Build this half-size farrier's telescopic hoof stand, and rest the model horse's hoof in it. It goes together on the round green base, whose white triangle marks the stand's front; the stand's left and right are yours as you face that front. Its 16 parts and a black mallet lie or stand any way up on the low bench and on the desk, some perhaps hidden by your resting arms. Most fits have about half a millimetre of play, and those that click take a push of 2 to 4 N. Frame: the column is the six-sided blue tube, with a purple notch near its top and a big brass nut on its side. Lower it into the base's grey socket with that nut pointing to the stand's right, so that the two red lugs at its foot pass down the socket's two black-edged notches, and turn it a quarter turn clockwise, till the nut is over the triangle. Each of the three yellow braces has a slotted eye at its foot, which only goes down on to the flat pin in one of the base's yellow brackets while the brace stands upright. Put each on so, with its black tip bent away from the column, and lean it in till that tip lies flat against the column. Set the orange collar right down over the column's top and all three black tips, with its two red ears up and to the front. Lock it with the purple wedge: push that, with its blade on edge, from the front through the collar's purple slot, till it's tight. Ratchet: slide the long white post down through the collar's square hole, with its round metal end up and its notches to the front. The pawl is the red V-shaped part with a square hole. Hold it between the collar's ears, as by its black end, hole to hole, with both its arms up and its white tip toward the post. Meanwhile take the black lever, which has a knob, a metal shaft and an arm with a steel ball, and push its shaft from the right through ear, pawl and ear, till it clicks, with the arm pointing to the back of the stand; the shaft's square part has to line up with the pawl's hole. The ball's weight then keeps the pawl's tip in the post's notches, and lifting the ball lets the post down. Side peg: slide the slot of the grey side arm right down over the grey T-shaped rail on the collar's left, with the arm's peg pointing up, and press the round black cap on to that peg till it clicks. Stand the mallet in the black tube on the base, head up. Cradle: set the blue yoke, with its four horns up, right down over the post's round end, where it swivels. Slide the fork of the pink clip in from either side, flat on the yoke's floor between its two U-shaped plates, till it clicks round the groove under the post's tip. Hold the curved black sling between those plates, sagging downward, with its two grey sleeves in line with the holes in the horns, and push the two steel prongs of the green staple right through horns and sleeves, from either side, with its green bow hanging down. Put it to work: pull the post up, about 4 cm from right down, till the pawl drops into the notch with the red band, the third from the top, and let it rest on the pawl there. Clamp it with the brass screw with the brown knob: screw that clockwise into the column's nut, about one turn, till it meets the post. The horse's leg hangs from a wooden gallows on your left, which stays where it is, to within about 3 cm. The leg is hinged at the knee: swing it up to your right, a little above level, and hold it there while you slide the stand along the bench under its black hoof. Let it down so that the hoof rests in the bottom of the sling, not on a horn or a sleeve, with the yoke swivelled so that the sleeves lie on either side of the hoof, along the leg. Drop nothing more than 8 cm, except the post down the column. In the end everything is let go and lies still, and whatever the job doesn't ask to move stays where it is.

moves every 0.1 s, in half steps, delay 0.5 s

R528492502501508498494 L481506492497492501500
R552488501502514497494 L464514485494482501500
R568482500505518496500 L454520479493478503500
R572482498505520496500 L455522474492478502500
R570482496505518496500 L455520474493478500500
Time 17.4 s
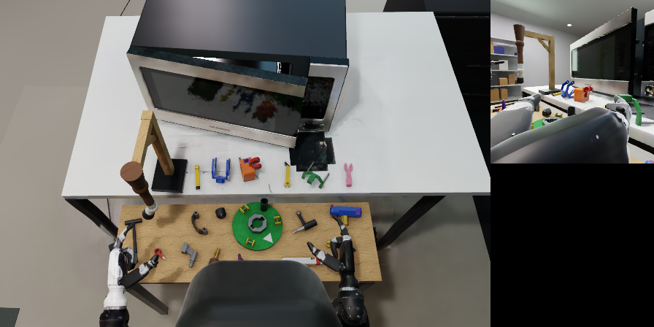C561 R547750337428468561565499576096e559762230 L435731323576482563436497577090e427759218

R569480494505518496500 L456518473493478500500
R569476491505520496500 L455518470492476502500
R567476490506520494500 L455518470493476503500
R566476489506518494500 L455518467493478503500e506484463
R567474487505518496500 L454516464493478503500e504482462
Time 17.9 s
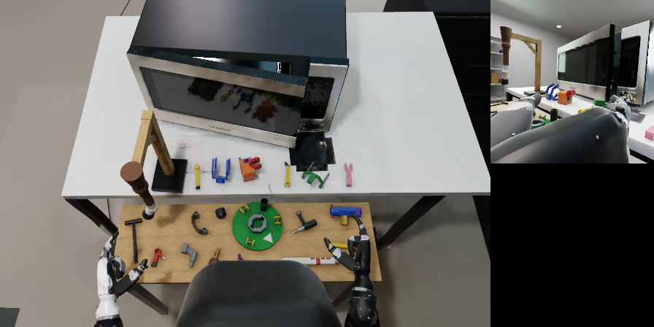C561 R561746337435467568574494567092e562762230 L426733319567485573426498567090e429757213

R566470484506518494500 L455514463492478504500
R564470483506518494500 L458510462492478504500
R564472483505518496500 L459508460494478506500
R563470482505518496500 L459510460495480504500
R561470478506518494500 L465510467493482503500
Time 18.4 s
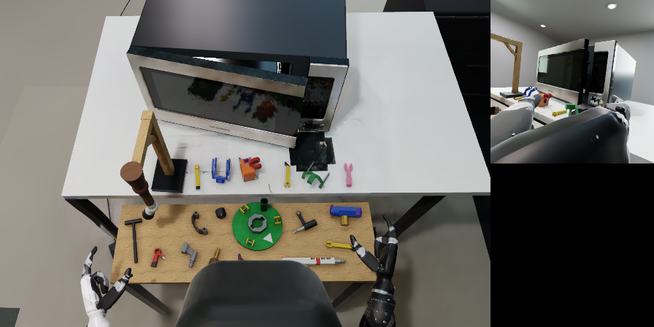C561 R577739335445465576583487554092e565761229 L415736312551490585414498551090e432755205

R560468475508518496500 L470508470494484501500
R560466475508518496500 L474504470496486502500
R556464475509518494500 L483506482497490501500
R548466475508516496500 L493506493
R539472478507512497500 L498504499e492494494
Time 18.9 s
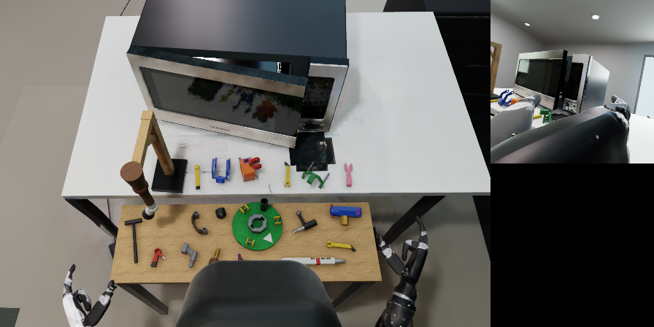C561 R593729331456461581590480539092e569761229 L404736303536496593407495536090e435752198

R531478482505510496500 L498504499e490494493
R519490489501506498500 L500506500
R516492491501504498500
R516492491501506498500
R517492490501506498500
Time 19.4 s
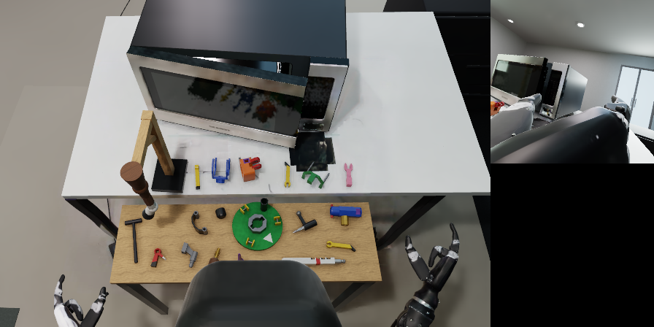C561 R606720325467456584594474524092e572760229 L400736299529498596404495529090e437750196

R513494492
R513496492500504500500
R513496492
R512496493500504500500
R512498493
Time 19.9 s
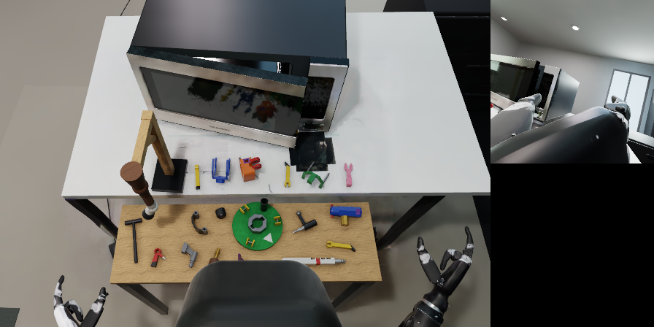C561 R611716322470454584594472518092e574760228 L400737299528499596404495528090e436750195

R507502497
R503504499 Le491496496
R503506499 Le491496496
R503506499
R503508499
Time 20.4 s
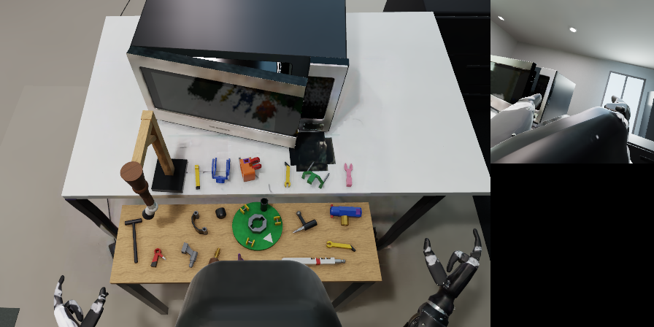C561 R613714321472453584594470515092e575759228 L400737299528498596404495528090e436750195

R502506501
R502506501
hold
hold
R495522521494496498500
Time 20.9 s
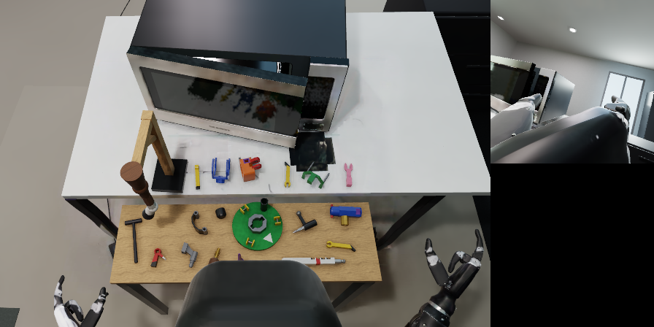C561 R614713320472453584594470515092e575759228 L400737299528498596404495528090e435749194

R491542542486492496500
R489534538486492496500
R482532538486490493460
R478544543482488490460
R476554549480486491482
R474554545479486488500
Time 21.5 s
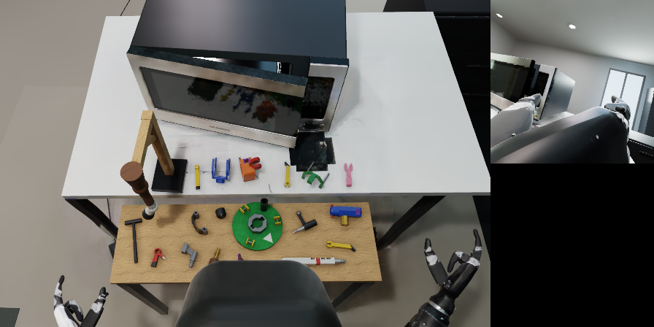C561 R614717322472456586594471516092e576759228 L400737299528499596404495528090e435749194

R473552544480486487500
R474546538482486488500
R471548536481486485500
R468552536480484479500
R473540530486486486500
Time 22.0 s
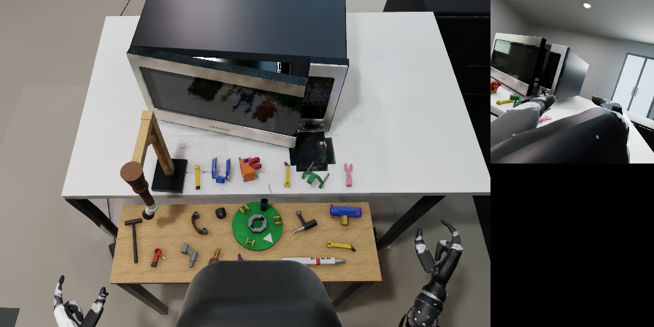C561 R611728332462471588591469529049e580758231 L400737299528498596404495528090e435749194

R474538528485484483500
R467548531481482478500
R466552533479478474500
R465548530481478475500
R471544529482478473500
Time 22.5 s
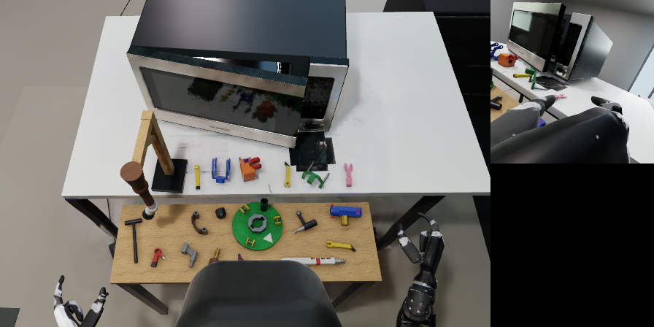C561 R605741341451492587583465543048e585757234 L400737299528498596404495528090e435749194

R469542528482476473500
R472540527483476472500
R475538527483476472500
R477538528482476473500
R478536526483478474500
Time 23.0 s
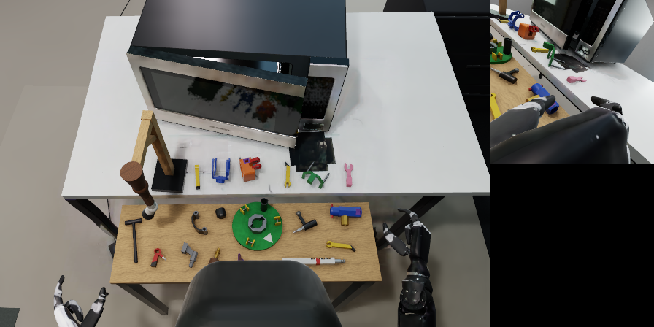C561 R598754348440516578568460561048e591754239 L400737299528498596404495528090e435749194

R485520519491486484500
R487518515492488487500
R488524514490486486500
R488522514489486488500
R491516513491490489500
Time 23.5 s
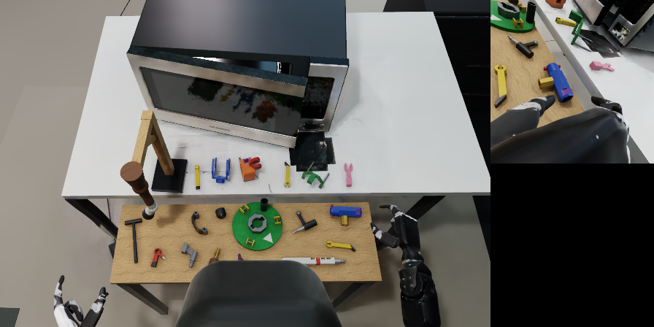C561 R592765354433543561545458579048e598750246 L400737299528498596404495528090e435749194

R492508509496492492500
R494508506496494495500
R495512504494494494500
R494514506494492491500
R493512507494492491500
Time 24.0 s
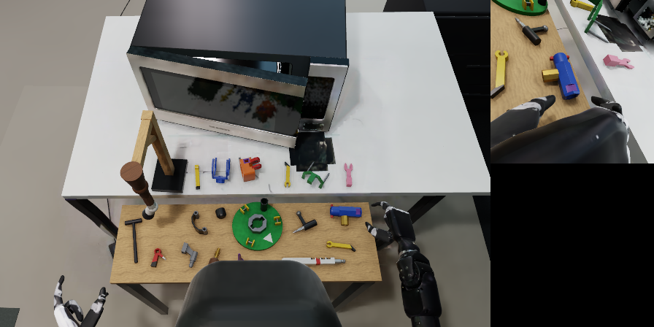C561 R589771357433554550533461586048e601748253 L400737299528498596404495528090e435749194

R494512508494492494500
R496508507496494495500
R496504502
hold
hold
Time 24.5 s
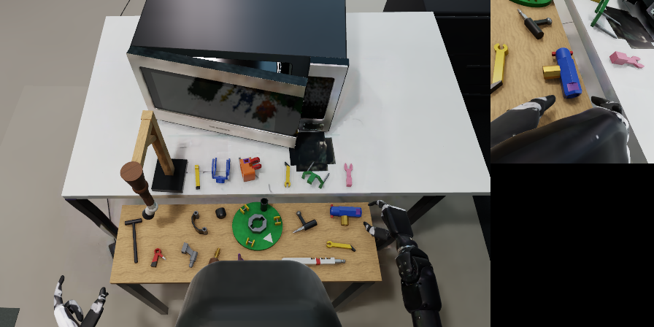C561 R589774358434559545528464589048e602747255 L400737299528498596404495528090e435749194

hold
R487510505
R481516511
R477516513
R482512509
R486506510
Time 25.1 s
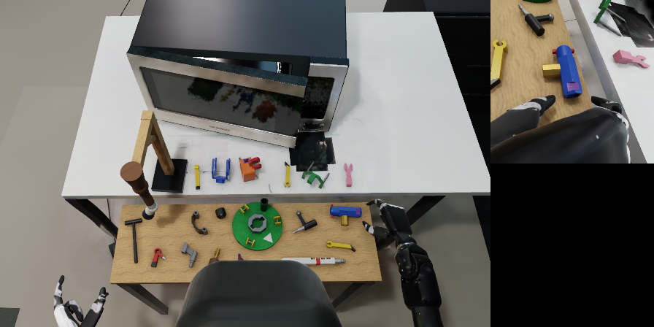C561 R588775359434562543525465590048e603746257 L400737299528498596404495528090e435749194

R489506509
R484508509
R488506507
R488506507
R487506508
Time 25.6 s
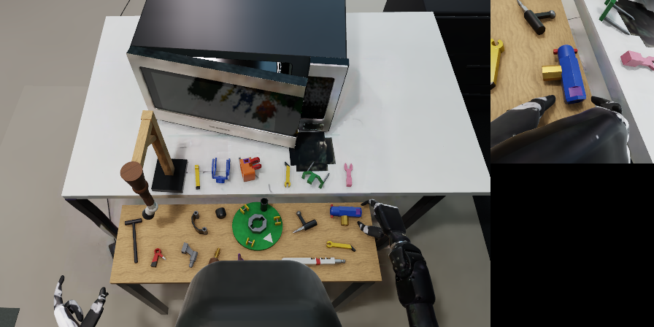C561 R585779360434563541524466591048e601747259 L400737299528498596404495528090e435749194

R484506509
R488502507502498501460
R492500504502498501460
R494500501503500499474
R494500501502500501474
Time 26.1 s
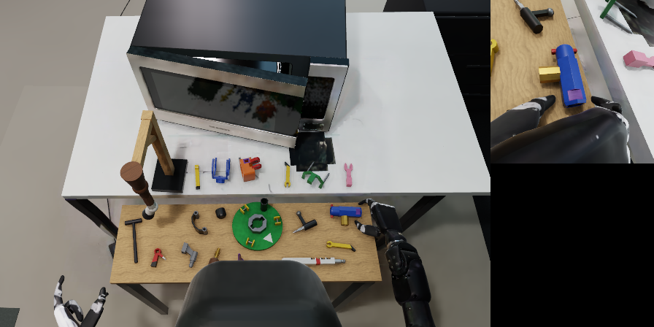C561 R583781362434563541525466591048e599748261 L400737299528498596404495528090e435749194

R494500501502500501474
R496500502
hold
hold
hold
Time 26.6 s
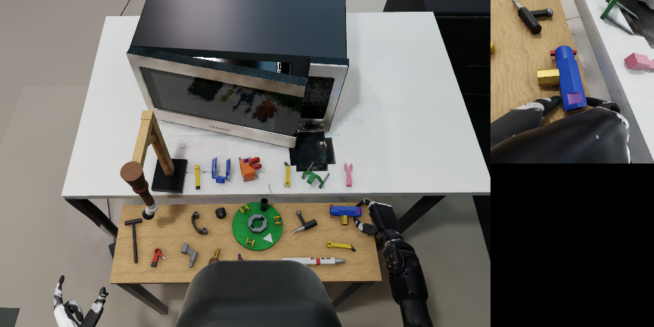C561 R582781363434563541524465591031e598748262 L400737299528498596404495528090e435749194

hold
R500476500
R500454500
R478440500506490494490
R460438499513480487490
R442452497514474483490
R436462495514472483490
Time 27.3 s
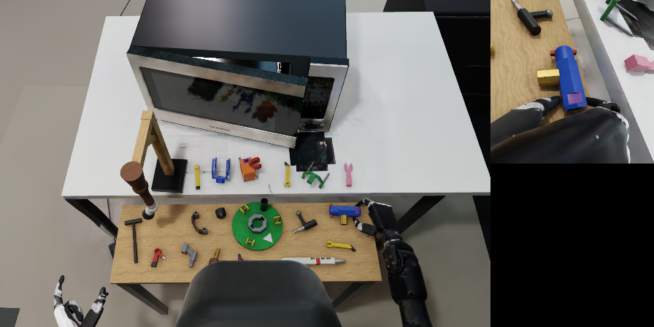C561 R581781363434562542524465590031e598748262 L400737299528498596404495528090e435749194

R456474497511480488490
R457474495512480489490
R447472493516476484490
R457476495512482489490
R456474494514482490490
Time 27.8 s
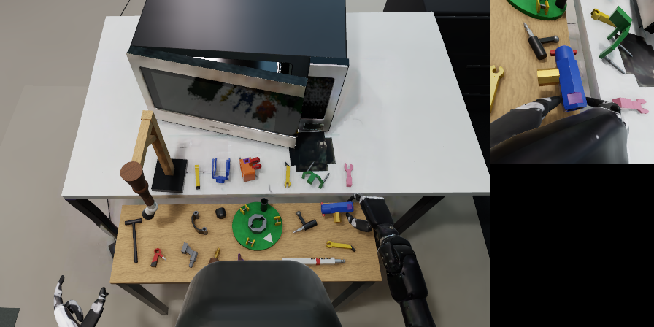C561 R572770362434565538509457590031e600747262 L400737299528498596404495528090e435749194

R448472491519476486490
R434470487523470484490
R438472488523470484490
R443474488523472484490e518478524
R447474489524472485490e521474526
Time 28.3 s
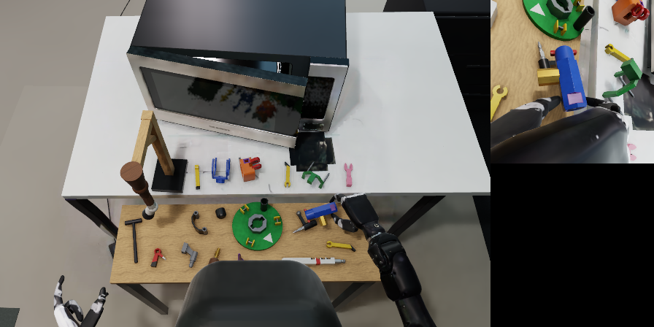C561 R560765360435569532488449585031e600746263 L400737299528498596404495528090e435749194

R453476490526474483490
R454478493526474483490
R451478494526474486490e513472538
R452478496526474486490e515466542
R462482503528476483490
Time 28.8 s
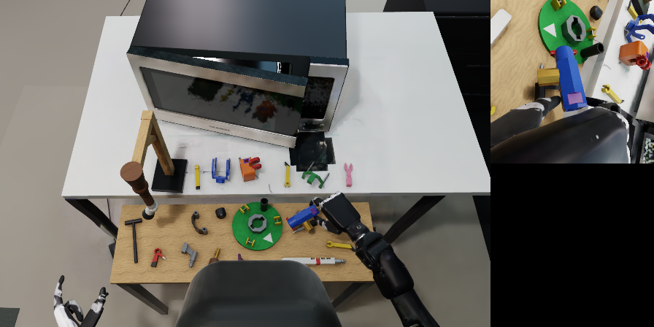C561 R544761356437572529461438568031e601744267 L400737299528498596404495528090e435749194

R464480507531476487490
R461482508529476488490
R460482509528476490490e501464552
R457480510528476490490e503458557
R464478514531478487490
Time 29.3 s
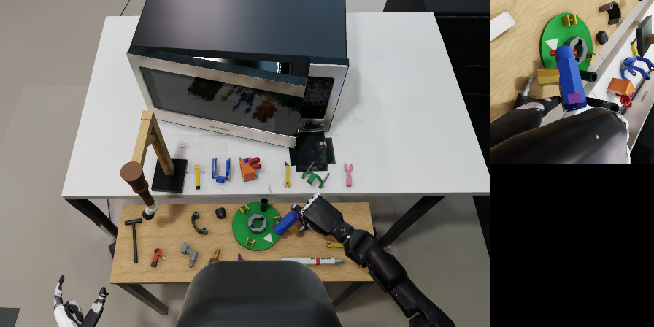C561 R531757353440574531439433542031e603739274 L400737299528498596404495528090e435749194

R467476517531478490490
R465478513530476491490e487464552
R460480509529474493490e486460556
R463478511531474490490
R468478512531476490490
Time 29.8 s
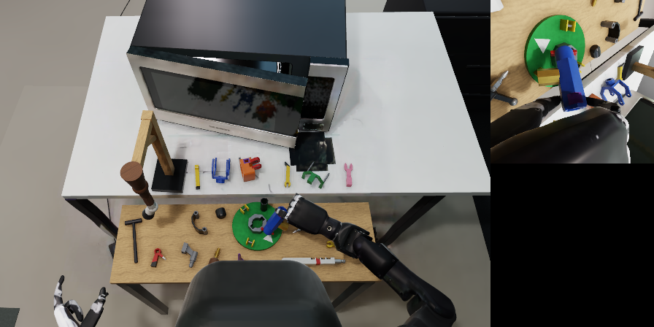C561 R521755353440572535426433509031e602733285 L400737299528498596404495528090e435749194

R467478509528476490490
R471482504526474491490e478460548
R472484503526472491490e478456548
R477486506528472487490
R479484505528474487490
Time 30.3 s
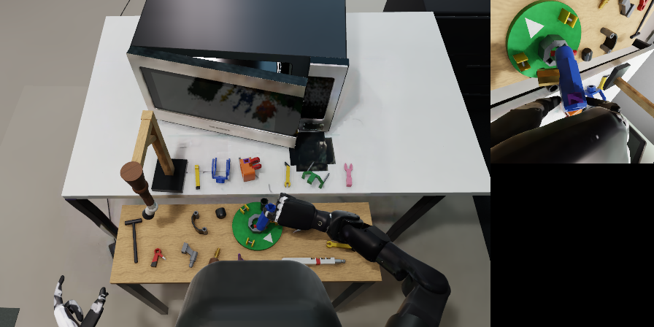C561 R513752354438568539422442476031e599726296 L400737299528498596404495528090e435749194

R485484504526474486490
R488486504523472487490
R494490506521476487490e478454536
R496496507518480488490e479456532
R498502506513488492490
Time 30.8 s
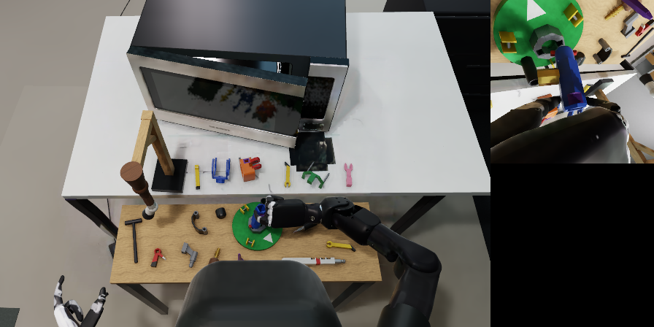C561 R507751353435566538426459447031e593719305 L400737299528498596404495528090e435749194

R497502508509494497490
R498506503504496501490
R498508503
R498510503504498501490
R499508502
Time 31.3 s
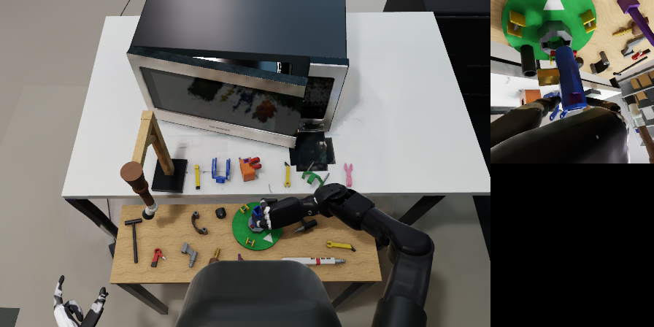C561 R505752352436568535436477427031e588711312 L400737299528498596404495528090e435749194

hold
hold
hold
R499496502
hold
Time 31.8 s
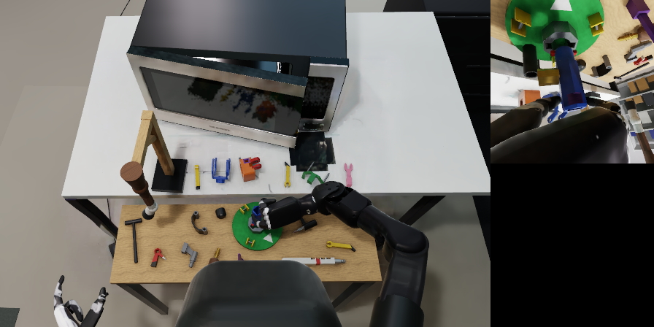C561 R505754353436568535438480424031e586711313 L400737299528498596404495528090e435749194

Re499490504
Re499492504
hold
R501496503
hold
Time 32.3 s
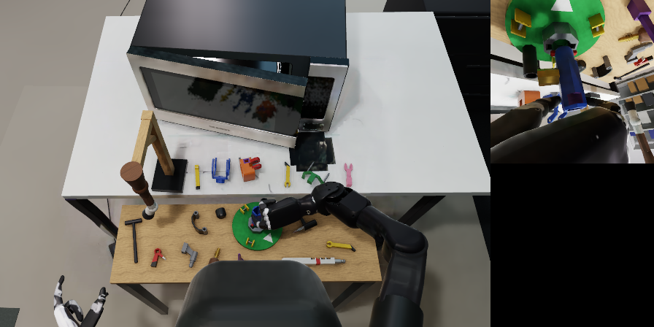C561 R505755353436568535438481424031e586712313 L400737299528498596404495528090e435749194

hold
R497508501499500497490
R494514501498502496490
R496512499
R497508501
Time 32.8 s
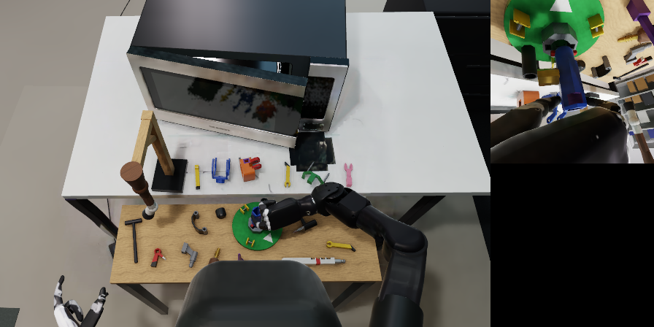C561 R505755352435568535438481424031e585711314 L400737299528498596404495528090e435749194

R503508502
R503512502
R499516497
R496516495
R496518495
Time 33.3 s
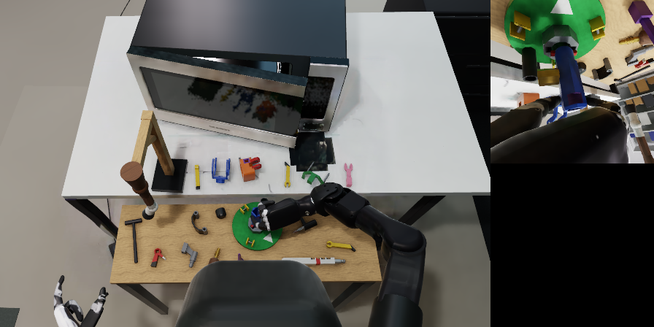C561 R504756353436569535438481424031e585711314 L400737299528498596404495528090e435749194

R497518493
R498516492
R498516492
R498516492
R498516492
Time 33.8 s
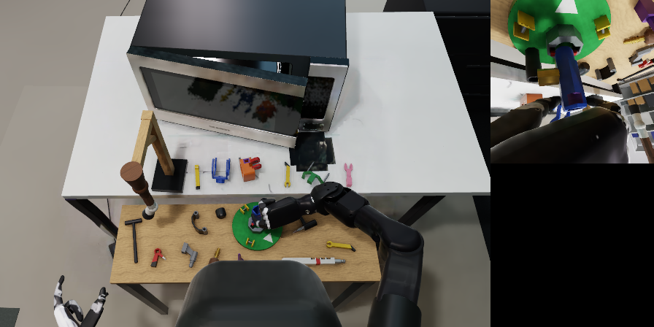C561 R505757354436568536437481425031e584712314 L400737299528498596404495528090e435749194

R498516492
R498514492
R498514492
R498516492
R498514492
R498514492
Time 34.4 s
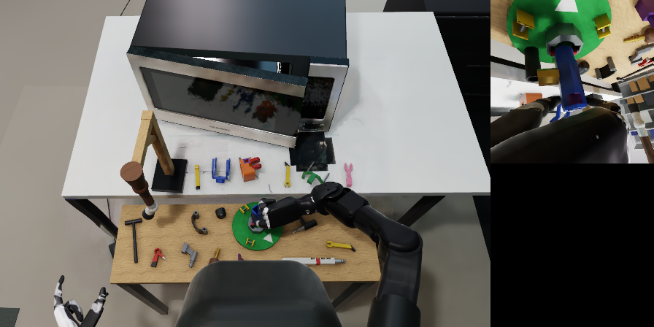C561 R505757354436567536437481424031e583712314 L400737299528498596404495528090e435749194

R501514491
R501514491
R502508494
R503502495
R503500495
R503496495
R503494495
R504494491
R504496491
R503498495502498501490
R501502498
R500506500
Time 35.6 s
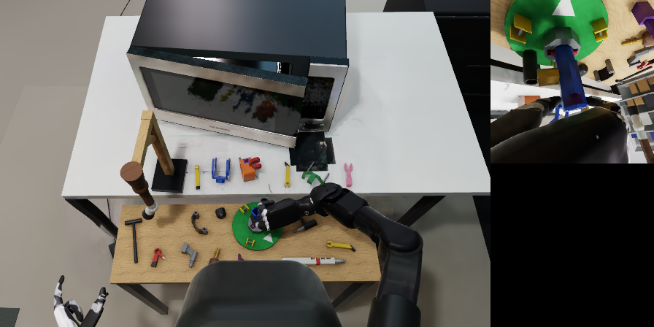C561 R504758353437569535437481424031e584712314 L400737299528498596404495528090e435749194

R500510500
R501512498
R499506497e495494504
Re497492505
R501496498
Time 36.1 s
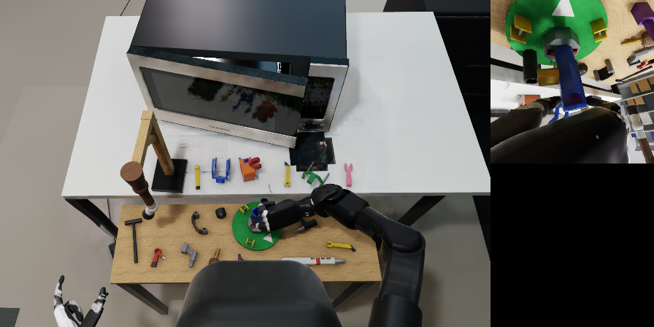C561 R504758353437568536437482424031e585712314 L400737299528498596404495528090e435749194

R499494497
R501494498
R501494498
R499494497
R499496497
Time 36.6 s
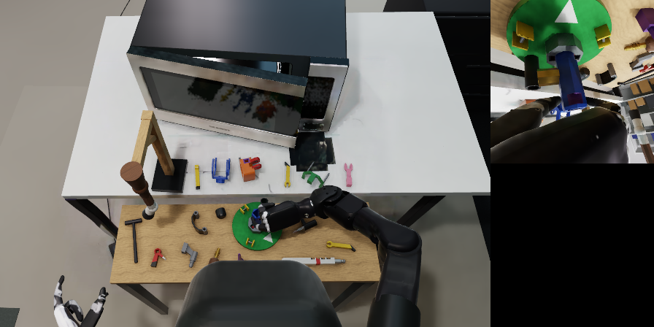C561 R505760353437569537437482424031e583713314 L400737299528498596404495528090e435749194

R497496498
R498496499
R498496499
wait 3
R500504500
R501510503499502502490
R499512504
R499516504
R498518503
R498514503
R498508503
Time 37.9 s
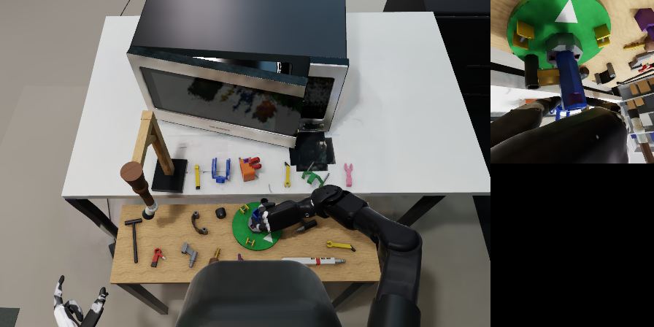C561 R505760353437568536437482424031e583712314 L400737299528498596404495528090e435749194

R498504503
R498504503
R499504502
hold
hold
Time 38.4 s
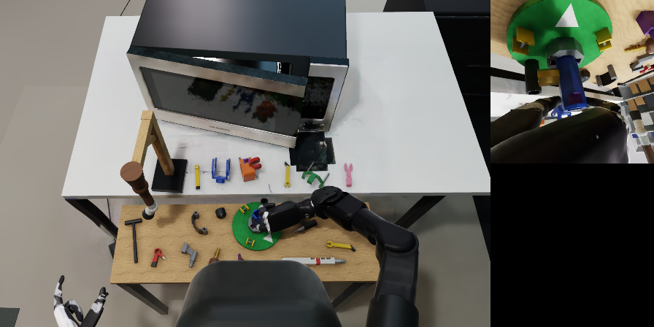C561 R505762353436568535437481425031e582714314 L400737299528498596404495528090e435749194

hold
R501500503501520498490
R502498501501540498490
R508498498499546502490
R512500496498546503490
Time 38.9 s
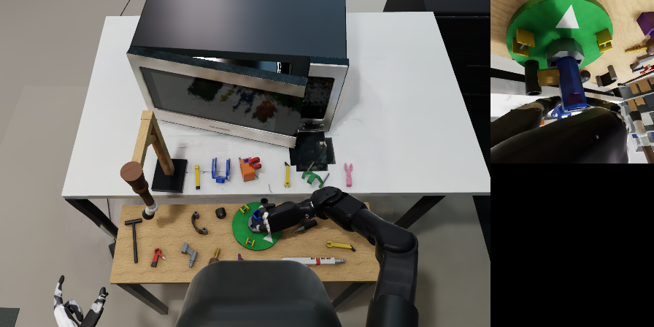C561 R505763353436568536437481425031e583714313 L400737299528498596404495528090e435749194

R511500498499546502490
R511500495497546501490
R511500495497544501490
R508500496499544502490
R504500493499544502490
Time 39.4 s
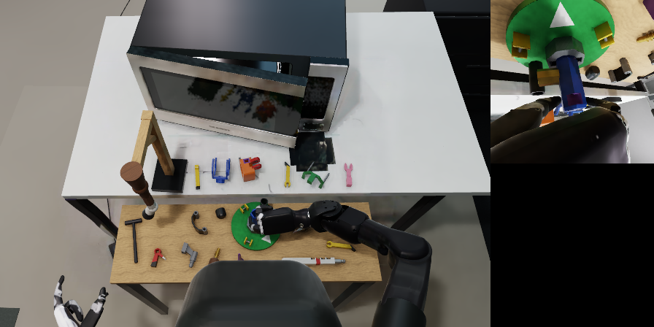C561 R504763354448568552420483442031e589716309 L400737299528498596404495528090e435749194

R503500495499544502490e486558464
R502502497499544502490e475566462
R504502498499546502490
R503502495497544501490
R502502497499544502490
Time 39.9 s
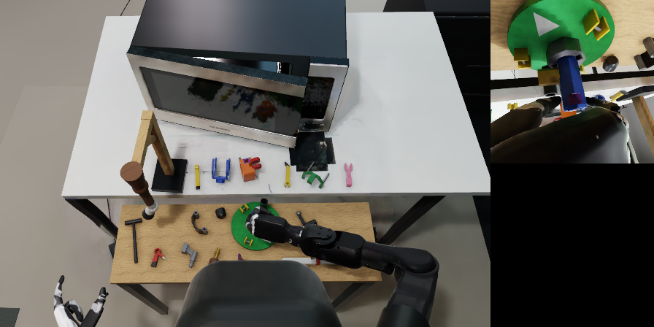C561 R505762354473568568404482479030e593723303 L400737299528498596404495528090e435749194

R501502498499544502490e437562465
R501502498499546502490e427562461
R504504498499548502490
R504506498497548501490
R503504499499548502490
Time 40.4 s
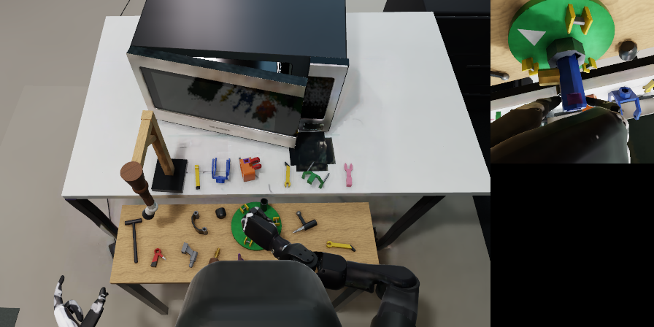C561 R505762353501568573403482518030e584736296 L400737299528498596404495528090e435749194

R503504499499546502490e406540456
R503504499499528502490e438528463
R504506498497512501490
R504504501
R506504502
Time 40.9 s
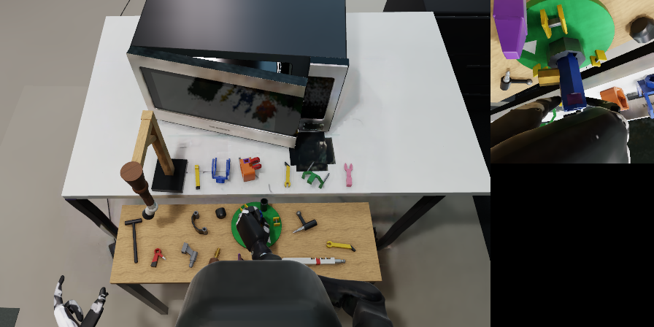C561 R505762353529568567418482554030e567748290 L400737299528498596404495528090e435749194

R506504502
R506504502
R504502501
R504502501
R504502501
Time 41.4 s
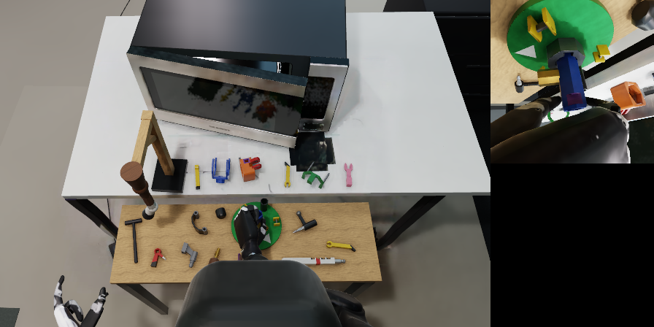C561 R505762353539569561428481567030e557752285 L400737299528498596404495528090e435749194

R504502501
hold
R502502501498500499521
R502502501498500499521
R502500501500500500517
R498500499500500500505
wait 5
R492488490
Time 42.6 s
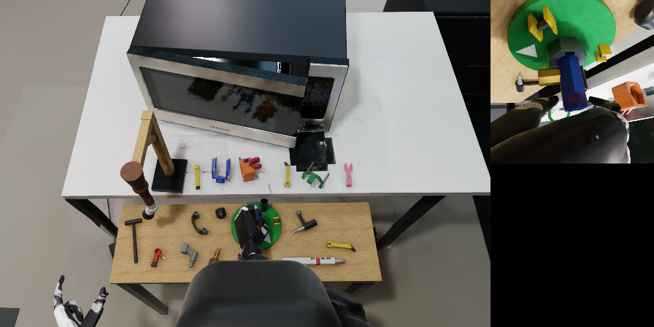C561 R506763353540569561428482567041e556752285 L400737299528498596404495528090e435749194

R486476478
R477464477504492498500e481514478
R476456482509486494500e485514476
R487466494511478491500
R493470510516472484500
R505476521517470478500
R505478521516468477500
R507482519515468478500
R507484519513468477500
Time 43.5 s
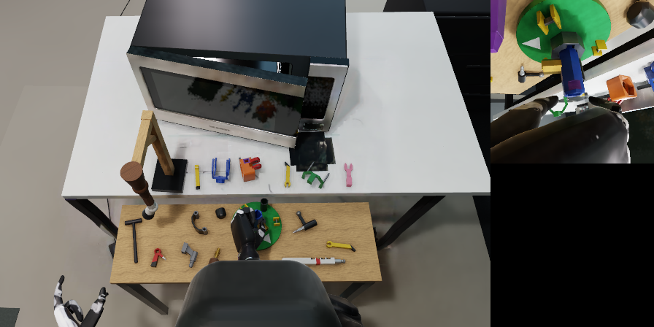C561 R503756349539565565424483563041e555753284 L400737299528498596404495528090e435749194

R508488517510468478500
R506488516510468478500
R507488514510468478500e564432552
R507490514507466478500e561422556
R508482517509464480500
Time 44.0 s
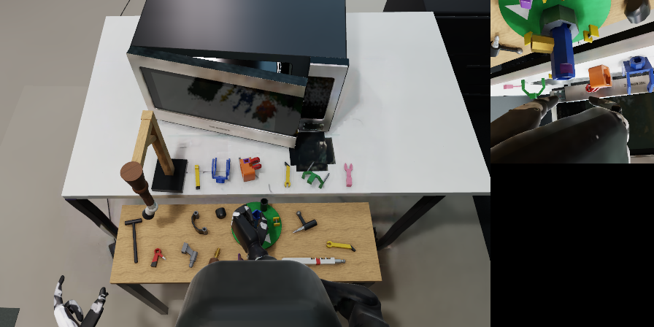C561 R502751353529550581408491539041e567748290 L400737299528498596404495528090e435749194

R510480517507464483500
R510482514501464484500
R512480515501466484500e544418535
R510470514502466487500e540414534
R507464512501464488500
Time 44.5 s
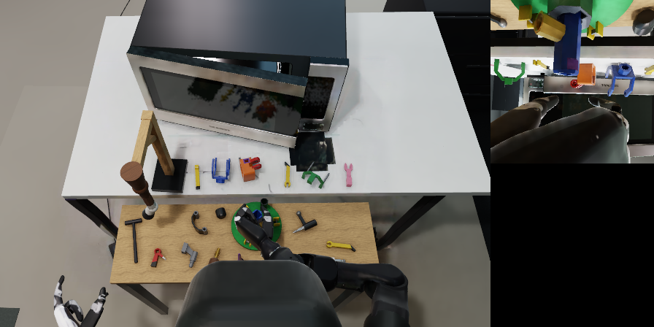C561 R502750355511542590401507510041e581735299 L400737299528498596404495528090e435749194

R508458510501462491500
R507458507500462493500
R509460504497464493500
R506462502497464493500
R508474498496466495500
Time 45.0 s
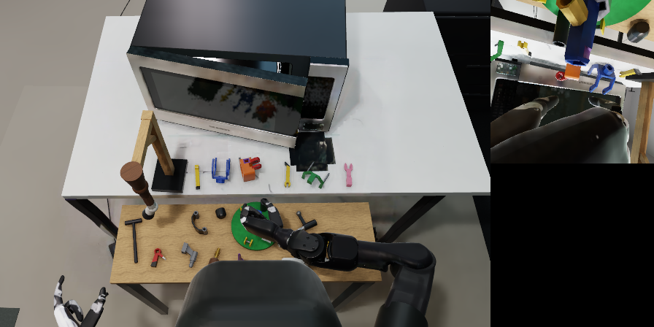C561 R503747356486542590405518477041e592718307 L400737299528498596404495528090e435749194

R509488497493466493500
R514524490488468489500
R517550490486472488500
R512544493491482492500
R507548490493488493500
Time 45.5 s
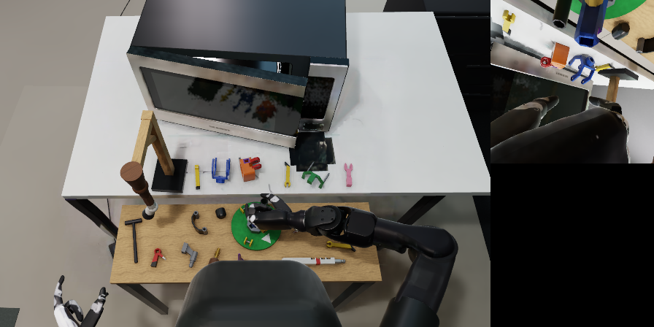C561 R503739355459547578420522445041e597704310 L400737299528498596404495528090e435749194

R506552484493488493500
R508558484491490492500
R506546484493492493500
R502526489496494495500
R502522489497494498500
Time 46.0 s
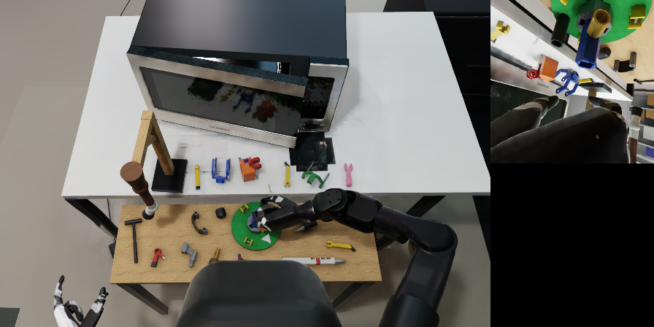C561 R507746353448558563436522426041e596700312 L400737299528498596404495528090e435749194

R502522489497494498500
R501524488495496497500
R499520490
R499518490497496498500
R502518489498496496500
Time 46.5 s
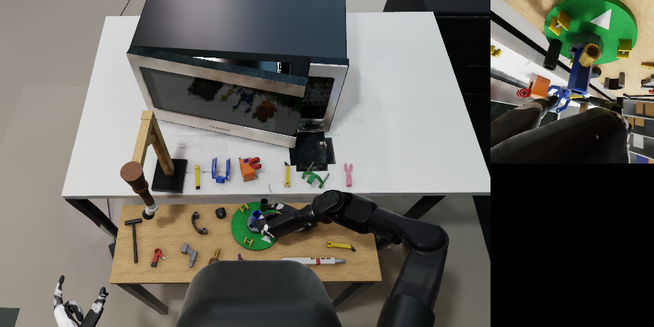C561 R509756351448564556441521422041e593703313 L400737299528498596404495528090e435749194

R502518489
R501518491498496499500
R500512493
R497504493
R497500493
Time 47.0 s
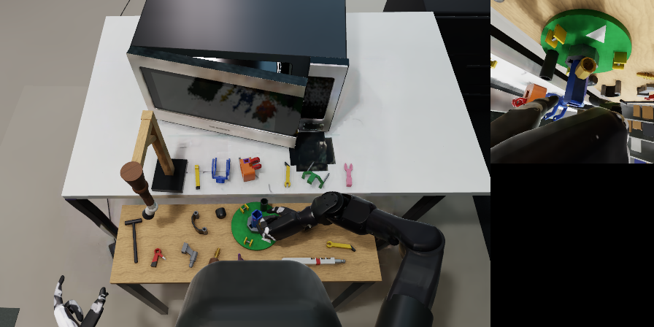C561 R509760350448567554443520421041e592705313 L400737299528498596404495528090e435749194

R497502493
R498502496
R498502496
R498500496
hold
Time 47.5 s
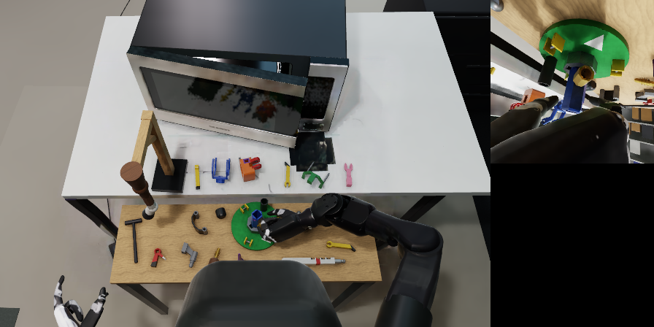C561 R510763349449567553443520420041e592706313 L400737299528498596404495528090e435749194

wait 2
R491510506500496500500
R482516512
R478518514500498500500
R483516510
R489514509502498501500
R490512508
R492508504
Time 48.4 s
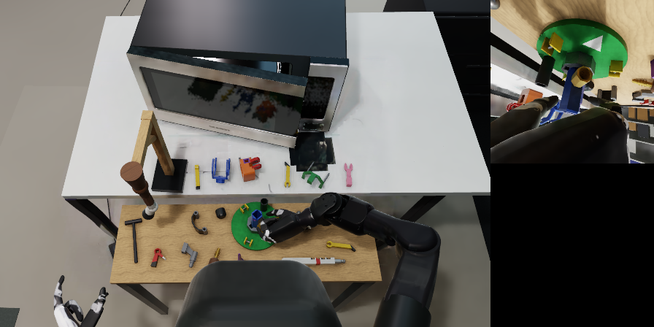C561 R509764349447567552445520419041e590707313 L400737299528498596404495528090e435749194

R492508504
R493510507
R493510507
R495506504498500499460
R499502502500500500460
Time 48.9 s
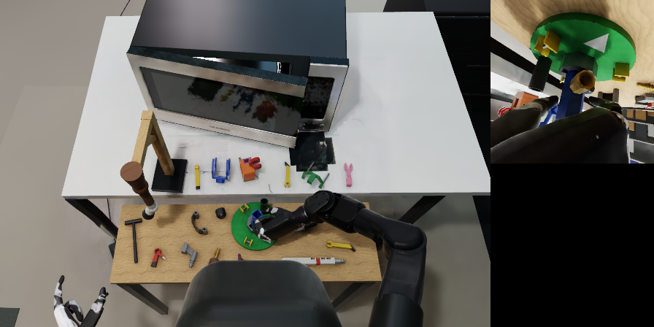C561 R506767352446567552447520418041e585710315 L400737299528498596404495528090e435749194

R500500500500500500473
R500500500500500500473
R500500500500500500473
hold
hold
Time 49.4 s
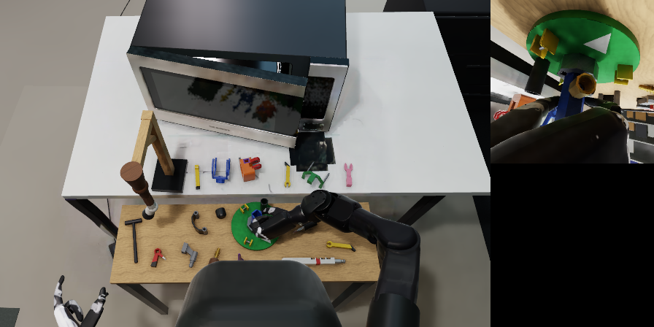C561 R504769353446567551447520418032e583711315 L400737299528498596404495528090e435749194

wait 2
R502500501500520500490
R503500502500538500490
R506502499497546501490
R507502497497546501490
R507500497497546501490
R507500497497548501490
R502500497497546501490
R499500497499544502490
R499500497499544502490e486520496
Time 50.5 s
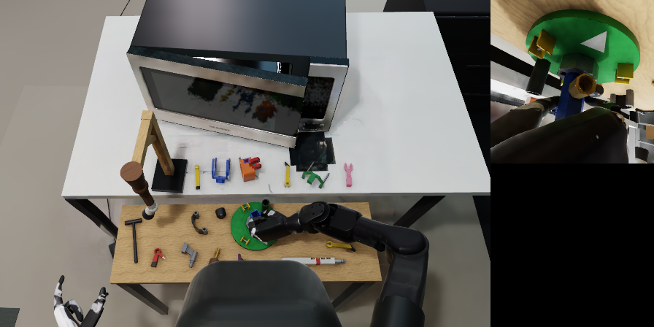C561 R503769353459566563429521433032e587713312 L400737299528498596404495528090e435749194

R498500496499546502490e477520502
R498500496499544502490
R495498497498544503490
R495500497498546503490
R494500498498546503490
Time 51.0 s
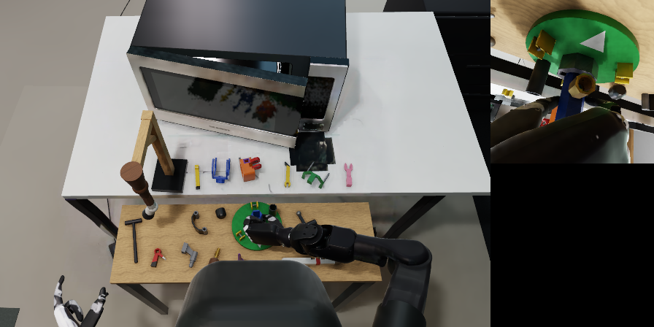C561 R504769353488567573408520466032e589720308 L400737299528498596404495528090e435749194

R495500497498546503490e443532498
R495500497498546503490e439530498
R494500498499526502490
R494502498499508502490
hold
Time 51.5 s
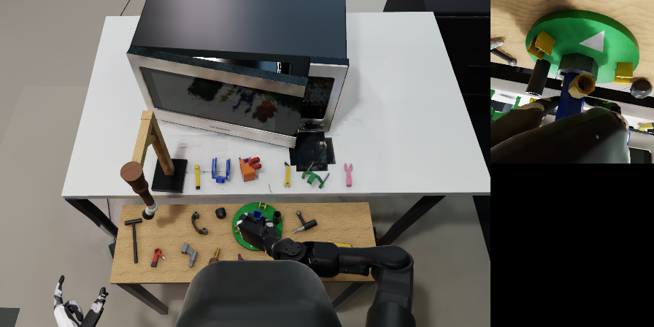C561 R505769353517567573402520505032e581727307 L400737299528498596404495528090e435749194

hold
R500502500499502502518 L487484520509502504500
R500502500499502502518 L470468540517504507500
R500502500498502499514 L474470538514504507500
R500500500498500499505 L475462541517504507500
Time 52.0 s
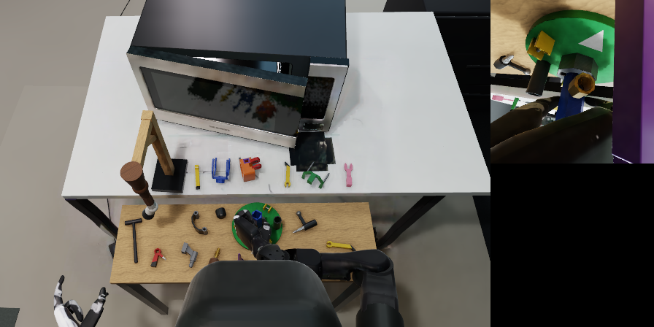C561 R505769353533567566406519528032e572732306 L400737299528498596404495528090e434749195

L470454545520504506500
L468452548522504507500
R499492494 L468446548523504506500
R495484487 L466442547524504504500
R491480484 L468442544525504505500
R474472470501494503500 L468440541525502505500
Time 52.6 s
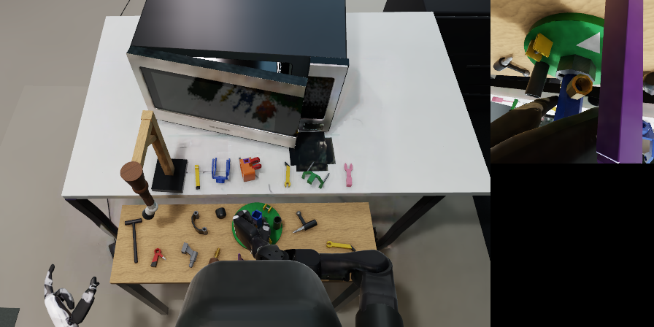C561 R504769352533568566406519528039e572732306 L394732305530490595405488529090e428752202

R459464458498490506500 L464440539525502502500
R442468456496480509500 L478458526518502502500
R436474462497476512500 L494478513508502503500
R449482473498478511500 L501492506
R443484495502476511486
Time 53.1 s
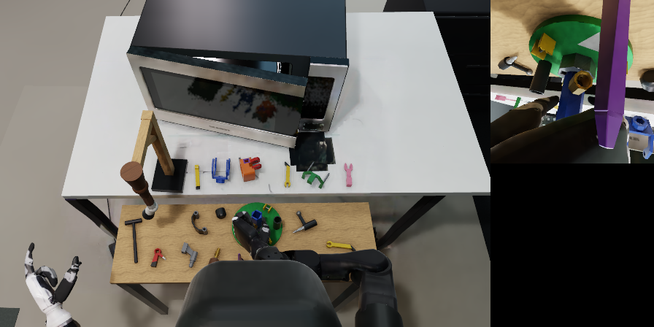C561 R503767350533568565406519528039e571732306 L385720315532473591406480527090e419755216

R437482515508474513486
R456486519507484507494 Le512506508
R474498538509490501500 Le513508509
R475508558511488498500
R479510570512490496500
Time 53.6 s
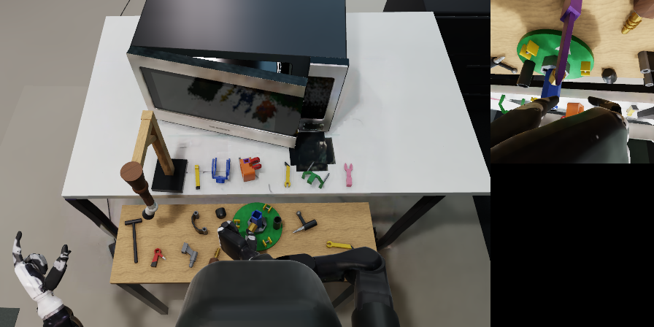C561 R490761341516572567401510513038e567732308 L382714319533466588406476526090e415756224

R470508569508490498500
R463508566503488499500
R460508563500488500500
R452502554498490503500
R448496545498492506500
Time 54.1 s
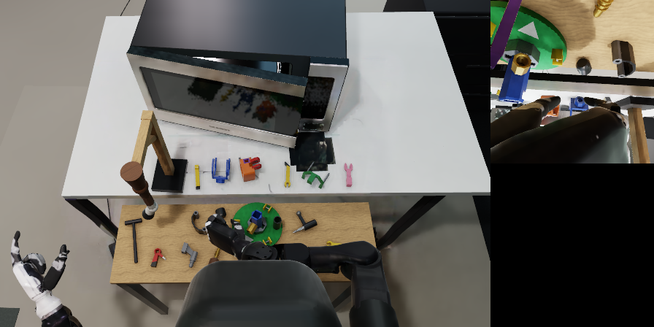C561 R481761350504568573400507498031e564728310 L381713319534465587407475526090e416757225

R449494533500494507500
R459494525498496506500
R474496514 Le510506507
R481496514503500502500 Le512506508
R480498515
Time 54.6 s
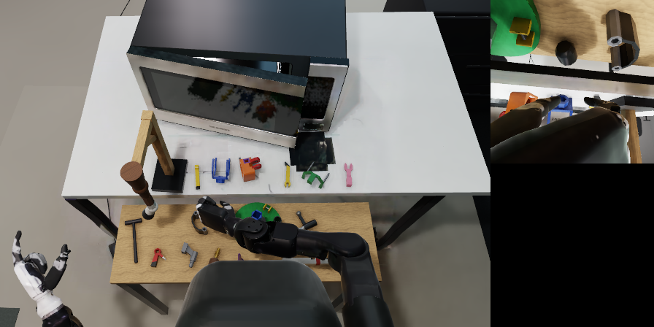C561 R472764364496568573401506489031e556724314 L382714319534465587407476526090e416757225

R480498515503502502500
R481494514505502503500
R483496510
R484496509503500502500
R485496512505500503500
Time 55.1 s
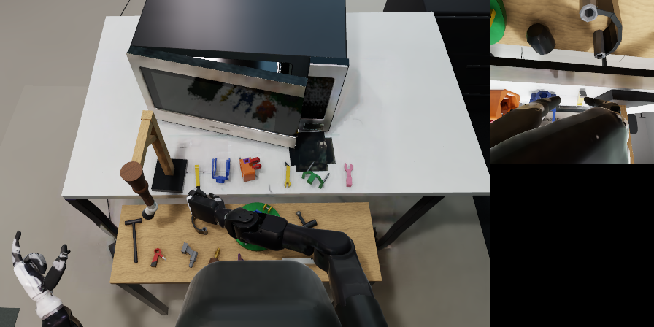C561 R465764370492568573401503487031e548723315 L382714319534465588407476526090e417757226

R483496510
R489496505
R493494503
R496494502
R497496501
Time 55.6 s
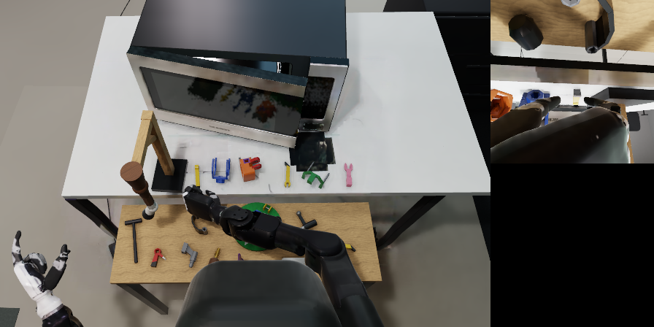C561 R462764373492567574401501489031e543723314 L382714319534465587407476526090e418758226

R496494499
R496494499
R497496501
hold
hold
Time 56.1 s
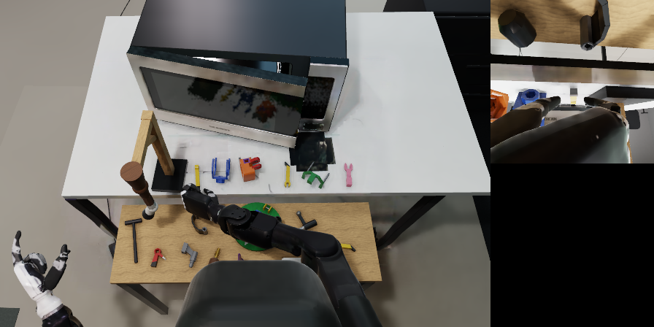C561 R461764374492566574401500489031e541723314 L382714319534465588407476526090e418758226

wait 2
R499508512500502500500
R497514522
R497516522
R498514518
R497510515
R498510513
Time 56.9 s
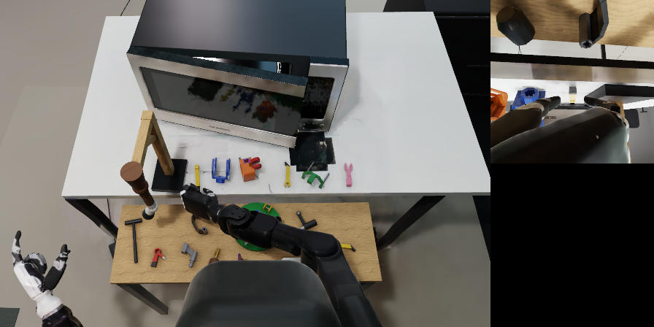C561 R460764374492566575401500489031e540723314 L382714319534465588407476526090e418758226

R499508512
R499510512
R498510511
R498506506503500499486
R499504502503500499486
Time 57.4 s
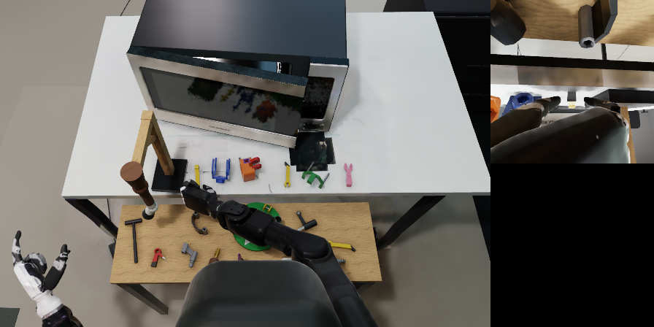C561 R459767379492566575401500489031e535723312 L382714319534465588407476526090e418758226

R503504499500502500482
R503504499498502499486
R503504499498500499493
R503504499498500499493
R504504501500502500493
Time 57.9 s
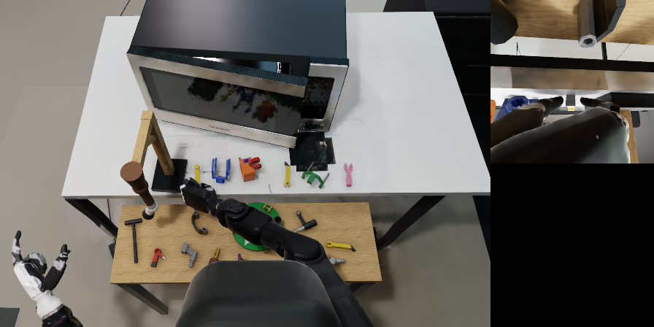C561 R459768381492565576401500489019e531723311 L382714319534465588407476526090e418758226

R503504499
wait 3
R502478501
R502456501
R502454497492502509493
R505462496484504516493
R507478490478506522493
R509488487476508525493
R508494484475510527493
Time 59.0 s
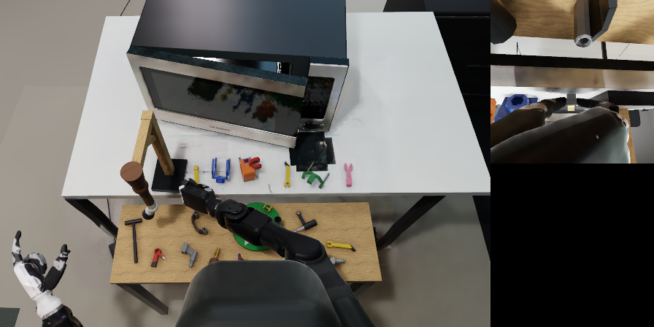C561 R458767380492565576401500489011e532723312 L382714319534465588407476526090e418758226

R510496482472510527493
R510492482472508527493
R510490485472508524493
R510490485472510524493 Le510506507
R508488484472510524493 Le510506507
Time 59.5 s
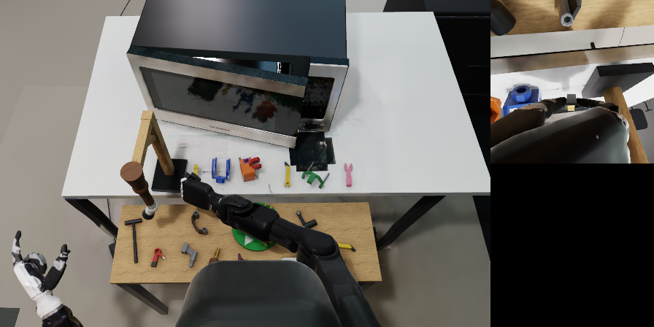C561 R458760377483574565402482495011e539722314 L382714319534465588407476526090e418758226

R510488482472508524493 L524504507499508497500
R511486483472508524493 L549510516497518501500
R512488486474506521493 L565512517497524501500
R512490486476506518493 L568512514497524501500
R509490490480506515493 L564510512497522501500
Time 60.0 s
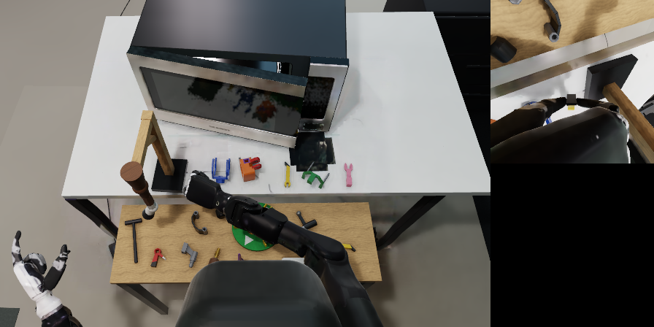C561 R460757373470583547409461510011e545727312 L382714319534466588407475526090e418758226

R508488488481504514493 L565512510497524501500
R509490487480504515494 L569512508497526501500
R511488488480504515494 L569512508497526501500
R512490489478504514494 L570512504497526501460
R512490489478504514494 L571512502496526499460e518506502
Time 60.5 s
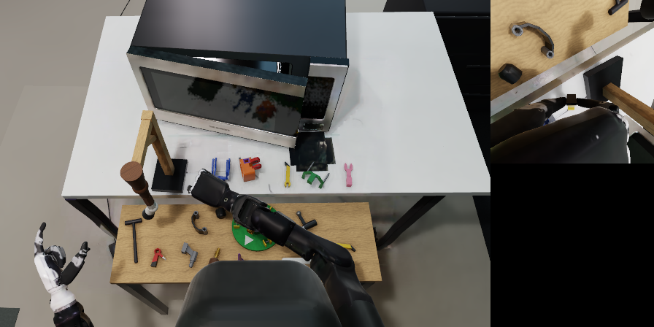C561 R462754369457585530418449526010e549731309 L394716323547468582412476541090e420759227

R512488489481504514494 L567512501497524498465e519508503
R514490490479504513494 L567512501497524498482
R516490491478504514494 L571514502497526498494
R517488492480504515494 L567512501498526499500
R518490491480506515494 L565512503497524501500
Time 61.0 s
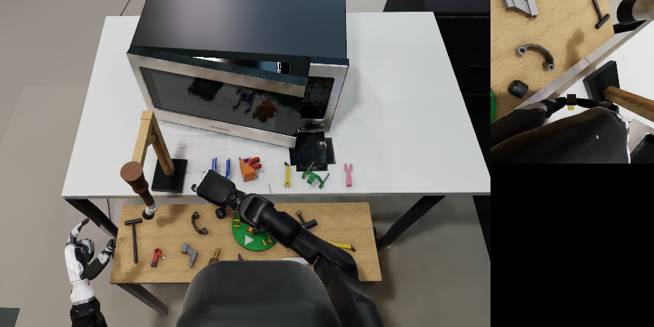C561 R464752366447583516426445539010e551734307 L412719326565470570424477561059e421759226

R520490492480506515494 L567514504496524502500
R519490493480506515494e519506493 L568516503494526501500
R524492497481506514494e521506495 L568520507496524502500
R526492498482506512494 L567522511495520504500e518508524
R524492497480506515494 L568522514495520504500
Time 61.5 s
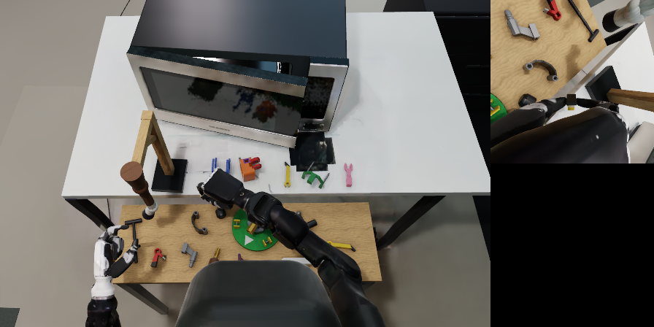C561 R467750363437578503434445552010e554736305 L429723326579471555439481577031e423760227

R514494500488504511494 L542510509499514502500
R517494500489506509494 L540514515498512506500
R521490497484506513494 L552524520496512509500
R527492496480506515494 L564526524496514509500
R519496501487506508494 L539512517498510506500
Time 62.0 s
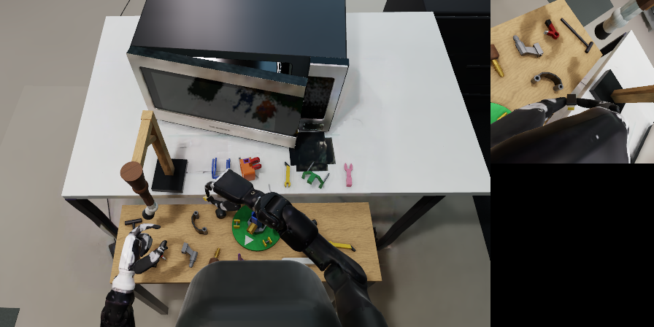C561 R471748360428569492443448564010e558739303 L447728327589476539457483589031e425761230

R519496501489506509494 L539512521498508506500
R522492496484506516494 L549520528499508512500
R528492497482506517494 L563524532499510512500
R522498500489504509494 L540510522501508506500
R522496500489506509494 L538508526501506506500
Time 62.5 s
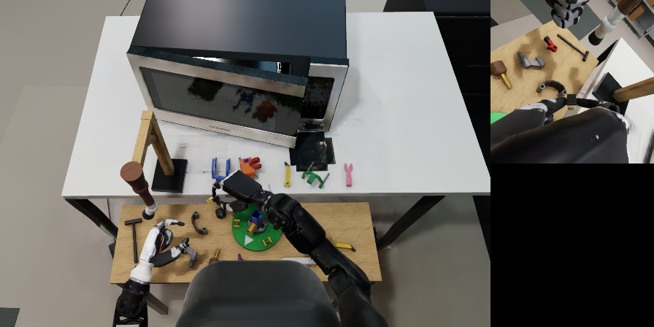C561 R476746359421559486451451572010e560741300 L459734331594483530468484593031e427762236

R525492495484506516494 L547516534499506512500
R529492496482508519494 L560518540499508512500
R534494492478508522494 L558514546502506511500
R537494489477508523494 L551510546504504512500
R529498493484506516494 L535500533503502507500
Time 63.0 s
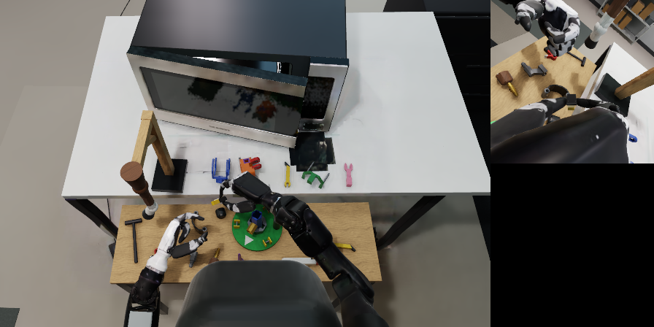C561 R480745358415549483458456579010e562744296 L470740337597491524475484595031e430763244

R528498490482506517494 L515492517
R532492485478506522494 L504494508
R526494491487506515494 L499498504
R521498490488504514494
R519494486486502517494
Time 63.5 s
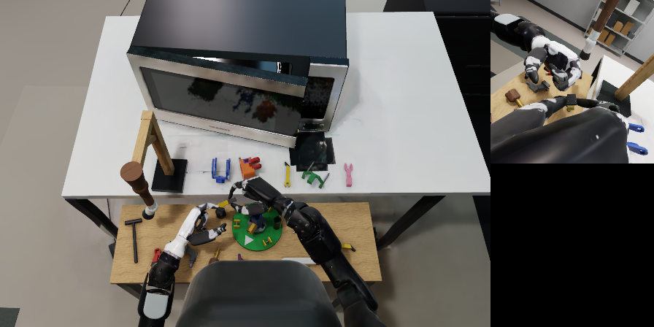C561 R487743356407530480469463588010e565748291 L482746346598503519481482597031e434763254

R518494488487502515494
R516498491489502512494
R513496492491502510494
R511494491491502510494
R509494490492502512494
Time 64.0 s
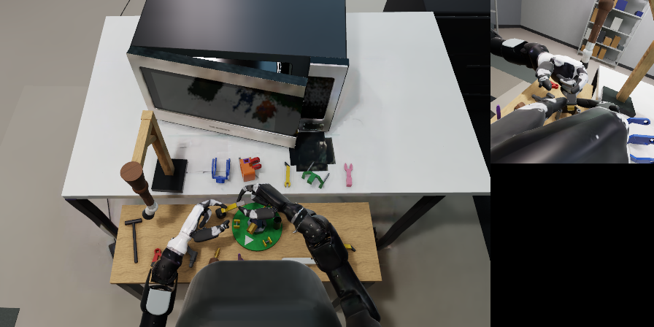C561 R492741353403514480477471593010e567751285 L483745347598502519482481596031e435763256

R509494490493502510494
R504496493496500507494
R501496498
R499496502
R499496502
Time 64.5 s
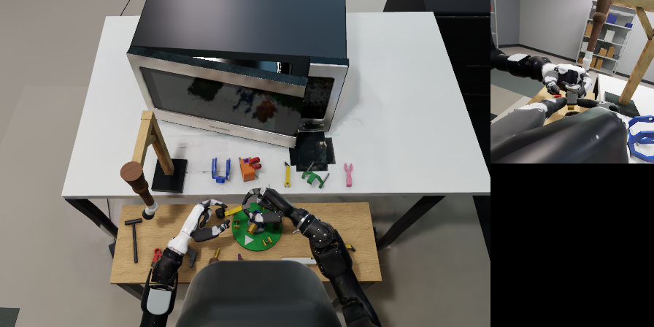C561 R495740351402502481481477595010e567754281 L484745347598502519482481596031e435763256

R500496500
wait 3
L515500503499500497500
L527500503501500496500
L531498504502500494500
L522496500
L517496500
L516496501499500497500
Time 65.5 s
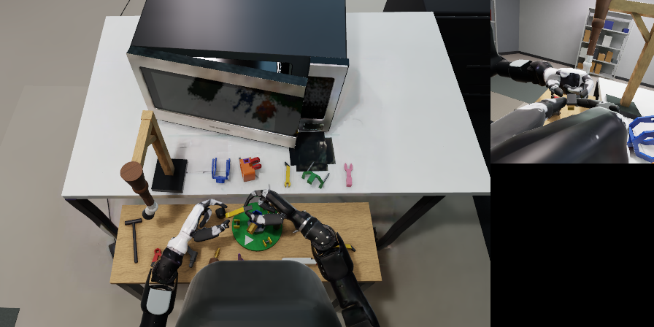C561 R496740349402498481482479596010e567755279 L484745347598502519481481596031e435763256

L519498501
L515498503
L513498502
L515498503
L517500504
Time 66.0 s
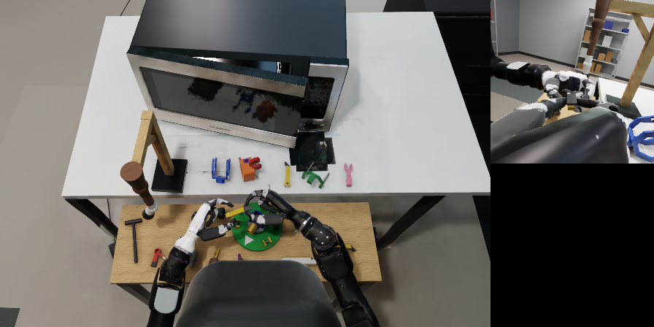C561 R496740349402498481482479596010e567755279 L488745348598500520481482596031e439763257

L511498502501500498470
L504498501501500498470
L503498499501500498493
L503498499501500498493
L501498498500500500493
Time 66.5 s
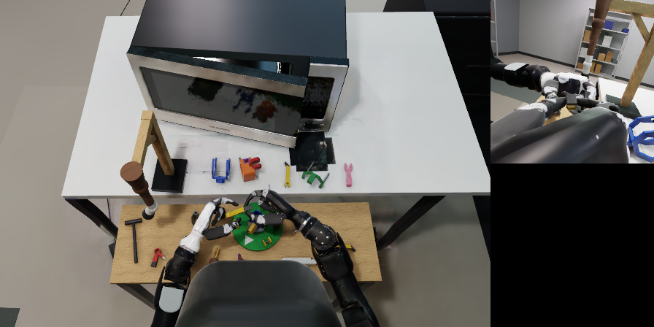C561 R496740349402498481482479596010e567755279 L492745349598499520481482596031e441763258

hold
hold
hold
hold
R500500500500500500516
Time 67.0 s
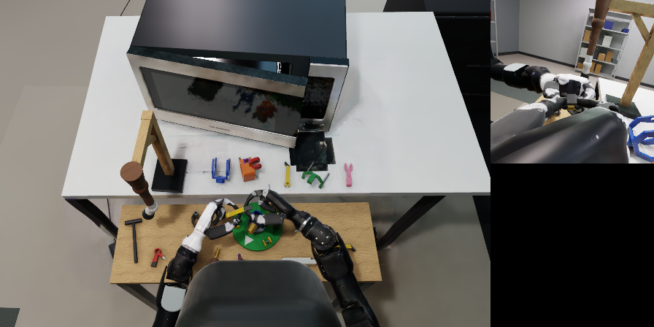C561 R496740349402498481482479596010e567755279 L492745349598499520480482596011e442763258

R500500500500500500516
R500500500500500500508
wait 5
R517500504
R532500507
R545500511504504493500
R552498516509508490500
R540492515518512483509 L499514509501492503493
R529488515526514479509 L497528515503484507493
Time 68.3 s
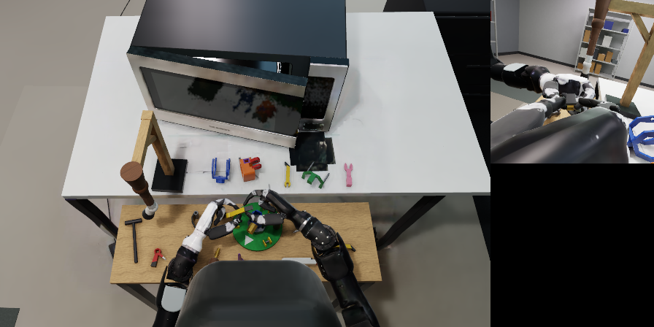C561 R496740349402497481482479596016e568754279 L493745349598499520481482596010e442763258

R511490502522504474506 L486520496507478497493
R500496493516496470500 L476510474508476488493
R501498496509496480500 L481512475502484489493
R499492497510494478500 L493508481495490482493
R498494499514494468500 L499500487495490472493e522502474
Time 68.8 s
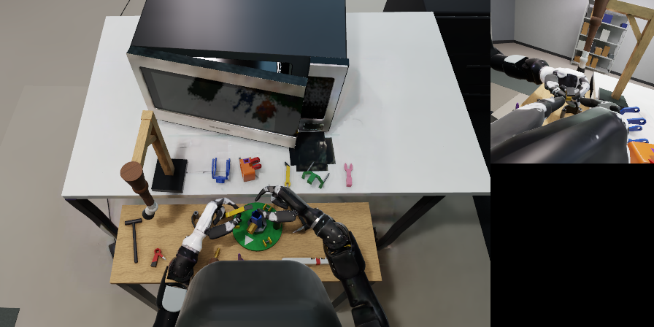C561 R505738352401506486485472595020e573753279 L492746350597501523477480595010e443763257

R496488502516494472500 L513494499501492484493e513500495
R495490504512496479500e500484524 L522500507503496502493
R497496505508498481500e495490518 L517496514506498506493
R497494505506498487500 L514492514507498504493
R498494503504498493500 L512492508505498503493
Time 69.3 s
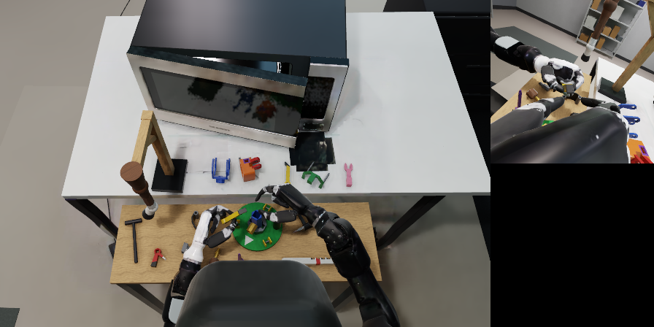C561 R505737350405528485476465590022e578750282 L489748347592491537462481590010e448765250

R496502502502496489500 L509488504509498508493e480498515
R492506502502494482500 L507484504513500513493e471498519
R495502504502496487500e487494515 L499488504511500512493
R501498506502500494500e485502504 L494488506512498511493
R501498506 L499486502514500512493
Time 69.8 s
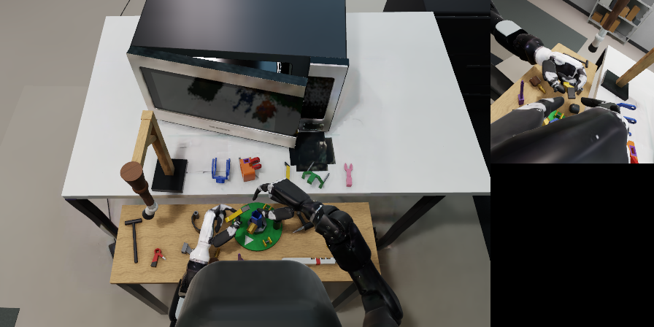C561 R504735351411543485467461586022e579746287 L491748349591490540458479588010e449765251

L499488502509500508493e477498513
R503504502 L499494502e482498509
R502504501
L496498502
hold
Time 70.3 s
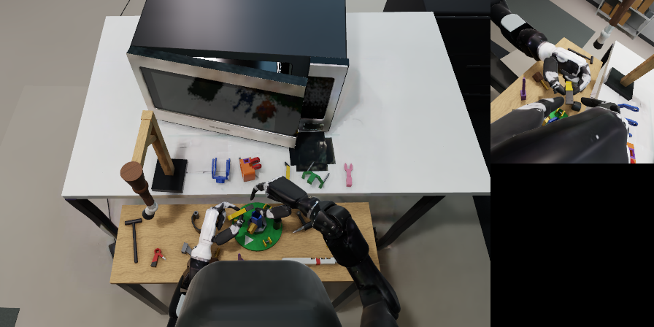C561 R502735351415550482461463584022e577745290 L493746349591494540460468586010e447764254

hold
hold
hold
hold
R489508498499496502500
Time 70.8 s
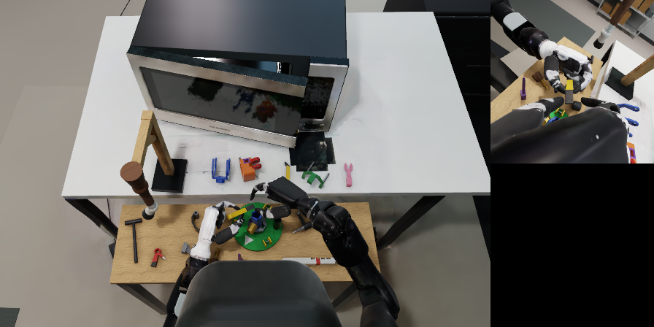C561 R502735351415550483461463584022e577745290 L493745349592496540461464585010e444764255

R480514494501494503500
R477514492501494503500
R483510493
R487506498
R488506499
R487508498501498503500e480510494
R487508498e478512493
R487506498
R488506497
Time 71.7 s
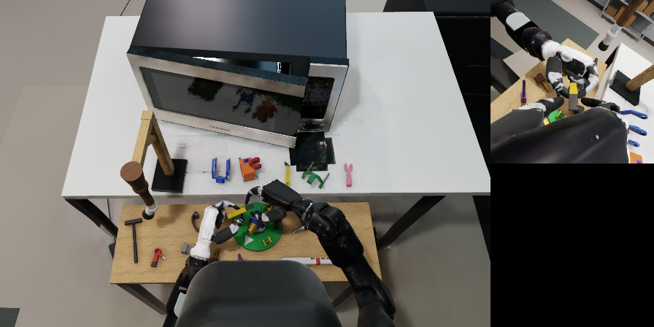C561 R499738349416550479458463583022e575746290 L493745349591496540461464585010e444764255

R492504497500500500475
R496502499500500500475
R500500500500500500493
R500500500500500500493
R500500500500500500493
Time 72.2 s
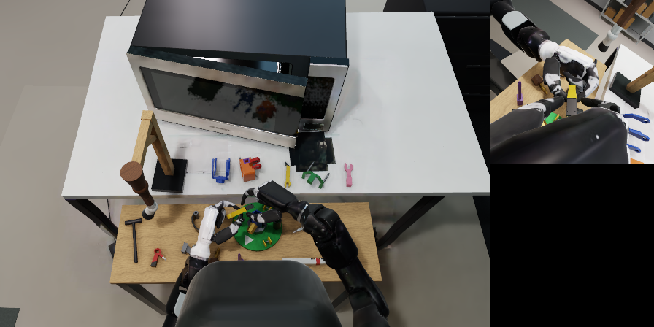C561 R496740349415549479458462582022e571748289 L493745349591496540461464585010e444764255

hold
hold
hold
hold
L500500500500500500518
L500500500500500500518
L500500500500500500509
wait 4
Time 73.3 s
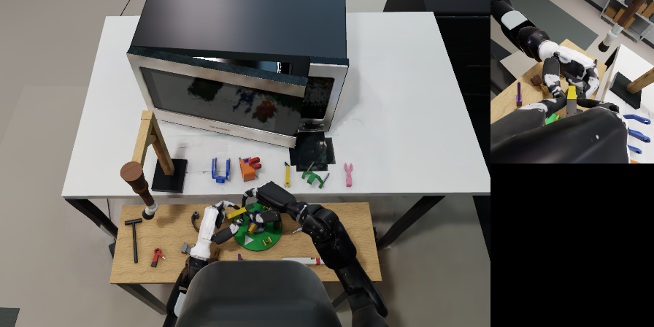C561 R495741349415549479458463582011e571748289 L493745349591496540461464585015e444764255

hold
R506504509506498492493 L486500493
R515510517510498482493 L470502487
R516520523513494473493 L447512481499496502500
R514526522513488466493 L431526478497494505500
R507514514508490477493 L453524483497496505500e451496476
R504508512507492483493 L456532487494494508500e450494478
R501516510508488481493 L446538488492492512500
R498520511507488478493 L436544488492490512500
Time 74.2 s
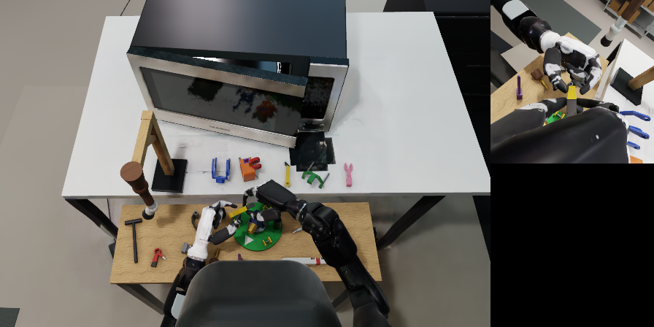C561 R496742351419556480454463581011e572747290 L490744348591495540460464585018e442764254

R500512514507488478493 L432546486491488510500
R500508514509486480493 L433544481491488510500
R500506517512486479493 L431546480489486512500
R501504510507492486493 L454532486493492510500e461490479
R504496512506490487493 L454528486493492510500e458488479
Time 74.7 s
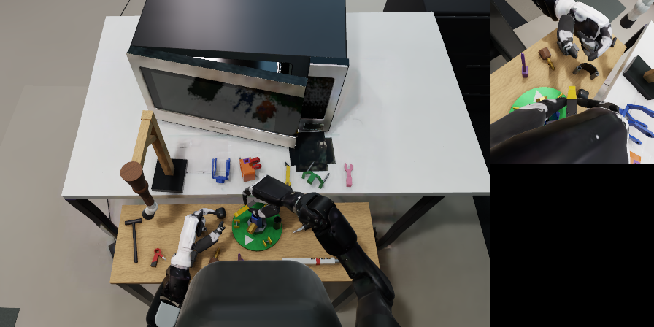C561 R497747354433571478441467573011e574741297 L478749345589501545458464583019e432763248

R508496517510488482493 L442532485492490512500
R509494526512486479493 L427534482491486513500
R515492527510488478493 L424534485491484513500
R525492531510490478493e514442536 L423528489491484513500
R529492532510490478493e519438537 L422526491491484513500e461482479
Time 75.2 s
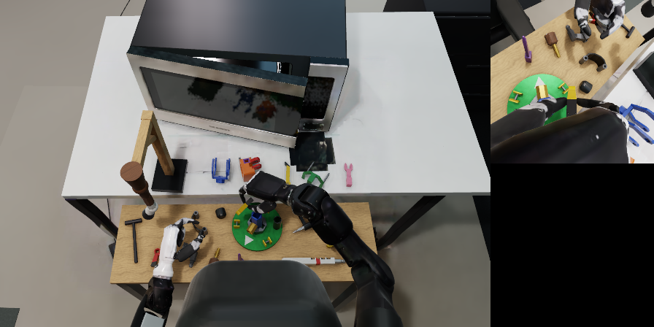C561 R497749356447581477429472565011e573735303 L464758342584510553453466581019e424762241

R537500527508492477493 L423518496494482513500e462482484
R540510522504494476493 L421510502494482513500
R542520516501496477493 L422506505495482511500
R528514512500500486493 L450504503498490506500
R522516507499500490493e518472510 L453502505498490506500
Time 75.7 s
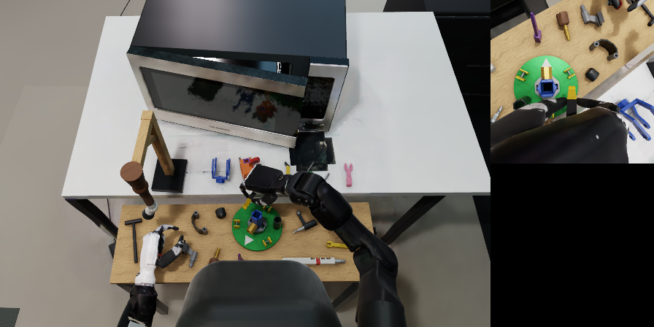C561 R500750361464591478419482555011e574726310 L448763340576521562447466577019e417759236

R522526503499500490493e518472510 L439498512500484507500
R529526507499502487493 L429494515500482507500
R518514505500502493493 L454498510498488506500
R506512502 L463494511499492502500
R504514501 L465492513500494500500
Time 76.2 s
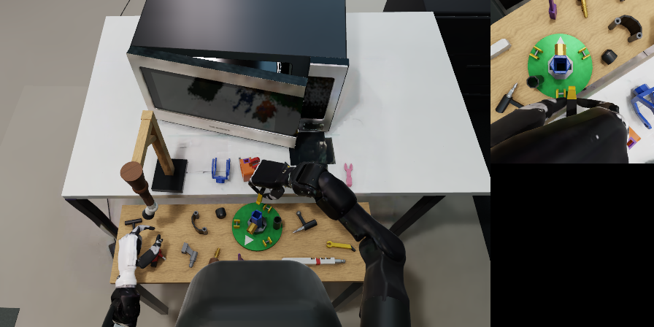C561 R507753365479595479415493552011e576719314 L432765341565529570440463571019e411756235

R504514501e507484504 L464492514499494502500
R503516499e507480507 L472494513499494502500
R507510504501500496493 L479494510
R504502505 L483496508
R501502503 L484498506499498502500
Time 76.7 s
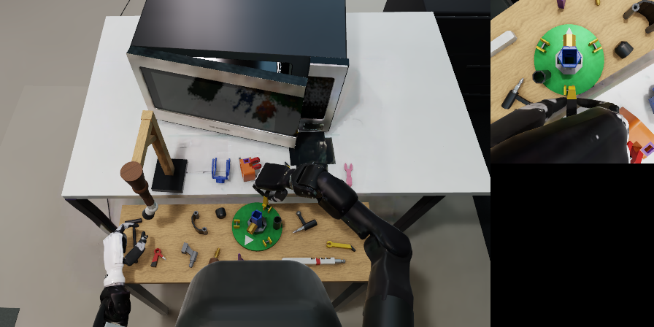C561 R511757365485596478415498552011e578716315 L420764344556531576434462564019e408754235

R501504503 L486498507499496502500
R499504502e504486505 L489498505
Re506482506 L498502506494504494500
R505498503 L503506507491512489500
R504496505 L501502506493508493500
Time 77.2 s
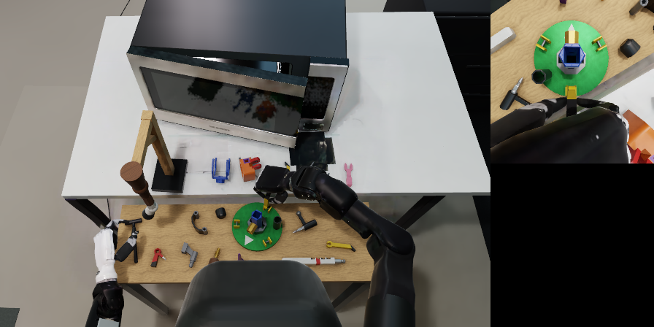C561 R512760365487597478414500552011e579714315 L414762346553532579432461562019e406753237

R501496503
hold
hold
hold
hold
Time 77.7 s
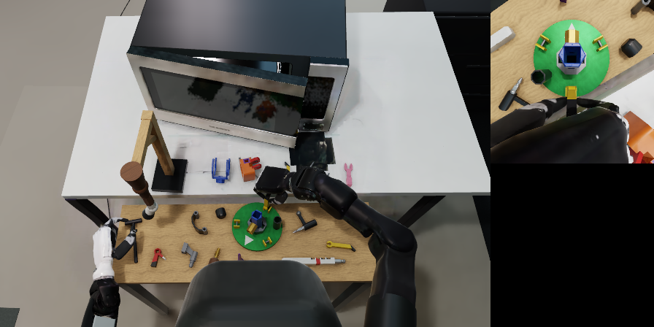C561 R512761365487597478414500551011e579712316 L413763348556532576431467565019e405753239

hold
R502504501499502502493
R503506502497506505493
R503506502498504503493
R504506501
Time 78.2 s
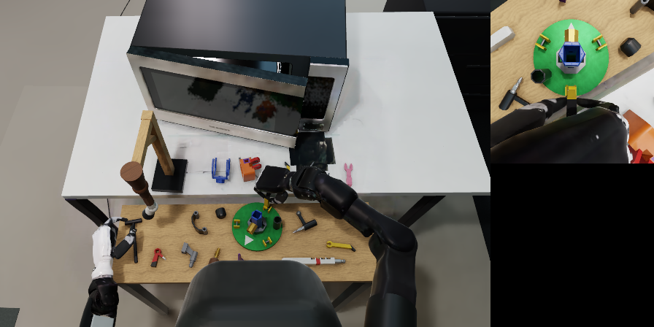C561 R512761365486597478415500552011e580712316 L413763348557533575432468566019e404752239

R502502501
hold
hold
hold
hold
R498502496
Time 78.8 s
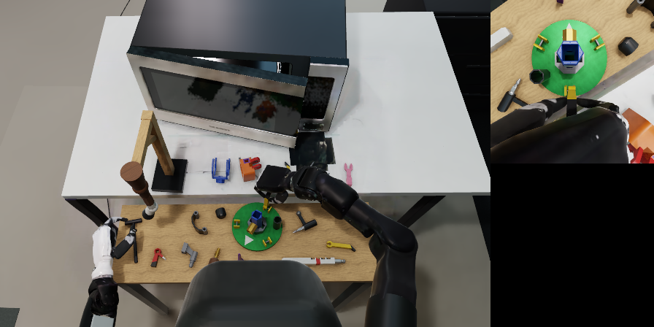C561 R512761366484596478416498554011e580712316 L413763348557533575432468566019e404752239

R497502493498500503493
R499502494
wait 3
R502506497501498498493
R503512495
R507514497
R510514499
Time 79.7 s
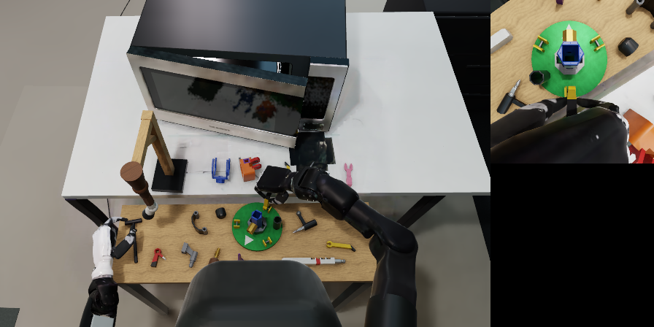C561 R512762365483596477416498554011e580713315 L413763348557533575432468566019e404752239

R506512506
R502510508e496484509
R498512503e497484508
R499512497
R498508499
R498506499
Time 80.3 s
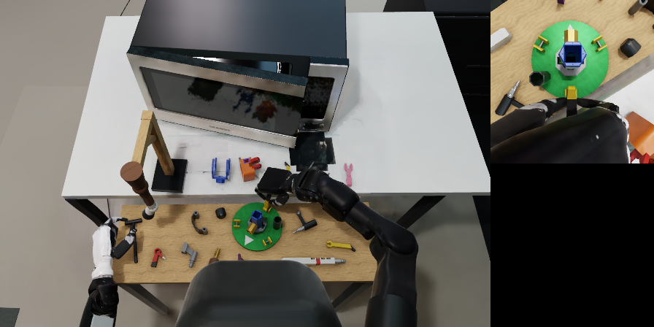C561 R513763365483596477416497553011e580713315 L413763348557533575432468566019e404752239

R498504499
R497504498
R497504498
R498504499
hold
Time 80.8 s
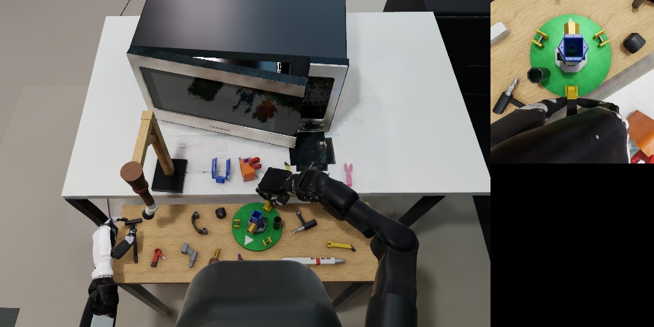C561 R513765366483596478415498553011e580712316 L413763348557533575432468566019e404752239

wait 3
R498506499
R498510499499500502493
R498514499
R500512500
R498508499e497492505
R498506499e497492505
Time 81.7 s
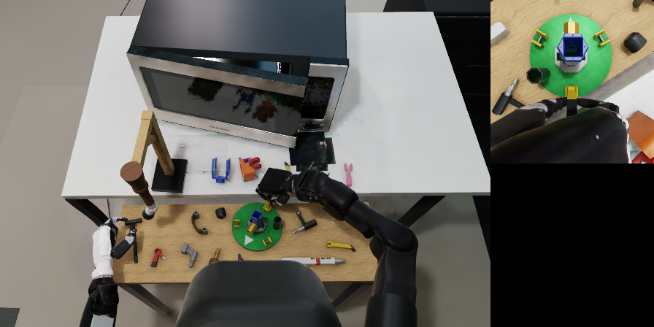C561 R513766366484596477416498554011e580712316 L413763348557533575432468566019e404752239

R501506498
R501506498
R501506498
R501508498
R501508498
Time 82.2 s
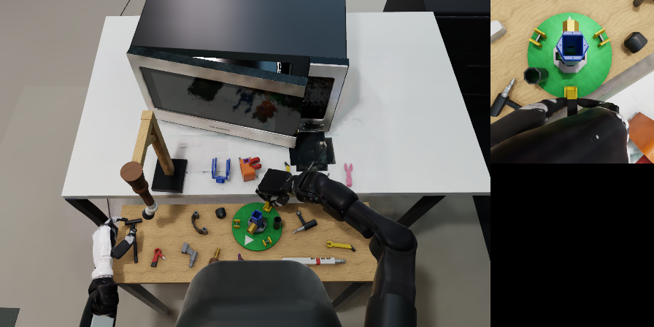C561 R513767366483596477415497553011e580712316 L413763348557533575432468566019e404752239

R501506498
R501506498
R501506498
R501506498
R501506498
R501508498
R500506493511500491493
R498506489523502484493
R492508483528500483493
R491510482527500485493
R493510486517500490493
R494510484514500490493
R492512483519500486493
R493510486515500488493
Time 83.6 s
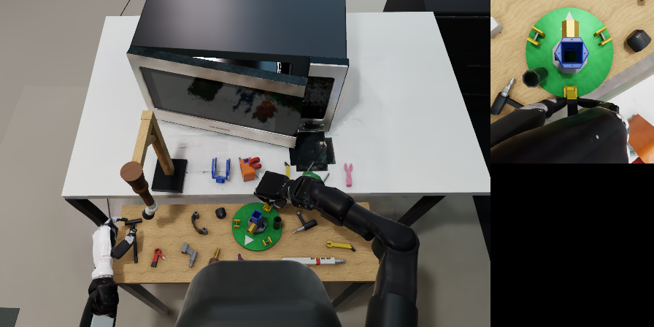C561 R512767365489599488415497553011e581712315 L413763348557533575432468566019e404752239

R493512486515500488493
R492514483519498486493e487540484
R492514483515498488493e487548479
R496514488
R498512492
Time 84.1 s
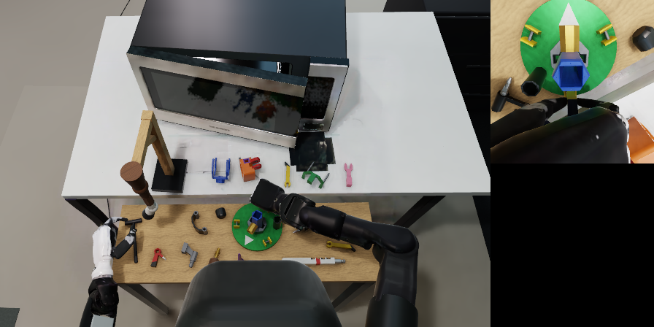C561 R510768363500600507415496553011e581714314 L413763348557533575432468566019e404752239

R500510493
R500512493
R500512493
R500510493
R500510493
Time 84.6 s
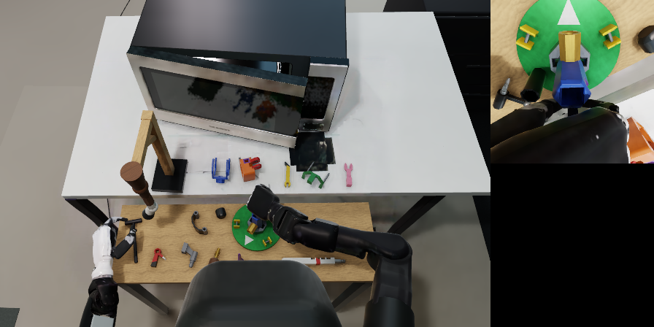C561 R510769361508598520415496552011e579720312 L413763348557533575432468566019e404752239

R500512493
R500512493
R500510493
R500510493
R500510493
R500512493
R499504497497500498522
R501496503497500498522
R499496502498500499513
R504496505501500498505e499510494
R504480501e502510494
R502468494
R497454491497504505500
R499450490494508513500
R508462496491516520500e510528478
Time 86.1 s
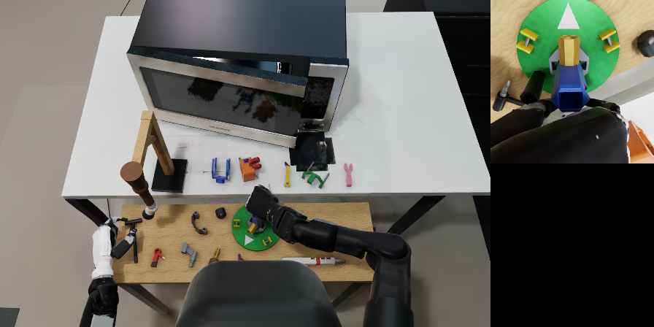C561 R509769361507598519414496552022e579720312 L413763348557533575432468566019e404752239

R517482497486522524500e510550463
R526502493482526527500
R529508488482526527500
R542506495484528523500
R554508498484528523500e518552445
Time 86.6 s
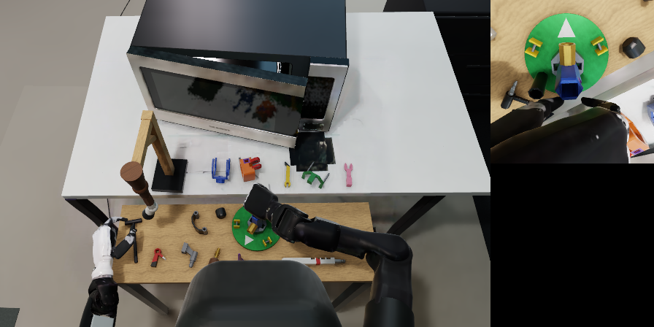C561 R507760358501599516416493554023e580721311 L413763348557533575432468566019e404752239

R566512499485530522500e516558436
R570520492483532522500
R574524487485532519500
R583522488486532517500e522540435
R562518491489522509500e503538449
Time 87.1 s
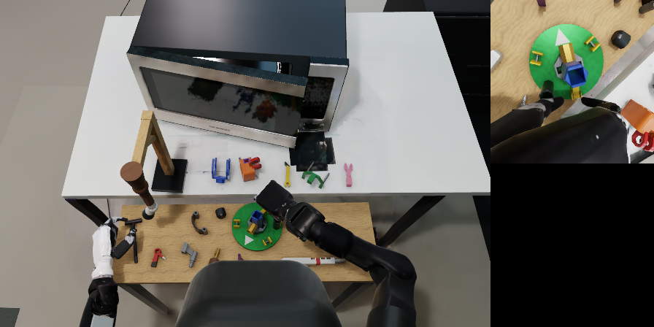C561 R513758357481598505432483572023e584730302 L413763348557533575432468566019e404752239

R558522486489520509500
R560522483491522510500
R566520484492522509500
R570522482490522508500e501528448
R572522479490524508500e495532443
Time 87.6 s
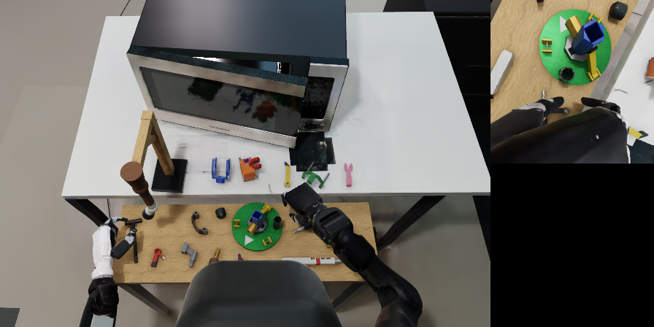C561 R529761356465594501456482588023e588741289 L413763348557533575432468566019e404752239

R571528473489524509500
R572528469488522507500
R573526467489522505500
R576524469491524503500e500520447
R551518479493516503500e484520463
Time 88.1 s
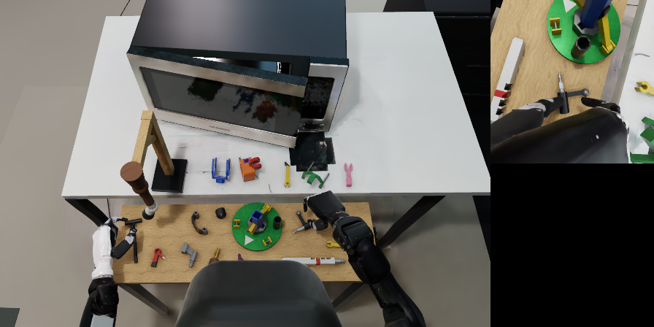C561 R543765353457590502473485595023e590746278 L413763348557533575432468566019e404752239

R544518474493514503500
R547518469493516503500
R556518468492516502500
R551516471492514502500e498508467
R530508484494508501500e488510482
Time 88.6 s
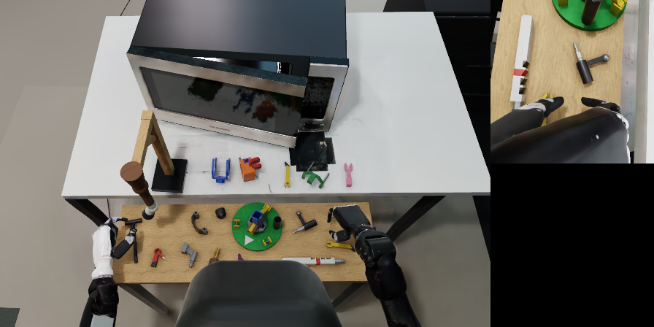C561 R559771347453588504492491599023e592751266 L413763348557533575432468566019e404752239

R521508487497506501500
R520508485497506501500
R526508483497508498500
R521506487498506499500
R521504490498506499500
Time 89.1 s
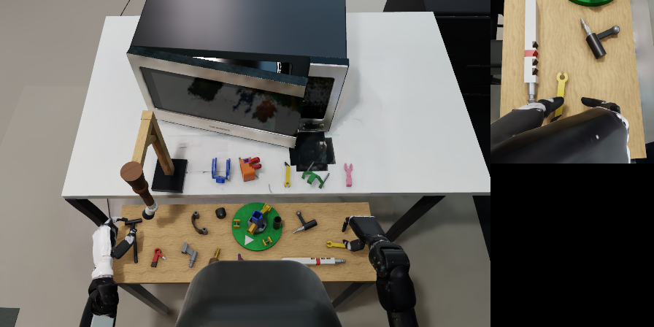C561 R569774341451587506504496600023e592753258 L413763348557533575432468566019e404752239

R519504489e491506492
R518502491497504501500e490506493
R516504491497504501500
R512504493
R508502496
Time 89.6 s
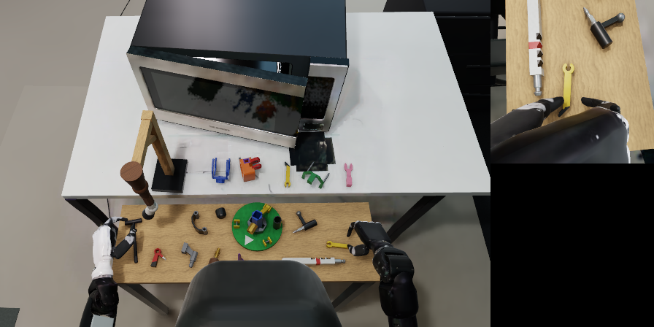C561 R572776338450587506508498600023e590754255 L413763348557533575432468566019e404752239

R504500498
R506500499
R506500499
R503498499
hold
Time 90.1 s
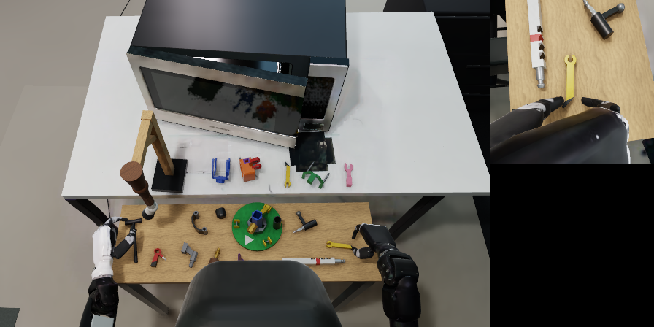C561 R575777337450586507512498599023e589755253 L413763348557533575432468566019e404752239

hold
hold
hold
R493514500
R487524501
R483524500
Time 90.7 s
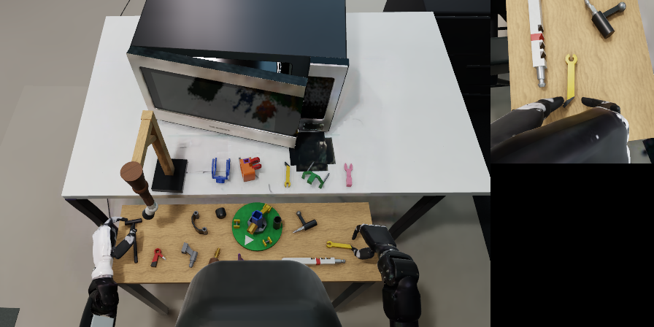C561 R575777336450586507511498599023e589755253 L413763348557533575432468566019e404752239

R484522499
R487518501
R492514502
R492512502e479508503
R492512502e477510502
R489512502
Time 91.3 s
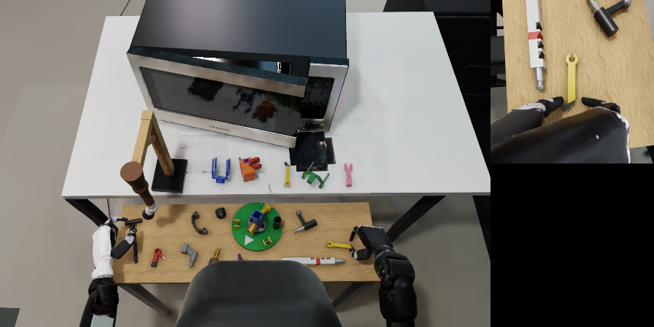C561 R574780336451587506511499599023e587756252 L413763348557533575432468566019e404752239

R494512501499502502487
R499510502500502500487
R500508500500502500481
R498506499500500500487
R497504501500500500494
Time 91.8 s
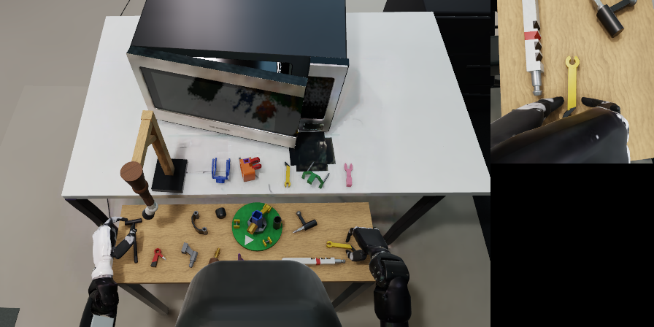C561 R572783336451587506511499599023e584757252 L413763348557533575432468566019e404752239

R497502501500500500494
R498502499500500500494
hold
hold
hold
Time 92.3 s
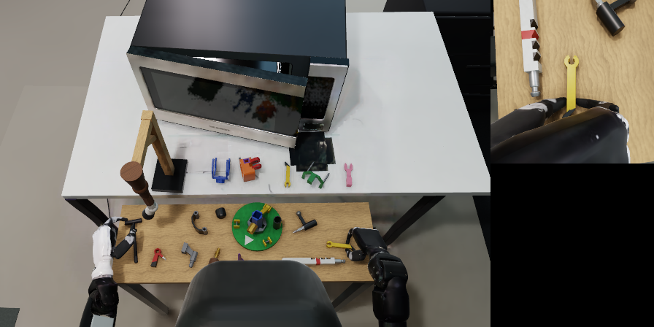C561 R572784337451587507512499599009e583758252 L413763348557533575432468566020e404752239

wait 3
R498480499 L521504490500504500500
R498458499 L542508480500508500500
R483442518509496504495 L561510471501510498500
R469436535520492506495 L566512467499510497500
R470448530517492507495 L552510472499508497500
R461454529519492508495 L554504474501508498513
R452452535522490510495 L562498472504510498513
R445450535524488511495 L569498472503512495508
R446448534524488511495 L567492475505512496500
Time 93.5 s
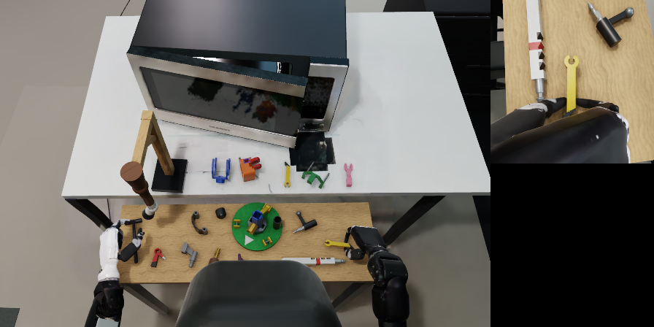C561 R569779337450586507510498599009e583758253 L420763345561533572436467569020e406753237

R443446531525488512495 L569484479507512497500
R444446530524488511495 L568482481507512497500
R444444525523488513495 L568478485507512497500
R446440524524490514495 L568474488508512498500
R449440521524490514495 L566470491509512497500
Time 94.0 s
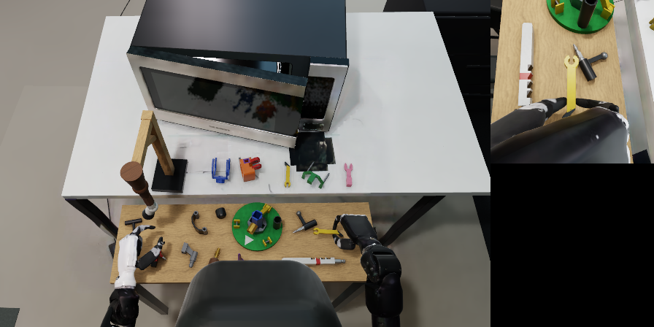C561 R559769344443581516503483598009e579758257 L435763339568530567442466574029e410755233

R437430518528488516495 L575458495514516497500
R430418518531486518495 L587444500517520500500
R423410514533484522495 L592434504521522502500
R427408511532484524495 L589426507524522504500
R433410503529486525495 L585422514524522507500
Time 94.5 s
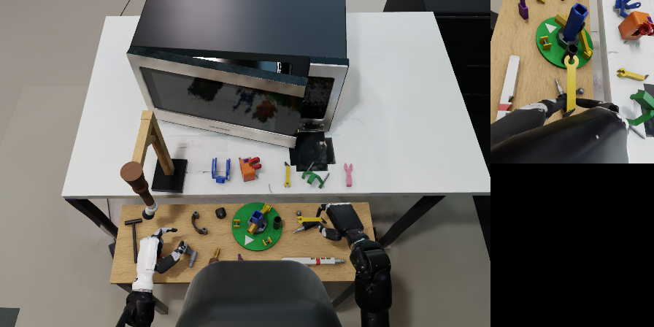C561 R546758350433571524497465594009e573759261 L452757335575526561450461578030e414757232

R438408499528486523495 L584420518526524508500
R447418496524488521495 L580416520528526509500
R457428495522490517495 L578414524528526512500
R476456496514494512495 L568424524522524510500
R492476497507498504495 L556438521516520506500
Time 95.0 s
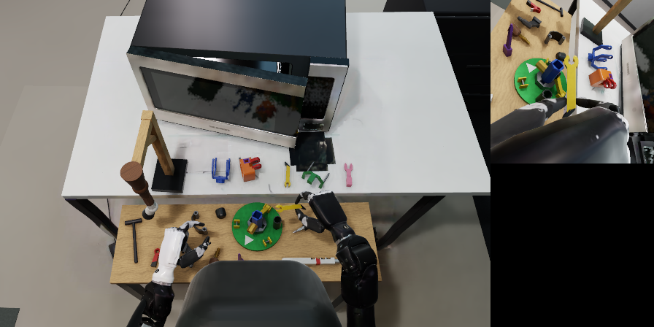C561 R529740353420551531495443582009e566760265 L472744335584520551465448578030e418759241

R500488500 L544452517511516505500
R503490499 L536462515508514506500
R502492501 L522476507505510503500
R502492501 L520482506502508501500
R502492501e513498502 L520488506498508499500e514498522
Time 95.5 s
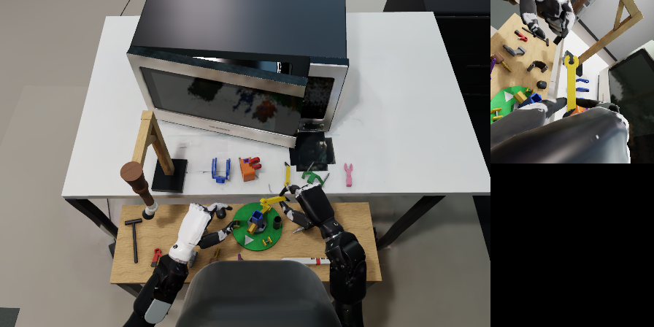C561 R519727352412535531498431573009e559760268 L489728340591519537485432572030e420758259

R503494499e513498502 L520488506498508499500
R503498499 L518488505498506499500
L516488506500506500500
L516490506500506500500
L516492506499506502500
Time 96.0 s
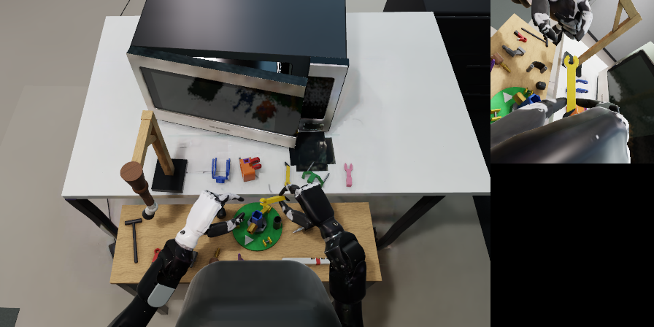C561 R518726351411535531498431572009e559760268 L495721342593521529494429570030e421755270

L515492503498506499500
L511494502
L507498500
L504500498
L504500498
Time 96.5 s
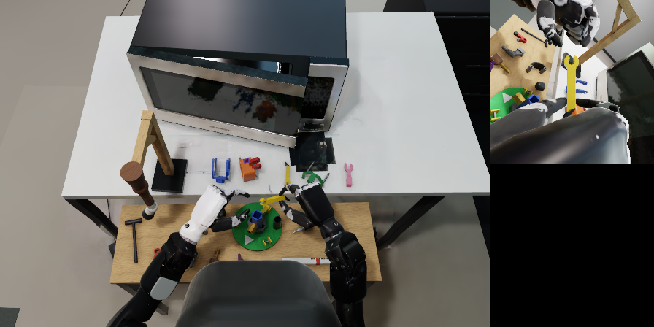C561 R519725351411535531498430572009e560760268 L498719344595521525497430571030e423754274

L504500498
L504500498
hold
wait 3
L515504503
L527508503499500502500
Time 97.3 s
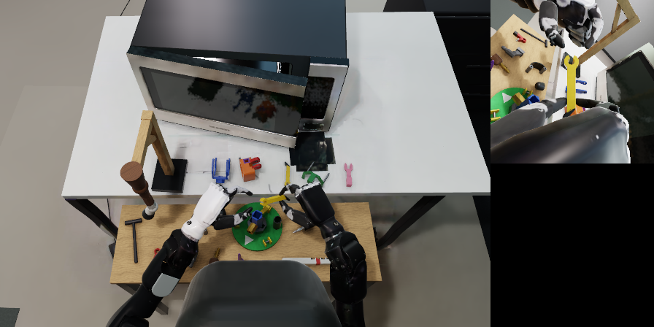C561 R519725351411534531498430572009e560760268 L500718344595520523498430572030e424754275

L529508503
L517502504
L513502506498498499500
L513502506
L516502506
L509500504
L508500506
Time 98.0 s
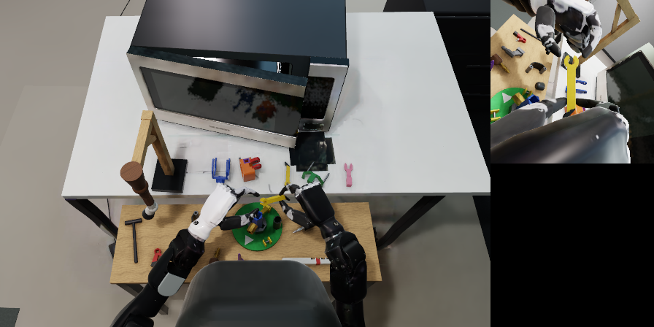C561 R519725351411534531498430572009e560760268 L504720344595521521499431572030e427755276

L510500507
L513500506
L508500506501498498467
L502500504501498498467
L498500503500498500487
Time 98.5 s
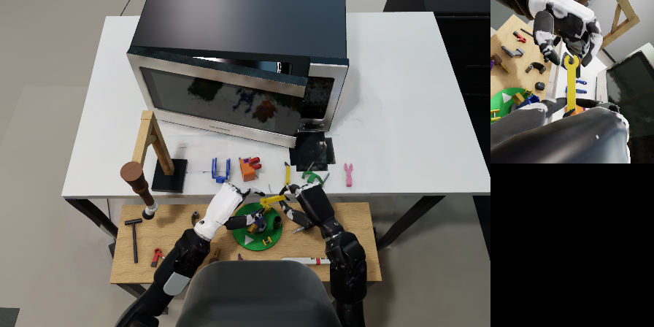C561 R519725351411534531498430572009e560760268 L508721345595521521499432573030e430755277

L498500503500498500487
L498500503500498500487
hold
hold
hold
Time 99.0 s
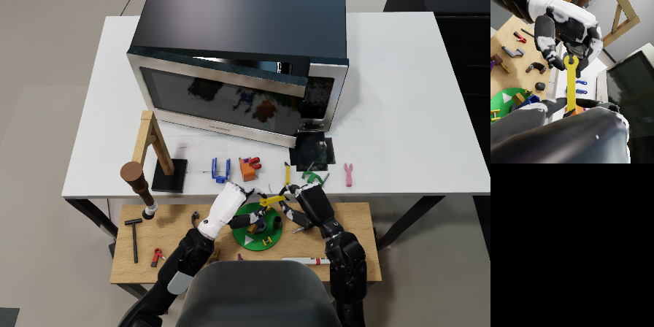C561 R518725351411534531498430572009e560760268 L510721346595521522499432573017e431755278

hold
R500500500500500500516
R500500500500500500516
R500502500500500500508
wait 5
R515494496 L485510504494496494490
R528488490 L472520510489492488490
R537478484508500496500 L458530513482490481490
R535474480512500493500 L452534514476490474490
R514466476521498487500 L454530510477490470490
R493460474530496484500 L462526506478490468490
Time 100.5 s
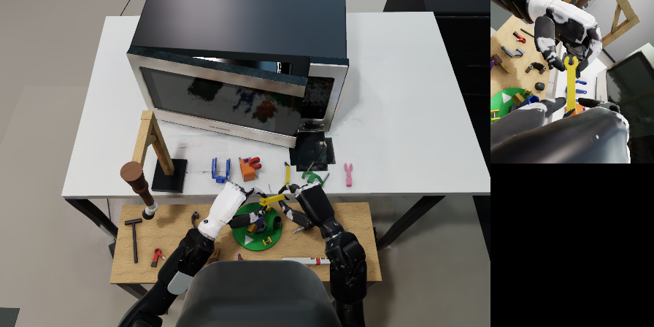C561 R519725351411534531498430571015e561760268 L509721346595521523497432573017e432755277

R472462467534494489510 L474518502478492468490
R456464461532490495510 L480510501479494467490
R465480469518492498506e519498493 L491506499487498479490
R464484471519494503500e516502484 L494502501488498478490
R459484465528496505500 L492496504485496468490
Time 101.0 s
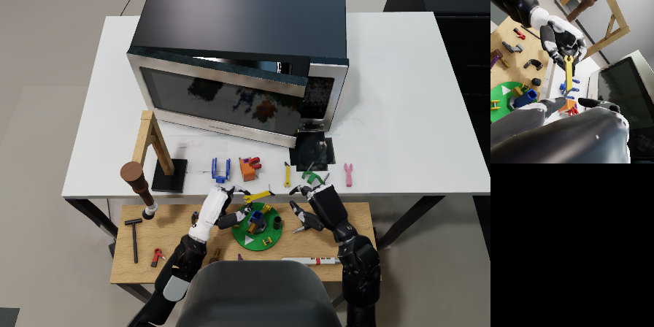C561 R524717347413534534494422563015e566759267 L499725350596504528478446581017e432759270

R465488474531504501500 L496496502481496463490
R478492493530512498500e497504483 L503498502481498463490
R487498505527514492500e518498498 L504500505480496465490
R487512513524516482500 L504500505480496465490
R483518522522516478500 L506502502480496465490
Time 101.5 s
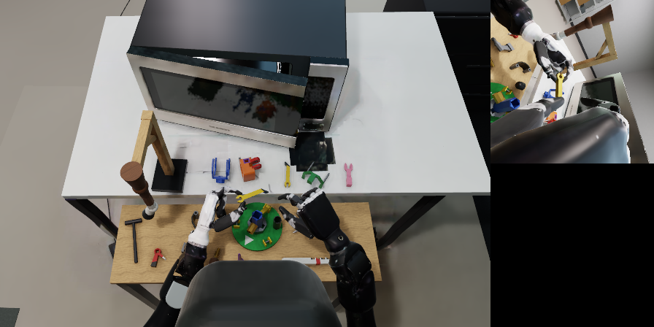C561 R516709339411526538490409540022e568759266 L495726351593486533464464586017e438761264

R476524525520514477500e523492520 L504502501479494464490
R473526523516510477500e533488527 L500502493481494468490
R477530520510506478500 L497500486483496474490e522502474
R483524518507506483500 L495502487486496481490e506502480
R487516513505504489500 L498502489492498490490
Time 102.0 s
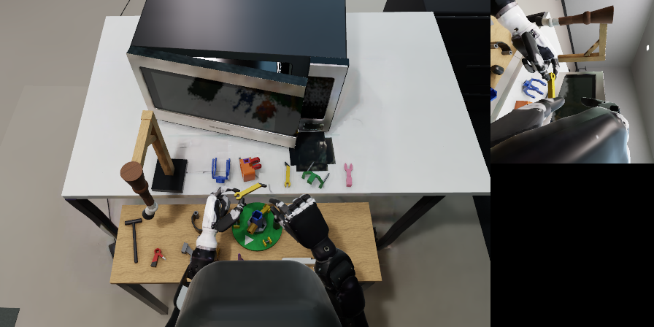C561 R512708339419521555486402516022e566760263 L494725352585464540455491589017e449763259

R492510509503502492500e520490516 L492500487494498491490
R492510509502502494500e525490517 L493498486495500489490
R493512507503502492500 L494496484497500491490e485502490
R493512507503502492500 L493498486496500492490e478502493
R496510507503502492500 L491498484498500496490
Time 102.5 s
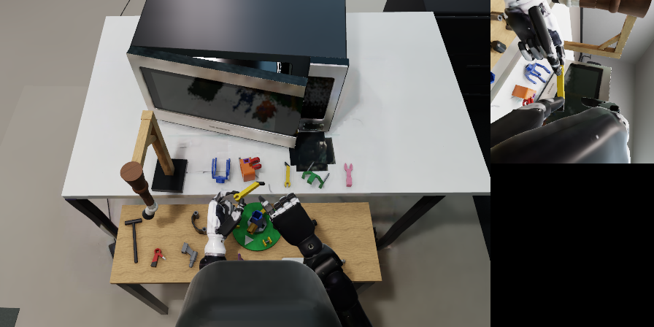C561 R506714344428527564470405507022e569759267 L493725351573453549451514586017e457764254

R496508507502502494500 L487500487496498495490
R496506507 L492502490496500495490
R498504503 L497502493e486502500
Re508496506 Le485500504
Re508496506
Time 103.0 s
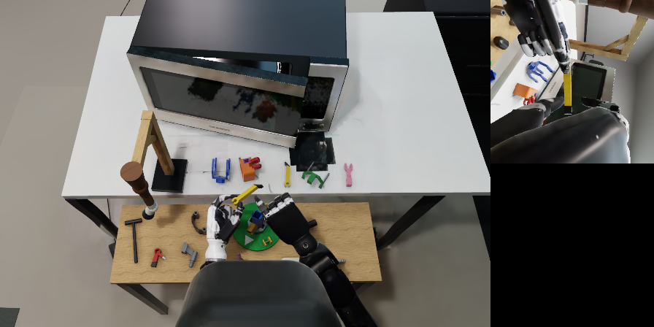C561 R504717345430530565465406506022e571758269 L492724348569449551452521585017e456764252

hold
hold
hold
hold
hold
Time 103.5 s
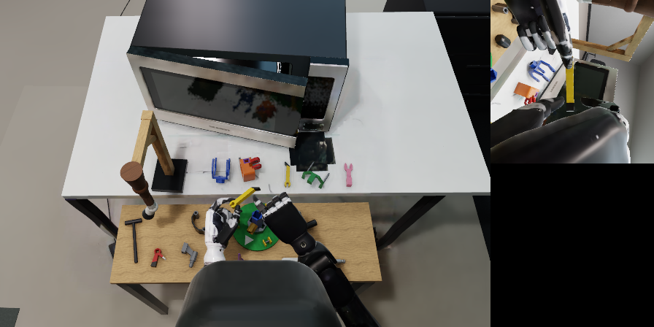C561 R504718346431531566464407506022e572757270 L491724346568449553452524584017e454765250

hold
R489506509
R481512518
R478512519501500498500
R483506510
R487504508
R488504511
R486504510
R490502508
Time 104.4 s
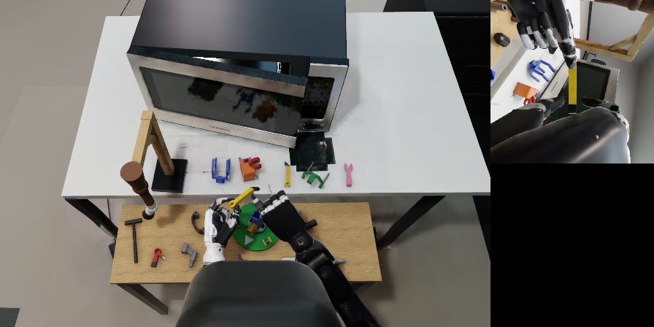C561 R502719348432531566463407506022e571757271 L491724346568448553452524585017e454765250

R490504508
R489504509
R487504508
R491502506500498500475
R494500501500498500475
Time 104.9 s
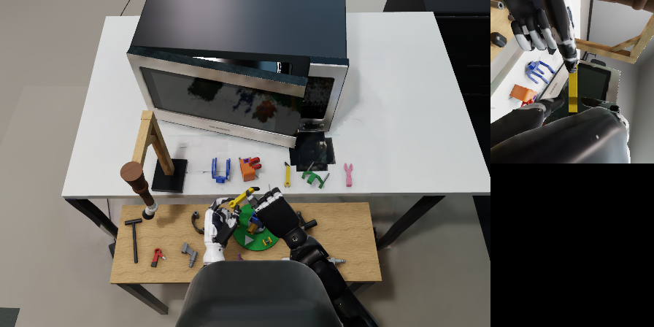C561 R499721351432531566463407505022e569757273 L491724346568448553452524585016e454765250

R497500501500500500493
R497500501500500500493
R498502499500500500493
hold
hold
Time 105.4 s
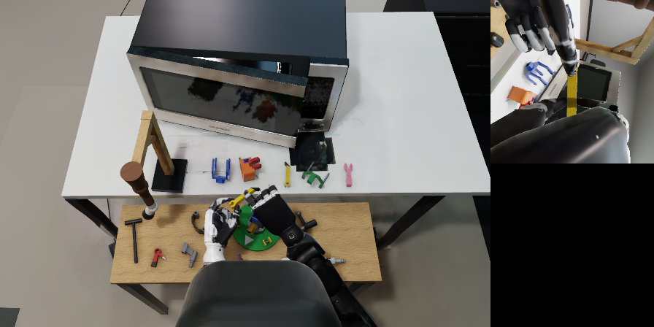C561 R497721353431531566463407505011e567756275 L491724346568448553452524585017e454765250

hold
hold
L500500500500500500518
L500500500500500500518
L502500501500500500510
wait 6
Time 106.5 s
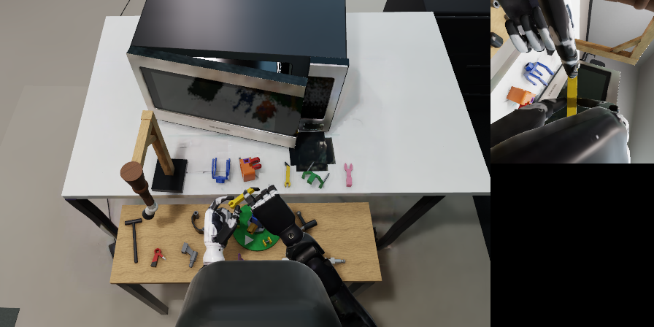C561 R497721353431531566463407505011e567756275 L490724346568448553452524585025e453765250

L487510491
L476518482
R503508502504502493493 L461538472497496505500
R506514502510504485493 L451550465494494508500
R506516502508502488493 L461546472493496507500
R509516501509502487493 L460548470492492512500
R512522501512504482493 L456550465492488516500
R512524501513506480493 L449558461488486518500
R509516501507504486493 L462544474489490512500
R508516498508502488493 L464542471489490512500
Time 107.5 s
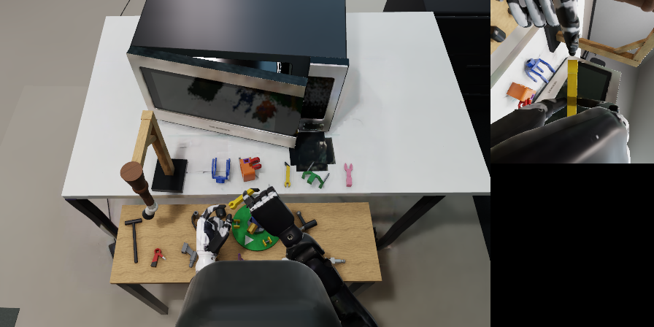C561 R497723352434531568458409501011e568756275 L484729342567450554450523584025e449765244

R511520498512502482493 L458544462489488517500
R513524499513504480493 L451554455487488520500
R512516501508504488493 L465540469489492512500
R511520498510502485493 L466538465488492514500
R513526495518500476493 L460540456489490519500
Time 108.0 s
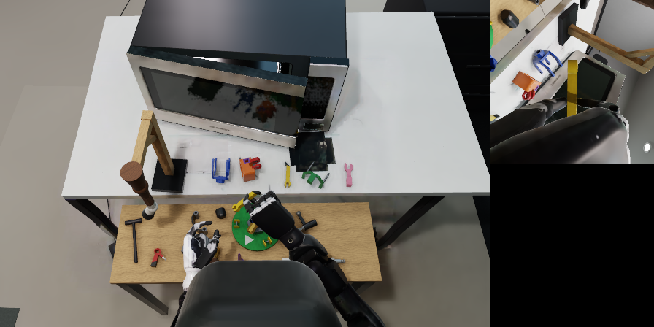C561 R499727352440533573446416494011e571755275 L476738335568460562441522578025e443764232

R514522497512500482493 L467536463490492515500
R515524496513502480493 L482522481494496506500
R516530491521500473493 L493510493
R518540488521498468493 L495504497
R521540487521496468493 L496502499
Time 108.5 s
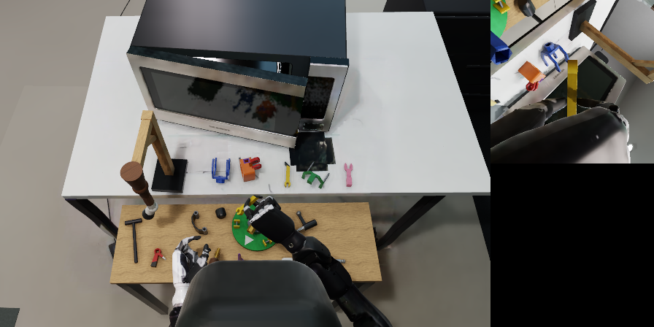C561 R500731351446533578433427485011e576754274 L468746327567473569433518572025e439762223

R520540485520494470493 L496502499
R520542485520494470493 L496504499
R521544483521494468493 L498504499
R521544480520492467493
R523546480517490471493
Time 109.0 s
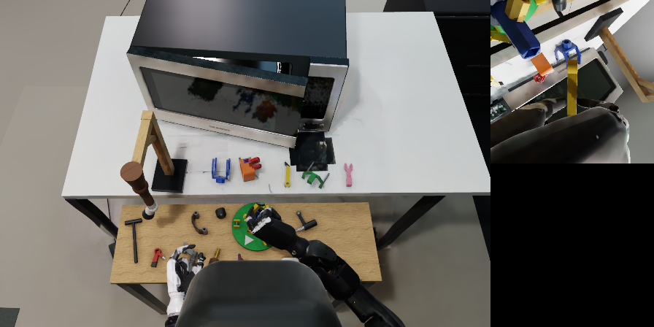C561 R503739349453530583419448473011e582752274 L465749323566478571431518570025e437761218

R523542480516490472493
R518528488510496482493
R516522491508496488493
R511524491508496488493
R513528492506496487493
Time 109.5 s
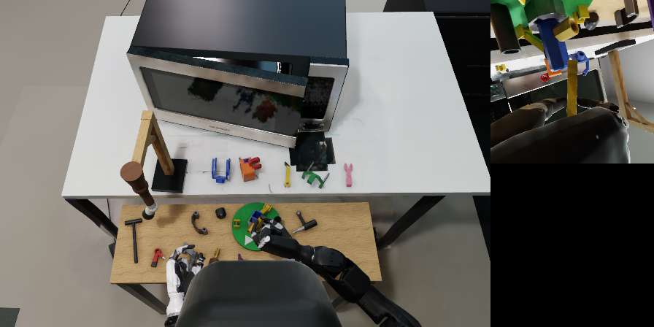C561 R506749344455527585411478459011e590749273 L465749323566478572430518570025e437761217

R509516494504498493493e514488507
R507512500e510490507
R507512504
R506512506501502498493
R503514502
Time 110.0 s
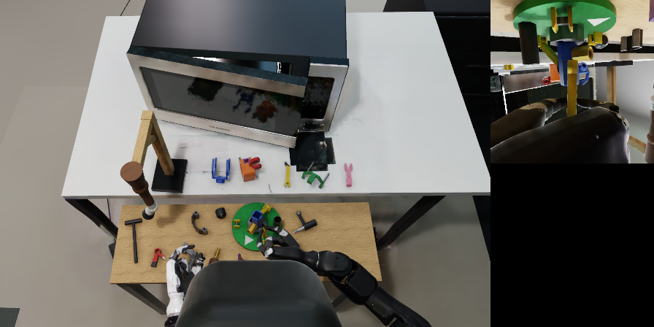C561 R510757341454526585412496453011e594747272 L465749323566478572430518570025e437761217

R502514501
R502512501
R498504499
hold
hold
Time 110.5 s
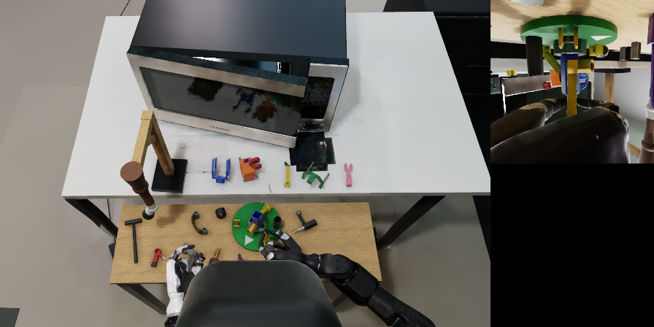C561 R511761340454526585412500452011e596746273 L465749323566478572430518570025e437761217

hold
R499502502499500494493
R497506501496500488493
R498504499497500491493
R502496504
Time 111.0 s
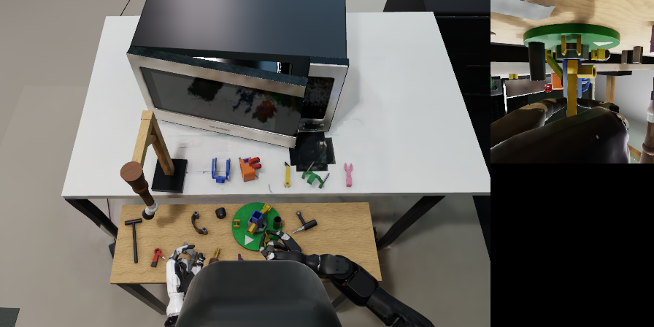C561 R511763340455526585412500453011e595746273 L465749323566478572430518569025e437761217

R504500505
R506500506
R504500505
R504500505
hold
hold
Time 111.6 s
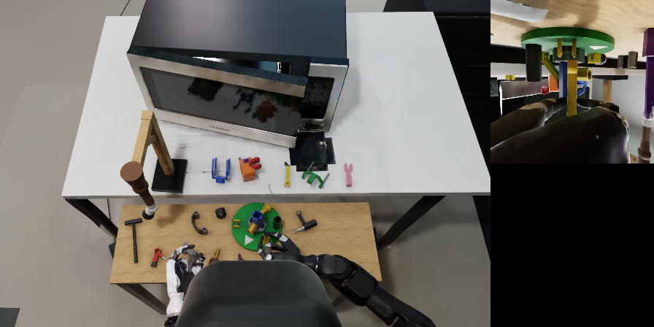C561 R510763339455530584413503452011e595746273 L465749323566478572430518569025e437761217

hold
R504504501
R508508503
R504510501
R503510499
R498510496e504496505
R498514496e503496507
R499512497
R498510499
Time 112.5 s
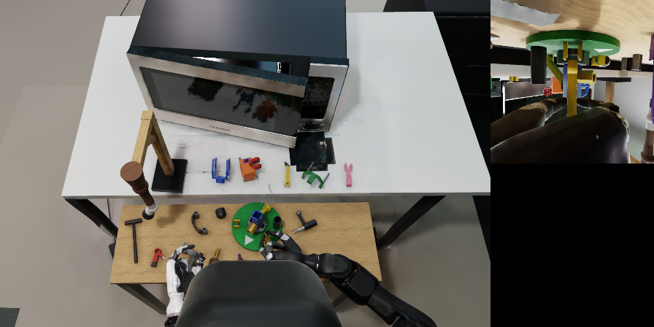C561 R511764340456530585412504453011e596745274 L465749323566478572430518569025e437761217

R498508499
R500506500
hold
hold
R499506497496500502493
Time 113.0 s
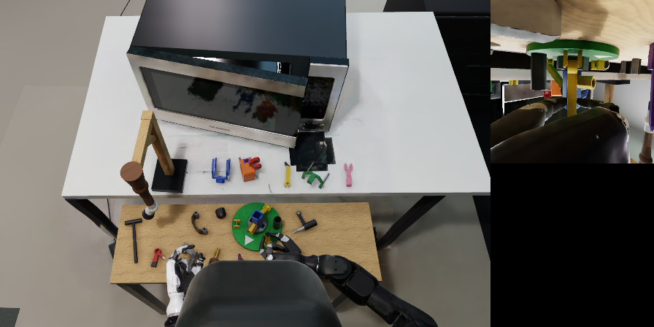C561 R511767340456530584412504452011e596745274 L465749323566478572430518569025e437761217

R498512496
R498510499
R500512500
R500514500
R499512497
R499508497
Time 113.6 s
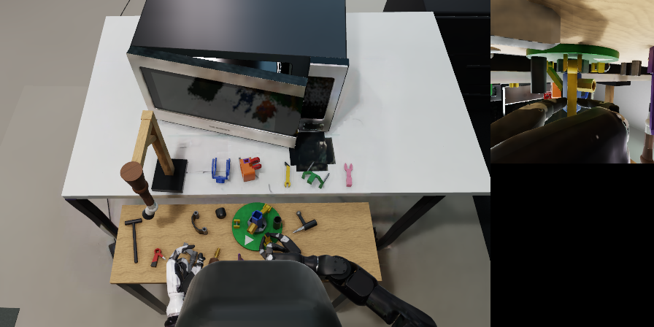C561 R511768340456531584412504453011e595745274 L465749323566478572430518569025e437761217

R499508497
R499508497
R499508497
R499508497
R501508498
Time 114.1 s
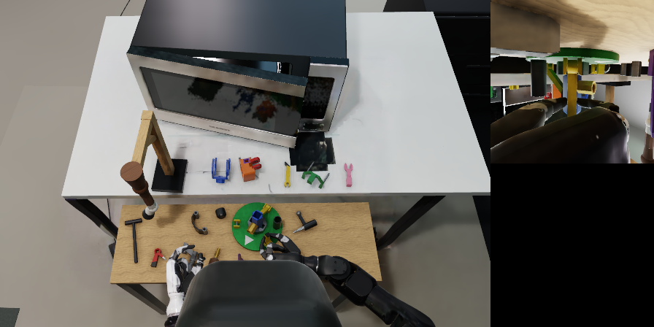C561 R511769340455530584412503453011e595746274 L464749323566478572430518569025e437761217

R501508498
R500506500
R500506500
R500506500
R501506498
R501506498
R498506506486500493493
R497506515474500485493
R494508513472498481493
R494508513473500479493
R495508511471500478493e505462554
R495508511472498481493e505456561
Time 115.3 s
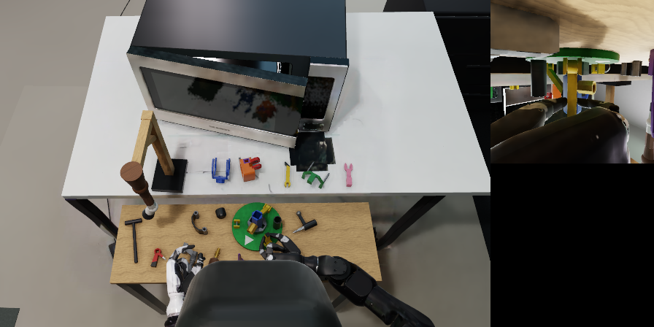C561 R511769340456531584412502453011e595745275 L464749323566478572430518569025e437761217

R495510511475496480493
R496512509475498480493
R497510508483500486493
R499506504496500492493e503472528
R502506501e507478519
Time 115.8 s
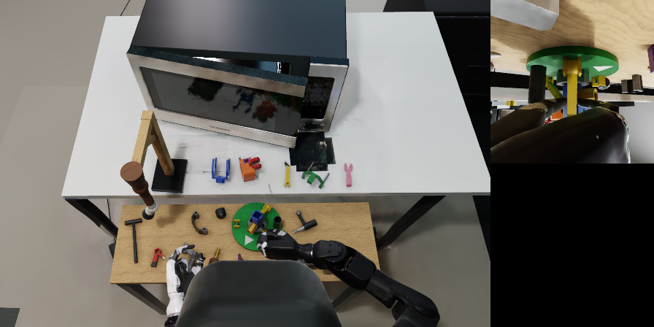C561 R510770343462558572412501453011e596739284 L464749323566478572430518569025e437761217

R503504499
R503502499
R503502499
R503502499
R501502498
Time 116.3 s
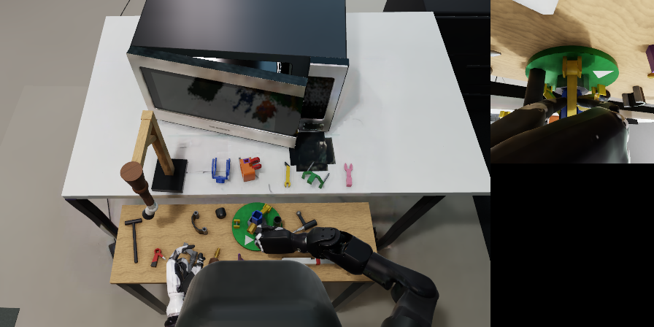C561 R508771345467571562412502452011e595733293 L464749323566478572430518569025e437761217

hold
hold
hold
hold
hold
hold
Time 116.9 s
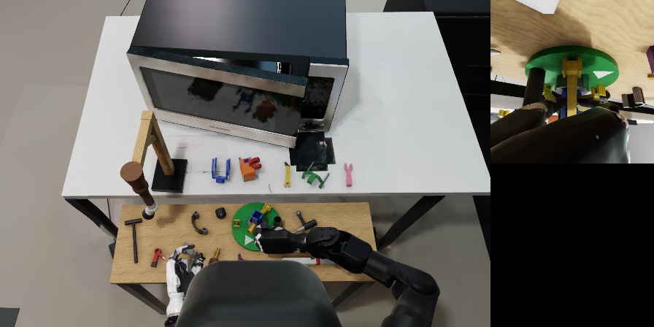C561 R508772345468571562413503451011e595732294 L464749323566478572430518569025e437761217

R501502498498500499523
R501502498498498499523
R501500498500498500513
R497486505
R496486507
R495488504
R494492501
R497496501
hold
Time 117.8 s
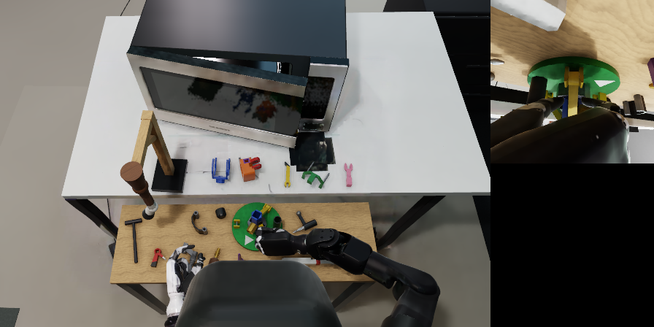C561 R510774344470573561413504452023e595732294 L464749323566478572430518569025e437761217

R504486491
R509474480
R520464477496506502500
R528460480494510506500e544458499
R535454509496520509507e541454504
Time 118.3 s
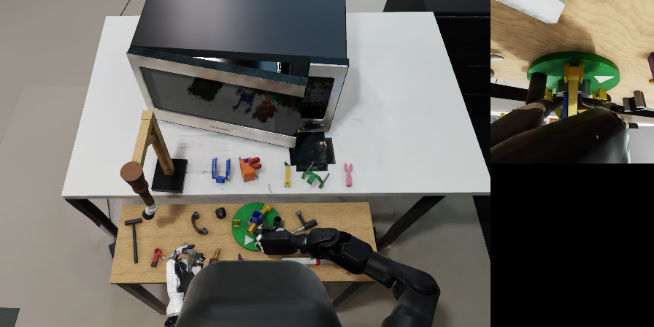C561 R509773345469572562413503452023e596731294 L464749323566478572430518569025e437761217

R542452538501526510507
R541462557507526504505
R540476563510526499500
R537484563509526497500e507470519
R537502563502528497500e499474523
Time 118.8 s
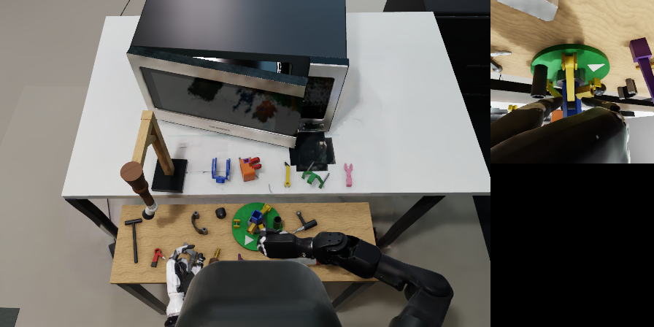C561 R512765340467572561411497455024e601728293 L464749323566478572430518569026e437761217

R539518565496528492500
R529522551494524494500
R514522543495520497500
R508522542494520498500
R508520539494518498500
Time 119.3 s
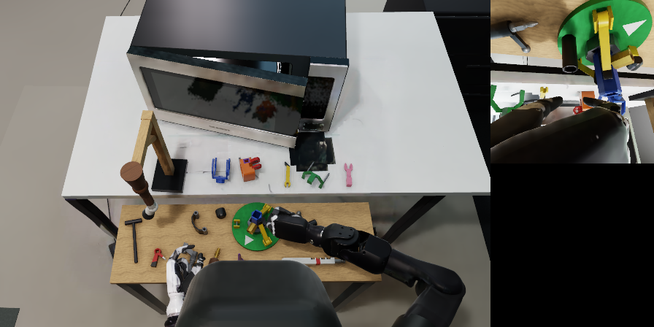C561 R520757354480568570403495476027e604723294 L464749323566478572430518569026e437761217

R502514530496514499500e481494521
R502508526499510497500e484490520
R500500524502508497500
R500498522502508497500
R500498517501506498500
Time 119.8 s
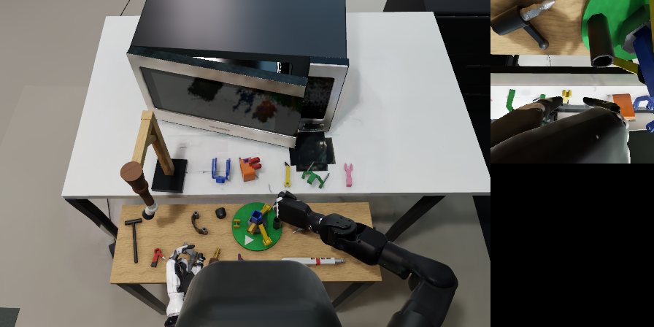C561 R527762366496571570400499496027e601722297 L464749323566478572430518569026e437761217

R500498517503506499500
R503498517503506499500
R502498516501506498500
R501498513
R498500506
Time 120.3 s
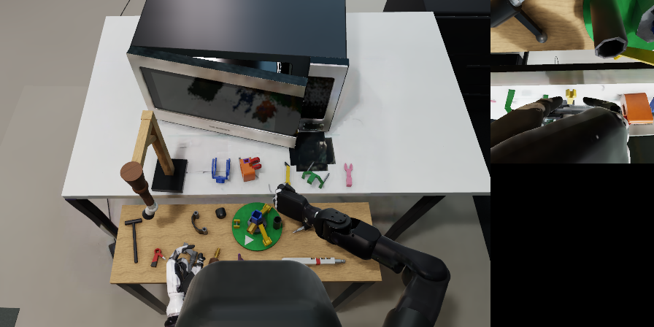C561 R528764372502572570400500504027e598722300 L464749323566478572430518569026e437761217

hold
hold
hold
hold
hold
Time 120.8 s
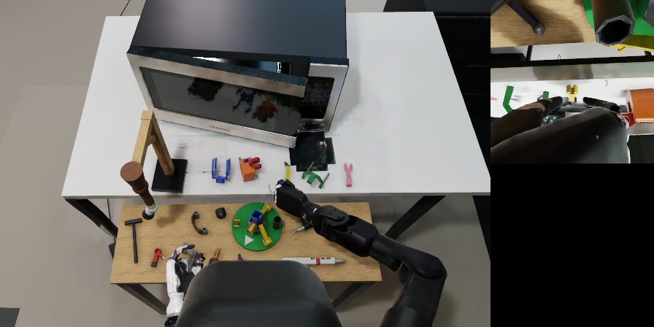C561 R528763375505571570400500507027e596722301 L464749323566478572430518569026e437761217

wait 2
R499510512
R500516522
R498514521
R496510517
R496510514
R497508512
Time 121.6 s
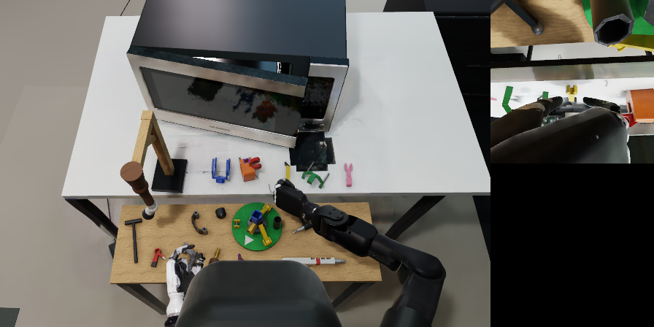C561 R528764375506571570400501508027e596722302 L464749323566478572430518569026e437761217

R496508509
R498508511
R496508509
R497504505503498499489
R496502502503498499489
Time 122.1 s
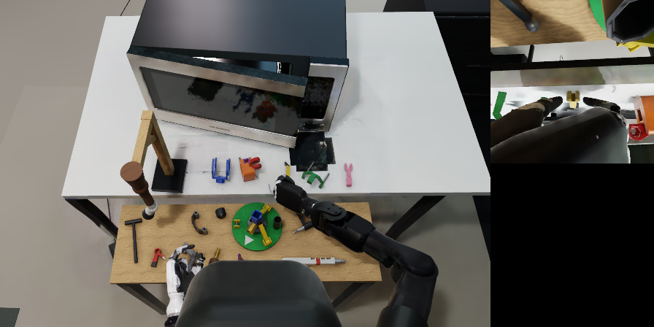C561 R529767380507571570400501509027e593723303 L464749323566478572430518569026e437761217

R497502498502498501477
R497502498502498501481
R497500498502498501488
R497500498500498500488
R498500499500498500488
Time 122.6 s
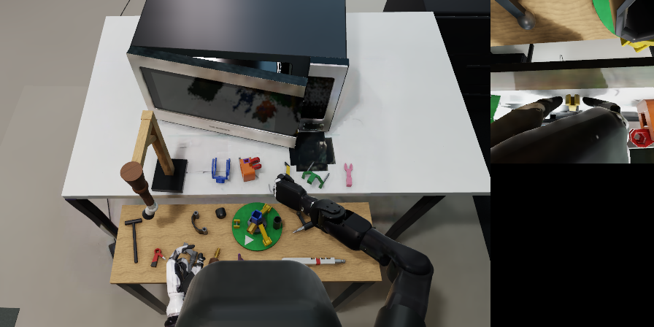C561 R529769382507571570400501509024e591724304 L464749323566478572430518569026e437761217

hold
hold
hold
hold
R500478500
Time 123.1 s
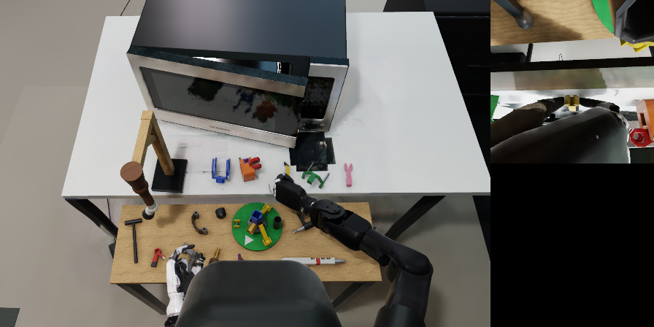C561 R528769382507570571400501508016e591724304 L464749323566478572430518569026e437761217

R500454500
R491448492494502513490
R482452488489502524490
R474472478483500529490
R471484471479500532490
R471490468479500532490
R469490467479500532490
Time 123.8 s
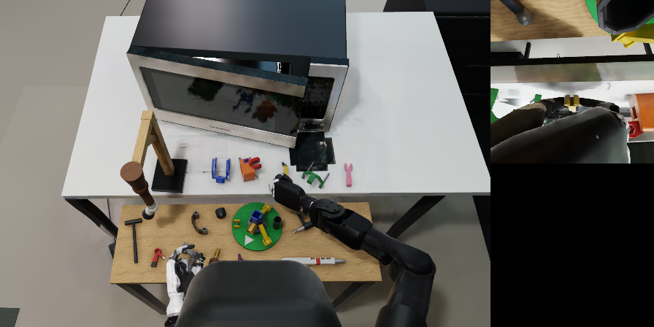C561 R527765381504571570400499507016e592723304 L464749323566478572430518569026e437761217

R469490467478500533490e503508492
R467490466478500533490e503508492
R471490468479500532490
R472490469476500532490
R472490469476502532490
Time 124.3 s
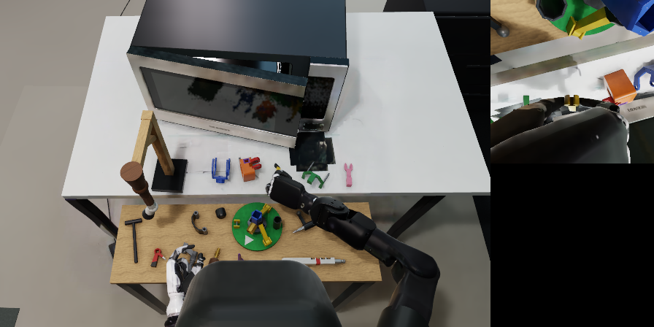C561 R520758375485579559404475510016e593723303 L464749323566478572430518569026e437761217

R472490467476502532490
R472490467474502531490
R475490469474502531490
R477490470474502531490
R478492468473502530490
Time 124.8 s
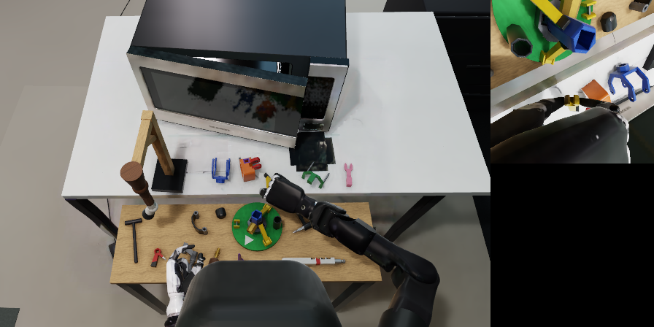C561 R513755368462582543415451518016e594726300 L464749323566478572430518569026e437761217

R478490468473502530490
R480490469473502530490
R480490472473502530490
R482492473471502529490
R485490473472502527490
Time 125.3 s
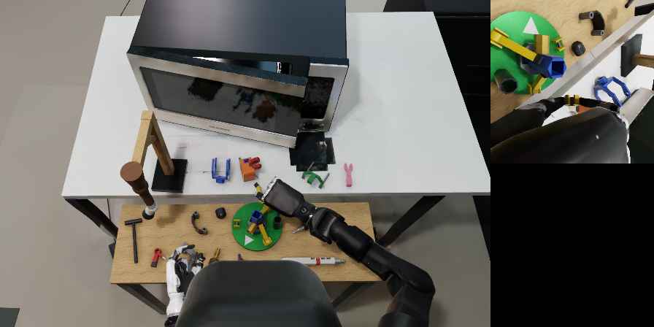C561 R507752361441576526431436532016e592732296 L464749323566478572430518569026e437761217

R486490474472502527490
R488492475471502529490
R490492476469502528490
R490492476470502526490
R490490479470502526490
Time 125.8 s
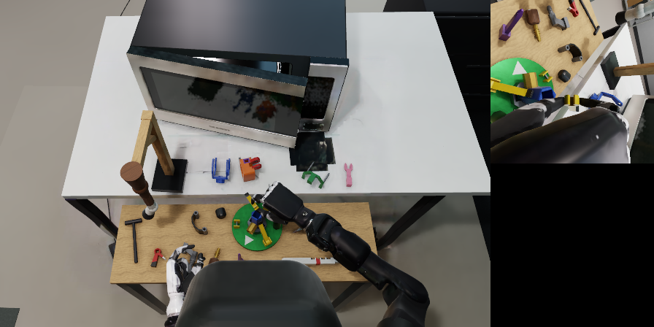C561 R502748354423563511449429549016e591737291 L464749323566478572430518569026e437761217

R491490477470502526490
R493492478470502526490
R496496485482500517490
R496498488484500513490
R496492488479500517490
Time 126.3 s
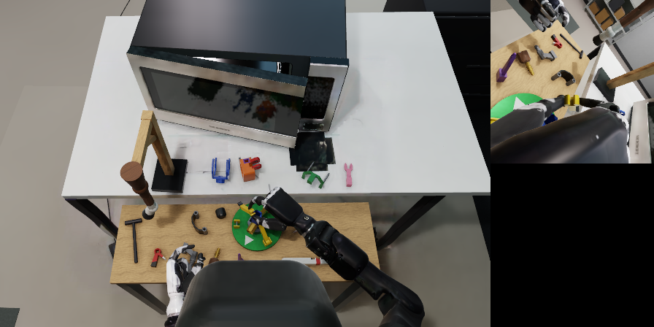C561 R500745349410543499467433567016e589743286 L464749323566478572430518569026e437761217

R496492488479500517490
R497494486479500517490
R497492486478502519490
R496494488481500518490
R497498491489498509490
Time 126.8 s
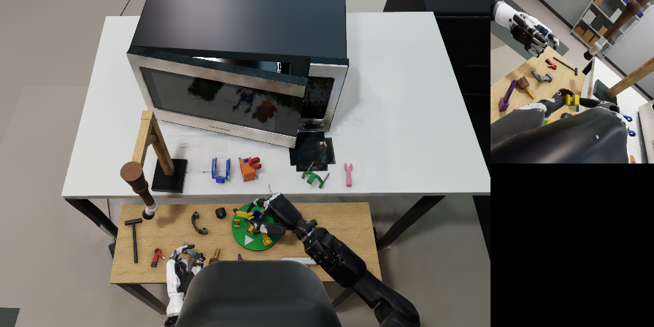C561 R499743346404526494479443579016e587746282 L464749323566478572430518569026e437761217

R499500494
R498498496
hold
hold
R498494492487500513490
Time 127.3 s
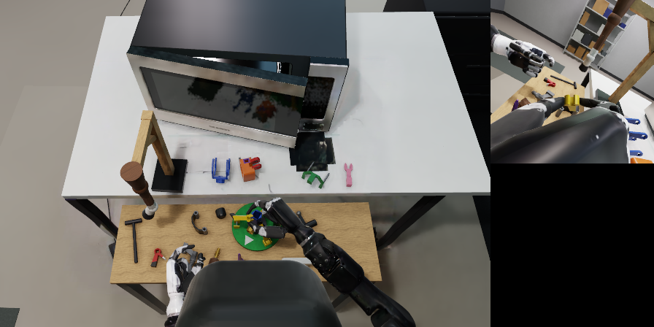C561 R498741343401511492488454588016e585749278 L464749323566478572430518569026e437761217

R499490487476500522490
R498492484470500526490
R498492484470502526490
R500492486472502524490
R498490484470500526490
R500490486470500526490
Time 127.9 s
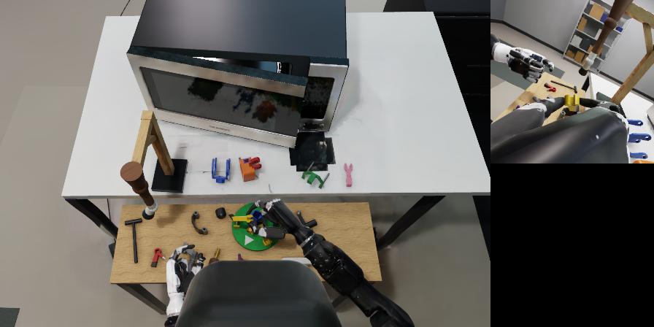C561 R498740342401504491490459591016e584750277 L464749323566478572430518569026e437761217

R500492486470498526490
R500494486470498526490
R501494488472500524490
R499492487472498524490
R502492487470498526490
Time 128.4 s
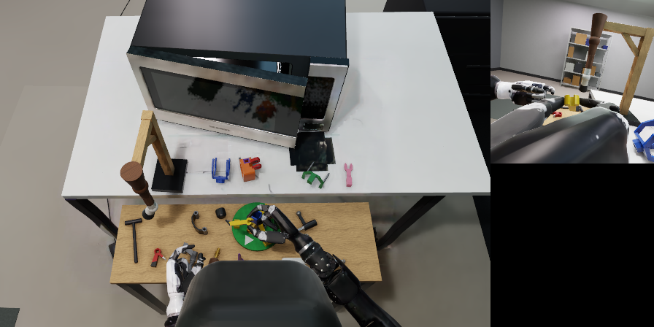C561 R498738339402480494497483598016e581754270 L464749323566478572430518569026e437761217

R502492487470498526490e503504485
R501494488470498526490e507500490
R499496487473498523490 L510492509503510502500
R501496488474498524490 L520484516506520502500
R501496488473498525490e505500489 L530472523512528503500
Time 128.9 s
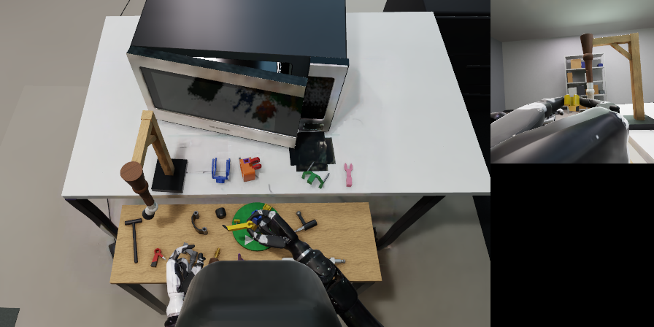C561 R498736336410457500496509600016e577757265 L464749323566478572430518569026e436761218

R499494487472496524490e511498495 L535466526517532504500
R500494486474494524490 L537460525518536505500
R501494488474496524490 L533460522517536507500
R499498487472496524490e507500493 L531460518519534508500
R496494485472494527490e511498498 L529460515519534508500
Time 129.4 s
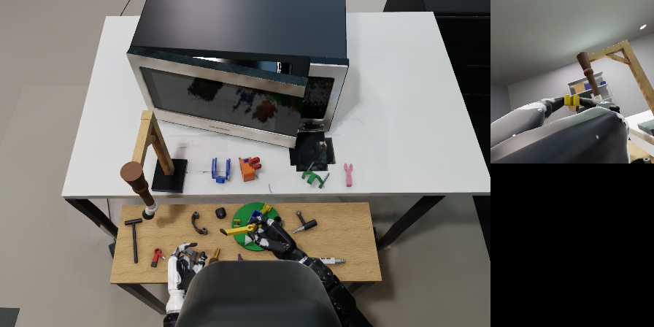C561 R498734333422438511488532594016e576759261 L467748324572477566436516575026e433761221

R496494485476494525490 L527458511518534510500
R498490489476496525490 L523458508519534511500
R498490489474494528490 L521458505519534511500
R496490488474494528490e500502493 L519460503519534511500
R495492487475494527490e502500497 L514458500521534512500
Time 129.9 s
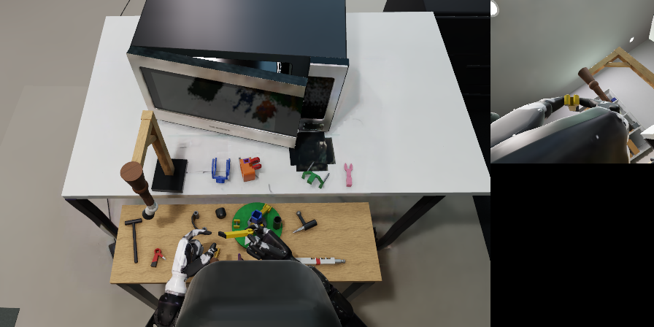C561 R498732330437426525473551582016e576759258 L476740328588473539461504592026e423761234

R494490484477492528490 L513460499520532513500e474480560
R496490488478494529490 L508460496520532513500e478478555
R498490489478494529490 L504460493519528511500
R498490492485496519490 L501474498514518507500
R497490493490498515490 L498478499512514508500
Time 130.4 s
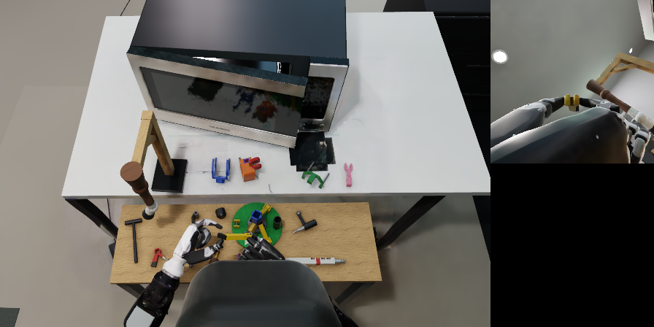C561 R497729327455420539454559567016e575760255 L482732328597476507490489599026e414757249

R499492494490498515490e498500499 L499480494510516507500
R499494494490498515490e500500500 L499478494512516508500e499492523
R499494494492498512490 L501484496510514507500e507498519
R499494497492498512490 L499484497509510504500
R501494498492498512490 L502484494507512504500
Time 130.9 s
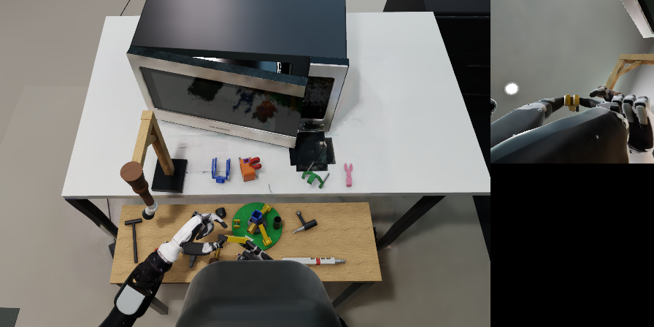C561 R496727324468420551439558554016e572761252 L484725327597485482514476596026e409753260

R501492496492498512490 L500482493508514506500
R499494497494500508490 L498488496507510504500e505498513
L498494499503504502500e511504505
L502496501
L504500498
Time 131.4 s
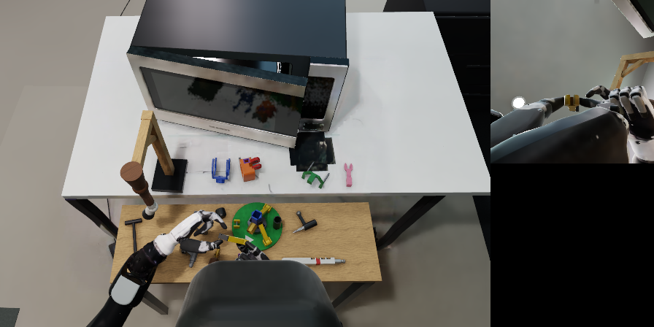C561 R495726323475421556432555547016e571761251 L483721325595492470527470592026e407750265

hold
hold
hold
hold
L515502496
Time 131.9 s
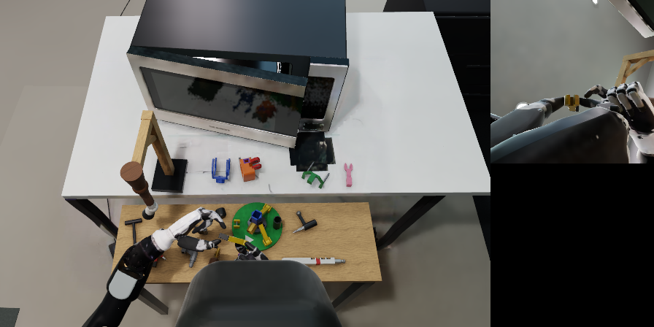C561 R495725322478422558429554545016e570762250 L482719324593495465532468589026e407750267

L526504491
L528500490499500494500
L518498495e529518493
L515500496e526516493
L514498493
L514498493
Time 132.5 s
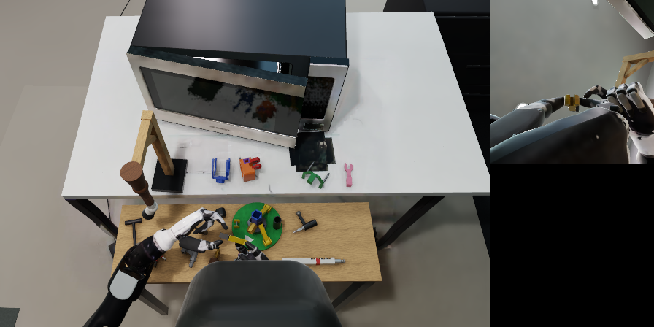C561 R495725323479422559429554545016e570762250 L484720324593496464533468589026e408750267

L508498496
L509500497
L512500496e519510496
L512498496e522512496
L508496496499502497471
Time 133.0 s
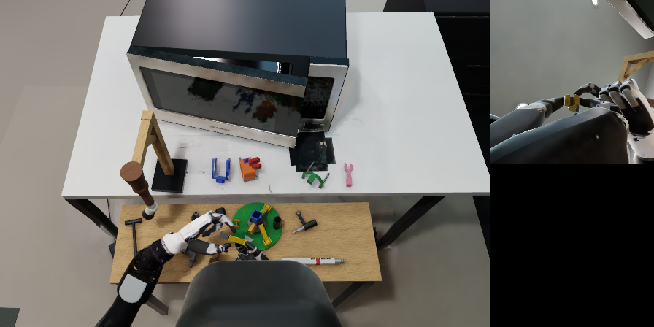C561 R495725323479422559429554545016e570762250 L489720322593494464532468589026e413753266

L502498497498502499471
L500498500500500500492
L500500500500500500492
L500500500500500500492
L498500499
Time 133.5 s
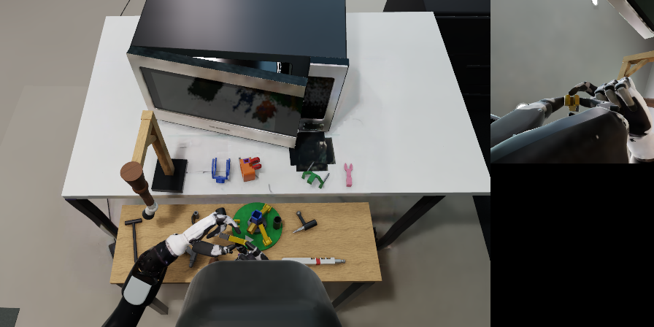C561 R495725323479422559429554545016e570762250 L491720321593494464532468589019e416755266

L498498499
L500500500
hold
R500500500500500500516
R500500500500500500516
R500502500500500500511
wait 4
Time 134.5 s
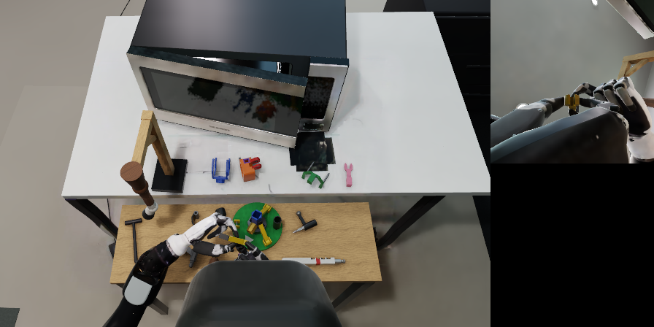C561 R495725323479422559429554545018e570762250 L492720321593494464533468589011e416755266

hold
R505514489 L504518515499496509492
R509526480 L510536528499492516492
R522538478502504497500 L512548539495488521492
R535538480508508496500 L509552552493484524492
R531524482509506497500 L500542553495482521492
R542506492515512496500 L489544567495476521492
R557500505520520492500 L486552568493476524492
R552510513514518490500 L500538536495488518492
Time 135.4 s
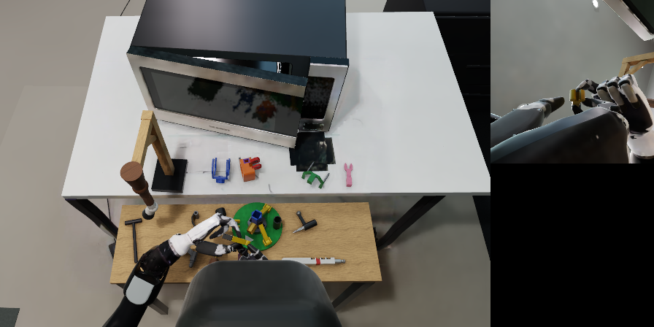C561 R497729321480422559429553547022e571762248 L494725322594500465534471589011e416755266

R552510509514518490500 L500536536496488517492
R557506505519520486500 L497546544494486523492
R549508506513516487500 L497538537495488518492
R548510501516514487500 L494534537496488517492
R555506496522518486500 L490546544494484523492
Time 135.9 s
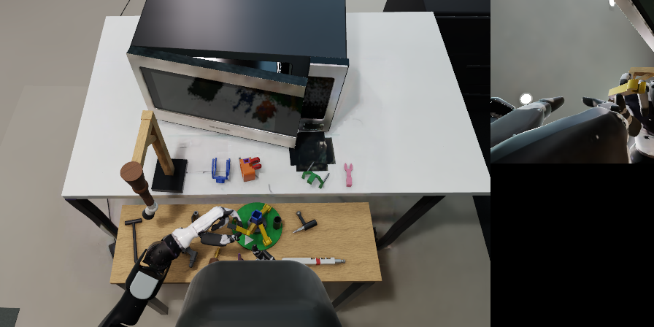C561 R507732320483416552437550560024e576761242 L494737334596518477526482595011e416753270

R546508500513514487500 L493536536496488517492
R545508494516514484500 L489532534494488516492
R552506487524516478500 L485544540493484522492
R541508494513510485500 L491526528496488514492
R538510490514508483500e513492477 L494518520497492508492
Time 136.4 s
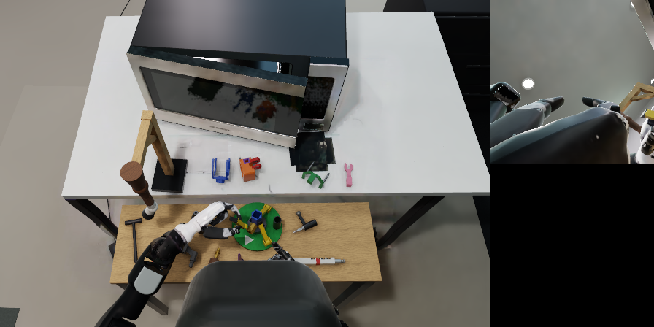C561 R519733321482410540451544576024e581759240 L493748342593534487517491598011e417752273

R541508482521510480500e510492475 L494526520499492509492
R534510489512510486500 L494522516498494506492e517508500
R525510488510506485500 L499518509e521510495
R524508485514504483500 L503518502498498499493
R526508486511504483500e505494482 L504522498
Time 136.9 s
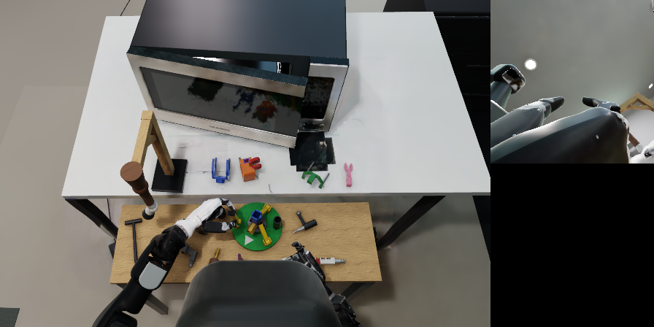C561 R529733319473408528466536587024e587756237 L490758350588547494507499600011e417751276

R522508488509504487500e496498481 L501518498
R513506495504504493500 L502512501
R507506493503502495500 L502506501
R508504491506500492500
R511506491507502490500 Le513508495
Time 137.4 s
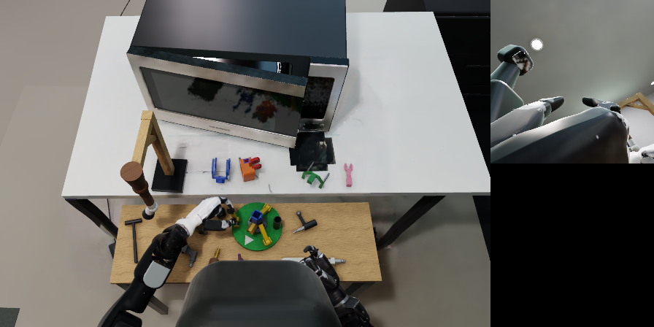C561 R536735315462409517475528593024e589755233 L489763353587550497504500600011e420752276

R514506490507502490500e496500488 Le516510494
R513506492504502491500e493502486 L504500498
R507506497 L502502497
R501504498
hold
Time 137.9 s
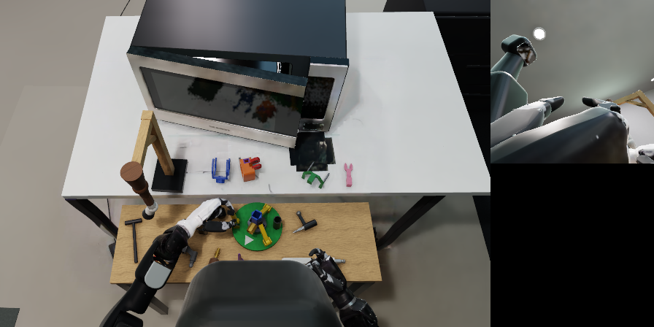C561 R539736313457411513478524595024e590754230 L489765353586550497504500600011e421753275

hold
hold
hold
hold
hold
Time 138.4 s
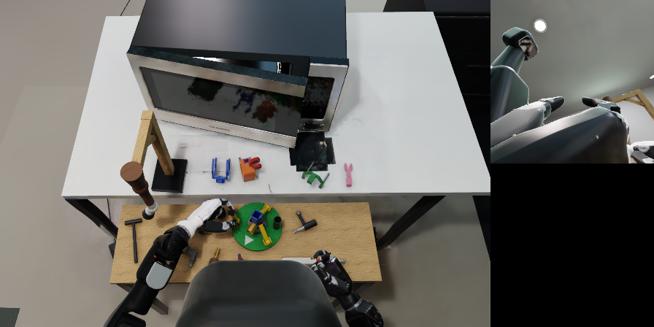C561 R541736312453413511481522596024e589754229 L489765353587550497504500600011e422754275

hold
L500502500502502508493
L500506500503504517493
L500502500501504513493
L497494505
L497494505
L498498503
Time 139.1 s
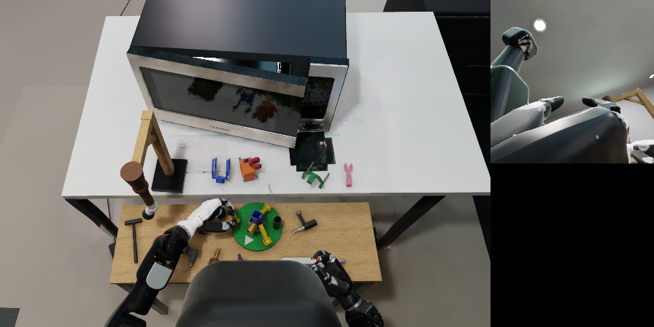C561 R541736312452413511481523596024e589754229 L489765353586551497504500600011e422754275

hold
hold
hold
hold
hold
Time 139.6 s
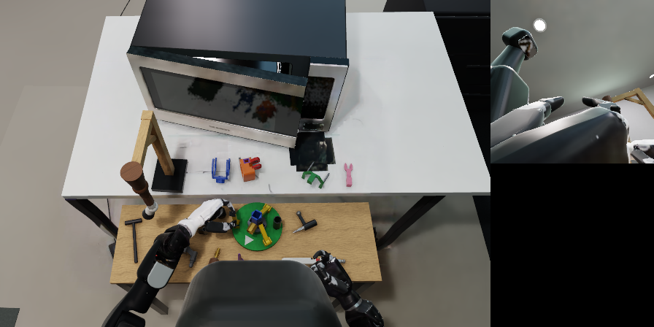C561 R541736312452413511481523596024e589754229 L489766352583556496506500600011e422753276

hold
L500500500501500506493
L500498500501500513493
L502496501501502510493
L501494503
Le507504497
Le506506494
hold
L505502496
hold
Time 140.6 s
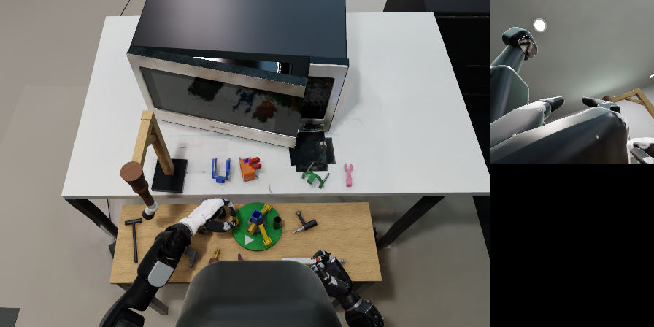C561 R541736312452413511481523596024e589754229 L489766353579561495506500600011e421752278

hold
hold
hold
hold
hold
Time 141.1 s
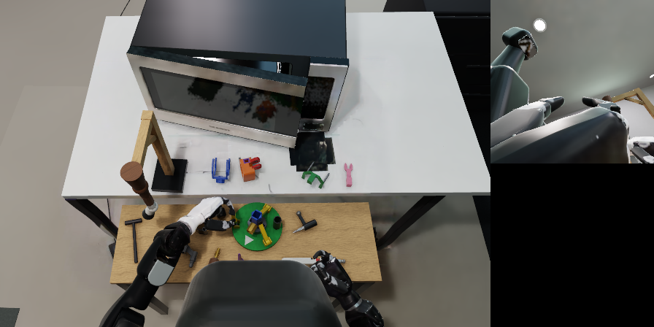C561 R541736312452413511481523596024e589754229 L489766353579562495506500600011e421752278

L501504498
L504508498498500503493
L504510501
L505508503e524510497
L506510502e528514490
L512512496
L510516492
L502518497
L499516497e516510491
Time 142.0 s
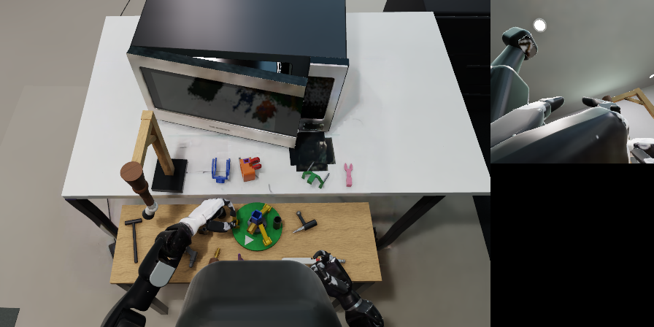C561 R541736312452413511481523596024e589754229 L489767353578563495506500600011e422752277

L497512501e516508491
L500506500
hold
hold
hold
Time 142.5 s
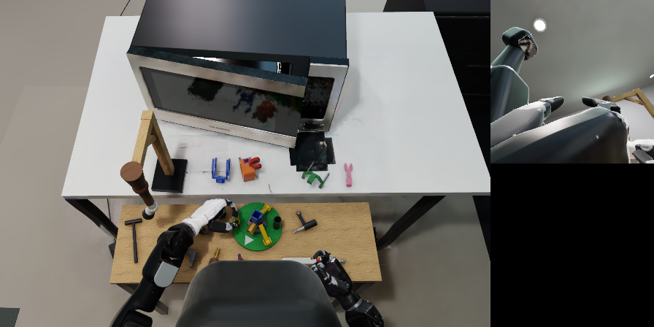C561 R541736312452413511481523596024e589754229 L491768353578562495507499600011e426754276

L500506500
L502508501
L502506501
Le511506495
Le509504494
hold
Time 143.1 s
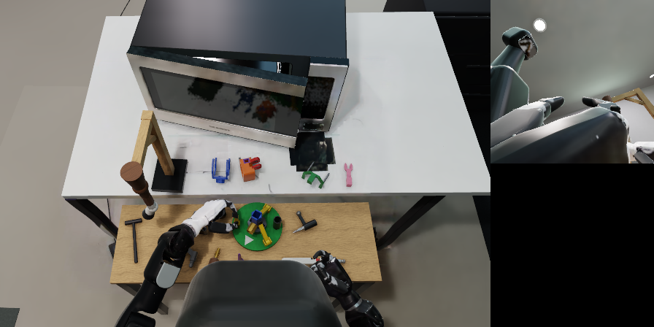C561 R541736312452413511481523596024e589754229 L491770353578562495506500600011e428755275

hold
hold
L499500502497498498493
L498502503493498496493
L498508503
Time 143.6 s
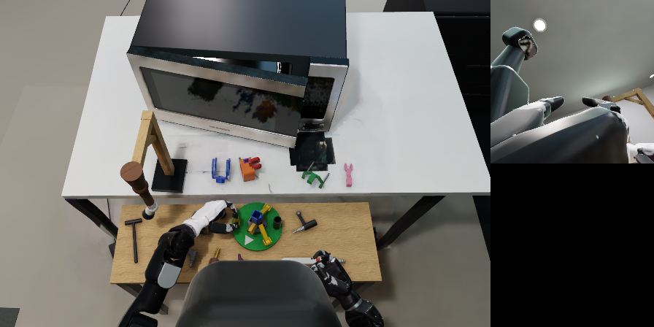C561 R541736312452413511481523596024e589754229 L491771353578563495506501600011e429756275

L500512500e518508491
L500508500e521510490
L503506499
L501506498
L500506500
L499504502
L500506500
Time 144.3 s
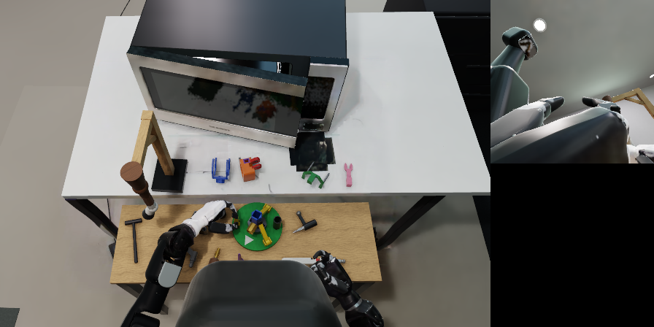C561 R541736312452413511481523596024e589754229 L490772353579561493506503600011e431756275

L500504500
L499504502
L500504500
L500504500
L500504500
L499504502
L499504502
L500504500
L504506501502500516493
L509506501502500530493
L509508501500500536493
L511506502500500536493e533496520
L509508501500500536493e542500516
L514508500498498532493
L514510500499500533493
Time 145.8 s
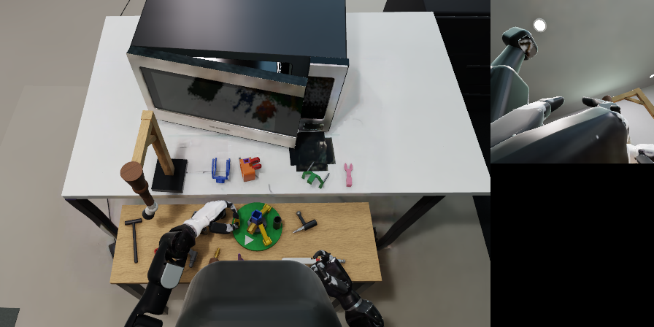C561 R541736312452413511481523596024e589754229 L491772353575566495505502600011e433757275

L512510501501502534493
L510512499499500533493
L510514499498500532493e550496512
L507510500497500519493e534498506
L506508499497500505493
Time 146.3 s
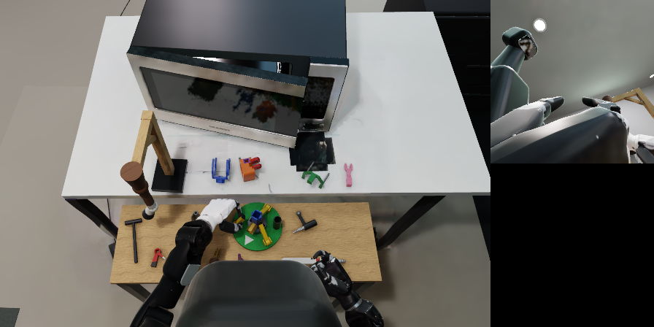C561 R541736312452413511481523596024e589754229 L494773353551586496505503600011e440755280

L501508498
L498508499
L497508501
L496508499
L496508499
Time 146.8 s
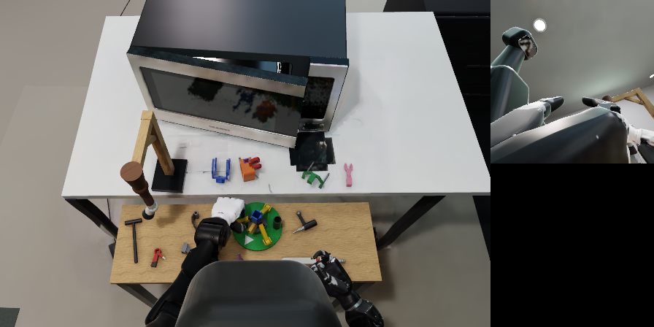C561 R541736312452413511481523596024e589754229 L495774353529596496504503600011e449754283

L497508501
L497508498
L496508499
L496508499
L496508499
L496508499
L498504499499500502516
L501498498499500502516
L501498498497498501509e519502496
L503496499e518502495
R489504519501496488500 L502480497
R480510540500492478500 L494466498
R473508559504490469500 L491448503509504494500e514500497
R466506564505488465500 L491438506515504488500e519504489
R461504565507488464540 L496440495517504482500
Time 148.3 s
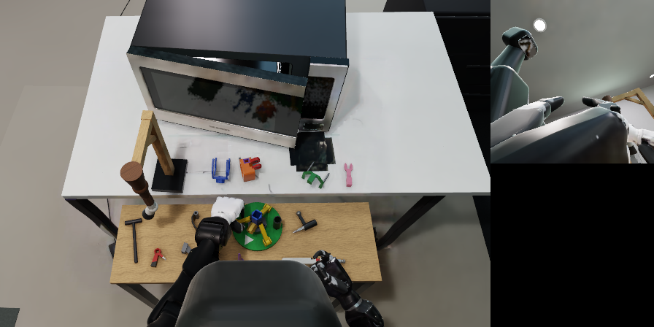C561 R541736312452413511481523596024e590754230 L495774353528596496503504600018e450754283

R458504563510490463540 L500448486519506479500
R455502564510492463527 L494446491524506475500e502518465
R453502562510492463513 L493444493527506475500e503518463
R454502561513492463507 L487444487528502473500
R454502561515492464500 L485440483530502474500
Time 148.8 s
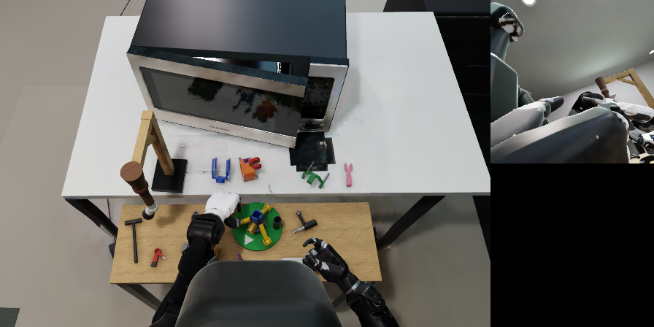C561 R535740322434425506479526594034e593753242 L493764354533595501504498600018e452755282

R455500559515494467500 L463446483528498480500
R459500557514496468500 L451450479527496485500
R470498540509498480500 L458468484519496489500
R474498535510500482500e505470557 L451476484518494495500
R472506539510500478500e506466559 L441472480521492497500
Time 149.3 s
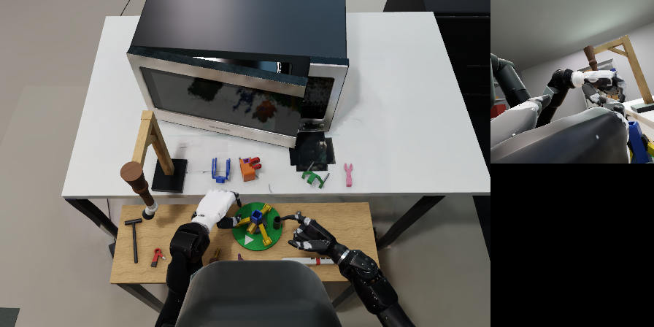C561 R523743336413451496481525595067e595750261 L493749352553583519506474596018e452758275

R475502541513498477500 L432470479523490498500
R479498546514500476500 L431482478518488502500
R477502545511500476500 L425488479516486506500
R475500544512500479500 L425490476517486507500
R483496529509500487500e500468543 L451496484510492507500
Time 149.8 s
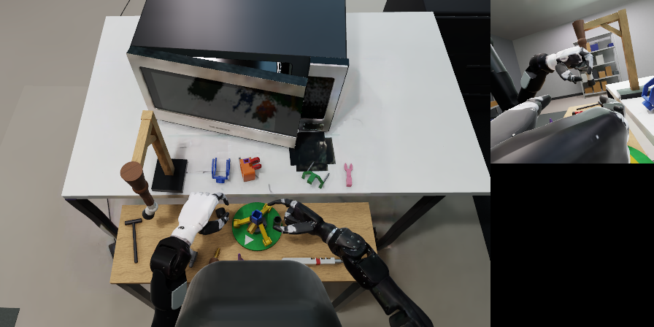C561 R514745346405472490484522596067e594745277 L483738348561570537499454589018e447761267

R484498528507500486500e503464543 L452506482506492509500
R487502537511502481500 L439504480508490513500
R486498546515504478500 L424506480509486516500
R489498531510502485500 L450504485505492511500
R487498527507500486500e493466536 L452508485501492513500
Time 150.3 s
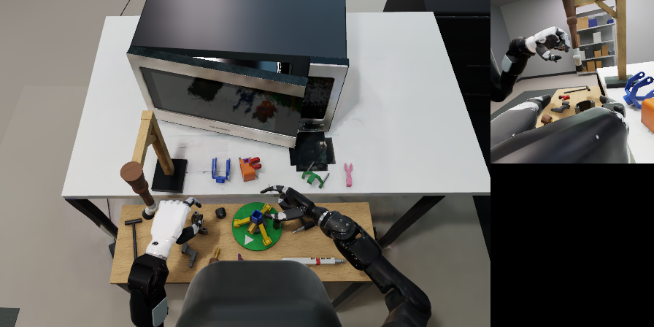C561 R509746356401491489487515598067e592739288 L467733344555563554490440580018e439763257

R490502537511502481500e493460543 L439510483502490518500
R487498544513502477500 L426512481504486522500
R493492532509502487500 L451510486502490516500
R493494532509502487500 L452512485500492514500
R493502536512504482500e487464534 L441512484499490519500
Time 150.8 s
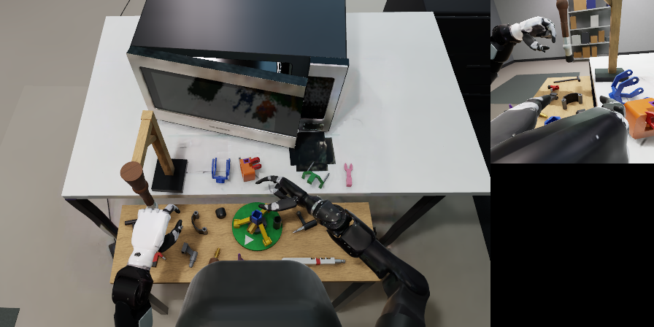C561 R506747363401506490490509599067e590732297 L454734341544565562489435576018e431763250

R491500542513506477500e483456539 L425516483499488523500
R492492526509502487500 L453510488499494516500
R495490528509502487500 L451514486496492517500
R497498534511502481500 L441514484497490519500
R495498540513504477500 L427516482496490524500e447474464
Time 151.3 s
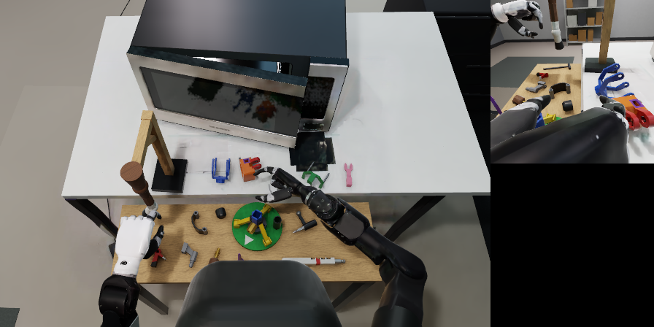C561 R505749371403522493494503600067e588726304 L440737338529569567491433573018e425762244

R494492527511502488500e485464526 L455512489497494515500e454478472
R496496524509502487500e488462525 L450512488496494517500
R500500529511502481500 L440512486494492520500
R503494538515504478500 L426516484492490523500
R497494522509502487500 L455508489496494517500
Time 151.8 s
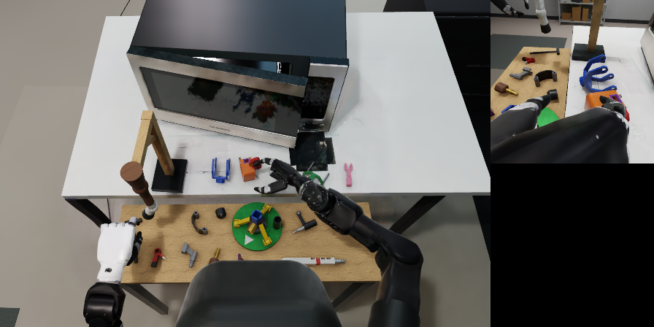C561 R504749378407537498496496600067e584719310 L426740335512573567495433574018e418759237

R498498518507502486500e485468519 L453508490496494514500
R503506521509504480500e481462521 L440508493497492515500e460472480
R504504527511504476500 L425510493495490518500e452466478
R498498518507502486500 L450506493496494514500
R501504510506500487500 L462496518503492502500
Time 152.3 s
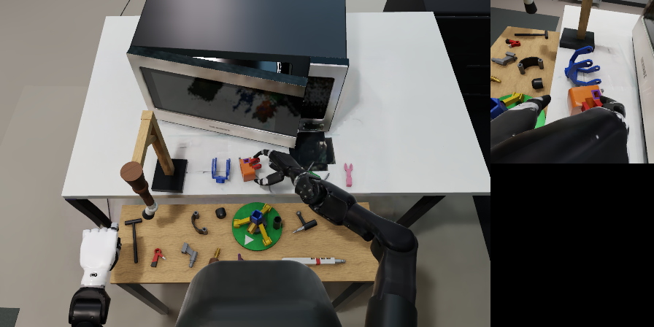C561 R504750385413550504497488599067e580712316 L412744333495576564499436577018e409754232

R505512511507500483500e483470515 L457490543511488495500
R505512511507502483500e482466517 L462486546512488493500
R498498506505498489500 L495474554515494488500
R493492503 L519468566518496483500
R499496502 L527462574521496480500
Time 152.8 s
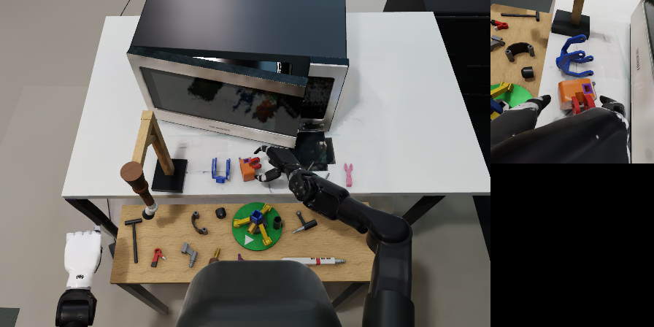C561 R505752389421561508498483599067e576707319 L399746332482577561500438578018e403750229

L535462569518498481500
Re492474509 L535462559514498486500
Re491468510 L533468548512500489500
R498492506 L528474538509500490500
R496492502 L518482524506500494500
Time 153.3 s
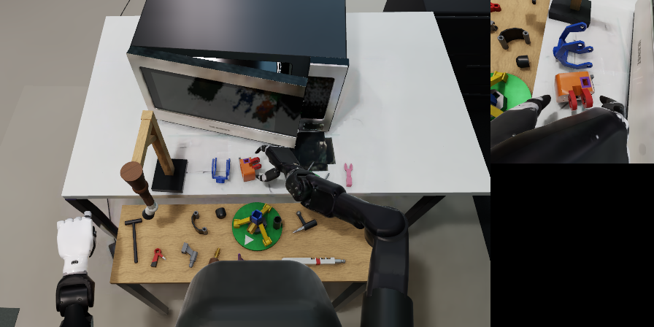C561 R506754390428568511496480598067e574702321 L394744343483573567488432572018e405753239

L515484520505502496500
Re490474508 L512486518503502495500
Re487470508 L513484516504500493500
R501498503 L513486516503500495500
R499496504 L514488514
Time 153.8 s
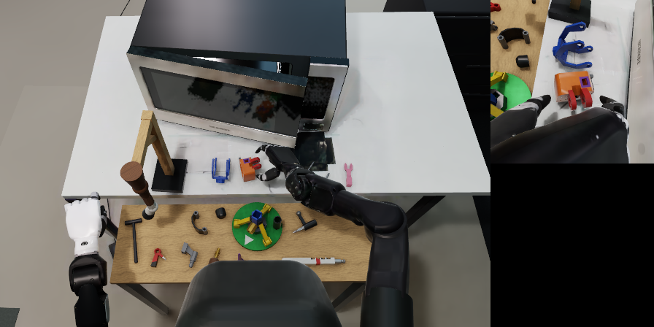C561 R506753390428568511496481598067e573699322 L400738354489568573479427565018e411756251

L513488513504502498500
Re488476507 L512486515505500496500
Re486472507 L509490511
L507490507
R499496502 L503492502
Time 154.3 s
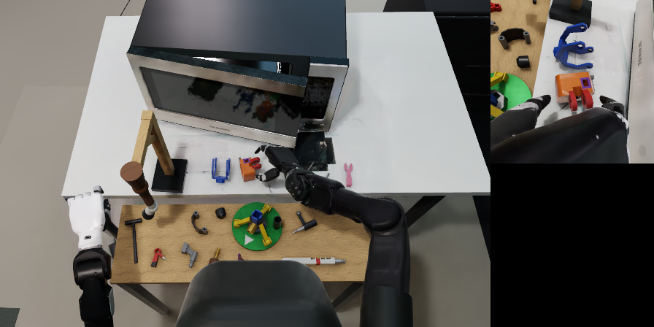C561 R506753390428568510496480598067e571696323 L402736358491566574477426563018e413756255

L502494501
L502494501
L502494501
L502496501
L502496501
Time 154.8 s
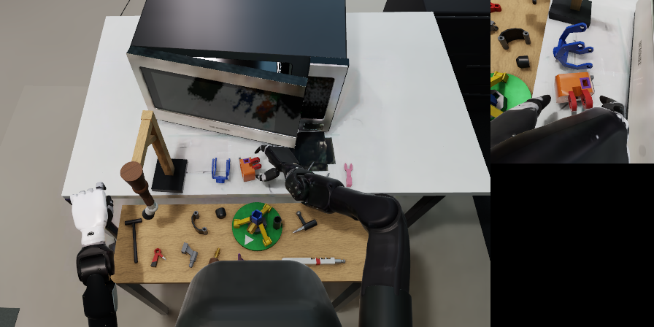C561 R506753390428568510496481598067e570693324 L404735360492566575475426562018e414756258

hold
hold
hold
hold
R490510501
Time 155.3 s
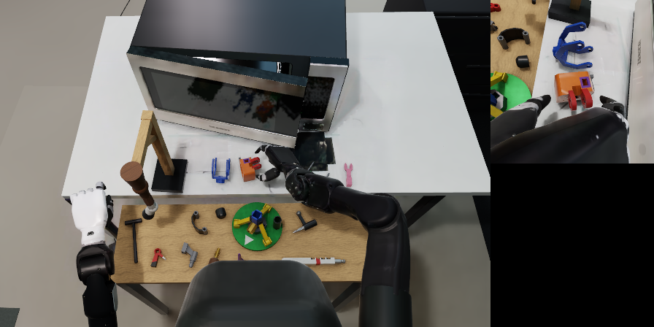C561 R506754390428568511496481598067e569693324 L404735360492565575475426562018e414756258

R482518502501502503500
R477522502
R487518498
R489514498e478496504
R490512501e478494504
R489512502
R491504503
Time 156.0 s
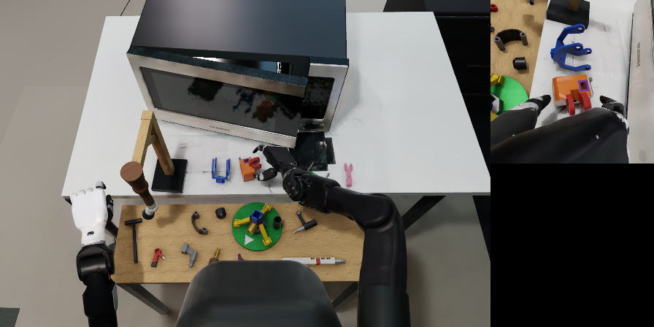C561 R504755391427568512497480598067e567694324 L404735360492565575475425562018e414756258

R493508500
R491512499
R490512501
R494512498498498499460e484498502
R499508497498500499460e492494502
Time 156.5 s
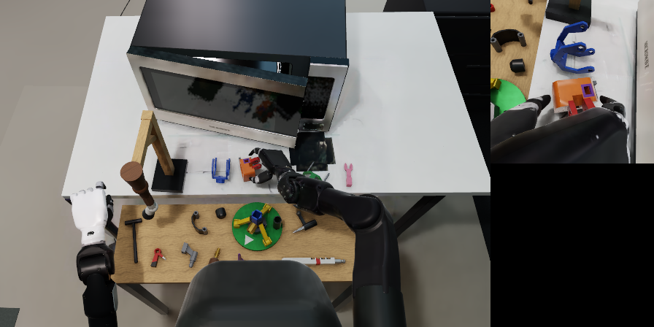C561 R501758391427567511497480598067e563695325 L404735360492565575475425562018e414756258

R504506498498500496460
R503504499498500499460
R503504499498500499460
R501504498
R501504498
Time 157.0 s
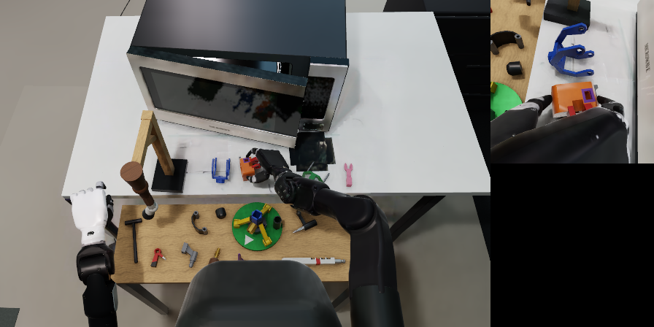C561 R499759391426566512497480598061e560696325 L404735360492565575475425562018e414756258

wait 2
R503490499
R501476498
R500460500
R503446507
R502456508
R502474508
R501490503
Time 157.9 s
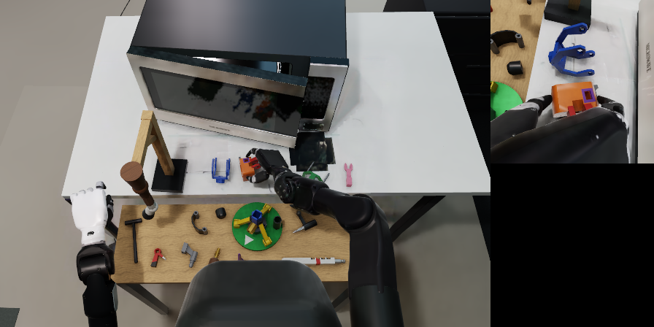C561 R499759391427567511497481598061e560695325 L404735360492565575475425562019e414756258

R502492504
R502492504
R501492506
R502492504
R499494502
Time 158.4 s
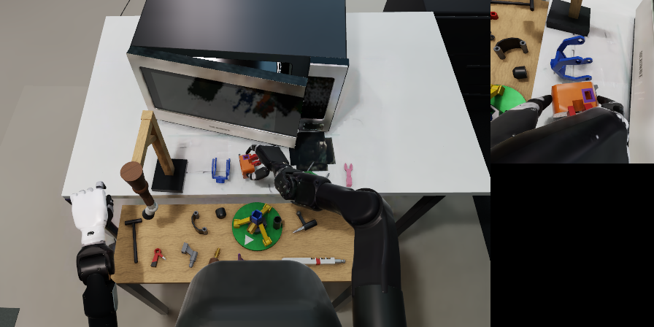C561 R499753390427568510496481598061e561689326 L404735360492565575475425562019e414756258

hold
hold
hold
hold
R498500499501496498490e500500500
R494496494502490497490e506500499
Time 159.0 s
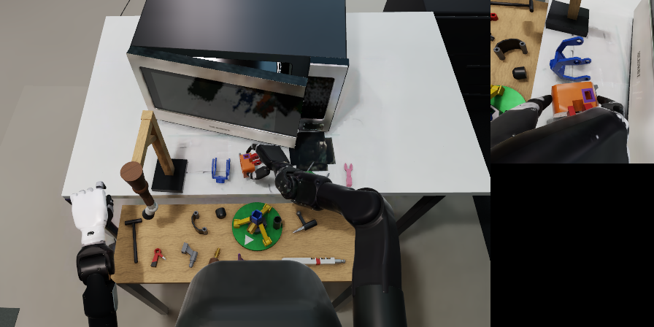C561 R499752391427568511497481598061e562689326 L404735360492565575475425562019e414756258

R492494487504482493490e513502499
R492490483506476492490e518502498
R496494481507472490490e524504497
R502494479509470487490e525506495
R509496480508470484490e527506496
R514498483508472481490e527504496
R518498488510476482490e525504495
R518500491508480484490e522504496
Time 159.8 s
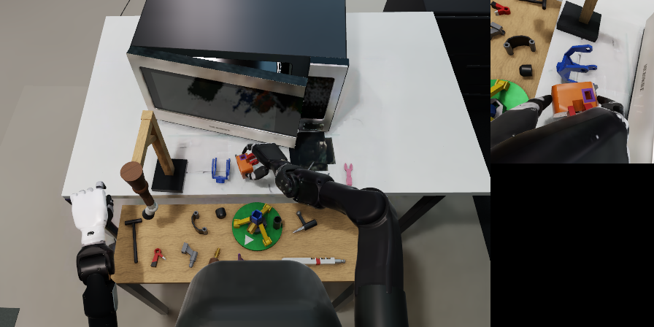C561 R497750388430571504482477596061e564689325 L404735360492565575475425562019e414756258

R519502493507486486490e518504495
R514502497504492491490e512504496
R507502497e506502499
R504504498
R504504498
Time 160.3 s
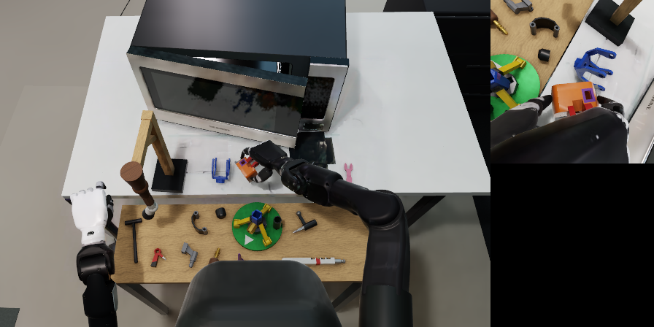C561 R499748384443582495455474585061e569689325 L404735360492565575475425562019e414756258

R501504498
R501504498
R501504498
R499504497
hold
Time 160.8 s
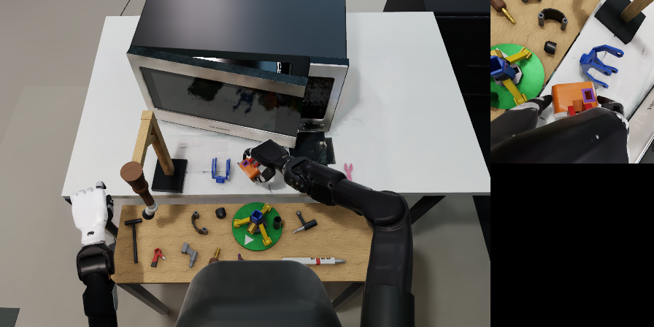C561 R501748384447585494449475582061e571690324 L404735360492565575475425562019e414756258

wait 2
R498502496500498500490e500502500
R494504484501492496490e503504499
R485510468501482491490e504506498
R481510456503476488490e506508499
R480512448506470484490e507510497
R480510441507466483490e509512497
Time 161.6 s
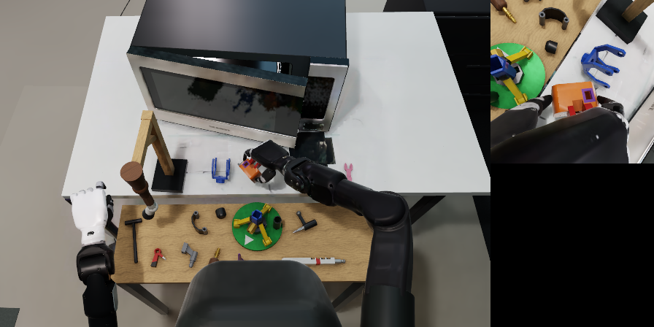C561 R501749384448585494449475582061e571690324 L404735360492565575475425562019e414756258

R484508441511466481490e511512495
R486504445515466481490e511514495
R489500452519468482490e511514495
R492496461522470481490e511514495
R496490471522474481490e511514495
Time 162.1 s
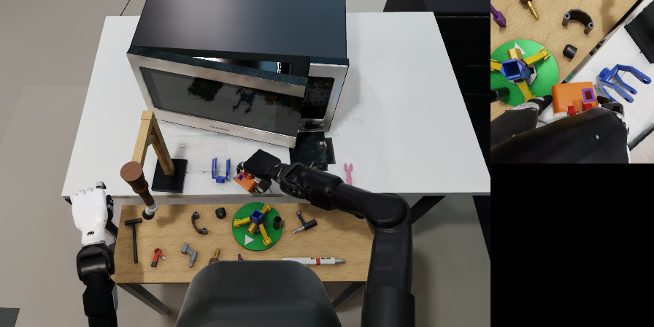C561 R497752374461591488430479568061e572692324 L404735360492565575475425562019e414756258

R497484479523478484490e511514495
R497482486522482488490e511512495
R499484490520486492490e509510497
R502486494516490494490e508508496
R501490496509496497490e504504498
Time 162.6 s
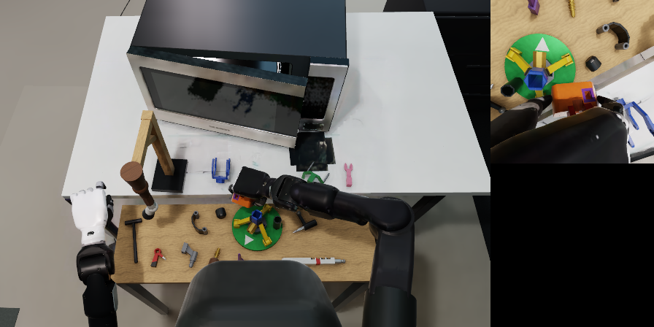C561 R495753362484599497410486541061e575695323 L404735360492565575475425562019e414756258

R498494499e501502498
hold
R501496503
hold
hold
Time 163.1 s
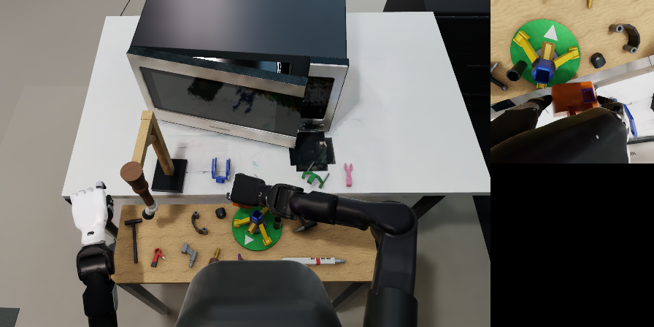C561 R495749360493599514404490526061e576697322 L404735360492565575475425562019e414756258

hold
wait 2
R499502497503498499490e500504500
R495508489508494496490e499518497
R491512477513488492490e498534492
R488512468518484491490e499550487
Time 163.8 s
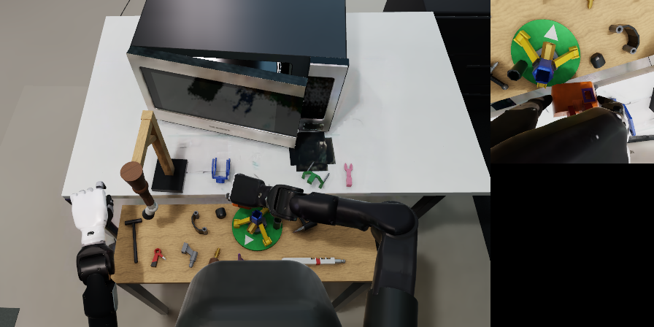C561 R495749360493599515404490526061e577697321 L404735360492565575475425562019e414756258

R483508464523484491490e497560483
R483502467526488493490e497564479
R486494474529494496490e497564476
R492488480526498498490e497558476
R495488482519500501490e497546479
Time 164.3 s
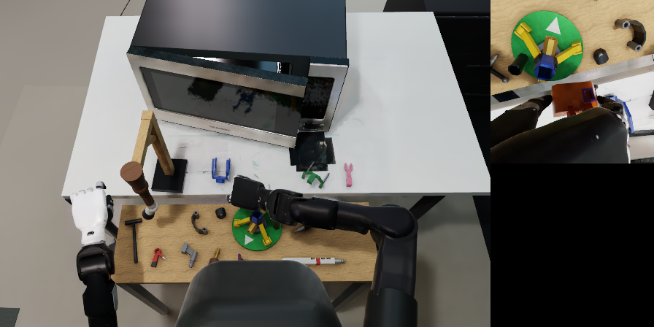C561 R496749359497597525403492521061e577701320 L404735360492565575475425562019e414756258

R496492488512500501490e499528487
R497500491e499514494
R494502494
R495502497
R495502497
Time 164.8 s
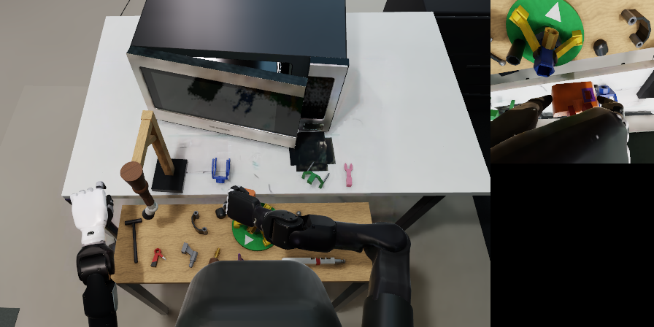C561 R495746356502587550401493515061e577714316 L404735360492565575475425562019e414756258

R497500498
R497500498
R497500498
hold
hold
R499502497502500501490e501508496
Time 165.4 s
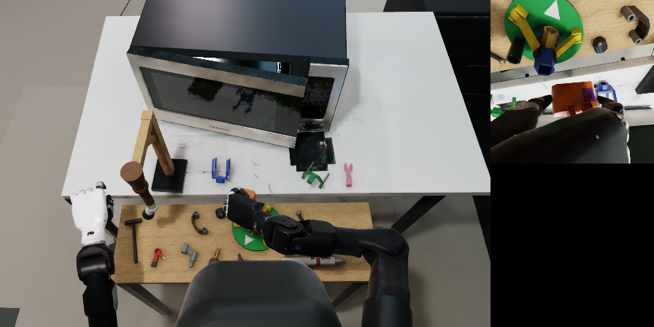C561 R494746355501585552401492515061e577717314 L404735360492565575475425562019e414756258

R500506493506502502490e500526486
R503512485512504503490e497550472
R506518477515508503490e496570456
R512520475517514504490e492582444
R516514472517518507490e490584436
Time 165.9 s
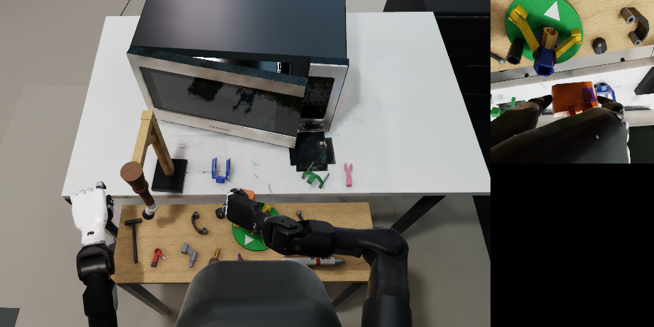C561 R494745354501585553401492515061e576719314 L404735360492565575475425562019e414756258

R525512471516520508490e491580431
R531508472513522506490e493570432
R530508477508520506490e493554442
R518506483504512505490e495534461
R508506491e498516482
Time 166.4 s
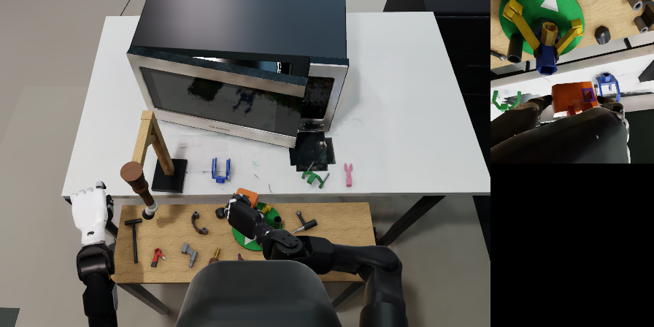C561 R496746353505575566403488521061e575730306 L404735360492565575475425562019e414756258

R502502497
hold
hold
hold
hold
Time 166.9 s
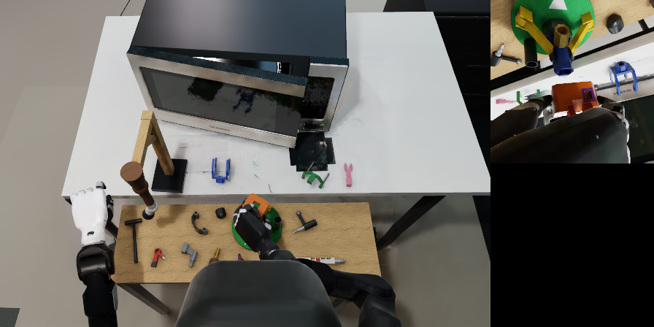C561 R502747349512568572407481533061e574744294 L404735360492565575475425562019e414756258

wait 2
R500508500
R502514501
R501520498
R498518499
R498516499e507496500
R498516499e508496503
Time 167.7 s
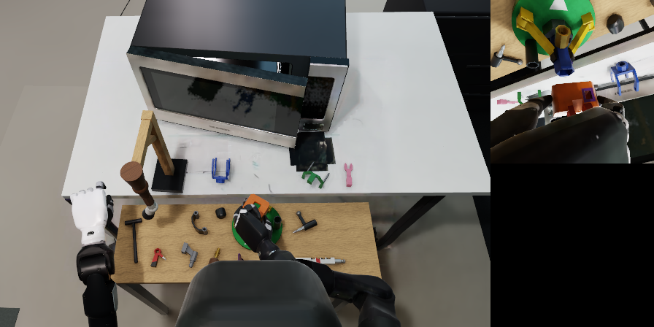C561 R502746349512568572408481534061e574744293 L404735360492565575475425562019e414756258

R500512500
R501504503
hold
hold
hold
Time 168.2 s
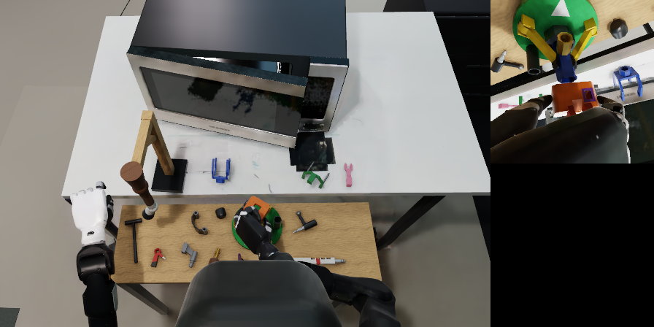C561 R502751348513569572408481534061e574745292 L404735360492565575475425562019e414756258

hold
hold
hold
R500508500
R501516498
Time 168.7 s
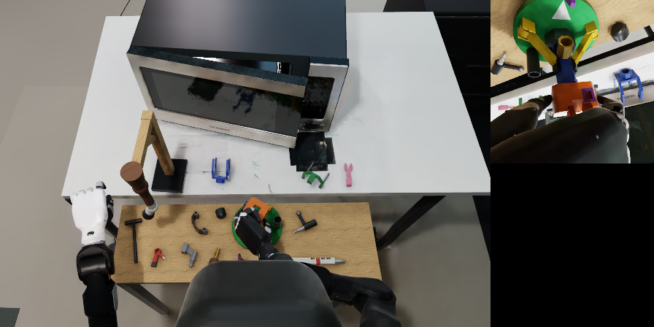C561 R502752348513569572408481534061e574745292 L404735360492565575475425562019e414756258

R502522497
R503524495
R504520498
R506518499
R508514503
R508514503
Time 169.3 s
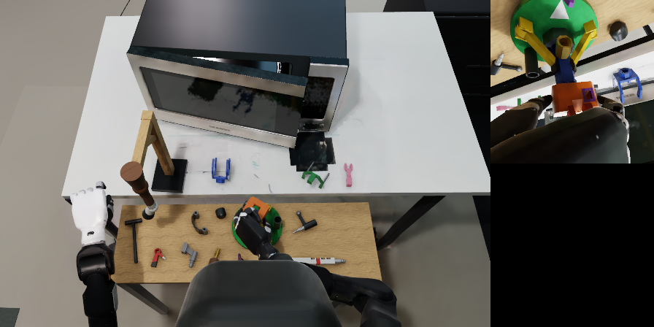C561 R502753349512568573408481534061e575745291 L404735360492565575475425562019e414756258

R503512499
R498512496
R495516497
R497518498
R499512497
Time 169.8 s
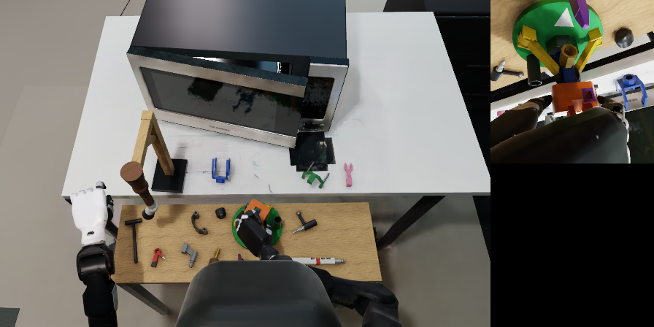C561 R503757349512568572408481534061e576746289 L404735360492565575475425562019e414756258

R499504497
hold
hold
R497506498500498500490
R496510499
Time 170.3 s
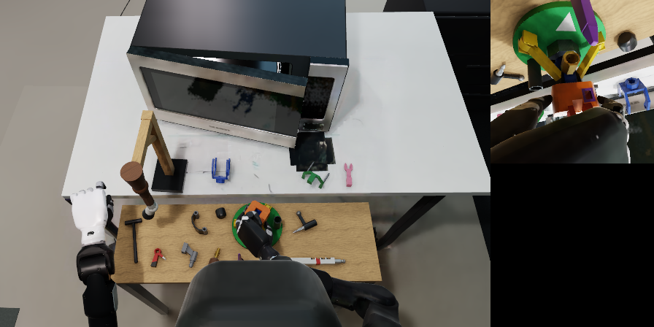C561 R504759349513568572408481534061e576747288 L404735360492565575475425562019e414756258

R498514499
R498516499
R498512499
R498510499
R498510499
R498510499
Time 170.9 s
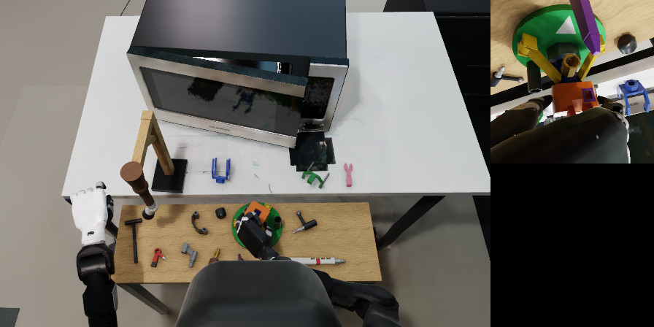C561 R503760349512568573408481533061e576747288 L404735360492565575475425562019e414756258

R498510499
R498510499
R498510499
R498510499
R498510499
R498510499
R498510499
R498510499
R498510499
R498510499497504498490
R500510500497508498490
R497510498497506498490
R493512496497504498490
R498510499497500498490
R501508503497494498490
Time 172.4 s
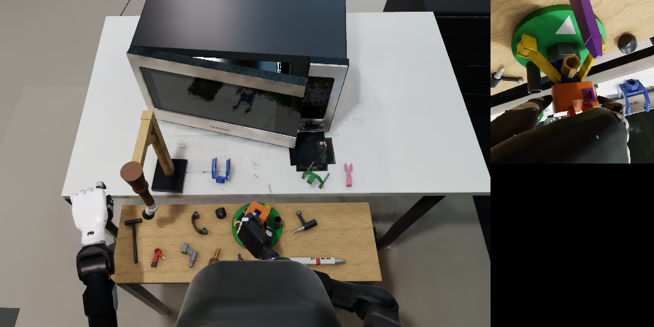C561 R503760349512567573408480533061e576748287 L404735360492565575475425562019e414756258

R505508503497492498490
R506508499497490498490
R505508496497490498490
R505508496497490498490
R502508497498496496490
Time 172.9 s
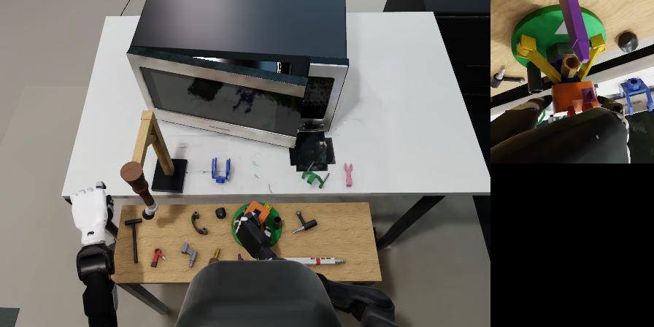C561 R503760349514567573409480536061e574748287 L404735360492565575475425562019e414756258

R500508500498502496490
R498510499497506498490
R499512497497508498490
R499512497498506499490
R499510497
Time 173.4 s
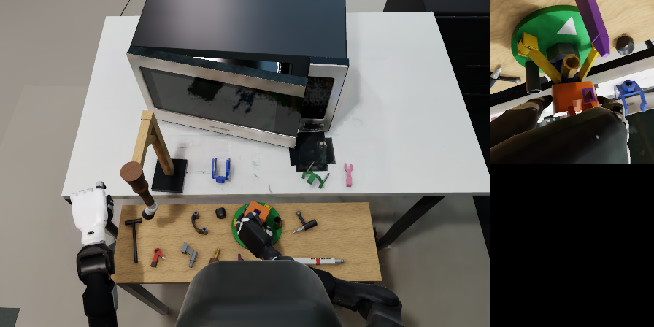C561 R503760349509567574407480529061e577747288 L404735360492565575475425562019e414756258

R501510498
R501510498
R501510498
R501508498
R501508498
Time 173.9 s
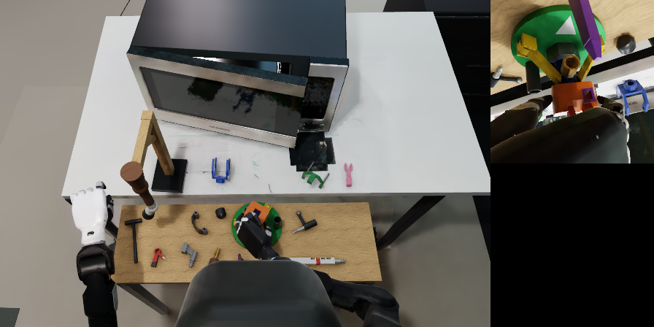C561 R503760349511567574407480532061e576747287 L404735360492565575475425562019e414756258

R501508498
R501508498
R501508498
R501508498
R501508498
R501508498
R501508498
R501508498497504498490
R501510498497508498490
R499510497498506499490
R498512496498506499490
R500512500497500498490
R502510504497494498490
R506510502497490498490
R507510500497488498490
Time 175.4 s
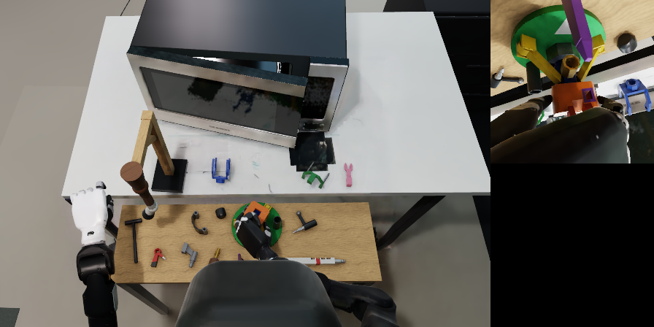C561 R503760349513567573408480535061e575748287 L404735360492565575475425562019e414756258

R507512497497490498490
R506512494497492498490
R503514495
R502518497497502498490
R502518497497506498490
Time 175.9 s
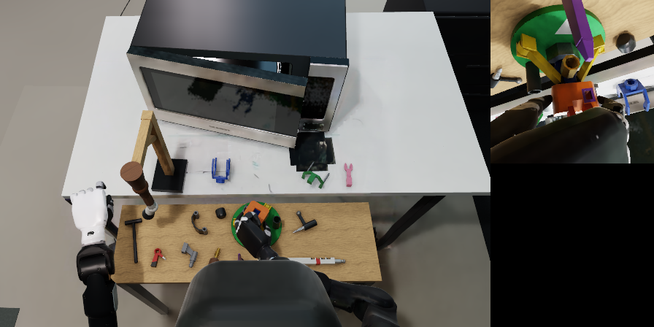C561 R503760349511567574408480533061e575748287 L404735360492565575475425562019e414756258

R502518497495508497490
R502518497495506497490
R502518497495502497490
R502518497
R502518497
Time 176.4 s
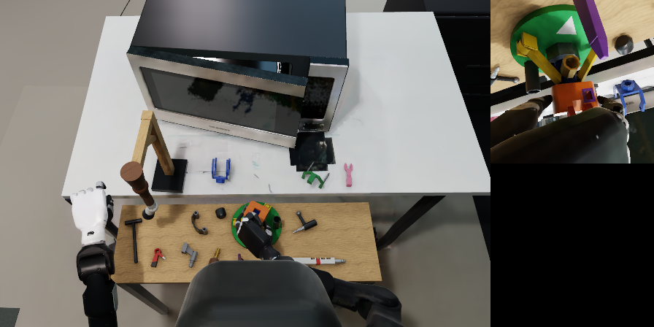C561 R503760349509566575407479529061e577747288 L404735360492565575475425562020e414756258

R502518497
R502518497
R502518497
R502518497
R502518497
R502518497
R502516497
R502518497
R502518497
R502518497495506497490
R502518497495508497490
R499518494495508497490
R499518494495506497490
R501516498495500497490
R503516502495494497490
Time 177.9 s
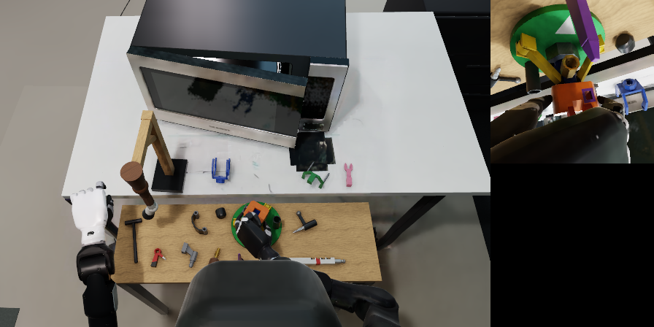C561 R503760349511566574408479532061e576748287 L404735360492565575475425562020e414756258

R507516500494490498490
R508516498495488497490
R509516494495490497490
R508516491495490497490
R504514493496496495490
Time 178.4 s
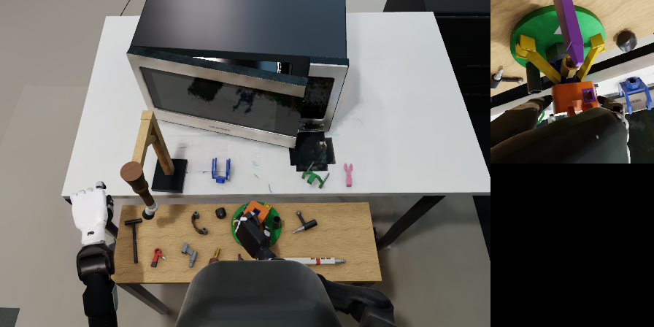C561 R502760349514566574409479536061e574749287 L404735360492565575475425562020e414756258

R502516497496502495490
R501516496495506497490
R503518495495508497490
R503518495495506497490
R503518495495504497490
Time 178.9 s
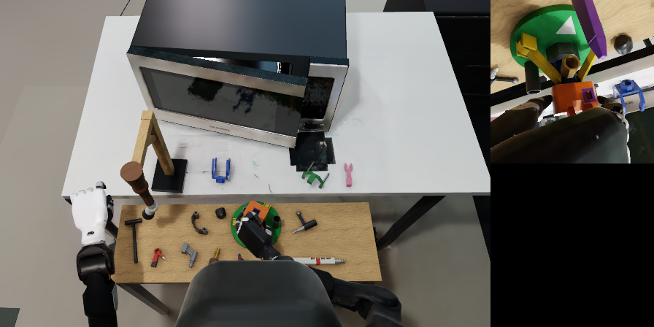C561 R503760349508566575407479529061e577747288 L404735360492565575475425562020e414756258

R503518495
R503518495
R503518495
R503518495
R503518495
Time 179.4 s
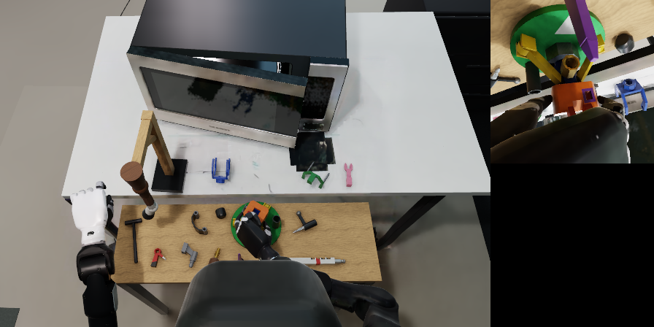C561 R502760349510566574408479532062e576748287 L404735360492565575475425562020e414756258

R503518495
R503518495
R503518495
R503518495
R503518495
R503518495
R505506496495500497490
R505498496496500495490
R505490496496500495490
R501476498
R502470501
R499464502
R499458502
R497450505507498504490
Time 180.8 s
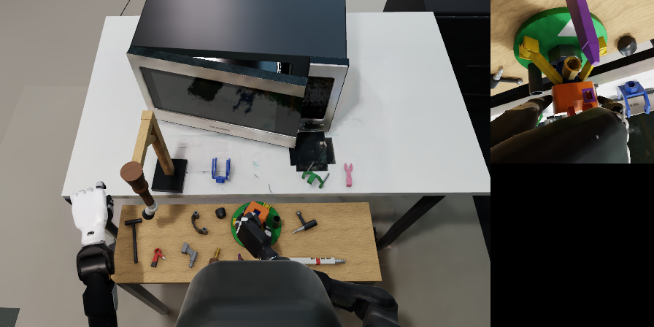C561 R503761349512568573408481533062e575747288 L404735360492565575475425562020e414756258

R496452507508498506490
R495452511510500507490
R497454512513500506490
R497454512513500506490
R497456512513500506490
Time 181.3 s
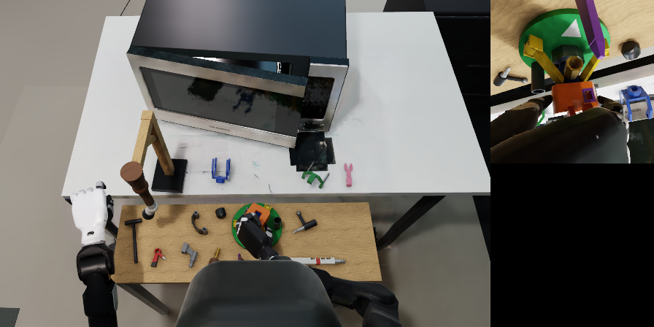C561 R504761347515571569407486534062e576746289 L404735360492565575475425562020e414756258

R497454512513500506490
R496470509506500506490
R499510497
R501516496
R501512496
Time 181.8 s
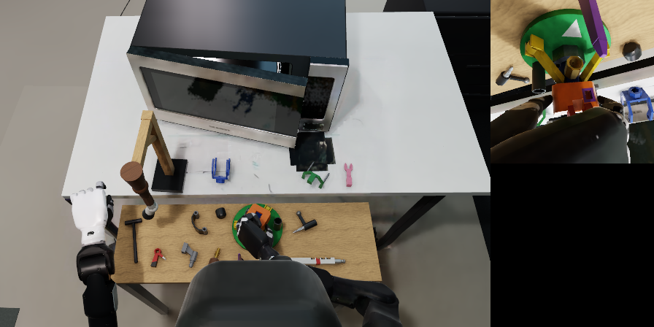C561 R504759347515571569407487534061e576746290 L404735360492565575475425562020e414756258

R501508496
R499504497
hold
hold
hold
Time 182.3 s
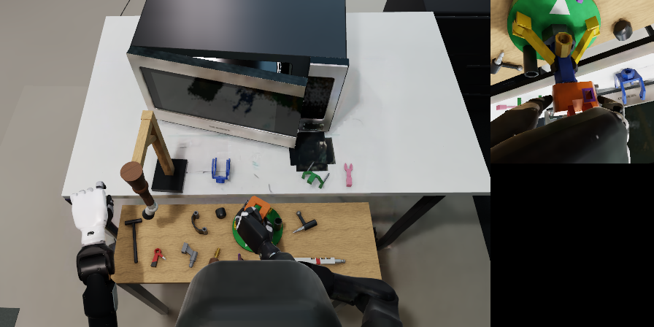C561 R503753349513567573407482533061e576745291 L404735360492565575475425562020e414756258

R494504498499500497490
R491508496499498494490
R486508496497498493490
R492504497
R491502499499500497490
R489504498499500494490
R488504497499500494490
R489500498
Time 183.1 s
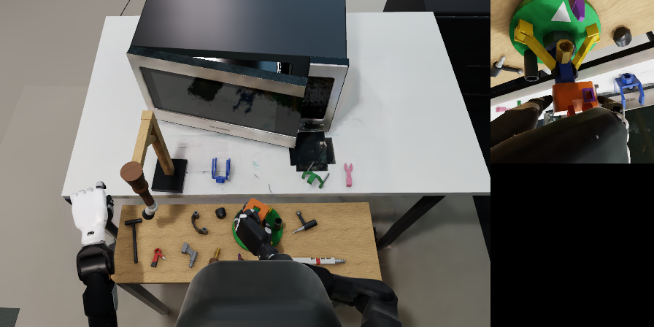C561 R502755348513568572407484532061e575745291 L404735360492565575475425562020e414756258

R491498499e495492511
R492498497e495492511
R492498497
R492498497
R492498497
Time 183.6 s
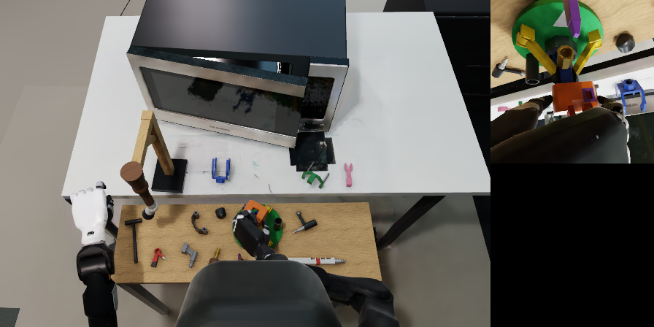C561 R502756348517569570407488534061e573745292 L404735360492565575475425562020e414756258

R492500497
R492498497
R494498498
R494500498
R494498498
R494498498
R494500498
R491498496501500496490
R489496495502502489490
R489496495501500491490
R491494496
R491494496
R492494497
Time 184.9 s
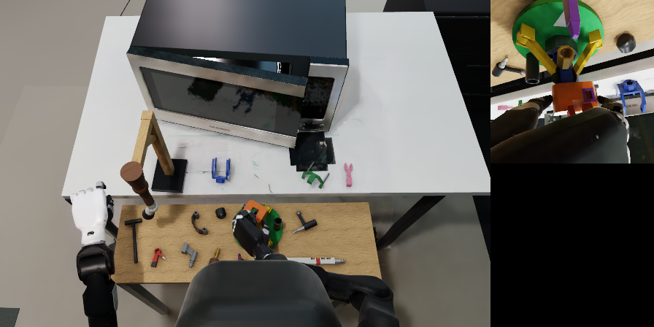C561 R501757348518569570407489534061e573744293 L404735360492565575475425562020e414756258

R492494497
R491494496
R492496497
R492496497
R494496498
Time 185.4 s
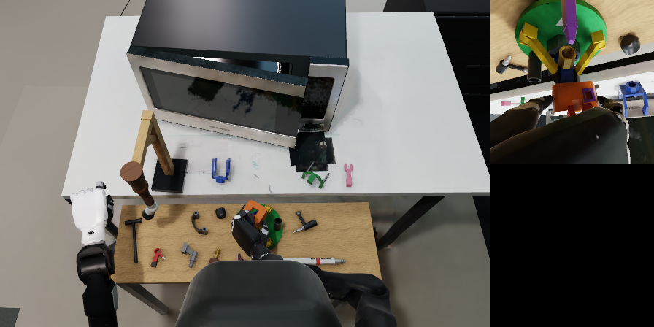C561 R501757348522568570407494536061e571744294 L404735360492565575475425562020e414756258

R497496498
hold
hold
hold
hold
R506506502
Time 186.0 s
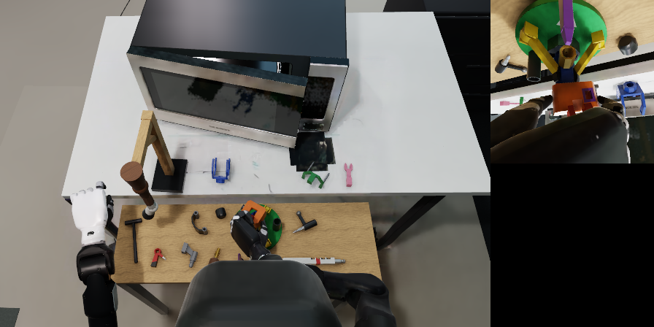C561 R500756348522568570407494535061e570744295 L404735360492565575475425562020e414756258

R509512501501498498490
R512514503
R516516506
R516520506
R516522506
R511524502
R507526500
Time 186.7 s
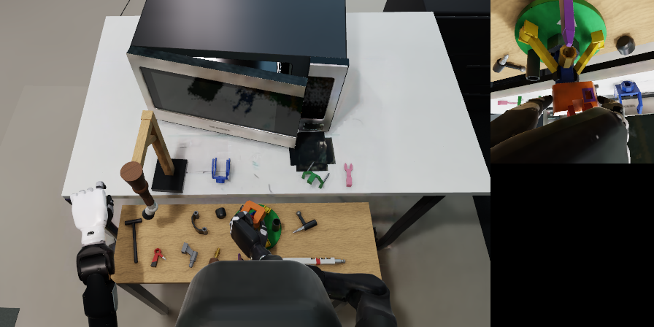C561 R500756348520567572406493533061e571744294 L404735360492565575475425562020e414756258

R509524501
R509524501
R510524499495502497490
R510524499
R510524499495502497490
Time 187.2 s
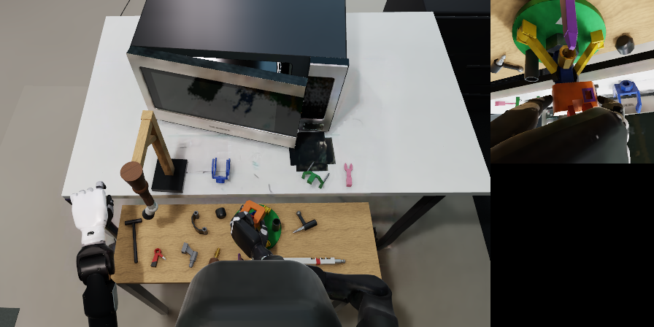C561 R500757348519566573406491532061e572744294 L404735360492565575475425562020e414756258

R510524499495502497490
R510524499495502497490
R510524499495502497490
R510524499493502496490
R512524501493502496490
R510524499493502496490
R510524499493502496490
R510524499493502496490
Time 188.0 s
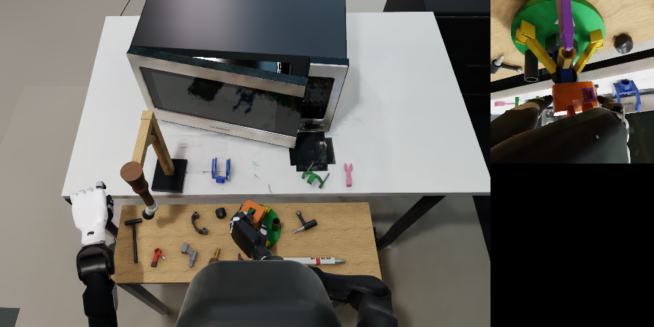C561 R500757348518565574406490532061e572744294 L404735360492565575475425562020e414756258

R513520499494502494490
R516514501494502494490
R516510501494504494490
R516508501496504495490
R515502503496504495490
R515500503498504496490
R516496506499506497490
R516494506499506497490e505488513
R511498502e503490509
R508502498
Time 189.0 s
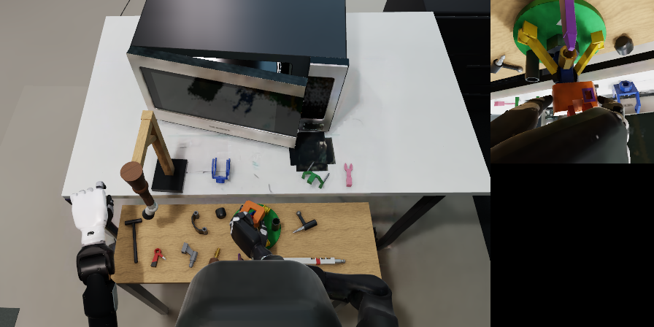C561 R500757348518566573405492531061e572744294 L404735360492565575475425562020e414756258

R513512502
R516518506
R516520508
R516524508
R514526504
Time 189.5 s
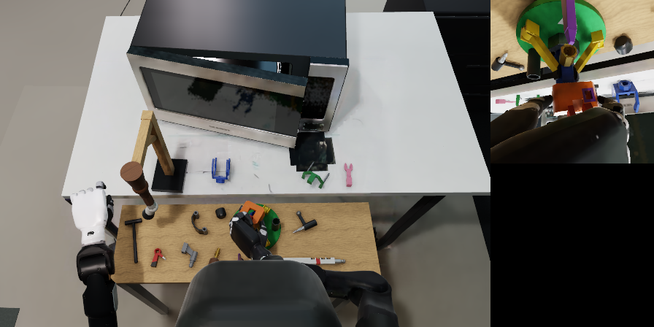C561 R500755347519567572405493531061e572742296 L404735360492565575475425562020e414756258

R510528499
R510528499
R510528499
R510526499
R510526499494502498490
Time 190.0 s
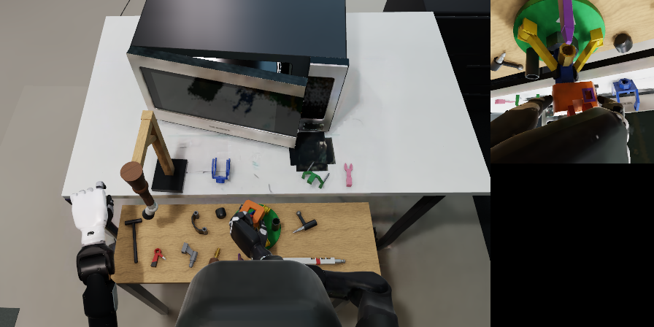C561 R500756348519566573405492532061e572743295 L404735360492565575475425562020e414756258

R510526499492502497490
R511526498493502496490
R511526498493502496490
R511526498493502496490
R511526498493502496490
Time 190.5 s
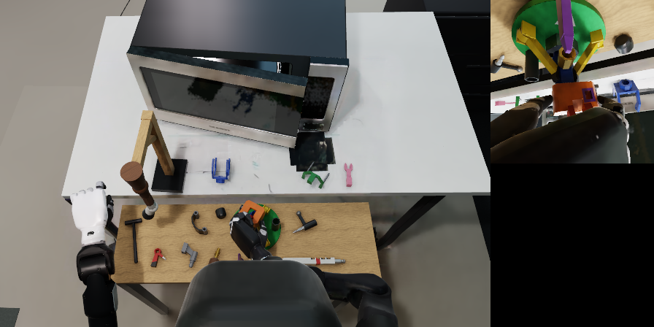C561 R500757348518565574406490532061e572744294 L404735360492565575475425562020e414756258

R511526498493502496490
R511526498493502496490
R511526498493502496490
R511526498493502496490
R511526498493502496490
R511526498493502496490
R511516498493502496490
R511508498494502494490
R510500499494502494490
R507492500496502495490
R508486503
R507480504
R507486504
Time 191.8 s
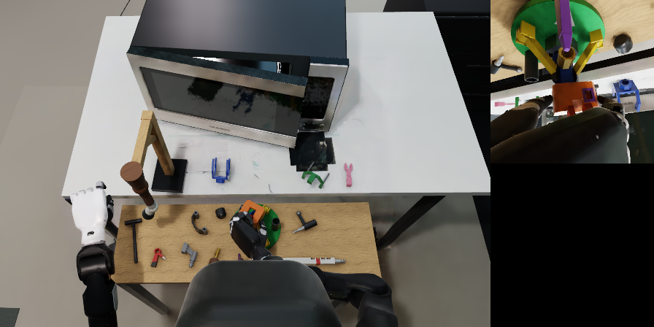C561 R500757348518565573406490532061e572743295 L404735360492565575475425562020e414756258

R510498507
R521508512498508496490
R524510511498508496490
R524508511499508494490
R524508511501508496490
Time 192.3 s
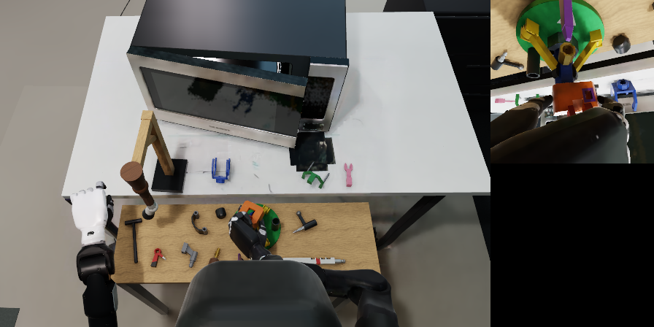C561 R498754346517567572405492530061e571742297 L404735360492565575475425562020e414756258

R518508510499506497490
R514506507499506497490
R508504503
hold
hold
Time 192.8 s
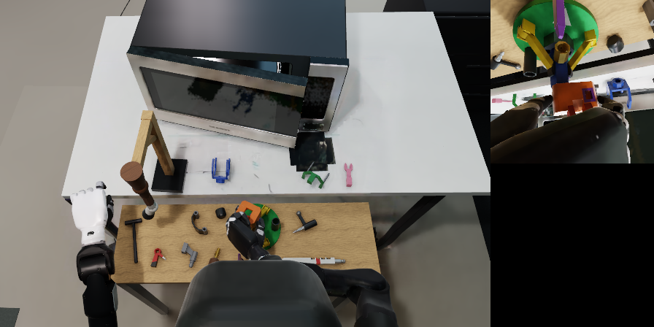C561 R497753346516567572405492529061e571742297 L404735360492565575475425562020e414756258

hold
hold
hold
hold
hold
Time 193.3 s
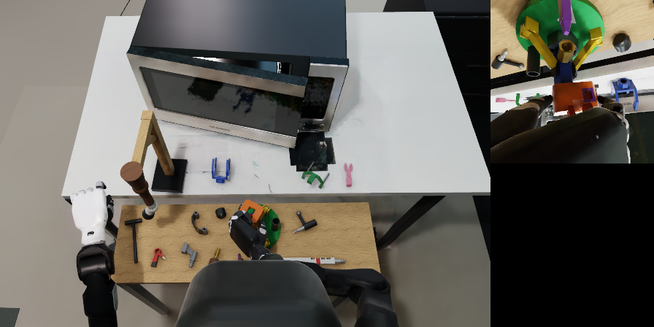C561 R499754347519567572405493532061e571742297 L404735360492565575475425562020e414756258

R498504499501500498490
R496510499502500497490
R494510498
R491508496501498496490
R488508497
R491506496
R492504494
R493502496
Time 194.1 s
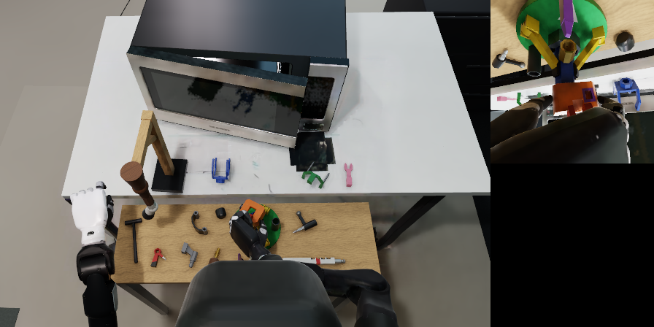C561 R500755348521566572406494533061e571742297 L404735360492565575475425562020e414756258

R492500494
R493500496
R493500496
R493500496
R495500497
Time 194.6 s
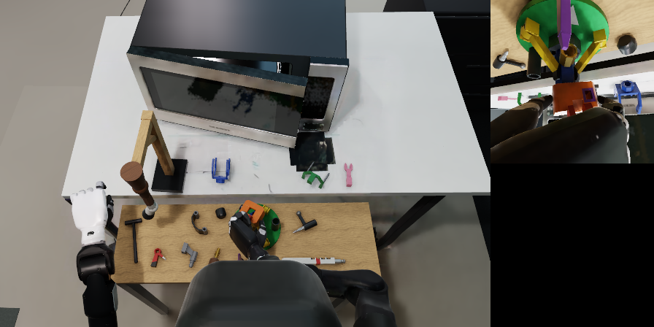C561 R499756348523565573406496533061e570742296 L404735360492565575475425562020e414756258

R494500498
R494500498
R495500497
R495500497
R497500498
R497500498
R497500498
R497500498
R497500498
R496500499
R495500497502496501490
R495502497503494502490
R495502497
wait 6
R504506501497502501490
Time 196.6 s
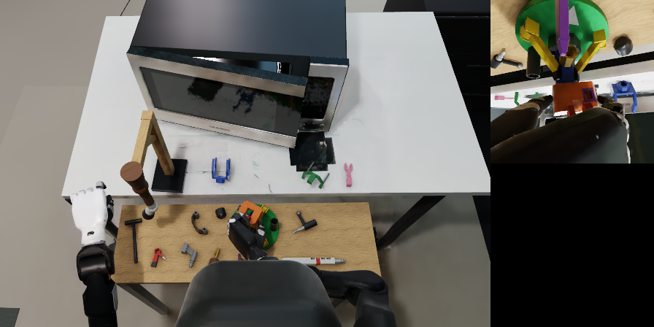C561 R498756347521564574405495531061e570743296 L404735360492565575475425562020e414756258

R506508502
R509510504
R511512505
R511514505
R509518504
R509520501
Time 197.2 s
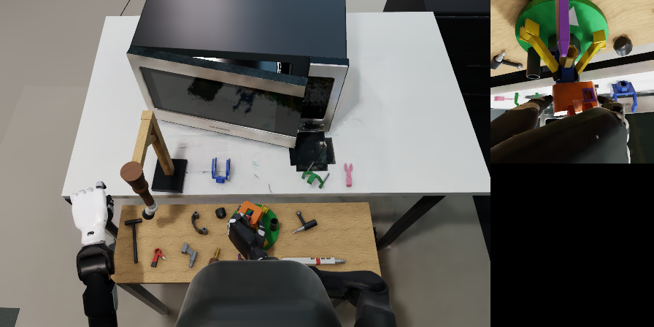C561 R498756347521564574405495531061e570743296 L404735360492565575475425562020e414756258

R506524499
R506524499
R506524499495502497490
R507524497495502497490
R507524497493502496490
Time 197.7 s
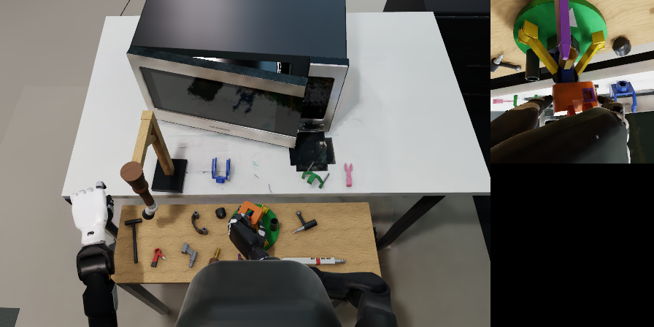C561 R499757347519564575405492530061e571743295 L404735360492565575475425562020e414756258

R507524497494502494490
R507524497494502494490
R507524497494502494490
R507524497494502494490
R507524497494502494490
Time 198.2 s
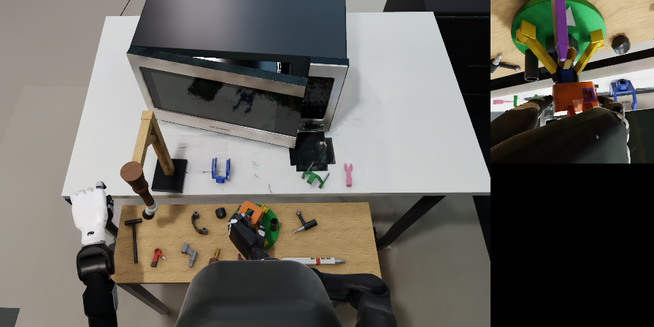C561 R498757347518563575405490531061e571744295 L404735360492565575475425562020e414756258

R507522497494502494490
R507522497494502494490
R507524497494502494490
R507524497494502494490
R508518498494502494490
R510512499493502493490
R512508501493502493490
R511502502494502494490
R511500502497504493490
R511494502
R511492502
R512492501
R507494504
R502496508
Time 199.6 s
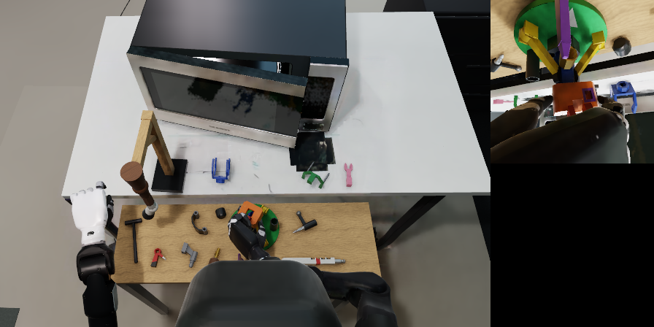C561 R499757347519565574405493530061e571743295 L404735360492565575475425562020e414756258

R508496513501504498490
R513496516
R513496509
R515498503
R512500503
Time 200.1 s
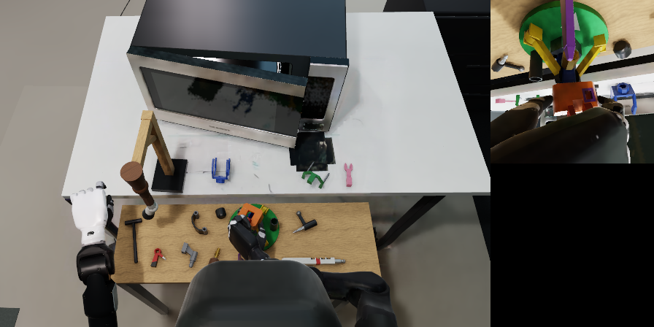C561 R499757346520565573405494531061e571743296 L404735360492565575475425562020e414756258

R508504506
R507508507
R507512507
R507512507
R507516507
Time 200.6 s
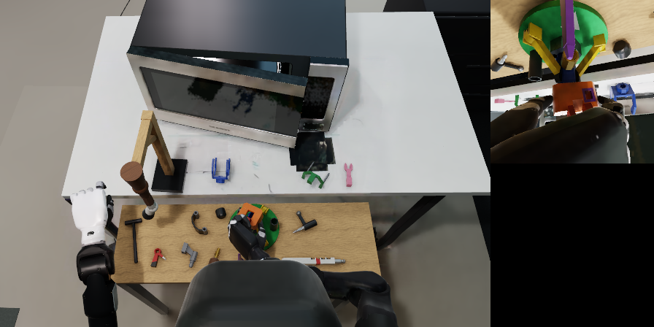C561 R499757346519566573405494530061e571743296 L404735360492565575475425562020e414756258

R506520506
R507524504
R508524503
R507524500495502497490
R507524500495502497490
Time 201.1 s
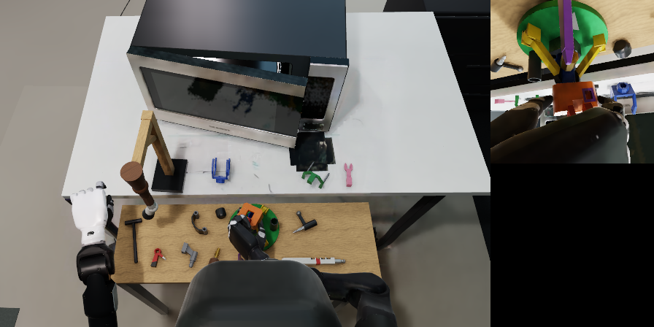C561 R499757346519564574405493530061e571743295 L404735360492565575475425562020e414756258

R507524500493502496490
R509524501494502494490
R507524500493502496490
R509524501493502496490
R510524499494502494490
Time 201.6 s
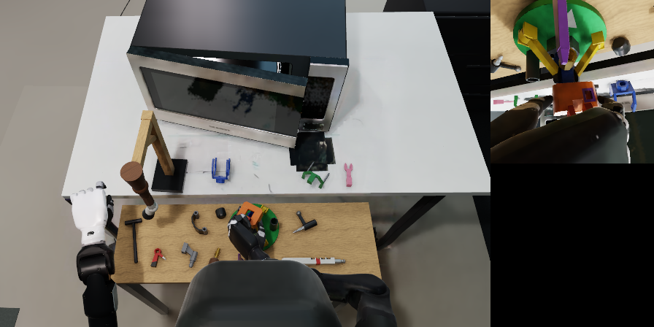C561 R498757347518563575405491531061e571744294 L404735360492565575475425562021e414756258

R510524499494502494490
R508522498494502494490
R510524499494502494490
R510524499493502496490
R510524499493502496490
R507514500494502494490
R507504500494502494490
R506496502494502494490
R506490502496504495490
R505482503
R504476505
R503478509
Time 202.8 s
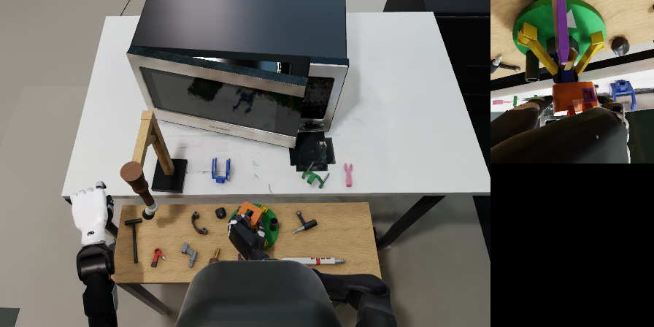C561 R498757347518563575405491530061e571744294 L404735360492565575475425562021e414756258

R503484509
R506490509
R507492507
R507492507
R507496507
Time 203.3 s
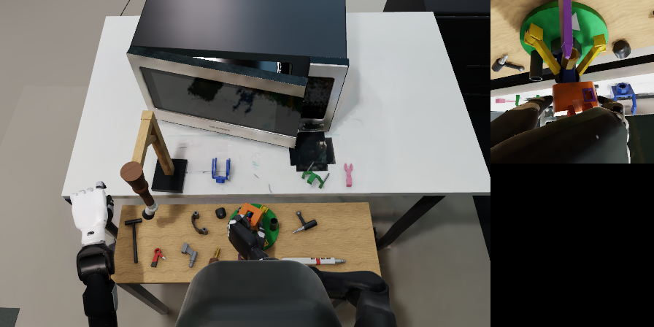C561 R498756346520566573405494531061e570743296 L404735360492565575475425562021e414756258

R512500508
R512500508
R510502507
R507502504
R503500502
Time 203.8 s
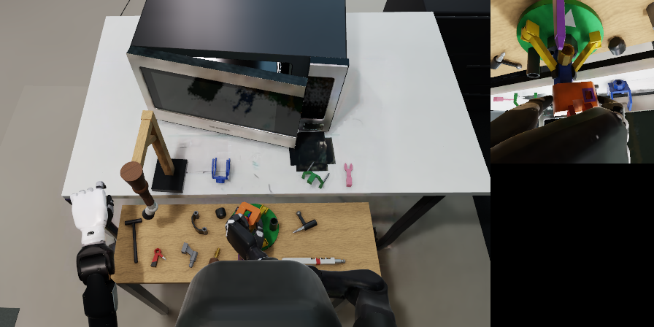C561 R497754346518565573405493530061e570742297 L404735360492565575475425562021e414756258

hold
hold
hold
R503508499501502503490
R501516498499504504490
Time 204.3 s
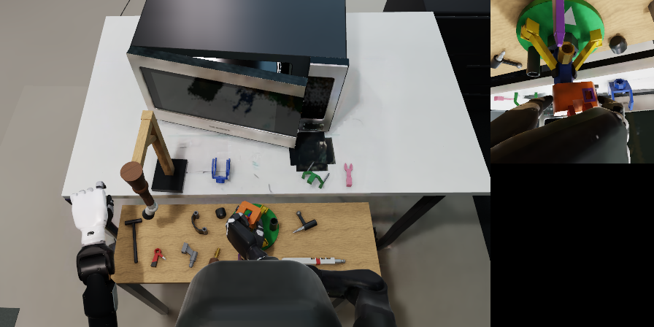C561 R497754346519565573405494531061e570742297 L404735360492565575475425562021e414756258

R507518500
R507514500
R506508502
R505508503
R500510500
R495510497
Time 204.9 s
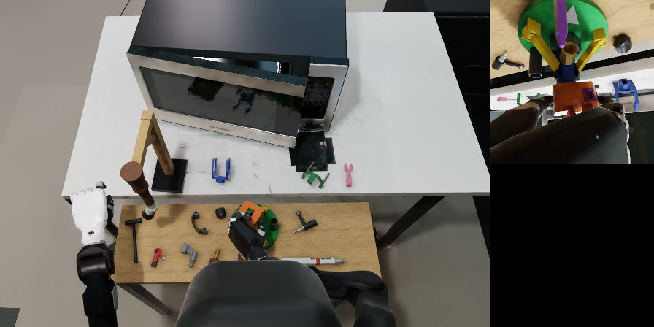C561 R499756347521565573406494533061e570743296 L404735360492565575475425562021e414756258

R493512496
R492512497
R492506497
R492502497
R492502497
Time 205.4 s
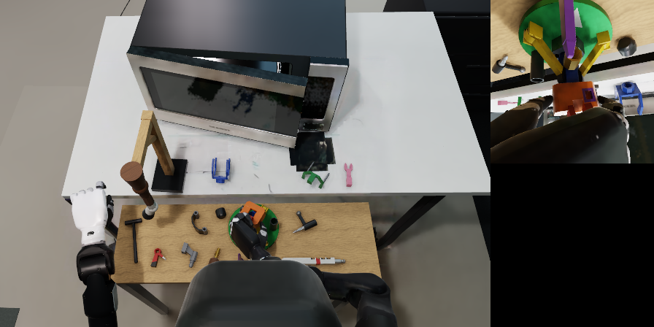C561 R500758348521565573406493533061e571744295 L404735360492565575475425562021e414756258

R494502498
R494500498
R492500497
R494500498
R494500498
R496500499
R496500499
R496500499
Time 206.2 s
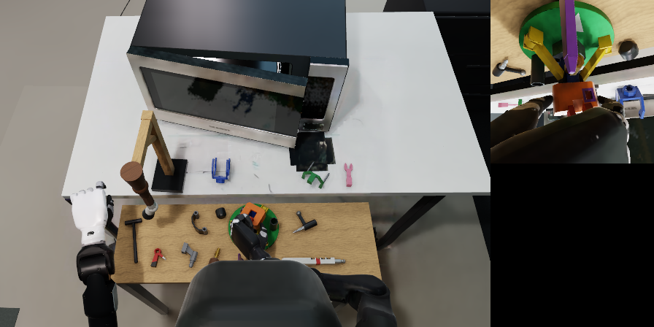C561 R500760347521565573406493534061e571744294 L404735360492565575475425562021e414756258

R497502498
R497502498
R496500499
R496500499
R497500498
R497502498
R496506499498500503490
R494510498
R497514498
R497518498
R497514498
R499512497
R499512497
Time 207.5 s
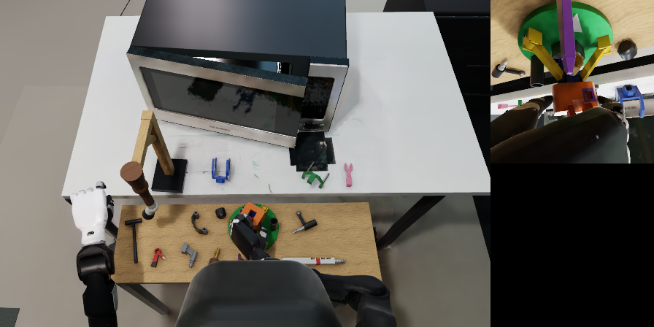C561 R500760348521566573406492534061e571745293 L404735360492565575475425562021e414756258

R499512497
R499512497
R499512497
R499512497
R499512497
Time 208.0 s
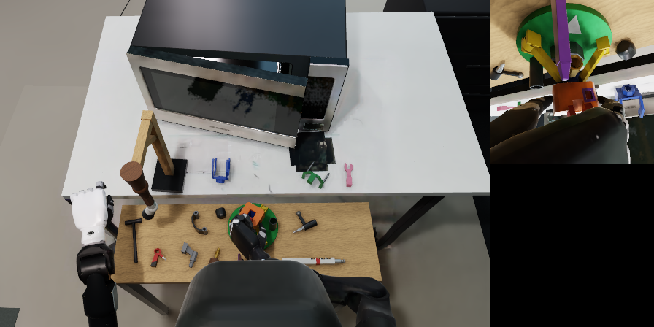C561 R500760348520565573407490534061e571745293 L404735360492565575475425562021e414756258

R499512497
R499512497
R499512497
R499512497
R499512497
R499512497496504499490
R501512498497508501490
R501512496497508498490
R499512494497506498490
R498510499497500498490
R503508502497494498490
R506508502497490498490
R508510498495490497490
R508510496495490497490
R506510492496490495490
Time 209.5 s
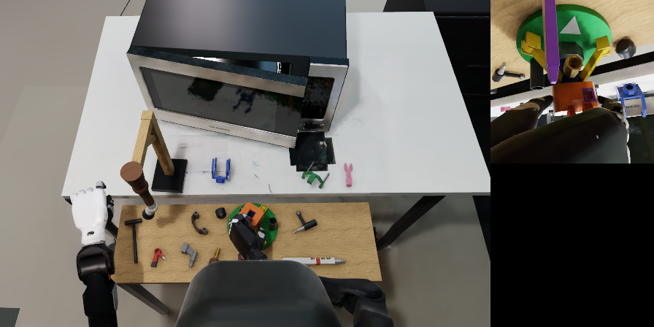C561 R499760348522565573408489538061e569746292 L404735360492565575475425562021e414756258

R504512493498496496490e507504493
R501512496497502498490
R501512496497506498490
R502510497498508496490
R501510496498506496490
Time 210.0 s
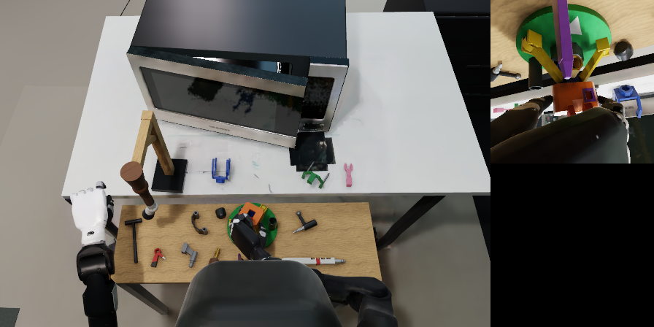C561 R499760348517566573406489531061e572745293 L404735360492565575475425562021e414756258

R501510496
R502510497
R505510496
R505510496
R502510497
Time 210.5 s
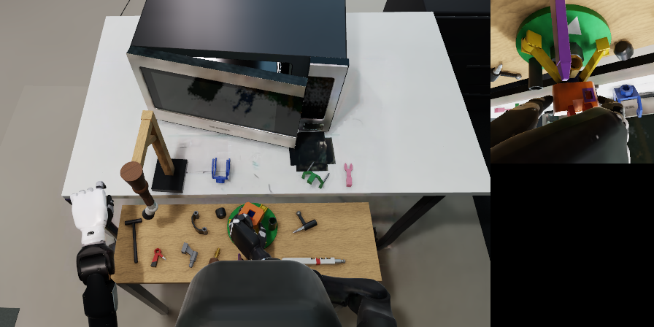C561 R499761348518565573406489533061e571746292 L404735360492565575475425562021e414756258

R502508497
R502508497
R502508497
R502506497
R501506498
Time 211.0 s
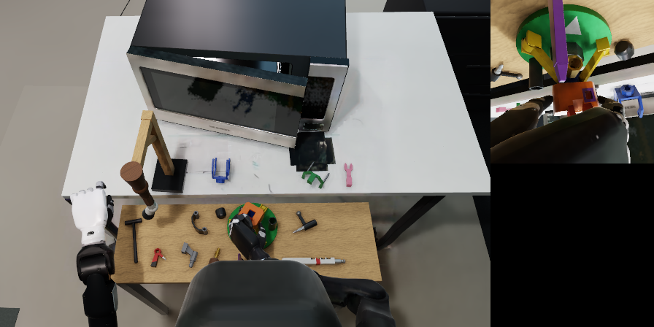C561 R499761348519565573407489534061e570746292 L404735360492565575475425562021e414756258

R501506498
R501506498
R501506498
R501506498
R501506498
R501506498
R501506498
R501506498498504499490
R501506498498508499490
R499508497500506500490
R498508496500504500490
R497506501497500501490
R499506504497494501490
R504506505497490501490
R506506502498488499490
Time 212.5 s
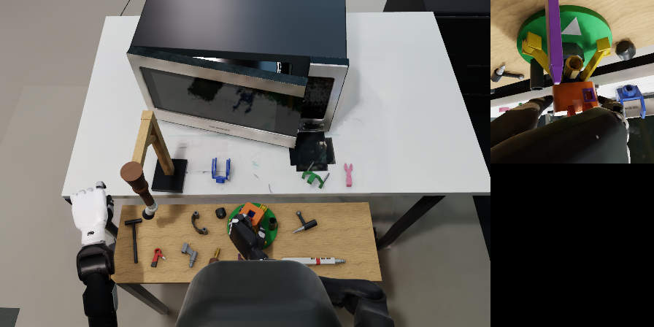C561 R499761348521565573407490537061e569746291 L404735360492565575475425562021e414756258

R506508499498490499490
R505508496498490499490
R502510497498496499490
R501512498
R501512498498506499490
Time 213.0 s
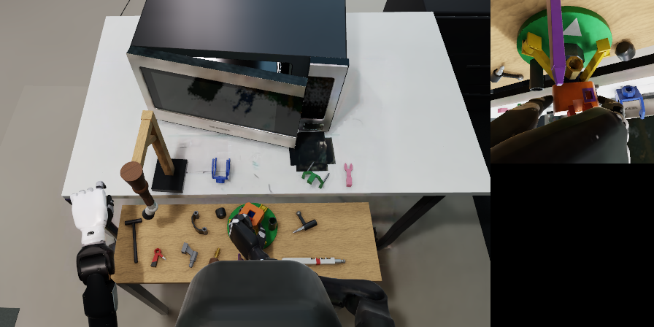C561 R499761348519566573407489534061e570746291 L404735360492565575475425562021e414756258

R501514498498510499490
R501512498498506499490
R501512498
R501512498
R501512498
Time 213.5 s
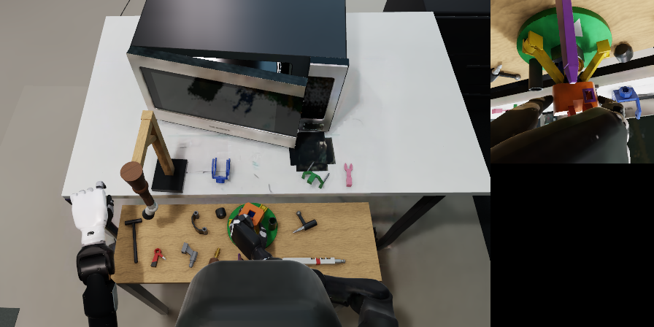C561 R499761348516566573406489531061e572746292 L404735360492565575475425562021e414756258

R501512498
R501512498
R501512498
R501512498
R501512498
R501512498
R501512498
R501512498
R501512498
R500504500498500499519
R502498501498500499519
R502500501497500498515
R500482507504502501505
R496466499507502504500
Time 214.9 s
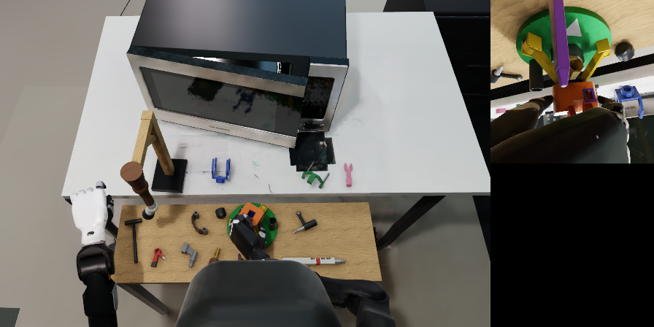C561 R499761348518565573407489534061e571746291 L404735360492565575475425562021e414756258

R492456487507500504500
R485454473502496508500
R483458464497496512500
R485476466488494518500
R487494469480494523500
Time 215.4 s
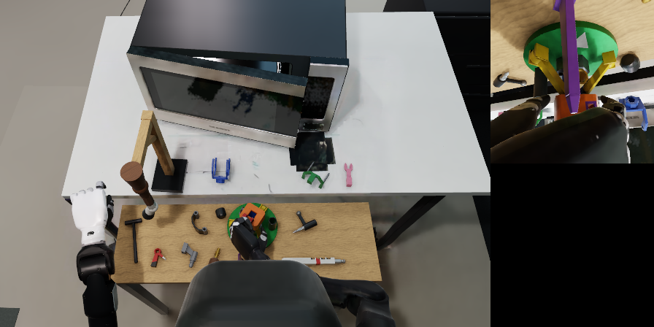C561 R500765346521568570406494535069e571747291 L404735360492565575475425562021e414756258

R497496479479498527460
R503492485480504530460
R510488492480508530482
R509486497480510530500
R512480503483514529500e511512476
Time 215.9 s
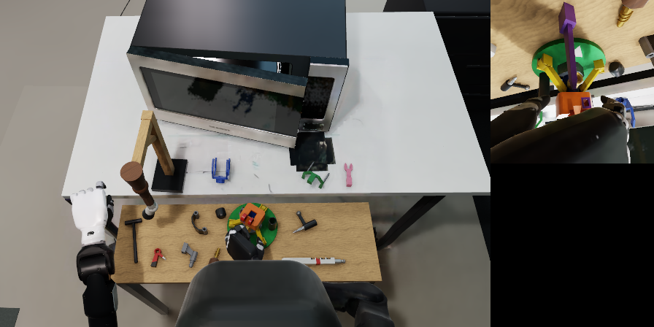C561 R496762337514576564405491531069e570748290 L404735360492565575475425562021e414756258

R511478505483514529500e508512477
R509478504482514531500
R510476507483516532500
R512476511484516530500
R509478511484514530500
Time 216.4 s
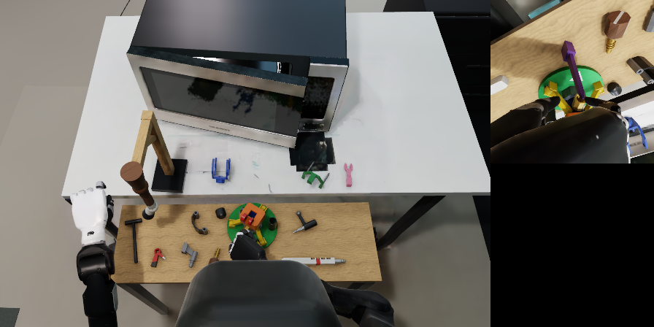C561 R497764331498590543410480538032e573750285 L404735360492565575475425562021e414756258

R508478513484512530500
R508480513484512530500
R507488514483514529500e490516469
R505496513479514527500e485520466
R500508507476512525500
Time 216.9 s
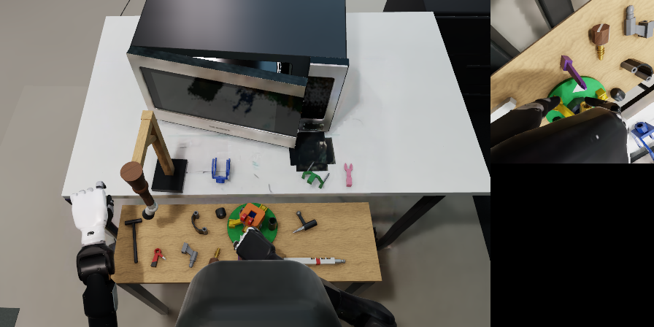C561 R498763329479595524420469551032e575753279 L404735360492565575475425562021e414756258

R498514506477512520500
R500520507480512515500
R500518507485510512500
R504514508488510507500e481510482
R505504511494508506500e481510485
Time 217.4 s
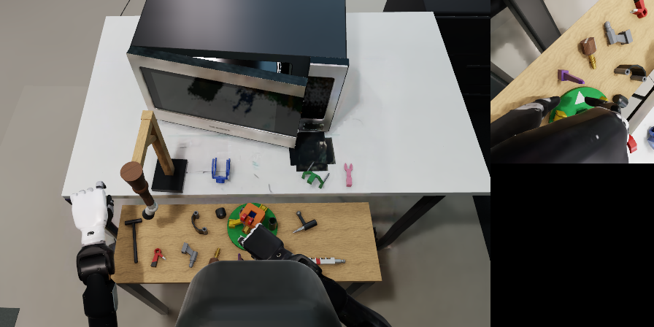C561 R497764328458590505432465564032e574755273 L404735360492565575475425562021e414756258

R502502508495506504500
R503504509496506502500
R503502509497506501500
R504502508497506501500
R504502508496504502500
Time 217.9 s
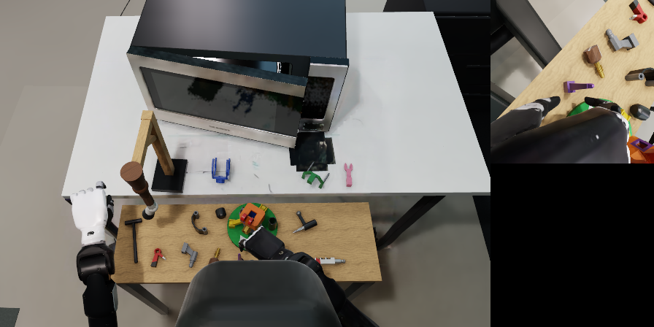C561 R496771326449585491438471573032e572758268 L404735360492565575475425562021e414756258

R505500511497506501500
R506494516503506499500e492502497
R506490516504506501500
R506490516504504501500
R509492516506504499500
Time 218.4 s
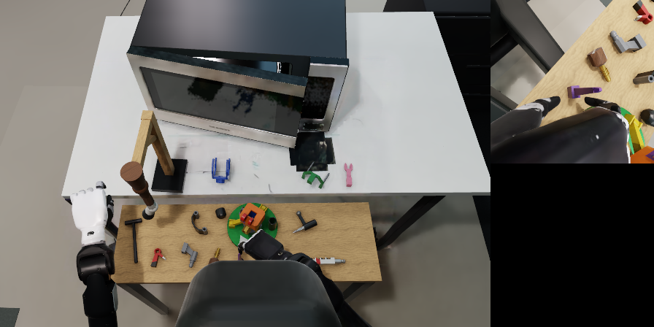C561 R496774324447584485439475575032e570759266 L404735360492565575475425562021e414756258

R508490517506504499500
R505492513506504499500
R504494508
R501496506
R502498504
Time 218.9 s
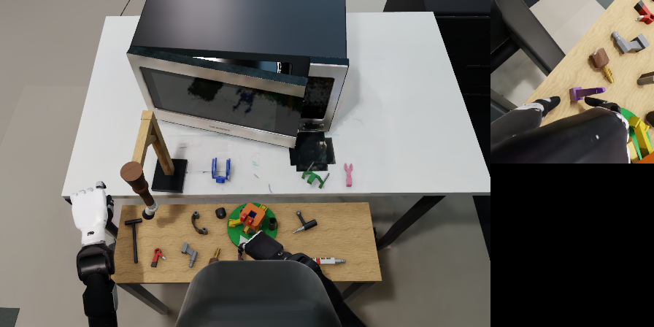C561 R496775324446583483440477577032e569759265 L404735360492565575475425562021e414756258

hold
hold
hold
R491510499
R484520494
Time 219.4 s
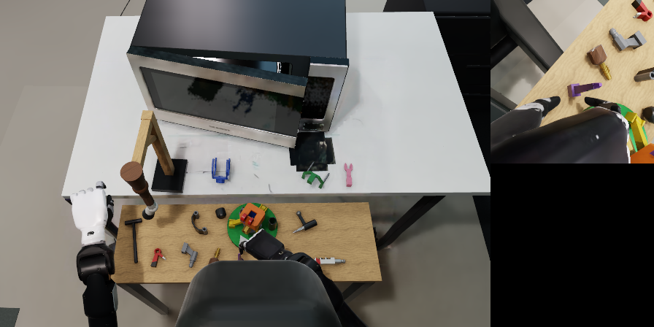C561 R496775325447583485441476577032e568759265 L404735360492565575475425562021e414756258

R480524491
R487516491
R488512492
R490512493
R487516491
R490512493
R490510493
R489512495
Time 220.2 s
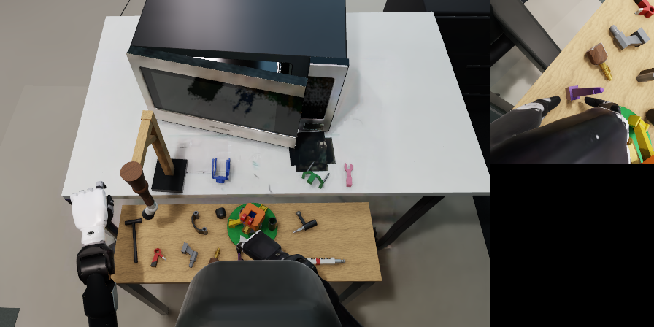C561 R494778325447584486442476578032e567760265 L404735360492565575475425562021e414756258

R488514492
R491508492499498502470
R494504494499498502470
R496502495499498502492
R494502494499498502492
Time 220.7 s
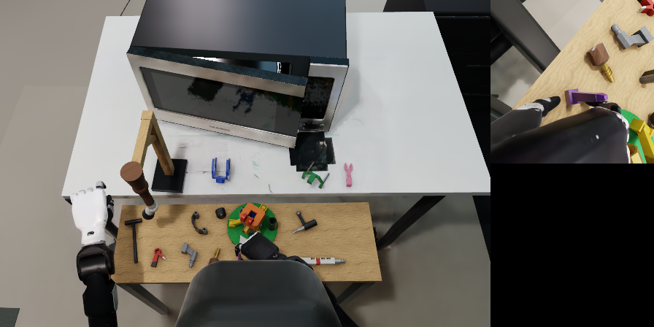C561 R493780325447584487442476578032e566760264 L404735360492565575475425562021e414756258

R496502495500498500492
R496502495
R496500495
R498500496
hold
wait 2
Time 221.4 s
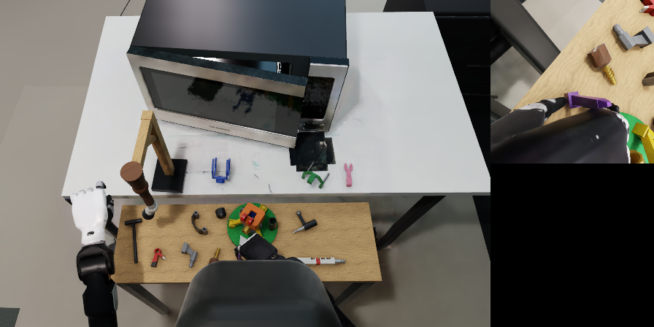C561 R492782325447583486442476578012e565760263 L404735360492565575475425562021e414756258

R498480499
R500458500
R503448502495504511492
R505448503488506521492
R512462503485508526492
R517470504485510529492
R520472506486510532492e502506475 L511488488508504503500
R518468510488510533492e500504478 L524474475517506507500
R514462514489510531492 L536474457524510511515
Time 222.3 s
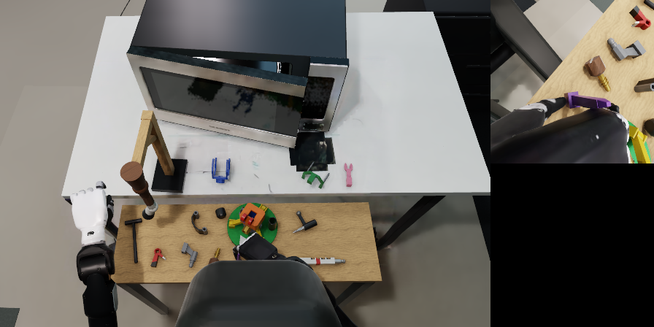C561 R491775323443580483442475578012e565760263 L404735360492565575475425562021e414756258

R509460516490506529492 L542484444525510512515
R507470514495504521492 L528500454514506507509
R504468515495504518492 L536512457510508507500
R503460514493502524492 L548508453515510513500
R502460516494502523492 L551512453514512512500
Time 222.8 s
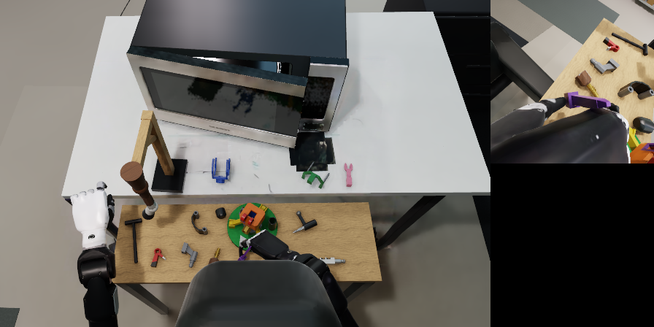C561 R494766323422559477454472584012e566761260 L407730357492557582480419555024e415757255

R500460517493500522492 L554518459510512507500
R497454515493498524492 L561516464512514508500
R499456516494498523492 L567514465512516508500
R496456514493496522492 L568512471509516504500
R496454514491494520492 L569508476509516504500
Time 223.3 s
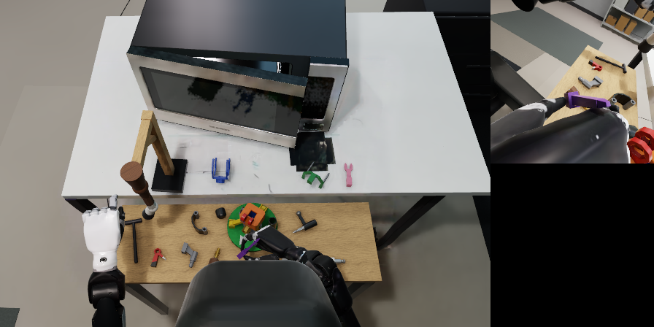C561 R494757325412540475462469587012e565761260 L417727347494541591493409541032e420760243

R495454511491492520492 L569504479509516504500
R495456511491492520492 L571502480511518502500
R495458511489492519492 L572498483511518502500
R495458511488492518492 L571498485509518501500
R495460511488492518492 L571494485510518499500
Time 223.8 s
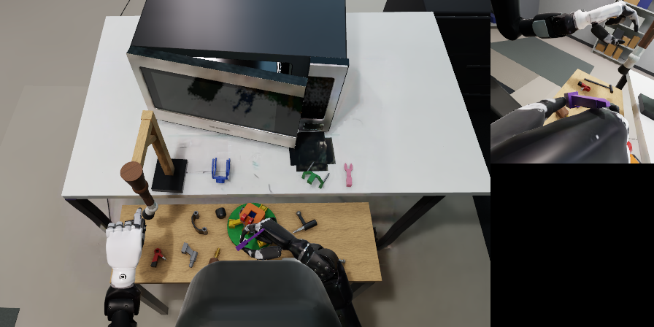C561 R494747327406519471466468588012e563761263 L433728339504531595505405530032e425761235

R495460511488490518492 L572492486512520501500e500500507
R498462511486490517492 L571492488511520502500e494500513
R501464513486490517492 L567488490511520502500
R501466513484490516492 L567484490511520502500
R500468514484490516492 L571484488512520503500
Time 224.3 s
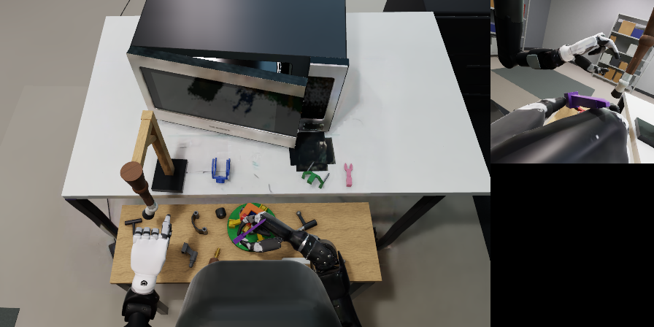C561 R492736329407499462464469588012e560760268 L451727335518522596512403520032e429763233

R502470516486492514492 L567484487512520501500
R504476515485494512492 L558486489509520501500e487498530
R505482513487496508492 L549488492509516501500e480496530
R505486511490496508492 L535490495508512503500
R503488507491496506492 L522494500505508503500
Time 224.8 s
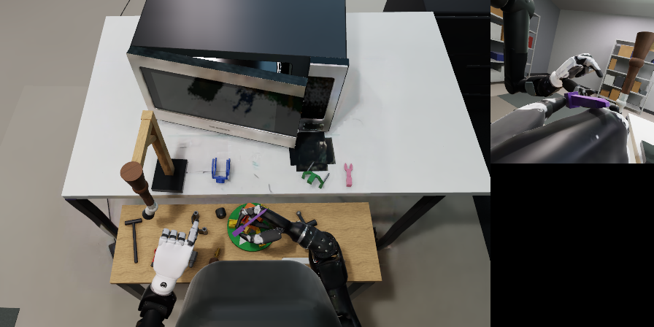C561 R492728331413480456461475588012e558758273 L468725332535514593516402509032e430763236

R503490507492498504492 L521494497505508503500
R504492508492498504492 L521496495503508502500
R504494508495498504492 L519496496504508501500
R503494507495498504492 L517498497504506501500e487496515
R503492507495498504492 L517498497503506502500e484496516
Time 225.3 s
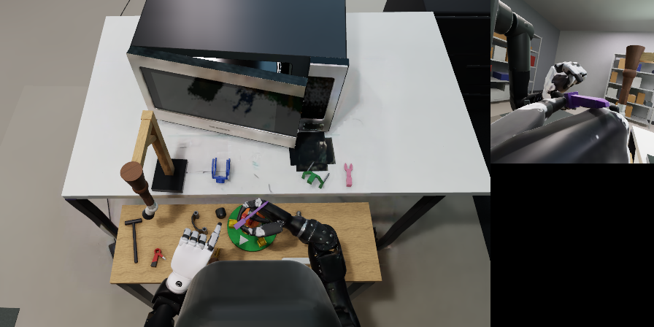C561 R493724333417468455459481589012e556757276 L481723329547508588517402500032e430763242

R503492507493498503492e513496509 L514498497503506502500
R504492505493498503492e516496508 L513496499503506502500
R504498505 L508498498
R504498505 L503498499
R502498504
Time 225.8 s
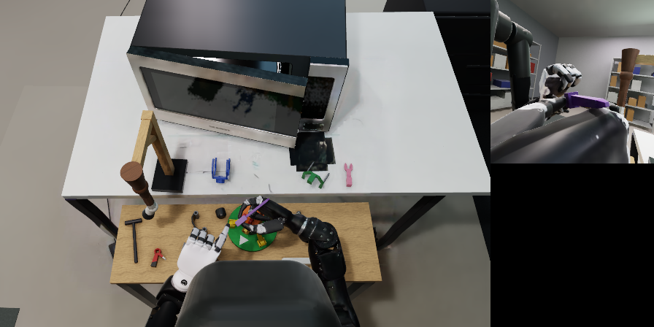C561 R494723335418463456459484590012e556756277 L486722328552507585518402496032e429763244

R502498504
R502498504
hold
hold
hold
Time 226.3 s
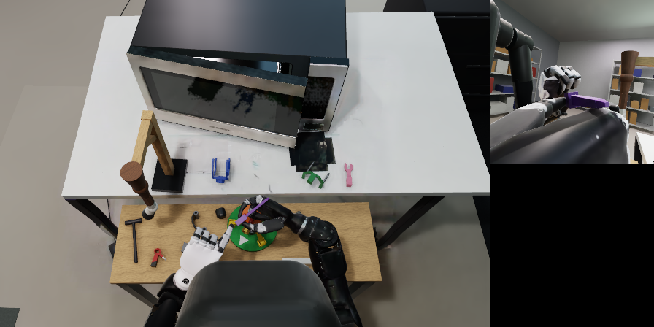C561 R494722335419461455458485589012e557756278 L487722328554506584519402494032e428762246

hold
L510500509
L519500518502504501500
L522498522
L513496513
L510496509
L512498511
L513498513e500496522
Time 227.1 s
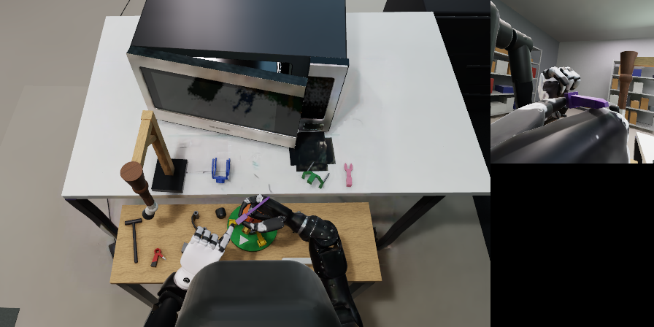C561 R494722335419461456458486589012e557756278 L488722329555506583520402494032e428762247

L509498508503500499500e495496518
L505498511
L503498514
L505498513
L504498508500500500465
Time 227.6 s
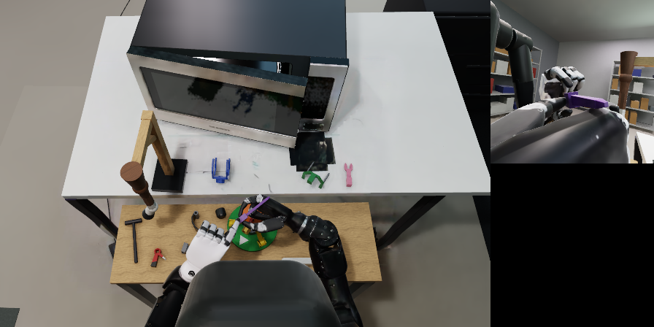C561 R494722335419461456458486589012e557756278 L492722332557506582520402493032e430762252

L502498504500500500465
L501500503500500500484
L499500502500498500484
L499502502498498499484
hold
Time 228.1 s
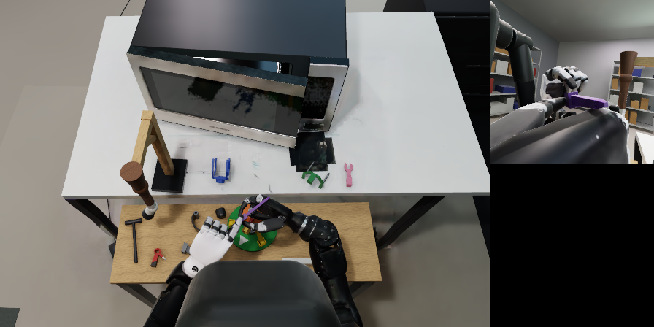C561 R494722335419461456458486589012e557756278 L493722334557505582520402492026e430762255

hold
hold
hold
R500500500500500500516
R498500499500500500516
R498500499500500500508
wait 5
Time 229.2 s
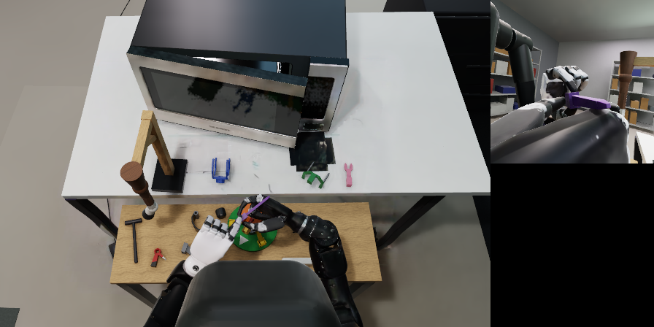C561 R494722336419460456458486590017e557756278 L494722335557505582520402492019e430762255

R510506507 L482490490500490500490
R521512512 L462482482500480500490
R534516518 L445498470501472496490
R540518520 L436516466501468491490
R533514515 L452524470498478492490
R517506507 L466544479497488491490
R504500501 L470558484498490489490
L470574487493490488490
Re514496504 L481550489496494492490e528502461
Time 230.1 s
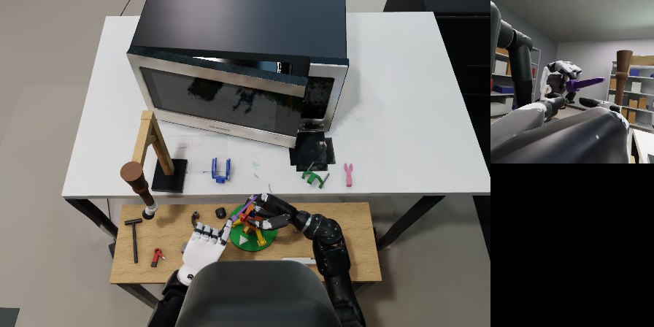C561 R498724338419460457459486590018e559755279 L486720331544503590520402494019e430763248

Re515496503 L490552493488496497490e531502465
L497562493483496496490
L498574492479496495490
L497550493485498497490
L501548491486498500490
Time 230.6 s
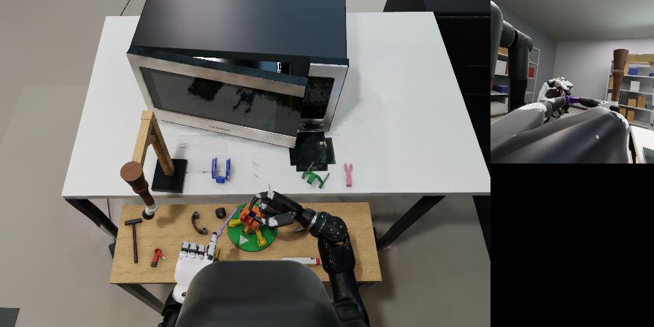C561 R501725340419460457459486590018e561755280 L477732327534501594512401497019e433763234

L506552492483498500490
L506554492483498500490e523498477
L504538493488498499490e522498481
L505530496489498498490
L506526499491498499490
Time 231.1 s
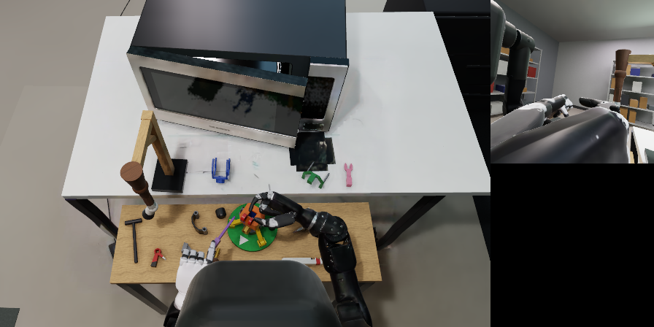C561 R501725339419461456458486590018e563754280 L476746326531514594510401511019e438763228

L504526501493498500490
Re513498502 L503520499494498501490
Re513496502 L505512503
L509508508497500501490
L511504512
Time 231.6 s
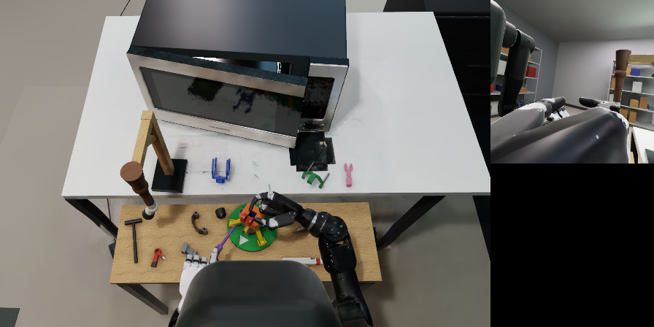C561 R501725340419460456458486590018e563754280 L477756324530524592510403522019e441763224

L510502514
L510500514500500500490
L508498510
L506496506
L503496502
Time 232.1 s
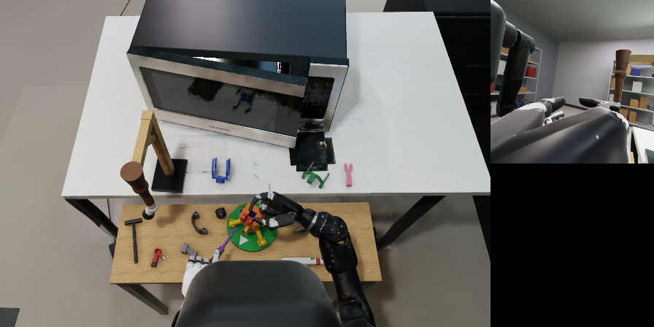C561 R501725340419460456458486590018e565754281 L478760325529529591510404527019e442763224

L503496502
L503496502
L501498503
hold
hold
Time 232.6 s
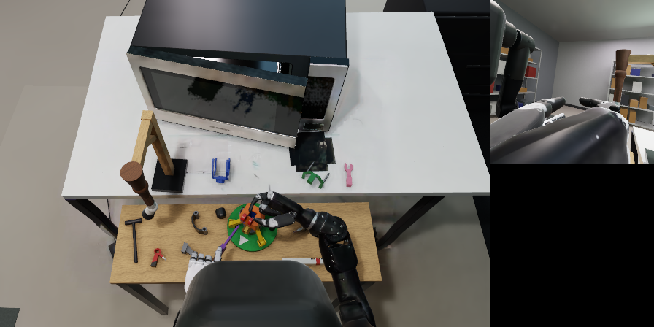C561 R501725340419461456458486590018e565754281 L479761327529529591510404528019e444763225

hold
hold
L502498504505498496490
L506496509512498493490
L507496507509498494490
L504496505
L499496502
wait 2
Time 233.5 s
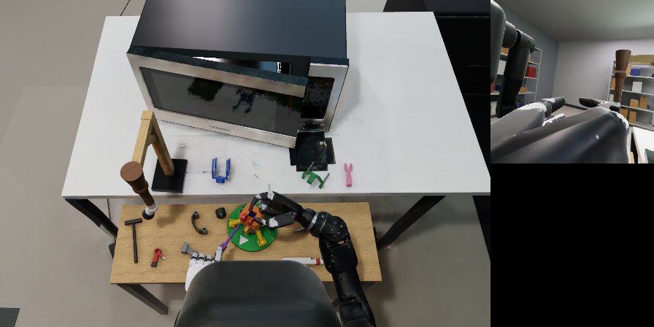C561 R501725340419460456458486590018e565754281 L480761327529527592509404525019e444764226

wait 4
L503500499506500499490
L504500501508500498490
L503502502
hold
hold
hold
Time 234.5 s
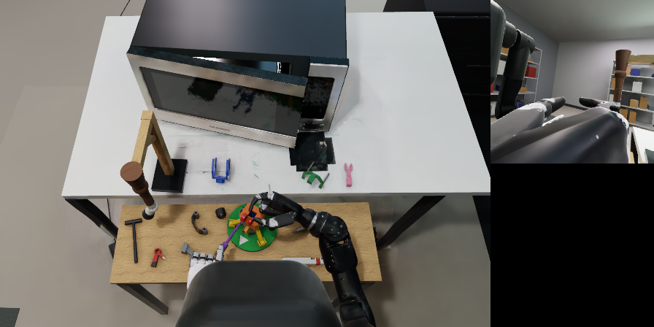C561 R501725340419460456458486590018e565754281 L480760328529523593507403522019e446764228

L502502501503496499490
L505506503
L511510505
L511508505
L509504508
L508500510e517500507
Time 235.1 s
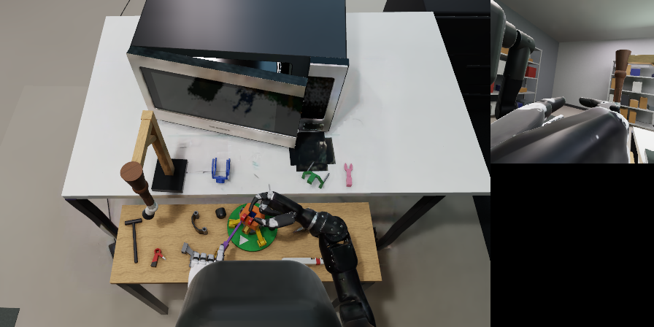C561 R501725340419460456458486590018e565754281 L481760328528520594506402519019e447764229

L508500513e518500510
L509500511
L508500506
L503498502
hold
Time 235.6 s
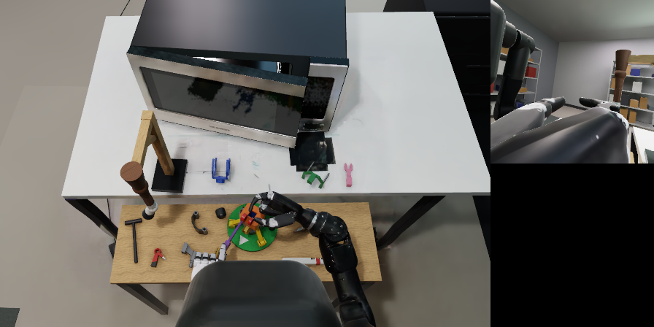C561 R501725340419460456458486590018e565754281 L482762330527520594506402519019e449764230

hold
L510502517
L519502532
L525498541
L525494538
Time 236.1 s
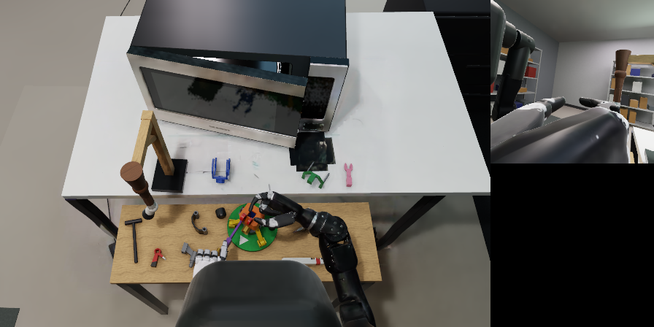C561 R501725340419460456458486590018e565754281 L483762331527519594505402519019e451765233

L518494527
L513496523498500499490
L512500522
L513498521
L509500516
L508500513500502500490
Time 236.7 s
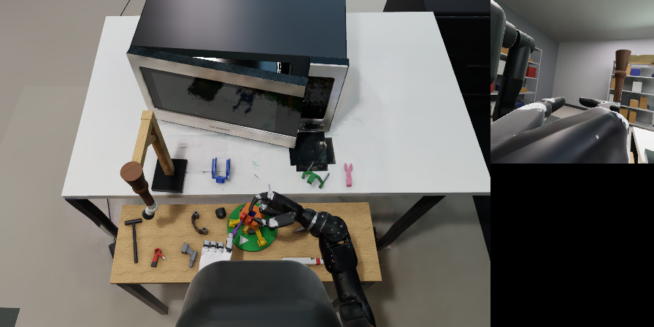C561 R501725340419460456458486590018e565754281 L487762338527519594505402518019e454765239

L508498513
L506500509
L506500509
L508500513
L508500510
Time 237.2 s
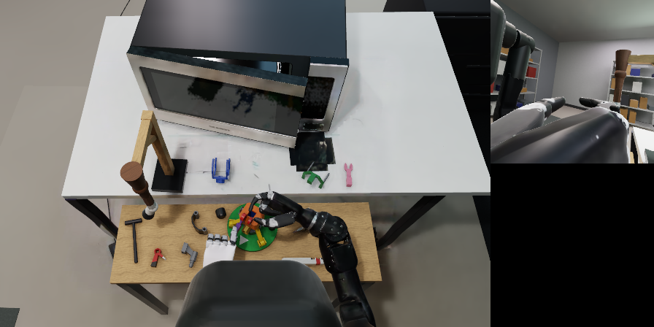C561 R501725340419460456458486590018e565754281 L490762342528520594505402519019e456765243

L504500508
L504500505
L504500505
L504500505
L504500505
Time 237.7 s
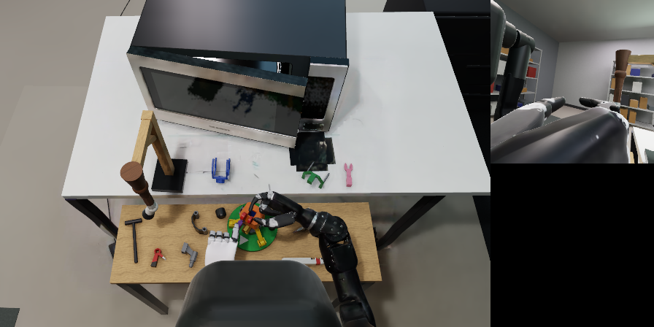C561 R501725340419460456458486590018e565754281 L491762344528520594505402519019e456765245

L505500503
L505500503
L503500502
L503500502
L503500502
L503500502
L502500504
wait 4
L500500500500500500524
L500500500502500501524
L500500500502500501516
L498502496502500501505
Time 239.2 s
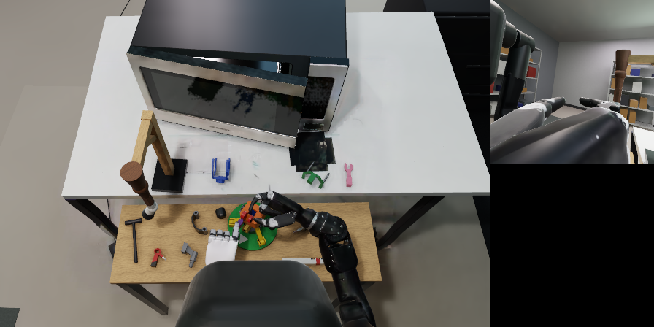C561 R501725340419460456458486590018e565754281 L491762345528520594505402519019e457765246

L498500496
L498500496
hold
hold
hold
L497498486
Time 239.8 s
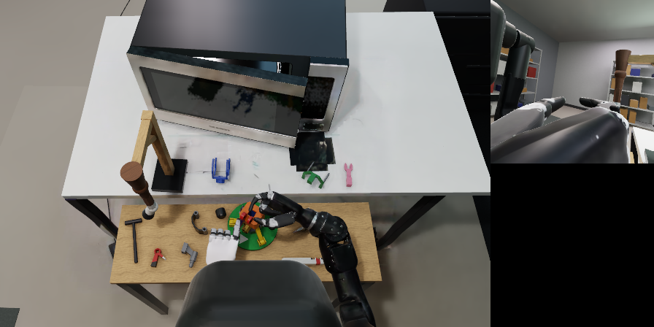C561 R501725340419460456458486590018e565754281 L491762346528520594505402519033e457765247

L492496476
L495500479
L491502482
L493500481
L495500482
L495500482
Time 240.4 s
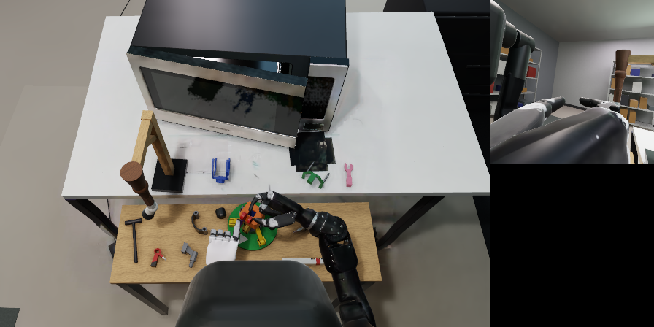C561 R501725340419460456458486590018e565754281 L491761344528519594505402518033e457765246

L497502483
L497502483
L496504485
L497504491
L498506496
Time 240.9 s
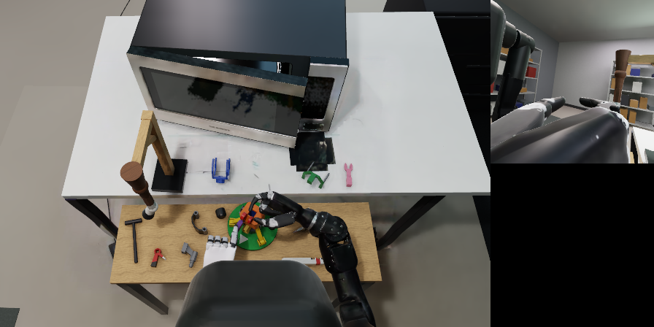C561 R501725340419460456458486590018e565754281 L490760340528518594505402517033e456765241

L501504498
L503504499
L503504499
hold
hold
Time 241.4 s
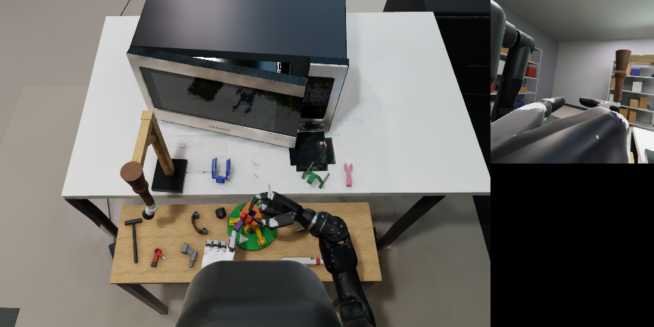C561 R501725340419460456458486590018e565754281 L489760337527518594505402518034e455765238

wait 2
L481498507499496497500e500500500
L432486522497486493500e494500498
L370470536497472491500e486500500
L324452536499464490500e477502499
L301438523504462491500e473502501
L302428504508464491500e471500500
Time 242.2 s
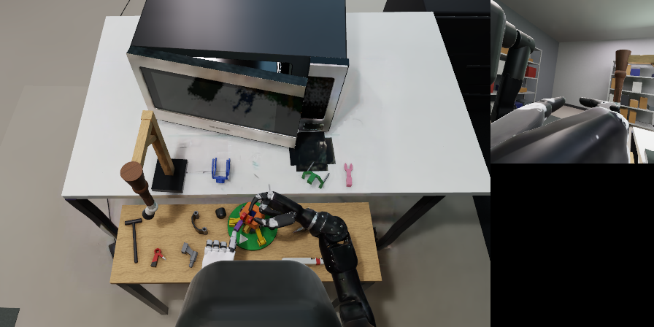C561 R501725340419460456458486590018e565754281 L489760337528519594505402518034e455765238

L325426488509468494500e474500499
L365434479508476498500e478500500
L419454481507486500500e486500500
L467478492503494499500e493500500
L494494498
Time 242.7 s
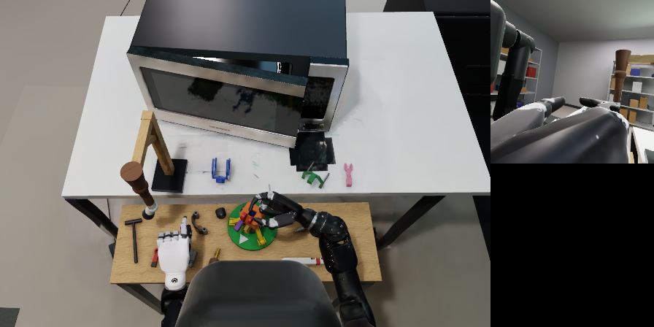C561 R501725340419460456458486590018e565754281 L451751344504519598491402519034e451765237

hold
hold
hold
L481494504501496498500e496500507
L434478511498486492500e489500524
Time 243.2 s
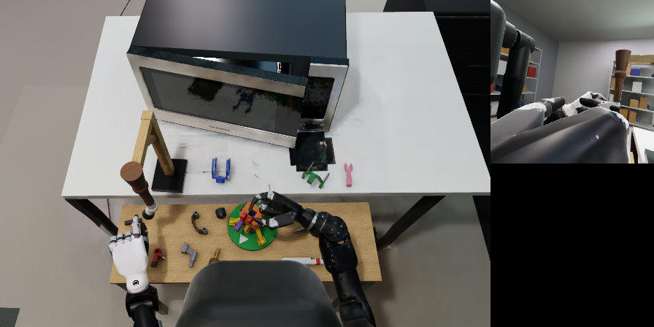C561 R501725340419460456458486590019e565754281 L427740341490515598487402514034e447765237

L381460516497476483500e483500544
L353436514501470481500e476498564
L356428507503472481500e475496570
L385430500508478481500e479494563
L429446498508486488500e484494545
L473470504505496496500e493496524
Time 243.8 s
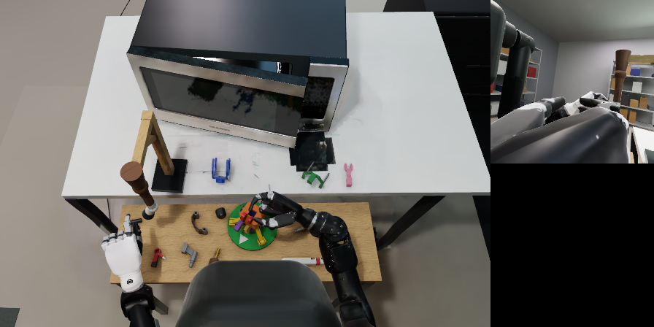C561 R501725340419460456458486590019e565754281 L418739341484519597480403516034e446765239

L495486504
L499494502
hold
hold
hold
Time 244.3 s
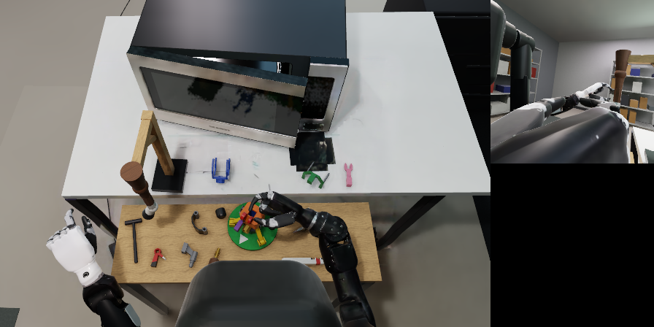C561 R501725340419460456458486590019e565754281 L390728341469522592463407510034e442764251

hold
R491504496507500493500
R480508494512500486500
R470512492519498479500
R463516490523498472500
R462518492526498472500
R463518490526498472500
R463522490528498473500
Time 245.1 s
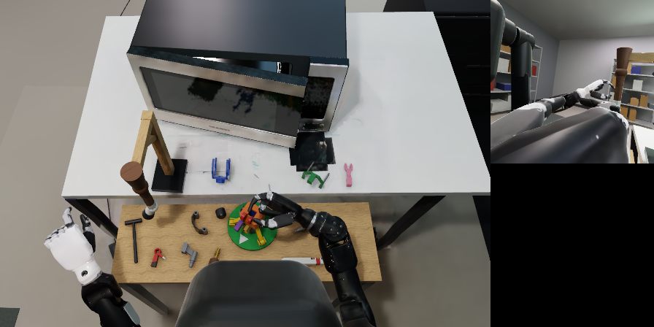C561 R500726339418464455457486589019e565754281 L390727341469521593463407509034e442764252

R463524490530498474500
R463526490528498476511
R465528488528496476511
R466530489530496477506
R465528491530494477500
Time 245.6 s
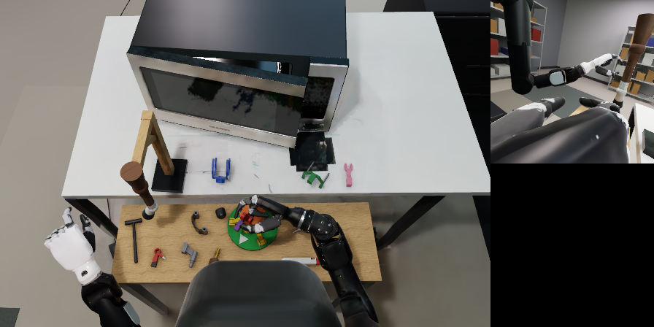C561 R491732337414494450452479585019e565752284 L390727341469521593463407509034e442764252

R468530490531494480500
R468528490532494481500
R468530490531492480500
R470528492531490482500
R470526494533490483500
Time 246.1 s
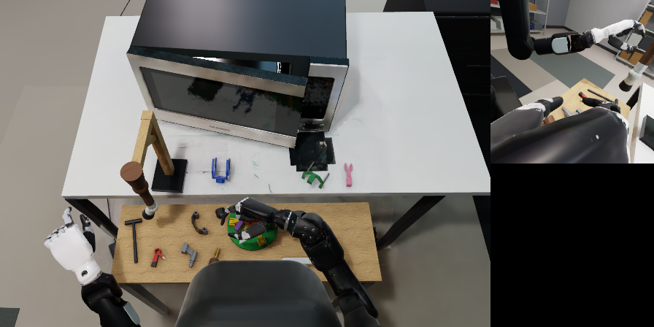C561 R483741335417527451445470578026e565750287 L390727341469521593463407509034e442764252

R473530494533492483500
R475528495532490485500
R475526495532488485500
R478524497533488486500
R476522496532486488500e507480526
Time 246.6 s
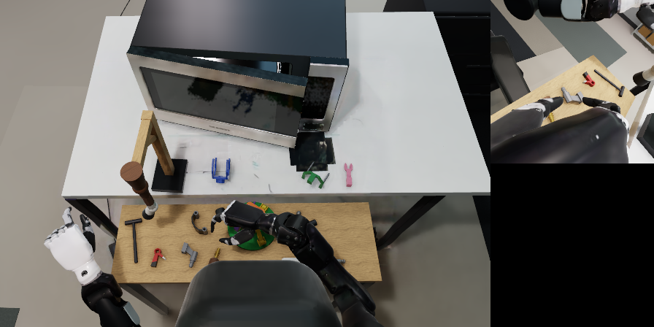C561 R476749334427555459434461565026e563749290 L390727341469521593463407509034e442764252

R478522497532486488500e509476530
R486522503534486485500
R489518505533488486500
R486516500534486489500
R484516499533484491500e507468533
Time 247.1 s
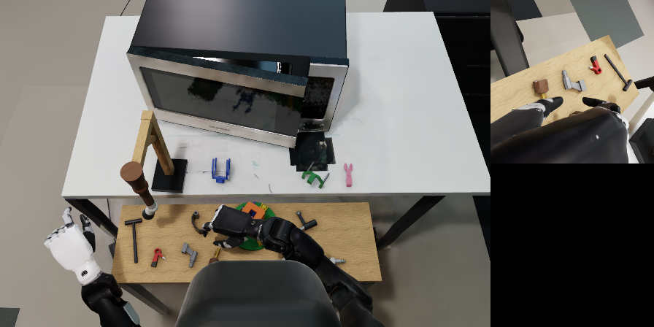C561 R471757333439574472424455546026e561747293 L390727341469521593463407509034e442764252

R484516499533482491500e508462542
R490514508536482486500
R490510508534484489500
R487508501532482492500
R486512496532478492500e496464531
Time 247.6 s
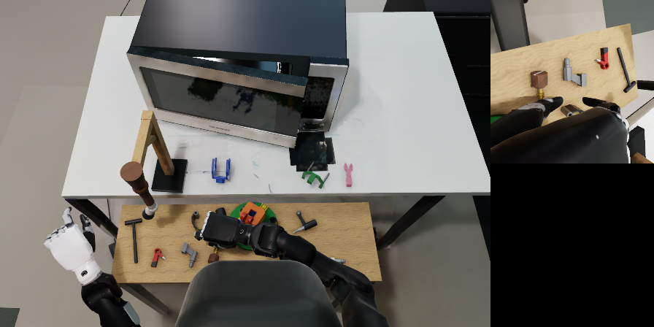C561 R467762333449586489415453523026e562743298 L390727341469521593463407509034e442764252

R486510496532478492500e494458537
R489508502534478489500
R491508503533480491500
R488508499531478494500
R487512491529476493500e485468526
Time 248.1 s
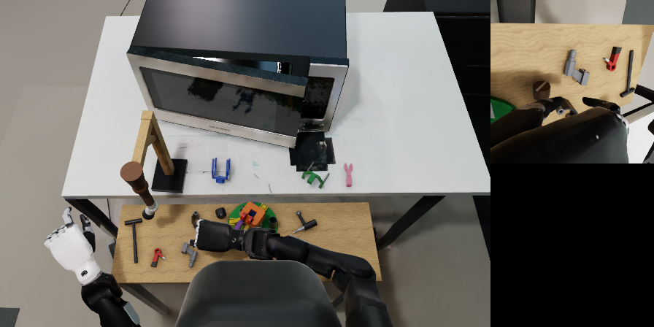C561 R464766333457590508410457496026e562737304 L390727341469521593463407509034e442764252

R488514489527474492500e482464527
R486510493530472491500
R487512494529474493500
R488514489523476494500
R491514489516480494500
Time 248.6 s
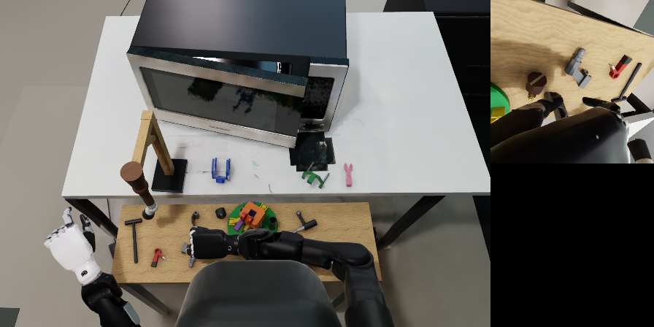C561 R462769333460588525410468469026e560730310 L390727341469521593463407509034e442764252

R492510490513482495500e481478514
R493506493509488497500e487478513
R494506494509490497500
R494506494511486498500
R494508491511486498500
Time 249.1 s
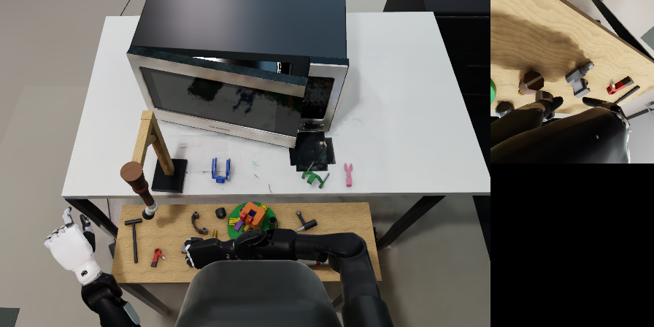C561 R460773330460584536418484445026e556724314 L390727341469521593463407509034e442764252

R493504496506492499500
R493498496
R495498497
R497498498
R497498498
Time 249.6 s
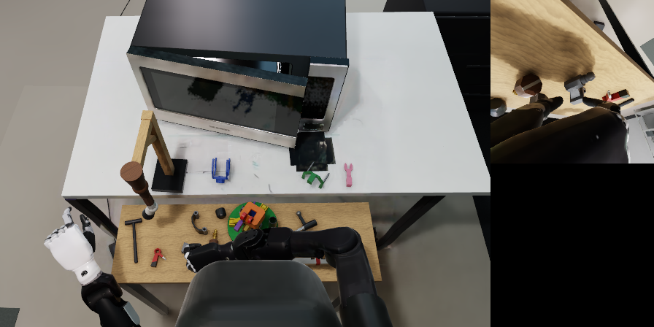C561 R459776329459583539424493435026e554721316 L390727341469521593463407509034e442764252

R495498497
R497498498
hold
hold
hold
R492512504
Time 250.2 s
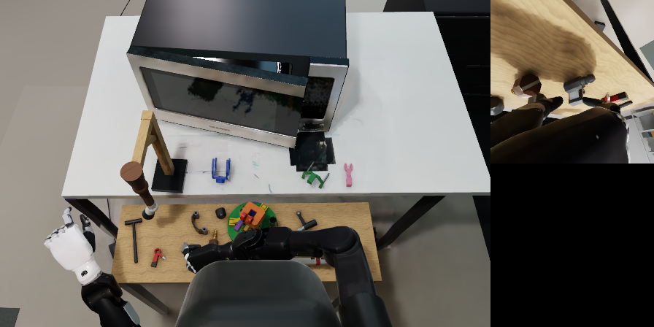C561 R459776329459582539426494433026e553720316 L390727341469521593463407509034e442764252

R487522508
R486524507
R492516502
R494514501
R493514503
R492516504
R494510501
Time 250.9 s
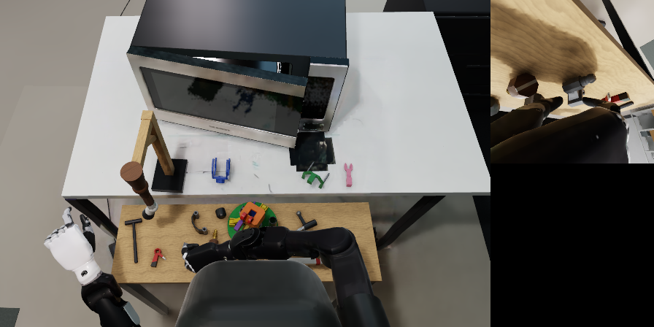C561 R457778330458582539426494433026e550721316 L390727341469521593463407509034e442764252

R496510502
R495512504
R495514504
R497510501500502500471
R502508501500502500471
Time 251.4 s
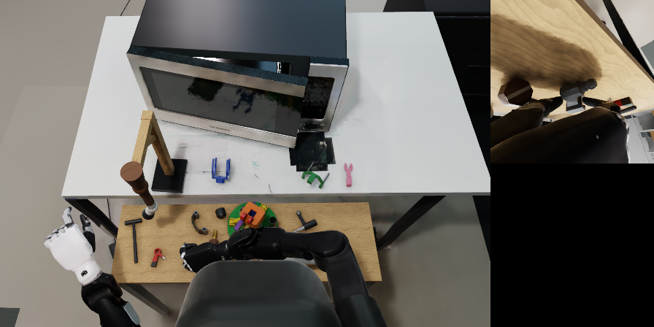C561 R456781331458582539426494433026e547723315 L390727341469521593463407509034e442764252

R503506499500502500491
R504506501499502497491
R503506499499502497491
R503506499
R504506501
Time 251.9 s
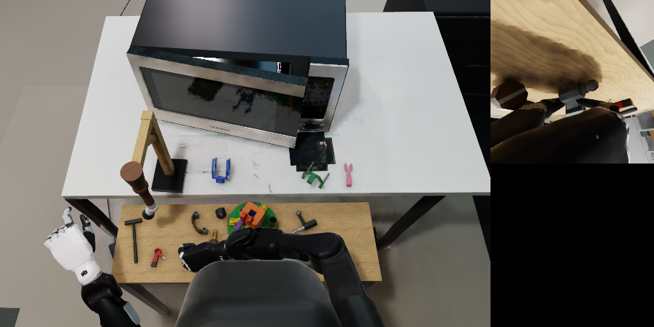C561 R454782332457581539427494432013e545724314 L390727341469521593463407509034e442764252

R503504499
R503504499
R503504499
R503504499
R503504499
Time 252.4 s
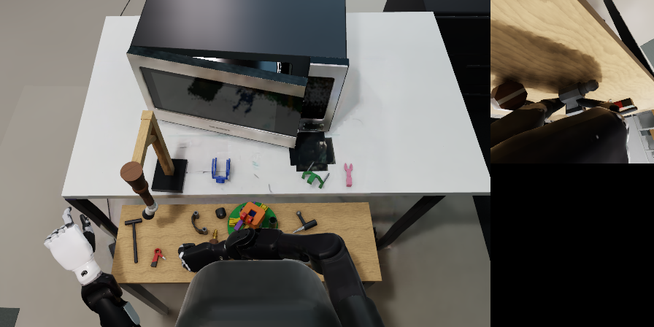C561 R454782332457581540426494433013e545724314 L390727341469521593463407509034e442764252

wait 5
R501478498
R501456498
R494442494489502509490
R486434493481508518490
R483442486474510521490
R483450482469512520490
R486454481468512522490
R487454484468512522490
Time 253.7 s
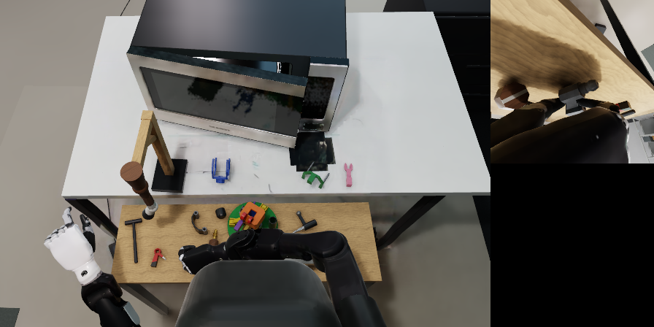C561 R455780329460584537426494433013e547723315 L390727341469521593463407509034e442764252

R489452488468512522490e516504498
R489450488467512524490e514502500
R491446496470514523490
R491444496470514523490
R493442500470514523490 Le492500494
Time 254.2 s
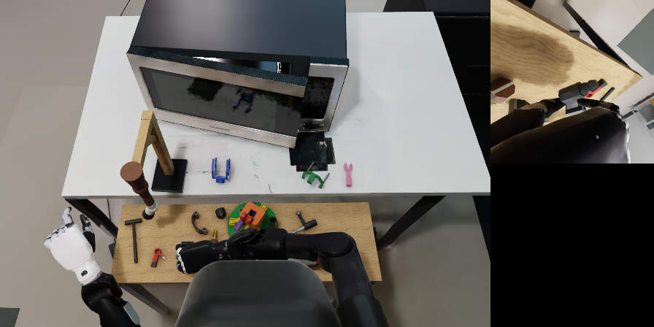C561 R453770324451585519423468445014e551724314 L390727341469521593463407509034e442764252

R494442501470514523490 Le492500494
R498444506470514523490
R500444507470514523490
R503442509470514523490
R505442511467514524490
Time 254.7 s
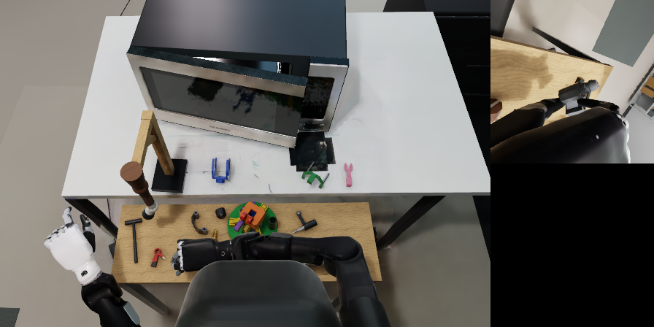C561 R451762319440580499425443467014e555727312 L390727341469521593463408509034e442764252

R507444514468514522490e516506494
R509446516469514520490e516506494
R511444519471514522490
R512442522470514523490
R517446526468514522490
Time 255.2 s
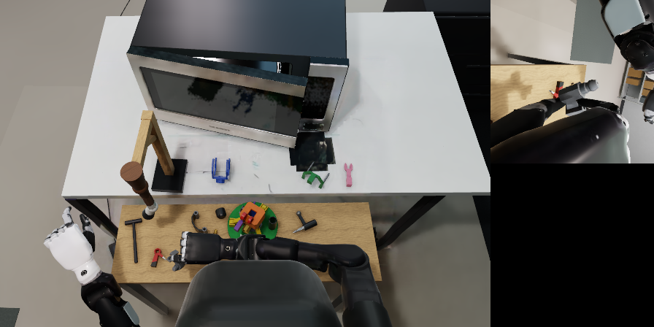C561 R451750318427566483434425493014e559732309 L390726342469521593463407509034e441764251

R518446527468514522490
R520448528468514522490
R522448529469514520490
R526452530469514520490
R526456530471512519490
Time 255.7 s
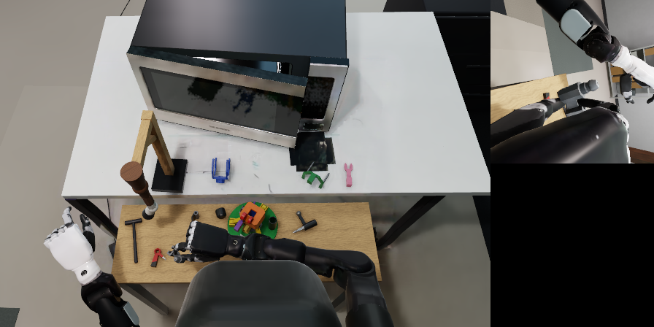C561 R454740319417547471446418521014e562735306 L390727342469521593463408509034e441764251

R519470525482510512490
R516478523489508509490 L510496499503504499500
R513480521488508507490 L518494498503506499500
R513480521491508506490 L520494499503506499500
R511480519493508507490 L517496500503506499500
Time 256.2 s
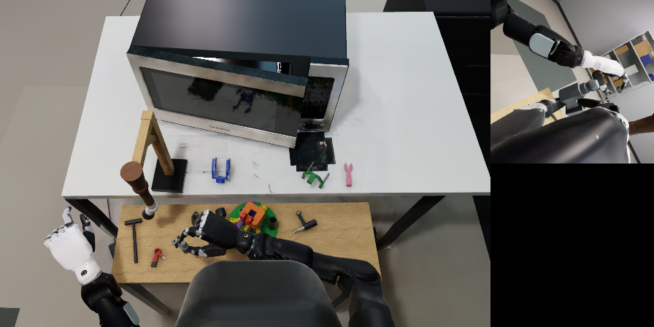C561 R458729322409523466463421549014e565739301 L390727342469521593463408509034e441764251

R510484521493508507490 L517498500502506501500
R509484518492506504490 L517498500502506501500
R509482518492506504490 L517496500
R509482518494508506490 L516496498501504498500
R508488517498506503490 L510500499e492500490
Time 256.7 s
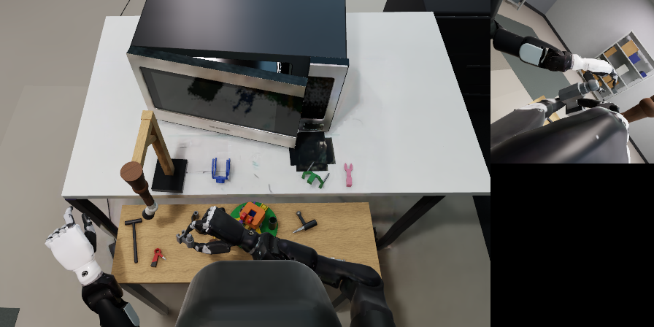C561 R461725324407513467469425558014e567741299 L392725341472519594463407508034e441764251

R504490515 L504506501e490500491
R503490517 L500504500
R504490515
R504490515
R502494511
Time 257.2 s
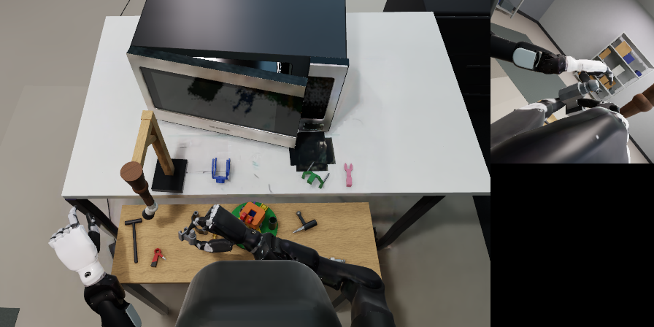C561 R463724325406508467472428563014e568742298 L396723341476517596464407507034e441765250

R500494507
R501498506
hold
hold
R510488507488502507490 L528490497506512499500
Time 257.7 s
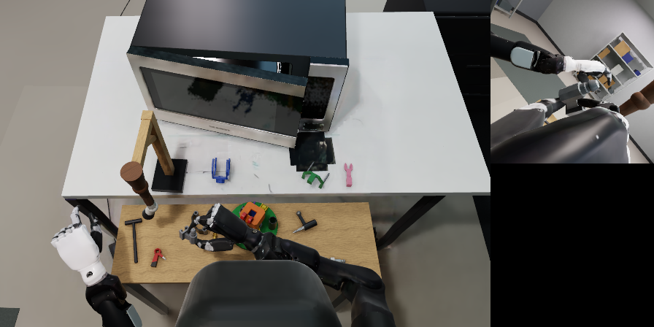C561 R463723325406507468473428564014e568742298 L397724341476517596464407508034e441765249

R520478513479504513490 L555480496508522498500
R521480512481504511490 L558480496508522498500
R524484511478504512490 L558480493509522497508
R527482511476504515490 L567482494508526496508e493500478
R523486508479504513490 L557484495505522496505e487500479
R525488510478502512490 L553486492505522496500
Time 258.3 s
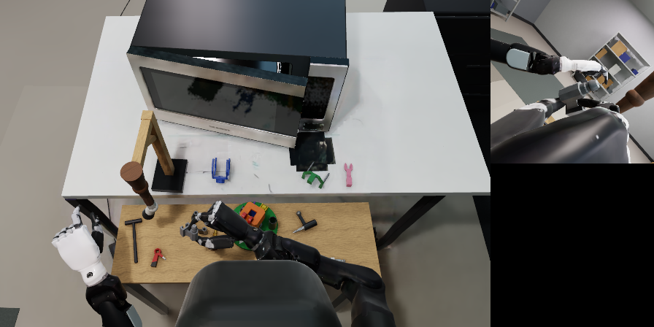C561 R464721327405503469476430568014e568742298 L400722341481515597463407507034e441765248

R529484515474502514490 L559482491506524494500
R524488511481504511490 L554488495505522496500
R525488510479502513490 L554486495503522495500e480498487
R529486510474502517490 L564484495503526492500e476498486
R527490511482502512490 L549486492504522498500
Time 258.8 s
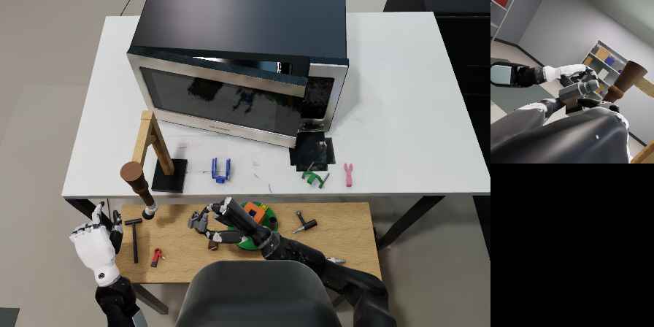C561 R470716331405486473485443581014e570744295 L415717340502508600461408508038e440765245

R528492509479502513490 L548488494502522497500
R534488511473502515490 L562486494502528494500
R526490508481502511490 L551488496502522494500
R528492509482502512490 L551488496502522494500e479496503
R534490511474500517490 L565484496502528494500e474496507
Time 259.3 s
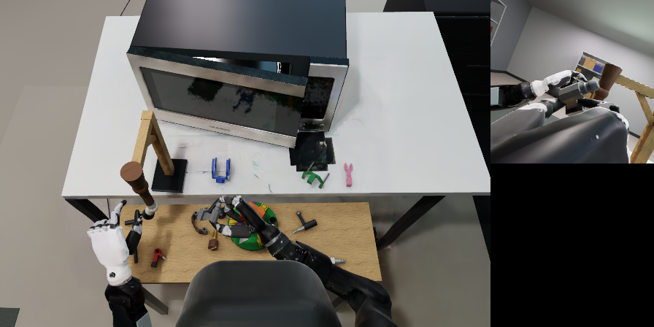C561 R477712334407469479493459591014e572746291 L430712338524502597458410512038e438765242

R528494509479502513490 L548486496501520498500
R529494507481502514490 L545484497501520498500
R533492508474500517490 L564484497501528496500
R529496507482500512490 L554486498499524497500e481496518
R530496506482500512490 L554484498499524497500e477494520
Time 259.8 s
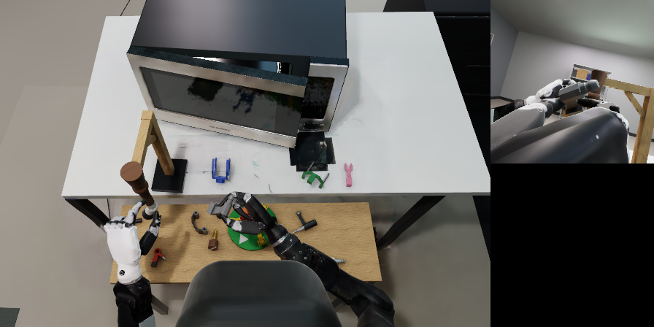C561 R483708337412455486496478597014e574748287 L443710337544499590456413521038e436764242

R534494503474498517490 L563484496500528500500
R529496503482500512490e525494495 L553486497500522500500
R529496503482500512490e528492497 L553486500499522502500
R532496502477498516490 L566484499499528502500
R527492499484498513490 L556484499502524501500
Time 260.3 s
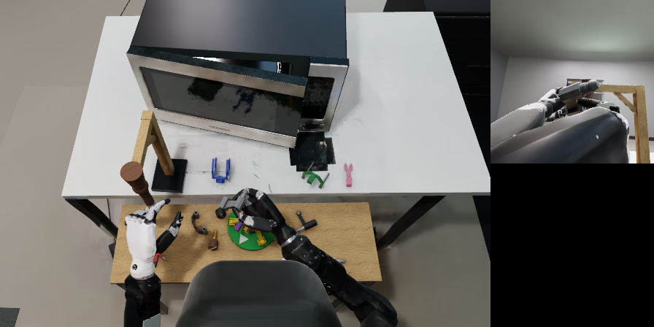C561 R491706339418442496498496600014e576750284 L456707336561498579458415530038e433764245

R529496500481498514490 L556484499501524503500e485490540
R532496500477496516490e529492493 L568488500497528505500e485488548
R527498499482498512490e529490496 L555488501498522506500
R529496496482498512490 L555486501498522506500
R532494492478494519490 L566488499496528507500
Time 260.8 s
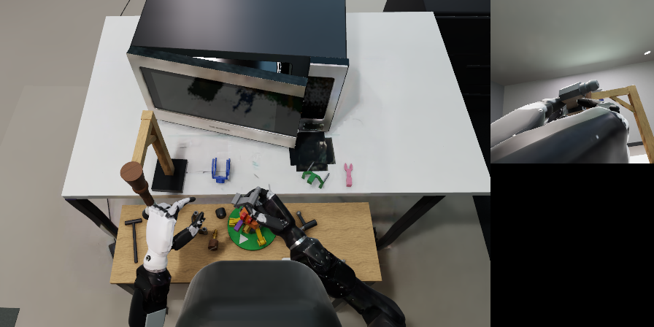C561 R498705340427432506494515599014e580749282 L471705335577499564465415541038e432763252

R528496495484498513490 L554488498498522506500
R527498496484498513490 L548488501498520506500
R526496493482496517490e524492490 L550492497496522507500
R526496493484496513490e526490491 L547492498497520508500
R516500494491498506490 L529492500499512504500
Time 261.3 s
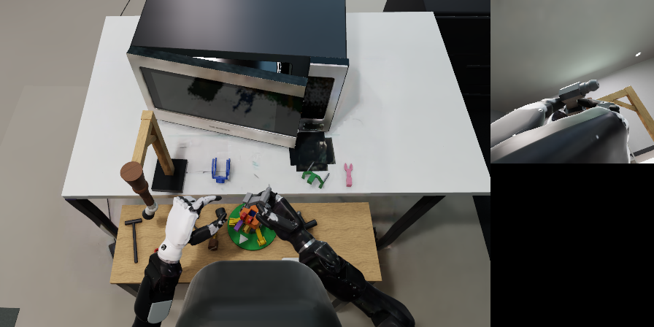C561 R504704340435426517487533593014e585748280 L485703334589504546478416550038e430761261

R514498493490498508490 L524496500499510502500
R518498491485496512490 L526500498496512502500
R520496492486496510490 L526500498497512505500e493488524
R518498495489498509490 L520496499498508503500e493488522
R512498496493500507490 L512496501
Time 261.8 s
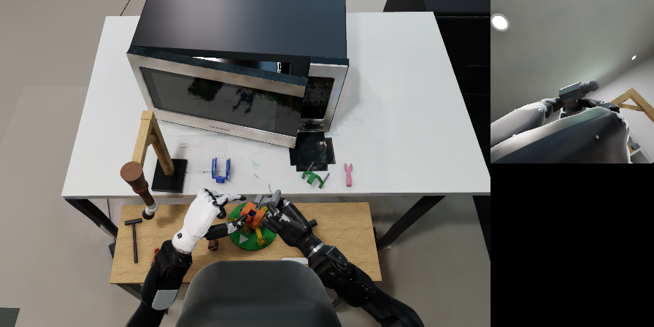C561 R510703338443422526479544587014e590748277 L497702334595511530492417556038e431758270

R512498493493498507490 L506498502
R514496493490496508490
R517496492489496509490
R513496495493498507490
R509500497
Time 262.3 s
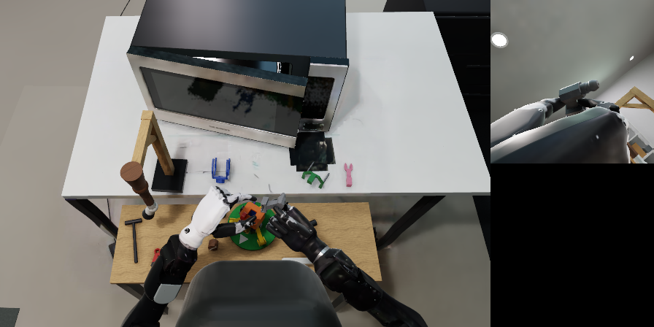C561 R513702336448421532471551581014e592747274 L502702333597513522498419559038e431757274

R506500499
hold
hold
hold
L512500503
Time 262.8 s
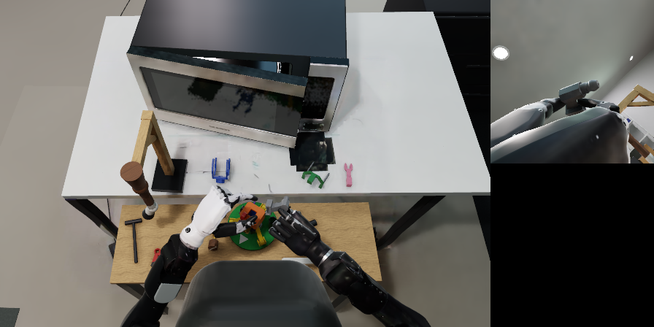C561 R515702335451420536465555576014e594747273 L502702333597514521498419559038e431756274

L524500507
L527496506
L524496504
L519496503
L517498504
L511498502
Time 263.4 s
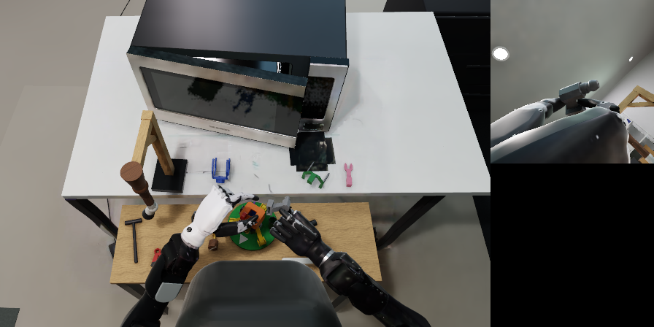C561 R516702335452420536466555576014e594747272 L503703334597515522499419559038e431756275

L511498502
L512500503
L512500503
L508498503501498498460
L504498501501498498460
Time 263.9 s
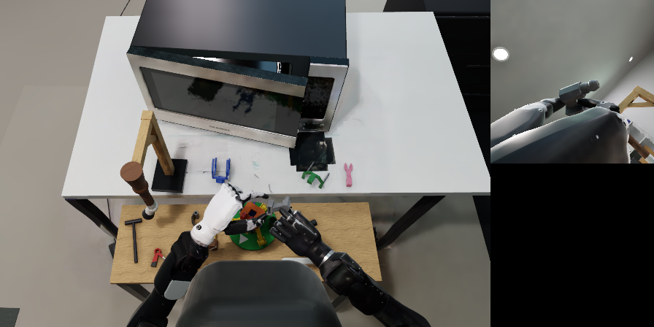C561 R516702335452420537466555576014e594747272 L508703335597514521499419559038e436756277

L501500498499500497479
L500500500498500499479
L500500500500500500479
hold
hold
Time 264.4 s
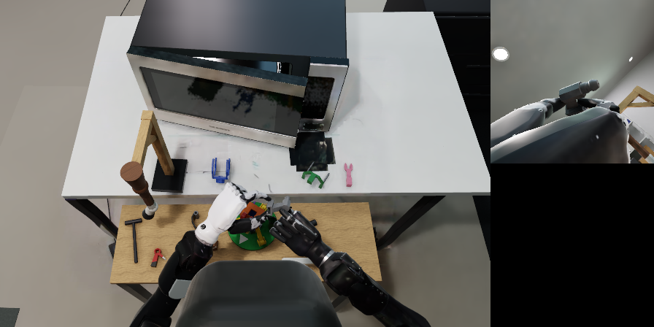C561 R516702335452420537466555576014e594747272 L511703335597514522499419558024e437756277

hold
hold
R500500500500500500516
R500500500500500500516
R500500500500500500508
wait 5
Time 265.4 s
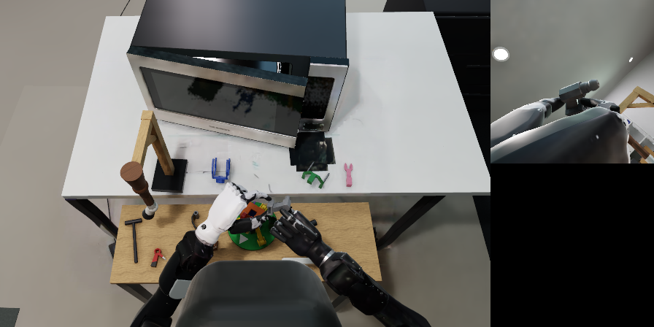C561 R516702335452420537466555576019e595747272 L511703335597514522498419558024e438757277

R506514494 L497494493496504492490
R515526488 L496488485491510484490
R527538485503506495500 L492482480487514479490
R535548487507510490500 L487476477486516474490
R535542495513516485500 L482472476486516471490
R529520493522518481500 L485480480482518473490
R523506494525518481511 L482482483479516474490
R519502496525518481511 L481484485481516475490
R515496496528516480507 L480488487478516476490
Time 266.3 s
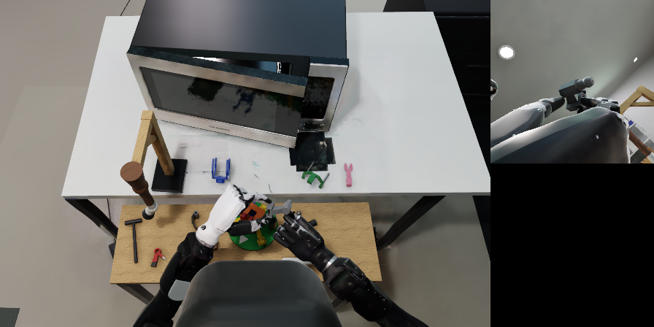C561 R519705332452419534466553578019e596748267 L510701333599505513495424565024e439757275

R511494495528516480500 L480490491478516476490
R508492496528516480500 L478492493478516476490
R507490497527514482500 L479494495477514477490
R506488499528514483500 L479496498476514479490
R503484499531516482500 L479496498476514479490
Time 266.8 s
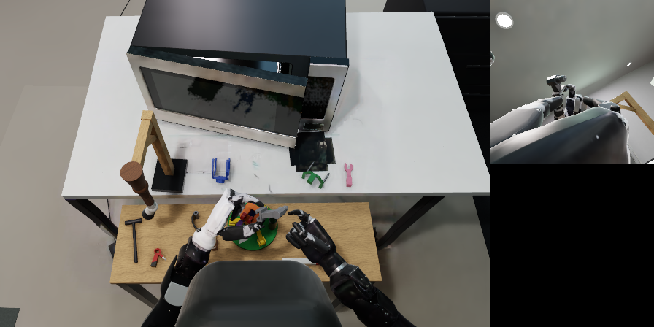C561 R525709330443422526488539591027e599748259 L506694328598481498489438578024e441759271

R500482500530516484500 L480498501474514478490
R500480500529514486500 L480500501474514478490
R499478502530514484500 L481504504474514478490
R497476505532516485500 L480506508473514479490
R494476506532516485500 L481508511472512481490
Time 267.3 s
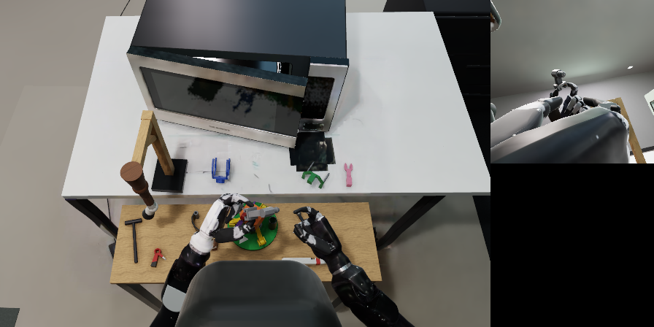C561 R526707329432428515506515599028e600748259 L500692327591459491490458590024e444761267

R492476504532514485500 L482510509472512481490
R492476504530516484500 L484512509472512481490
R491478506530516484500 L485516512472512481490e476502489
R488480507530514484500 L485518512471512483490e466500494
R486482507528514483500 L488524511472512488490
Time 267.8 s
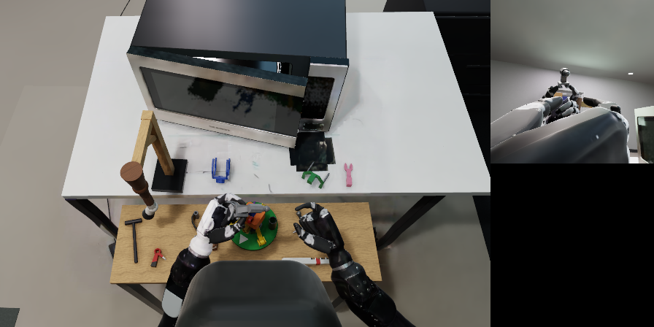C561 R526703329423436507520487597028e598748261 L496692328580440491498482598024e447763262

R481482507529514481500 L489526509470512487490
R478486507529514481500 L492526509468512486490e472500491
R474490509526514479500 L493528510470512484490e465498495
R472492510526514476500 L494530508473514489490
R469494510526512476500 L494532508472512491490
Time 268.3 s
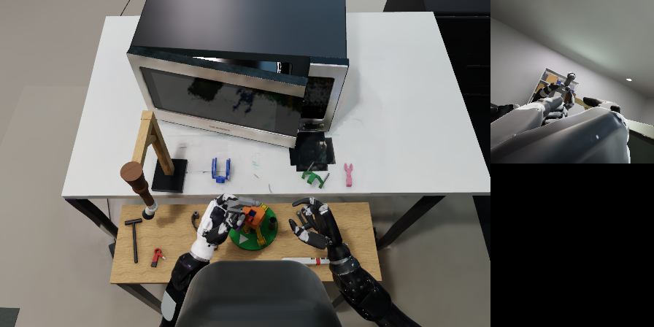C561 R523698330414448502527458587028e596749265 L492695331567425499509508599024e446763260

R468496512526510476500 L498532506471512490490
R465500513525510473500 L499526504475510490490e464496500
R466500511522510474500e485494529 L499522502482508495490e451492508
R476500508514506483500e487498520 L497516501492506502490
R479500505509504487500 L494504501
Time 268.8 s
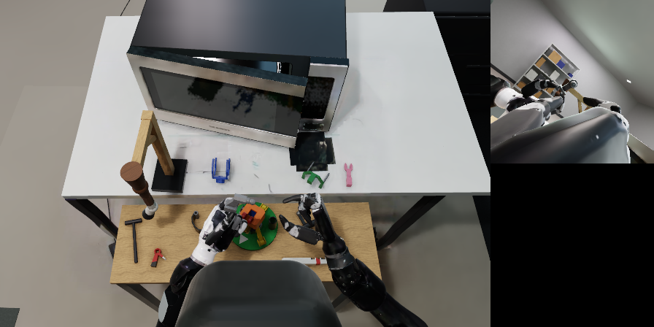C561 R517696331406466503526433570028e594748271 L491701333556418513525531592024e441763258

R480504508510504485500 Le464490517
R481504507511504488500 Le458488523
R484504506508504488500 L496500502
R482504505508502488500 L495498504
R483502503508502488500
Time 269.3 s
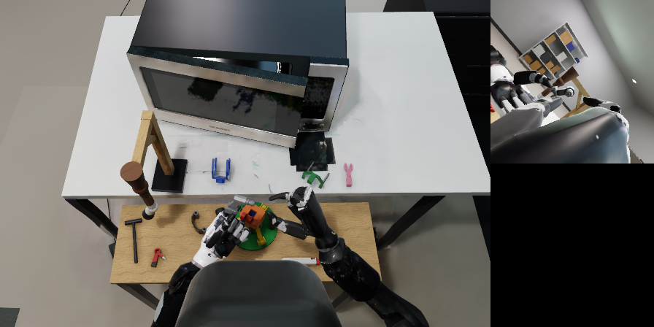C561 R510697333402483506517418555028e591746278 L491707334553418522534545583024e436763257

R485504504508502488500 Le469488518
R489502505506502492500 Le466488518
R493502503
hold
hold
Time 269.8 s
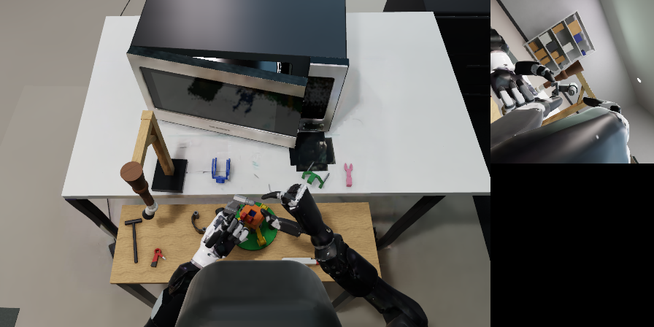C561 R507698335401493508510413548028e591745281 L491706334553418522534545583024e431762259

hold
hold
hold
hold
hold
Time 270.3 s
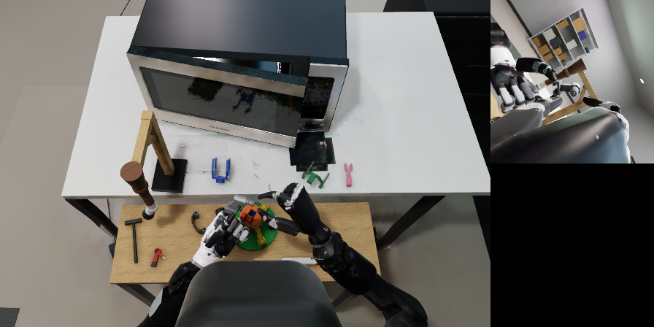C561 R505698335400496509507411546028e591744282 L491706334553418522534544583024e428760261

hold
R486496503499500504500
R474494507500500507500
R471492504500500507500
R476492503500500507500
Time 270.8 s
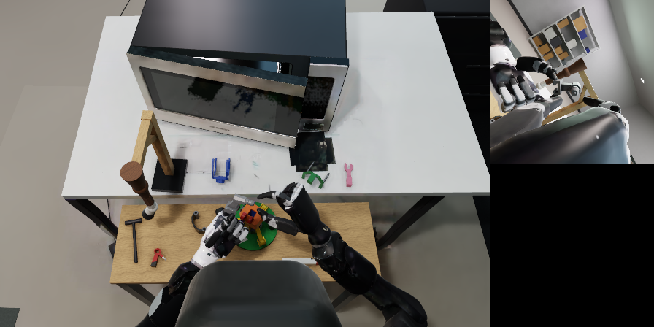C561 R505698335400497509507411545028e590744283 L491706334553418522534544583024e427760261

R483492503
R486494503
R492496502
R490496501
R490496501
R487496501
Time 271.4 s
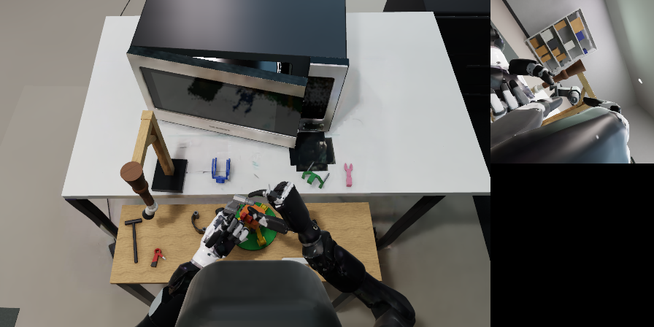C561 R499698336401494509510412546028e584746285 L491706334553418522534544583024e427760261

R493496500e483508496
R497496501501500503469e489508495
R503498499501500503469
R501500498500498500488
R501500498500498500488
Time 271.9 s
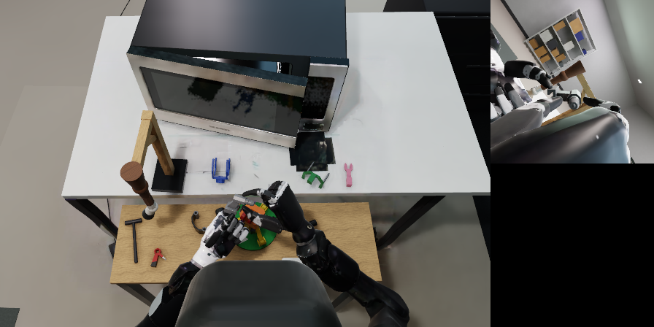C561 R496698336401493509510412546028e581746286 L491706334553418522534544583024e427760261

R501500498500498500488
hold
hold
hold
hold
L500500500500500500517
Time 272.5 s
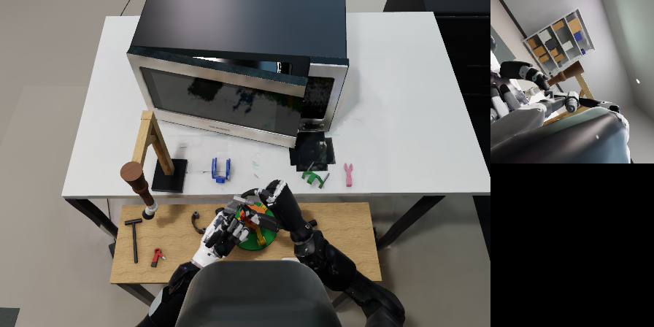C561 R495697337401492509511412546016e579747286 L491706334553418522534544583024e427760261

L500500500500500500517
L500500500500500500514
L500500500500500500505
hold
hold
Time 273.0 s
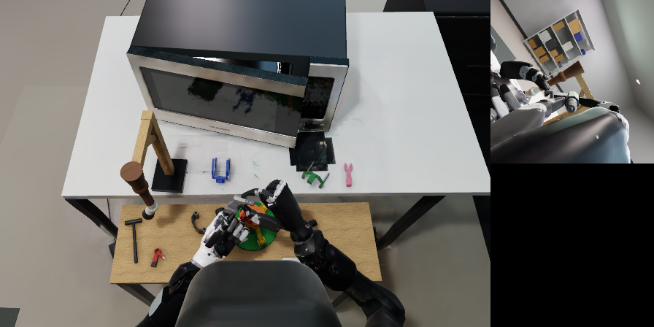C561 R495697337401492509511412546016e580747286 L491706334553418522534544583024e427760261

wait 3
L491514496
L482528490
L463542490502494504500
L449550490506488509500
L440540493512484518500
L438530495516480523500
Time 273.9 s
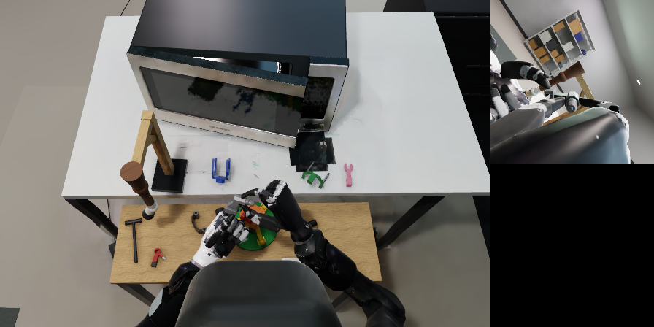C561 R495697337401493508511412546017e580747286 L491706333553418522534544583032e427760260

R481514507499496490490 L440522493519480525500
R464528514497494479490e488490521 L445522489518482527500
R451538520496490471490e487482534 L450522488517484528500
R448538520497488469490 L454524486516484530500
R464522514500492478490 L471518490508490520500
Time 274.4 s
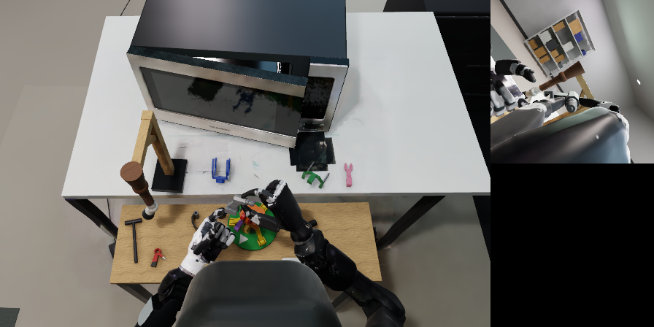C561 R495697337401493508511412546017e580747286 L482713331557420519525538589032e420759253

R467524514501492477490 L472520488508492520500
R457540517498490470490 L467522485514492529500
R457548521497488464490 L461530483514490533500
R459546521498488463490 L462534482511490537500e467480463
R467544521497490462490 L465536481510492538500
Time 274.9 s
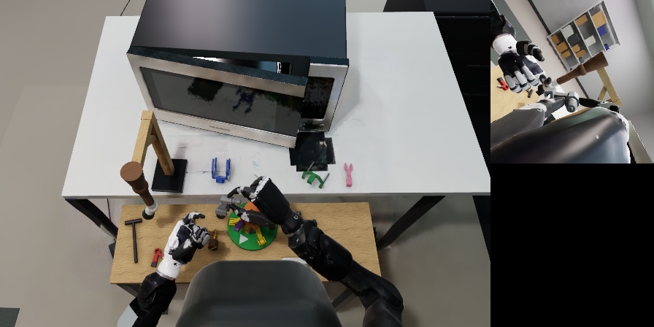C561 R487706341401512502490414550017e578743292 L470716329571432516503526597032e410755247

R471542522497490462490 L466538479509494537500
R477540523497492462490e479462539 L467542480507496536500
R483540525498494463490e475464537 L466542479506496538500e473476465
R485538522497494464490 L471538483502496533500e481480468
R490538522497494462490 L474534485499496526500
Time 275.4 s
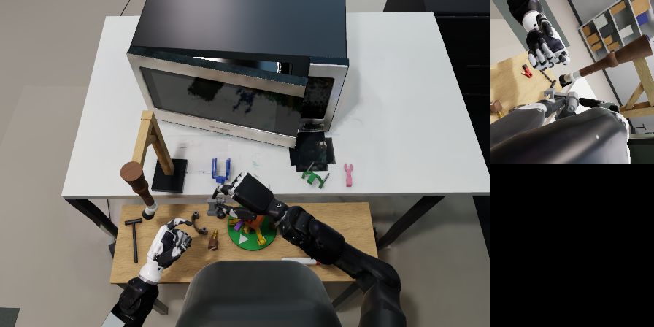C561 R478718345408540493463422551017e576735302 L463721326586450514491512599032e402751241

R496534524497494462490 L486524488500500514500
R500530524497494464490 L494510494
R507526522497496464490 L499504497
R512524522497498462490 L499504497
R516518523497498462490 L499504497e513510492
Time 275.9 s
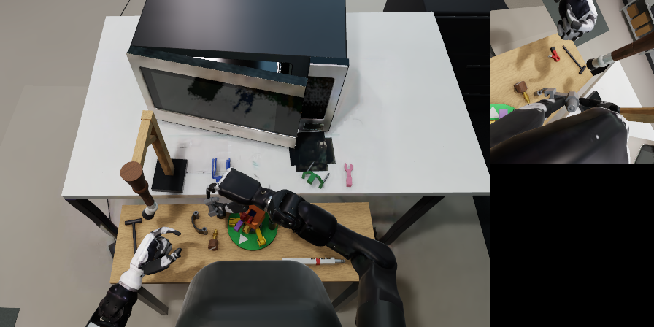C561 R474730351427567485437443552017e572726310 L456729322596477516484501599032e396746235

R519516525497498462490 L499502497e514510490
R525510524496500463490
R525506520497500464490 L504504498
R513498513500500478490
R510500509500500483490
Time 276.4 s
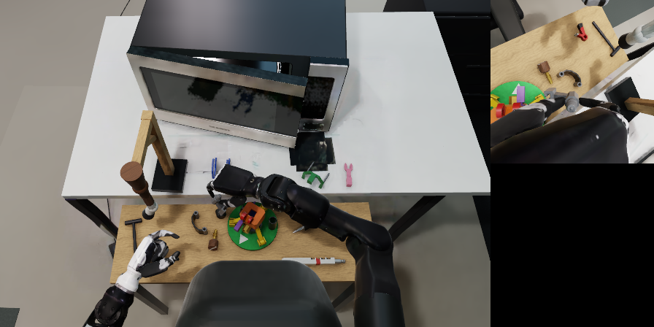C561 R477740357454586480420470552017e567715318 L454731321597481515484500599032e395744233

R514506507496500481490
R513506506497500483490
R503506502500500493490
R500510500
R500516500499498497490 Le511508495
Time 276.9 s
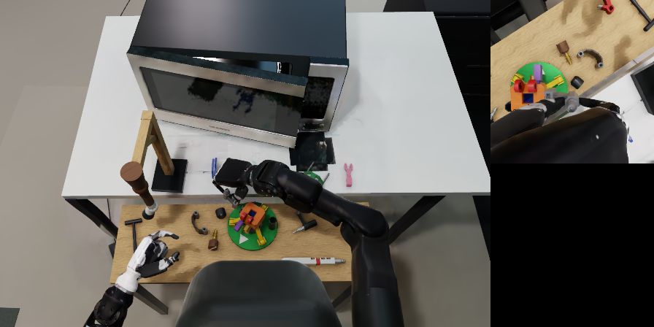C561 R484743362478595477416494554017e563704322 L454731321597481516484500599032e396745233

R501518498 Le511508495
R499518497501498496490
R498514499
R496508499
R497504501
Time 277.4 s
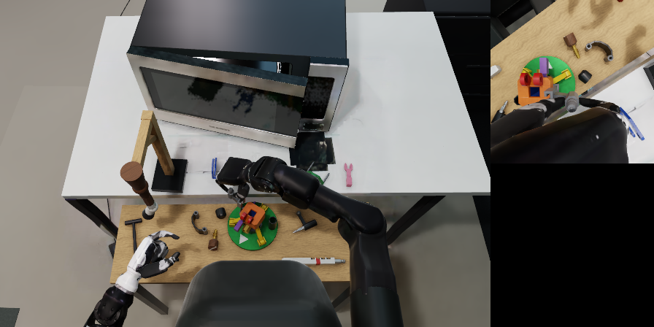C561 R486745363486596475416502555017e561702323 L454731321597482515484500599032e396746233

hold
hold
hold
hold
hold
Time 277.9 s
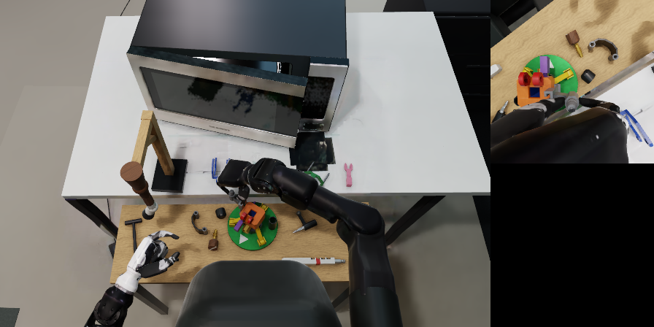C561 R487748363489596475416504555017e560703323 L454731321597481516484500599032e397747232

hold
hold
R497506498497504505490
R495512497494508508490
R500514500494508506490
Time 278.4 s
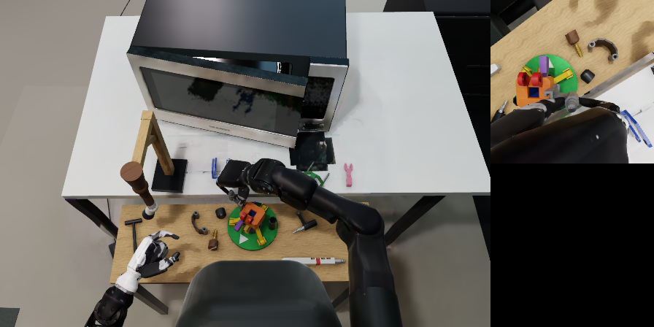C561 R487748363489596475416504554017e560703323 L454731321597481516484501599032e397747232

R508510503
R505504503
R503504502
R503506502
R501510498
R498512496500498500490
R497508498
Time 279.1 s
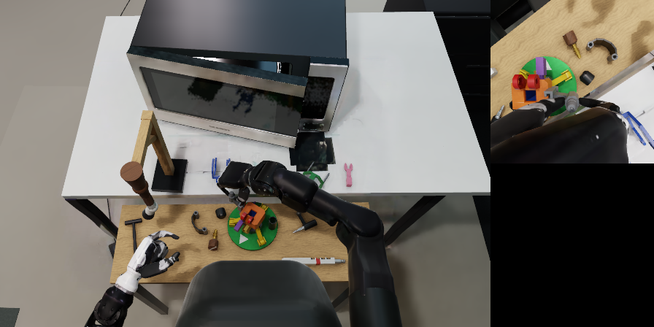C561 R487751363485595474418503557017e560705322 L454731321597481516484501599032e397747232

hold
hold
hold
hold
R500504500
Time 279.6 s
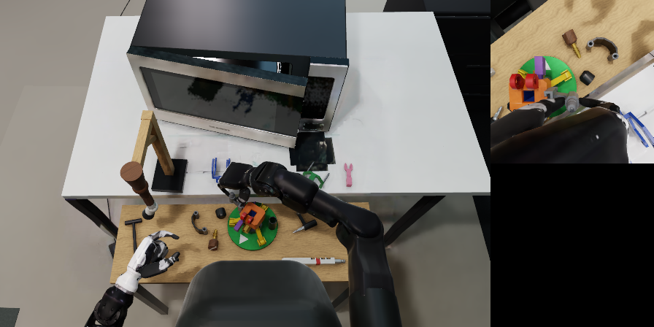C561 R487752363485595473418503557017e561706322 L454731321597481516484501599032e397747232

R501508498499502502490
R501512498
R501512498
R501508498
R501506498
R501504498
R501504498
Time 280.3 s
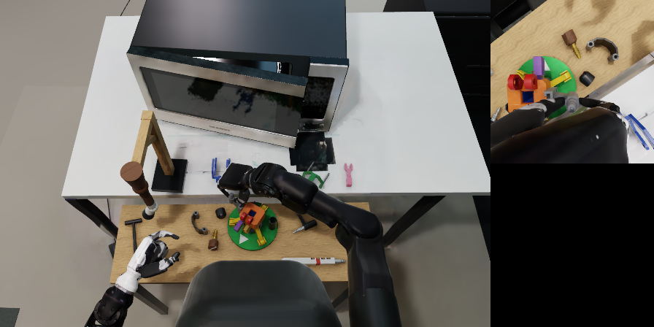C561 R486753363484595473418502556017e560707322 L454731321597481516484501599032e397747232

R501504498
R501504498
R501504498
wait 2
R501508498
R501514498
R501516498
R502520497
R502520497
R501512498
R501506498
R501506498
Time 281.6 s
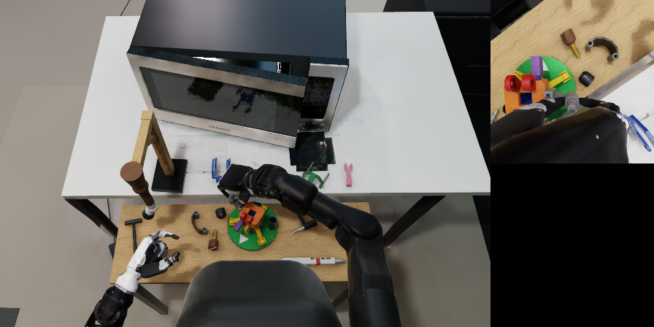C561 R486755363483595474418501557017e560708321 L454731321597481516484501599032e397747232

R501506498
R502506497
R502506497
R502504497
R503504499
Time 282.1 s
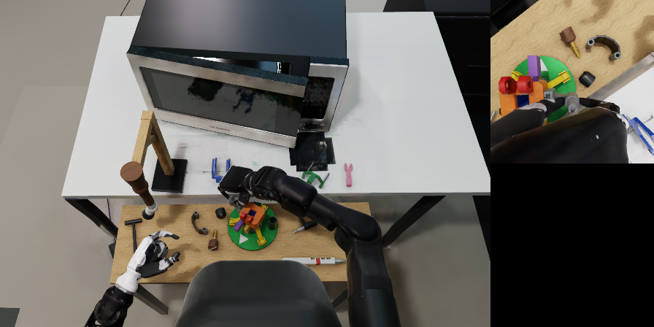C561 R486757363483595474418501557017e560709321 L454731321597481516484501599032e397747232

hold
R503504499
hold
R503502499497500501522
R503502499497500501522
R502502501500502500513
R497492501502500501505
R497494501
R499494502
R501494503
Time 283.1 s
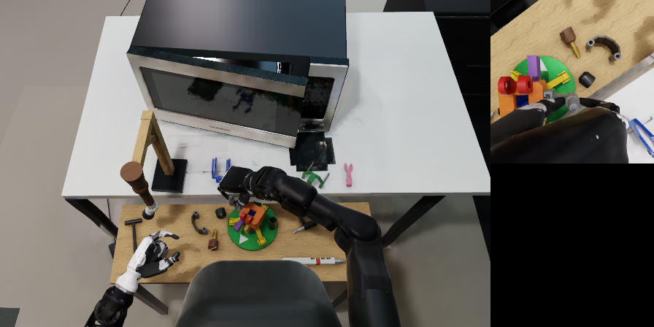C561 R486758363483595473418502557022e560710321 L454731321597481516484501599033e397747232

R499496504
R499496502
R501480506 L517506492503506509500
R505466511 L533514486508510517500
R505454518500502507500 L546516482512516522500
R505450521502504516500 L550516483515520524500
R506470516502508526500 L549514485518520527513
R507490512504512534500 L544512489520518528513
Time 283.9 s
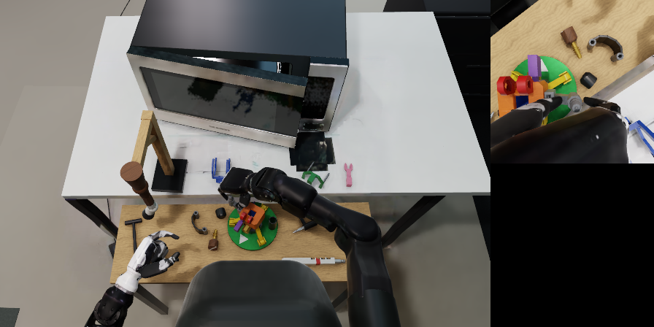C561 R487758362484595473418502557029e561710321 L455732321597483515485500599033e397747232

R516506508503516536500 L537512491520518528507
R522510510504518534500 L533512493521518526500e502504533
R533504515505520532500 L528512497521516526500e504504534
R539502517505522532500 L526512501521514526500
R552500520509526530500 L523512501523514527500
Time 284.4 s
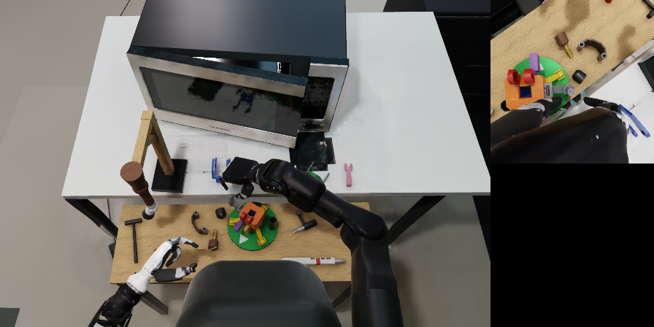C561 R487749366471592475420491559029e564709321 L466738316600504501500488599039e397747236

R559502520510526528500 L519512503523516527500
R569500520511526527500 L514512507523514527500
R576500520510528524500 L509512511524512528500
R581502516510528521500 L508512513524512526500
R583502513511528519500e537544441 L505510513523510523500
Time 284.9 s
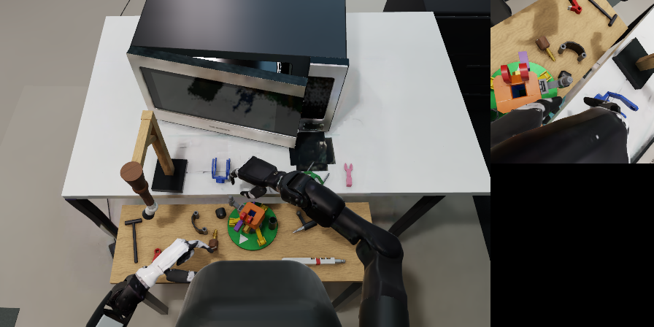C561 R492748369442580486436466569029e575720313 L473743314595530490518473595041e397747243

R564504509508520513500e524534454 L504506512518508517500
R563504504507520512500 L502504511516508516500
R570496504511522512500 L500508514517506518500
R573496506510522509500 L500506514517506518500
R577502501510522507500 L502506516518506517500e486478532
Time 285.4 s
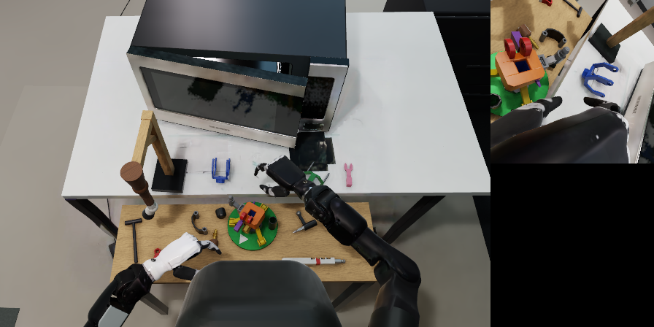C561 R508746374425565508462447576029e586730302 L477748316583554489535462586041e396745251

R577498496513522506500 L500506517518506517500e485476533
R582498497512522508500 L494502523519506518500
R582500493511522505500e520524446 L495500525519504518500
R582496490512522503500e516524443 L498502525520504516500
R578496488511522505500 L499502523520506516500e488476533
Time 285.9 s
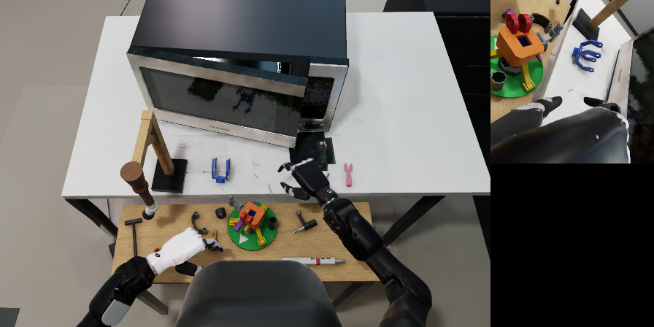C561 R523744375421556526481437576029e593736291 L477751318573568494546457578041e395744257

R578496485511522505500 L500504529523506520500e486470539
R579494483511522502500 L495500540528504523500
R552500487507514500500 L496494531520502513500
R523502494503506499500 L500496529520504513500
R507500497 L499504538525506520500e493474539
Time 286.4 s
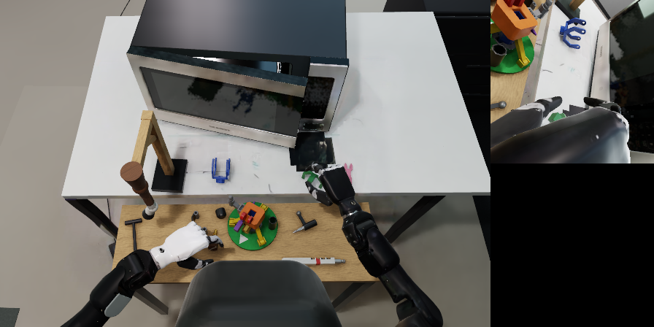C561 R542742374425548546498429570029e598740280 L477754323562579503556454569041e394740263

Re491510496 L502504547530506520500e498470547
Re489510495 L498500557533504522500
L500504560533502522500
R497502501 L509512559530504523500
L514522558527506521500e519482551
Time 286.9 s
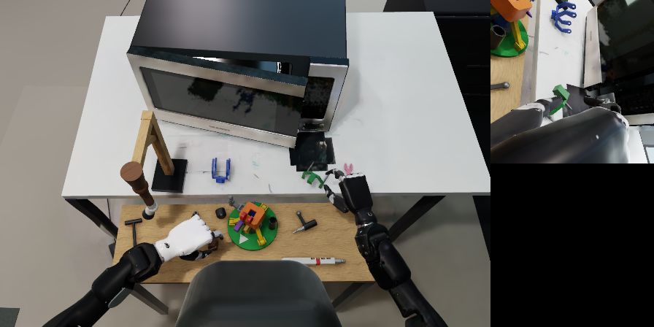C561 R553742371430543556507425566029e601742272 L476756330548586516566452558041e393736270

L515526561526506522500e521480555
L506508545517502514500
L508504539513502509500
L504518537514504514500
Re489510495 L504526534512502515500e517488533
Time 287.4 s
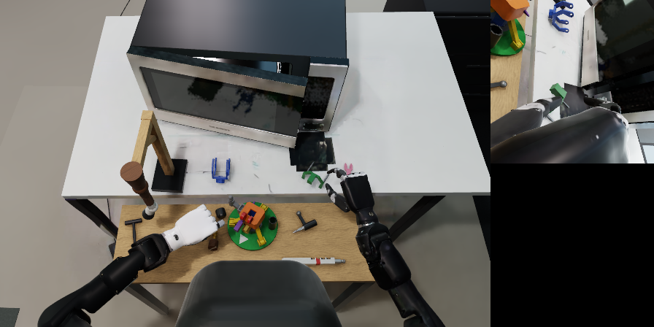C561 R554741372430543558508424565029e600743272 L475761343529587539578455543041e395733278

Re489510495 L508518527508502510500e513486531
L504508527509502508500
L502504523507502507500
L503508514504502505500
L504506512504502505500
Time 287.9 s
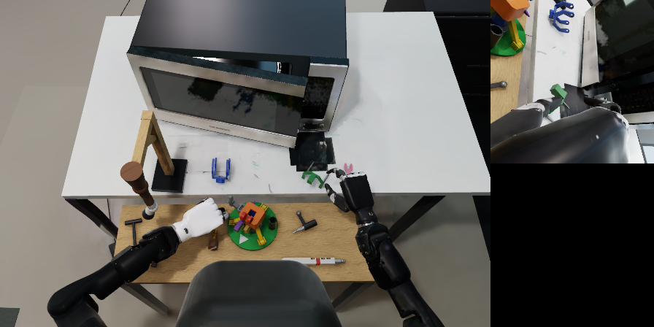C561 R554741372430543557507424565029e600743272 L475768353516585550585462536042e398731286

L504508512504502505500
L502506511504502505500
L502506511504502505500e504488515
L504504508e502486516
L503496507
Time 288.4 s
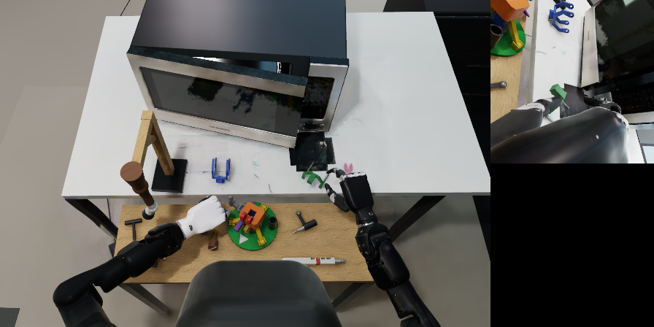C561 R554741372430543558507424565029e599744271 L474772358510583554588467534042e401730290

L501492506
L502494501
L502496501
L502496501
hold
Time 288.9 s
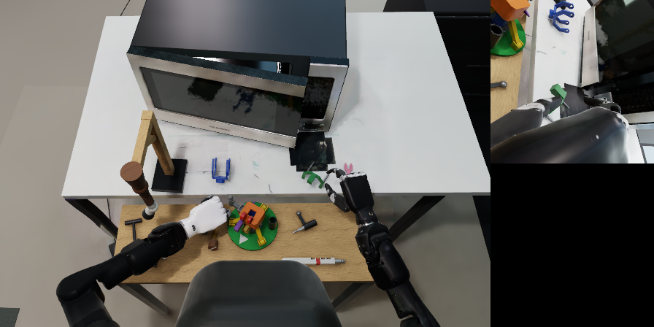C561 R554741372430543558507424565029e599744271 L475775359507583556590470533042e402729292

hold
hold
hold
L503512509
L504522515
L504524515500502500500
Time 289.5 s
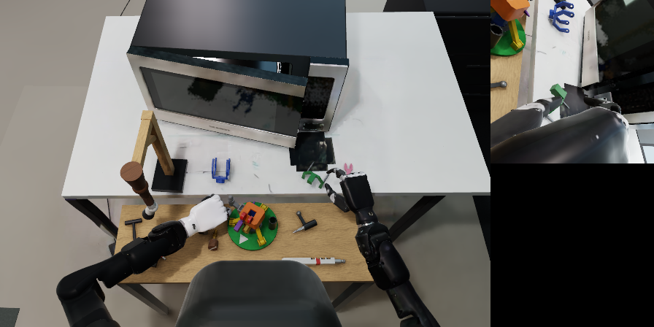C561 R554741372430543558507424565029e599744271 L475774360508582556590469532042e403729293

L509520511
L507516512
L506514509
L506512506
L506514506
L506514506
L503510502500502500488
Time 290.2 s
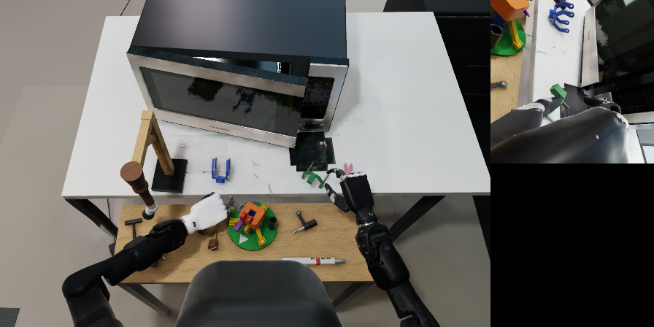C561 R554741372430543558507424565029e599744271 L475778363508582557589469532042e405730294

L503506499500502500488
L500504500499500502462
L501504498499500502466
L501502498499500502475
L500502500499500502475
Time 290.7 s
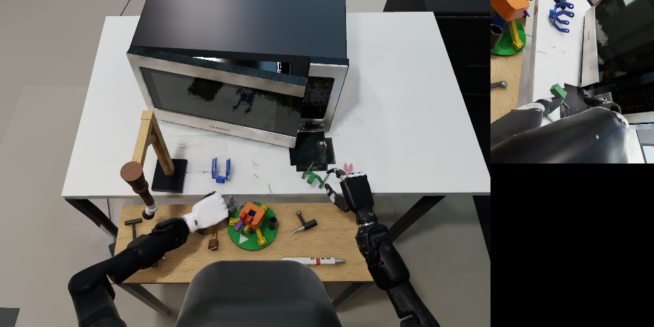C561 R554741372430543558507424565029e599744271 L476781365509582557589468532041e407731295

L500502500499500502475
hold
hold
hold
hold
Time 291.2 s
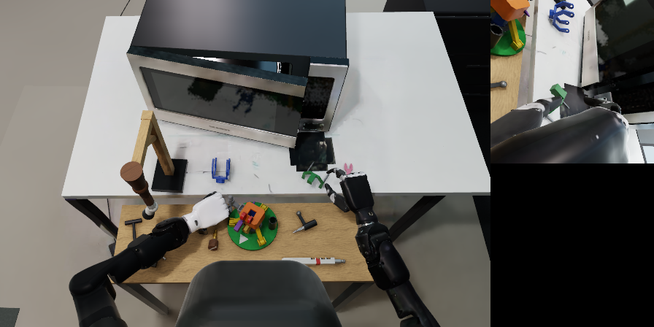C561 R554741372430543558507424565029e599744271 L476781365509582557590468532028e408731295

L500488500
L500476500
L499460502
L495448504
L493460507
L494480506
L495494504
L498496503
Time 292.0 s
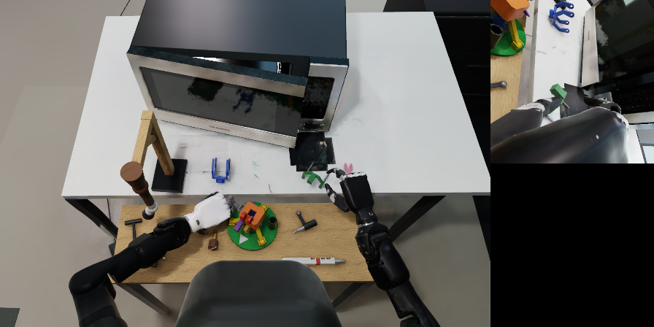C561 R554741372430543558507424565029e599744271 L477779364508583555590470532028e408730296

L498496503
L498496503
L498496503
L499496502
hold
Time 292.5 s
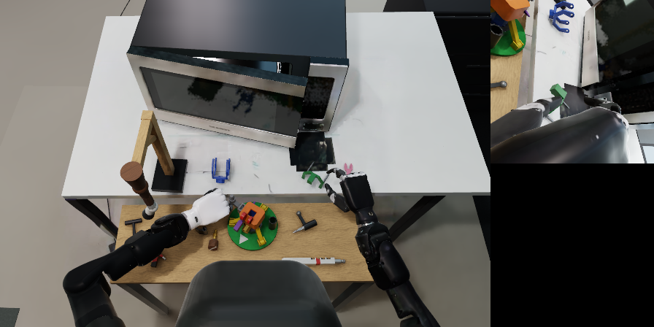C561 R554741372430543558507424565029e599744271 L476774364508583556590470531028e405728296

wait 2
R475498490504494491513 L489500495
R450494481508488484513 L476500489
R446494473508486477507 L471490478
R457498474506488470500 L471480468
R467496473505492467500 L478464461496498495490
R476494474506494466500e502500497 L483454457491496489490
R471490468508494467500e494506494 L497450457483494482490
R467486463508496470500 L510448461481494475490
R456486454508494470500 L524450468483494472490
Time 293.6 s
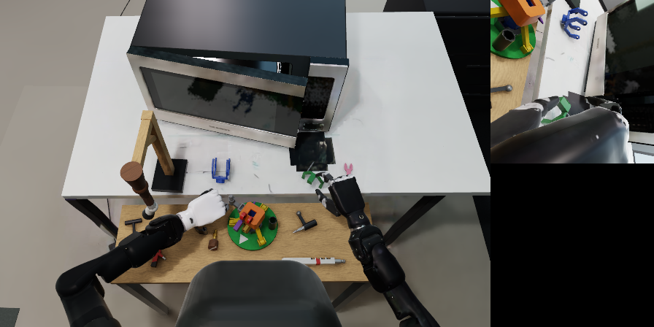C561 R545741367432550554492422562039e599744271 L474771362509582556590469530028e402726294

R451484450510494468500 L532454474481496471490e496500495
R446480452512492472500e467526495 L538462480484498470490e503506499
R440476453512490475500e454534493 L537464489487496472490
R451482462507494486500 L529472493490498479490
R449484461507492486500 L536478493488500478490
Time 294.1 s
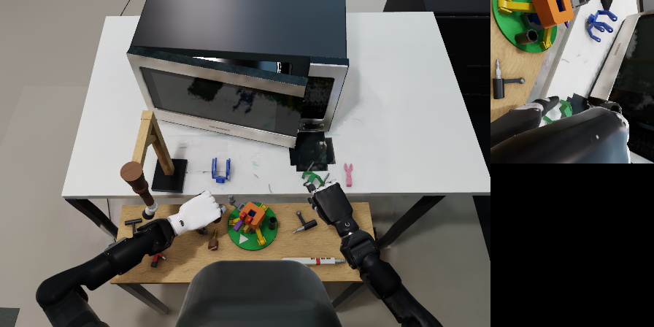C561 R538740360449566555464425556039e599744271 L475757353522585547582458538028e395723290

R444486458510492478500 L544476496485498473490
R452486468508492484500e467514509 L534482496490498479490
R457486474508492488500e469512510 L538488501487498479490
R462488477508494484500 L545484504480496472490
R471492483504494491500 L558484507477496470490
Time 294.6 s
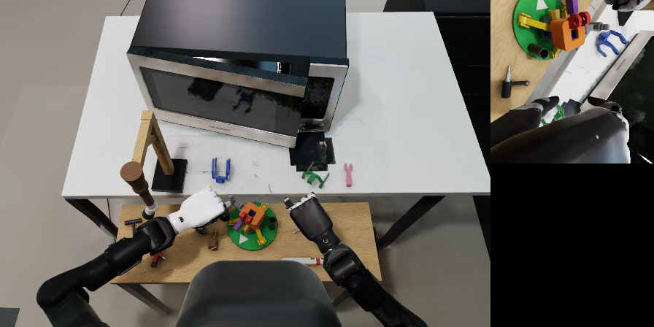C561 R527737349464572559444432548039e593748271 L482747350540584537570446547028e396724290

R486492493 L562490508473498472490
R498496499 L566498506469500474490
R498496499 L569502505468500479490
L548502501482502488490
L542504495486504493490
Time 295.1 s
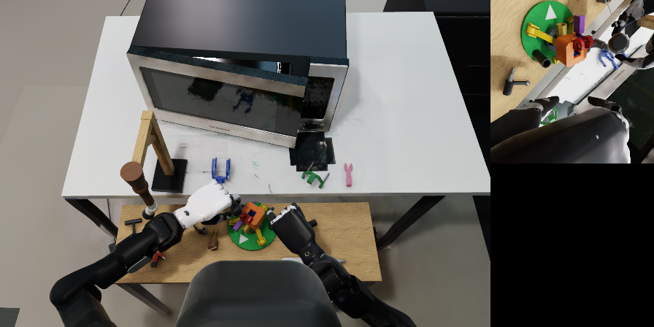C561 R517735342472573562432439541039e587750273 L491741351557577528555439557028e401728292

L541508494481502492490e537520506
L541508494480502494490e538520504
L537508489484502494490
L529508488488502497490
L522508488489502498490
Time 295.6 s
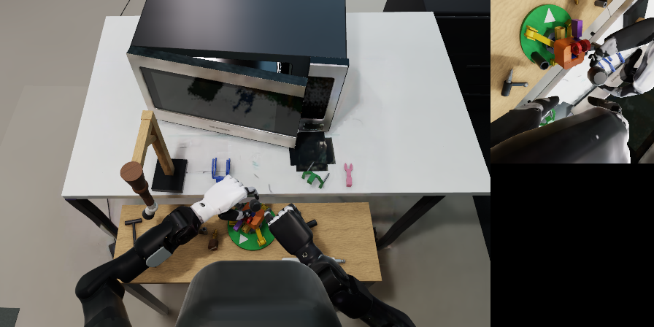C561 R516735342472573562432439541039e586750274 L503741353570571511544445571028e412734295

L517508490489502498490
L517508490489502498490
L517510490491500499490
L517508490491500499490
L512508489494502498490
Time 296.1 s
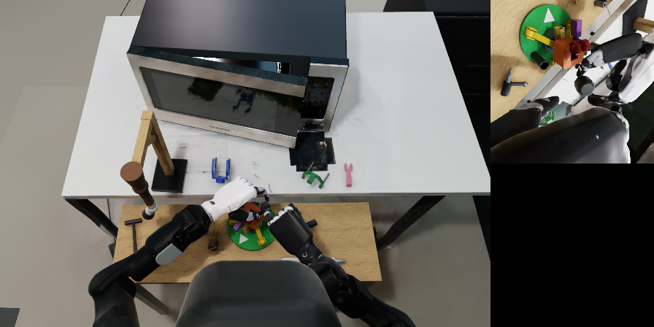C561 R516735342472573562432439540039e586750274 L510742351573569502543452577028e418736297

L507506493
L503504495
L503504495
L503504495
L502504497
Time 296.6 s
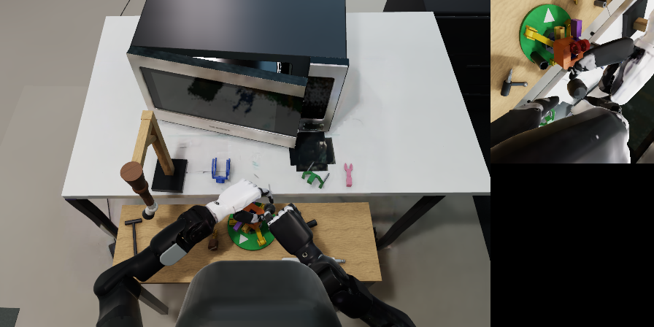C561 R516735342472573563432439540039e586750274 L513743350574567497542457580028e420737297

L502504497
L502504497
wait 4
R496510509502498504500
R494518520503498507500
R495522521500498507500
R499514512
R499512509
R496512509
R496512509501500503500
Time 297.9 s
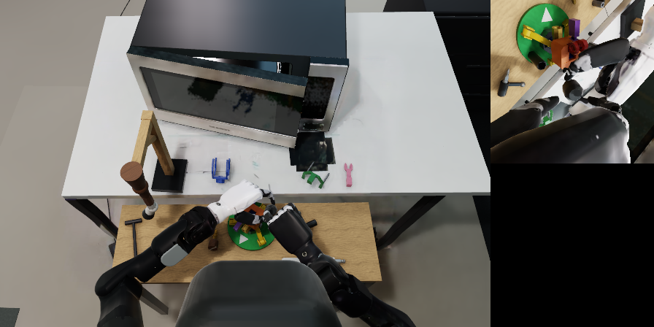C561 R516735343471572563432438539039e586750274 L513743349574567496542457580028e421738297

R497506505
R496506507
R493508510
R495506511503500502500
R498502506503500502460
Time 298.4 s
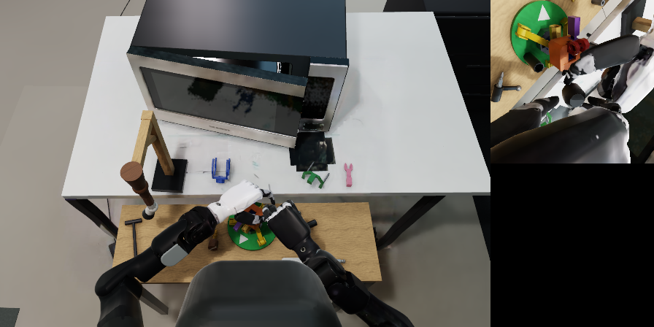C561 R515738346469571563433436538039e586751273 L513743349574567496542458580028e421738297

R501500503502500501460
R500498500502500501473
R500498500502500501474
R500498500502500501474
hold
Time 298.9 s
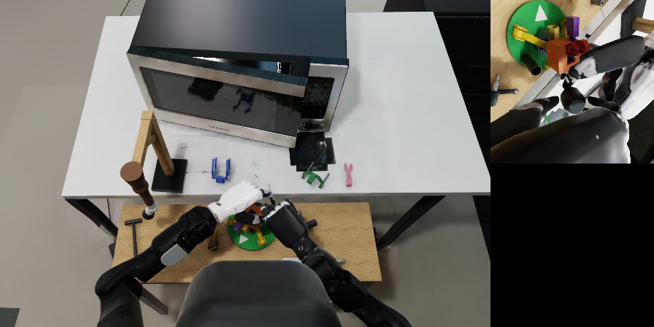C561 R514740348468571563434436538035e585751273 L513743349574567496542458580028e421738297

hold
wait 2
L500500500500500500517
L500500500500500500517
L500500500500500500513
L500500500500500500505
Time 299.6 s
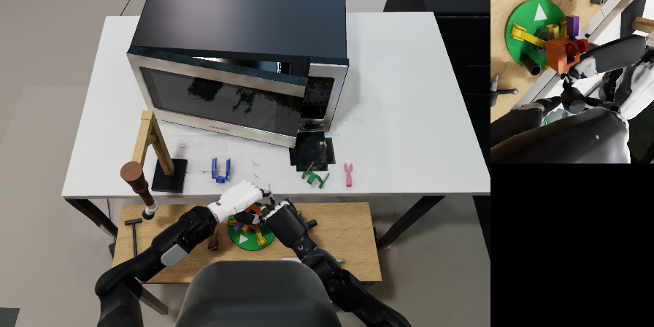C561 R514741348467570563434435538031e585751273 L513743350574567496542458580028e421738297

hold
hold
hold
hold
hold
L487488501
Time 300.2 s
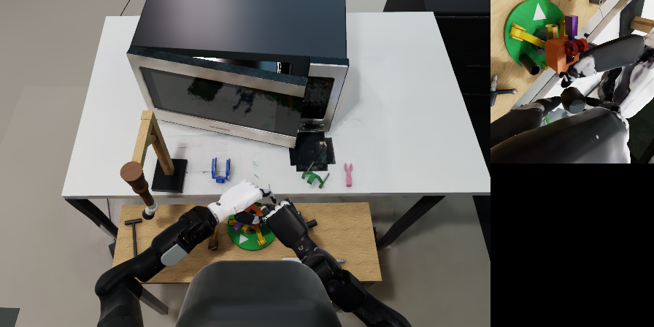C561 R514740348467570564434435537031e585751273 L513743350574567496542458580035e420738297

L474476502
L461460500503496495500
L452452499507494490500
L455448491509490480500
L458450487511488473500
L462450477511488469500
L461450476512486467500e495546436
R482502509494492498490 L456450475512484467500e499548434
R464502521488484497490 L456454475510484468500
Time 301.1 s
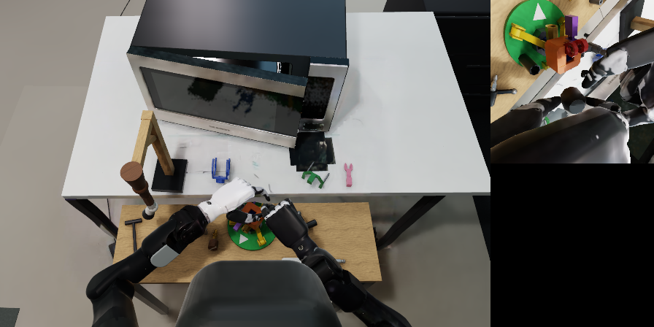C561 R514740348467570564434435537031e585751273 L508735348578562499539453579035e416737295

R469498520492486497490 L473476479505490479500
R466494523491484496490 L467472485506490480500
R454500525482480495490 L458458484510486475500
R462494528487484494490 L461464486509488480500
R463488526487484494490 L460470485505488482500
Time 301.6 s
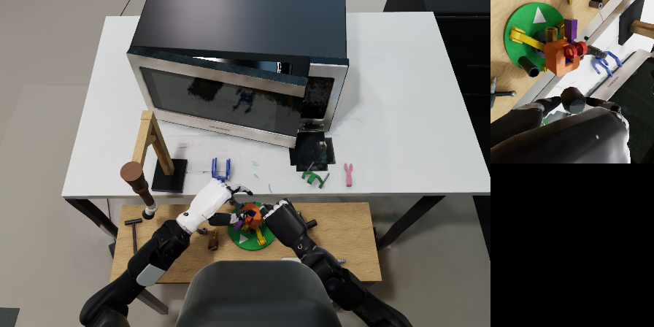C561 R512741349465572560433436537031e585751276 L498720344591538515514436575035e412744283

R460492524481482492490 L449462483508486477500
R467490524486486493490 L452466485509486480500e506520458
R469486520486486493490 L452474485505486482500e507520457
R467490517481484492490e489442563 L447468481507484478500
R472488517484486492490e493440560 L449470483507484478500
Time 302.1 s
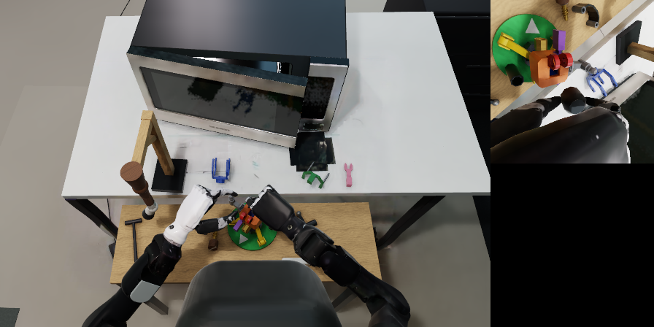C561 R503741354460580545425443534031e582744288 L490711340594520526496430571035e412749273

R479488520487488487490 L445474482506486480500
R482490519486488486490 L439470480509484480500
R481492514485488487490 L440472481508482481500
R479490513486490486490e486432549 L440478481507484483500
R481492514488490482490e485422550 L436478481507482483500
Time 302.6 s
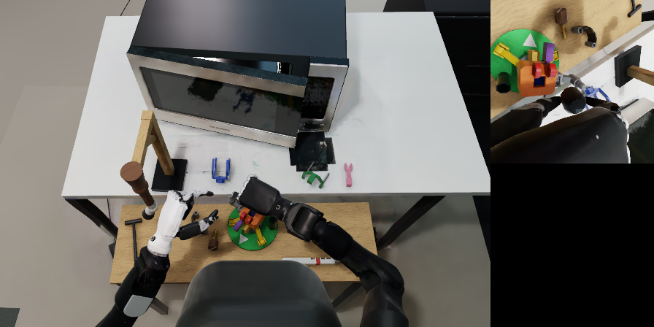C561 R494741357459588524418453532031e578735301 L477701336592501539474427563036e412753264

R488490521492492480490 L436480481507480483500
R487492523494494484490 L434482480507480483500
R480500515495494487490 L431484480507480483500
R473506508496494488490e469450528 L430486479506480484500
R481512504498496492490e485458519 L429492481504478486500
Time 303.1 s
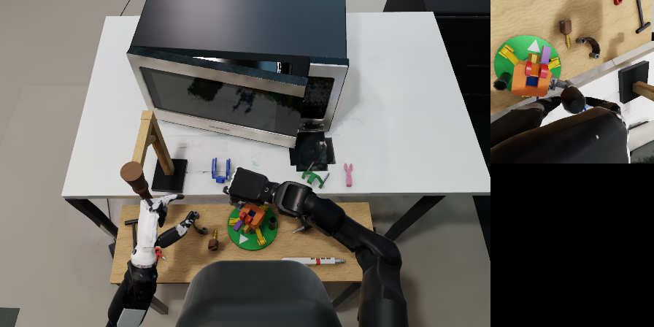C561 R489741359469595507410468529031e574722312 L463694332585483550455428553036e412756256

R494516506 L427494482505478489500e513508463
R498522503 L426498484504478491500e513508466
R500518500 L453502490500486493500
R500510500e504482505 L453508498498484496500
Re506474509 L437510501498478499500
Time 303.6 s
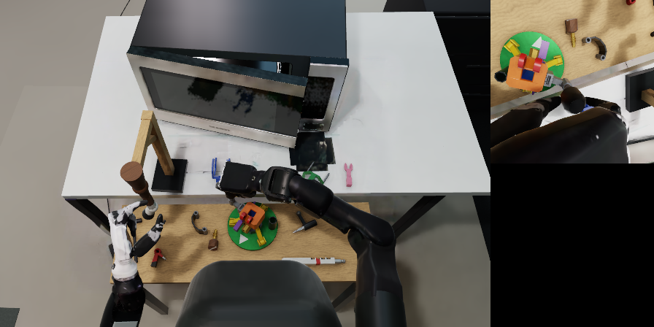C561 R486742362481598501405481526031e568711319 L447689327572468562437433539036e413757247

R504496505 L423514504498472499500
R502494504 L451512501497482501500
R501496503 L459520514492486504500
L451530527489484509500
Re503478507 L439534534485482512500
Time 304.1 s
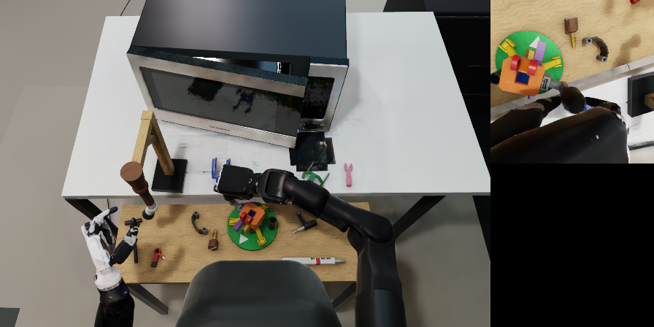C561 R485746362482598500405482525031e568709320 L432688324559463571428436526036e414758241

Re504474508 L461520519491488506500
R502498504 L469522525490492508500
L466534540484492509500
L459542550481490511500
L474522531488494507500
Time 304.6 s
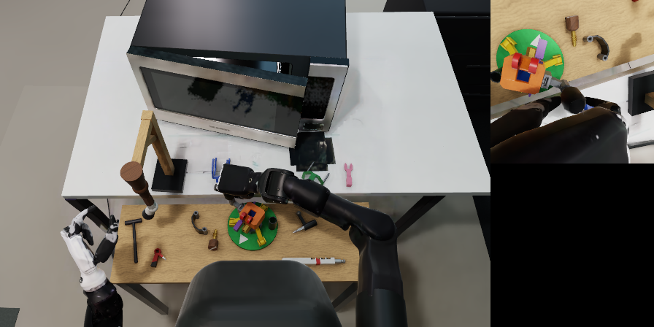C561 R485745363481598500405482525031e568706321 L419694328548469582427435519036e412757238

Re501480506 L476522532488496504500
Re501478506 L474532543485496504500
R503498502 L467542553479496505500
L478524533488498504500
L479522534488498499500
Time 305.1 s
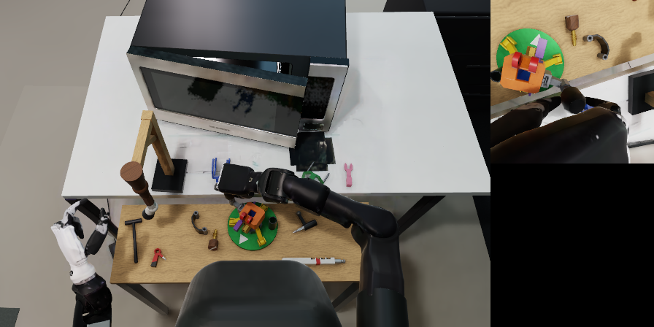C561 R485745363482598501405482525031e569704322 L411702336543483588429433522036e407754239

L477534545484500499500
L471542553479500498500
L479520534488498499500
Re499484504 L483518532491500496500e501498527
Re499482504 L484528538487502494500
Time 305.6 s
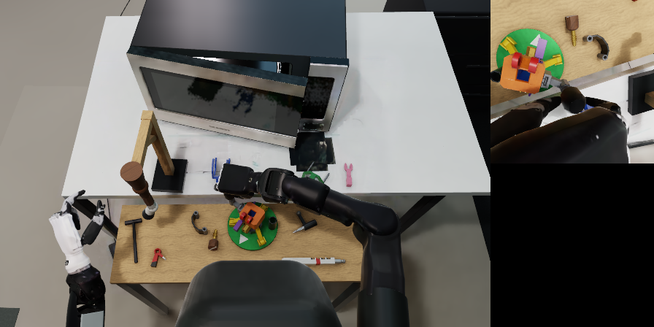C561 R485745363482598501405482525031e569701322 L405711345541495591430434528036e404752243

L483530539487500494500
L488520533490500493500
L493510522493502496500
L493508517495502497500
L495510518495500497500
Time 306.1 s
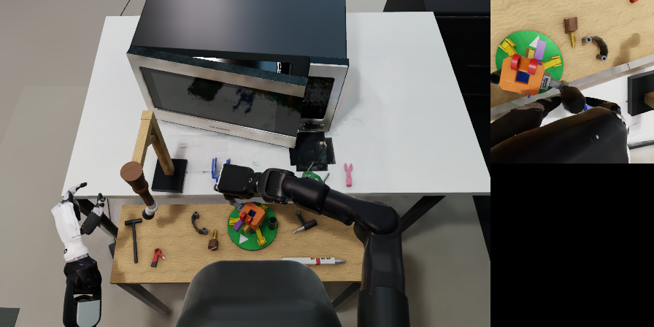C561 R485745363481598500405482526031e569700323 L400720354542507591429441538036e402750248

L495508518495500497500
L497506515
Re501486503 L496506514497502498500
Re499484504 L496506514495502497500
L497504512498500496500
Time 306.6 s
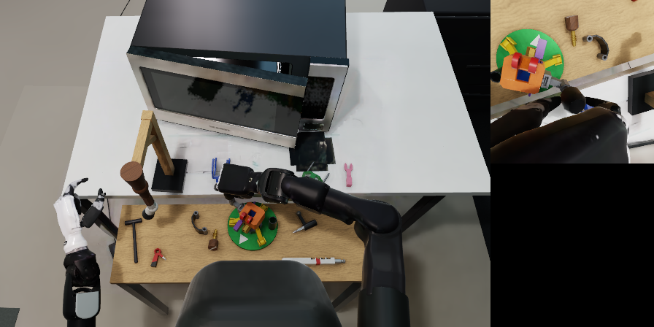C561 R485745363482598501405482526031e569699323 L398725360543512589426448543036e402750252

L496502509499500497500
L498500506
L499496504
L501496503
hold
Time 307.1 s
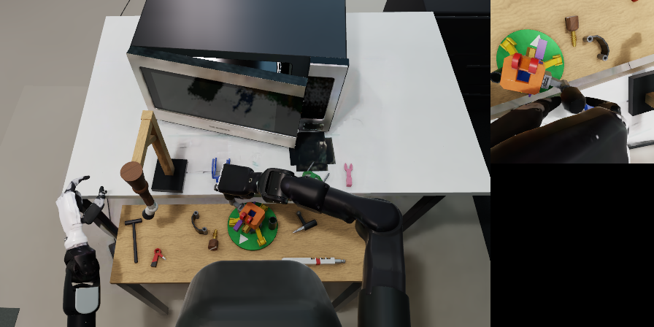C561 R485745363482598501405482526031e569697323 L397728363544515588425451545036e402749255

hold
hold
hold
hold
hold
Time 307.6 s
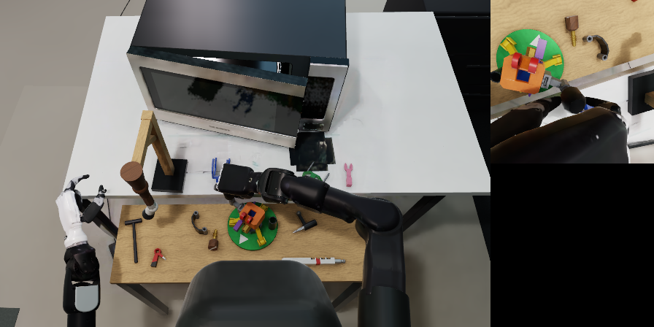C561 R485745363482598501405482526031e569697323 L396729364544515589425452545036e402749256

R503506502502502504490
R507510504503504507490
R508518503
R506520499
R501516498
R501516498
R501516498
R501516498
R500512500
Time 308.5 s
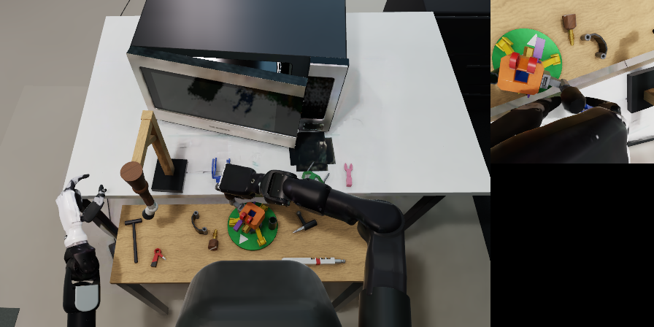C561 R486746363478598502406479527031e570699323 L397728364544515588425452545036e402749256

R498508499
R498506499
R498504499
R498504499
R498504499
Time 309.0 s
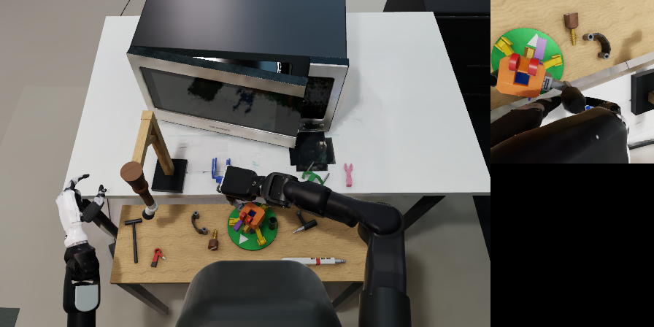C561 R486749363478598502406479527031e570700322 L397728364544515588425452545036e402749256

hold
hold
hold
hold
R500506500
R500512500497500501490
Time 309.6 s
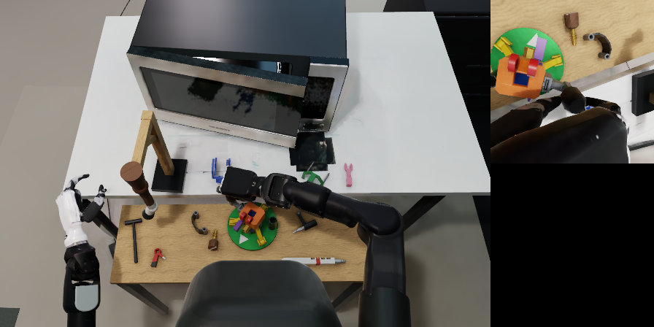C561 R486750363479598502406479527031e570701322 L397728364544515588425452545036e402749256

R501512498
R502516497
R503520492
R503520492
R504516493
R503510495
R502506497
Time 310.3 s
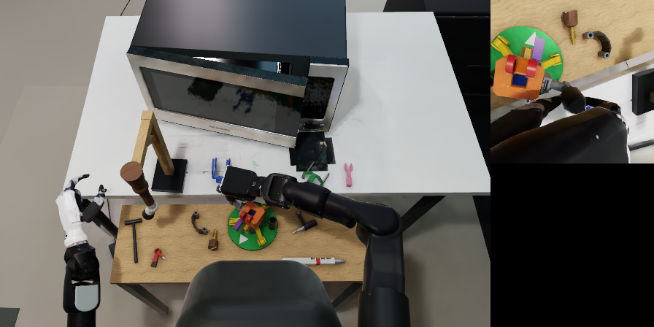C561 R486750364478597502407478528031e570702322 L397728364544515588425452545036e402749256

R502504497
R504504498
R502504497
R502504497
hold
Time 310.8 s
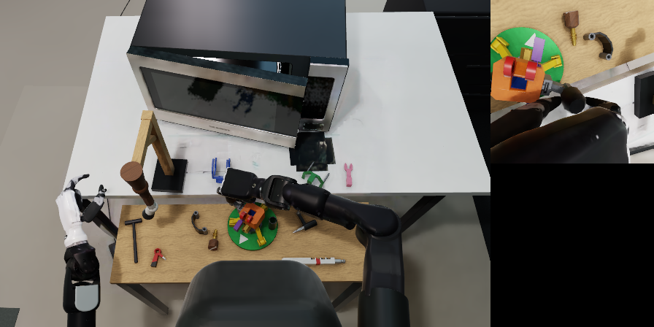C561 R486752363477597502407478528031e570703322 L397728364544515588425452545036e402749256

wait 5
R501502498500500500521
R501502498500500500521
R500502500500500500517
R497492505502500501505
R496490507
R498490506
R499492504
R498494503
hold
R503484499
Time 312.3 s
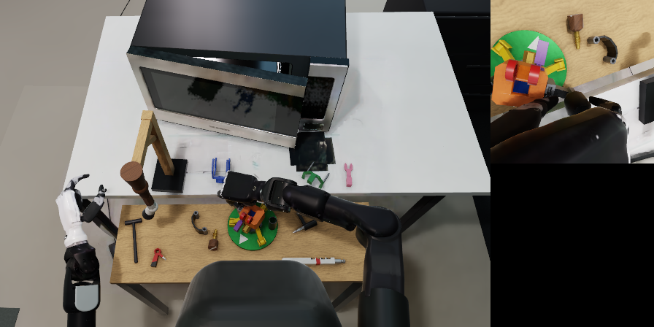C561 R487755362478598500406479527041e570704322 L397728364544515588425452545036e402749256

R507470500
R522452496501502506500
R537444491502504508500
R560468483497512515490
R572492479494520520490
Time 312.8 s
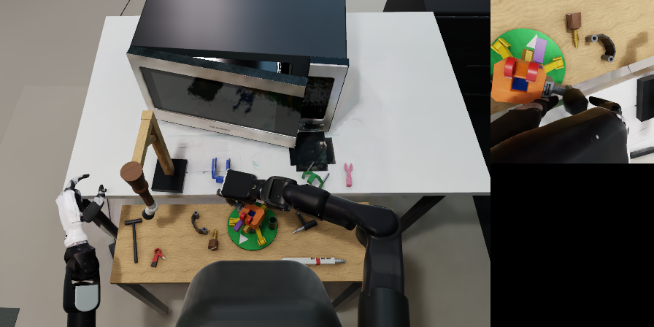C561 R486753363478598501406479527041e571703322 L397728364544515588425452545036e402749256

R559512480492518516500
R554524476486520514500
R554524474481524518500
R562532472479528517500
R566540470476530515500
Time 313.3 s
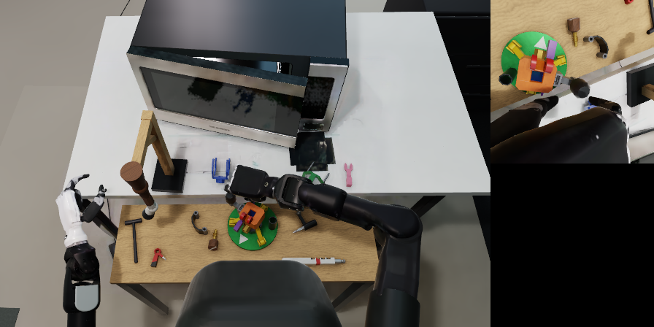C561 R493743360471596504409471530039e580700319 L397728364544515588425452545036e402749256

R562542465474528517500e551554438
R562544465476526515500e549556434
R542536473482518509500
R543536471481518507500
R551534467479522510500
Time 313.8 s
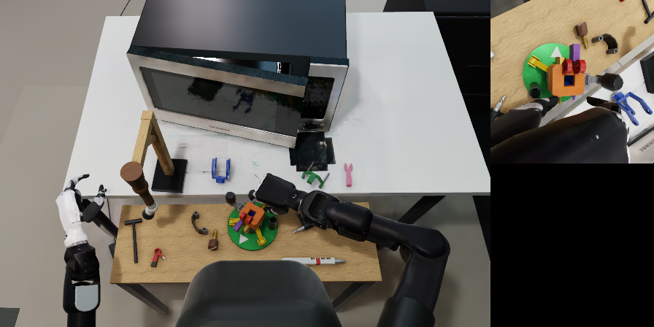C561 R507748355458591499421465551037e595708310 L397728364544515588425452545036e402749256

R544530474483518508500
R546534471481518507500e527532446
R551532467481522511500e529536435
R547534466481518507500
R552538465479520505500
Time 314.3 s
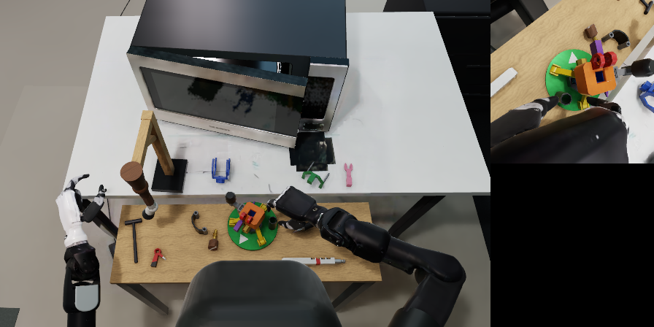C561 R518754348448585493436466569037e604717298 L397728364544515588425452545036e402749256

R556532468482524509500
R552530472484520506500e523520441
R556534468483520503500e521520437
R559532465481524507500
R553532468484522506500
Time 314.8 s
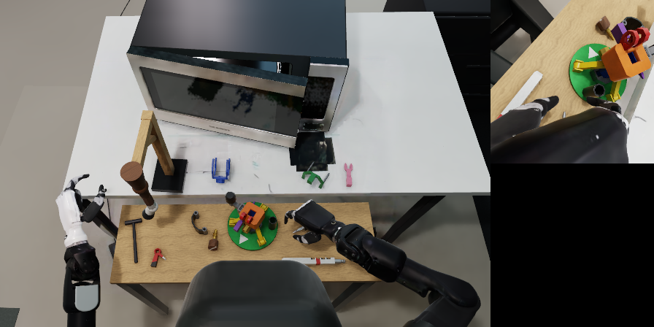C561 R529761341441580489449473582037e611722286 L397728364544515588425452546036e402749256

R558530471485522504500
R562530469482524505500
R558528474486522503500e515506442
R554526474486522503500e511508445
R549524473486520503500
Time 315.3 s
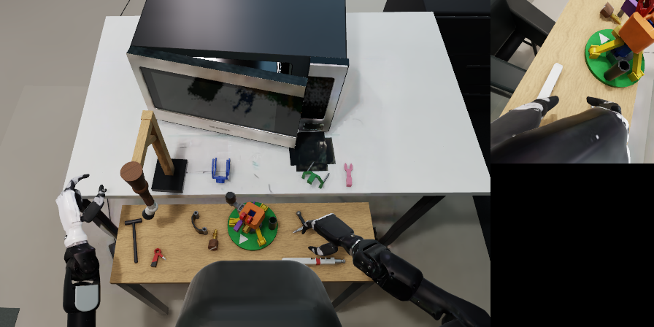C561 R541767335435575490465482592037e617725273 L397728364544515588425452546036e402749256

R544524474486518503500
R539520481489516502500
R524512490494510501500
R521510490496508499500
R520508492494508501500
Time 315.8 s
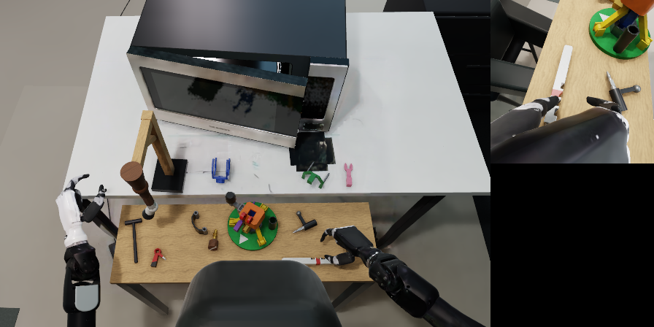C561 R554772331431572495482490598037e620726262 L397728364544515588425452546036e402749256

R521508490494510501500e500506478
R520508492494508501500e499508480
R517510490494508501500
R512512489494506501500
R514510490494506501500
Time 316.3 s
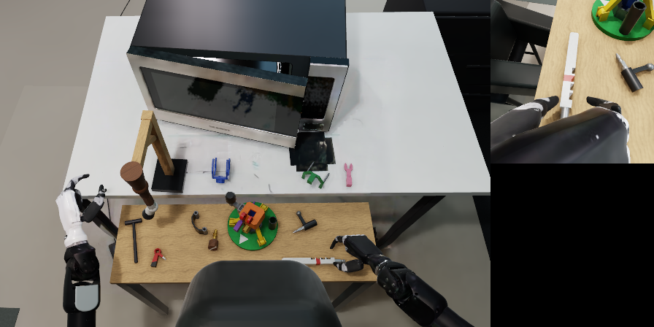C561 R560775327429571496490496599037e622725256 L397728364544515588425452546036e402749256

R512508493496506502500
R505504496
R502504497
hold
hold
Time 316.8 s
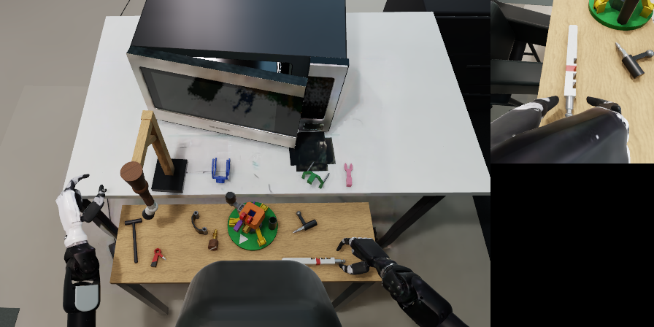C561 R564776326429570498496498600037e623725253 L397728364544515588425452546036e402749256

R489512498
R481520499
R479522498
R487514501
R492510502
R491512503
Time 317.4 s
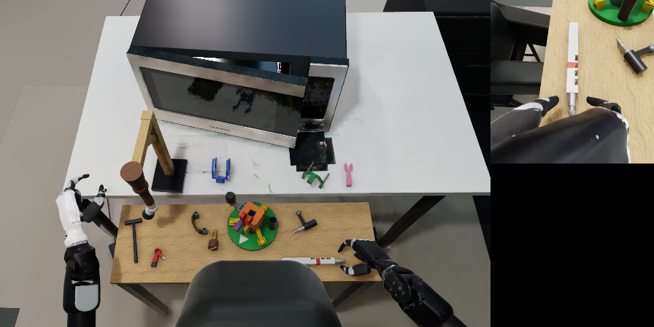C561 R565777325428570499498500600037e622726252 L397728364544515588425452546036e402749256

R487514501
R487512501e484524494
R489512502e483524493
R489512498
R493510496497500501485
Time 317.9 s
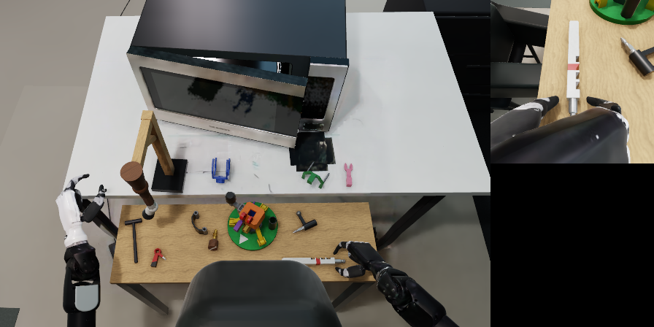C561 R562781325428569498498500600037e620729252 L397728364544515588425452546036e402749256

R498508496498500499485
R499506497498500499476
R499504497498500499481
R499504497498500499487
R499504497498500499487
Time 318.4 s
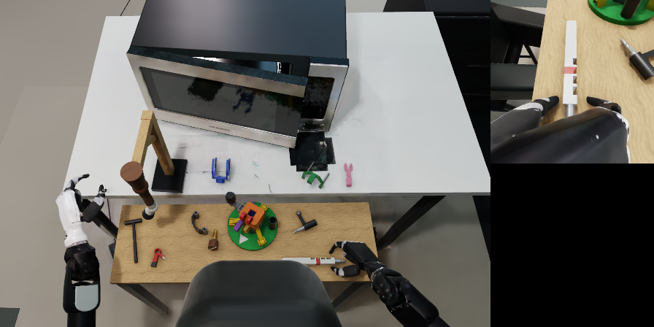C561 R559783326428569500499499600032e618732252 L397728364544515588425452546037e402749256

R499504497498500499487
R499504497
hold
hold
hold
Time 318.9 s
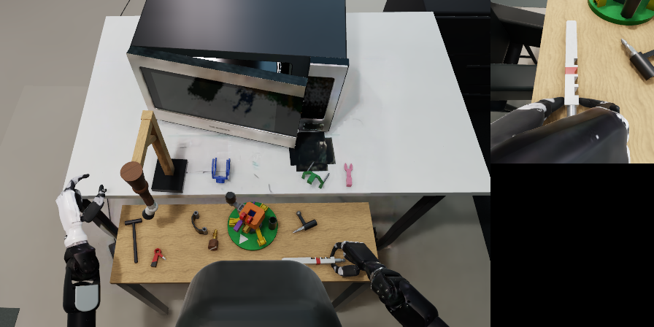C561 R559783326428569500499499600017e617733252 L397728364544515588425452546037e402749256

hold
R499480497
R501458498
R484432516512492501490
R470416540525488502490
R455414549532482502490
R445416552535478502490e481516535
R438418545537476503490e473524533
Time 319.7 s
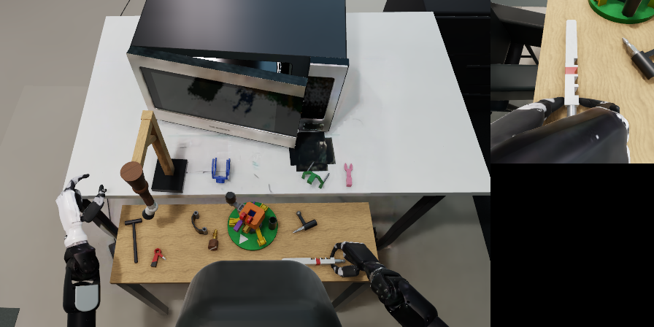C561 R559782325429570498499502600017e617733252 L397728364544515588425452546037e402749256

R433418542537476506490
R435422536537474506490
R437422532538476504490
R438426528537476503490e469520535
R437426525538474504490e467522535
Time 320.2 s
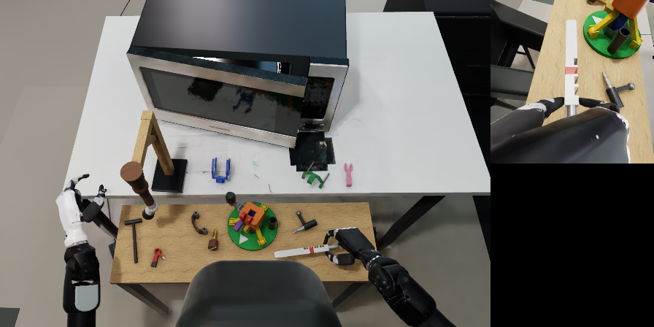C561 R551767332430571502486484598017e616734257 L397728364544515588425452546037e402749256

R438430521537476506490
R445436521535478505490
R446438519535476505490
R448440520537476503490
R454444522536478500490
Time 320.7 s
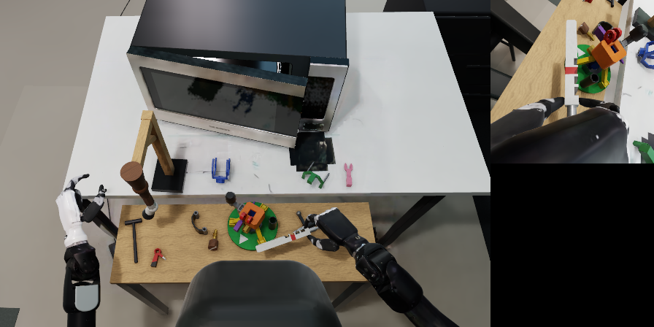C561 R536752338428569506467458585017e610737265 L397728364544515588425452546037e402749256

R457444521537478498490
R461446522537478498490
R464448521537478498490
R469450525537480496490
R472452524538480494490
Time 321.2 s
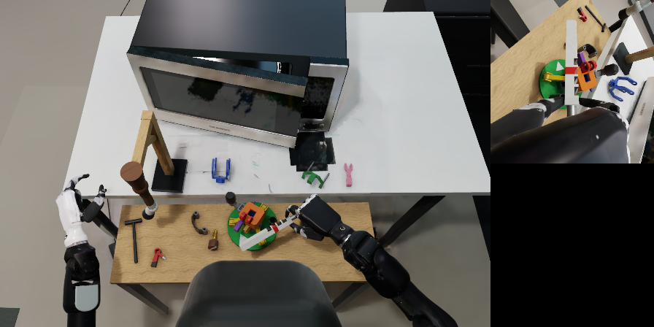C561 R524741342427567511453438563017e604738274 L397728364544515588425452546037e402749256

R473450525538480494490e507446558
R476450525536480493490e510436560
R485452526537480489490
R484448523537480491490
R482450519537480491490
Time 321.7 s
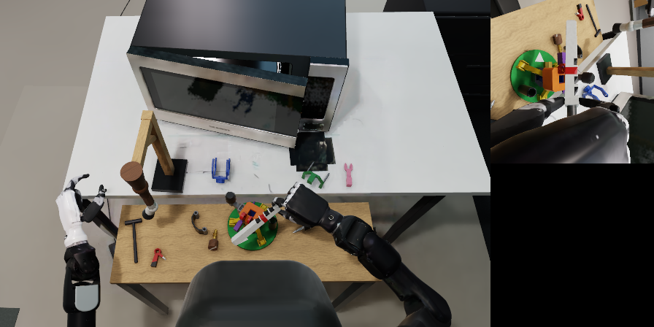C561 R516733348428567518440427534017e601735284 L397728364544515588425452546037e402749256

R482452517534480492490e501432549
R479452513533480491490e503424550
R486452514536480486490
R484450513534480489490
R481454507531478490490
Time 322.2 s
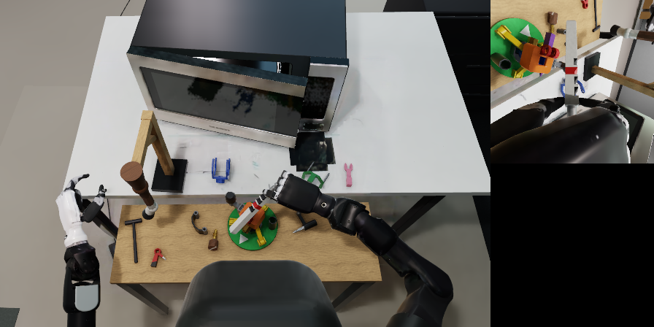C561 R510725354431567527431428502017e600724296 L397728364544515588425452546037e402749256

R480460501531476487490e492426538
R478462497531474487490e492418538
R484462499530476484490
R487460501529476486490
R486468493527474485490
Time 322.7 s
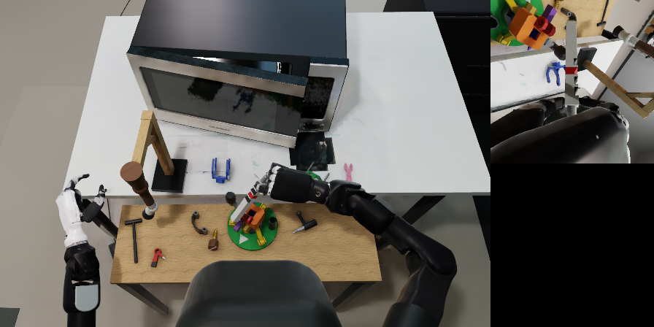C561 R506718358434566535425440472017e598712306 L397728364544515588425452546037e402749256

R485474490523474484490e480428525
R484478484521472483490e479420524
R489478488525474481490
R491478489522474481490
R491484484518472481490
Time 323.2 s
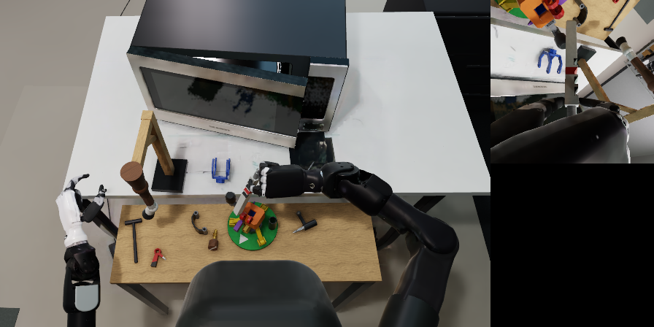C561 R502714358436566539426461445017e595698313 L397728364544515588425452546037e402749256

R494494484515474481490e472434513
R497498486512478482490e473434511
R499500490508486488490
R497498493505492496490
R498504492
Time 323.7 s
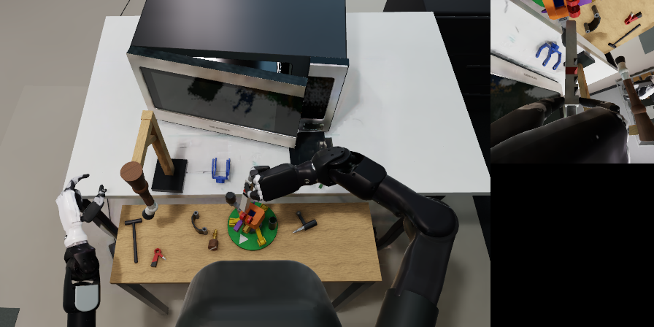C561 R500713356440570539435486425017e590684318 L397728364544515588425452546037e402749256

R500506493e492476502
R498508492500496500490e489472502
R500502493
R497492493
R497490493
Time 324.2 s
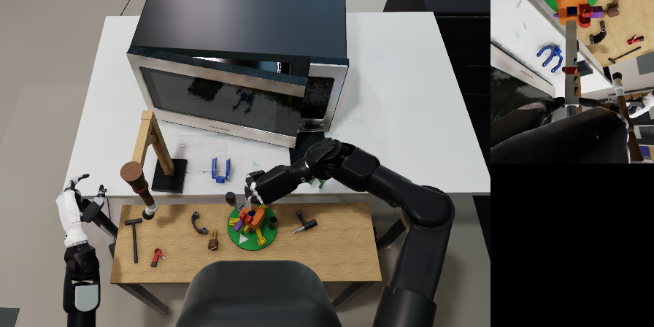C561 R499715354444574538443499418017e585676320 L397728364544515588425452546037e402749256

R498490492
R498490492
R497490493
R497490493
R499490494
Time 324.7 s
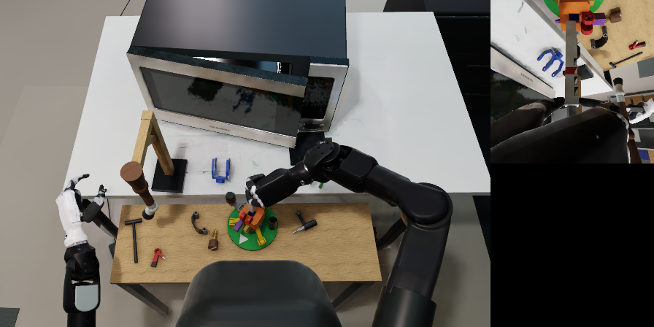C561 R500719354445574538444501417017e584673320 L397728364544515588425452546037e402749256

R499494497
R499496497
hold
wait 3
R501506503497496501490
R498512503494492501490
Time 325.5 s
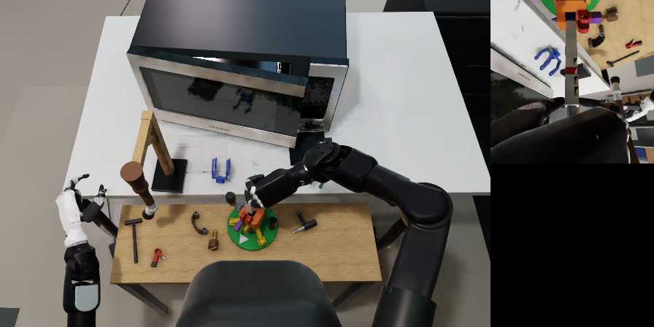C561 R499718353443574537445500417017e584673320 L397728364544515588425452546037e402749256

R503516507
R505518503
R508514503e494488501
R502516501e492488502
R497516498
R493508496
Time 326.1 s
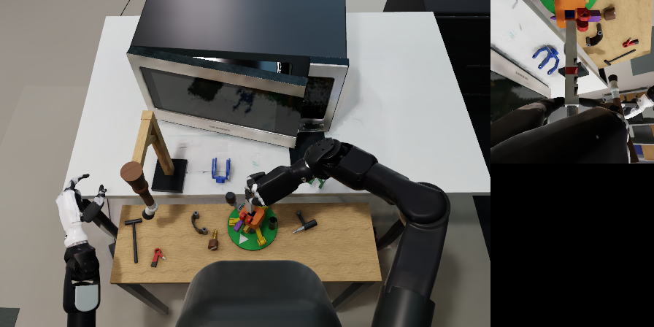C561 R499717354441574534447497415017e583673321 L397728364544515588425452546037e402749256

R495510497
R497514498
R497514498
R498510499
R498506499
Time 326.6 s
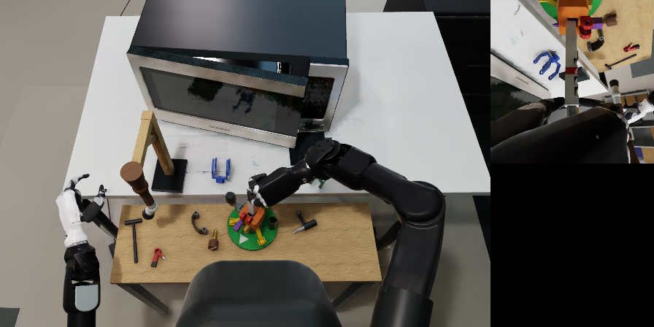C561 R501721354442574533447497415017e581673321 L397728364544515588425452546037e402749256

R498506499
R498506499
R498506499
R498504499
hold
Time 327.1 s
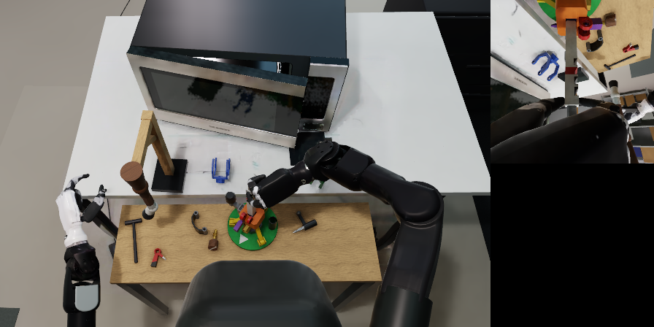C561 R500722354442574533448497415017e581674322 L397728364544515588425452546037e402749256

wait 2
R500520500
R502538501
R502550497
R501552496
R502550497
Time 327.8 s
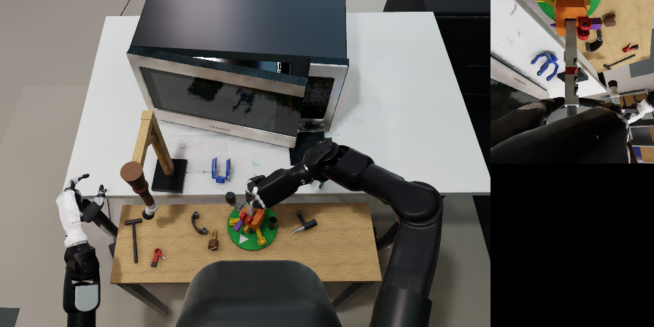C561 R500722354441574533448497415017e581675322 L397728364544515588425452546037e402749256

R503552495
R502548494
R501544496
R502536497
R502530497
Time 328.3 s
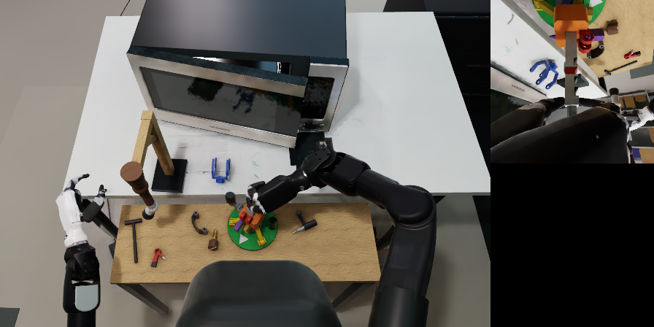C561 R500731354441574533448497414017e580680322 L397728364544515588425452546037e402749256

R501524498
R501520498
R501518498
R501512498
R501512498
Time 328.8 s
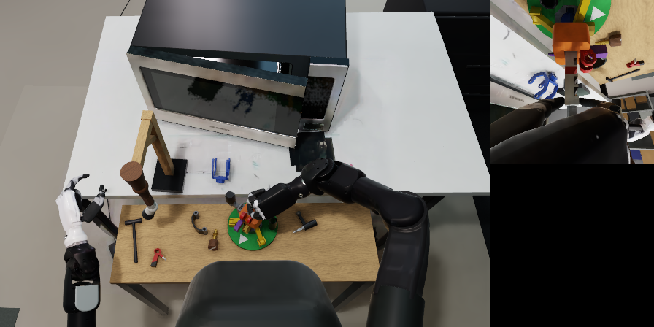C561 R500740354441574533448497415017e579687322 L397728364544515588425452546037e402749256

R501514498
R501512498
R501506498
hold
hold
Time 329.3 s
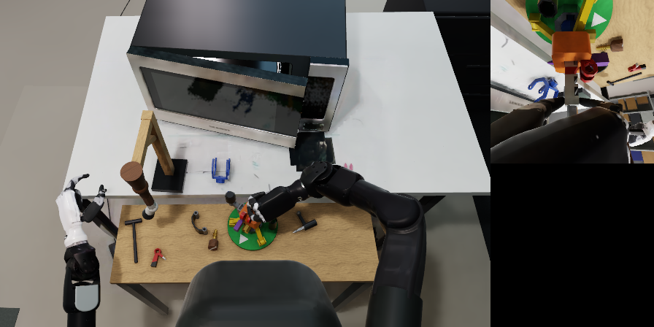C561 R500744354442574534448497415017e578689322 L397728364544515588425452546037e402749256

hold
R500502500498500499522
R500502500498500499522
R500500500500500500513
R501500498500500500505
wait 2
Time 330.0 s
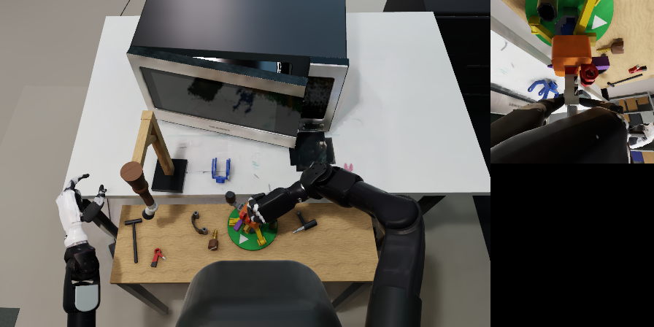C561 R500746354442574534447497415017e578691322 L397728364544515588425452546037e402749256

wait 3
R511488495
R519476489
R531468490496506502500
R534466492491512506500
R532480495485520512500
R527494499480526515500
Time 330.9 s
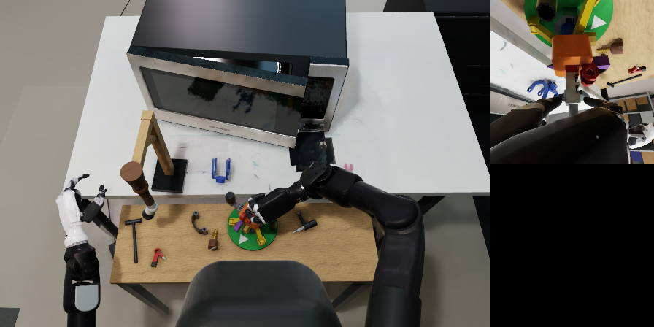C561 R500746353441574533448497415029e579690322 L397728364544515588425452546037e402749256

R526508498477528516500
R526514498477528516500
R526512501477528516500
R527514503477528516500
R527516503477528513500
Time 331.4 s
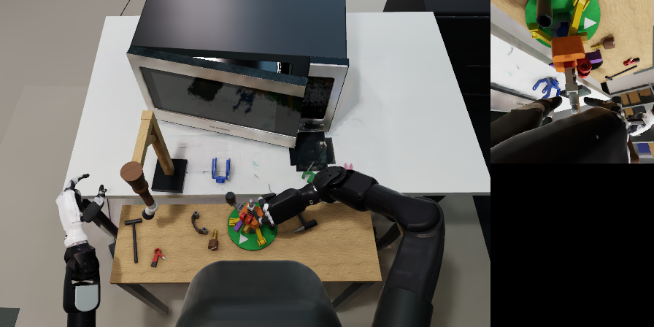C561 R506740350440573532442487420029e587688319 L397728364544515588425452546037e402749256

R528518502475530512500
R528518502475530512500e535540466
R528520502477528513500e533542465
R530526498472530513500
R530530498472530510500
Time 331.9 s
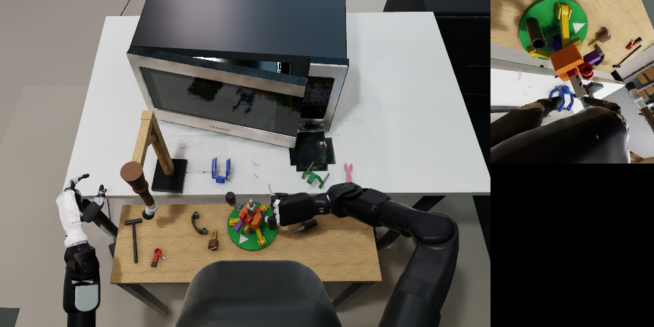C561 R512742350437571531429464440029e596695313 L397728364544515588425452546037e402749256

R531528501474528509500
R529528503476528508500
R531530504475530505500
R529532503472530505500
R531534504473528504500
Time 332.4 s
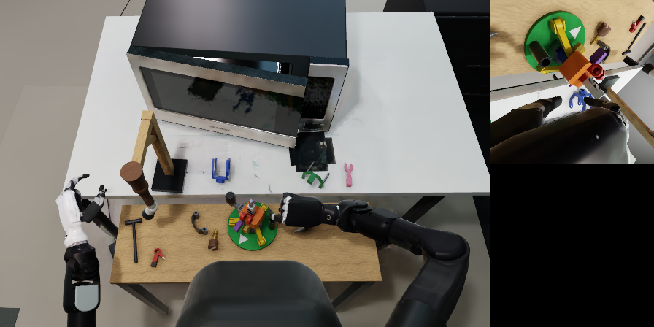C561 R517747350438572531422446468029e603703306 L397728364544515588425452546037e402749256

R531536504474528502500
R533534505474530502500
R533534505473530501500
R536534507472528498500
R537534510474528499500
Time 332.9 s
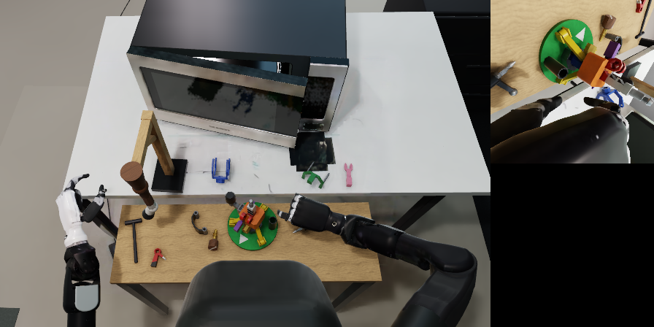C561 R524754351441575529422438501029e607708300 L397728364544515588425452546037e402749256

R538530511474528499500e510518478
R538530508472526498500e510518478
R539528507470526502500
R537528506470526502500
R536526507472526503500
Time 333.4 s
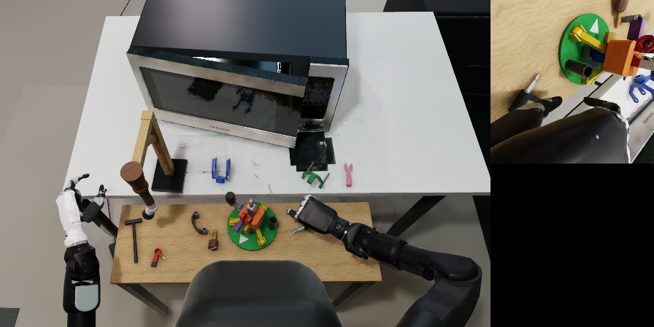C561 R531763352447581524426442534029e610711296 L397728364544515588425452546037e402749256

R536522507472526503500
R537520506471524504500
R534516506474522507500
R524510507485514504500
R519510501483512508500
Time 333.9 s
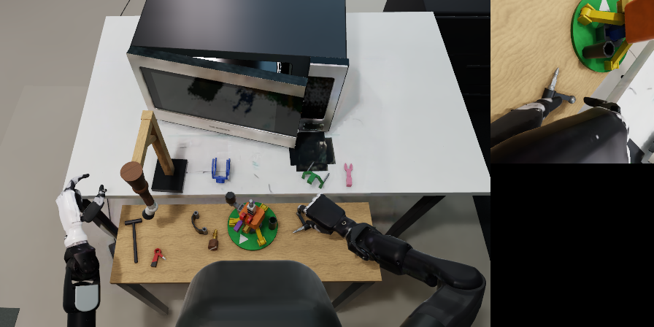C561 R540770354451586514437454563029e612713293 L397728364544515588425452546037e402749256

R517510500476516510500e503512488
R519508501483514508500e503512488
R513506499483512510500
R511508495478514514500
R511506498482512512500
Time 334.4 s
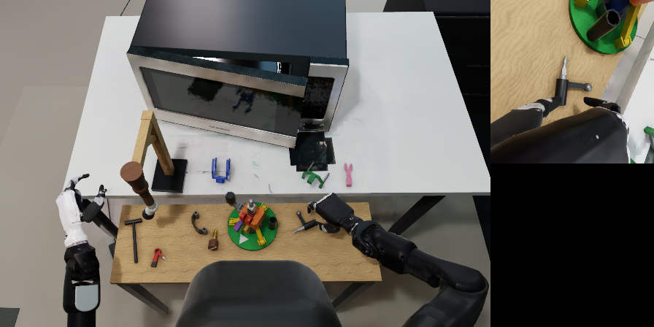C561 R547774355448586504451467581029e613713291 L397728364544515588425452546037e402749256

R511506498481512514500
R509506497477514520500
R509504497479514520500
R507504497484510516500
R502502497492506509500
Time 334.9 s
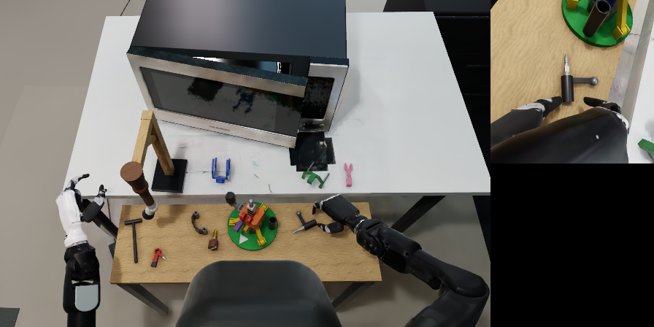C561 R550776355441580496464478591029e613715289 L397728364544515588425452546037e402749256

hold
hold
hold
hold
hold
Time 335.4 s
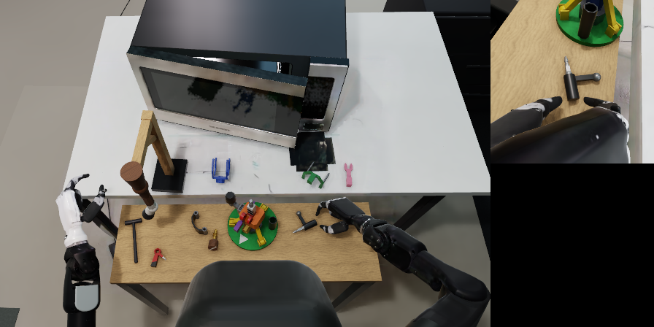C561 R552777355430570491476488596029e613716288 L397728364544515588425452546037e402749256

hold
hold
R491512499
R482520498
R479522498
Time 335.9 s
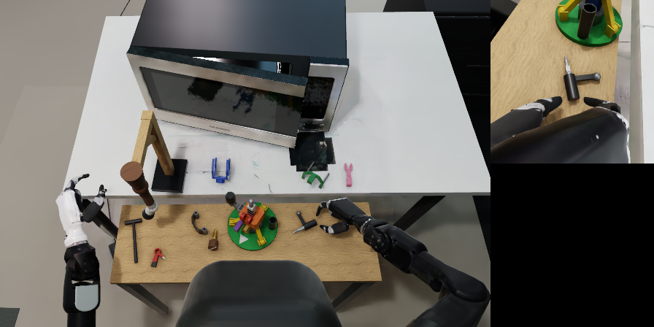C561 R552777354429570491477488596029e613717288 L397728364544515588425452546037e402749256

R482520498
R488516499
R491514499
R494508501
R494508501
R492510502
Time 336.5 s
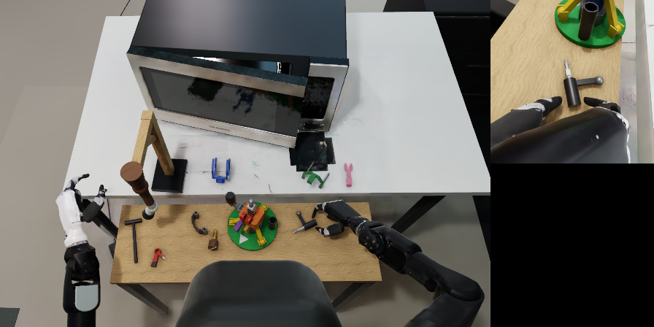C561 R549780354428569490477490597029e612719288 L397728364544515588425452546037e402749256

R490512501
R494506501502500501468
R499502502502500501468
R502500501503500499486
R502502501503500499486
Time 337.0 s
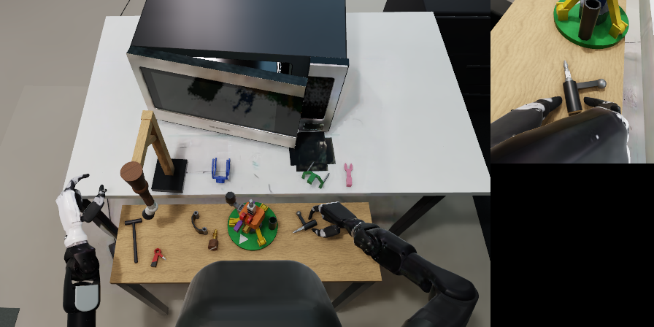C561 R547782353428569490477490597029e610721289 L397728364544515588425452546037e402749256

R502500501503500499486
hold
hold
hold
hold
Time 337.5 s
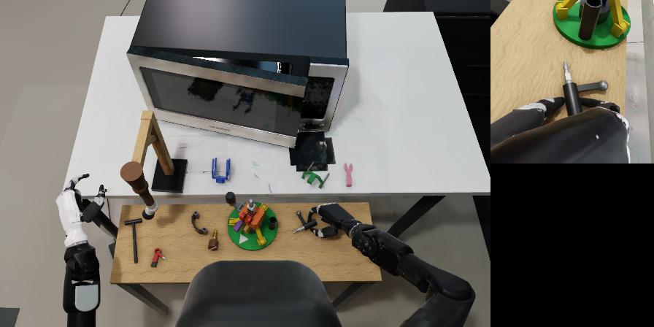C561 R546784353428569490477490597018e609722289 L397728364544515588425452546038e402749256

R502478501 L516504477503504499500
R500456500 L531508454507506497500
R488442504506498506490 L544512442507508493500
R476436510512498511490 L552518441506510487500
R470442509513498513490 L552514444507510486500
R465440513514500514490 L553510449510508482496
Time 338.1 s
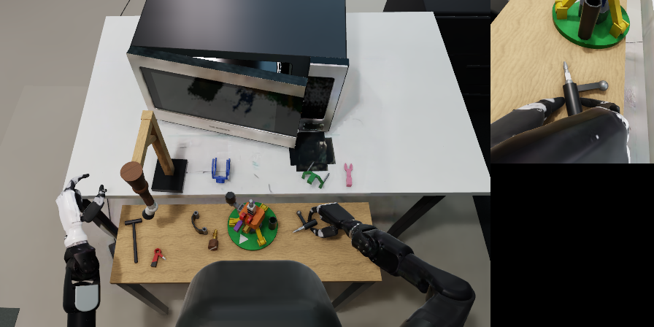C561 R546783353428569491477489597018e609722289 L397728364545514588425452546038e402750255

R459436514518500517490 L557506454509508480500
R458436513519498518490 L561504456508510477500
R459436511520498516490 L555500462508510477500
R456434509520496516490 L551498467508508477500
R454430508519496518490 L552496470508508477500e556522477
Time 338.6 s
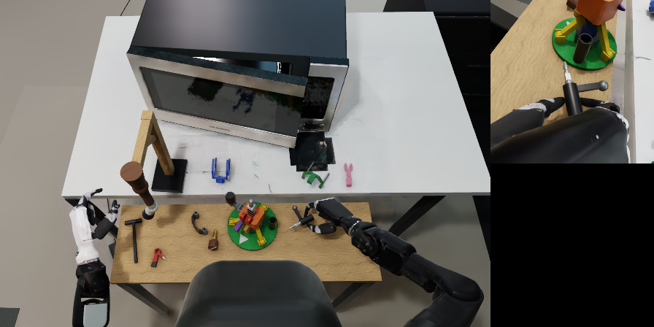C561 R541772354424565494476480595018e611719288 L408728352553504585426453548038e407754245

R458430505518496517490 L552492472507508476500
R459428504520496516490 L552492477508508474500
R461426505520498516490e486516503 L551490479508508474500
R461426500519498518490e486520500 L551490481505510475500
R463428497521500519490 L550484483507510476500
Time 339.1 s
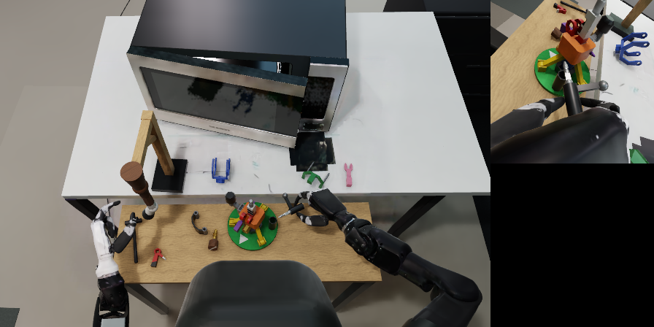C561 R532756356416554503479462590018e611720289 L422727343559487580423462551038e417759238

R467436495519500518490 L548484486507508476500
R471432493519502518490 L554482491508510474500
R473428489521504519490 L562478491508512474500
R477440487518504517490 L552480494507512478500
R483448486516506516490 L555478501506512480500
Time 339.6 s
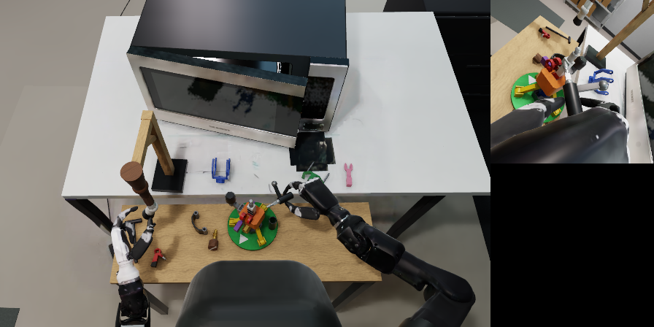C561 R523739357409541510484444581018e608722290 L435724338561470573421475556038e429763236

R488448485519508515490 L564476505508516481500
R490448483519508515490 L569472505508518481500
R491450484516510516490e479534488 L568472510507518486500
R496450485514514514490e476538486 L572474512507518490500e542500531
R497452483514514514490 L573476513507518493500
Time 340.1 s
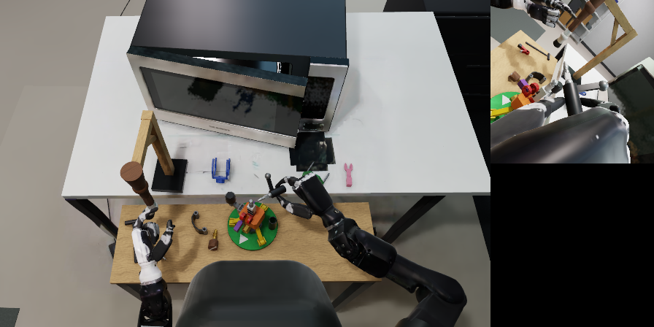C561 R517724355405525519495429571018e605726290 L448720336561455565423486562038e440765237

R496452485513512513490 L572476515508518496500
R493454488511510512490 L574478516507520500500
R493452488512510511490e450552481 L574478516507520500500
R496470492507506507490e455552474 L574478516506520502500
R499494497497502508490 L574480516507520504500e502494547
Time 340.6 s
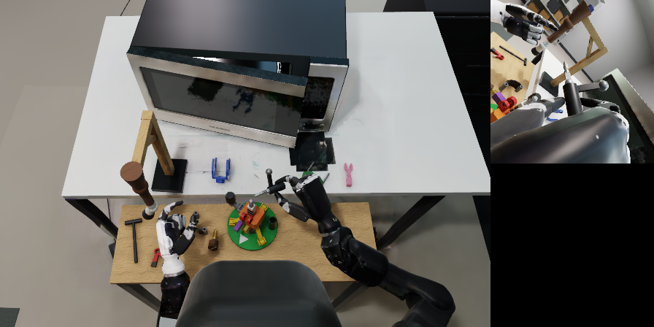C561 R515712352406511531510419558018e601733287 L464715338564445554432491573037e448765242

L572480515506520506500e498494549
L569484515504520505500
Re477524484 L560486514504518505500
Re470530480 L555488511504516505500
L545488509502512504500
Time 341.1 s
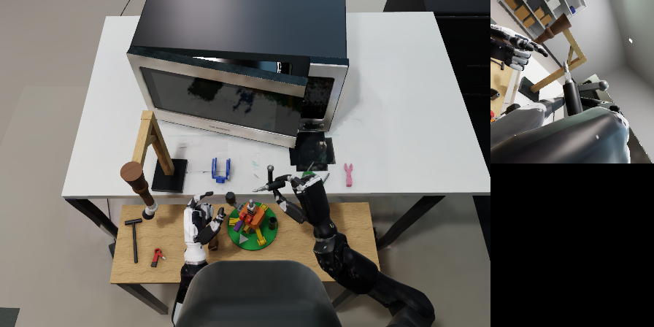C561 R515702349408500539521416549018e593741285 L482711342572443540445488583037e453765251

L525490505502508501500
L522492503502508501500e487496523
Re467530478 L522496503499508502500e485496522
Re461534476 L519496503501506503500
L513496506
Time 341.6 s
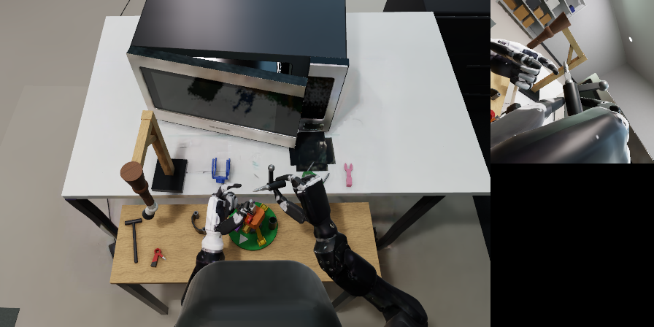C561 R515702349408500540521416550018e590744282 L497709345579446527458483589037e454763260

L514496504501504503500
Re470522484 L515496503
Re463526480 L515496503502504501500
L515498503e492496516
L510496499e488496514
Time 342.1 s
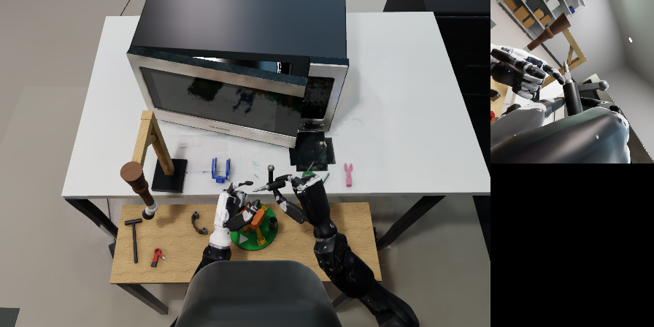C561 R515702349408500539522416550018e586748280 L503707345582447522464483592037e453762264

Re484510492 L503496499
Re483510493 L496500502
L496500502
L496498502
hold
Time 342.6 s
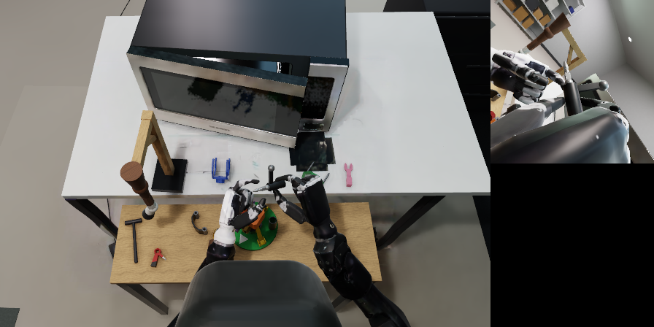C561 R515702349408500540522416550018e583751277 L506707346583447519467482593037e454761267

hold
hold
hold
hold
L515490503
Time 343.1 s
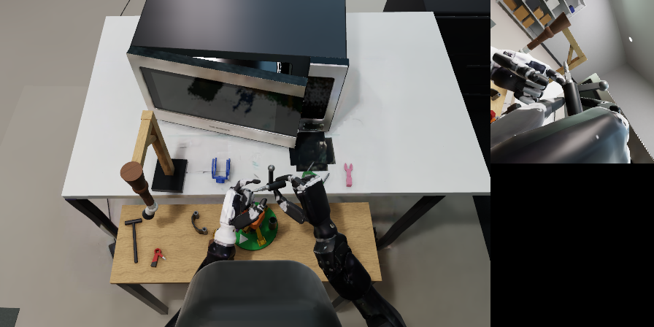C561 R515702349408500540521416550018e581752277 L506707346583447519467482593037e453761268

L532480507501500503500
L535476505
L535476502
L527482503e507490522
L524484504e502490523
L516490501501502503463
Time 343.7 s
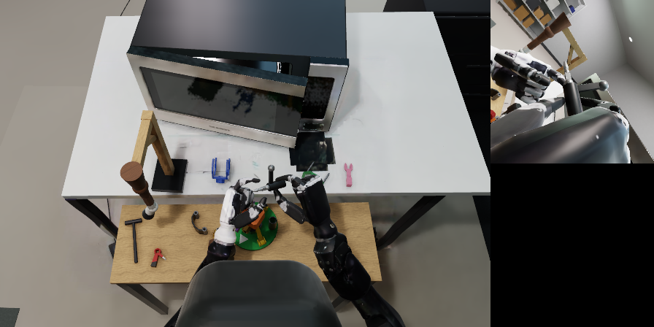C561 R515702349408500540521416550018e581752276 L507706347583448520466482592037e453761268

L506496502502500501463
L502500501502500501485
L502500501500500500485
L500500500500500500485
hold
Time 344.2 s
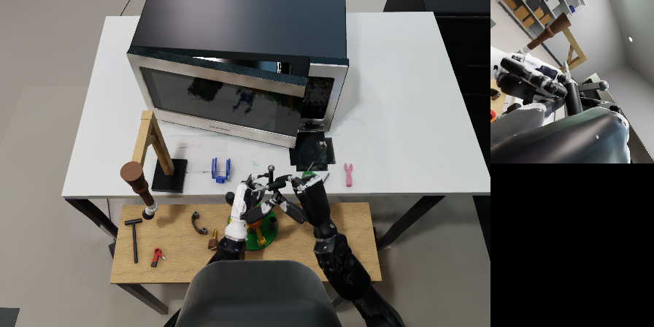C561 R515702349408500540521416550018e581752276 L514702347583448519467481593028e456759273

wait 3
R500500500500500500515
R500500500500500500515
R500500500500500500511
R500500500500500500505
hold
hold
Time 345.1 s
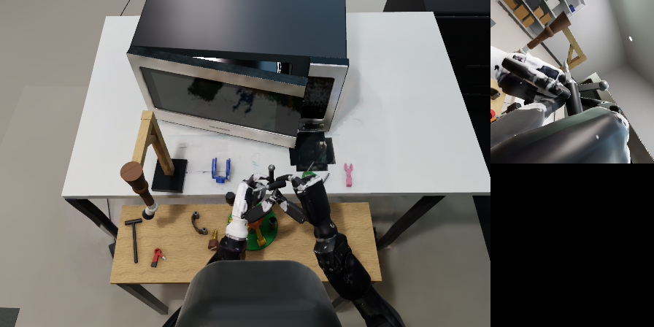C561 R515702349408500540521416550018e581752276 L514701348583448519467481593018e456758274

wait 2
R513500495 L475508505502504508490
R527498489 L449514511503506514490
R536498471503498502500e511512459 L442504504503516514490
R538500458508498503500e510516446 L451494491502528511490
R516508443514498500508 L463486480500534507490
R494512433521496497508 L466490482495532504490
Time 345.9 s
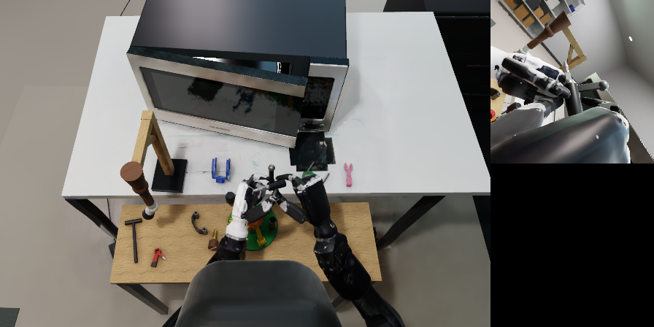C561 R515702349408500540521416550024e581752276 L514702348584449518468481593018e455758274

R490510457513496499505 L479494488498518503490
R488508478515500496500 L472502491494516501490
R485500483527504489500 L466508487485526497490
R467494480531498490500 L461512483482526495490
R457486481530494491500 L462514484481522492490
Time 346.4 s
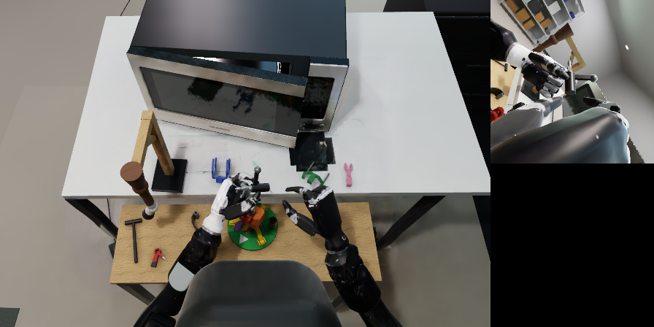C561 R520701339407497537520412543027e583754268 L504702346588453500490482598018e439757277

R471488490519496496500 L479512488489514495490
R472490495517496497500 L487510487490510493490
R466496497517496492500 L490504483489514488490
R465496495517494492500 L492504483489514488490
R481494497511496498500 L495504489493508493490
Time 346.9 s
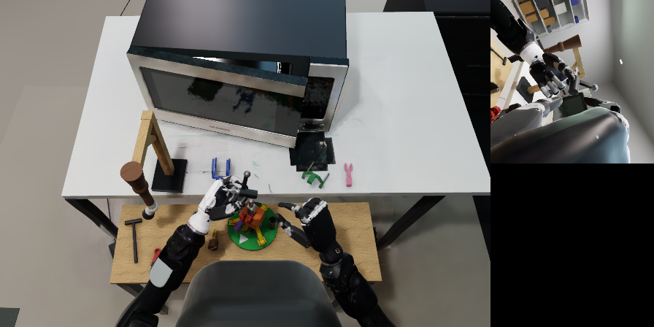C561 R515702332407496535513404524029e583755264 L496701343585448487511492599018e429755277

R484500502508498496500 L497504491494506494490
R485504504507500493500e508490520 L496500488494508491490
R485504504506500494500e512488522 L498500489494508491490
R488506507506500494500 L498500489496508492490
R491506506506500494500 L499500490497506493490
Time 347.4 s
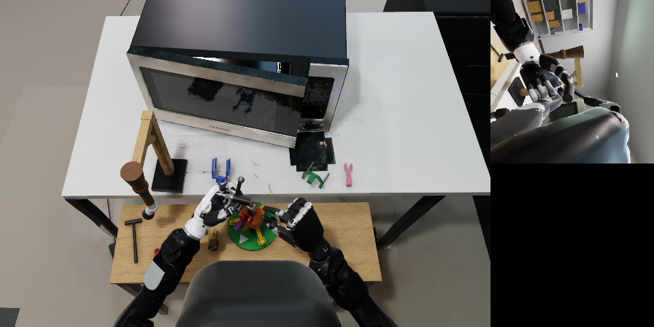C561 R507701331405497531507401510029e580755270 L494703340578440483521500598018e427755274

R497502505 L498500489494508491490
L497498486492512487490e496502492
L501498488496508492490e495500497
L502502494
hold
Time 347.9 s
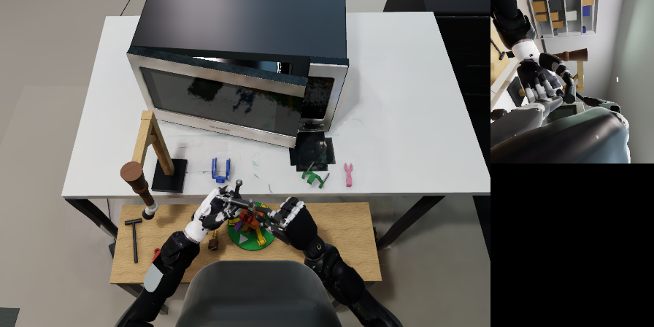C561 R504702332405499530503400506029e581753273 L493703338574435482527503596018e427756273

hold
hold
L499498497
hold
hold
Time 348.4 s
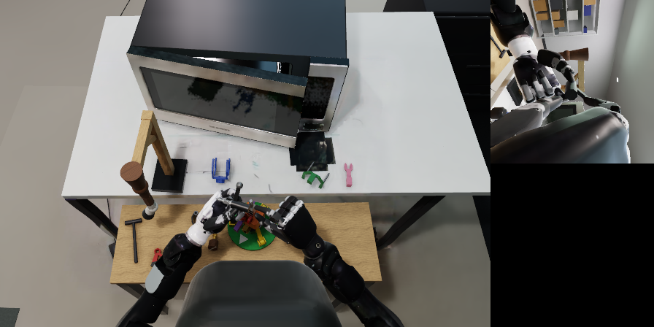C561 R503702332405500531502400505029e581753274 L493703336569430480532505594018e427757272

R487502505500502500500
R476502510
R471500512498502499500
R483498508
R486498507
R486502510
R484502509
R490500508
R488500507
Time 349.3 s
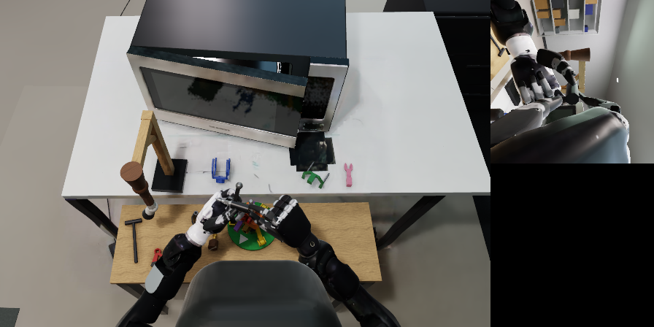C561 R500702333405500531501400503029e578753276 L493703336569430480533505594018e427757272

R487500508
R484502509
R490500508499504502468
R495500504499502502468
R499500502499502502486e504498505
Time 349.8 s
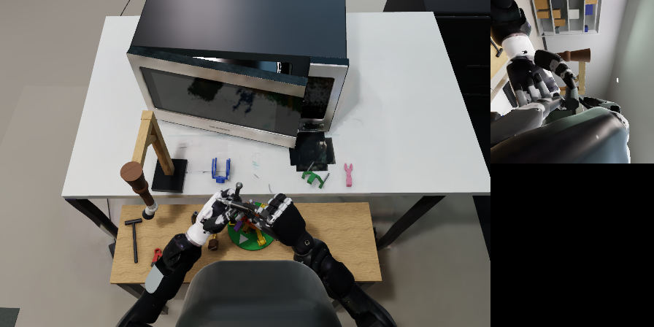C561 R497702334405500531501400503029e576753277 L493703336569430480533505594018e427757272

R501502503497502501486
R499502502498500499486
hold
hold
hold
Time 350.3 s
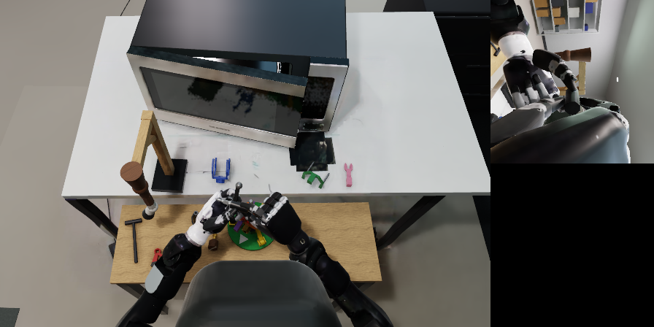C561 R495702335405500532501400503018e574753278 L492702336569430480532505594018e427757272

hold
L500500500500500500517
L500500500500500500517
L500500500500500500511
hold
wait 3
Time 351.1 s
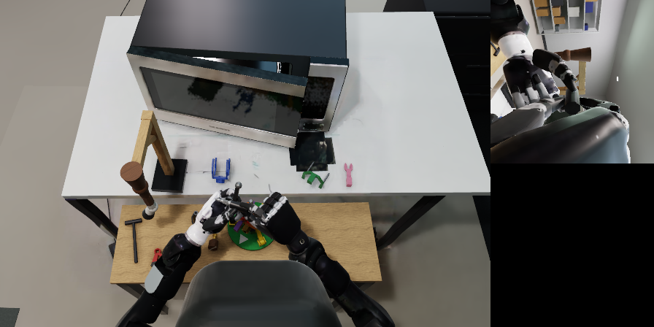C561 R495703335405500532501400503018e574753279 L492702336569430480532505594021e427756272

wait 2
L489512502
L477524506
L471542512500496507500
L469552513501492513500
L483556510503488524500
L496554509506484531500
L497550508508484534500
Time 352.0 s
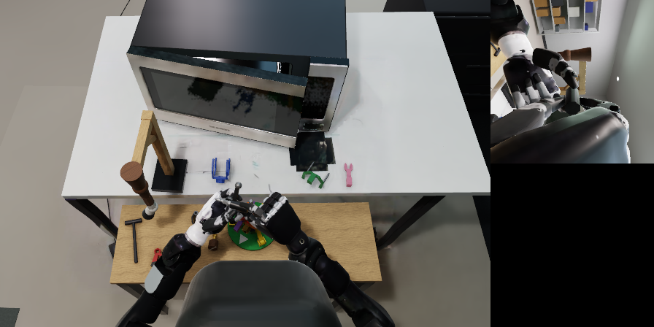C561 R495703335405500532501400503018e574753279 L492703335568430479533504594026e426756271

L497550508508486534500
L494550508511486534500
L493548507511484534500
L488548507511484534500
L487548505511486534500
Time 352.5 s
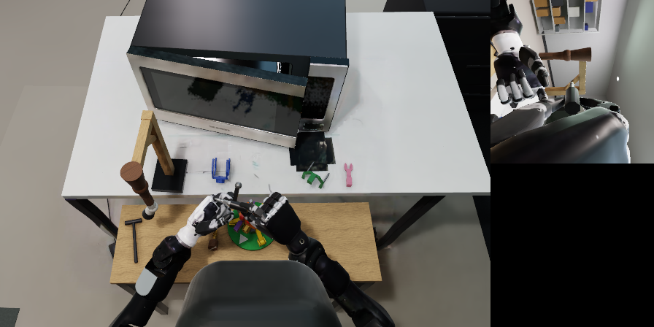C561 R495703335405500532501400503018e574753279 L489715338581444482525504597026e421756269

L484546506512486532500
L481544507514486533500e482496488
L479544505514488533500
L477544506515488532500
L474542507515488532500
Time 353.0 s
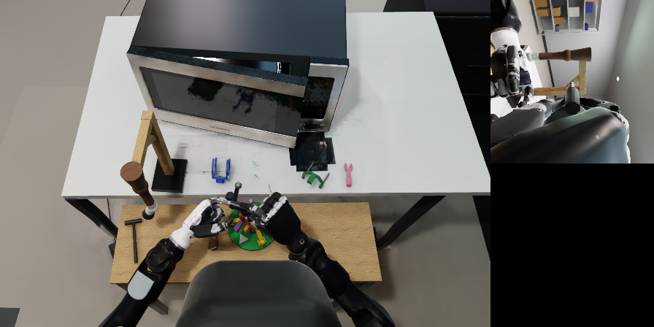C561 R495703335405500532501400503018e574753279 L488727339596473489511499599026e415753267

L475540505515488532500
L472538503518490531500
L470536502518492531500
L469536503519492532500
L469534503519492532500
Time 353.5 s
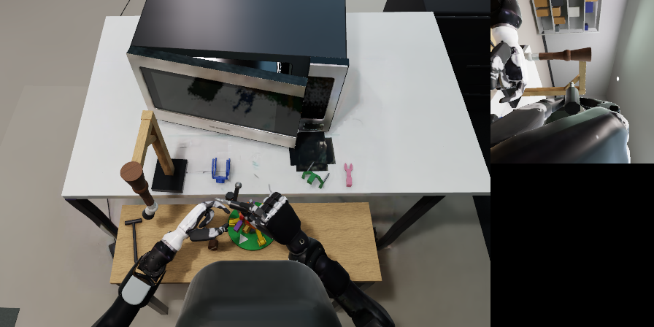C561 R495703335405500532501400503018e574753279 L484738341600503498502487599026e410752265

L477520502509494518500
L478516500509496516500
L478518500512496518500
L478518500512496518500
L487512498507498512500
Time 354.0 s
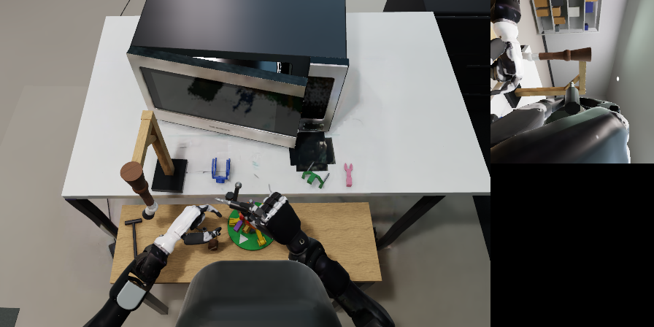C561 R495703335405500532501400503018e574753279 L478747342595531509501471596026e404749264

L488508499505498511500
L488508499507498512500
L486510500509498511500
L486510500509498511500
L487510498507498512500
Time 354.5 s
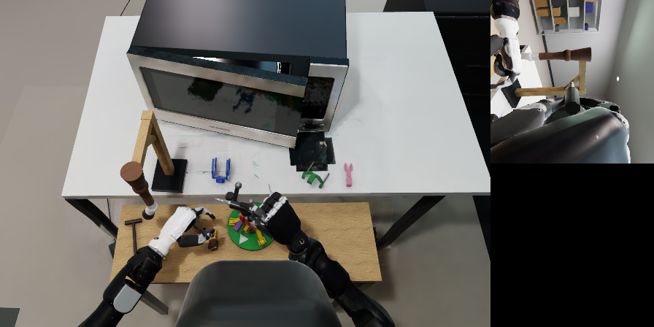C561 R495703335405500532501400503018e574753279 L474751342588544515503462593026e401747262

L489508498504500508500
L493504500
hold
Le503506495
Le506506494
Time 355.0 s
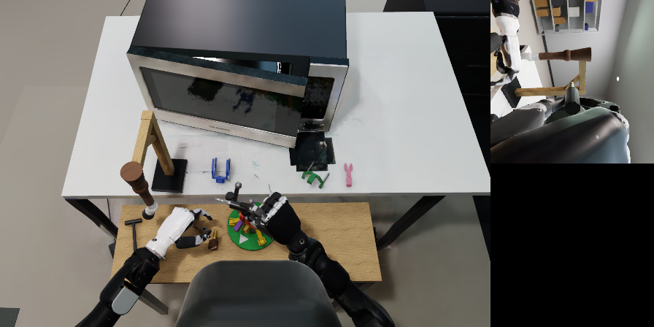C561 R495703335405500532501400503018e574753279 L472753342583552519506457590026e399746261

hold
L502502497
hold
hold
hold
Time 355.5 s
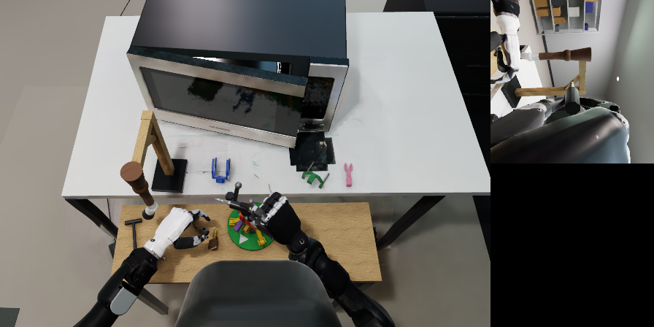C561 R495703335405500532501400503018e574753279 L470753342582554520508455589026e398745261

L488508499510498514500
L475518498518498527500
L468518498522500529500
L465518495520502531500
L465516495520502531500
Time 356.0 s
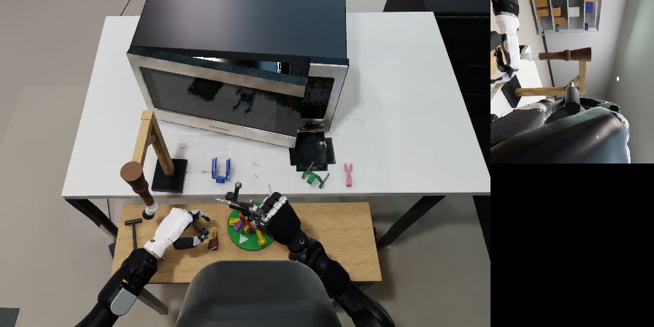C561 R495703335405500532501400503018e574753279 L470754342582554520507456589026e398745261

L464516493522502532500
L467514492522504529500
L468514490522506529500
L466514489520508531500
L467514488520508531500
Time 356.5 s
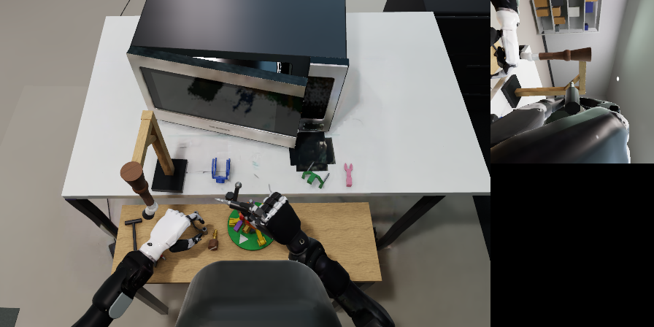C561 R495703335405500532501400503018e574753279 L465758341568567530519445581026e395743259

L467512488520508531500
L470510484519510529500
L470510484519512529500e468462498
L470512484519512529500e469460499
L466510487520514531500
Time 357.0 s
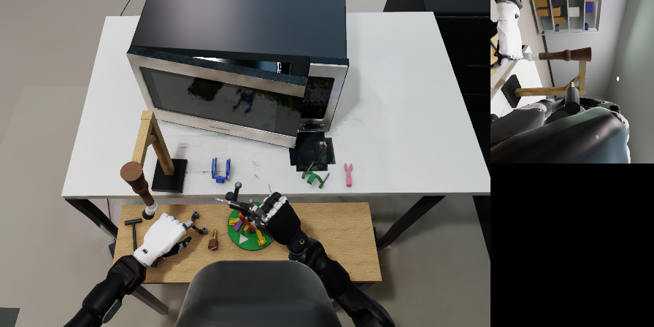C561 R495703335405500532501400503018e574753279 L457762339549577541540438568026e390739257

L466502489522514529500
L468506483519516529500
L470510480516516530500
L471512478516518530500
L471512475514518529500
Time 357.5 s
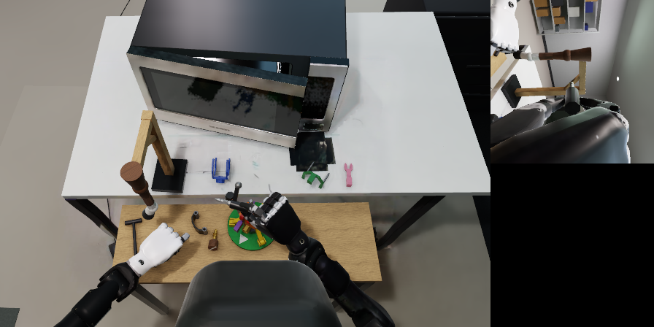C561 R495703335405500532501400503018e574753279 L451767335533580550563442552026e384732255

L469512474514518529500
L469512474514520529500e478458500
L467514473512520529500e477458502
L464510478513522531500
L466506479513522528500
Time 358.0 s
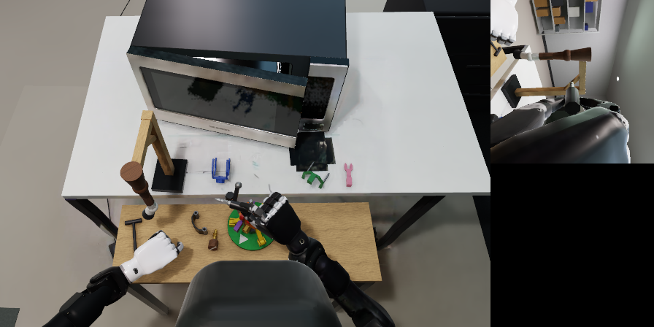C561 R495703335405500532501400503018e574753279 L444769331520577560583454532026e379726254

L466510475511520527500
L476504486506512516500
L482502488504510512500
L483504486504512515500
L482504483504512515500
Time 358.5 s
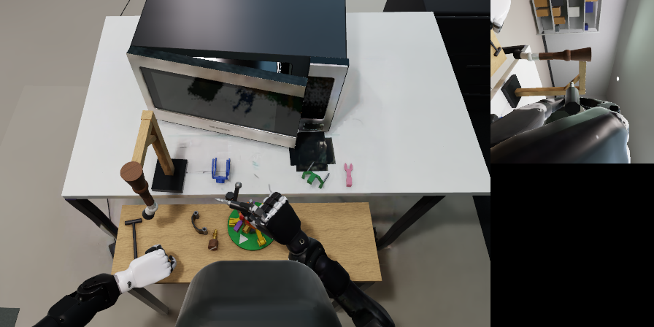C561 R495703335405500532501400503018e574753279 L437774324511574566596476511027e375718253

L485502487504510512500
L493500493501506506500
L494500494499506504500
L491502492501508506500
L488502492503508509500
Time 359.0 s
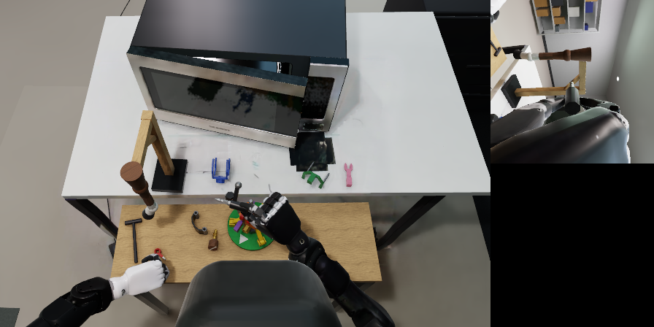C561 R495703335405500532501400503018e574753279 L432776320507572569600491498027e373714252

L488502492503508509500e494480506
L492500494501506506500e496482507
L492494504
L497492508
L499494504
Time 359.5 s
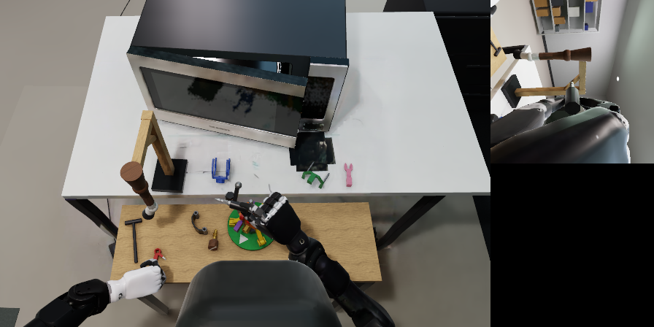C561 R495703335405500532501400503018e574753279 L430778317507571570600498492027e372711252

L501494503
L501496503
L501496503
hold
hold
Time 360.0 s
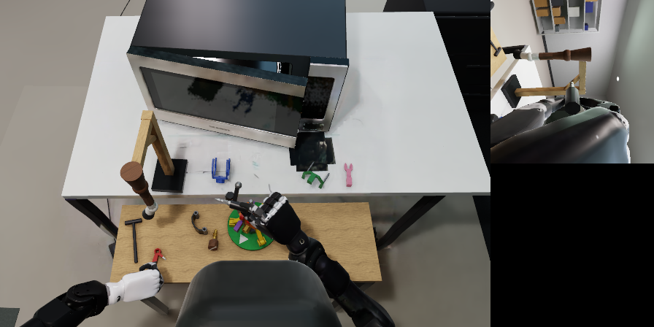C561 R495703335405500532501400503018e574753279 L428778316506572570599502489027e372709253

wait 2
L501510510
L502520518
L504522522
L510518517
L508514513
L507512512
L505512511
L506514509
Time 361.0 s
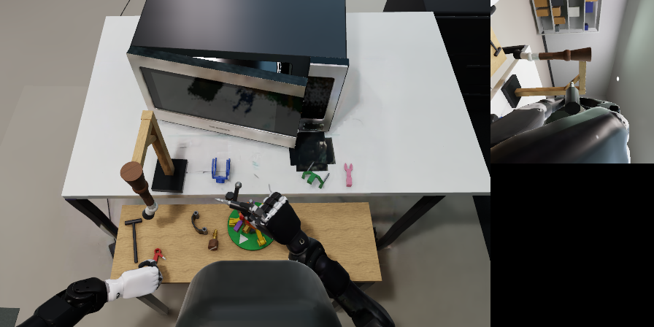C561 R495703335405500532501400503018e574753279 L427780319506571570599503489027e372710254

L504514508
L505510503499500502486
L504508501499500502486
L503506499500500500478
L502504501500500500484
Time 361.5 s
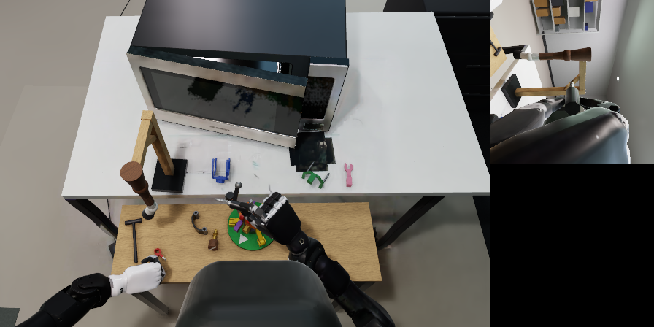C561 R495703335405500532501400503018e574753279 L428782322506571571599502489027e374714256

L501504498500500500490e500496507
L501504498500500500490
L497502501499500502490
hold
hold
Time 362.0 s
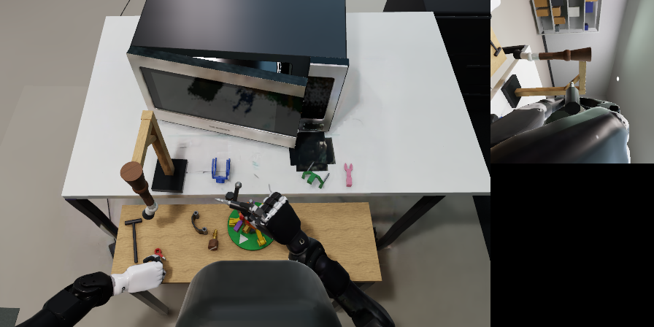C561 R495703335405500532501400503018e574753279 L429784323506571570599503489013e375715257

hold
hold
R511526505491502503490 L498480499
R524552511480504508490 L498456499
R531570511474508509490 L511452505497496493490
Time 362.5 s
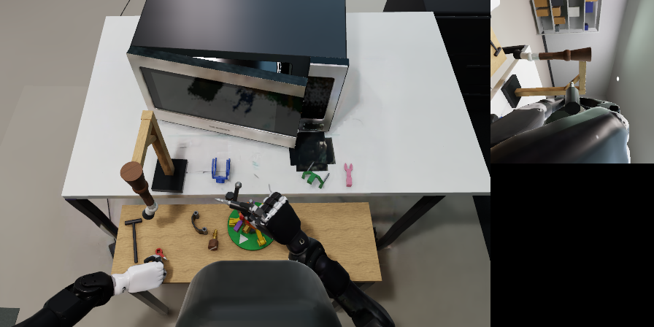C561 R495703335405500532501400503018e574753278 L429784323507570571599502488013e374714258

R533574508474508509490 L520460513495492487490
R532568507476508510490 L524472514493492486490
R531568504476508510490 L530480513492490483490
R532570500476508510490 L534484513492490480490
R533570498479508510490 L537488513490490479490e508506520
R532568492479510510490 L539488514489490481490e508504524
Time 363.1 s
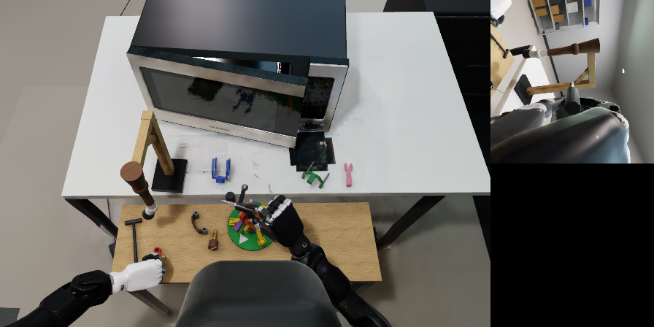C561 R498712337406500535505401515018e575755272 L430779323506573568600499492013e373711258

R533570491479510510490 L537482517491492482490
R532568488479510510490 L538480518492492480490
R533568486477510509490 L539484514490492479490
R534566482479510510490 L542484513488492478490
R530560484482510509490 L537484513489492481490e509504523
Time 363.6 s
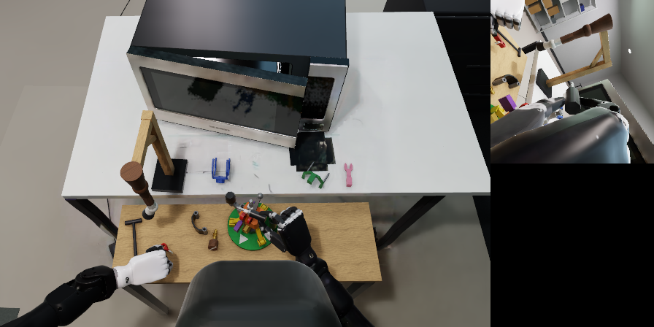C561 R506728338409501542514407533018e576759261 L436776325511579561599484503013e374713260

R523556484483510508490 L544482513486492478490e511504527
R520554485483510508490 L549476516482490473490
R499536497488506507490 L555470518481490471490
R482520509495502504490 L556474514480492472490
R482502509 L557472512478494471491
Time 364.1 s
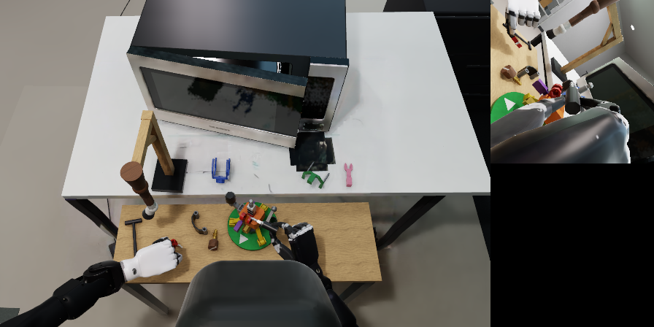C561 R515744336413503550524415546018e576760249 L444773327520583552594468515013e376715264

R489496505 L557470512478494471491e518508534
R497496501 L557468512478494471491e517504536
R498496499 L556464514480496472491
R498496499 L556460514480496472491
L557462509477498473491
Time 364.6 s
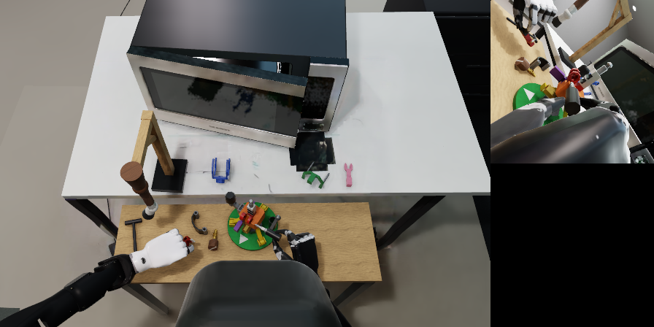C561 R516754336416505554530421554018e573761244 L455769329534586538582453532013e380718269

L556460506477500473491
L556460506478500471491
L554456505477500470491e521500533
L553456504476500472491e520498535
L550452507479502474491
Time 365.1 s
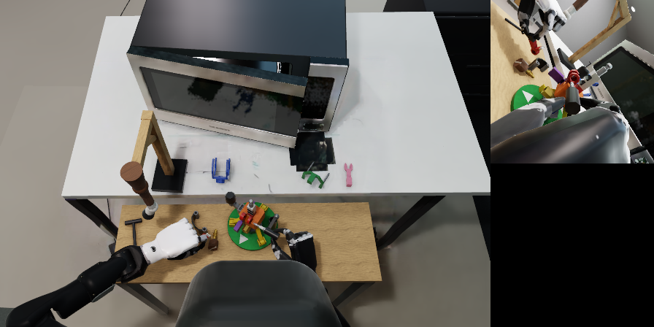C561 R515754336416504554530421553018e572761245 L467762331553582521567444549013e384721275

L545454509482502476491
L534468503488504485491
L528474505492502487491
L526474508490502486491
L524476507492502487491e513496521
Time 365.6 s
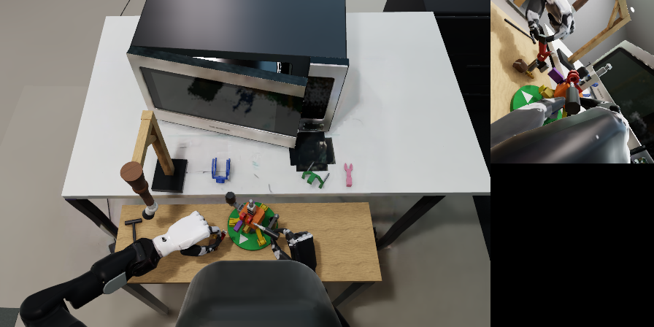C561 R515754336416504554531421553018e572762245 L479754331572570503552444564013e388723281

L516482506497502493491e508492517
L512486511
L512490515501500496491
L514490514
L515492513
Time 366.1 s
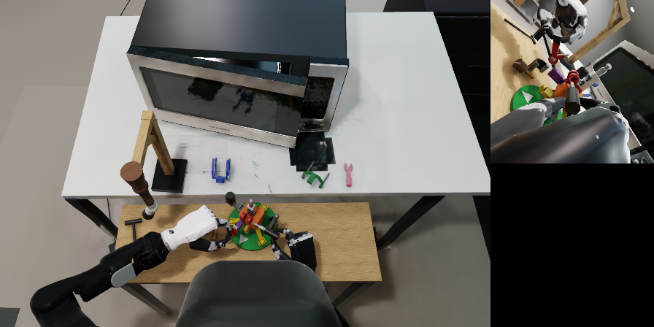C561 R515754336416504554531421553018e572762245 L486748332580560493546447571013e392724285

L515492513
L512492511
L508492506
L504492501
L503494499
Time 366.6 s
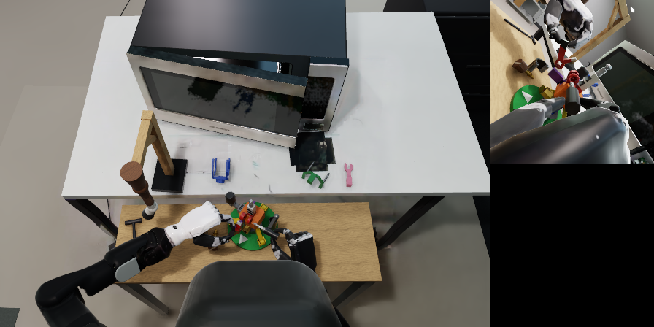C561 R515754336416504554531421553018e572762245 L488747335581558492545447571013e394724288

L502494501
L502496501e498492506
L502496501
L501496503
L501496503
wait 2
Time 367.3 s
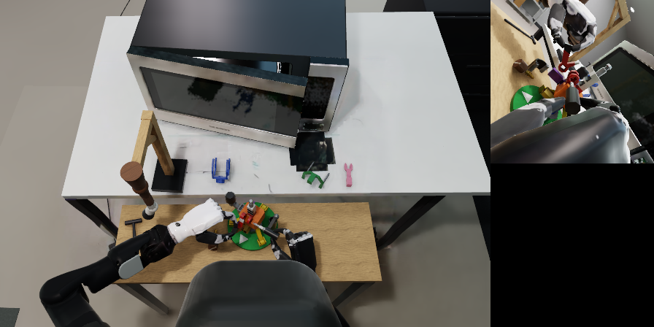C561 R515754336416504554531421553018e572762245 L490747336581557492545446571013e395724290

hold
hold
hold
hold
L503502507
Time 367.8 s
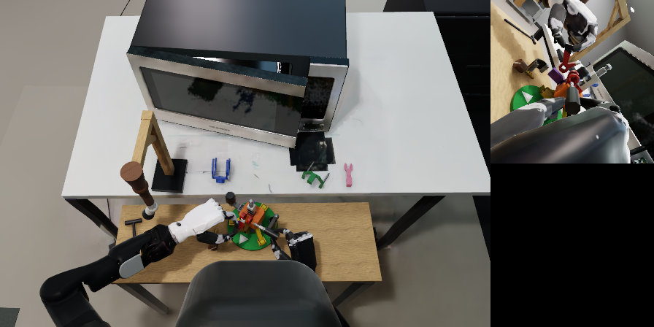C561 R515754336416504554531421553018e572762245 L490746336582557492545446571013e396723290

L508502513
L510502517
L514500514
L510502507
L509502508
L509502511
L509502511
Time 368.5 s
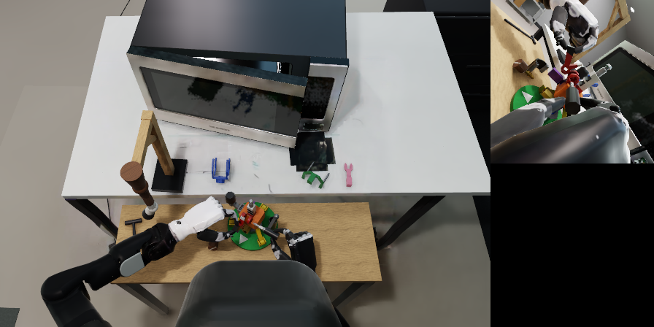C561 R515754336416504554531421553018e572762245 L491746338582557493544446571013e396723291

L510502509
L510502509e509492516
L509502508e509490516
L506498506
L502496504
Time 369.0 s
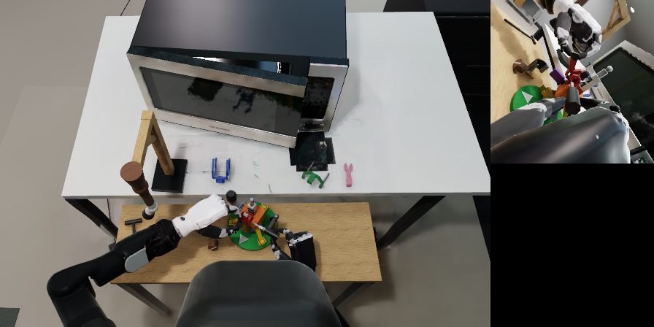C561 R515754336416504554531421553018e572762245 L493747341582557492544445571013e399724293

hold
hold
hold
L502498501
L502498501498500499491
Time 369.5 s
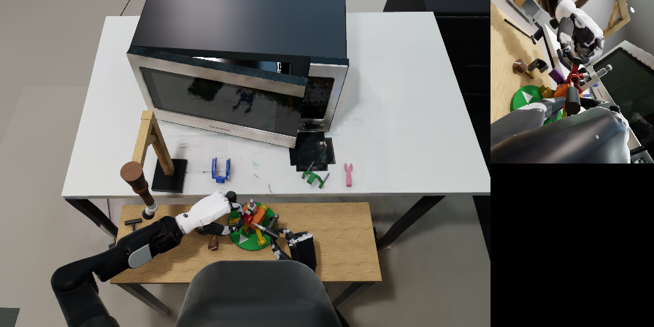C561 R515754336416504554531421553018e572762245 L494747343582557492545446571013e401723296

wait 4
R496498502503504499490
R491494503506508499490
R488496507503506499490
R487500508
R489500509
R488500511
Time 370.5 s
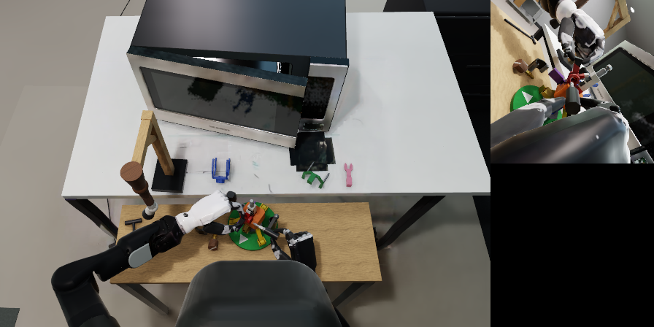C561 R515754336416504554531421553018e571762245 L494747343582557492545446571013e401723296

R488502511
R488502511
R489500509
R486500510
R485498512
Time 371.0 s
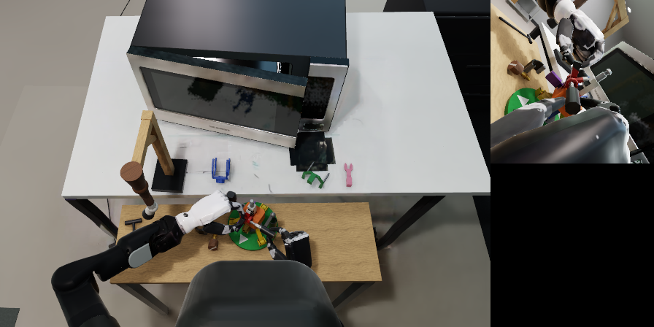C561 R512753337417503556532420550018e568762246 L494747343582557492545446571013e401723296

R486496510
R488496507
R493496503
R494496501
R494496501
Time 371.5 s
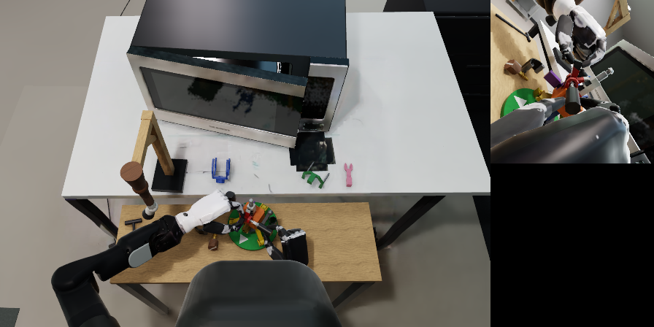C561 R511753339418503557532420550018e566762248 L494747343582557492544446572013e401723296

R494496501
R496496499
R497496501
hold
hold
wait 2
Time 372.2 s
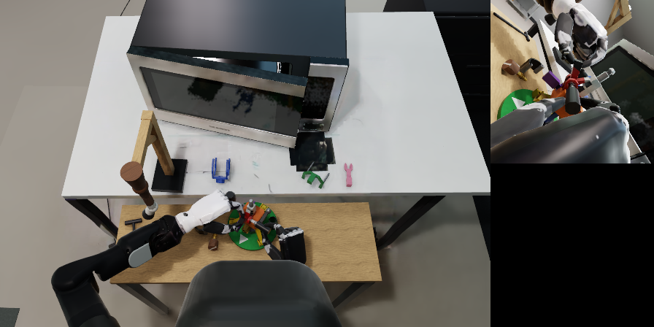C561 R509754340418503558532420550018e565763249 L494747343582557492544446571013e401723296

R492498504499502502490
R487500508
R485500512496502499490
R490500508
R491500506
R488502507
R484502509
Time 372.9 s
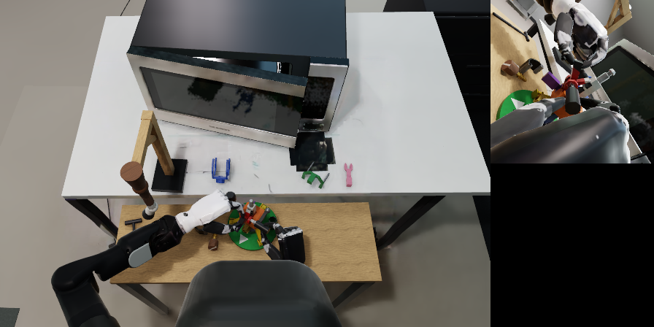C561 R508753341419503558533420550018e564763249 L494746343582556492544446571013e401723296

R481502511
R483500508
R485500504 L503502495
R488502504 L504502493
R488502504 L504502493
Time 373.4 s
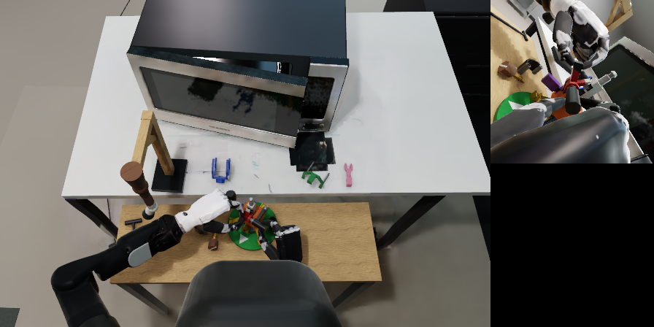C561 R507753342419504559533420551018e562763250 L494746344582557492544446572013e401722296

R486502503 L504502493
R486502503 L504502493
R486502503 L504502493
R487500501 L504502493
R487500501 L506502492
R486502503 L506502492
R487502501 L504502493
R489502502 L504502493
R489502502 L504502493
R487502501496498502490 L504500493
R489502502492498504490 L504502493
R489502502488498507490 L504502493
R489502502488498507490 L504502493
R488504499490498508490 L504502493
R488504499490498508490 L504502493
R487502498496496502490 L504502493
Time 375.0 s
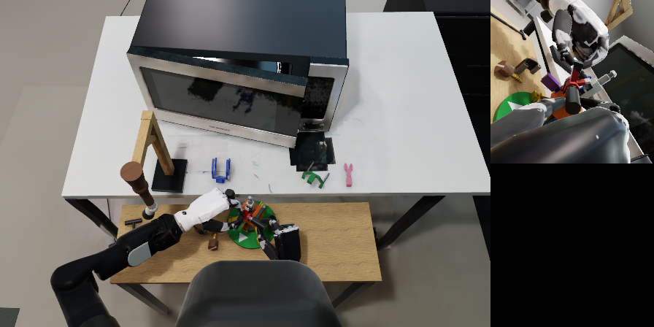C561 R506753343420504560534421551018e561763251 L494746345582557493543446572013e401722296

R487500498502496497490 L504502493
R487500498506496494490 L504502493
R487500498509494494490 L504502493
R487500501508494496490 L504502493
R489498502509496494490 L504502493
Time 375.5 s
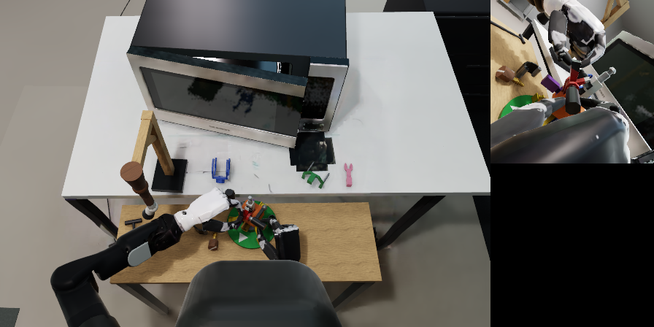C561 R506753343420504560538426555018e560763250 L494746345582557493543446572013e401722296

R489500502507496493490 L504502493
R491500503507496493490 L504502493
R491502503509496494490 L504502493
R491504503509496494490 L504502493
R490506501506496494490 L504502493
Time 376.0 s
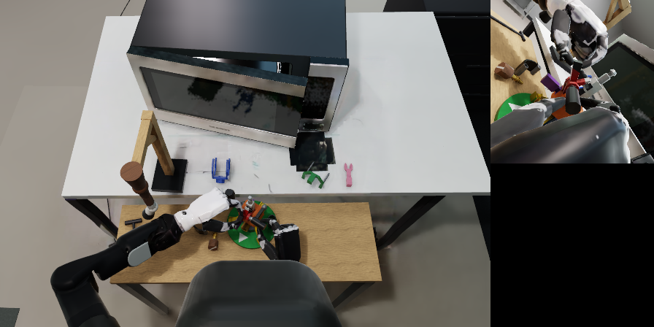C561 R506753343420504560535421551018e561763251 L494746345582557493543446572013e401722296

R494508498506496494490 L502500497
R493506496501498498490 L502500497
R493504496493498503490
R495500497491500506490
R495500497490500508490
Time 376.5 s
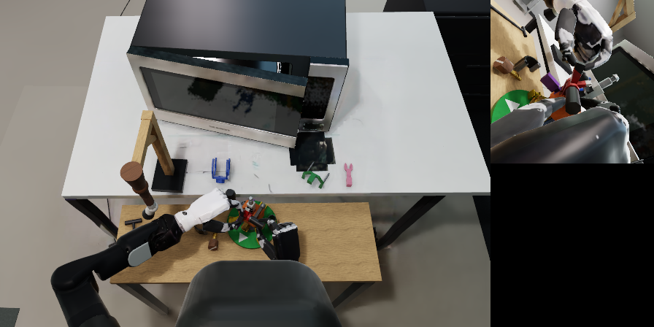C561 R505753344419504559530416546018e561763253 L494746344582557493544446572013e401722296

R495502497490498508490
R495502497491498506490
R495500497493498503490
R495502497
R495502497
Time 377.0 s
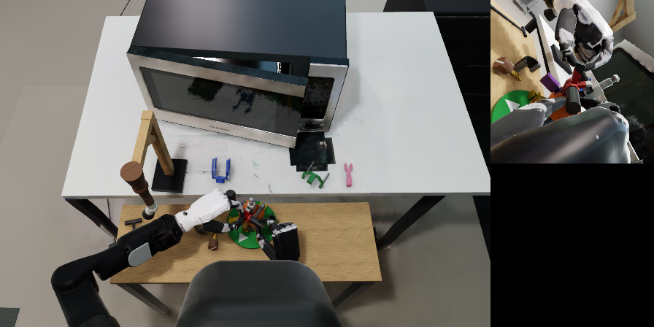C561 R505753343419504559530417547018e561763253 L494746344582557492544446572013e401722296

R495502497
R495502497
R495502497
R495502497
R496500499
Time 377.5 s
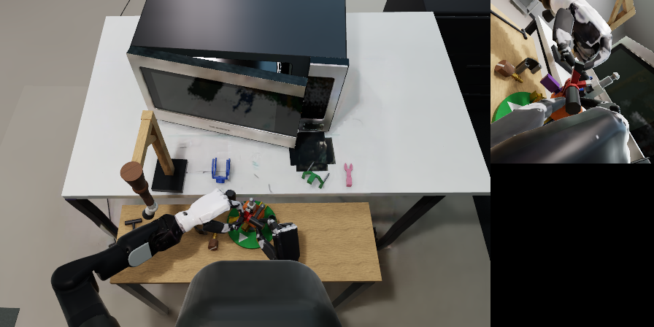C561 R505753343419505559532420550018e561763252 L494746344582557492544446572013e401722296

R496500499
R496500499
R496500499
R497500498
hold
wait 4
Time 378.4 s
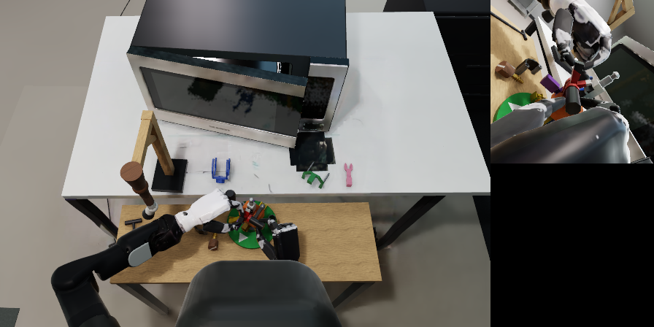C561 R505753343419505559533421551018e561763252 L494746344582557492544446571013e401722296

R496500499498500503490
R497498501494500506490
R497498501491500506490
R497498501491500506490
R497500501491502506490
R496500499491502506490
R496498499499500502490
R496496499507498497490
R496496499511498495490
R494494501512498493490
R496494502510498492490
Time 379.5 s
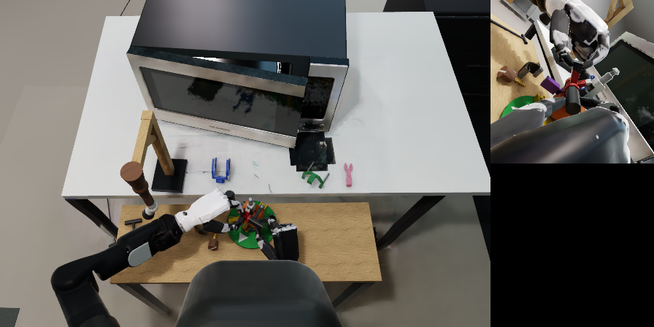C561 R505754343419505559536426556018e560763250 L494746344582557492544446572013e401722296

R496494502510498492490
R499494502512500493490
R499496502513500492490
R499498504513498492490
R499498504512498493490
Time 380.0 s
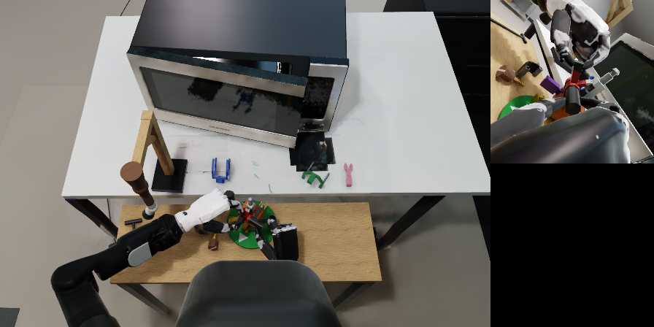C561 R505754343419504559535424554018e560763251 L494746344582557492544446572013e401722296

R498500503512500493490
R496502502511500491490
R494500501503500495490
R494498501494500501490
R494498501492500504490
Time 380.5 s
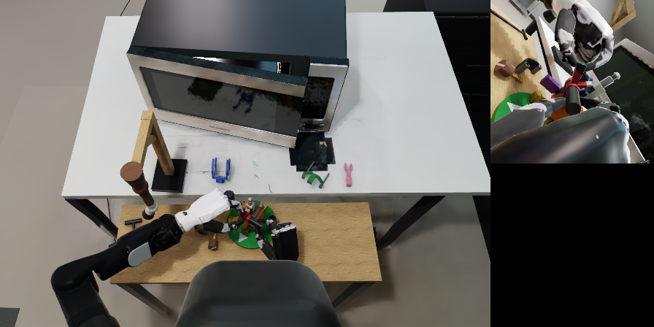C561 R505754344419504558531418549018e561763253 L494746344582557492544446572013e401722296

R494498501492500504490
R494498501492500504490
R494498501492500504490
R494500501
R494500501
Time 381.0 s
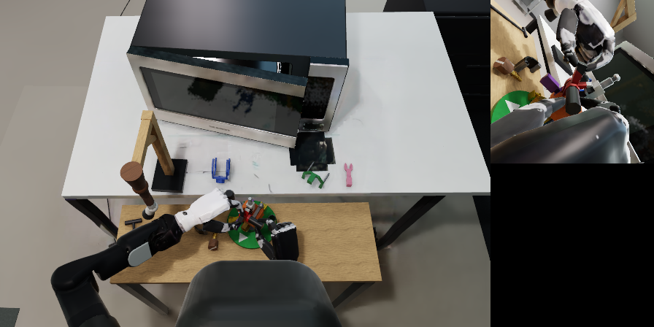C561 R505754344419503559530417547018e561763254 L494746344582557493544446572013e401722296

R494498501
R494500501
R494500501
R494500501
R494500501
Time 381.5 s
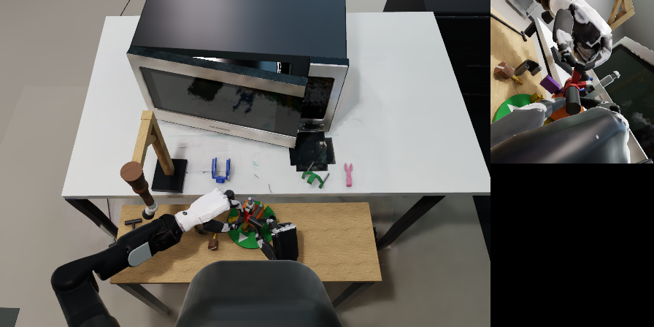C561 R505754344419504558533421551018e560763252 L494746344582557493544446572013e401722296

R494498501
R494500501
R494500501
R494500501
R494498501
R494500501
R494500501 L501502498500502500524
R494500501 L501502498500502500524
R494500501 L501500498500500500515
L491490513503494499505
L490492515
L492496509
L496496507
L497498505
hold
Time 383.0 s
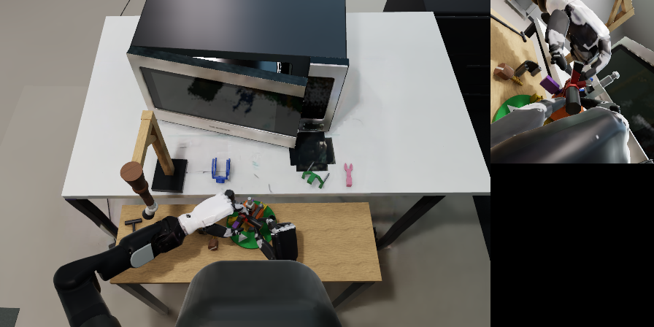C561 R504754344419503558534421551018e560763252 L496747342582557489546447571028e402723297

R502500501499500497522 L486490503
R506502499499500497522 L473482504
R506502499501502498513 L459476504498496496500
R522508507499508497505 L451474501497494491500
R537508498499508497500 L459490496494486484500
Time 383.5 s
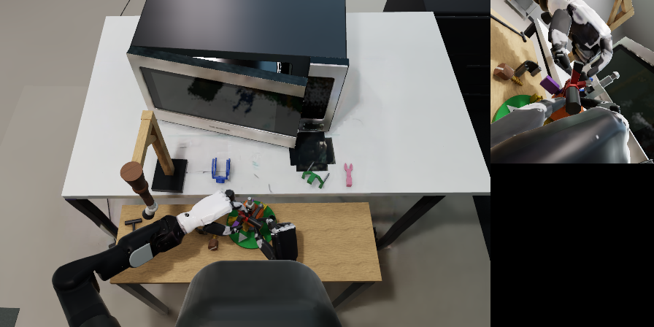C561 R504753344419503558534421551018e560763252 L495747343582557491545446571028e401722296

R553508490499508497500 L468508490491478477500
R571514488498504489500 L476522482488476475500
R580520491496500481500 L480528477485476476500
R571520509496494471500 L479528474485476476500
R558518525496490466500 L480528472485476476500
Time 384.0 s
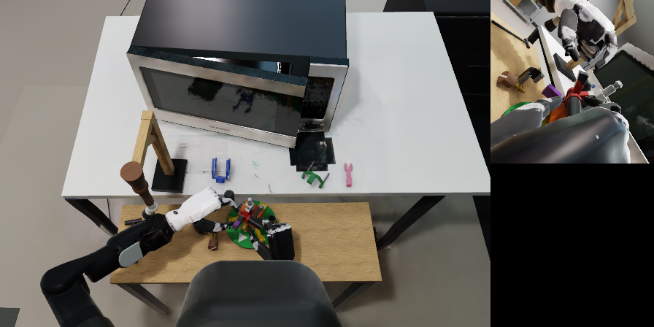C561 R501752342417502555532421552030e561763252 L488741344585552494539444573028e396721293

R548506537498488463500 L478532468485474476500
R540498541501488462500 L477532466482474476500
R533490548503488463500 L474538456478476478500
R528486552503488463500 L469542453479476481500
R522476553505488467500 L460550452475476490500
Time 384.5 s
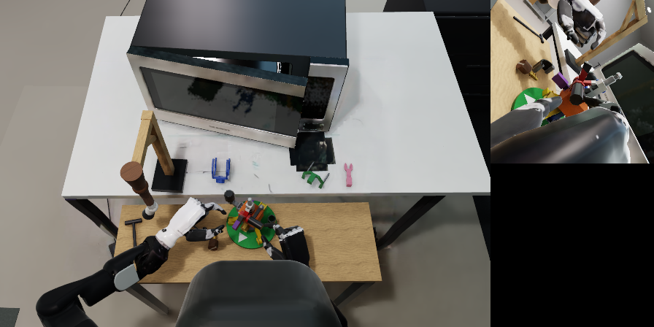C561 R510754339414515548518419556030e572761250 L481743342594533511511444582028e393729282

R519470554506490470500 L456554451473478497500
R518474548504496476500 L463542458480486501500
R514468548503496478500 L456542468481486507500
R509464552502494475500 L447546474481484511500e481492446
R510462550505496479500 L452542478483486510500e484494453
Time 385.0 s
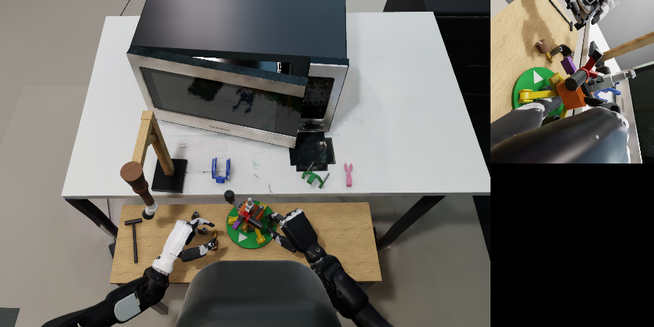C561 R512754345415542532482420557030e585754264 L474749334594519529482456588028e392737267

R507454551498496477500 L455542477484486509500
R505458547492494476500 L460538480484486509500
R509454544498498482500 L467528488488490507500
R508456539491498484500 L484512492496496502500
R503466531481498482500 L495504497
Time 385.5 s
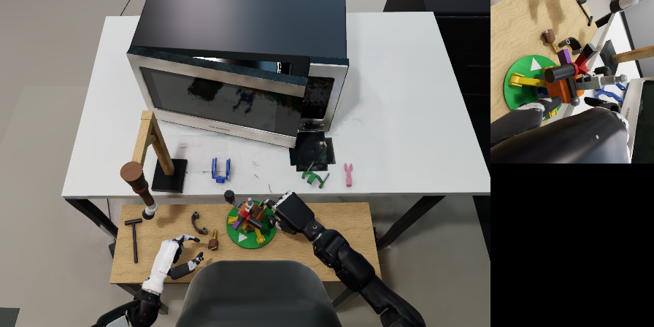C561 R509749353423560522458427554030e590746279 L464758328588528539470468590028e388737255

R509468533490502486500
R510470528488502489500
R510482517473502487500
R510480517473502487500
R508476517480504491500
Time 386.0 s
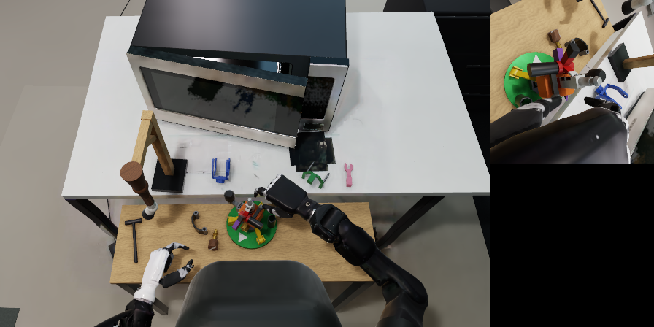C561 R506744357435575506439443556030e590736294 L457765325583535543465474590028e386736250

R508482517484504492500
R505486513483504493500
R505484511482504495500
R505486513488506497500
R509488518496510499500
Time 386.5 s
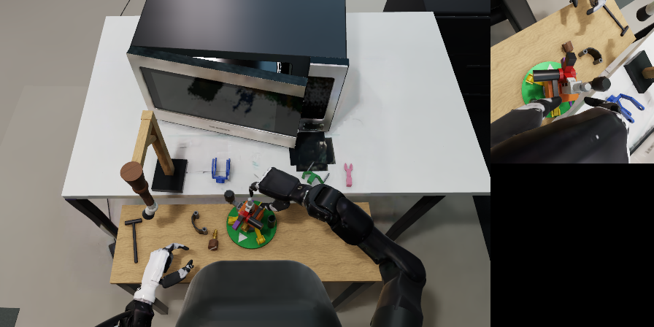C561 R504741356446583486429464560030e587726304 L457765324583535543465474590028e386736250

R509490518499510502500
R510492517499510504500
R510492517499510504500
R510492517499508504500
R508494513499506502500
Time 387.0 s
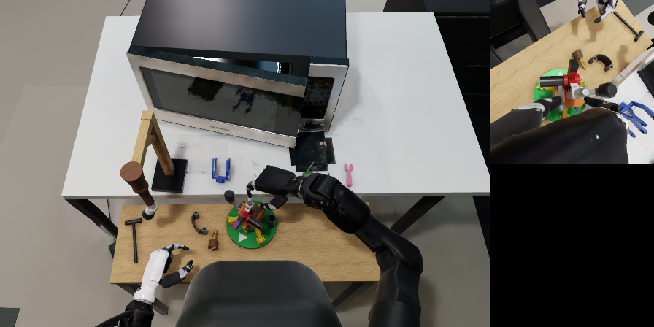C561 R504740355453584473424477561030e585721309 L457765324583535543465474590028e386736249

R508498510
R506498506
R505498503
hold
hold
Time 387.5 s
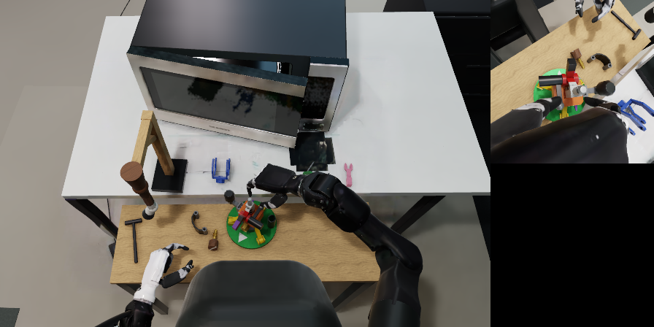C561 R504739355452584473426478563030e585720309 L457765324583535543465474590028e386736249

hold
hold
R491512496
R483522493501502498500
R480526491
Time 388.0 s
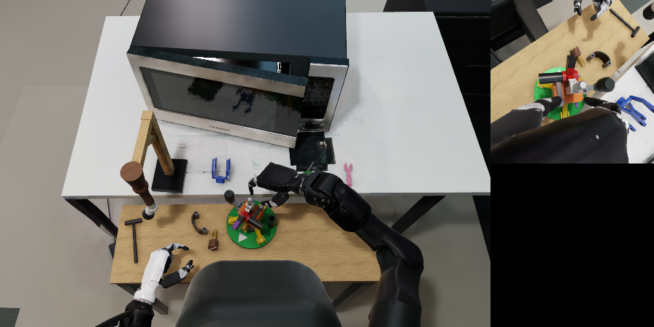C561 R505739356452583474427478564030e585720309 L457765324583535543465474590028e386736249

R482518490
R487514494
R489514495502500497500
R487516494
R490512493
R491512496
R492514497
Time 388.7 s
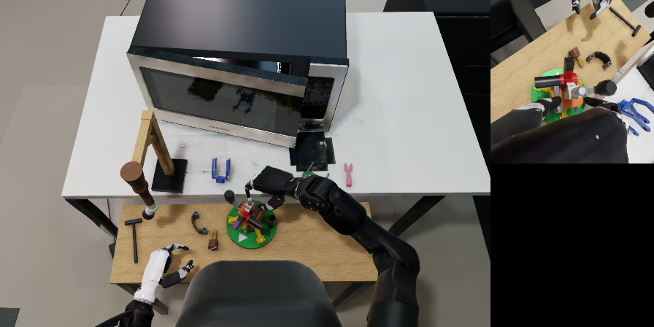C561 R502742356451584475428478565030e583722309 L457765324583535543465474590028e386736249

R491516496
R493512496500500500467
R497508498500500500467
R498504499501500498486
R498504499501500498486
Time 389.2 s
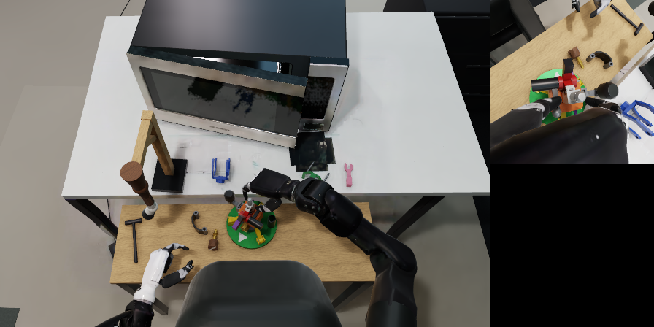C561 R500744355452584475427478565030e582723309 L457765324583535543465474590028e386736249

R498504499501500498486
R498504499
R498504499
R498504499
R498504499
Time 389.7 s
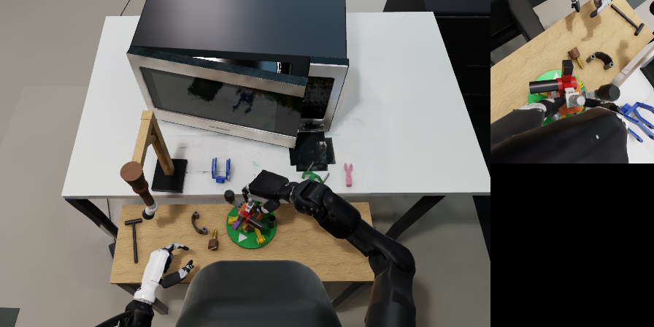C561 R500746355452584475428478566018e582724308 L457765324583535543465474590028e386736249

hold
hold
hold
hold
hold
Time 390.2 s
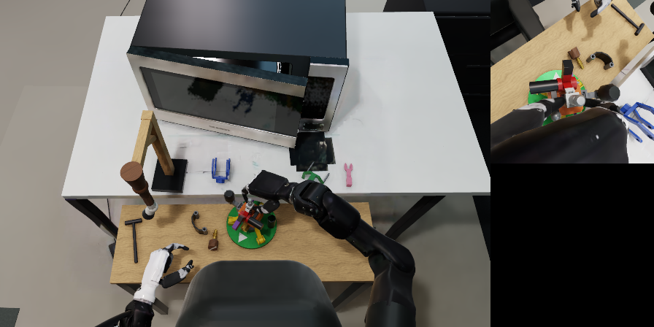C561 R500746354452584476427478565018e582724308 L457765324583535543465474590028e386736249

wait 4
R500486500
R502468501
R502454501
R499446502
R499452502
R499458502
R502472501
R502480501
R500486500
R500488500e498502499
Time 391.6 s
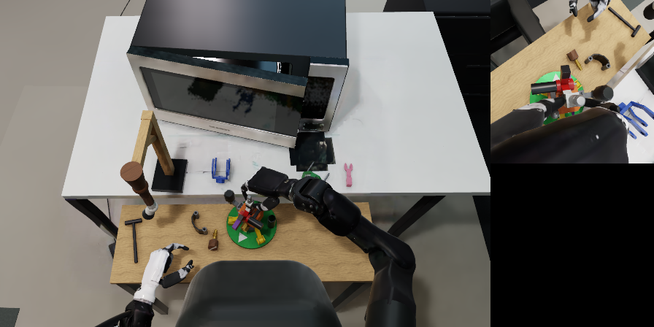C561 R499740354453585475428479566018e581722310 L457765324583535543465474590028e386736249

R502488501
R500490500
R500494500
R500494500
R500496500
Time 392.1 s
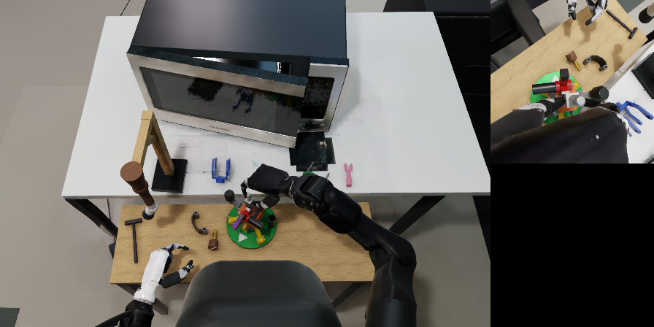C561 R499737355453585475428479566018e581720311 L457765324583535543465474590028e386736249

hold
hold
hold
R498504499
R498510499
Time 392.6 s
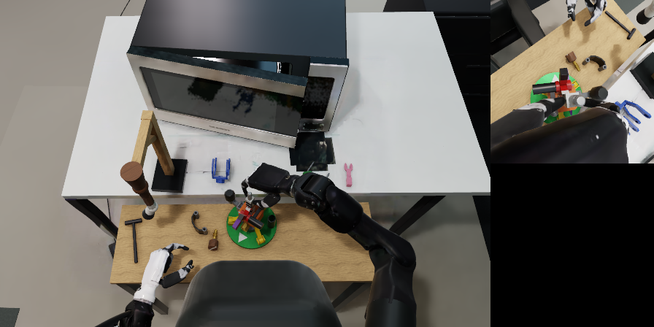C561 R500736355452584476428478566018e581720311 L457765324583535543465474590028e386736249

R497512498499498502490
R497516498
R498518499
R498512499
R498508499
R498506499
R498506499
R498504499
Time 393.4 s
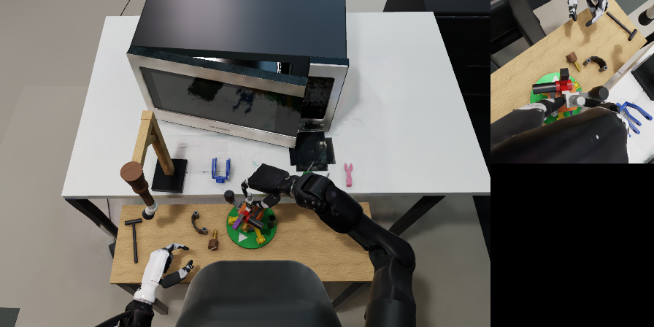C561 R500737355452584475427478565018e581721311 L457765324583535543465474590028e386736249

hold
hold
hold
R498500499500500500522
R498500499500500500522
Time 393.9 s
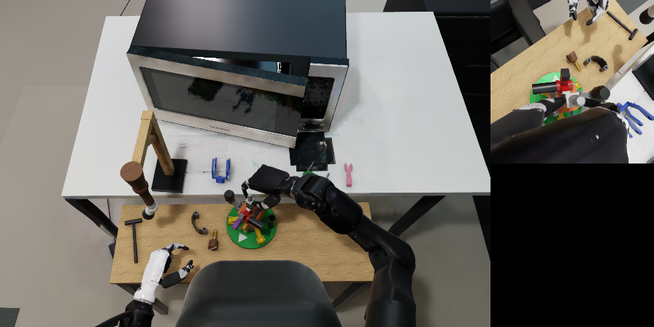C561 R500738355452584475427478565018e581721310 L457765324583535543465474590028e386736249

R498500499500500500513
R502502501501500498505
hold
hold
hold
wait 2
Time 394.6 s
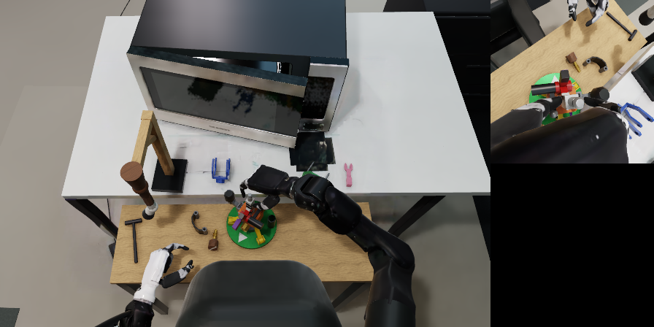C561 R499739354452584475427478565029e581722310 L457765324583535543465474590028e386736249

R509486504
R516474508
R529476517496506502500
R539484521491510503500
R541522518486514503505
R539554514483518503505
R533568505481518504500
R533570501481518504500
R533572498482518505500e505546465
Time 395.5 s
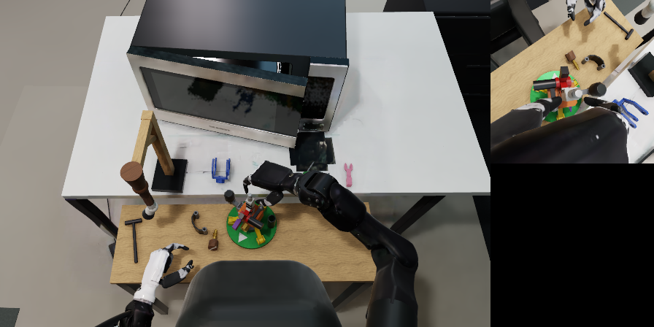C561 R502735356451583475429477566030e583720310 L457765324583535543465474590029e386736249

R533570498482518505500e502546465
R530570491481518504500
R523562487483514503500
R523552491486514503500
R520544492488512504500
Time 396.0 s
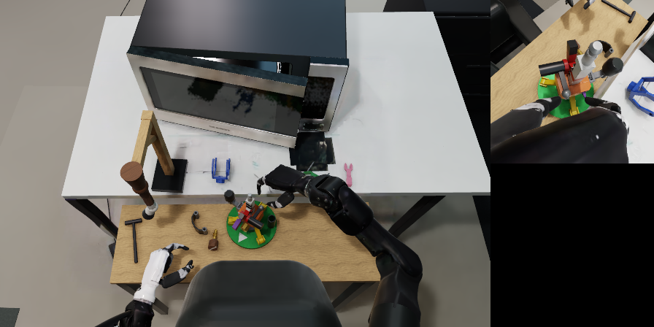C561 R510747359446579472439485578032e586725306 L457765324583535543465474590029e386736249

R511526495493506503500
R508520496494506501500
R506518494494506501500
R506518494493506503500
R506518494493504503500
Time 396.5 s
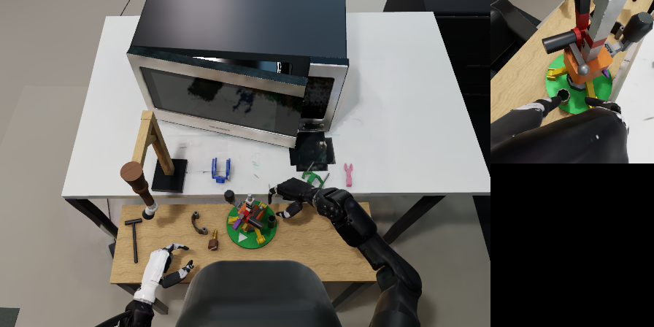C561 R517761358440574469449494586032e587733299 L457765324583535543465474590029e386736249

R505516496494504501500
R503512495496504502500e492516487
R503512495496504502500e492516487
R504516493494504501500
R502512494
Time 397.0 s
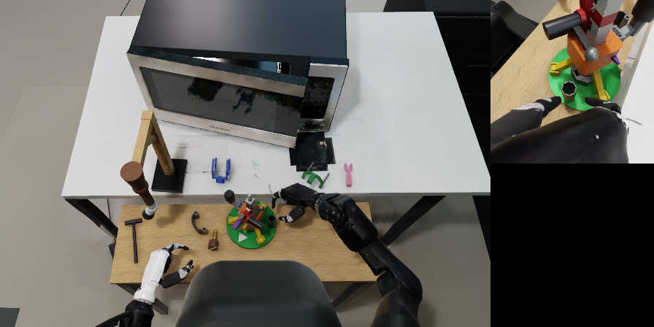C561 R520766357439573469453498588032e587735296 L457765324583535543465474590029e386736249

R502506497
hold
hold
R492512494
R485520490
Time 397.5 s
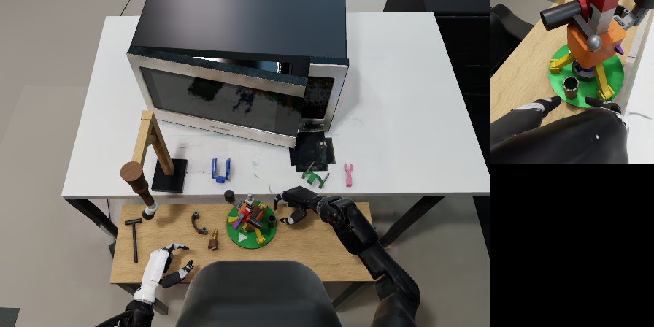C561 R521769356437571469456500590032e587737294 L457765324583535543465474590029e386736249

R480522487
R487516491
R489512495
R489512498
R489514495
R493510496
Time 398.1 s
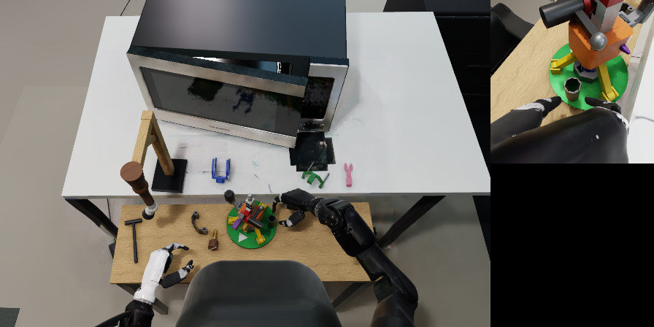C561 R519772355437571468455500589032e586739293 L457765324583535543465474590029e386736249

R494510498
R492510497e484514492
R491512496e482516490
R490508493498500503465
R496504495496500502465
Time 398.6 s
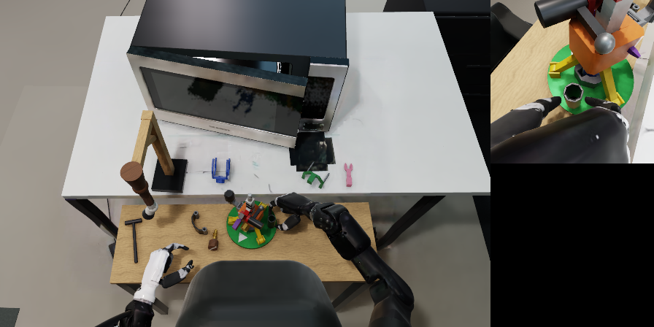C561 R517774353437571468455501589032e584741292 L457765324583535543465474590029e386736249

R498502499499500502480
R498502499499500502480
R498502499497500501480
hold
hold
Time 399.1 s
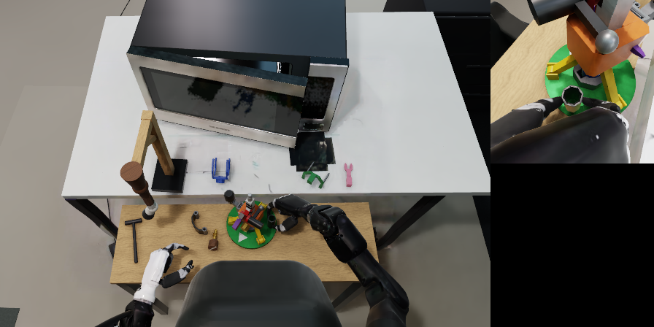C561 R515776353437571469456500590024e581743291 L457765324583535543465474590029e386736249

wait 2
R501502491
R503502485
R503500481
R501500477
R501500474
R499500473
R498500477e495514482
R498500482e493512488
R496500485
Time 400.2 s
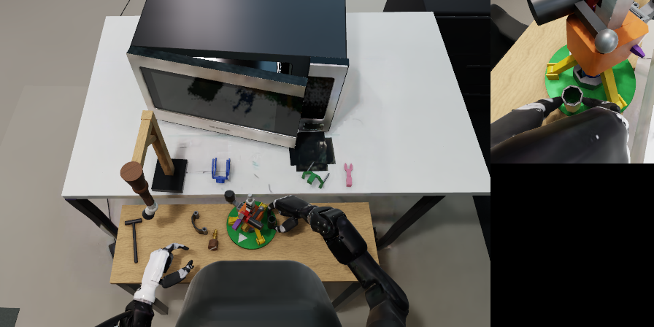C561 R515776352436570470458500591024e581744290 L457765324583535543465474590029e386736249

R496500485
R497500486
R496502488
R496500488
R495500489
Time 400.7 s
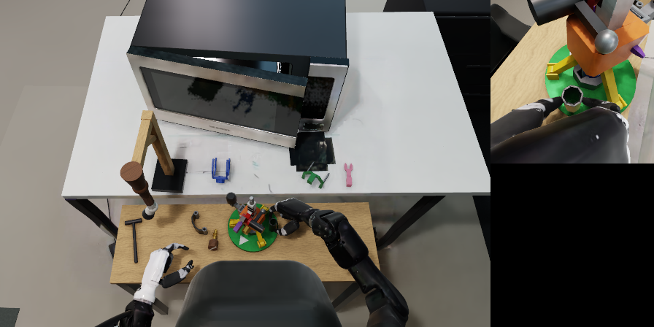C561 R516776350436571470458500591024e581745287 L457765324583535543465474590029e386736249

R495502489
R496500492
R496500492
R496500492
R496502492
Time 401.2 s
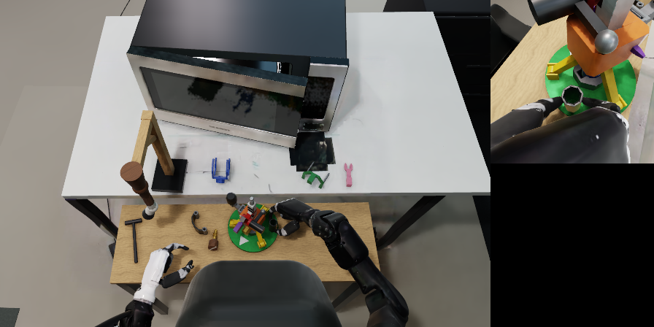C561 R516776350436571470458501591024e582745287 L457765324583535543465474590029e386736249

R496502495
R496500495
R496500495
R496500495
R496500495
R498500496
R497502498
R497500498
R497500498
R497500498
R497500498
R498500499500500500522
R502500501500500500522
R502500501500500500513
R511496519504508501500
R520484528504508501500 L509496497503508507500
R529476532504508501500 L521492495507516512500
R541464540506510499500 L526492493511522519500
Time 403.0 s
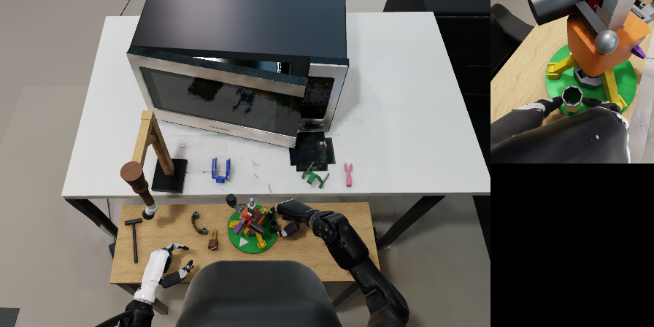C561 R516777348437571467455502589029e582745287 L457765324583535543465474590029e386736250

R548452547506510499500 L525490495515524524500
R542462545507512497500e509488511 L520494499518522527514
R534478542509514497500e501498503 L515496503518520527514
R522488532507512500500 L509502504517520528508
R513494523504508501500 L507504504518518531500
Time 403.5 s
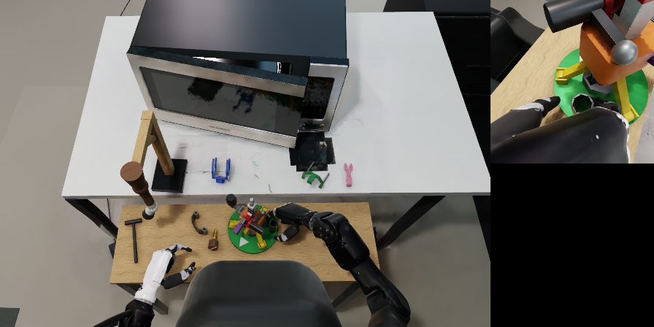C561 R516776345438569463452504588036e583745287 L459765323584539538473470591029e385735251

R513496523504508501500 L503508509519516532500
R513496523506510499500 L503508509520516531500
R509496518503508499500 L502510511520516531500e500494514
R505496513 L501510510520516531500e501496510
R503496509 L499510509520514528500
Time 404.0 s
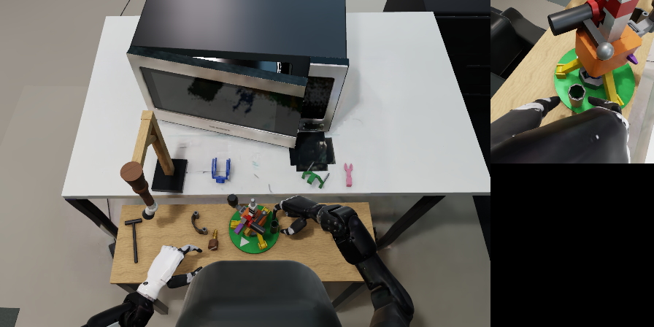C561 R520770349438570465453503588038e584743288 L465765321579553529499453588039e384731257

R501498506 L499512509520514528500
Re489508498 L499512512520514531500
Re489508495 L501510513520514531500
R496500495 L501506513522514529500e503500509
R499504494 L501506513523514527500e505504503
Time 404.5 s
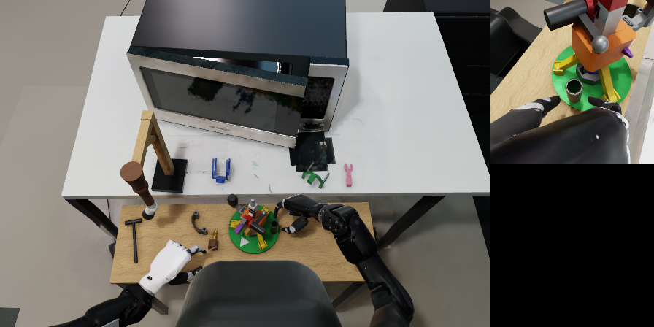C561 R522770350437570467455502589038e584743288 L466768322567568529526441577039e383729261

R501502496 L504508508522514524500
L509514501521516526500
L508506506521516526500
L508502510524514526500e507506507
L509502511524514526500e508510503
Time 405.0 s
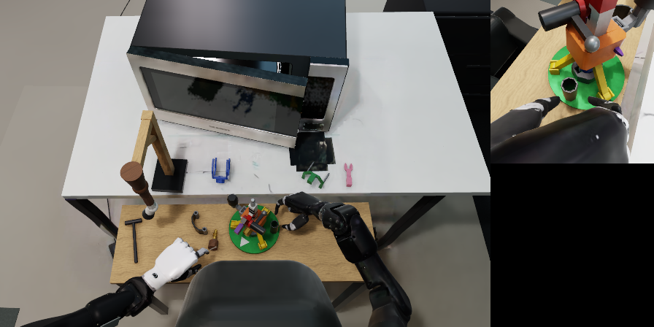C561 R522769352436570469457501590038e583744288 L465771324551578536552439559039e383727265

L514504504522514522500
L517508497522516524500
L516506501524516526500
L516500506525516524500
L514500507526514522500e511512505
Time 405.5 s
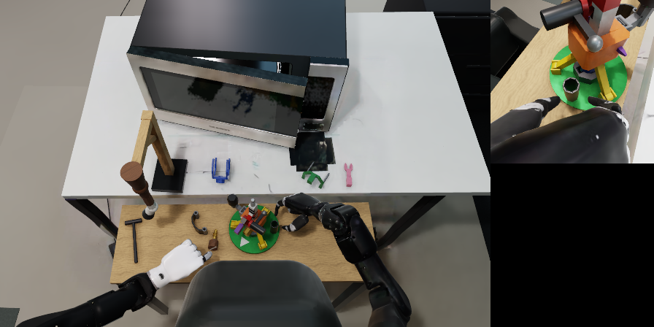C561 R522770351437570468457501590038e583744288 L466773325536580547574444539039e384727267

L514498507526514522500e512514501
L514502504523512523500
L512506501523512523500
L511504505526510522500
L509500511528508523500
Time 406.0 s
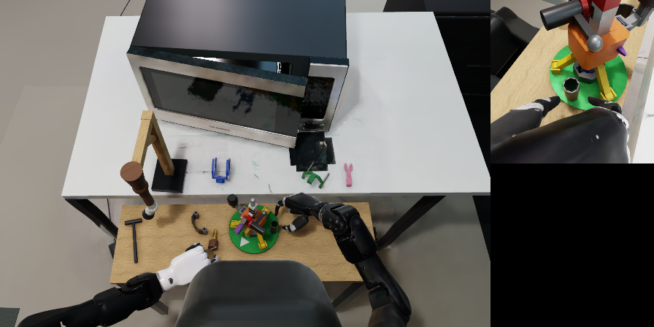C561 R522770351437571468457501590038e583744288 L469776325525576560589457516039e386728270

L508500513528510523500
L505500513526508522500
L502500516526506522500
Re492506497 L504498512522504517500
Re492506497 L502498511517502514500
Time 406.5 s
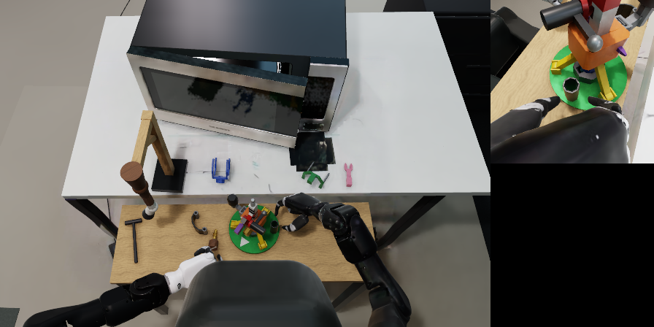C561 R522770351437571468457501590038e583744288 L470777326516564575597477499039e388730271

L503498507507502507500
L503498502
L503498502e502506497
Le502506494
hold
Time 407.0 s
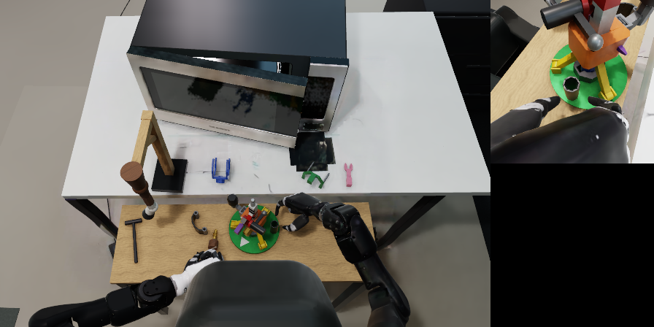C561 R522770352437571468457501590038e582744288 L470777329510549587600497491039e389731273

L502502497
hold
hold
hold
hold
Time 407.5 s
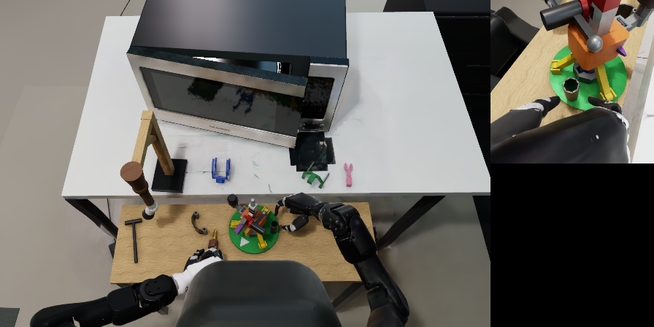C561 R522770351436571468457501590038e582745288 L470777331509547588600499490039e390731274

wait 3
L503506514
L504512522501500498500
L505512528
L504502519
L505500518
L503502517
L502502518
L503500514
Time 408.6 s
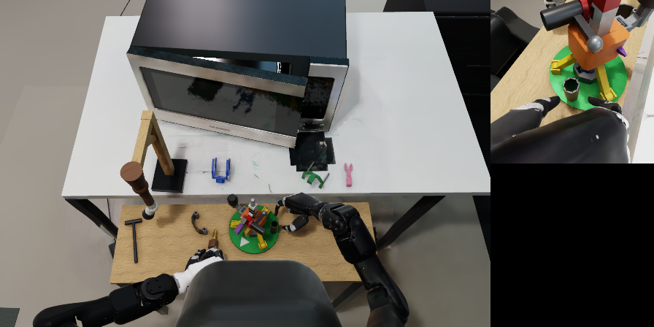C561 R522770351437571468457501590038e582745288 L471779332510548587599499489039e391732274

L503500514
L504502515
L503502517
L502498511501498498460
L503496507503498499460
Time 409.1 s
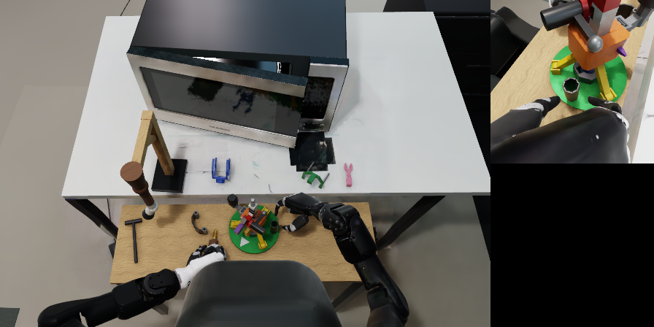C561 R522770351437571468457501590038e582745288 L471781335510548587599499489039e393733276

L501496506503500499476
L499496504501500498476
L498498503500498500476
L501496503
L498498503
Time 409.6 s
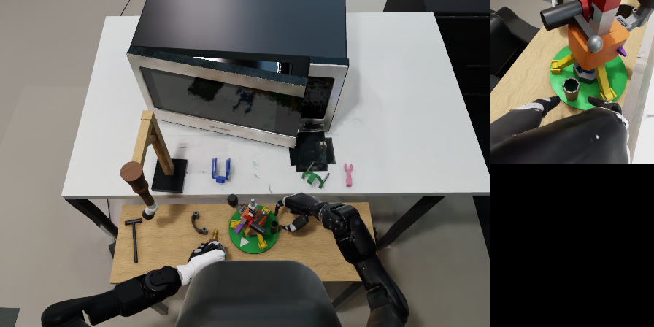C561 R522770351437571468457501590038e582745288 L472782337510548587599499489027e394734277

hold
hold
hold
L500480500
L500460500
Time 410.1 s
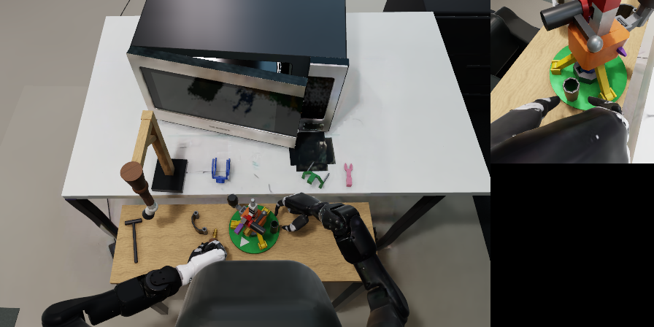C561 R522770351437571468457501590038e582745288 L472782337509547588599499490027e394734277

L512448501506510494490
L519450501513518492490
L524468492516524491490
L528480487516528491490
L525494481514530493490
L523496477515532496490
L519502472514532497490
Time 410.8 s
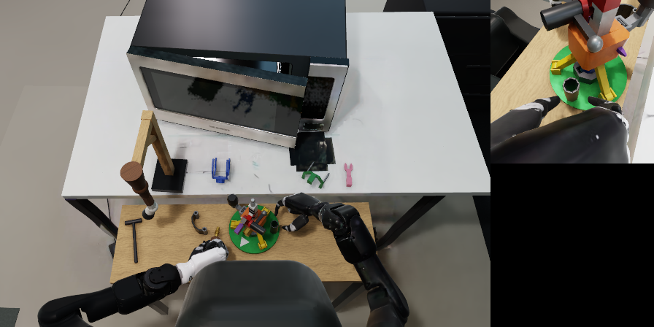C561 R522770351437571468457501590038e582745288 L474775337514546588599497486027e393731278

L516504472513528499490e506520484
L508504484507516500490e507524478
L508510481501514498490
L511516473503518499490
L507510486504512501490
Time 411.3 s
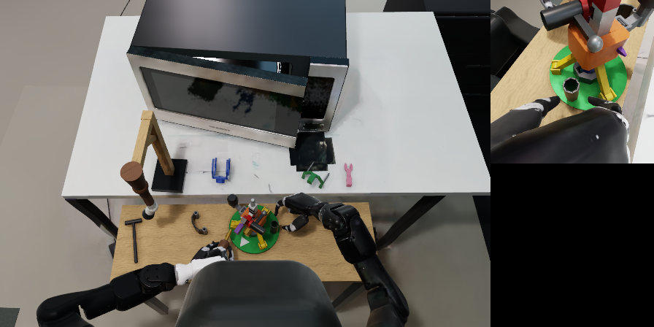C561 R522770351437571468457501590038e582745288 L481770332540531586591494459027e393730279

L509506497503506499490e511518491
L511502505e516522491
L513504506
L515508503499504502490
L514504507
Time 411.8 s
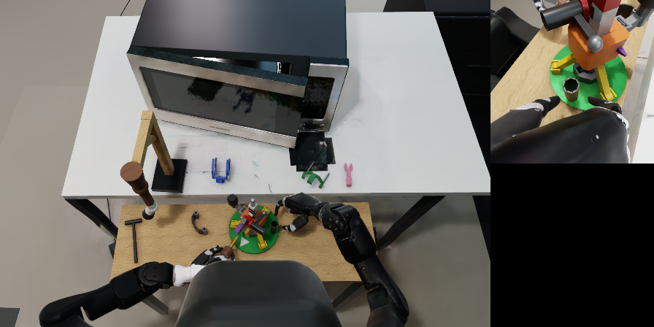C561 R522770351437571468457501590038e582745288 L483771328554525580583497444027e394733278

L510500507
L506500502e507512493
Le504510491
L501504496
L501506491
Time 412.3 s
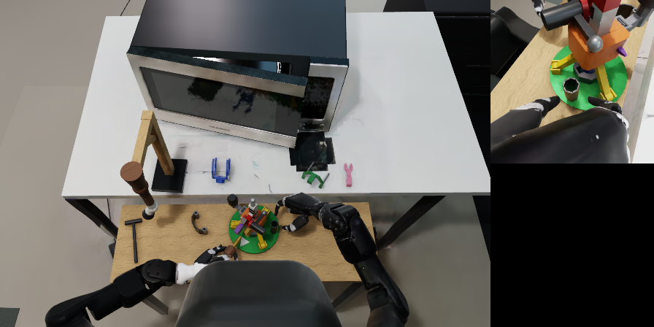C561 R522770351437571468457501590038e582745288 L485772329556525579582498442027e396736277

L502504494
hold
hold
hold
hold
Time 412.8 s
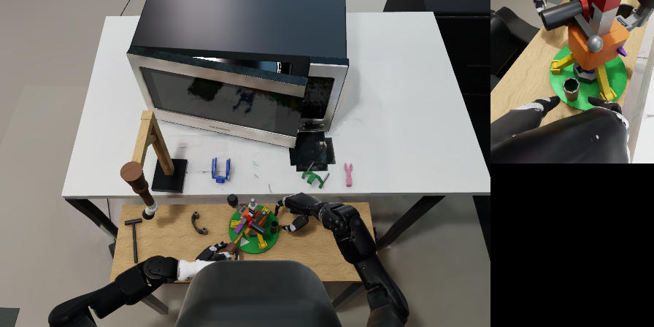C561 R522770351437571468457501590038e582745288 L486771331557524579581498442027e397736278

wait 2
L506502502498502499490
L511504505496504499490
L512502511
L513496513
L510494514
L510494514
L510496514
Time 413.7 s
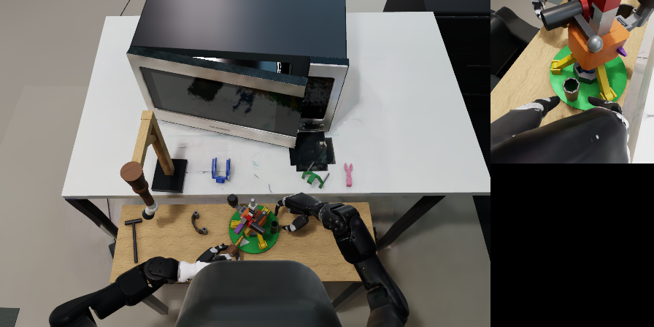C561 R522770351437571468457501590038e582745288 L487772330558526578581498441027e398737278

L510496514
L508496510
L506496506
L502496504
L501496503
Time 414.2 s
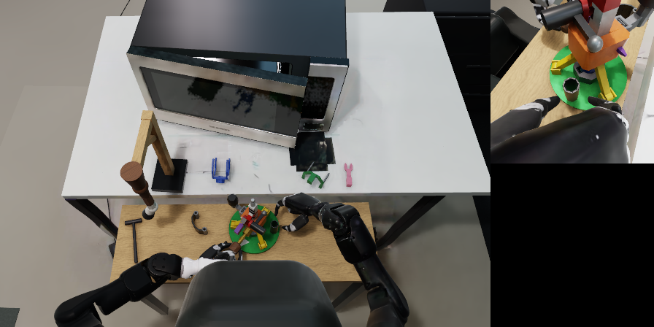C561 R522770351437571468457501590038e582745288 L489773332558526577580497440027e400738280

L501496503
L501496503
hold
hold
hold
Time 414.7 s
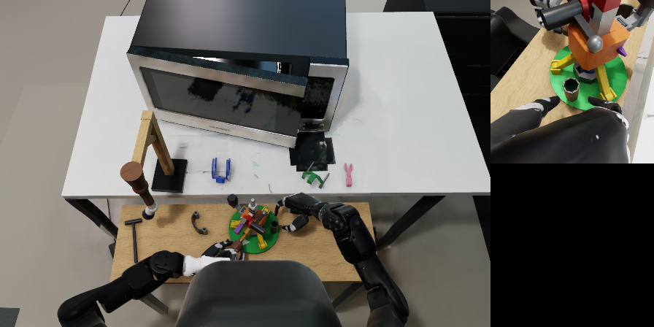C561 R522770351437571468457501590039e582745288 L490773333558526577580497440027e401738281

hold
L503500507501500503490
L507500512
L508496513500502500490
L511496512
L511498512
L509498508
L507498504
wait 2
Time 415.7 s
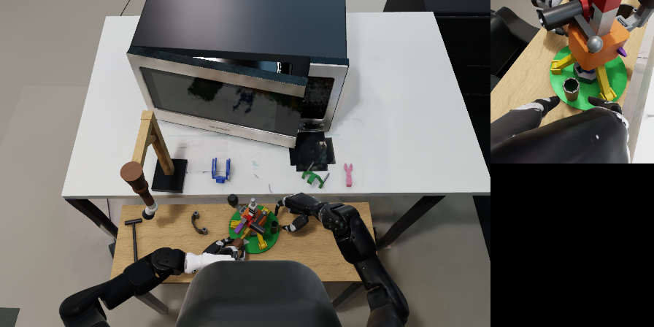C561 R522770351437571468457501590039e582745288 L491772335559527576580497440027e402737283

hold
hold
hold
L499500502506500509490
L498500503512500518490
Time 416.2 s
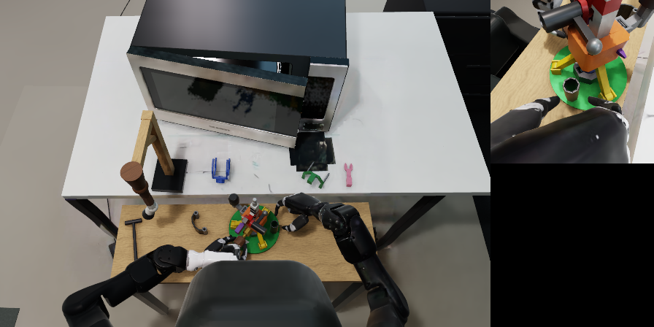C561 R522770351437571468457501590039e582745288 L492772336559527576580497440027e403737284

L497498505515498520490
L497496505515498520490
L497496505517498518490
L498496506518500519490e491468528
L498496506515500520490e492462533
L497494508517500521490
L498494506517500521490
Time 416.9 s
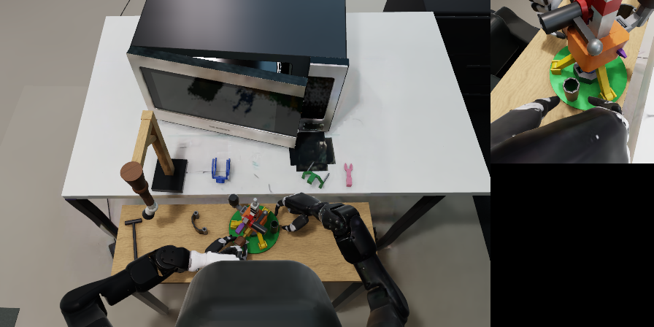C561 R522770351437571468457501590039e582745288 L492772336556527578579510440027e402735286

L499496504517500521490e502466533
L499496504518500519490e503460538
L498494506517502521490
L502494504515502520490
L506494502517502518490
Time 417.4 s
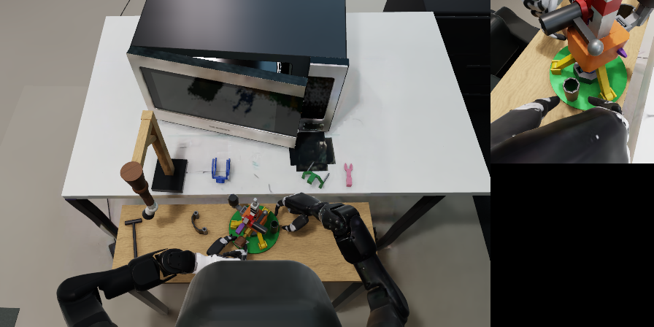C561 R522770351437571468457501590039e582745288 L492772336551526582575532442027e402730291

L506494502517500518490e520468538
L506496502517500518490e524462543
L507492504517504518490
L508492503517502518490
L506496502509502511519e530458542
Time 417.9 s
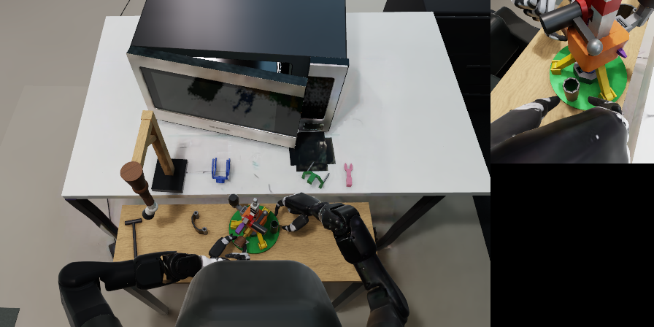C561 R522770351437571468457501590039e582745288 L492772336547524585568552448027e403723297

L507492504506506506519
L505494503503502499515
L503498499500500500505
hold
hold
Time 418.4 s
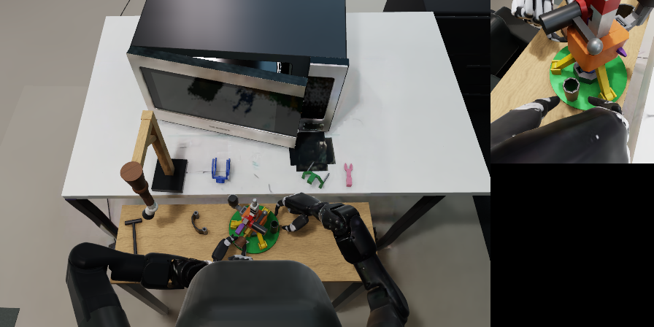C561 R522770351437571468457501590039e582745288 L492772336543520588560567456027e408717305

hold
hold
hold
hold
hold
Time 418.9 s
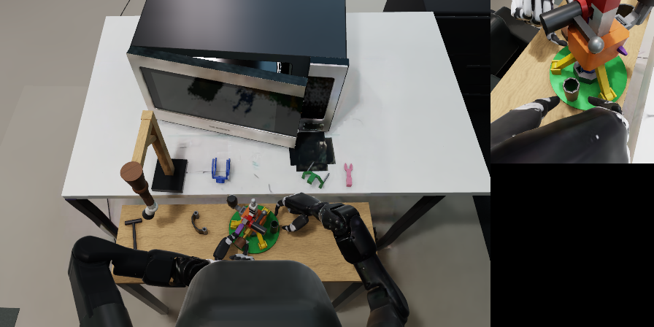C561 R522770351437571468457501590039e582745288 L493771337544520588558569456036e410714308

L496502499493494493500
L494504498484488484500
L494504498480486479500
L489508495480484479500e489492498
L490508493477484480500e493486503
L493500503482488481500
L496496507480488479500
L492502502477490480500
L492506497477492480500
L491506499476490479500
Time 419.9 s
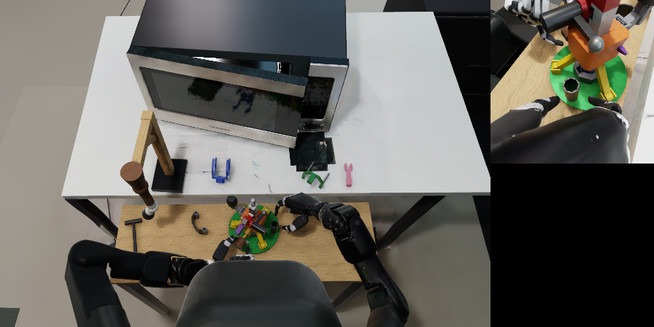C561 R522770351437571468457501590039e582745288 L493772335538528588572551453036e408715306

L491506499477492477500
L491506499477494477500
L491508499476494479500
L493506500478494478500
L497504498477496477500
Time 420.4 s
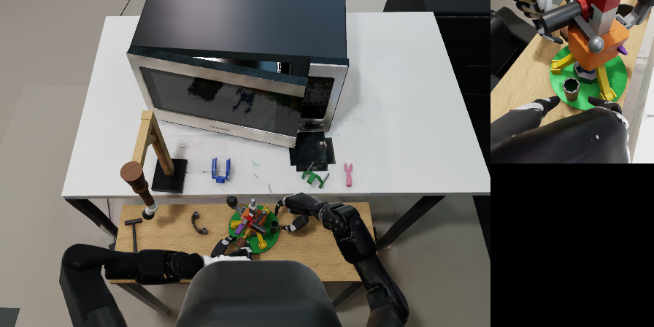C561 R522770351437571468457501590039e582745288 L493771336537537585583528452036e405716304

L499506497475498476500
L498504499478498476500
L496506499478496478500e495540465
L497508498480498477500e497546462
L496514492476498474500
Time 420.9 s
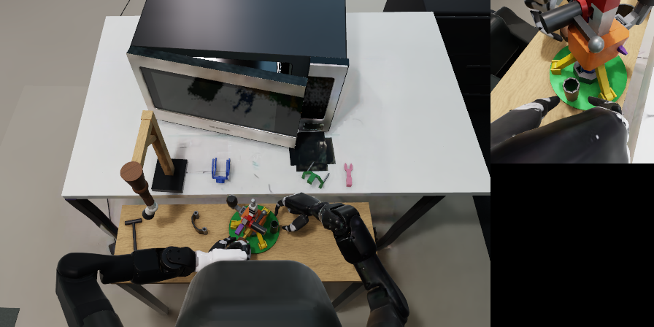C561 R522770351437571468457501590039e582745288 L493771335542546578588500453036e402719300

L497518491476498474500
L499508497480498472500
L499508497482498473500e513548466
L501508496482500473500e517552463
L501514491477500473500
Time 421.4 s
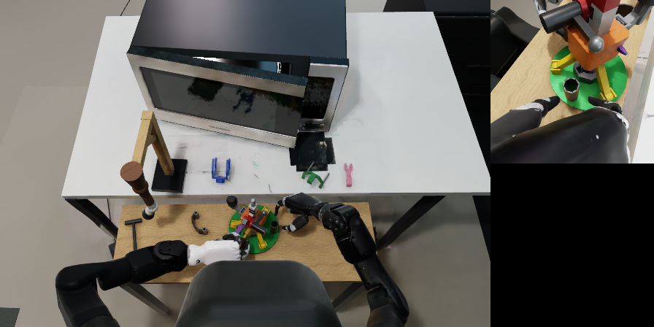C561 R522770351437571468457501590039e582745288 L492771336552550569585472456036e401725294

L502516489476500474500
L503510495481498475500
L503508495482500476500
L504510493487500487460
L505508496495500497460e509516490
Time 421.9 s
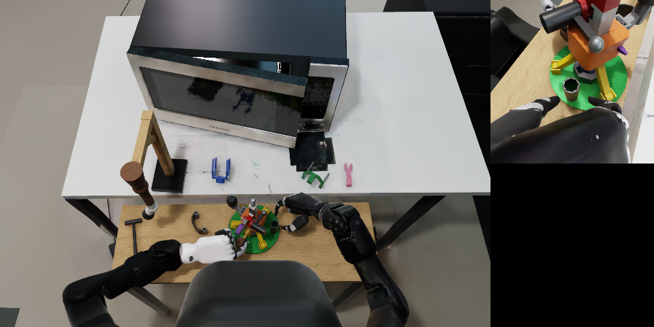C561 R522770351437571468457501590039e582745288 L491770337564547561575446463036e404734289

L502504497500500500475
L502506497498500499475
L502504497498500499475
L501504498
hold
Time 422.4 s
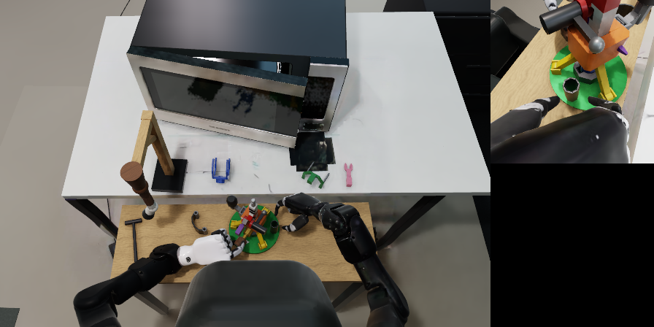C561 R522770351437571468457501590039e582745288 L491772336572543555565429472028e408739286

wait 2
L500502500508500510490
L499500502514498519490
L498500503516498523490
L497500505515500524490
L497500505515500524490
L497500505517500526490
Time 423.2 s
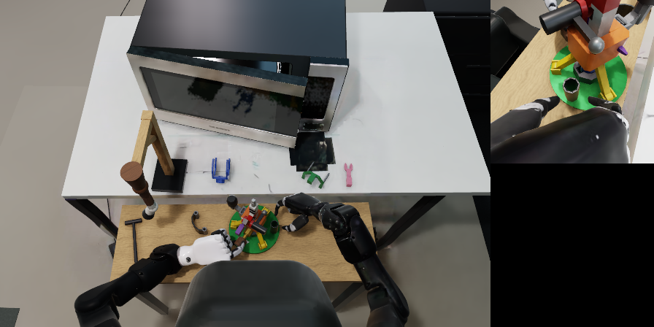C561 R522770351437571468457501590039e582745288 L491772336571543555565429471028e408740285

L495500504515500524490e487488501
L495502504515500524490e487490501
L495502504514498522490
L495502504516498523490
L495502504515500524490
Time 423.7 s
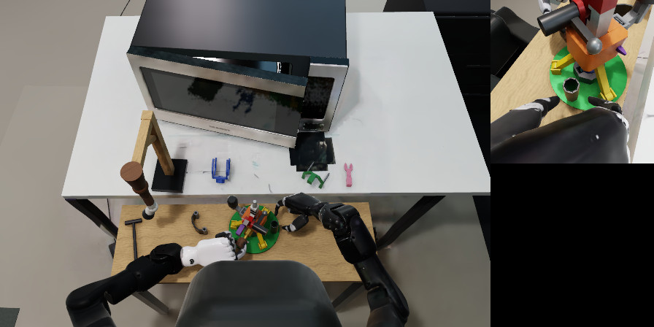C561 R522770351437571468457501590039e582745288 L492772335563547562576446464028e405737286

L495502504515500524490
L495502504515500524490
L495502504515500524490
L495500504515500524490
L494502506515500524490
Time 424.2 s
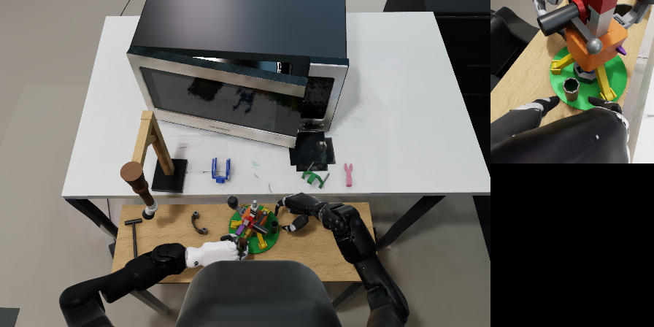C561 R522770351437571468457501590039e582745288 L492771335554549568584466458028e402734287

L492502504515500524490
L492502504517500526490
L494502506517500526490
L495502504515500524490
L497500505516500523490
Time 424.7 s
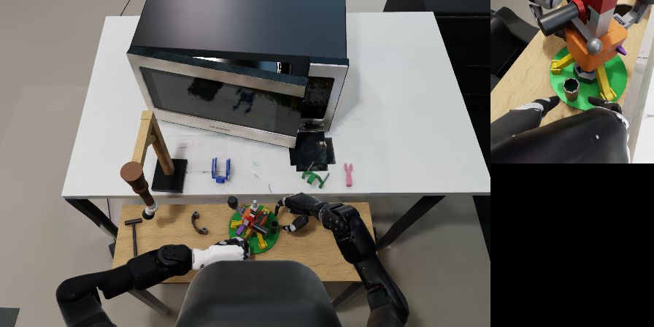C561 R522770351437571468457501590039e582745288 L493771335544550575589488455028e401730290

L499500504516500523490e513466538
L501500503516500523490e516458544
L497500505517502526490
L498500506517502526490
L499500504515500524490
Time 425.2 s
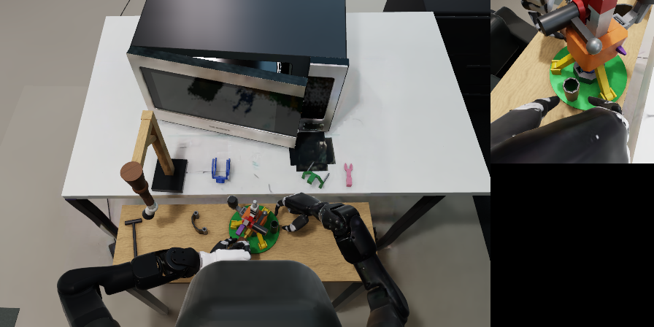C561 R522770351437571468457501590039e582745288 L493771335535547581589511455028e402727294

L501500503516500523490e528466541
L501500503516500523490e533460544
L499500504515502524490
L499500504515502524490
L498502503513502523490e550452548
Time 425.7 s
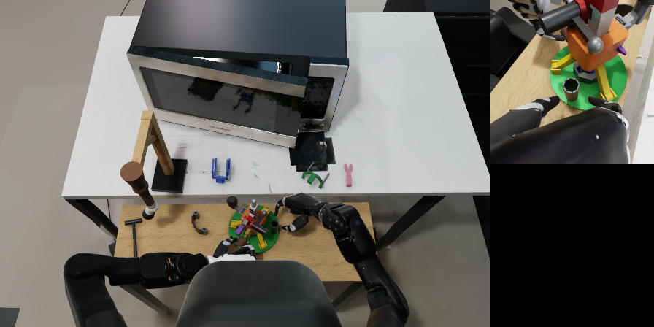C561 R522770351437571468457501590039e582745288 L493771335526541587585534459028e406721301

L499500504514502526490e560446550
L499500504515502527490
L502500501515504524490
L504500501507504514519
L502500501503502507519e521482512
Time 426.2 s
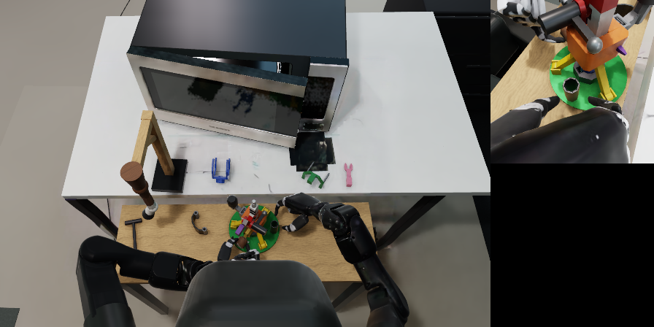C561 R522770351437571468457501590039e582745288 L493771335518534592578553466028e415715310

L499502502501500503515
L503496502
L504492505
L501494503
L501496503
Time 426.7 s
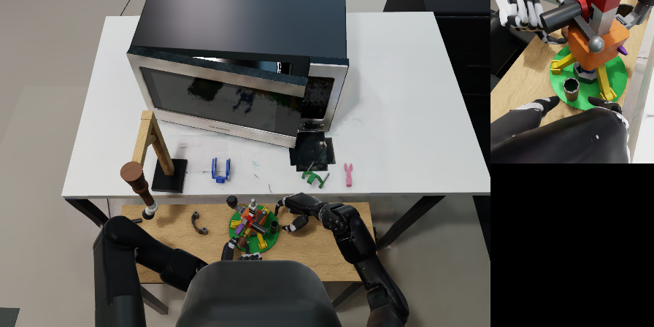C561 R522770351437571468457501590039e582745288 L493772335513527595567568471032e426708318

hold
hold
hold
hold
L497500501492500490500
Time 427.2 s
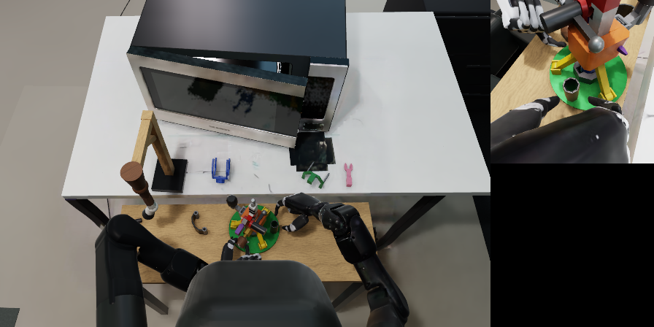C561 R522770351437571468457501590039e582745288 L493772335513527595566569471037e427707318

L494502501486500481500
L487502505484498477500
L484504506481498478500e467476495
L482506505481498478500e470478494
L486502507483500479500
L488502507482498476500
L487504505482498476500
L484508502482498476500
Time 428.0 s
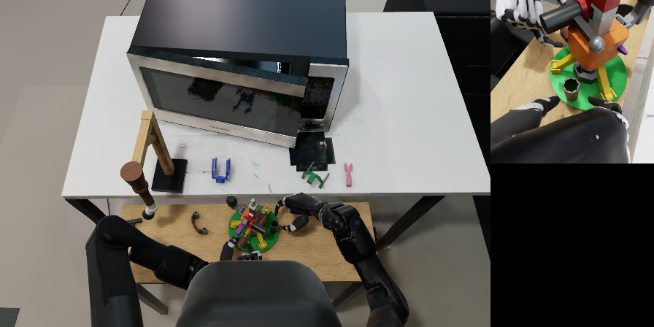C561 R522770351437571468457501590039e582745288 L494771335519534592576555464037e422705317

L484510502481496478500
L484512502481496478500
L487510501482498476500e459542460
L487510498481498475500e458550455
L482518495478496476500
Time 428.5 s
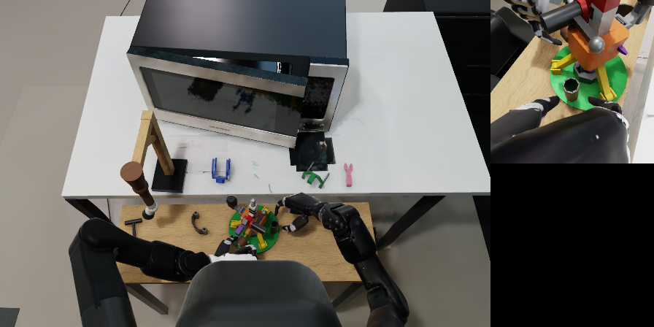C561 R522770351437571468457501590039e582745288 L494771336529543585585530456037e414704314

L481522492478496478500
L488514497480498477500e477548458
L495512497481500475500e482556454
L492522490478498476500
L493524486477498477500
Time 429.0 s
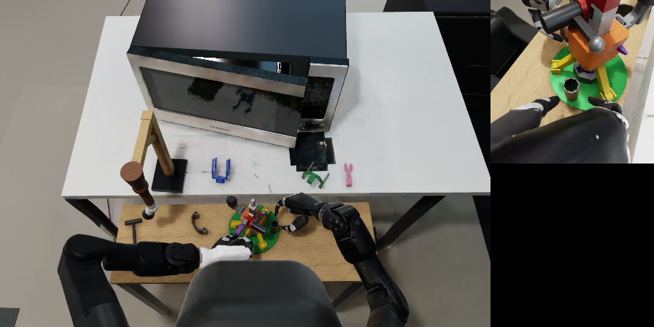C561 R522770351437571468457501590039e582745288 L494770337540548578588502453037e406711307

L497514491480498477500
L499510494481500475500e502558458
L500512493481500475500e505564453
L497524486476498474500
L499526480475502476500
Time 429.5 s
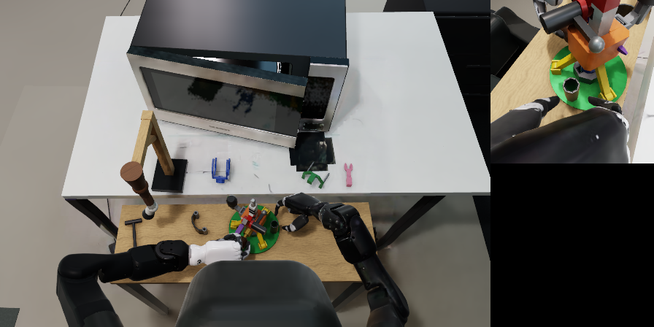C561 R522770351437571468457501590039e582745288 L492771337551550570586475456037e403720299

L499516490480500477500
L502510494481500475500e523548470
L503512492480502477500e526548469
L504520486478500478500
L504518486487500487460
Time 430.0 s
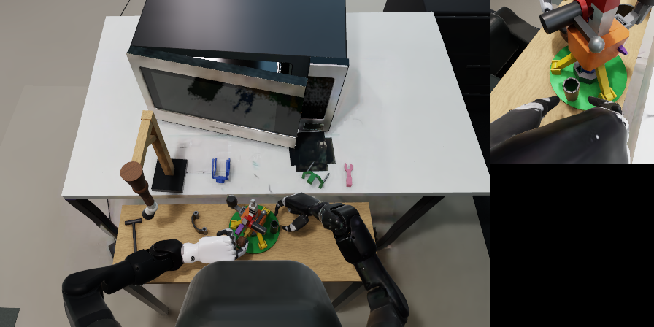C561 R522770351437571468457501590039e582745288 L492771337562548562577449462037e404730292

L504510491495500497460
L502508494497500501475
L501508496499500502475
L501508496499500502475
L502508494
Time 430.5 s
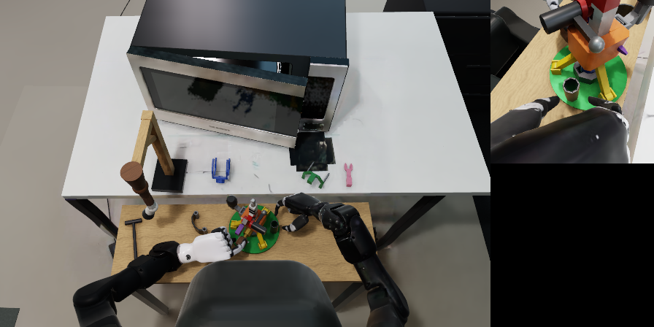C561 R522770351437571468457501590039e582745288 L491771337571543555565430471032e408738288

L501508496
L502506497
L501506496
L501506496
L499506497
L499506497
L501504498
L501504498
L499504497
L499504497
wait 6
L499502502505500511490
L496502502512500518490
L496502502516500523490
L496502502515500524490
L498500503515500524490
L498502503515500524490e487490498
L496502502513500523490e488494497
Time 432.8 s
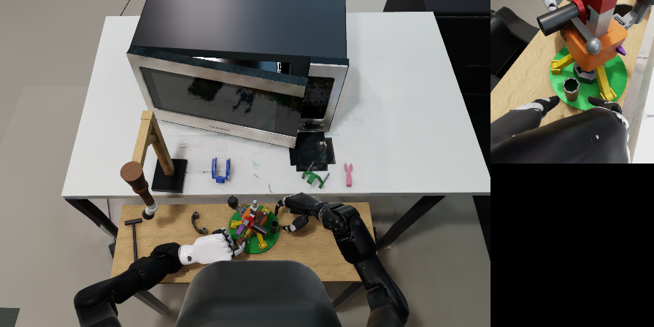C561 R522770351437571468457501590039e582745288 L492771336570543557566431470028e408739287

L496504502510498521490
L496504502512498522490
L495504504513500523490
L493504503515500524490
L493504503515500524490
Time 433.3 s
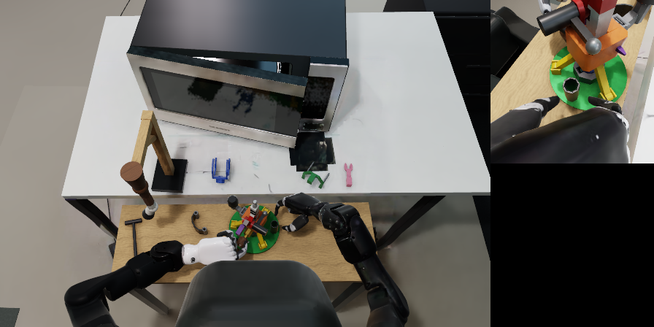C561 R522770351437571468457501590039e582745288 L492771336562547563578451461028e404734288

L495504504513500523490
L495504504512500525490
L493504503512500525490
L493504503513500523490
L493504503513500523490
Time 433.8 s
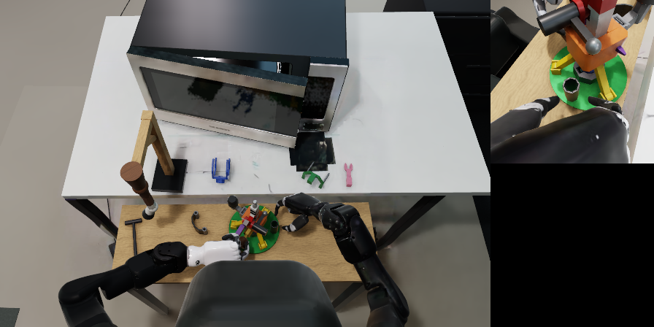C561 R522770351437571468457501590039e582745288 L493771336552549570585471457028e402731289

L493504503513500523490
L495504504512500525490
L495504504510500524490
L498504503512500522490
L499504502513500523490
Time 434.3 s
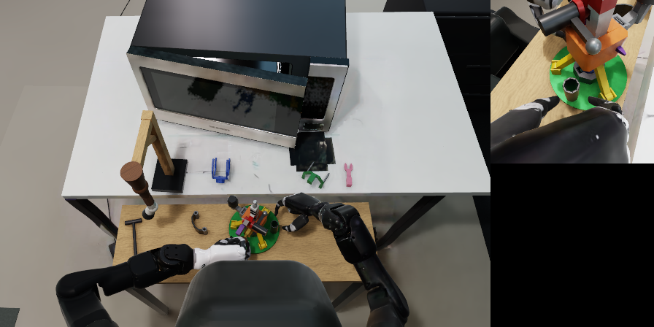C561 R522770351437571468457501590039e582745288 L493770336543548577589493455028e401728292

L499504502513500523490e518466538
L499504502512500522490e519458544
L497502505512502525490
L498504503512502525490
L498504503512500525490
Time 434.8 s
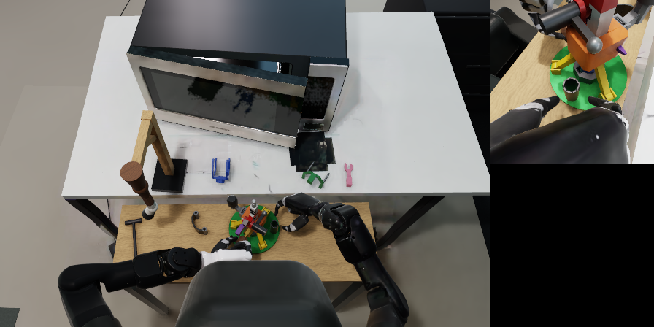C561 R522770351437571468457501590039e582745288 L493770336534545583588516456028e403725296

L499504502510500524490e533466541
L499504502512500522490e538460545
L501502503510502524490
L499504502509502526490
L499506502510500524490e558452546
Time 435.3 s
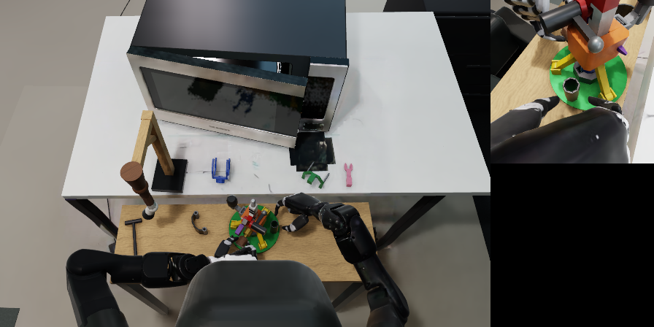C561 R522770351437571468457501590039e582745288 L494770336525538589583538460028e408720303

L499504502512502525490
L499504502511502527490
L499506502503500517519e544468525
L500504500497502508519
L497504501495500504514
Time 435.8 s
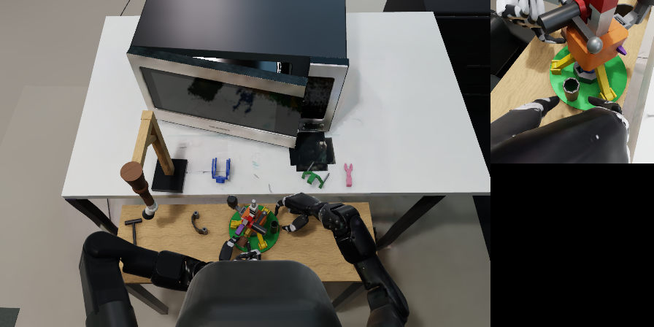C561 R522770351437571468457501590039e582745288 L494770336518531593576556467028e417714311

L504496501497500498505
L507492500
L507492500
L506494499
L504496501
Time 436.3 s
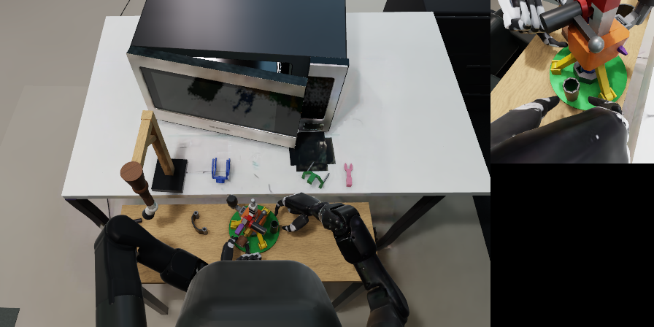C561 R522770351437571468457501590039e582745288 L493772336514526596567569472036e427707318

hold
hold
hold
hold
L497500501494500491500
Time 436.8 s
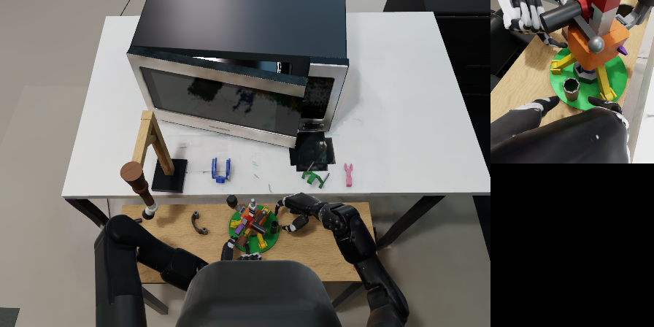C561 R522770351437571468457501590039e582745288 L493772336514527595567568471037e426707318

L495502504486500481500
L488502507484498477500e469478496
L486504507484498477500e471478497
L488502507484500477500
L488500507484498477500
L487504505484498477500
L486508503482498476500
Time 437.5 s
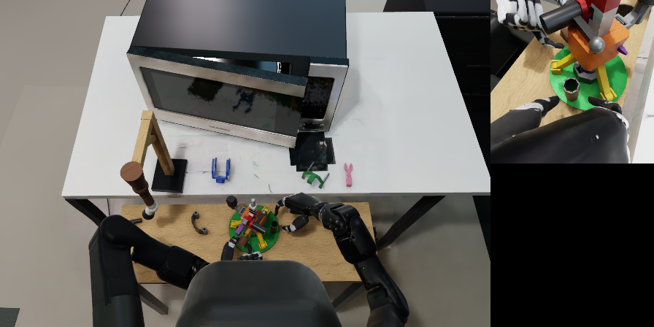C561 R522770351437571468457501590039e582745288 L494772335518532593573559465037e423706317

L485508504482496476500
L486508503481496478500
L487510501481496478500
L489510502482498476500e461542462
L487510501482498476500e461550454
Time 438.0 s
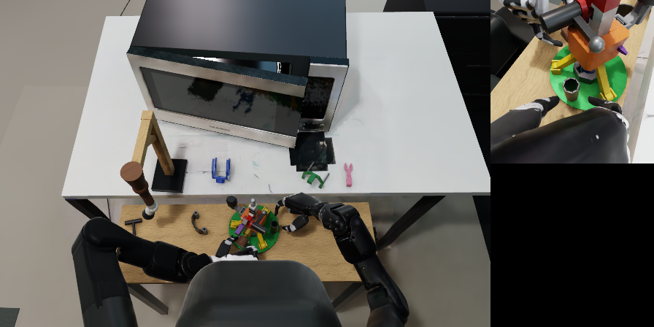C561 R522770351437571468457501590039e582745288 L494771336528542587583535457037e415704315

L481518497480496477500
L483524493477496477500
L489516498480496477500e479550459
L495512497482498476500e484556456
L493520488477498477500
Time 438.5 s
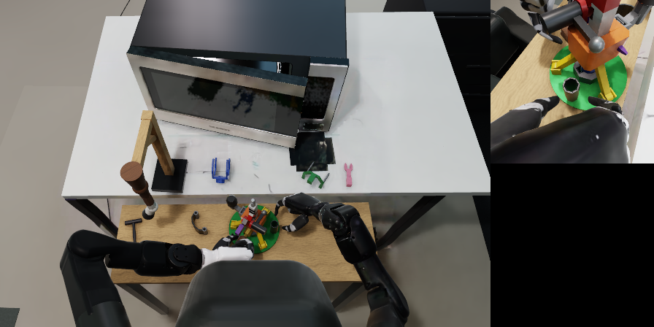C561 R522770351437571468457501590039e582745288 L495769337539546580588508453037e408709309

L492524487477498477500
L496514495481498475500e500554461
L498514496481500475500e503560456
L498522489475498476500
L497526486477498477500
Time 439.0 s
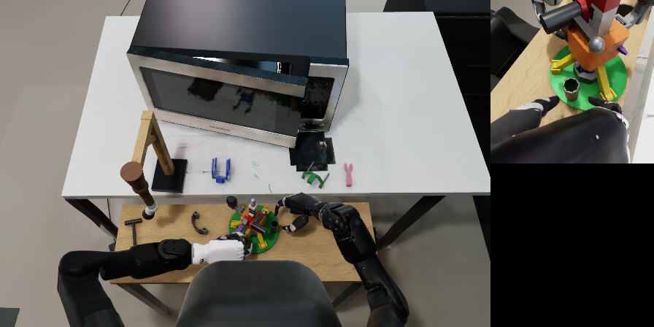C561 R522770351437571468457501590039e582745288 L493770337549549572587480454037e403719300

L501516491480500477500
L502514494481500475500e521550468
L503512495481500475500e525552466
L503520488477500477500
L506522484478500478500
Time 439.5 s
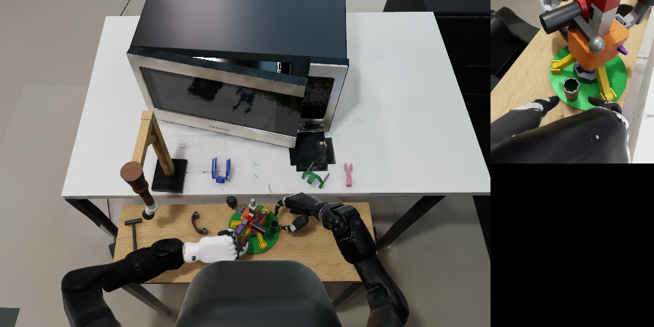C561 R522770351437571468457501590039e582745288 L492770338560548564579454460037e404729293

L506514492489500488460
L506512492494500498460
L503512495496500502478
L501512496498500503478
L501512496498500503478
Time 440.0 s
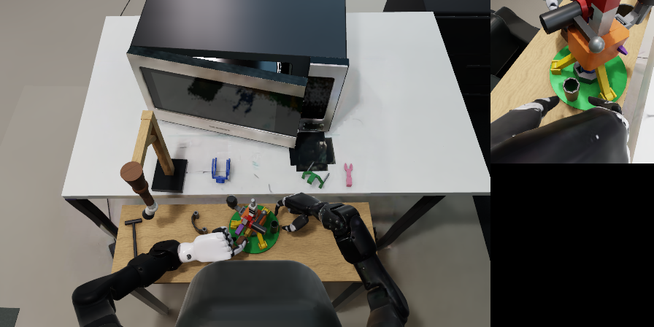C561 R522770351437571468457501590039e582745288 L491771338571543556566432469037e408737289

L501512496
L501512496
L499512497
L499510497
L499510497
L499510497
L499510497
L499510497
L499508497
L499508497
L499510497
L498510499
L499508497
L498508499505500511490
L497508501511498519490
L496508502515498524490
L496508502514498526490
L496508502514500526490
L496508502514500526490e486492496
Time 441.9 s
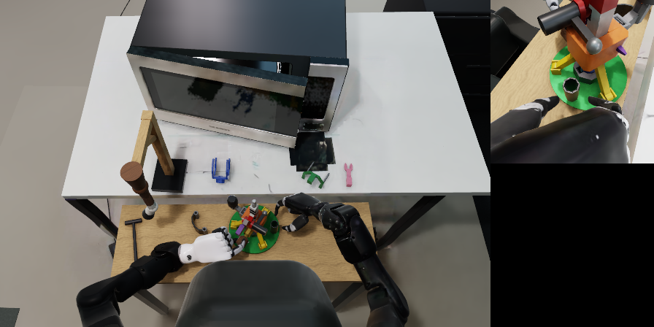C561 R522770351437571468457501590039e582745288 L492771337572541555563429470025e409739288

L496508502514498526490e487496494
L494510501512496522490
L494508501512498522490
L493508503512498525490
L493508503514500526490
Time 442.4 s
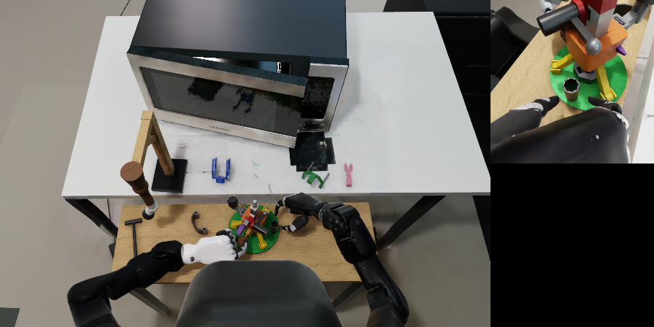C561 R522770351437571468457501590039e582745288 L493770337564546561575446461025e405735289

L493510503514500526490
L493510503514498526490
L492510504514498526490
L491510503512498525490
L491510503514498526490
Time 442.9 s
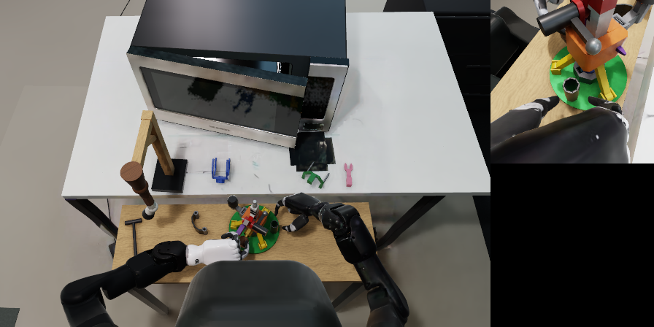C561 R522770351437571468457501590039e582745288 L493770337555548568583466457025e403732289

L491510503514500526490
L491510503512500525490
L491510503512498525490
L492510504514498526490
L496510502514500526490
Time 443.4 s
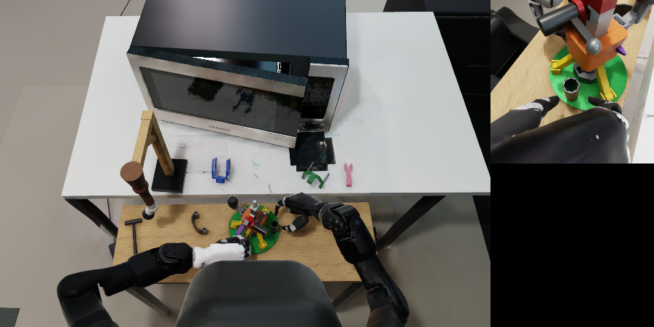C561 R522770351437571468457501590039e582745288 L494770336546548575588488454025e402729292

L499508502512500525490
L496508502512500525490e515468534
L493510503512498525490e518462541
L494508506514500526490
L492508504514500526490
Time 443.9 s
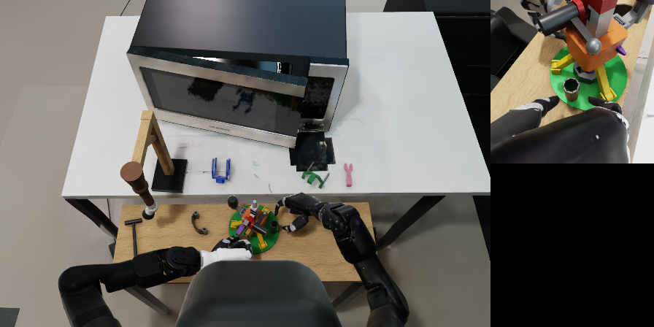C561 R522770351437571468457501590039e582745288 L494770336537545582589510455025e403726296

L493510503514500526490
L493510503512500525490e532466538
L496508502512500525490e538460545
L495508504513500528490
L496508502511500527490
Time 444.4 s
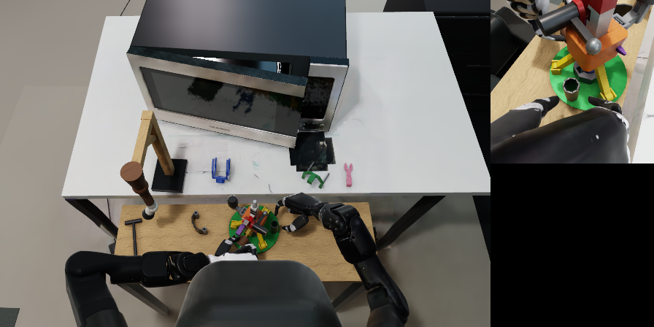C561 R522770351437571468457501590039e582745288 L495770336528540587585532458025e407720302

L496508502512500525490
L495508504514502526490
L495508504511502527490e566452542
L494508501505500518522e544466527
L494508501501500510522
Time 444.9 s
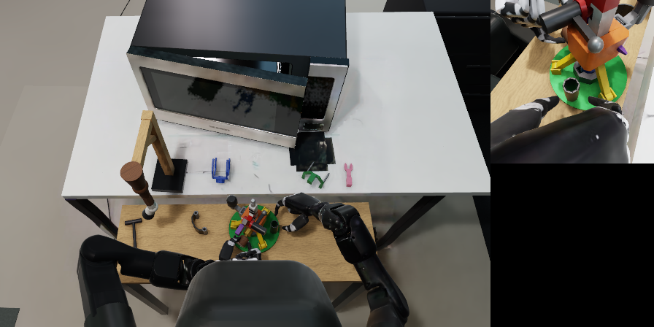C561 R522770351437571468457501590039e582745288 L495770336520532593578552465025e415715310

L493508503497500505514
L503498499497502501505
L504496498
L505496496
L504496498
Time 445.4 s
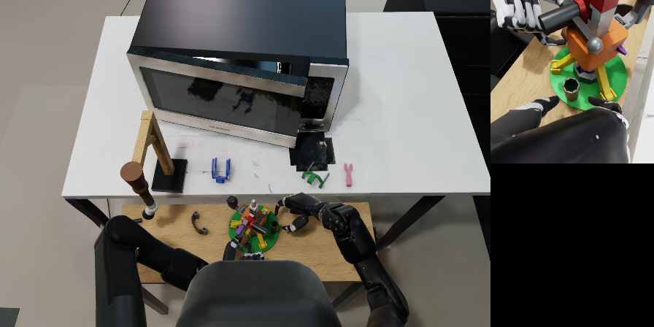C561 R522770351437571468457501590039e582745288 L494771336515525596568567471030e426707318

hold
hold
hold
hold
L497502501492498490500
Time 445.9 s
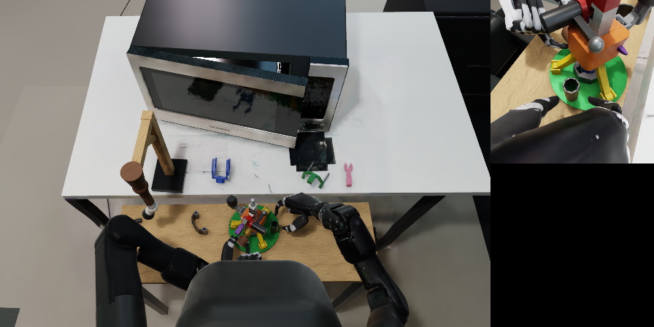C561 R522770351437571468457501590039e582745288 L493772336514526595567569471036e427707318

L496502502485498480500
L490502508483498474500
L486504507483498474500e469478496
L484506506482496476500e472480495
L488502507483498479500
L491496510483498474500
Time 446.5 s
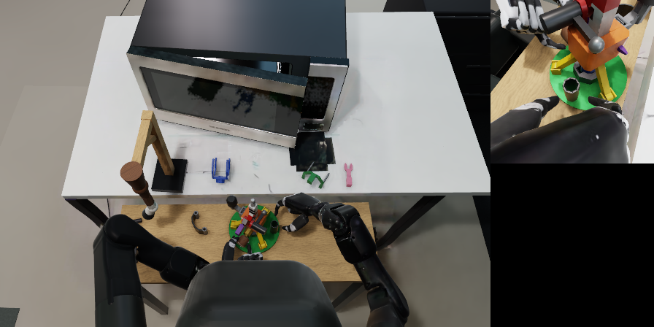C561 R522770351437571468457501590039e582745288 L495772336516530594570564467037e425706318

L486502507482498476500
L482508505481496478500
L486508503481496475500
L486508503481496475500e458538462
L486510503482496476500e459546458
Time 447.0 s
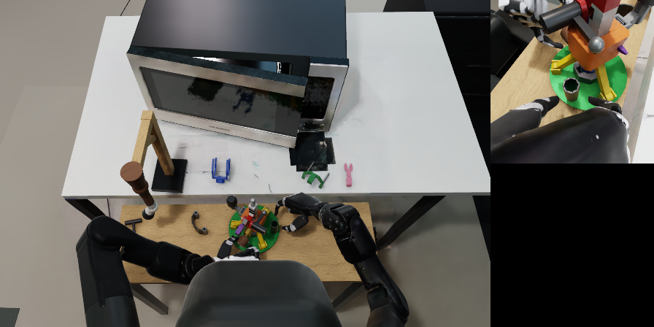C561 R522770351437571468457501590039e582745288 L495772336526540588582539458037e418704315

L481518499481494478500
L482520495480496479500
L488514497488498489500
L492508502e488520482
L496506499e490516486
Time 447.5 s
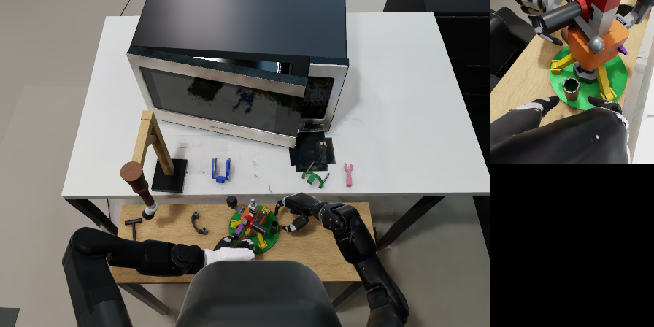C561 R522770351437571468457501590039e582745288 L495770337537546581588512453037e410708310

L493510496
L494510494
L495506497
L497502501
hold
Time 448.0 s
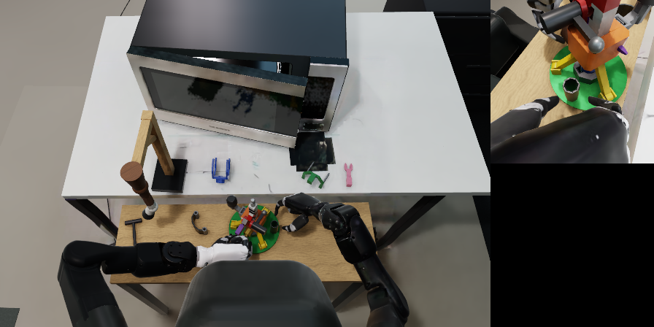C561 R522770351437571468457501590039e582745288 L494771338541549577589497454037e405713305

hold
hold
hold
hold
L500500500494498491500
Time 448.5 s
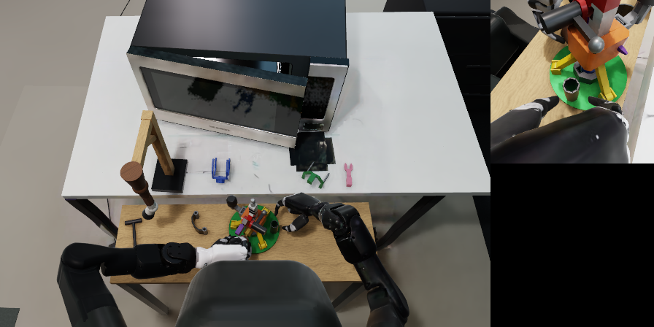C561 R522770351437571468457501590039e582745288 L493772337541550576589497454037e405715304

L501500498488498482500
L499502497485496476500e486546464
L499506497482496473500e487556455
L497516491478498476500
L499520487480500479500
L502508494490498486460e501532477
L504502498496498495460e501522484
L503504495498500499475
L503502495500502500475
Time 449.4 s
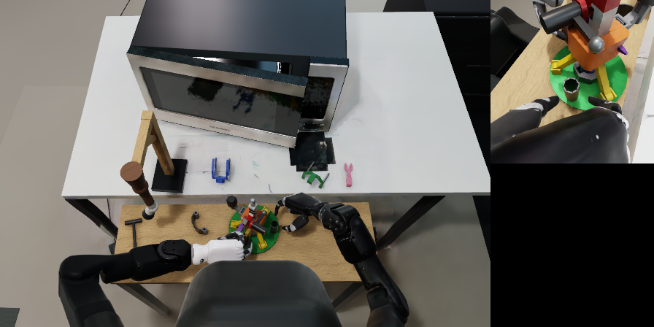C561 R522770351437571468457501590039e582745288 L493770338549549572587477456037e403721299

L502502497498500499475
hold
hold
hold
hold
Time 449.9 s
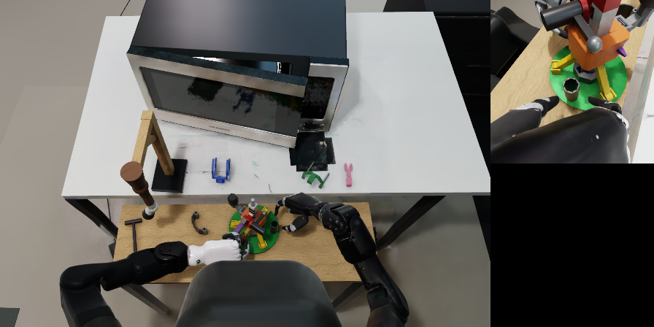C561 R522770351437571468457501590039e582745288 L493772337552550569585468459028e403726295

hold
hold
L499500502506500509490
L496500502514500519490
L494502501515500524490
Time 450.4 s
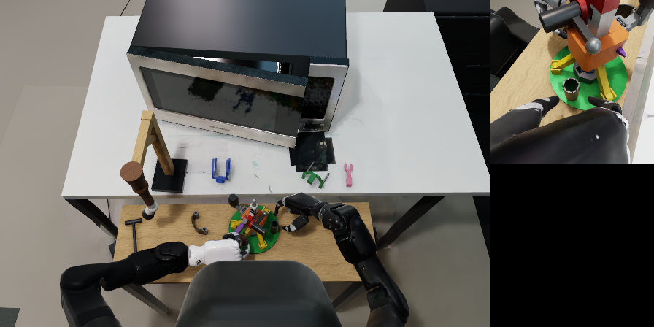C561 R522770351437571468457501590040e582745288 L493772337552550569585468459028e403726295

L496500502513500523490e494494501
L497498501513500523490e496496499
L497500501513498521490
L501500498514500522490
L504500498514502522490
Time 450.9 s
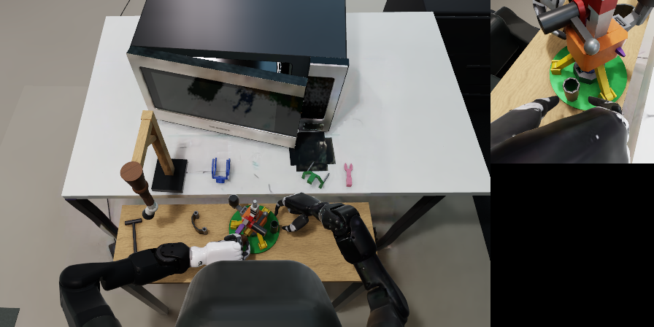C561 R522770351437571468457501590040e582745288 L493772337549550572587476458028e402725296

L503498499514502522490
L503498499514500522490
L503498499516500523490
L503498499516502523490
L503498499514502522490
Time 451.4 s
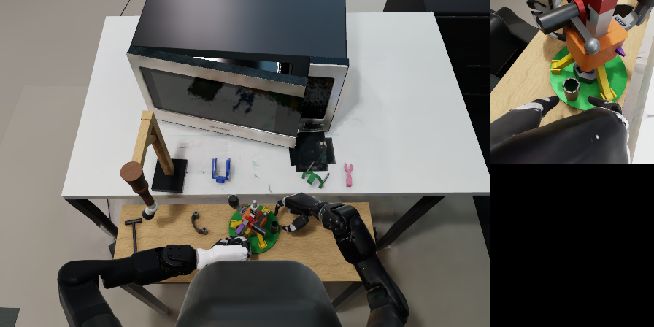C561 R522770351437571468457501590040e582745288 L493772337539549578590499456028e402723297

L503498499514502522490
L504498498514502522490e528468538
L504498498514502522490e534462542
L504496501513502523490
L503498502513502523490
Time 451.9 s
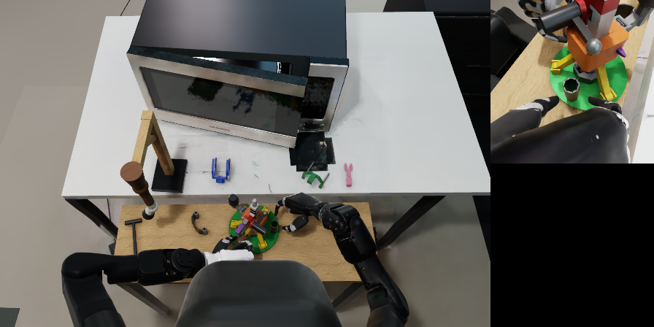C561 R522770351437571468457501590040e582745288 L493772337529545585588522458028e405720302

L503500499514502522490
L504500498514502522490e546470536
L504500498514502522490e553464540
L506496499515504524490
L506498499515502524490
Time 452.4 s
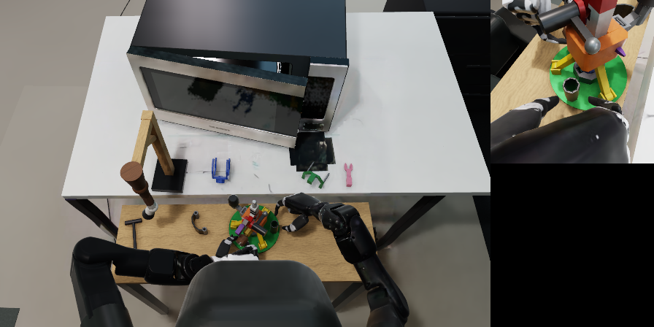C561 R522770351437571468457501590040e582745288 L493771337521539590582543462028e412715308

L507500497514502522490
L507498497514504522490
L507498497514504522490e574464530
L506498499507502514518e550474519
L508498498501504506518
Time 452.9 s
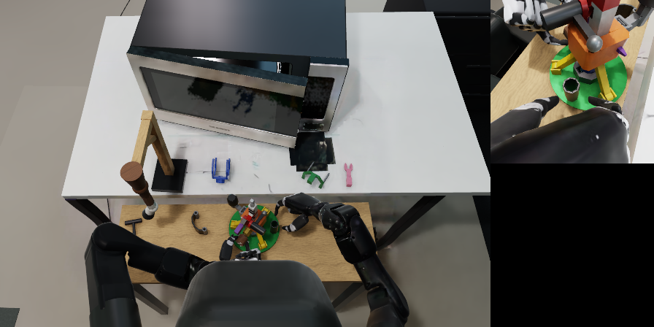C561 R522770351437571468457501590040e582745288 L493772337514530594572562470028e421710315

L504500498499502502514
L502498501500500500505
hold
L502496501
hold
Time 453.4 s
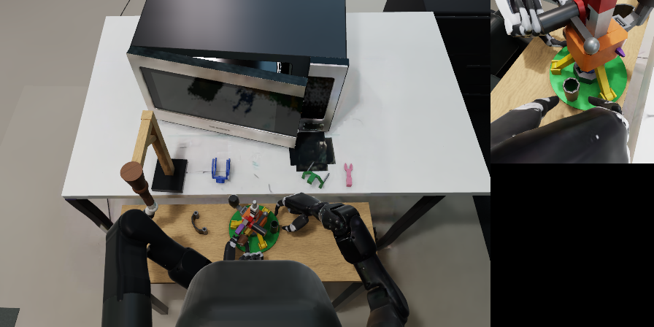C561 R522770351437571468457501590040e582745288 L494772337510523597562574476032e434705320

hold
hold
hold
hold
L500502500
L500506500
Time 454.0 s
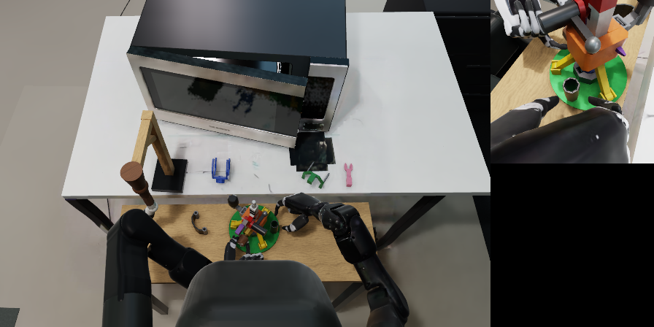C561 R522770351437571468457501590040e582745288 L494772336510524597562575475036e435704321

Le514490504
Le514488504
L493498486
L485498473
L471500457499498497500
L460500449496496495500e493498500
L465500459490488486500e490490501
L478488483487482479500
L484480499486478474500
L474484502485474476500
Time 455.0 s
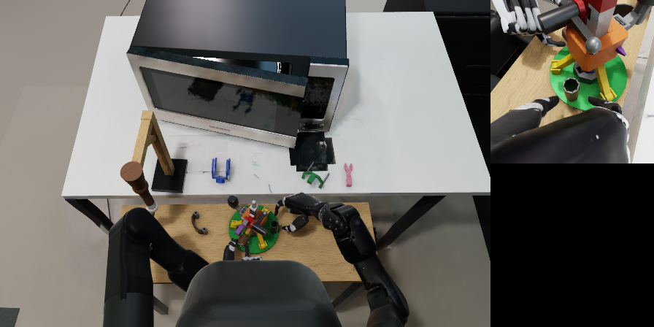C561 R522770351437571468457501590040e582745288 L492772333510522597562574476036e435703321

L467490502484472477500e451498486
L466492501484472477500e448502484
L463492502484470477500
L458494501484470477500
L452498499483470479484
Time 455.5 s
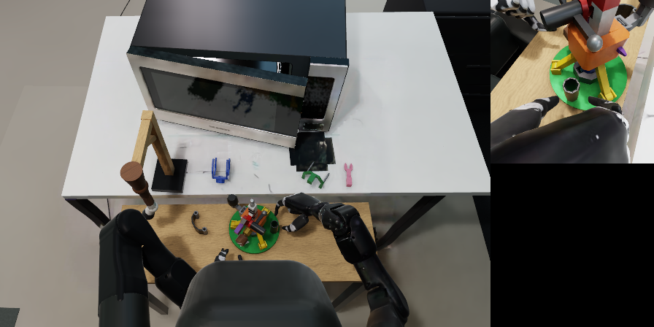C561 R522770351437571468457501590040e582745288 L487770327502530595576561479036e430703320

L450500500482468481484
L448502499482468483492
L446502498482468483500e433516457
L445506496482468483500e428520449
L435512493481466485500
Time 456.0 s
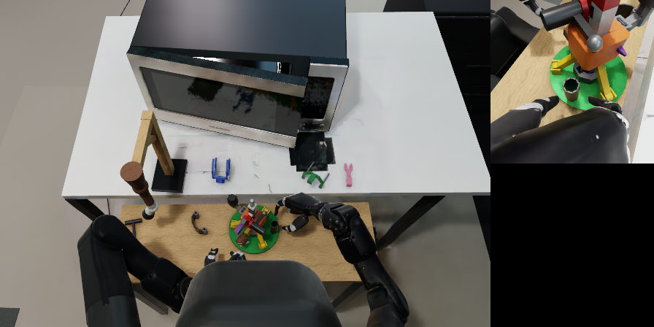C561 R522770351437571468457501590040e582745288 L480767327488544589591542492035e418704316

L433516489479466488500
L437512494482466488500
L443510495483470489500e443518442
L448510494487474491500e448524441
L450518485487476494500
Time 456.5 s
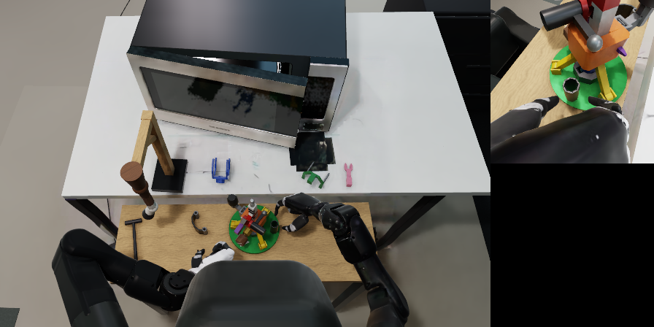C561 R522770351437571468457501590040e582745288 L470766328474560576596527511026e405705308

L467518485489486498500
L477508494492490497500
L481504497493490496500e480518469
L479504498495490497500e479522464
L476514489492488497500
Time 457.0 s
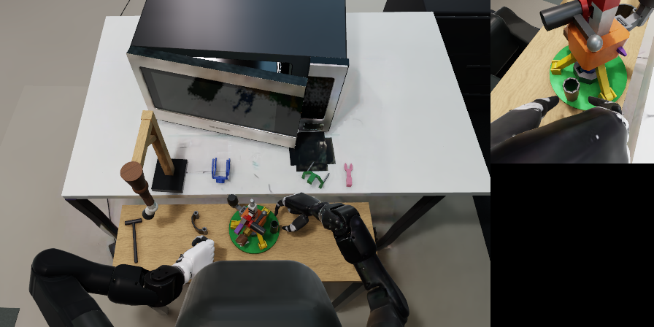C561 R522770351437571468457501590040e582745288 L458768327464573559593520532026e394707298

L476516486491490499500
L480508494494490498500
L482504498497490498500
L488502499e489512481
L491502499e492512483
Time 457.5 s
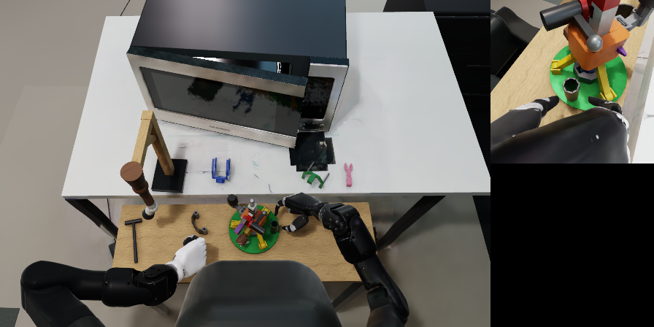C561 R522770351437571468457501590040e582745288 L454769326462577551590519539026e389710293

L493508493
L493506493
L495504497
L494502498
L496502499
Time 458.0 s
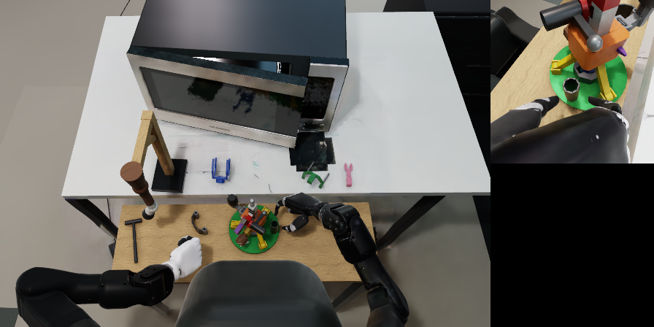C561 R522770351437571468457501590040e582745288 L451769325461579547588518543026e388711290

hold
hold
hold
L479504495492488494500
L460510492484474492500
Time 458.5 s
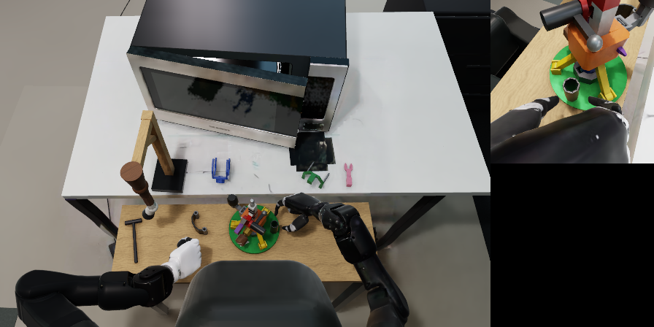C561 R522770351437571468457501590040e582745288 L450770325460580546588519544026e387711289

L446512495482468490500
L446512495483468489500e472502455
L446510498483466489500e473506451
L446518488482466488500
L449518490482468488500
L451512498485468487500
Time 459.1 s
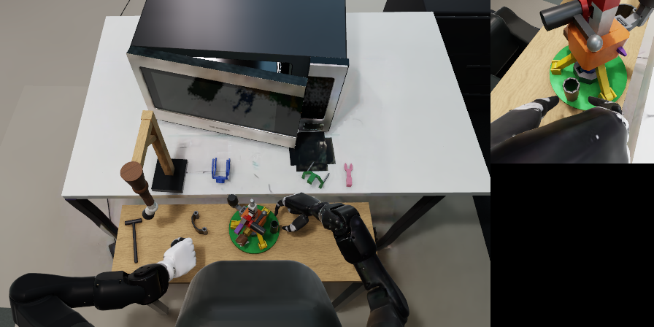C561 R522770351437571468457501590040e582745288 L446772323459584534583520552026e385710286

L452506506487468487500e483500464
L454506508488466485500e486506464
L459510504488466482500
L459512504486468481500
L459504518491468482500
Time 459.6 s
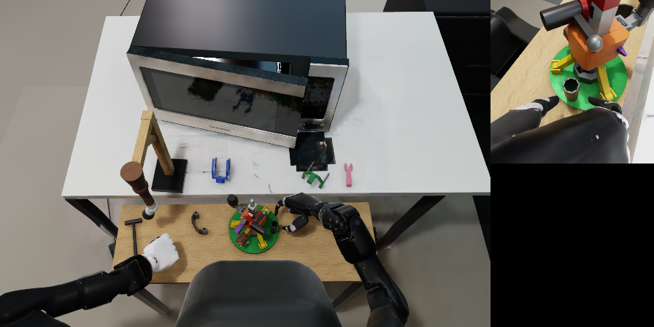C561 R522770351437571468457501590040e582745288 L434775322463592509568521570026e379710277

L458500523493468481500
L463498526496468481500e495512475
L464500529497470479500e497518476
L469506525497470476500
L469508525497470476500
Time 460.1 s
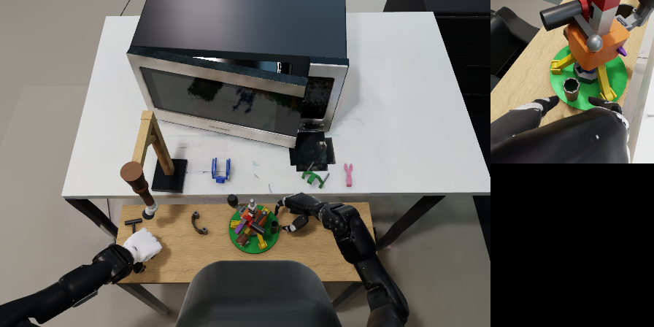C561 R522770351437571468457501590040e582745288 L425776324479597489549521584026e376709271

L471502536502470475500
L470500540504470476500
L470504540505470475500
L470504545507472476500
L472506546508472477500
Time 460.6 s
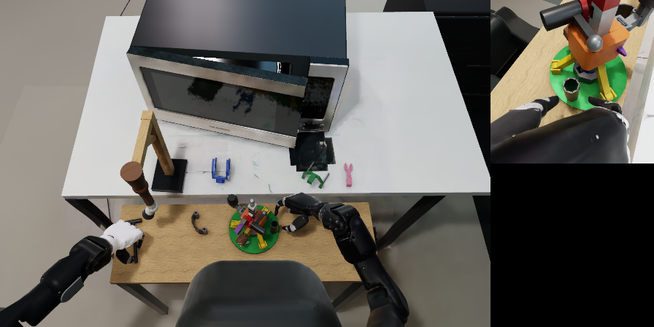C561 R522770351437571468457501590040e582745288 L416775331502598482528516594026e375710266

L476506546510472475500
L485506529506482484500
L489510524506486487500
L490506529507486486500
L488508528506486487500
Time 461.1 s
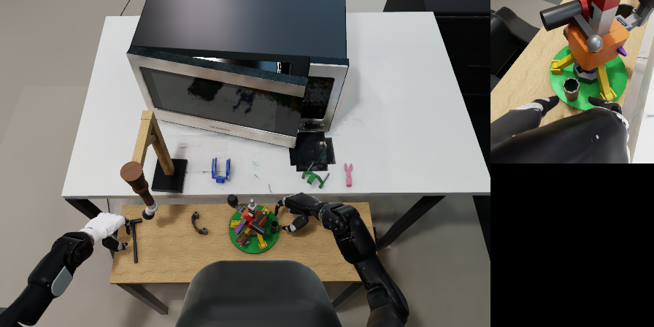C561 R522770351437571468457501590040e582745288 L408774342527596491506508599026e376713265

L494506523507488490500
L498502521507490490500
L499504516506492492500
L497506515504492493500
L499504516504492493500
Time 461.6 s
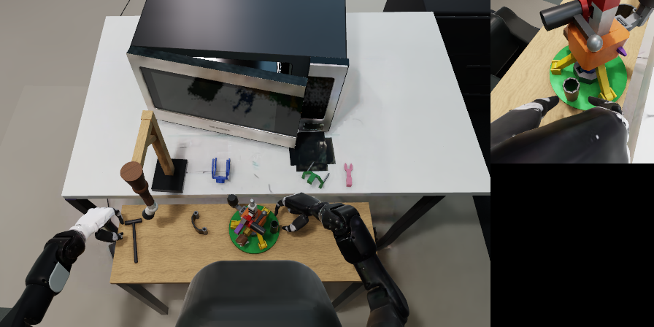C561 R522770351437571468457501590040e582745288 L403775349540592501491503600026e378718266

L498502518504494493500
L500502514503494495500
L501500510e509514501
L504498508
L506502502
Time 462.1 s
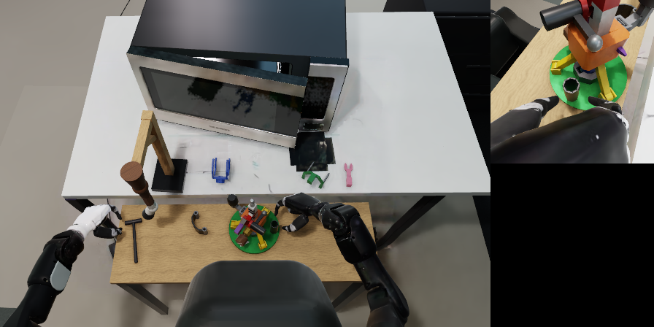C561 R522770351437571468457501590040e582745288 L401776353545589508483499599026e380721267

L506506499
hold
hold
hold
hold
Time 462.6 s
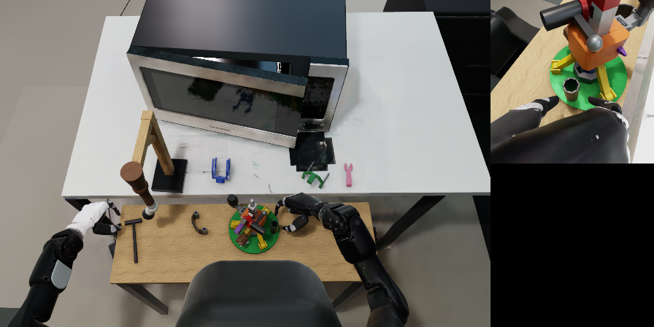C561 R522770351437571468457501590040e582745288 L400776356547587512480497598026e381723267

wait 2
L508512503
L515522503
L519524503
L517518504504502498500
L513514506
L511512505
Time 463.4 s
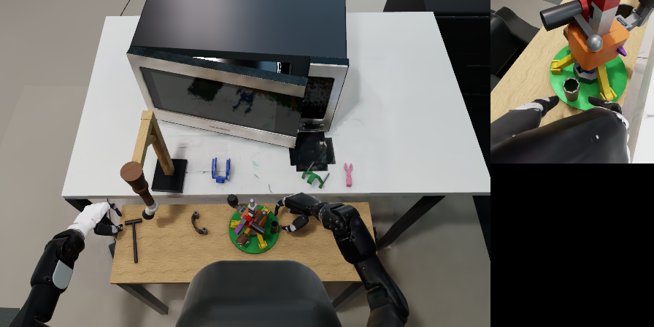C561 R522770351437571468457501590040e582745288 L401777356547587512480498598026e382724267

L511512502
L511512505
L509510504
L508506503500500500491
L506508502500500500492
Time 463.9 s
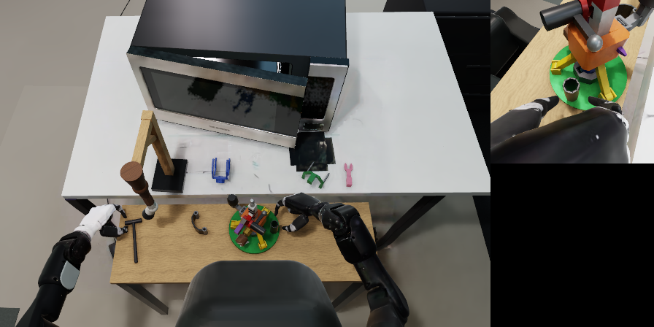C561 R522770351437571468457501590040e582745288 L403782356548587512480498598026e384727268

L506506499500500500482
L504504498500500500484
L503502499500500500491
L502502501500500500491
L502502501500500500491
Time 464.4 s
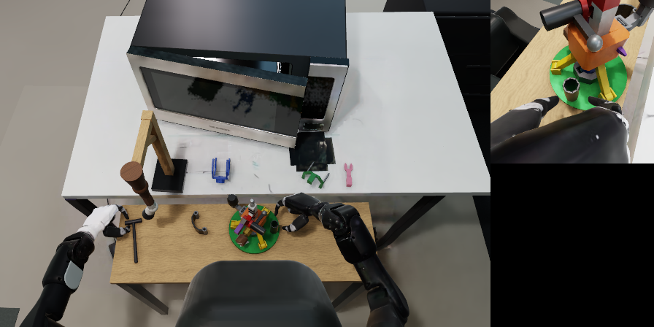C561 R522770351437571468457501590040e582745288 L405784357548587512480497598019e385728269

L504502501
hold
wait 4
R500484500507500507500 L500478500
R498466499513502516500 L500456500
R497456491516502523488 L521458480497504493492
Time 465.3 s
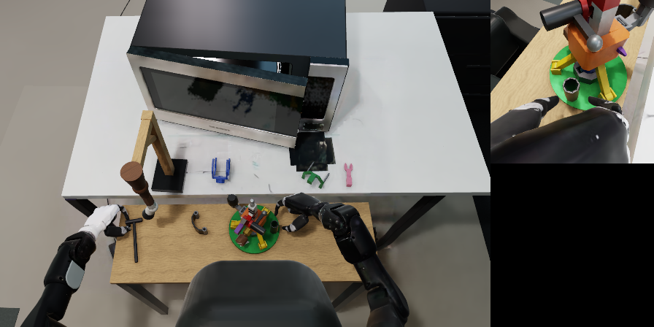C561 R522770351437571468457501590040e582745287 L405784357548587512480497598012e385728269

R501454484517502526488 L530470462498506489492
R504464483513502521495 L530488460497506491492
R501472477509502518500 L535500456493508488492
R495468468510500521500 L545500455495508487492
R491466463510498524500 L551498453495510487492
R488470461508498524500 L555496455494510484492
R482472459507500526500 L557492459494510484492
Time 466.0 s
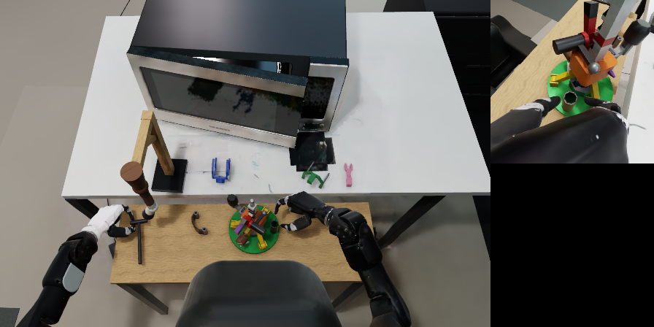C561 R521761350426563476458485590031e583748282 L412778353553585509483499599012e383727266

R477470458505500528500 L557490461497512483492
R486484474503498517500 L536492476498508489492e507516486
R486482478502500516500 L538488480498508489492e509518487
R481470475502500523500 L553482478500510486492
R475464469503500528500 L565480471501514481492
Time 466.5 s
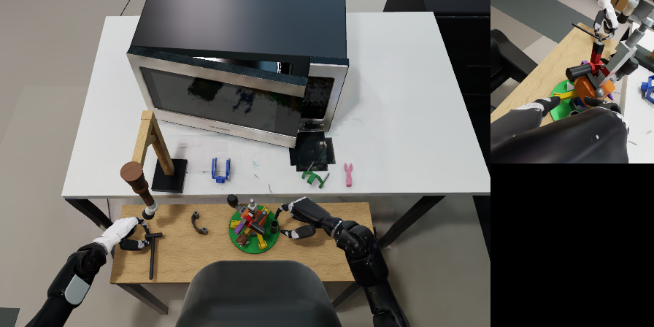C561 R519752342415550481462470588031e584752273 L425778342562578500492506600012e383728261

R476466474503502528500 L566474474501514481492
R477464477501502527500 L565470479501514481492
R477462477501502527500 L567466483503514481492
R477460480503504528500 L566462484506514480492
R479462481501504527500 L567458487506514480492
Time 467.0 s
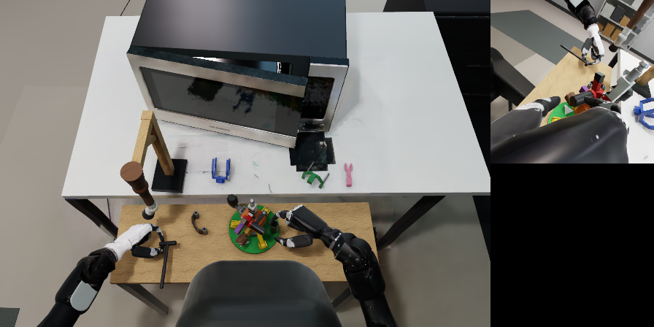C561 R515746335408534481468461586031e580756266 L437776336570571493502508600012e384732258

R479462481500504529500 L566456489506514480492
R489476488500502517500 L539470495506510487492
R489478488499502516500 L538466497506510487492
R488470485499504523500 L548456496507510483492
R485466483498504528500 L559448494510512478492e528526512
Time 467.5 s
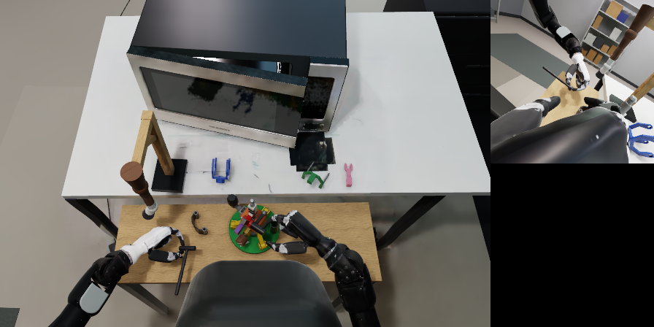C561 R509737330402512483479454586031e573760259 L453769331579559486515505599012e388736258

R491480489498502518500 L538464497507508486492e523520506
R492480487496504517500 L537462498507506486492
R491474484495504521500 L544452496508508481492
R487472479493504524500 L551440496510510475492
R490478483492504523500 L552438494511510473492
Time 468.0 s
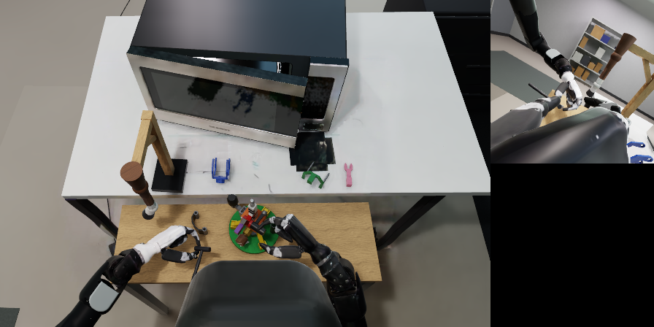C561 R506730327401494486490452587031e566762254 L466761329585549480524498597012e391739260

R490482483493502522500 L551436496511510473492
R493488486493502517500 L543440497510508475492
R496492492496502509500 L540436498506508473492
R499496497 L537434496506508470492
L531444497507506476492e542524506
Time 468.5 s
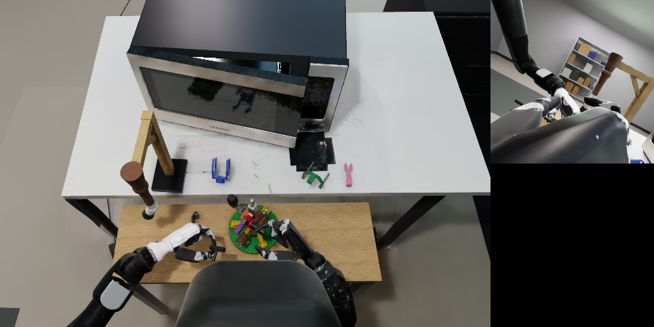C561 R503724323403478489501453589031e558763249 L477752326590537475531488595012e397744263

L523452498503504478492e541524504
Re512500501 L519458496500504478492
Re513500502 L515466496501504481492
L509472497503504485492
L506478499502502489492
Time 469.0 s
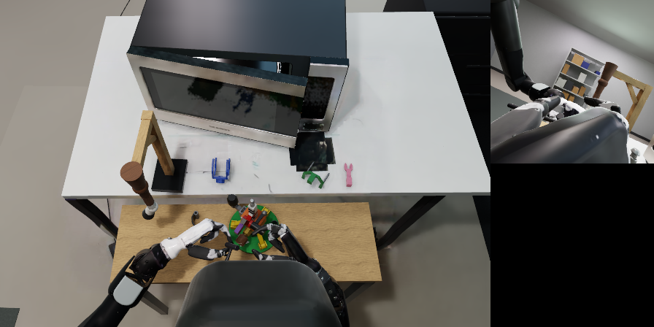C561 R502722321405469491505456590031e553763245 L487739324594518470534477591012e405748266

L502480501499502490492e524512497
L502480501499502490492e525514495
L504480501499500490492
L503484499498500489492
L500484500498502489492
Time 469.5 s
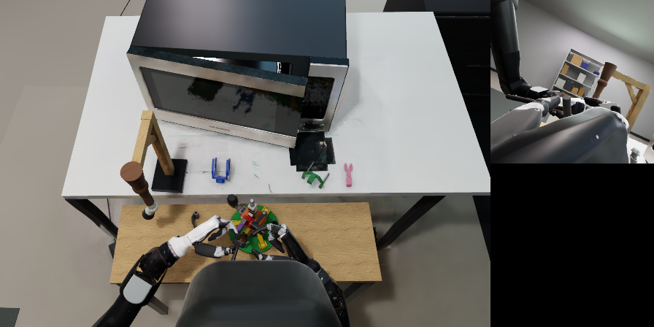C561 R502721321406468491506457590031e554764244 L492731323594504466533471590012e412752266

L497488501500500493492
L496494502e509506497
L493496503e508504496
L496498502
L496500502
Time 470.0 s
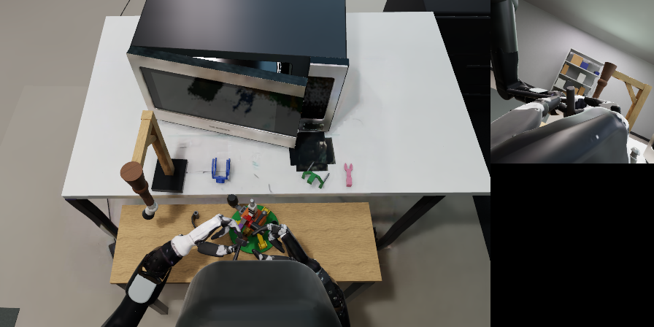C561 R502722321406468491506457590031e555764244 L494727323593497465533469589012e416754266

L494498501
L494498501
hold
hold
hold
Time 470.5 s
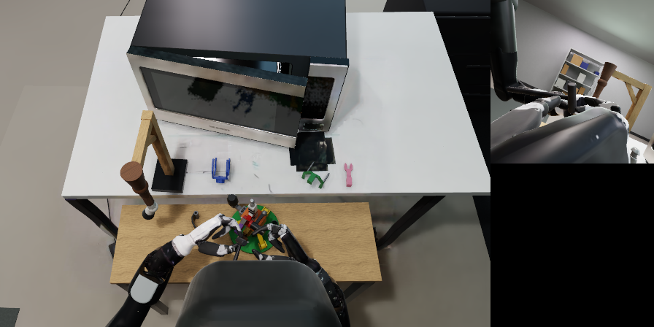C561 R502722321406468491506457590031e555764244 L494726323593495464532468589012e418755266

R488496499
R477490499502498501500
R472488498
R483492500
R486494500502500501500
R486496500
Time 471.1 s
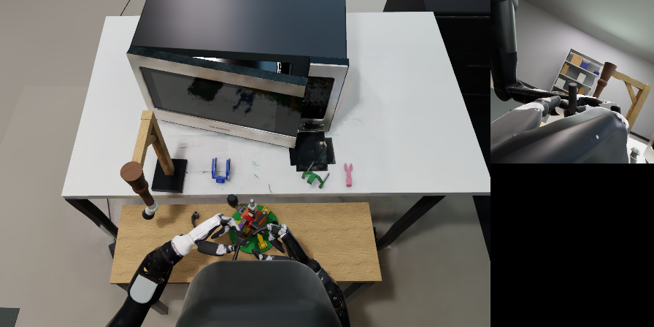C561 R502722321406468491506457590031e554763245 L493726323593495465532468589012e418755266

R484494499e501500506
R484494499e506500506
R482496498
R486498500
R493498500503500499471
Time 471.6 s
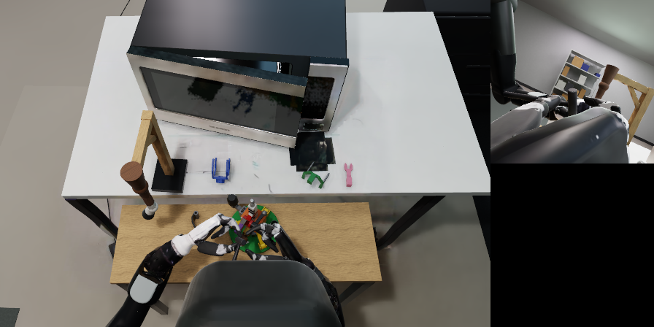C561 R498720320406467490505457590031e552763245 L493726323593495465532468589012e418755266

R496498499503500499471
R497498501503502499492
R497500501503502499492
R497500501501500498492
hold
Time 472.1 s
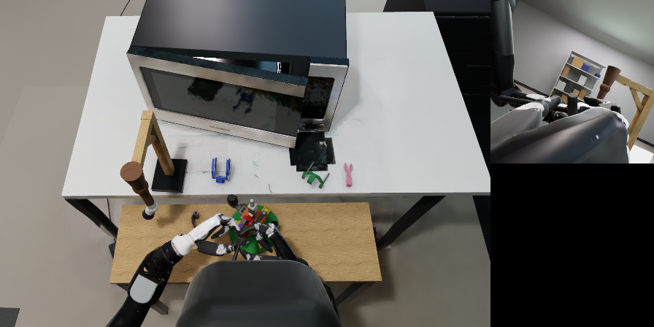C561 R495719320406467489505457590021e552763246 L493726323593495465532468589012e418755266

hold
hold
hold
L500500500500500500517
L500500500500500500517
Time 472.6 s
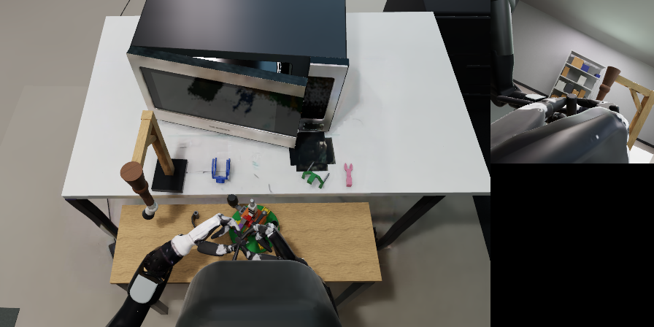C561 R494718320406467490506456590012e551763246 L493726323593495465532468589012e418755266

L500500500500500500510
hold
hold
hold
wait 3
L484502506
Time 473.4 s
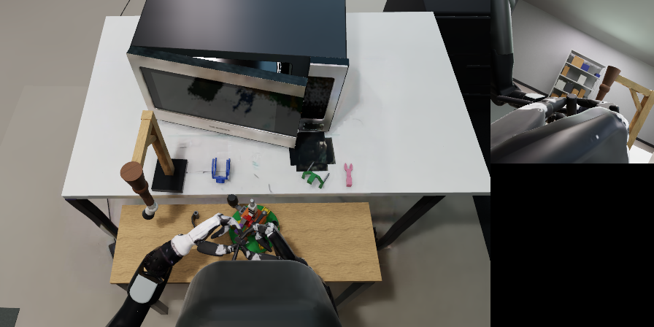C561 R494718320406467490506456589012e551763247 L493726323593495465532468589020e418755266

L468502512
R503498502506504494492 L448514520494496501500
R506496506513508492492 L436520524492492502500e485500483
R505496503512506493492 L453518516493494503500e500506483
R506496506515508488492e523500513 L459528511484488499500
R507496507519512482492e528500516 L453540509476484496500
R505494503517508485492 L457538507481484497500
R503494502519506486492 L452542504479484498500
R502496504521508483492 L444544501475482498500e502510446
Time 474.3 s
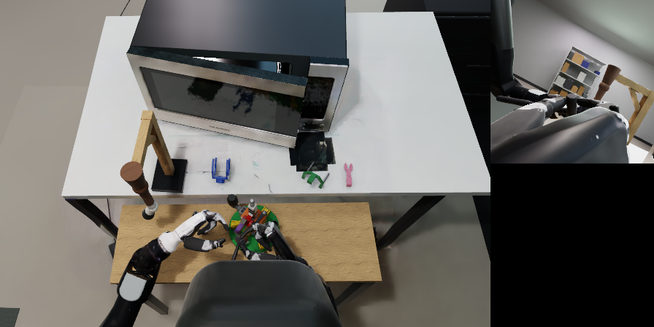C561 R494718321405471490506452588012e552763247 L483727327595493468529470591020e415754264

R505494503517508485492 L450542500479484498500e506510451
R505492503517508485492 L454542493481486497500
R505494503519510482492 L452546489476484496500
R505494503517510485492 L451542491479484498500
R507492504521512483492 L448542487479486498500
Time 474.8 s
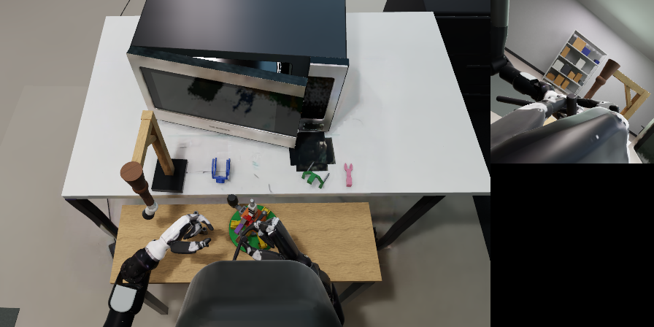C561 R495718323401485496506440580012e555763250 L473734330597486482516485598020e413756256

R507492507524514478492e523496516 L446542488478484497500
R510488509526516479492e525496517 L463530490486488500500e505502467
R514488512526516479492 L486516493494496501500e511504483
R516488516523518480492 L501504496
R518486517525520481492 L504502498
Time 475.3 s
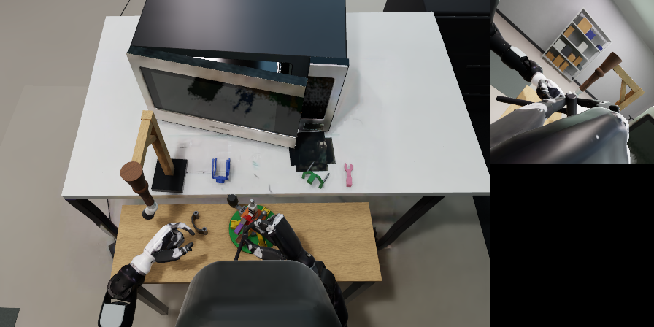C561 R496718324400500504503429571012e558763253 L461743329598481498503501600020e412757245

R520486521524522482492
R522488524524524482492
R525486527523524484492
R526486530523522484492
R526488532522522481492e515494520
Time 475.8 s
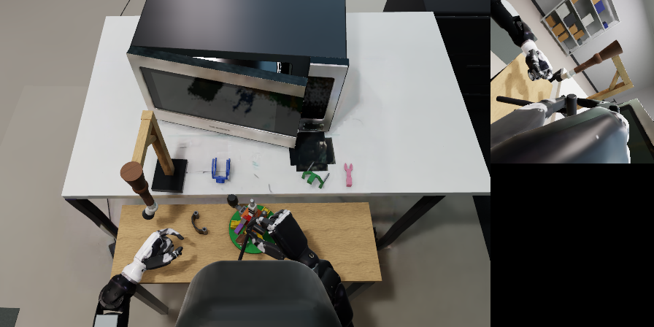C561 R499716328404516521497416554012e561762256 L454748328598481506495509599020e412757240

R525490534522522481492
R528492538521524480492
R527494535518522481492
R519494522512512489492
R515498520510510492492
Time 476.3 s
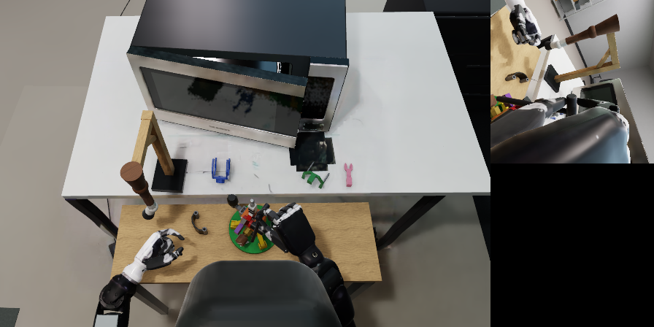C561 R505713335414524545493408538012e562762258 L454748328598481506496509600020e412757240

R517502521509512490492
R517502518509510490492
R511500512507506493492
R506506506503504495492
R503512502 Le510504499
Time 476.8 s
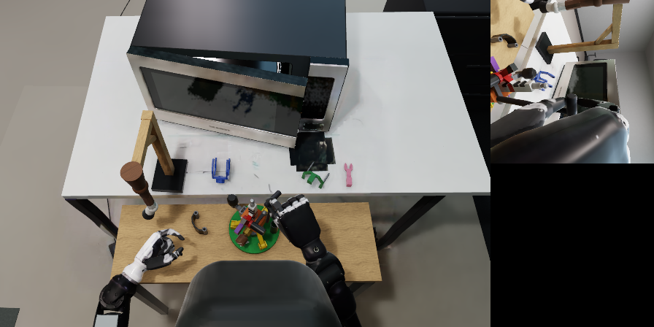C561 R510712343427528562485404526012e564761262 L454748328598481506496509600020e412757240

R503516502 Le510506499
R503518502502502497492
R503518502
R502514501
R500508500
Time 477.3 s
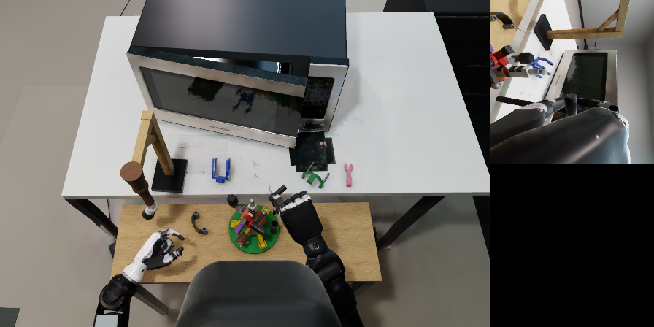C561 R513713346433528568482404522012e565760263 L454748328598481505496509600020e412757240

R499504497
R499502497
R499504497
R498504496
hold
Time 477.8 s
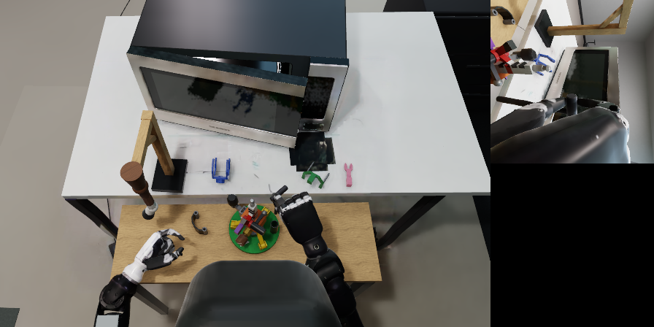C561 R514715347434528570482404521012e565761262 L455748328598481506496509600020e413757240

hold
hold
hold
R498526499
R494554498
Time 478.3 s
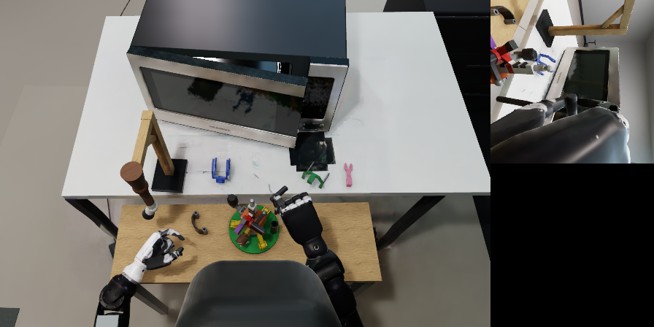C561 R514716347434528570481404521012e565761261 L455748328598481506496509600020e414757240

R494576498
R492572497
R494548498
R494538498
R497534498e506500492
R496530499e508500496
R507522504
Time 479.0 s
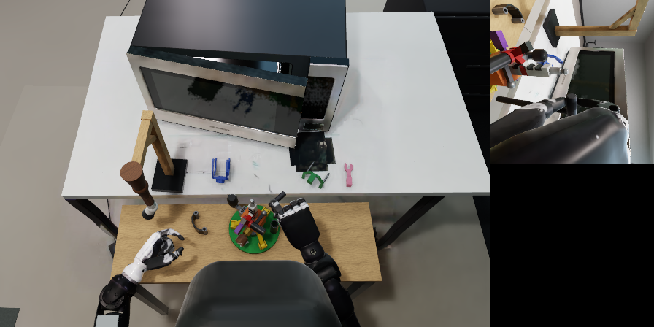C561 R513725346434527570480404519012e565762257 L455748328598481506496509600020e414757240

R514516507
R513512506
R511510505
R511510505
R511510505
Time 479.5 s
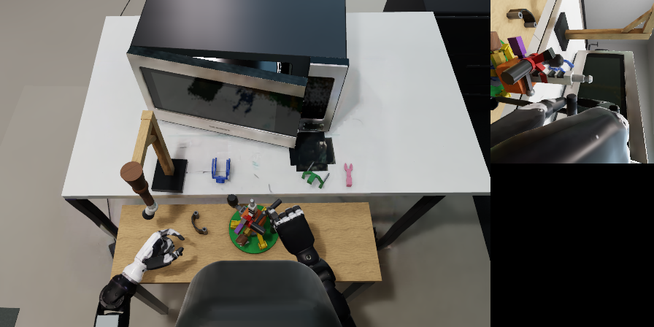C561 R511734346433528569480404520012e566762254 L455748328598481506496509600020e414757240

R505512503
R500512500
R497514501
R497508501
hold
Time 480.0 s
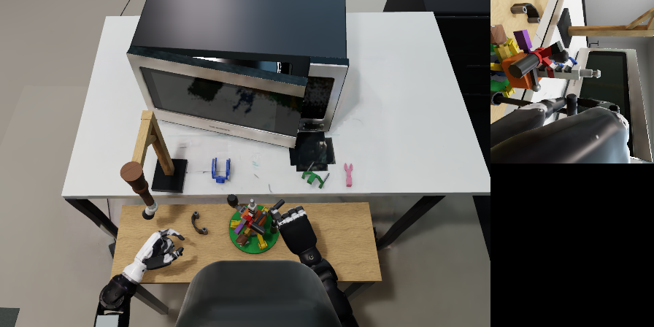C561 R514737347434528569480404520012e567762254 L455748328598481506496509600020e414757240

hold
hold
hold
hold
hold
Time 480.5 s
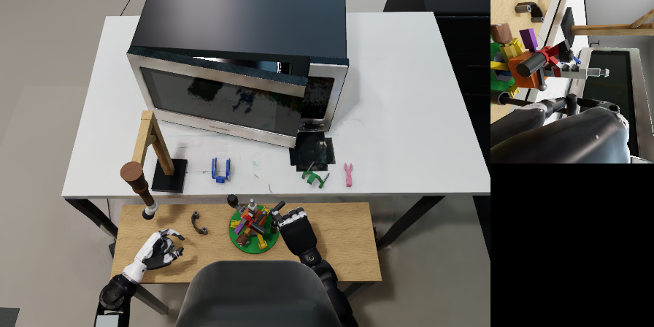C561 R514739347434529569480404521012e567762254 L455748328598481506496509600020e414757240

R503516499
R503528499499502502492
R502532501
R500524500
R500520500
R500518500
R502518501
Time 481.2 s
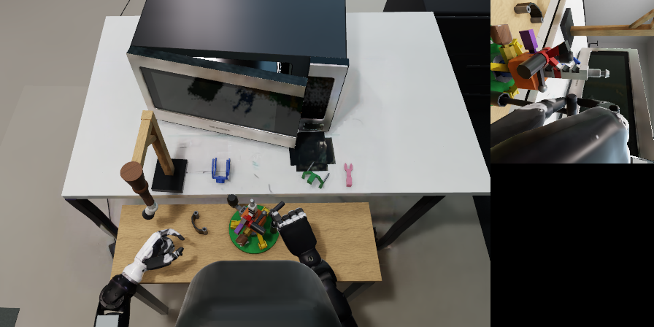C561 R514741347434528570481404520012e567762254 L455748328598481506496509600020e414757240

R502512501
R502512501
R500512500
R500512500
R500506500
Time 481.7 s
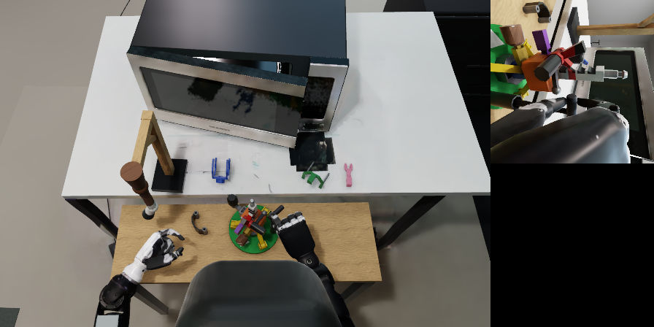C561 R514746347434528570481404521012e566762253 L455748328598481506496509600020e414757240

hold
hold
hold
R502500501500500500523 L504480493509494501500
R502500501500500500523 L509458487516488501500
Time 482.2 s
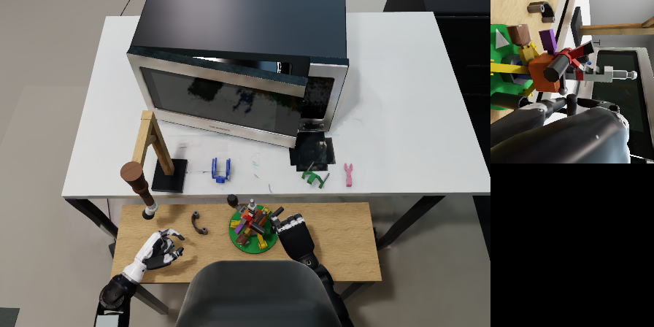C561 R514749347434528570481404521012e566762252 L455748328598481506496509600020e414757239

R500500500500500500513 L506446480521482502500
L500446476519478503500
R512494489 L491450474518474505500
R523490477 L487456472514472507500
R539474478503500502500 L482464473510472507500
R551464486504502505500 L480468472508472506500
R545452509510502507500 L483478479506478506500
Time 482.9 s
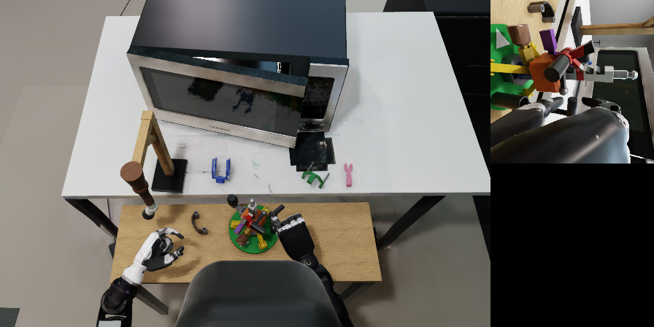C561 R514749347434528570481404521024e566762252 L455740326598483512487497599021e416758235

R532446524514502507500 L488488482502484504500
R525438534516500508500e521490548 L487490487502484504500
R513458523510498507500e520492535 L491494492502490501500
R504460529511496505535 L496498495
R497450537512494508535
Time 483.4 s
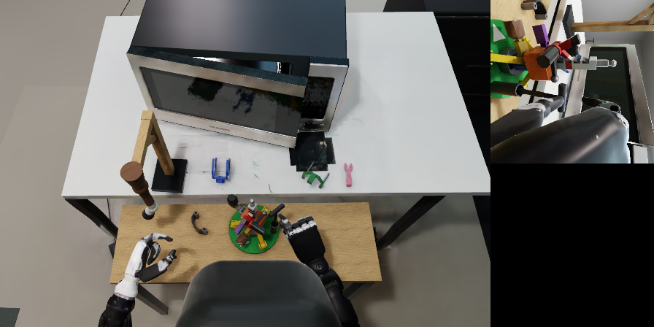C561 R521742343434523572485403517024e570762249 L452729320594487533466484592021e420759225

R494436544513492509517
R473446547512488503505
R453462548508484498500
R443470549504482498500
R435480543500480493500e498468578
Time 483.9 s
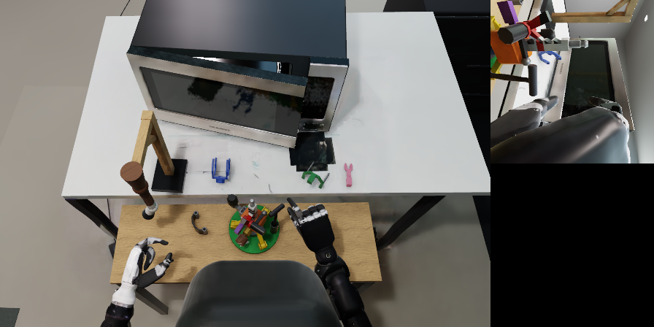C561 R525732350433512573491401508048e573760258 L450727318591489539459481589021e423758221

R431492538497480486500e503466574
R432502536498482482500
R438510538495484479500
R435520536492484473500
R449512526496488478500e506462555
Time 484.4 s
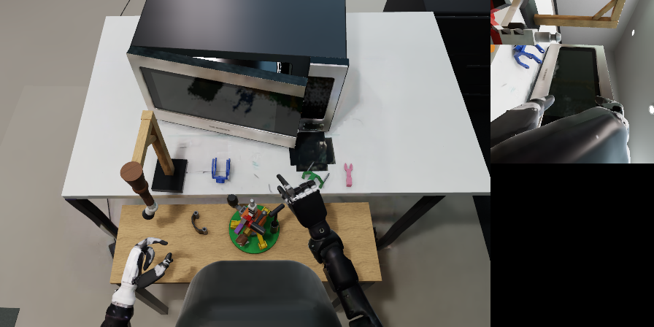C561 R517723361425508566491400501056e571756274 L450728318591489540459481589021e423758221

R455514528496488473500e510454560
R458522537495490465500
R467522545494492462500
R469516542497490462500
R478514543498494460500e507430565
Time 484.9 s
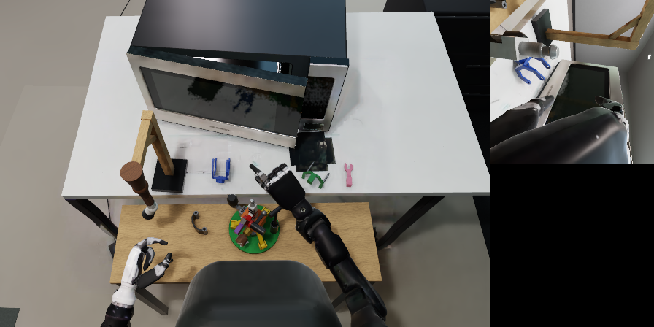C561 R501726369419523555475403503056e570748289 L450728318591489540458481589021e423758221

R484512545498496460500e505424564
R488508543498496460500
R487506537495496461500
R480510525494494462500
R476516518494492462500e480430544
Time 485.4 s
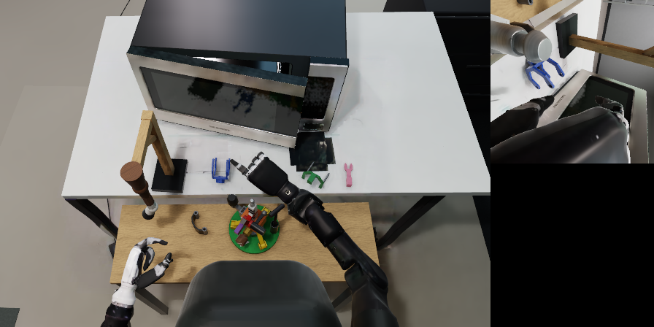C561 R492733377426548547448415505056e569737302 L450728318591489540458481589021e423758221

R471526504494490462500e478432540
R471530497495490461500
R481516499497494476500
R480516491495494482500
R485526490495494479500e483466515
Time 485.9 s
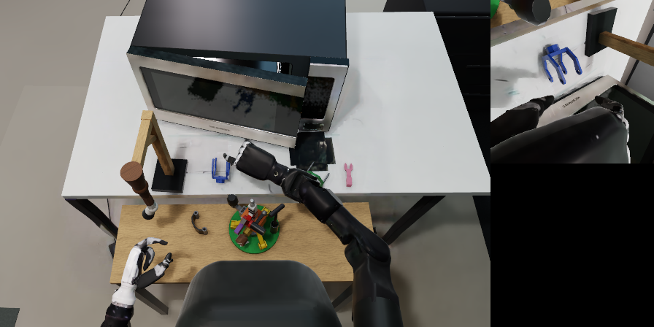C561 R488738385444572541423437506056e568722314 L450727318591489540458481589021e423758221

R485528487496494481500e482464517
R489518495500496483500
R491512496499496487500
R492512494497498491500
R494514491497498491500
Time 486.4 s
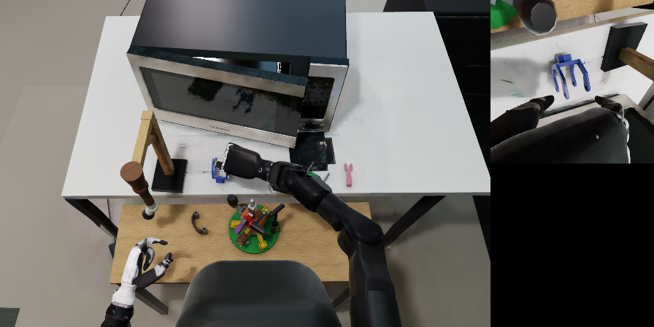C561 R483745384461585535410458504056e562713320 L450727318591489540458481589021e423758221

R494514491497498491500e489472509
R494514491497496491500e488468511
R497506498502496489500
hold
hold
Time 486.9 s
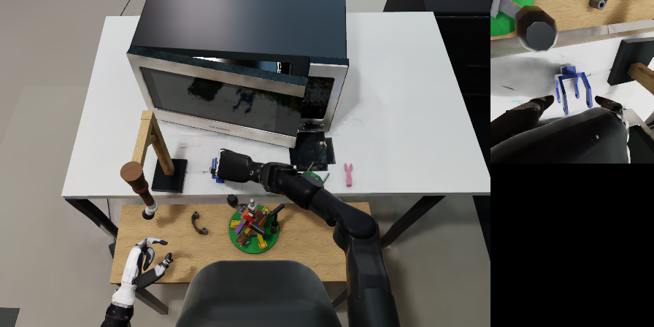C561 R481749383470590533405468501056e559708322 L450727318591489540458481589021e423758221

hold
hold
R495514504
R493526507
R491530503
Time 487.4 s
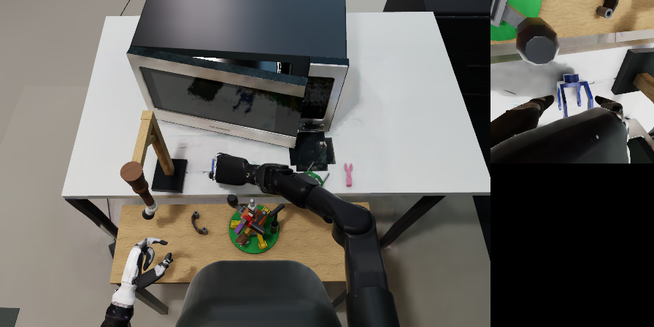C561 R480752381475592531403474500056e557704323 L450727318591489540458481589021e423758221

R494522498
R497520498e482494502
R497518501e479492503
R498516506
R495506504
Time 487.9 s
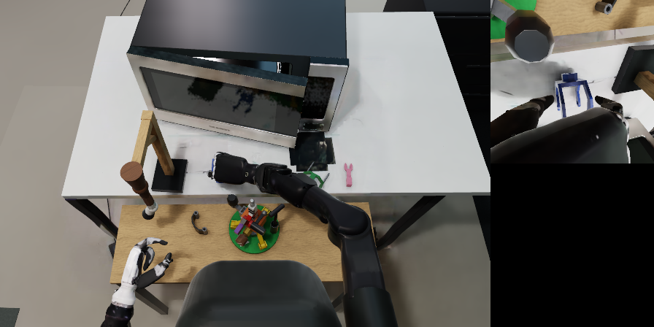C561 R479754383475591532404473501056e554705323 L450727318591489540458481589021e423758221

R494510501
R496512502
R497516501
R498512496498498499460
R499510494497498498460e492496502
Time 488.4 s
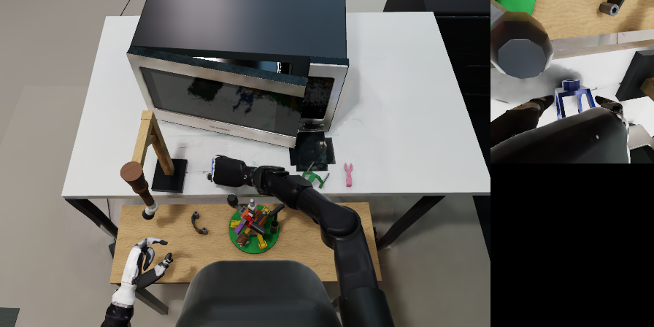C561 R478759383476592531403474500056e550705323 L450727318591489540458481589021e423758221

R501506496498498499460e494494501
R501506496499498497460
R503508495498498499460
R503508495
R501506496
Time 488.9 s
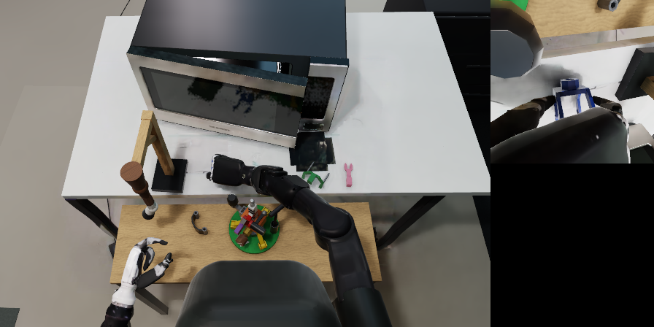C561 R477760385475592531404473501050e547706322 L450727318591489540458481589021e423758221

R501506496
R501506496
R501506496
R501504496
R499504497
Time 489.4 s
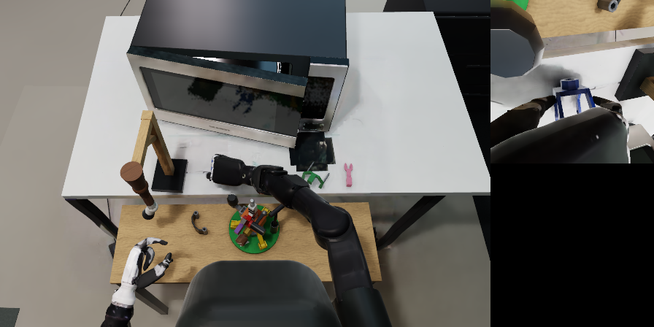C561 R477760385474592531404473500049e546705322 L450727318591489540458481589021e423758221

R499504497
hold
hold
hold
hold
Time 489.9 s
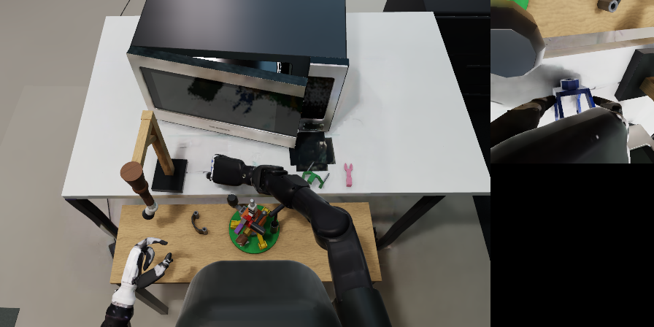C561 R477760385474591531404473500049e546705322 L450727318591489540458481589021e423758221

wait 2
R499478497
R501454498
R511426498511492495490
R522402503523486494490
R529396510534484492490
R533404508539484492490
R528416505540488491490e549422506
R527422506540490491490e542426502
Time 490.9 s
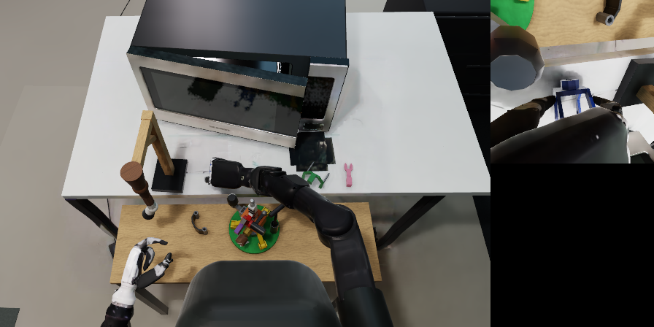C561 R477759380476593527403476497049e549702323 L450727318591489540458481589021e423758221

R525424505543490490490
R524426504543494493490
R523432498544496496490
R519434493544496499490
R520438485544498503490
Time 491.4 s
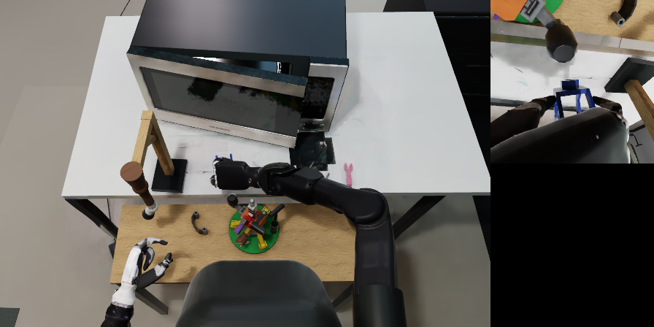C561 R483744376480587546403490478049e562689326 L450727318591489540458481589021e423758221

R521440476542498506490e554508488
R523446458537500513490e563528482
R527452449532502521490
R521466458519502518490
R521466458515504517490e548544479
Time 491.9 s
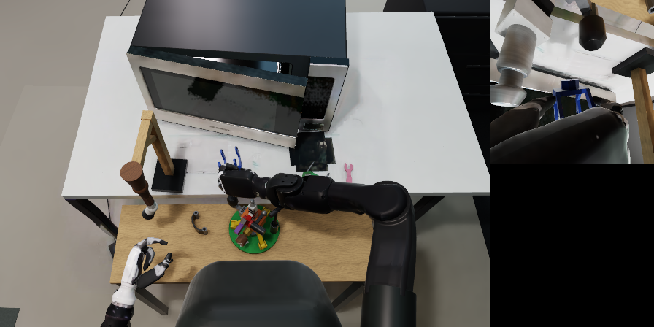C561 R489734373484567572405508471049e571680325 L450727318591489540458481589021e423758221

R524456451520504521490e555558472
R530464445515504524490
R523476465508504517490
R520474475506504516490
R517466478509504516490e531548472
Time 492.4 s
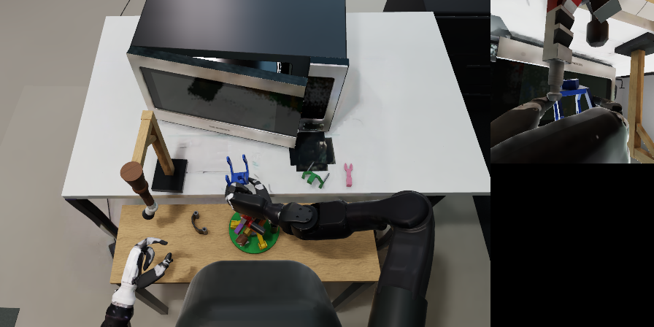C561 R493727362480544588404510473049e582686321 L450727318591489540458481589021e423758221

R517470478506504516490e531556468
R519478482504506515490
R515480488505506511490
R509486497504504508490
R508490503504502508490e511528483
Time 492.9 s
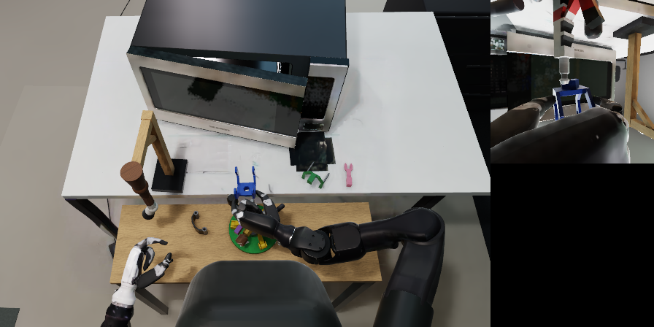C561 R498722351478532592403502476049e590696316 L450727318591489540458481589021e423758221

R507494504503502507490e511534481
R505498503503502507490
R505498503504502505490
R502494504504500505490
R501486506504500505490
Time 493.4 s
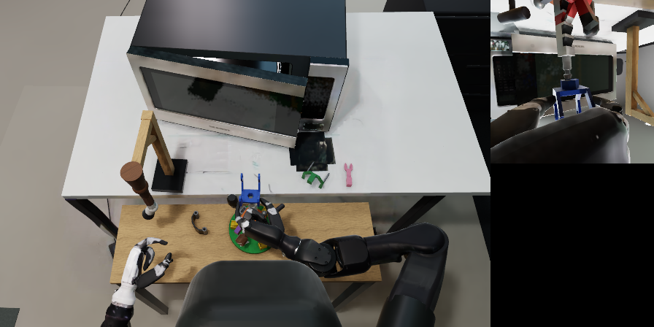C561 R501722346478529593402497478049e594705312 L450727318591489540458481589021e423758221

R500482507504500505490e503506495
R499480509504500505490e502504497
R500480507504500505490
R500480507504500505490
R500482507
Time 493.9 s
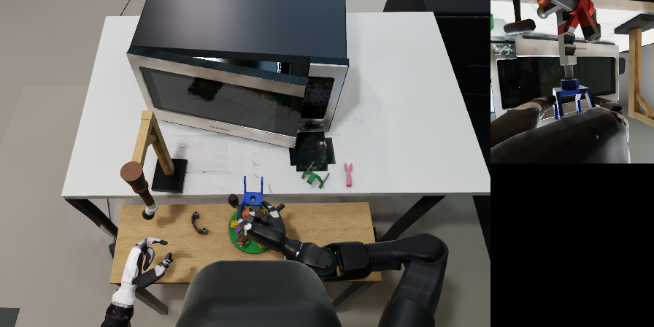C561 R502725345479529593402496480049e595711308 L450727318591489540458481589021e423758221

R499486504
R501492503
hold
hold
hold
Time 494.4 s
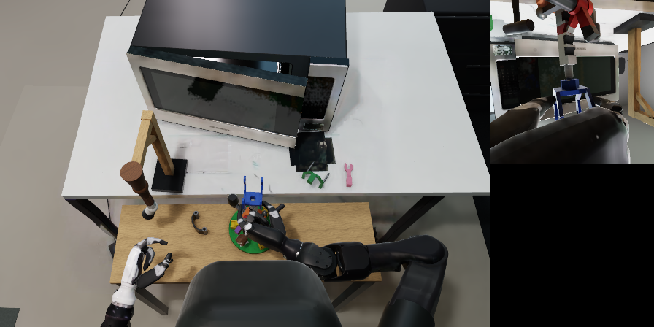C561 R502724345479529593402495479049e595712308 L450727318591489540458481589021e423758221

hold
R502504501499500497490
R503506502498500496490
R502512501
R501518498497498498490
R499520497
R501522498e500526486
R501516498e502524487
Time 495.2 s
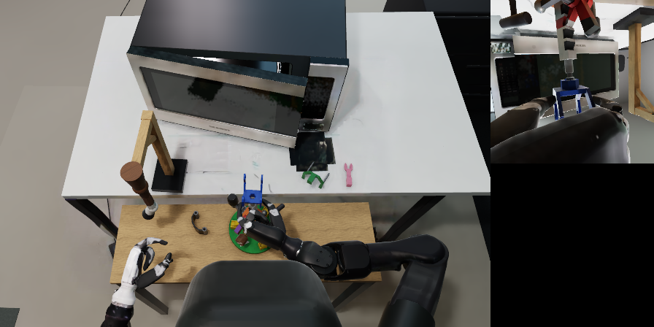C561 R502723346478528594402494479049e596712308 L450727318591489540458481589021e423758221

R501512498
R498508499
R497504498
R497504498
R497504498
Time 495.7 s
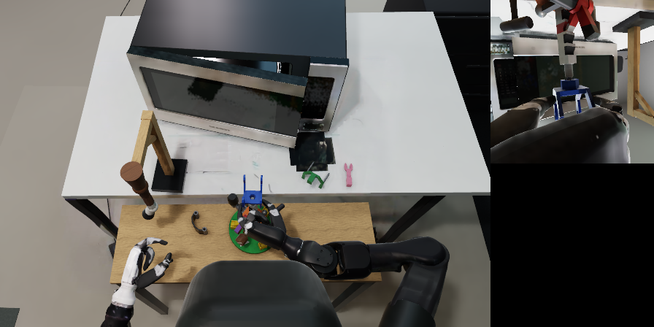C561 R502725346477528593403495478049e596713307 L450727318591489540458481589021e423758221

R498504499
hold
hold
hold
hold
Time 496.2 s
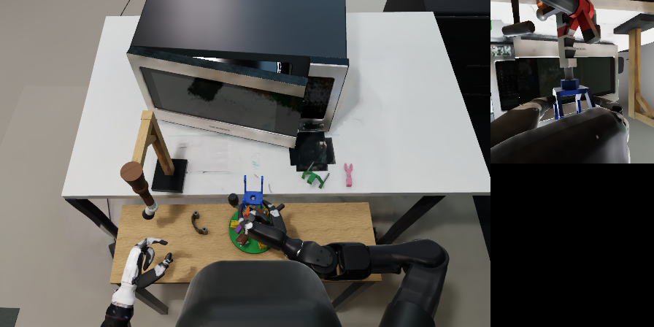C561 R502726346478529593403495478049e596714306 L450727318591489540458481589021e423758221

R502508501499500502490
R502514501
R502516501496500502490
R500512500
R500514500
R501516498e500524486
R501512498e501524484
R501508498
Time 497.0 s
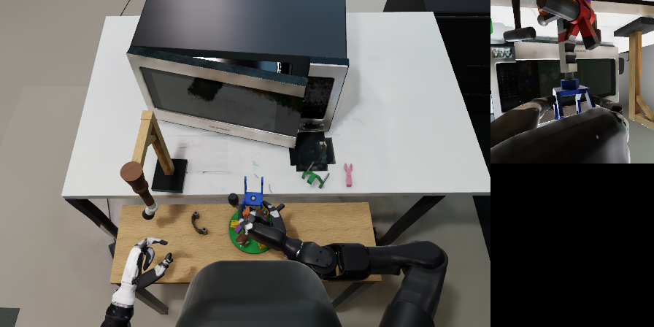C561 R502728347478529593402495479049e596716305 L450727318591489540458481589021e423758221

R500506500
R498504499
hold
hold
R501504498
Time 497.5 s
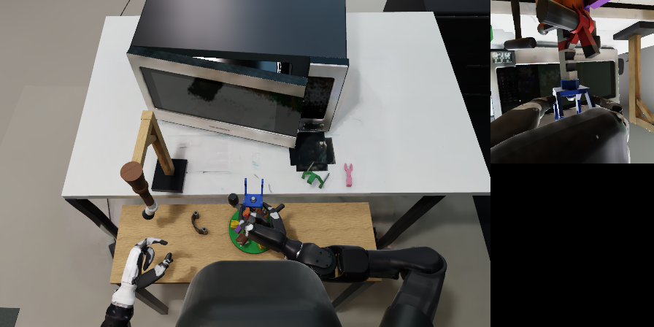C561 R502730347478530593403494479049e596719303 L450727318591489540458481589021e423758221

R501504498
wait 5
R504502501500486500490
R508500498500472500490
R514500504499468502490
R514498507500468500490e528484487
R514498507500468500490e521494487
R514498507499470502490
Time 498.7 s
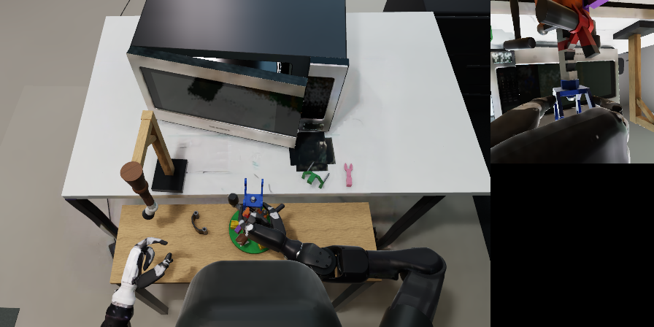C561 R502730346475529592403494476049e597719303 L450727318591489540458481589021e423758221

R512498508501470503490
R510498507502468501490
R507496507500482500490e496508499
R503496507e497514493
hold
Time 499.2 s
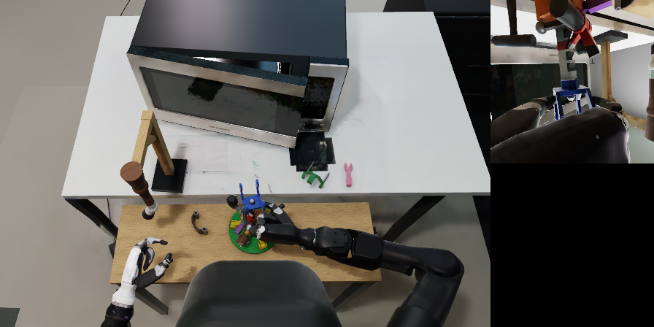C561 R503730345448529580415493448049e603714301 L450727318591489540458481589021e423758221

hold
hold
hold
hold
hold
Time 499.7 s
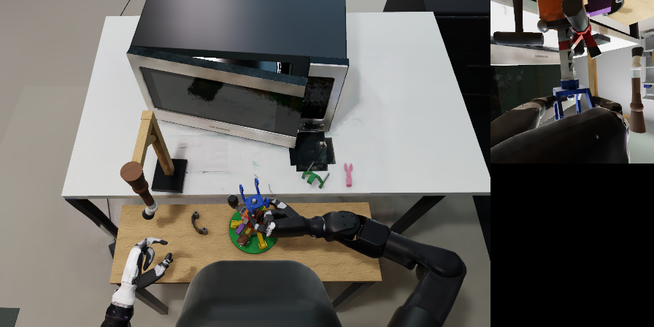C561 R505730346436530570425492434049e603713301 L450727318591489540458481589021e423758221

R499498502502500501520
R499498502502500501520
R500498500500500500516
R500498500500500500506
hold
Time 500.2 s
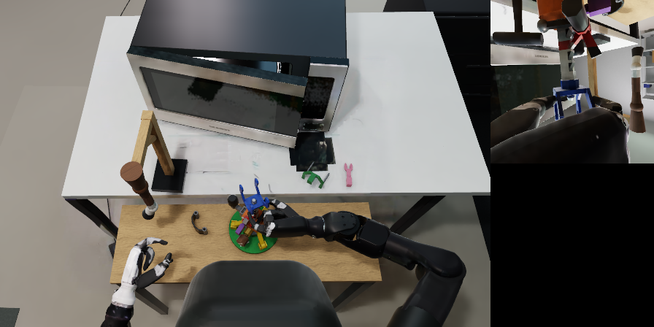C561 R505730346436530570425493434049e603714301 L450727318591489540458481589021e423758221

hold
hold
hold
hold
R509494490
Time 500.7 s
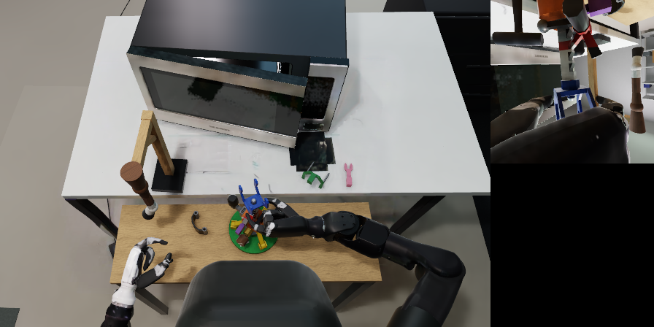C561 R505730346436530571425493434058e603714301 L450727318591489540458481589021e423758221

R520490477
R542498477499504497500
R556508485496510495500e542508451
R563524504493514493500e535514451
R563540518490518491500
R556544524490518491500
R558536529490518493470
R563534532489520495470
R563532532492520494488e513510473
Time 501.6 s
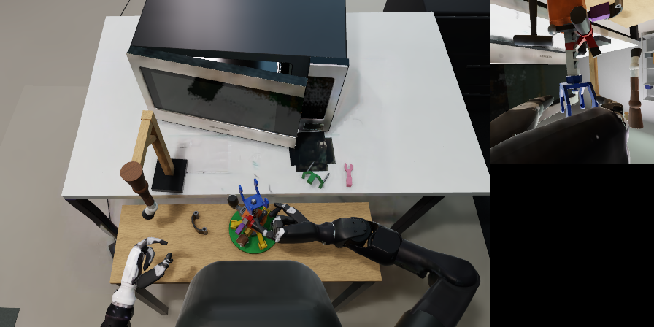C561 R512729342438531572423493436059e609713296 L450727318591489540458481589022e423758221

R561528534491520496500e512514472
R563526535490522501500
R561524534490522501500
R560522536494522498500
R561518541496524499500
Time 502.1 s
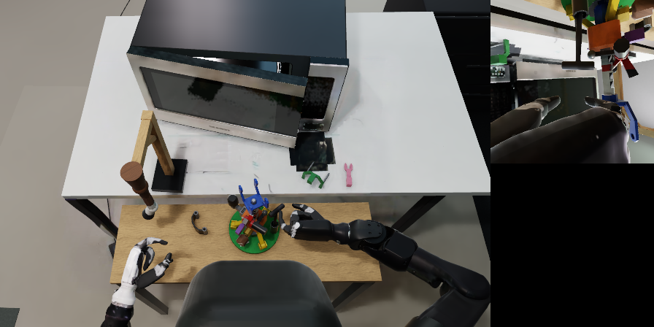C561 R526738349451541577414494449033e614714289 L450727318591489540458481589022e423758221

R560516543496524499500
R560520543495524497500
R560522543496524495500
R557522541496524495500
R556528538494524494500e494516494
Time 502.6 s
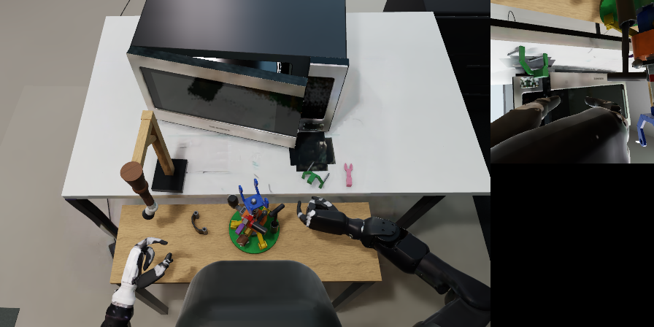C561 R540744357465547581407492465033e616715285 L450727318591489540458481589022e423758221

R558532536494524494500e493518496
R555538530493522493500
R550540522492520494500
R545536518493518496500
R539532514493516496500
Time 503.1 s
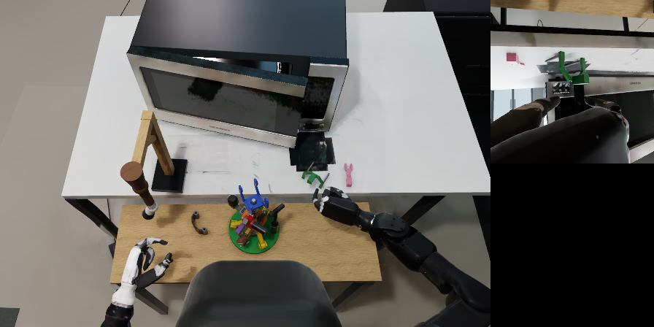C561 R554749368483550585401494484033e616716284 L450727318591489540458481589022e423758221

R532526510494512498500
R518516505496508499500
R515514503496506499500
R515514503496506499500
R515516503497508501500
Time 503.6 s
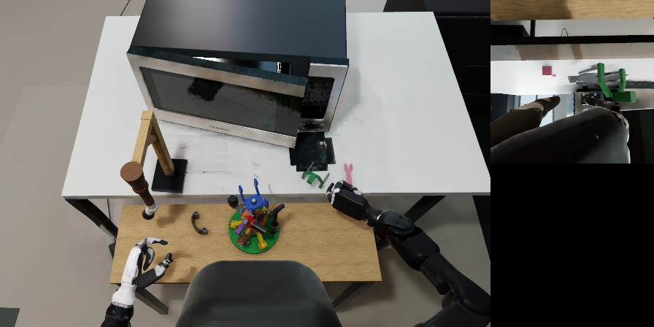C561 R567756374500555584400499501033e615718283 L450727318591489540458481589022e423758221

R513514502497506501500
R512514501496506502500
R512512503497506501500
R512512503497506501500
R511508502
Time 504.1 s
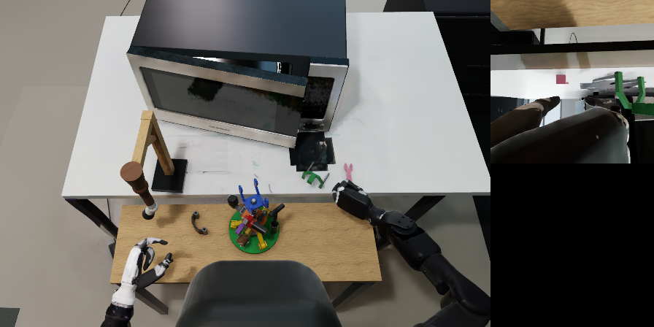C561 R571760376506557582400501507033e615719283 L450727318591489540458481589022e423758221

R504506501
hold
hold
hold
hold
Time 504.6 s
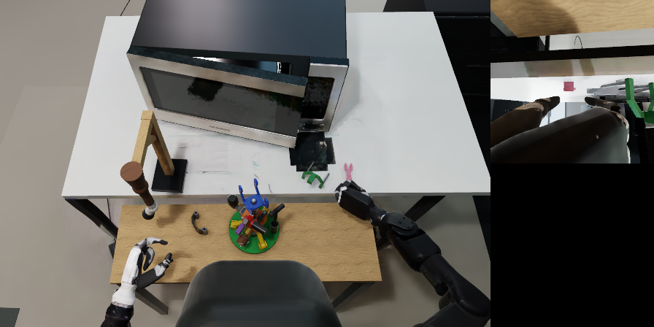C561 R574763376509559580401501511033e615720283 L450727318591489540458481589022e423758221

R504508512
R504514522
R499514523
R493508522
R493506517
R496506514
R496502509
R496502509
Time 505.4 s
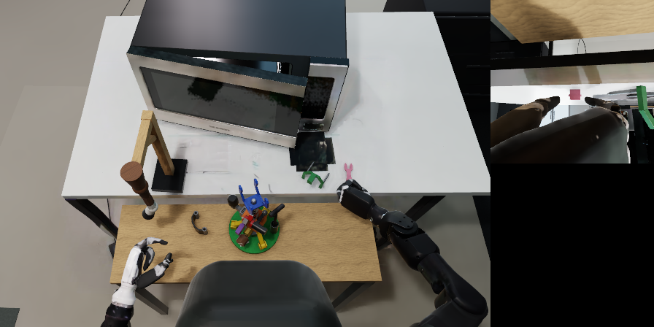C561 R576766378511560579401501514033e613721284 L450727318591489540458481589022e423758221

R497502512
R497504512
R494500508501498498468
R493500503501498498468
R496500499501498498491
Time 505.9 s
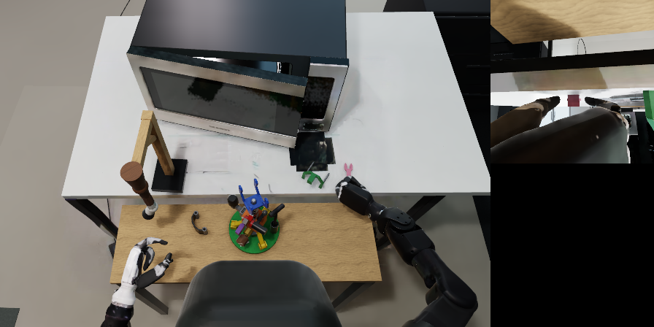C561 R576768382511560579401500514033e609723287 L450727318591489540458481589022e423758221

R497500501501498498491
R496500499501498498491
hold
hold
hold
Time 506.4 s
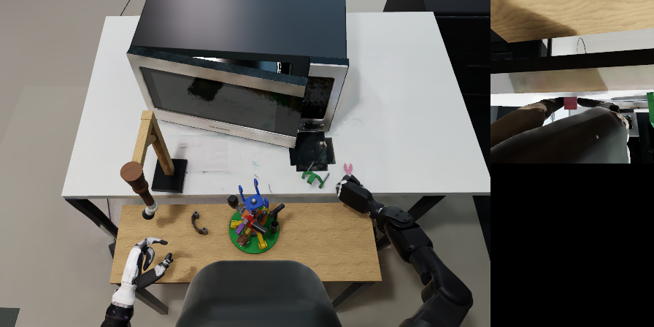C561 R576769383511560579401500514013e608724289 L450727318591489540458481589022e423758221

hold
R497478501 L516494501504508505500
R500456500 L532486502508514510500
R486442488505496496491 L545478504513520513500
R475440480508492491491 L547474505516522516500
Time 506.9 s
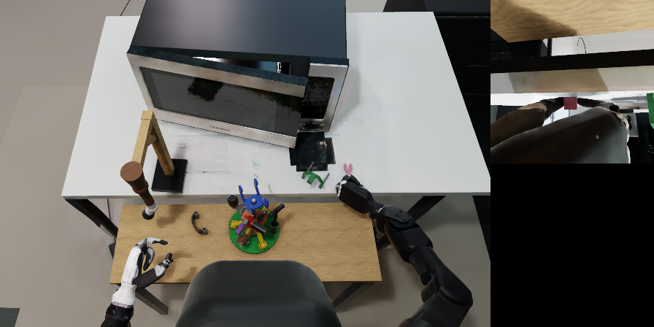C561 R576769383511560579401500513013e608723289 L450727318591489540458481589022e422758221

R470458477507490493491 L538478504514518514500
R467466470504492498491 L534480503513516513500
R460466466503492499491 L537482503512518515500
R454466462503490499491 L538482504513520516500
R457470457502490501491 L535482505515518517500
R459474450499490502491 L534484506515516517500
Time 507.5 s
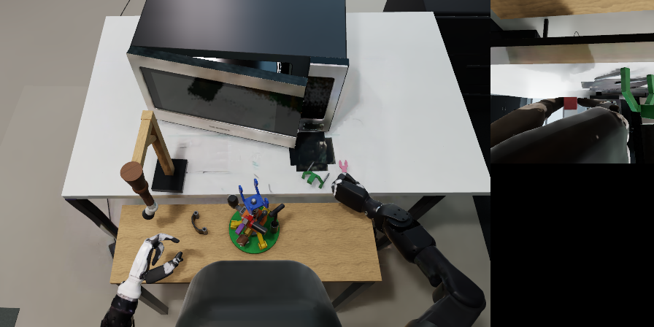C561 R570759380508557582400503508013e612719287 L458725318596494528471473592022e420759227

R460476449496492502491 L534486506515516517500
R461480447496490499491 L534488506515518517540
R459482443496488499491 L533488508514516519540
R463486441496490499491 L530488508514516519522
R463488441496490499491 L530488508514516519507
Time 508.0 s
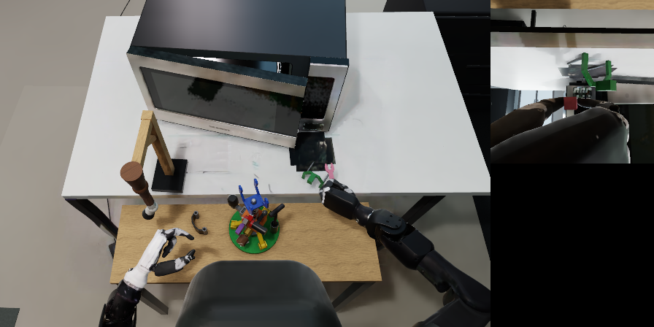C561 R558750372500554584400502499013e616716284 L466721319599504514488461591022e416758237

R461490440494488498491 L529490510514514519500
R460490442494488498491 L529488510514514519500
R459486443497486498491 L528490512514514519500
R458486445498486499491 L528490516515514520500
R456484447498486499491e501482513 L528490516515514520500
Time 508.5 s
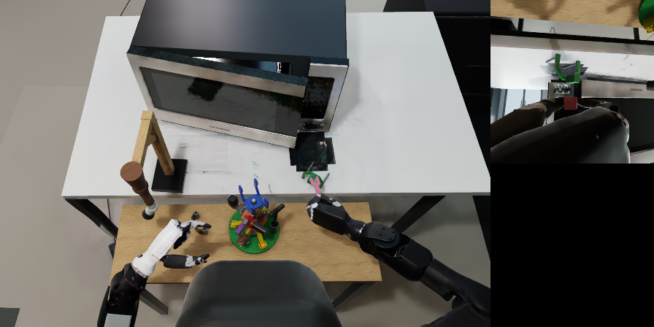C561 R546745358492555583401502489013e619714282 L474720320598518502507452587060e413757249

R455482448501486498491e499480516 L525488517515514520500
R453472452504486501491 L525490517515512520500
R452468453505486503491 L524490518515512520500
R453470452505484503491 L527488518514514522500
R453470452505484503491e489490524 L526488522513514523500
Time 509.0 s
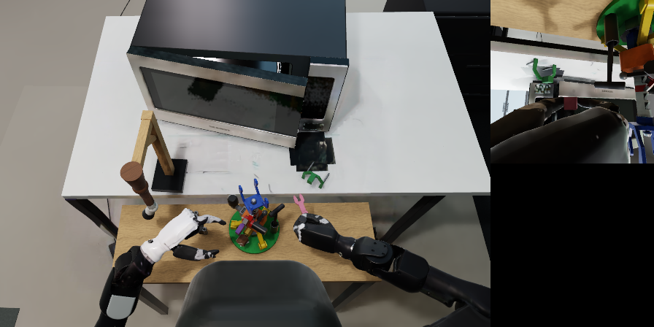C561 R535743343483558580403503477013e620713281 L481719322594533493525446580060e411753262

R459472460506488502491e489486527 L524486521513512521500
R461470469508488503491 L528484523516512523500
R462470474507488504491 L531486526517516528500
R468480498505492503491 L534482528518518531500
R475490519e481486535 L533476530519516532500
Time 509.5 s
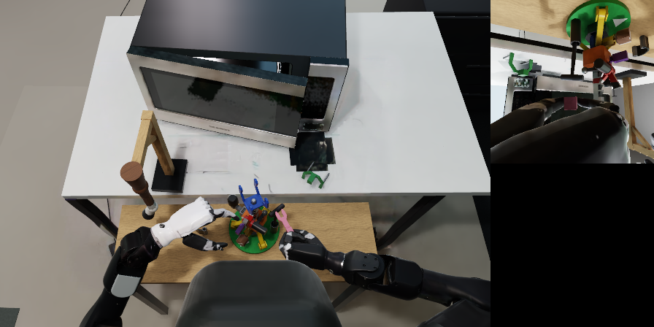C561 R524737331472556578406502465013e618712285 L488719326586550487543444571060e410747276

R487496520e487480530 L533474527517516533500
R495494511 L534476525515516532500
R501496503 L531476526514516533500
L529476522513518535500
L527476521511516534500
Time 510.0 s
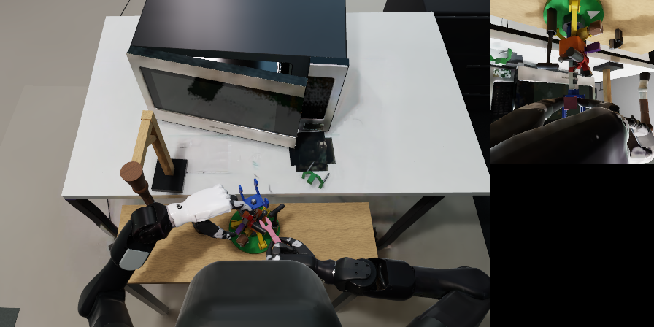C561 R515731325463551578410501457013e615711290 L495718331570570483564450559060e412737292

L526478522507514533500e526400558
Re500486507 L521482526503510536500e525394553
Re499484509 L511480534504506534500
L507478526504502519500
L507484519502500511500e505442518
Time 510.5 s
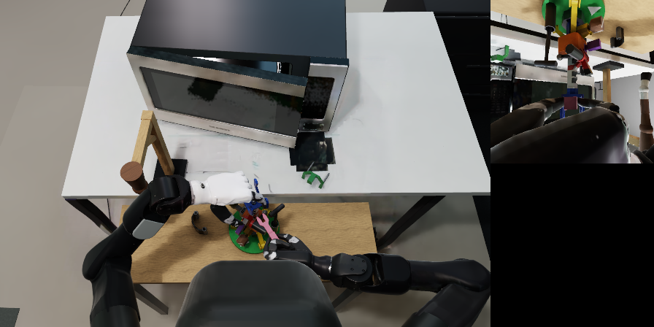C561 R514731327464551578410502457013e613709294 L501717337543588482583469546060e418720309

L503494514499500509500e498446511
L495492521501496510500
L494488523500496507500
L498494518498498506500
L499498516497496508500e503462507
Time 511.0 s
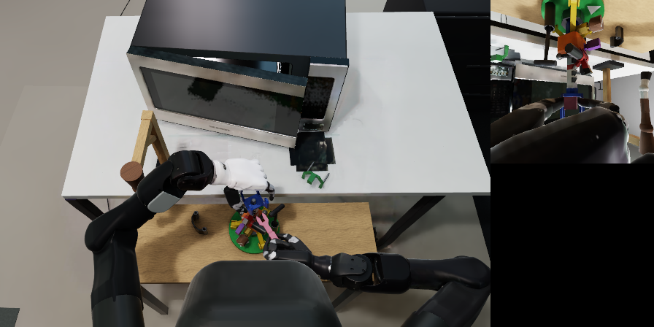C561 R513731327463551578410502457013e613707294 L504715341520596479591490541060e424702318

L502498508e497462505
L499490509
L497488508
L498494503
L499496502
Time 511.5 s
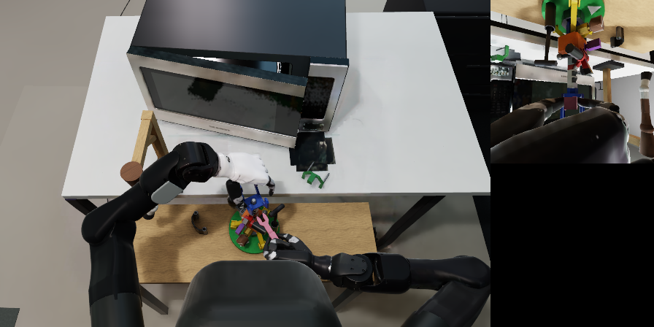C561 R513731327464551578410502457013e613707295 L504715345514596477590498543060e425695320

L499496502
hold
hold
hold
hold
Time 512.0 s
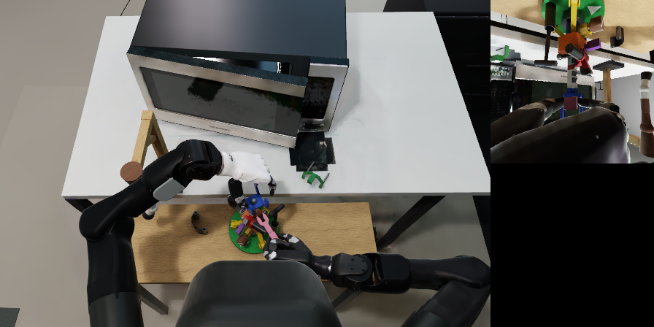C561 R513731327464551578410502457013e613707295 L504715346512597477590499543060e425691321

L502514497
L504526493
L506530492
L502522494
L502518494
L503518495
L504522493500502500500e497502498
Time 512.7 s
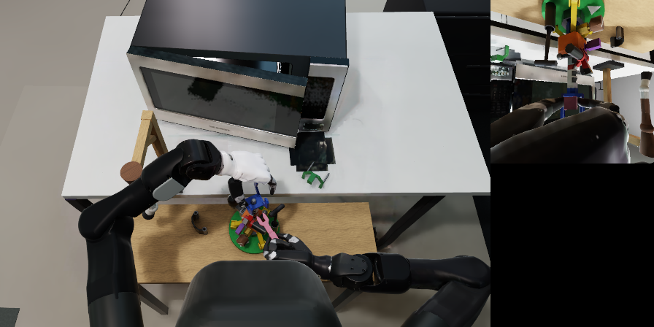C561 R513731327464551578410502457013e613707295 L504715346512597477590499543060e425691321

L503516495e496498499
L501512496
L501510496
L501512496
L499510497500500500460
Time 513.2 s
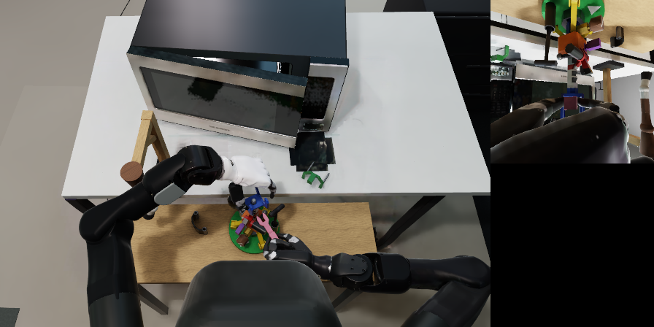C561 R513731327464551578410502457013e613707295 L505720345512597477590499544060e424694320

L498508499500500500460
L500506500500500500460
L497506501500500500460
L498506499499500502460
L498506499
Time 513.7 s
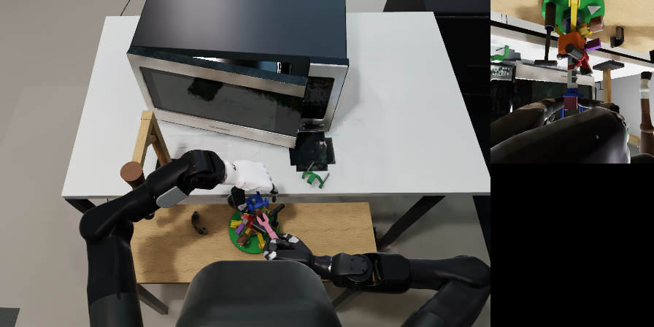C561 R513731327464551578410502457013e613707295 L506722344512597477590498543054e424694320

L498504499
L498504499
L498504499
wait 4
R494500516498502503491
R490500529496502507491
R487498534497502508491
R483496532497500508491
R484504523
R488508518
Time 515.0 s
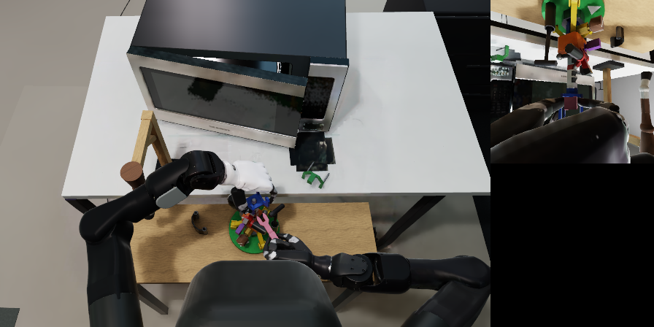C561 R514731327464551578410501457013e613707295 L506722344513597477590498543047e424695320

R489508512
R489506512
R489504512
R489504512
R490504515
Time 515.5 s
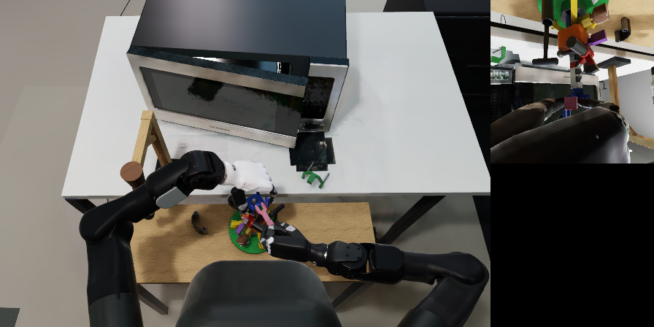C561 R512732335464552578409496460013e611708297 L506722344513597477590498543047e424695320

R492504516
R495504511
R495506511
R494506516
R496506514
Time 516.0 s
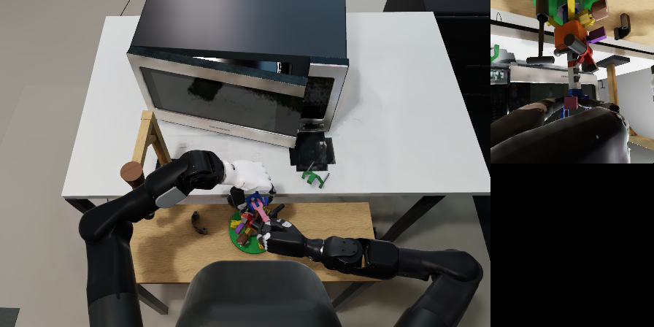C561 R510732337462551577409496458013e609709299 L505722345512597478590498543047e424695320

R497506515
R496504517
R497504515
R499506509
R501506506
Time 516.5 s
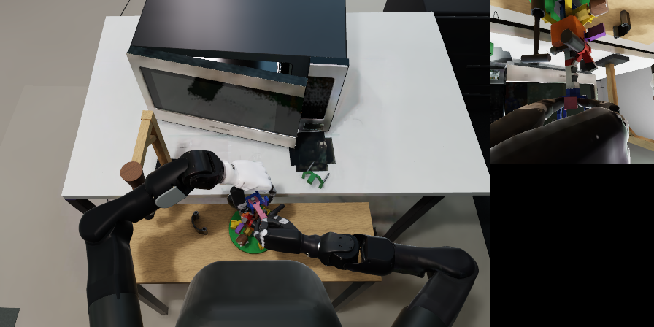C561 R508732339461551577410495458013e607709300 L505722345513597478590498543047e424695320

R501506506
R501504506
R501506506
R501506506
R502504504
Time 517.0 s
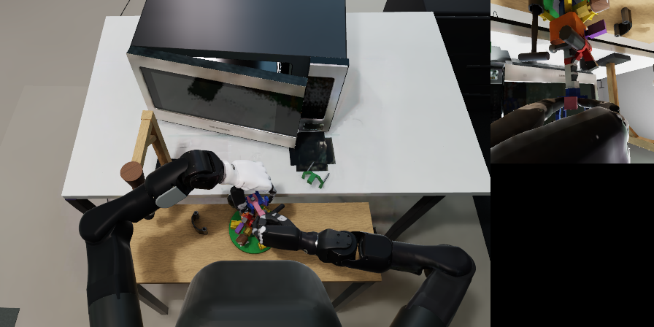C561 R507732341461551577410495458013e606709301 L505722345513597477590498543047e424695320

R502504504
R503504502
R503504502
R502504504
R502504504
R503504502
R502502501498502499522
R500500500498502499522
R500498500501502498513
R491492489501496503505 L498500506
R497484476 L498500506503498499525
R503476463 L498500506503498499525
R519470447498498503500 L499500504500498500516
R530470438494502501500 L504484505503500495505
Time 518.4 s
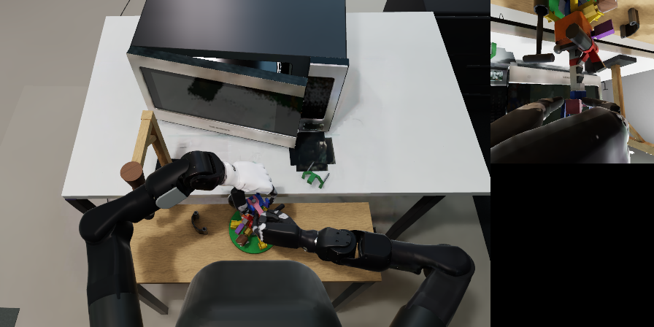C561 R508733343465552578408497461024e606709301 L506722343512596477591498542047e424695320

R545484441487510501500 L502466508
R556498449482518502500 L499452512
R557512480482524502500 L497436522508498498500
R552518506482526502500 L495424533517494500500
R530510508489516502500 L496442524516496498500
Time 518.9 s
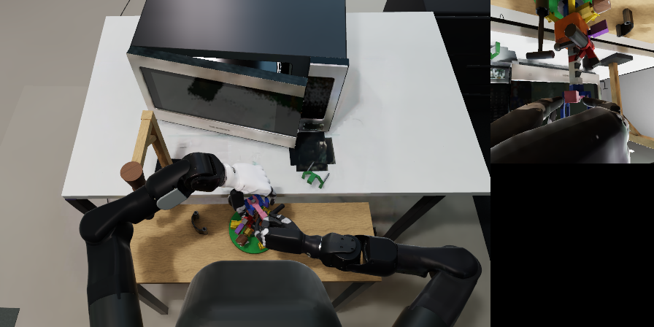C561 R510730338465553578408496461026e609707299 L505725344510597476590501543062e424695320

R525510520493516503500 L493456529522492500500
R531518536491524503500 L487464537529488500500
R524514528492520504500 L491470528523490498500
R522512529491516506500 L484482528522488500466
R525514538487520508500 L475494537526482501466
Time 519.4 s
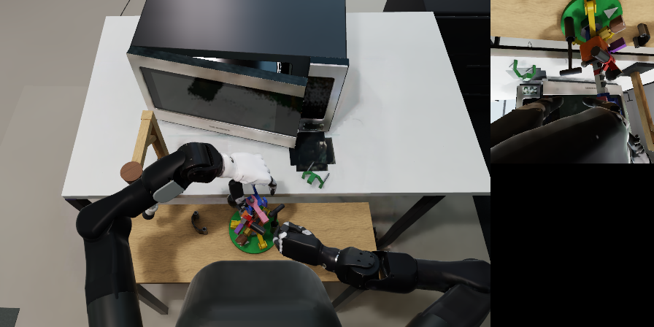C561 R523732334480564574402493480026e616705292 L504715347512598481590497544062e424690321

R520510535492518509500 L477498528520486499487
R515508534492516512500 L468518522516484501500
R518512541488518514500 L458538527517476504500
R518506538492516512500 L461540519512480503500
R509502533494512513500 L462546510508484503500
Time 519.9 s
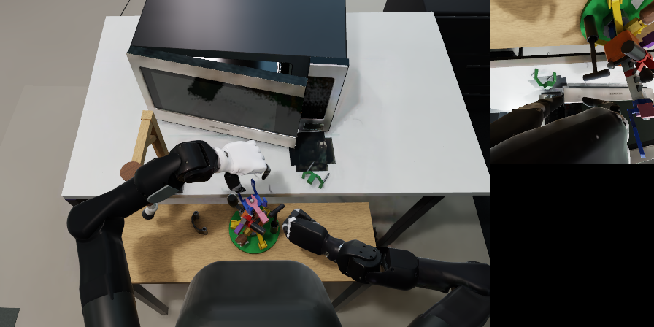C561 R532738343494570571400492499026e616706291 L501710355511599502585490552040e421686320

R505504535493512514500 L460552509506482502500
R509506540492514516500 L455560506505478503500
R500500524495508511500 L469542503503486502500e488548485
R499502526498508511500e489522502 L473542497499488502500e491556484
R500508536494510513500e482526505 L469556496499484502500
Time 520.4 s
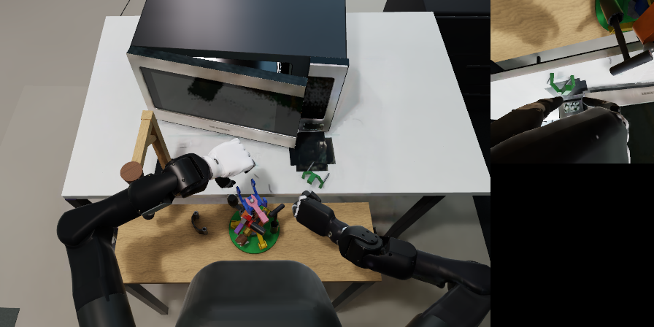C561 R539742355502576565403487518026e615707292 L493716361505598518576484563032e415690317

R504516541491514513500 L466572489497484505500
R497510522495508511500 L475550490498490503500
R492508519497504508500 L475546490498488503500e498562477
R493512524497504508500 L468552490499484504500e500576471
R494514530496508507500 L468576479493484503500
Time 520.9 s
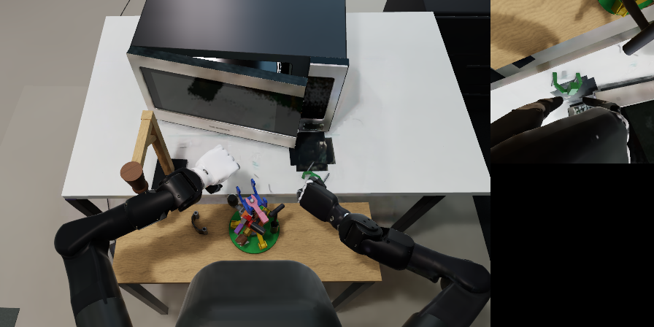C561 R543744364504580559407481532026e613710293 L483727363499597523566483574032e411700313

R488504518498504506500 L484560477493492500500
R484494506 L481548482496490502500e503558471
R487492498502496504500 L472552484499486504500e506570463
R488490497 L474574470494486501500
R486490496 L486560474494492501500
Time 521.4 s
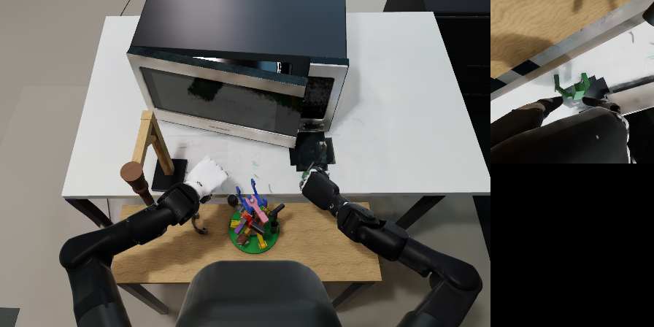C561 R546750372505584553412479542026e609713295 L475740362491597523556486582032e409712308

R486490496 L484550477496490502500
R491492496 L481554475501488503500e515570450
R496496499 L477562470501486503500e518584437
L493562464494492498500
L504554462499496497500
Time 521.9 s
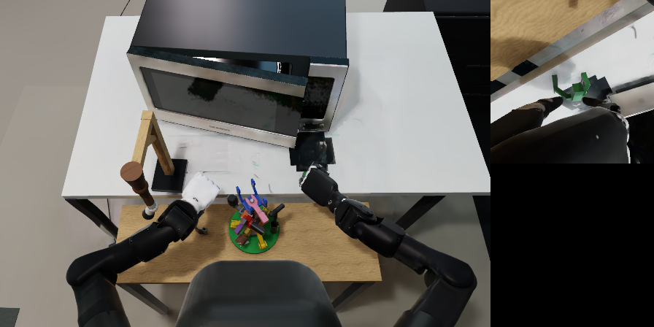C561 R546751374506585552413479544026e607714297 L468753358485597519547490587032e409725300

L503536473509494497500e520560441
L505536472508494496500e526564436
L511540469503496495500
L511534473503498495500
Re498510496 L506520484505498496500e526538455
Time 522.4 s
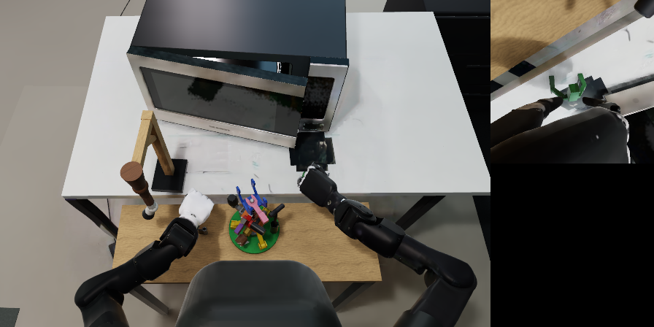C561 R545750374504585553412477543026e607714297 L463765353480596519539490592032e411738290

Re498510496 L504512491e530536460
R499504497 L514508486504500493500
R501506496 L519502486509500494500
L517498490513500495500e529530457
L517500490513502495500e534532453
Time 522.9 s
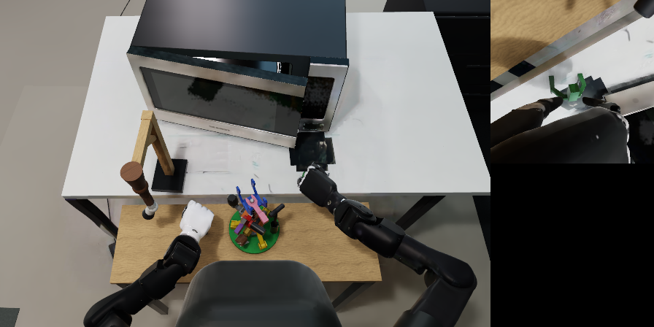C561 R544750374503585553412477542026e607714297 L463772349480595525535484592032e415748279

L517506485507500493500
L512504489
L506498499
L502494504
L499494504
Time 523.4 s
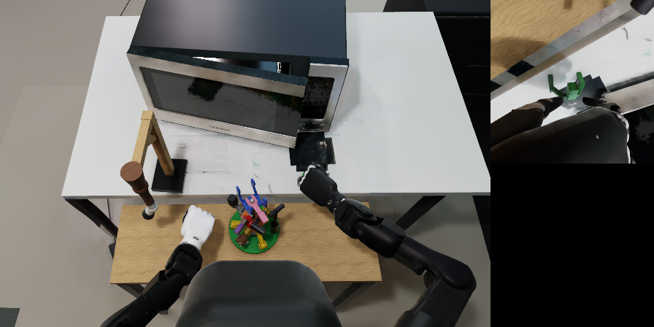C561 R544750374503585553412476542026e607715296 L465772347481593532534476591032e420754271

L499494504
L501496503
hold
hold
hold
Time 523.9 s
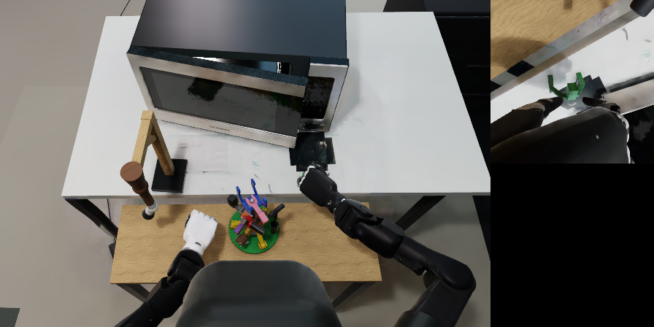C561 R544750374503584553412476542026e607715296 L466774345483593533534474590032e422757267

R500512507 L498512506
R501524513 L498522511
R498526513 L494528508497498501500
R498518506 L498520503e522512486
R497514505 L499516502e524512485
R499512509 L506520499
R499514509 L503522499
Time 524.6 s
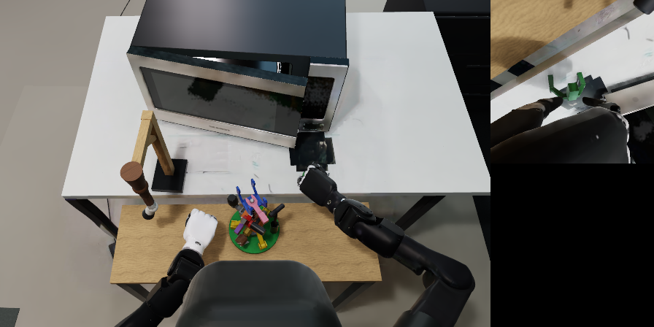C561 R545751375504584554413477543026e607716296 L467774346484592535534472590032e423757267

R497510505 L500514500
R498510503 L500512500
R498510506 L501514503
R500512507 L499516502e512506493
R498508503500498500471 L499510502498498499468e512506493
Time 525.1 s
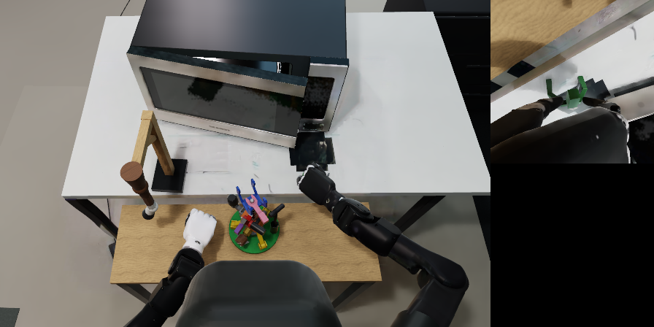C561 R545755377504585553413477543026e605718297 L466778348484592535533472590032e425759265

R497504501500498500471 L504506498497498498468
R497500501502498501490 L504504498498500499489
R497500501502498501490 L501504498499502502489
R497500501500500500490 L499504497499500502489
hold
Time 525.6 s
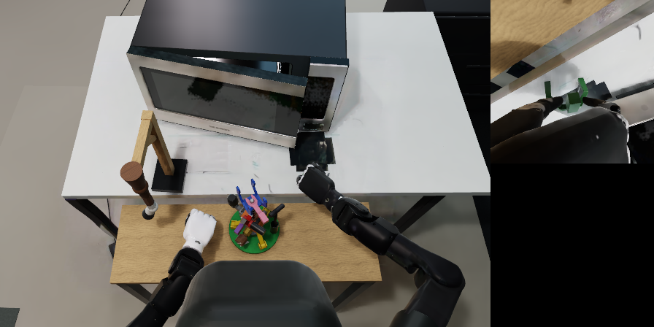C561 R545757379504585553413477543020e604719297 L465780349483592534533472590023e426759264

hold
hold
hold
R500478500 L500478500
R500454500 L500456500
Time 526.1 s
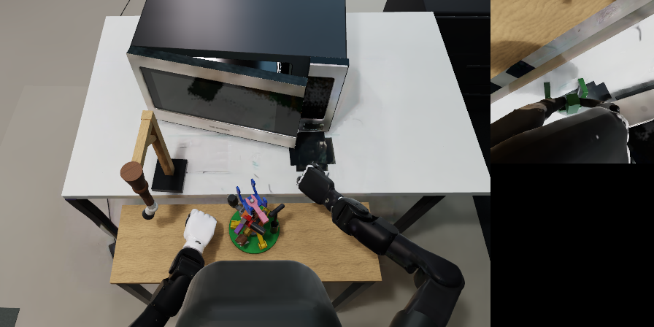C561 R545758379504584553412477542014e604719298 L466781349484593534532472590014e427759264

R477434506505494503490 L497442501506498487490
R457424517511488502490 L495432504512494475490
R443432517511486502490 L482452498512492475490
R438438516509488504490 L480470491510492478490
R438442514509486504490 L473482487509490480490e502510458
R459460511506492502490 L482488490506494487490e510510468
R460460509508492503490 L478494483504494486490
R449454507509488504490 L473488479506492480490
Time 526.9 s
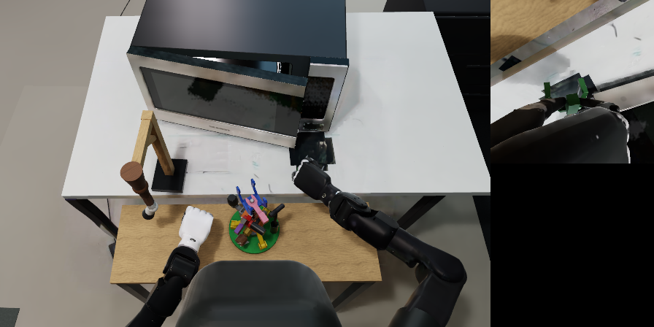C561 R539748379500583556410475537014e603715300 L465771348492593536527467591014e426759264

R440448508509486504490 L455488477506488480490
R459458506508490503490 L466494482503492488490
R459458504508492503490 L462494477505492489490e501504455
R450454503511490502490 L453486473508490481490e501504445
R438444502512488503490 L446488466507488478490
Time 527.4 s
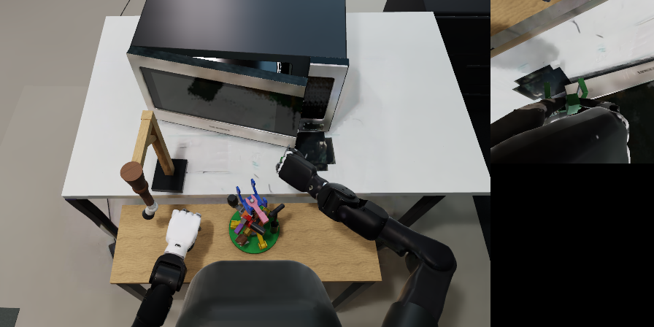C561 R527738381493580560408472527014e598712306 L460767346504591542515458590014e425761255

R458460501508492503490 L467496473503494488490
R458460498509492501490 L463488475506492492490
R449456497511490502490 L457474474510490485490
R437448494512488503490 L448470470512488482490e500496450
R457462495508492503490 L465484477507492490490e507500464
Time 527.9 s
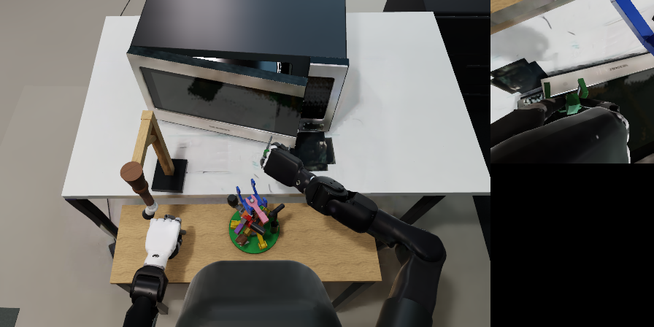C561 R515729382486576564407468517014e592710311 L449763341515587547499452588014e424761245

R457464493508494503490 L473480479508492491490
R447462489509492504490 L475466480513494485490
R434454484511490505490 L461458479516490484490
R455464491508494503490 L474476485509494490490
R455474489505498503490 L478472485511494491490
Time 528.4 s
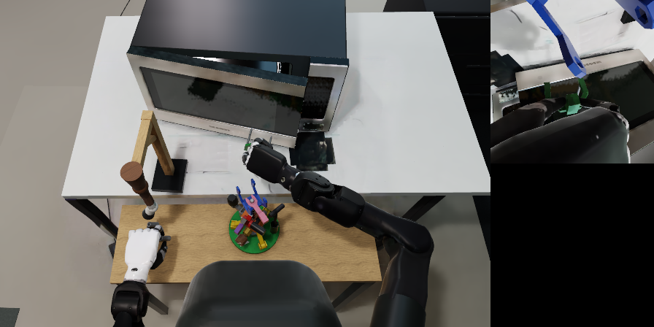C561 R503720381479571568406466507014e586707315 L439759335521581554486448584014e422760234

R445478482505498503490 L474458485516492487490
R428478471507494504490 L468452483519490486490
R451482479505496503490 L479472488510494492490
R457500478 L482470490511496491490e513502492
R455516474497502501490 L480456491517494485490e517504492
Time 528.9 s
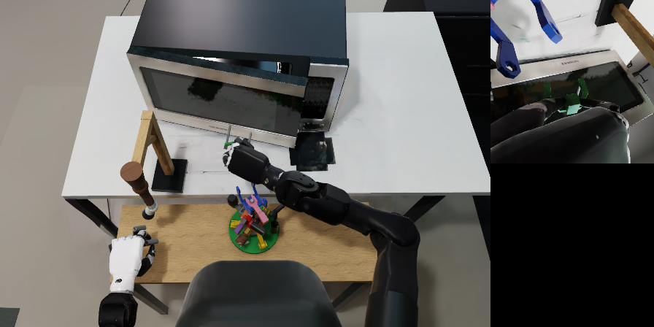C561 R491713378473566570407464499014e578706318 L433752331527573563475442578014e422760228

R440526464 L476448489522492486490
R457514474 L488468492513496492490
R469526474494500498490 L487470494513496492490
R473540475492504497490 L484458494519496486490
R466552465491504496490 L478450493520494485490
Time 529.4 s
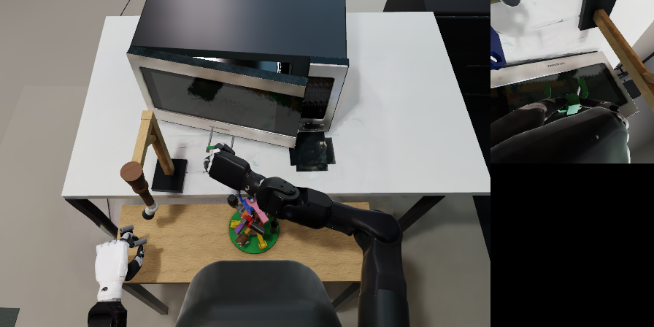C561 R478712372472564571407463497014e570707320 L426744328530562572465437569014e423759224

R476536474494502498490 L488468497513496492490
R481536475494500498490 L489468498513498492490
R485546476492504497490 L485462497518498488490
R481560468491504496490 L479456498519496486490
R485542476492502497490 L490470501513496492490
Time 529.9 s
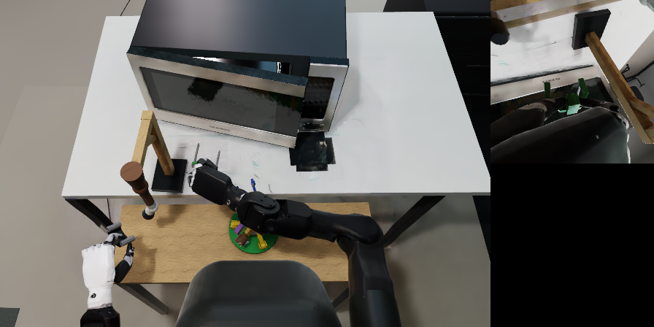C561 R469720365474568568406465499014e561712320 L422734326533548581454433558014e425759223

R490542476492502497490 L492474502512498493490e514508514
R493550474492504497490e485542476 L490472501514498490490
R490564464491504496490e482550469 L491470503515498488490
R495548472491502496490 L496476502510498492490
R496544473492502497490 L499486502
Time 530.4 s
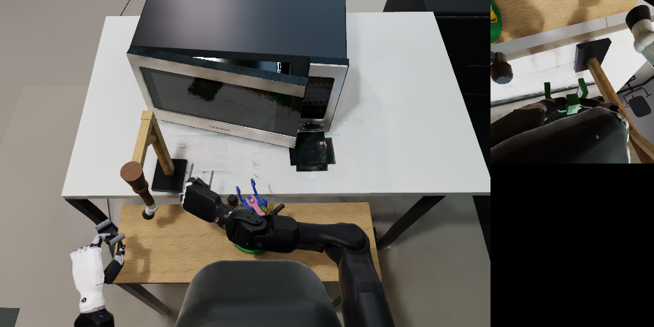C561 R463732358477574564405468502014e555719317 L418727325535535587447431549014e426760223

R498550470493504496490 L499492502
R495566461489504495490 L502492501
R496544473492502497490 L502492501
R500540476494502498490e496536471 L502492501
R502542475496504499490e496540466 L500494500
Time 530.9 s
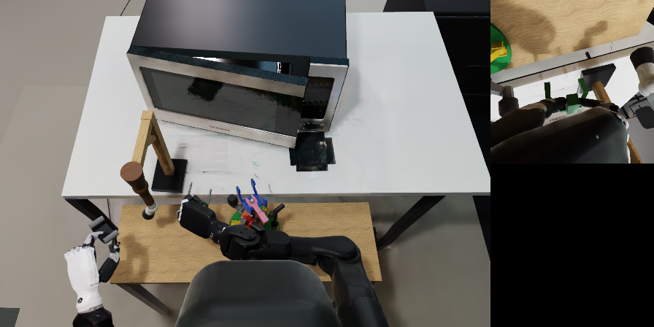C561 R461743351480578559404471505014e552727312 L416723325535527590441432543014e429761225

R501552469491502499490 L500494500
R502534479494502498490
R502524487496502499490
R499520490
R501522491497502501490
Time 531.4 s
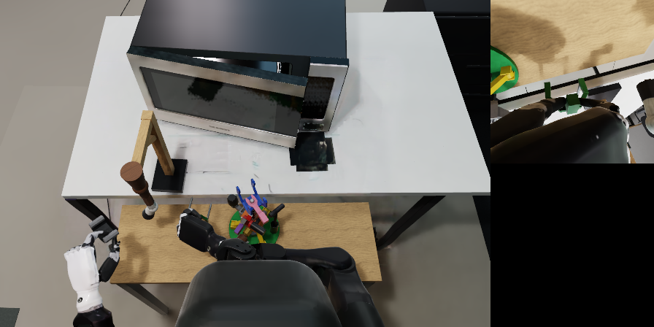C561 R460754344483581556404474507014e550733307 L416722325535526590441432543014e429761226

R502514494
R501510498e498514484
R500510500e497516483
R501516498
R500516500
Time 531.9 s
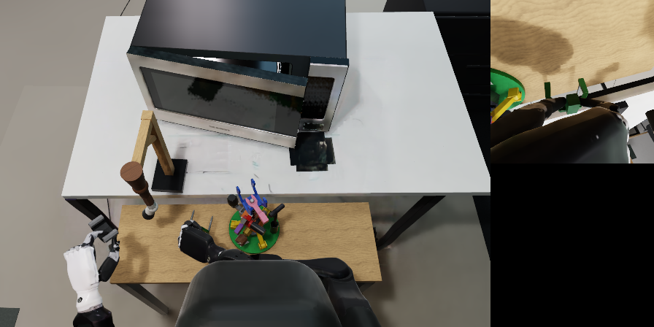C561 R460763339485584552403477509014e549739303 L416722325535526590441431542014e429761226

R500514500
R500510500
R500504500
hold
R502498504
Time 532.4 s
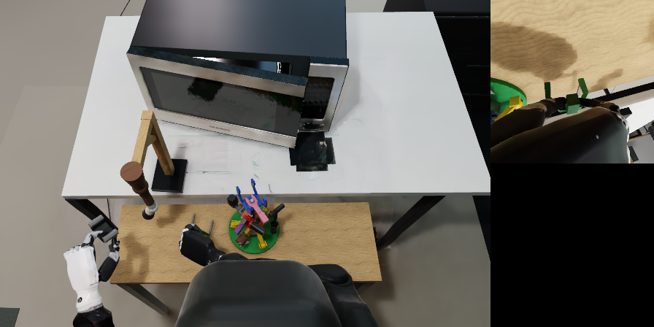C561 R460767338485584552403476510014e549741300 L416722325535525590441431542014e429761226

R502496504
R502498504
hold
R501506503499502497490
R501512503502504494490
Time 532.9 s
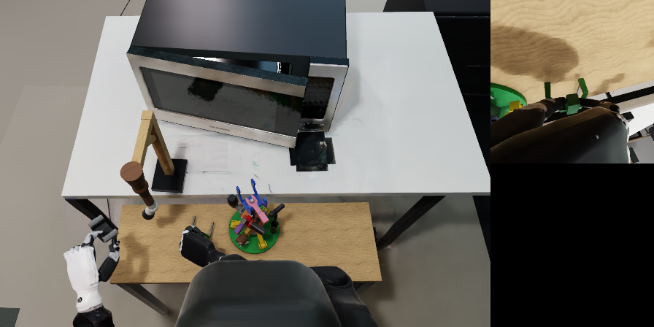C561 R460769337485584551403477510014e549742299 L416722325535525590441431542014e429761226

R502514501503502495490
R499514497502502497490
R500516500503502495490
R498514499
R498508499
Re497508491
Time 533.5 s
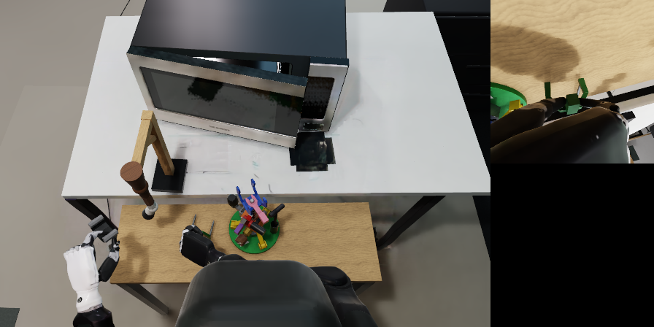C561 R460769338487584553403478510014e548742299 L416722325535525590441431542014e429761226

Re496506492
R498502496
R498502496
R498502496
hold
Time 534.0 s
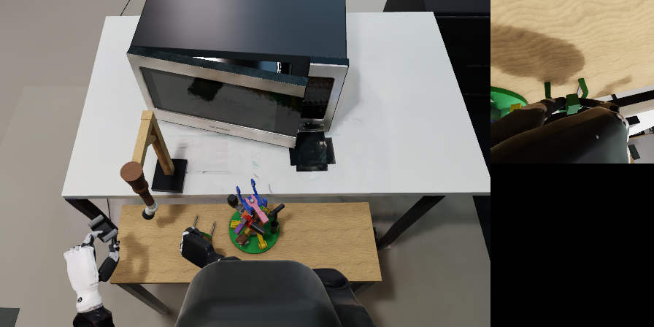C561 R460772338489583555403480511014e547743298 L416722325535525590441431542014e429761226

hold
hold
hold
R500500500500502500516
R500500500500502500516
R502500501500502500508
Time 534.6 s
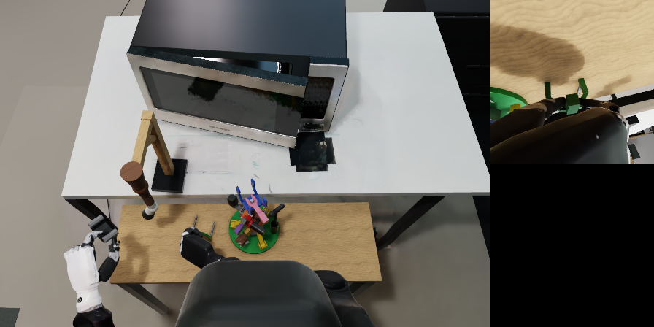C561 R460772338489583555403480511014e547744297 L416722325535525590441431542014e429761226

hold
hold
hold
hold
hold
R503486492
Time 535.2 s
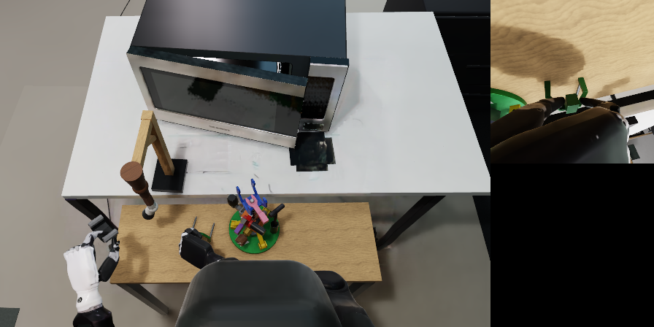C561 R459772338489583554403480511020e547744296 L416722325535525590441431542014e429761226

R505472482
R502468468493496503500
R505474460486496503500
R509498458474494507500
R505518457464492510500
R510526461463494509500
R506520458464494510500
R506514456465494513500
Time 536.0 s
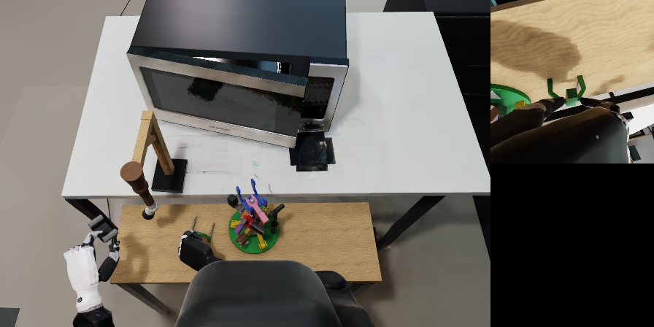C561 R460768333488585552403479512020e548744296 L416722325535525590441431542014e429761226

R506510456464496514500
R506506456464496514507 L512498501502506494490
R506500456463496516507 L526496501503512488490
R505494457464496517500 L541492504505518482490
R505492460466498515500 L553490504507524476490
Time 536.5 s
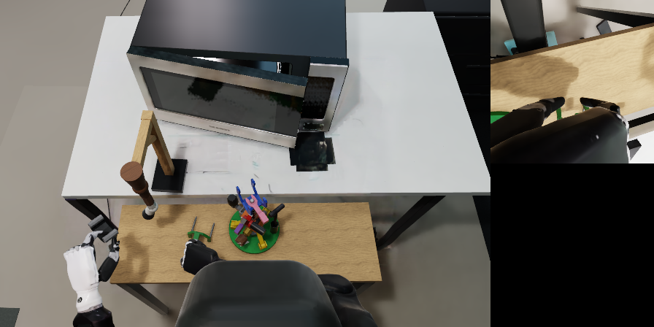C561 R461771322479595523404476514020e552746294 L416722325535525590441431542014e429761226

R505486460464498517500 L555488504506526473490
R505482460466498518500 L555490504503526473490
R507476464466498518500 L554490502503526473490
R507474464465498520500 L552490501503526473490
R507470471467500521500 L550490500502526472490
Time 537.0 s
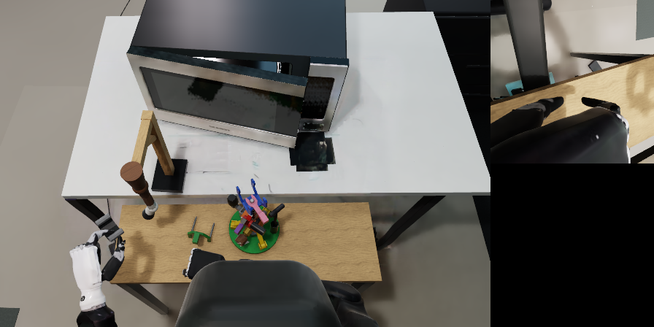C561 R462771311467594491407469520024e556749290 L421720325546518587438437546014e430762227

R507468471466502518500 L549490502500526471490
R508462474466502518500 L548490501499526473490
R510460478465502520500 L546492500499526473490
R513464485469504518500 L542494499498524474490
R512470489474504514500 L533496501497520479490
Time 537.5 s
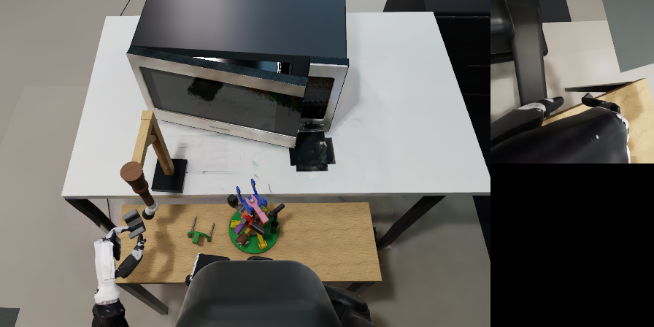C561 R463766302453580463412463529024e560752285 L434717325567501574436450559014e434763229

R509474490478502512500 L527496499498516484490
R506486494487502505500 L516498501498510492490
R507490497489502505500 L514498500498508492490
R505486496488500507500 L514498500498510492490
R507486497488502507500 L516500498498510492490
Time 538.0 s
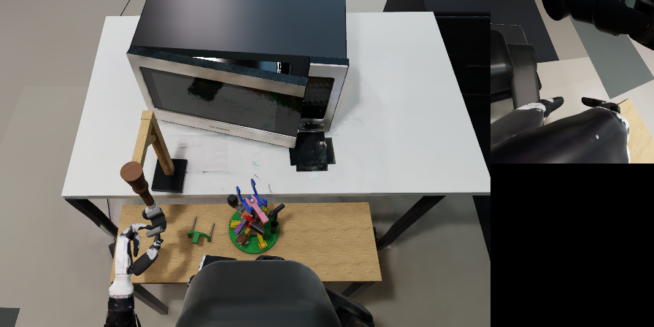C561 R465756296441558444419458541024e562754280 L445714325580484558441465573014e437764232

R505486496488502507500 L513500499498508492490
R505486496488502507500 L514500500498508492490
R506484499488502507500 L514500500498510492490
R506488499491500503500 L512498501499508494490
R503496499 L506500502
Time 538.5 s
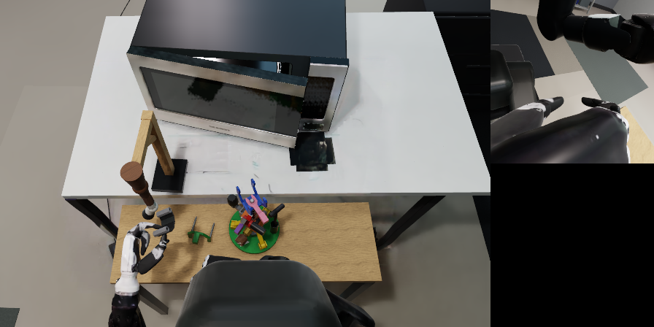C561 R466752295437547438422458547024e563755278 L449713325583477550445471578014e439764233

L504500501
L504500501
L503502499
hold
hold
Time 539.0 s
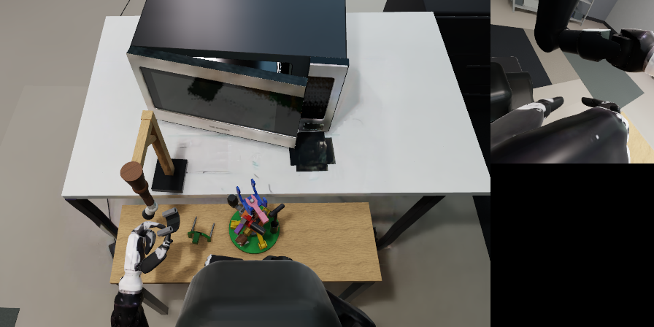C561 R467749294435540435425459551024e564756276 L451713325585472546448475582014e440764234

R508480498484502509500 L517498497496512488490
R516460498472504517500 L529494496494522477490
R519454503469506518500 L536494497492526476490
R521454505467506517500 L533494498492526476490
R522452507466508518500 L530494498492526476490
R524454511468508519500 L529494500492526476490e490500508
R526454515468508519500 L527494499491526474490e481498507
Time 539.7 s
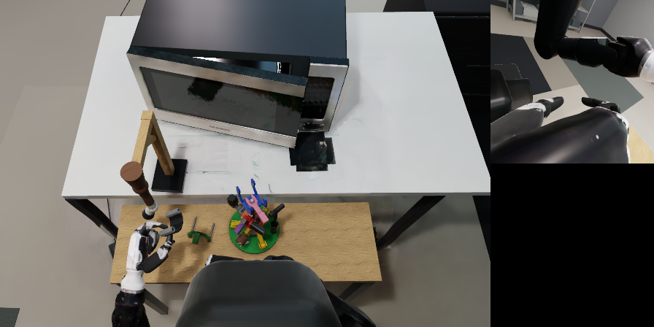C561 R468745294433531432426460554024e564756276 L453713324585468541452480585014e440764234

R527454518466508518500 L524498500488524478490
R528456519466508518500 L521498502489524481490
R529456522468508519500 L522496500488524478490e476498510
R529458525468508519500 L522494500488524478490e469496510
R531458528466510518500 L519498501487524479490
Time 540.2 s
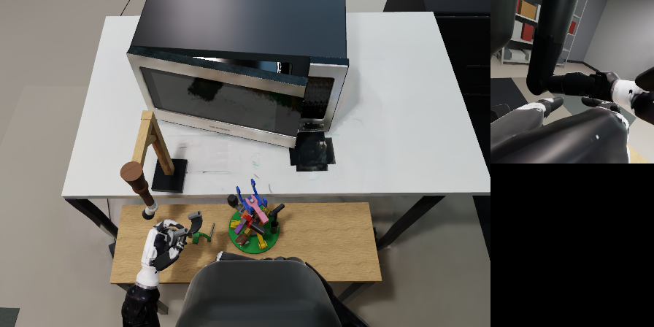C561 R474733296428499431435467569024e565758270 L462711323583449522472496596014e442765236

R534462532467510517500 L517498504487524479490
R535464531467510517500e519498493 L519496503486524478490e473496515
R535466533466510518500e528496497 L518492502486524478490e466494515
R536476532467508514500 L515496503488524482490
R537478535467508514500 L511496505486524481490
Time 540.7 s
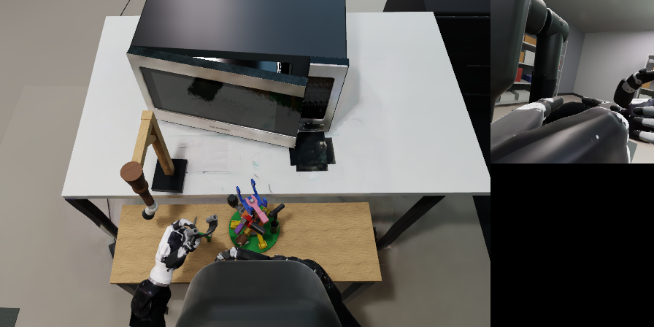C561 R482722300427467439442481579024e565760265 L468709322574433509496509599014e438764238

R540478537467508514500 L517494504486526478490e475494519
R540484537465508513500e553486507 L517492504486524478490e467494521
R539490536466508511500 L516496506485524483490
R538490533469506510500 L513494506485524483490
R540490534468506512500e538488501 L518494505486524481490
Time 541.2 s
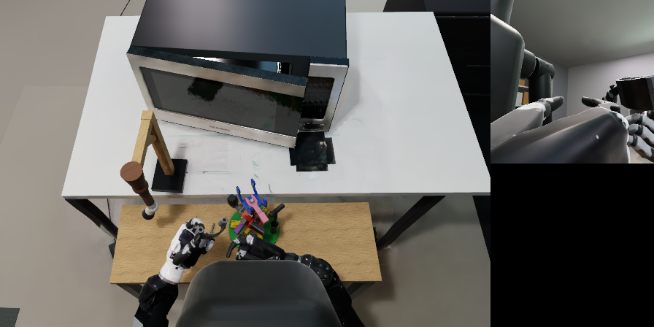C561 R490713308432440458449499586024e568760263 L472708322559419503523520595014e434764241

R524498521481506504500e539486507 L512496503492512490490e467490521
R519500515486504503500 L512496503491514489490e456488523
R522496517481502507500 L512496503486522488490
R514498514488504504500 L516494506486524486490
R506502506e535482516 L522496503484526484490
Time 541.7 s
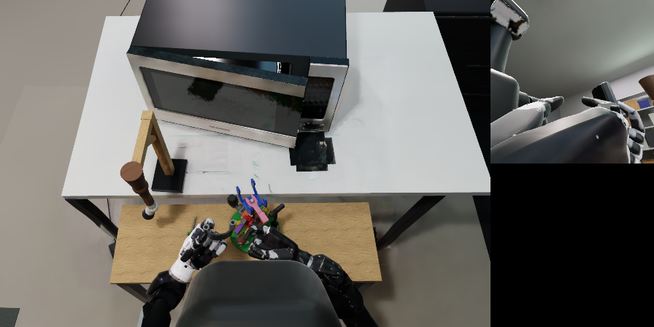C561 R501708316441421484451520585024e576758263 L476705322542409502549524584014e431763245

Re543476522 L522498503485524487490e470486533
L521498502490520491490e459484535
L514500504493516496490
R499498504e524482518 L506498506497508498490
Re532476524 L509500501495510497490e472486524
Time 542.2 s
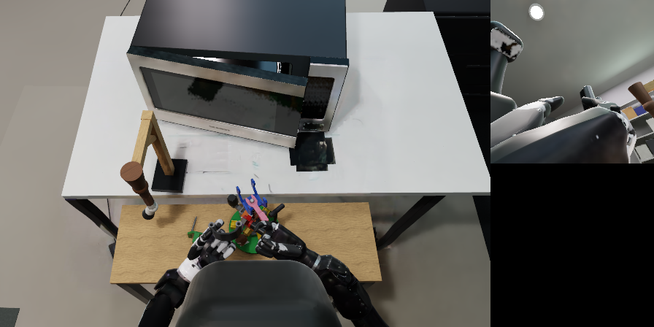C561 R505707320444417496451529583024e582756263 L480704323528404506568525569014e426762250

L512502501492514494490e465482530
L511502502494512498490
L505500503
Re520484513 Le489494509
Re517486514 Le488494507
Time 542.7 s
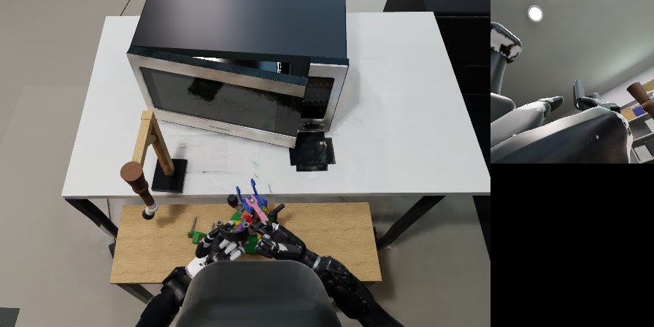C561 R505707320444417497452529583024e587753266 L485704323520403512580523555014e423760255

L496498502
L496498502
hold
hold
hold
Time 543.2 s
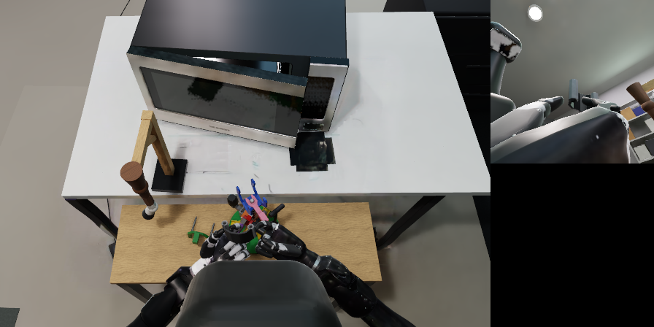C561 R505707320444417497452529583024e590751268 L487704323519403515584524549014e419758259

hold
hold
R489488502501498503500
R477474502501496506500
R476470500502496504500
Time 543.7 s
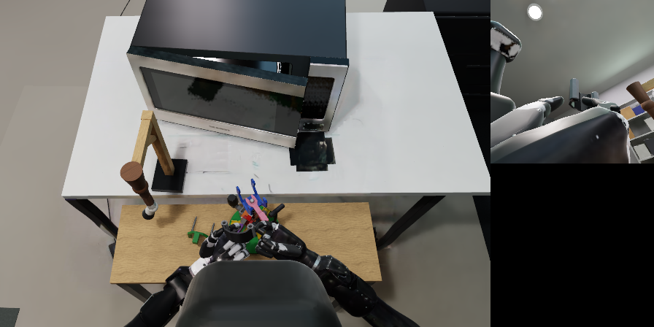C561 R505707320444418497452529583024e591750269 L487704323519403515584524549014e418757260

R478476497e497488534
R483482496e503484531
R486482496
R492488497500498500473
R497494498499498502473
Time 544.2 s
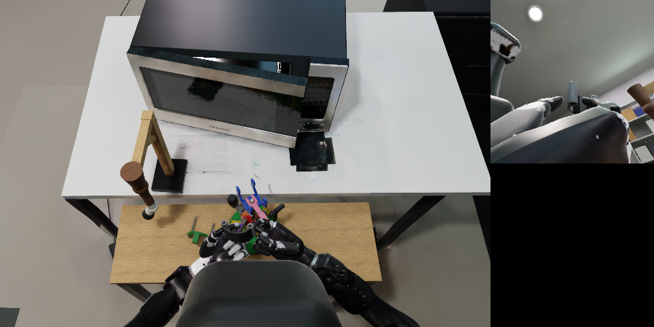C561 R503705321445417496451529583024e590750271 L487704323519403515584524549014e418757260

R498498499500498500491
R498498499500498500491
R498498499502500501491
hold
hold
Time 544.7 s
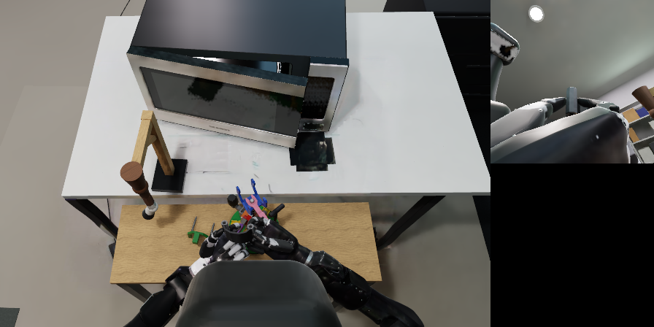C561 R500701321445416496450528582013e589748277 L487704323519403514584524549014e418757260

hold
hold
L500502500500500500517
L500502500500500500517
L500500500500500500510
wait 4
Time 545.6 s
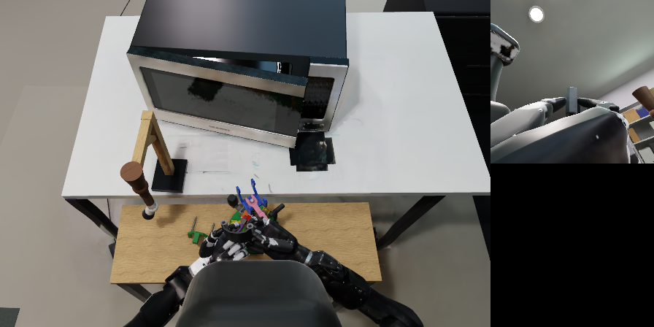C561 R500701321445416496450528582013e589748277 L486704323519403514584524549017e418757260

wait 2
L497518498
L493534496
R501494498508502498491 L489556498493498507500
R503488499517504497491 L483570500489496512500e458486479
R504482498527506496491e511484519 L476576508482494519500e444478479
R506478499532508495491 L470576516478492526500
R503486499521504495491 L476550510485492519500
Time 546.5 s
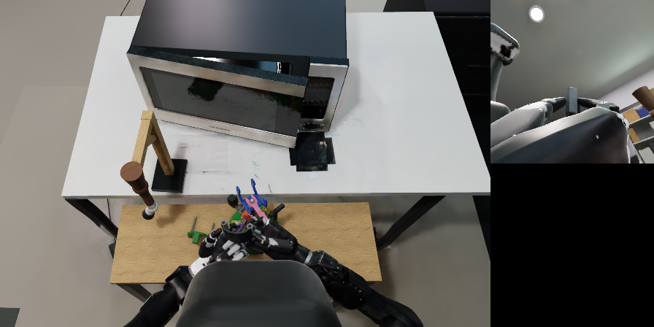C561 R500701321445416495450528582013e589748277 L486705323518403513584522549022e417757259

R503486499523504494491 L476552510482492519506
R502484497532506492491 L474562514476492525506e455474484
R502482497534508492491 L469570513473492530500e448468487
R501484498536510490491 L469568510473494533500
R501486498536508490491 L467566509476494532500
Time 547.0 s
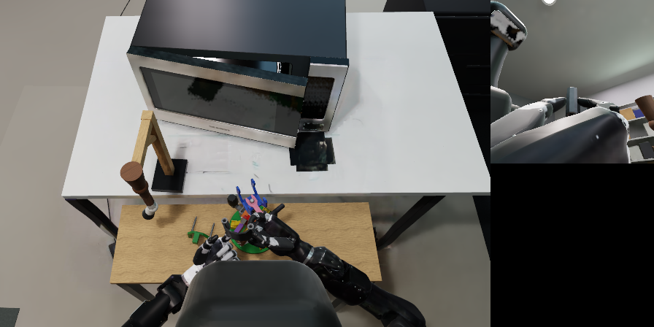C561 R500698320442420484455514588013e590746280 L482720324529408525579538549022e409754255

R500488500535508487491 L467562509476494532500
R499492502535508487491 L468560508474496531500
R499494502535508487491 L467554507476498532500
R499498504533510486491 L467550507478498533500
R498500506533510483491 L465544505478500533500
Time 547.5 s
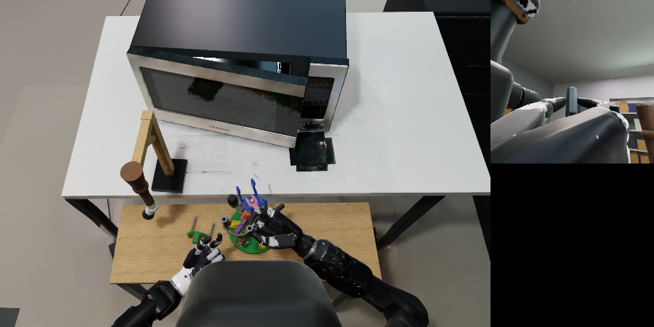C561 R500695319435432467462492592013e591743283 L476735328546423545565563543025e400749252

R499502509533510483491 L464538503479502532500
R498504511531510482491 L463534502480502533500
R497506515529510481491 L460534502479502534500
R498510518531510480491 L460534502479502534500
R498512521532512478491 L458540505482498534500
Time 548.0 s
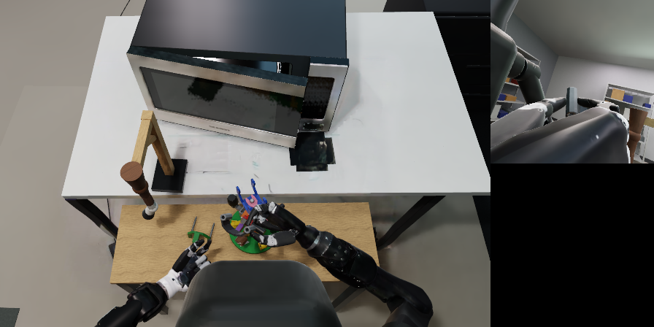C561 R499694319424453455467468589013e593739288 L469750330562450561543586527025e392742251

R500512522529512478491 L458548508482494531500
R502514526527512477491 L471554512483492525500
R503516531526514476491 L480556515488490521500
R504516537524516475491e508478513 L491532510495492511500
R508516539524518475491e508480513 L502510504
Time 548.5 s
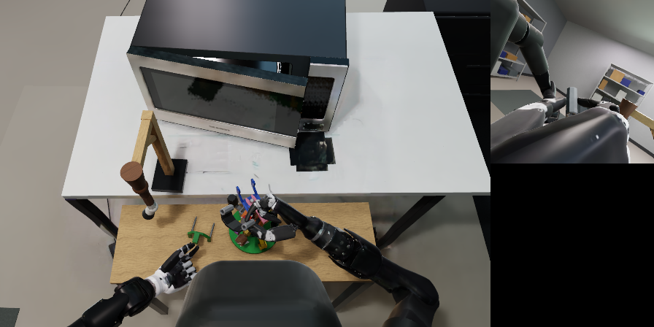C561 R498696323414479454469449580013e595733292 L460761330571483568517598507025e385733255

R511514544524518475491
R514514543523518477491
R510508528513512485491
R509506523508510488491
R511508527510510485491
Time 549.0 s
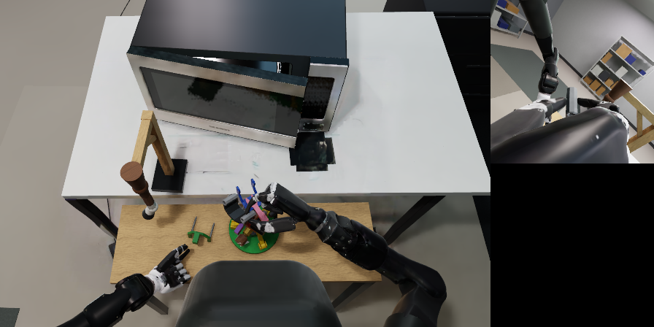C561 R498700329407508464467437570013e598728296 L454772331568503573499600497025e385733258

R511506527509510487491
R510506524508510488491
R508506517507508490491
R509504516506506492491
R509504516504506493491
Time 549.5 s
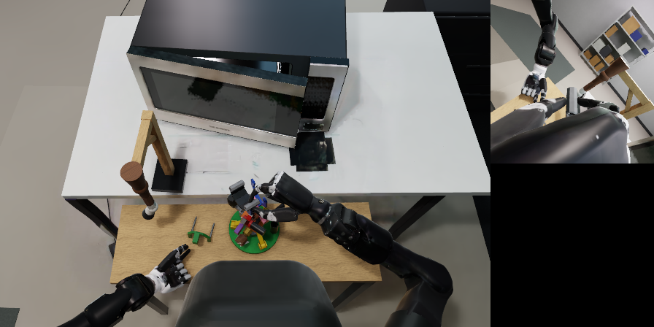C561 R501703337406526477465432564013e600723298 L454772331568502573499600497025e385733258

R508504517504506493491
R508506517503506492491
R505504511502504494491
R504502505
hold
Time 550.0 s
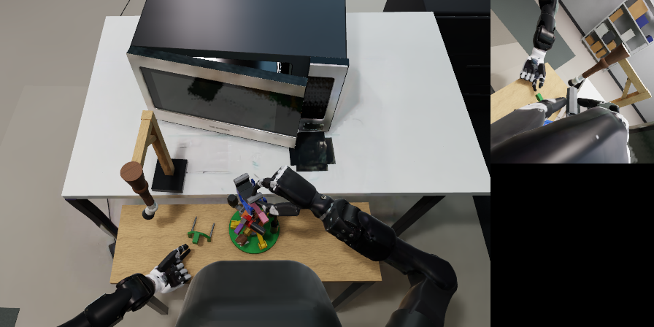C561 R502704341407535486464430562013e601720299 L454772332568502573499600497025e385733258

R503502502
hold
hold
hold
hold
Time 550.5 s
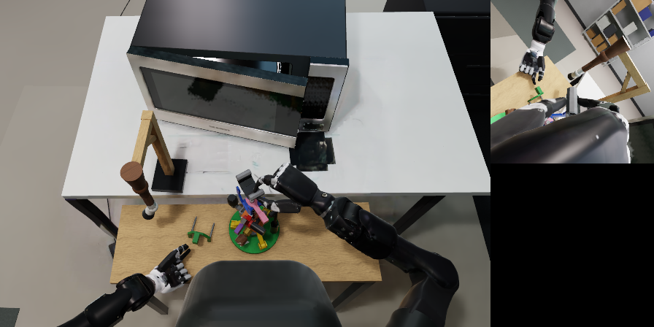C561 R503704344408538489463430561013e601719299 L454772332568503573499600497025e385733258

hold
L509500511
L518502519
L523498523
L517496514
L514496512
L512500511
L511500512
L509500508
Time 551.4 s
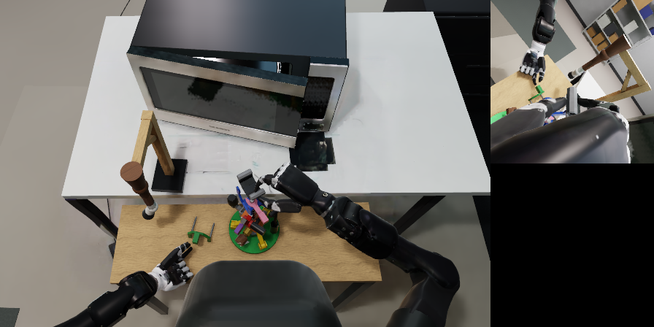C561 R503705344408539489463430561013e602719299 L456772333568503573499600497025e387734260

L509500508e502494518
L510500509e503494521
L510496514
L505496511498500499472
L505498503498500499472
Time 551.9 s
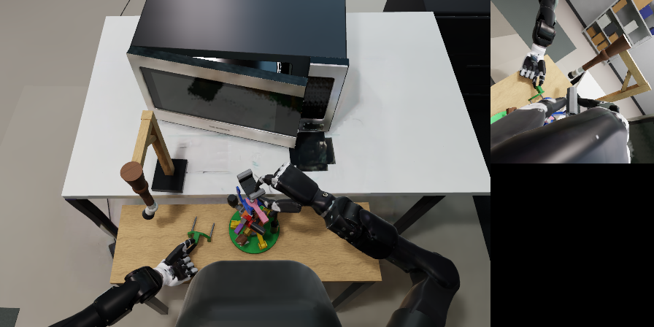C561 R504705344408539489463430561013e602719299 L459772336568502573499600497025e389736263

L502500501500500500488
L500500500500500500488
L500500500500500500488
hold
hold
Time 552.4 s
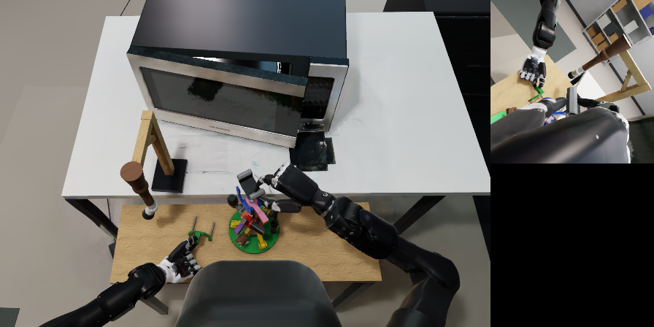C561 R504705344408539489463430561013e602719299 L461772338568503573499600497016e390735267

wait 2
L500476500
L500452500
L504450505516500498490
L499460512532498502490
L505476503534498503490
L508488496534500503490
L513488492534502503490
L511486491533500505490
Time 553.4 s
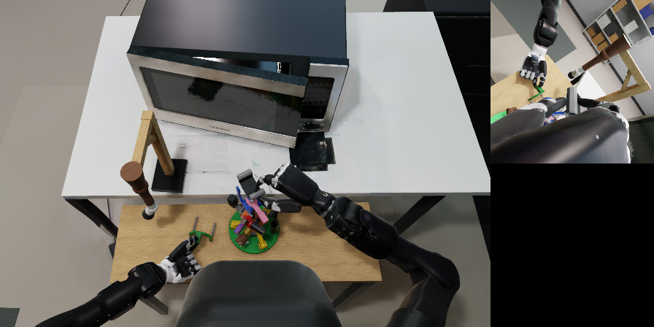C561 R504705344408539489463430561013e602719299 L461767338568503573499600498015e390734267

L509480490533500508490e521534461
L509478490533502508490e522534460
L511482488530502508490
L512482486530502513490
L511476488532502514490
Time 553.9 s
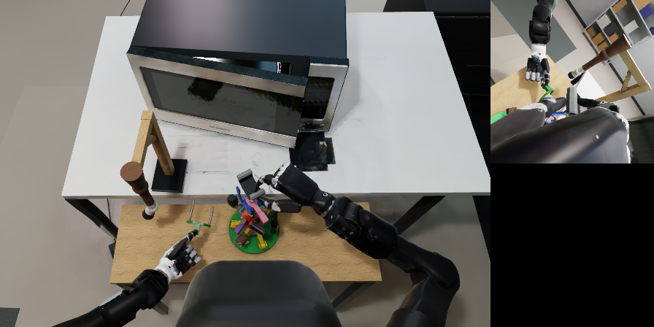C561 R504705344408539489463430561013e602719299 L462759340568482571492595532015e391737263

L511474488532502514490e522524471
L509476490530500516490e523526470
L511482488528500516490
L514482486527500518490
L511480488527500521490
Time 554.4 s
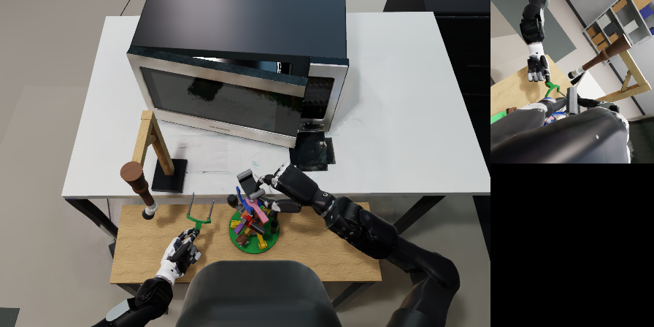C561 R504705344408539489463430561013e602719299 L463752339572469562482578560015e394743257

L509482490527498521490e518516481
L507484493528496523490e521518480
L509490490526496522490
L511492491525498524490
L507490493524496526490
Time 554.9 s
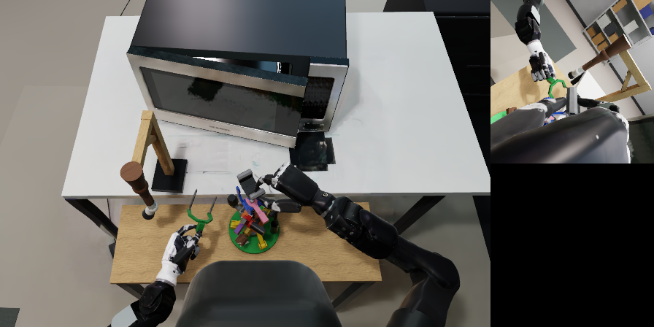C561 R504705344408539489463430561013e602719299 L466745337579466551471553580015e398747253

L506490494524494526490e513510492
L507492497524492526490e516512491
L507496497522492524490
L504500498511496512490
hold
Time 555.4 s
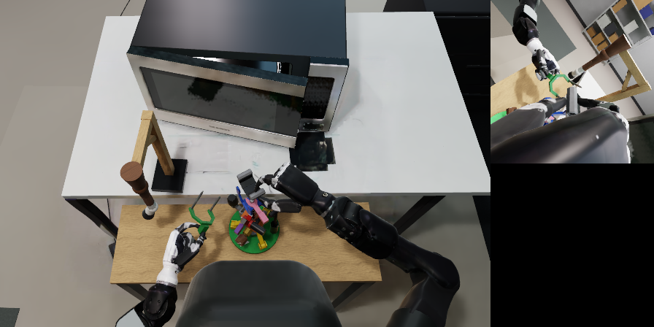C561 R504705344408539489463430561013e602719299 L468741335585472545460522589015e401749251

hold
hold
hold
L501500498511496512490
L501496498522492524490
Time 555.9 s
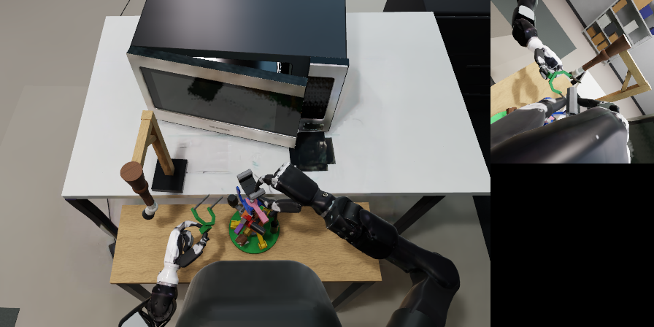C561 R504705344408539489463430561013e602719299 L470738334587480545454499589015e402750251

L503496499523488527490
L502496501521488526490
L503496502522490524490
L502496504524488526490
L499496504523486527490
L499496504523486527490
L499494504524486526490
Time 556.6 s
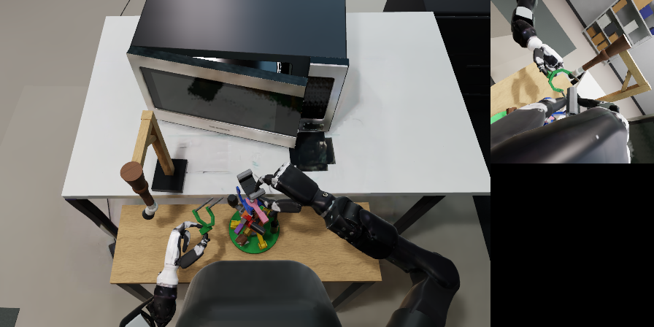C561 R504705344408539489463430561013e602719299 L470738333587488548450478584015e403751251

L499494504524486526490e515510496
L499494504524486526490e517512492
L498498503522486522490
L499500502520484523490
L495496504522484524490
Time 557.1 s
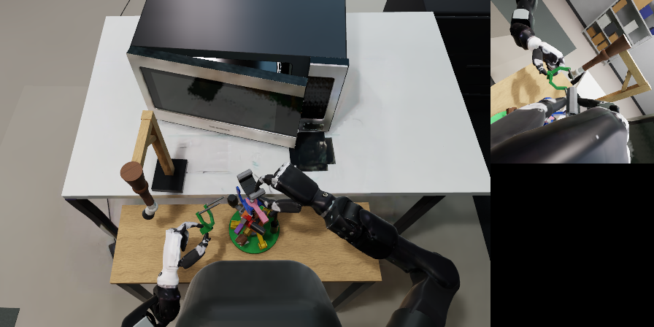C561 R504705344408539489463430561013e602719299 L470737333582498557450449570015e404751252

L496494502523484523490e519514489
L496494502525484524490e526516483
L497500501522484522490
L501502498520484523490
L497498501523484523490
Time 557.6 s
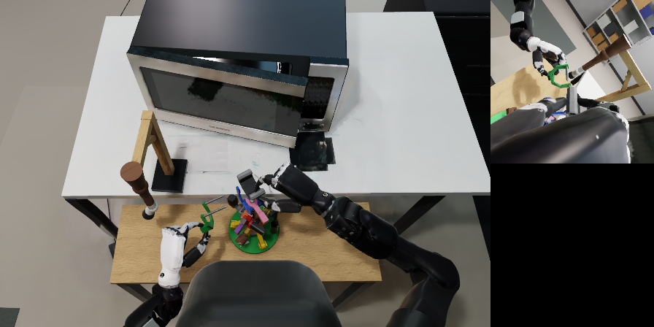C561 R504705344408539489463430561013e602719299 L470736334574503567458424550015e407753252

L497496501525484524490e529516486
L500498500524484526490e535520480
L501504498520486521490
L507508500518488519490
L505502503518488519490e528514495
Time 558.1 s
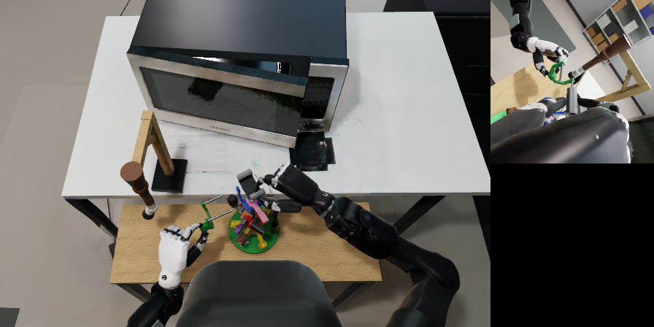C561 R504705344408539489463430561013e602719299 L470734334563503577472407526015e410755250

L510498507511492512490e536516493
L512500508
L517504507
L514502507502498501490
L514500507e529510500
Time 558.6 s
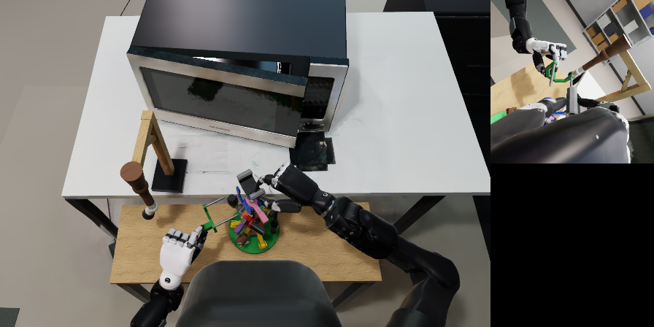C561 R504705344408539489463430561013e602719299 L471734334553498585493400502015e415758249

L512498508e530510498
L506500506
L503500502
hold
hold
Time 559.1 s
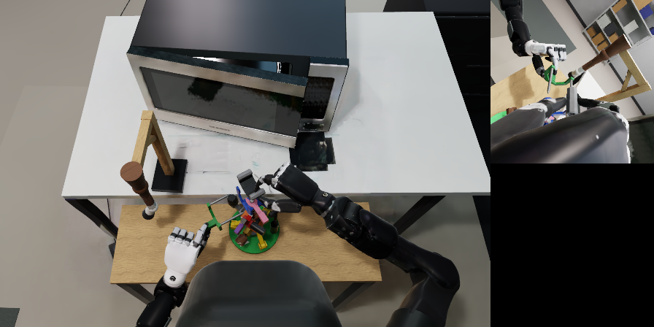C561 R504705344408539489463430561013e602719299 L473734335551497586497400498015e420760249

hold
hold
hold
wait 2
R498514499501502498491
R498524499504502498491
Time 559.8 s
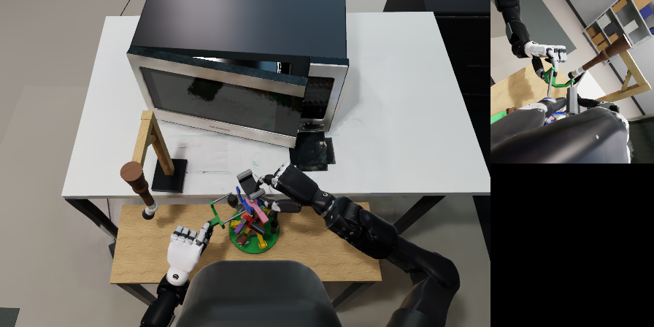C561 R504705344408539489463430561013e602719299 L475734336550496586496400497015e424761249

R497528498
R497516498
R497512498500500500491
R499512497
R499516497503500499491
R497510498
R497510498
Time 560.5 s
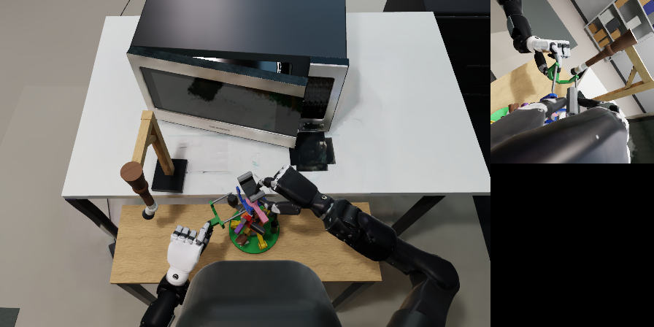C561 R504709344409541491462430561013e602720298 L475734336550496586496400498015e424761249

R498512499
R499514497
R498508496
R497502498
R497498498
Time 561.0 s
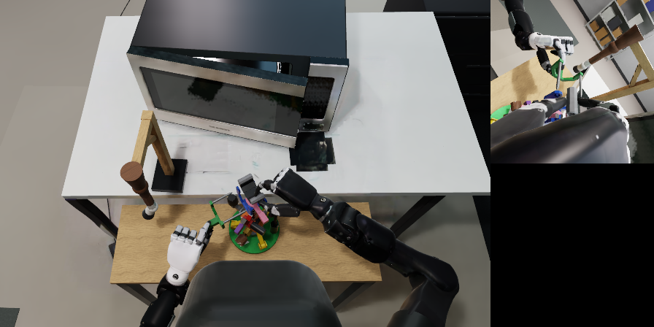C561 R504711344410542492462430560013e602721298 L475734336550496586496400498015e424761249

hold
hold
hold
hold
hold
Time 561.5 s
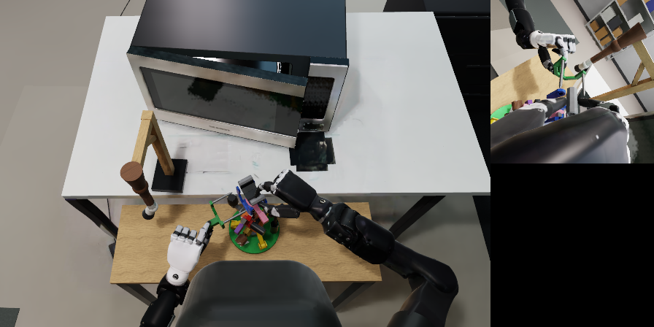C561 R504713344410542492462430561013e602722297 L475734336550496586496400498015e424761249

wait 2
R500506500500502500491
R500512500498504499491
R500512500
R500512500
R502514501
R502514501
R502508501
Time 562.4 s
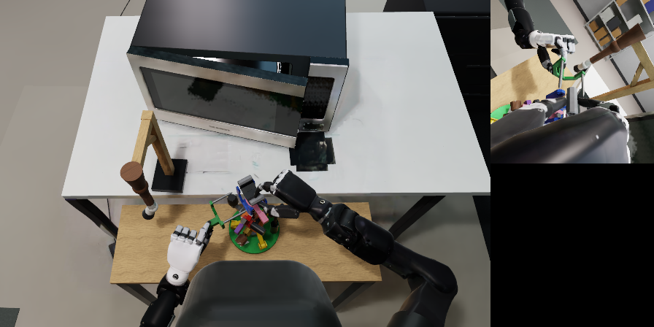C561 R503714344410542492462430560013e601723297 L475734336550496586496400498015e424761249

hold
hold
hold
R499506502
R501512503
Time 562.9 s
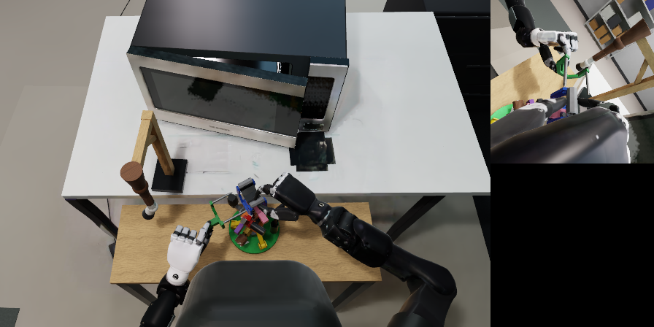C561 R503716344410542493463430561013e601724296 L475734336550496586496400498015e424761249

R500514500
R502514501502502501491
R500514500
R500514500
R500508500
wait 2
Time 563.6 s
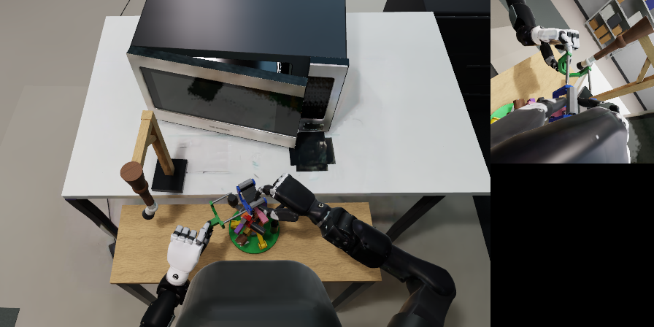C561 R504718344409542493463430561013e601725295 L475734336550496586496400498015e424761249

hold
R503500499498502499491
R504500498497502498491
R504502498
hold
R503502502
R503502502
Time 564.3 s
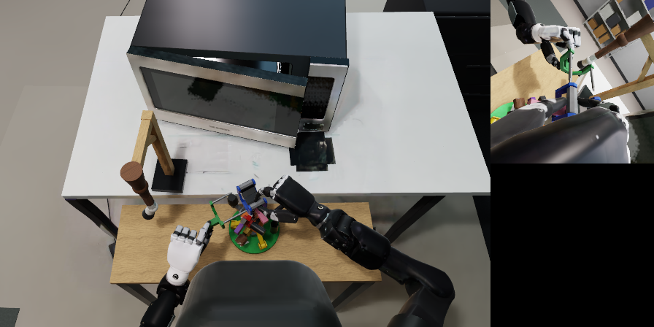C561 R504720344409542494464429561013e601726294 L475734336550496586496400498015e424761249

R503502502
hold
hold
hold
hold
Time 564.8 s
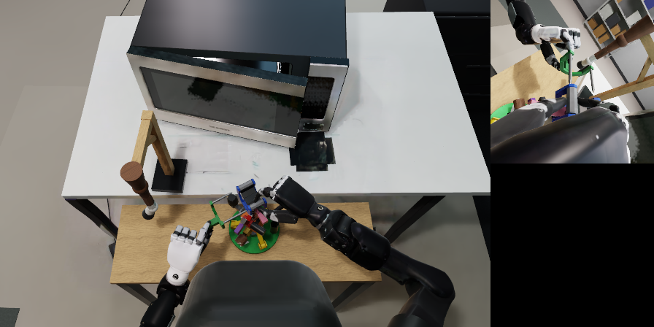C561 R504720344409542494464429561013e601726294 L475734336550496586496400498015e424761249

hold
L503498502499504502490
L507496504499506502490
L510494507
L510494509
L510496507
L510496507
R500498500 L509496504e516504501
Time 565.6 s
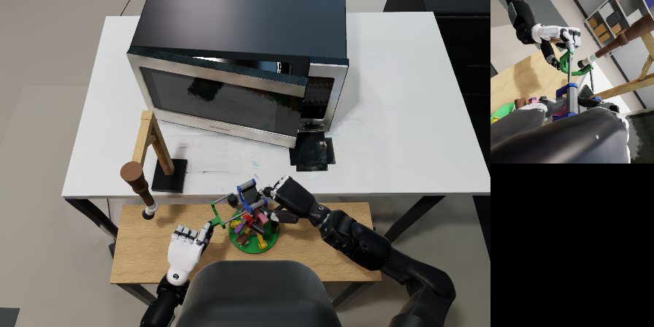C561 R504720344409542494464430562013e601726294 L475734336551497586497400499015e424761249

R498494499 L508498503e514504500
R497496501 L505498503
R496498502 L505500503
R498502503 L505500503
R499506502 L505500503
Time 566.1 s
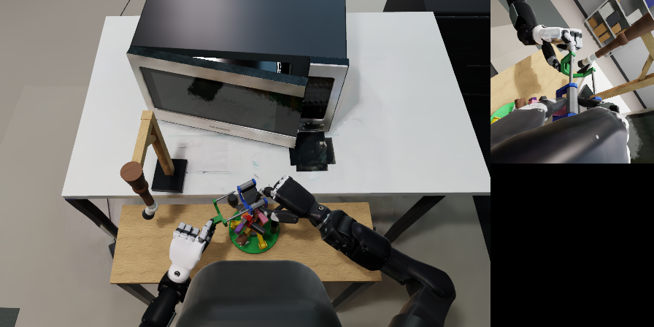C561 R504720344409542494464430562013e601726294 L477733337552497585497400498015e424761251

R501504498e496512492 L505498503
R502500494e498512492 L507500504
R500494493 L507500504
R498492496 L507498504
R496492499 L505500503
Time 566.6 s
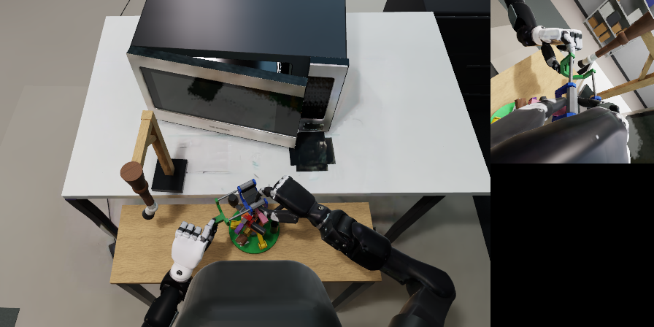C561 R504720344410542494464431562013e601726294 L478733338552497585497400498015e426762251

R493496503 L505500503
R495500504 L505500503
R495502504 L507500504
R499502502 L507500504e514504500
R501500498 L508500503e514504500
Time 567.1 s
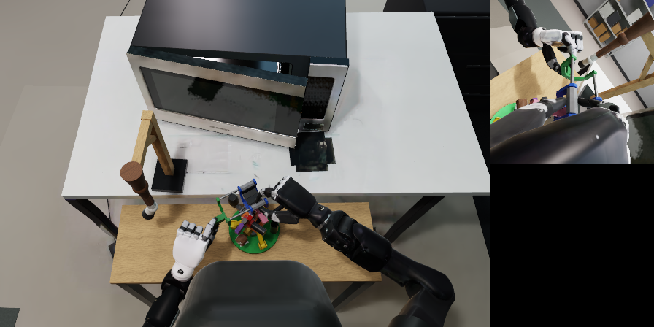C561 R504720344410542494464431563013e601727293 L479733338553497585497400498015e427762251

R499498497 L509500501
R497496498 L508498503
R497496498 L506500502
R498496499 L504500501
hold
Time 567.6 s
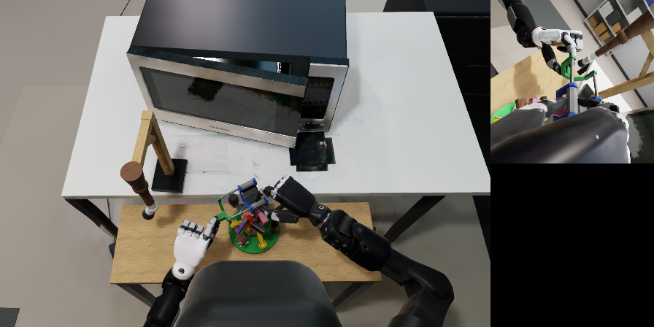C561 R504720344409542495464431563013e601727294 L479733339552497585497400498015e428762252

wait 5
L507498500499502497490
L512498501
L515498503501502496490
L516496506501504496490
R498502496 L517496504501504496490
R498502496 L517494504
R496502495 L513494502
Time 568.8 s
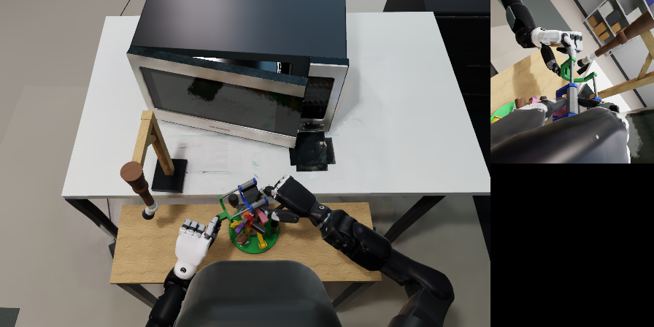C561 R504720344409542495464431563013e601727293 L480733339552497585496400498015e430762252

R496500495 L510494499
R496502495 L508494498
R496502495 L508494498
R496502495 L507496497
R496502495 L506496499
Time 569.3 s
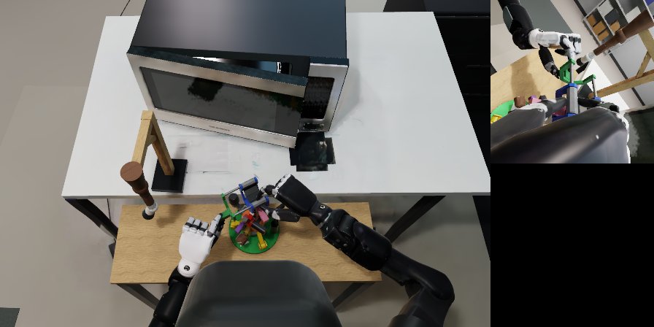C561 R505720345409542496465430562013e601727293 L482733341552496585494400499015e432763253

R496502495 L506496499
R496502495 L506496499
R498502496 L506496499
R498502496 L504498498
hold
R508500513 L494498501
R508498513 L494498501
R508498513 L494498501
R508500510 L496498499
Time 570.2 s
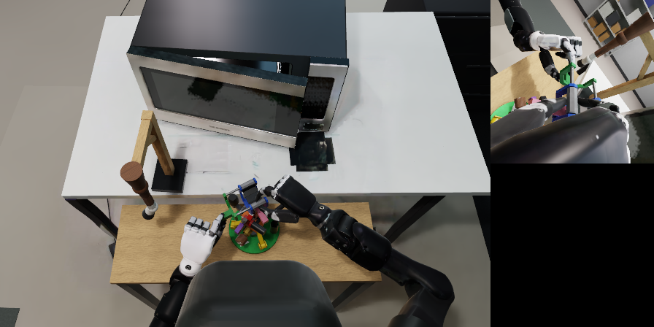C561 R504720344409542494463430562013e601727293 L484733341554496584494400499015e433763254

R506500506
R506500506
R502500504500504500522
R499502497500502500522
R499502497500502500514
R499500497502500501505
R516492498
R532484500
R551480517503508502500
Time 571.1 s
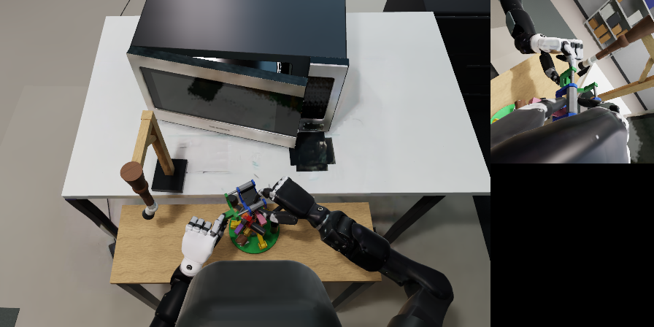C561 R503720343409542494464431562019e601727293 L484733341554496584494400499015e433763254

R560484533505514503500
R542492523505510503500
R536504532505514503500
R539510543506522506500
R544514549507524507500e495526479
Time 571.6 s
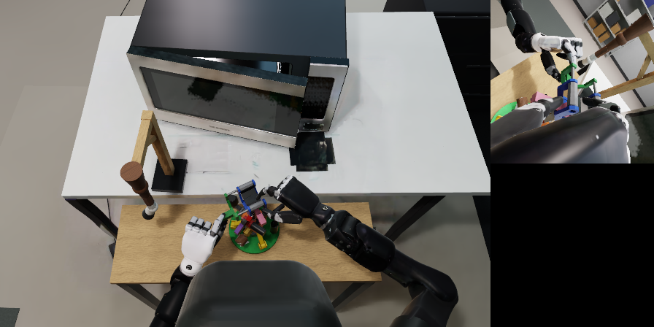C561 R507719344409542495465431563025e603726292 L484733341554496584494400499015e433763254

R546522546506526506500
R549528542504526505500
R551530539502526504500
R555534537501526503500
R558536532501526503500
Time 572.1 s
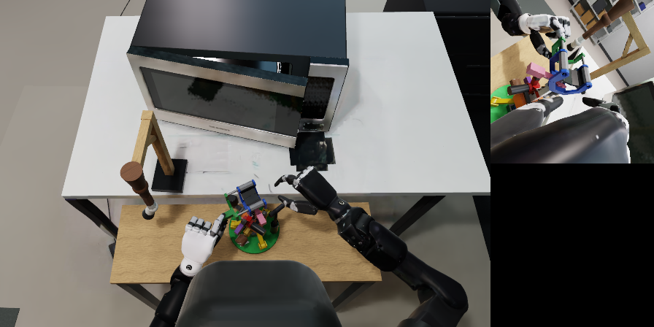C561 R518718353408539510476427564025e606726288 L484733341554496584494400499015e433763254

R558538529499526502500
R537526517500516500500
R537528513500514500500
R544530513500518500500e493524474
R545534511498518499500e492526473
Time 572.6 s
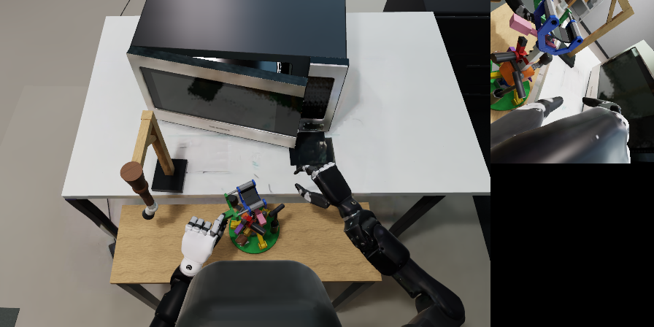C561 R531725364412535531493425566026e606731283 L484733341554496584494400499015e433763254

R538532508497516501500
R521520505499510502500
R516514501500506500500
R517512500500506500500
R519514501501508498500
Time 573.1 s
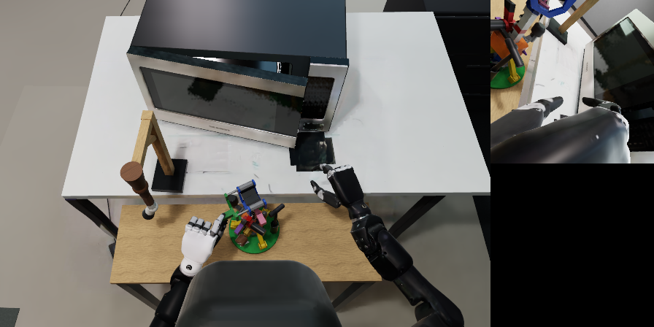C561 R543732369418536545504426567026e606734279 L484733341554496584494400499015e433763254

R518512502501508498500
R515508503
R512506501502504501500
R512506501502506501500e491516489
R510508499e489516488
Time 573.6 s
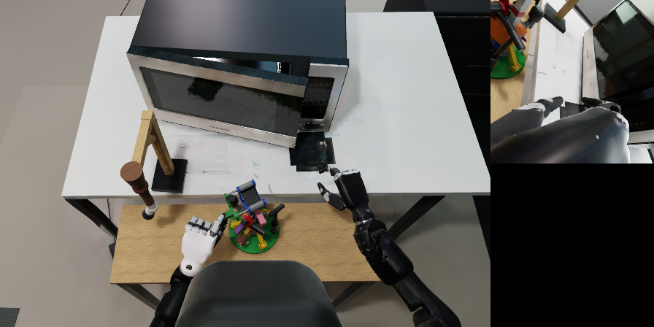C561 R548737370421537549510428569026e605737276 L484733341554496584494400499015e433763254

R506508499500502500500
R499506497
hold
R497498498
R497498498
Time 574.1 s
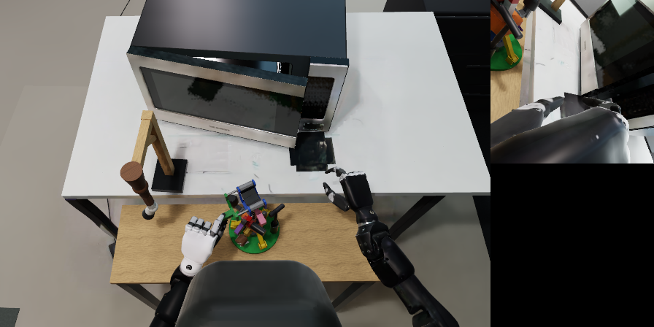C561 R553739371424537554514428568026e605738274 L484733341554496584494400499015e433763254

R497498498
hold
L505502503499502502490
L510504507499504504490
L513504509
L512502511499504504490
L510504507
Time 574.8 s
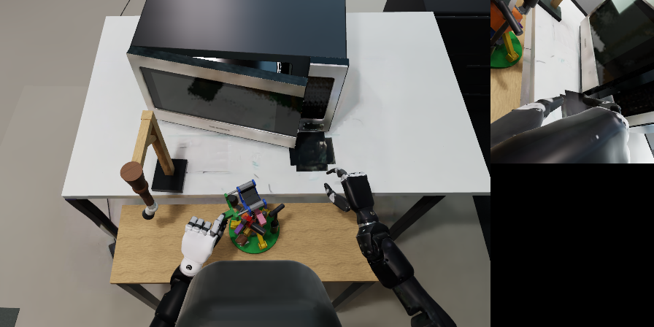C561 R553740371425537554514428568026e604739273 L484733341554496584494400499015e433763254

L507504504
L505504503
L505504503
L503504502
L503504502
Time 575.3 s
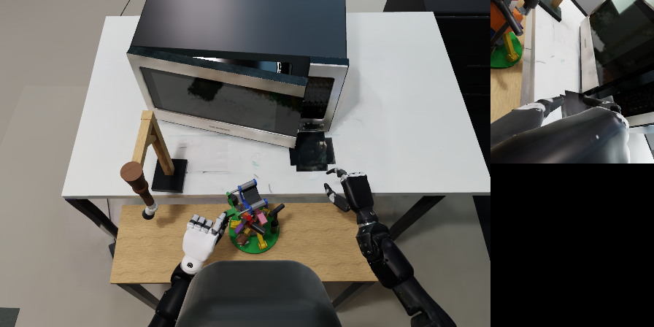C561 R553740371425537554514428568026e604739273 L485733342555496583495400499015e433762256

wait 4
L502498501498500503490
L505496503498502506490
L508498503
L507500504499500502490
L508500503
L509500504
L509500504
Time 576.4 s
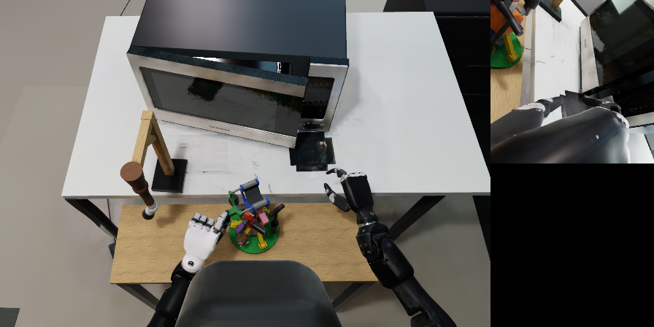C561 R553740371425537554514428568026e604739273 L486732342556498583497400500015e433762257

L509500504
L507500504
L503500502
hold
hold
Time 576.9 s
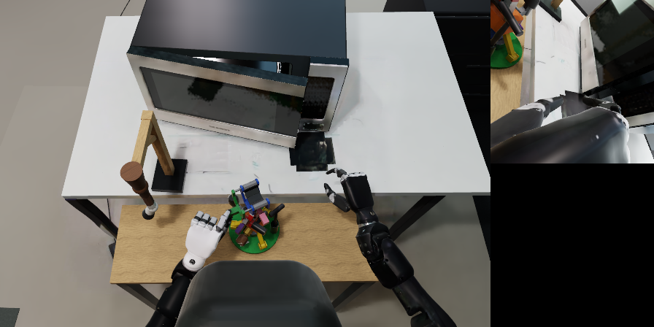C561 R553740371425537554514428568026e604739273 L488732343557499582499400500015e433762258

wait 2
L503502502501496498490
L508504503504494498490
L512502503502494497490
L513500506
L514502504
L515504503
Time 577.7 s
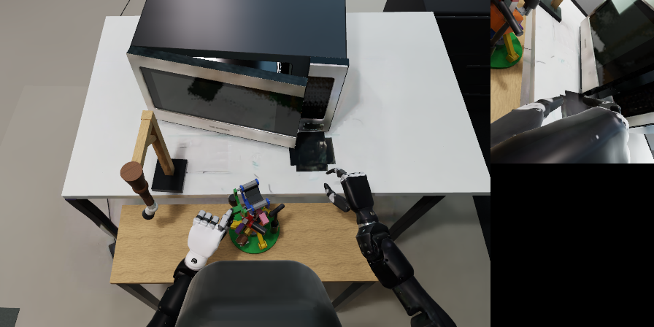C561 R553740371425537554514428568026e604739273 L489732344556499583498400500015e434762258

L517502504
L518502505
L515504503
L513504502
L512506501
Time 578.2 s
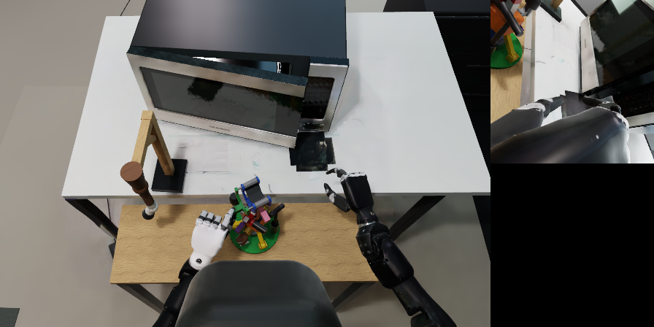C561 R553740371425537554514428568026e604739273 L490732344553497585497400498015e437763259

L512506501
L510506499
L510506499
L511506498
L511506498
L510506499
L510506499
L510506499
L510506499
L511506498
L505506496
L500506493
L500508493
L496506495
L492504494
L493504496
L492504494
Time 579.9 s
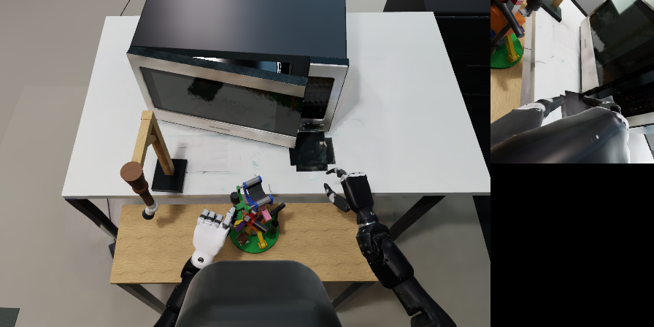C561 R553740371425537554514428568026e604739273 L491732345552496585496400498015e438763259

L490504493
L491504496
L494504498
L497502498
L497502498
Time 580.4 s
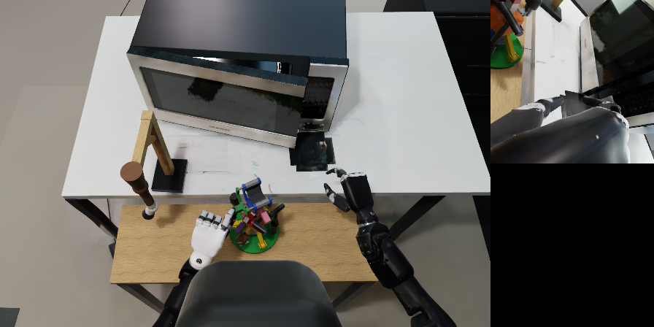C561 R553740371425537554514428568026e604739273 L490732344553497585497400498015e437763258

L497502498
hold
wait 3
R486502500492494504500
R471504500486490510500
R458500498482482512500
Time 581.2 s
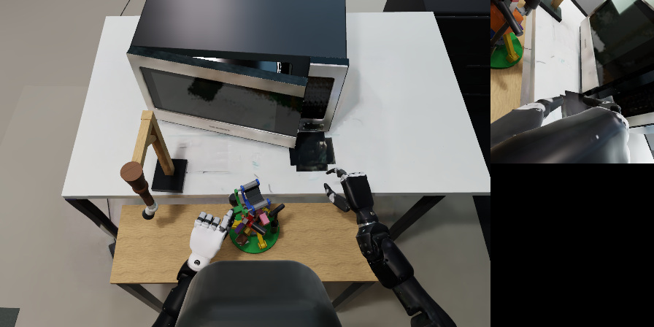C561 R553740371425537554514428568026e604739274 L489732343554497584497400498015e436763258

R446494498478476514500
R446490495478474512505
R447486493479474510505
R449484490480472508500e490488532
R452482489483470508500e490486532
R455482489483470508500
R456484490482470505500
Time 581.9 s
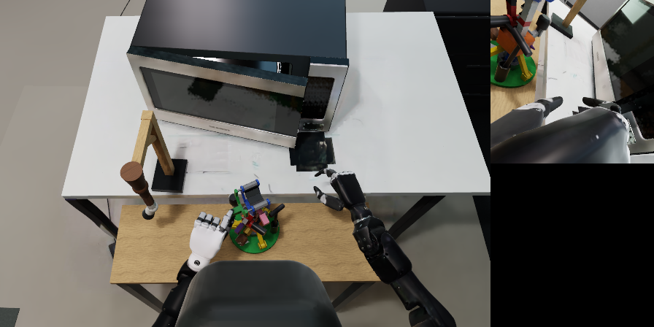C561 R544741370415537537509441580026e603738277 L489732343554497584497400498015e436763257

R458488491483470503500
R457492493483470503500
R452498492482468502500
R451502491481468504500
R451500491481470504500
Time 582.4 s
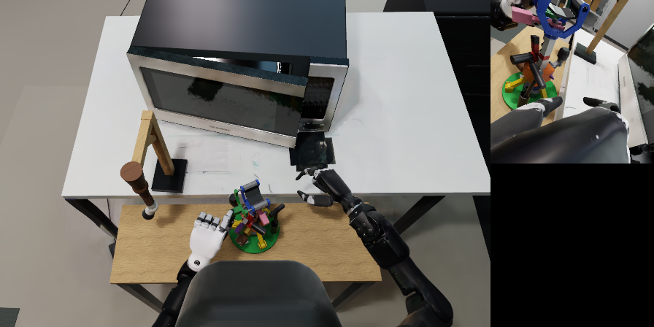C561 R532739366407535506490457590028e601734285 L489732343554497584497400498015e436763257

R455502489480474501500
R467498492488484499500
R474494492490486501500
R476496489488486499500
R478496490491486499500e474500517
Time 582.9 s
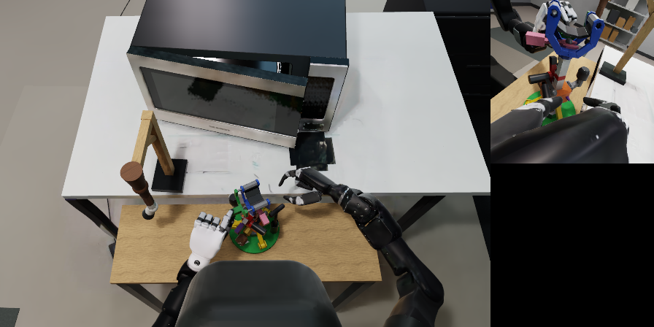C561 R521740362409531474465473590028e596730295 L489732343554497584497400498015e436763257

R481494492490488501500e477502513
R487496498494494501500
R491496496496494499500
R490496493493492500500
R488494492491492499500
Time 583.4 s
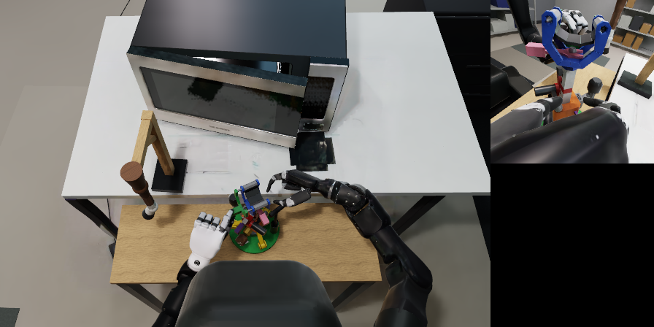C561 R514741358414528456451484586028e591728301 L489732343554497584497400498015e436763257

R487494491491492499500
R491494496496494499500
R496498499
hold
hold
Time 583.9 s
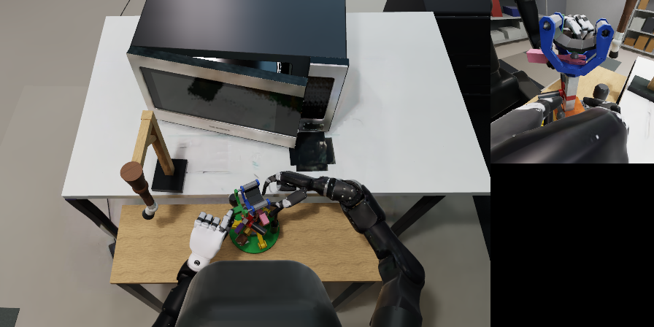C561 R511741356418526449445489583028e587727303 L489732343554497584497400498015e436763257

hold
R488502492
R478504485
R475506483
R486508493
R489508495
R489508495
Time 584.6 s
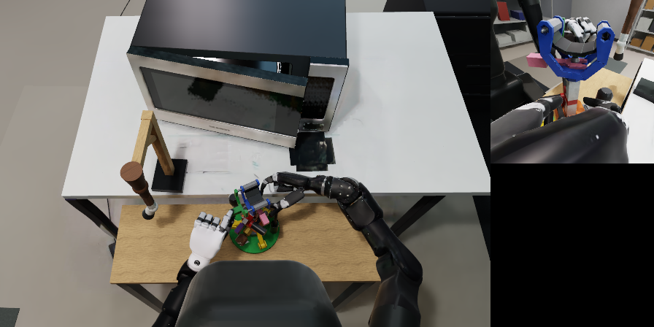C561 R510740355420525445442491581028e586727305 L489732343554497584497400498015e436763257

R487508494499502502500
R492506497
R492506497
R489506495
R487508494
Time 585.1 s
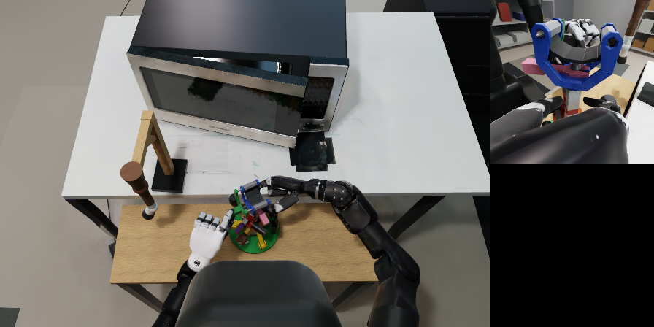C561 R505740352421524444441491580028e585728304 L489732343554497584497400498015e436763257

R492506497499502497469
R499504502499502497469
R501502503500502500486
R501504503500502500486
R501502503500502500486
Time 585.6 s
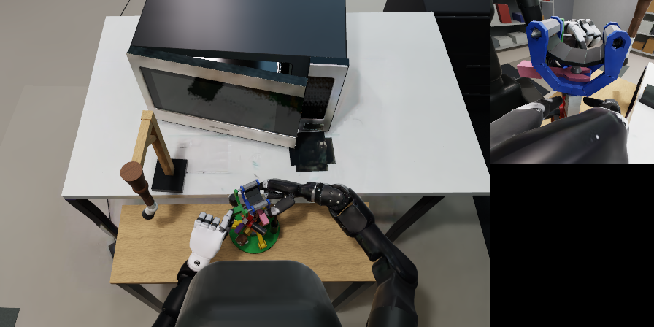C561 R503741350420523444441491580028e584729303 L489732343554497584497400498015e436763257

hold
hold
hold
hold
L503498502499502504490
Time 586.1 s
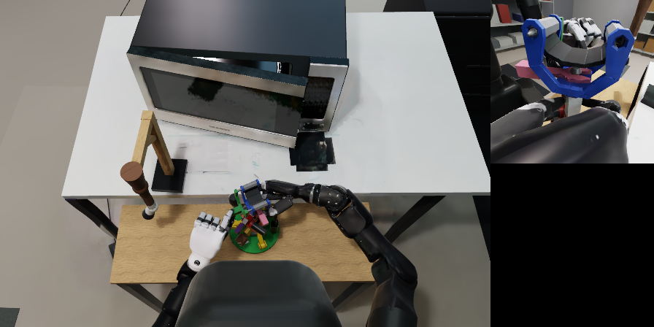C561 R502742350420523444441491580018e584730303 L489732343554497584497400498015e436763257

L508496503499502509490
L508496506501500503490
R500502500 L510500507503498495490
R498502499 L509502504500500500490
L509500501496500507490
L509498504499500504490
R498500499 L509498504504500498490
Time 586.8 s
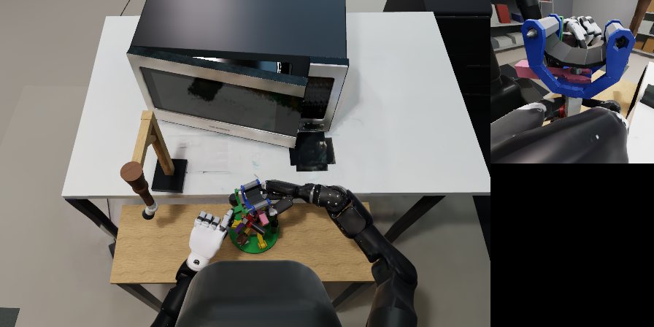C561 R502742350420523445442491581018e584730303 L489732343554499584499400499015e435763258

L514500504
L517500507499500502490
L512498503
L508500503
L506500502
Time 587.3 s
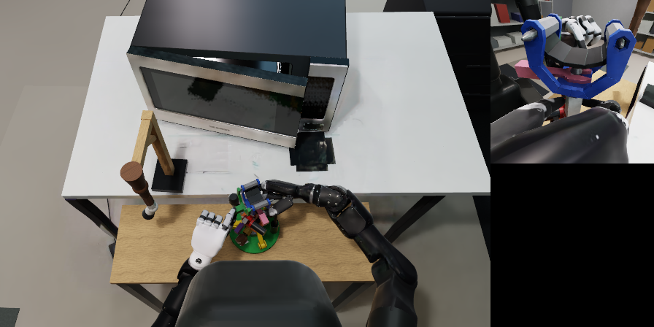C561 R502742350420523445442491581018e584730303 L491732344554499584499400499015e436763258

L507500500
L506500502
L506500502
L506500502
L504500501
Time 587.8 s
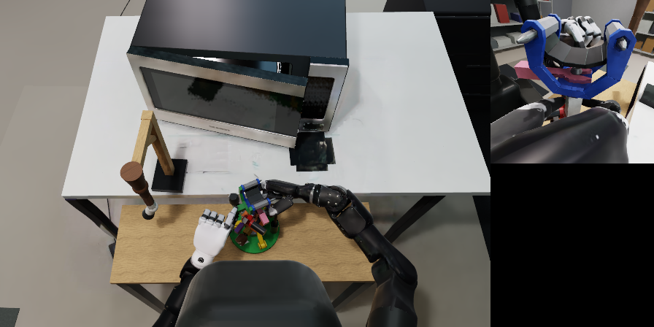C561 R502742350420523445442491581018e584730303 L492732345553499585499400499015e437763259

L504500501
L504500501
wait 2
R498502496
R498502496
R498502496
R498502496
R498502496 L501502503500512500490
R498502496 L498502506500524500490
R496502495 L497502508502528501490
R496502495 L499500509502528504490
R496502495 L499500509502528504490
R496502495 L499500509502528504490
R496502495 L500500507502526504490
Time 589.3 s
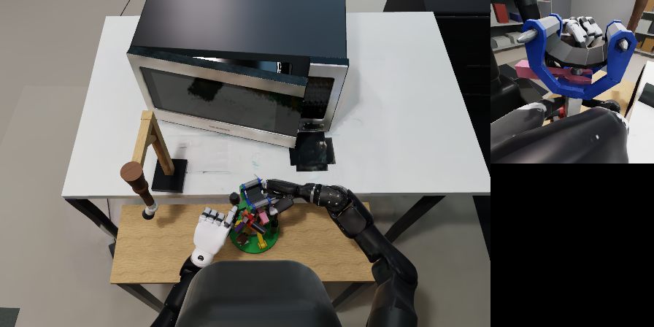C561 R503742351419523446442491581018e584730303 L492732346557499582498400500015e436762261

R495500497 L500500507502526504490
R495500497 L499498504503518502490e470472540
R496502495 L500498500503508502490e477482523
R496502495
R496502495 L502500497
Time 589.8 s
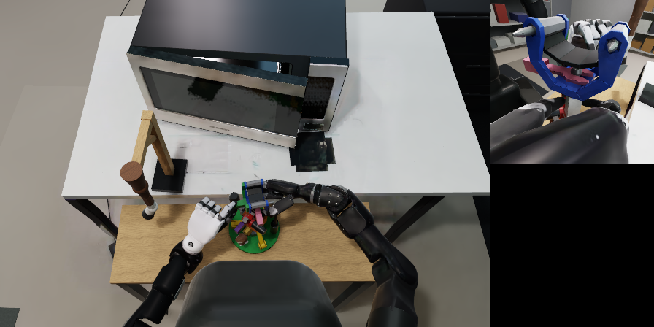C561 R503742351419523446442491581018e584730303 L491732349574499567498400500015e429757271

R495502497 L502500497
R495502497 L502500497
R496500495 L502500497
R496500495 L502500497
R495502497 L502500497
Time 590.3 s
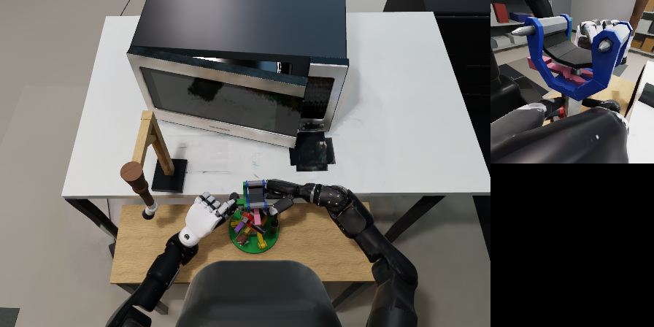C561 R503742351419523446442491581018e584730303 L491732350580499559499400499015e425753278

R495502497 L501500496
R496502495 L501500496
R496502495 L501500496
R496502495 L501500496
R498500499500498500522 L502502497
R502500501500498500522
R500500500500498500513
R499496502502500501505 Le492496502
R512490511 L495498504498498499525e487492505
R525486517 L491498506500498500525
R546482528504502501500 L491498506500498500515
R563478532507504500500 L489494509
R577478532513508499500 L478492500
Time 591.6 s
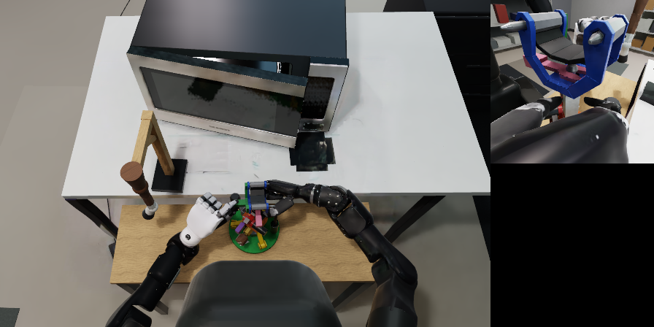C561 R503743351420524445442492581030e584730303 L492732349581499559499400499015e425753278

R581480526516510498500 L470490492
R569484520516508498500 L468492490e464490493
R570502514513510495505e530504477 L453496488502494501500e452488485
R575512510513510492505e530510470 L439494483507492504500
R573516503509510494500 L434494484507490504500
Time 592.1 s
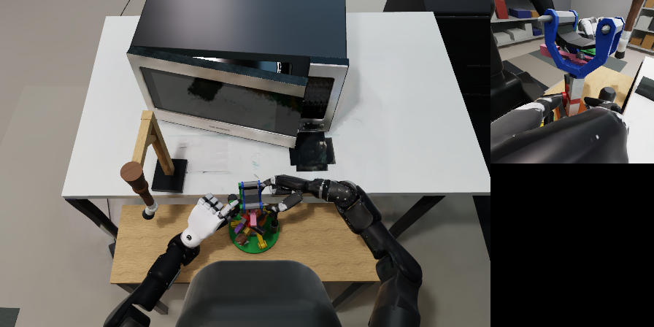C561 R510742355419527447443490582030e587728303 L493733349581500558500400500030e424752278

R565530500506510492500 L432494486509486511500
R560546497503510488500 L431490488513484516500
R549542495502510489500 L437490494513484513500
R502524494500504500500 L445490496512484515507
R456512494499496509500 L450488495513484516507
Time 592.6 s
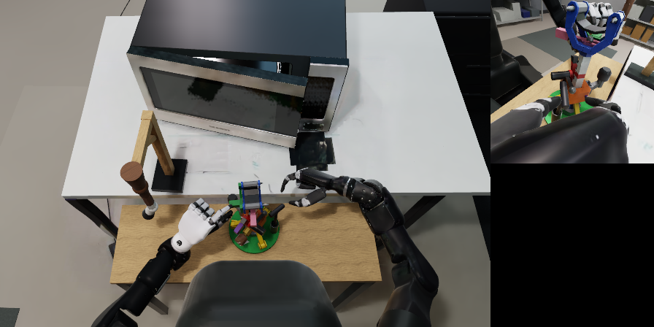C561 R526742359417536457448483584032e594727299 L486732344581501559503400497030e416751275

R434508494497494512500 L453486495513486516505
R442524490491500513500e453538498 L455488496514486519500
R457542488484508513500e457546485 L455486499517484521500
R472542488485508512500 L461486500512486515500
R494548484484508506500 L462486499513486516500
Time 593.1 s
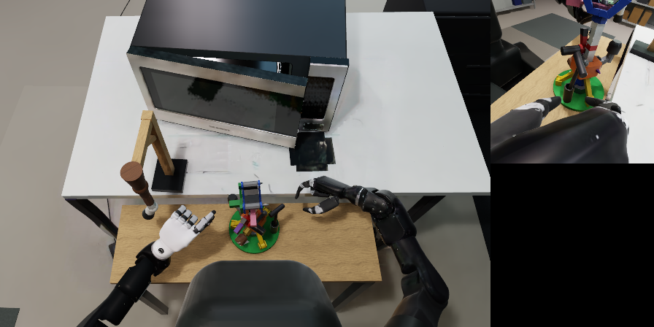C561 R534752357418542462452486587032e598730293 L475731341575505566518402487033e406747269

R509550487485512504500 L463486497519484522500
R517554485483514503500 L458484498519482525500
R521556483483514500500 L458486498517482526500
R514530493490508501500 L461488498517480526500e470478473
R507508500 L461488498518482527500e473480472
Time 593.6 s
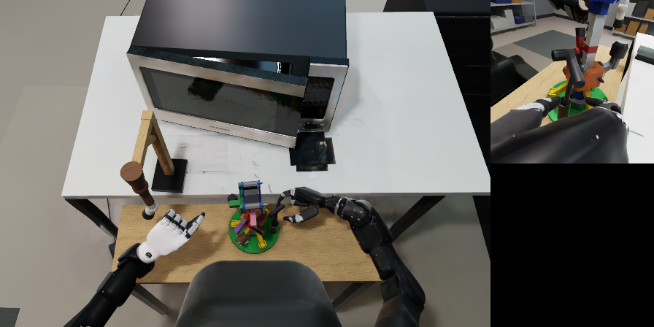C561 R522760354414531459454490588032e589738292 L468730339567509574536409478034e397743265

R504494505 L462490496518482524500
R502492504 L461492498517482526500
R504492505 L462494496517482526500
R504492505 L461492498517482526500
R502494504 L459494496514484526500
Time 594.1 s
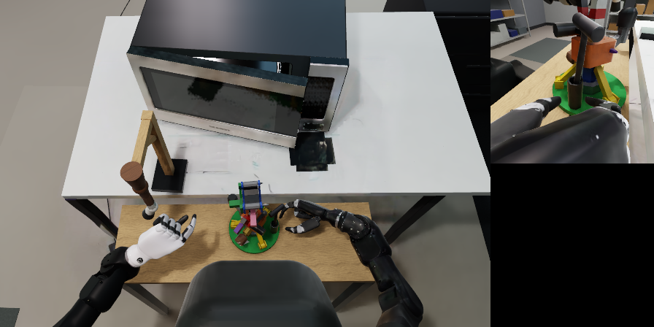C561 R525772351411526463462500592032e588742287 L461729339553512584562426472034e390738261

R503496502e495506497 L459492496514484526500
R502496501 L457492500515484527500e485484473
L458492498515486527500e487488472
R499504494 L458494501512484525500
R499504497 L461494500512486525500
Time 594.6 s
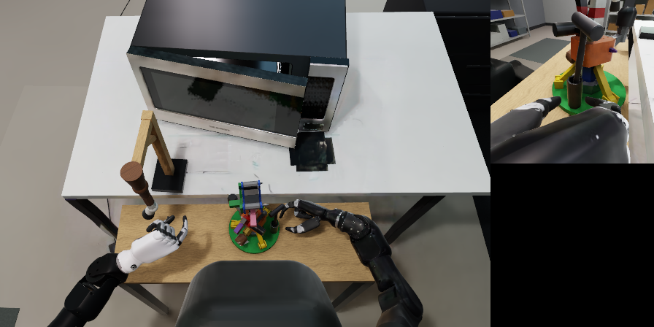C561 R525772351411526463462500592032e588742287 L453730339536511593582450474034e385733255

L474490499507492514500
L478490500507494512500
L477488502508494513500
L479488503507494512500
L482488502506494509500
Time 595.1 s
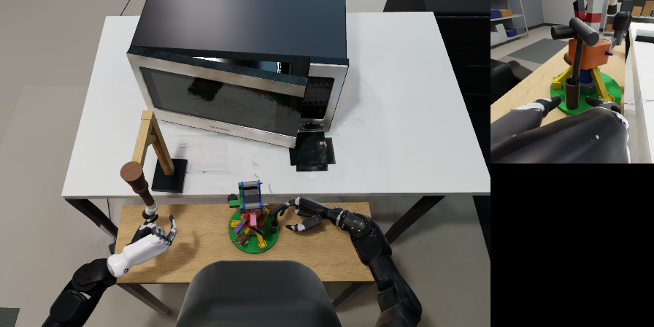C561 R525770352410526464463499593032e588742287 L443730340519506598596478482034e381729250

L484488502506496506500
L487488501506498506500
L487488501506498506500
L486488503504496505500
L492488502
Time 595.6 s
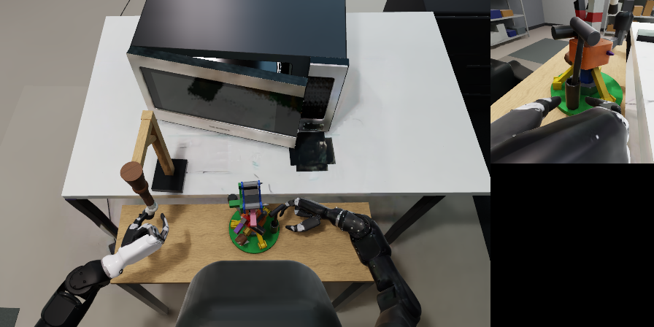C561 R525770352410526464462499593032e588742287 L437730341512503599599492489034e379725248

L498490499
L502490497e502504497
L502490497
L503490495
L506492494
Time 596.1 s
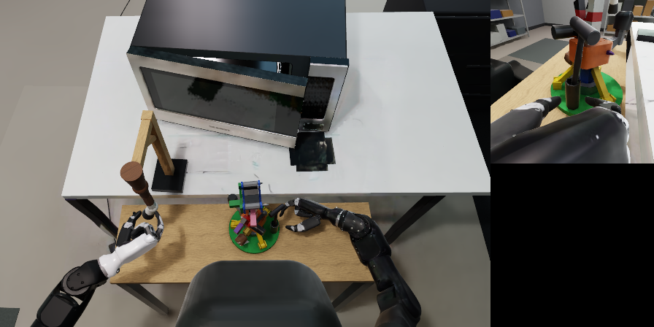C561 R525771352410526464462499593032e588742287 L434730342507500600600500493034e377724248

L502494497
L501496498
hold
hold
hold
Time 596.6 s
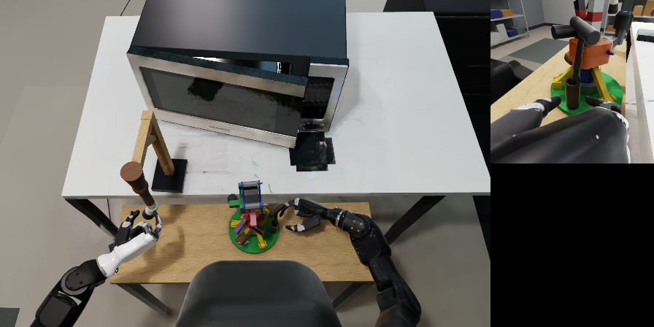C561 R525771352410526464462499593032e588742287 L433729342506500600600501494034e377724247

R488502497 L503498514
R477506492 L505498525
R472506491499498502500 L506496531
R483504496 L505496521
R487504498 L505496518
R488504499 L503498517
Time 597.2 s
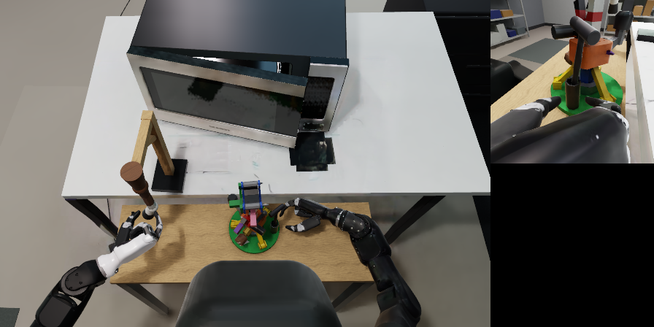C561 R525771352411526464462499593032e587743287 L434729342508500600600500492034e378724248

R485504497 L505498518
R488502499 L504496512
R489502498 L504498512
R488504499 L504500515
R487504498 L503500517
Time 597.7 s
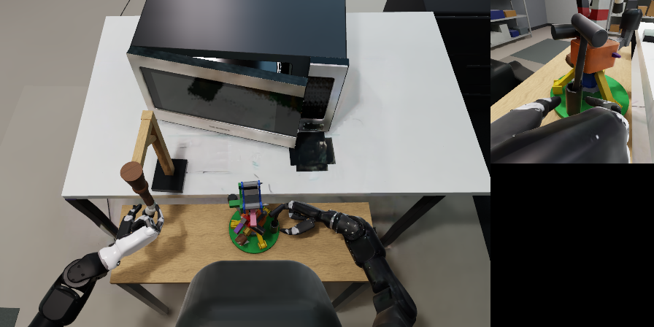C561 R520772350411525462460499592032e585744287 L434728346507499600600500493034e379725252

R491502499500500500465 L503498509501502498463
R497500501500500500465 L501498506500500500463
R501500503500502500482 L502500504500500500481
R501500503500502500481 L501498503502500501481
R501500503500502500481 L502498501502500501481
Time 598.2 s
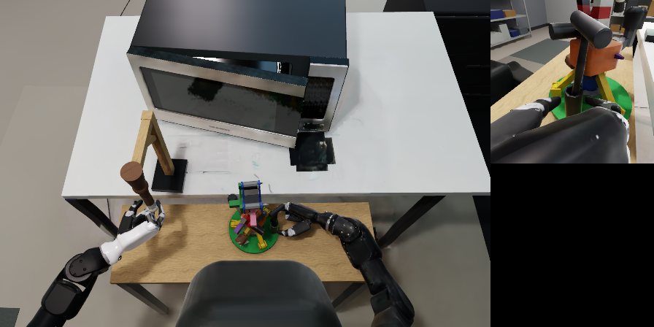C561 R518773349411525462460499592033e584745286 L434728349507499600600500493034e379726254

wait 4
L509498501501500488490
L517496500500500476490
L523496498498502467490
L521498497498500467490
L521496497497500469490
L521496497498498467490
L521494497498498467490
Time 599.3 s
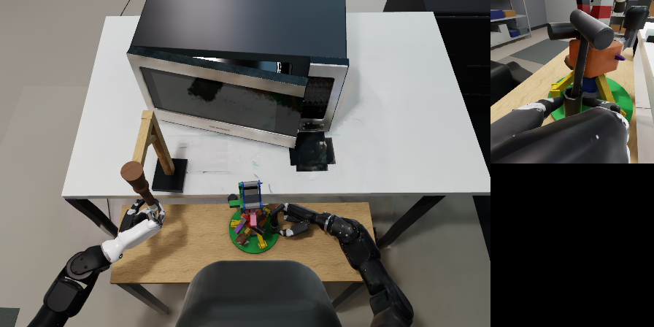C561 R517773348411525462460499592023e584745286 L436728350508499600600495492023e381727255

L522492496496500466490
L519490496496500466490
L519490496498500467490e547550491
L519490496498498467490e553550490
L519488496497498464490
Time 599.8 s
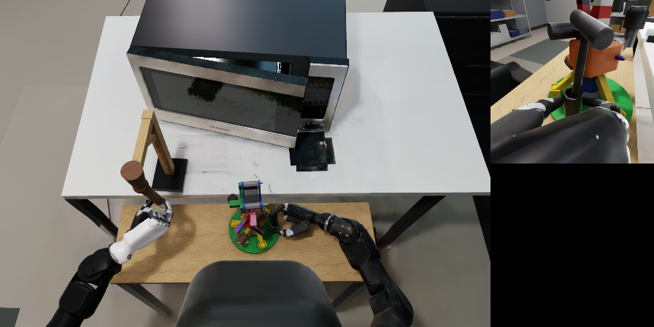C561 R517773348411525462460499592023e584745286 L441727350508499600595469492023e387736255

L518486495497500464490
L517486497497500464490
L515484496498498467490e553538492
L514484497498498467490e558538493
L514482497497498464490
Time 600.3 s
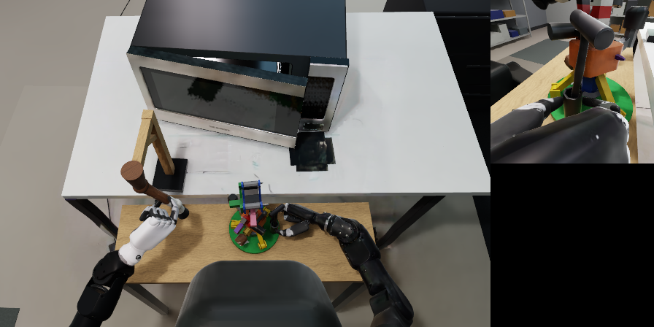C561 R517773348411525462460499592023e584745286 L446725350508499600583445493023e396745254

L512482496497500464490
L509482497496500466490
L509482497498498467490
L507482497498498467490e564528495
L507480497496500466490e568528495
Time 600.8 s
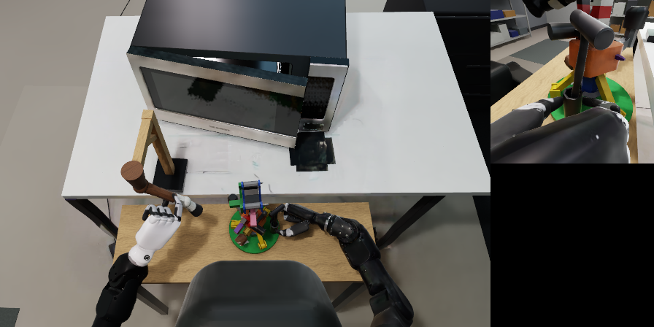C561 R517773348411525462460499592023e584745286 L451721349508499600565424494023e407753254

L507478497497500464490
L507478497497498464490
L504478498497498464490
L502478497496500466490
L501478498496500466490
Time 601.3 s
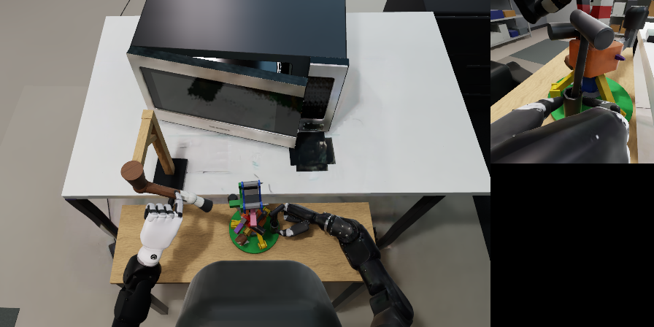C561 R517773348411525462460499592023e584745286 L454716349508499600543410496023e418758254

L499478497496498466490e569512501
L498480499496498466490e574510501
L498478499497500464490
L497480498498500467490
L496482499498500470490
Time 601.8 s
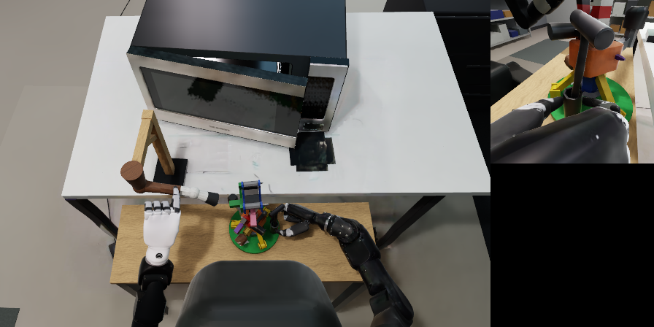C561 R517773348411525462460499592023e584745286 L455711349508499600516401498023e431762254

L496490499498500482490e543500500
L496498499498500492490e527500499
L496502499
L496504499
L496504499
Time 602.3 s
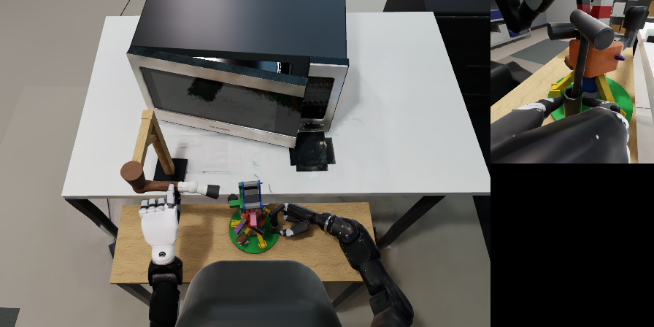C561 R517773348411525462460499592023e584745286 L456705349507500600490401500023e444764256

L496504499
L496504499
L498502499
hold
R491498496
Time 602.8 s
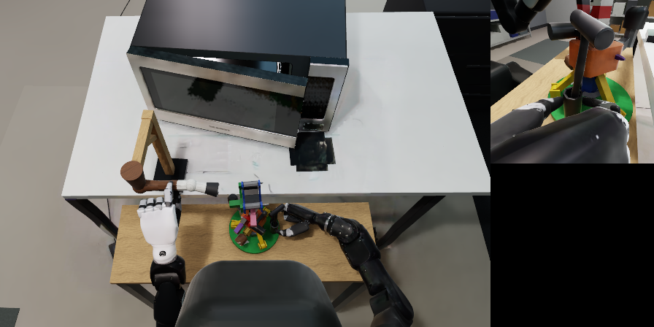C561 R517773348411525462460499592023e584745286 L455704349507500600484401501023e449764256

R482496495500502500490
R471496490500504500490
R458498487500504500490
R446498480501504503490
R440498474499502504490
R436496469499500504490
R433496467499498504490
R429494466499496504490
R427494468499496504490
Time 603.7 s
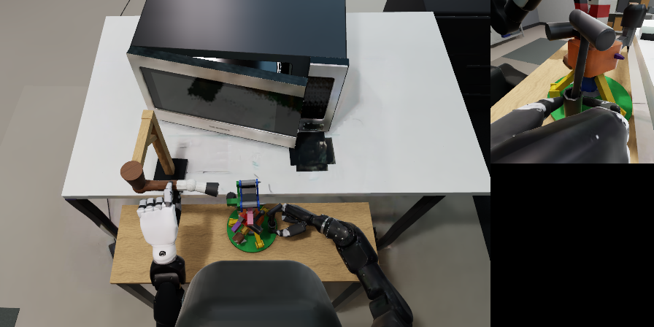C561 R514773349409527468467500594023e583747283 L455704349508500600484401501023e449764256

R444496472499494504483
R451496476499494504485
R445496475499494504485e466514494
R442496475499494504485
R465494481498494503500
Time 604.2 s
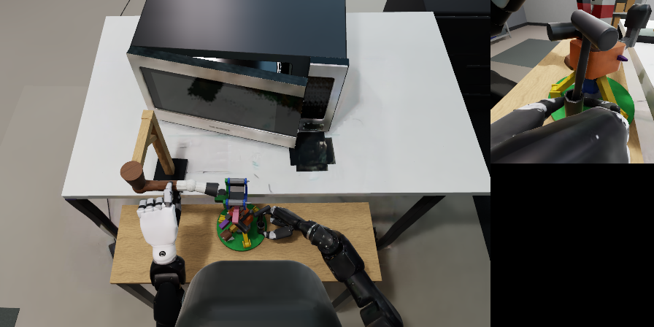C561 R505773347407527476475500597020e578751280 L455704349507500600484401501023e449764256

R474494485499494502500
R468494486501492503500
R464496485501492503500
R462496484498492503500
R461496483498490503500
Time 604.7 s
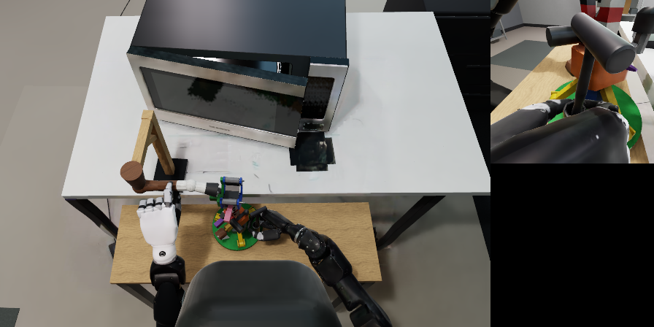C561 R497773346406526478477499597000e573753279 L455704349507500600484401501023e449764256

R463494483501490503500
R469496482501492503500
R473496482499492502500
R476496482499490502500
R476496482499490502500
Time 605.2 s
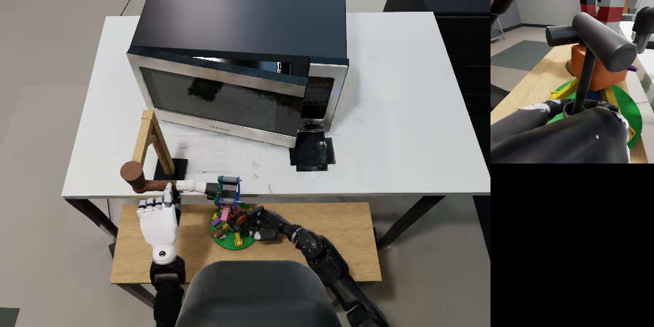C561 R495773347406526479478499598000e571754279 L455704349507500600484401501023e449764256

R479496481499492502500
R479496481499490502500
R477496480498490503500
R479496481499492502500e485504497
R479496481501490503500
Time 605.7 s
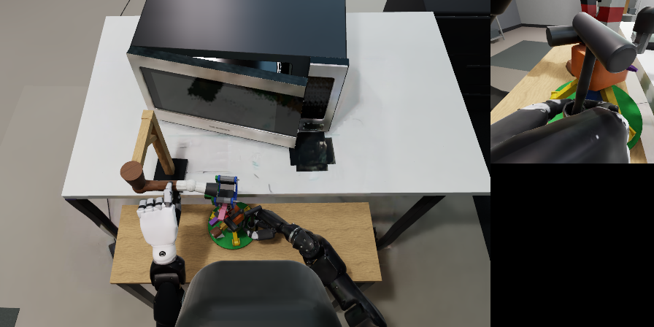C561 R494773347406526479478499598000e570754279 L455704349507500600484401501023e449764256

R479496481499490504500
R479494481498490503500
R479496481499492502500
R479496481499492502500
R494498494499490502539
R509498504499490502539
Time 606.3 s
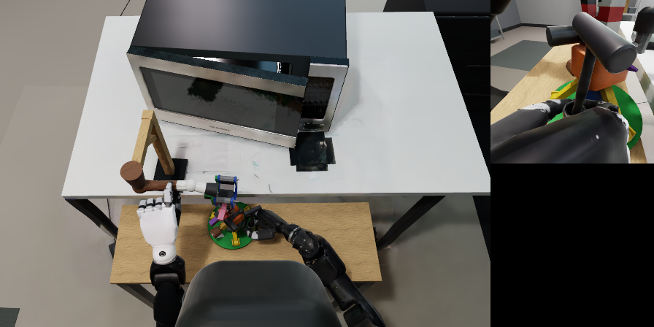C561 R494773347406527479478499598000e569754279 L455704349507500600484401501023e449764256

R509498501499492502522
R506496499501496503506
R516492498
R528488502
R540488505
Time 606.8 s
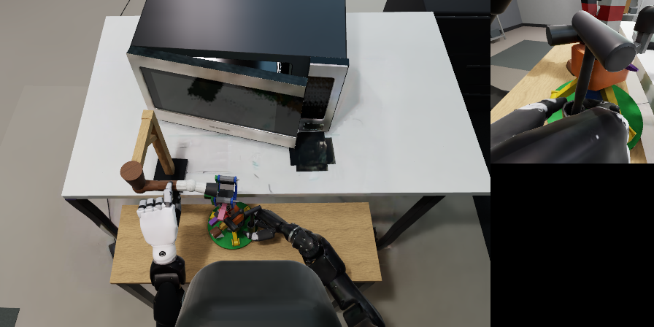C561 R493773347406526478477500597022e569754280 L455704349507500600484401501023e449764256

R540486505
R534486503
R528488502501494498500
R518490498501494498500
R514492500509490494500
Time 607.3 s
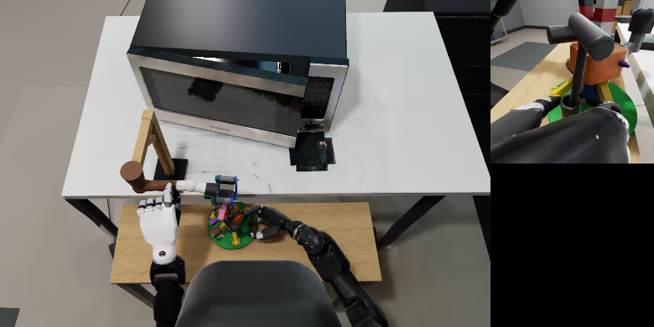C561 R497772349406525477476500597033e571753281 L455704349507500600484401501023e449764256

R513496499514486490500
R513498499515486488500
R509502497516482484500
R508506496521480480500
R508504496519480482500
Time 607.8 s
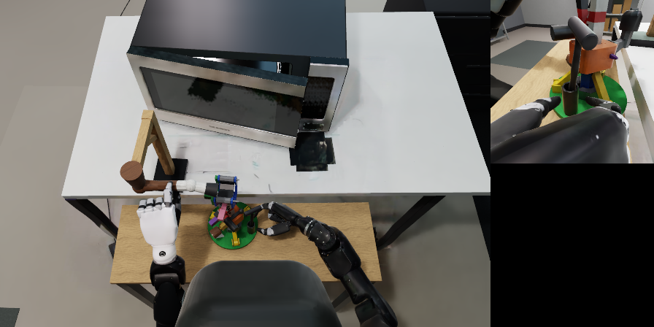C561 R504771351406527477476499597033e576751282 L455704349507500600484401501023e449764256

R508504496516482484500
R505502496508490491500
R502500497502494497500
R500502493
R500500493
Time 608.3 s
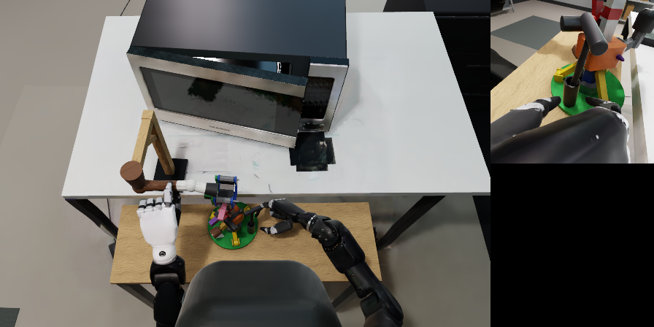C561 R506771351413541472464488593033e579748285 L455704349507500600484401501023e449764256

R500500493
R502500494
R501500496
hold
hold
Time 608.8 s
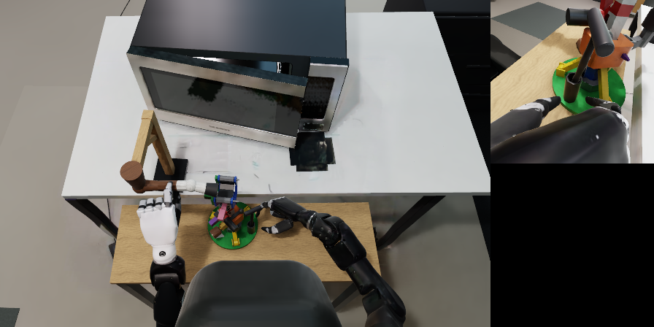C561 R507772351417547471460486591033e580746287 L455704349507500600484401501023e449764256

hold
hold
hold
R489508495
R480514491
R473514489
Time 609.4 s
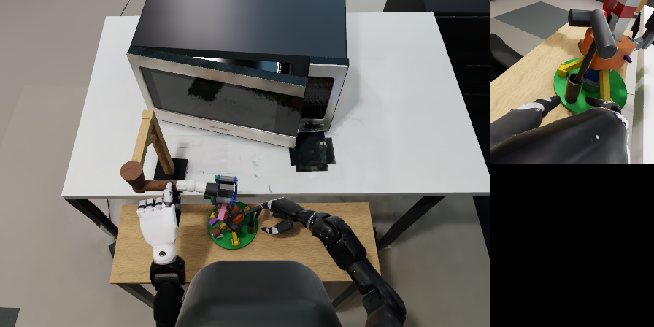C561 R507771351417547469459486590033e580746287 L455704349507500600484401501023e449764256

R480508494
R485508497
R487508498
R483510496
R488506497
R489506498
R488508497
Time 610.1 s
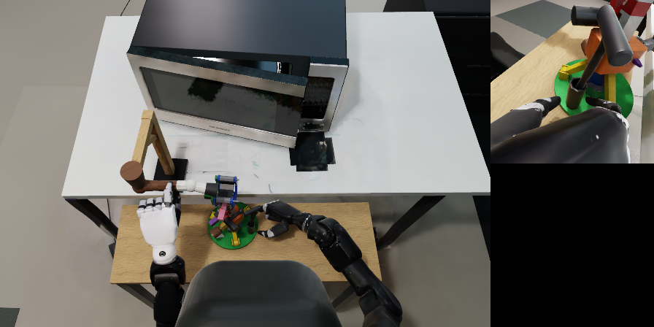C561 R504774349419548468457486589033e578747287 L455704349507500600484401501023e449764256

R485508497
R491506499499502502464
R496504502499502502464
R497502501499502502481
R499502502499502502480
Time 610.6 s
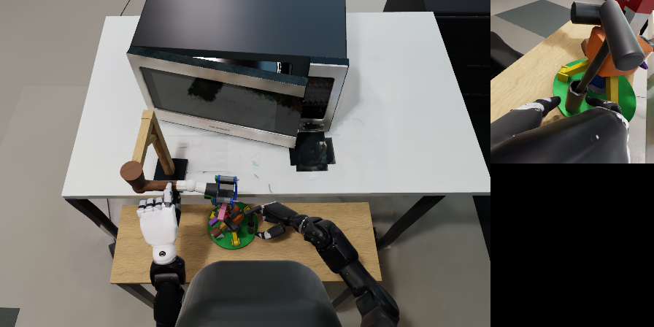C561 R501775348419548468457486589033e576748286 L455704349507500600484401501023e449764256

R500502500499502502480
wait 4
R497500493500500500490
R492494487500498500490
R486496481500494500490
R480494477500490500490
R473496472500488500490
R469496464502486501490
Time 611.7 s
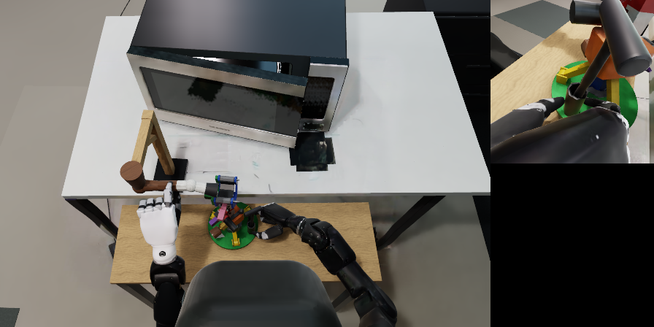C561 R500776348418548468457485589024e575749286 L455704349507500600484401501023e449764256

R469496467502486501490
R462494470499484502490
R459494472499482502490
R455494474499480502490
R452494475501482503490
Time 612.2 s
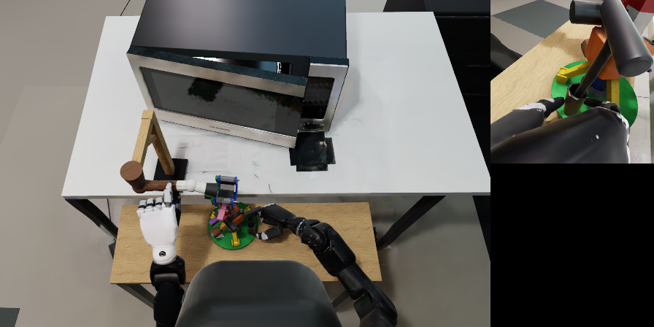C561 R500776347418548470458485590024e575749285 L455704349507500600484401501023e449764256

R452494475501486503490
R452496478499488502490
R457494478499490502490
R464494478501490503490
R471494478501490503490
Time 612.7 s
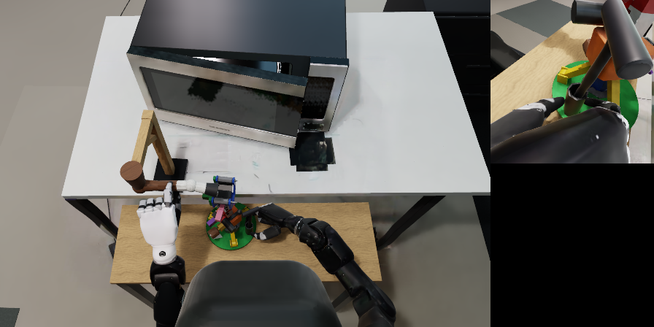C561 R498776347420549467455485588024e574748287 L455704349507500600484401501023e449764256

R475494480501490503490
R475494480501490503490
R475494480501490503490
R475494480501492503490
R475494480501492503490
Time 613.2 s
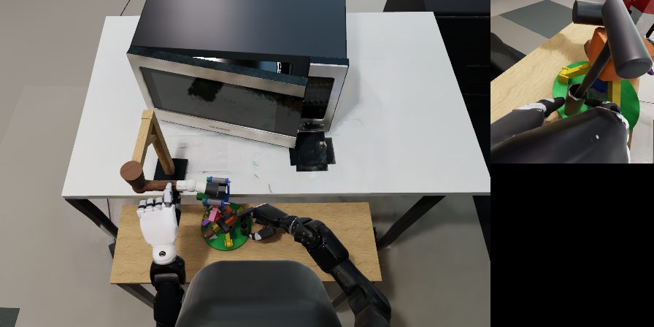C561 R495776347420549465453486587024e572748288 L455704349507500600484401501023e449764256

R475494480499492502490
R475496480499492502490
R475494480501492503490
R475494480501492503490
R475494480501492503490
R475496480499492502490
R482496483499494502490
R492496487500496500490
R497496491
R503498495500498500490
R497498486500494500490
R492498476500490500490
R488498471500488500490
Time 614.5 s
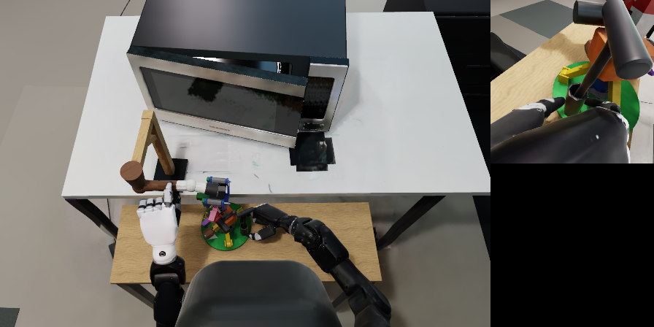C561 R495776347420549465453486587024e572748288 L455704349507500600484401501023e449764256

R485498466499486502490
R483498464499484502490
R481498468499482502490
R474498470500482500490
R469498474500482500490
R466498475500482500490
R469496474497484501490
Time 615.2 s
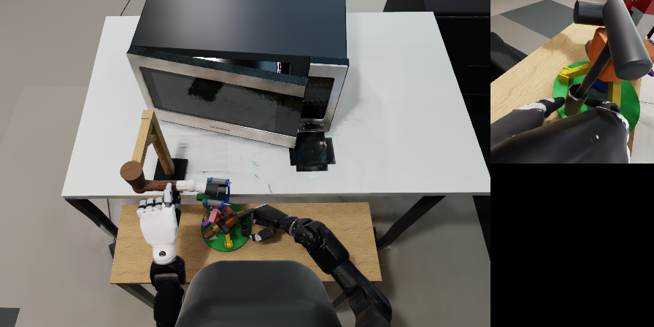C561 R495776346420549465453485587024e573748287 L455704349507500600484401501023e449764256

R470496473497488501490
R472496474499488502490
R472498474499488502490
R472498474499488502490
R472496474499490502490
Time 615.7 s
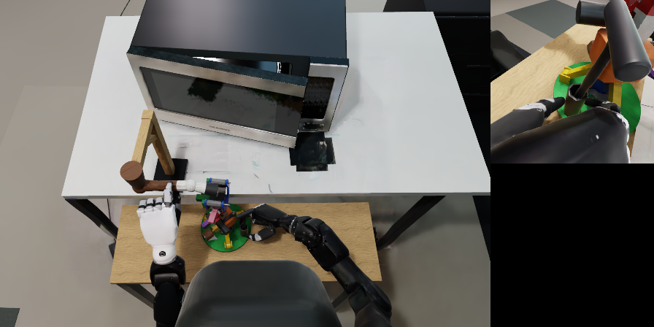C561 R494776346422549462449485585024e572747289 L455704349507500600484401501023e449764256

R472496474499490502490
R473498475499490502490
R473498475499490502490
R473496475499490502490
R473496475499490502490
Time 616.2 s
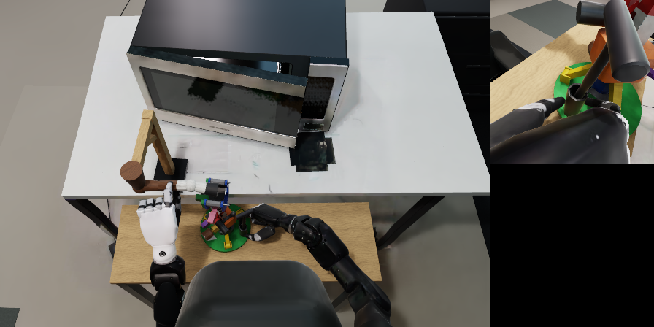C561 R494776346422549461448485584024e572747290 L455704349507500600484401501023e449764256

R473498475499490502490
R473498475499490502490
R475498476500484500490
R477498477500478500490
R477498477500480500490
R478498476500484500490
R478498476500488500490
R478498476498490499490
R478498476498490499490
R478498476499490502490
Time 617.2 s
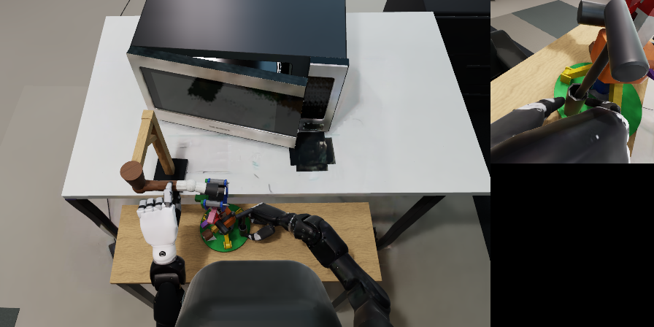C561 R494776346424549458445485582024e572746291 L455704349507500600484401501023e449764256

R480498477499490502490
R480498477499490502490
R478498476499490502490
R480498477500490500490
R480498477500490500490
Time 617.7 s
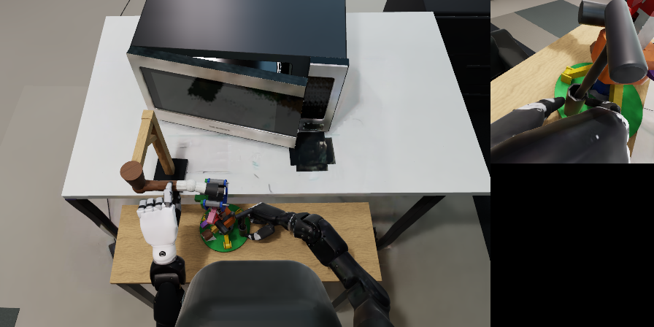C561 R494776346425550457444486582024e571746292 L455704349507500600484401501023e449764256

R480498477499490502490
R480498477499490502490
R480498477500486500490
R480500477500482500490
R480500477500482500490
R480500477498486499490
R481498475498488499490
R481500475500490500490
R481500475500490500490
R481498475500490500490
R481498475500490500490
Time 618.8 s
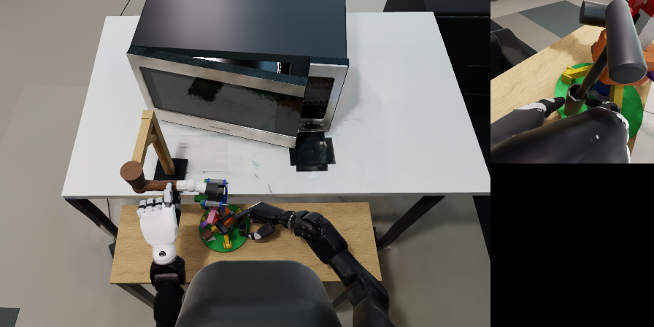C561 R493776346426550455442485580024e571745293 L455704349507500600484401501023e449764256

R481498475500490500490
R480498477500490500490
R480498477500488500490
R480498477500488500490
R480498477500490500490
R481500475500490500490
R481498475500490500490
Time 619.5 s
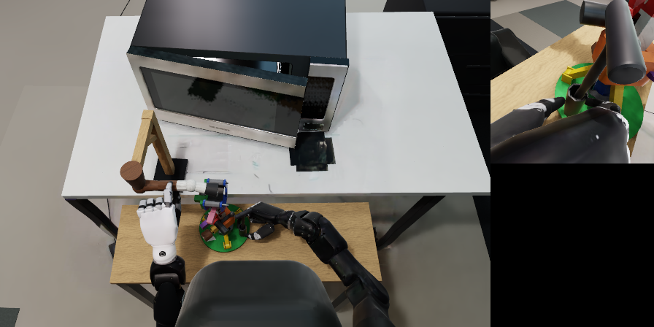C561 R493776346426550455441485580024e571745293 L455704349507500600484401501023e449764256

R478498476500486500490
R478498476500482500490
R479500474500484500490
R481498475500488500490
R482500476499490502490
R482500476499490502490
R482498476499490502490
R482498476499490502490
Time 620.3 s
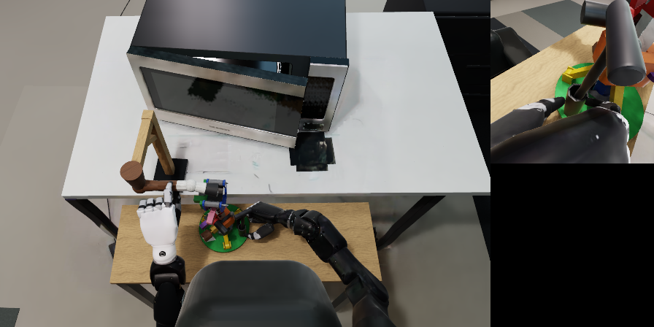C561 R493776346427550453439485578024e570744294 L455704349507500600484401501023e449764256

R482498476499490502490
R482500476499490502490
R482498476499490502490
R481498478499490502490
R482500476499490502490
R482498476499490502490
R482498476499490502490
R477498473499488502490
R474500468499486502490
R470498465499486502490
R468498462499484502490
R469500460500484500490
R470500463500484500490e497494508
R476498467499486502490e497494508
R482500473500490500490
R489500481500492500490
R488498482500492500490
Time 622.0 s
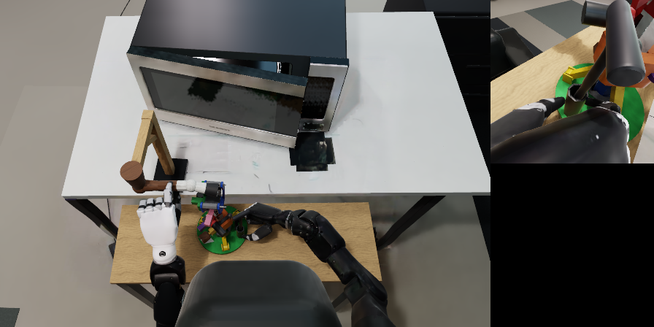C561 R491776344429550451437485577024e570744294 L455704349507500600484401501023e449764256

R488498482500492500490
R490498483500492500490
R488498482500492500490
R488498482500492500490
R490500483500492500490
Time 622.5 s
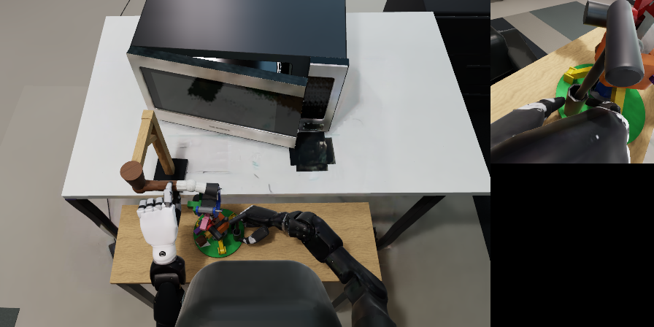C561 R489776342430550449435485574024e570744295 L455704349507500600484401501023e449764256

R490498483500492500490
R488498482499492502490
R488498482499492502490
R490498483500492500490
R488498482500492500490 L502516501501500520490
R490500483500492500490 L504530501504500541490
R490498483500492500490 L498534499503500545490
R488498482500492500490 L496532499502500540490
R488498482500494500490 L494526501502500530490
R490498483500494500490 L494518501500500524490
R490498483499492502490 L496510499501500513490
R490500483499492502490 L497504498
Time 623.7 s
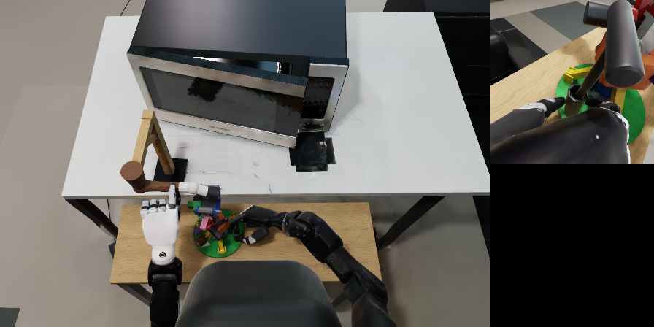C561 R489776342430550449435485574024e570743295 L456707349507499600499400500023e444764255

R490500483499492502490
R490498483500494500490
R490498483500494500490
R490498483500494500490
R491498484500494500490
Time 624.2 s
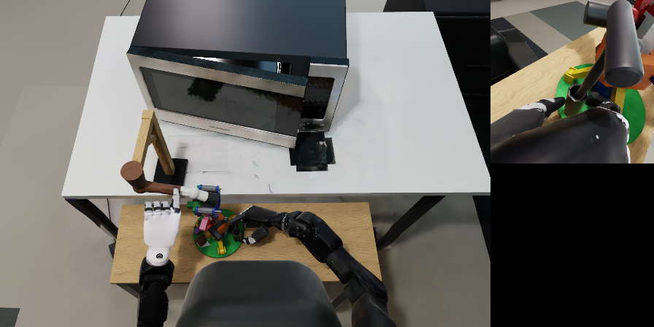C561 R489776342430550449435485574024e570744295 L455711349507499600518402498023e435763254

R491498484500494500490
R491500484499494502490
R490498486499494502490
R490498486500492500490
R491500484500492500490
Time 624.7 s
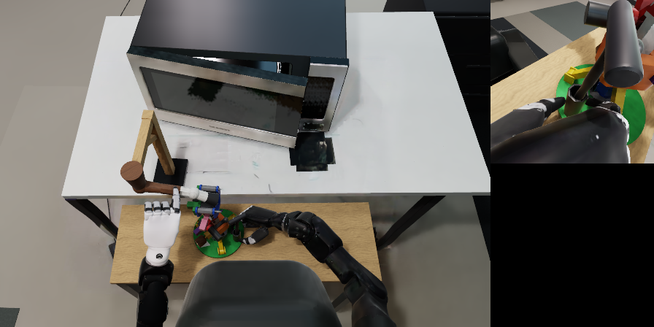C561 R489776341430550449435485574024e570744295 L455711349507499600518402498023e435763254

R490498486499494502490
R490498486
R490498486
R490498486
R499498494499494502522
R508498503499494502522
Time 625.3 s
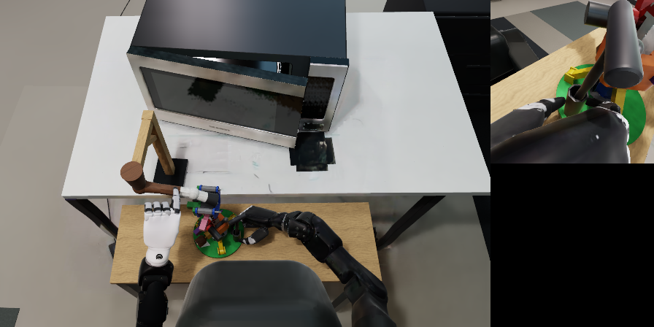C561 R489776341431551449434485574024e570743295 L455711348507499600519402497023e435763253

R506498502500496500515
R510498517
R518488524 L500498500500500500524
R528480531 L501496498500500500524
R540470541 L501496498500500500516
R549466550 L500490500501500498506
R539472546503506499500e527470525 L498488484
R531478540504508501500e524474518 L496488466
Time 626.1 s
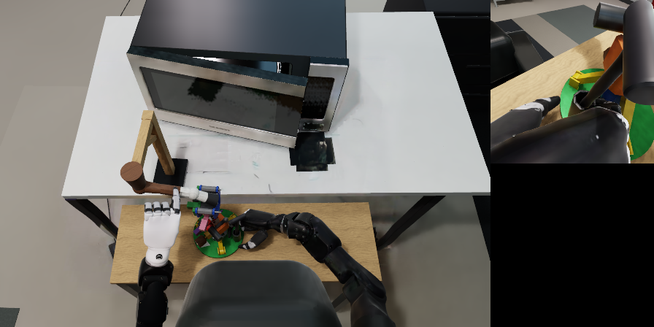C561 R488777338433549444431486571035e569743296 L455711348507499600519402497023e435763253

R523490530504506498500 L486504452497502493500
R511492519 L475520447491506489500
R509492516 L460538470484502492500
R508490517 L444546494482498495500
R507492514 L441546506482498495500
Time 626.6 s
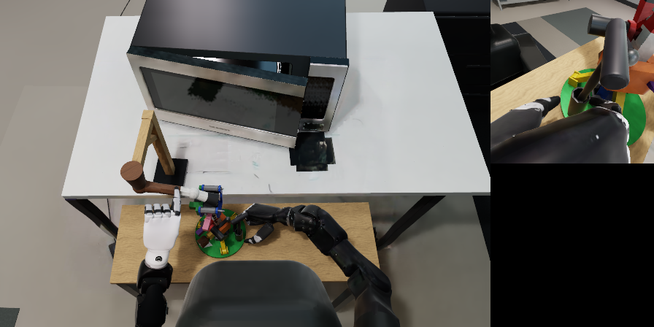C561 R493773342434549443430486570037e572740299 L455712346507500600521402499038e434763251

R505494511 L462526506489498498500
R504498505 L464524510489496498500
L454530515485496497500
L440536517482494498500
L461520512491496499500
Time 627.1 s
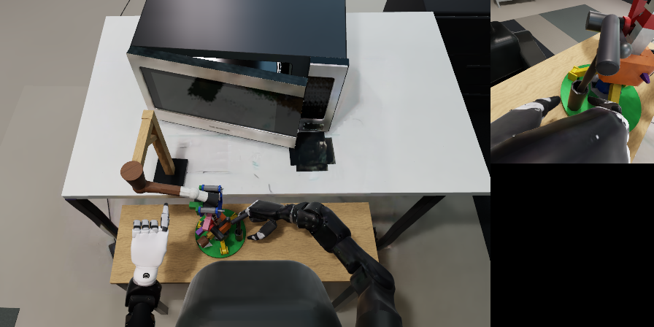C561 R495772344434550444430486571037e573738300 L447720339510511599515402509038e429763240

L466524511488498499500
Re508492506 L459536514482500495500
Re508490506 L448544516477498494500
R502504501 L453544516479496495500
L461540515482496495500
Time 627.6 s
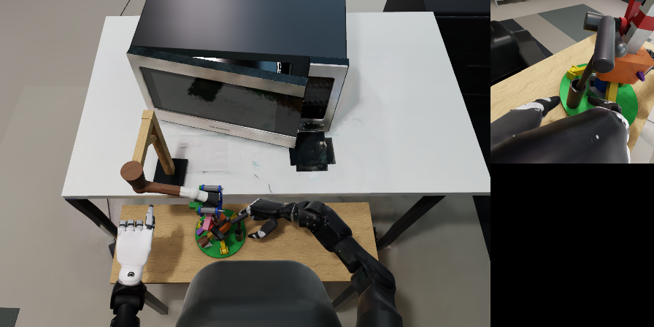C561 R495772345433550445431486571038e574738300 L436729342507524597514404523038e422761237

L468534515484496494500
L474524514488498497500e473488508
L486508510495498497500e476490508
L486502510498496499500
L486502510497496498500
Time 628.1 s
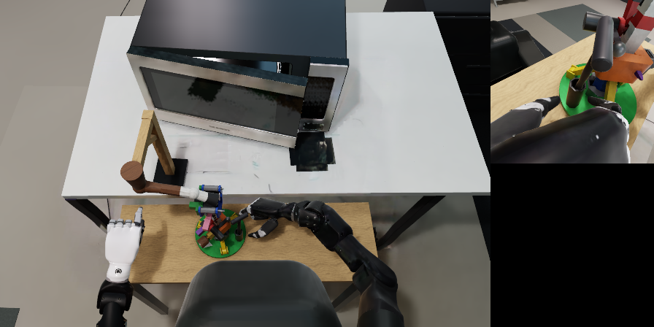C561 R496771345433550445431486571038e574737301 L427741344507540591511409540038e416758236

L485502512
L486500510499496497500
L489498509
L491496510499496497500
L489496509
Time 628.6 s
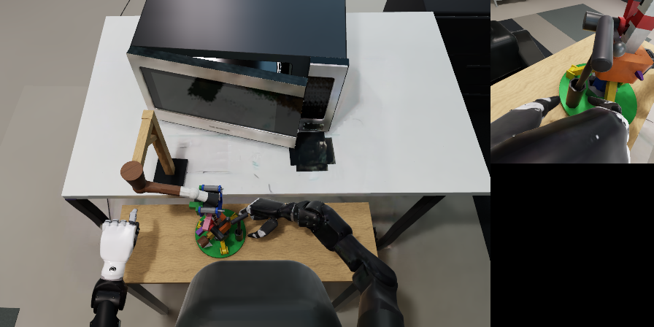C561 R495772345433550445431486571038e574737301 L422748346505549587509413548038e412757236

Re509492504 L491494510501496496500
Re509492504 L493492510
R504502501 L498488511
L499486509
L500484507
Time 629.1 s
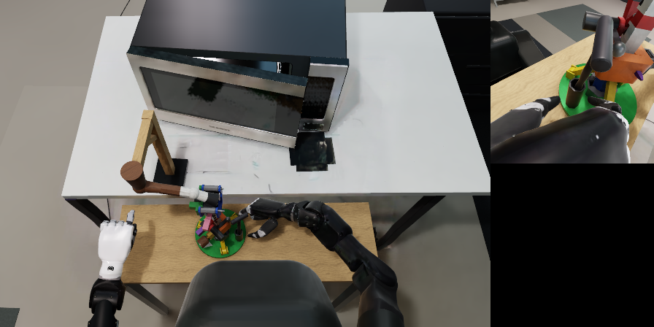C561 R495772345433550445431486571038e574737301 L419751346504553585508415552038e411756236

L500486507
L499486509
L501490506
L502492504
L501498503
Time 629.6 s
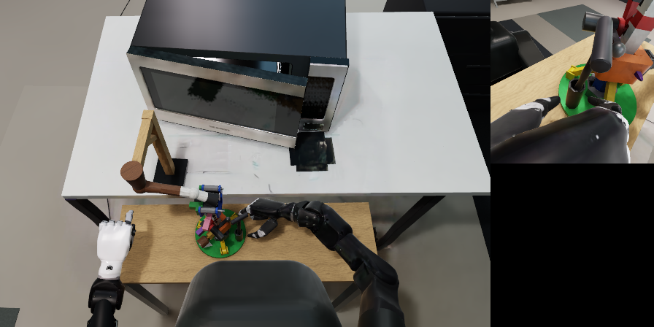C561 R495772345433550445431486571038e575736302 L418752346503554584507416553038e411756237

hold
hold
hold
hold
R521498497
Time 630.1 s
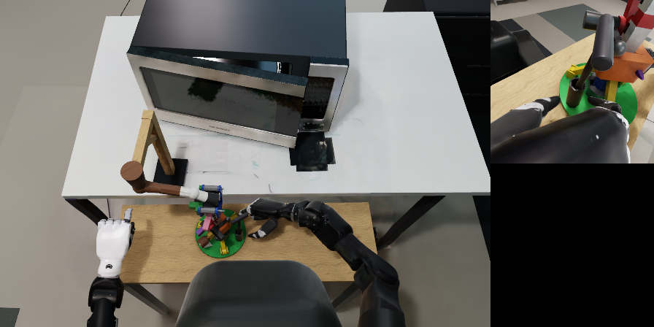C561 R496772345433550445431486571038e575736302 L417751347503553585506415552038e411756237

R545494494
R558490493
R554490488
R542490487
R528494490
R524494490
R521494490
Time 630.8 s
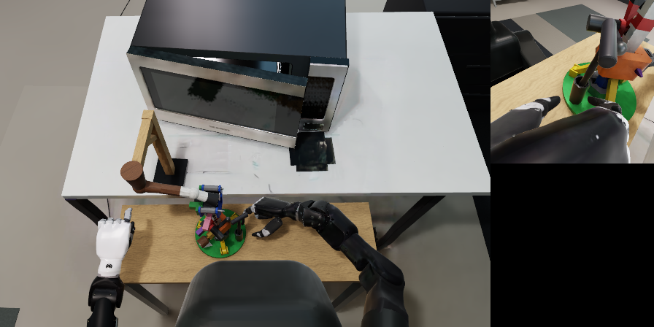C561 R500770345432550446432485572038e579735301 L417751347503552585506415552038e411756238

R520496492
R517496492
R516496491
R516496491
R516498491
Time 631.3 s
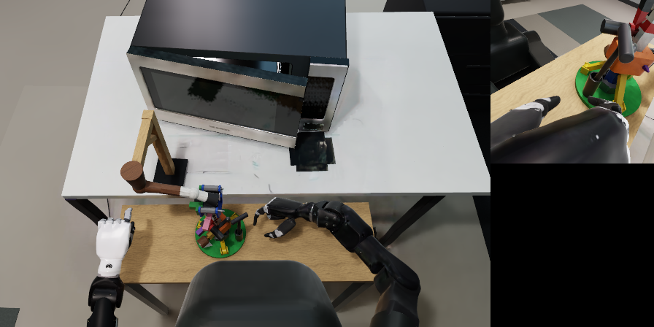C561 R508767344432550446432485572038e586733299 L417751347503552585506415552038e411756238

R513500492
R508502496
R503502495
R501502496
R502502497
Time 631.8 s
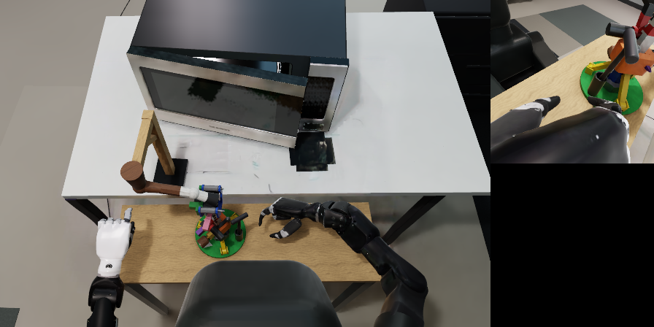C561 R512765343432550446432485572038e590733297 L417751347503552585506415552038e411756238

R502502497
hold
hold
hold
hold
hold
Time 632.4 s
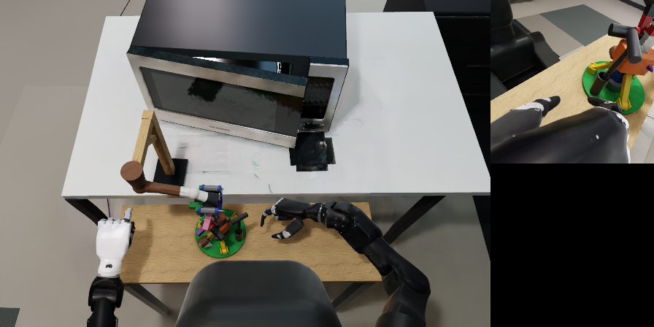C561 R513765342432550446432485572038e591732297 L417751347503552585506415552038e411756238

hold
hold
hold
hold
hold
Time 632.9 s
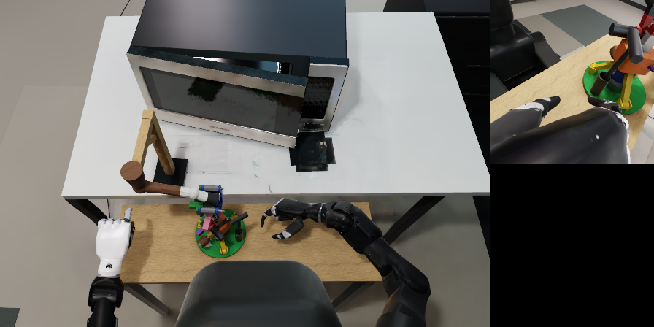C561 R513765342433550446432486571038e591732297 L417751347503552585506415552038e411756238

hold
hold
hold
hold
hold
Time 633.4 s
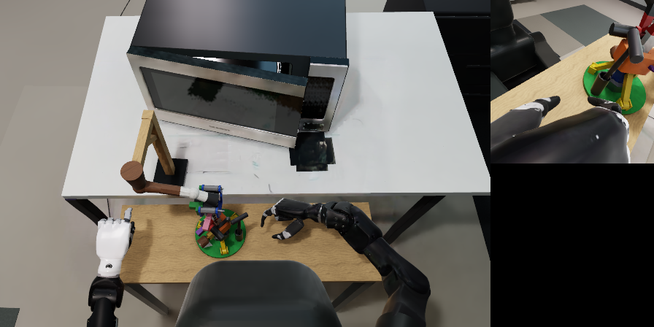C561 R513765342433550445432486571038e591732297 L417751347503552585506415552038e411756238

done
